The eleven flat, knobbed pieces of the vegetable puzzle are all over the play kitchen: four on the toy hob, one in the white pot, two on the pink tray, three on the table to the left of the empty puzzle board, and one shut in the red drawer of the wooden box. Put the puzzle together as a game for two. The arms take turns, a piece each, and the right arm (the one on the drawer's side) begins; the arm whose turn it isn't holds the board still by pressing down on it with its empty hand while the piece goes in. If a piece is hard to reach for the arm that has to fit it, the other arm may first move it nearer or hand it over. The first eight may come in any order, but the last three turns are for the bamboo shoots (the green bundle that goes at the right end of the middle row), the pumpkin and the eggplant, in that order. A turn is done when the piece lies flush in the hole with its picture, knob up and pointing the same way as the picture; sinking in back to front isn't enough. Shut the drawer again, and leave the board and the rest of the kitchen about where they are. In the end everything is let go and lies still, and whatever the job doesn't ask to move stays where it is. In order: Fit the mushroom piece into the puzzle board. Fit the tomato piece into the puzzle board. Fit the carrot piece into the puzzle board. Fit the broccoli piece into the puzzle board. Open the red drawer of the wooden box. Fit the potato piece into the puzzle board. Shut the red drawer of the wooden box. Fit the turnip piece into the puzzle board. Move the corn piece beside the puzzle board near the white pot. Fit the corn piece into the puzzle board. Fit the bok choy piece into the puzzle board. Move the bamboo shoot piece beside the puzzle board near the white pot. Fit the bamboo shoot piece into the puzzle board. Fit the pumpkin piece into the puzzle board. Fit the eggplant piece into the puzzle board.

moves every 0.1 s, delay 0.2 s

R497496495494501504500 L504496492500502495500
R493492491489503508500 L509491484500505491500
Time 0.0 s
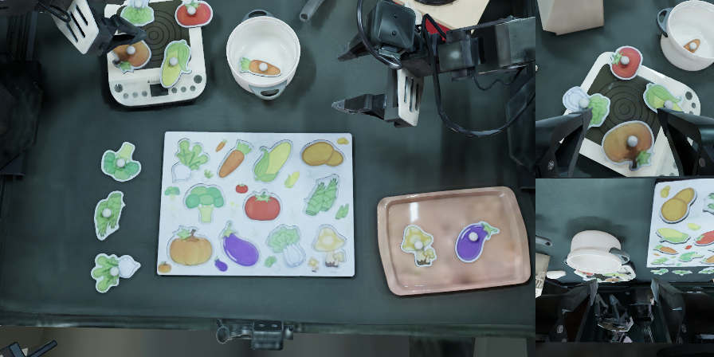C578 R524660316425565511488502401063 L452668345560575528449509585063

R489491482486502511471 L516489473501509489460
R487492475484501512471 L520491467500511489460
R490495477488500509483 L517494471500510492460
R493496470489499508500 L517496471500510494470
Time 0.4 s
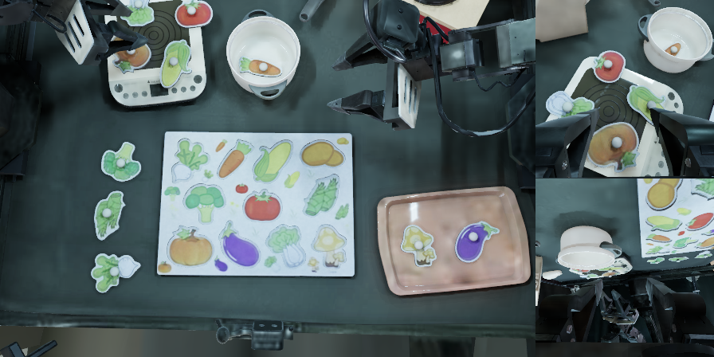C578 R521658313419559506485490402043 L455667339567570523456513589040

R495498464489499508500 L518497469500511495483
R495497461489499509500 L520497465500512495500
R500498460490499508500 L519500463499512497500
R506502459491499506500 L521499463500511496500
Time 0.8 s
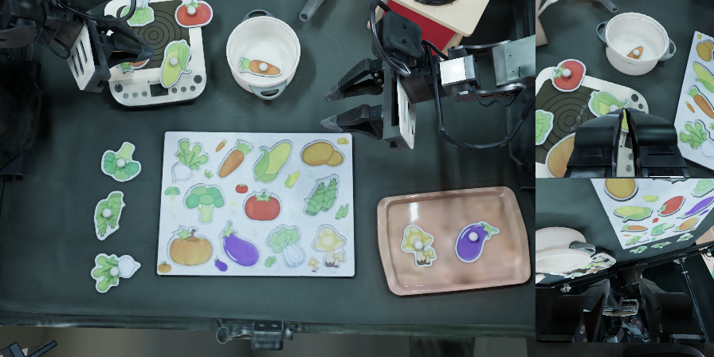C578 R519657303414550498488475404034 L461665328575565514469516594000

R509502460493498505500 L522497464500511496500
R512503463495498505500 L523496464501510496500
R517504465497498504500 L524496463501509497500
R518504467497498503500 L523497464501507497500
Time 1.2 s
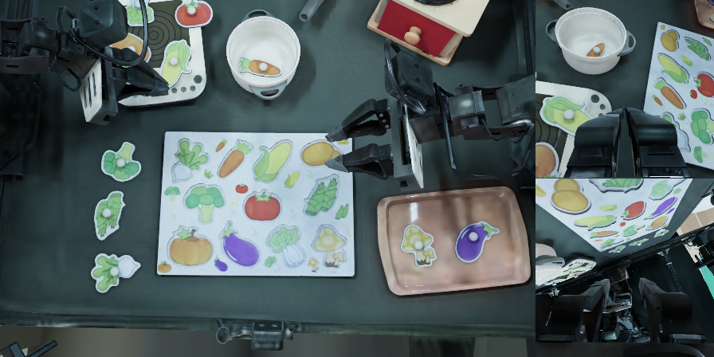C578 R520658289410544492491465407034 L466667316577564502483517597000

R520506469 L524498464500506497500
R522507472500498501500 L523500463500505498500
R524507473501497501500 L523499465501506498500
R527509475503497500500 L522500466502506498500
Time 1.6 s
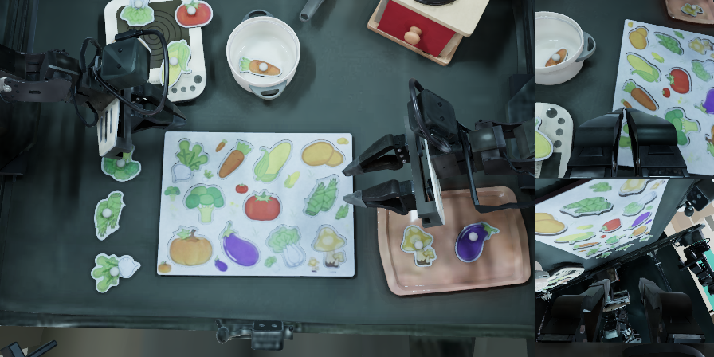C578 R527660278409541490494462408034 L473669303577563495494515599000

R530511477504497500500 L522501468502505498500
R526510481503497500500 L518500475502503497500
R527511484505497499500 L516501477502503498500
R530514486508497499500 L516501478503502498500
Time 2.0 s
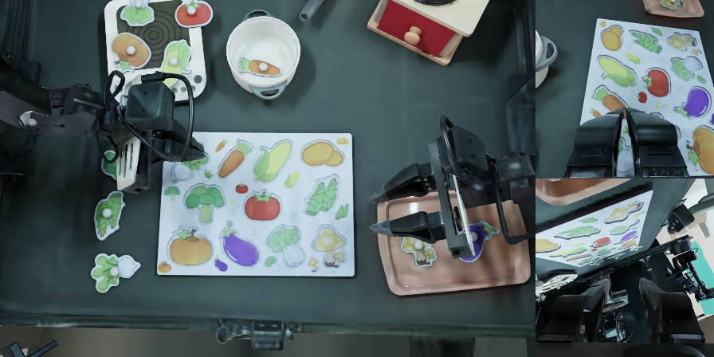C578 R536663269410541488497465406034 L479672292577564492500512599000

R524511488506497499500 L513499483502502498500
R523513491507497499500 L512499483501501498500
R524516495510498498500 L512501482502501498500
R526520494513498498500 L512502481503501498500
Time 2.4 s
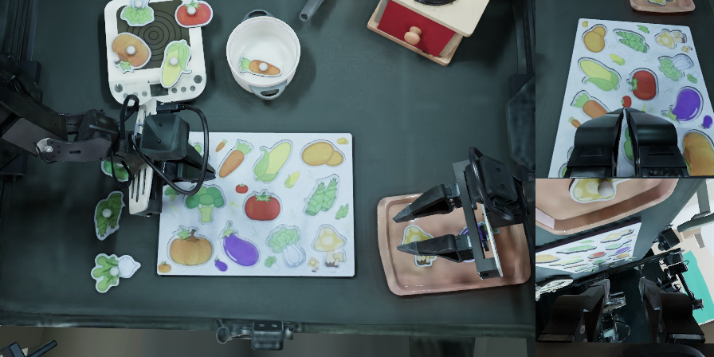C578 R545667264411543488499472404034 L482674286576564492503509600000

R525522493514498498500 L511503482503502498500
R518522497514500499500 L510502485
R512521497514501499500 L510503488502500499500
R507518497511501499500 L509503489
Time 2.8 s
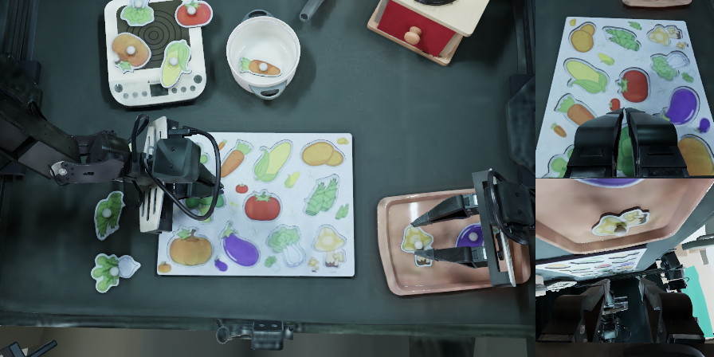C578 R553675263412548494500487401034 L485678281576565494504505600000

R504516496508501500500 L508501489502500499500
R501512496504500501500 L506502492
R500509495 L505501493501500499500
R500506496 L505502494501500499500
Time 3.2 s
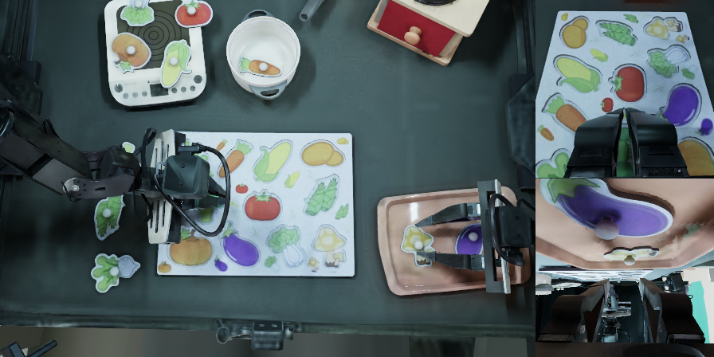C578 R556682264413550503497501400034 L486682279575566496504501600000

R500504495 L505501495501500498500
R500502495 L505498495
R500501495 L504497495
R500500495 L505498496
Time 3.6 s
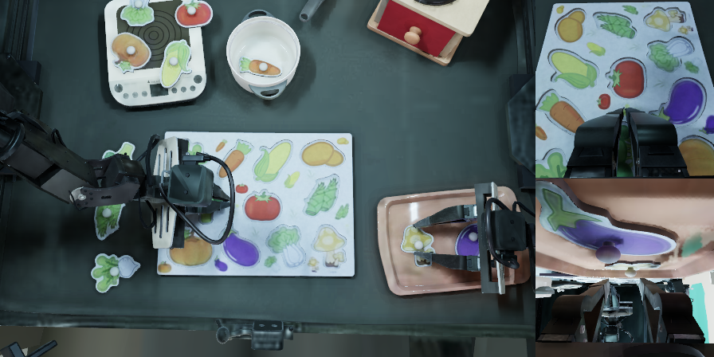C578 R556685264413550504497503400034 L487685278574567498504499600000

R500501496 L504499495
R500500494 L504499496
R500499495 L504496496
R500498494 L503493496
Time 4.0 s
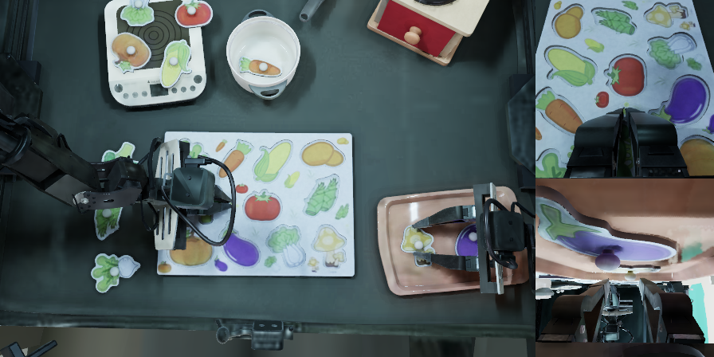C578 R556686264413550504497503400034 L487688278574567499503498600000

R500498495 L503492496
R500498496 L504492497
R500498495 L504492497
R500498496 L503492497
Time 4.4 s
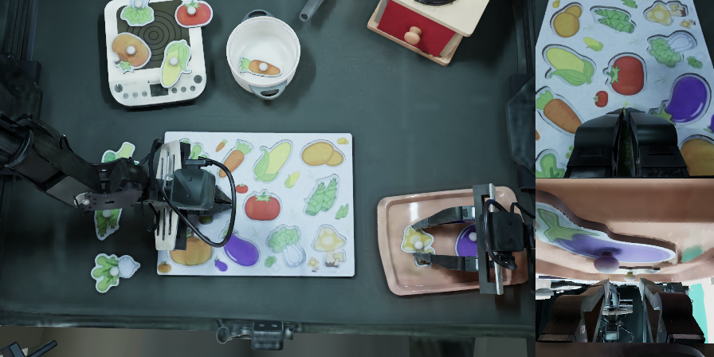C578 R555686264413549503497503400034 L487688278574567498504498600000

R500499497 L503493497
L502495498
L501497499
L501497499
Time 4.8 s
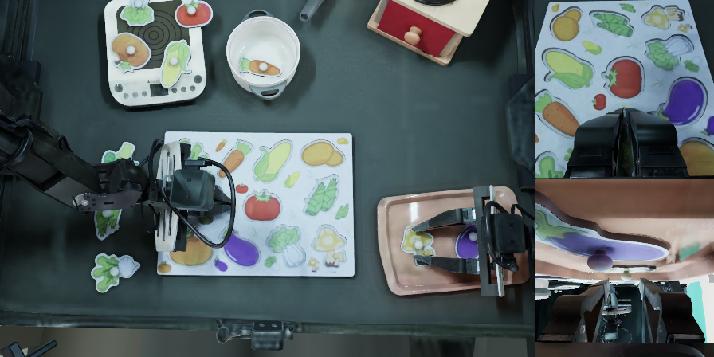C578 R555686263413549502498502400034 L488687277575566498504499600000

L501498499
hold
hold
hold
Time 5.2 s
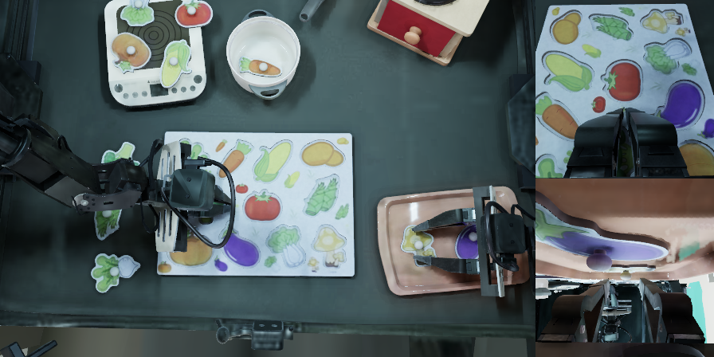C578 R555686262413549502498502400034 L488686277576566498504499600000

R500502500
R501504501500501499500
R503508502501501499485
R504511503501501499485
R503509502501500500492
R502505501
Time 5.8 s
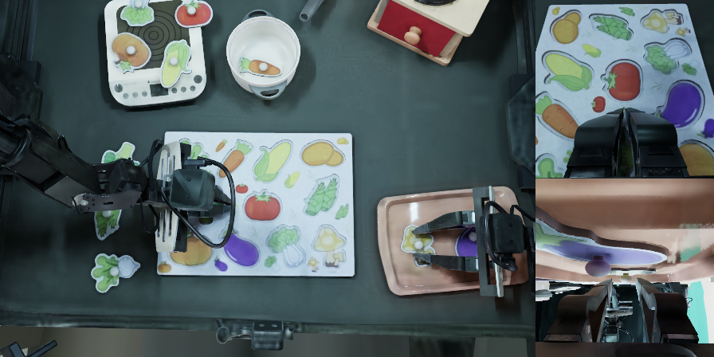C578 R556687263413549503497501400023 L488686277575566498504499600000

R502504502
R502504501
R502504502502500499489
R502504502501500499489
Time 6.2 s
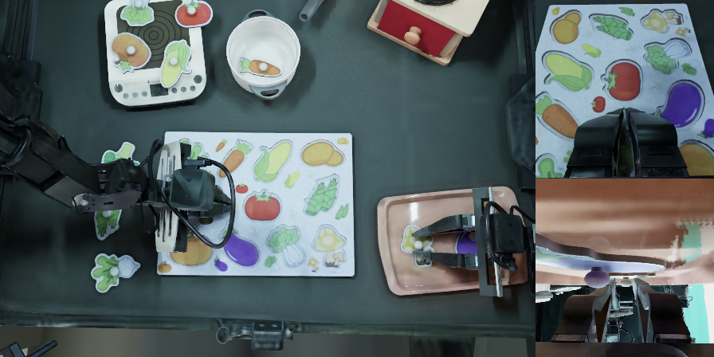C578 R556688262412548503497500400019 L488686277575566498504499600000

R502504503501500498494
R502503503
R502503503
R502503502
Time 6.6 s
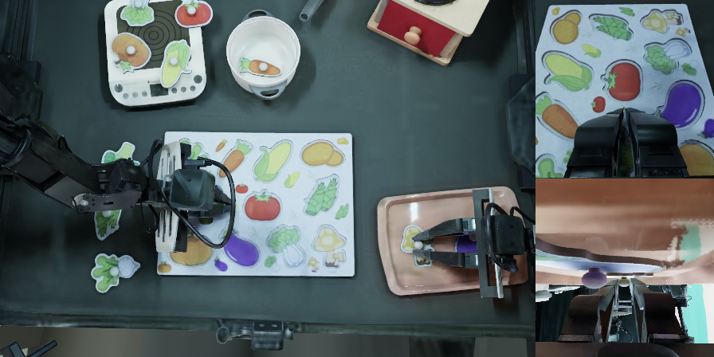C578 R556688262412548502498500400012 L488686277575566498504499600000

R502494503501500498504 L499502501501500501500
R502485504 L499503500
R498477503501501499500 L499504500
R494473503500502500500 L499504500
R480477502499504501500 L499506500
R466482502498506501500 L499506499
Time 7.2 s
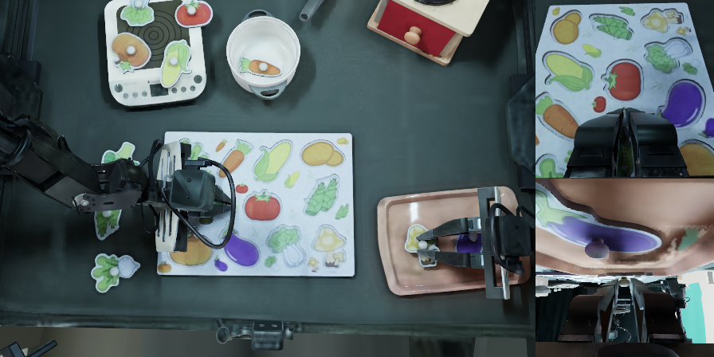C578 R556683262413550503498503400012 L488686277575566498504498600000

R458487502498507501500 L498508500
R455490499499506501500 L498509501
R466493498499504501500 L498508500
R467496499499503500500 L498507501
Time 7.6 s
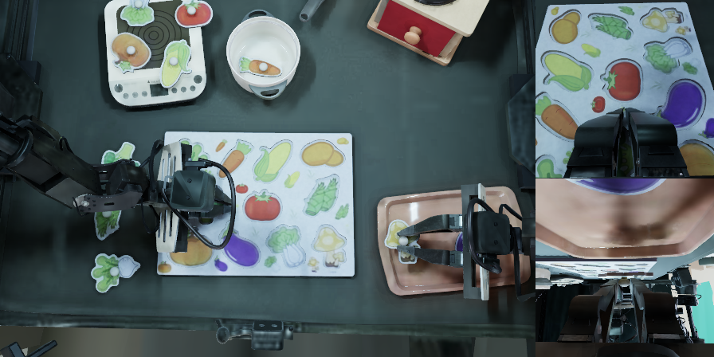C578 R546678263414550508492502400012 L488687277576565498504499600000

R464498498500503500500 L498507500
R470498499 L498506501
R472498499500503501500 L497508501
R474499498500502501500 L496509501
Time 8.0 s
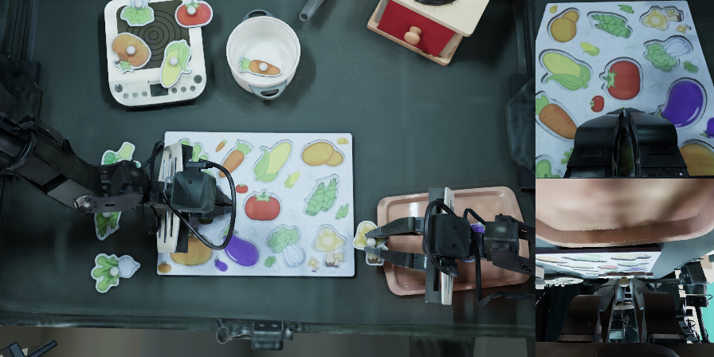C578 R534678263414550511488501401012 L488688277576565498504499600000

R478499499 L496508501
R482501500500502501500 L494510501
R484502499499502501500 L492512502
R488501499 L492513502
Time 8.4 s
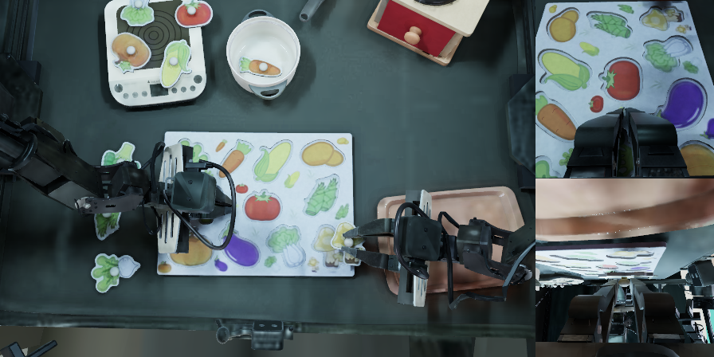C578 R527679262415550514485502401012 L488688277576565498504499600000

R492502500 L492512502501500503500
R494504501 L492511502501500503500
R495504501 L492511502501500503500
R494503501500501502500 L492512502501500504500
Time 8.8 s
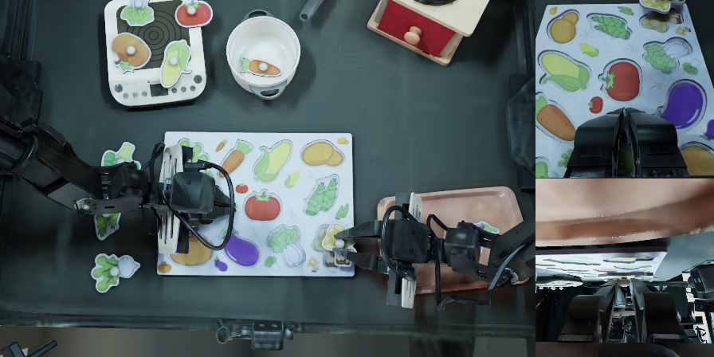C578 R525681262415551514485502401012 L489688276577564498504499600000

R493503502 L492512502501500504500
R493500501 L492512502501500503500
R493499501499502501500 L492511502501500503500
R492499502499503502500 L493510503500500503500
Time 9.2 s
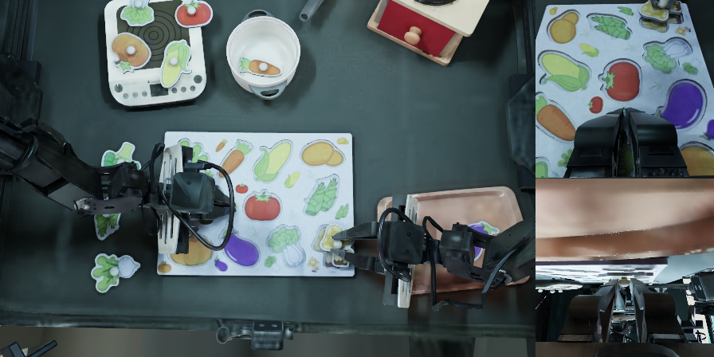C578 R524684262415551515485502401012 L489688276577564498504499600000

R493498502 L493510502500500503500
R495496502 L493510502501500503500
R495495501 L493510502501500504500
R495495501 L494509502501500503500
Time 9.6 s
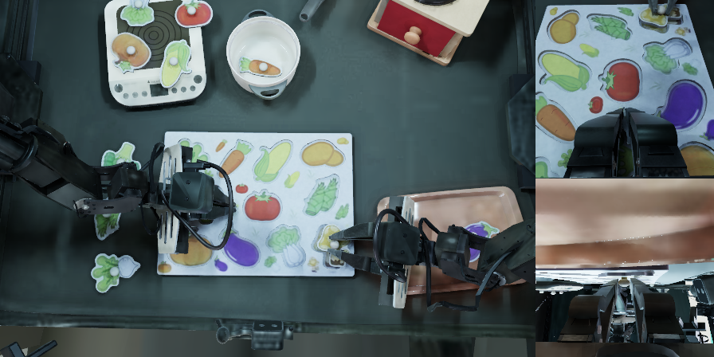C578 R524686262415550516483502401012 L489688276577563498504499600000

R495495501 L493510502500500503500
R496495501 L493510502500500504500
R497495501 L494509502500500503500
R498496501 L493510502501500504500
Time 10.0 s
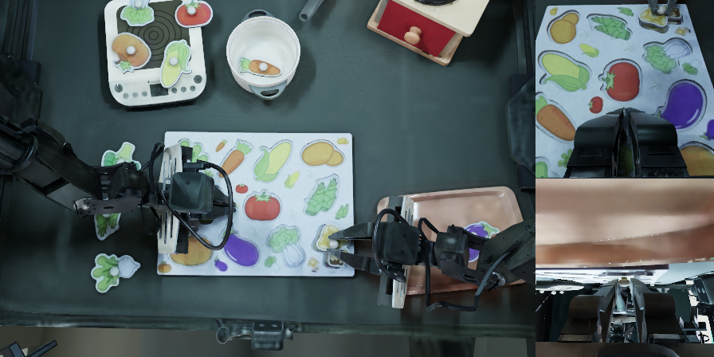C578 R523685262415550516483502402012 L489688276578563498504499600000

R498497500 L493510502501500504500
R499497499 L493510502501500504500
R499497499 L493510502501500504500
R500498500 L494509502500500503500
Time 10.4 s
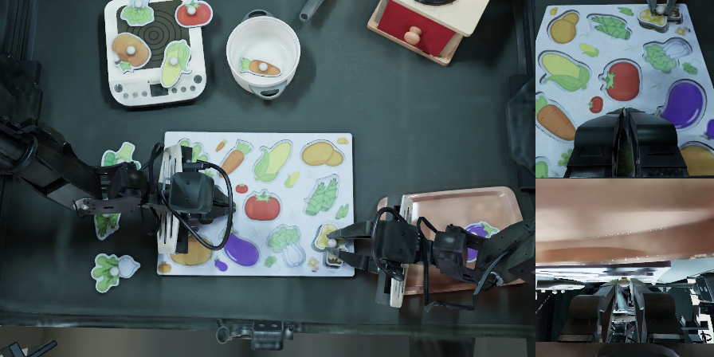C578 R523685263415550517482502402012 L489688276577563498504499600000

L494509502500500503500
L494510502500500503500
L494509502500500503500
L494509502501500503500
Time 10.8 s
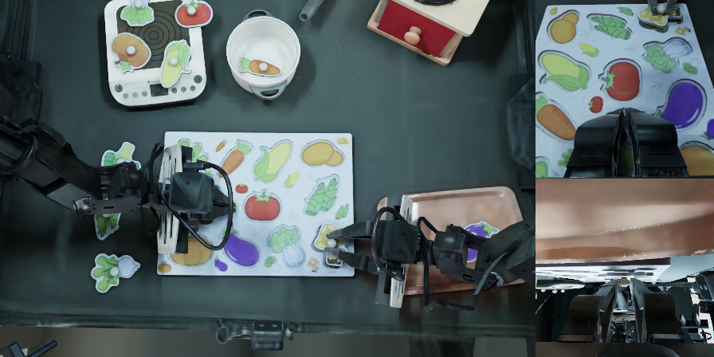C578 R522685263415549516482501402012 L489688276577563498504499600000

L494510502501500503500
R499500499 L493510503501500504500
R499501497 L494509502501500503500
R498501498 L494510502501500503500
R499502499 L494510502500499503500
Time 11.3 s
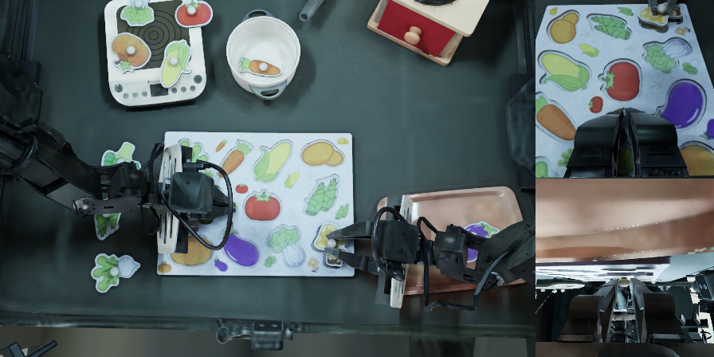C578 R522684262414549516482501402012 L489688276577563497504499600000

R500504499 L494510502500500503500
R500504499 L493510501501500503500
R500506500 L494509502501500503500
R500506500 L493510502501500504500
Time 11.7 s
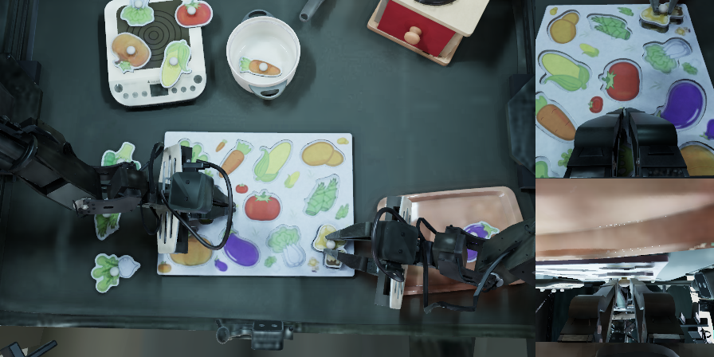C578 R522684262414549516482501402012 L489688276578563497504499600000

R501507500 L494510502501500504500
R500507500 L494510502501500504500
R500509500 L493510502500500504500
R500509500 L493510502500500503500
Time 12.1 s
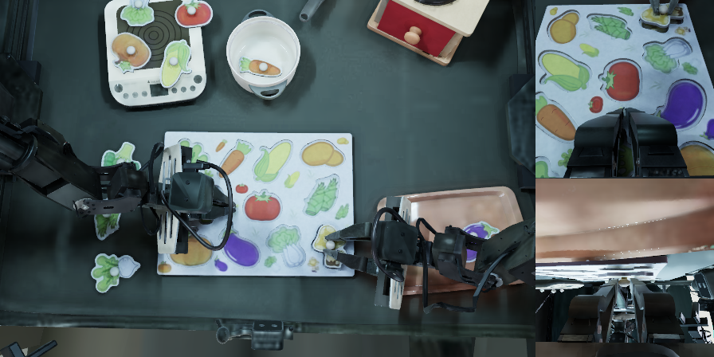C578 R522684262414549516482500402012 L489688276577563498504499600000

R500508500 L494510502500500503500
R501509500 L494510502500500503500
R501510501 L494510503501500504500
R501509500 L494510502501500504500
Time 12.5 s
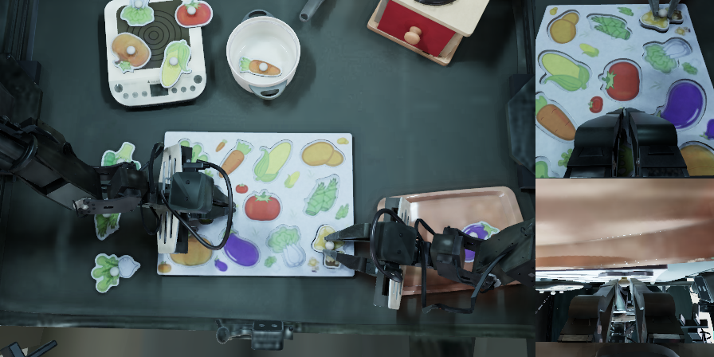C578 R522686262414549516482500402012 L489688276577563497504499600000

R501507500 L493510501501500504500
R501506500 L494509502501500503500
R501505500 L493510502500500503500
R501506501 L494510502500500503500
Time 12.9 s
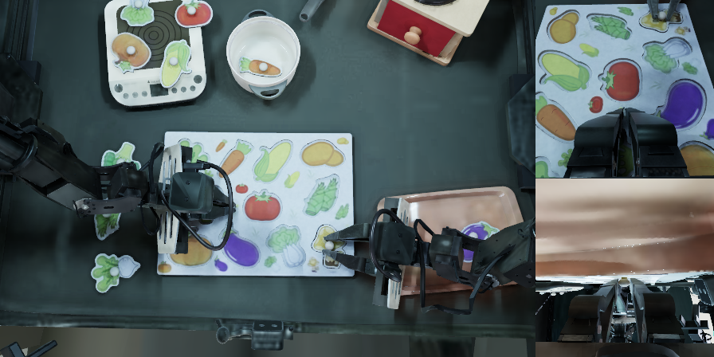C578 R522687262414549516482500402012 L489688276577563498504499600000

R501506500 L494510502500500503500
R502506500 L493510502501500504500
R502505500 L494510502501500504500
R503505500 L494509502501500503500
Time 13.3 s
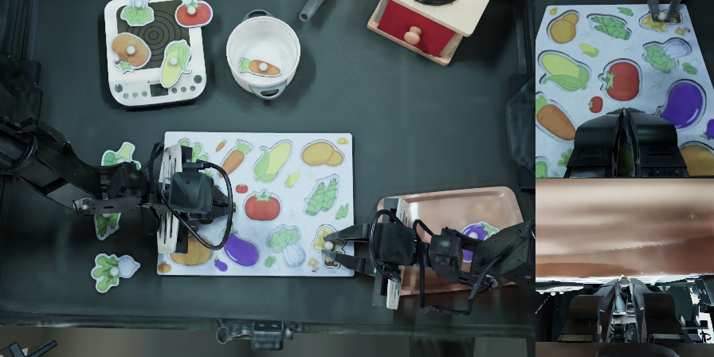C578 R522687262414548516482501402012 L489688276577563497504499600000

R502505500 L493509502500500503500
R502504501 L494510502500500503500
R502504501 L494510503501500503500
R502504501 L494510502501500503500
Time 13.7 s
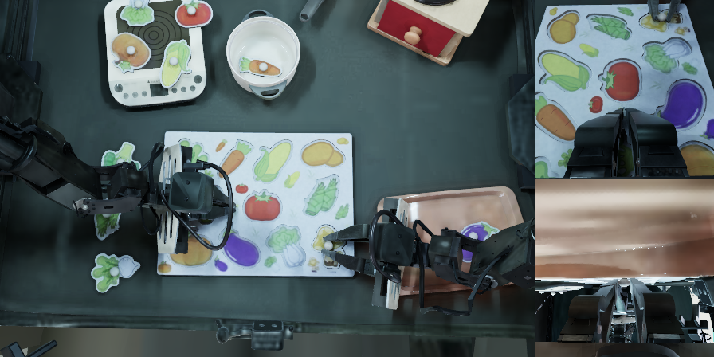C578 R522687262414548516482501402012 L489688276577563497504499600000

R502504501 L494510502501500504500
R502504501 L494510502501500504500
R502504501 L494510502501500503500
R502504500 L493510502501500503500
R502504500 L494510501501500503500
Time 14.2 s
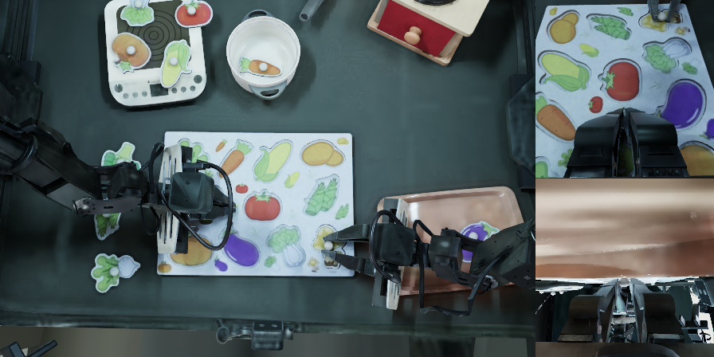C578 R522687262414548516482501402012 L489688276577563497504499600000

R502504501 L494510503501500503500
R502504500 L494510502500500503500
R502504501 L494509502500500503500
R502499500 L493510502501500504500
R502495500 L494510503501500504500
R502497500 L494510502500499503500
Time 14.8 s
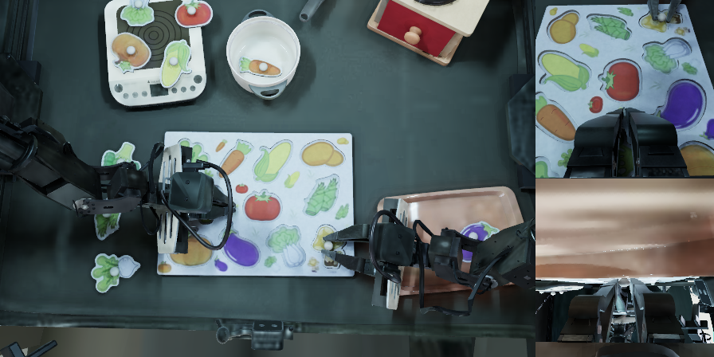C578 R522687262414548516482501402012 L489688276578563497504499600000

R501497499 L493510502500500504500
R501498500 L494509502500500503500
R501500500 L493510502501500504500
R501500501 L493510502500499504500
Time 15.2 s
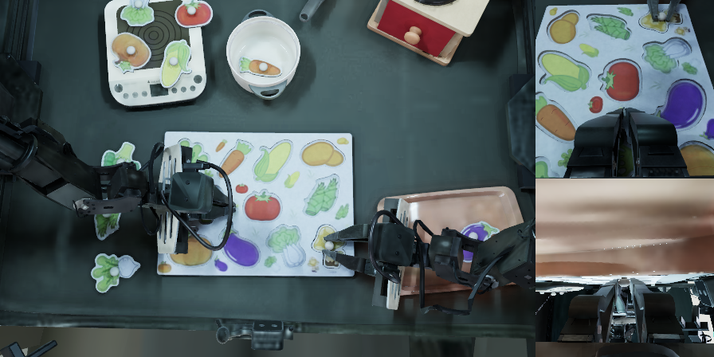C578 R522687262414549517482501402012 L489688276577563497504499600000

R501502500 L494510502500500503500
R501502500 L494510502500500503500
R501502499 L494510502501500503500
R502502500 L494510502501500504500
R502502500 L494509502501500503500
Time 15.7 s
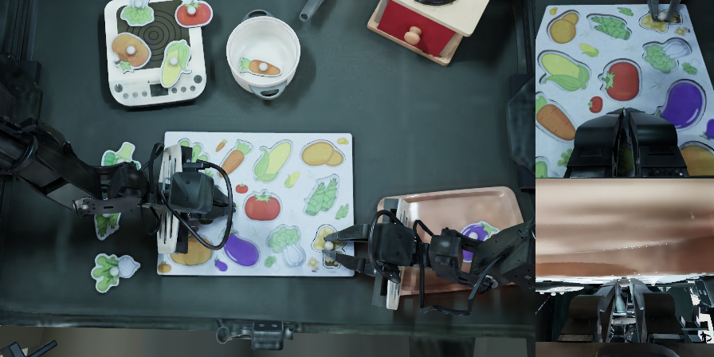C578 R522687262414549516482501402012 L489688276578563497504499600000

R502503501 L494510502501500503500
R502502501 L494509503501500503500
R502503501 L494509502501500503500
R501502500 L493510502501500504500
R502502501 L493510502501500504500
R501502501 L494510502500500503500
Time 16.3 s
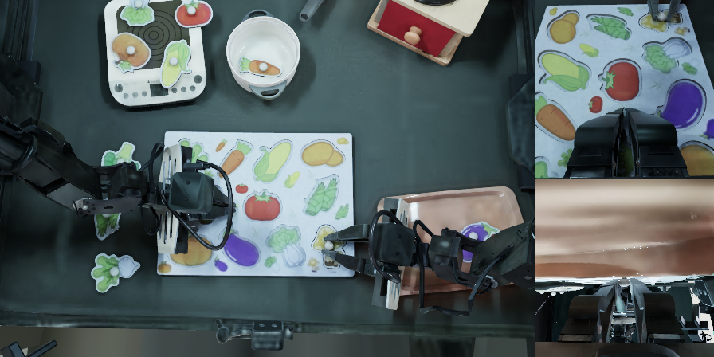C578 R522687262414548516482501402012 L489688276577563497504499600000

R501502500 L494510503500499503500
R501502501 L494510502500500504500
R502502501 L494509502501500503500
R502502501 L493510501501500504500
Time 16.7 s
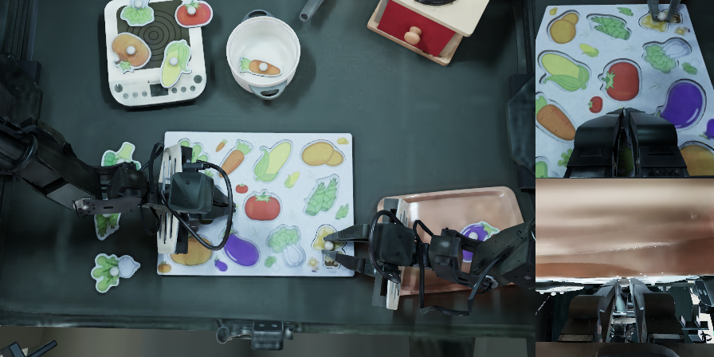C578 R522687262414548516482501402012 L489688276577563497504499600000

R502503501 L494509502500500503500
R501503501 L493510502500500504500
R501502500 L493510502501500504500
R502502501500499499514 L493510502501500504500
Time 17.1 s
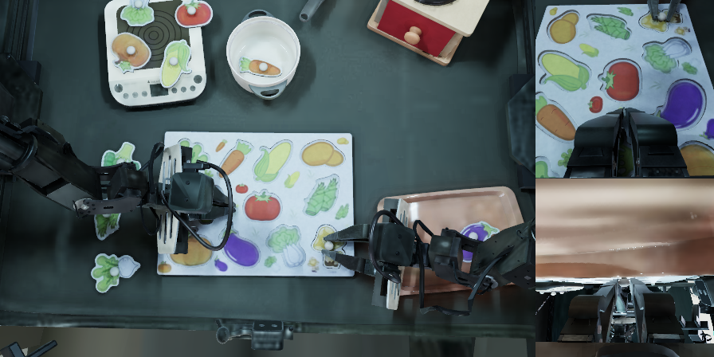C578 R522687262414548516482501402012 L488688276577563497504499600000

R502502501500500499511 L494509502500500503500
R502502500500499499507 L494510502500500503500
R502502500 L494510502500500503500
R502502501 L494509502500499503500
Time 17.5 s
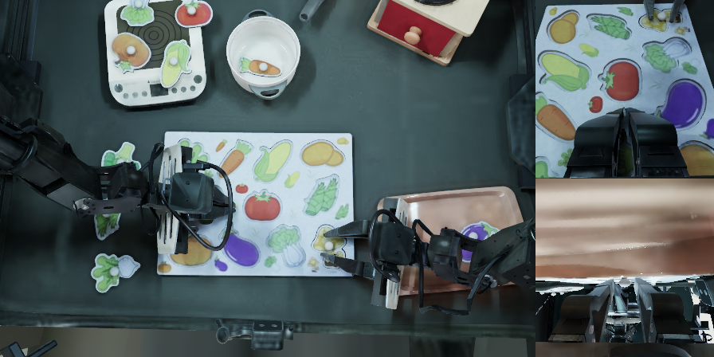C578 R521687262414548516482500402022 L488688276577563497504499600000

L494510503501499504500
R502489500 L494497502501500503500
R502478501 L494484502501500503500
R499472503500499499500 L497473510500495501500
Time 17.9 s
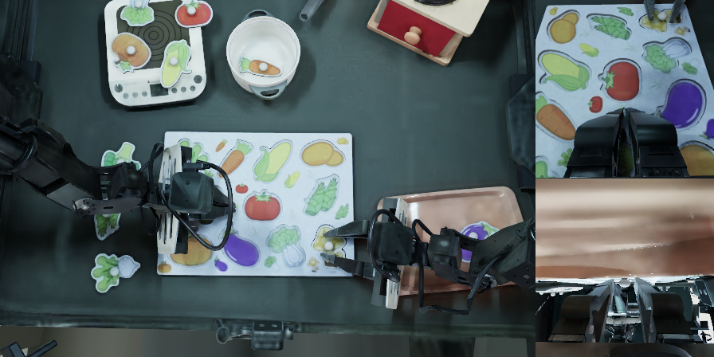C578 R522687262414549516482501402022 L488688276577564498504499600000

R494470505498498499500 L501463517498490498500
R493475506 L503468516498490497500
R490482511499499499500 L505475524498490497534
R489487512499498499500 L508478534498488496534
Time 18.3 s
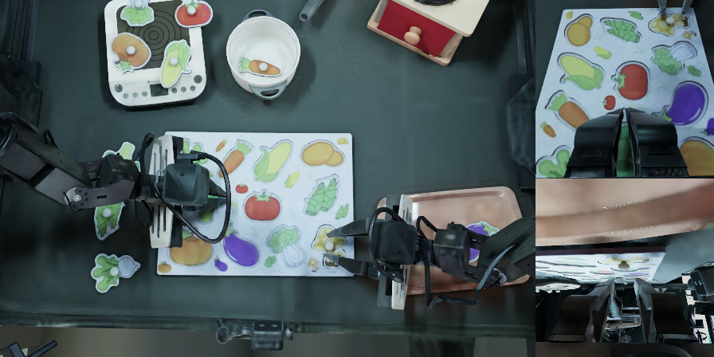C578 R522681262416552514485501401022 L486682280575566503499497600000

R488489513499498498500 L510479543499487495524
R488488512500498499500 L506484546500487496505
R489488510500497500500 L504487547501488496500
R489488509499497501500 L502489547501489497500
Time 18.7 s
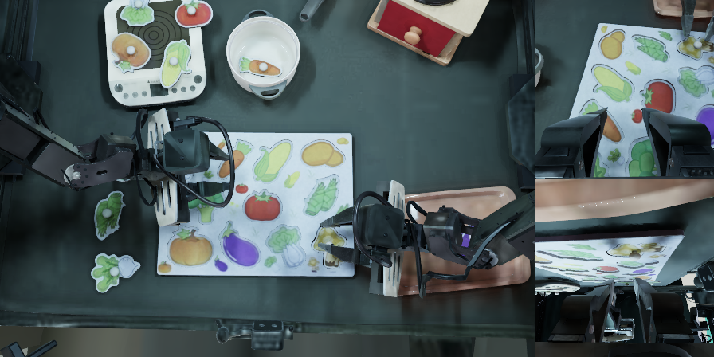C578 R519680265418557511487501401022 L488676290576564511487499599033

R490489508499498501500 L500491548501489497500
R491490508500499501500 L499491548501489496500
R491491507500498500500 L497492547501490496500
R490490507 L495493545501490497500
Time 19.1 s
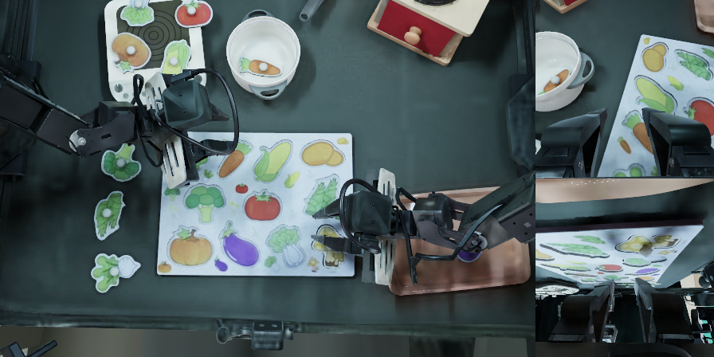C578 R517680268420559508490501401022 L488674305576562521474499597033

R489489508499499501500 L494494547502490497500
R490488506 L493494545501490497500
R489487505500498502500 L491494546502490497500
R489488504 L488495546502490497500
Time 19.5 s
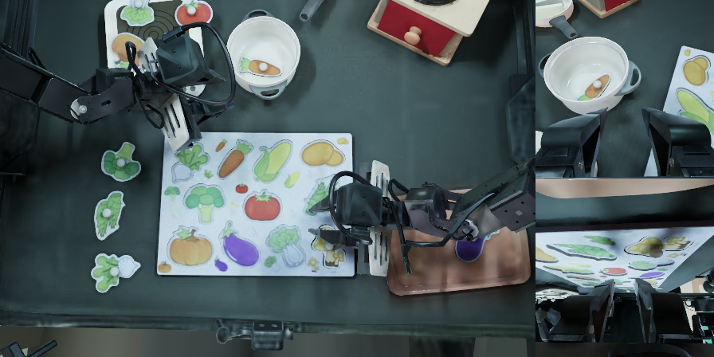C578 R516681271422562507492501400022 L486673319574560530464498593033

R488488503499498503500 L487496545502490497500
R488487503499499503500 L486497545502489497500
R488488504 L483498544502489497500
R489489503499499502500 L484498540502490497500
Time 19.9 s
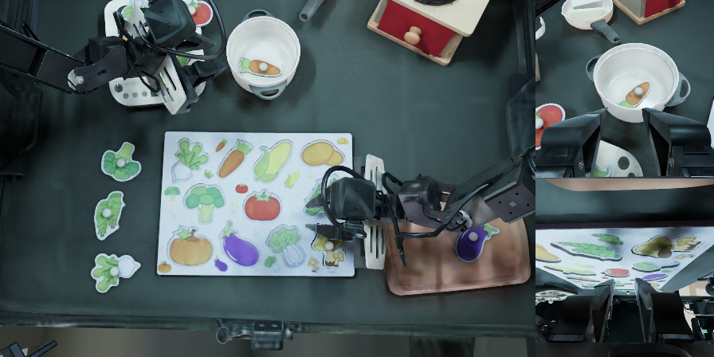C578 R515681272423563505494501400022 L483672334572558539453498588033

R489490504500499502477 L482499540502489497500
R489490504500499502477 L482500538502489497500
R489489503500499503491 L485500530502491498500
R490492503 L487504524503491499500
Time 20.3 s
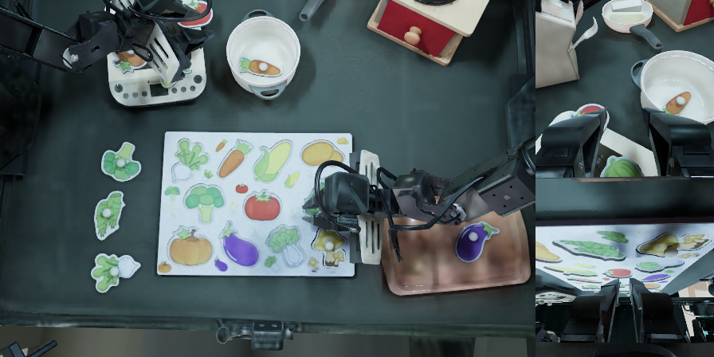C578 R514682273423564504495501400005 L477673347568555548443499582033

R490493502 L488508520502491499500
R491494501500500502500 L489508516502492499500
R491494502 L492509511501495500500
R492496503500500501500 L496510506
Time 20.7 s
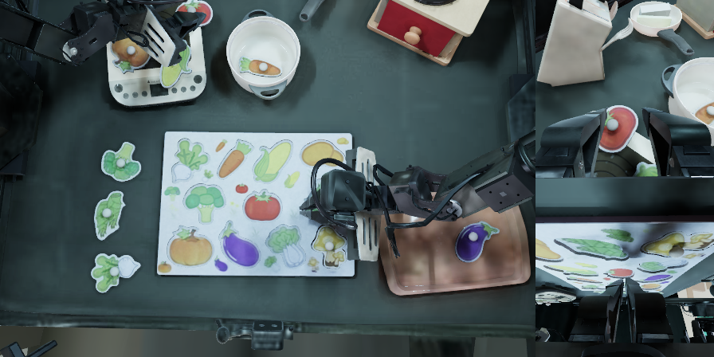C578 R513682274423564503497501400000 L473674354564553556435499576033

R491494502 L497508506
R491494503 L498507505
R491496502500499502500 L498506505
R491497502 L497505505
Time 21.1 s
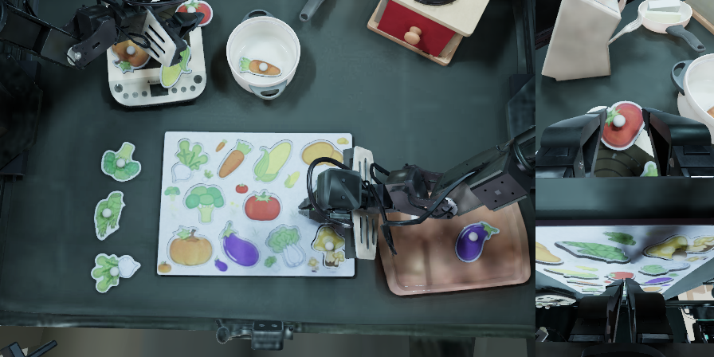C578 R513683275424565503497501400000 L472677355563553557433498574033

R492499502 L497504504
R493500501500500503500 L498502505
R493499501500501503500 L498502505
R494496501 L497501505
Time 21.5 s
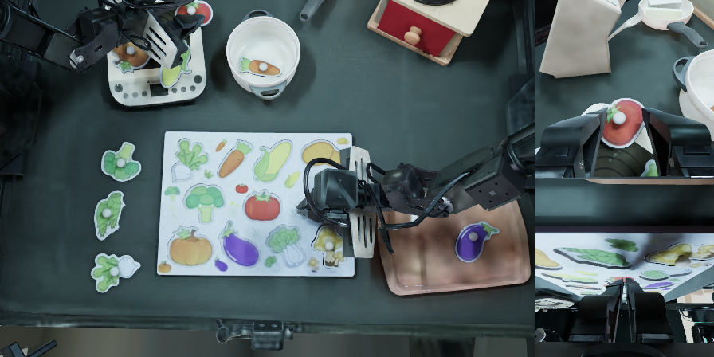C578 R512685275425566502498501400000 L472679355563553557433498574033

R493493501500500503500 L497501505
R494493500 L497500505
R494492501 L497500505
R494493502499501503500 L498500504
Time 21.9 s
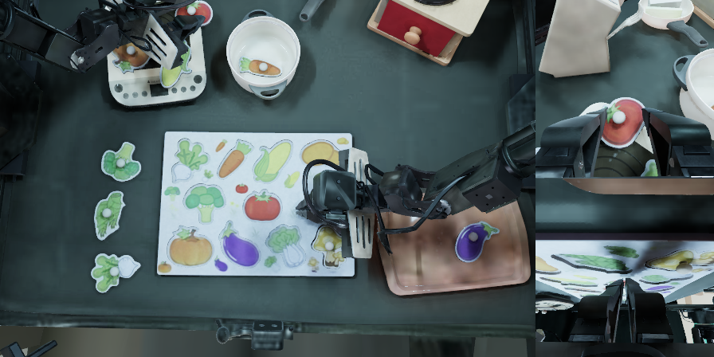C578 R512686275425566502499501400000 L472679355563553557433498574033

R494493502 L499499502
R496494501
R497495500
R498496499
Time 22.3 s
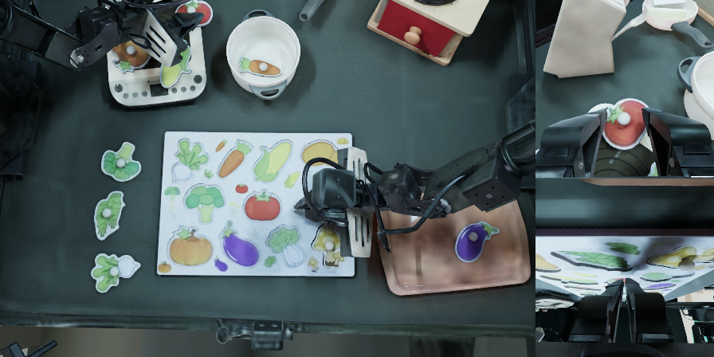C578 R511686275424565502498501400000 L472679356562552558432498574033

R498496500
R498496499
R499497500
hold
hold
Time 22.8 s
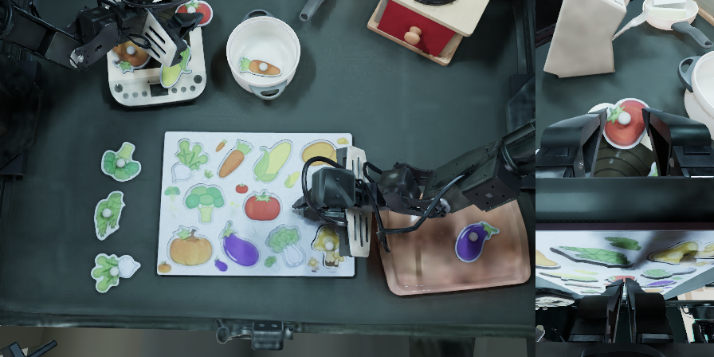C578 R510685275423564502498501400000 L472679356562552558432498574033

hold
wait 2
L501502501
L501505502500499499500
L500508501
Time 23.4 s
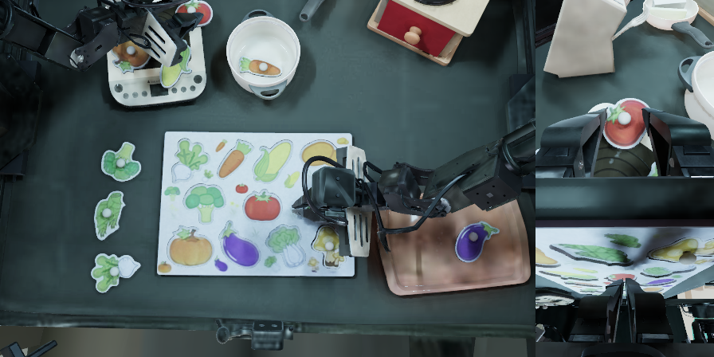C578 R510685275423564502498500400000 L472679356562552558432498574033

L499510499
L499507498
L498506497
L497506497499501502473
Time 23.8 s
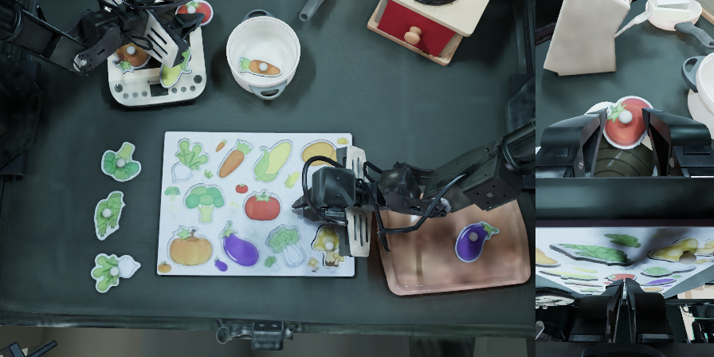C578 R510685275423564502498500400000 L472681357562551560431499573033

L498506497499501502473
L498506496499501502485
L497506497
L498505497
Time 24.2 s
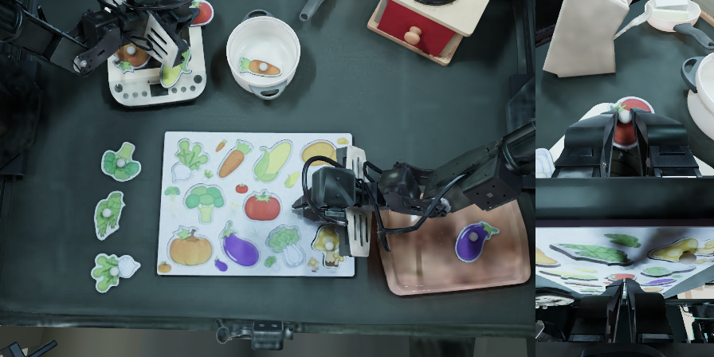C578 R510685275423564502498500400000 L472681357563550560432499573010

L499504498
R500502500 L498493498
R500502500 L498481498
R500503500 L504473492499501501500
R500504500 L513466488500503498500
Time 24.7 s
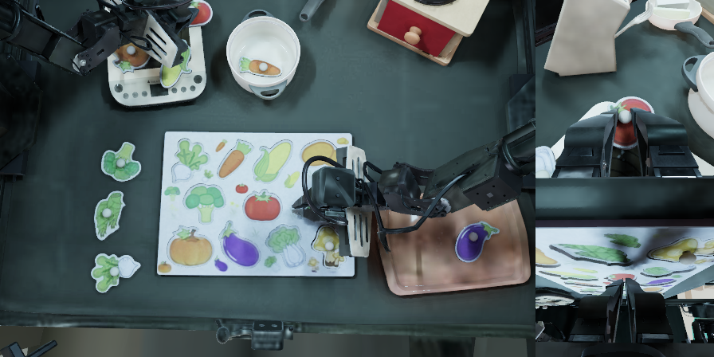C578 R510685275423564502498500400000 L471680357561552560431498573010

R501506500 L524470477500504496500
R502507501 L530476471501503496500
R501507501 L531481468501503497500
R501508501 L530483466501503497504
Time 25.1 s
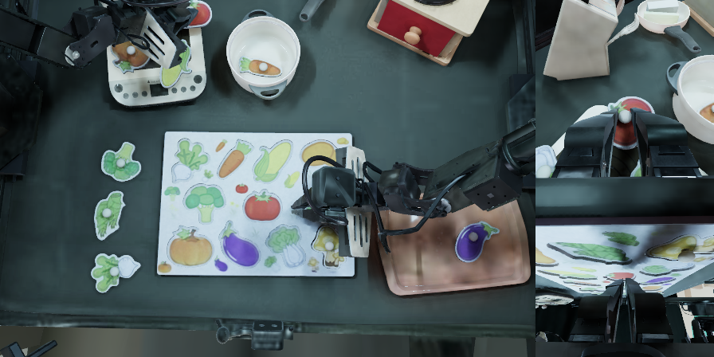C578 R510684275422563501498500400000 L473674351561554557433498574010

R502510501 L529487465501503497500
R502510501 L528488464501503498500
R502509501 L527489463501503498500
R502509501 L525489462501502497500
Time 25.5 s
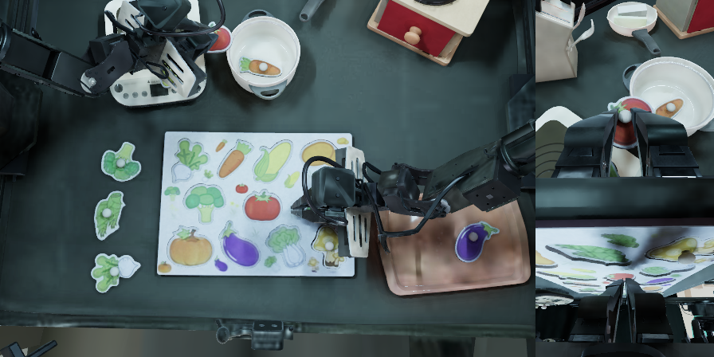C578 R510685275422563501498499400000 L482671339564554555435498576010

R502508501 L524490462501502497500
R503509501 L522491460501502498500
R503509501 L521492459501503498500
R505510501 L520492458501503498500
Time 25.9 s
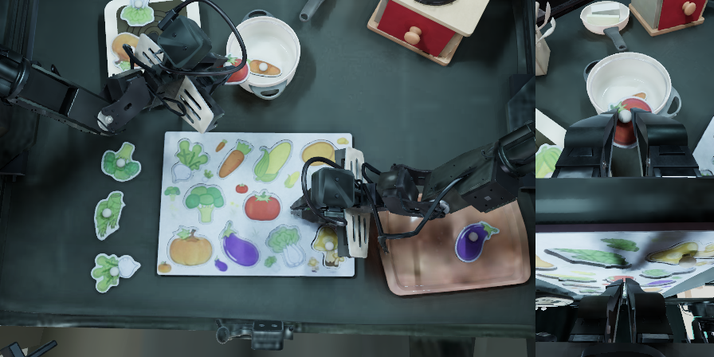C578 R510686275422563501498499400000 L488671326565554554437498578010

R506511501 L519491458501503497500
R505511501 L517493458501503498500
R506512501 L516494457501503498500
R506511500 L514494457500503497500
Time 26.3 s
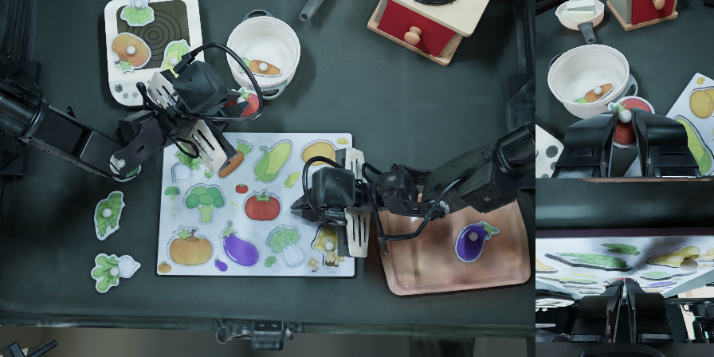C578 R510686275422562501498499400000 L493672313566554552439497579010

R505509500 L513496456500503497500
R505508499 L513496457500504497500
R504508500 L512499456500504497500
R505508500 L511501458500504498500
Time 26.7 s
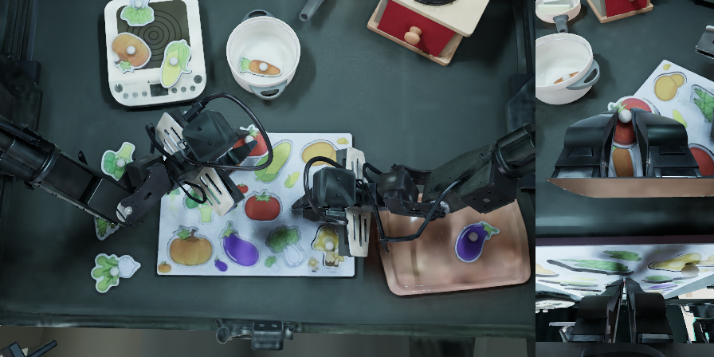C578 R510687275422562501498499400000 L496674299568554550442498581010

R504508499 L509499467500503498500
R504508500 L507503475500503497500
R505508500 L507506482500502497500
R504507500 L508506483500503497500
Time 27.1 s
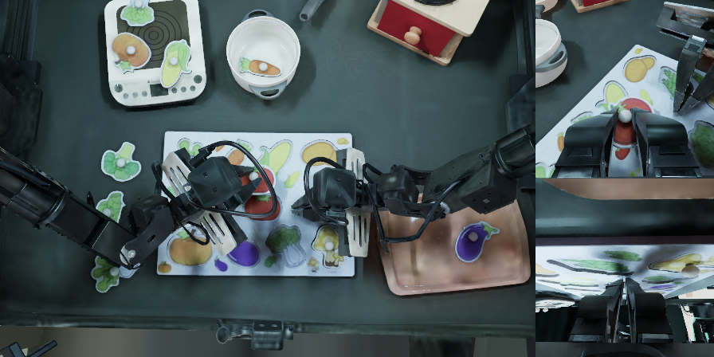C578 R510687275422562502498500400000 L497678287569554548444497583010

R504506500 L507505488500502497500
R505507500 L507502491500502497500
R504506500 L507501493500501497500
R504506500 L507498494499501497500
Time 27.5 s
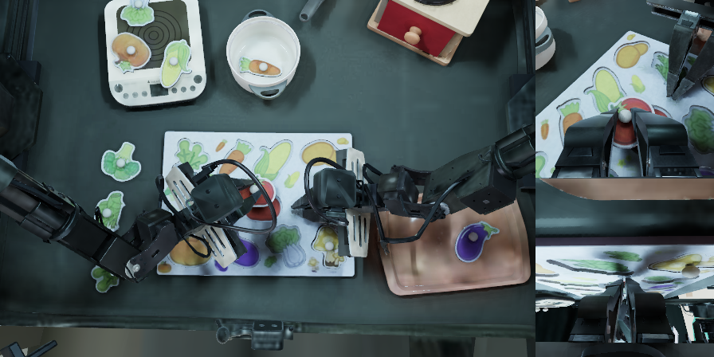C578 R510687275421562502498500400000 L497684284569554548445496584010

R504506501 L508495491499502496500
R504506500 L509494489499502496500
R504507500 L508493490499502497500
R504506501 L507494489499502497500
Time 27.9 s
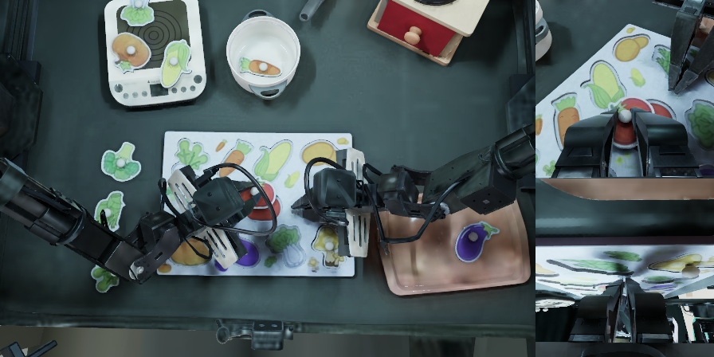C578 R510687275421562502498500400000 L498687284570553548445496584010

R504505500 L507496489499502497500
R504506501 L506496490499502498500
R504506500 L504495491
R504506500 L504494492
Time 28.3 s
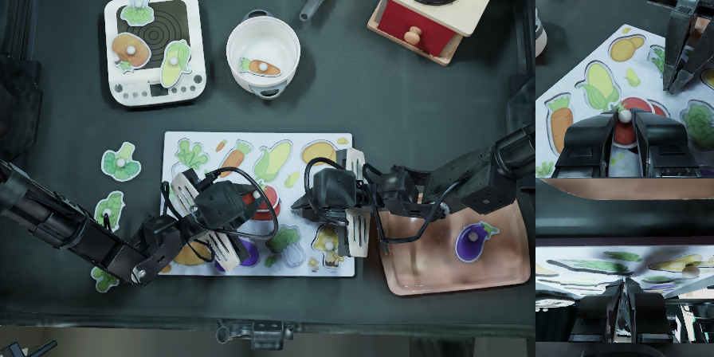C578 R510687275421562502498500400000 L499687283571552548446497584010

R503506500 L504494492
R503506500 L504494492
R504506500 L504495492
R504505500 L503495493
R504506500 L502495495
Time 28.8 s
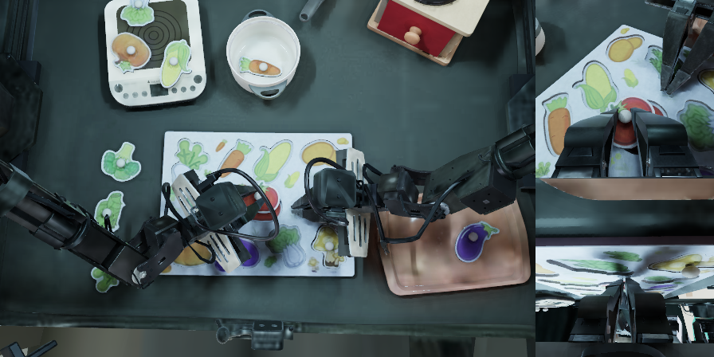C578 R510687275421562502498500400000 L499687282571553547446498584010

R503506499 L502495499
R504506500 L502496501
R504506501 L502497503
R504506501 L502497502
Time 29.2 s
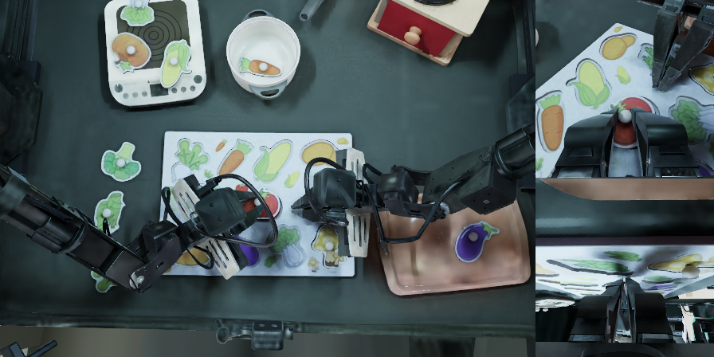C578 R510687275421562502498500400000 L499687280572553546447498585010

R503506500 L501496502
R503506500 L501496501
R504506500 L501498502
R503505500 L501499501
R503506500 L501498501
R504505500 L501498501
R504506500 L501498501
R503506500
R503506500
R503506500
R504506500
R504506500 L500499498498499499500
R503506500 L500499497496498497500
R504506500 L500500495497499498500
R503506500 L500501496
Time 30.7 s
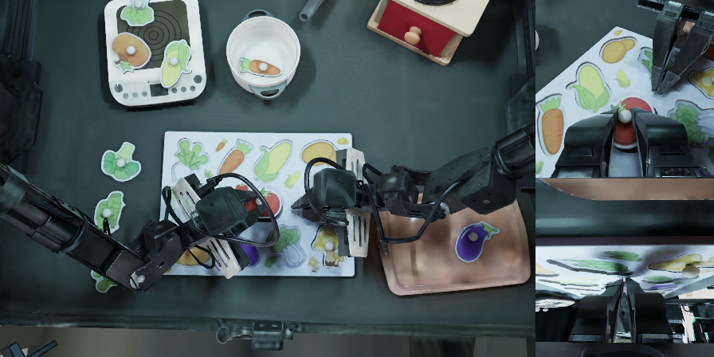C578 R510687275421562502498500400000 L500686280572552546447499585010

R503506500 L500501497
R503506500 L499503497
R504506500 L499504497
R504506501 L499504497
R503505500 L499506498
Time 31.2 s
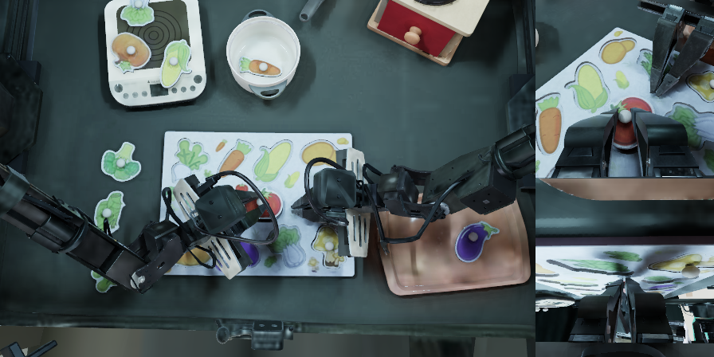C578 R510687275421562502498500400000 L500686280572552546446502584010

R503506500 L499507499
R504506500 L498508499
R503506500 L498509499
R504506500 L498509499
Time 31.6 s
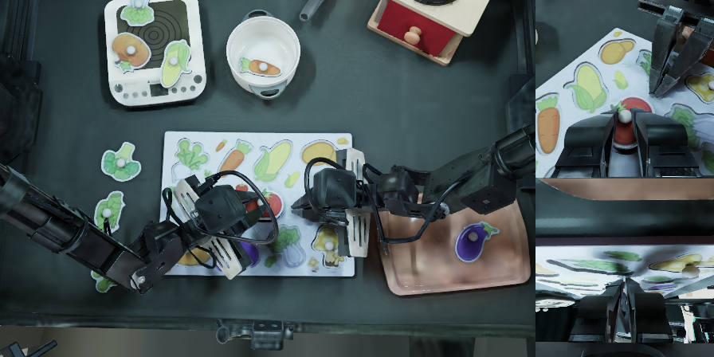C578 R510687275421562502498500400000 L500686279573552545446503584010

R503506500 L498511499
R503506500 L498510499
R503506500 L498508499
R504506501 L497507499
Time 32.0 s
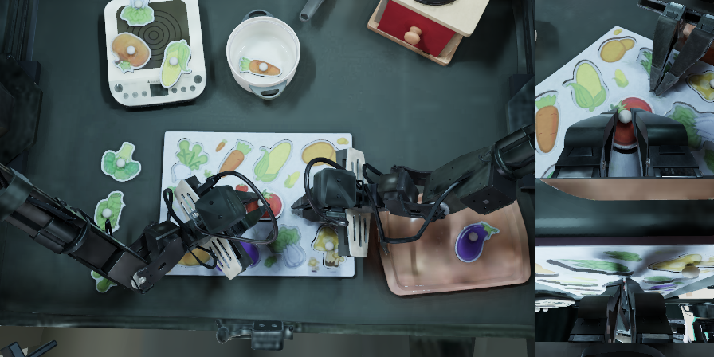C578 R510687275421562502498500400000 L500687279573551545446503584010

R504505500 L498506499
R503506500 L498507499
R503506500 L498507498
R503505499 L497506498
R503506500 L497506500
R504505500 L498505499
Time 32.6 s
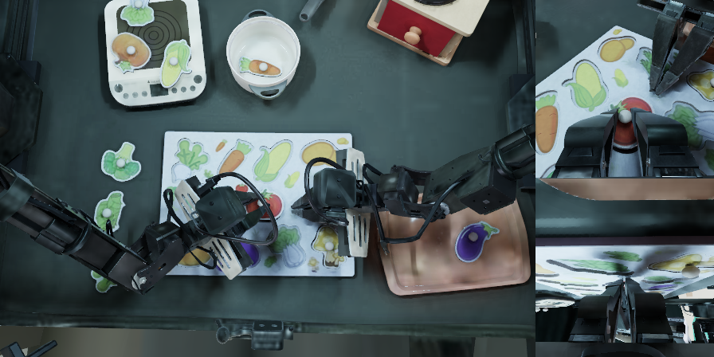C578 R510687275421562502498500400000 L501687279573551546446502584010

R504506500 L497505500
R503505499 L497504499
R503506500 L497504499
R503506499 L498505501
R503506500 L498504500
R504506500 L498504500
R504506500 L498503500
R503506500 L498504500
R503506500 L498504500
R503506500 L498504500
R504506500 L498503500
R504506500 L498503500
R503505499 L498504500
R503506500 L498503500
R503506500 L498503500
R504506500 L498503500
R504506501 L498504500
R503506501 L498503499
R503506500 L498504500
R503505500 L498504501
R503506500 L498503500
R504506500 L498504500
R504506500 L498496499
R503506499 L498489496499500500500
R503506500 L498490496
R504506500 L499492497
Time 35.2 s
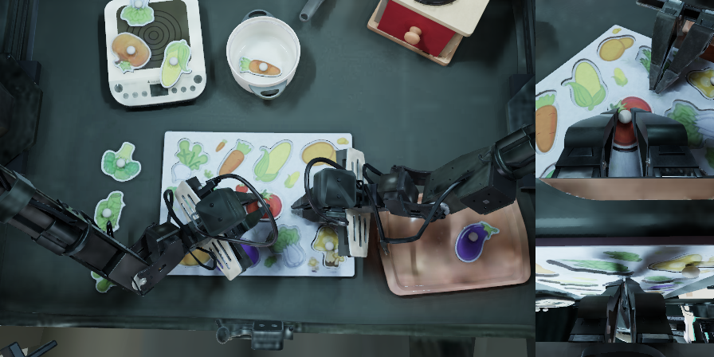C578 R510687275421562502498500400000 L500687279573551546446502584010

R504506500 L500495499
R504506499 L501496499
R503505500 L501496499
R504506500 L501497499
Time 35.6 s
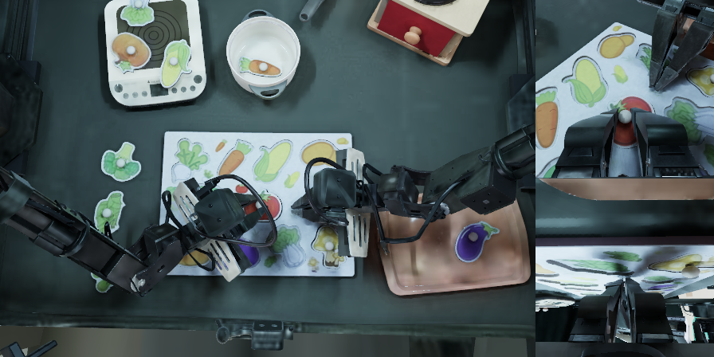C578 R510687275421562502498500400000 L500687279572552546446502584010

R503506500 L500497499
R503506500 L501498498
R503506500 L500499499
R503505499 L500499500
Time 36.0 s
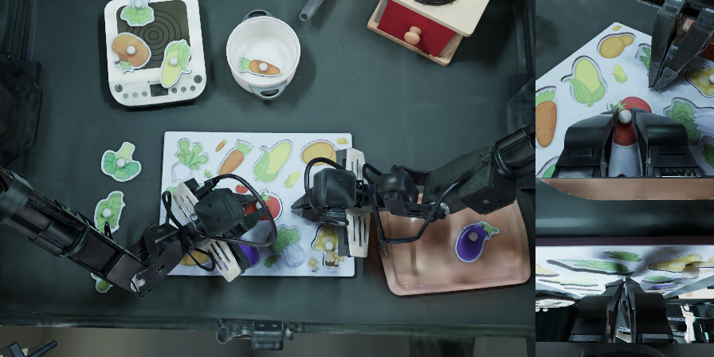C578 R510687275421562502498500400000 L500687279572552545446503584010

R504506500 L500500500
R504506500 L499502500
R503506500 L499502500
R503506500 L499503500
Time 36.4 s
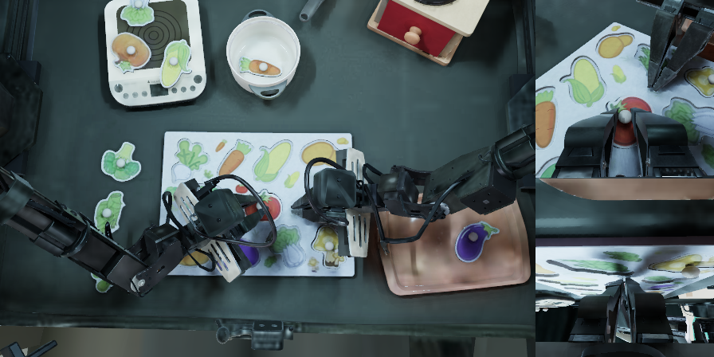C578 R510687275421562502498500400000 L500688278573552545446503584010

R504506499 L498502500
R504506500 L498502501
R503506500 L498502500
R503505499 L498501501
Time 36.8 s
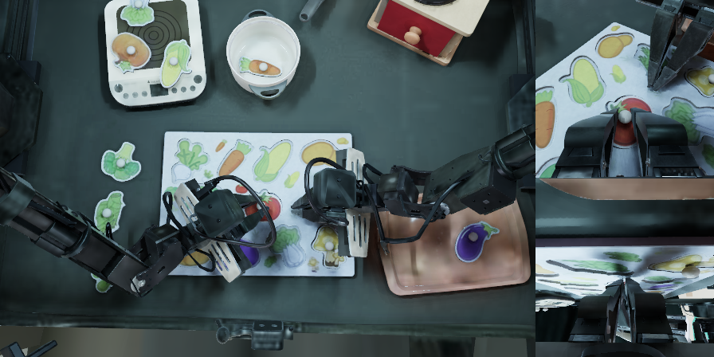C578 R510687275421562502498500400000 L500688278573551545446503584010

R503506500 L499501500
R504506500 L498502501
R504506500 L499501500
R504506500 L498502501
R504506500
R504506499
R504506499
R503506500
R503506499
R503505500
R503505500
R504506500
R503505499
R503506500
R503506500 L499501501500500501514
R503506500 L499501501500500501514
R504506500 L500500500500500501510
R504506500 L500501502
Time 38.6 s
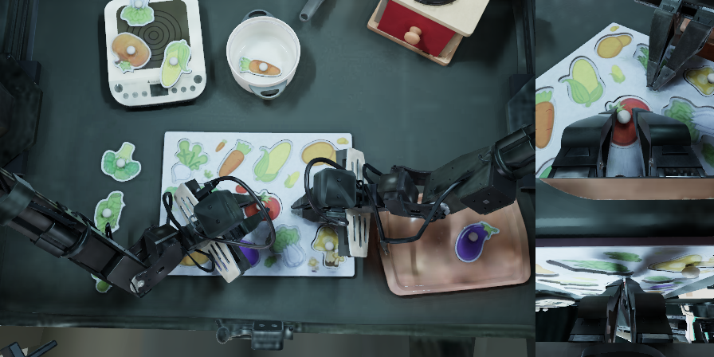C578 R510687275421562502498500400000 L500688278574551545447503585017

R504506500 L500501503
R503506500 L500501504
R503506500 L500501503
R503492500 L500487504
R504479499 L500473502
R500467503498497499500 L501469490499505500500
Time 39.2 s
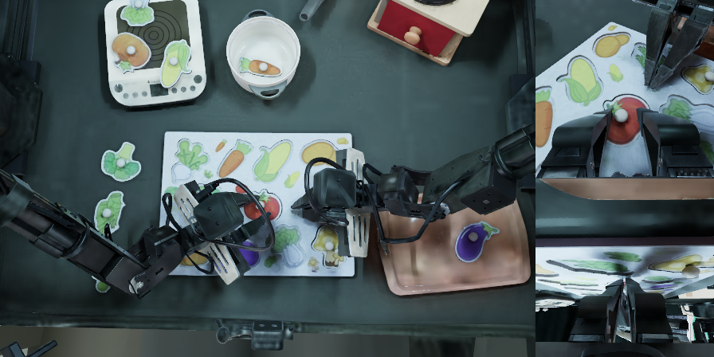C578 R510687275422562502498500400000 L500688278574551544447503585022

R494455506495494501500 L505467478499511499500
R493466507496496502500 L505475481500510499500
R488470517497496501526 L505481474500511498500
R485470522498493499526 L506486469500512499500
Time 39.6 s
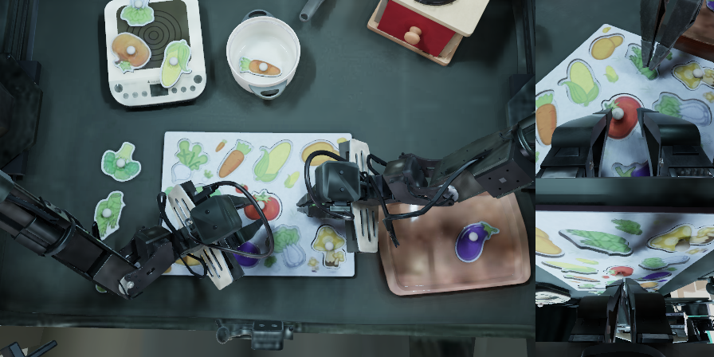C578 R512680276424565497503498400000 L498683274574555540453500588023

R481467529499492499517 L506487463500514499500
R477467534500493499500 L508489465500513499500
R478470535501492498500 L510493470500512498500
R478473537503492497500 L509497474500512499500
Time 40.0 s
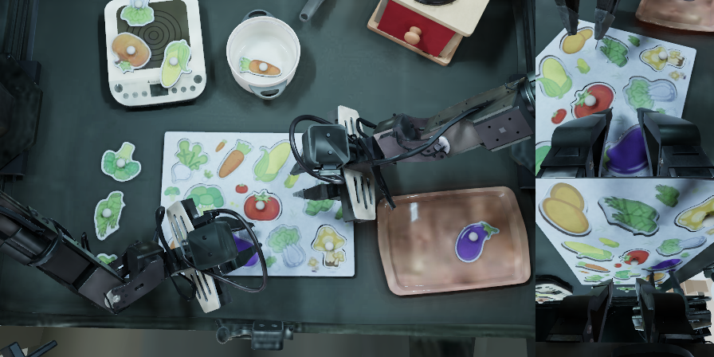C578 R509674284428569490511496401025 L497683264577557529465499594023

R484478526503494499500 L509495482500508498500
R485480527503494498500 L509495489500504497477
R484481531504492496500 L509498495500502497477
R482482538505491494500 L509499496499501497490
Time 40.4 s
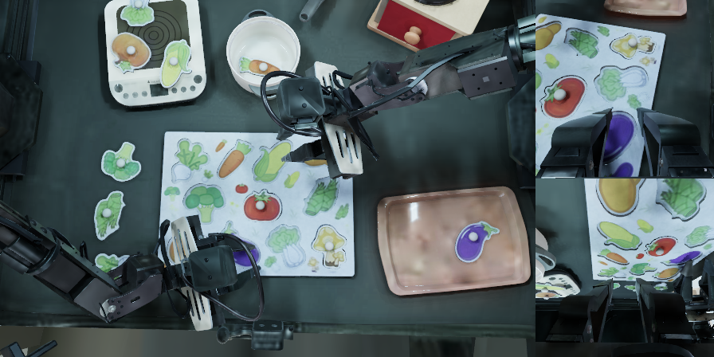C578 R505669295434574485519497402025 L497686257578558521476498597017

R484485543507491492500 L509495496499501497500
R485486543507490492500 L509491498499501497500
R488488532506492494500 L509489498499500497500
R489489532506492493500 L509488498499500496500
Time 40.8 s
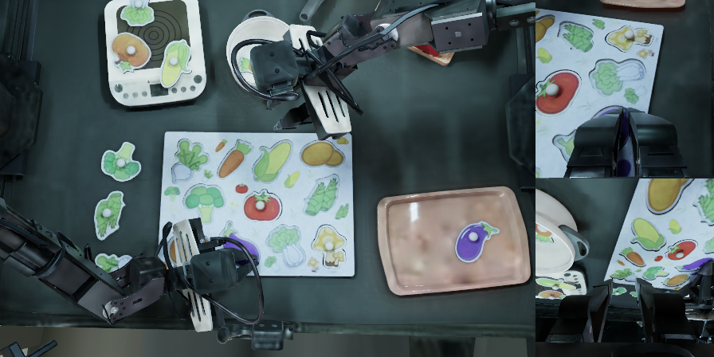C578 R502667307445582482530499405025 L497689257579559520478497597000

R489488534507490492500 L508489499500500497500
R490489536508489490500 L508489499500500497500
R491490537508490490500 L508490499500500497500
R492491534508491490500 L505493500
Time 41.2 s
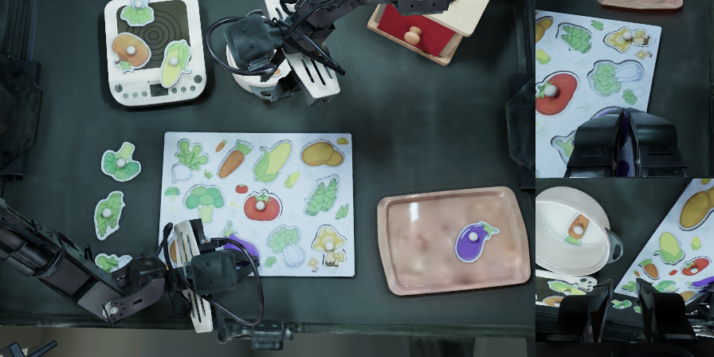C578 R500667317459589483541501409025 L498688256579558519478498598000

R493492530507491490500 L504494500
R494492525507491490500 L502496501
R495494523507491490500 L502496501
R494495516506492492500 L502497502
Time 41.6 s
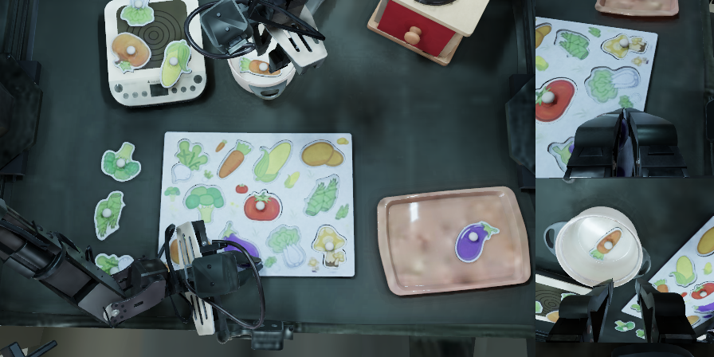C578 R500668328476596486552501414025 L499687256580557519478498598000

R494496512505493493500 L501497500
R494498506503495497500 L500498500
R493497502501497501500
R493496500500499503500
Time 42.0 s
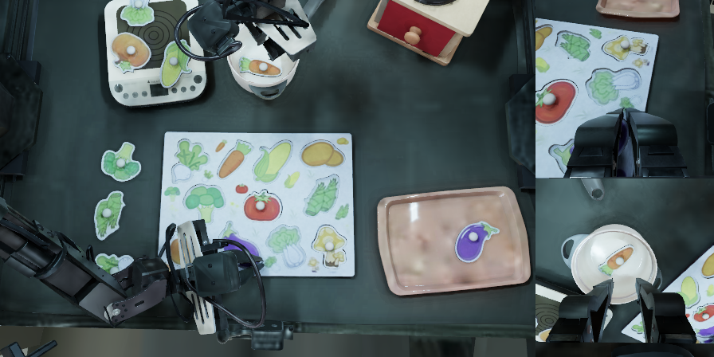C578 R500671333491599491559498419025 L499687256580557519478498598000

R493497500500499503500
R493497500500499504500
R494498500500499503500
R495498499500499503500
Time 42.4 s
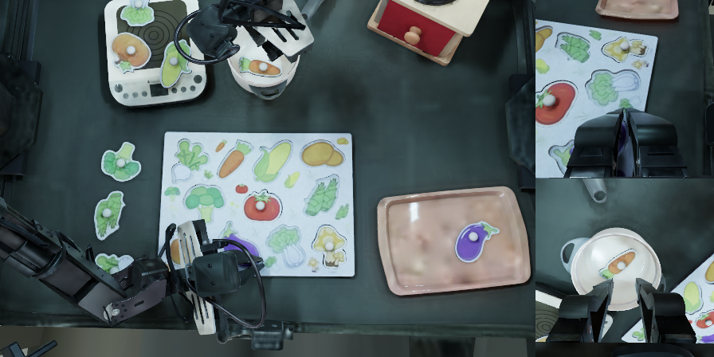C578 R500673334492599491559498420025 L499686256580556519478498598000

R496495498
R496493499
R496492498
R496492499
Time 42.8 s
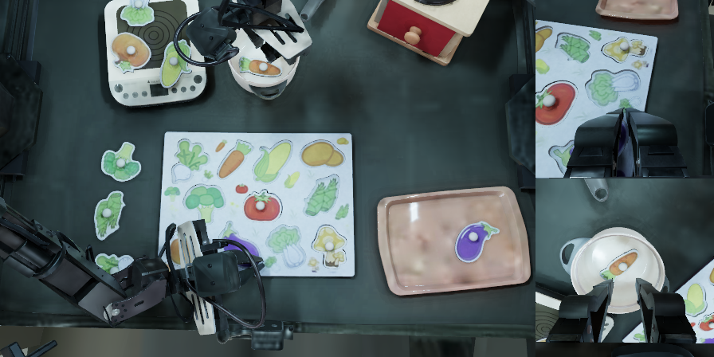C578 R499675334491599492559498419025 L499686256580556519478498598000

R496492499
R496492499
R497492500
R498493500
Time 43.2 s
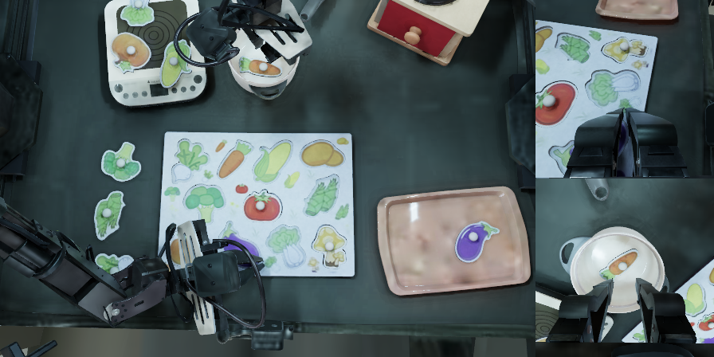C578 R499675334491599491560498420025 L500686256581556519478498598000

R497493500
R498494500
R498494501
R498496501
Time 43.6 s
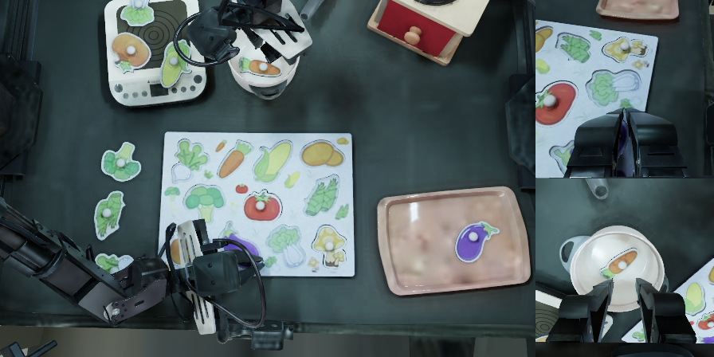C578 R499675333491599491560498420025 L499686256580556519478498598000

R499498499
hold
hold
hold
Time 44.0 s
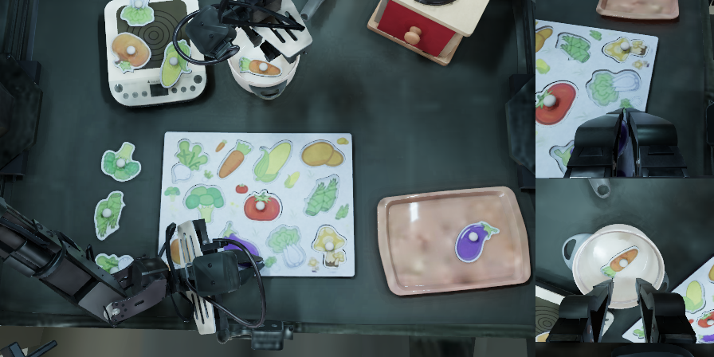C578 R499673334490599491560499420025 L499686256580556519478498598000

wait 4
R500512500
R500523500
R503534500
R506542500499500497500
R507538499499500496500
R508531499499500496500
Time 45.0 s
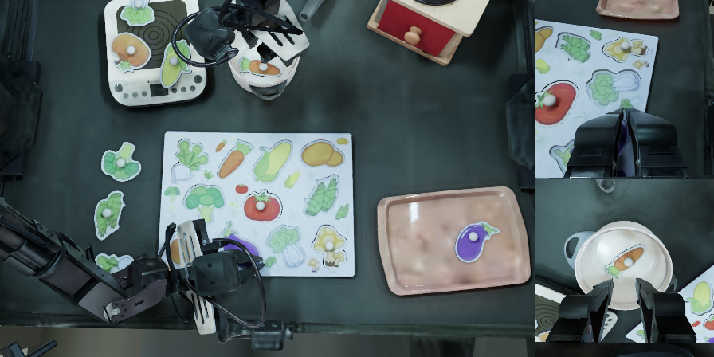C578 R497677334486599492560502420025 L499686256580556519478498598000

R508525499499500496500
R507524499499500496500
R509525499499500496500
R510525499499500496500
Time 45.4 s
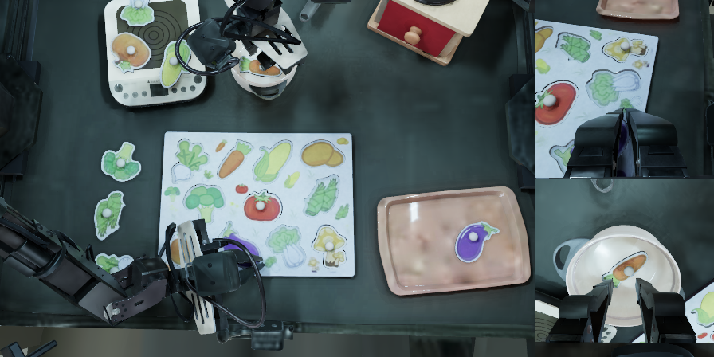C578 R497683334486599492560502420025 L499686256580556519478498598000

R510521498499500496500
R509518499499500496500
R509516499499500496500
R508516499499500496500
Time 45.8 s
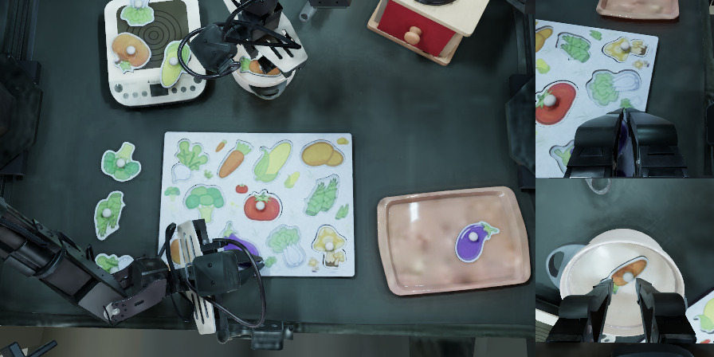C578 R497685334486599493560502420025 L499686256580556519478498598000

R508515500499500496500
R509515499499500496500
R507511499
R504507499
R502505499500500499483
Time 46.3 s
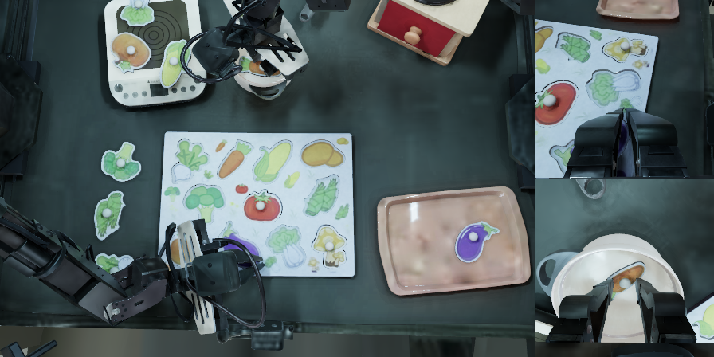C578 R499688334488599492560501420025 L499686256580556519478498598000

R503504499500500499483
R503504499500500498491
R502503500
R502504499
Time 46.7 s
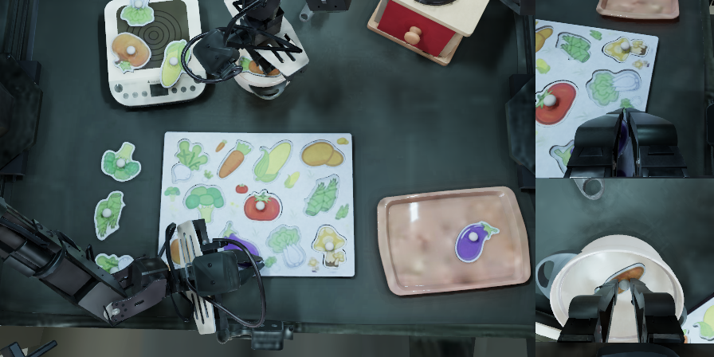C578 R499688334488599492560501420012 L499686256580556519478498598000

R502504500
R503488499500500499504
R502474500 L501500500
R501474500
R495460502 L501502500
R491450503501500504500 L501502499
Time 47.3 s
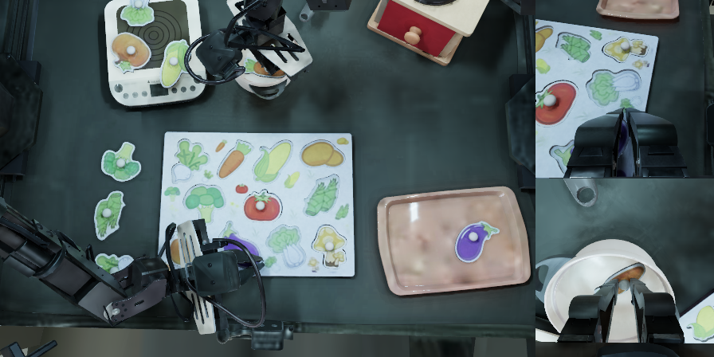C578 R501687333493599491560497420012 L499686256580556519478498598000

R491442504501501505500 L501503500
R491451501502508505500 L501503499
R492460499502516505500 L501504499
R491471496502520504500 L500506500
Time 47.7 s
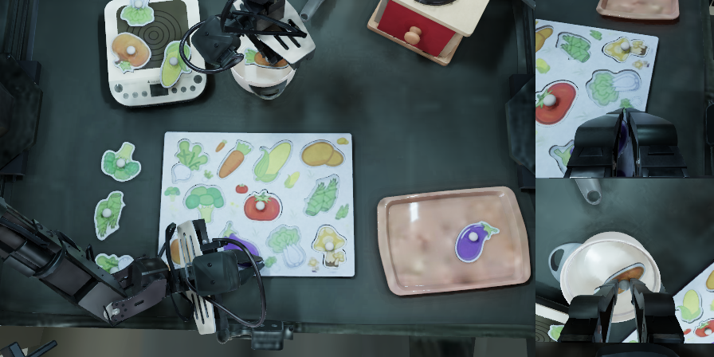C578 R501677333494599490560496420012 L499686256580556519478499598000

R489475491502521504500 L500507499
R489478488502521504500 L500510500
R489479487502521505500 L500509500
R488480486502521505500 L499509500
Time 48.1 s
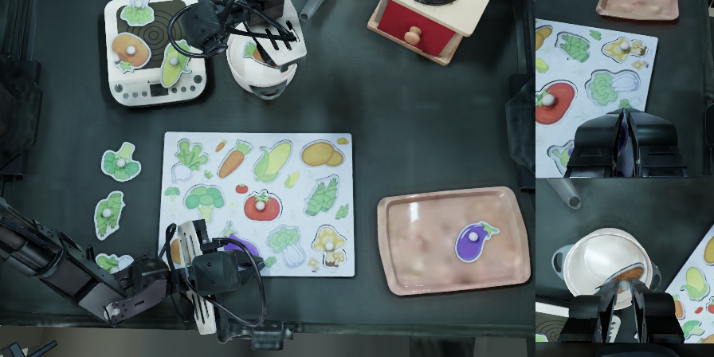C578 R500672330493599493538496408012 L500687256581556519478499598000

R489482487502522505500 L499509501
R490484486502522504500 L497511501
R490484486502521504500 L497512501
R490485485502521504500 L497511502
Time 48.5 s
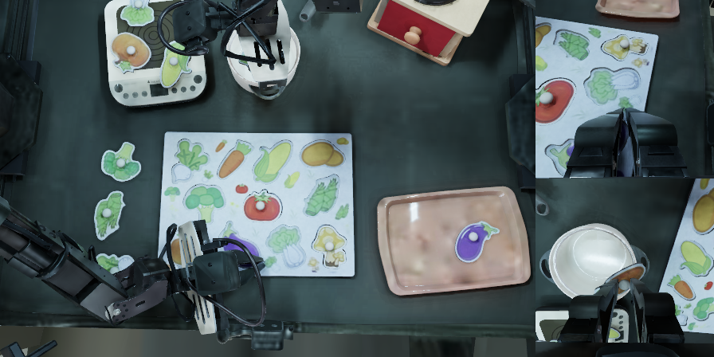C578 R498671325491600496511497401012 L500688256581556519478500597000

R489485484502521505500 L496511501
R488486484502522505500 L496511501
R489487485502521504500 L497510501
R489487485502521504500 L497511502
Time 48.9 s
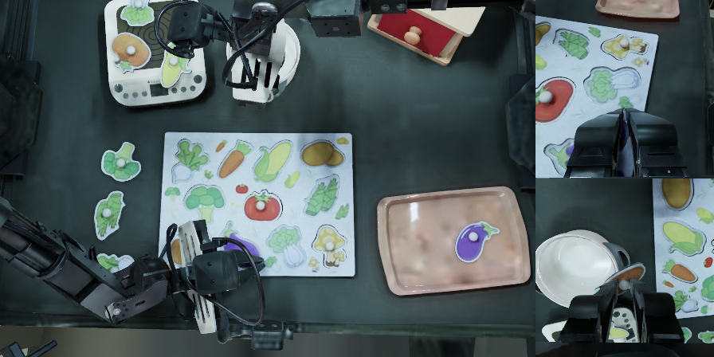C578 R496671319491600500483498401012 L500688256581555518478500598000

R489489485502522504500 L497509501
R488491484501522504500 L496510501
R488494484501521503500 L497510502
R489496485502521502500 L497510502
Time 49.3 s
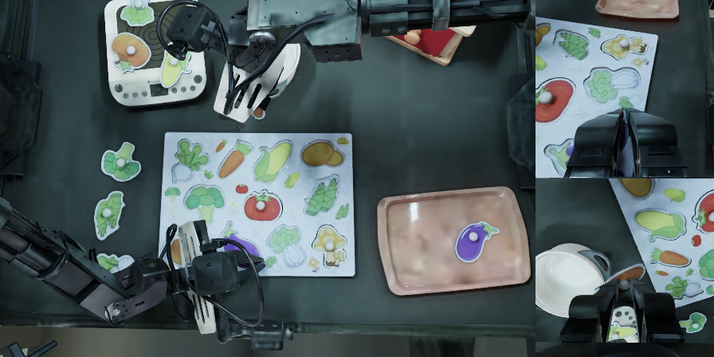C578 R494670313491600504456499410012 L500688256582555519478500598000

R489496485502521503500 L496510501
R489497485502521503500 L497510502
R488496485501521503500 L496510501
R489498486501522503500 L496510501
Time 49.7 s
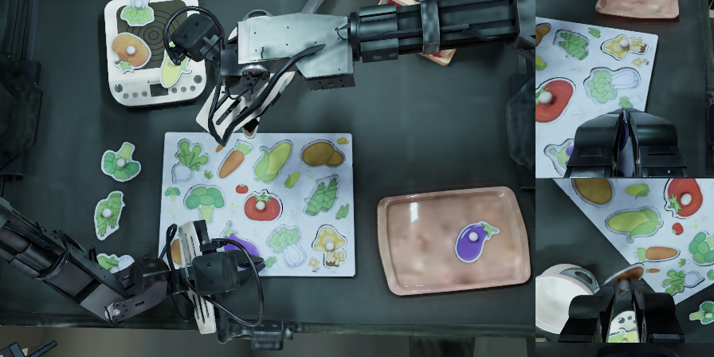C578 R492672307493600507433500426012 L500688256582555519478500598000

R488499487502522503500 L497510501
R489501487502521503500 L497511502
R490502488502521503500 L496510501
R490506490501521503500 L496510501
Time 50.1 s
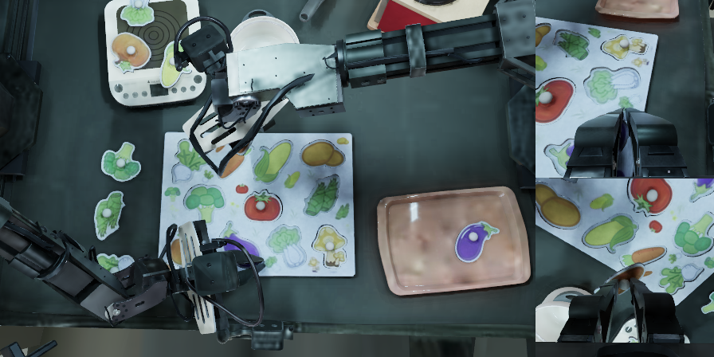C578 R490675301496600509415501447012 L500688256582555519478500598000

R491508491501521503500 L497510502
R492503496501514503500 L497510501
R492502498501508503500 L496510501
R491503500501505503500 L497510502
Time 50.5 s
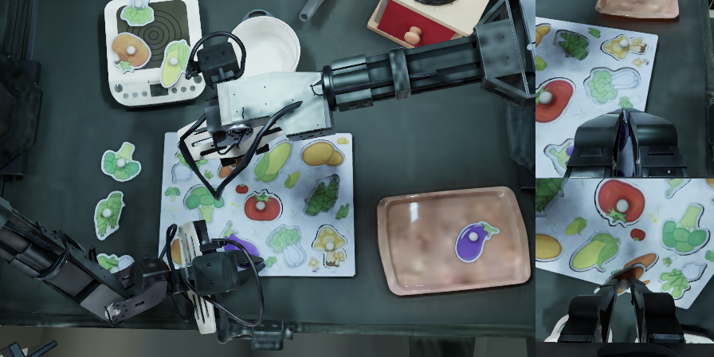C578 R490680297499599510404502471012 L500688256582555519478500598000

R492504501502505503500 L496510501
R492502501502504503500 L497509501
R492499501501503504500 L496510501
R493499500501501503500 L497510502
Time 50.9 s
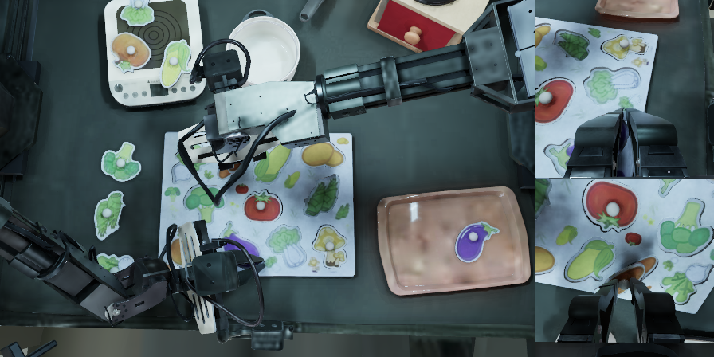C578 R489684297500599511403502478012 L500688256582555519478500598000

R492499499 L496510501
R494499499 L497510502
R493497498 L497510501
R491496498501500503500 L497510502
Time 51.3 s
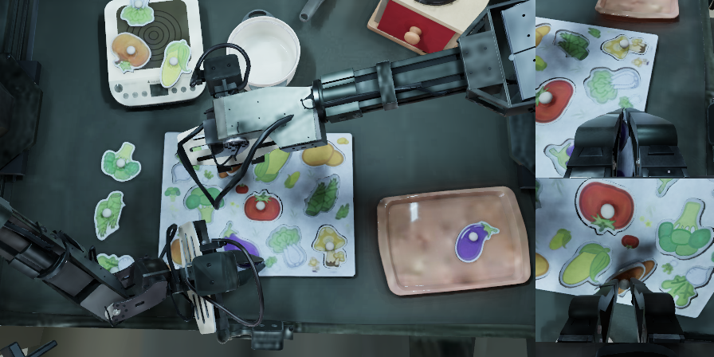C578 R489686296500599511402502479012 L500688256582555519478500598000

R491494499501500503500 L497510502
R492493500501500503500 L497510502
R493492500501500503500 L497510502
R493493500501500503500 L496510501
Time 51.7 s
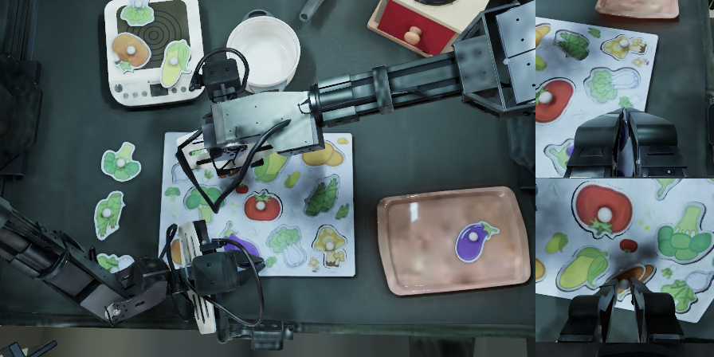C578 R488687296500599511402502478012 L500688256582555519478500598000

R492492499501500503500 L497509502
R493493500 L496510501
R494492501 L497510502
R497495501 L496510501
R498496500 L497509500
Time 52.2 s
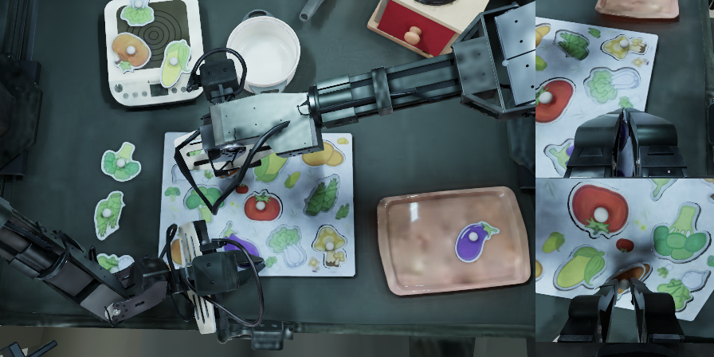C578 R487687296498599511402501478012 L500688256582555519478500598000

R498497500 L497510502
R499497500 L496511501
L496510501
L497509500
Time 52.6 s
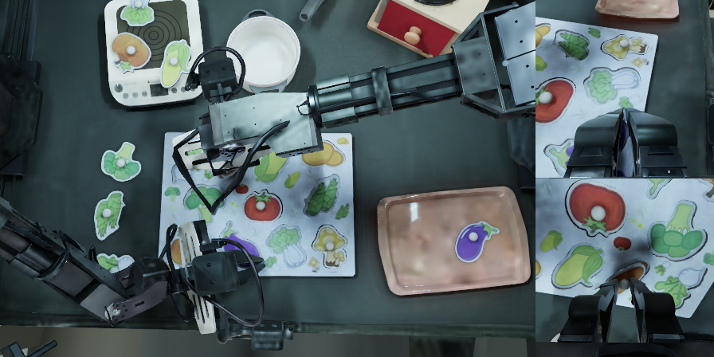C578 R486686296498599512402500478012 L500688256582555519478500598000

L496509501
R500497501 L497509501
R500498501 L497510502
L497510501
R500498499 L496510501
R499496498 L496510501
R499498497 L497510501
R499499497 L497509500
R498499498 L497510502
R498499499 L497510502
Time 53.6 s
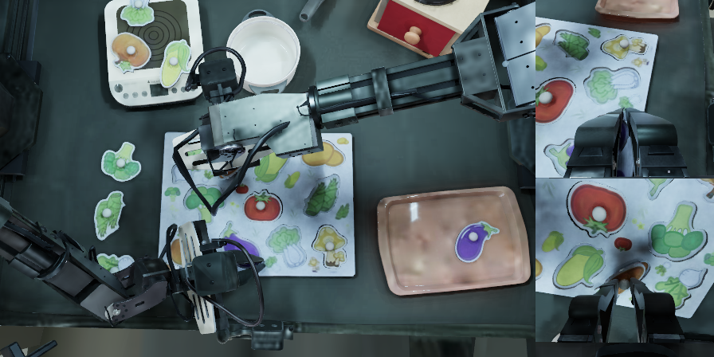C578 R487686295498599512402501478012 L500688256582555519478500598000

R498501499 L497510502
R498502499 L496510501
R499503500 L497510502
R499504499 L497510502
R500505499 L496510501
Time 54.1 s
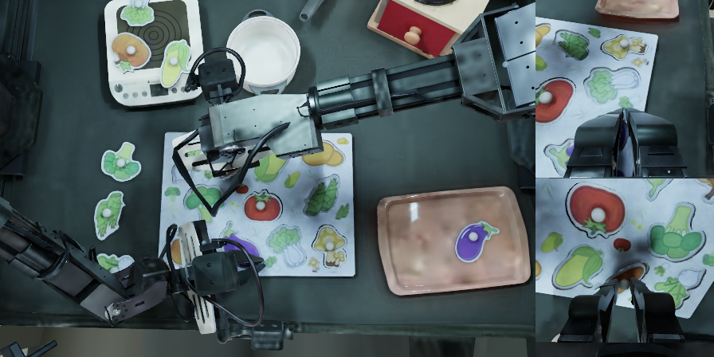C578 R486686295498599512402500478012 L500688256582555519478500598000

R501506500 L496510501
R501507499 L496510501
R502509500 L497510501
R502509500 L497510501
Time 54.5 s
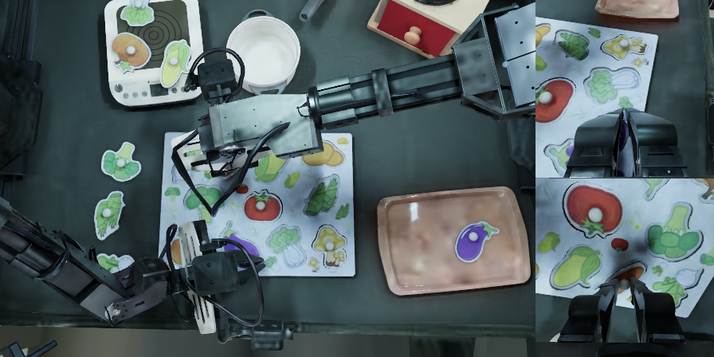C578 R486686295497599512402499478012 L500688256582555519478500598000

R503509500 L497510502
R504509500 L497510502
R504509500 L496510501
R504508499 L496510501
R503508501 L497509500
R503507501500500498514 L496510500
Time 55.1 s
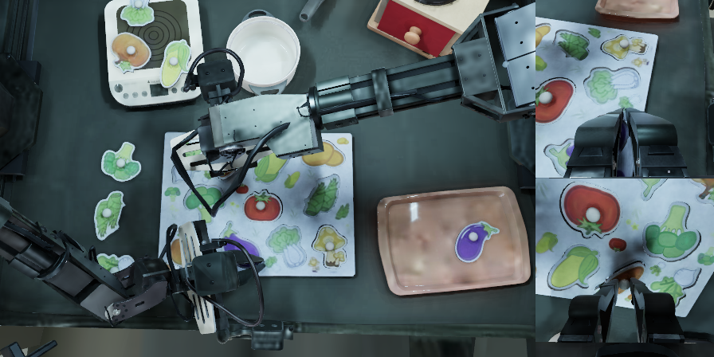C578 R485686295496599512402498478012 L500688256582555519478500598000

R502504501500499499511 L497510501
R501502500500499500506 L496510501
R502502500 L496510501
R502502500 L497510501
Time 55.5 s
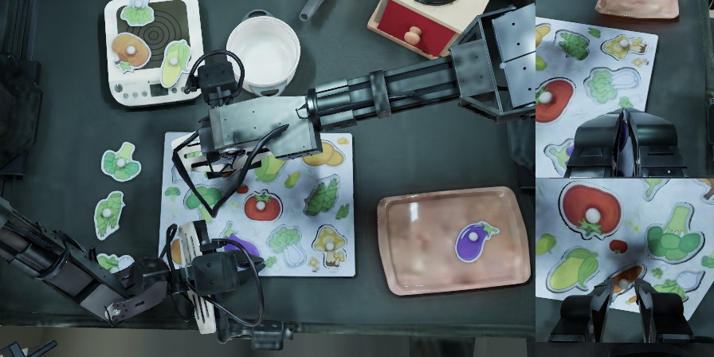C578 R486688295496599512402499478022 L500688256582555519478500598000

R502501500 L497509501
R501486500 L497509502
R501471500 L497509501
R500472500499493504500 L497509501
R494473499497486511500 L497508501
R493479498497482514511 L497509501
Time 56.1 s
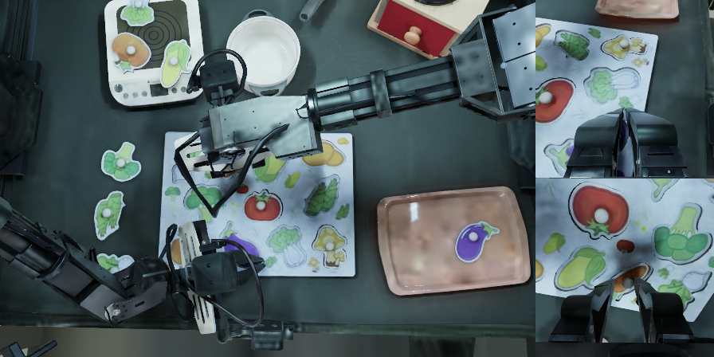C578 R488686295499599512403502477022 L500688256582554519478499598000

R494484499498482514511 L497510501
R495486500499482514506 L497509501
R495487501500482515500 L497508501
R493487503500482516500 L497510501
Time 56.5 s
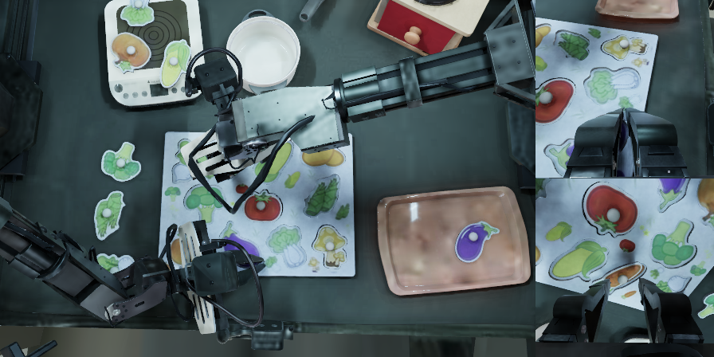C578 R487683294485598508411490457032 L500688256582554519478499598000

R494489504501482515500 L497509502
R494489504502483515500 L497510501
R494489502502483516500 L496509500
R493489502503483516500 L497509501
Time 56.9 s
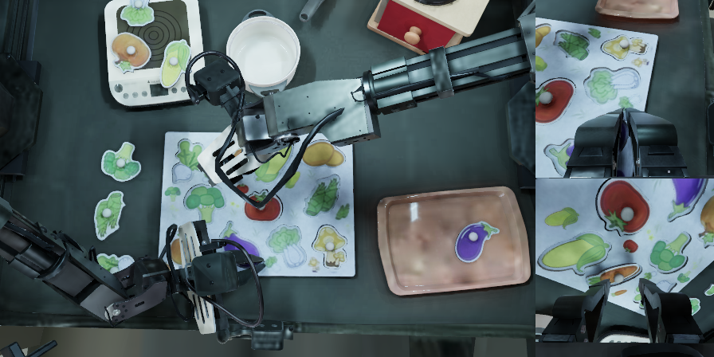C578 R487682293469595504426478437033 L500688256582554519478499598000

R493489503504484516500 L497510501
R493490503504484516500 L497509502
R493490503505484517500 L497510501
R493491504506485517500 L497509500
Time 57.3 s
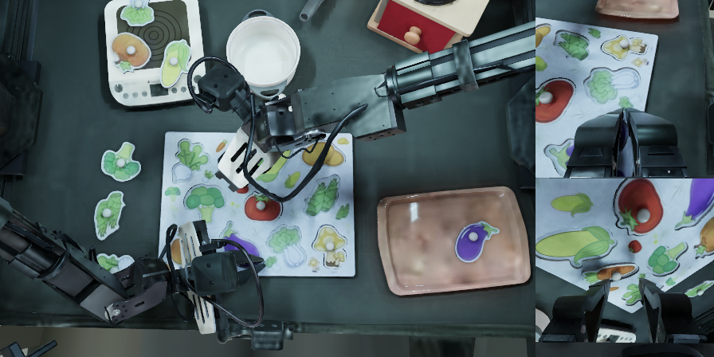C578 R486683293454589500446471421033 L500688256582554519478499598000

R494492504507486516500 L497509501
R494492503508486516500 L497510501
R494492503508486517500 L497508501
R494492503508487517500 L497509501
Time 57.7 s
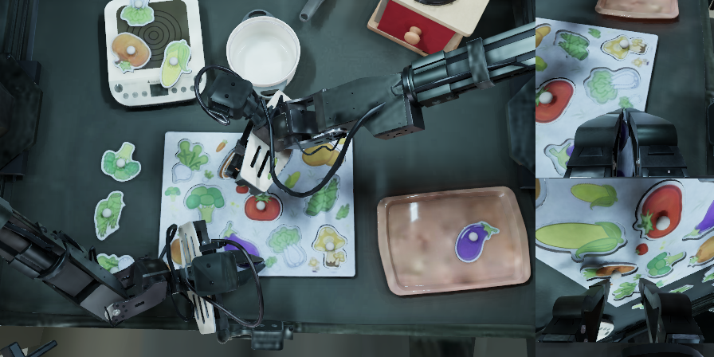C578 R486683293440580496468472410033 L500688256582554519478499598000

R494492505508488517500 L497509501
R494493504509488517500 L497509502
R495495504511487517500 L497509501
R496500504512489516500 L497508501
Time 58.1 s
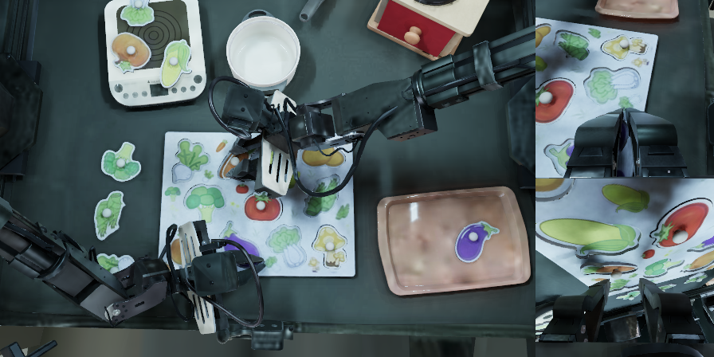C578 R486684293428569493489479403033 L500688256582554519478499598000

R497504504512490515500 L497510501
R498505504510492513500 L497510501
R498505504508494511500 L497509501
R499504505505498506500 L497509501
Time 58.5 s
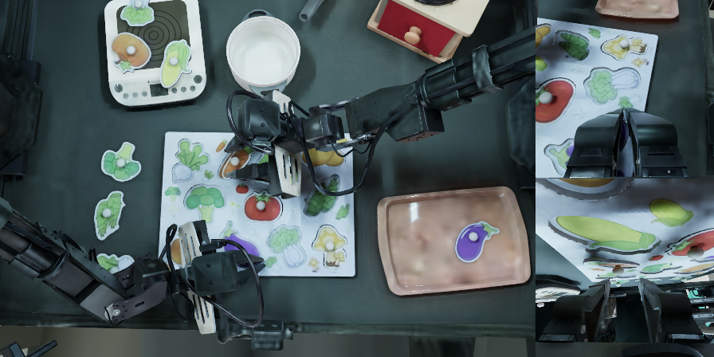C578 R485683292417555490508494400033 L500688256582554519478499598000

R498501506502500503500 L497509501
R498499504 L497508501
R499501505 L497509501
R498501505 L497510502
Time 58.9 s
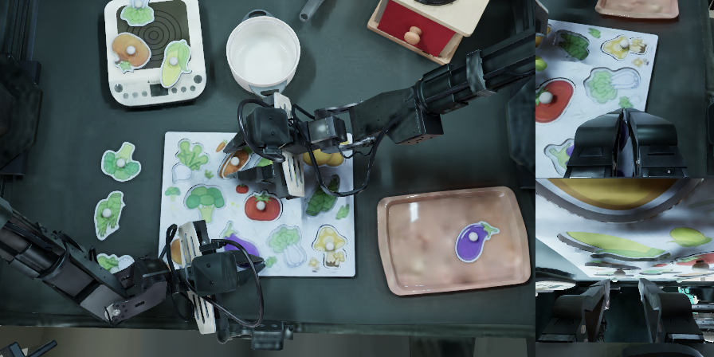C578 R485684293414550490512501401033 L500688256582554519478499598000

R499501506 L497510501
R499501505 L497509501
R499500502 L497509502
L497509501
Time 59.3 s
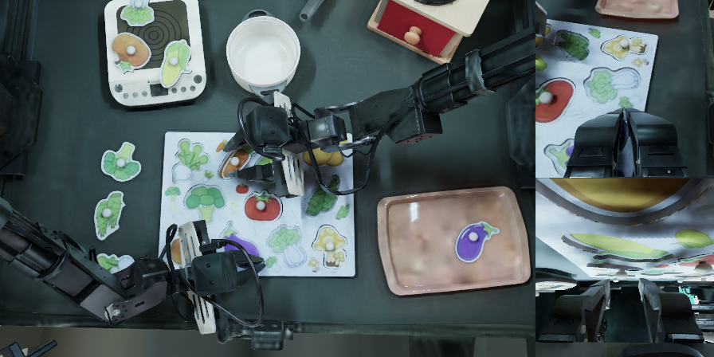C578 R485684293414550490512501401033 L500688256582554519478499598000

L497510501
L497509501
L497509501
L497510502
L496510502
L497509501
R502502501 L497509501
R503505500 L497510501
R505507500 L497509501
R506508500 L497510501
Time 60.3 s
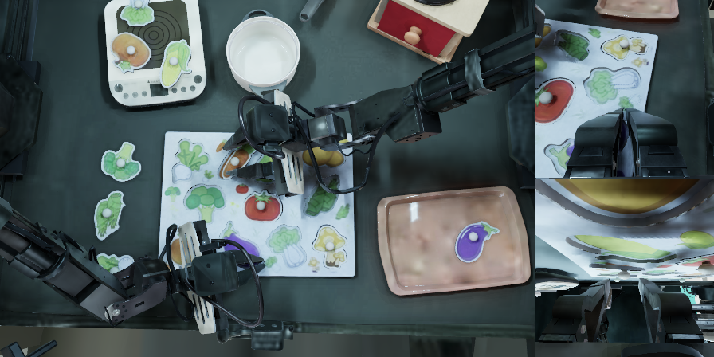C578 R485685294414549490512501401033 L500688256582554519478499598000

R505507501500500500487 L497510501
R503504501500500500487 L497509501
R503504500500500499492 L497508501
R502503500 L497510501
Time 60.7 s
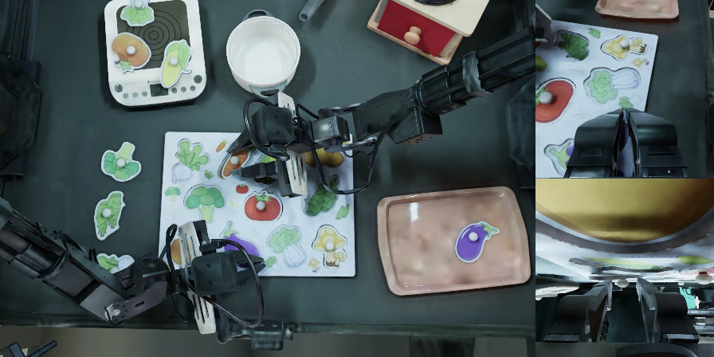C578 R486687294413549490512501401024 L500688256582554519478499598000

R501502501 L497509501
R502502500 L497509501
R502503500 L497510501
R501502501 L497510501
R501502501500500499488 L497509501
R501502500500500499488 L497508501
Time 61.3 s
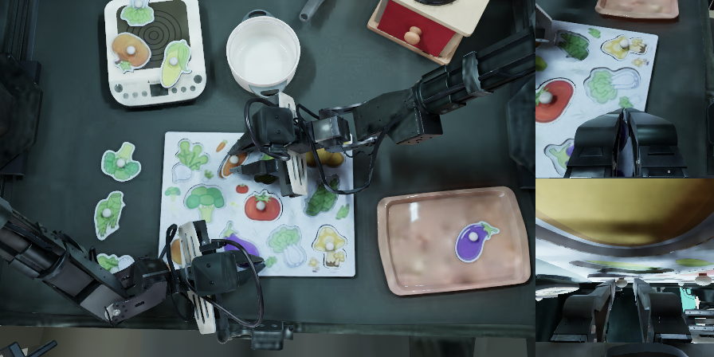C578 R486687294413549490511500401020 L500688256582554519478499598000

R501502498500500500494 L497509501
R502501498 L497509501
R501501498 L496510501
R501502498 L497510501
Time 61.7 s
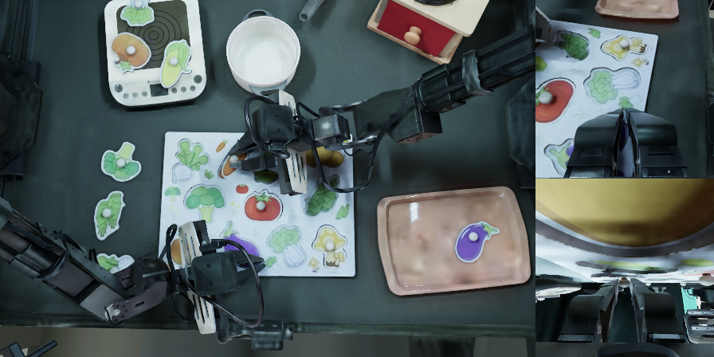C578 R486687295413549491511501401012 L500688256582554519478499598000

R501496499500499499504 L497508501
R500491499 L497510501
R500488498 L497509502
R499487495 L496510501
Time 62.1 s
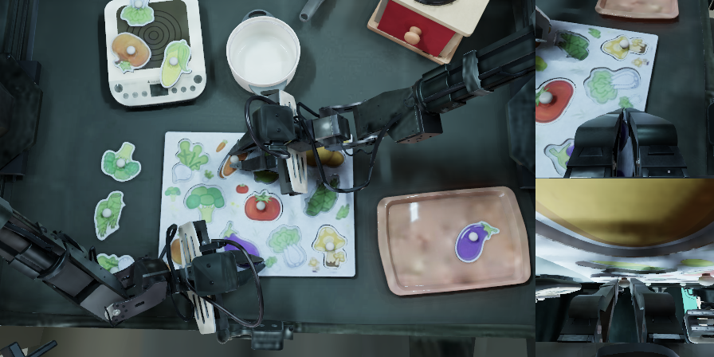C578 R486687295414550491511501401012 L500688256582554519478499598000

R498484493499498502500 L497509501
R498483491499497503500 L497509502
R496486493499498503500 L497509502
R494491497500499503500 L497509501
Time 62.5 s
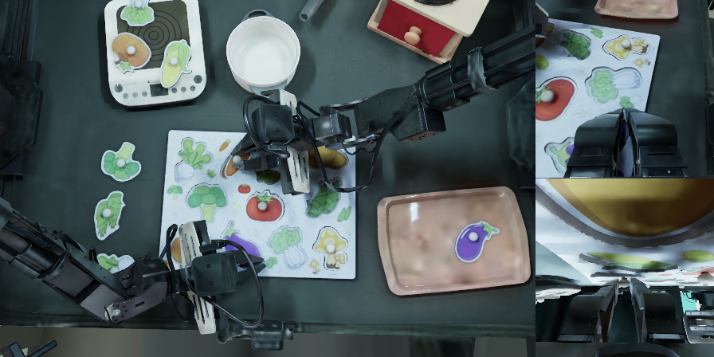C578 R487687294415552490512501401012 L500688256582554519479499598000

R493491499499500503500 L496509502
R492493500499501503500 L496509501
R491495500499501503500 L497508501
R491494500500500503500 L497509502
R492493500 L496509502
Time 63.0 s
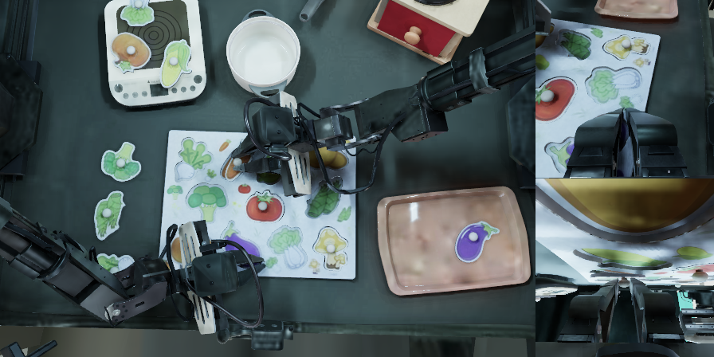C578 R487686294415552489513500401012 L500688256582554519479499598000

R493494501 L497509502
R493493500 L496509501
R493493500 L496509501
R493492500 L496509502
R494493499 L497509501
R496495500 L497509501
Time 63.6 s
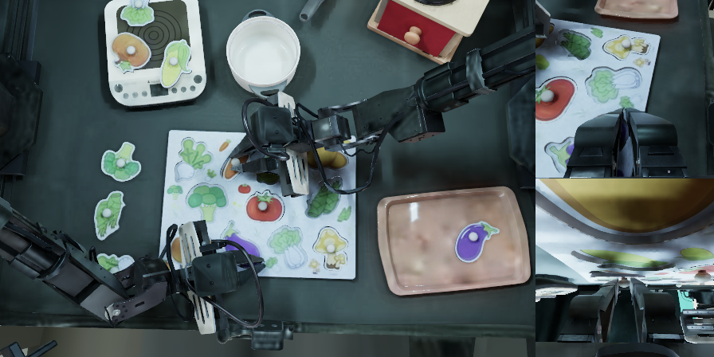C578 R486686293415551489513500401012 L500688256582554519479499598000

R497495500 L496509501
R498497501 L496509501
R499498500 L496509501
R499498499 L497509502
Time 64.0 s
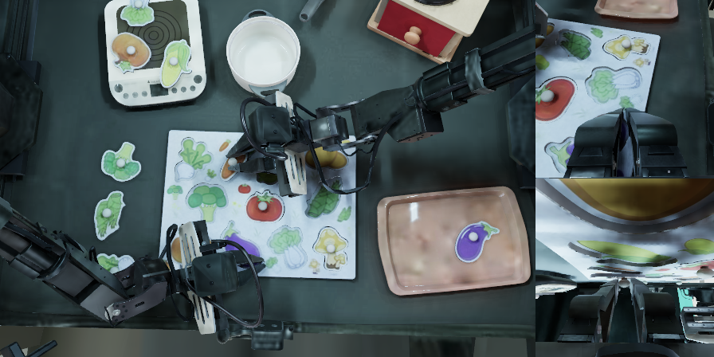C578 R485685293414550489513501401012 L500688256582554519479499598000

L497509502
L496509501
L497509501
L496509502
R499495502500504501500 L497508501
R498494505499507500500 L497508502
R497493505499509500500 L497509501
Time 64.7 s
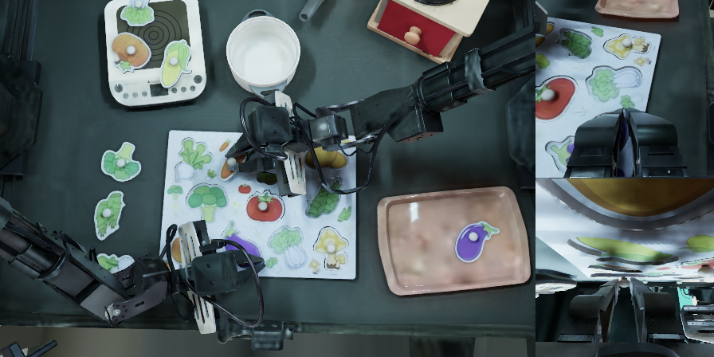C578 R485685294414550490512501401012 L500688256582554519478499598000

R497490504499509501500 L497508501
R499493500499506501500 L497509501
R501498498499503501500 L497509501
R501498498 L497509501
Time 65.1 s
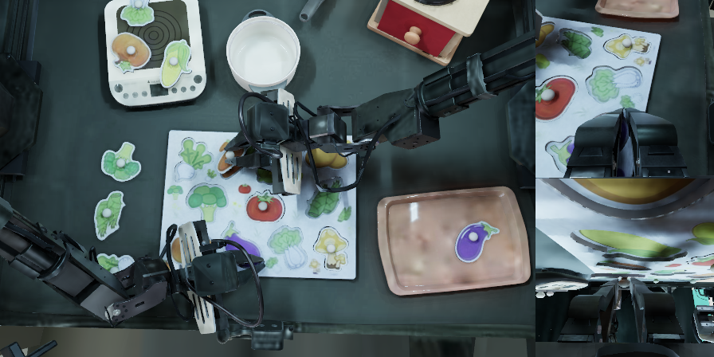C578 R485684296413550498503501400012 L500688256582554519478499598000

R502500498 L497509501
R504503497 L497508501
R505504497 L497508501
R505505498 L497508501
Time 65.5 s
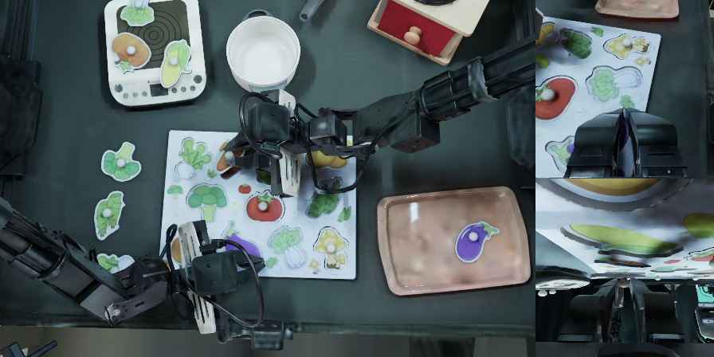C578 R484683296413549500501501400012 L500688256582554519478499598000

R506506499 L497508501
R506507499 L497508501
R506507499 L497508502
R505506499 L497508501
R504505499 L497508501
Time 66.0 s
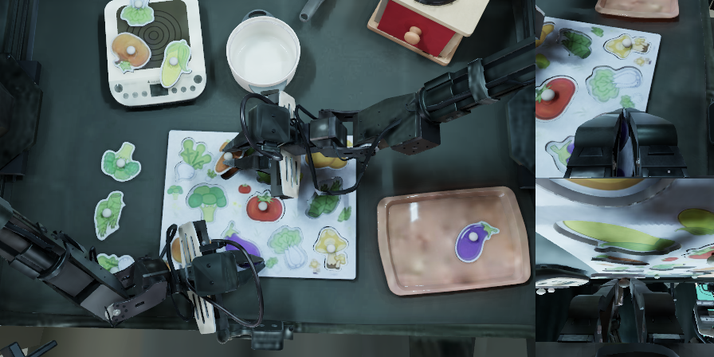C578 R484683295412548499501500400012 L500688256582554519478499598000

R503504500 L497508501
R502504500 L497508501
R501502500 L497508501
L497508501
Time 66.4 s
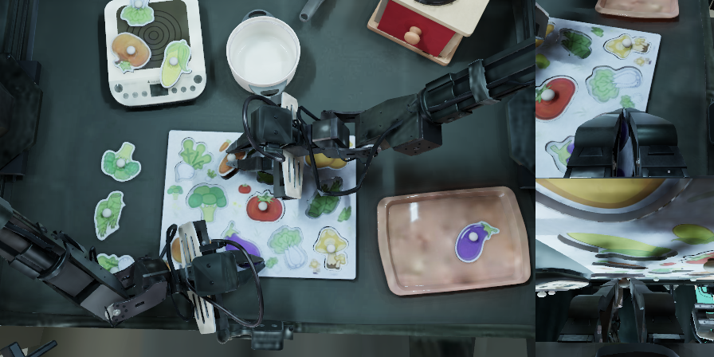C578 R485684295413549499501501400012 L500688256582554519478499598000

L497508501
L497508501
L497508501
R502500498501498500500 L497508501
R504499497502497500500 L497509501
R504499497 L497508501
R501497498 L497509501
R499497499 L497508501
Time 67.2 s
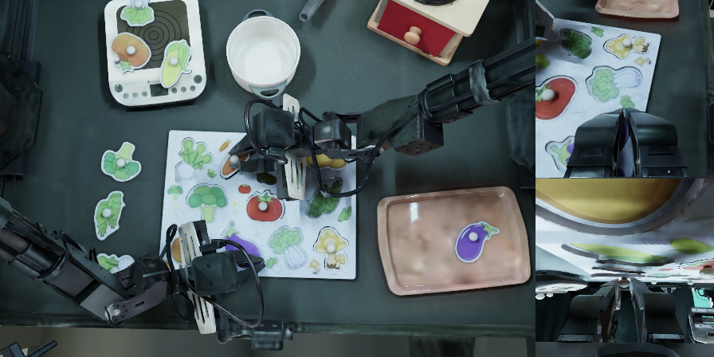C578 R486685294413550498503502400012 L500688256582554519478499598000

R499497499 L497508501
R499498500 L497508501
R500500500 L497508500
R500501500 L497508501
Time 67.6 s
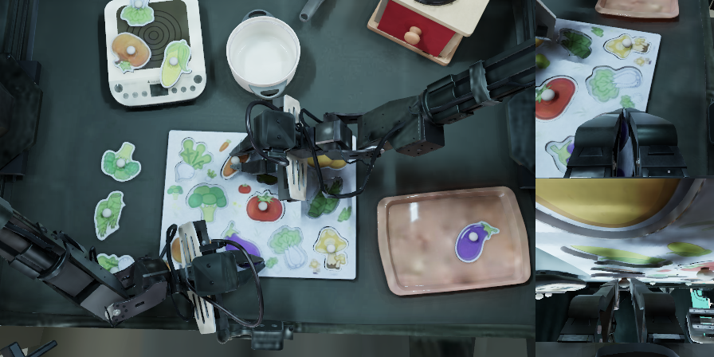C578 R486685294413550498504502400012 L500688256582554519478499598000

R499502500 L497509501
R500503500 L497508501
R499502499 L497508501
R500503500 L497508501
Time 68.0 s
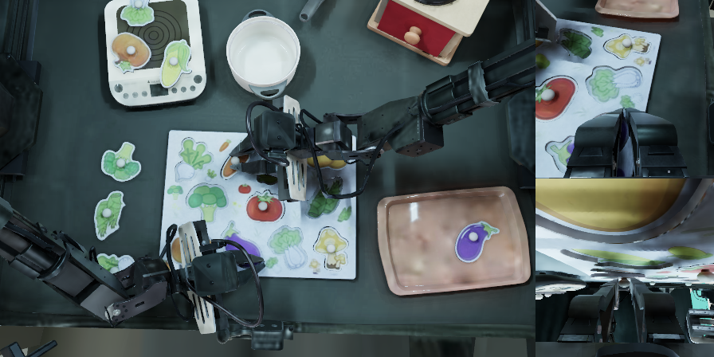C578 R486686294413550498504503400012 L500688256582554519478499598000

R500504499 L497508501
R500502499 L497508501
L497508501
L497508501
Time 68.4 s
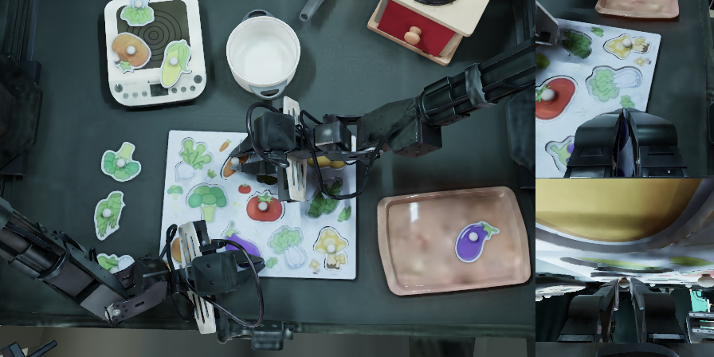C578 R486687294413549498504503400012 L500688256582554519478499598000

L497508501
L497508502
R501502500 L497508501
L497509501
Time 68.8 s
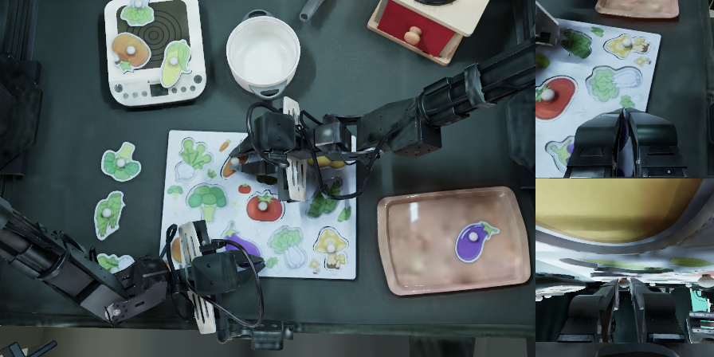C578 R486687294413549498504503400012 L500688256582554519478499598000

R501502500 L497508501
L497508501
L497508501
L497508501
L497508501
L497509502
L497508501
R501501500500500500514 L497508502
R500501500501500500511 L497508501
R500500499500500500506 L497509501
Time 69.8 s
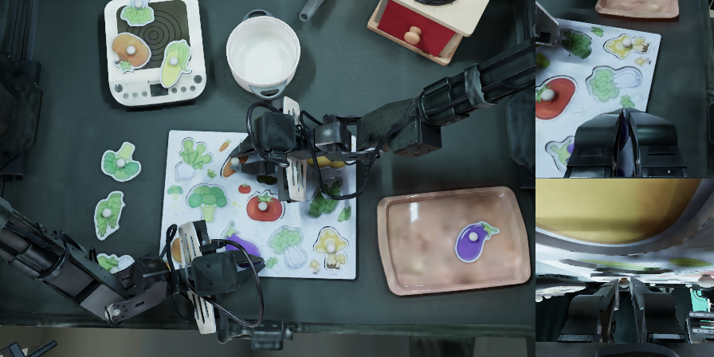C578 R486687294413549498504503400014 L500688256582554519478499598000

L497508501
L497508501
L497508501
R500485500 L497494501
R500470499 L496480501
R504461504505497498500 L495470503499494501500
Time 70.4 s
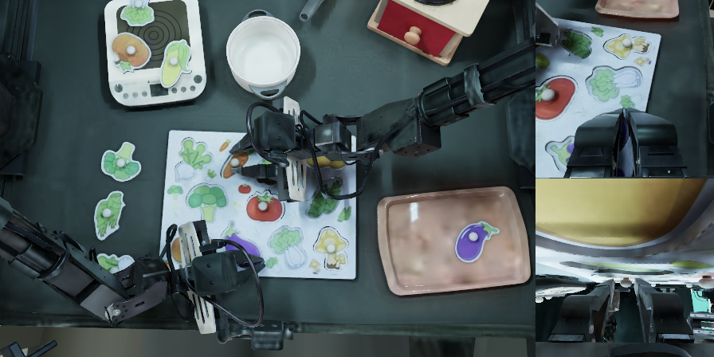C578 R486687294413549498503502400022 L500688256582555519478499598000

R508457507508493497500 L495463503498489499500
R517465516511492493523 L491466506498484498534
R524473524513492491523 L486470506498481498534
R529479530514493490513 L482475509498480498524
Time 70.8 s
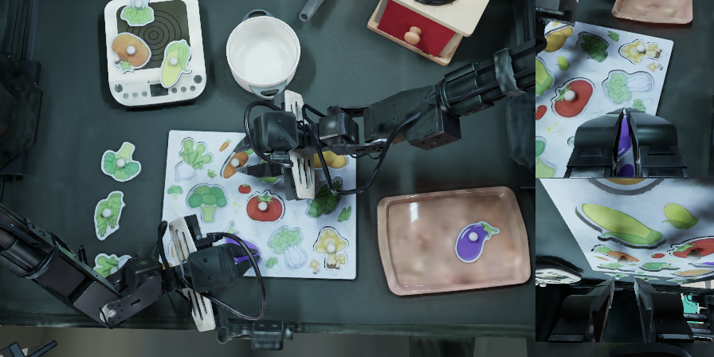C578 R490679293417556495512509401027 L497682259577557527469497595005

R531482531514493490500 L480477511498480499505
R520485522509496494500 L487482506498487498500
R520487522509497494500 L486484507499487498500
R526488525511496492500 L482485510498484498500
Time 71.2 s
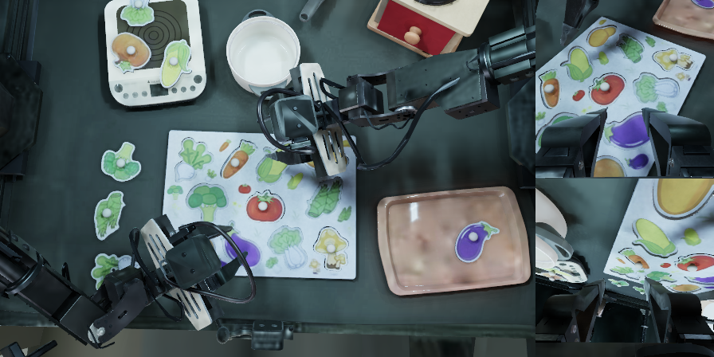C578 R500675301427568497524522406045 L490677264569557544448497585033

R519488521509497494500 L486486508498487498500
R521489523509497493500 L484487508498486498500
R526491525511495491500 L481487511498484498500
R521491522508498494500 L485488507499488498500
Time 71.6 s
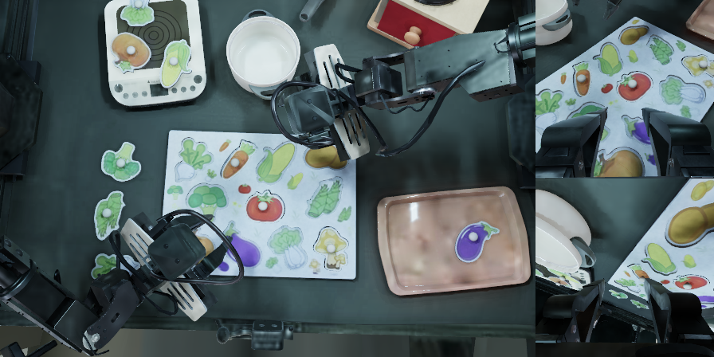C578 R508673306435576501533530410045 L484675268560557556434496575033

R522491523508498493500 L483489509499487498500
R527492524510496490500 L479490511498484498500
R520492521508498493500 L485490508498487498500
R522494522508498492500 L483491510499486498500
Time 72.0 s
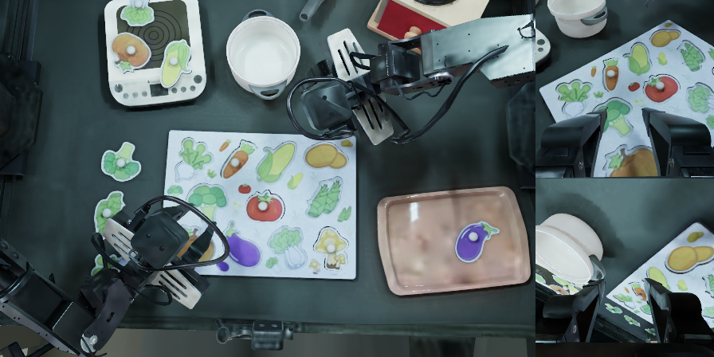C578 R517673312444583506543535417045 L478674273549557566421497562033

R526494524510497489500 L478493513499483499500
R531495528512496486500 L474493517498480499500
R532495529512496485500 L473494518498479499500
R532496527511496484500 L472497521499478499500
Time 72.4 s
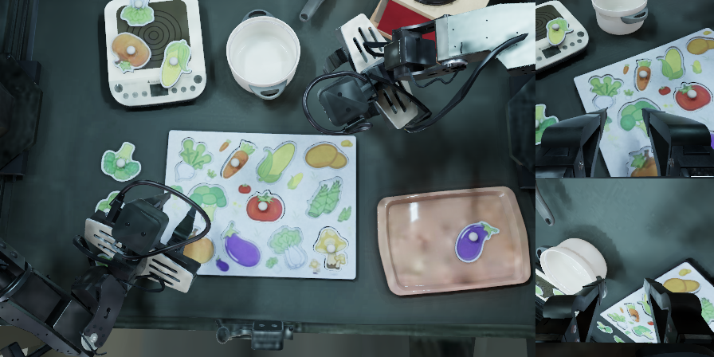C578 R526672319456589513554538424045 L470673278536557574411497546033

R531496527511497484500 L472499523500477499500
R529496525510497484500 L472501523500478500500
R526495524510497484500 L472501522500478500500
R524495523510497484500 L473503521499478500500
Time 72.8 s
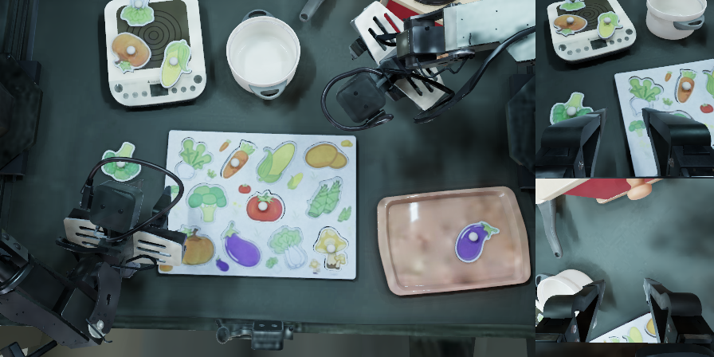C578 R539673327475594524567534434045 L460674284517557580402499521033

R520496522509496483500 L473504521500477501500
R519498520508496482500 L474507519500478501500
R518499520508497482500 L476509518500478500500
R515500518508497482500 L480514514500479501500
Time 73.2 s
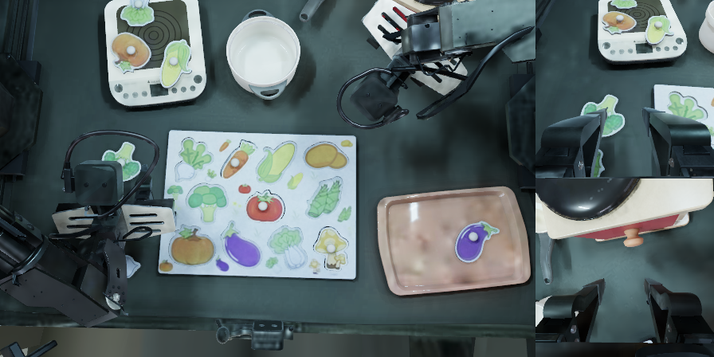C578 R549673333495594533578525442045 L450676291495557582400499494033

R512500515507497483500 L484516512500481501500
R506499510504498488500 L489513508500487501500
R504499508504497489500 L494512505501492501500
R501499506504497489500 L497512502501496501500
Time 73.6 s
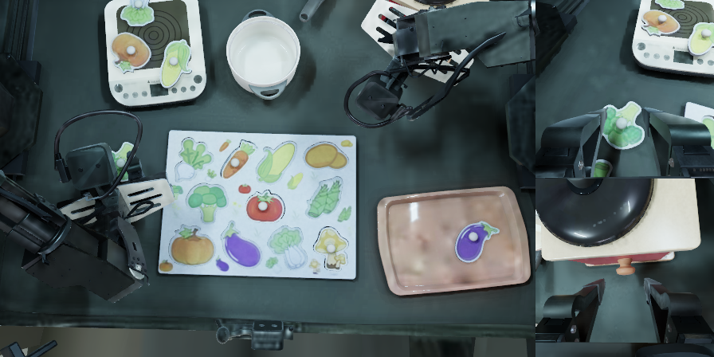C578 R555674338514590541584511447045 L444681295476558578404500471033

R501500505503497490500 L498511502
R500502503502498494500 L499508502
R497503503502499497500 L499506502
R496505502 L500505502
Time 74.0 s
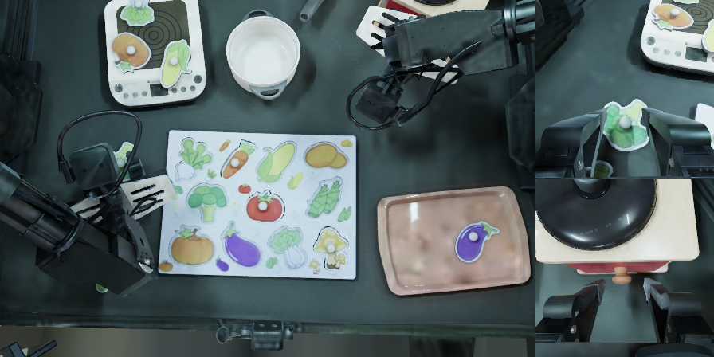C578 R557675340524586545587501451045 L443684296472557577406499467033

R497505502501499499500 L500504502
R497502502 L500504502
R498500502 L500504502
R498499501 L499503502
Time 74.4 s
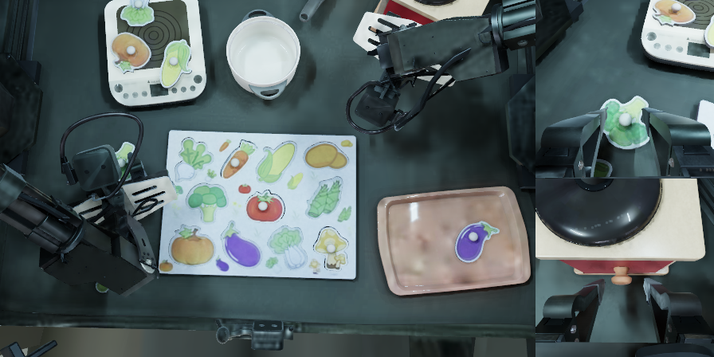C578 R557677340527584547588499452045 L443686296472557577406499467033

R497499501 L499501502
R498498501
R497498501
R498498501 L499500502
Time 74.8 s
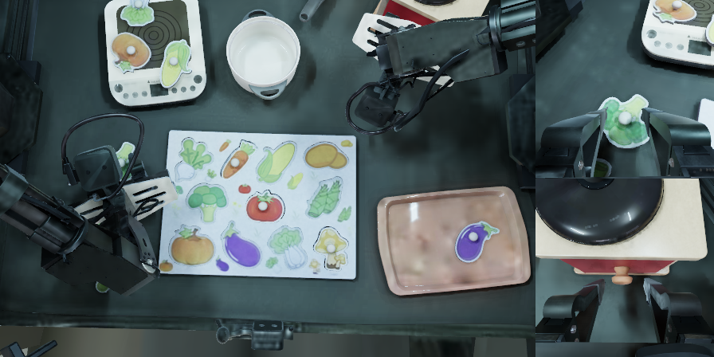C578 R557678340526584547588498453045 L443687296472557577406499466033

R498499501
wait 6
R502502502 L501502500
R502505504 L500505501
R504507506 L501508500
R506509507 L501509499
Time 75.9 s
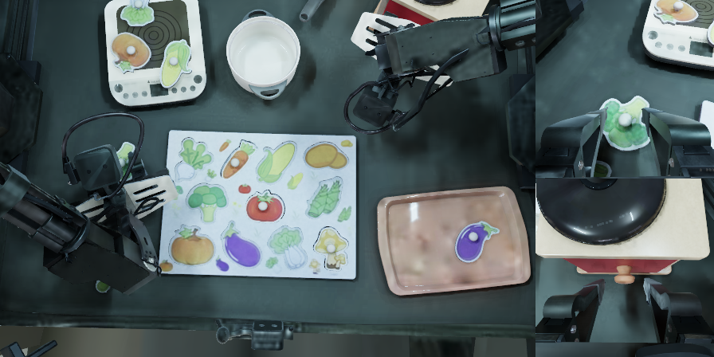C578 R556677341525585547588500453045 L443687296471557577406499466033

R508510507 L501506499
R509511507 L501503499
R509509504499501498494 L501503498
R508506502500501498494 L502503498
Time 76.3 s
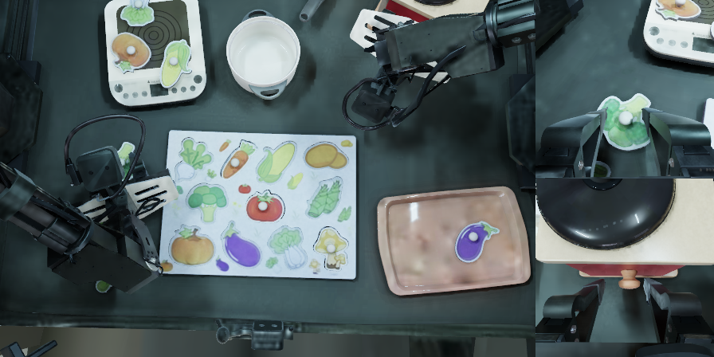C578 R556679343524585547588501453045 L443689297471556577406499466033

R507504501 L501503498
R506503500 L501503498
R507503500 L501502499
R507504500 L501502498
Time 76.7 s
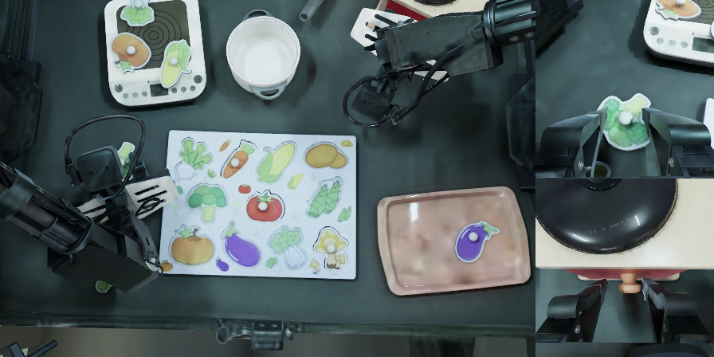C578 R556680344525585547588501452040 L443689297471556577406499466033

R505503500499500499476 L501502499500500500473
R503501500499500499476 L502502498499500500473
R501501500500500500487 L503502498499500499485
L501503498
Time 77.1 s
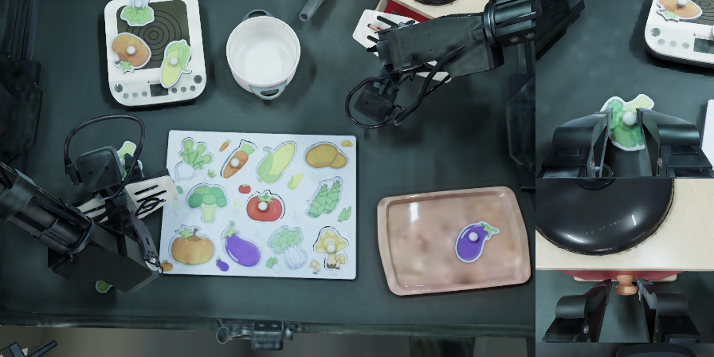C578 R558681343526585547588500452025 L443689297471556578406499465016

L502503497
L501502498
R499500496500500499506 L501490498
R497500494 L500478498
R492500484 L503475497499507499500
R487500475 L505475498499514499500
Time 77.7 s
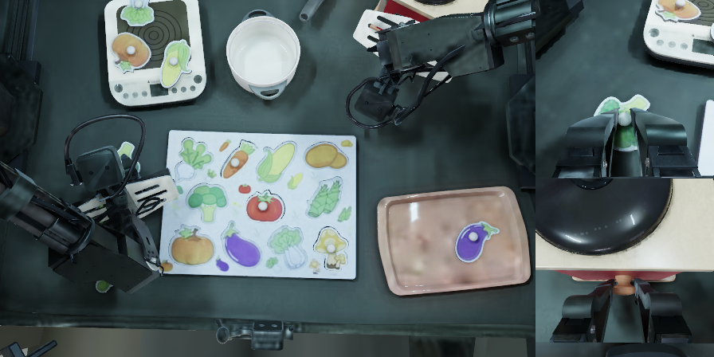C578 R558681343526584547588500452020 L443688297470556578406499465009

R482500466 L506481498500520500500
R481501463 L507486496500524500500
R480500462 L509489495500525500500
R480500462 L511490495500525499500
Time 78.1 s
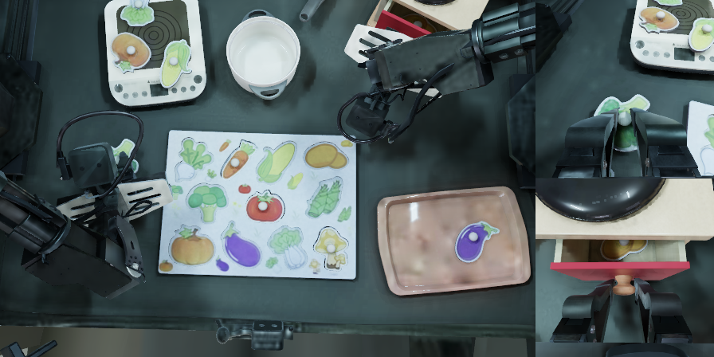C578 R554681337527584547588499452020 L444682296482557580402499479009

R482500466 L512491495500525499500
R485500471 L512492494501525499500
R489500479 L512493494501525499500
R493500485 L513493493501525500500
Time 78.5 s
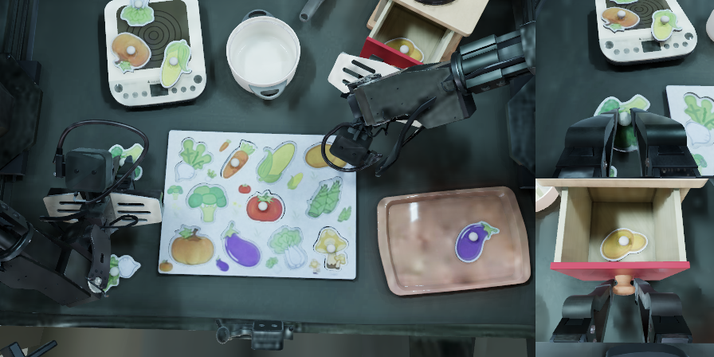C578 R548681326527584548588499452020 L448680295506557582400499508009

R495500490 L514493493501525500500
R495499492 L513493493501525500500
R496499492498499501522 L514493493500525499500
R497500493498499501522 L514493492500525499500
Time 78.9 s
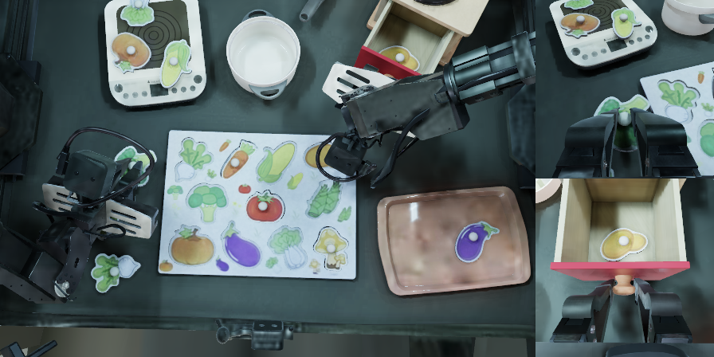C578 R547681324527584548588499452020 L453680293528557577406498535009

R495495493499499502513 L514494492501525499500
R495490493 L514494492501525499500
R492483491 L514495491501525499500
R491476489 L514495491501525499500
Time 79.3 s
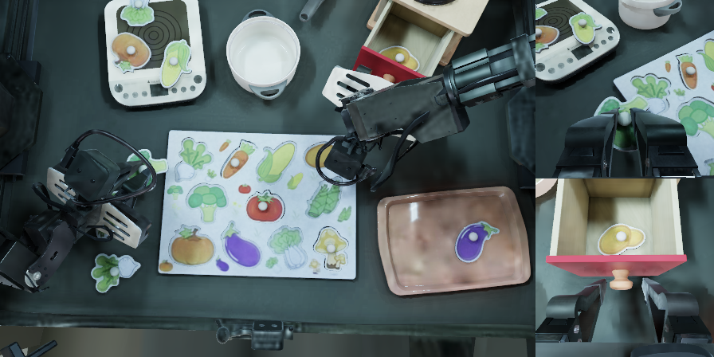C578 R547681322527584546587498451041 L457679291549558566420499560009

R486476483495500505500 L514495491501526499500
R483477479490500507500 L514495491501526499500
R477483473486500509460 L513496492501523499500
R473487468486500510460 L512496494502520499500
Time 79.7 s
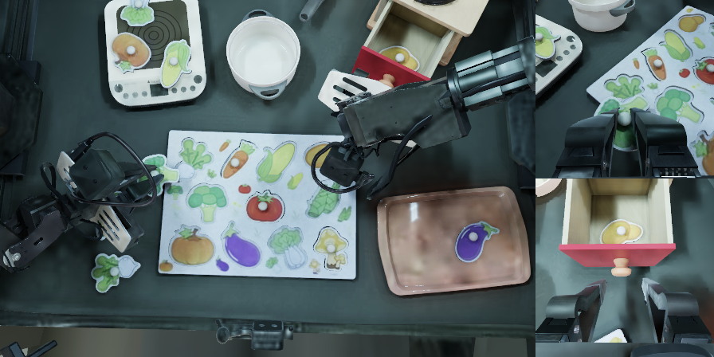C578 R544676317526586544587498451041 L462679288566558549441500580009

R475489470488500509473 L510496496502517499500
R474492468489500509493 L509497496502516499500
R473494466488500508500 L509497496502516499500
R471496464487500508500 L509497496501516499500
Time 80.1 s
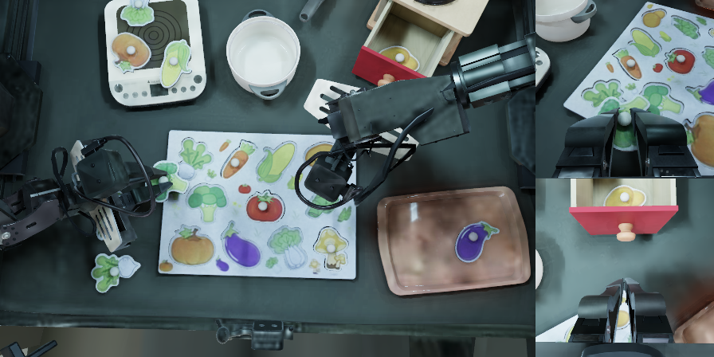C578 R537673308519593530587498450000 L465678286575558532461500592009

R481497475491499505500 L506497497501511499500
R481499475492500506500 L507497498501511499500
R476500471490500507500 L508497497501513499500
R472501465488500508500 L509497497501515499500
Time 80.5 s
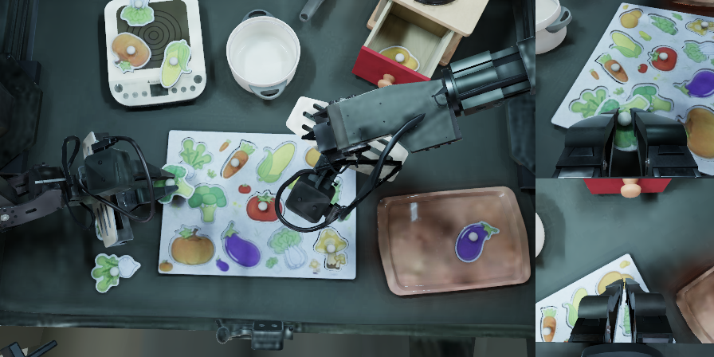C578 R529673298512597519587499450000 L468678284579558520476499597009

R479499475492500506500 L506497498501510499500
R479501475492500506500 L505498498501510499500
R477504470489500507500 L507498496501513499500
R473506465488500509500 L508498496501515499500
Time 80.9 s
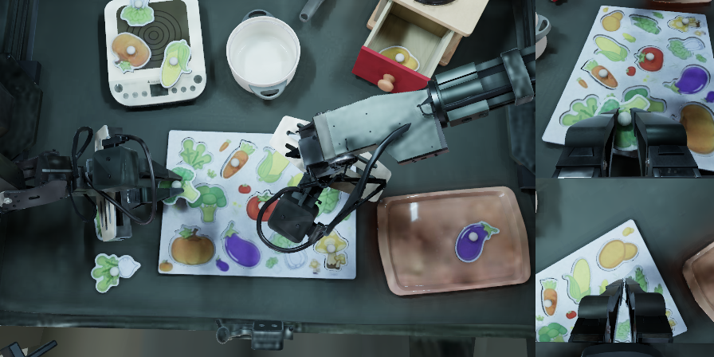C578 R523674289506599508586499449000 L470678283581558509490499599009

R474511468487500509500 L509498497501518499500
R477516470487500509500 L510498495501520499500
R482516479490500508500 L510498495502520498500
R489514487493500505500 L508499495503520498500
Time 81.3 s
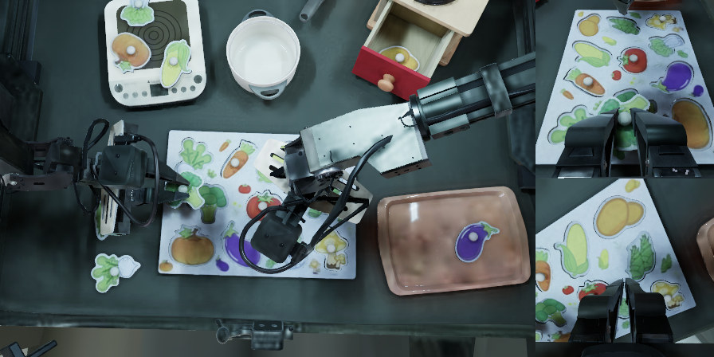C578 R515679279499600495586499449000 L473679281581558493508501600009

R495513494496500503500 L507499495503519499500
R498512497498500502500 L507499495503518499500
R500508499 L507501495503518499500
R500504499 L509499494502519498500
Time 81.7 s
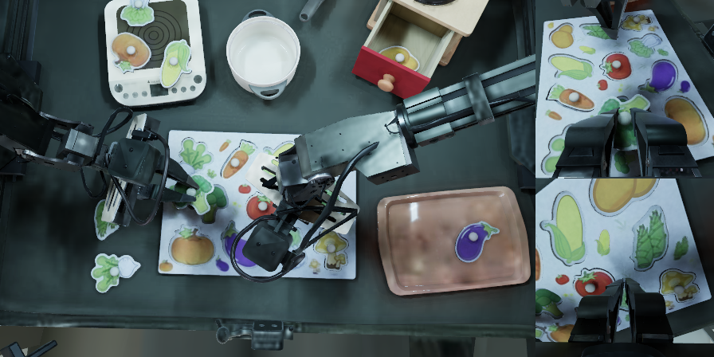C578 R511685274493599488586500449000 L475679280578558476529501596010

R500501499 L510499494502520498500
R500501499 L510498493502521497500
R500501499 L510498493501522497500
R500501499 L509499494501522497500
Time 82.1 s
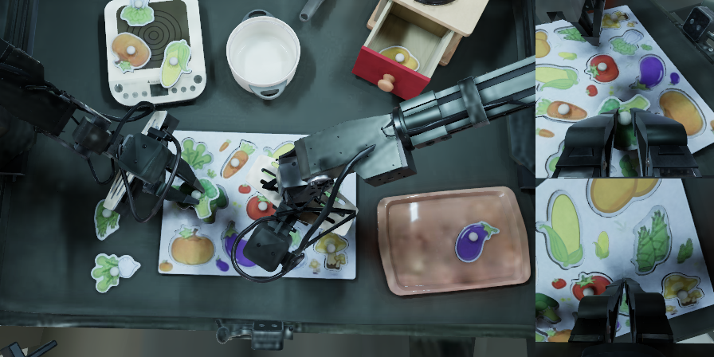C578 R511687274493599488586500449000 L477680279571559461548501588010

L508500495501521497500
R500500499 L506500495501519497500
L505502496500512498500
R500501499 L503505497500506498500
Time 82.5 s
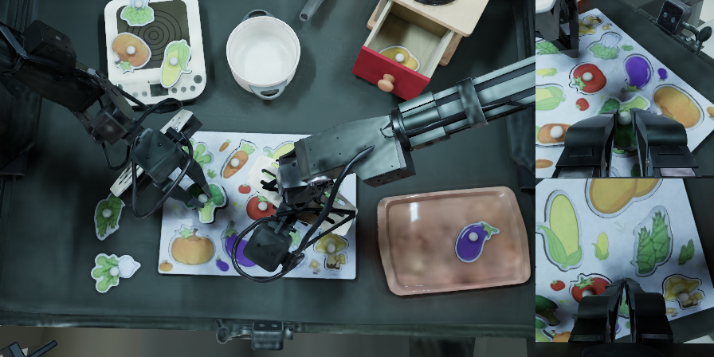C578 R511688274493599488586500449000 L479681277560558445567500574010

L503505497
R501502500 L503504499
R501502500 L502503501499499498500
R502503501 L502501501
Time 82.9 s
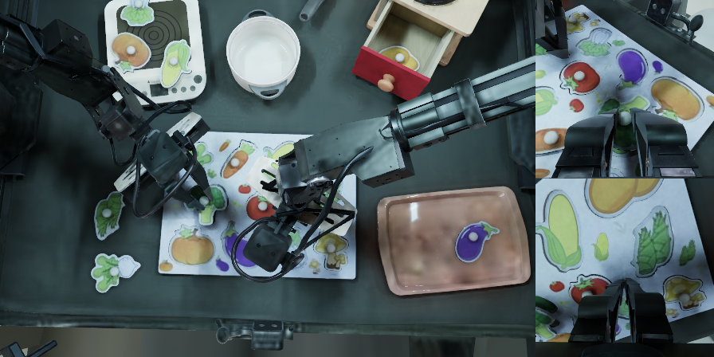C578 R511688274493599488586500449000 L478684277556559441573500569010

R503504500 L501502502
R504507501 L499503502
R504506501 L499502501
R504506501
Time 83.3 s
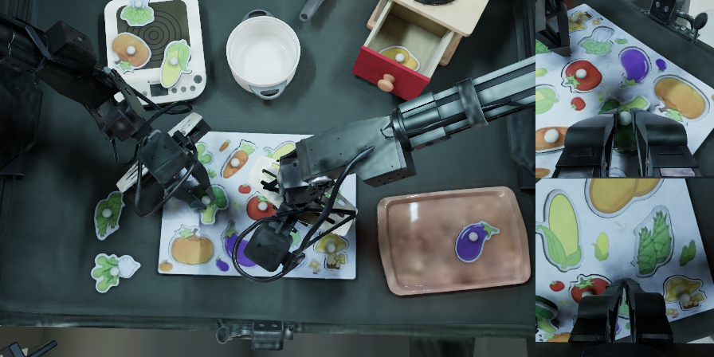C578 R511688274492599487586501449000 L479685277557558442572499570010

R504506500
R503505501
R503506501 L500498499
R503506501 L500498499
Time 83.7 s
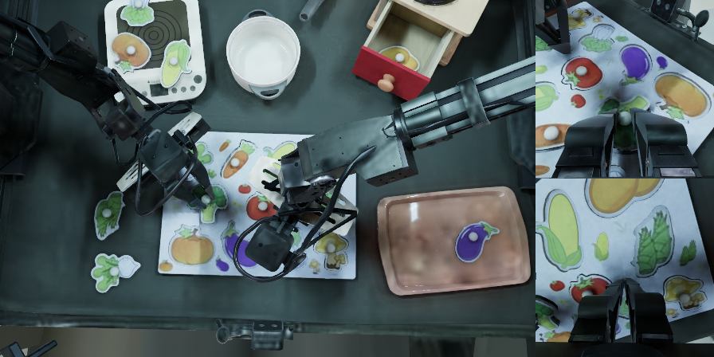C578 R511688274491599487586501449000 L479686278557558442572500570010

R503506501
R504506501
R504506501
R504506501
R503506501
R504506500
R503506501
R503506501
R503506501 L500498501498498502500
R504506501 L499498502497497503500
R504506501 L500499503498497502500
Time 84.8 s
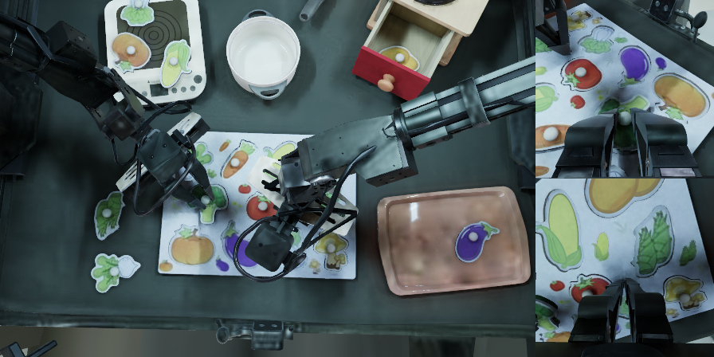C578 R511688274491599487586501449000 L479686278557557441572500570010

R504506501 L500499502
R504506500 L501499500
R504506501 L501499500
R504505501 L500501499
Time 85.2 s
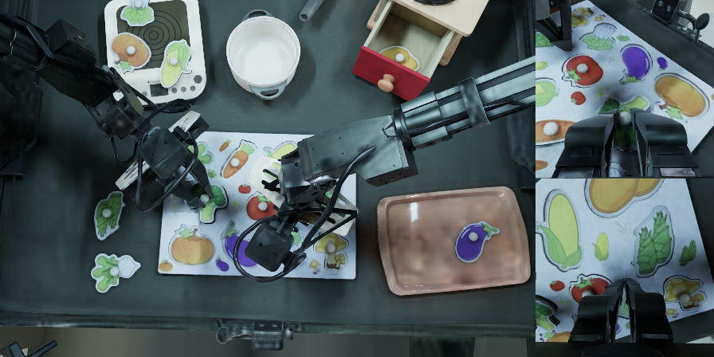C578 R511688274491599487586501449000 L478686278557557442570503571010

R503505500 L501501500
R503506501 L500503499
R504507501 L499505499
R504506501 L500505499
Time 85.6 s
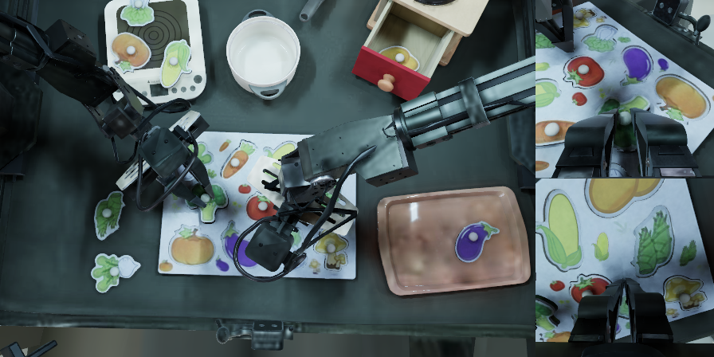C578 R511688274491599487586501449000 L479685278558557442570502572010

R504506500 L500505500
R503505502 L499505500
R504506501 L499506500
R503506501 L499505499
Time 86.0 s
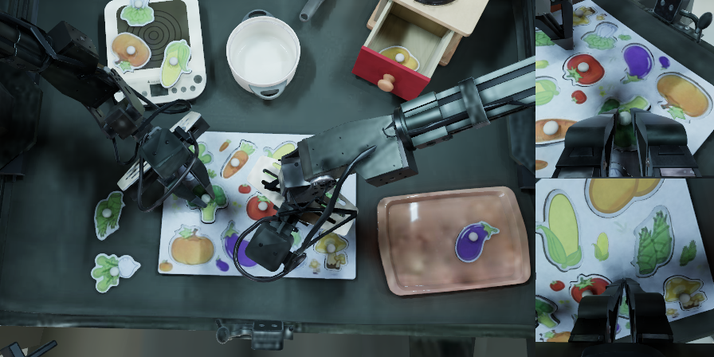C578 R511688274491599487586501449000 L479687278558557442570502572010

R504506501 L499503500
R504506500 L499502500
R504506500
R503505501
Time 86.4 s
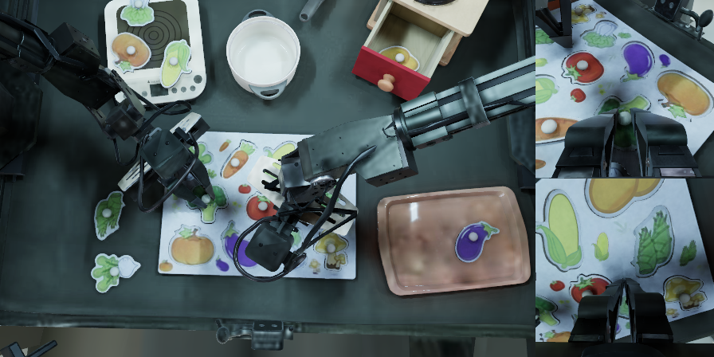C578 R511688274491599487586501449000 L479688278558557442570503572010

R503505500
R503505501
R504506501
R504506501 L499502499
R504506501
R504506501
R504506500
R503505501
R503505500
R504507501
R504506501 L500498499
R504506501 L499495498499500501500
R503506501 L500496498
R504506501 L501497498
R504506501 L501499498
R504506501 L501500499
R504506501
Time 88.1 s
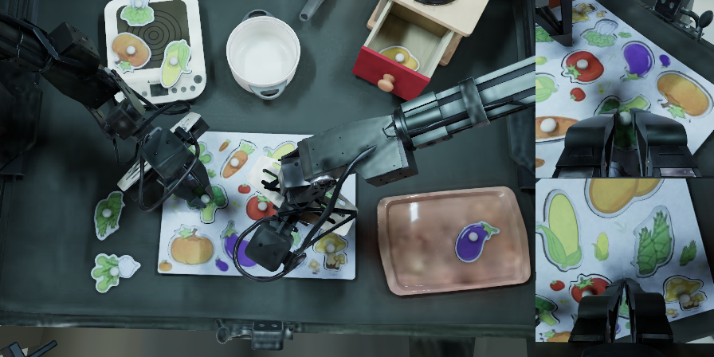C578 R511688274491599487586501449000 L478687278558557442569504572010

R505506501 L500501498
R505506501 L500502499
R504506501 L500503499
R504506501
R504506501
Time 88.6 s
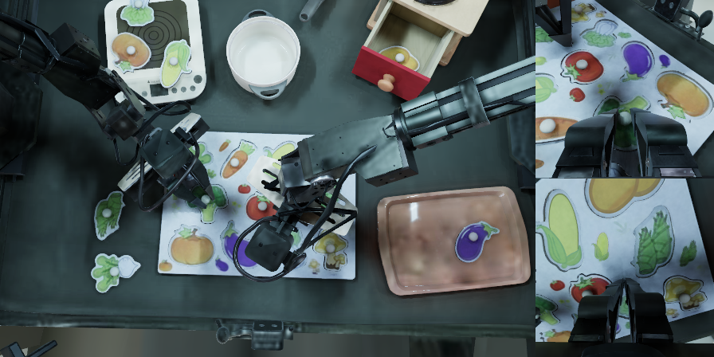C578 R511688274491599487586501449000 L479688278558557441570504572010

R504507501
R504505501
R504507500
R504506500
R505506500
R505506501
R505506501
R504507502
R504506501
R504506500 L499502500
R504506500
R505506501
R505506501
R505507501
R505507501
R504506501
R504506501
R505506501
R505506501
R505506501
R504506501
R504506501
R504506501
R505506501
R505506501
R504506501
R504506501 L500501500501500501514
R504506501 L500501500500500501514
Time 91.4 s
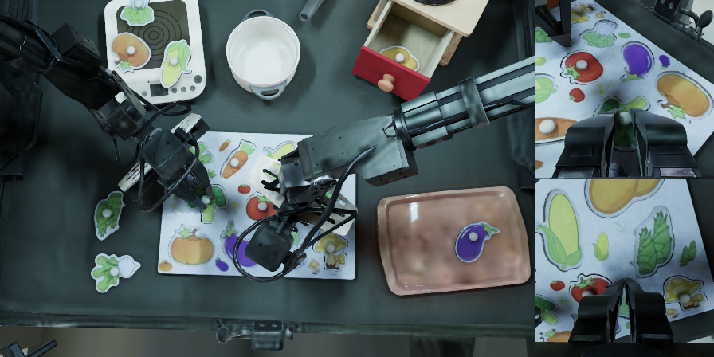C578 R511688274491599487586501449000 L479688278558556441570504572010

R505507501 L501500500500499500510
R504507501 L502500502
R505507501 L501501502
R504507501 L501501502
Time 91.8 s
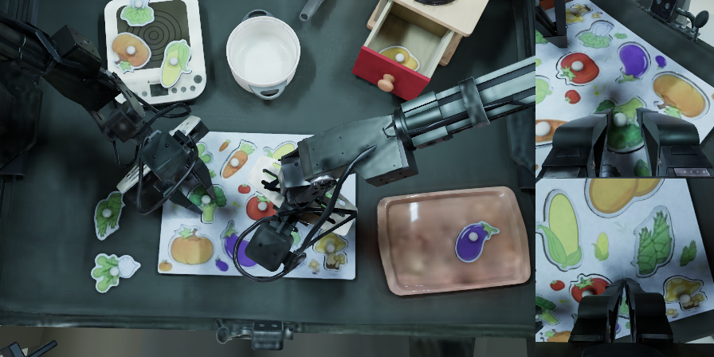C578 R511688274491599487586501449000 L478688277557556440570504571022

R504506501 L500501502
R505494501 L501488502
R505481501 L500477503
R505467504 L502475501501496499500
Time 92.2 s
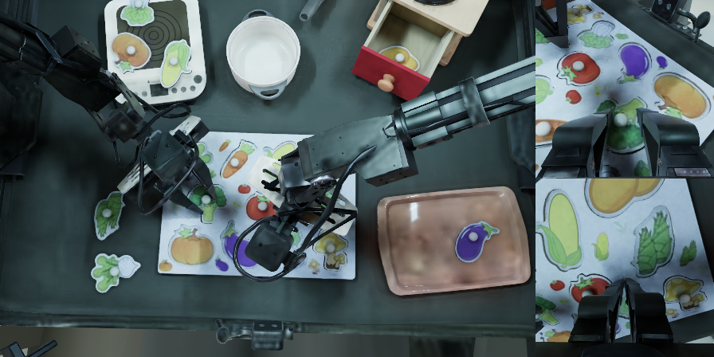C578 R511688274491599487586501449000 L478688277557557441570504572022

R501454505 L505478500501493498500
R496453506499500503500 L503485497500492498500
R498456514500500503523 L503488493499491498500
R502458523501499503523 L504490493500489498500
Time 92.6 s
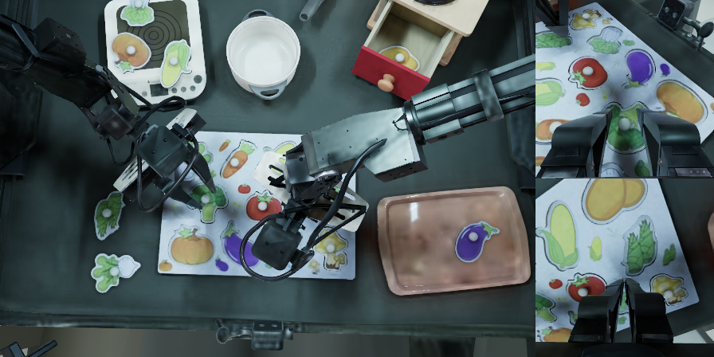C578 R515682275496599488587497450000 L479683278560559446565504576023

R504459526501499503516 L505491492500489498500
R506464530501499503500 L504493492499489498500
R510470534 L504493493499488498500
R512475535501499502500 L504493494499489498500
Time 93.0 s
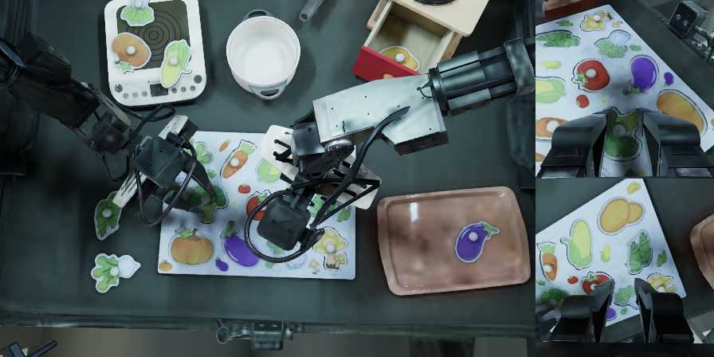C578 R517671282496599490588498452022 L479682276566559454555503583023

R515479536 L505492493498490498477
R518482536501499501500 L505493494498489498477
R518484536501499501500 L504493494499490498490
R519486537501499501500 L505493492499490498500
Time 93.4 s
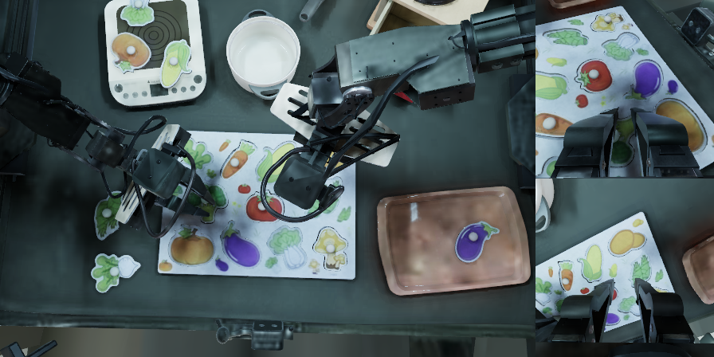C578 R521664294496600491589499454022 L480682275572559464544501590005

R520488537501499500500 L506493492498490498500
R520490536502499500500 L507494492498490497500
R521491535 L507494492499490497500
R523492534501499501500 L508493492499489497500
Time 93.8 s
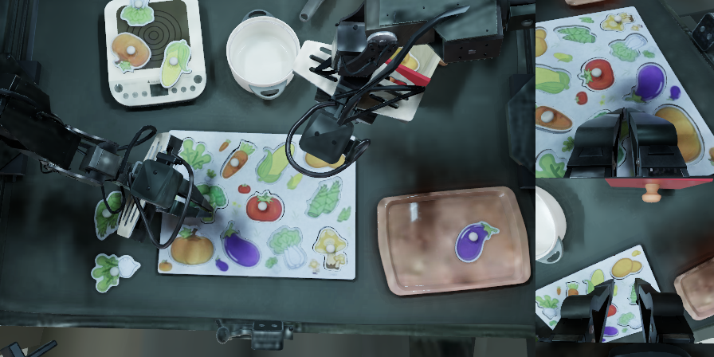C578 R528661306497600493590499456022 L480682273576559473533501594000

R523493534501499501500 L509493491498489497500
R525495534502499500500 L508493491498490497500
R527496533 L509493493498491497500
R526497531502499500500 L508493493498492497500
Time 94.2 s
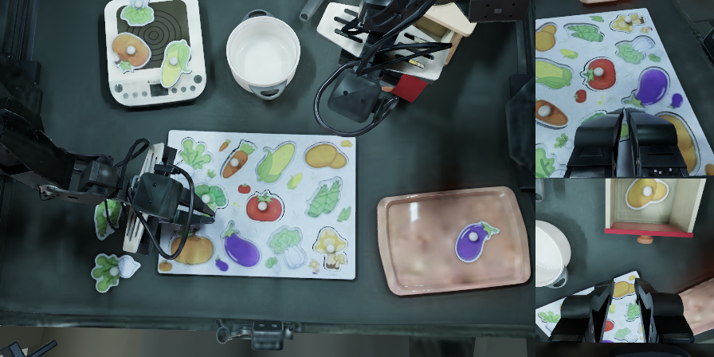C578 R535659318498600495591500458022 L481683272579559483521500598000

R527499530 L508493493499492496500
R525500526501499500500 L506495494500493497500
R523501522 L505494493499495497500
R515500514 L505493495499497497500
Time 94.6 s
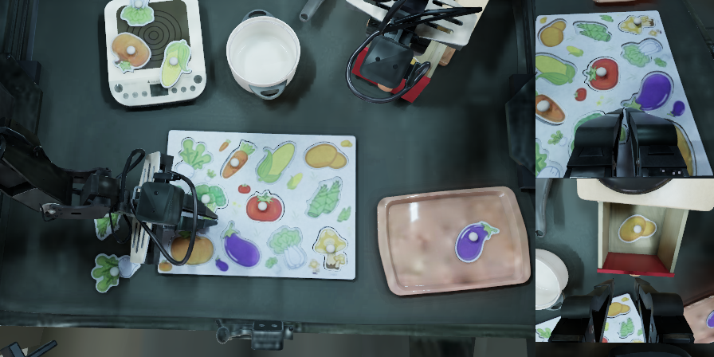C578 R545659329499600497591500459022 L482684271581559491511499599000

R512501511501500500500 L506493496499497497500
R512502509 L506494495499497497500
R512503510501499500500 L505494495500498497500
R511503509 L504494494500499497500
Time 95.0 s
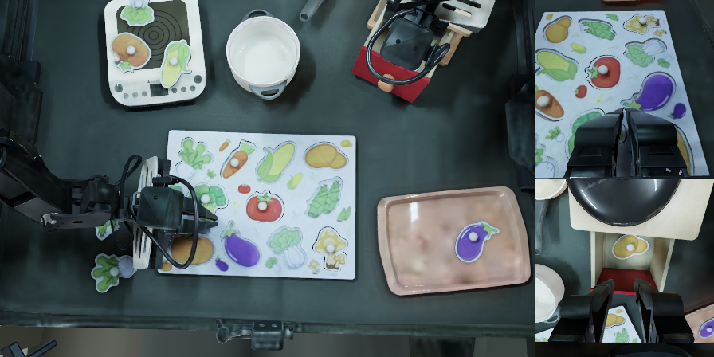C578 R550659334499600498592500460022 L482684271581558496506499600000

R508501506 L505494495
R505503504 L505495495
R504506503501500501500 L505498495
R503507503 L506498494499500497500
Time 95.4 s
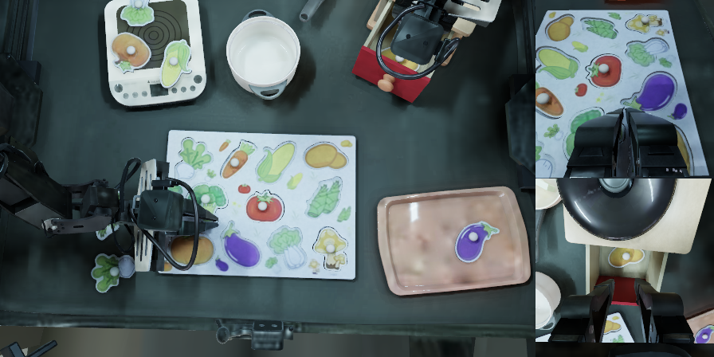C578 R553660336500600498592499461022 L482685271581558498504499600000

R503507503 L505499494
R503505503 L505496495499500497500
R503503501 L505494495499500497500
R502501501 L505492495499501497500
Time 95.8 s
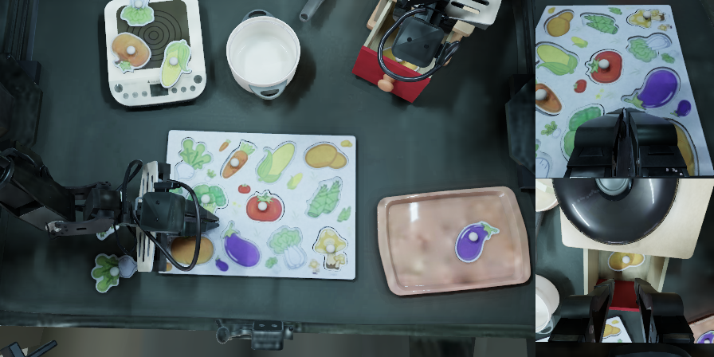C578 R553662337499600499592501461022 L482687271581558499503498600000

L505492494498501497500
R502501502 L505492494498501497500
R502501501 L505492495
L503494497
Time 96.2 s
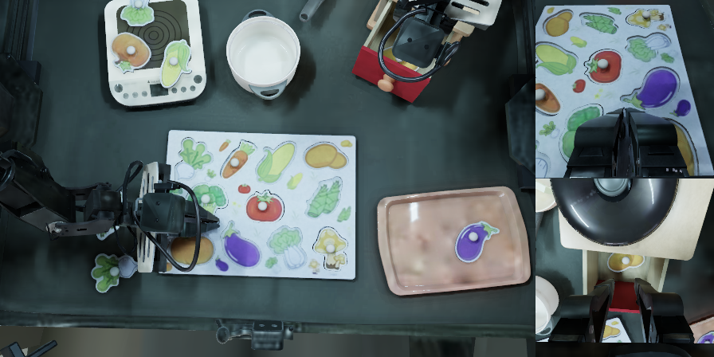C578 R554663337499600499592501461022 L483687270582558498503498600000

L503494497
L502495498
L501497499
L501498499
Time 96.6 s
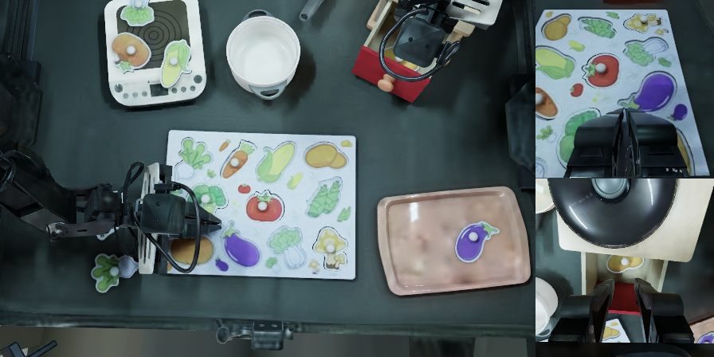C578 R554663337499600499592500461022 L483686270582557498504499600000

L501498500
hold
hold
hold
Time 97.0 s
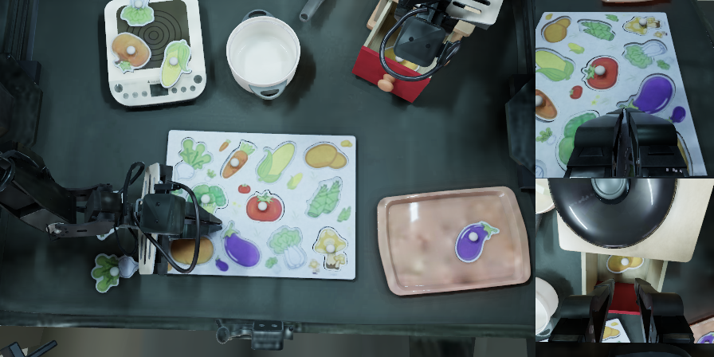C578 R554663337499600499592501461022 L484686269583556497504499600000

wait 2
R500510500
R500518500
R500526499
R500528499
R500529499
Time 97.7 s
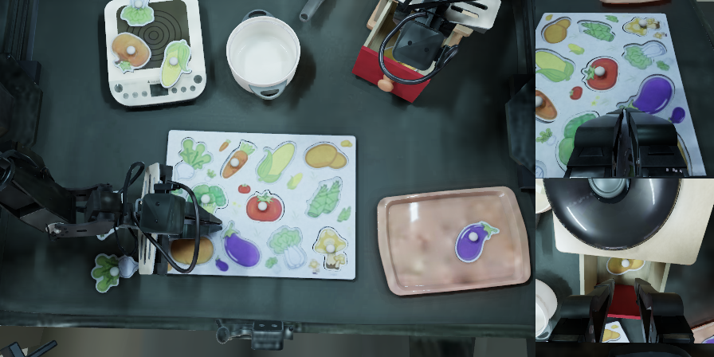C578 R554666337498600500592502461022 L484686269583556497504499600000

R500529499
R500529499
R500530498
R500522498
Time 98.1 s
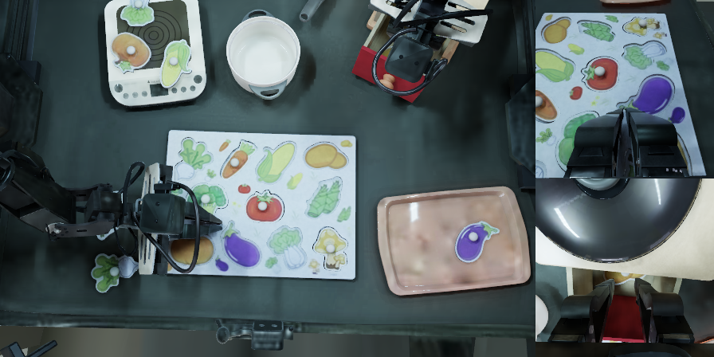C578 R554676337498600500592502460022 L484686269583556497504499600000

R501516498
R501512498
R501512498
R501511498
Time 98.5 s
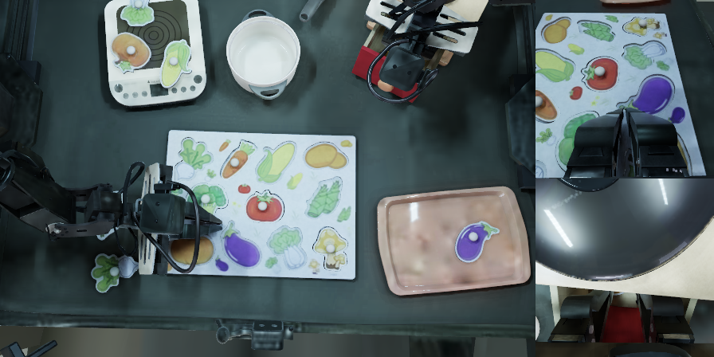C578 R554682337498600500592502460022 L484686269583556497504500600000

R503511497
R503508497
R502505497
R501504497
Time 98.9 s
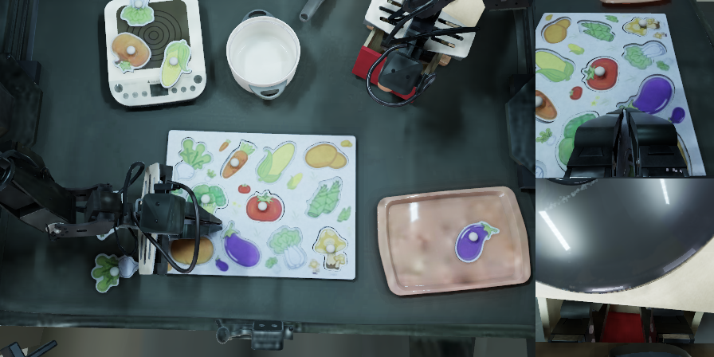C578 R554685337498600500592502460022 L484686269583556497504500600000

R501504497
R501504497500499498485
R502504497499499498485
R501504498499499498492
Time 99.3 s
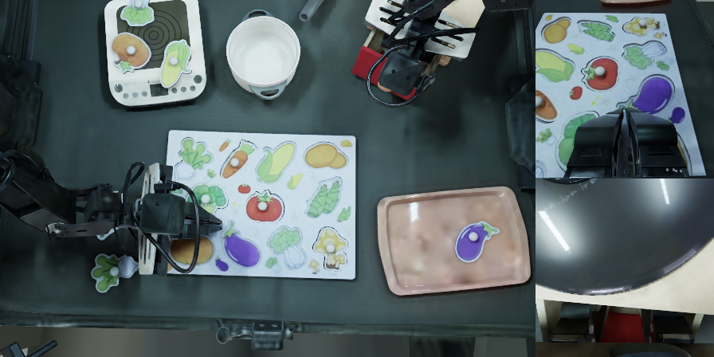C578 R554685337498600500592502460019 L484686269583556497504500600000

R501504498499500499495
R501503498500500499495
R501504497499499498495
R502491498499499498504 L500501500
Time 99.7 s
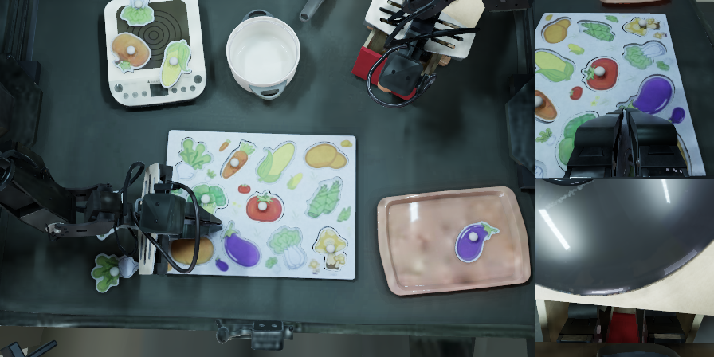C578 R554685337498600500592502460013 L484686269583556497504500600000

R502478498 L499502500
R499464499500499500490 L500502500
R495455501 L500504500
R494458501501500502504 L500504500
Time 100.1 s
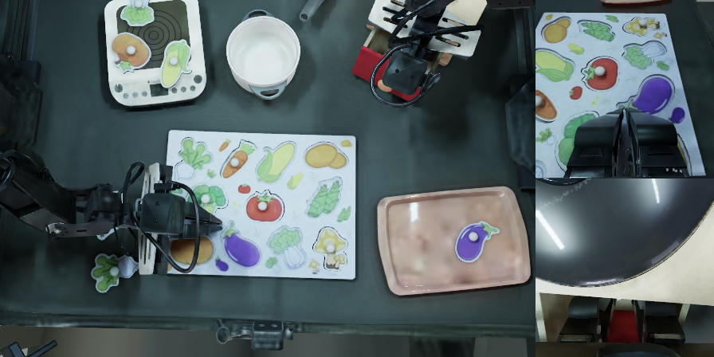C578 R556682336501600498592499460013 L484686269583556497503500600000

R494458501 L499505501
R494456501 L499505501
R494458501501499501490 L499505501
R486469489501499501504 L499506501
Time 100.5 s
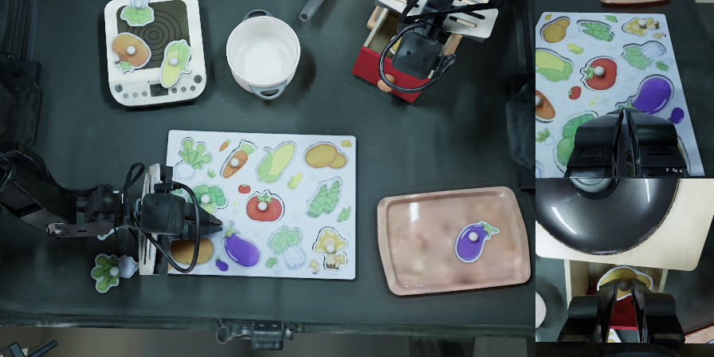C578 R556668336501600498592499461013 L484686269583556497504500600000

R476479478 L499507501
R476486478501498502500 L499507501
R476492477501497502490 L499506501
R473496475 L499505500
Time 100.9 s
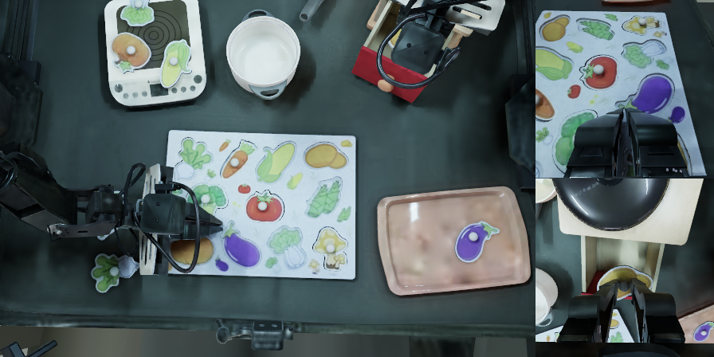C578 R552659332500600499592499461013 L484687269583556497503500600000

R470497470501498501504 L500505501
R469500467 L499506501
R469502468 L498507501
R469503470 L498506501
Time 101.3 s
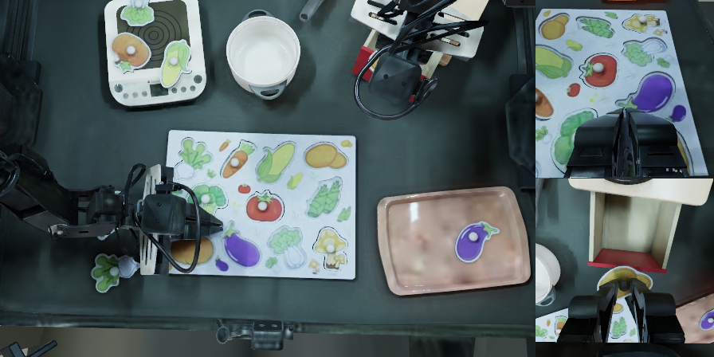C578 R544659323500600499593499463013 L484687269583556497503500600000

R469506470500498502500 L496508502
R469509469 L496508502
R471510469 L494510502
R472515471500498502490 L494509502
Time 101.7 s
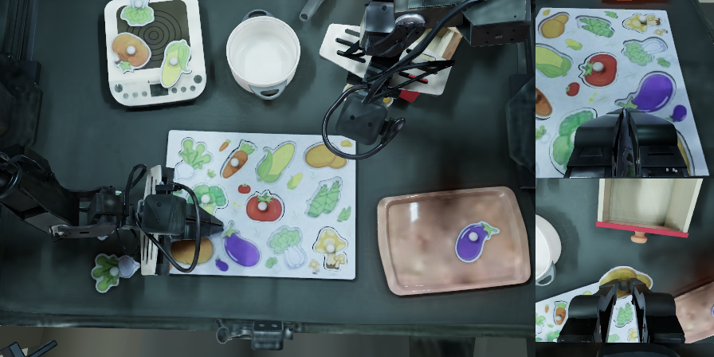C578 R535662312501600499593499464013 L484688269583555497503501600000

R473519473500498502504 L494509502502500502500
R475518477 L494509502502501503500
R480521482 L495509502502500503500
R484521486500499503490 L494509502502500503500
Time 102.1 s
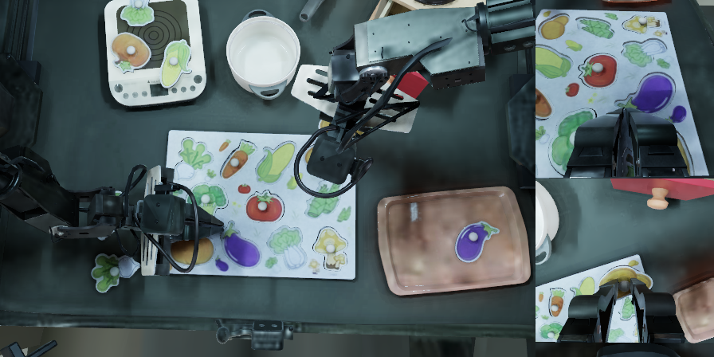C578 R528670303501600499594498466013 L484688269584554497503501600000

R487521490 L495509502502501503500
R492512493500500501504 L495509502502501502500
R495511495 L495508502
R497511497 L495508502
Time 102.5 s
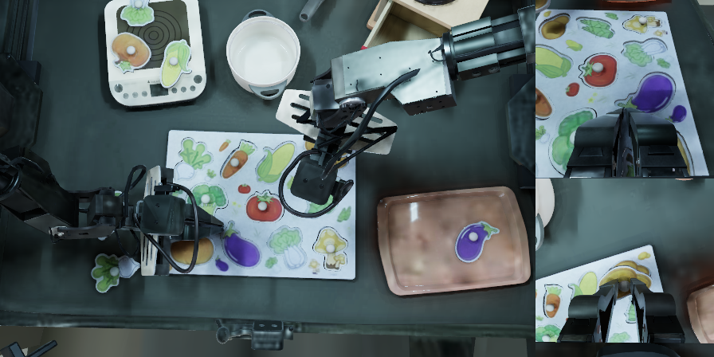C578 R524678299500600499594499467013 L484688269584554497503501600000

R497511497500500501490 L496507502
R498510497500500501504 L496507502
R499507497 L496507502
R500506496 L496506502
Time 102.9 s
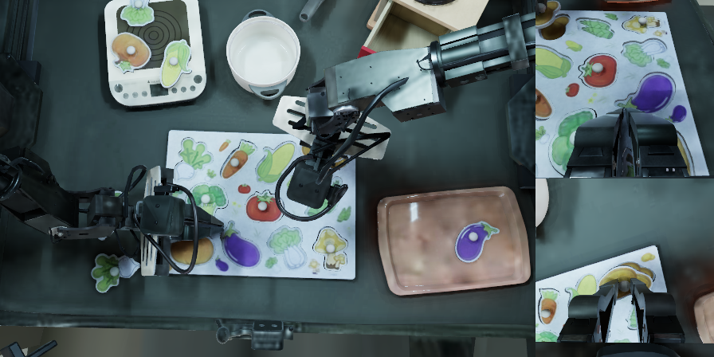C578 R523682299500600499594499466013 L484688269584554497503500600000

R501505495500499501490 L496506503
R501504495 L496507502
R502504494500499500504 L496507502
R502504494 L496507502
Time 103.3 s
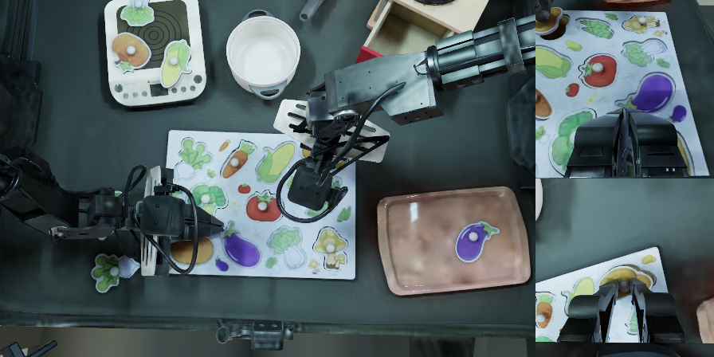C578 R523684299500600499594500467013 L484688269584554497503500600000

R502503495 L495508502
R500501496 L496507502
R500499497 L495507502
R500499497 L495507502
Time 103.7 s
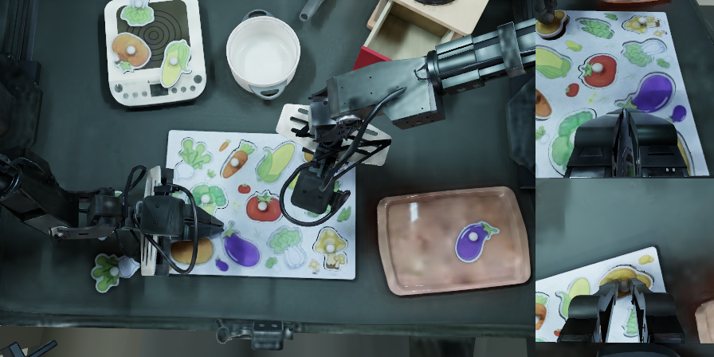C578 R524686298500600499595500467013 L484688269584554497503500600000

R499499497 L495508502
R500499497500500501490 L495508502501500503500
R499499497500500501504 L495508502501500503500
R499498498 L495508502
R499498500 L496508503
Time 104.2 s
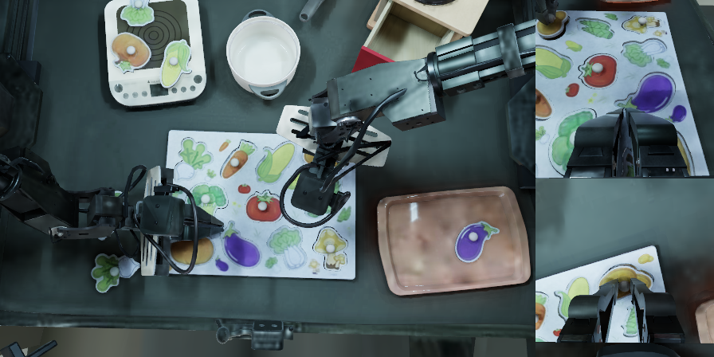C578 R524686298500600499595500467013 L484688269584554497503500600000

R499498500500500500490 L495508502
L495508503501500503500
R499498500500500500504 L495508502
R498499499 L495508503
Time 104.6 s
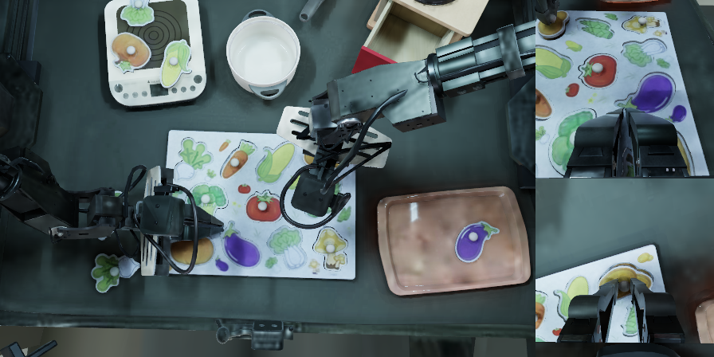C578 R524686297500600499595500467013 L484688269584554497503500600000

L495508503
R498498500 L495508503
R498498499 L495508503
R498498499 L495508502501500503500
L495508502
L495508502
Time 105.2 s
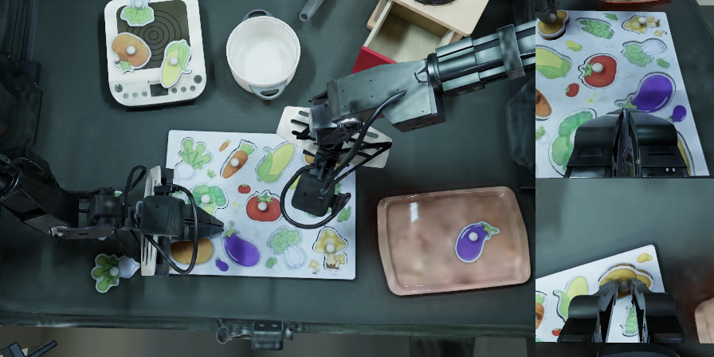C578 R524686297500600499595500467013 L484688269584554497503500600000

L495508501
L495508502
L495507502
R499500500500500501490 L495508503
L495508502
R501500500500500500504 L495507502
L495508502
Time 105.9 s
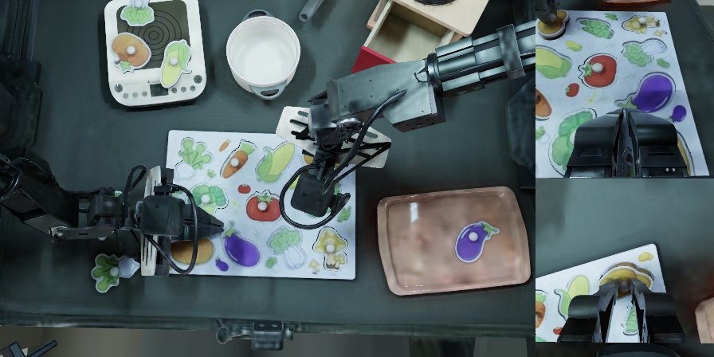C578 R524686297500600499595500467013 L484688269584554497503500600000

L495508502
R502499499 L495508502
R504498499500499500500 L495508502
R504499499 L495507502
R504501500 L495508502
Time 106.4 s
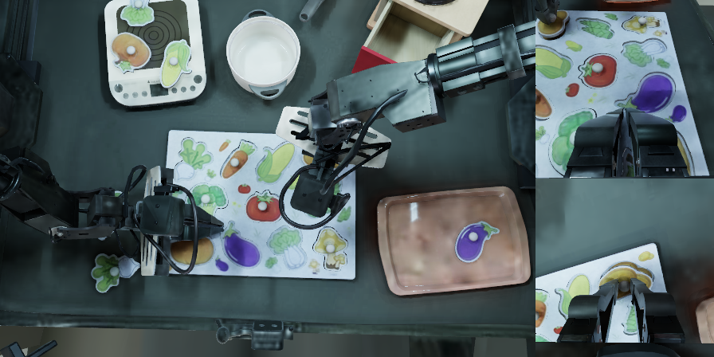C578 R524685297499600499595500467013 L484688269584554497503500600000

R504503500 L495508503
R503504501 L495508502
R504504500 L495508502
R504505501500499499490 L495508503
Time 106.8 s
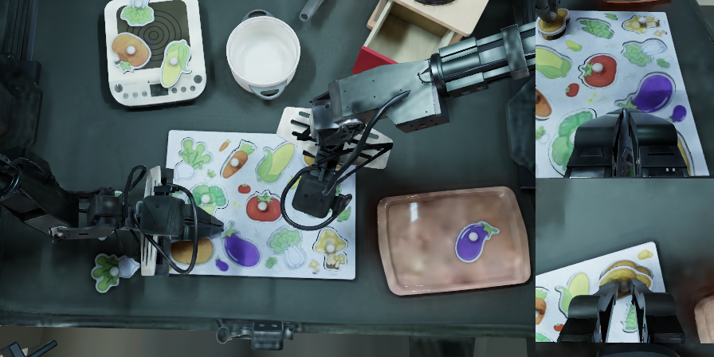C578 R524685297499600499595501468013 L484688269584554497503500600000

R504506501500499499504 L495508502
R504507501 L495508503
R504507501 L495508503
R504508501500499498490 L495508503
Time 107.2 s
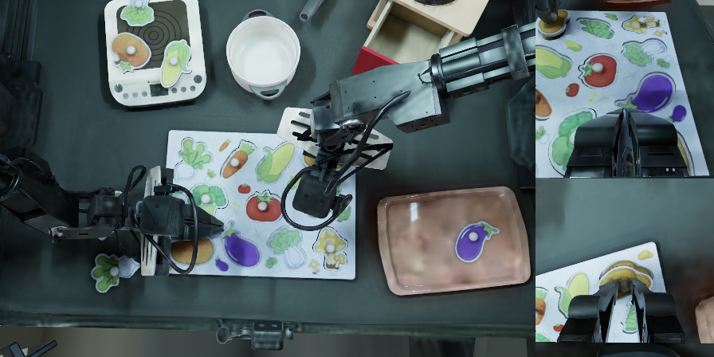C578 R524685297498600499595501468013 L484688269584554497503500600000

R504509501 L495509503501500503500
R504510501500500498504 L495508503
R505510501 L495508502
R506510501 L495508502501500503500
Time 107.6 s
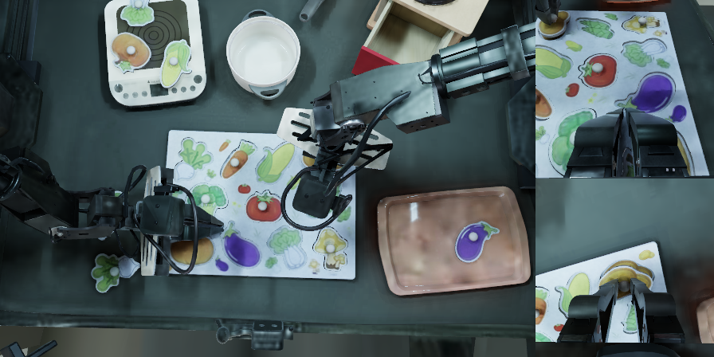C578 R523686297497600499595502468013 L484688269584554497503500600000

R506509501 L495508502
R505508501 L495509503501500503500
R505508501501499498490 L495508502
R506508501501499497504 L495508503501500503500
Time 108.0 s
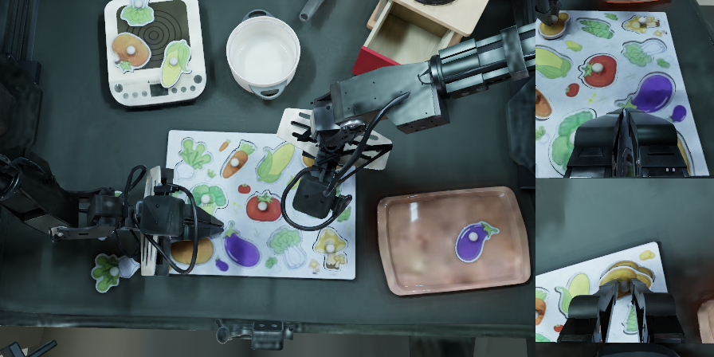C578 R523686297497600499595502468013 L484688269584554497503500600000

R504506500500499498514 L495508502
R503504500500500499510 L495508502
R502503501500500499506 L496508503
R502502500 L495508501
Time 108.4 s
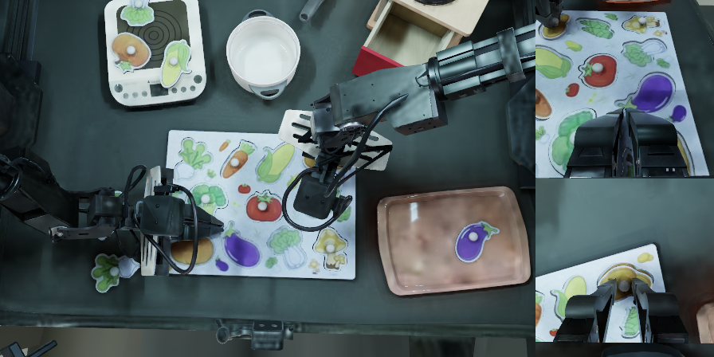C578 R524687297498600499595501468020 L484688269584554497503500600000

R502502500 L495508502501500503500
R502502500 L495509502501500503500
R501491500 L495508502
R502479501500501500500 L495508502
R500479500497506505500 L495508502501501503500
R493480500495512513500 L495509502501500503500
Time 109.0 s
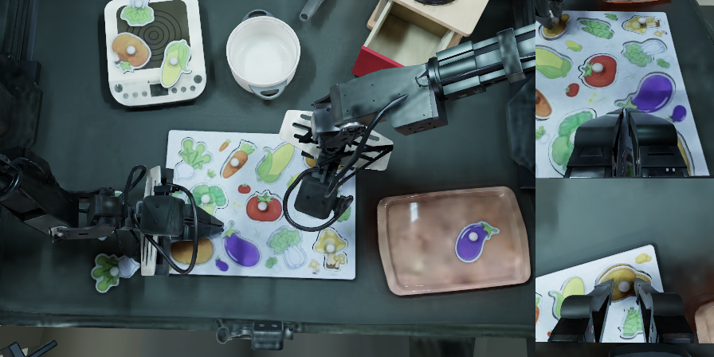C578 R525687297501600499595499468023 L484688269584554497503500600000

R492485500493516515511 L495508503501500503500
R493488502493517516511 L495508502501500503500
R494490504493518515506 L495508502
R493490503493518515500 L495508503501500503500
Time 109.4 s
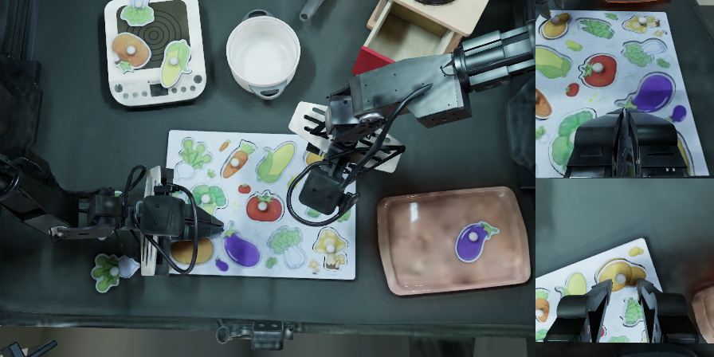C578 R526684296491599494590506457030 L484688269584554497503500600000

R493491502493518515500 L495509502501500503500
R494491503492518514500 L496507502
R494491504492519514500 L495508502
R493491504492519514500 L495508502
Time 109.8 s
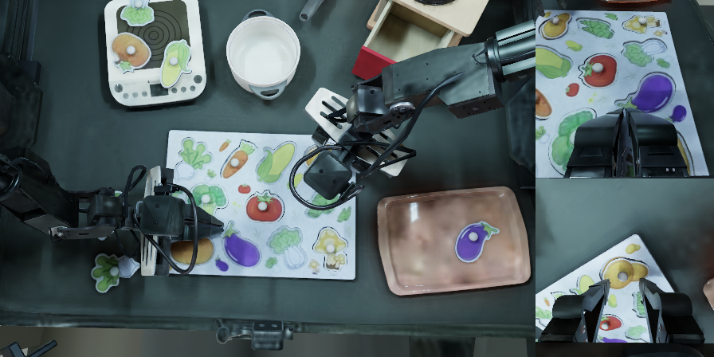C578 R525683295474596490578515439033 L484688269584554497503500600000

R493492504493519514500 L495509502501500503500
R493492504492518514500 L496507502
R493493503492518514500 L495508502
R493493503492518514500 L495508502
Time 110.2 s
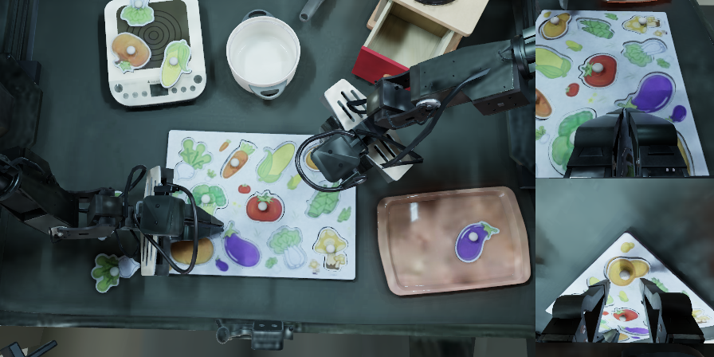C578 R525683296459591489560518422033 L484688269584554497503500600000

R493493503492518514500 L495508502
R494493502492518514500 L496507502
R494494501492518514500 L495508502
R494494501492517514500 L495508502
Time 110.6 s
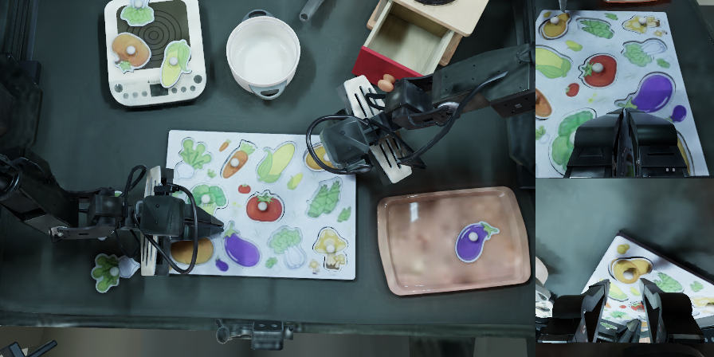C578 R524683297445583492539517410033 L484688269584554497503500600000

R494495501492517514500 L495508502
R494495502492517514500 L495508503
R495498502493517514500 L495508503501500503500
R496501502493517513500 L495508503501500503500
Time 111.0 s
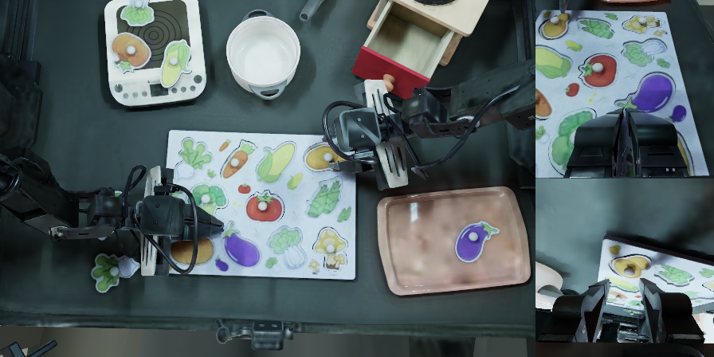C578 R523683297432573497517512402033 L484688269584554497503500600000

R496501501494516513500 L495508503501500503500
R496501502494515513500 L495508501501501503500
R497502501496511511500 L495508502
R498502502497509509500 L495508502501500503500
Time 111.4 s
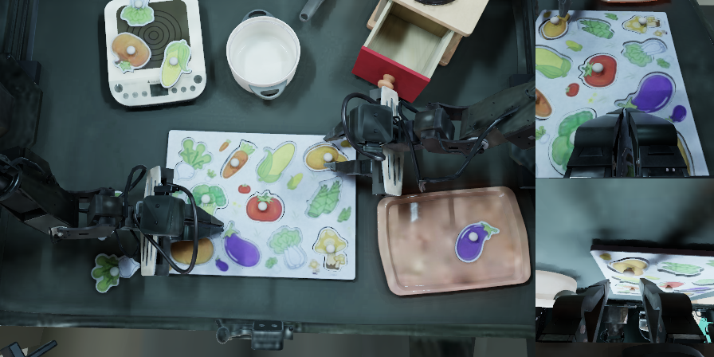C578 R522684297422563507496505400033 L484688269584554497503500600000

R497500502499505506500 L495508503
R497498501499502503500 L495508503
R498497500 L495508503
R499498501 L495508502
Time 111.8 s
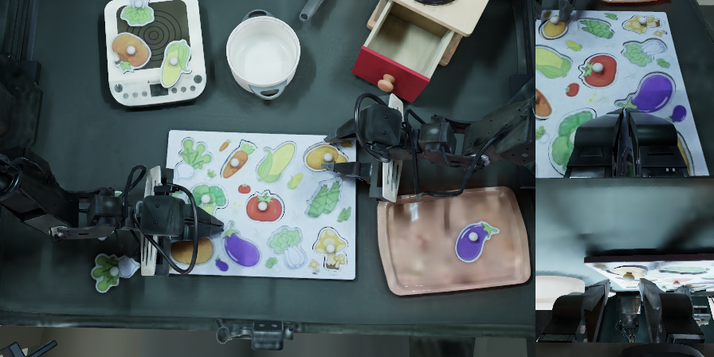C578 R522685297418556512486501401033 L484688269584554497503500600000

R498497501 L495508502
R498498501 L496507502
R498497500 L495508502
R499498500 L496507502
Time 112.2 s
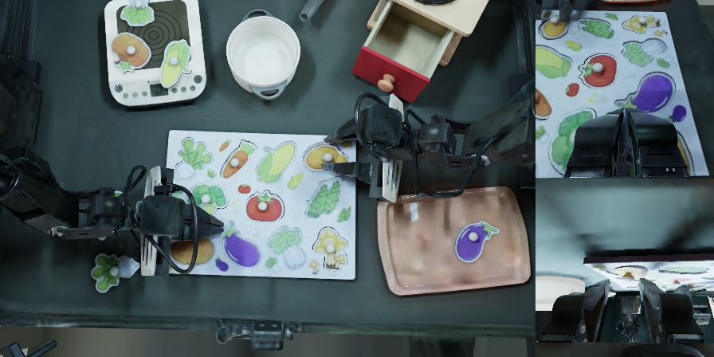C578 R522685297418556512486501401033 L484688269584554497503500600000

L495507502
R498498500 L496507502
L495508503502500503500
L495508502
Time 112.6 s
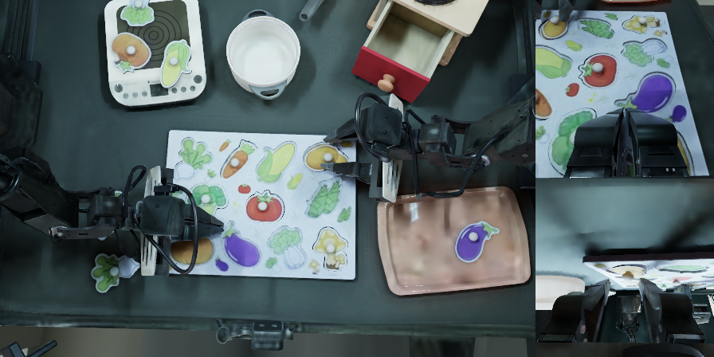C578 R522685297418556512486501401033 L484688269584554497503500600000

L495508502
L495508502
L495508503
R500502499 L495508502
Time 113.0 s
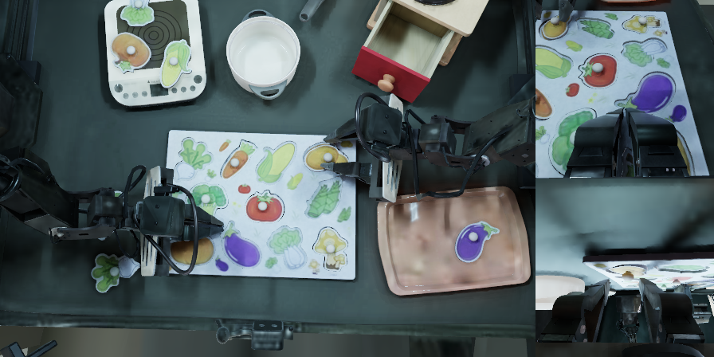C578 R522685297418556512486501401033 L484688269584554497503500600000

R500504498 L495508502
R500507497 L495508502
R501510496 L495508503
R502508495501499499486 L495508502
R501505496501499500486 L495508503
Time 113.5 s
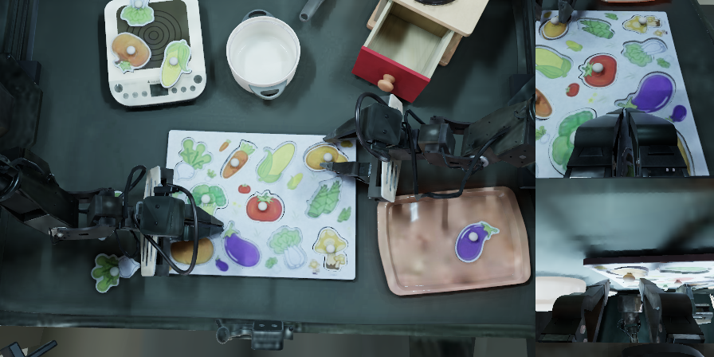C578 R522686297418555513485500401033 L484688269584554498503500600000

R502505498500500499492 L495508502
R501505499 L495508503
R502505499 L495508503
R502505499 L495508503
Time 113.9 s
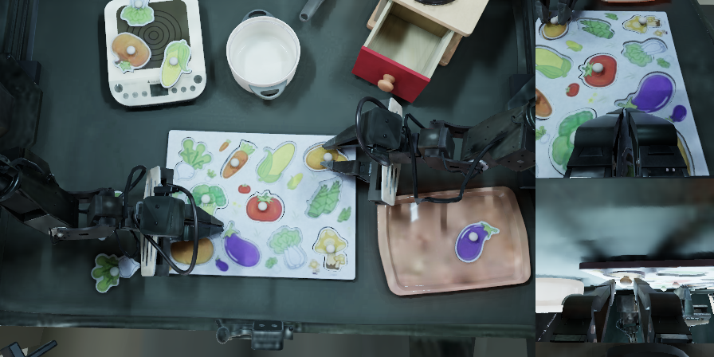C578 R522686297417554513485501401020 L484688269584554498503500600000

R502504499 L495508502
R502504499 L495508503
R501504499500499499488 L496507501
R501504499501499499488 L496508502
R502503501501499499494 L495509502
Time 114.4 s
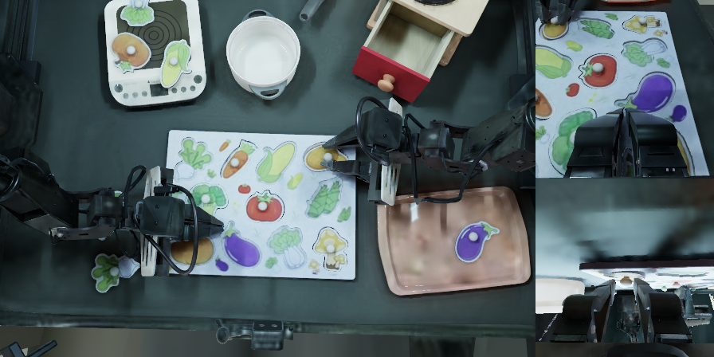C578 R522686296417554513485500401017 L484688269584554498503500600000

R502503501 L495508503
R502503501 L495508502
R503504501 L495508503
R502497504499502499504 L495508502
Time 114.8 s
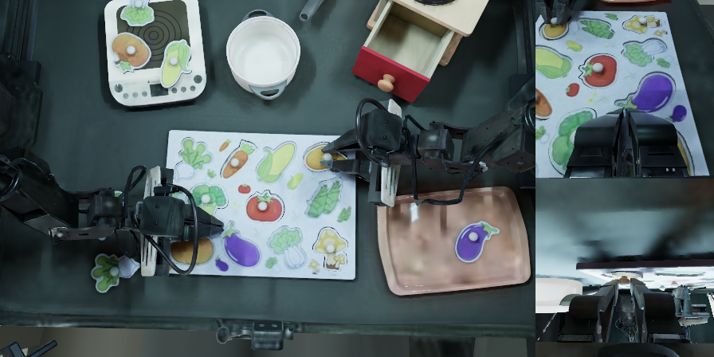C578 R522686296417554512486500401012 L484688269584554498503500600000

R501490507497503499500 L495508502
R500491506498503499500 L496507501
R499494506 L495509502
R498496504 L495508502
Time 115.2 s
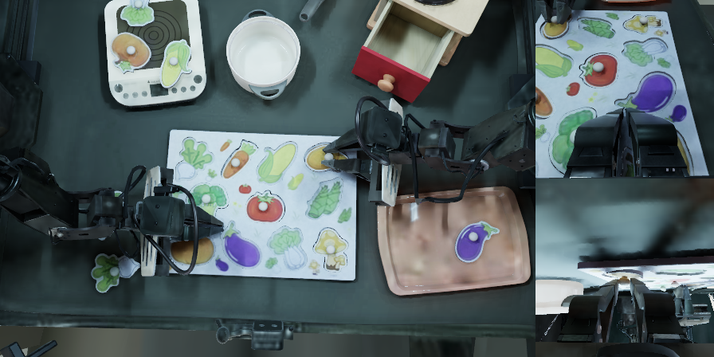C578 R522686296418556512484499401012 L484688269584554498503500600000

R498497503 L495508503
R497497502 L495509502
R498497502 L495508502
R498499502 L495508502
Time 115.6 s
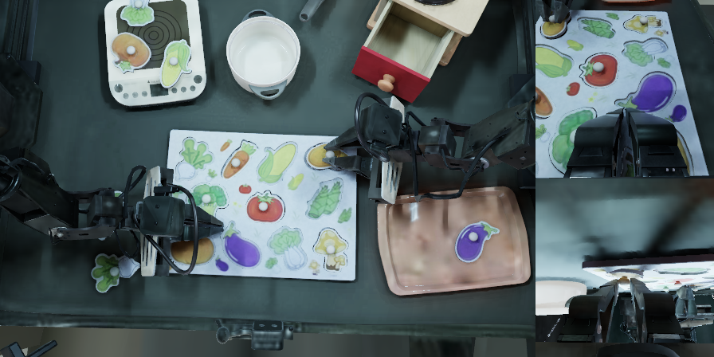C578 R522686297419557513483498401012 L484688269584554498503500600000

R498501502 L495508502
R499501502 L495508502
R499501502 L495508502
R500501502 L495508502
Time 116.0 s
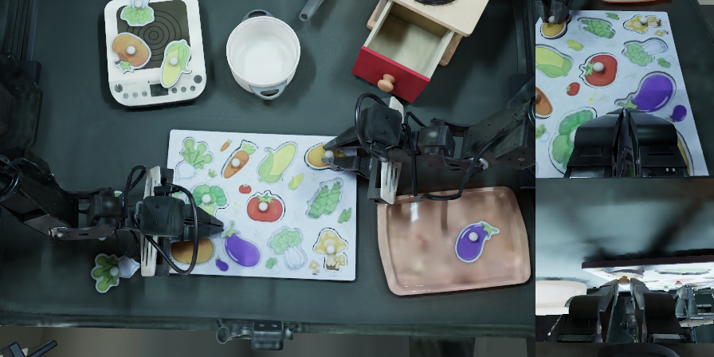C578 R522686297418556513483499401012 L484688269584554498503500600000

R500502502 L495508502
R500503502 L495508502
R500504502 L496507502
R500503502 L495508502
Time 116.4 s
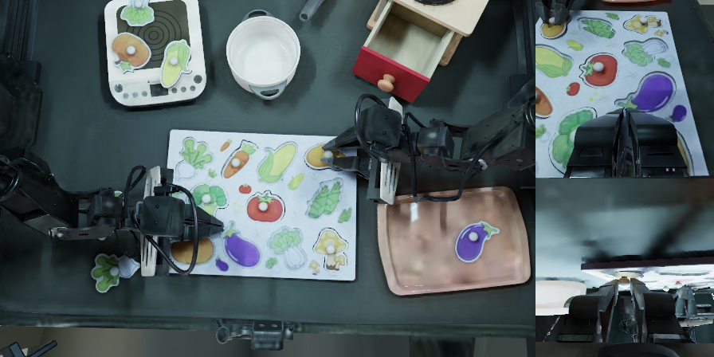C578 R522687297418555513483499401012 L484688269584554498503500600000

R501502503 L495508503
R500501503 L495508502
R501501502 L495508503
R501501503 L495508502
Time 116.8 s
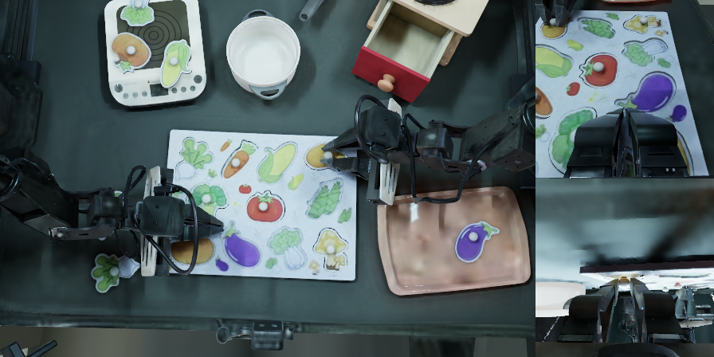C578 R522687297417555513483498401012 L484688269584554498503500600000

R501501503 L495508502
R501501502 L495508502
R501501503 L495508502
R501501502 L495508502
R501501503 L496508502
R501501502 L495508502
R500501503 L495508502
R500501502 L495508502
R501498500 L495508502
R501495498501499500500 L495508502
R501496497 L495508502
R500497498 L495508502
R500498498 L495508502
R500499498 L496507502
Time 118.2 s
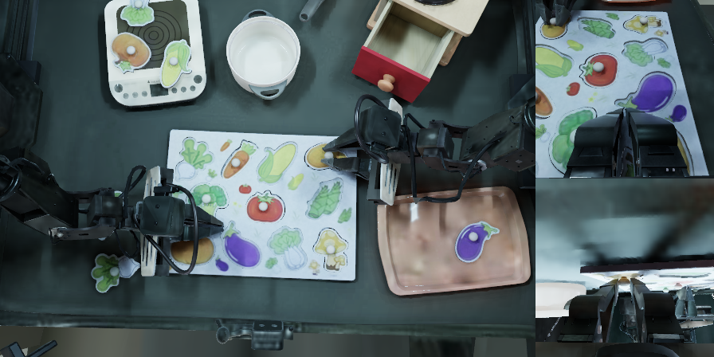C578 R522687297418556513483498401012 L484688269584554498503500600000

R500500498 L495508502
L495508503
R501501498 L496507502
R501502498 L495508502
R502502498 L495509503
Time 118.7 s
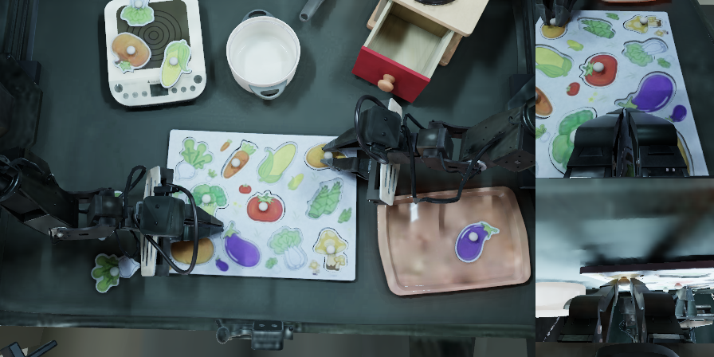C578 R522687297417555513483499401012 L484688269584554498503500600000

R502502498 L495508502
R502502498 L495508502
R502502498 L495508502
R502502498 L495508502
R502502498 L495508502
R502502498 L495508501
R502502498 L495508502
R502501498 L495508502
R503502498 L496508503
R502502498 L495508502
R502502498 L496507502
R502502498 L495507502
R502502498 L496507502
R502501498 L495508503
R502496498 L495508502
R501489498502498499500 L495508502
R501491498 L496508502
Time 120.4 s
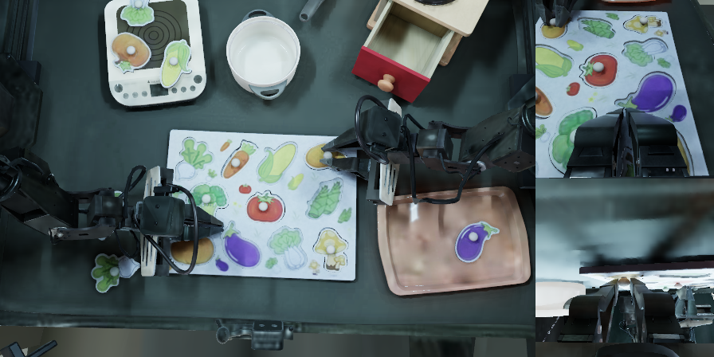C578 R522687297417555513483499401012 L484688269584554498503500600000

R500494498 L496508502
R499496498 L496507501
R499498498 L496506502
R499498498 L495507502
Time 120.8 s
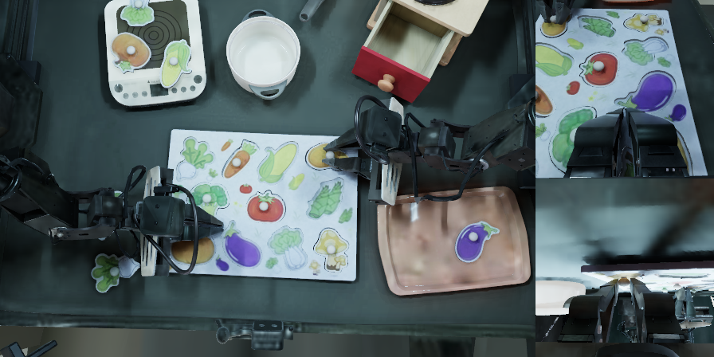C578 R522687297418556513484500401012 L484688269584554498503500600000

R498498498 L496507502
R499498499 L496507502
R499499498 L496506501
R499499498 L496506502
R499499498 L496506501
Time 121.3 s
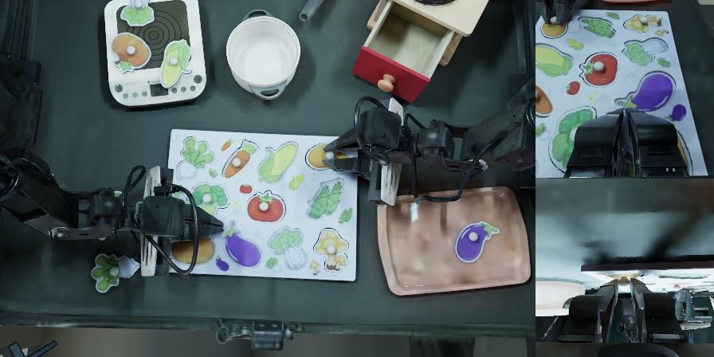C578 R522687297418556513484500401012 L484688269584554498503500600000

R500500499 L496507502
R500501498 L497506501
R500502499 L496507502
R501502499 L496507502
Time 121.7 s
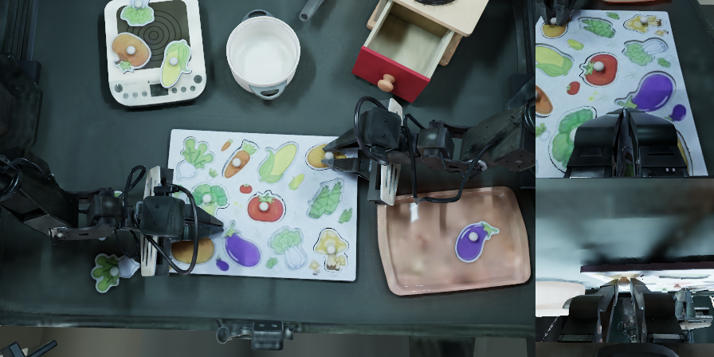C578 R522687297418556513484500401012 L484688269584554498503500600000

R501503498 L496507502
R501502498 L496507502
R501502498 L496507501
R502502499 L496507502
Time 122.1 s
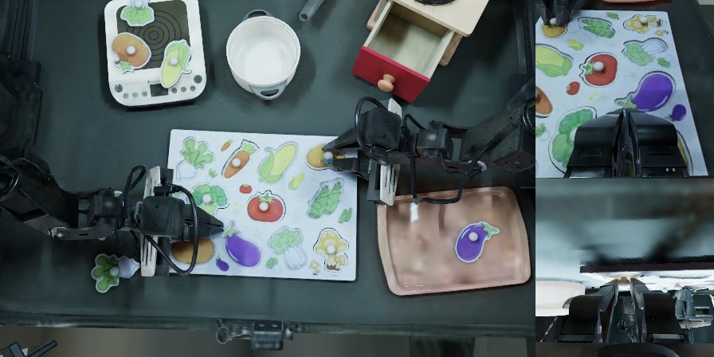C578 R522687297417555513484500401012 L484688269584554498503500600000

R502502499 L496506501
R502502498 L496507502
R502502498 L496506502
R501501498 L496507502
R501501498 L496507502
R501501499 L496507502
R501502498 L496507502
R502502498 L496506502
R502502497 L496506501
R502502498 L496507502
R502502498 L496507502
R501501498 L496507502
R501502499 L496507502
R501501498 L496507502
R502502498 L496507502
R502498498 L496506502
R502495499499500500500 L496506502
R502497499 L496506502
R501498499 L496507502
R501499498 L496506501
R501500498 L496506502
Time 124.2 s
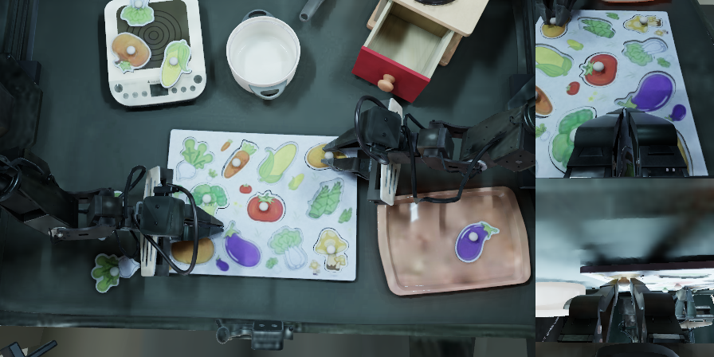C578 R522687297418555513484499401012 L484688269584554498503500600000

R500500499 L496507502
R501502499 L497506501
R501502499 L496507502
R502503499 L496507502
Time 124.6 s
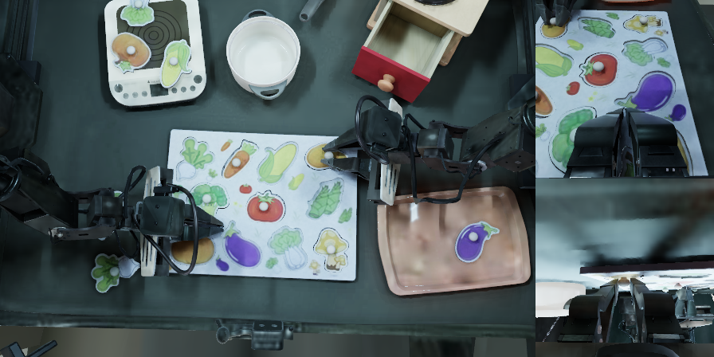C578 R522687297417555513483499401012 L484688269584554498503500600000

R502503499501499499514 L496507503
R502502498501499499511 L496507502
R503502498501499499507 L496507502
R502502498 L496507502
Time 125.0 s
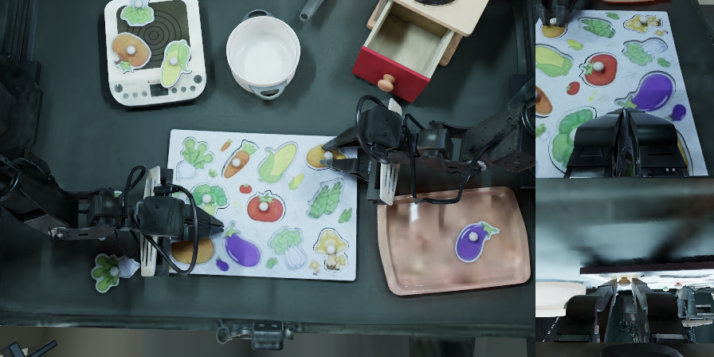C578 R522687297417554513483499401019 L484688269584554498503500600000

R502502497 L496507501
R502502498 L496507502
R501489498 L496495501
R501477498 L496484502
R502469498501494498500 L493478500500499501500
R500463499499491498500 L491473495
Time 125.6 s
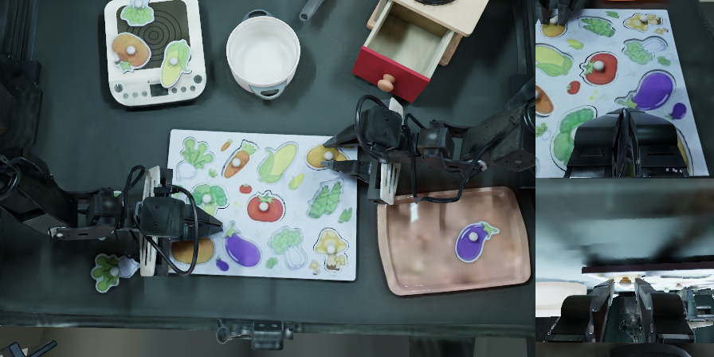C578 R523687297418556514483500401022 L483688269583556498503499600000

R502468505501488495523 L480477489498498497534
R505473509503487493523 L470483486498497497534
R503479507503489495513 L474488487499497497524
R502481507504489495500 L473490487500497497505
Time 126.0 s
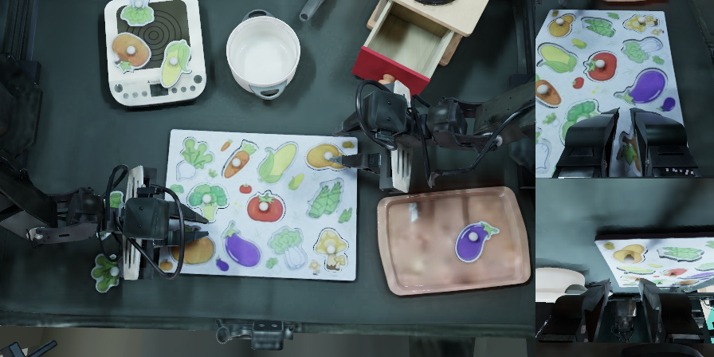C578 R525679299423563506493501400038 L477683267582557500501499600019

R501481507506487494500 L471492489500496497500
R500481507507488495500 L472492488500497497500
R500482509508488494500 L470494487500497497500
R501483510509487492500 L469495487500496497500
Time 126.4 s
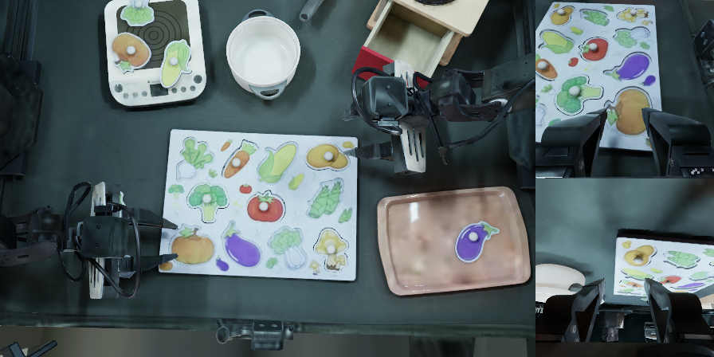C578 R529676302431572499507505400045 L467681262583556502498499600033

R498484508507490496500 L477496491500497497500
R499486508508490495500 L480497490499497497500
R500485509510488492500 L479498491499496498500
R501486511512486489500 L480498489499497498500
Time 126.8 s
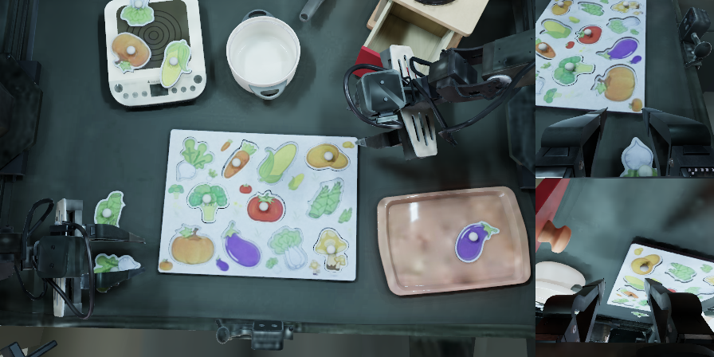C578 R532675305441580497521511403045 L456681258584554505496498600033

R501486512512487489500 L483498488499498498500
R501487512512487489500 L490499493499497498500
R501489511512487488500 L492499494499498498500
R500490510511487487500 L495500495
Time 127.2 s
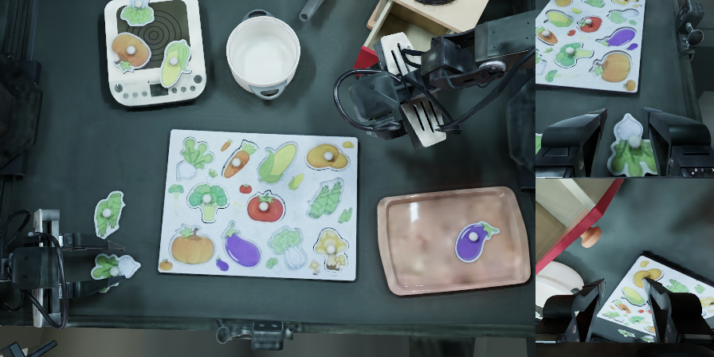C578 R536674309455589499537518409045 L449682255584554507493498600033

R500491509511487486500 L497499495499499498500
R500492509511487486500 L498499496499498498500
R500492508512487487500 L498500497500498498500
R499492506512487487500 L499500496
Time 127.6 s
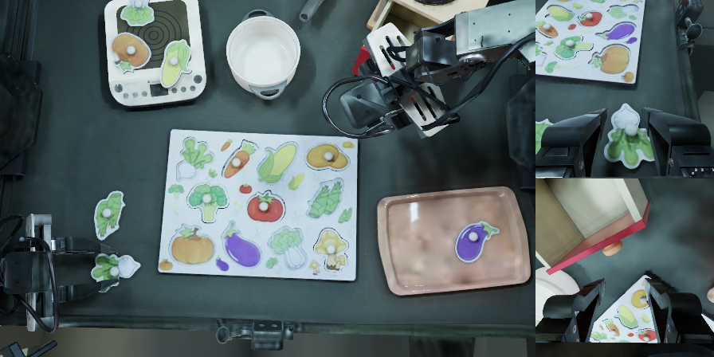C578 R539673313474596506553519418045 L447683254584553508492498600033

R499492504511487486500 L501500497
R498492504511487486500 L502500498
R499493505511488485500 L503500498
R498493504511488485500 L503500497
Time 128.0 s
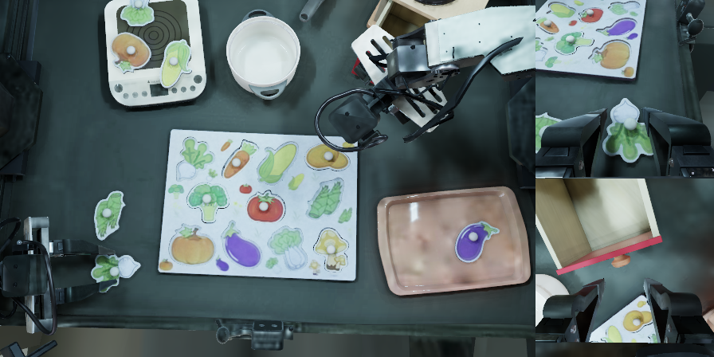C578 R542673317493598516567517428045 L446685254584553509491497600033

R497493504511488485500 L502500497
R496494503512488485500 L502500497
R496494503512489485500 L502499497
R495495501511489486500 L503498498
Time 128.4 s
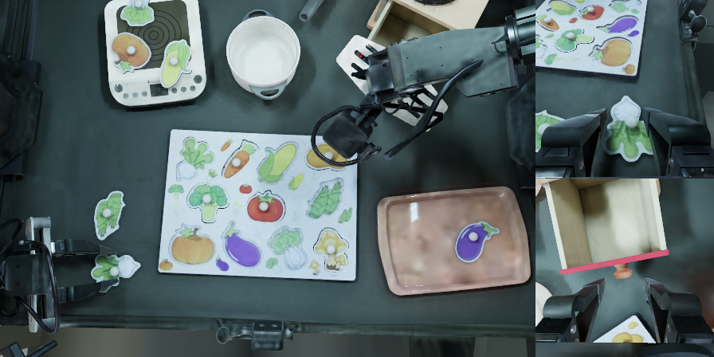C578 R545674319512595529578509438045 L446686254584553510490497599033

R494495500511489486500 L502499497
R494503499507492492500 L502499497
R493511497504495497500 L502499497
R495512502501497501500 L502499497
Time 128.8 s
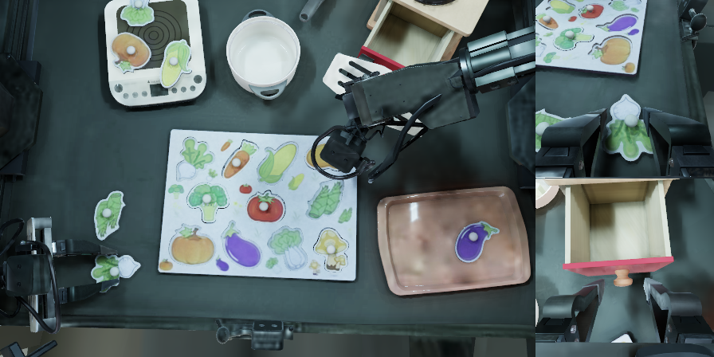C578 R546675321528586543585499447045 L446687254584553510490497599033

R499511508501497502500 L502500496
R502505511 L502499497
R504500513 L502497497
R506496516 L502497496
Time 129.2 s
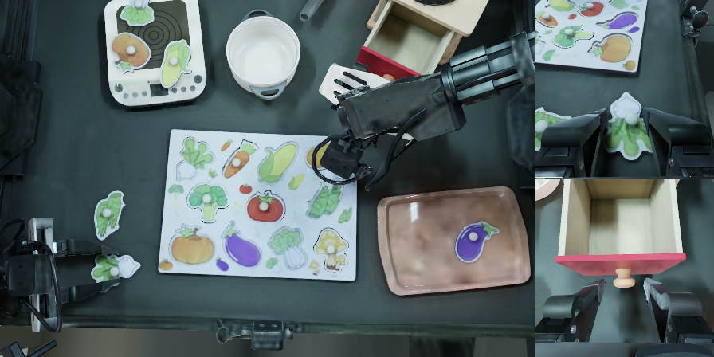C578 R546680322528584546587498450045 L446688254584553510490497599033

R508494520 L502497497
R509493523 L502496496
R509493524 L502496498
R510493524 L502497499
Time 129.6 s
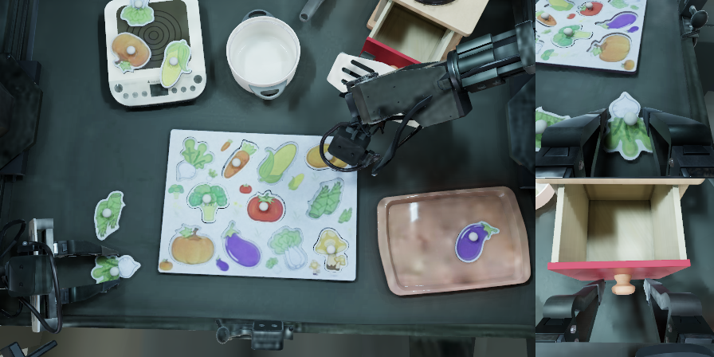C578 R550682328529584546587498450045 L446688254584553509490498600033

R509493524 L501498499
R509493524
R509493524
R508493521
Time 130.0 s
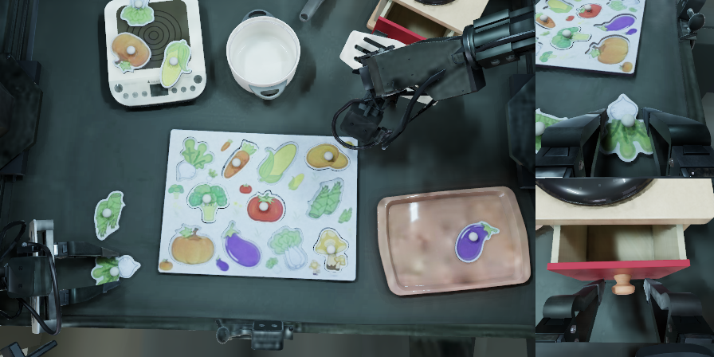C578 R554682336529584546586498450045 L446687253585552509491498600033

R506493517
R503493512
R501493510
R500494508
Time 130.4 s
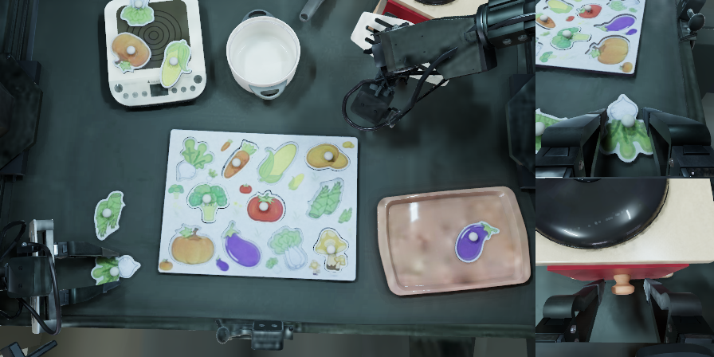C578 R558681343528584545586498450045 L446687253585552509490498600033

R500494508
R500494507
R499494505
R499494504
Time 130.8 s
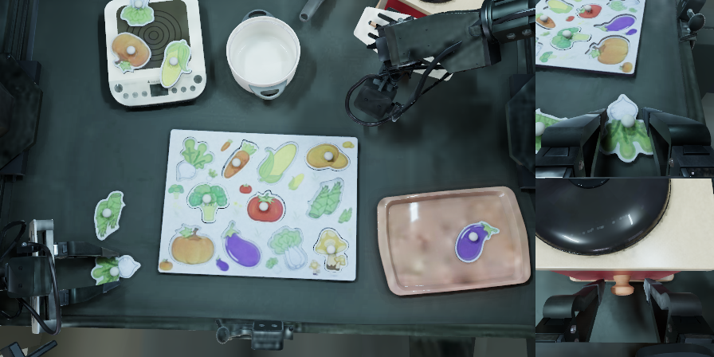C578 R559681344528585545587498450045 L446687253585552509490498600033

R499493504
R496491500
R494491495
R492490490
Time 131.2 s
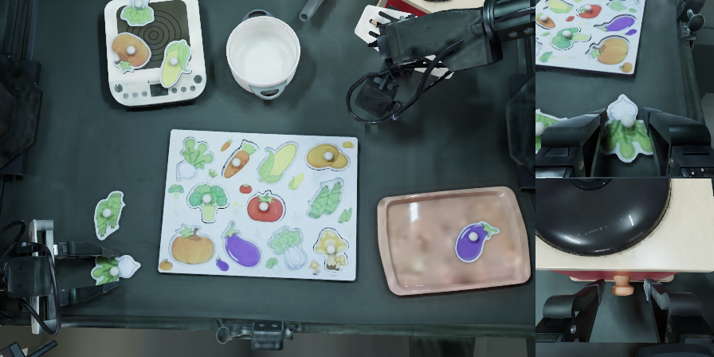C578 R559681345527585546587499451045 L446687253585552509490498600033

R489489488
R487490488
R487491489
R488491489
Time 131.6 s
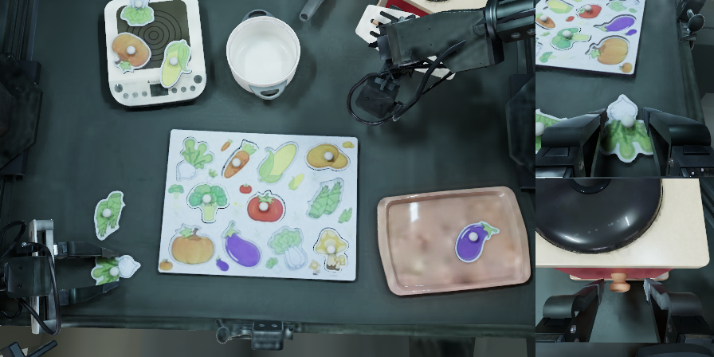C578 R559679343529584546586498450046 L446687253585552509490498600033

R488491489
R488491489
R489492491
R489493493500499503500
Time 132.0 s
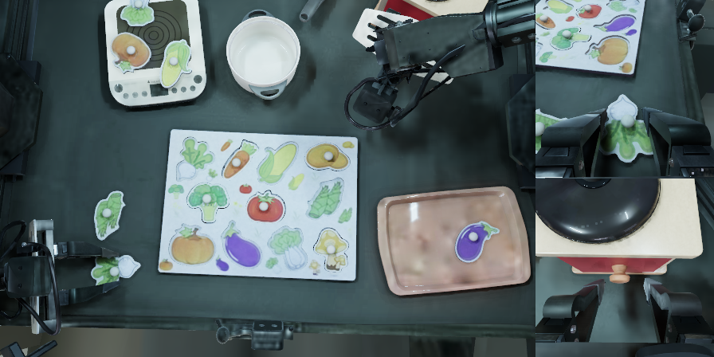C578 R558677341529584546587497450046 L446687253585552509490498600033

R491495494
R492496495
R491496495500499503500
R491496496500499503500
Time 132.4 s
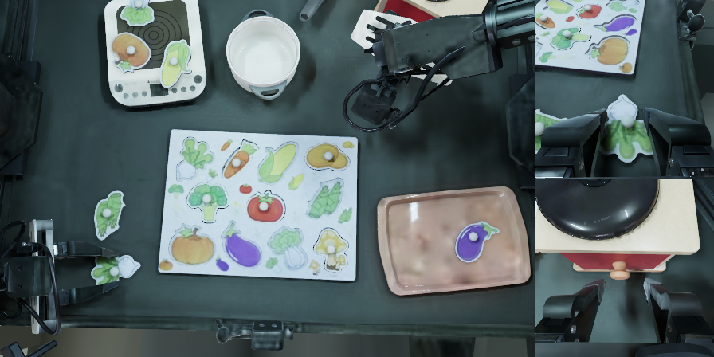C578 R557676340529584546587497450046 L446687253585552509490498600033

R493497496
R497498498
R498498499
hold
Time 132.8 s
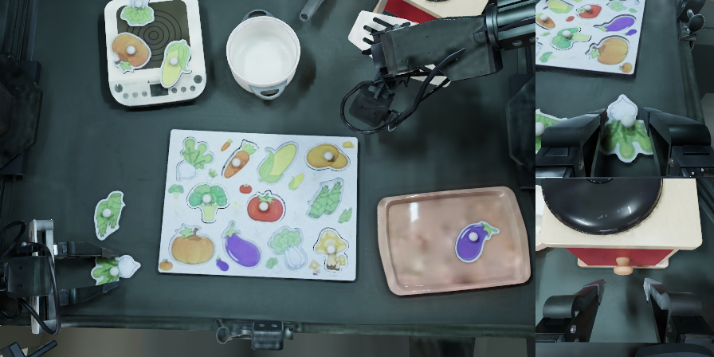C578 R555676339527584546587499451046 L446687253585552509490498600033

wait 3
L500503500
L500506500
L499508501500500500486
L498510501501501500486
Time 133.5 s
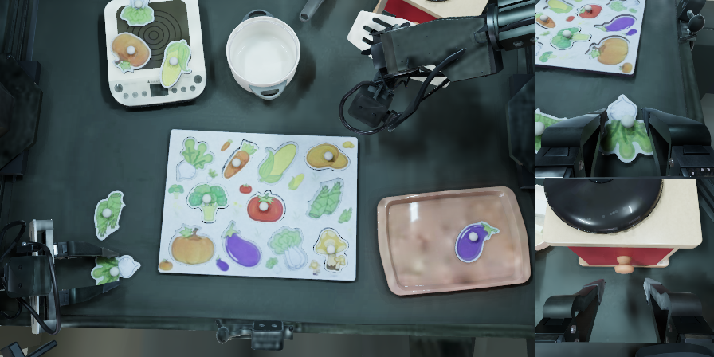C578 R555675339527584546587499451046 L446687253585552509490499600033

L498509501501501500492
L499506501
L498505501
L498505501
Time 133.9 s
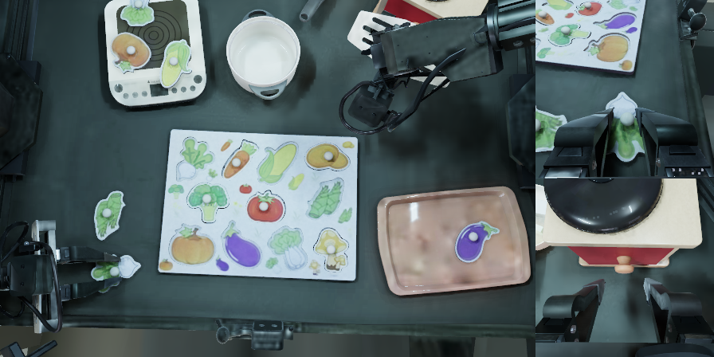C578 R555675339527584546587499451046 L446689253585551509490500599020

L498505501502501501487
L498505502502500501487
L498505501501500501493
L498505502
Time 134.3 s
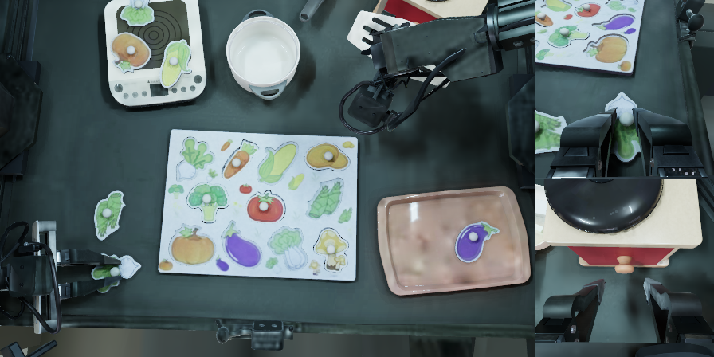C578 R555675339527584546587499451046 L446689253586551508491500600012

L499504502
L499505503
R498499498496503506500 L498492503
R497497496492507512500 L498480502
R494496492489508516460 L500475503500504504500
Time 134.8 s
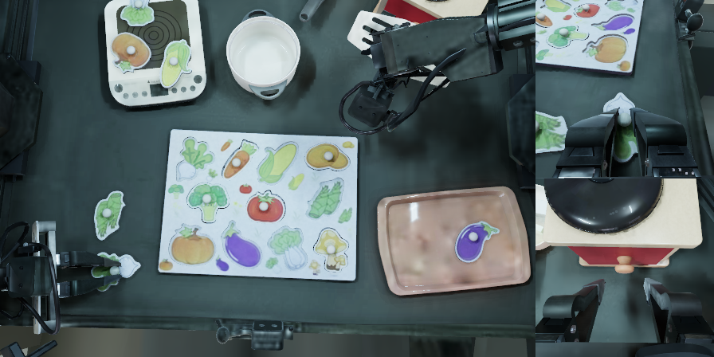C578 R555675339526585546587500451046 L446688253586551508491500600009

R496497491488509517460 L502475501498509507500
R494499487488508516469 L505482504497514510500
R492500485488507517489 L509485506497516511500
R490501482488507517500 L512489509498518510500
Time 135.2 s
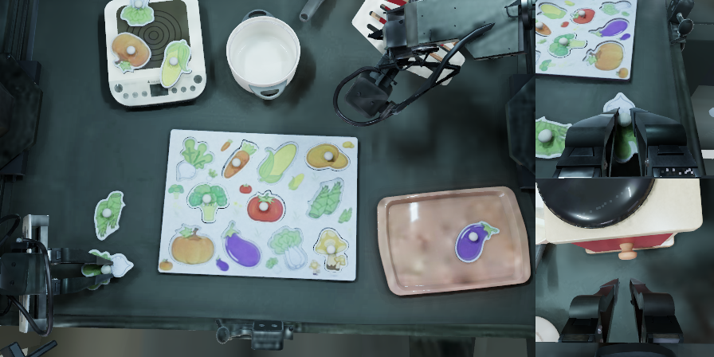C578 R551673336511594534581511443006 L445682253582557502499499600009

R488501479487507517500 L513489510499519509500
R486502477486507516500 L514491512500520508500
R485502476486506516500 L515491514500520507500
R484503474486507516500 L516492516501520505500
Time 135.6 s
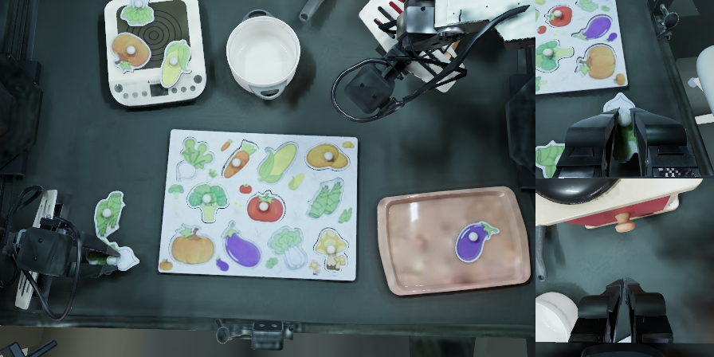C578 R546671329492598520573519435000 L448679256572567483521502598009

R482503472486507516500 L517493517502520504500
R480504469486507515500 L516495518503521503500
R478503467485507515500 L516495519503521502500
R477503464485507515500 L515496519503520501500
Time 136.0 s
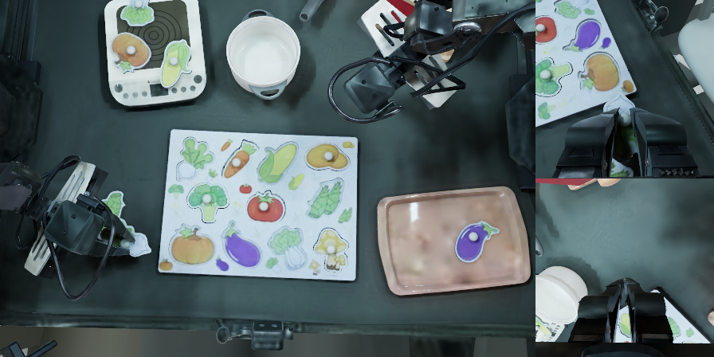C578 R539671320473596506563522426000 L453677261560573467544503590009

R477504464485507514500 L515495517503519501500
R484504473490505509500 L514493510501514500500
R484506473490506507500 L513493509501514500500
R482508470489507508500 L513494511501515500500
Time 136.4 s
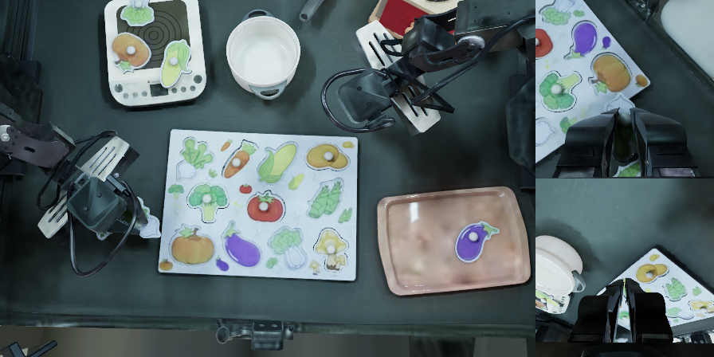C578 R530670309455589493553521418000 L457677268549576457564502577009

R482508471489507507500 L513495512500513500500
R481509470490507507500 L513495512500513500500
R479510470490508507500 L512495510499514500500
R478510467490508507500 L512495511499514500500
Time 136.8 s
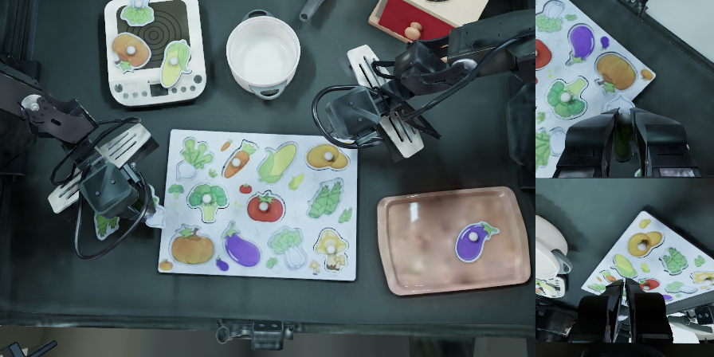C578 R523670299444582486546517413000 L459676272539577450577502564009

R478510468491510506500 L512496511498514500500
R476510468492510506500 L512495512498514499500
R473507467492510507500 L511495511498514500500
R472508468493512507500 L511495511497514500500
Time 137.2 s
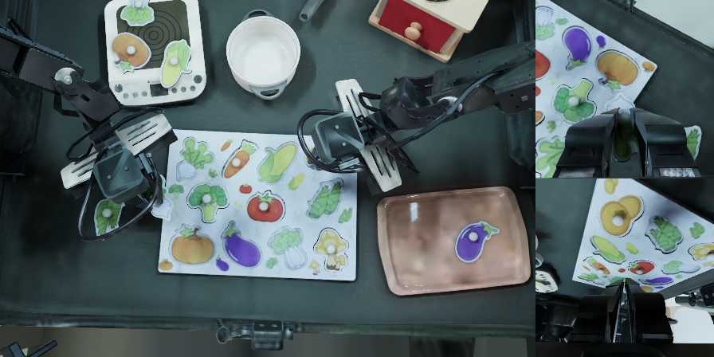C578 R515672288436575484536510407000 L461676276529578444587503549009

R472509468493513507500 L511496511497515500500
R475509471494513506500 L510496511497514499500
R476512473495516505500 L510495512496516499500
R477514475496518504500 L510495512495519500500
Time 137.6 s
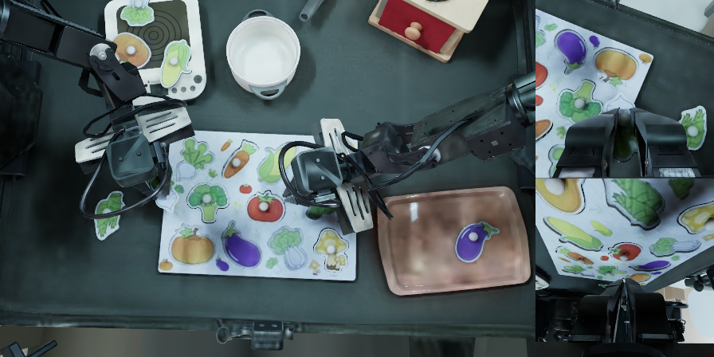C578 R506675276428568485524504403000 L463676279517576438594506532009

R483517482498516503500 L510496514494520500500
R489517489499514502500 L509496514493521499500
R493516497500510501500 L508496513492521499500
R496514500500507500500 L508496512492520499500
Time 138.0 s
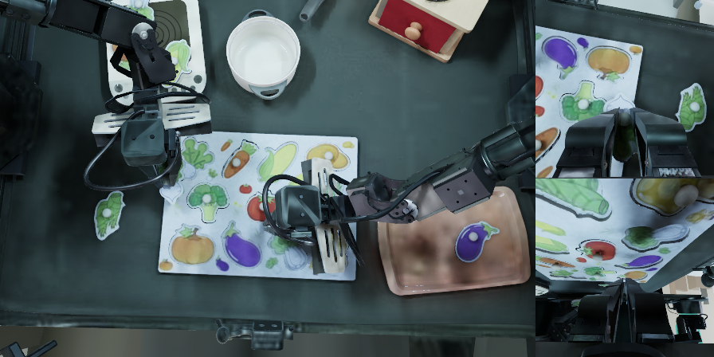C578 R499679267423564496506501400000 L464676283500573432599508509009

R498513501500503500500 L508495512492520499500
R498512502 L507496512492520499500
R499510501 L506496511491520499500
R499507502 L506496510491520499500
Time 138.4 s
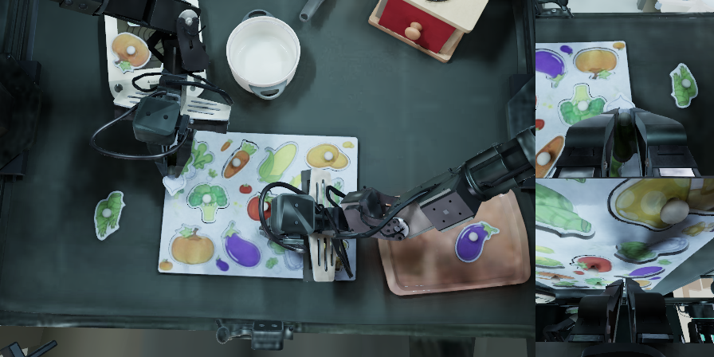C578 R498684267423564501499500400000 L465677287481567428598508482009

R500505502 L506496510491520499500
R500505501 L506496509491520499500
R500504501 L505496508491519499500
R500504502 L504496506491519499500
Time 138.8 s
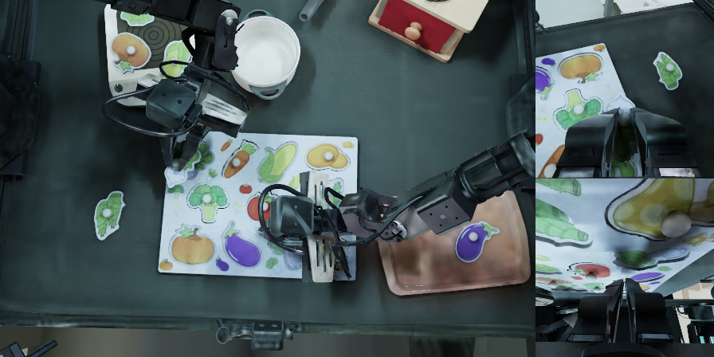C578 R498686267423564501499500400000 L466677290463559429590506457009

R500504501 L504497503492516499500
R500505502 L503499500493513499500
R501504502 L504503499496508499500
R501504501 L503507499497504499500
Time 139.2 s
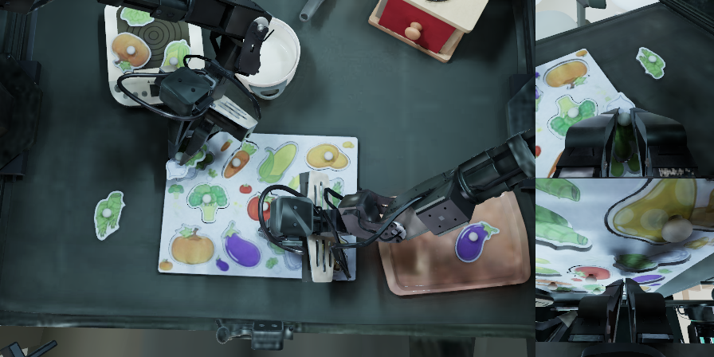C578 R498687267423564501499500400000 L466679293448553433580502440009

R500503501 L504506499498502498500
R501504502 L505505499498501497500
R501504502 L505501499499500497500
R502505501 L506500500
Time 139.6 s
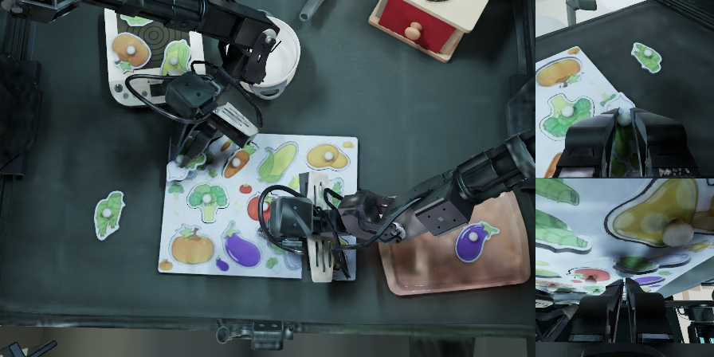C578 R498687267423564501499500400000 L466682293444551434577501436009

R502505501 L507499502
R503506501 L507498501
R504507502 L507498502498499498500
R506509502 L508498502498499498500
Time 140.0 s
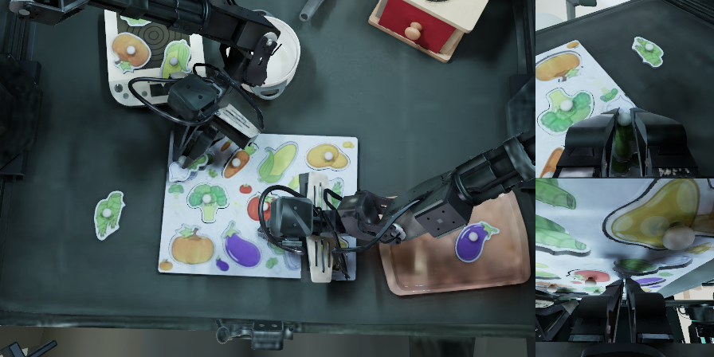C578 R497687267422563501499500400000 L467685293444551435577502436009

R506509502 L507498502498499498500
R506509502 L507495502498499497500
R506509502 L506494501498499497500
R506509502 L506494501498499497500
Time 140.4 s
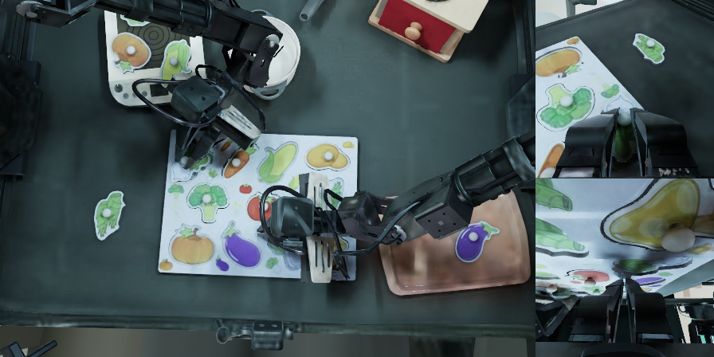C578 R497687266422562501499500400000 L467686293444551435577502436009

R506509502 L506493502498499498500
R506509502 L505494502498499498500
R506509502 L504494502
R505508502 L502496500
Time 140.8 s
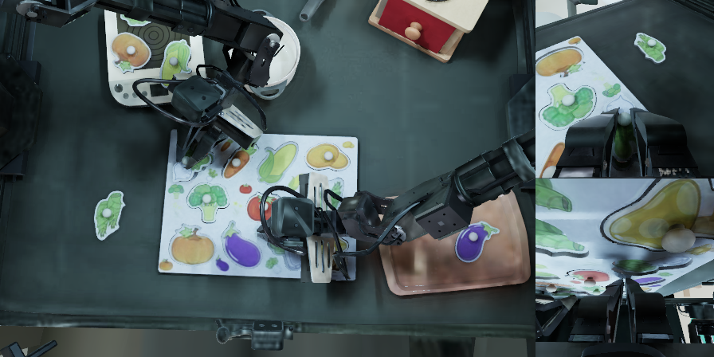C578 R497687266421562501499500400000 L468686293445551434577501436009

R506508502 L502496500
R505508502 L501497500
R505508502 L501498500
R505508502 L501498500
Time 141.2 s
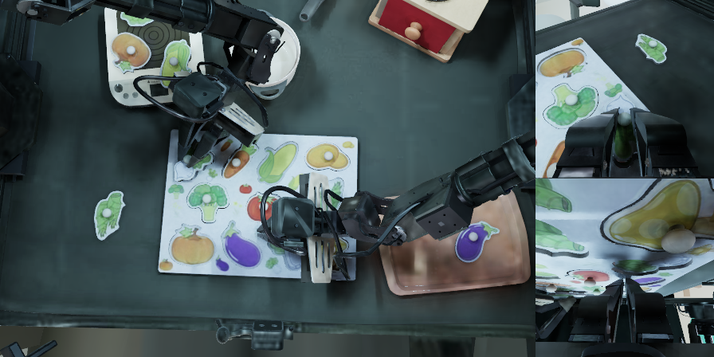C578 R497687266421562501499500400000 L468685294446551433577500437009

R504507502
R505508502
R505507502
R504508502
R505507502
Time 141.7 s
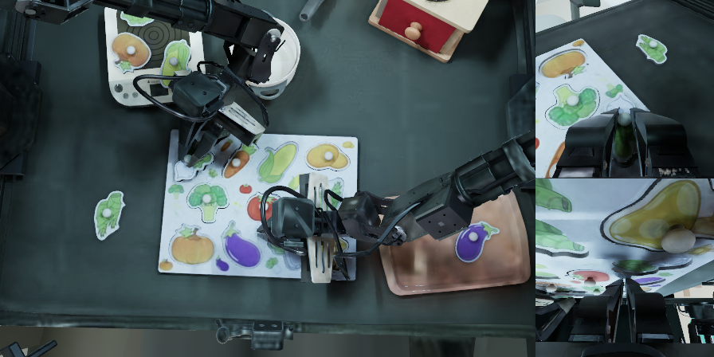C578 R497687266421562501499500400000 L469685294446551433577499437009

R504507502 L500500501501499502500
R505507501 L501499503503497504500
R505508502 L502500503503497503500
R505508502 L501501502502498502500
R505507502 L501502501
R504507502 L501503500
R505508502 L501503500
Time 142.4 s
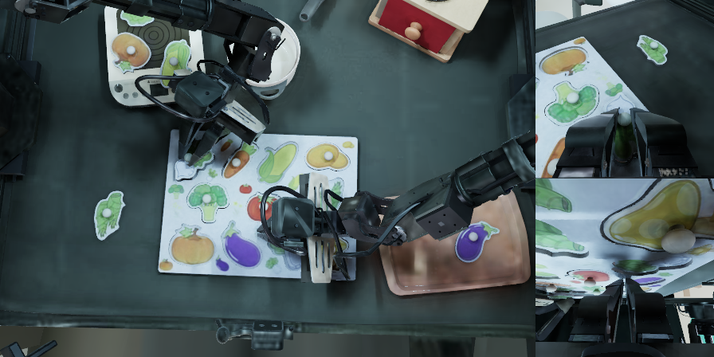C578 R497687266421562501499500400000 L469684294446551433579502439009

R505508501 L500504500
R505507501 L501505501
R504507502 L501505501
R505507501 L500506501
R504507501 L499507501
R505508501 L501508500
R505508502 L499510501
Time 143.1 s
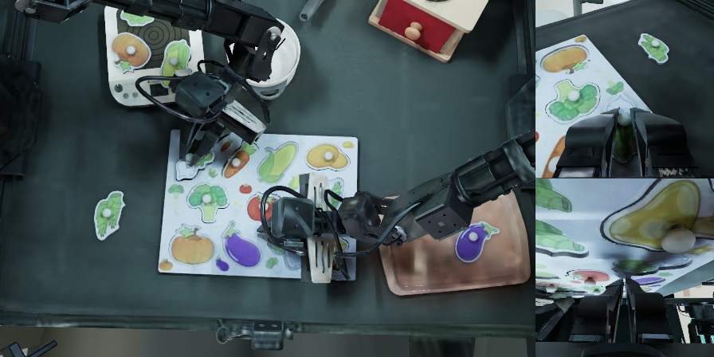C578 R497687266421562501499500400000 L469685294447552433579502439009

R505508502 L499509501
R504507502 L499507501
R505508501 L499506501
R505508502 L499506501
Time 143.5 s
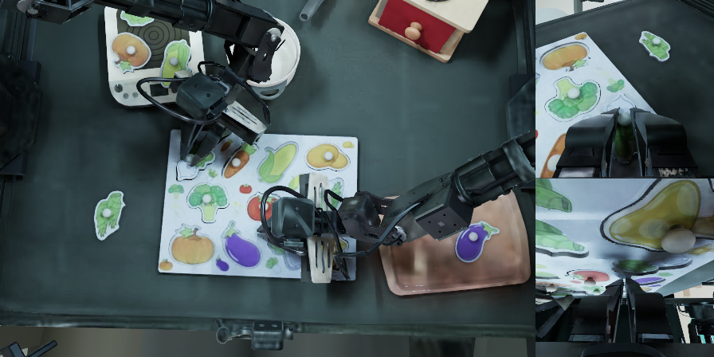C578 R497687266421562501499500400000 L469686294447552433579503439009

R505507501 L500504500
R504508502 L500502501
R505508502
R504508502
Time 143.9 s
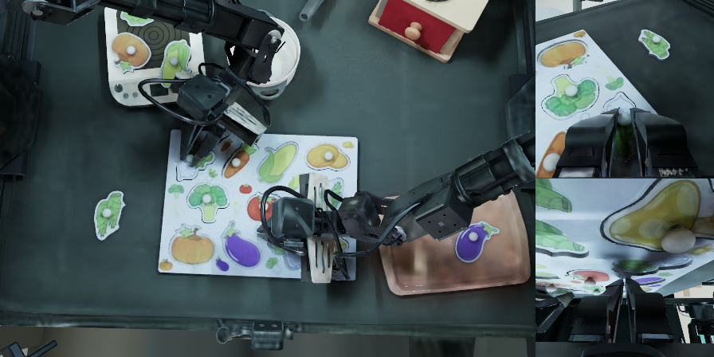C578 R497687266421562501499500400000 L469687294446551433579503439009

R505508502
R505508502
R505508502
R505508502
R505508502
R505508502
R505507502
R505508502 L499498499
R504508502 L498496499501499501500
R504507502 L499496500
R505508501 L499497499
R505508502 L499499500
R505508502 L499499500
R504507501 L499501500
R504508502 L498501500
R505507502 L498502500
R505507501 L499502500
R505508502 L498502500
R505508502 L498502499
R504507501 L498501499
R505508502 L498502500
R505508501 L499501500
R505508502
R505508502
R504507502 L499502500
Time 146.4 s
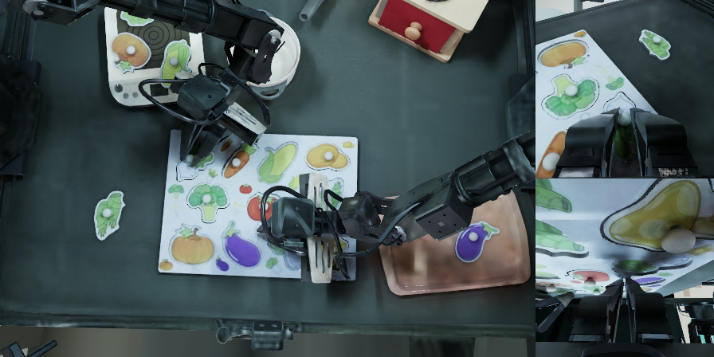C578 R497687266421562501499500400000 L469687294447551432580504440009

R505508502
R505507502
R504507502
R505508502 L499502499
R504508502
R505508502 L499498500
R505508501 L498495500
R504507503 L498497499
R504507501 L499498500
R505507501 L499499500
R505508502 L499499500
R505508502 L499500499
R504507502 L499501500
R504507502 L499501500
R505508502 L499502500
R505507501 L500502501500501500514
R504508502 L499502500500501500514
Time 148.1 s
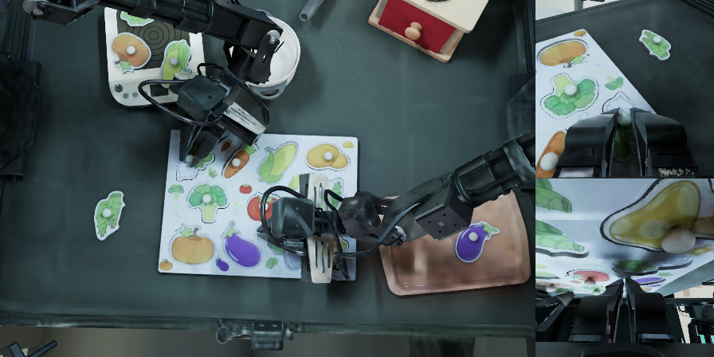C578 R497687266421562501499500400000 L469687294447551432580504440009

R505508502 L500501499500501500510
R505508502 L501501499
R505508502 L500501498
R505508502 L501502498
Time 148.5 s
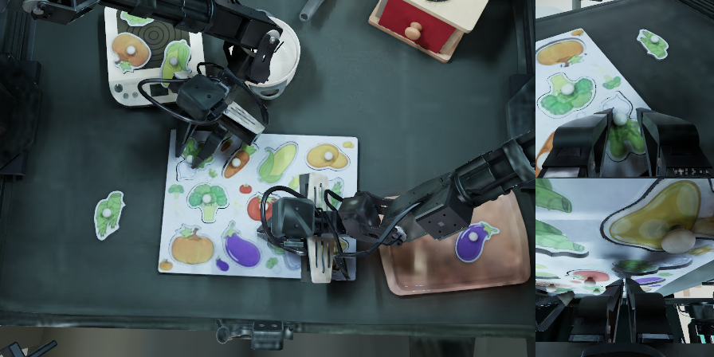C578 R497687266421562501499500400000 L468687295446551433580505440021

R505508501 L501502498
R505493502 L501489498
R505478503 L502476498
R507464502497498500500 L502472499500497499500
R507453502493497503500 L502471500499493497500
R506453504492496505500 L501475502499491497500
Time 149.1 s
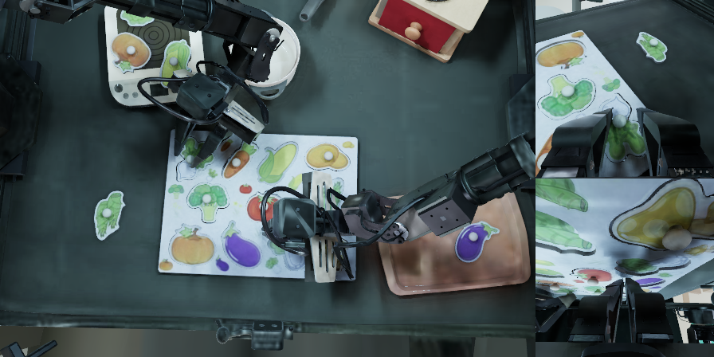C578 R499686267424565501500502400000 L468685295446551433580507440022

R514461510493494502500 L501479505499488497511
R522465513493492501500 L502482507500487497511
R526468513493491500500 L501483509500486497507
R530474514496491498500 L501485510500485497500
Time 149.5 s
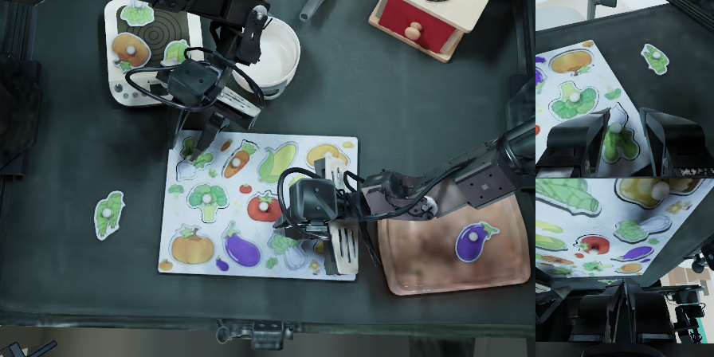C578 R504673267423563490507493401000 L468679296455552428586506450030

R534479515498491496500 L501486511499484497500
R531483514499492496500 L501487510499486497500
R532487515501493495500 L501488512500485498500
R535490516502494493500 L501488513500483497500
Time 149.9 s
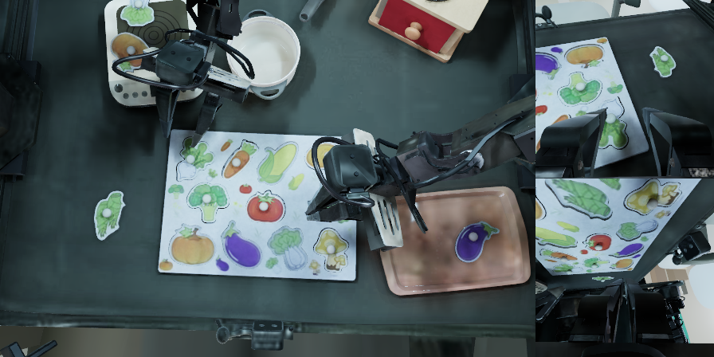C578 R516665270427565477518486403000 L468676300469554421594505467034

R529493514504494495500 L501490511500486497500
R530496515508494494500 L501490515500484497500
R533498516509494492500 L501490516500482498500
R535500517512493491500 L500491520500479497500
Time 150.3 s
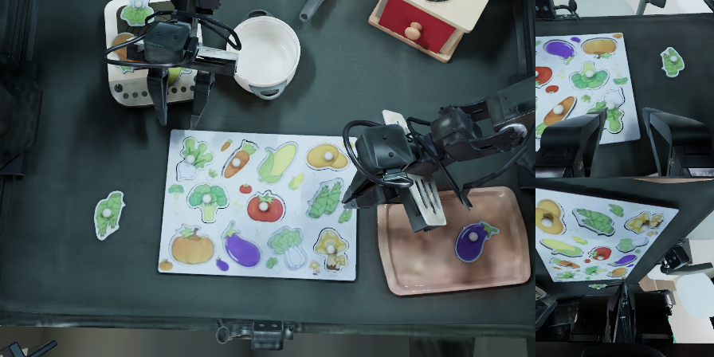C578 R528662274435571472525485404000 L467675305485555418599504485034

R534503517513494490500 L500491521500478497500
R525506514513495490500 L500492521500478497500
R516507509512495491500 L500493521500478498500
R507504504508497495500 L500494520500478498500
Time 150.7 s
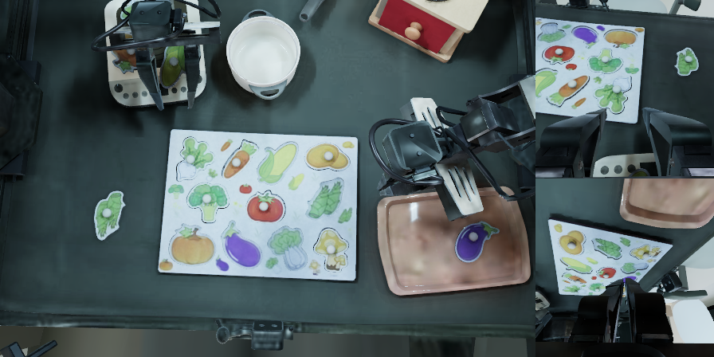C578 R540663279446581478530494405000 L467673312506556418600502509034

R498498500503499499500 L500494521500478498500
R494496499 L500496520500478498500
R494496499 L501497521500478498500
R493495498 L501498520499478498500
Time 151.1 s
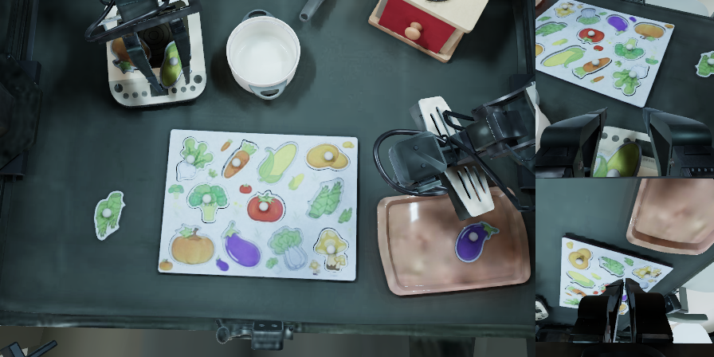C578 R544666280453587483533500406000 L466673320529557423593501536034

R494496499 L501498520500478498500
R495496499 L500499518500478498500
R497498500 L501500516499478499500
L502501512499481499500
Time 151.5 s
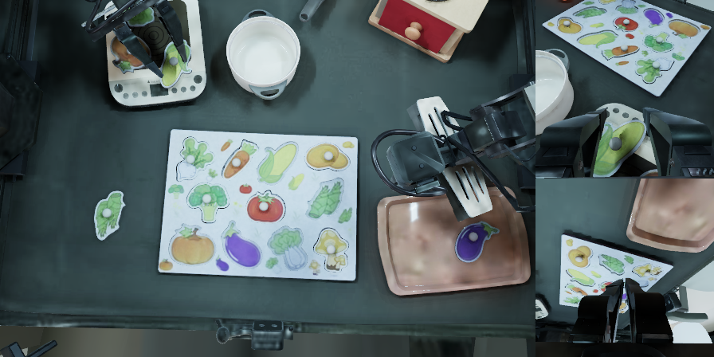C578 R543665280453586483533500406000 L465673327548558434581500559034

L502501508499484499500
L502503504499491498500
L502505501499496498500
L502507500
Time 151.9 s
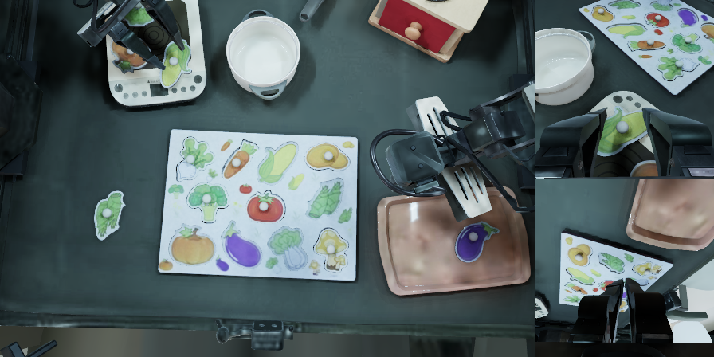C578 R543665280452586483533500406000 L465675331561558446566500575034

L502506499
L502505499
L502506499
L501506499
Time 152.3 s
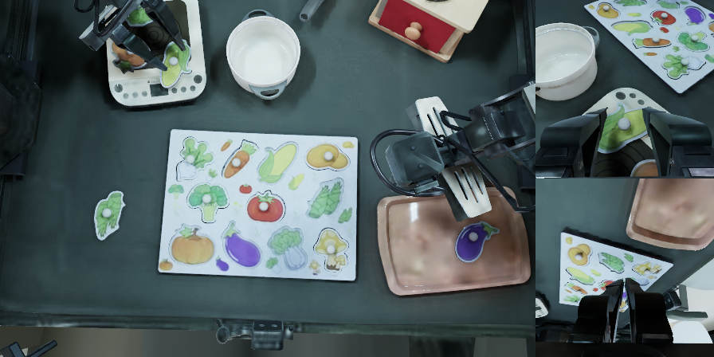C578 R543665280452586483533500406000 L465677332563558448564499577034

L501505498
L501503499
L502501499
hold
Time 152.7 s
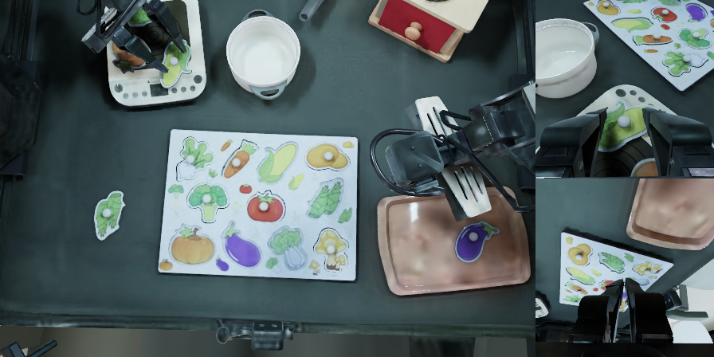C578 R543665280452586483533500406000 L465678332563558448564499577034

hold
hold
hold
hold
hold
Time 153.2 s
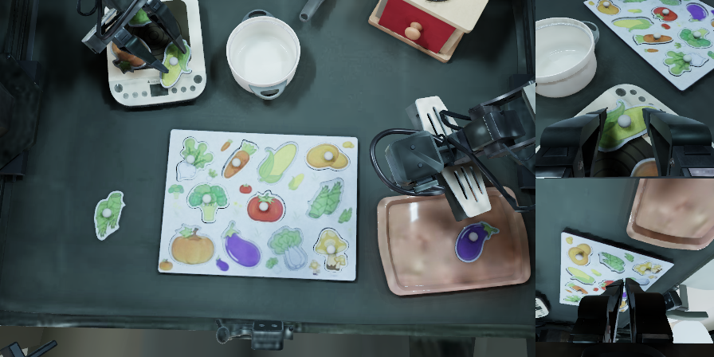C578 R543665280452586483533500406000 L465679332563557448564500577034

hold
hold
hold
L500502501
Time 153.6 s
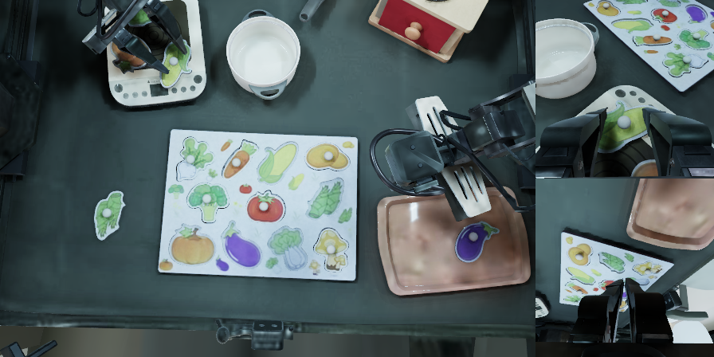C578 R543665280452586483533500406000 L466679331563557447564500577034

L501504501
L499507502
L499508501
L499506502
L499503502
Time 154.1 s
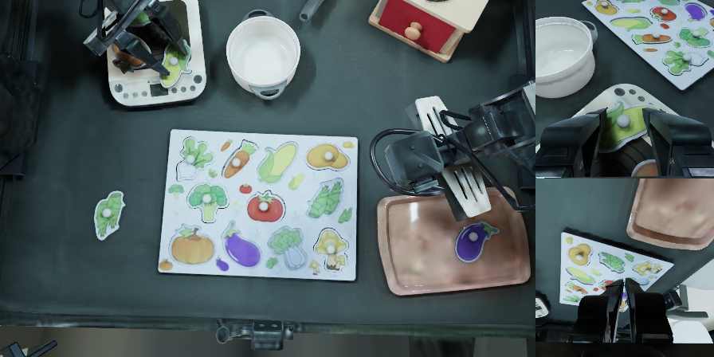C578 R543665280452586483533500406000 L466680331563556447565500576034

L498502501500499501473
L498502502500499501473
L498503500500499501485
L497503500
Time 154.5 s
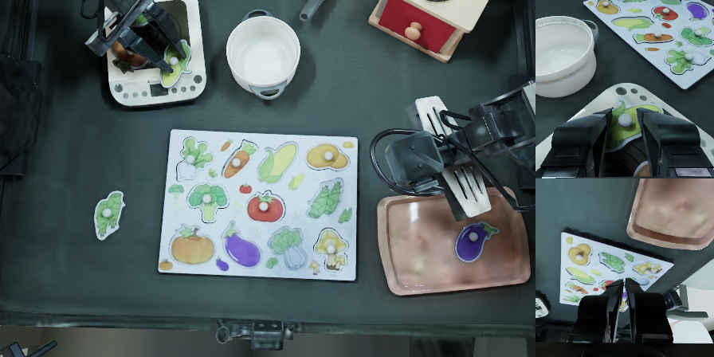C578 R543665280452586483533500406000 L466681332564556447564499577016

L498503500
L498502501
L498489500
L498478500
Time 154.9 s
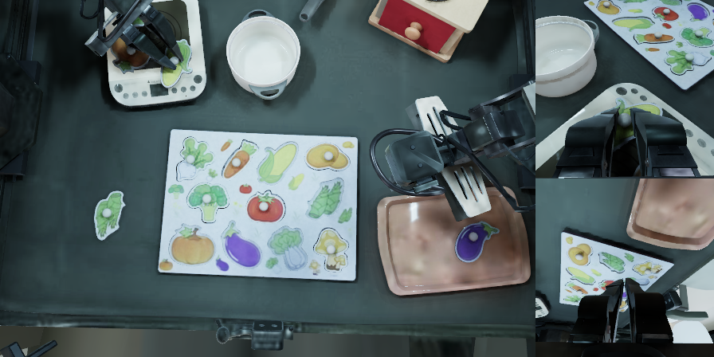C578 R543665280452586483533500406000 L466680332564556447564499577009

L501462501506498497500
L503453501511496493500
L508448499515494490500
L510448496516493489500
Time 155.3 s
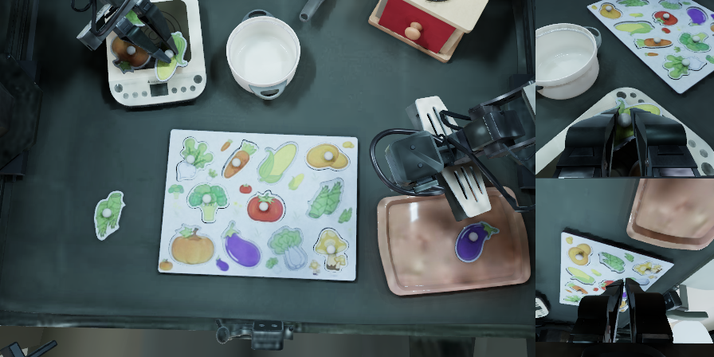C578 R543665280452586483533500406000 L465674332565558451562496578009

L516446493514491487500
L520445493513489486500
L529444492508486486500
L536444490504485486500
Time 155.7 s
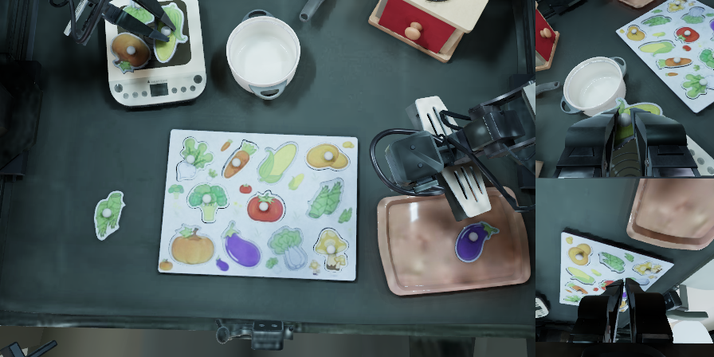C578 R543665280452586483533500406000 L468657333576557470552473581009

L542449489497483488500
L545452491494482488500
L545462491491482491500
L545470491488482493500
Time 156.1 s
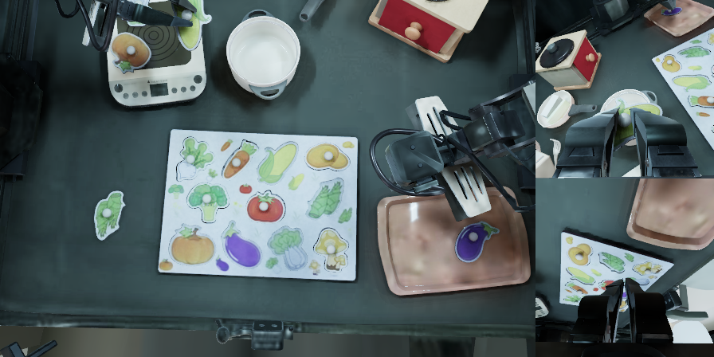C578 R543665280452586483533500406000 L479642330587548489530465589009

L531479493492489495500
L530484493492489496500
L533486494489486497500
L539488489487484497500
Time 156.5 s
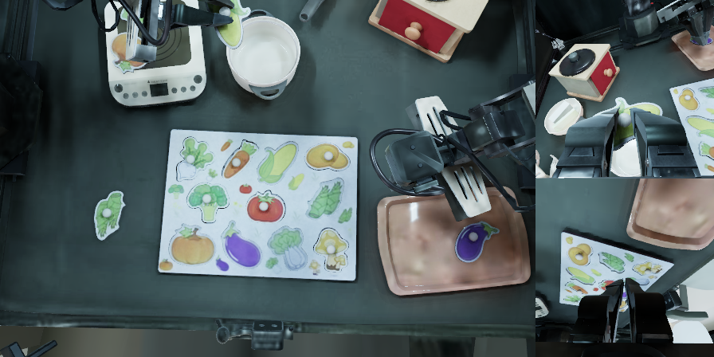C578 R543665280452586483533500406000 L491636328590544502511473596009

L540491488488483497500
L538495490489482498500
L537499489489482499500
L535501489490481498500
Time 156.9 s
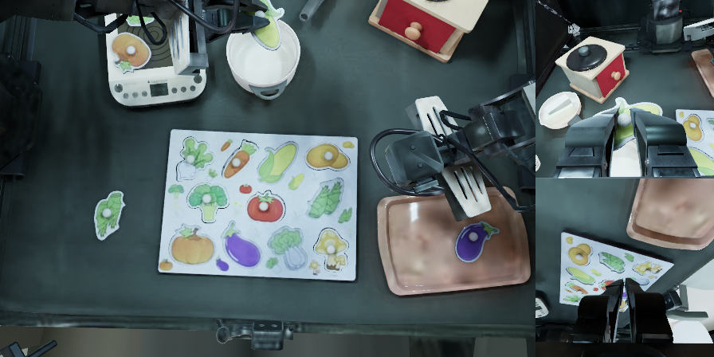C578 R543665280452586483533500406000 L502636327588545516489487599009

L534504489490481498500
L533508489492481498500
L532510489492481498500
L530516490493480499500
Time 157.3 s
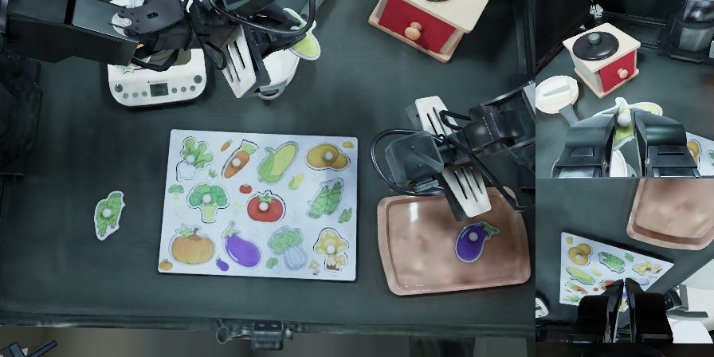C578 R543665280452586483533500406000 L513642325581549532465497594009

L529519489494480499500
L526522490495481499500
L524523490497482499500
L519514491498487498500
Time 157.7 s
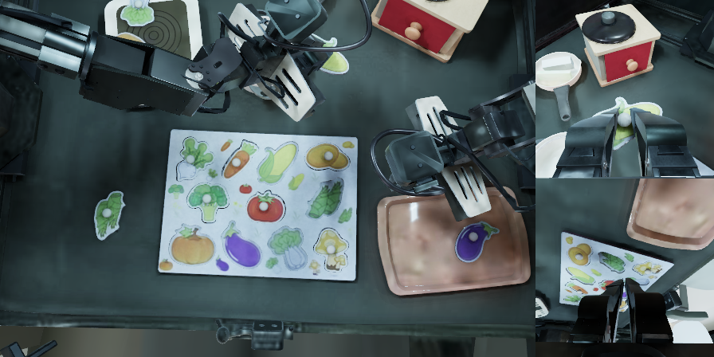C578 R543665280452586483533500406000 L521652324569554548442502581009

L516515492498488498500
L516518492499488498500
L513516492499491498500
L511517491499492498500
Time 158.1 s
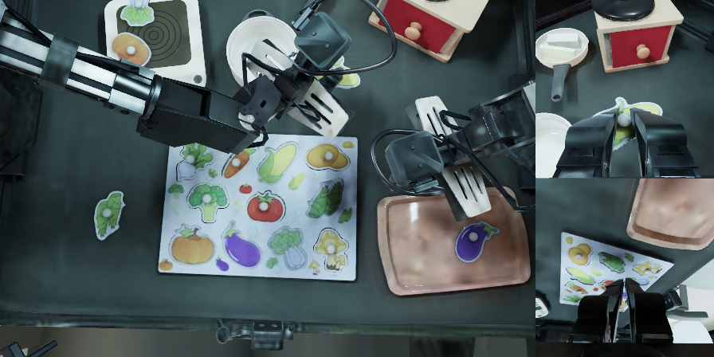C578 R543665280452586483533500406000 L526664324557557560427501568009

L512520491500492499500
L510512492500494498500
L509510491500496498500
L509508491500497497500
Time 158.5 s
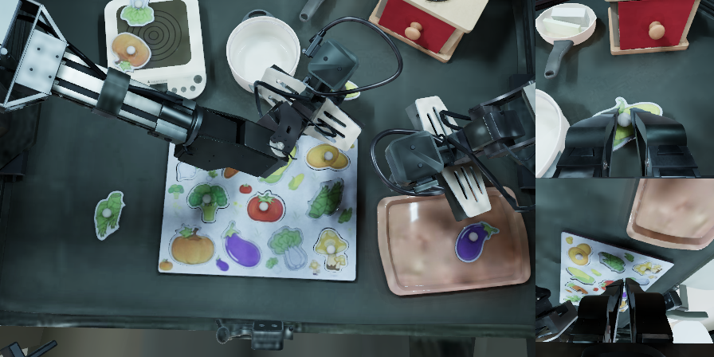C578 R543665280452586483533500406000 L527676323547558566419498559009

L508508492500498497500
L509504492500500496500
L509502492500501496500
L509498492500502496500
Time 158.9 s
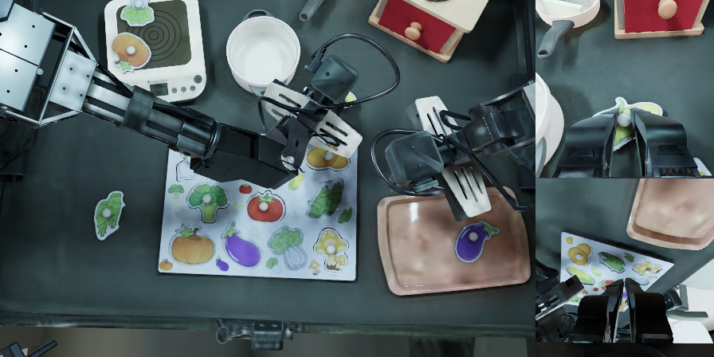C578 R543665280452586483533500406000 L527684323542559569416497555009

L510496492500502496500
L510493492500502495500
L509491492500502496500
L509492492499502496500
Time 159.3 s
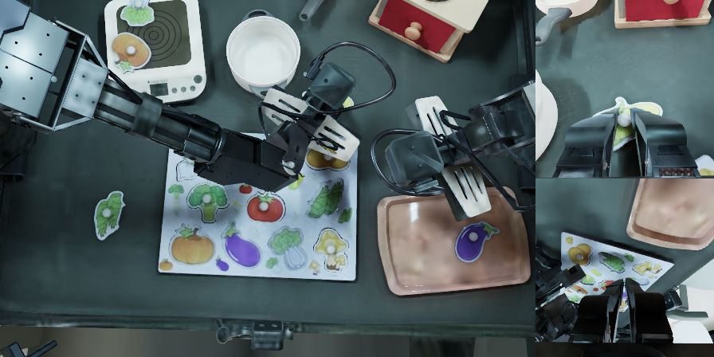C578 R543665280452586483533500406000 L527689323542559569416496554009

L508493492499502497500
L508494492499502497500
L507495492499502497500
L507496492499501497500
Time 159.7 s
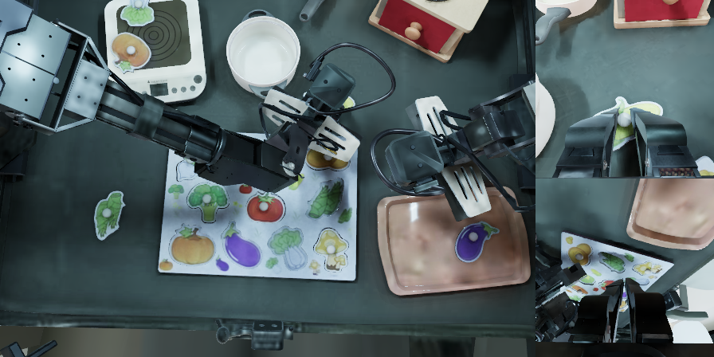C578 R543665280452586483533500406000 L528689323543558569416497554009

L507497492499502497500
L506499492499501497500
L506499492499502497500
L505498492
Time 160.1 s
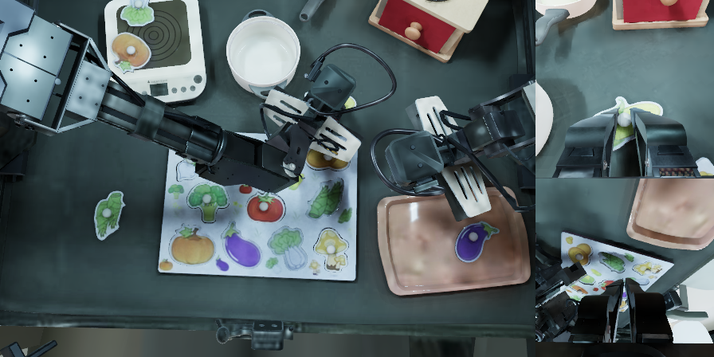C578 R543665280452586483533500406000 L528689324543557570416497554009

L504498491
L504499491
L504498492
L504498491
L504498491498501499525
L504498492498501499525
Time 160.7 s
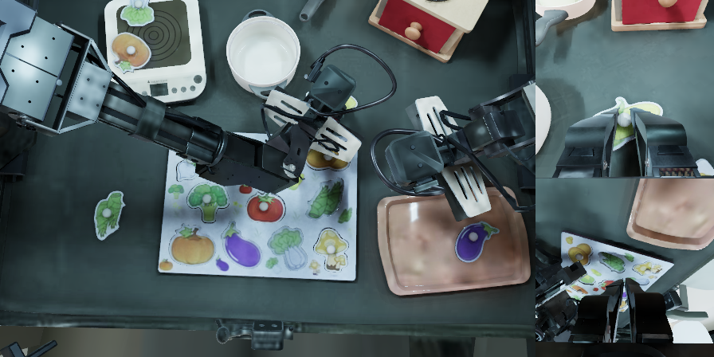C578 R543665280452586483533500406000 L529689324544557570416498555009

L503499493499501499516
L502498495
L502498495
L502497496
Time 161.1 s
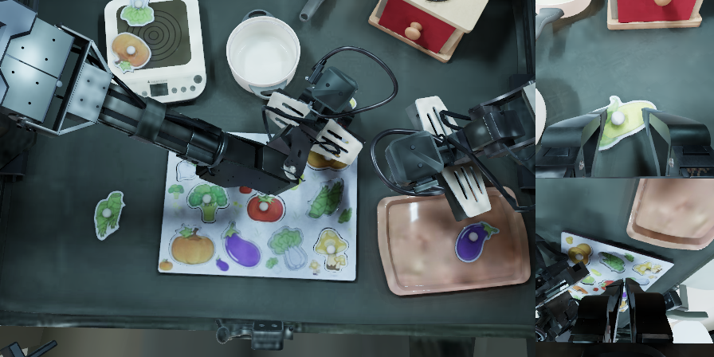C578 R543665280452586483533500406000 L529689322545557569417499555033

L501498497
L501499497
L501498496
L501499497
L501498497
L501498498
L501499499
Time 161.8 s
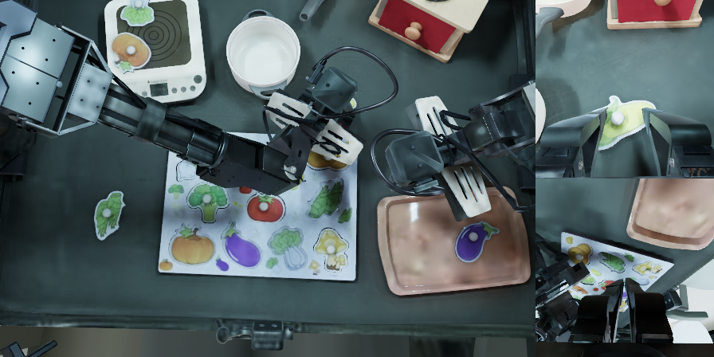C578 R543665280452586483533500406000 L529689322545557569417499555033

hold
L501498500
hold
L501498501
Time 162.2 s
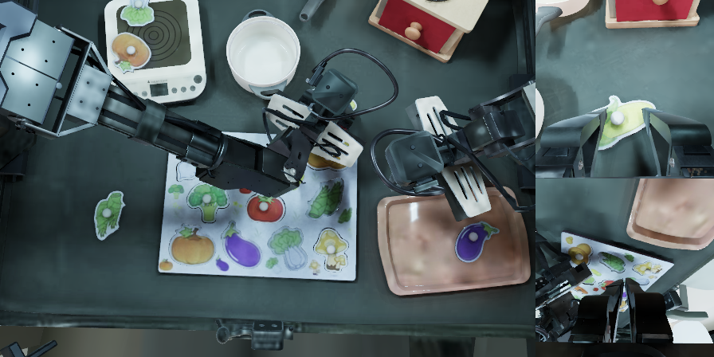C578 R543665280452586483533500406000 L530689321545557568417499555033

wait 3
R499498502496504504500 L500485501
R498495504491507508500 L500470502
R499496505492507507500 L500469502
R498497510492510507534 L500466502500502497500
R498498512490512508534 L499468501499505497500
R495498517488515509524 L490473493499511499500
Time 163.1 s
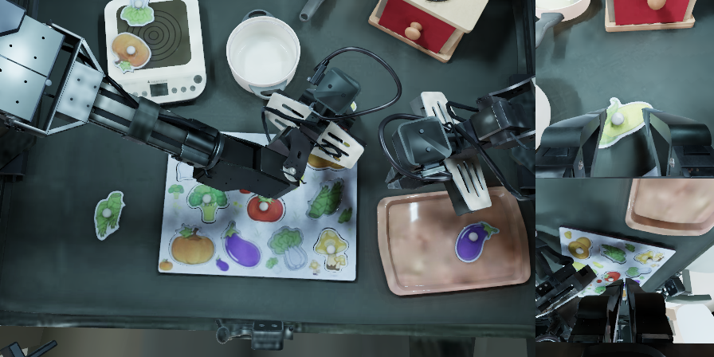C578 R541663281444580480527494404005 L529685320545559568417498556033

R494500520489517510505 L483478486500516500500
R493501522490518510500 L478483478500519500500
R494502521491517509500 L475486473500519500500
R497503517494512506500 L480490481500514499500
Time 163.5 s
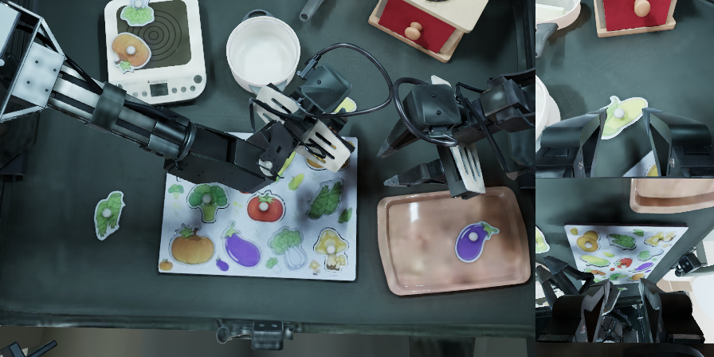C578 R539661286432570481511484402033 L525679315554560559426499568033

R497504518495512505500 L479491482500513499466
R495504520495514506500 L477493480500515500466
R496505519496513505500 L480493484500513500481
R496508520497514504500 L478495479500514500500
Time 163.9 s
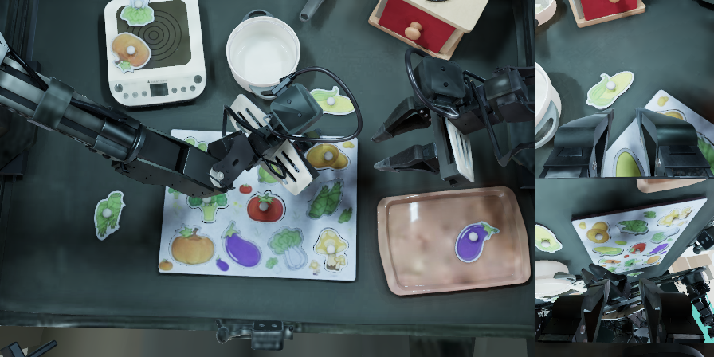C578 R536660292423562487497476403033 L517677306564561547441499581010

R496510522498515504500 L475496477500514500500
R496509522499514503500 L477497481500513501500
R495511524501516503500 L478498480500513501500
R494514528502519502500 L477500481500513501500
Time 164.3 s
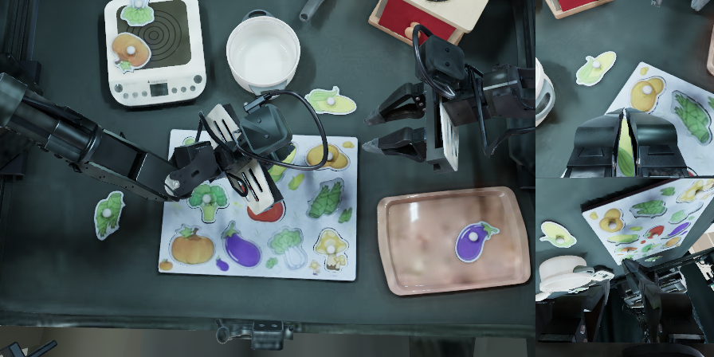C578 R533661299417556499482472406033 L509676297570562535456500590000

R494516529504520501500 L478501482500513501500
R493517529505521501500 L479501481500513500500
R491517528508521500500 L481503485501511501500
R490517525510520499500 L482503487501511501500
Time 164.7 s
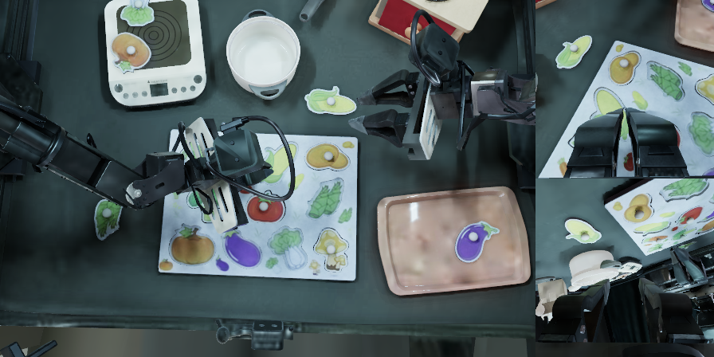C578 R530665308418553520462473412033 L502677288574563522471500596000

R492519522511518497500 L484504488501510501500
R494521520511517496500 L486504491500509500500
R496522515511514495500 L487505492501509500500
R497521510510511494500 L487506492501509501500
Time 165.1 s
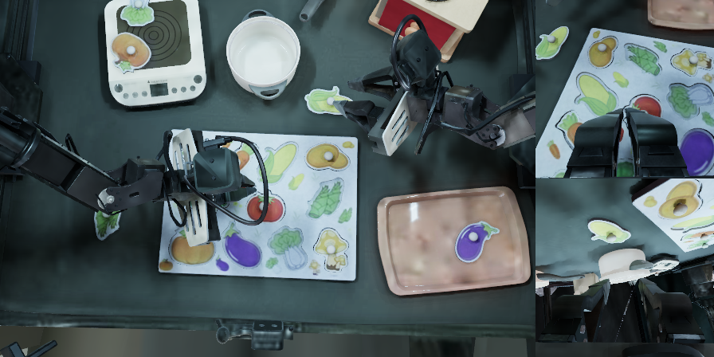C578 R527672317427551545440484421033 L496678282576564511485500599000

R498519506509508495500 L489507495502508501500
R500518503508506495500 L490507495501507501500
R500511501505503497500 L493505500501504501500
R500509499 L495504502501503500500
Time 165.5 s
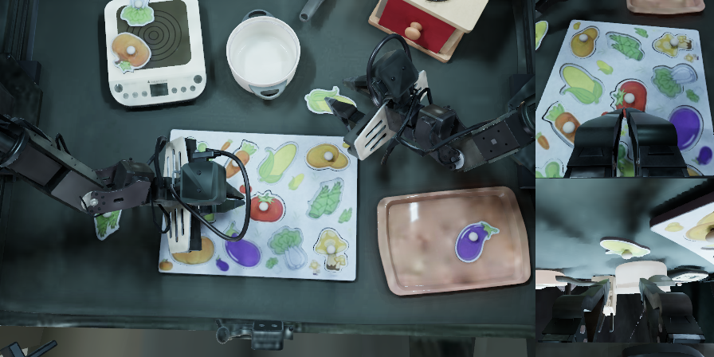C578 R526680321438550560429497430033 L492680278576565503496500600000

R501509500 L496505503501503500500
R501507500 L497505503
R500505498 L498505504501502501500
R500504499 L496508504501503501500
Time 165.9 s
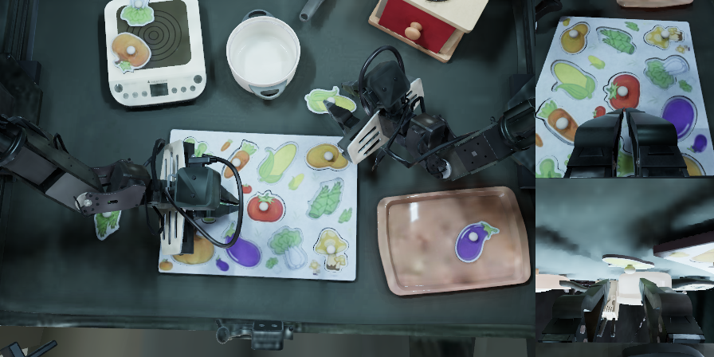C578 R526684322441550563427501431033 L491681276576565499501500600000

R501503499 L497510505
R501502499 L497512506
R500501499 L499514509
L499513509
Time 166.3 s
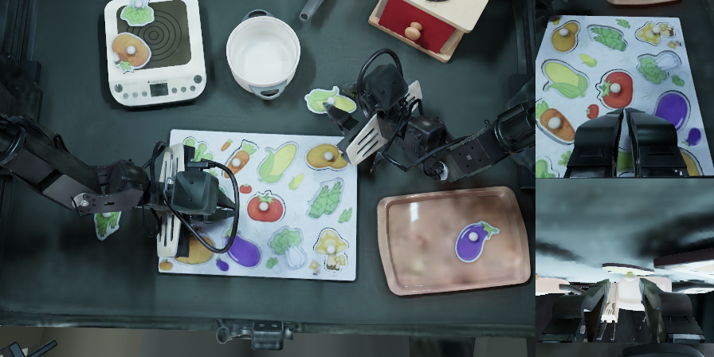C578 R526686322441550563427501431033 L490682274576565495505501600000

L499509509
L499507510
L499506510
L499506510
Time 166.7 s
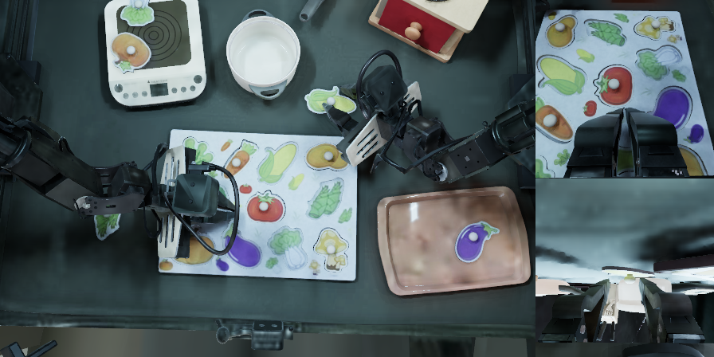C578 R526687322441550563428501431033 L490684274576565495506501600000

L499505510
L500504508
L500503506
L500501504
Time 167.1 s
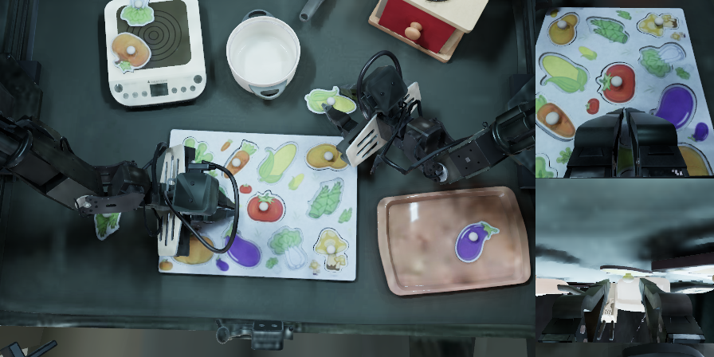C578 R525687321440549563428501431033 L489685275576565496505500600000

hold
hold
hold
hold
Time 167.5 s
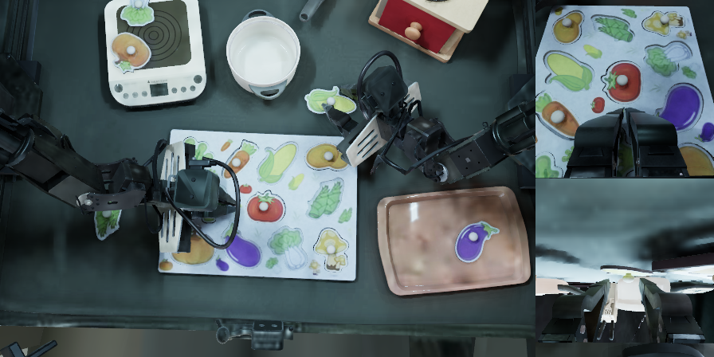C578 R526687321440549563428501431033 L489686277575566497504500600000

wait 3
R498501501
R496503501
R495504502
R493506502
R494508502
R496509501
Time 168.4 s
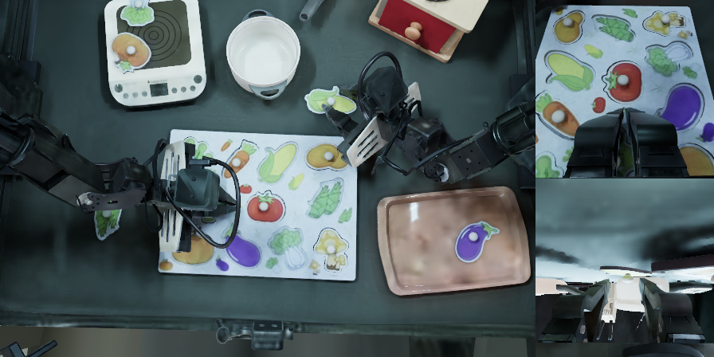C578 R525687321439549562429501430033 L489686277575566497504500600000

R498507502
R498506502
R498505502
R499506502
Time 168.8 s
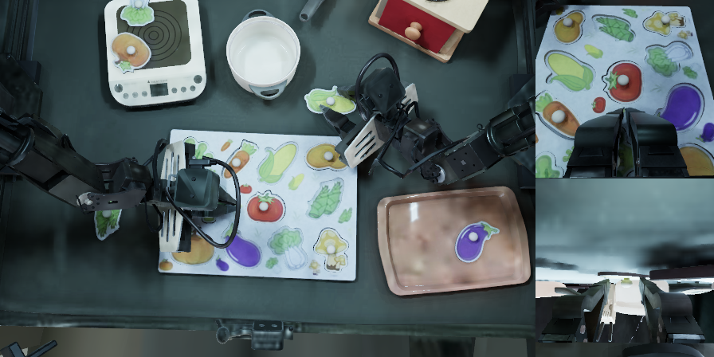C578 R525688321439548563429500430033 L489686277575566497504500600000

R499506501499500498474
R499506502499501498474
R500505502500501498486
R502505503
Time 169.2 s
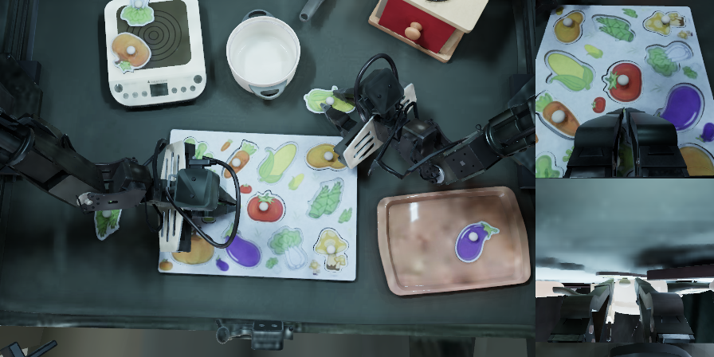C578 R524688321438548562429500429018 L489686277575566497504500600000

R502506502
R502506503
R502493502500500498504 L500501499
R503482503 L501501499
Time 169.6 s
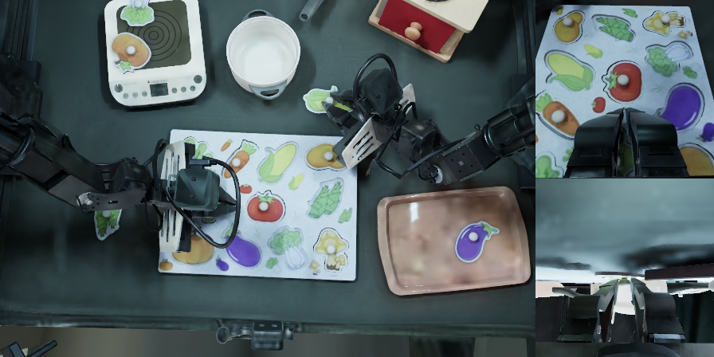C578 R524688321438548562429500430013 L489686277575566497504500600000

R499473499499496500500 L500502500
R497469497499491501500 L500504500
R492474491500485501500 L500505500
R489481486501481501500 L500506500
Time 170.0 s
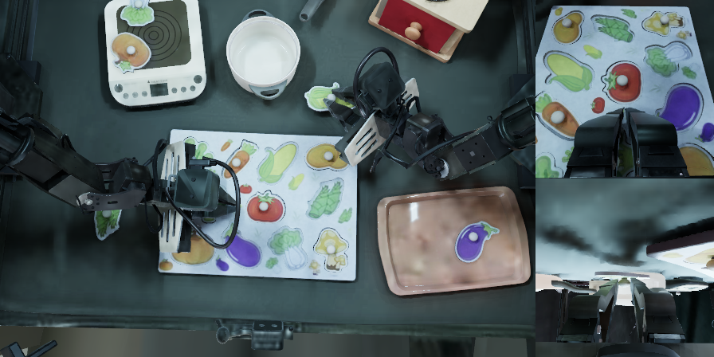C578 R524683320438550560431501427013 L489686276576565497504500600000

R486487480501479501500 L499508501
R485489478501478500500 L499509501
R484491477500478501500 L499508500
R484493477500479501500 L499507501
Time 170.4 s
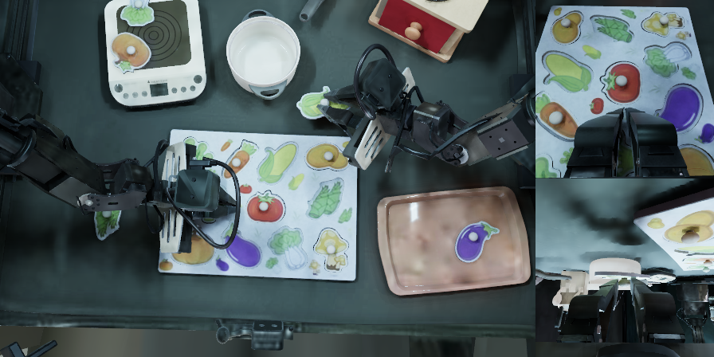C578 R520678315426550544450501414013 L490686276576565497504500600000

R483495476501479501500 L497509502
R483495476501478501500 L497510501
R481495475501478501500 L496510501
R480496476501478501500 L495511501
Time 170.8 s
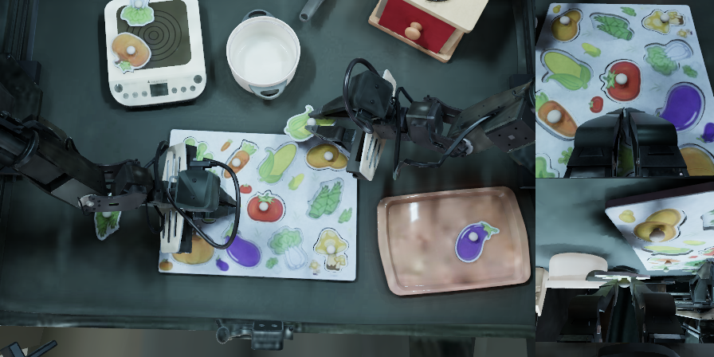C578 R515677306417551523474501403013 L490687276576565497504500600000

R480499476501478502500 L496509501
R480501477501478502500 L495509500
R482502480501480502500 L496508500
R484503483501481502500 L495509501
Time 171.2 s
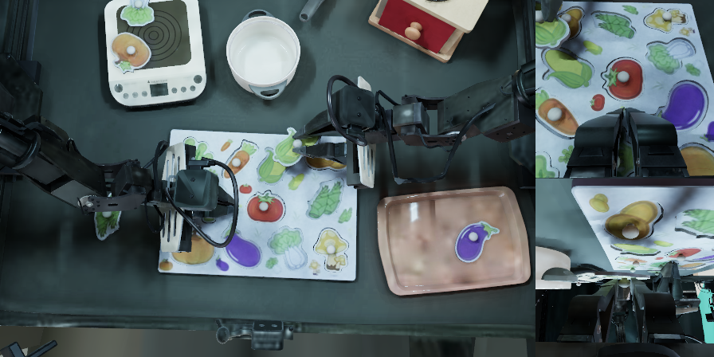C578 R510677297414550500500500400013 L490688277577564497504500600000

R488505488502484502500 L496509500
R490504494501488502500 L495509501
R492504497501493502500 L495509501
R493504499500497502500 L496508500
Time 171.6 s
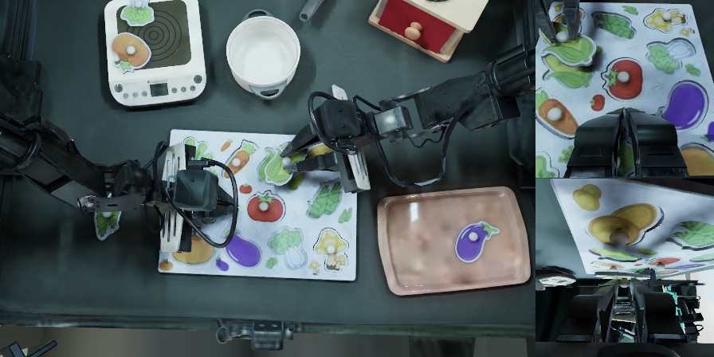C578 R506681292416551482521500402013 L490688277577564497504500600000

R493502499499499503500 L496507500
R493501502 L496507500
R491501504 L496507500
R492499504 L496507501
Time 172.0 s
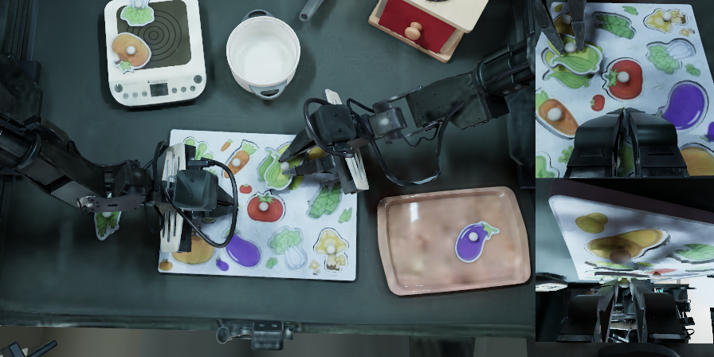C578 R506684291417551478526500403013 L490688277577564497504500600000

R491498504 L496507501
R491498504500502502500 L496507500
R491496504500502503500 L496506500
R493496502 L496507501
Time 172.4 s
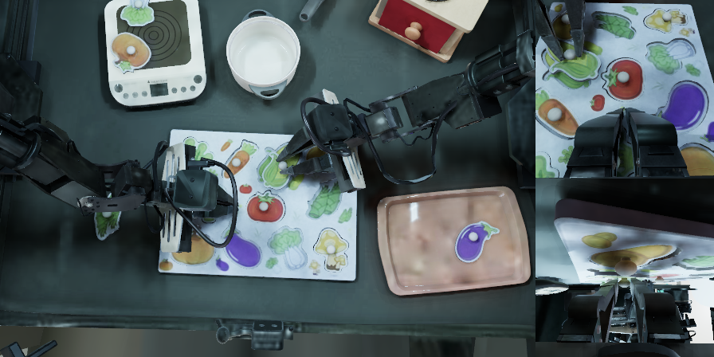C578 R505686292417551478525500403013 L490688277577564497504500600000

R495496501 L496507500
R495494500 L496507500
R495495501 L497506500
R495495499 L496507500
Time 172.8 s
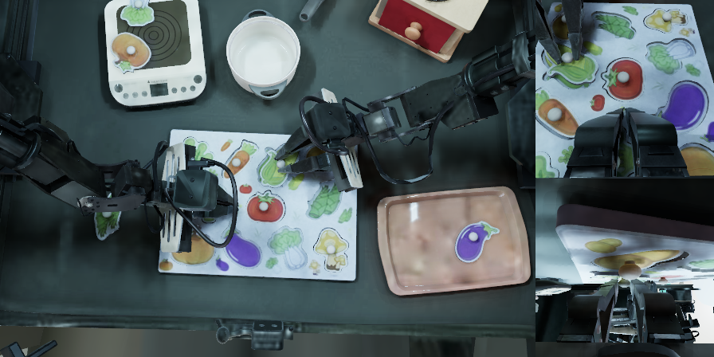C578 R505686293416551479524500403013 L490688277577564497504500600000

R495495500 L496507501
R497497500 L496507501
R498497500 L496506500
L496507500
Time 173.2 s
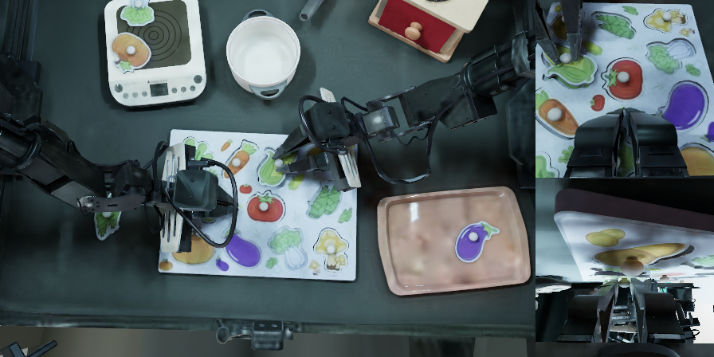C578 R504685293416550479524500403013 L490688277577564497504500600000

L497507500
L496507500
L496507500
R502499502499501499500 L496507500
R503499504498502499500 L496507500
R502498504498502499500 L496507501
R502499504 L496507500
R502499503 L496507500
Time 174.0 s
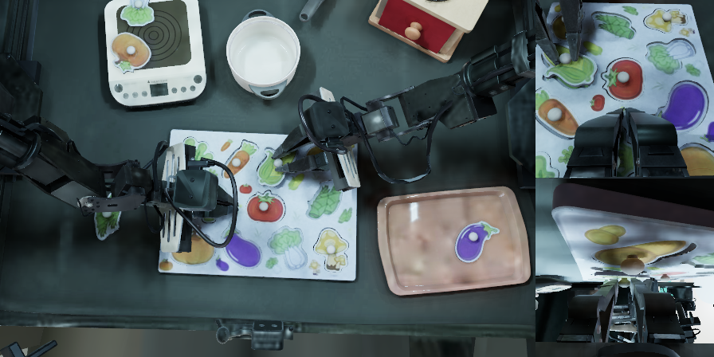C578 R503685293416549479523500403013 L490688277577564497504500600000

R502498503 L496507501
R502498501 L497506500
R501498501 L496507501
R501499501 L496506500
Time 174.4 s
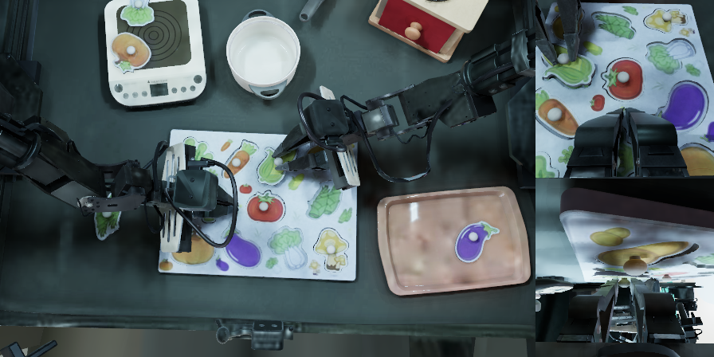C578 R504685294416550480523499403013 L490688277577564497504500600000

R502501501 L496507500
R502503501 L497507500
R502504500 L496506501
R501504500 L496507501
R502506500 L496506500
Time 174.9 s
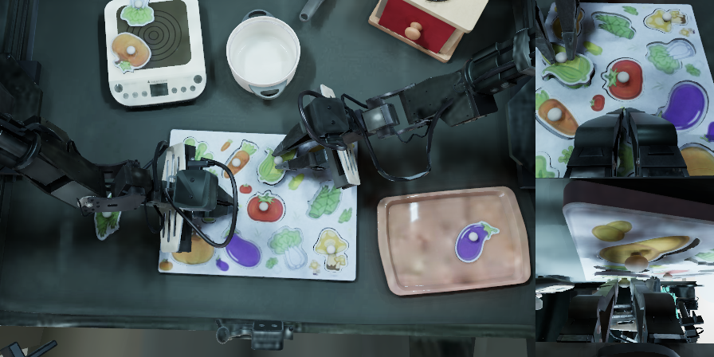C578 R503685294415549480522499403013 L490688277577564497504500600000

R502507500 L497506499
R502508500 L496507500
R503511501 L496506501
R503512501 L496506500
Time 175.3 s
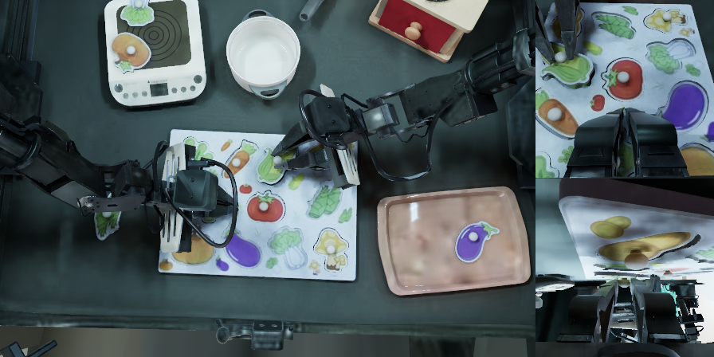C578 R503684294415548480522498402013 L490688277577564497504500600000

R503511500 L496507501
R502508500 L497507501
R503508500 L497507500
R502507500 L496507501
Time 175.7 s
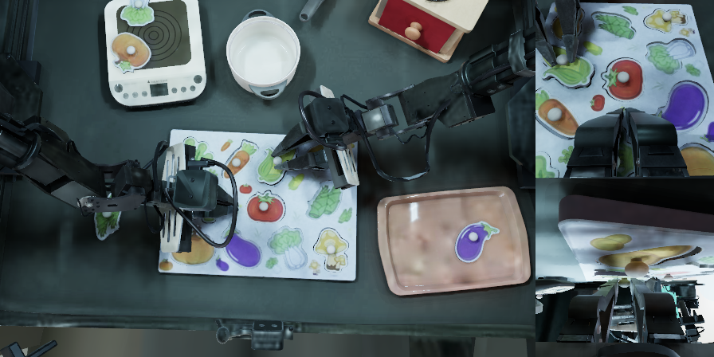C578 R503686294415548480522498402013 L490688277577564497504500600000

R503508500 L496507501
R503506500 L496507501
R502504500 L496507501
L497506500
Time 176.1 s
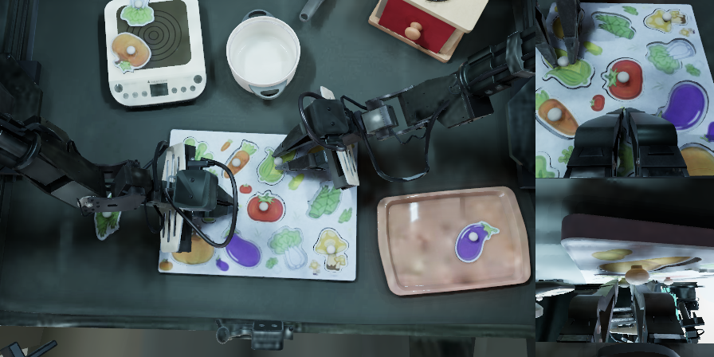C578 R504687294415549480522498402013 L490688277577564497504500600000

L496507500
L497506500
L496507501
L496507500
L496506500
L496507501
L496507501
L496507501
L496507500
L496506500
L496506500
L496506500
L496507500
L497507500
R500497500 L496507500
R499495501499501500500 L496506501
R499497501 L496507500
R499497500 L496507500
R498498500 L496507500
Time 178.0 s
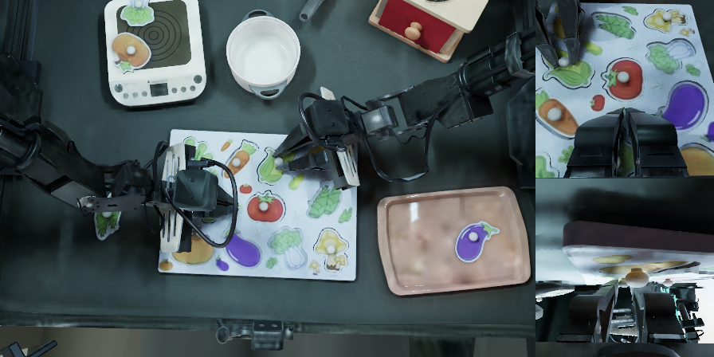C578 R504687294415549480522498403013 L490688277577564497504500600000

R498499500 L496507500
R499501500 L496507501
L496507500
R500502500 L496506501
R500502500 L496507500
R500502500 L496506501
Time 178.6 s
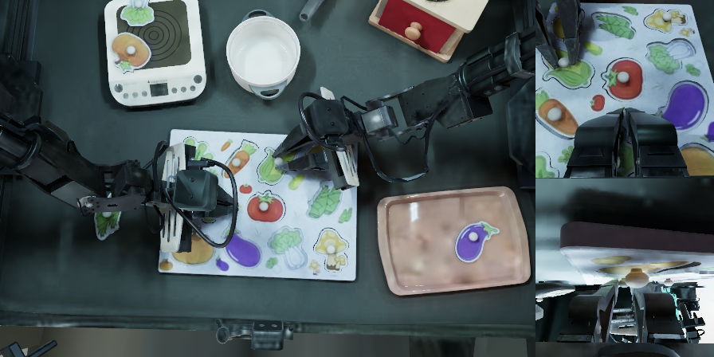C578 R504687294415549480522498402013 L490688277577564497504500600000

L496507500
R500502500 L496507500
L496506500
R500503500 L496507501
L496507500
L496506500
L496507500
R500502501 L496506500
L496506500
R500502501 L497507500
R500502501 L497506500
R500502500 L496507500
L496507500
R500502500500499500514 L496507500
R500502500500500500511 L496507501
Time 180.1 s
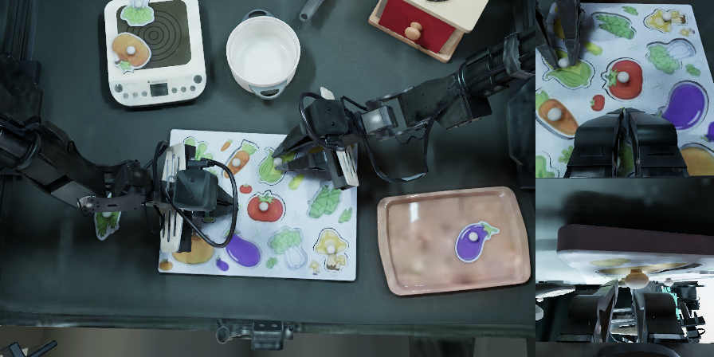C578 R503687294415549480522498402013 L490688277577564497504500600000

R500502501500500499506 L496507500
R500502502 L496506500
R500501502 L496507500
R500502503 L496507501
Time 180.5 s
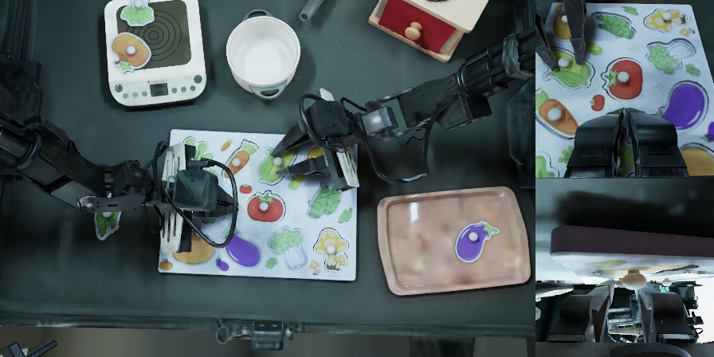C578 R503687293415548479523498403023 L490688277577564497504500600000

R499489503 L496494500
R499477503 L496479501
R502474500501503499500 L497473501493497502500
R501471497502505500500 L500471501485495501500
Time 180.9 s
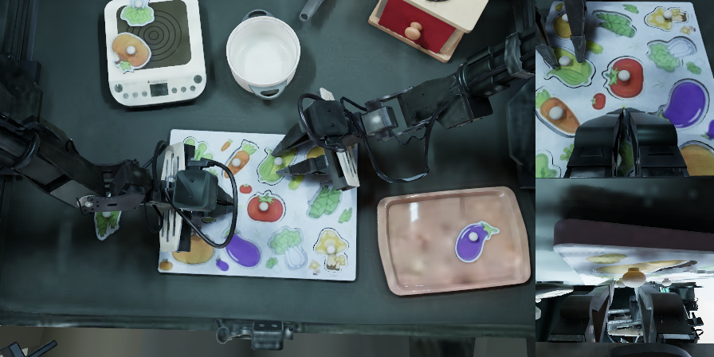C578 R504687294416550479522497403023 L489688277576565498504499600000

R505479491501506499500 L502475506481493502534
R507484486501505498500 L502479511480491503534
R507488487501505499500 L501483514481491504524
R506489489500505499500 L501484514482491505505
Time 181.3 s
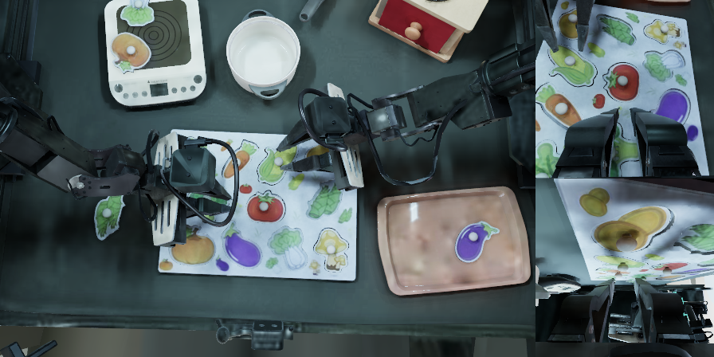C578 R506682293418555486516499401023 L487681277573568491497516599019

R505490490499505500500 L500486516483491506500
R504490491499504500500 L500487518482489507500
R504491491500503500500 L500487520483488507500
R503490491500503500500 L500487521484488507500
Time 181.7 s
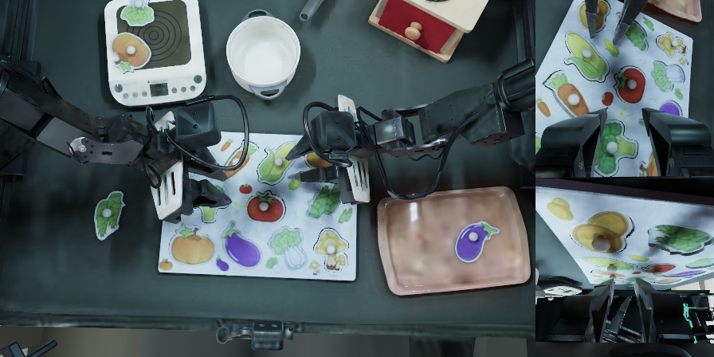C578 R509682290420559492510500400023 L487677282569571484482537591033

R502491492499503501500 L501487520485488508500
R501491492499503501500 L501487521486487508500
R502491494500503501500 L502487523488488508500
R501490494500503501500 L502487524489488508500
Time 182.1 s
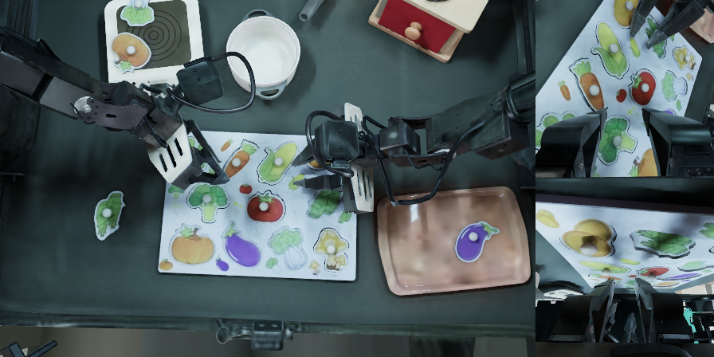C578 R511682288421562495506500400023 L485675289563575480461552576033

R500490492499503502477 L502487525489486509500
R501492493499502501477 L501488525490486510500
R499492493499502502490 L501487526491486509500
R498492495 L500489527492486509500
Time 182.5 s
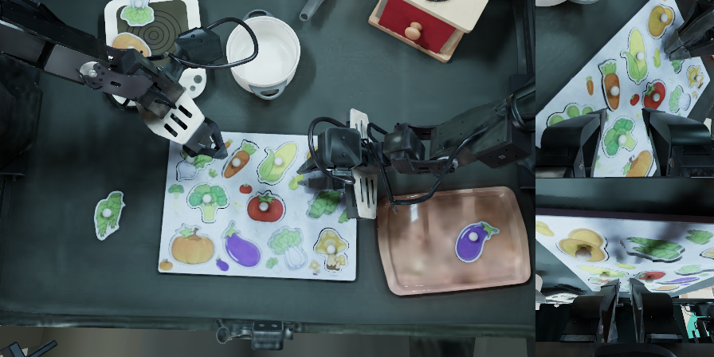C578 R513683287423564499502501400005 L483674297555581478441556559033

R497493495500501502500 L500489527492485510500
R497493496 L499489528493484511500
R497494495500501502500 L498490529494484511500
R497494495500501502500 L498491529495484511500
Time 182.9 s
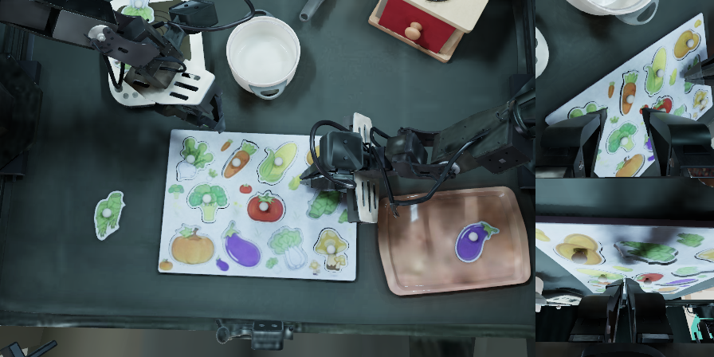C578 R513684286424565500500501400000 L481672305546586479423551539033

R496500496 L497493528496484512500
R495504496 L496494528497484512500
R495501497 L495495528498484513500
R495496497 L494494528498483513500
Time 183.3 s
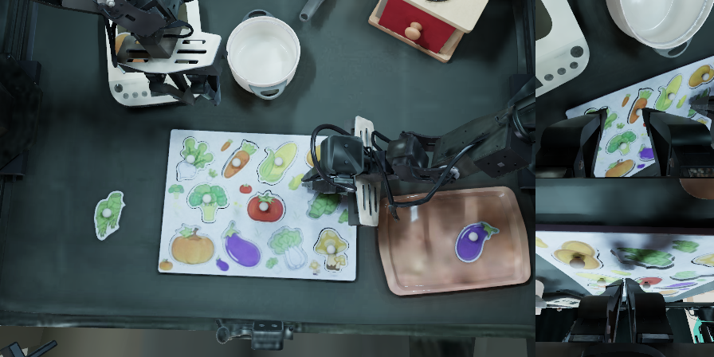C578 R514685285424565502499501400000 L479671314536591481410539518033

R495494497 L493495528499483513500
R495493497 L493495527499483512500
R496493497 L493495527500483512500
R496493497 L493494527501483513500
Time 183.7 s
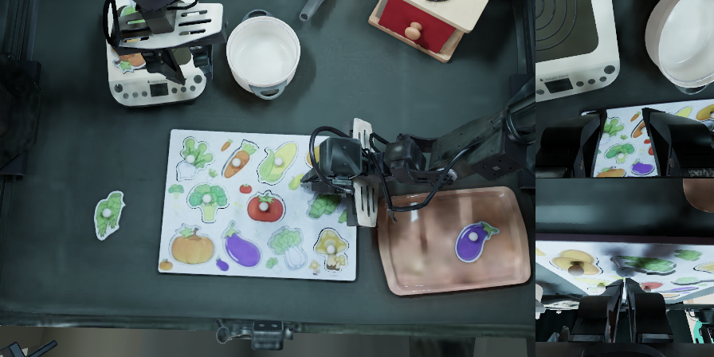C578 R514687285424565502499501400000 L475671323523596485403522497033

R496494497 L492495526502483513500
R497495497 L491495525503483513500
R497495499 L491496525503483513500
R497496499 L490496525504483513500
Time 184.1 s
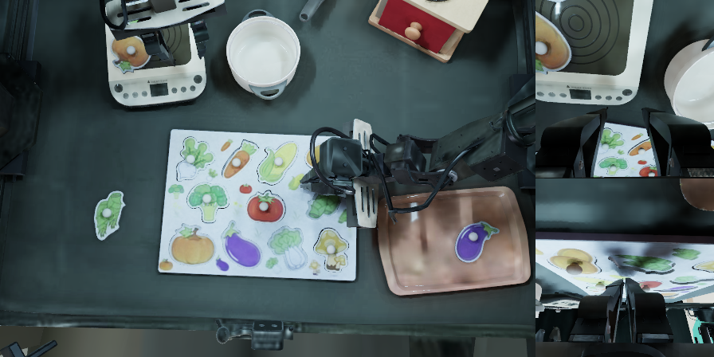C578 R514686285424565502499501400000 L471671331508599489403505475033

R497496499 L490495524505483513500
R498497500 L489496523505483514500
R499498500 L489496522506484514500
L488496522506484514500
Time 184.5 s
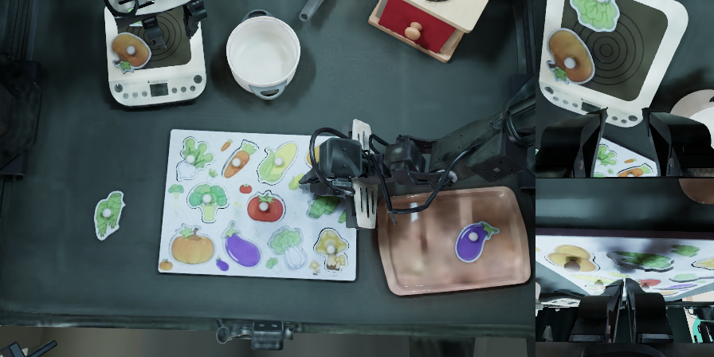C578 R513686285423564501499501400000 L466671338492600494411490455033

L489496521507484513500
L487496520508484514500
L488496520509485514500
L488497519509485514500
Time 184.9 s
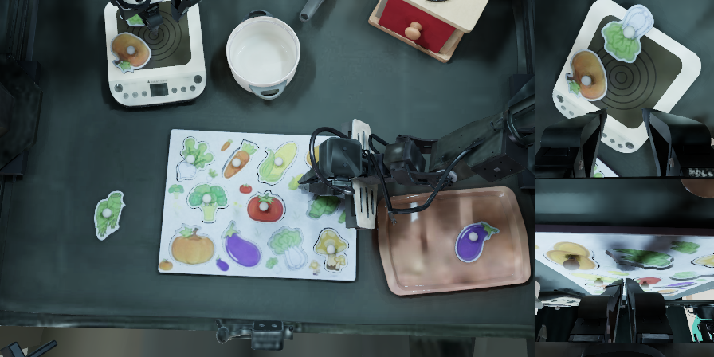C578 R513685285423564501499501400000 L461671344475597498425479438033

L489496518510485514500
L488497517510485514500
L489496516511486514500
L489496515512487514500
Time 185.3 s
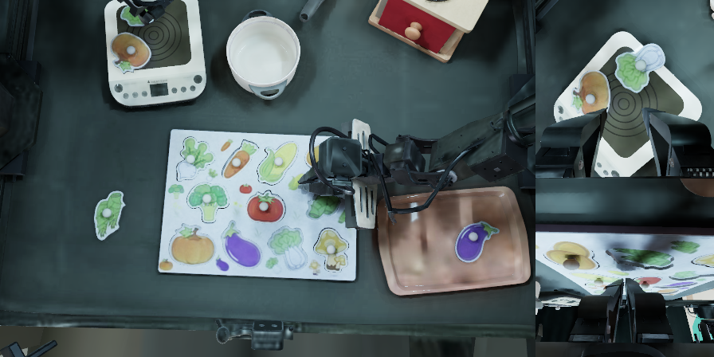C578 R513685285423564501499501400000 L457671349458591502442475423033

L489496515512487515500
L490496513513488515500
L491496512513489515500
L492496510513490515500
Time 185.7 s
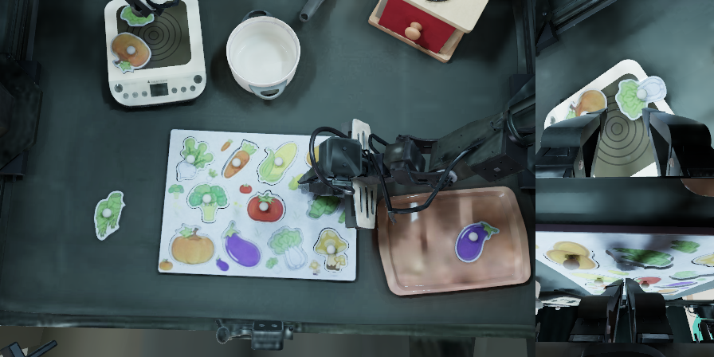C578 R513685285423564501499501400000 L452672354441581505460477411033

L493496509514491515500
L494497507515492515500
L497497505516493515500
L498497504515494515500
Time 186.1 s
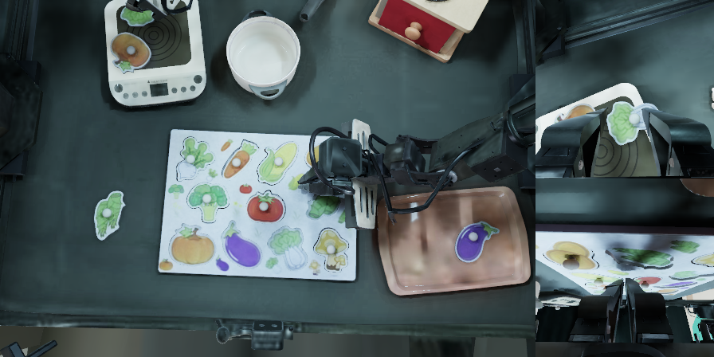C578 R513685285423564501499501400000 L448672357426566509476486404033

L501500502510497510500
L502502501505499505500
L503503501
L503503501
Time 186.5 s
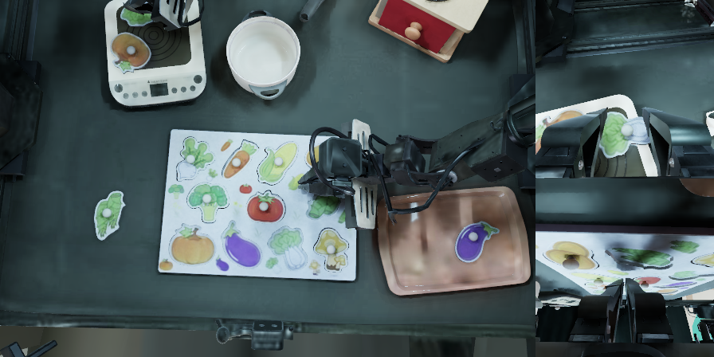C578 R513685285423564501499501400000 L446674358416552512484497401033

L503503501
L503504501
L503501500
L502498500
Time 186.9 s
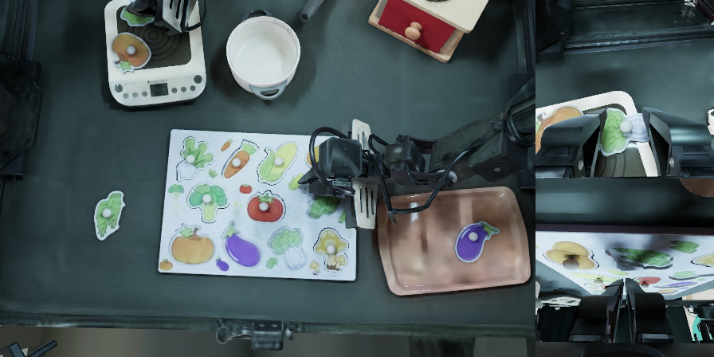C578 R513685285423564501499501400000 L446676359415551513484498401033

L502497500
L502496499
L502496500
L502496500
L502496499
L502496500
L502498500
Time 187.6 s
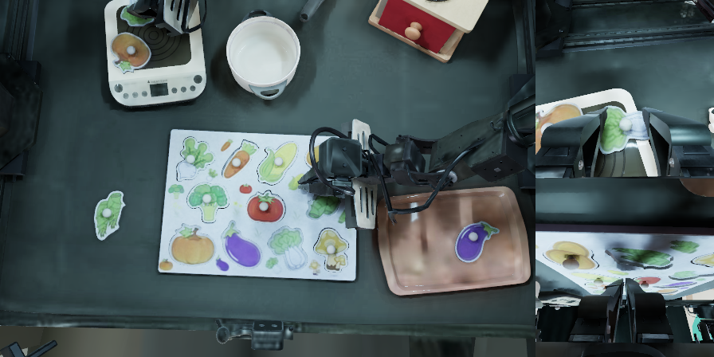C578 R513685285423564501499501400000 L446677359415551513484498401033

L501498501
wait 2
L500502500
L500505500
L501508499
L501510499
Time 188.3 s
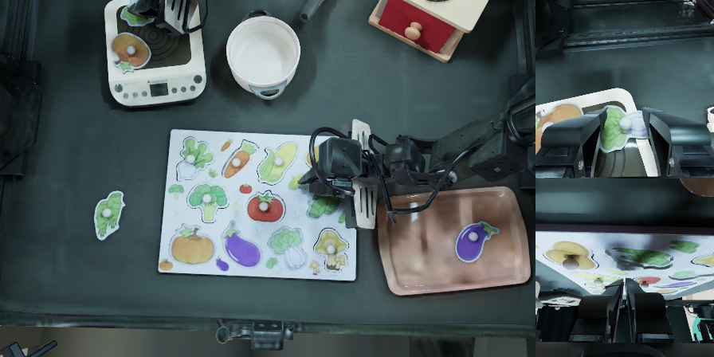C578 R513685285423564501499501400000 L447677359415551513484499401033

L500513498
L500514498
L500511499
L500508499
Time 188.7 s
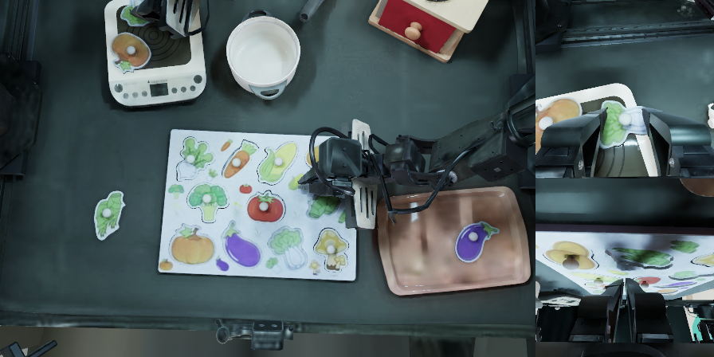C578 R513685285423564501499501400000 L447679359416552514484500401033

L499505499499500501473
L500504499499500501473
L499504499499500501486
L499504499
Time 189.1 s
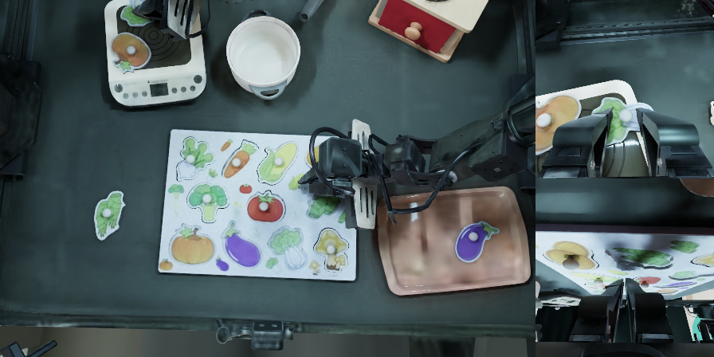C578 R513685285423564501499501400000 L447680359416552514484499401016

L500504500
L499504499
R500501501 L499491499
R501502500 L499479499
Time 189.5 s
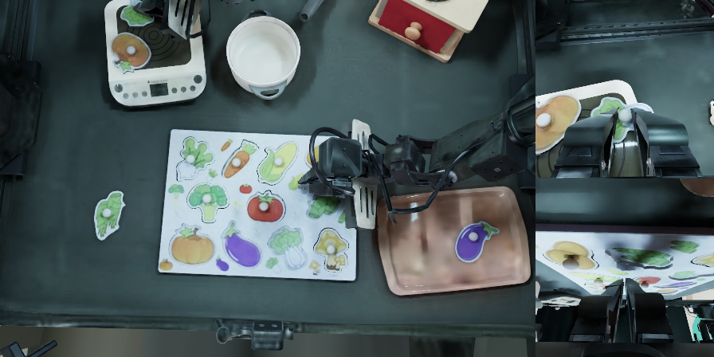C578 R513685285423563501499501400000 L447680359415551514484499401011

R501503501 L501475497500506499490
R501504501 L504474496501513498490
R501506501 L509480488501519499504
R502507501 L512485483500522499500
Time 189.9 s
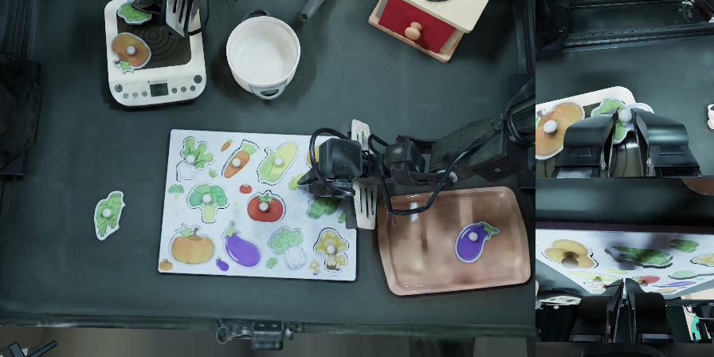C578 R512685284422563501500501400000 L448676358415551516480499402011

R502508501 L514489479500523500490
R503509501 L516490477501523499490
R503509502 L517491475501523500504
R503509501 L519491474500523499500
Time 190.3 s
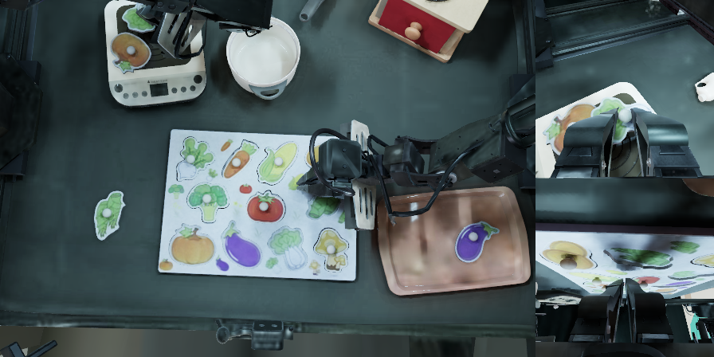C578 R512685284422563501500501400000 L452673352423551537456498410011

R504510501 L519492472500523499490
R505511501 L520492472501523499490
R507513501 L520493471500523500504
R509514502 L521493470500523500500
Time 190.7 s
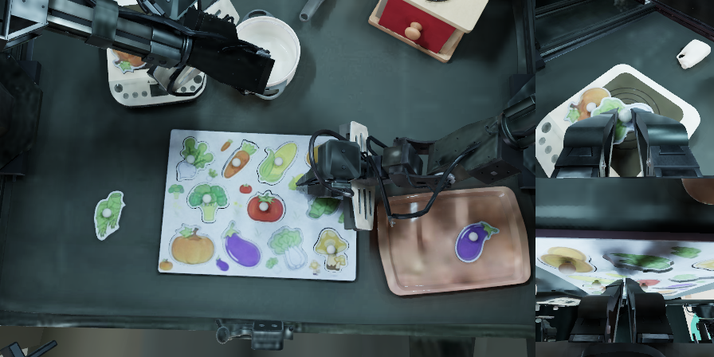C578 R512686284422562501500501400000 L459672342436551557433499426011

R509512502500501497500 L522493470500523499500
R508510501500501497500 L522492469501523499490
R508510502500500497500 L524493469501523499490
R508510501501500497500 L525493468500523498504
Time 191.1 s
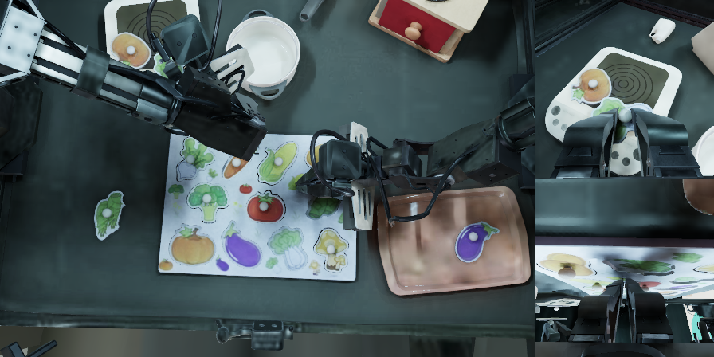C578 R512687284421561501499500400000 L467672330454551572415498447011

R508510502501500497500 L526494468500523498500
R508510503501501497500 L526494467500523499490
R508509502501500497500 L526495467500523499490
R507509502500500497500 L526497467501523499504
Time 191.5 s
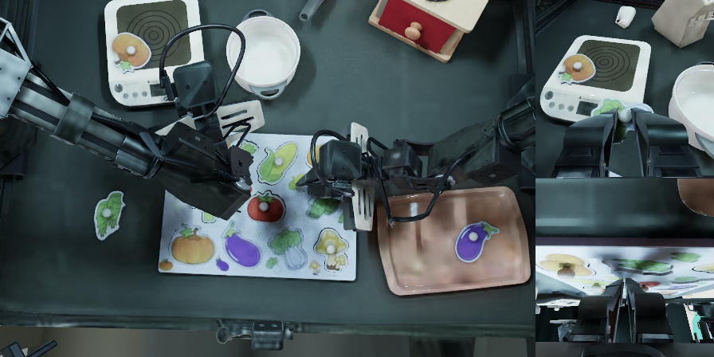C578 R512687284421561501499500400000 L475671319475552582404498472011

R506508502500500497500 L527497467501523499500
R506508502501500497500 L527498466501523499490
R507508501501500497500 L527498466501523499490
R506508501501500497500 L527498466501523499504
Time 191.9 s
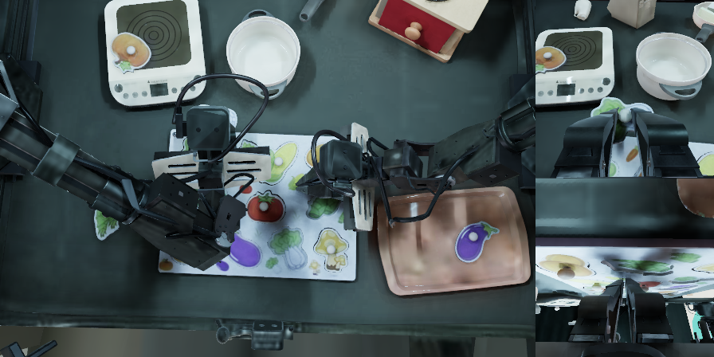C578 R512687284421561501499500400000 L483672307499552585400498500011

R506508501501499497500 L527498466500523499500
R506509502500500497500 L527498466500523499500
R506508501500500497500 L527498467501523499490
R506508501500500497500 L526498466501523498490
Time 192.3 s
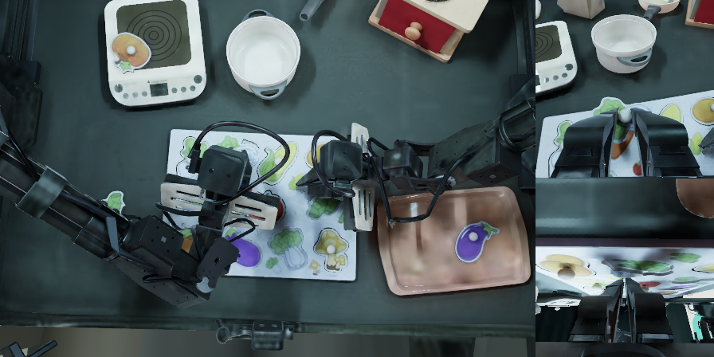C578 R512687284421561501499500400000 L492673294522552582404498527011

R506509501501500497500 L526498466501524498504
R505508501500500497500 L526499466501524499500
R506508502500500497500 L525499468501524499500
R506508502501500497500 L524500469501523499490
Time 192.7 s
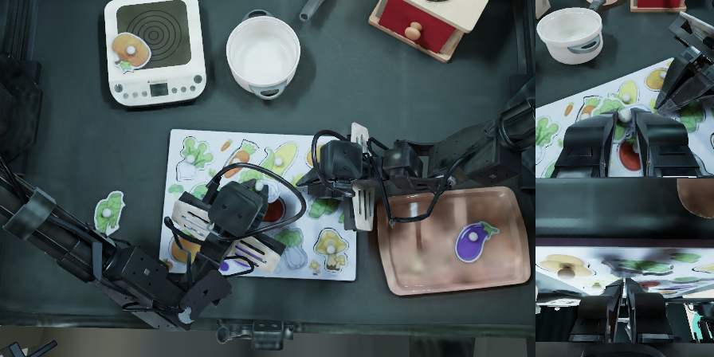C578 R512687284421561501499500400000 L500674282544552573415499553011

R506508501501500497500 L522501471501523499490
R506508501500500497500 L520504472501524499504
R506508501500500497500 L518505474502524499500
R506508502500500497500 L516505477502523499500
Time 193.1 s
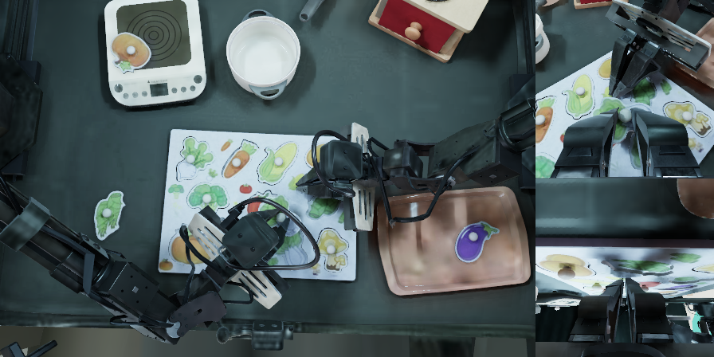C578 R512687284421561501499500400000 L508676271563552558432500574011

R506509501500500497500 L510502486502516500490
R506508501501500497500 L507502490501514499490
R506508501501500497500 L507503493501514499504
R506508501500500497500 L505505495501511499500
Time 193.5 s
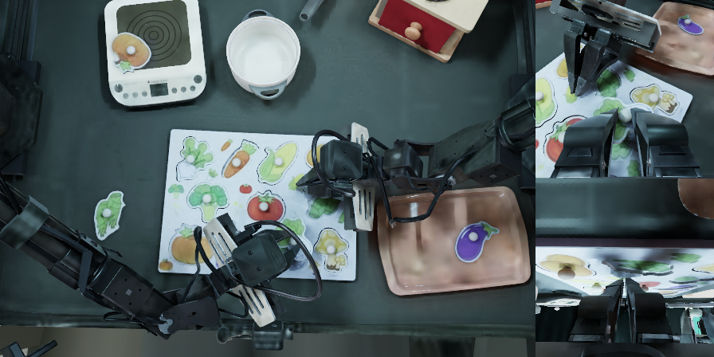C578 R512687284421561501499500400000 L512679264574552542451499587011

R505508502500500497500 L504503501500506499490
R505508502500500497500 L503502504
R506508500500500497500 L503502506500501499504
R506509501500500496500 L501503505
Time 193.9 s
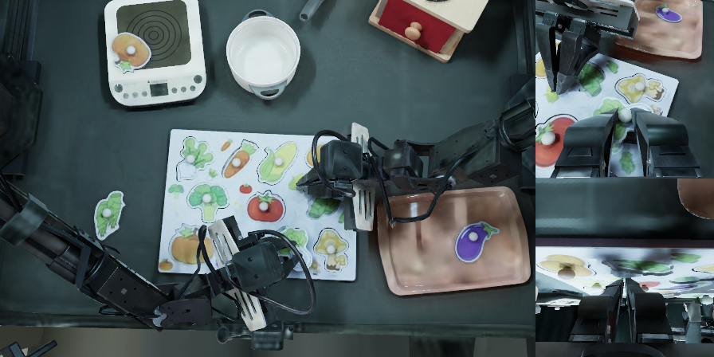C578 R512687284421561501499500400000 L513682261579552533462499593011

R506508501500500497500 L499504504
R506508501501500497500 L500503505501500500490
R505508502501500497500 L500502504
R506508501500500497500 L499501503501501499504
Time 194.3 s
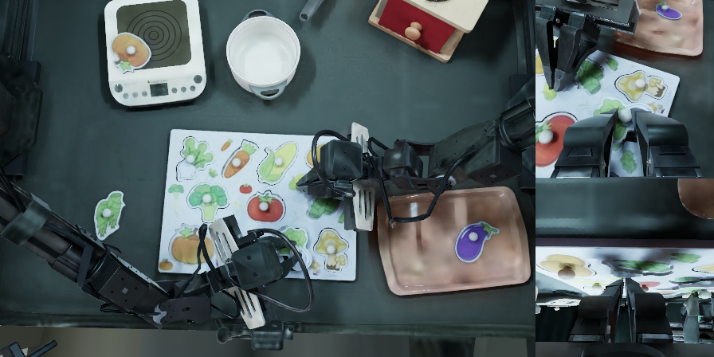C578 R512687284421561501499500400000 L513684261579552532463500593011

R506508501500500497500 L499501503
R506509501500500497500 L500499503
R506508500500500497500 L500498503500500500490
R506509501501500497500 L500497502
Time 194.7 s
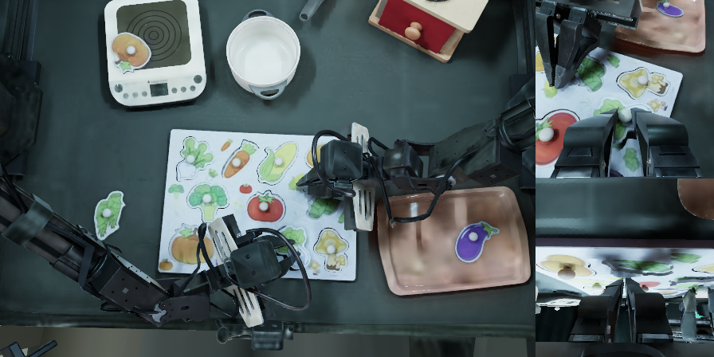C578 R512687284421561501499500400000 L512686261580551532463499593011

R505508501500500497500 L500498503500500500504
R505508502500500497500 L500497502
R505508501500500497500 L501496501
R506508501500500497500 L502495502500500499490
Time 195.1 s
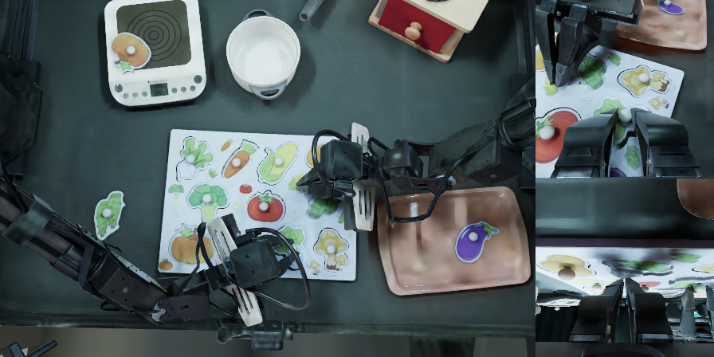C578 R512687284421561501499500400000 L512686262579552532463499593011

R506509501501500497500 L502495501
R506508501500500497500 L501496501500499499504
R505508501500500497500 L502497501
R505508502500500497500 L501497501499499500490
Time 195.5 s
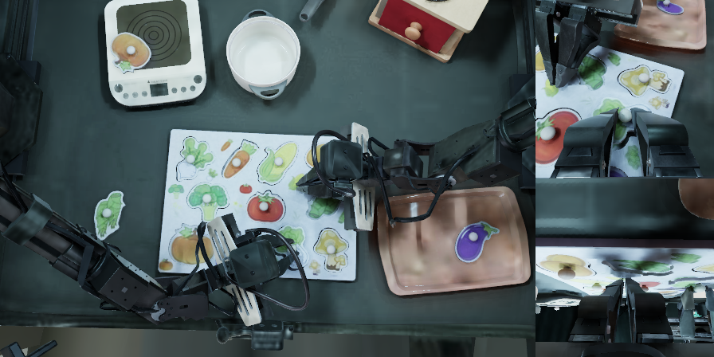C578 R512687284421561501499500400000 L512686262580552532464498593011

R505508501500500497500 L501498500
R506508501500500497500 L501498499499500499504
R506508501500500497500
R505508501500500497500 L501500500500500500490
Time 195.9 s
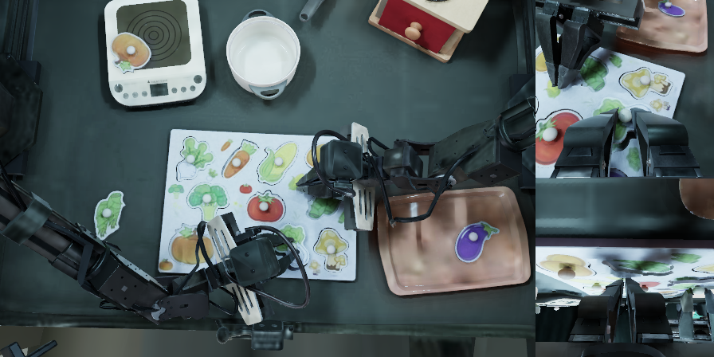C578 R512687284421561501499500400000 L512685262579552532463499593011

R505508501500500497500
R506508501500500497500 L499501499500500500504
R506508501501500497500
R505508501501500497500
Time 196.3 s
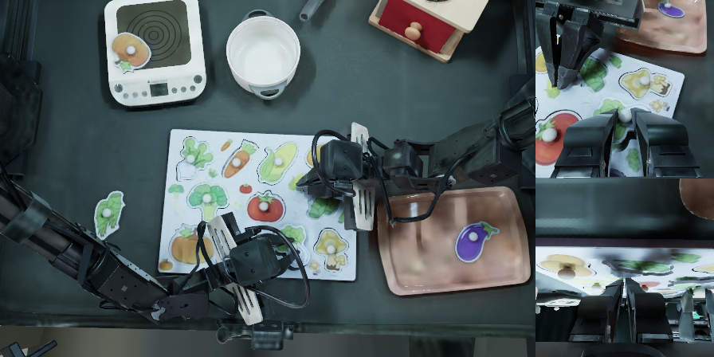C578 R512687284421561501499500400000 L512685262580551532463499593011

R506508501500500497500 L501500499500500500490
R505508502500501497500
R505508502500500497500 L500499500500500500504
R506509501501500497500
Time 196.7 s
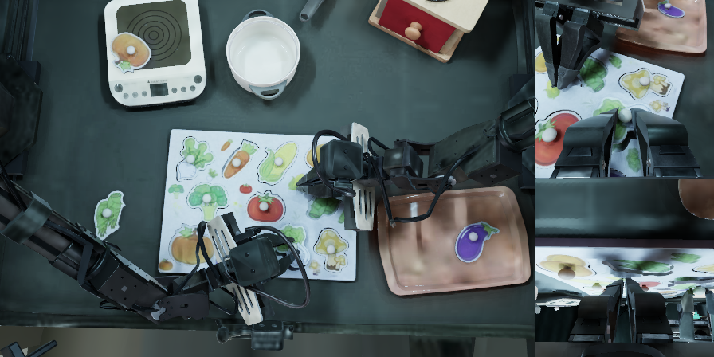C578 R512687284421561501499500400000 L512685262580551532463500593011

R505508501501500497500
R505508501500500497500 L500501500500500500490
R505508502500500497500
R506508501500500497500 L500500500500500500504
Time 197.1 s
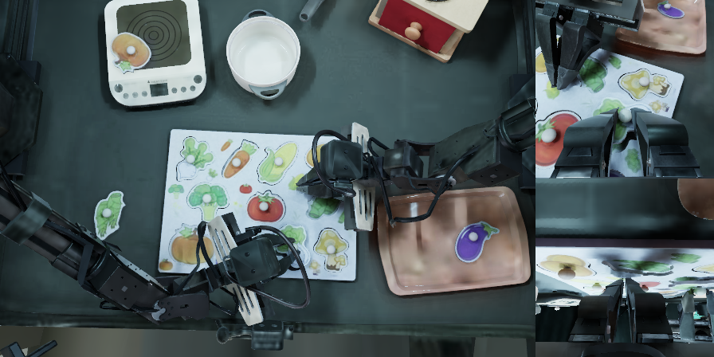C578 R512687284421561501499500400000 L512685262580551532463500593011

R505508501500500497500 L497501500
R506508500500500497500 L495499497499500499490
R505508501500500497500 L495500498
R505508501501500497500 L495501498499501500504
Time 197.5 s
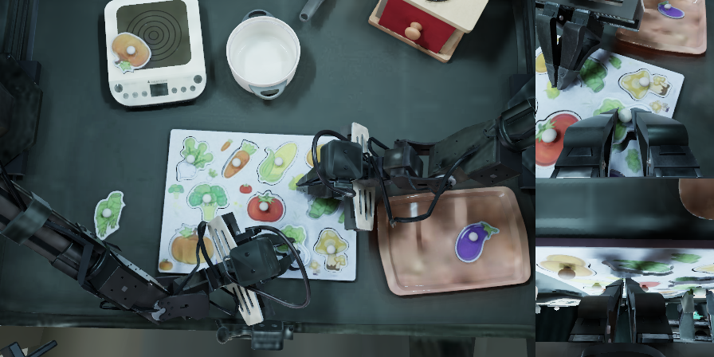C578 R512687284421561501499500400000 L512685262580551532463500593011

R505508501500500497500 L496500497
R505508501500500497500 L496502497
R505508501500500497500 L496503497500501500490
R505508501500500497500 L496504497
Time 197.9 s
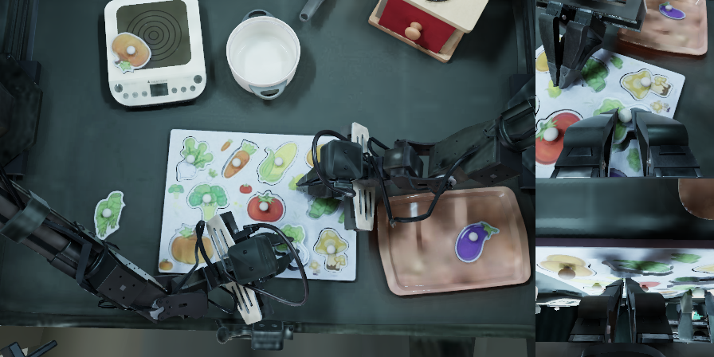C578 R512687284421561501499500400000 L512685262580551532462501593011

R506509501501500497500 L497504498500501501504
R505508501500500497500 L498505499
R505507501 L498506499501500501490
R506508502501500497500 L497507499
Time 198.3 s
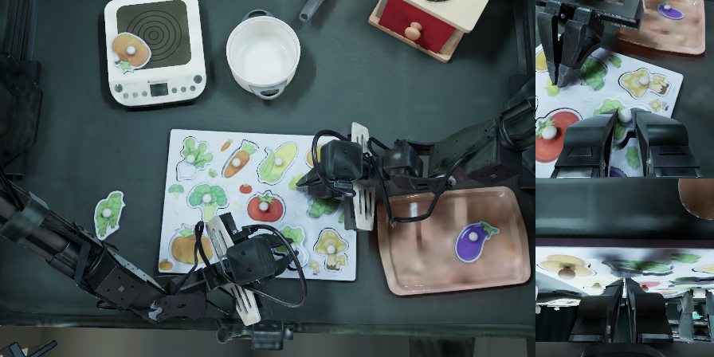C578 R512687284421561501499500400000 L512685262580551531463501593011

R505508501500500497500 L498508500501500501504
R506509501500500497500 L498510499
R505508501500500497500 L498511499500500501490
R505508500500500497500 L498510499
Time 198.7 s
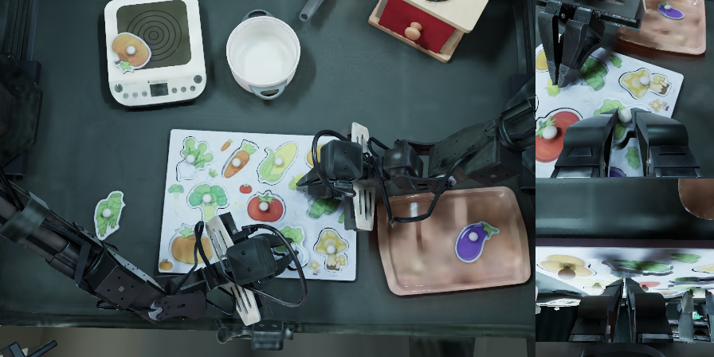C578 R512687284421561501499500400000 L511685262580551532462501593011

R505507500500500497500 L498509499501501501504
R505507500500500497500 L498508499
R505508501501500497500 L498509499
R505508501501500497500 L498506499500500501490
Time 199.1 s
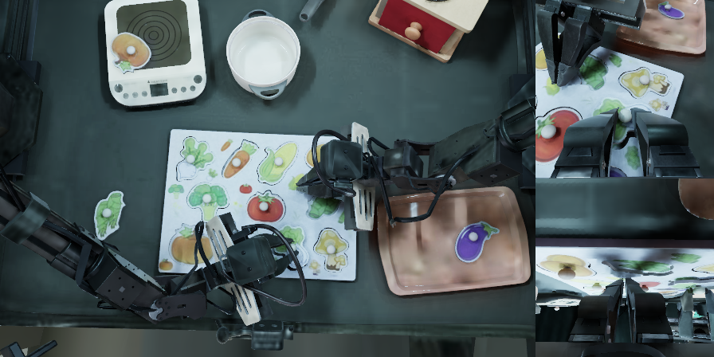C578 R512687284421561501499500400000 L512686262580551532462502593011

R505508500500500497500 L498505499
R505507501 L498504499500500500504
R505507501500500497500 L498504500
R505508501500500497500 L498504499
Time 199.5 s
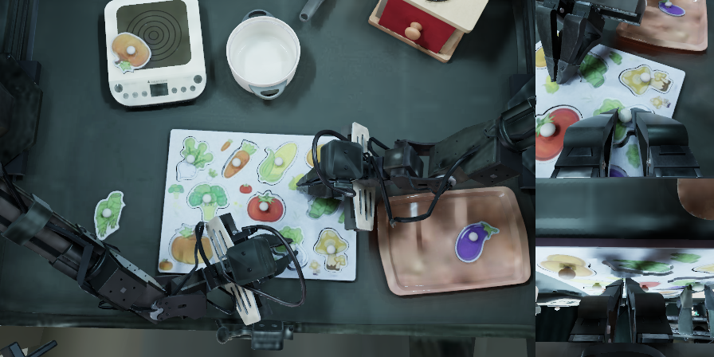C578 R512687284421561501499500400000 L511687262580551532462501593011

R505509501501500497500 L499503499500500501490
R505508501500500497500 L497504500
R505507501500500497500 L498503499500501501504
R505508501500500497500 L498503500
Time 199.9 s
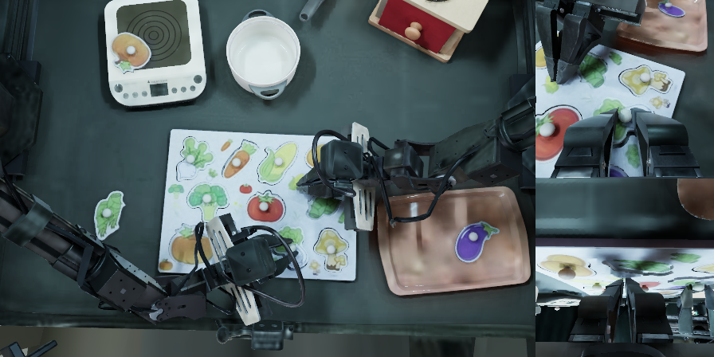C578 R512687284421561501499500400000 L511687262580550532462501593011

R505508501500500497500 L498503500500500501490
R505509501501500497500 L499502499
R505508501500500497500 L498503500500500501504
R505507501 L498503499
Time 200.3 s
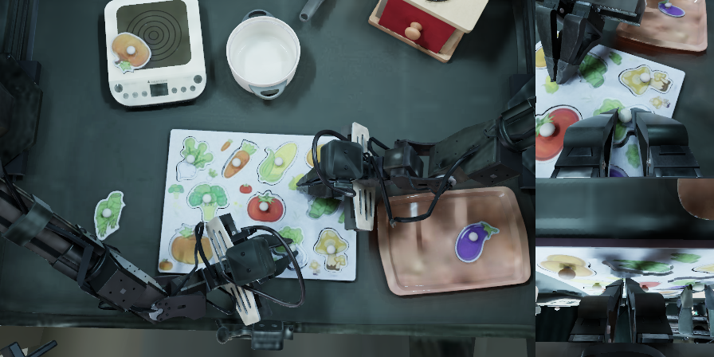C578 R512687284421561501499500400000 L511687262580550532463501593011

R505507501500500497500 L498503500
R505508501501500497500 L498503500500500501490
R506508500501500497500 L498503500
R505509501500500497500 L498503500500500501504
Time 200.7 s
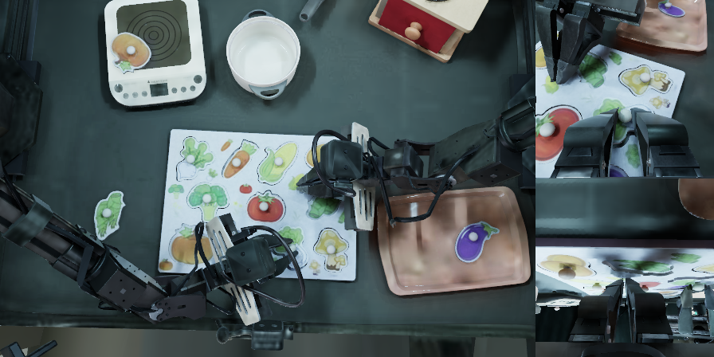C578 R512687284421561501499500400000 L511687262580550532463501593011

R505508501500500497500 L498495498
R505507501 L497487496
R504507501 L498489497500501500490
R505508500500500497500 L500491498
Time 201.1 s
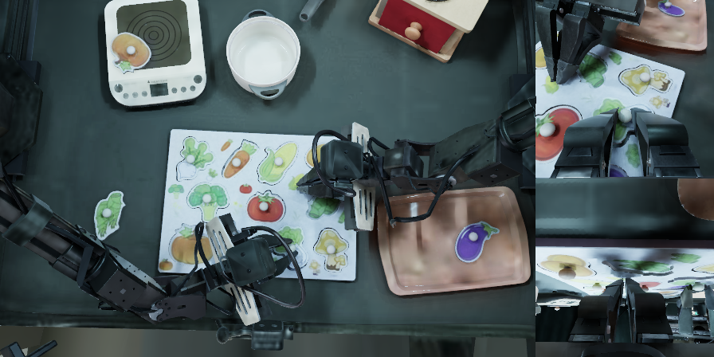C578 R512687284421561501499500400000 L511687262580551532463500593011

R505509500500500497500 L501493499499500498504
R505508501500500497500 L501494499
R505508501500500497500 L501495499
R505507501 L502494499
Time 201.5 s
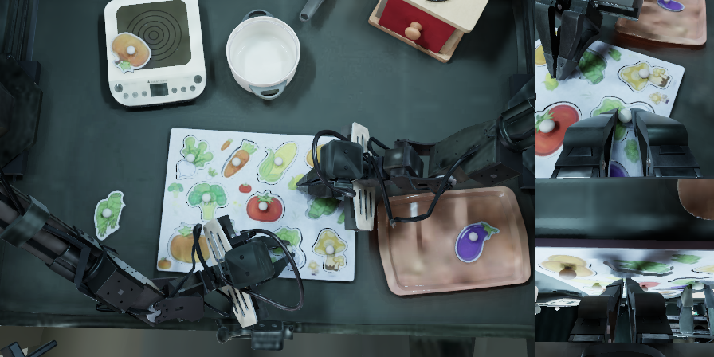C578 R512687284421561501499500400000 L510687261579552532463500593011

R505508501500500497500 L502495499
R505508501501500497500 L502496499
R505508501501500497500 L502496499
R505509501500500497500 L502496499
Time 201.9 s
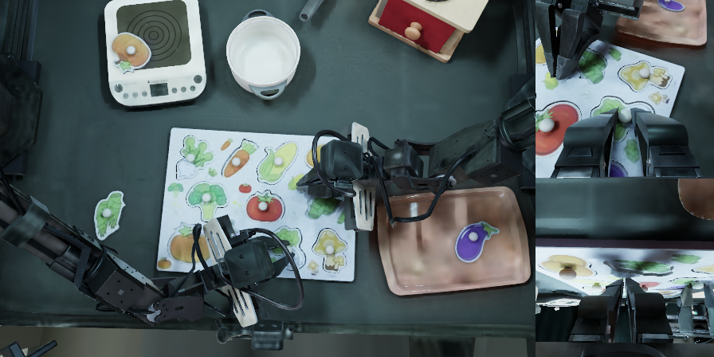C578 R512687284421561501499500400000 L510687261580552532463500593011

R505508501 L501498500
R505508501500500497500 L502498500
R505507501 L502499499
R505508501500500497500 L501500500
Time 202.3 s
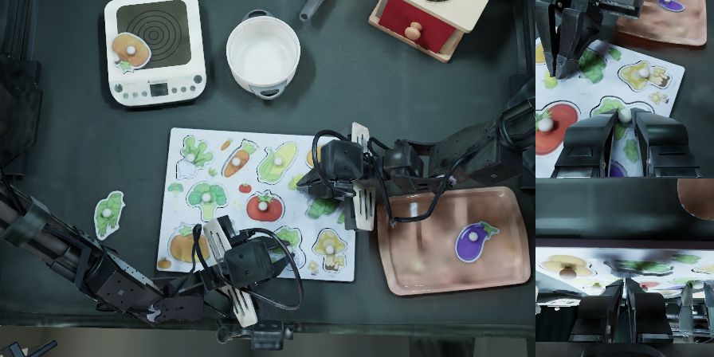C578 R512687284421561501499500400000 L510687261580552531463501593011

R505507500
R505508501
R505508501501500497500
R505508501500500497500
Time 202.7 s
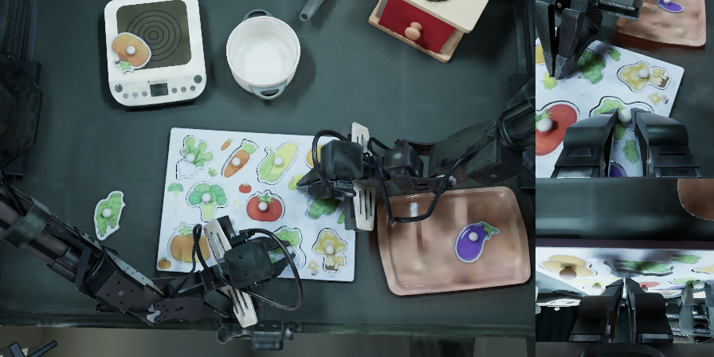C578 R512687284421561501499500400000 L510687261580551531463501593011

R505509500500500497500
R505508501500500497500
R505507501
R504507500
R505508501501500497500
R505508501
R505508501
R505508501
R505508501
R505508501
R505508501
R505508501 L501500501500500500514
R504507501 L500501501500500500513
R505508501 L500499501500500500508
R505508501 L501498503
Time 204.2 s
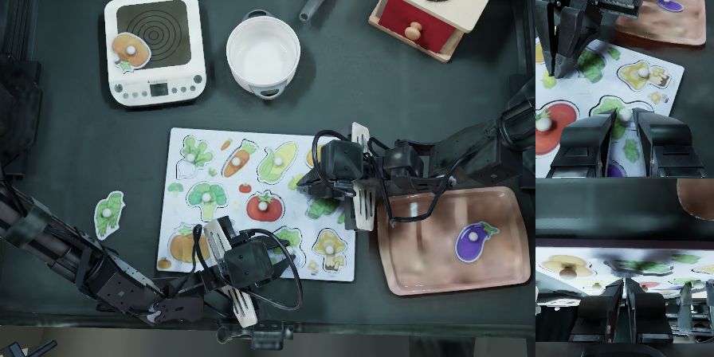C578 R512687284421561501499500400000 L510688261580551531464501593018

R505508501 L501498503
R505508501 L501498503
R504496502 L501482502
R504483501 L500465501
R506469500497499499500 L500445501499504499500
R504453499494498503500 L500429499498508498500
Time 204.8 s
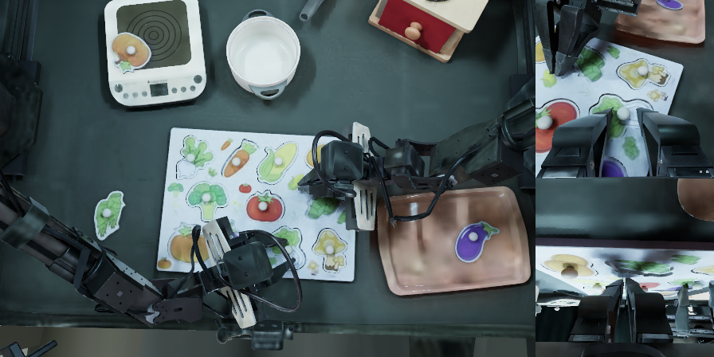C578 R513687284422563501499502400000 L510687261579552531464500593022

R509449499492495503500 L495424501498512499512
R516454500492493501500 L491425504498515499512
R520465499494492499500 L486436507498516500506
R521475498497492497500 L483446507499516500500
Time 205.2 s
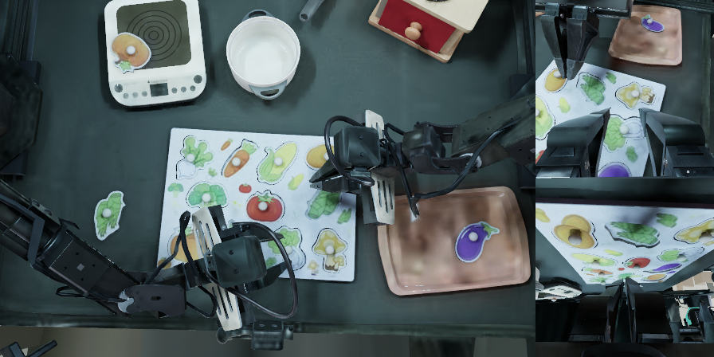C578 R517674283423564493505495400000 L507667260581554522475499597030

R520481498498493497500 L484456504499514499500
R521484499500493495500 L480462505499516500500
R524485499501492494500 L477463506499518501500
R518489500502494495500 L483470505499514500500
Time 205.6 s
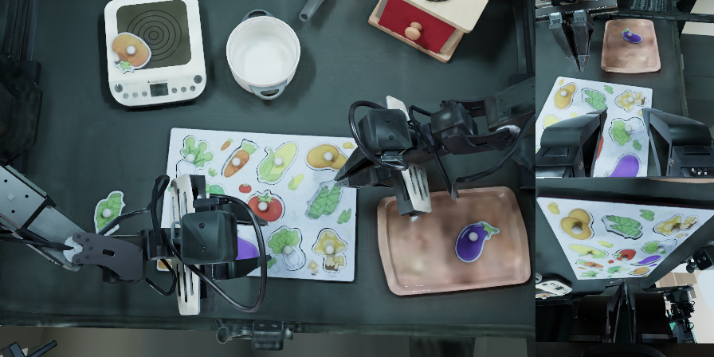C578 R525667282428567483514490402000 L500652261582557505494499600033

R521492500504493494500 L481475506498513500500
R525493498507492492500 L476478505499516501500
R527496498509491489500 L474480505499517501500
R524498496511489489500 L476483506499515501500
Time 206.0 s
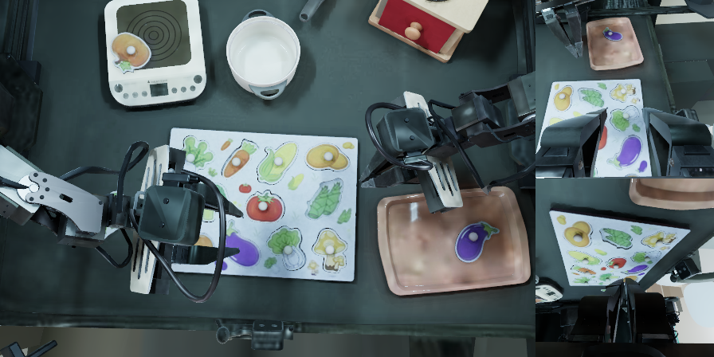C578 R534664281436574478522491403000 L492644263580559489515499599033

R513497497510492491500 L480487505498513501500
R505497497508495493500 L481490503498512501500
R498494497504497497500 L483492503498511501500
R494494498 L483493502498511501500
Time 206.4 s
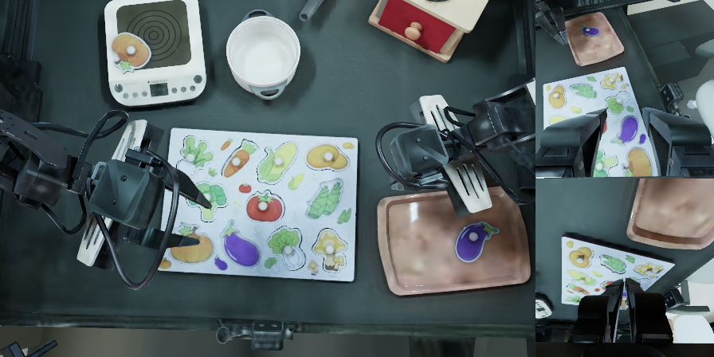C578 R544666281450585482532498405000 L482640265574562474535498594033

R493493498 L483495503498510501500
R492493497 L482496504498510501500
R493494497 L480498504498512501500
R493494497 L478500504499513502500
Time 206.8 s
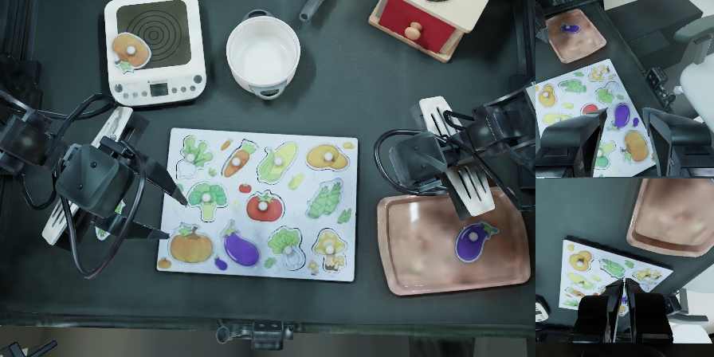C578 R545666281454587483533500406000 L474639266568564463549498587033

R494495498 L475504505499514502500
R496497499 L472508505500517503500
R498499499 L470514506500518503500
L470518506500518503500
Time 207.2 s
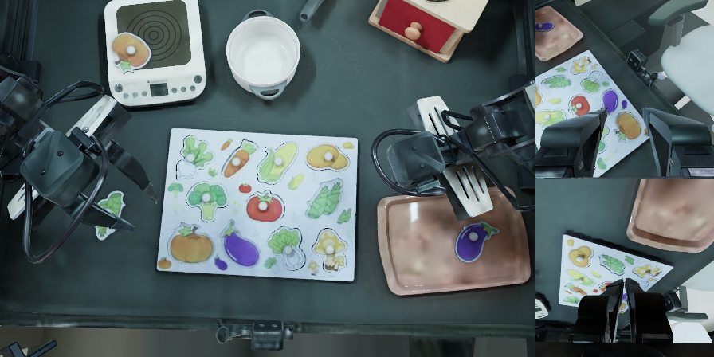C578 R543665280453586483533500406000 L465641268558566452566498575033

L480513504499512502500
L482517503500511503500
L480523504501514503500
L482522504501513502500
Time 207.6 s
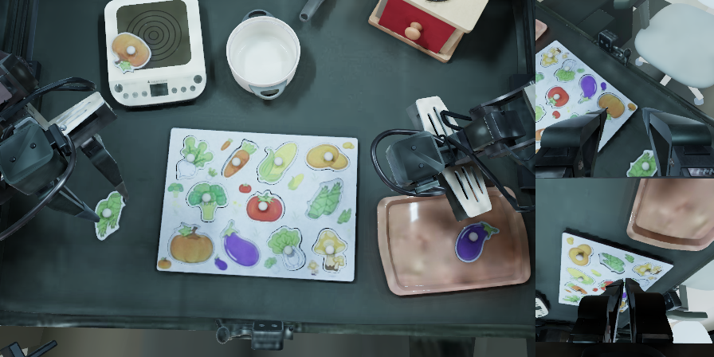C578 R543665280452586483534500406000 L454646270545568442580499560033

L485526504501511502500
L485531503501511502500
L485536504501512503500
L487539504501511503500
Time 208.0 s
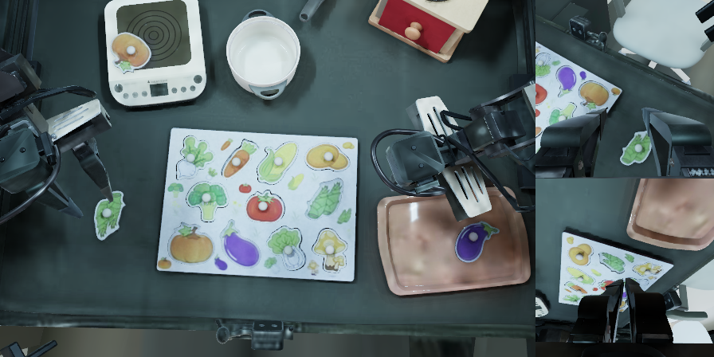C578 R543665280452586483534500406000 L446655271533570437590498545033

L491540503501510502500
L493537502501508502500
L495536502500506503500
L498533502500504502500
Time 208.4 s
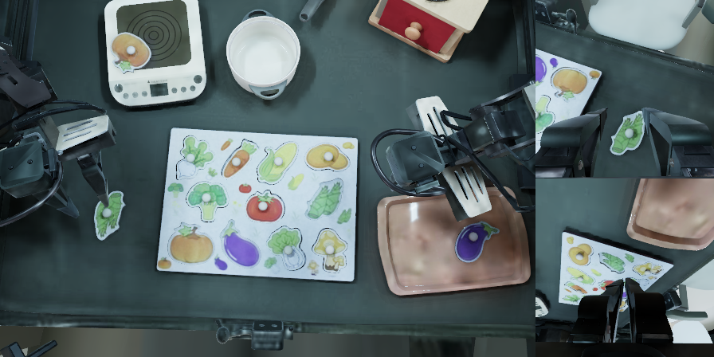C578 R543665280452586483534500406000 L441668272522572434595498530033

L500525502500502502500
L501521501500501502500
L501519501500501502500
L502516501
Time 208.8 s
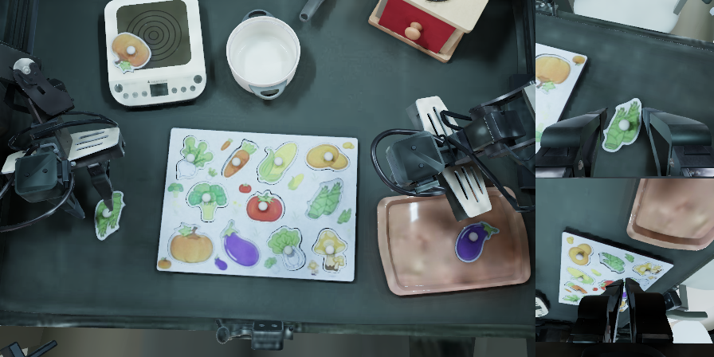C578 R543665280452586483534500406000 L439678273517573433597499523033

L502511501
L501510501
L502510502
L501510501
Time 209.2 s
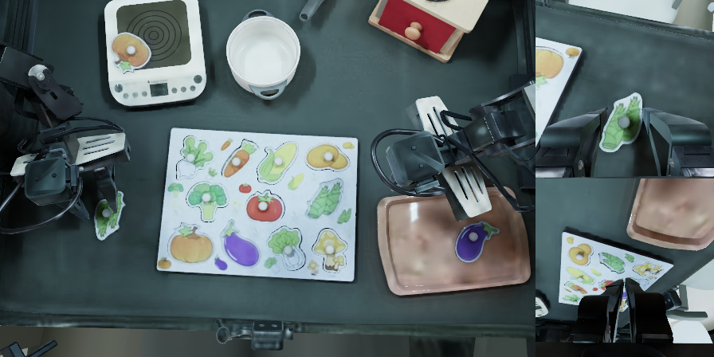C578 R543665280452586483534500406000 L439683273515573433598499522033

L501509501
L501509501
L500508501
L501507501
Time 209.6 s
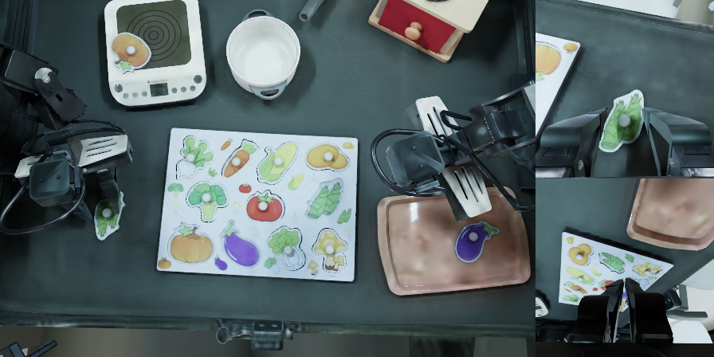C578 R543665280452586483534500406000 L439685273516573433598499522033

L501505501
L501503501
L501502501
L502502501
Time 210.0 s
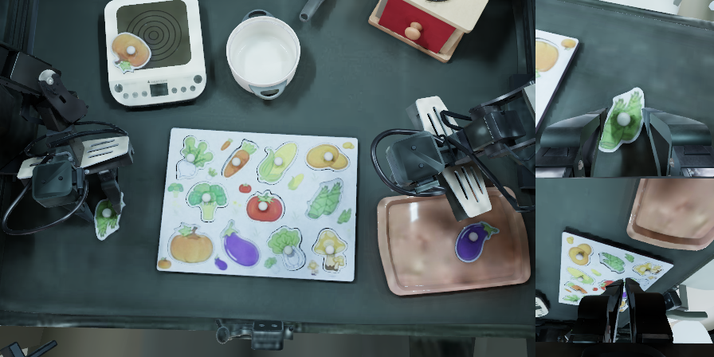C578 R543665280452586483534500406000 L439687273515573433598499522033

L501502501
L500502501
hold
hold
hold
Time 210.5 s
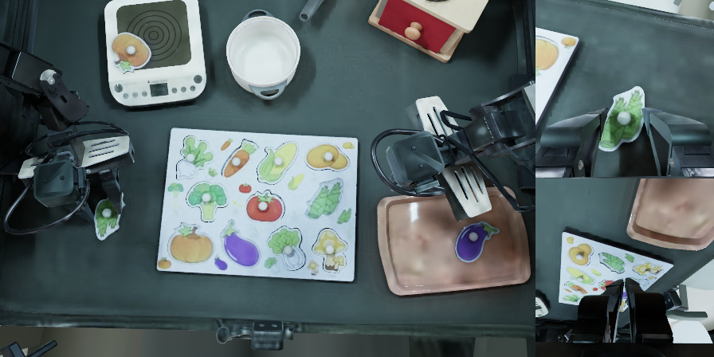C578 R543665280452586483534500406000 L439687273515573433597500523033

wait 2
L501502500
L501505500
L500507501
L499509502
L499506502
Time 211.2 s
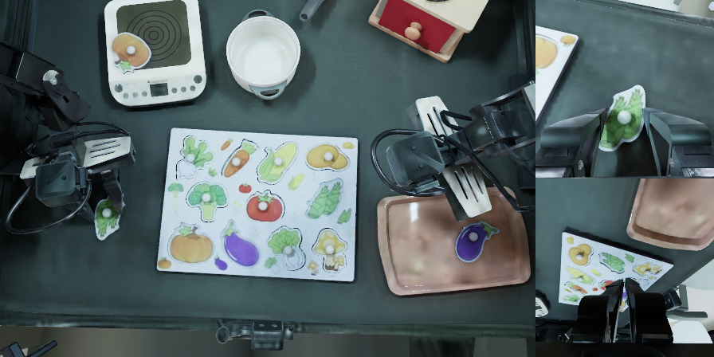C578 R543665280452586483534500406000 L439689273515573433597500522033

L499503502
L498503502501500501473
L498503502501500501473
L498503500501501500486
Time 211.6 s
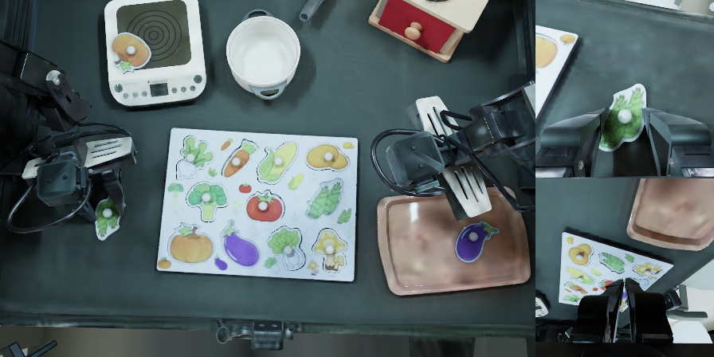C578 R543665280452586483534500406000 L440689273516572433597499522027

L497504501
L498503501
L498504501
L497493501
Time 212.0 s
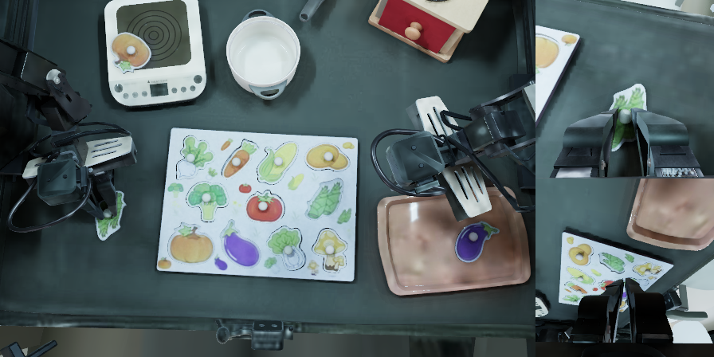C578 R543665280452586483534500406000 L440689273516572432597499522011

L498482501
L500467501501498500490
L504456500500495499490
L512449503500490497490
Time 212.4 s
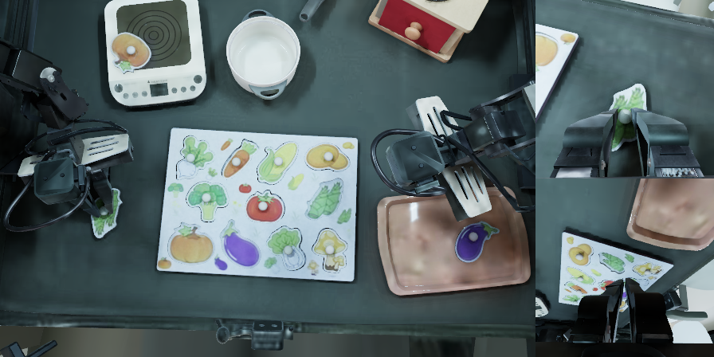C578 R543665280452586483534500406000 L439686274515573434597501524011

L518446507500485497490
L525449509501482496490
L530453511501481496490
L533460513501481497490
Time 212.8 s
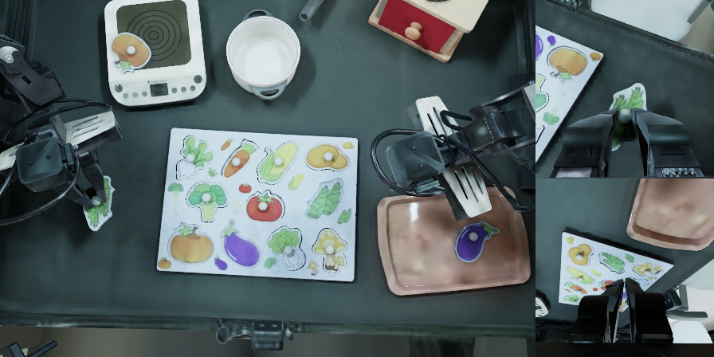C578 R543665280452586483534500406000 L442671276525573437592503540011

L536463514500480497490
L538468515501480496490
L540470516501480496490
L528477509501488496490
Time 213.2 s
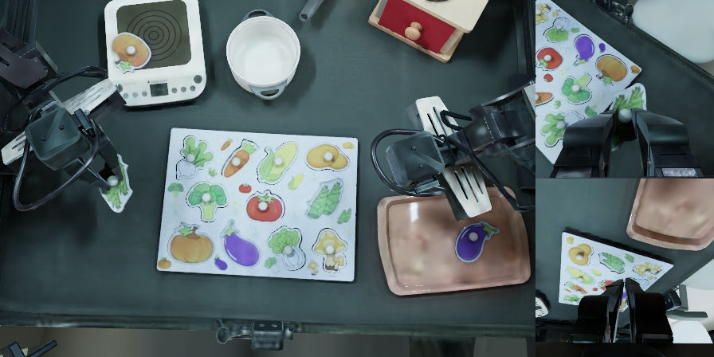C578 R543665280452586483533500406000 L452659281540574446578503562011

L529479510500487496490
L534480512500484497490
L528482509500488496490
L530483510501487496490
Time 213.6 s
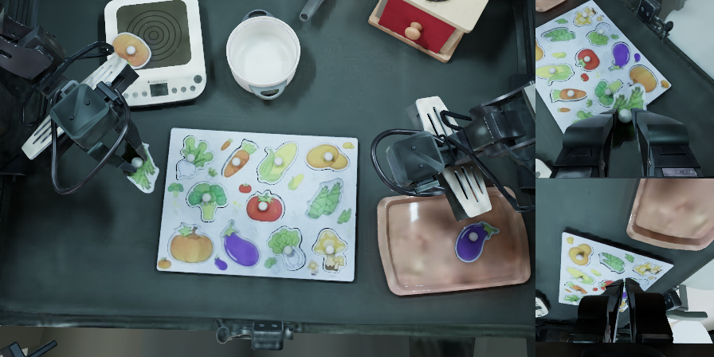C578 R543665280452586483533500406000 L461654286550574456564502577011

L535483512501483497490
L542482515500481496490
L544481517501481495490
L544483518501480496490
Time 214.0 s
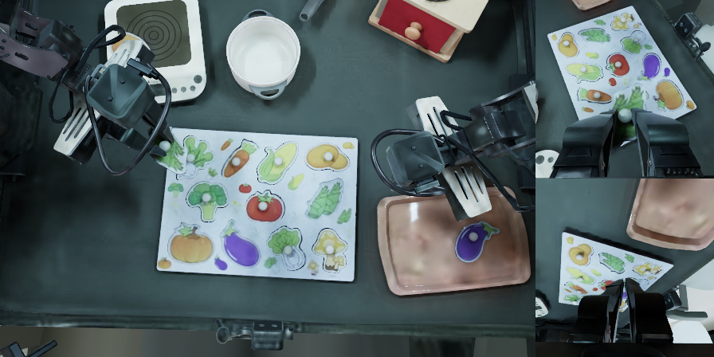C578 R543665280452586483533500406000 L471652291558575468546502589011

L544484517502480495490
L544485516502482495490
L543486515503483495490
L543488515503482495490
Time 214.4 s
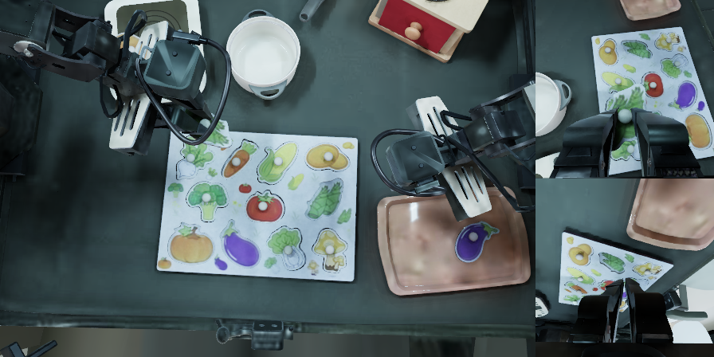C578 R543665280452586483533500406000 L484651298564576485520503598011

L543490515503482495490
L543491515503483495490
L543492516502482495490
L543495515502482495490
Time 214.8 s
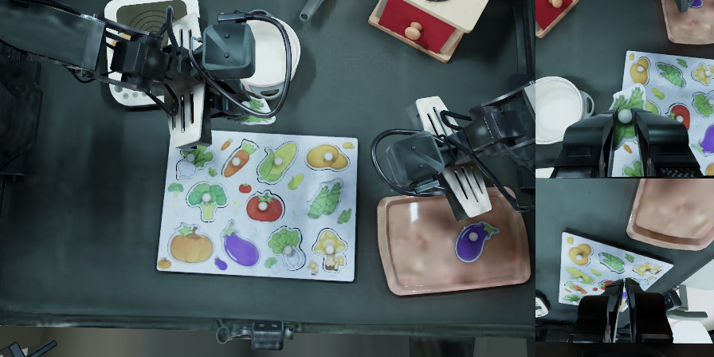C578 R543665280452586483533500406000 L497652305565576503493501600011

L542496514502482495490
L541499513502482496490
L540500512502481496490
L539503512502481496490
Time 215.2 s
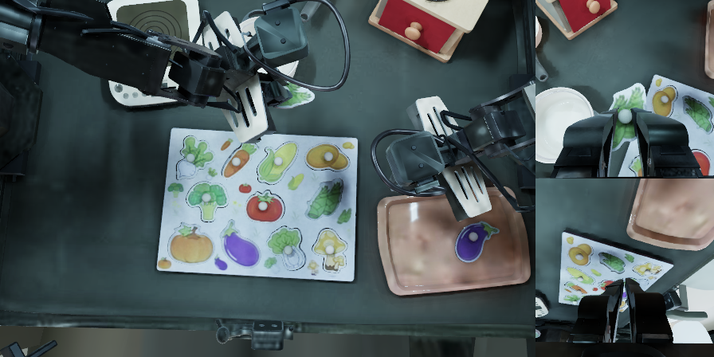C578 R543665280452586483533500406000 L509656312562576521467500595011

L538506512502481496490
L527499505501489495490
L524501504501489495490
L525506503501487495490
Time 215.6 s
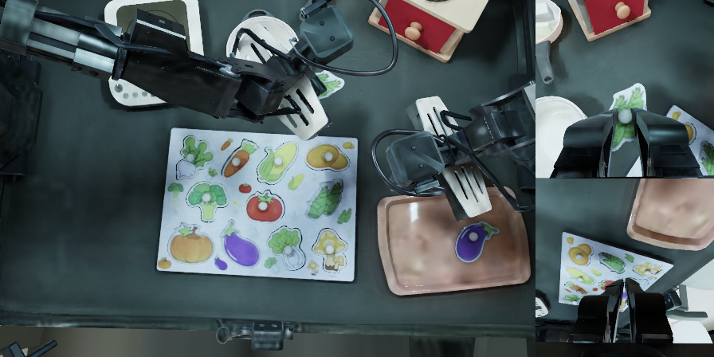C578 R543665280452586483533500406000 L520664318554576537445498583011

L525514504501485495490
L522517502501486495490
L517517499501490495490
L513514495501495496490
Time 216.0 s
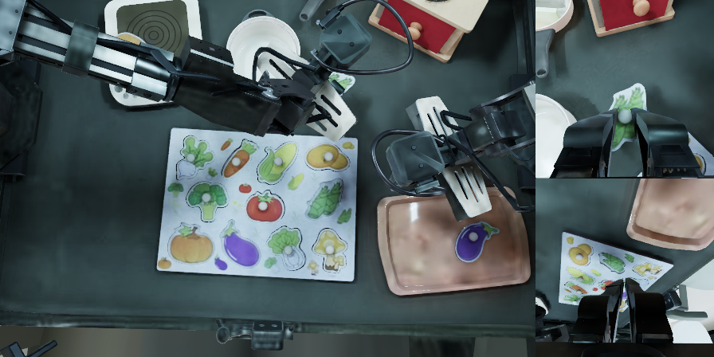C578 R543665280452586483533500406000 L526674322546575547430498571011

L512507495501498495490
L511502495501500495490
L511498494501501495490
L511495494500502495490
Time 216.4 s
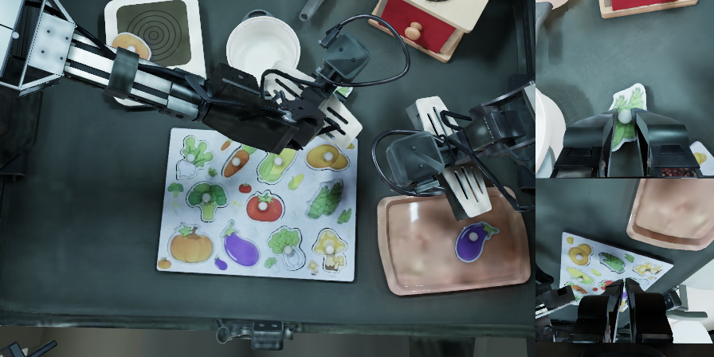C578 R543665280452586483533500406000 L527685323541575552424496565011

L511493492500502495490
L510491493500502495490
L510489494500502495490
L510491494500502496490
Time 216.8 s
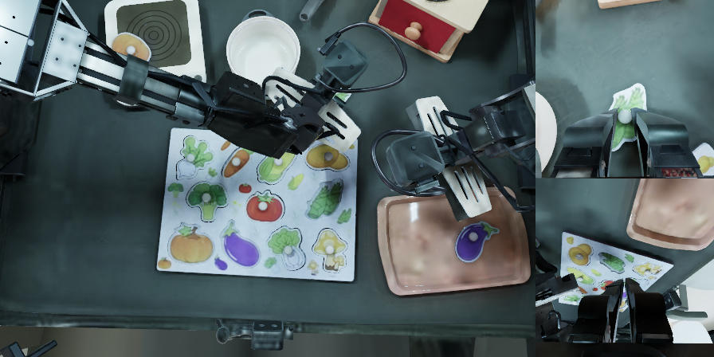C578 R543665280452586483533500406000 L527689323541575552424497564011

L508493494500501496490
L508494493500501496490
L507496493500502497490
L507498494500502497490
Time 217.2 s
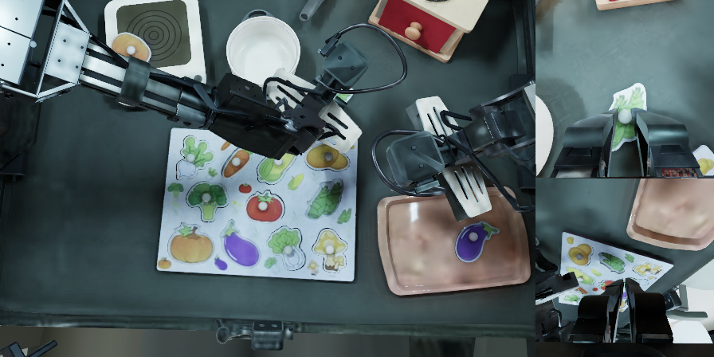C578 R543665280452586483533500406000 L528689323542574553424497564011

L506498494499502497490
L506497493
L504497494
L504497493
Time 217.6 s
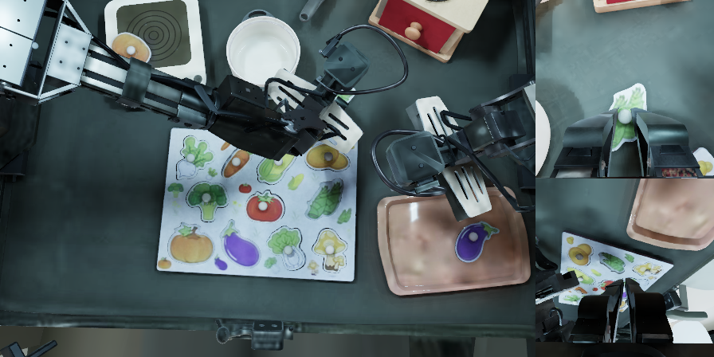C578 R543665280452586483533500406000 L529689323543573553424498565011

L504497493
L504497495
L504497494499501498524
L503498494499501498524
L503497494499500498518
L502497496
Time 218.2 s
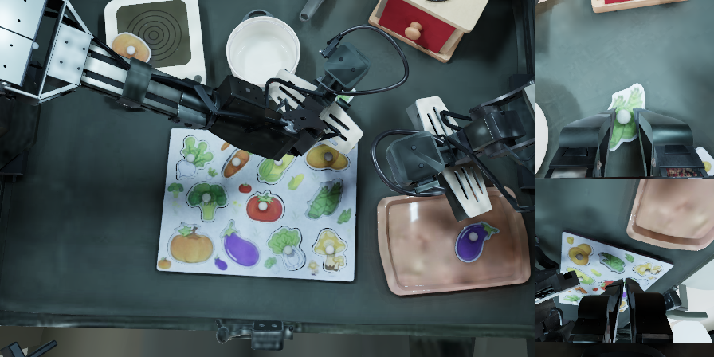C578 R543665280452586483533500406000 L529689322544573552425498566023

L502496497
L501497497
L501497498
L502496497
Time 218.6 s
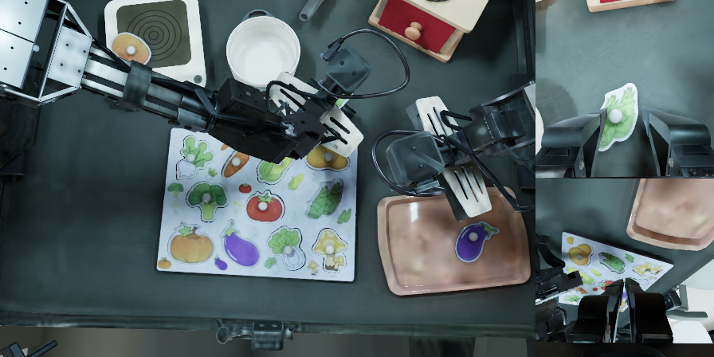C578 R543665280452586483533500406000 L529689321545573552425498566033

L502497497
L501497497
L501497497
L501497497
L502497497
L502497497
L501497497
L502496497
L501496497
L501497498
L502497497
L502497497
L501497498
L501496497
R498496502496504503500 L501482497
R498495504492507506500 L501467497
R498495504492507506500 L502464497
R496496509491510508534 L504455495495504497500
R495497512489512509534 L507446493492508496500
R493496517489515510524 L503451490488511496500
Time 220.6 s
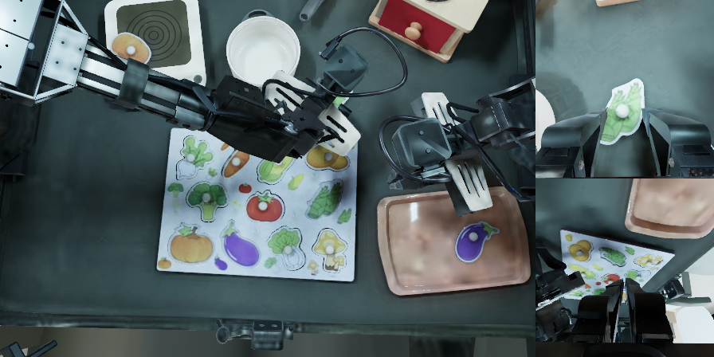C578 R542663281445581480527494404005 L527688321540576552425495566033

R492497520489517510505 L497462488486513496500
R491498521490518511500 L492469483485516495500
R491500523491518510500 L490470480485517494500
R491501526492519510500 L488472476485517493467
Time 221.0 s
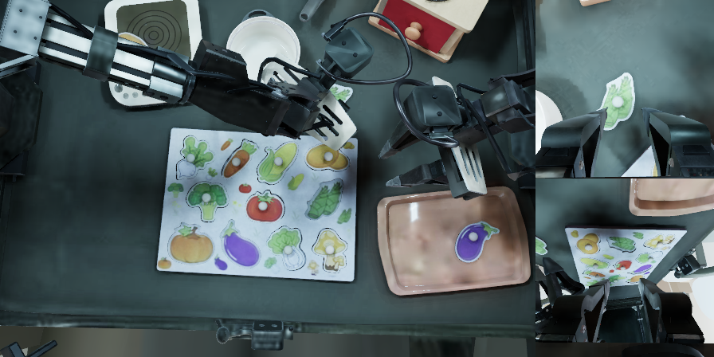C578 R539662286432571480512484402033 L524681317544583534435503576033

R490503527493520509500 L486473474486517491467
R489505528495520508500 L482476470487517489481
R489507529496521507500 L480477468488516487500
R494506521498515504500 L489478477492510488500
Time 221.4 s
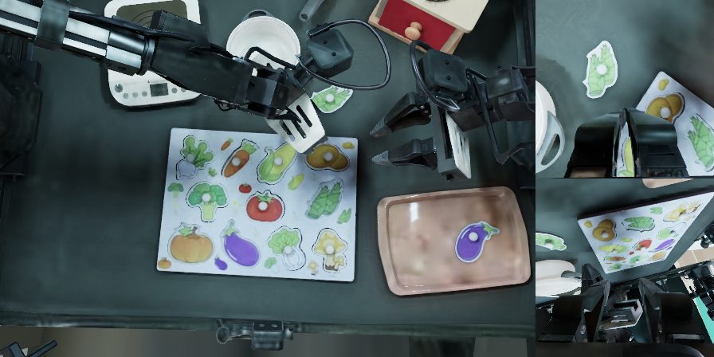C578 R535661294420560491492475404033 L517679309550586509453518586000

R494508521500515502500 L489479478495508487500
R494510522501515502500 L485481473496511486500
R494509518501513502500 L487481474497510487500
R494511520503514501500 L486483471499509487500
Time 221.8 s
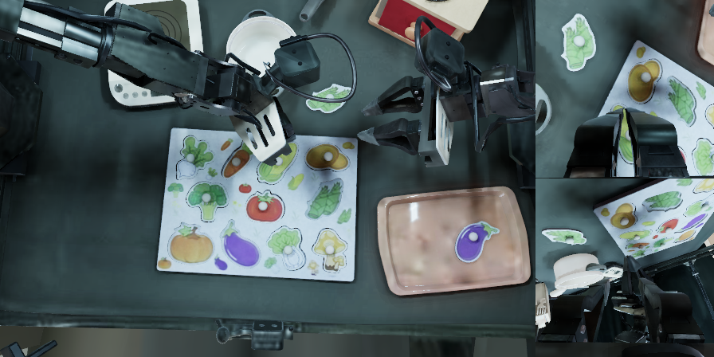C578 R532663303416554507474472408033 L509678301557582494468530590000

R492513522505516500500 L483486469502510486500
R493509517504513500500 L488485475502508487500
R491510516506513500500 L487487472504508488500
R490513519508516499500 L487487474505509487500
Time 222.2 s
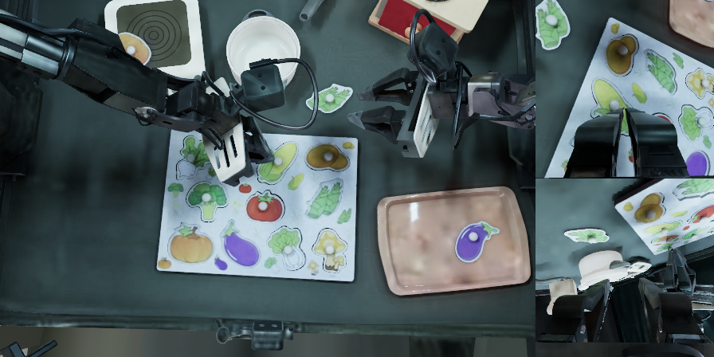C578 R530667311419553525457475413033 L502678293564575487481532593000

R491509513506511499500 L489488479506506489500
R492511512507511498500 L491489477507505490500
R492516514509512497500 L490492478507503491500
R493520512511512495500 L489493479507503492500
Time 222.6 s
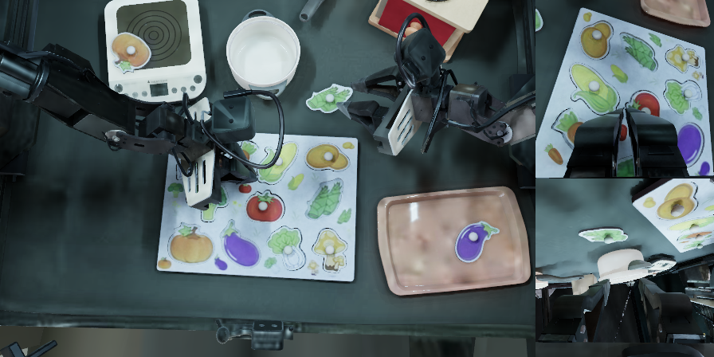C578 R528671317425552542443482420033 L496679286569570485494526596000

R494520508510510495500 L489495482509503493500
R496519504509508495500 L492496486510503494500
R497517503507506496500 L494497487509503494500
R498516500504503497500 L496499490508502496500
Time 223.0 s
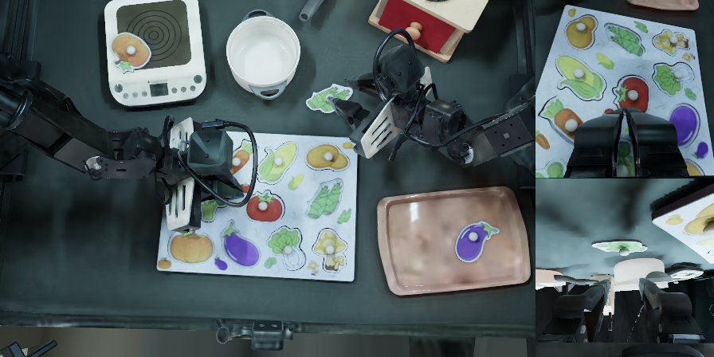C578 R526679321436551558431495428033 L491681280573568490500515599000

R497513499 L498501492507502497500
R498507498 L500498494504501497500
R498505498 L501498495504501497500
R498504498 L501499496505501497500
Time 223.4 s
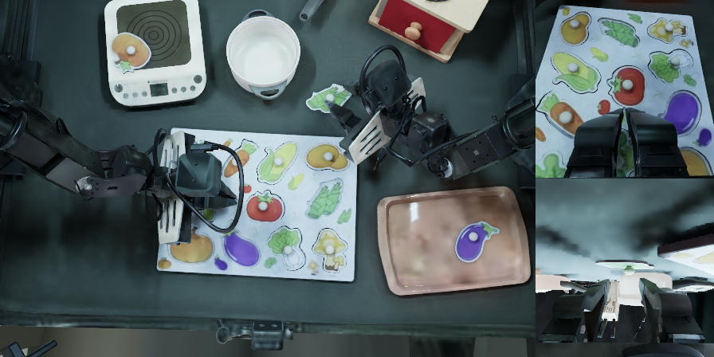C578 R526685322441551563428501431033 L489683278574567495502505600000

R498502498 L501497495504501497500
R497501498 L502497495502501498500
R497500498 L503499496
R497500498 L504500495500501497500
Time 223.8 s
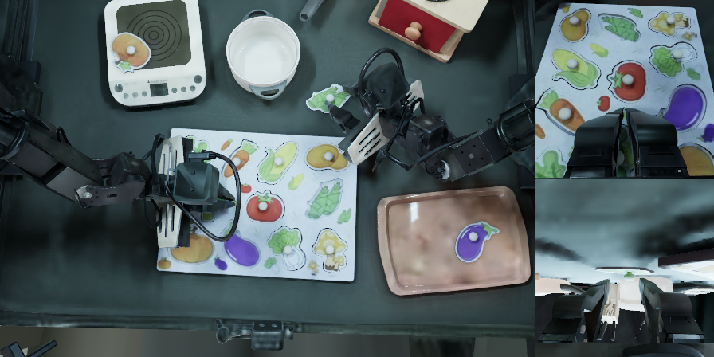C578 R526686322441551563428502431033 L488685278574567498503500600000

R498501498 L504500496500501497500
R498500498 L504496495500501497500
R498499498 L504494495500501497500
R498498498 L503492495500501497500
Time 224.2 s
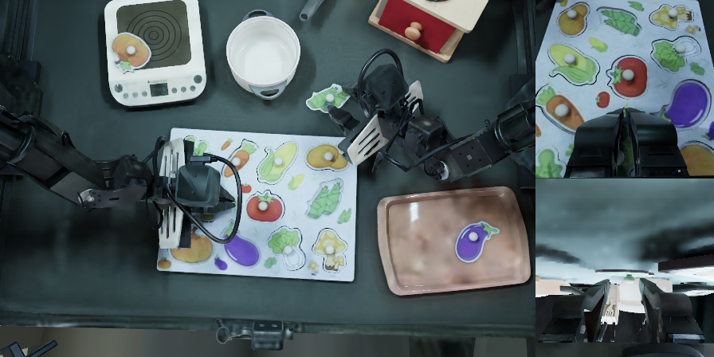C578 R526687322441551563428502431033 L488687278574568498503500600000

R497498497 L503492495500501497500
R498498499 L503491495499501497500
R498499499 L504491495499501497500
R497498497 L503492496500501497500
R499499499 L502493497
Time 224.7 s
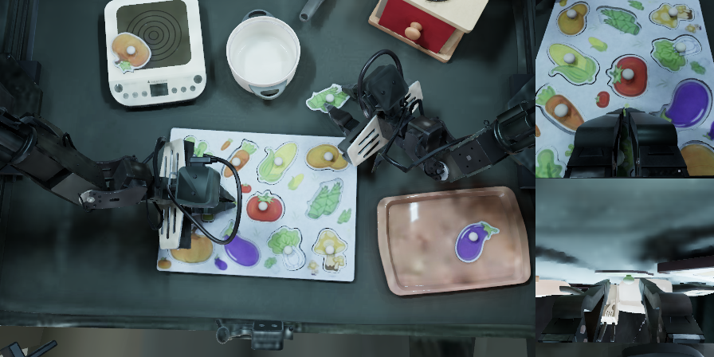C578 R526687322441550563428502431033 L488688278574567498503499600000

L502494497
L502497499
L502498500
L502498500
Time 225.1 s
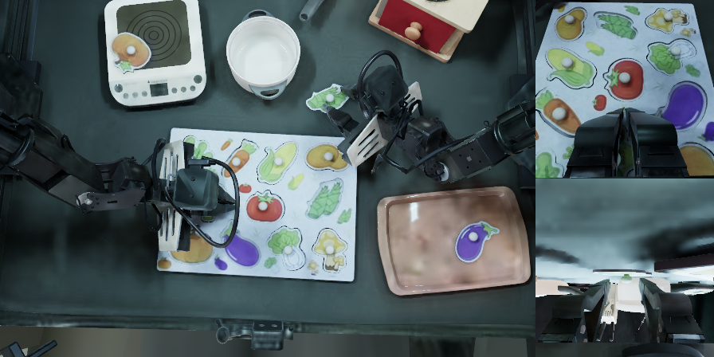C578 R526687321440550563428501430033 L489686277575566498504499600000

L501498499
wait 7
R496496504 L500493500
R492491508 L500486500
R492493507 L500491500
R495498505 L500501499
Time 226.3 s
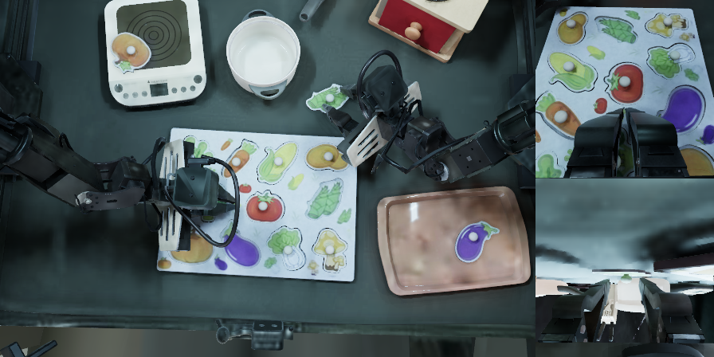C578 R525687321440550562428501430033 L489684277576565498504499600000

R497502501 L500507500
R498503501 L499510500
R499504502 L498513500
R500505502 L498513502
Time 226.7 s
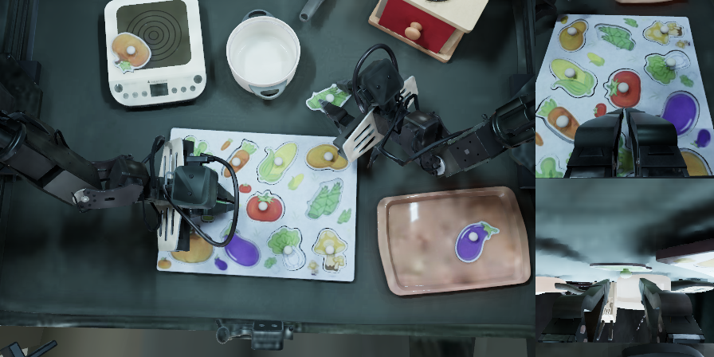C578 R524686323440550562429501430033 L490682277576565497504500600000

R499503501 L497510501
R499501502 L497509502
R500501502 L497508502
R500501502 L497508502
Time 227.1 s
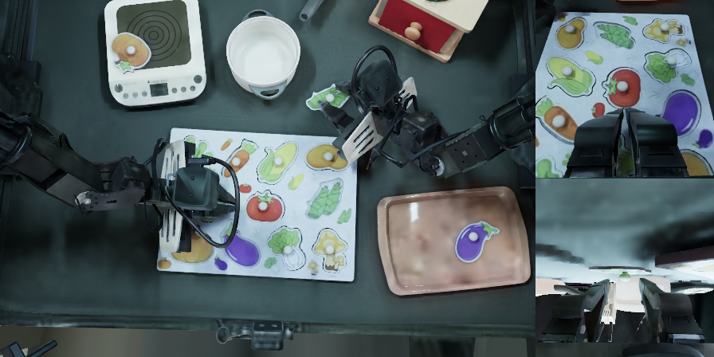C578 R524686322440550562429501430033 L490684277576564497504500600000

R500501502 L497507502
R500501503 L497506502
L497505501
L498503502
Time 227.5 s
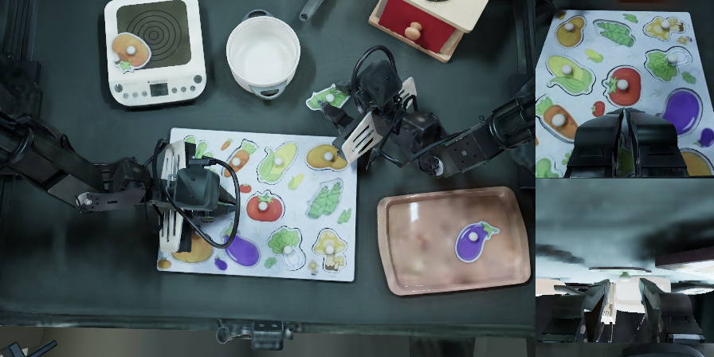C578 R524687323440550562429501430033 L490685277576565497504499600000

L499502502
hold
hold
hold
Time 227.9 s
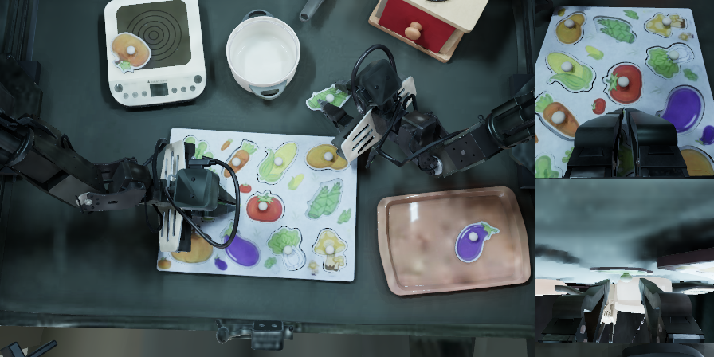C578 R524687323440550562428501430033 L489686277576565498504499600000

R500503500
R499505500
R501508500
R501507499
R501506499
R503506499
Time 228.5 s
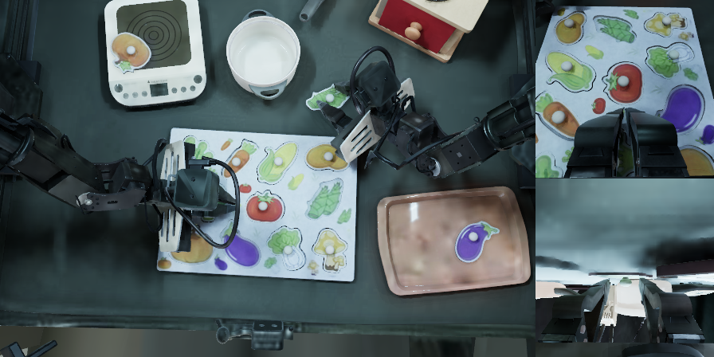C578 R523688323440549563428500431033 L489686277576565498504499600000

R503505498500499499474
R503506498500499498474
R504506499500500498486
R505506500
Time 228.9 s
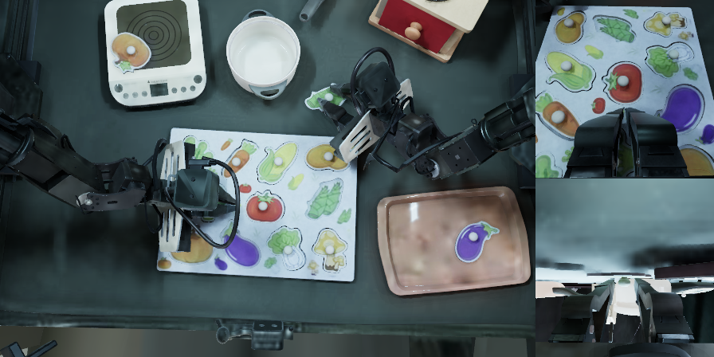C578 R523688323439548563428499430017 L489686277576566498504499600000

R505506499
R505506499
R504493499499500497504 L499501500
R504481498 L500502500
R502473490499495499500 L500502500
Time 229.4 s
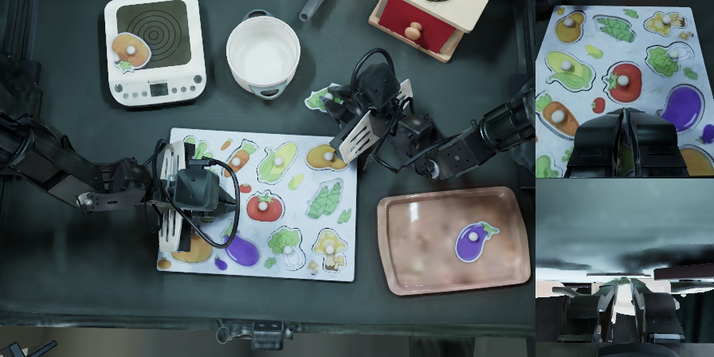C578 R523688323439548563428500430012 L489686277575566498504499600000

R501470480499490501500 L500503500
R502480469500487500500 L500502500
R502488459500486499500 L501502500
R502494455501485498500
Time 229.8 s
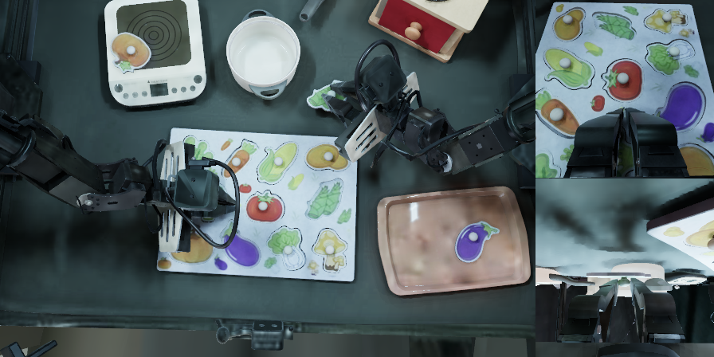C578 R523680320436549559432500427012 L489687277575566497504499600000

R502496456500486499500 L501501500
R502498455500486499500 L501501500
R501499457500487499500 L500503500
R500499456500486500500 L501502500
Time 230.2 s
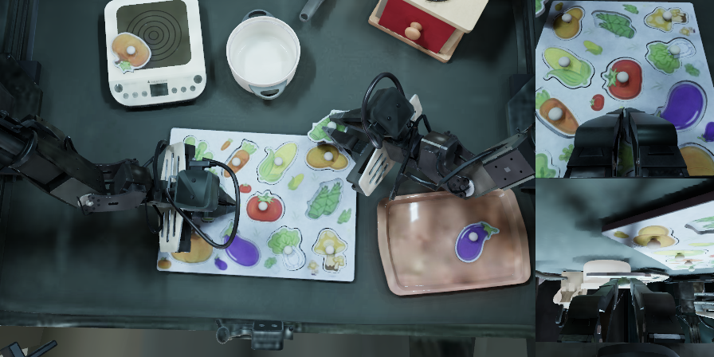C578 R522677305428549548445500417012 L489687277575566497504499600000

R498500457500486500500 L501502500
R498501463501488500500
R498505469500489500500 L499503500
R499507474500489500500 L498504500
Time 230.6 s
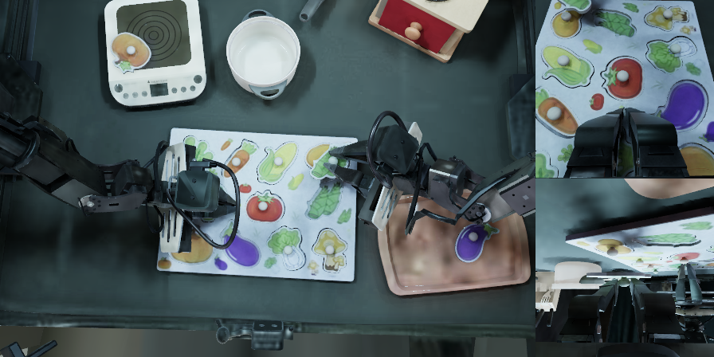C578 R522677292421550537458500409012 L489688277575566497504499600000

R499508479500490500500 L498504500
R501511486501493499500 L496507501
R502512492501496499500 L495508501
R502510496 L495509501
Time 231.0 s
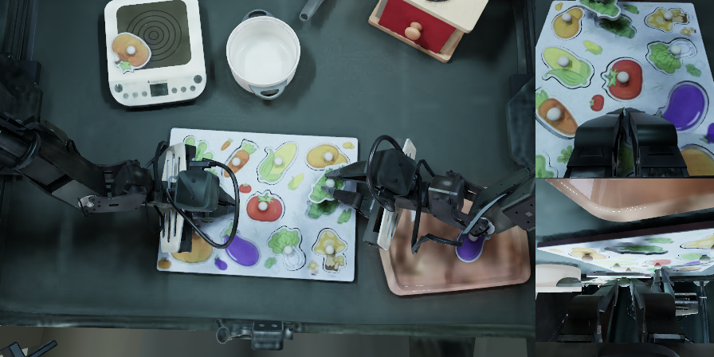C578 R521680284418549528467500405012 L489688277576565497504500600000

R502508494 L495508501
R501507493 L495508501
R501505493 L496507501
R500504492 L496508501
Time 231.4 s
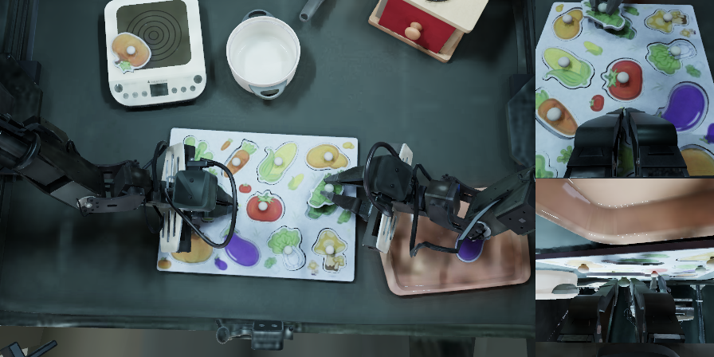C578 R521683283418550527469501405012 L489688277577564497504500600000

R499504492 L496507501
R499502493 L496507501
R501501495 L496507501
R501500496 L496508501
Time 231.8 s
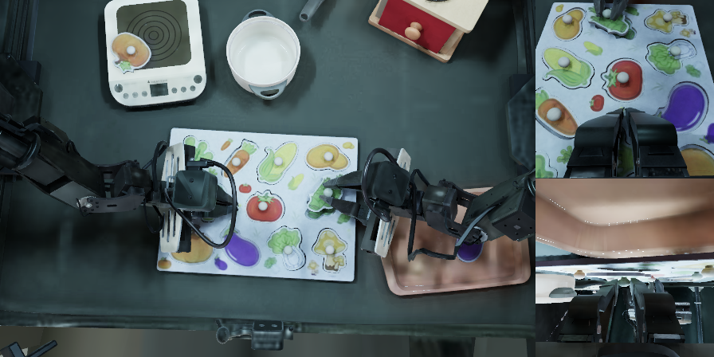C578 R521685282418550527469501405012 L489688277577564497504500600000

R500499495 L495507501
R501500495 L495508501
R501499495 L495508501
R500499497 L495507501
L496507501
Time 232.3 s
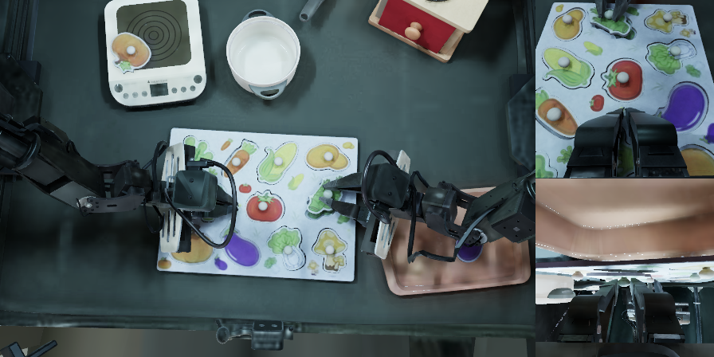C578 R521685281418550527469501405012 L489688277577564497504500600000

L496507501
L495508501
L495507501
L496507500
L495508501
L496508501
R499498497501498500500 L495508501
R499498495501497500500 L496507501
R499499495 L495508500
R500500496 L496508501
R500501498 L495508501
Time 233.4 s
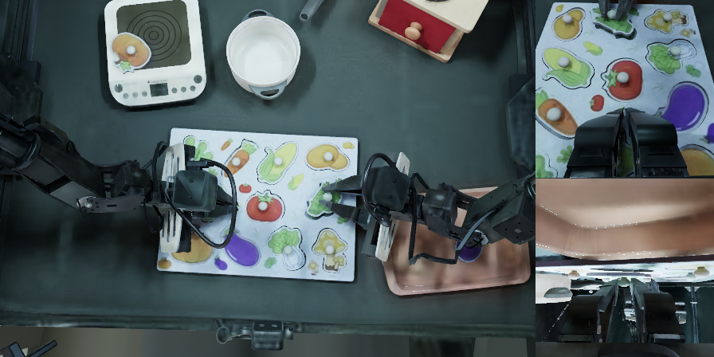C578 R521685280417549526471501404012 L489688277577564497504500600000

R501502498 L496507501
R501503499 L495507501
R501504500 L495508501
R501504500 L496507501
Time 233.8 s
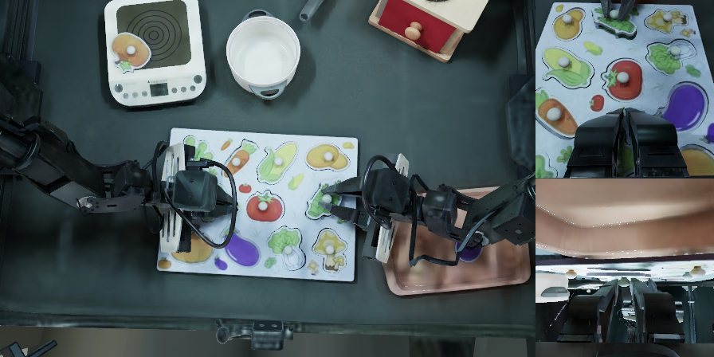C578 R521685280417549525472501404012 L489688277577564497504500600000

R501505500 L495508501
R501505500 L495508501
R500504500 L496507501
R501506501 L496508502
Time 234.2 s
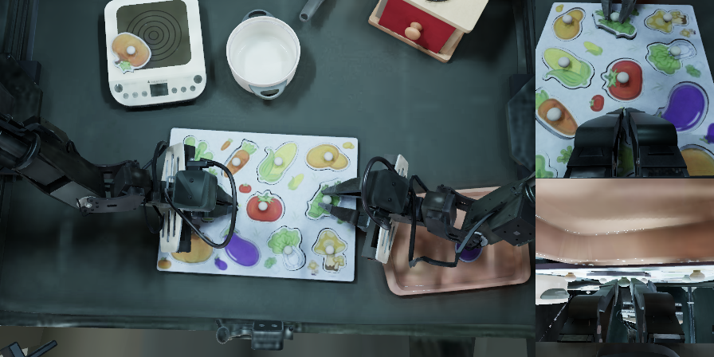C578 R521686279417549525472501404012 L489688277577564497504500600000

R501506500 L496508501
R501505500 L495507501
R501503500 L496508500
R501502500 L495507500
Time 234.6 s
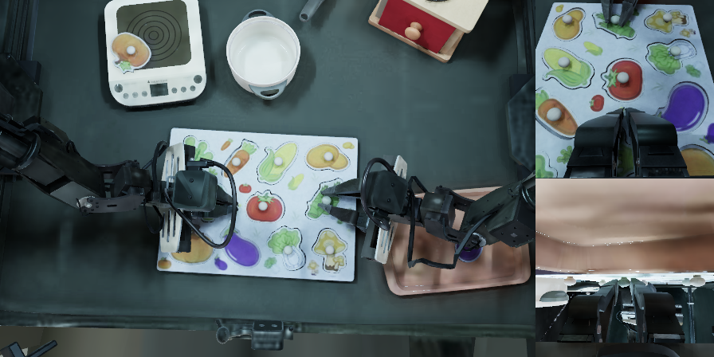C578 R521687279416549525472501404012 L489688277577563497504500600000

R501503501 L495507501
R501502500 L495508502
R501502501 L495508501
R501502501 L495508501
R501502500 L495508501
R501502501 L496508501
L495508501
R501502501 L496507501
R501502501 L496507501
L495507501
R501498501 L495508501
R501495502499501500500 L496508501
R501496501 L496508501
R500498501 L495508501
R500499500 L496507501
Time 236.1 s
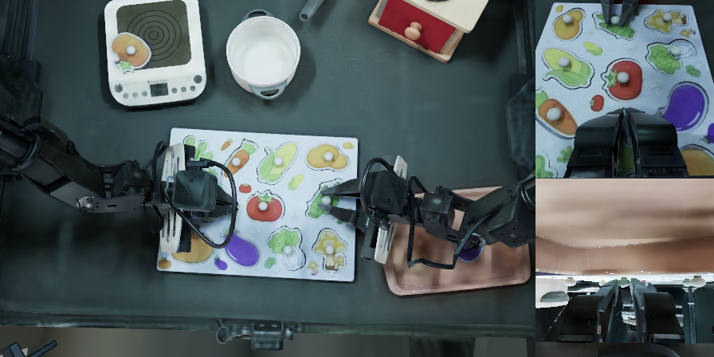C578 R521687279417549525472501404012 L489688277577563497504500600000

R500500500 L496506501
L495507501
R501502500 L495507501
L495508501
R501503501 L496507501
R501502501 L496508501
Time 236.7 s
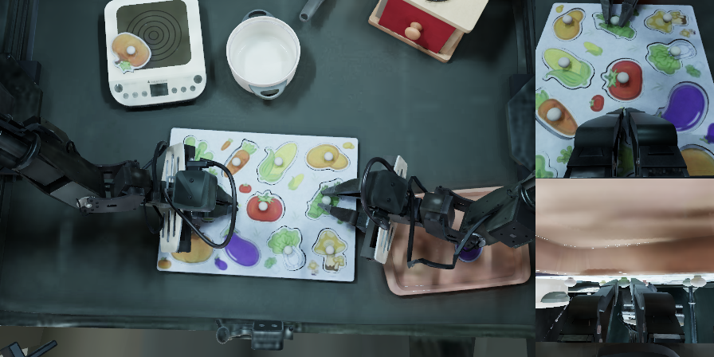C578 R521687280416549525472501404012 L489688277577563497504499600000

R501503501 L496508501
R502503500 L495508501
R501502501 L495507501
R501502500 L495508501
R502502500 L496507501
R501502500 L496508501
R501502500 L495508501
R501502500 L495507500
R501502500 L495508501
R501502500 L495508501
R502503501 L495508501
R501502500 L495508502
R502503501 L495508501
R501502501 L496508501
R501502500 L496508501
R501502500500500499514 L495507501
R501502501500500499511 L495508501
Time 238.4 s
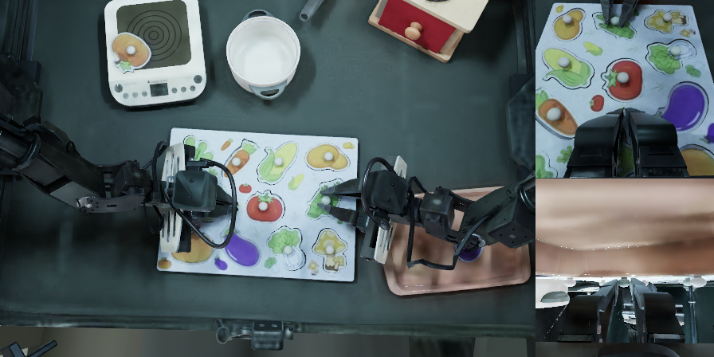C578 R520687279416548525472500404012 L489688277577563497504499600000

R502503501500500499506 L495508501
R502503501 L496508501
L495507501
R501502500 L495507501
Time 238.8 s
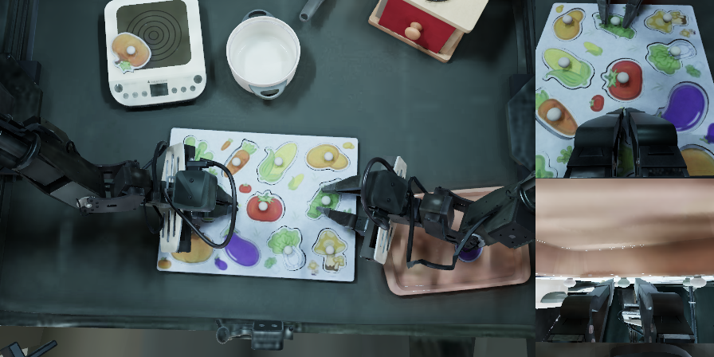C578 R520687279416549525471500404023 L489688277577563497504499600000

R501491501 L495495501
R501479500 L495482501
R497474498500501500500 L494472505499494501500
R492472496499503501500 L495465506498488498500
R480476490498506502500 L490469513497483497534
R471480484498508502500 L486473520498480496534
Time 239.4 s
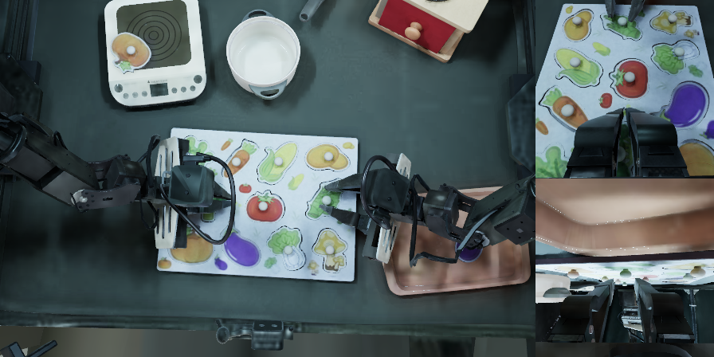C578 R521684280418552526471503404023 L487684279575566502500498600000

R467485480498508502500 L483478527499478496524
R466490480499508501500 L479484532500478497505
R477492486499506501500 L485490521500486498500
R482492490499505502500 L485492522500487498500
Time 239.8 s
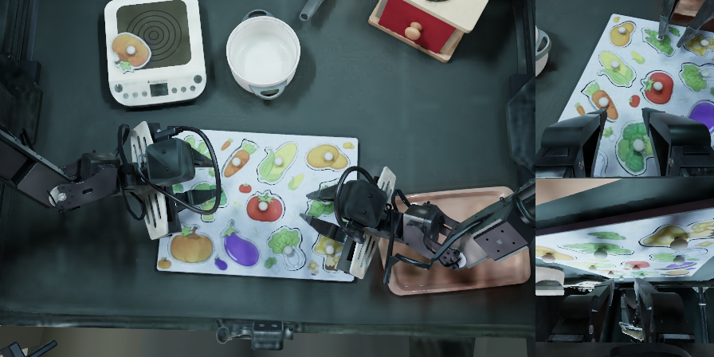C578 R512680275422553533462502407023 L482676287575563519475499597033

R483491491499504502500 L481493527501484498500
R486490492500502502500 L484494522501487498500
R488491494500502502477 L483494523501486498500
R488491494500502502477 L481495528500484498500
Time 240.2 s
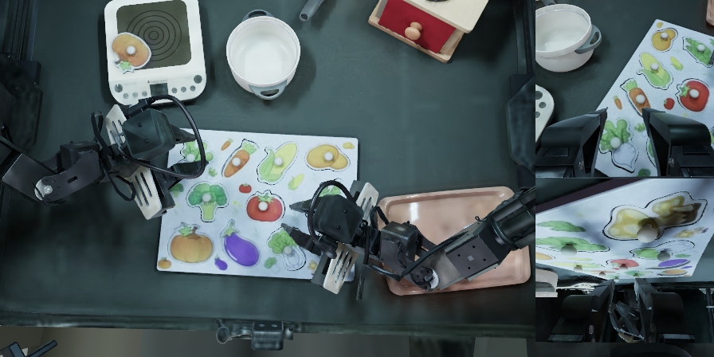C578 R507681272424554537457501410023 L477673297571562534458499591033

R489491495500502502491 L484495523501487498500
R489490495 L483497525501486499500
R490490494500501502500 L481497530501483498500
R491490496 L484497525501486498500
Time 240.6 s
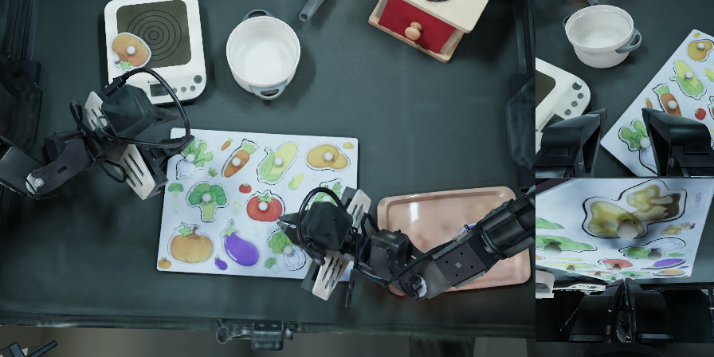C578 R504681270425554538455501411000 L471672305566560546443499582033

R491491497500502502500 L483498528501485499500
R490490496500502503500 L480498532502483499500
R491490497 L484499527502486499500
R492490497 L483499528502485499500
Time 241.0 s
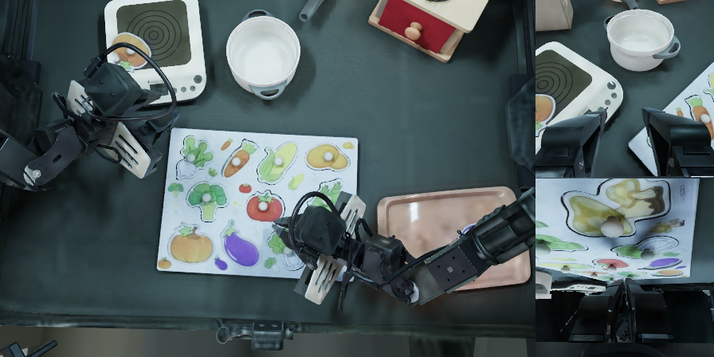C578 R502681269426555540453501412000 L465671314557558558429499570033

R491490496500501502500 L479501533502482499500
R492489496 L483500526501485499500
R492490497 L482501528502484499500
R492490497500501502500 L480502531502482499500
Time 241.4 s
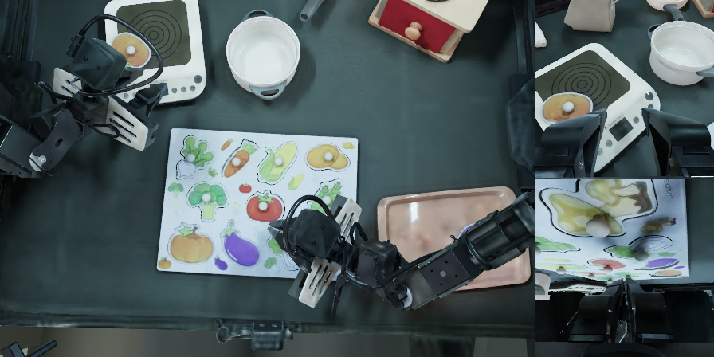C578 R501682268427555541452501412000 L459671324546556569417500556033

R492490497 L477505535503478500500
R492490497 L479506532503478500500
R492490498500501502500 L485505521503485501500
R493491498 L491505514502487501500
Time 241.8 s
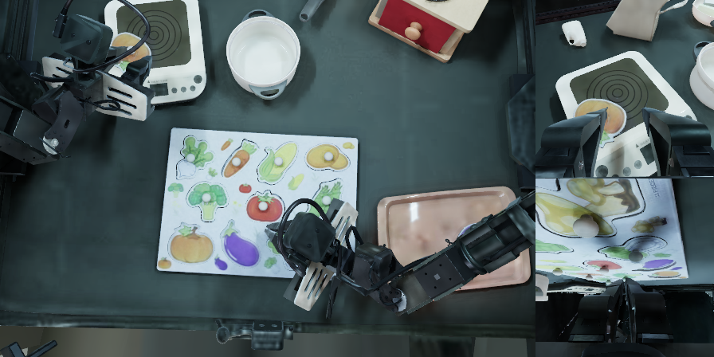C578 R500682267428555541451501413000 L452672334530554579407500536033

R494491498500501503500 L494506511502486500500
R494492498500502503500 L496510509501489500500
R494491498 L499512504501495500500
R494489498499501503500 L501508501
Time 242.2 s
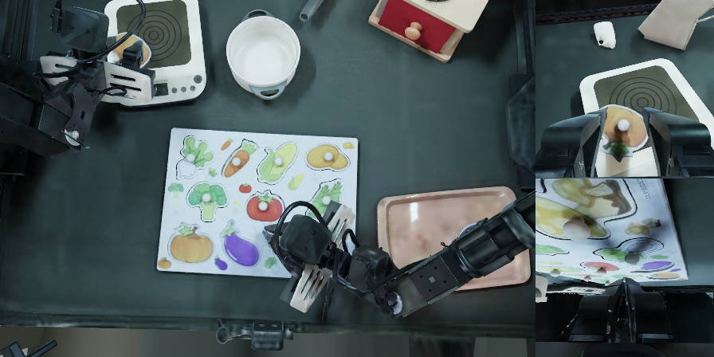C578 R499683267428555542450502413000 L448674339516552584402499520033

R495490497 L502506500
R494491498 L502506500
R494494499 L502506500
R494495499499501503500 L501504500
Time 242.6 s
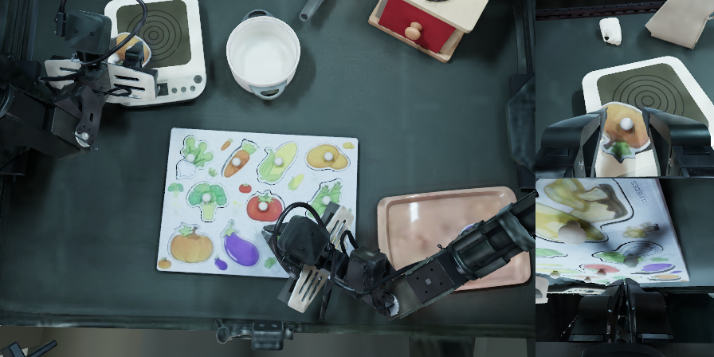C578 R499684267429555543450502414000 L447677340514552584401499517033

R495496498 L501502501
R494496497 L501502500
R495497498 L501503500
R494493497 L500502501
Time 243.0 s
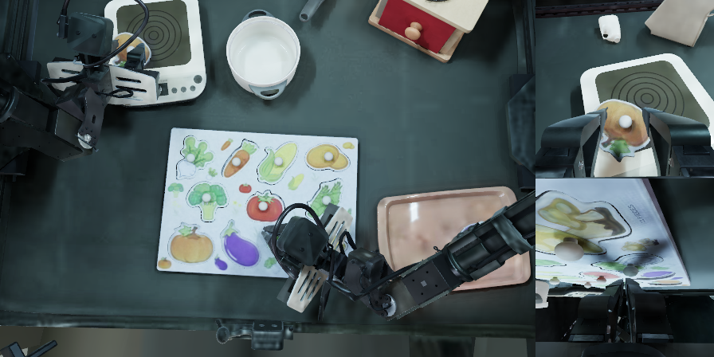C578 R499686267429556543449502414000 L448678340514552584401499517033

R494491497
R495490498
R496491499
R496490498
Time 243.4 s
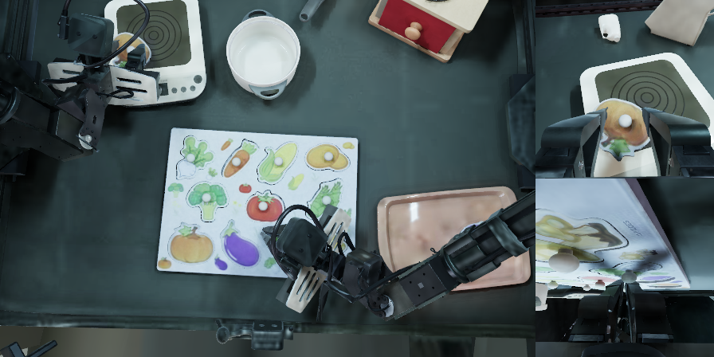C578 R498687267429555543449502414000 L448679340514552584401499517033

R496491498
R496490498
R497491500
R498493499
R498493499
R498495499
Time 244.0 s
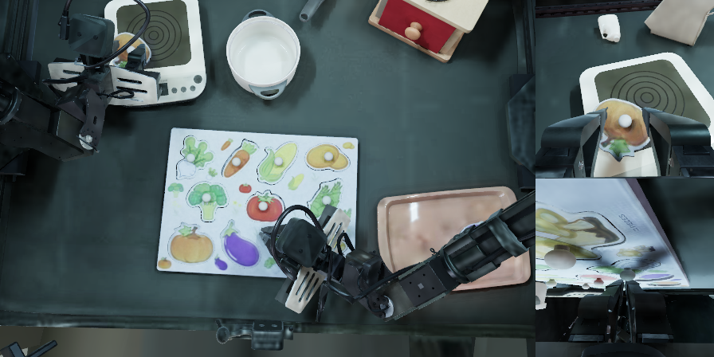C578 R498687267428555543449501414000 L448679340514552585401499517033

R499496500
hold
hold
hold
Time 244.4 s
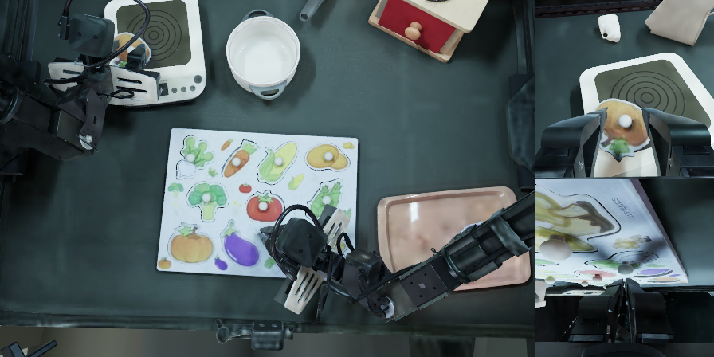C578 R497685267428554543449500414000 L448679340514552585401499517033

hold
L500503500
L500506500
L500508500
L500508499
L500505500
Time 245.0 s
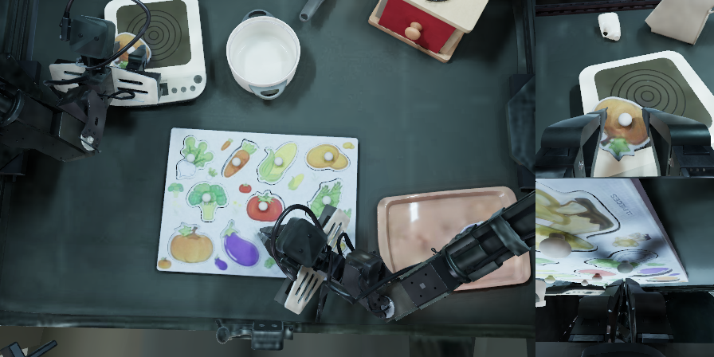C578 R497685267428554543449500414000 L448680340514552585401499517033

L499504499
L499503499499500500473
L498503499499500500473
L500504498499500500485
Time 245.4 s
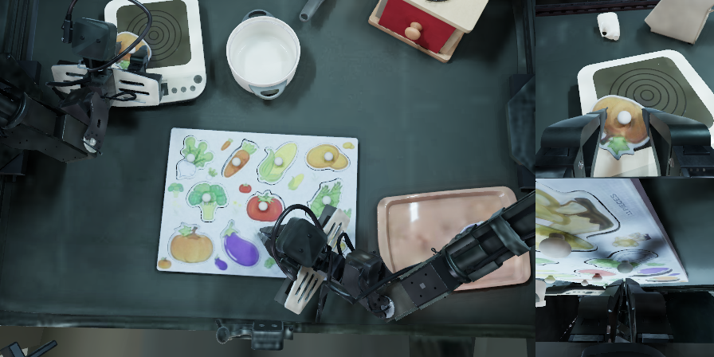C578 R497685267428554543449500414000 L448681341514550585401499517028

L499504497
L500503497
L500503498
R500502500 L499491498
R500502500 L499479498
R500504500 L502476496499507500500
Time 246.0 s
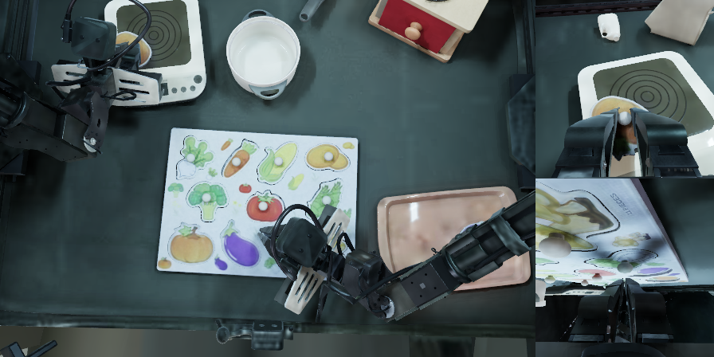C578 R497685267428554543449500414000 L448680341514550585401499517010

R500505501 L506478494500513499500
R500505500 L510484490501519499500
R501507501 L513489486501523500500
R501508500 L516492481501524500500
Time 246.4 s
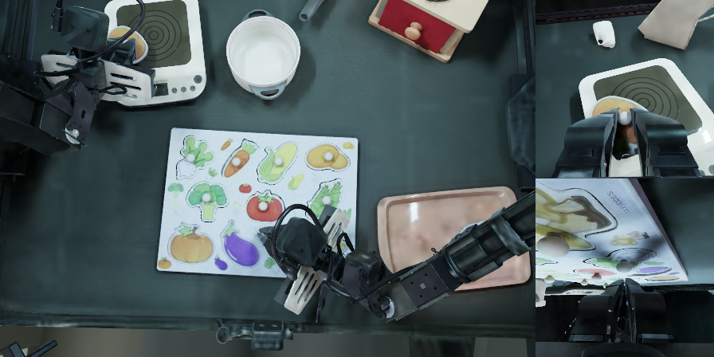C578 R497685266427554543449499414000 L448674340521552583403499525010

R501510500 L518493479501524500500
R501511500 L518495476501524500500
R501511501 L518495474501525500500
R502512501 L517496472501525500500
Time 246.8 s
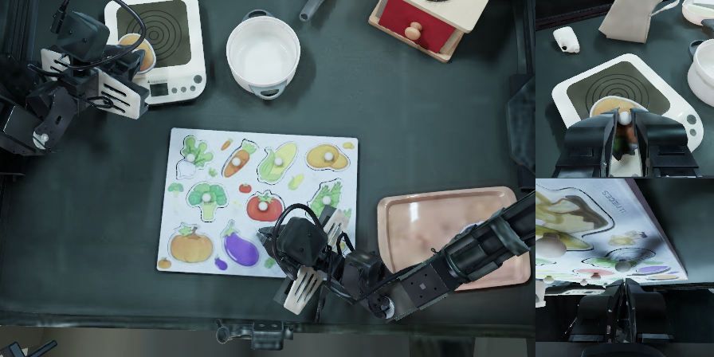C578 R497685266427553543449499414000 L453672334542552574413500549010

R502512500 L517496470501525500500
R504515501 L517496469502525500500
R504515501 L517495467502525500500
R505514502502500497500 L515496466502524500500
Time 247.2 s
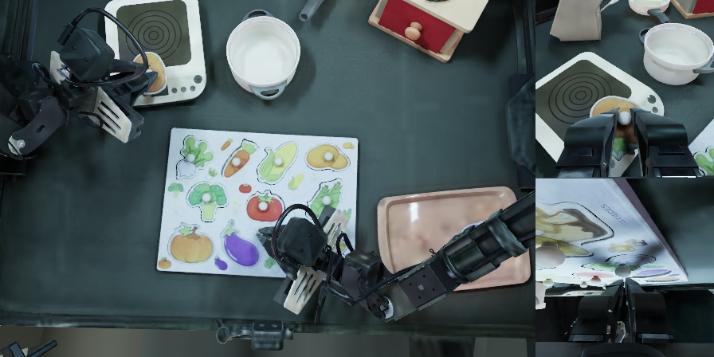C578 R497686266427553543449498414000 L459672325561552559430500572010

R505513501502499497500 L514497465501524499500
R505511500502499498500 L513497465502525499500
R504511501502499498500 L512497464501525499500
R504511501502499497500 L510498464501524499500
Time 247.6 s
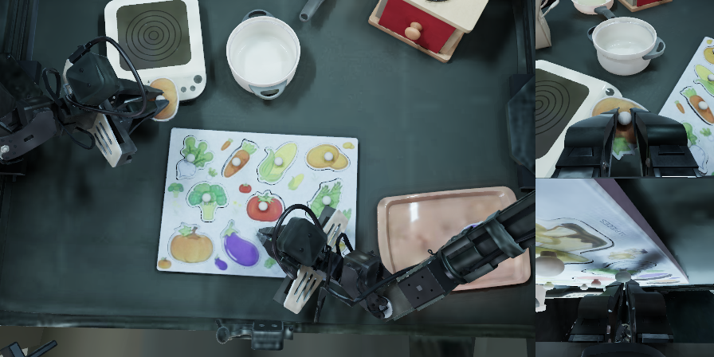C578 R497687266427553543448498414000 L464671313575552540453500588010

R504511501502499497500 L509498464501524499500
R504510501 L508498464501524499500
R504509501 L507498465501524499500
R504508502 L506498467501524499500
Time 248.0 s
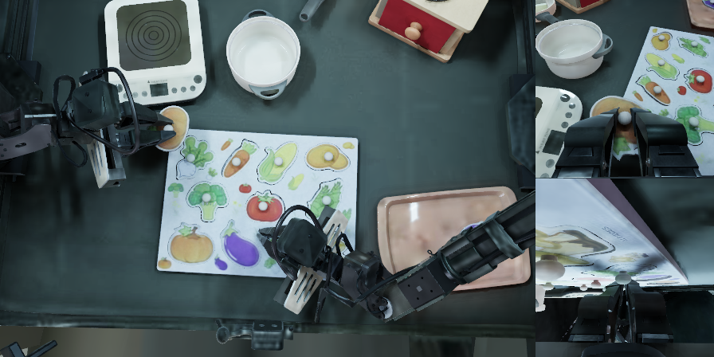C578 R497687266427553543449499414000 L468671301584552517480500598010

R504508501 L505499468501523499500
R504508502 L504499469502523499500
R504509501 L504500469502524499500
R503508501 L504501471502523499500
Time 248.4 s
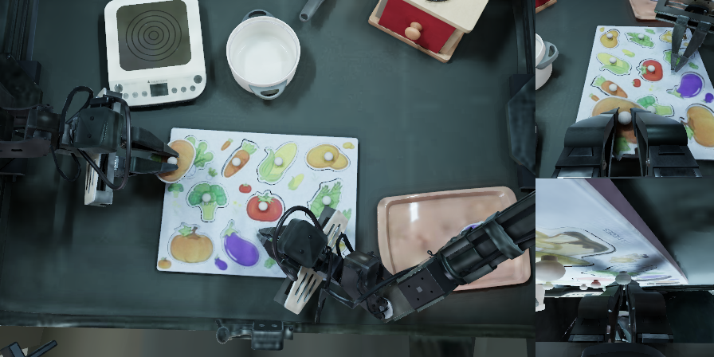C578 R497687266427552543449499414000 L469672289585552492509501600010

R504509502 L504500472502523498500
R504508502 L505498472502523497500
R504509502 L505498472502523497500
R504508502 L505498472502524497500
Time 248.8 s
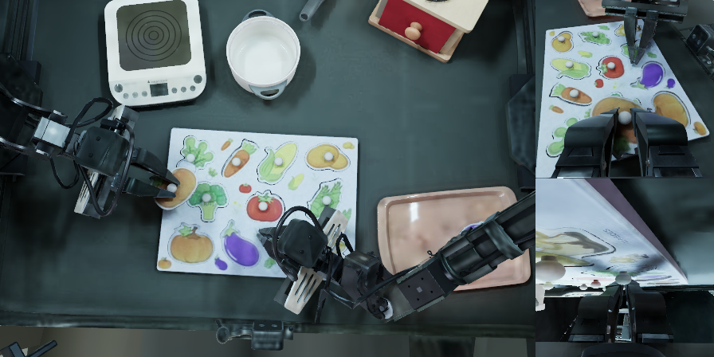C578 R497687266427552543449499414000 L469674279579553470535501594010

R504508501 L506498473501524496500
R503509501 L505499474501524496500
R504509501 L504500475501524497500
R504509502 L503500477500524497504
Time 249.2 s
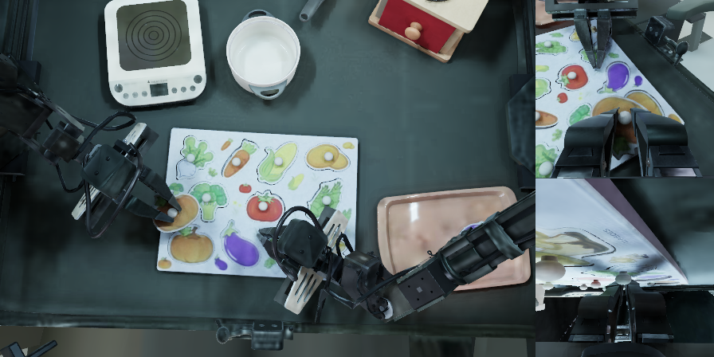C578 R497687266427552543449499414000 L469675271568553450559501581010

R504509501 L503501478500524497500
R504508502 L503503480500524497500
R504508501 L503504483499523497500
R503508501 L504505489499519498500
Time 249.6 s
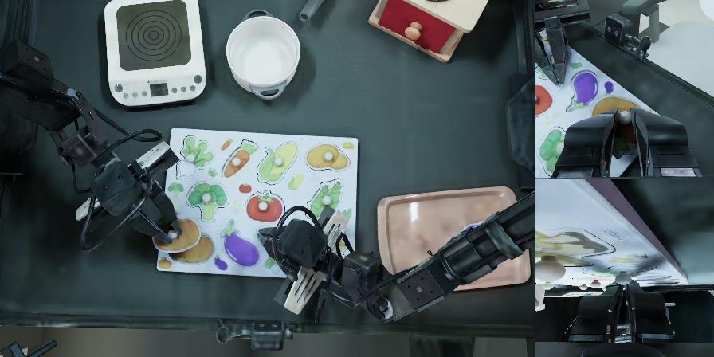C578 R497687266427552543449499414000 L468678263551553433580500561010

R503508501 L504505492499516498500
R503508501 L504505496499509498500
R504509502 L504505497499504498500
R504508501 L506502498499501497500
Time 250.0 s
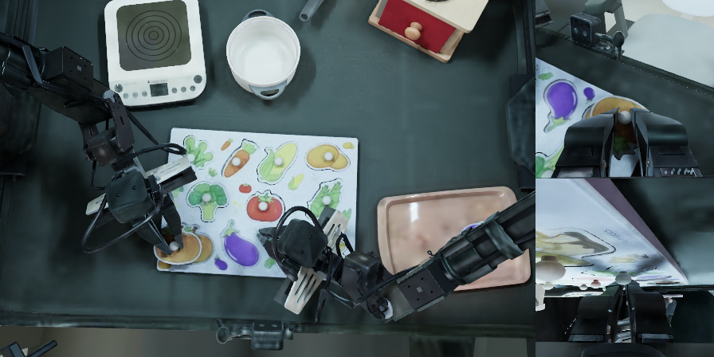C578 R497687266427552543449499414000 L467682260535553423591500542010

R504508501 L508501499498500497500
R504508501 L509500499498500497500
R503508501 L510498500498499497500
R504508501 L510497501499499497500
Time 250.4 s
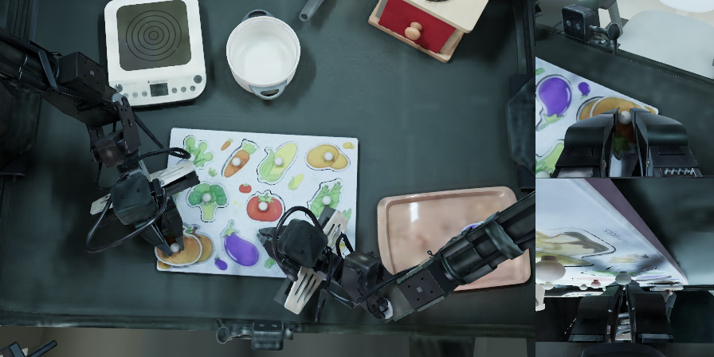C578 R497687266427552543449499414000 L467685259533553422592501539010

R504508501 L511497501499499497500
R503508501 L510496500499499497500
R504508501 L507495499
R504509501 L507494499
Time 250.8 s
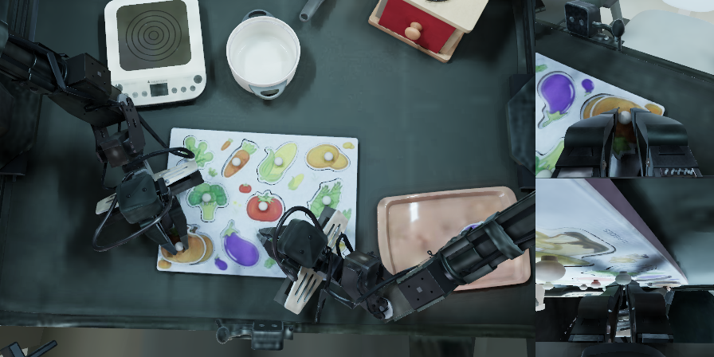C578 R497687266427552543449499414000 L469686260534553422592501540010

R503509501 L506494499
R504508501 L505494499
R504508501 L506494499
R504508502 L505495499
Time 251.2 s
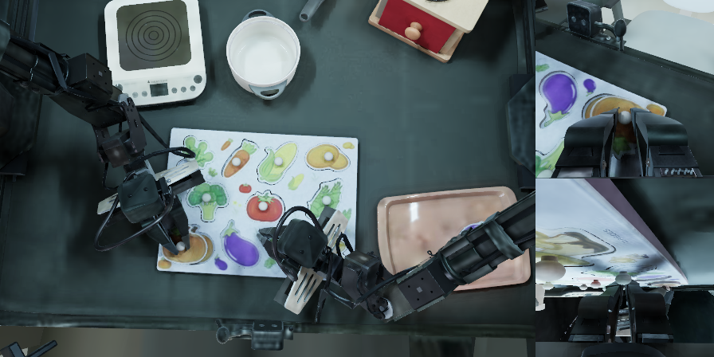C578 R497687266427552543449499414000 L469687260534553422591501541010

R504508501 L503496499
R503508501 L502497500
R503508500 L501498500
R504508502
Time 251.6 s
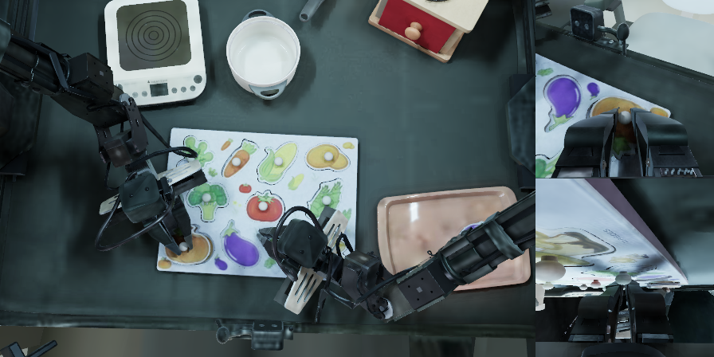C578 R497687266427552543449499414000 L470686260535552422591499541010

R504508501 L501498500
R503508501
R503508501
R504509501
R504508501
R504508502
R503509501
R503508501
R504508501
R504508501
R503508501
R503508501 L501500501501501499500
R504508502 L502499502502502496500
R504509502 L502499502501502497500
R503508501 L501501502
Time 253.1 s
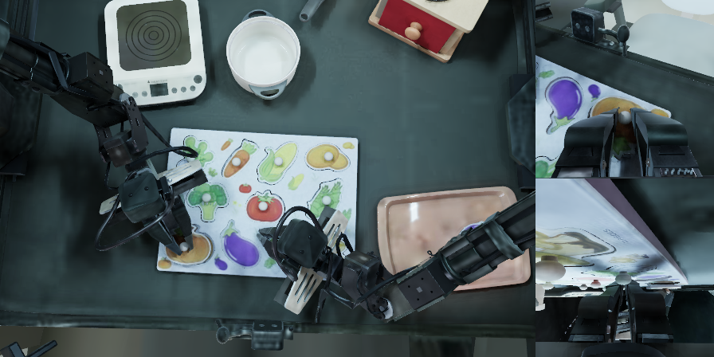C578 R497687266426552543449499414000 L471685260535552422592498540010

R503508501 L500502500
R504508501 L499503500
R504508502 L500504500
R503508501 L499505500
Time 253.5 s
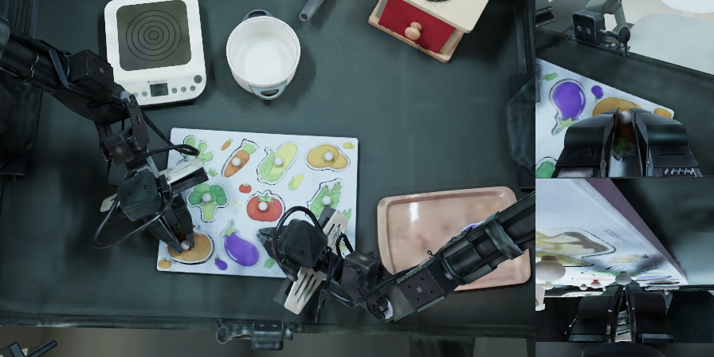C578 R497687266426552543449499414000 L471685260536551422592496539010

R504509502 L500506500
R503508501 L499507499
R503508501 L498508499
R504508501 L498508499
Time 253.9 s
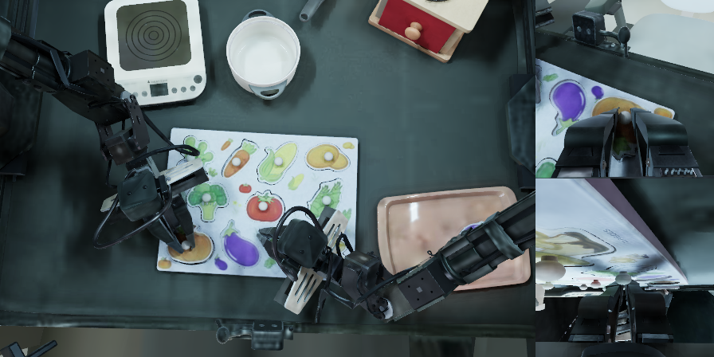C578 R497687266426552543449499414000 L471685260536551422592495539010

R504508502 L499508500
R504509501 L498509499
R503508501 L499507500
R504508501 L499505500
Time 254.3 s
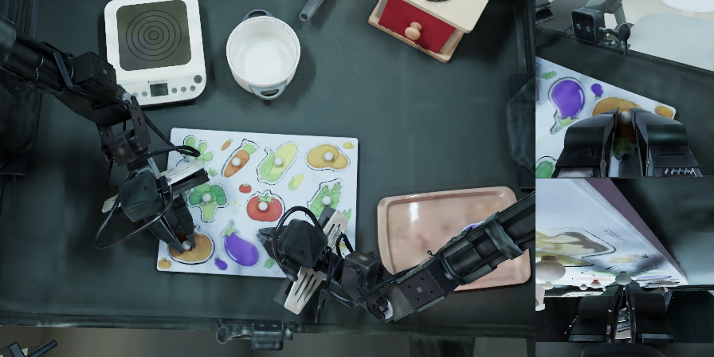C578 R497687266426552543449499414000 L471686260536551422592495539010

R504508502 L499504500
R504508501 L499505500
R503508501 L499505500
R503508501 L499503499
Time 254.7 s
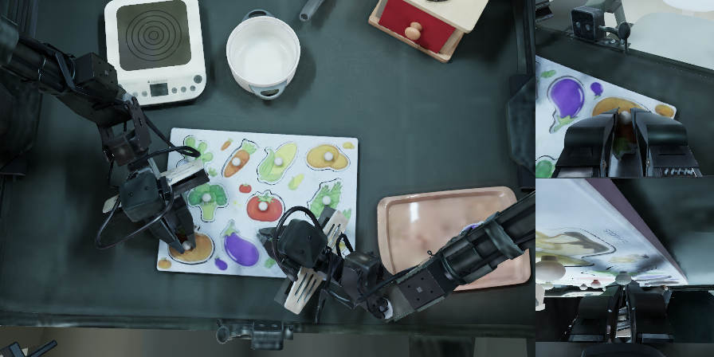C578 R497687266426552543449499414000 L471687260536551422592495539010

R504509501
R504508502 L499502500
R504508502 L498502500
R503509501 L499502500
R503507501 L499502500
R504508501
R503508501
R504509501
R504508502
R504508502 L498502500
R504508501
R503508501
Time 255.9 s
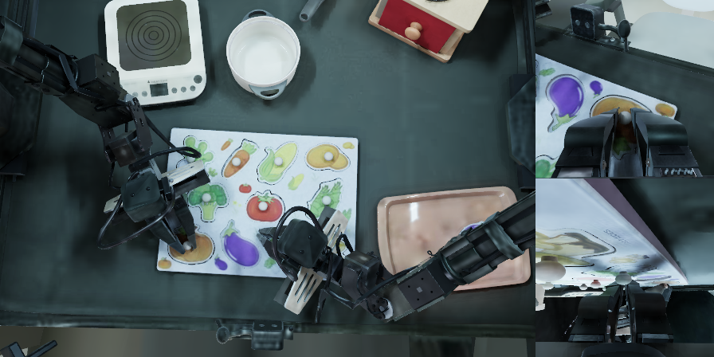C578 R497687266426552543449499414000 L471688260536551422592496539010

R504509501
R503508501
R503508501 L499498499500499501500
R504509501 L497496498
R504509502 L498496498
R504509501 L498498499
R504508502 L498499498
R503508501 L498500499
R503508501 L498501499
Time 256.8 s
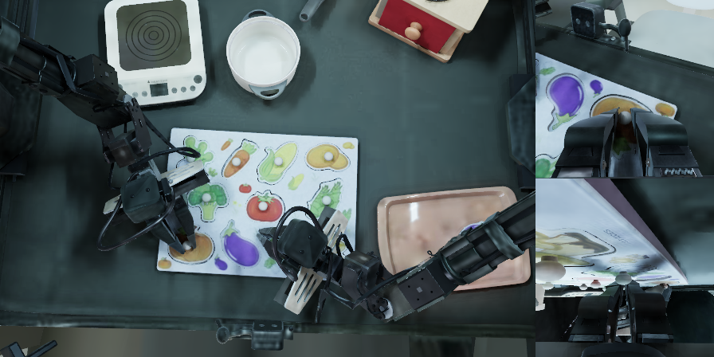C578 R497687266426552543449499414000 L471688260536552423592496540010

R504508501 L498501499
R503508501 L498502499
R504509501 L498503499
R504509502 L498503499
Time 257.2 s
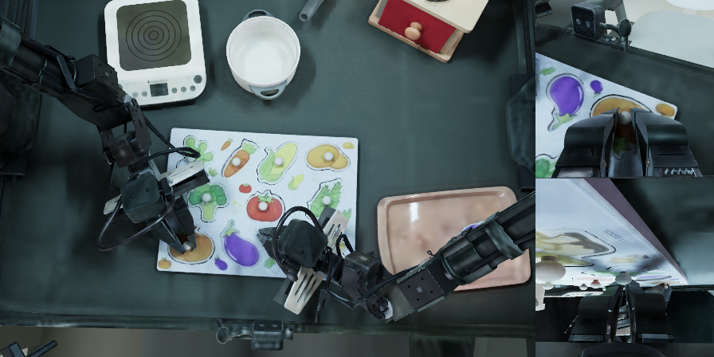C578 R497687266426552543449499414000 L471688260536552422592496540010

R504508501 L497502499
R504508501 L498502500
R504508501 L498502500
R504509501 L498502500
R504508501 L498502500
R504508502 L497502500
R504509501 L498501500
R503508501 L498502500
R503508501 L498502500
R504509501 L498502500
R504509502 L497502499
R504508502 L498502500
R504509501 L498498499
R504509501 L498495500
R504508502 L498495500
R504508501 L498497499
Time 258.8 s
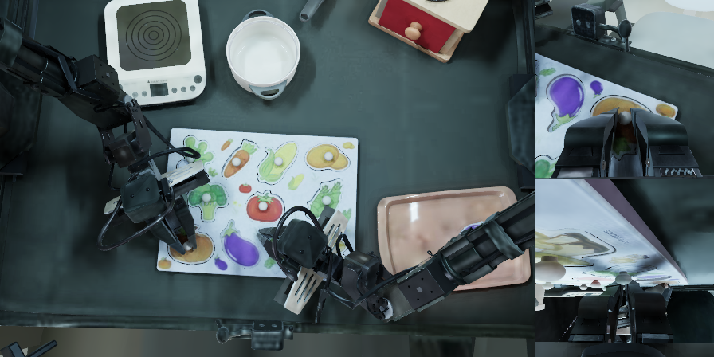C578 R497687266426552543449499414000 L471688260537551422592495540010

R504508501 L499498499
R503508501 L499499499499499501500
R504508501 L499500499
R504509501 L499500499
R503508502 L499501500
R504509501 L497502499
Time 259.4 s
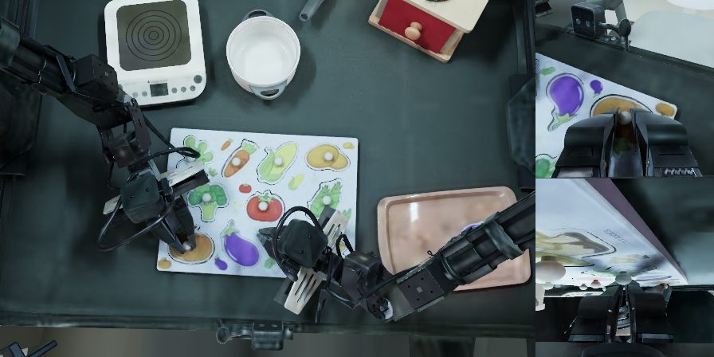C578 R497687266426552543449499414000 L471688260536552423592496540010

R504509502 L498503500
R504509501 L498504500
R504508502 L498504500
R503508501 L497504500
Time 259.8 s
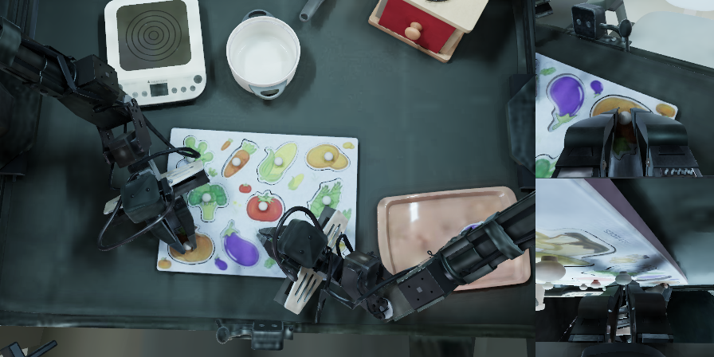C578 R497687266426552543449499414000 L471688260537551422591495540010

R504508502 L497503500
R504509501 L498503500
R504508501 L498503500
R504508501 L497503499
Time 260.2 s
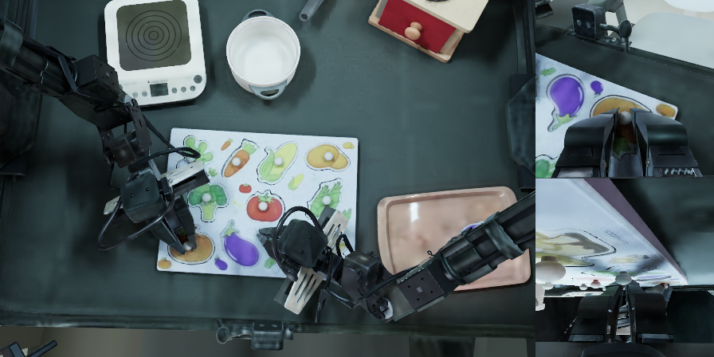C578 R497687266426552543449499414000 L472688260537551422591495540010

R503508501 L497503500
R503508501 L497503500
R504508502 L497503500
R504508501 L498503500
R504508500 L497503500
R504509501 L497503499
R504508501 L497503500
R504509501 L498503500
R504509501 L497503500
R504509501 L498503500
R504509501 L497496499
R504509501 L497489498499500502500
R503508501 L496491498
R504509501 L498494498
R504509502 L499497499
R504508502 L499498498
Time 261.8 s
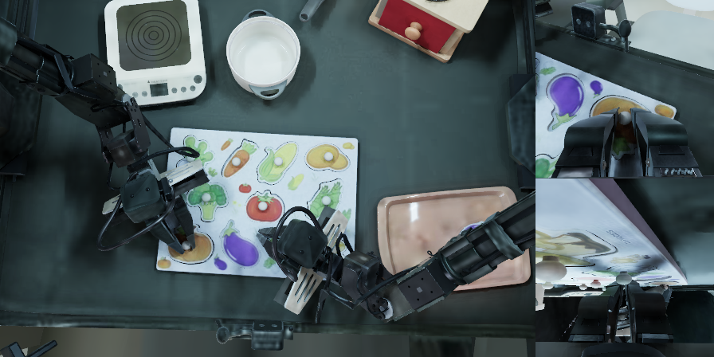C578 R497687266426552543449499414000 L471687260536552423591497541010

R504508500 L498499499
R504508501 L498499498
R504508502 L498499498
R503507501 L498500498
R503508501 L498499498
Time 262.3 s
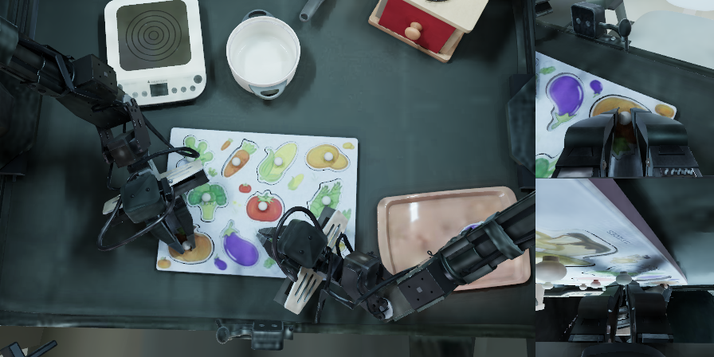C578 R497687266426552543449499414000 L471687260536552423591497541010

R504508501 L498501499
R503507502 L498501499
R503508502 L497502499
R503508501 L498503499
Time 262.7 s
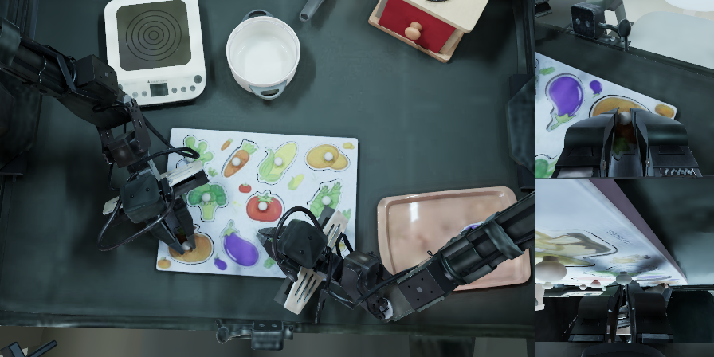C578 R497687266426552543449499414000 L471688260536551422591496540010

R503508500 L497504499
R503508501 L497504500
R504508502 L497503500
R503508501 L497503499
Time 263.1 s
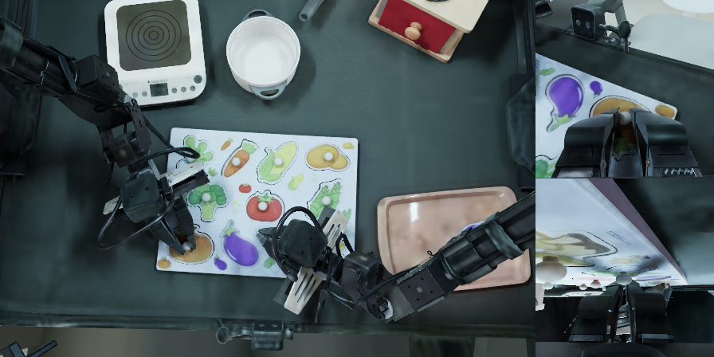C578 R497687266426552543449499414000 L471688260537550422591496540010

R503508501 L498503500
R503507501 L497503499
R504508502 L498503500
R504508501 L497503499
R503508501 L497502499
R503508501 L497502499
R504508501 L497503499
R503508501 L497504500
R504508502 L497504500
R503507501 L497503499
R503507501 L498499500
R503508501 L499495501
R504508501 L498498501
R504509501
R504508502 L499500500
R504508501 L499501500
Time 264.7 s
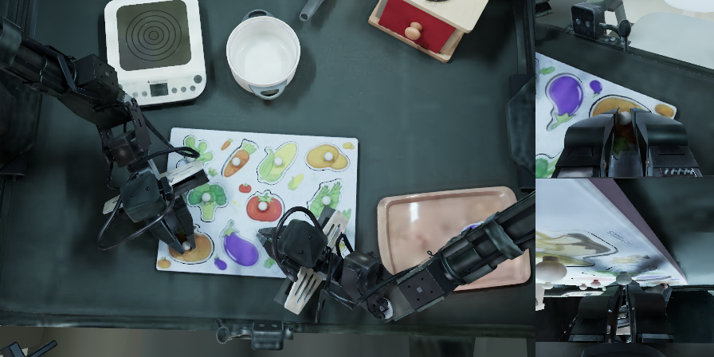C578 R497687266426552543449499414000 L471688260536551422591497540010

R503508501 L499501500
R503508501 L499502500
R503508501 L499503500
R503508501 L499504500
R504508502 L498503500
R504508501 L499502500
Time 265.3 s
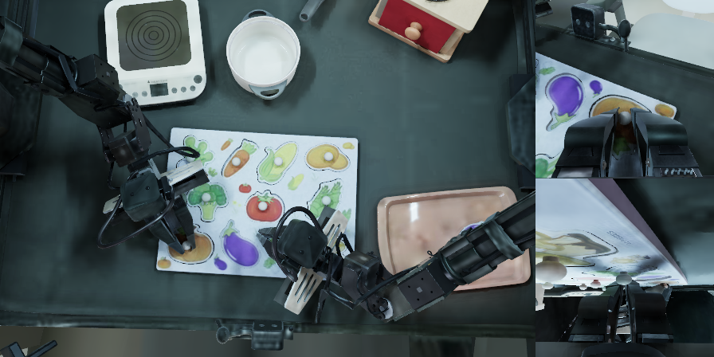C578 R497687266426552543449499414000 L471688260536550422592497540010

R503508501 L499502500
R503508501 L498503500
R503507500 L499503500
R503508501 L500502501
R504508500 L499502501
R503508501 L499502501
R504508501 L499503500
R503508501 L498503500
R504509502 L499502500
R503507501 L499502500
R503507501 L499503501
R503508501 L499503501500499502514
R504509502 L499502501500499502514
R504508501 L499503501500500502509
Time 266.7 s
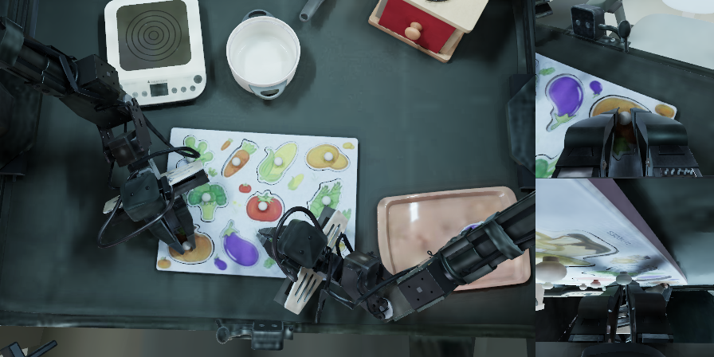C578 R497687266426552543449499414000 L471688260536550422592496540012

R504508501 L498502501
R503507501 L498503501
R503508501 L498502500
R504493502 L498491500
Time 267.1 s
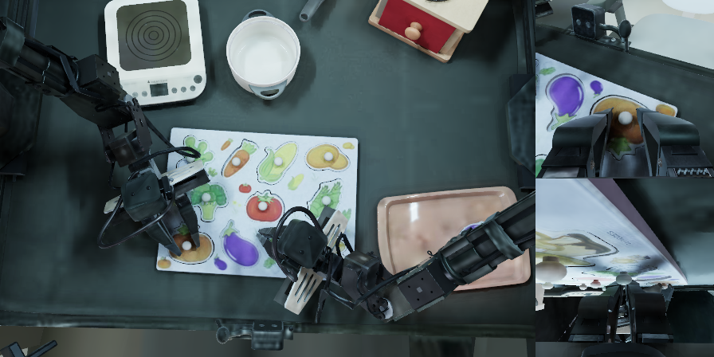C578 R497687266426552543449499414000 L471688260536550422592497540022

R504477501 L498480500
R513470501499507499500 L501475503500495501500
R520466500498513502500 L506473505500489499500
R530470499498515503534 L509480508499486499500
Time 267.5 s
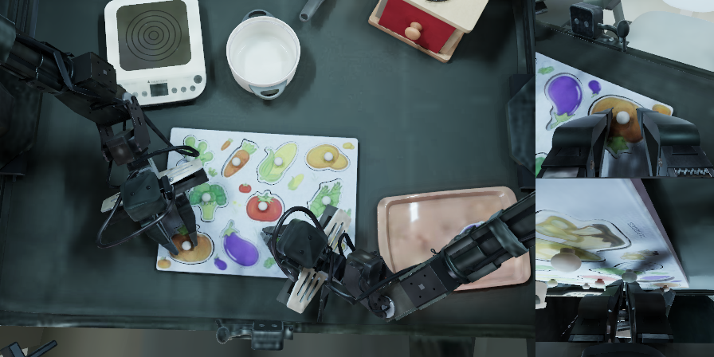C578 R499686267429555544448503414000 L471686261535552422591499541022

R535476498498514503534 L511486510499486500500
R538480499498514503524 L512490512499486500500
R540486501498514502505 L514491513498485500500
R540488502499513502500 L514492513498485500500
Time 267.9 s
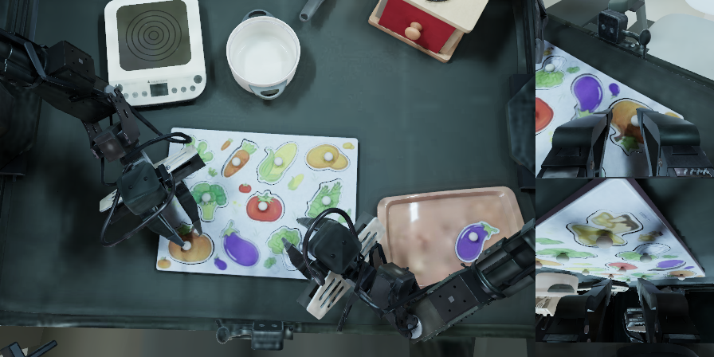C578 R510680267437555555435503424031 L474681264547554430584498554022

R540488501499513502500 L515492513499486499500
R526489501499509502500 L510491508499491499500
R526490501498508502500 L509492508498491499478
R532491502498510502500 L512492511498489499478
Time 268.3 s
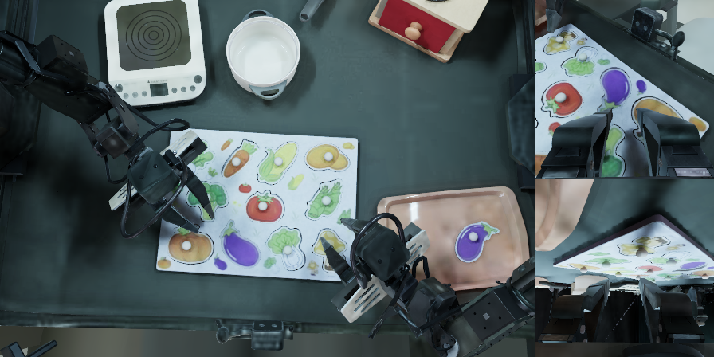C578 R524679267446555564425503434033 L478681270557555439574498567022

R538492503499512502500 L515492513498487499490
R527492500499508502500 L510493508499491499500
R527493500499507501500 L511492508498491499500
R532494502499510501500 L512493510498489499500
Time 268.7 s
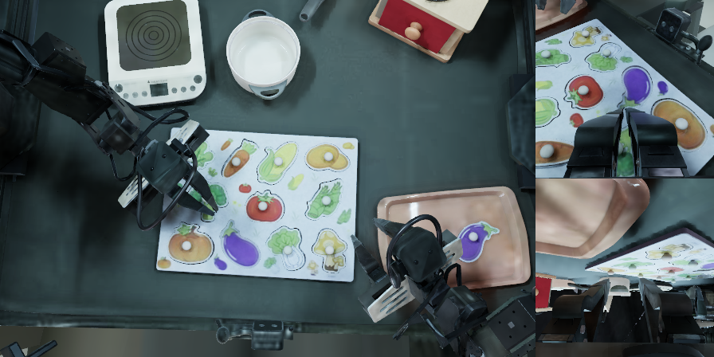C578 R536678267453555569418502443033 L482681274564555447565498576000

R539494502499512502500 L515493513499487499500
R527494500499508502500 L511493507499491498500
R527495501499508501500 L511493505498492498500
R532496503499510501500 L512493506498492498500
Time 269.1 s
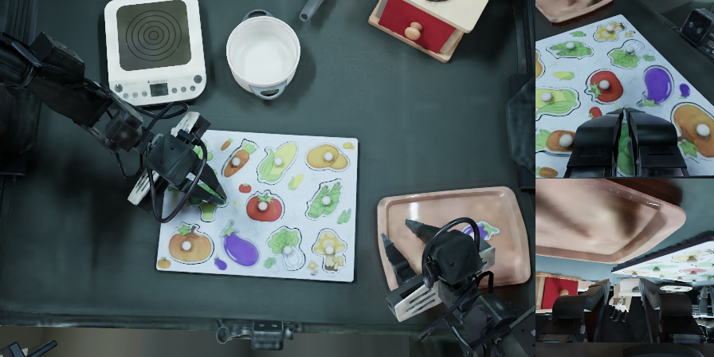C578 R547678267461555574412502452033 L485682279570556456555498584000

R539496502499512501500 L513494507498491499500
R527496500499508501500 L510494504498494499500
R527498501500509501500 L510494503498494498500
R532499502499511501500 L510496503499493498500
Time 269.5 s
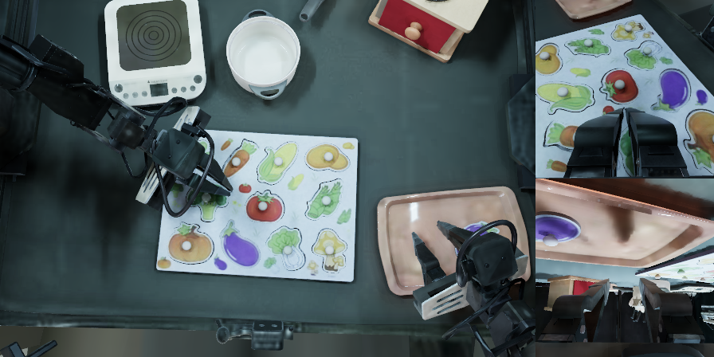C578 R558679268469556577407502462033 L487682282573557462547499589000

R538500502499512501500 L511495504498492498500
R536502501500513501500 L510496502498493499500
R531504501500513501500 L510495503498493498500
R525505502500511500500 L510495502498494498500
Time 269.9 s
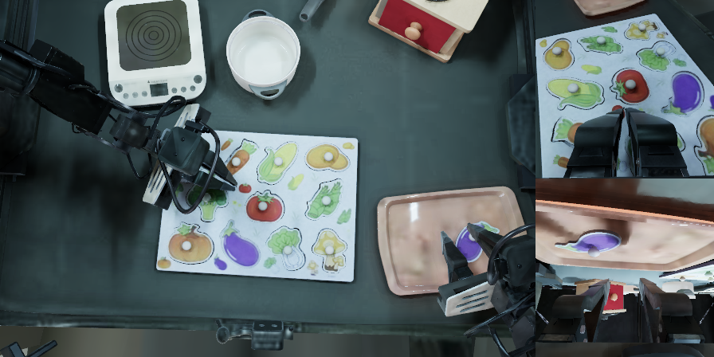C578 R570680268479556580403501474033 L489683284576557469539498592000

R516503502501507500500 L508495499498496498500
R509506502501505500500 L507495499498497498500
R505509503501504500500 L507496498499498498500
R502510502 L507495498499498497500
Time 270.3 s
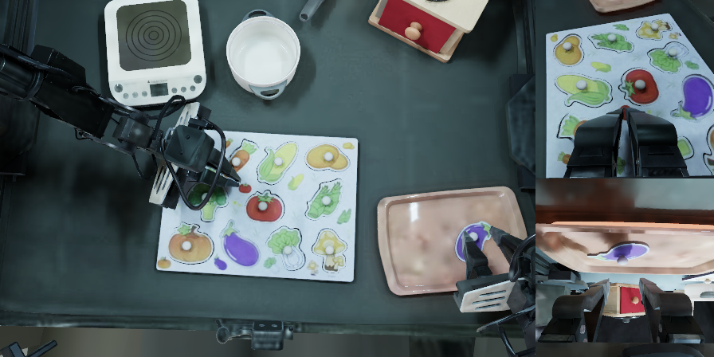C578 R577681268488557582401501485033 L490684285577558473533499594000

R501508502 L507496497498497498500
R500507501 L506496498498497497500
R500505502 L506497497499498497500
R500504501 L506499497499499497500
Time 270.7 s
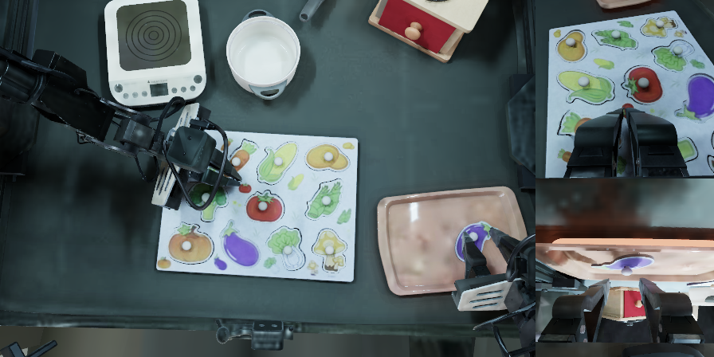C578 R578685268490557582401501487033 L491685286578558476530499595000

R500503502 L506501496498500497500
R500501502 L505499497498500497500
R500500502 L506494497498500497500
R500499502 L505493498
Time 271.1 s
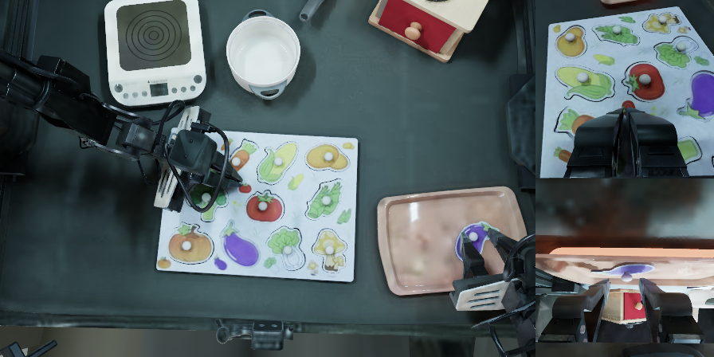C578 R578686268490557582401501487033 L491687286578558477529499596000

L506492498
R500499502 L505493499
R500499502 L505493499
L504494498
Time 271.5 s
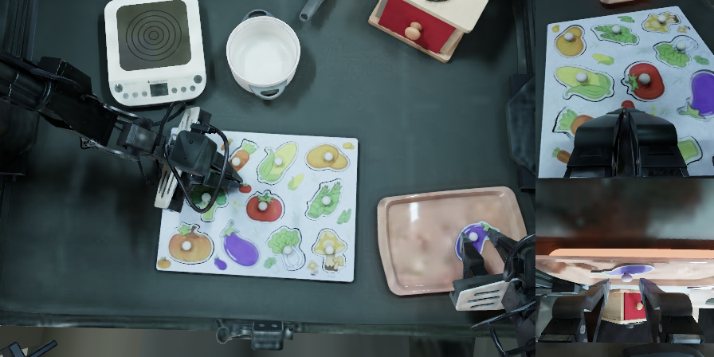C578 R578686268490556582401501487033 L491687286578558477530498595000

L504495499
L502496499
L502497500
L501498500
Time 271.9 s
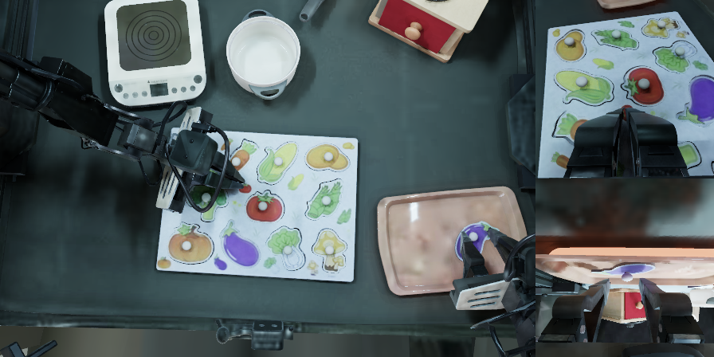C578 R578686268490556582401501488033 L492686285579556476529499596000

L502497500
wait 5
R498503500
R499506500
R499508499500500500488
R499508498500500500488
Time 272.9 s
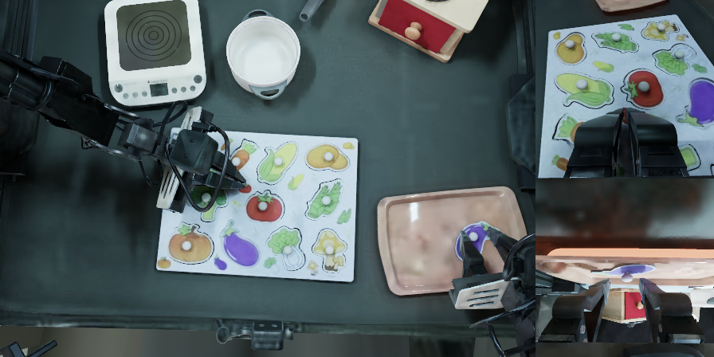C578 R578687268491556582401501488033 L492686285579556476529499596000

R499506497499500500493
R500505497
R501504497
R501504497
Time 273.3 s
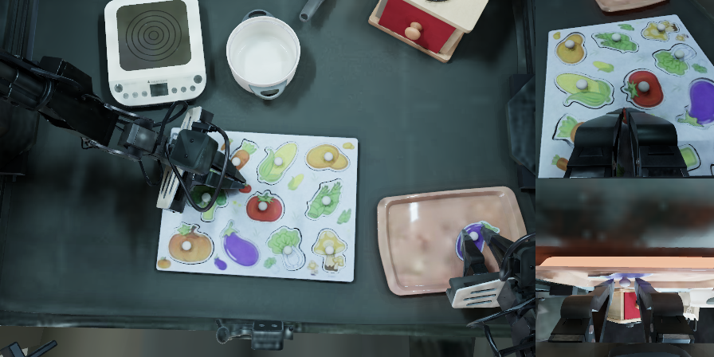C578 R578688269490554583401501488022 L492686285579556476529499596000

R500505497499500500486
R501505497499500500486
R502505496498501499492
R501505496
R501504496
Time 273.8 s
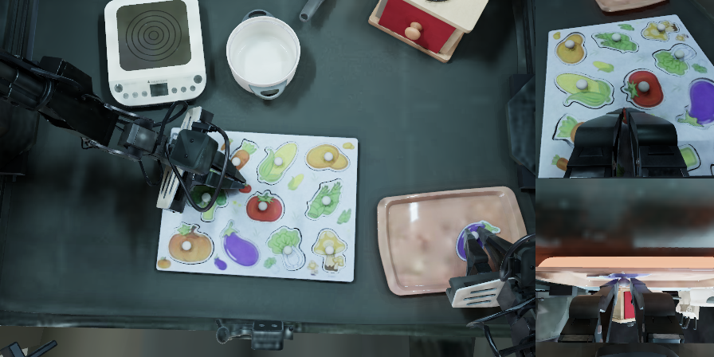C578 R578688269490554584401500488012 L492686285579556476529499596000

R501505496
R501492496498500499505 L501500500
R501480496 L500502500
R492475494498493499500 L500503499
R483474493498486500500 L500504500
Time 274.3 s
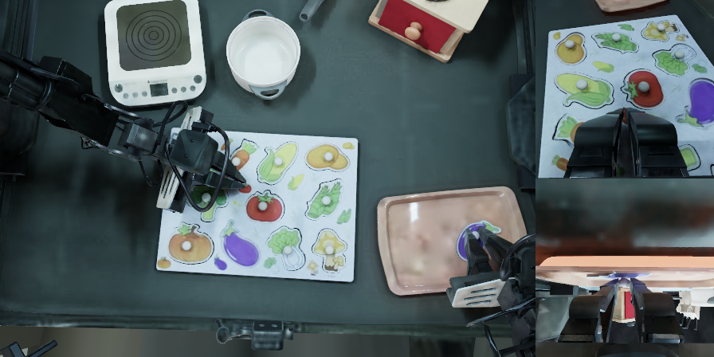C578 R578687269490554584401501488011 L492686285580556476529499596000

R471480491498481501500 L499506500
R463485491498479501500 L499507500
R470491492498484501500 L499507501
R467493493498485501500 L499507501
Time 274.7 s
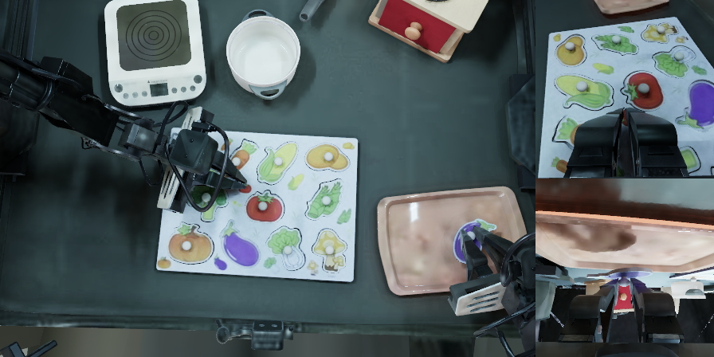C578 R572680267478555581404502473011 L493686285580555476529499596000

R462492494499484501500 L498508500
R463493494499485501500 L499508501
R461493494498484501500 L498508501
R459493493498483501500 L499507501
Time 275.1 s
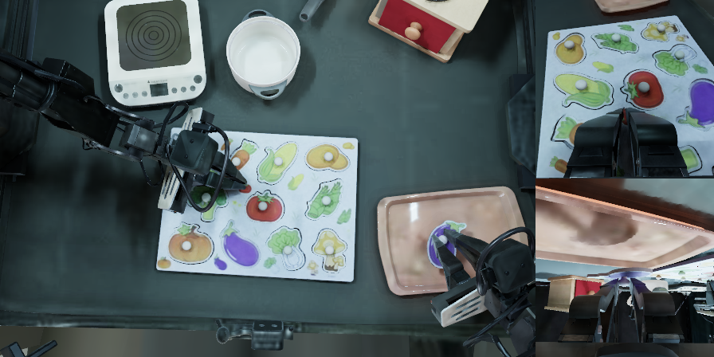C578 R560679266464555575410502456011 L493686285580555476529499596000

R461493494499484501500 L498507500
R460493493499483501500 L497508500
R458493492499483501500 L497508500
R460493493498484501500 L496509502
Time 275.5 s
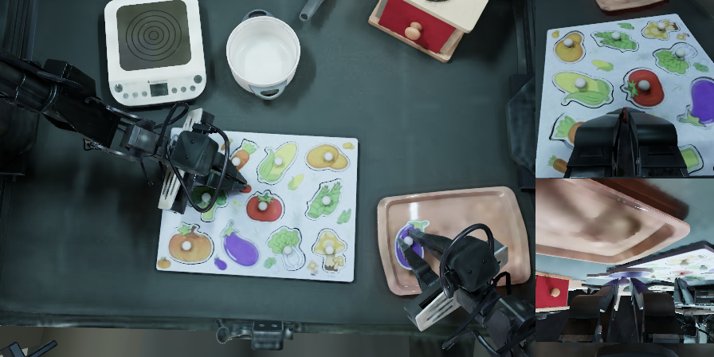C578 R547678265451555568420502440011 L493687285580555476529500596000

R459493493498484501500 L496509501
R457493492498482501500 L494511502
R460493493498483501500 L493511502
R459492493498483502500 L493510502
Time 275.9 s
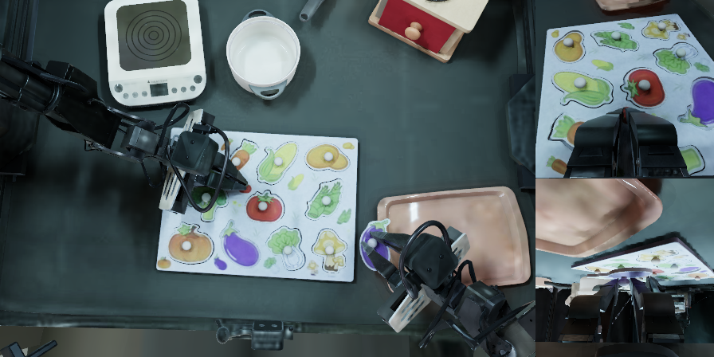C578 R534678264439556557433502426011 L493688285581554476529500596000

R458492492499482502500 L493509502501500503500
R462493493499484501500 L493510502502500503500
R461494493499483501500 L493511502502500503500
R458493491499482502500 L494510502501500503500
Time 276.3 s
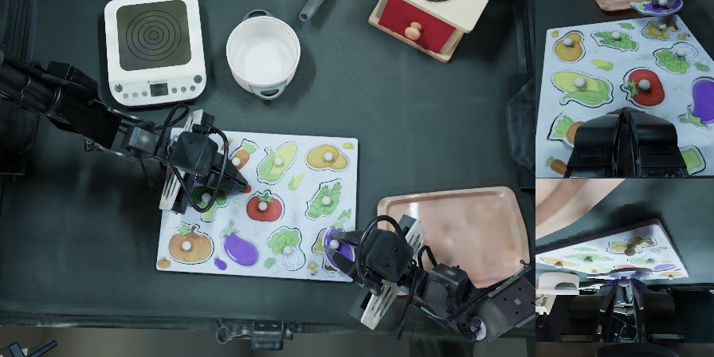C578 R520678263430556544448502415011 L493688285581553476529500596000

R462493490499484502500 L494509502501500503500
R461495490499483502500 L494509502501500503500
R457495488499480502500 L494509502501500503500
R464495491499484502500 L494508501501500503500
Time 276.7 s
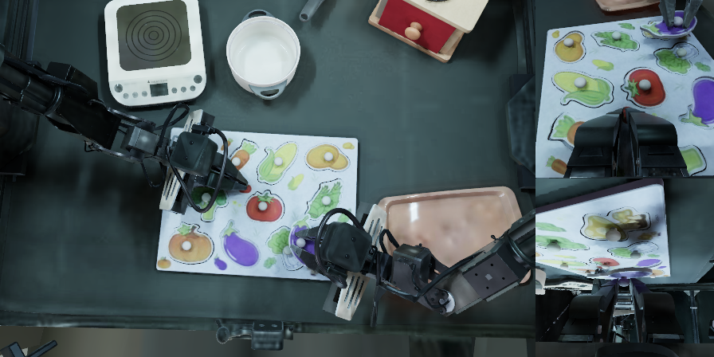C578 R508678262423556530465502406012 L493688285581553476529499596000

R465495492499483501500 L494508501
R467496489499482501500 L495508502
R470494491499484502500 L494508502501500503500
R474496492500485502500 L495508502
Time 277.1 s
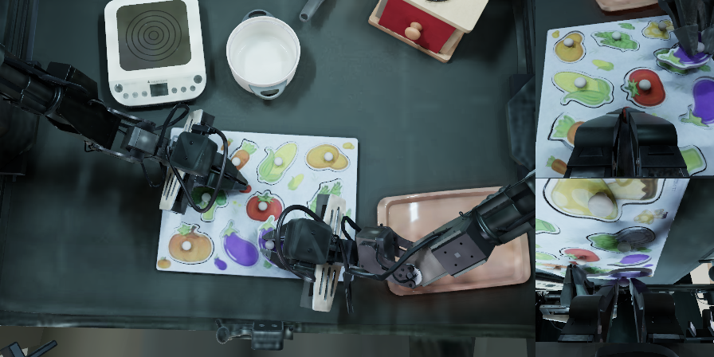C578 R497680261419557514484501401012 L493688285581553476529499596000

R478497491499485502500 L495508501501500503500
R484496492499489502500 L494508501
R489497493499493502500 L494508501501500503500
R493499494499496502500 L495508501
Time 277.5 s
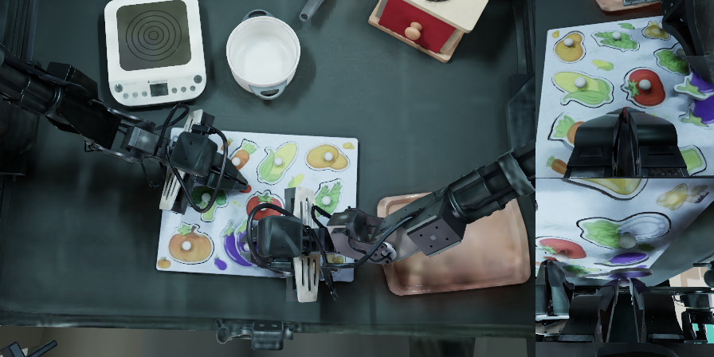C578 R491682261418557500501501400012 L493688285581553476529499596000

R494499493499497502500 L495508502
R495498496 L494508502501500503500
R493498497 L495508502
R492498498 L494509502501500503500
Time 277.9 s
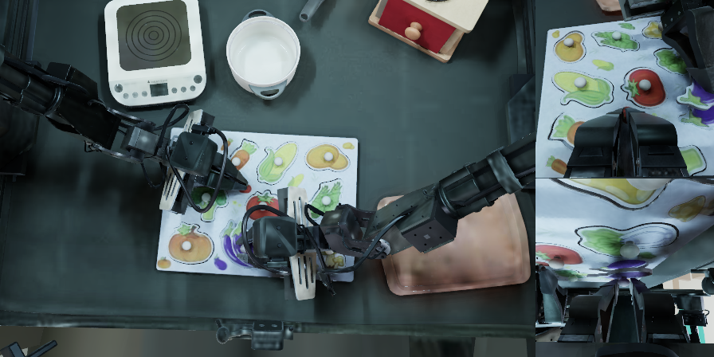C578 R490684260418557496505501400012 L493688285581553476529499596000

R492497498 L494508501
R491494497499501503500 L495507501
R490494497499501503500 L494508501
R490492497499501503500 L494509502501500503500
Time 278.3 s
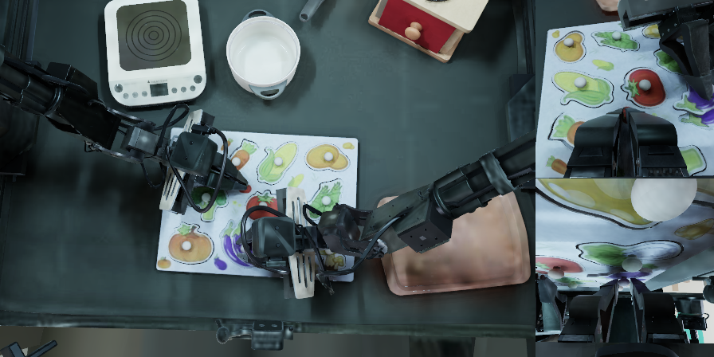C578 R489687260418557496506502400012 L493688285581553476529499596000

R492492496 L495507501
R494492496 L495507502
R494492496 L495507502
R495493495 L494509501501501503500
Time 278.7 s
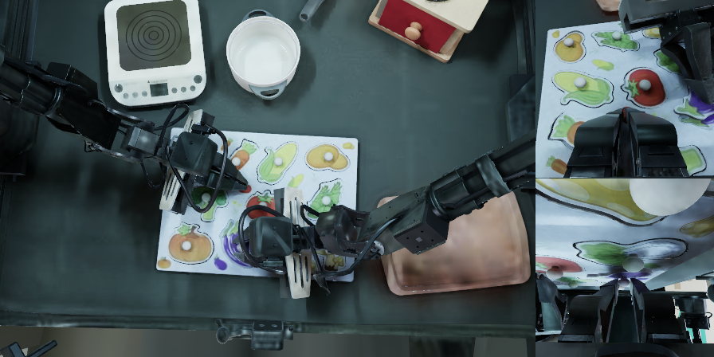C578 R488687261417556498504502400012 L493688285581553476529499596000

R495492496 L495507501
R496493496 L494508501501500503500
R497495497 L495507502
R498496498 L495508501501500503500
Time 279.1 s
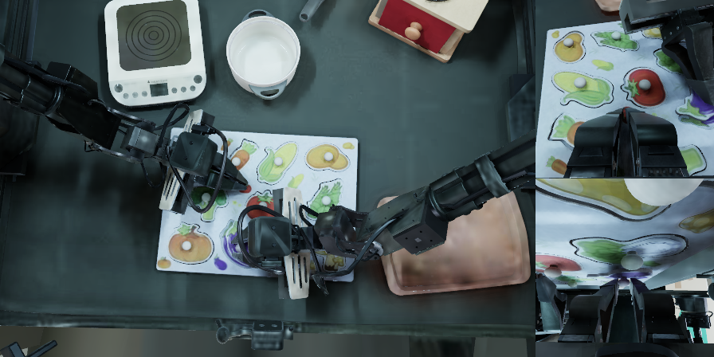C578 R488686260417556498504501400012 L493688285581553476529499596000

R499497498 L494508502501500503500
R500498498 L495508501501500503500
R500498499 L495508501
R500498499 L494509502501500503500
R499498500 L495507502
L495507502
R499498500 L495507501
R499498500 L495508501501500503500
L495508501501500503500
L495508502
L494508502501500503500
L494509502501500503500
R498497500 L494508502501500503500
R496497502 L495507502
R497497501 L494509502501500503500
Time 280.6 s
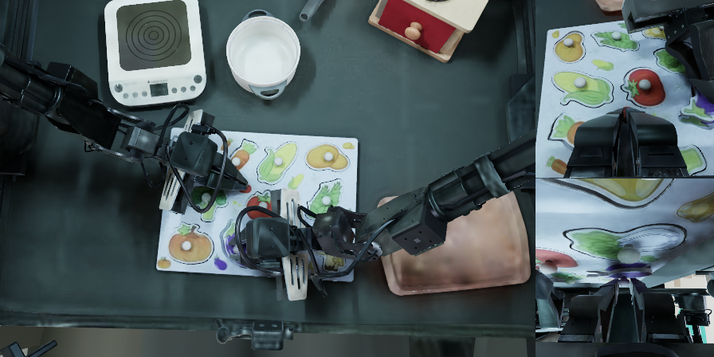C578 R487685260417555497504501400012 L493688285581553476529499596000

R499500502 L494508501501500503500
R499501503 L495507501
R499502503 L495508501
R499503502 L494509502501500503500
R500505502 L494508502501500503500
R500506503 L495507501
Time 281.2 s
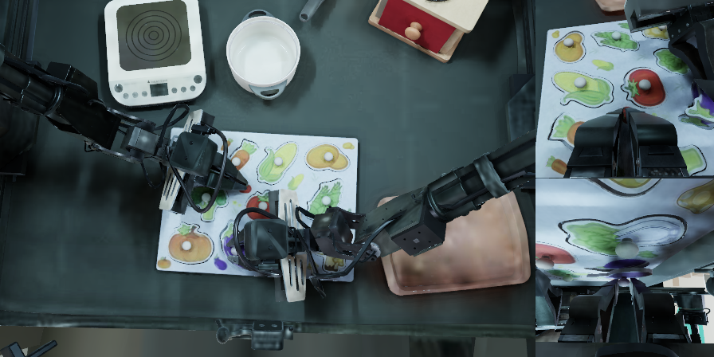C578 R486685259417555496505502400012 L493688285581553476529499596000

R500507504 L495508501
R501509504 L495508501
R501510504 L494508502501500503500
R501512503 L495507502
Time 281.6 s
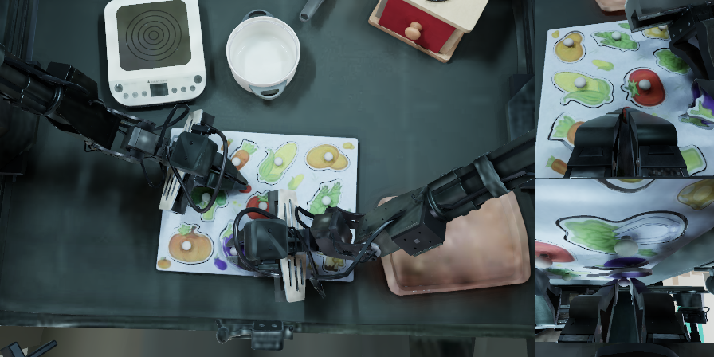C578 R486684259416554496505501400012 L493688285581553476529499596000

R501513504 L495508502501500503500
R501512504 L496507501
R501509503 L495508501501500503500
R501508504 L494508501501501503500
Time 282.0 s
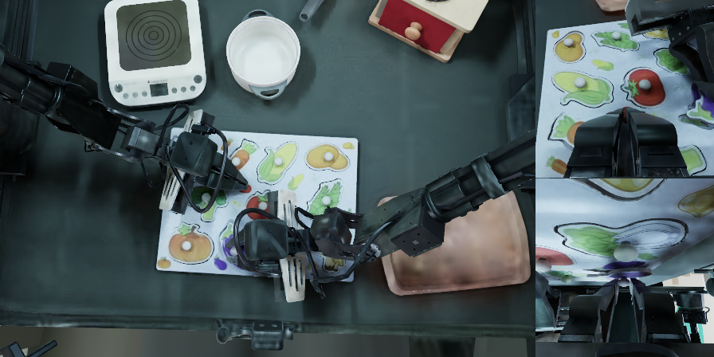C578 R486685259416554496506501400012 L493688285581553476529499596000

R501508504 L494509502501500503500
R501507504 L495508501
R501504502 L495508501
R501503501 L495507501
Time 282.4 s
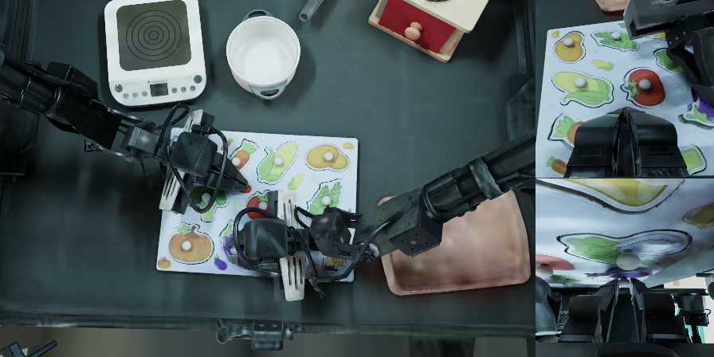C578 R486686260416555496505501400012 L493688285581553476529499596000

R502505502 L495507501
R502504500 L495508502501500503500
R502504501 L495507502
R502504501 L494508502501500503500
R502504501 L495508502
R501503501 L494508502501500503500
R502504500 L495508502
R501502501 L495508502
R501503501 L495507501
R501496502 L495507501
R500488504502499499500 L494508501501500503500
R499490504 L495508501501500503500
R498492502 L495508501501500503500
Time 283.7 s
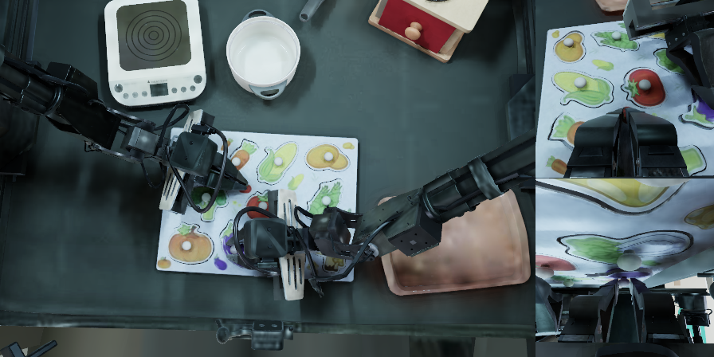C578 R486687260417555497505502400012 L493688285581553476529499596000

R498494500 L495508502
R498496500 L495507502
R498496499 L495508502501500503500
R499497498 L494508502501500503500
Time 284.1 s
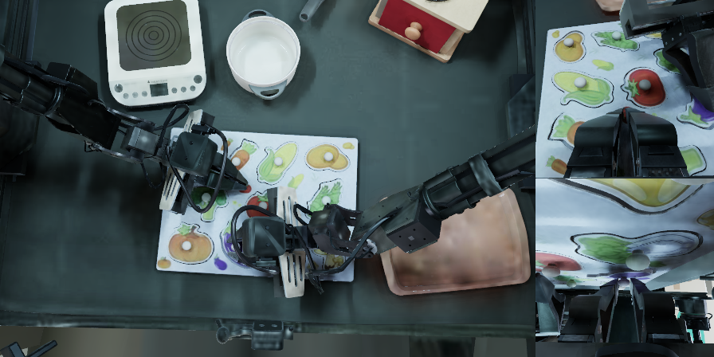C578 R486687261417556497505503400012 L493688285581553476529499596000

R500499499 L494508501
R500499499 L494508502501500503500
R500500498 L495507502
R501501499 L495508501501500503500
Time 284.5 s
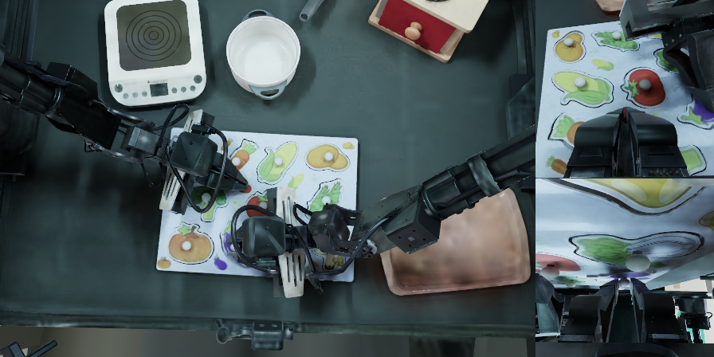C578 R486687261417556497505502400012 L493688285581553476529499596000

L494508501501500503500
L494508502501500503500
L495508502501500503500
L494508502501500503500
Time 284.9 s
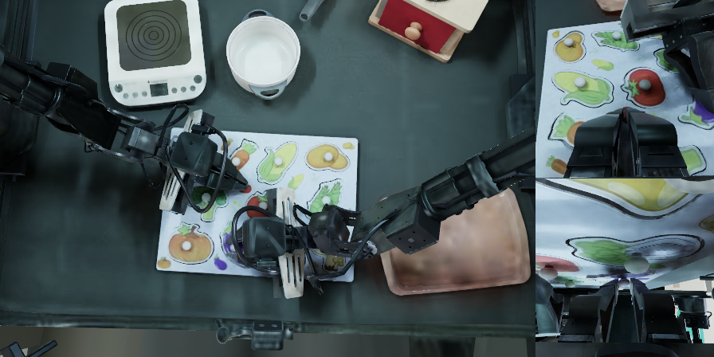C578 R486687261417555497505503400012 L493688285581553476529499596000

L495508502
L495508501
L495508502
L495508501
L495508501501500503500
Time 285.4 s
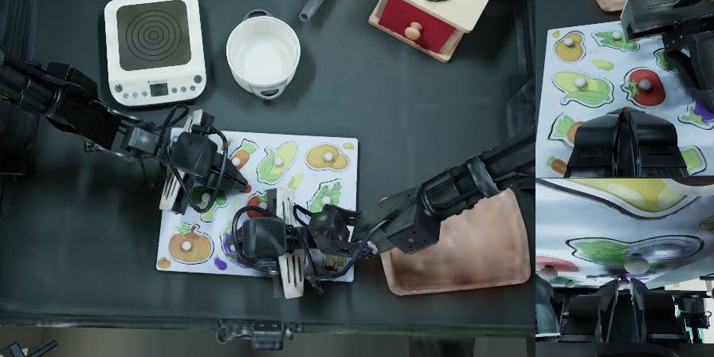C578 R486687261416555497505503400012 L493688285581553476529499596000

L495507502
L494508502501500503500
L495508502
L494508502501500503500
L495507501
L495508501
L494508502501500503500
L495507501
L494509501501501503500
R500495497 L494509502501500503500
R500491494 L494508501
R501493494 L495507501
R500496495 L495507502
R499497496 L495507501
R498498496 L494509501501501503500
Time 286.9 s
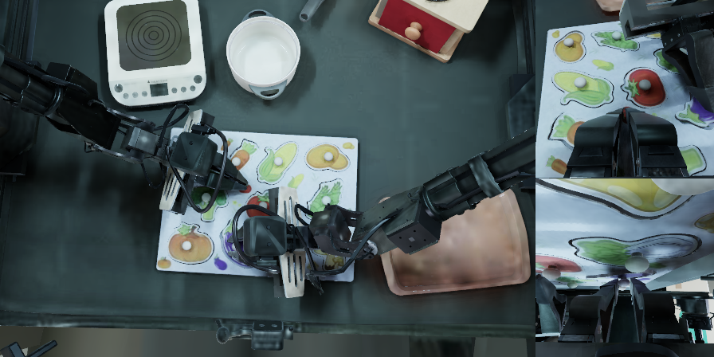C578 R486687261417556498504502400012 L493688285581553476529499596000

R499500496 L495508501501500503500
R498500498 L495507502
R498501498 L494507501
R499502498 L494508502501500503500
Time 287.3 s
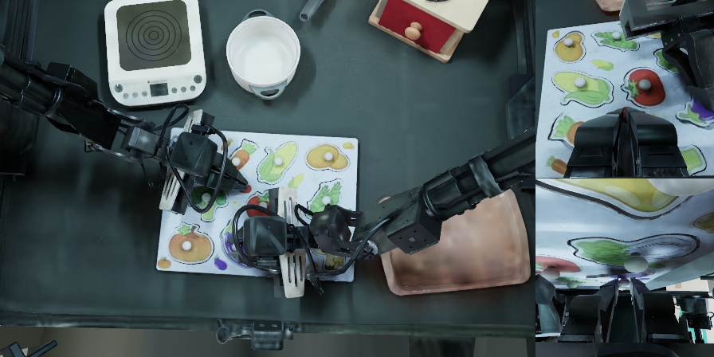C578 R486687261417556498504502400012 L493688285581553476529499596000

R499502497 L494509502501500503500
R500504497 L495507501
R500504497 L495508502501500503500
R500503497 L495508501501500503500
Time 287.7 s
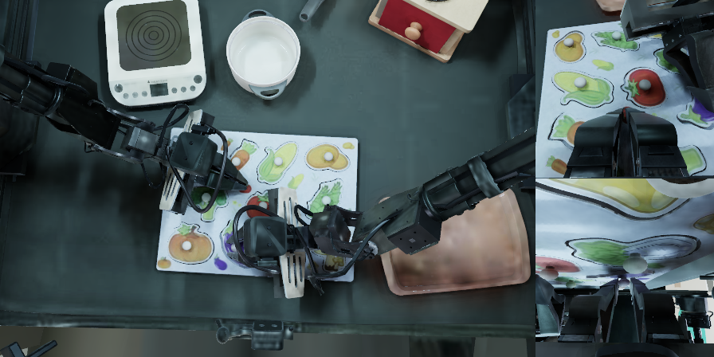C578 R486687261417555497504502400012 L493688285581553476529499596000

R500503498 L494508502501500503500
R501504498 L495508502
R500503497 L495508501501500503500
R500503498 L495507502
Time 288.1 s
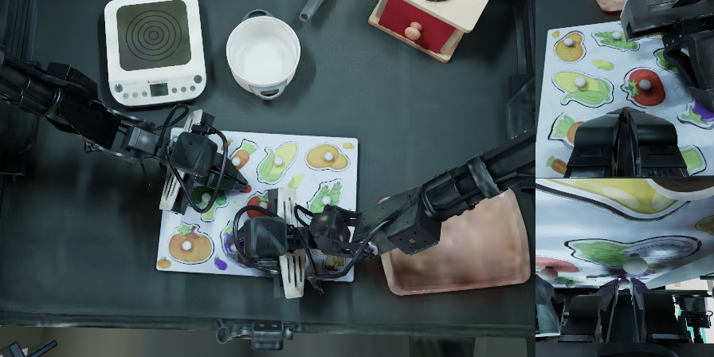C578 R486687261416555497505502400012 L493688285581553476529499596000

R500502499 L494509501501501503500
R500503499 L495508501501501503500
R501503499 L494508501501500503500
R500503499 L495507501
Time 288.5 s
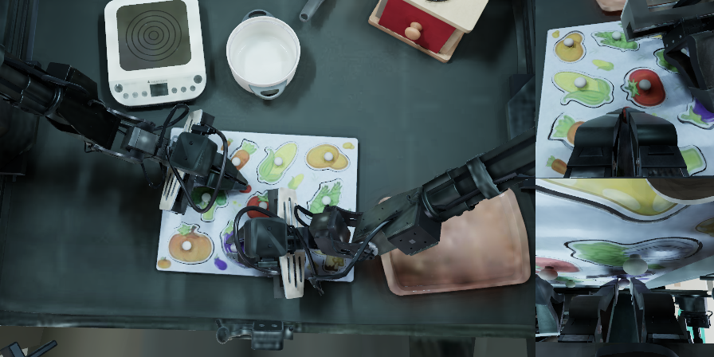C578 R486687261416554497505502400012 L493688285581553476529499596000

R500503499 L495507501
R500503500 L495509502501500503500
R500502499 L494508502501500503500
R500502499 L495507502
R500503500 L494508502501500503500
R500502499 L495508501
R500494496501499500500 L494508501501500503500
R499486494502498500500 L494509501501500503500
R500490494 L495508502501500503500
R498492494 L495507501
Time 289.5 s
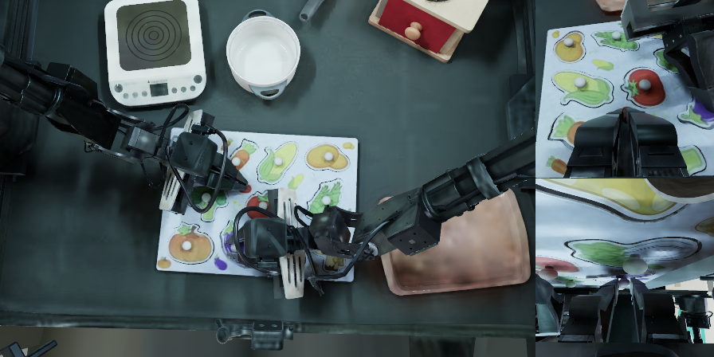C578 R486687261417555498505503400012 L493688285581553476529499596000

R498494494 L496506501
R497495494 L495508501501501503500
R497496495 L495507501
R497496496 L495506501
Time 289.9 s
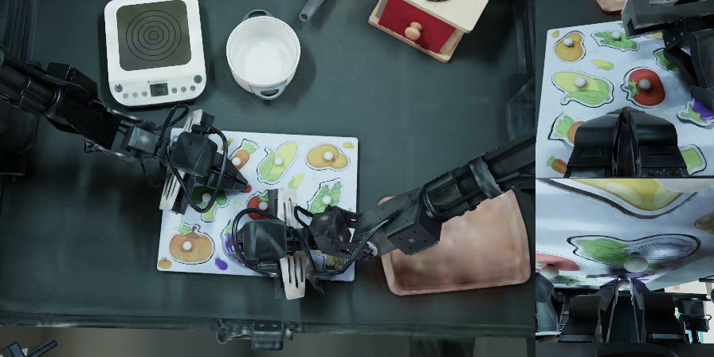C578 R486687261417556498505504400012 L493688285581553476529499596000

R498498496 L495506501
R498498496 L495507500
R498499496 L495508501
R498500496 L495507501
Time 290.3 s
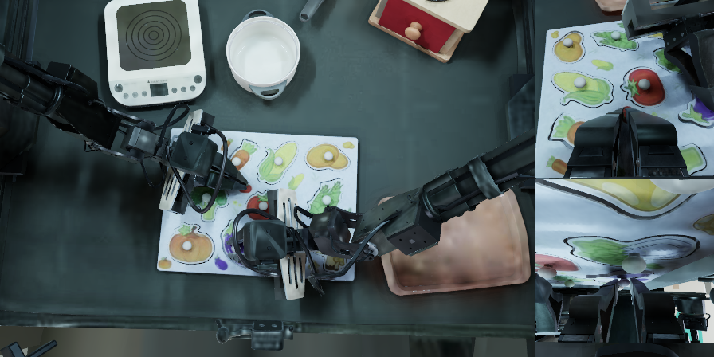C578 R486687260417556497506504400012 L493688285581553476529499596000

R498499497 L495507501
R499501496 L495506501
R499501497 L495507501
R499503497 L494508501
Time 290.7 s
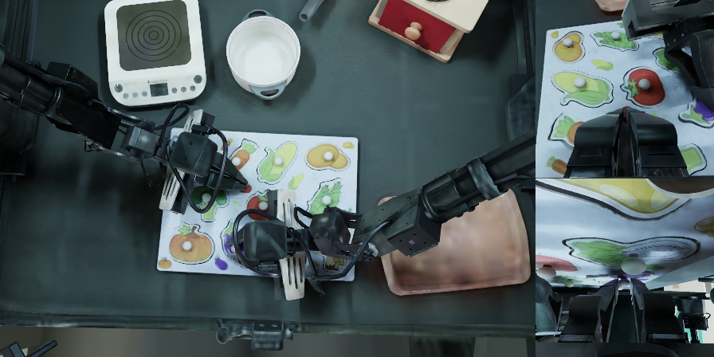C578 R486687260416555497506504400012 L493688285581553476529499596000

R499502497 L495507501
R499502497 L495506501
R500502497 L495507501
R500502497 L495507501
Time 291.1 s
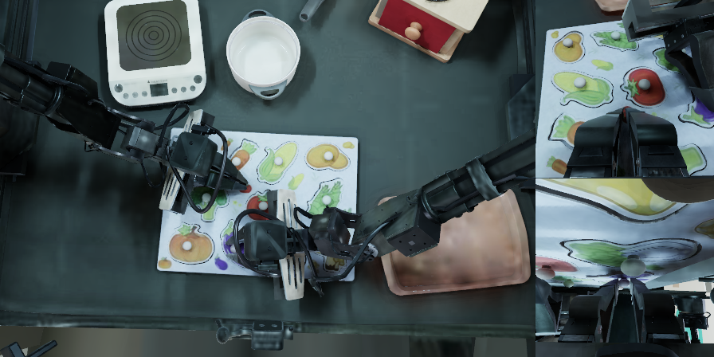C578 R486687260416554497506504400011 L493688285581553476529499596000

R500503497 L495507501
R500502497 L495507500
R500503497 L494508500
R500502497 L495506501
R500501498 L495507501
R500503497 L496507501
R500502497 L495507501
R500503497 L495507501
R500502497 L495507501
R500503498500499499514 L495507501
R500502497500499499512 L495506501
R500502496500499499507 L495507501
R501502494 L496507501
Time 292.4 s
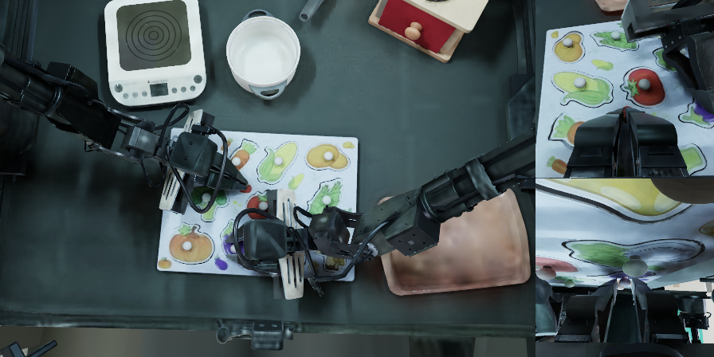C578 R485687261416554498505504400019 L493688285581553476529499596000

R501502494 L495508501
R501502494 L495507501
R501487494 L495494501
R501470494 L495482501
R507456493498495501500 L492465501
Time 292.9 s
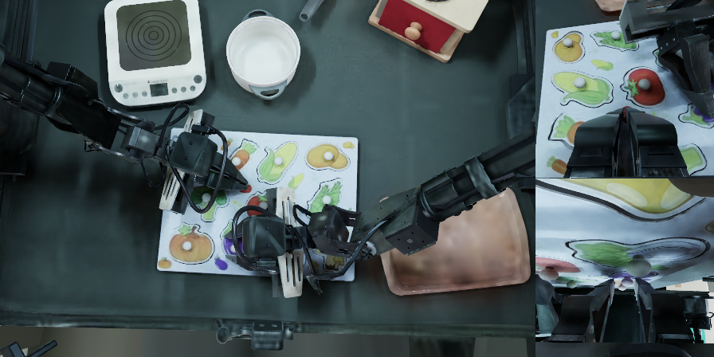C578 R485687261416555498505504400022 L493688285581554476530499596000

R509441493494493503500 L492449501500500498500
R519445495493491502511 L487450500500500498534
R526455498494490501511 L479460501500500500534
R528465502495491500506 L477469500500501502524
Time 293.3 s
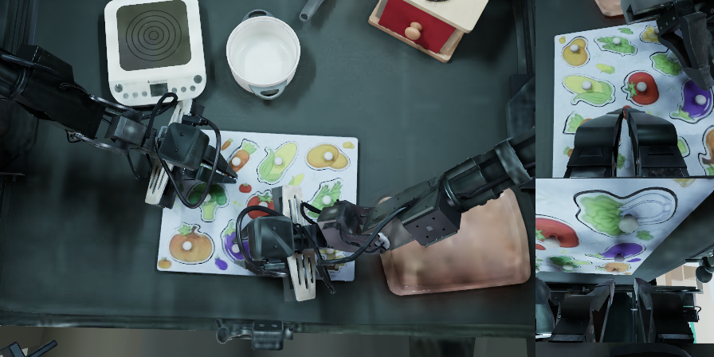C578 R490678258419558491512501401025 L489679286578558477529498596005

R531471500497490499500 L474474500501501502505
R534474500498490498500 L471479500502501504500
R534477499498490497500 L471481499501501504500
R535481501499491497500 L471485499501502505500
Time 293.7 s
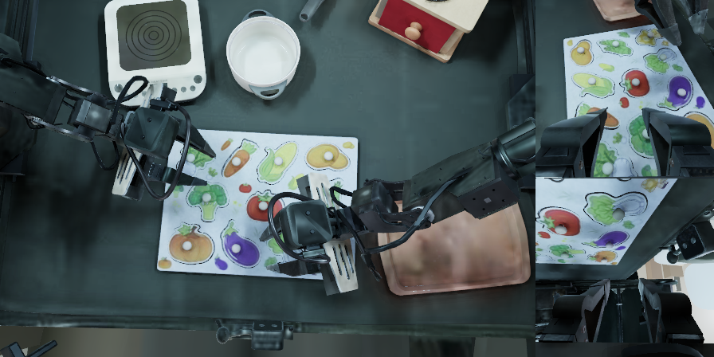C578 R501669257423560478523494403033 L479669287576561478530498595033

R536483502499491496500 L470488500501502505500
R535485501500492497500 L472489500501502505500
R536486501501492496500 L474491500502502505500
R537488500502491496500 L474493501502502505500
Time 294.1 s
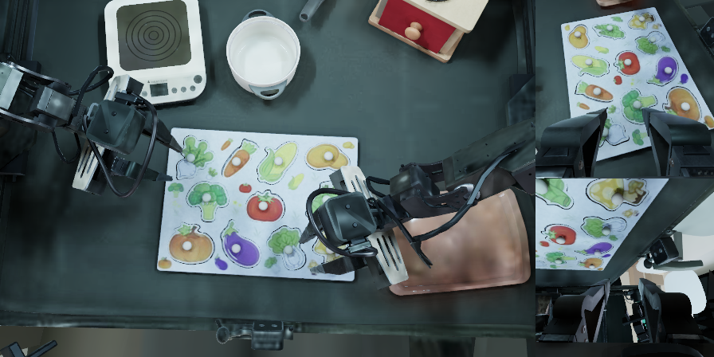C578 R515665257431565468534490407033 L468665288570567477532499595033

R536490500504491497500 L475494500502502505500
R538492498505490497500 L476496500502502506500
R540494497506488497500 L476498500502502507500
R535495498506489497500 L478499500502502506500
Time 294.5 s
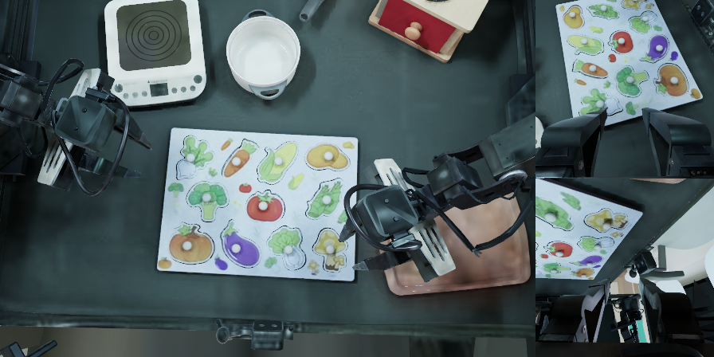C578 R529663257439570463541488410033 L458664289565573478534499594033

R534496498506490497500 L479501500502502508500
R532497498506491497500 L480502500503502510500
R530498498506491498500 L483502500503502510500
R517497498504495499500 L493497498501502504500
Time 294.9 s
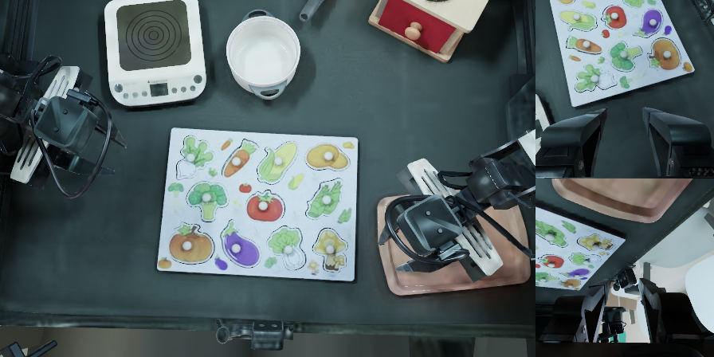C578 R542663256448576461551491415033 L449665290556580479536499593033

R513498499504496499500 L500495497501501502500
R513499499504495499500 L503495497501501502500
R513499498504494499500 L504496496501501502500
R511499497504495499500 L505496496500501502500
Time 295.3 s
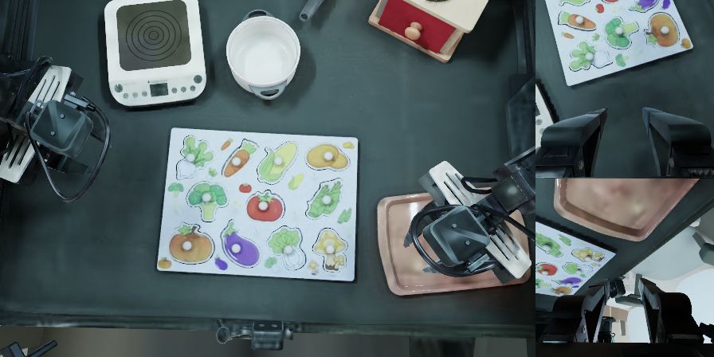C578 R550663256454580462557494418033 L444667290548585481537500593033

R509498497503497500500 L506495496500500501500
R506497497502497501500 L506495497500500501500
R505499498503497500500 L506495497
R504501498505497499500 L507494497
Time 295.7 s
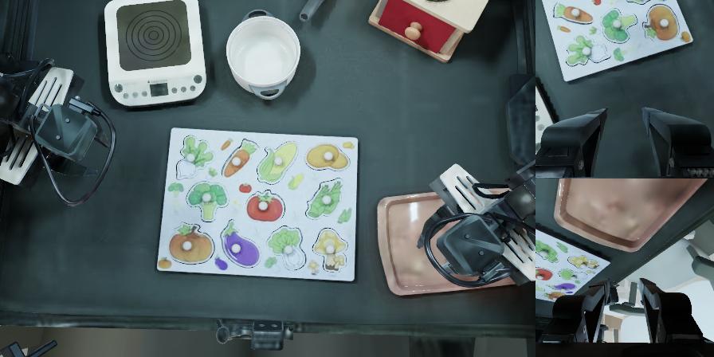C578 R554664256457583464560497420033 L443667290545588481538501593033

R504501498505496499500 L507494497
R501500496504497500500 L507493497
R497496495 L505495498
R495495494 L503497499
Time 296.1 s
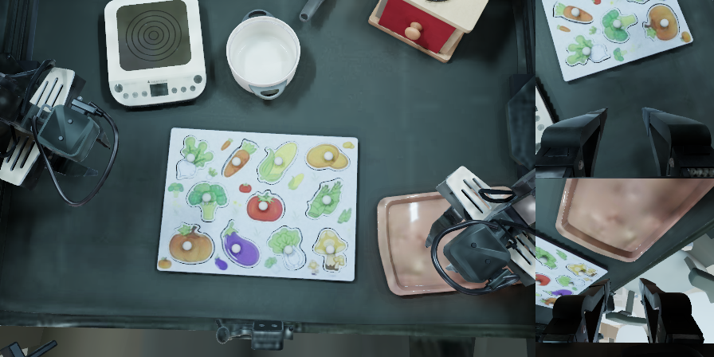C578 R558666257461586468563500422033 L444667290544588482537501593033

R494493495 L502498499
R494493495
R495494495
R496496496 L501499499
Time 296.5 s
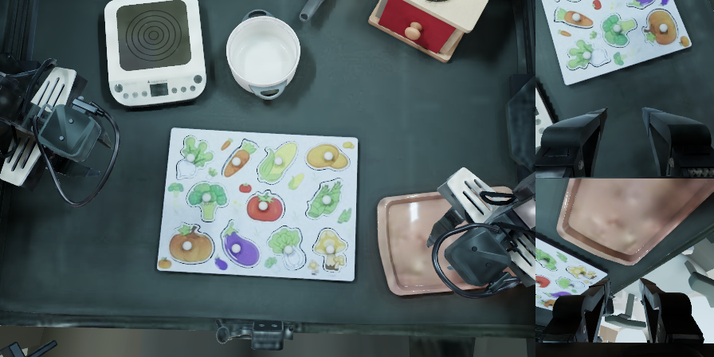C578 R558666257461587470563501422033 L445666290545587481538501593033

R497497497 L500500500
R498498497
hold
hold
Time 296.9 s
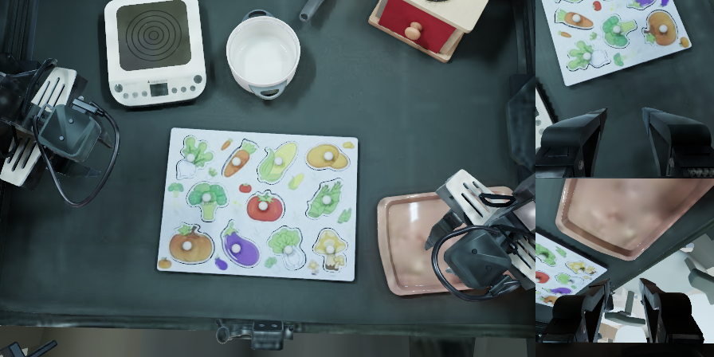C578 R557665256460586469563501422033 L445666289545587481538501593033

hold
hold
hold
hold
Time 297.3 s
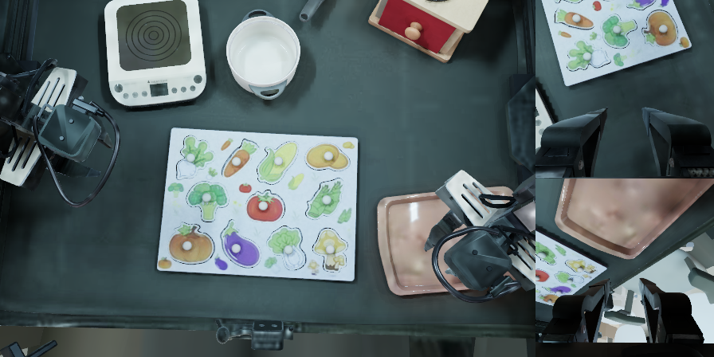C578 R557665255460586468563501423033 L445666289545587481538501593033

hold
hold
hold
hold
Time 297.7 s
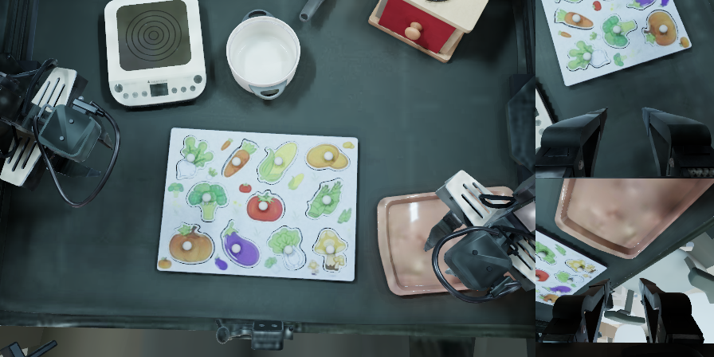C578 R557665255460586468563501423033 L445666289545587481538501593033

hold
hold
hold
hold
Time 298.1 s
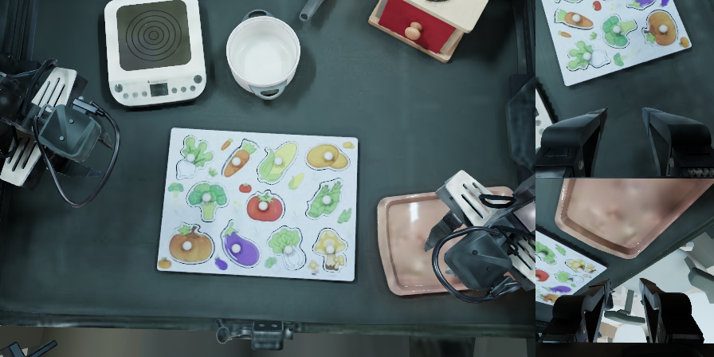C578 R557665255460586468563501423033 L445666289545587481538501593033

done
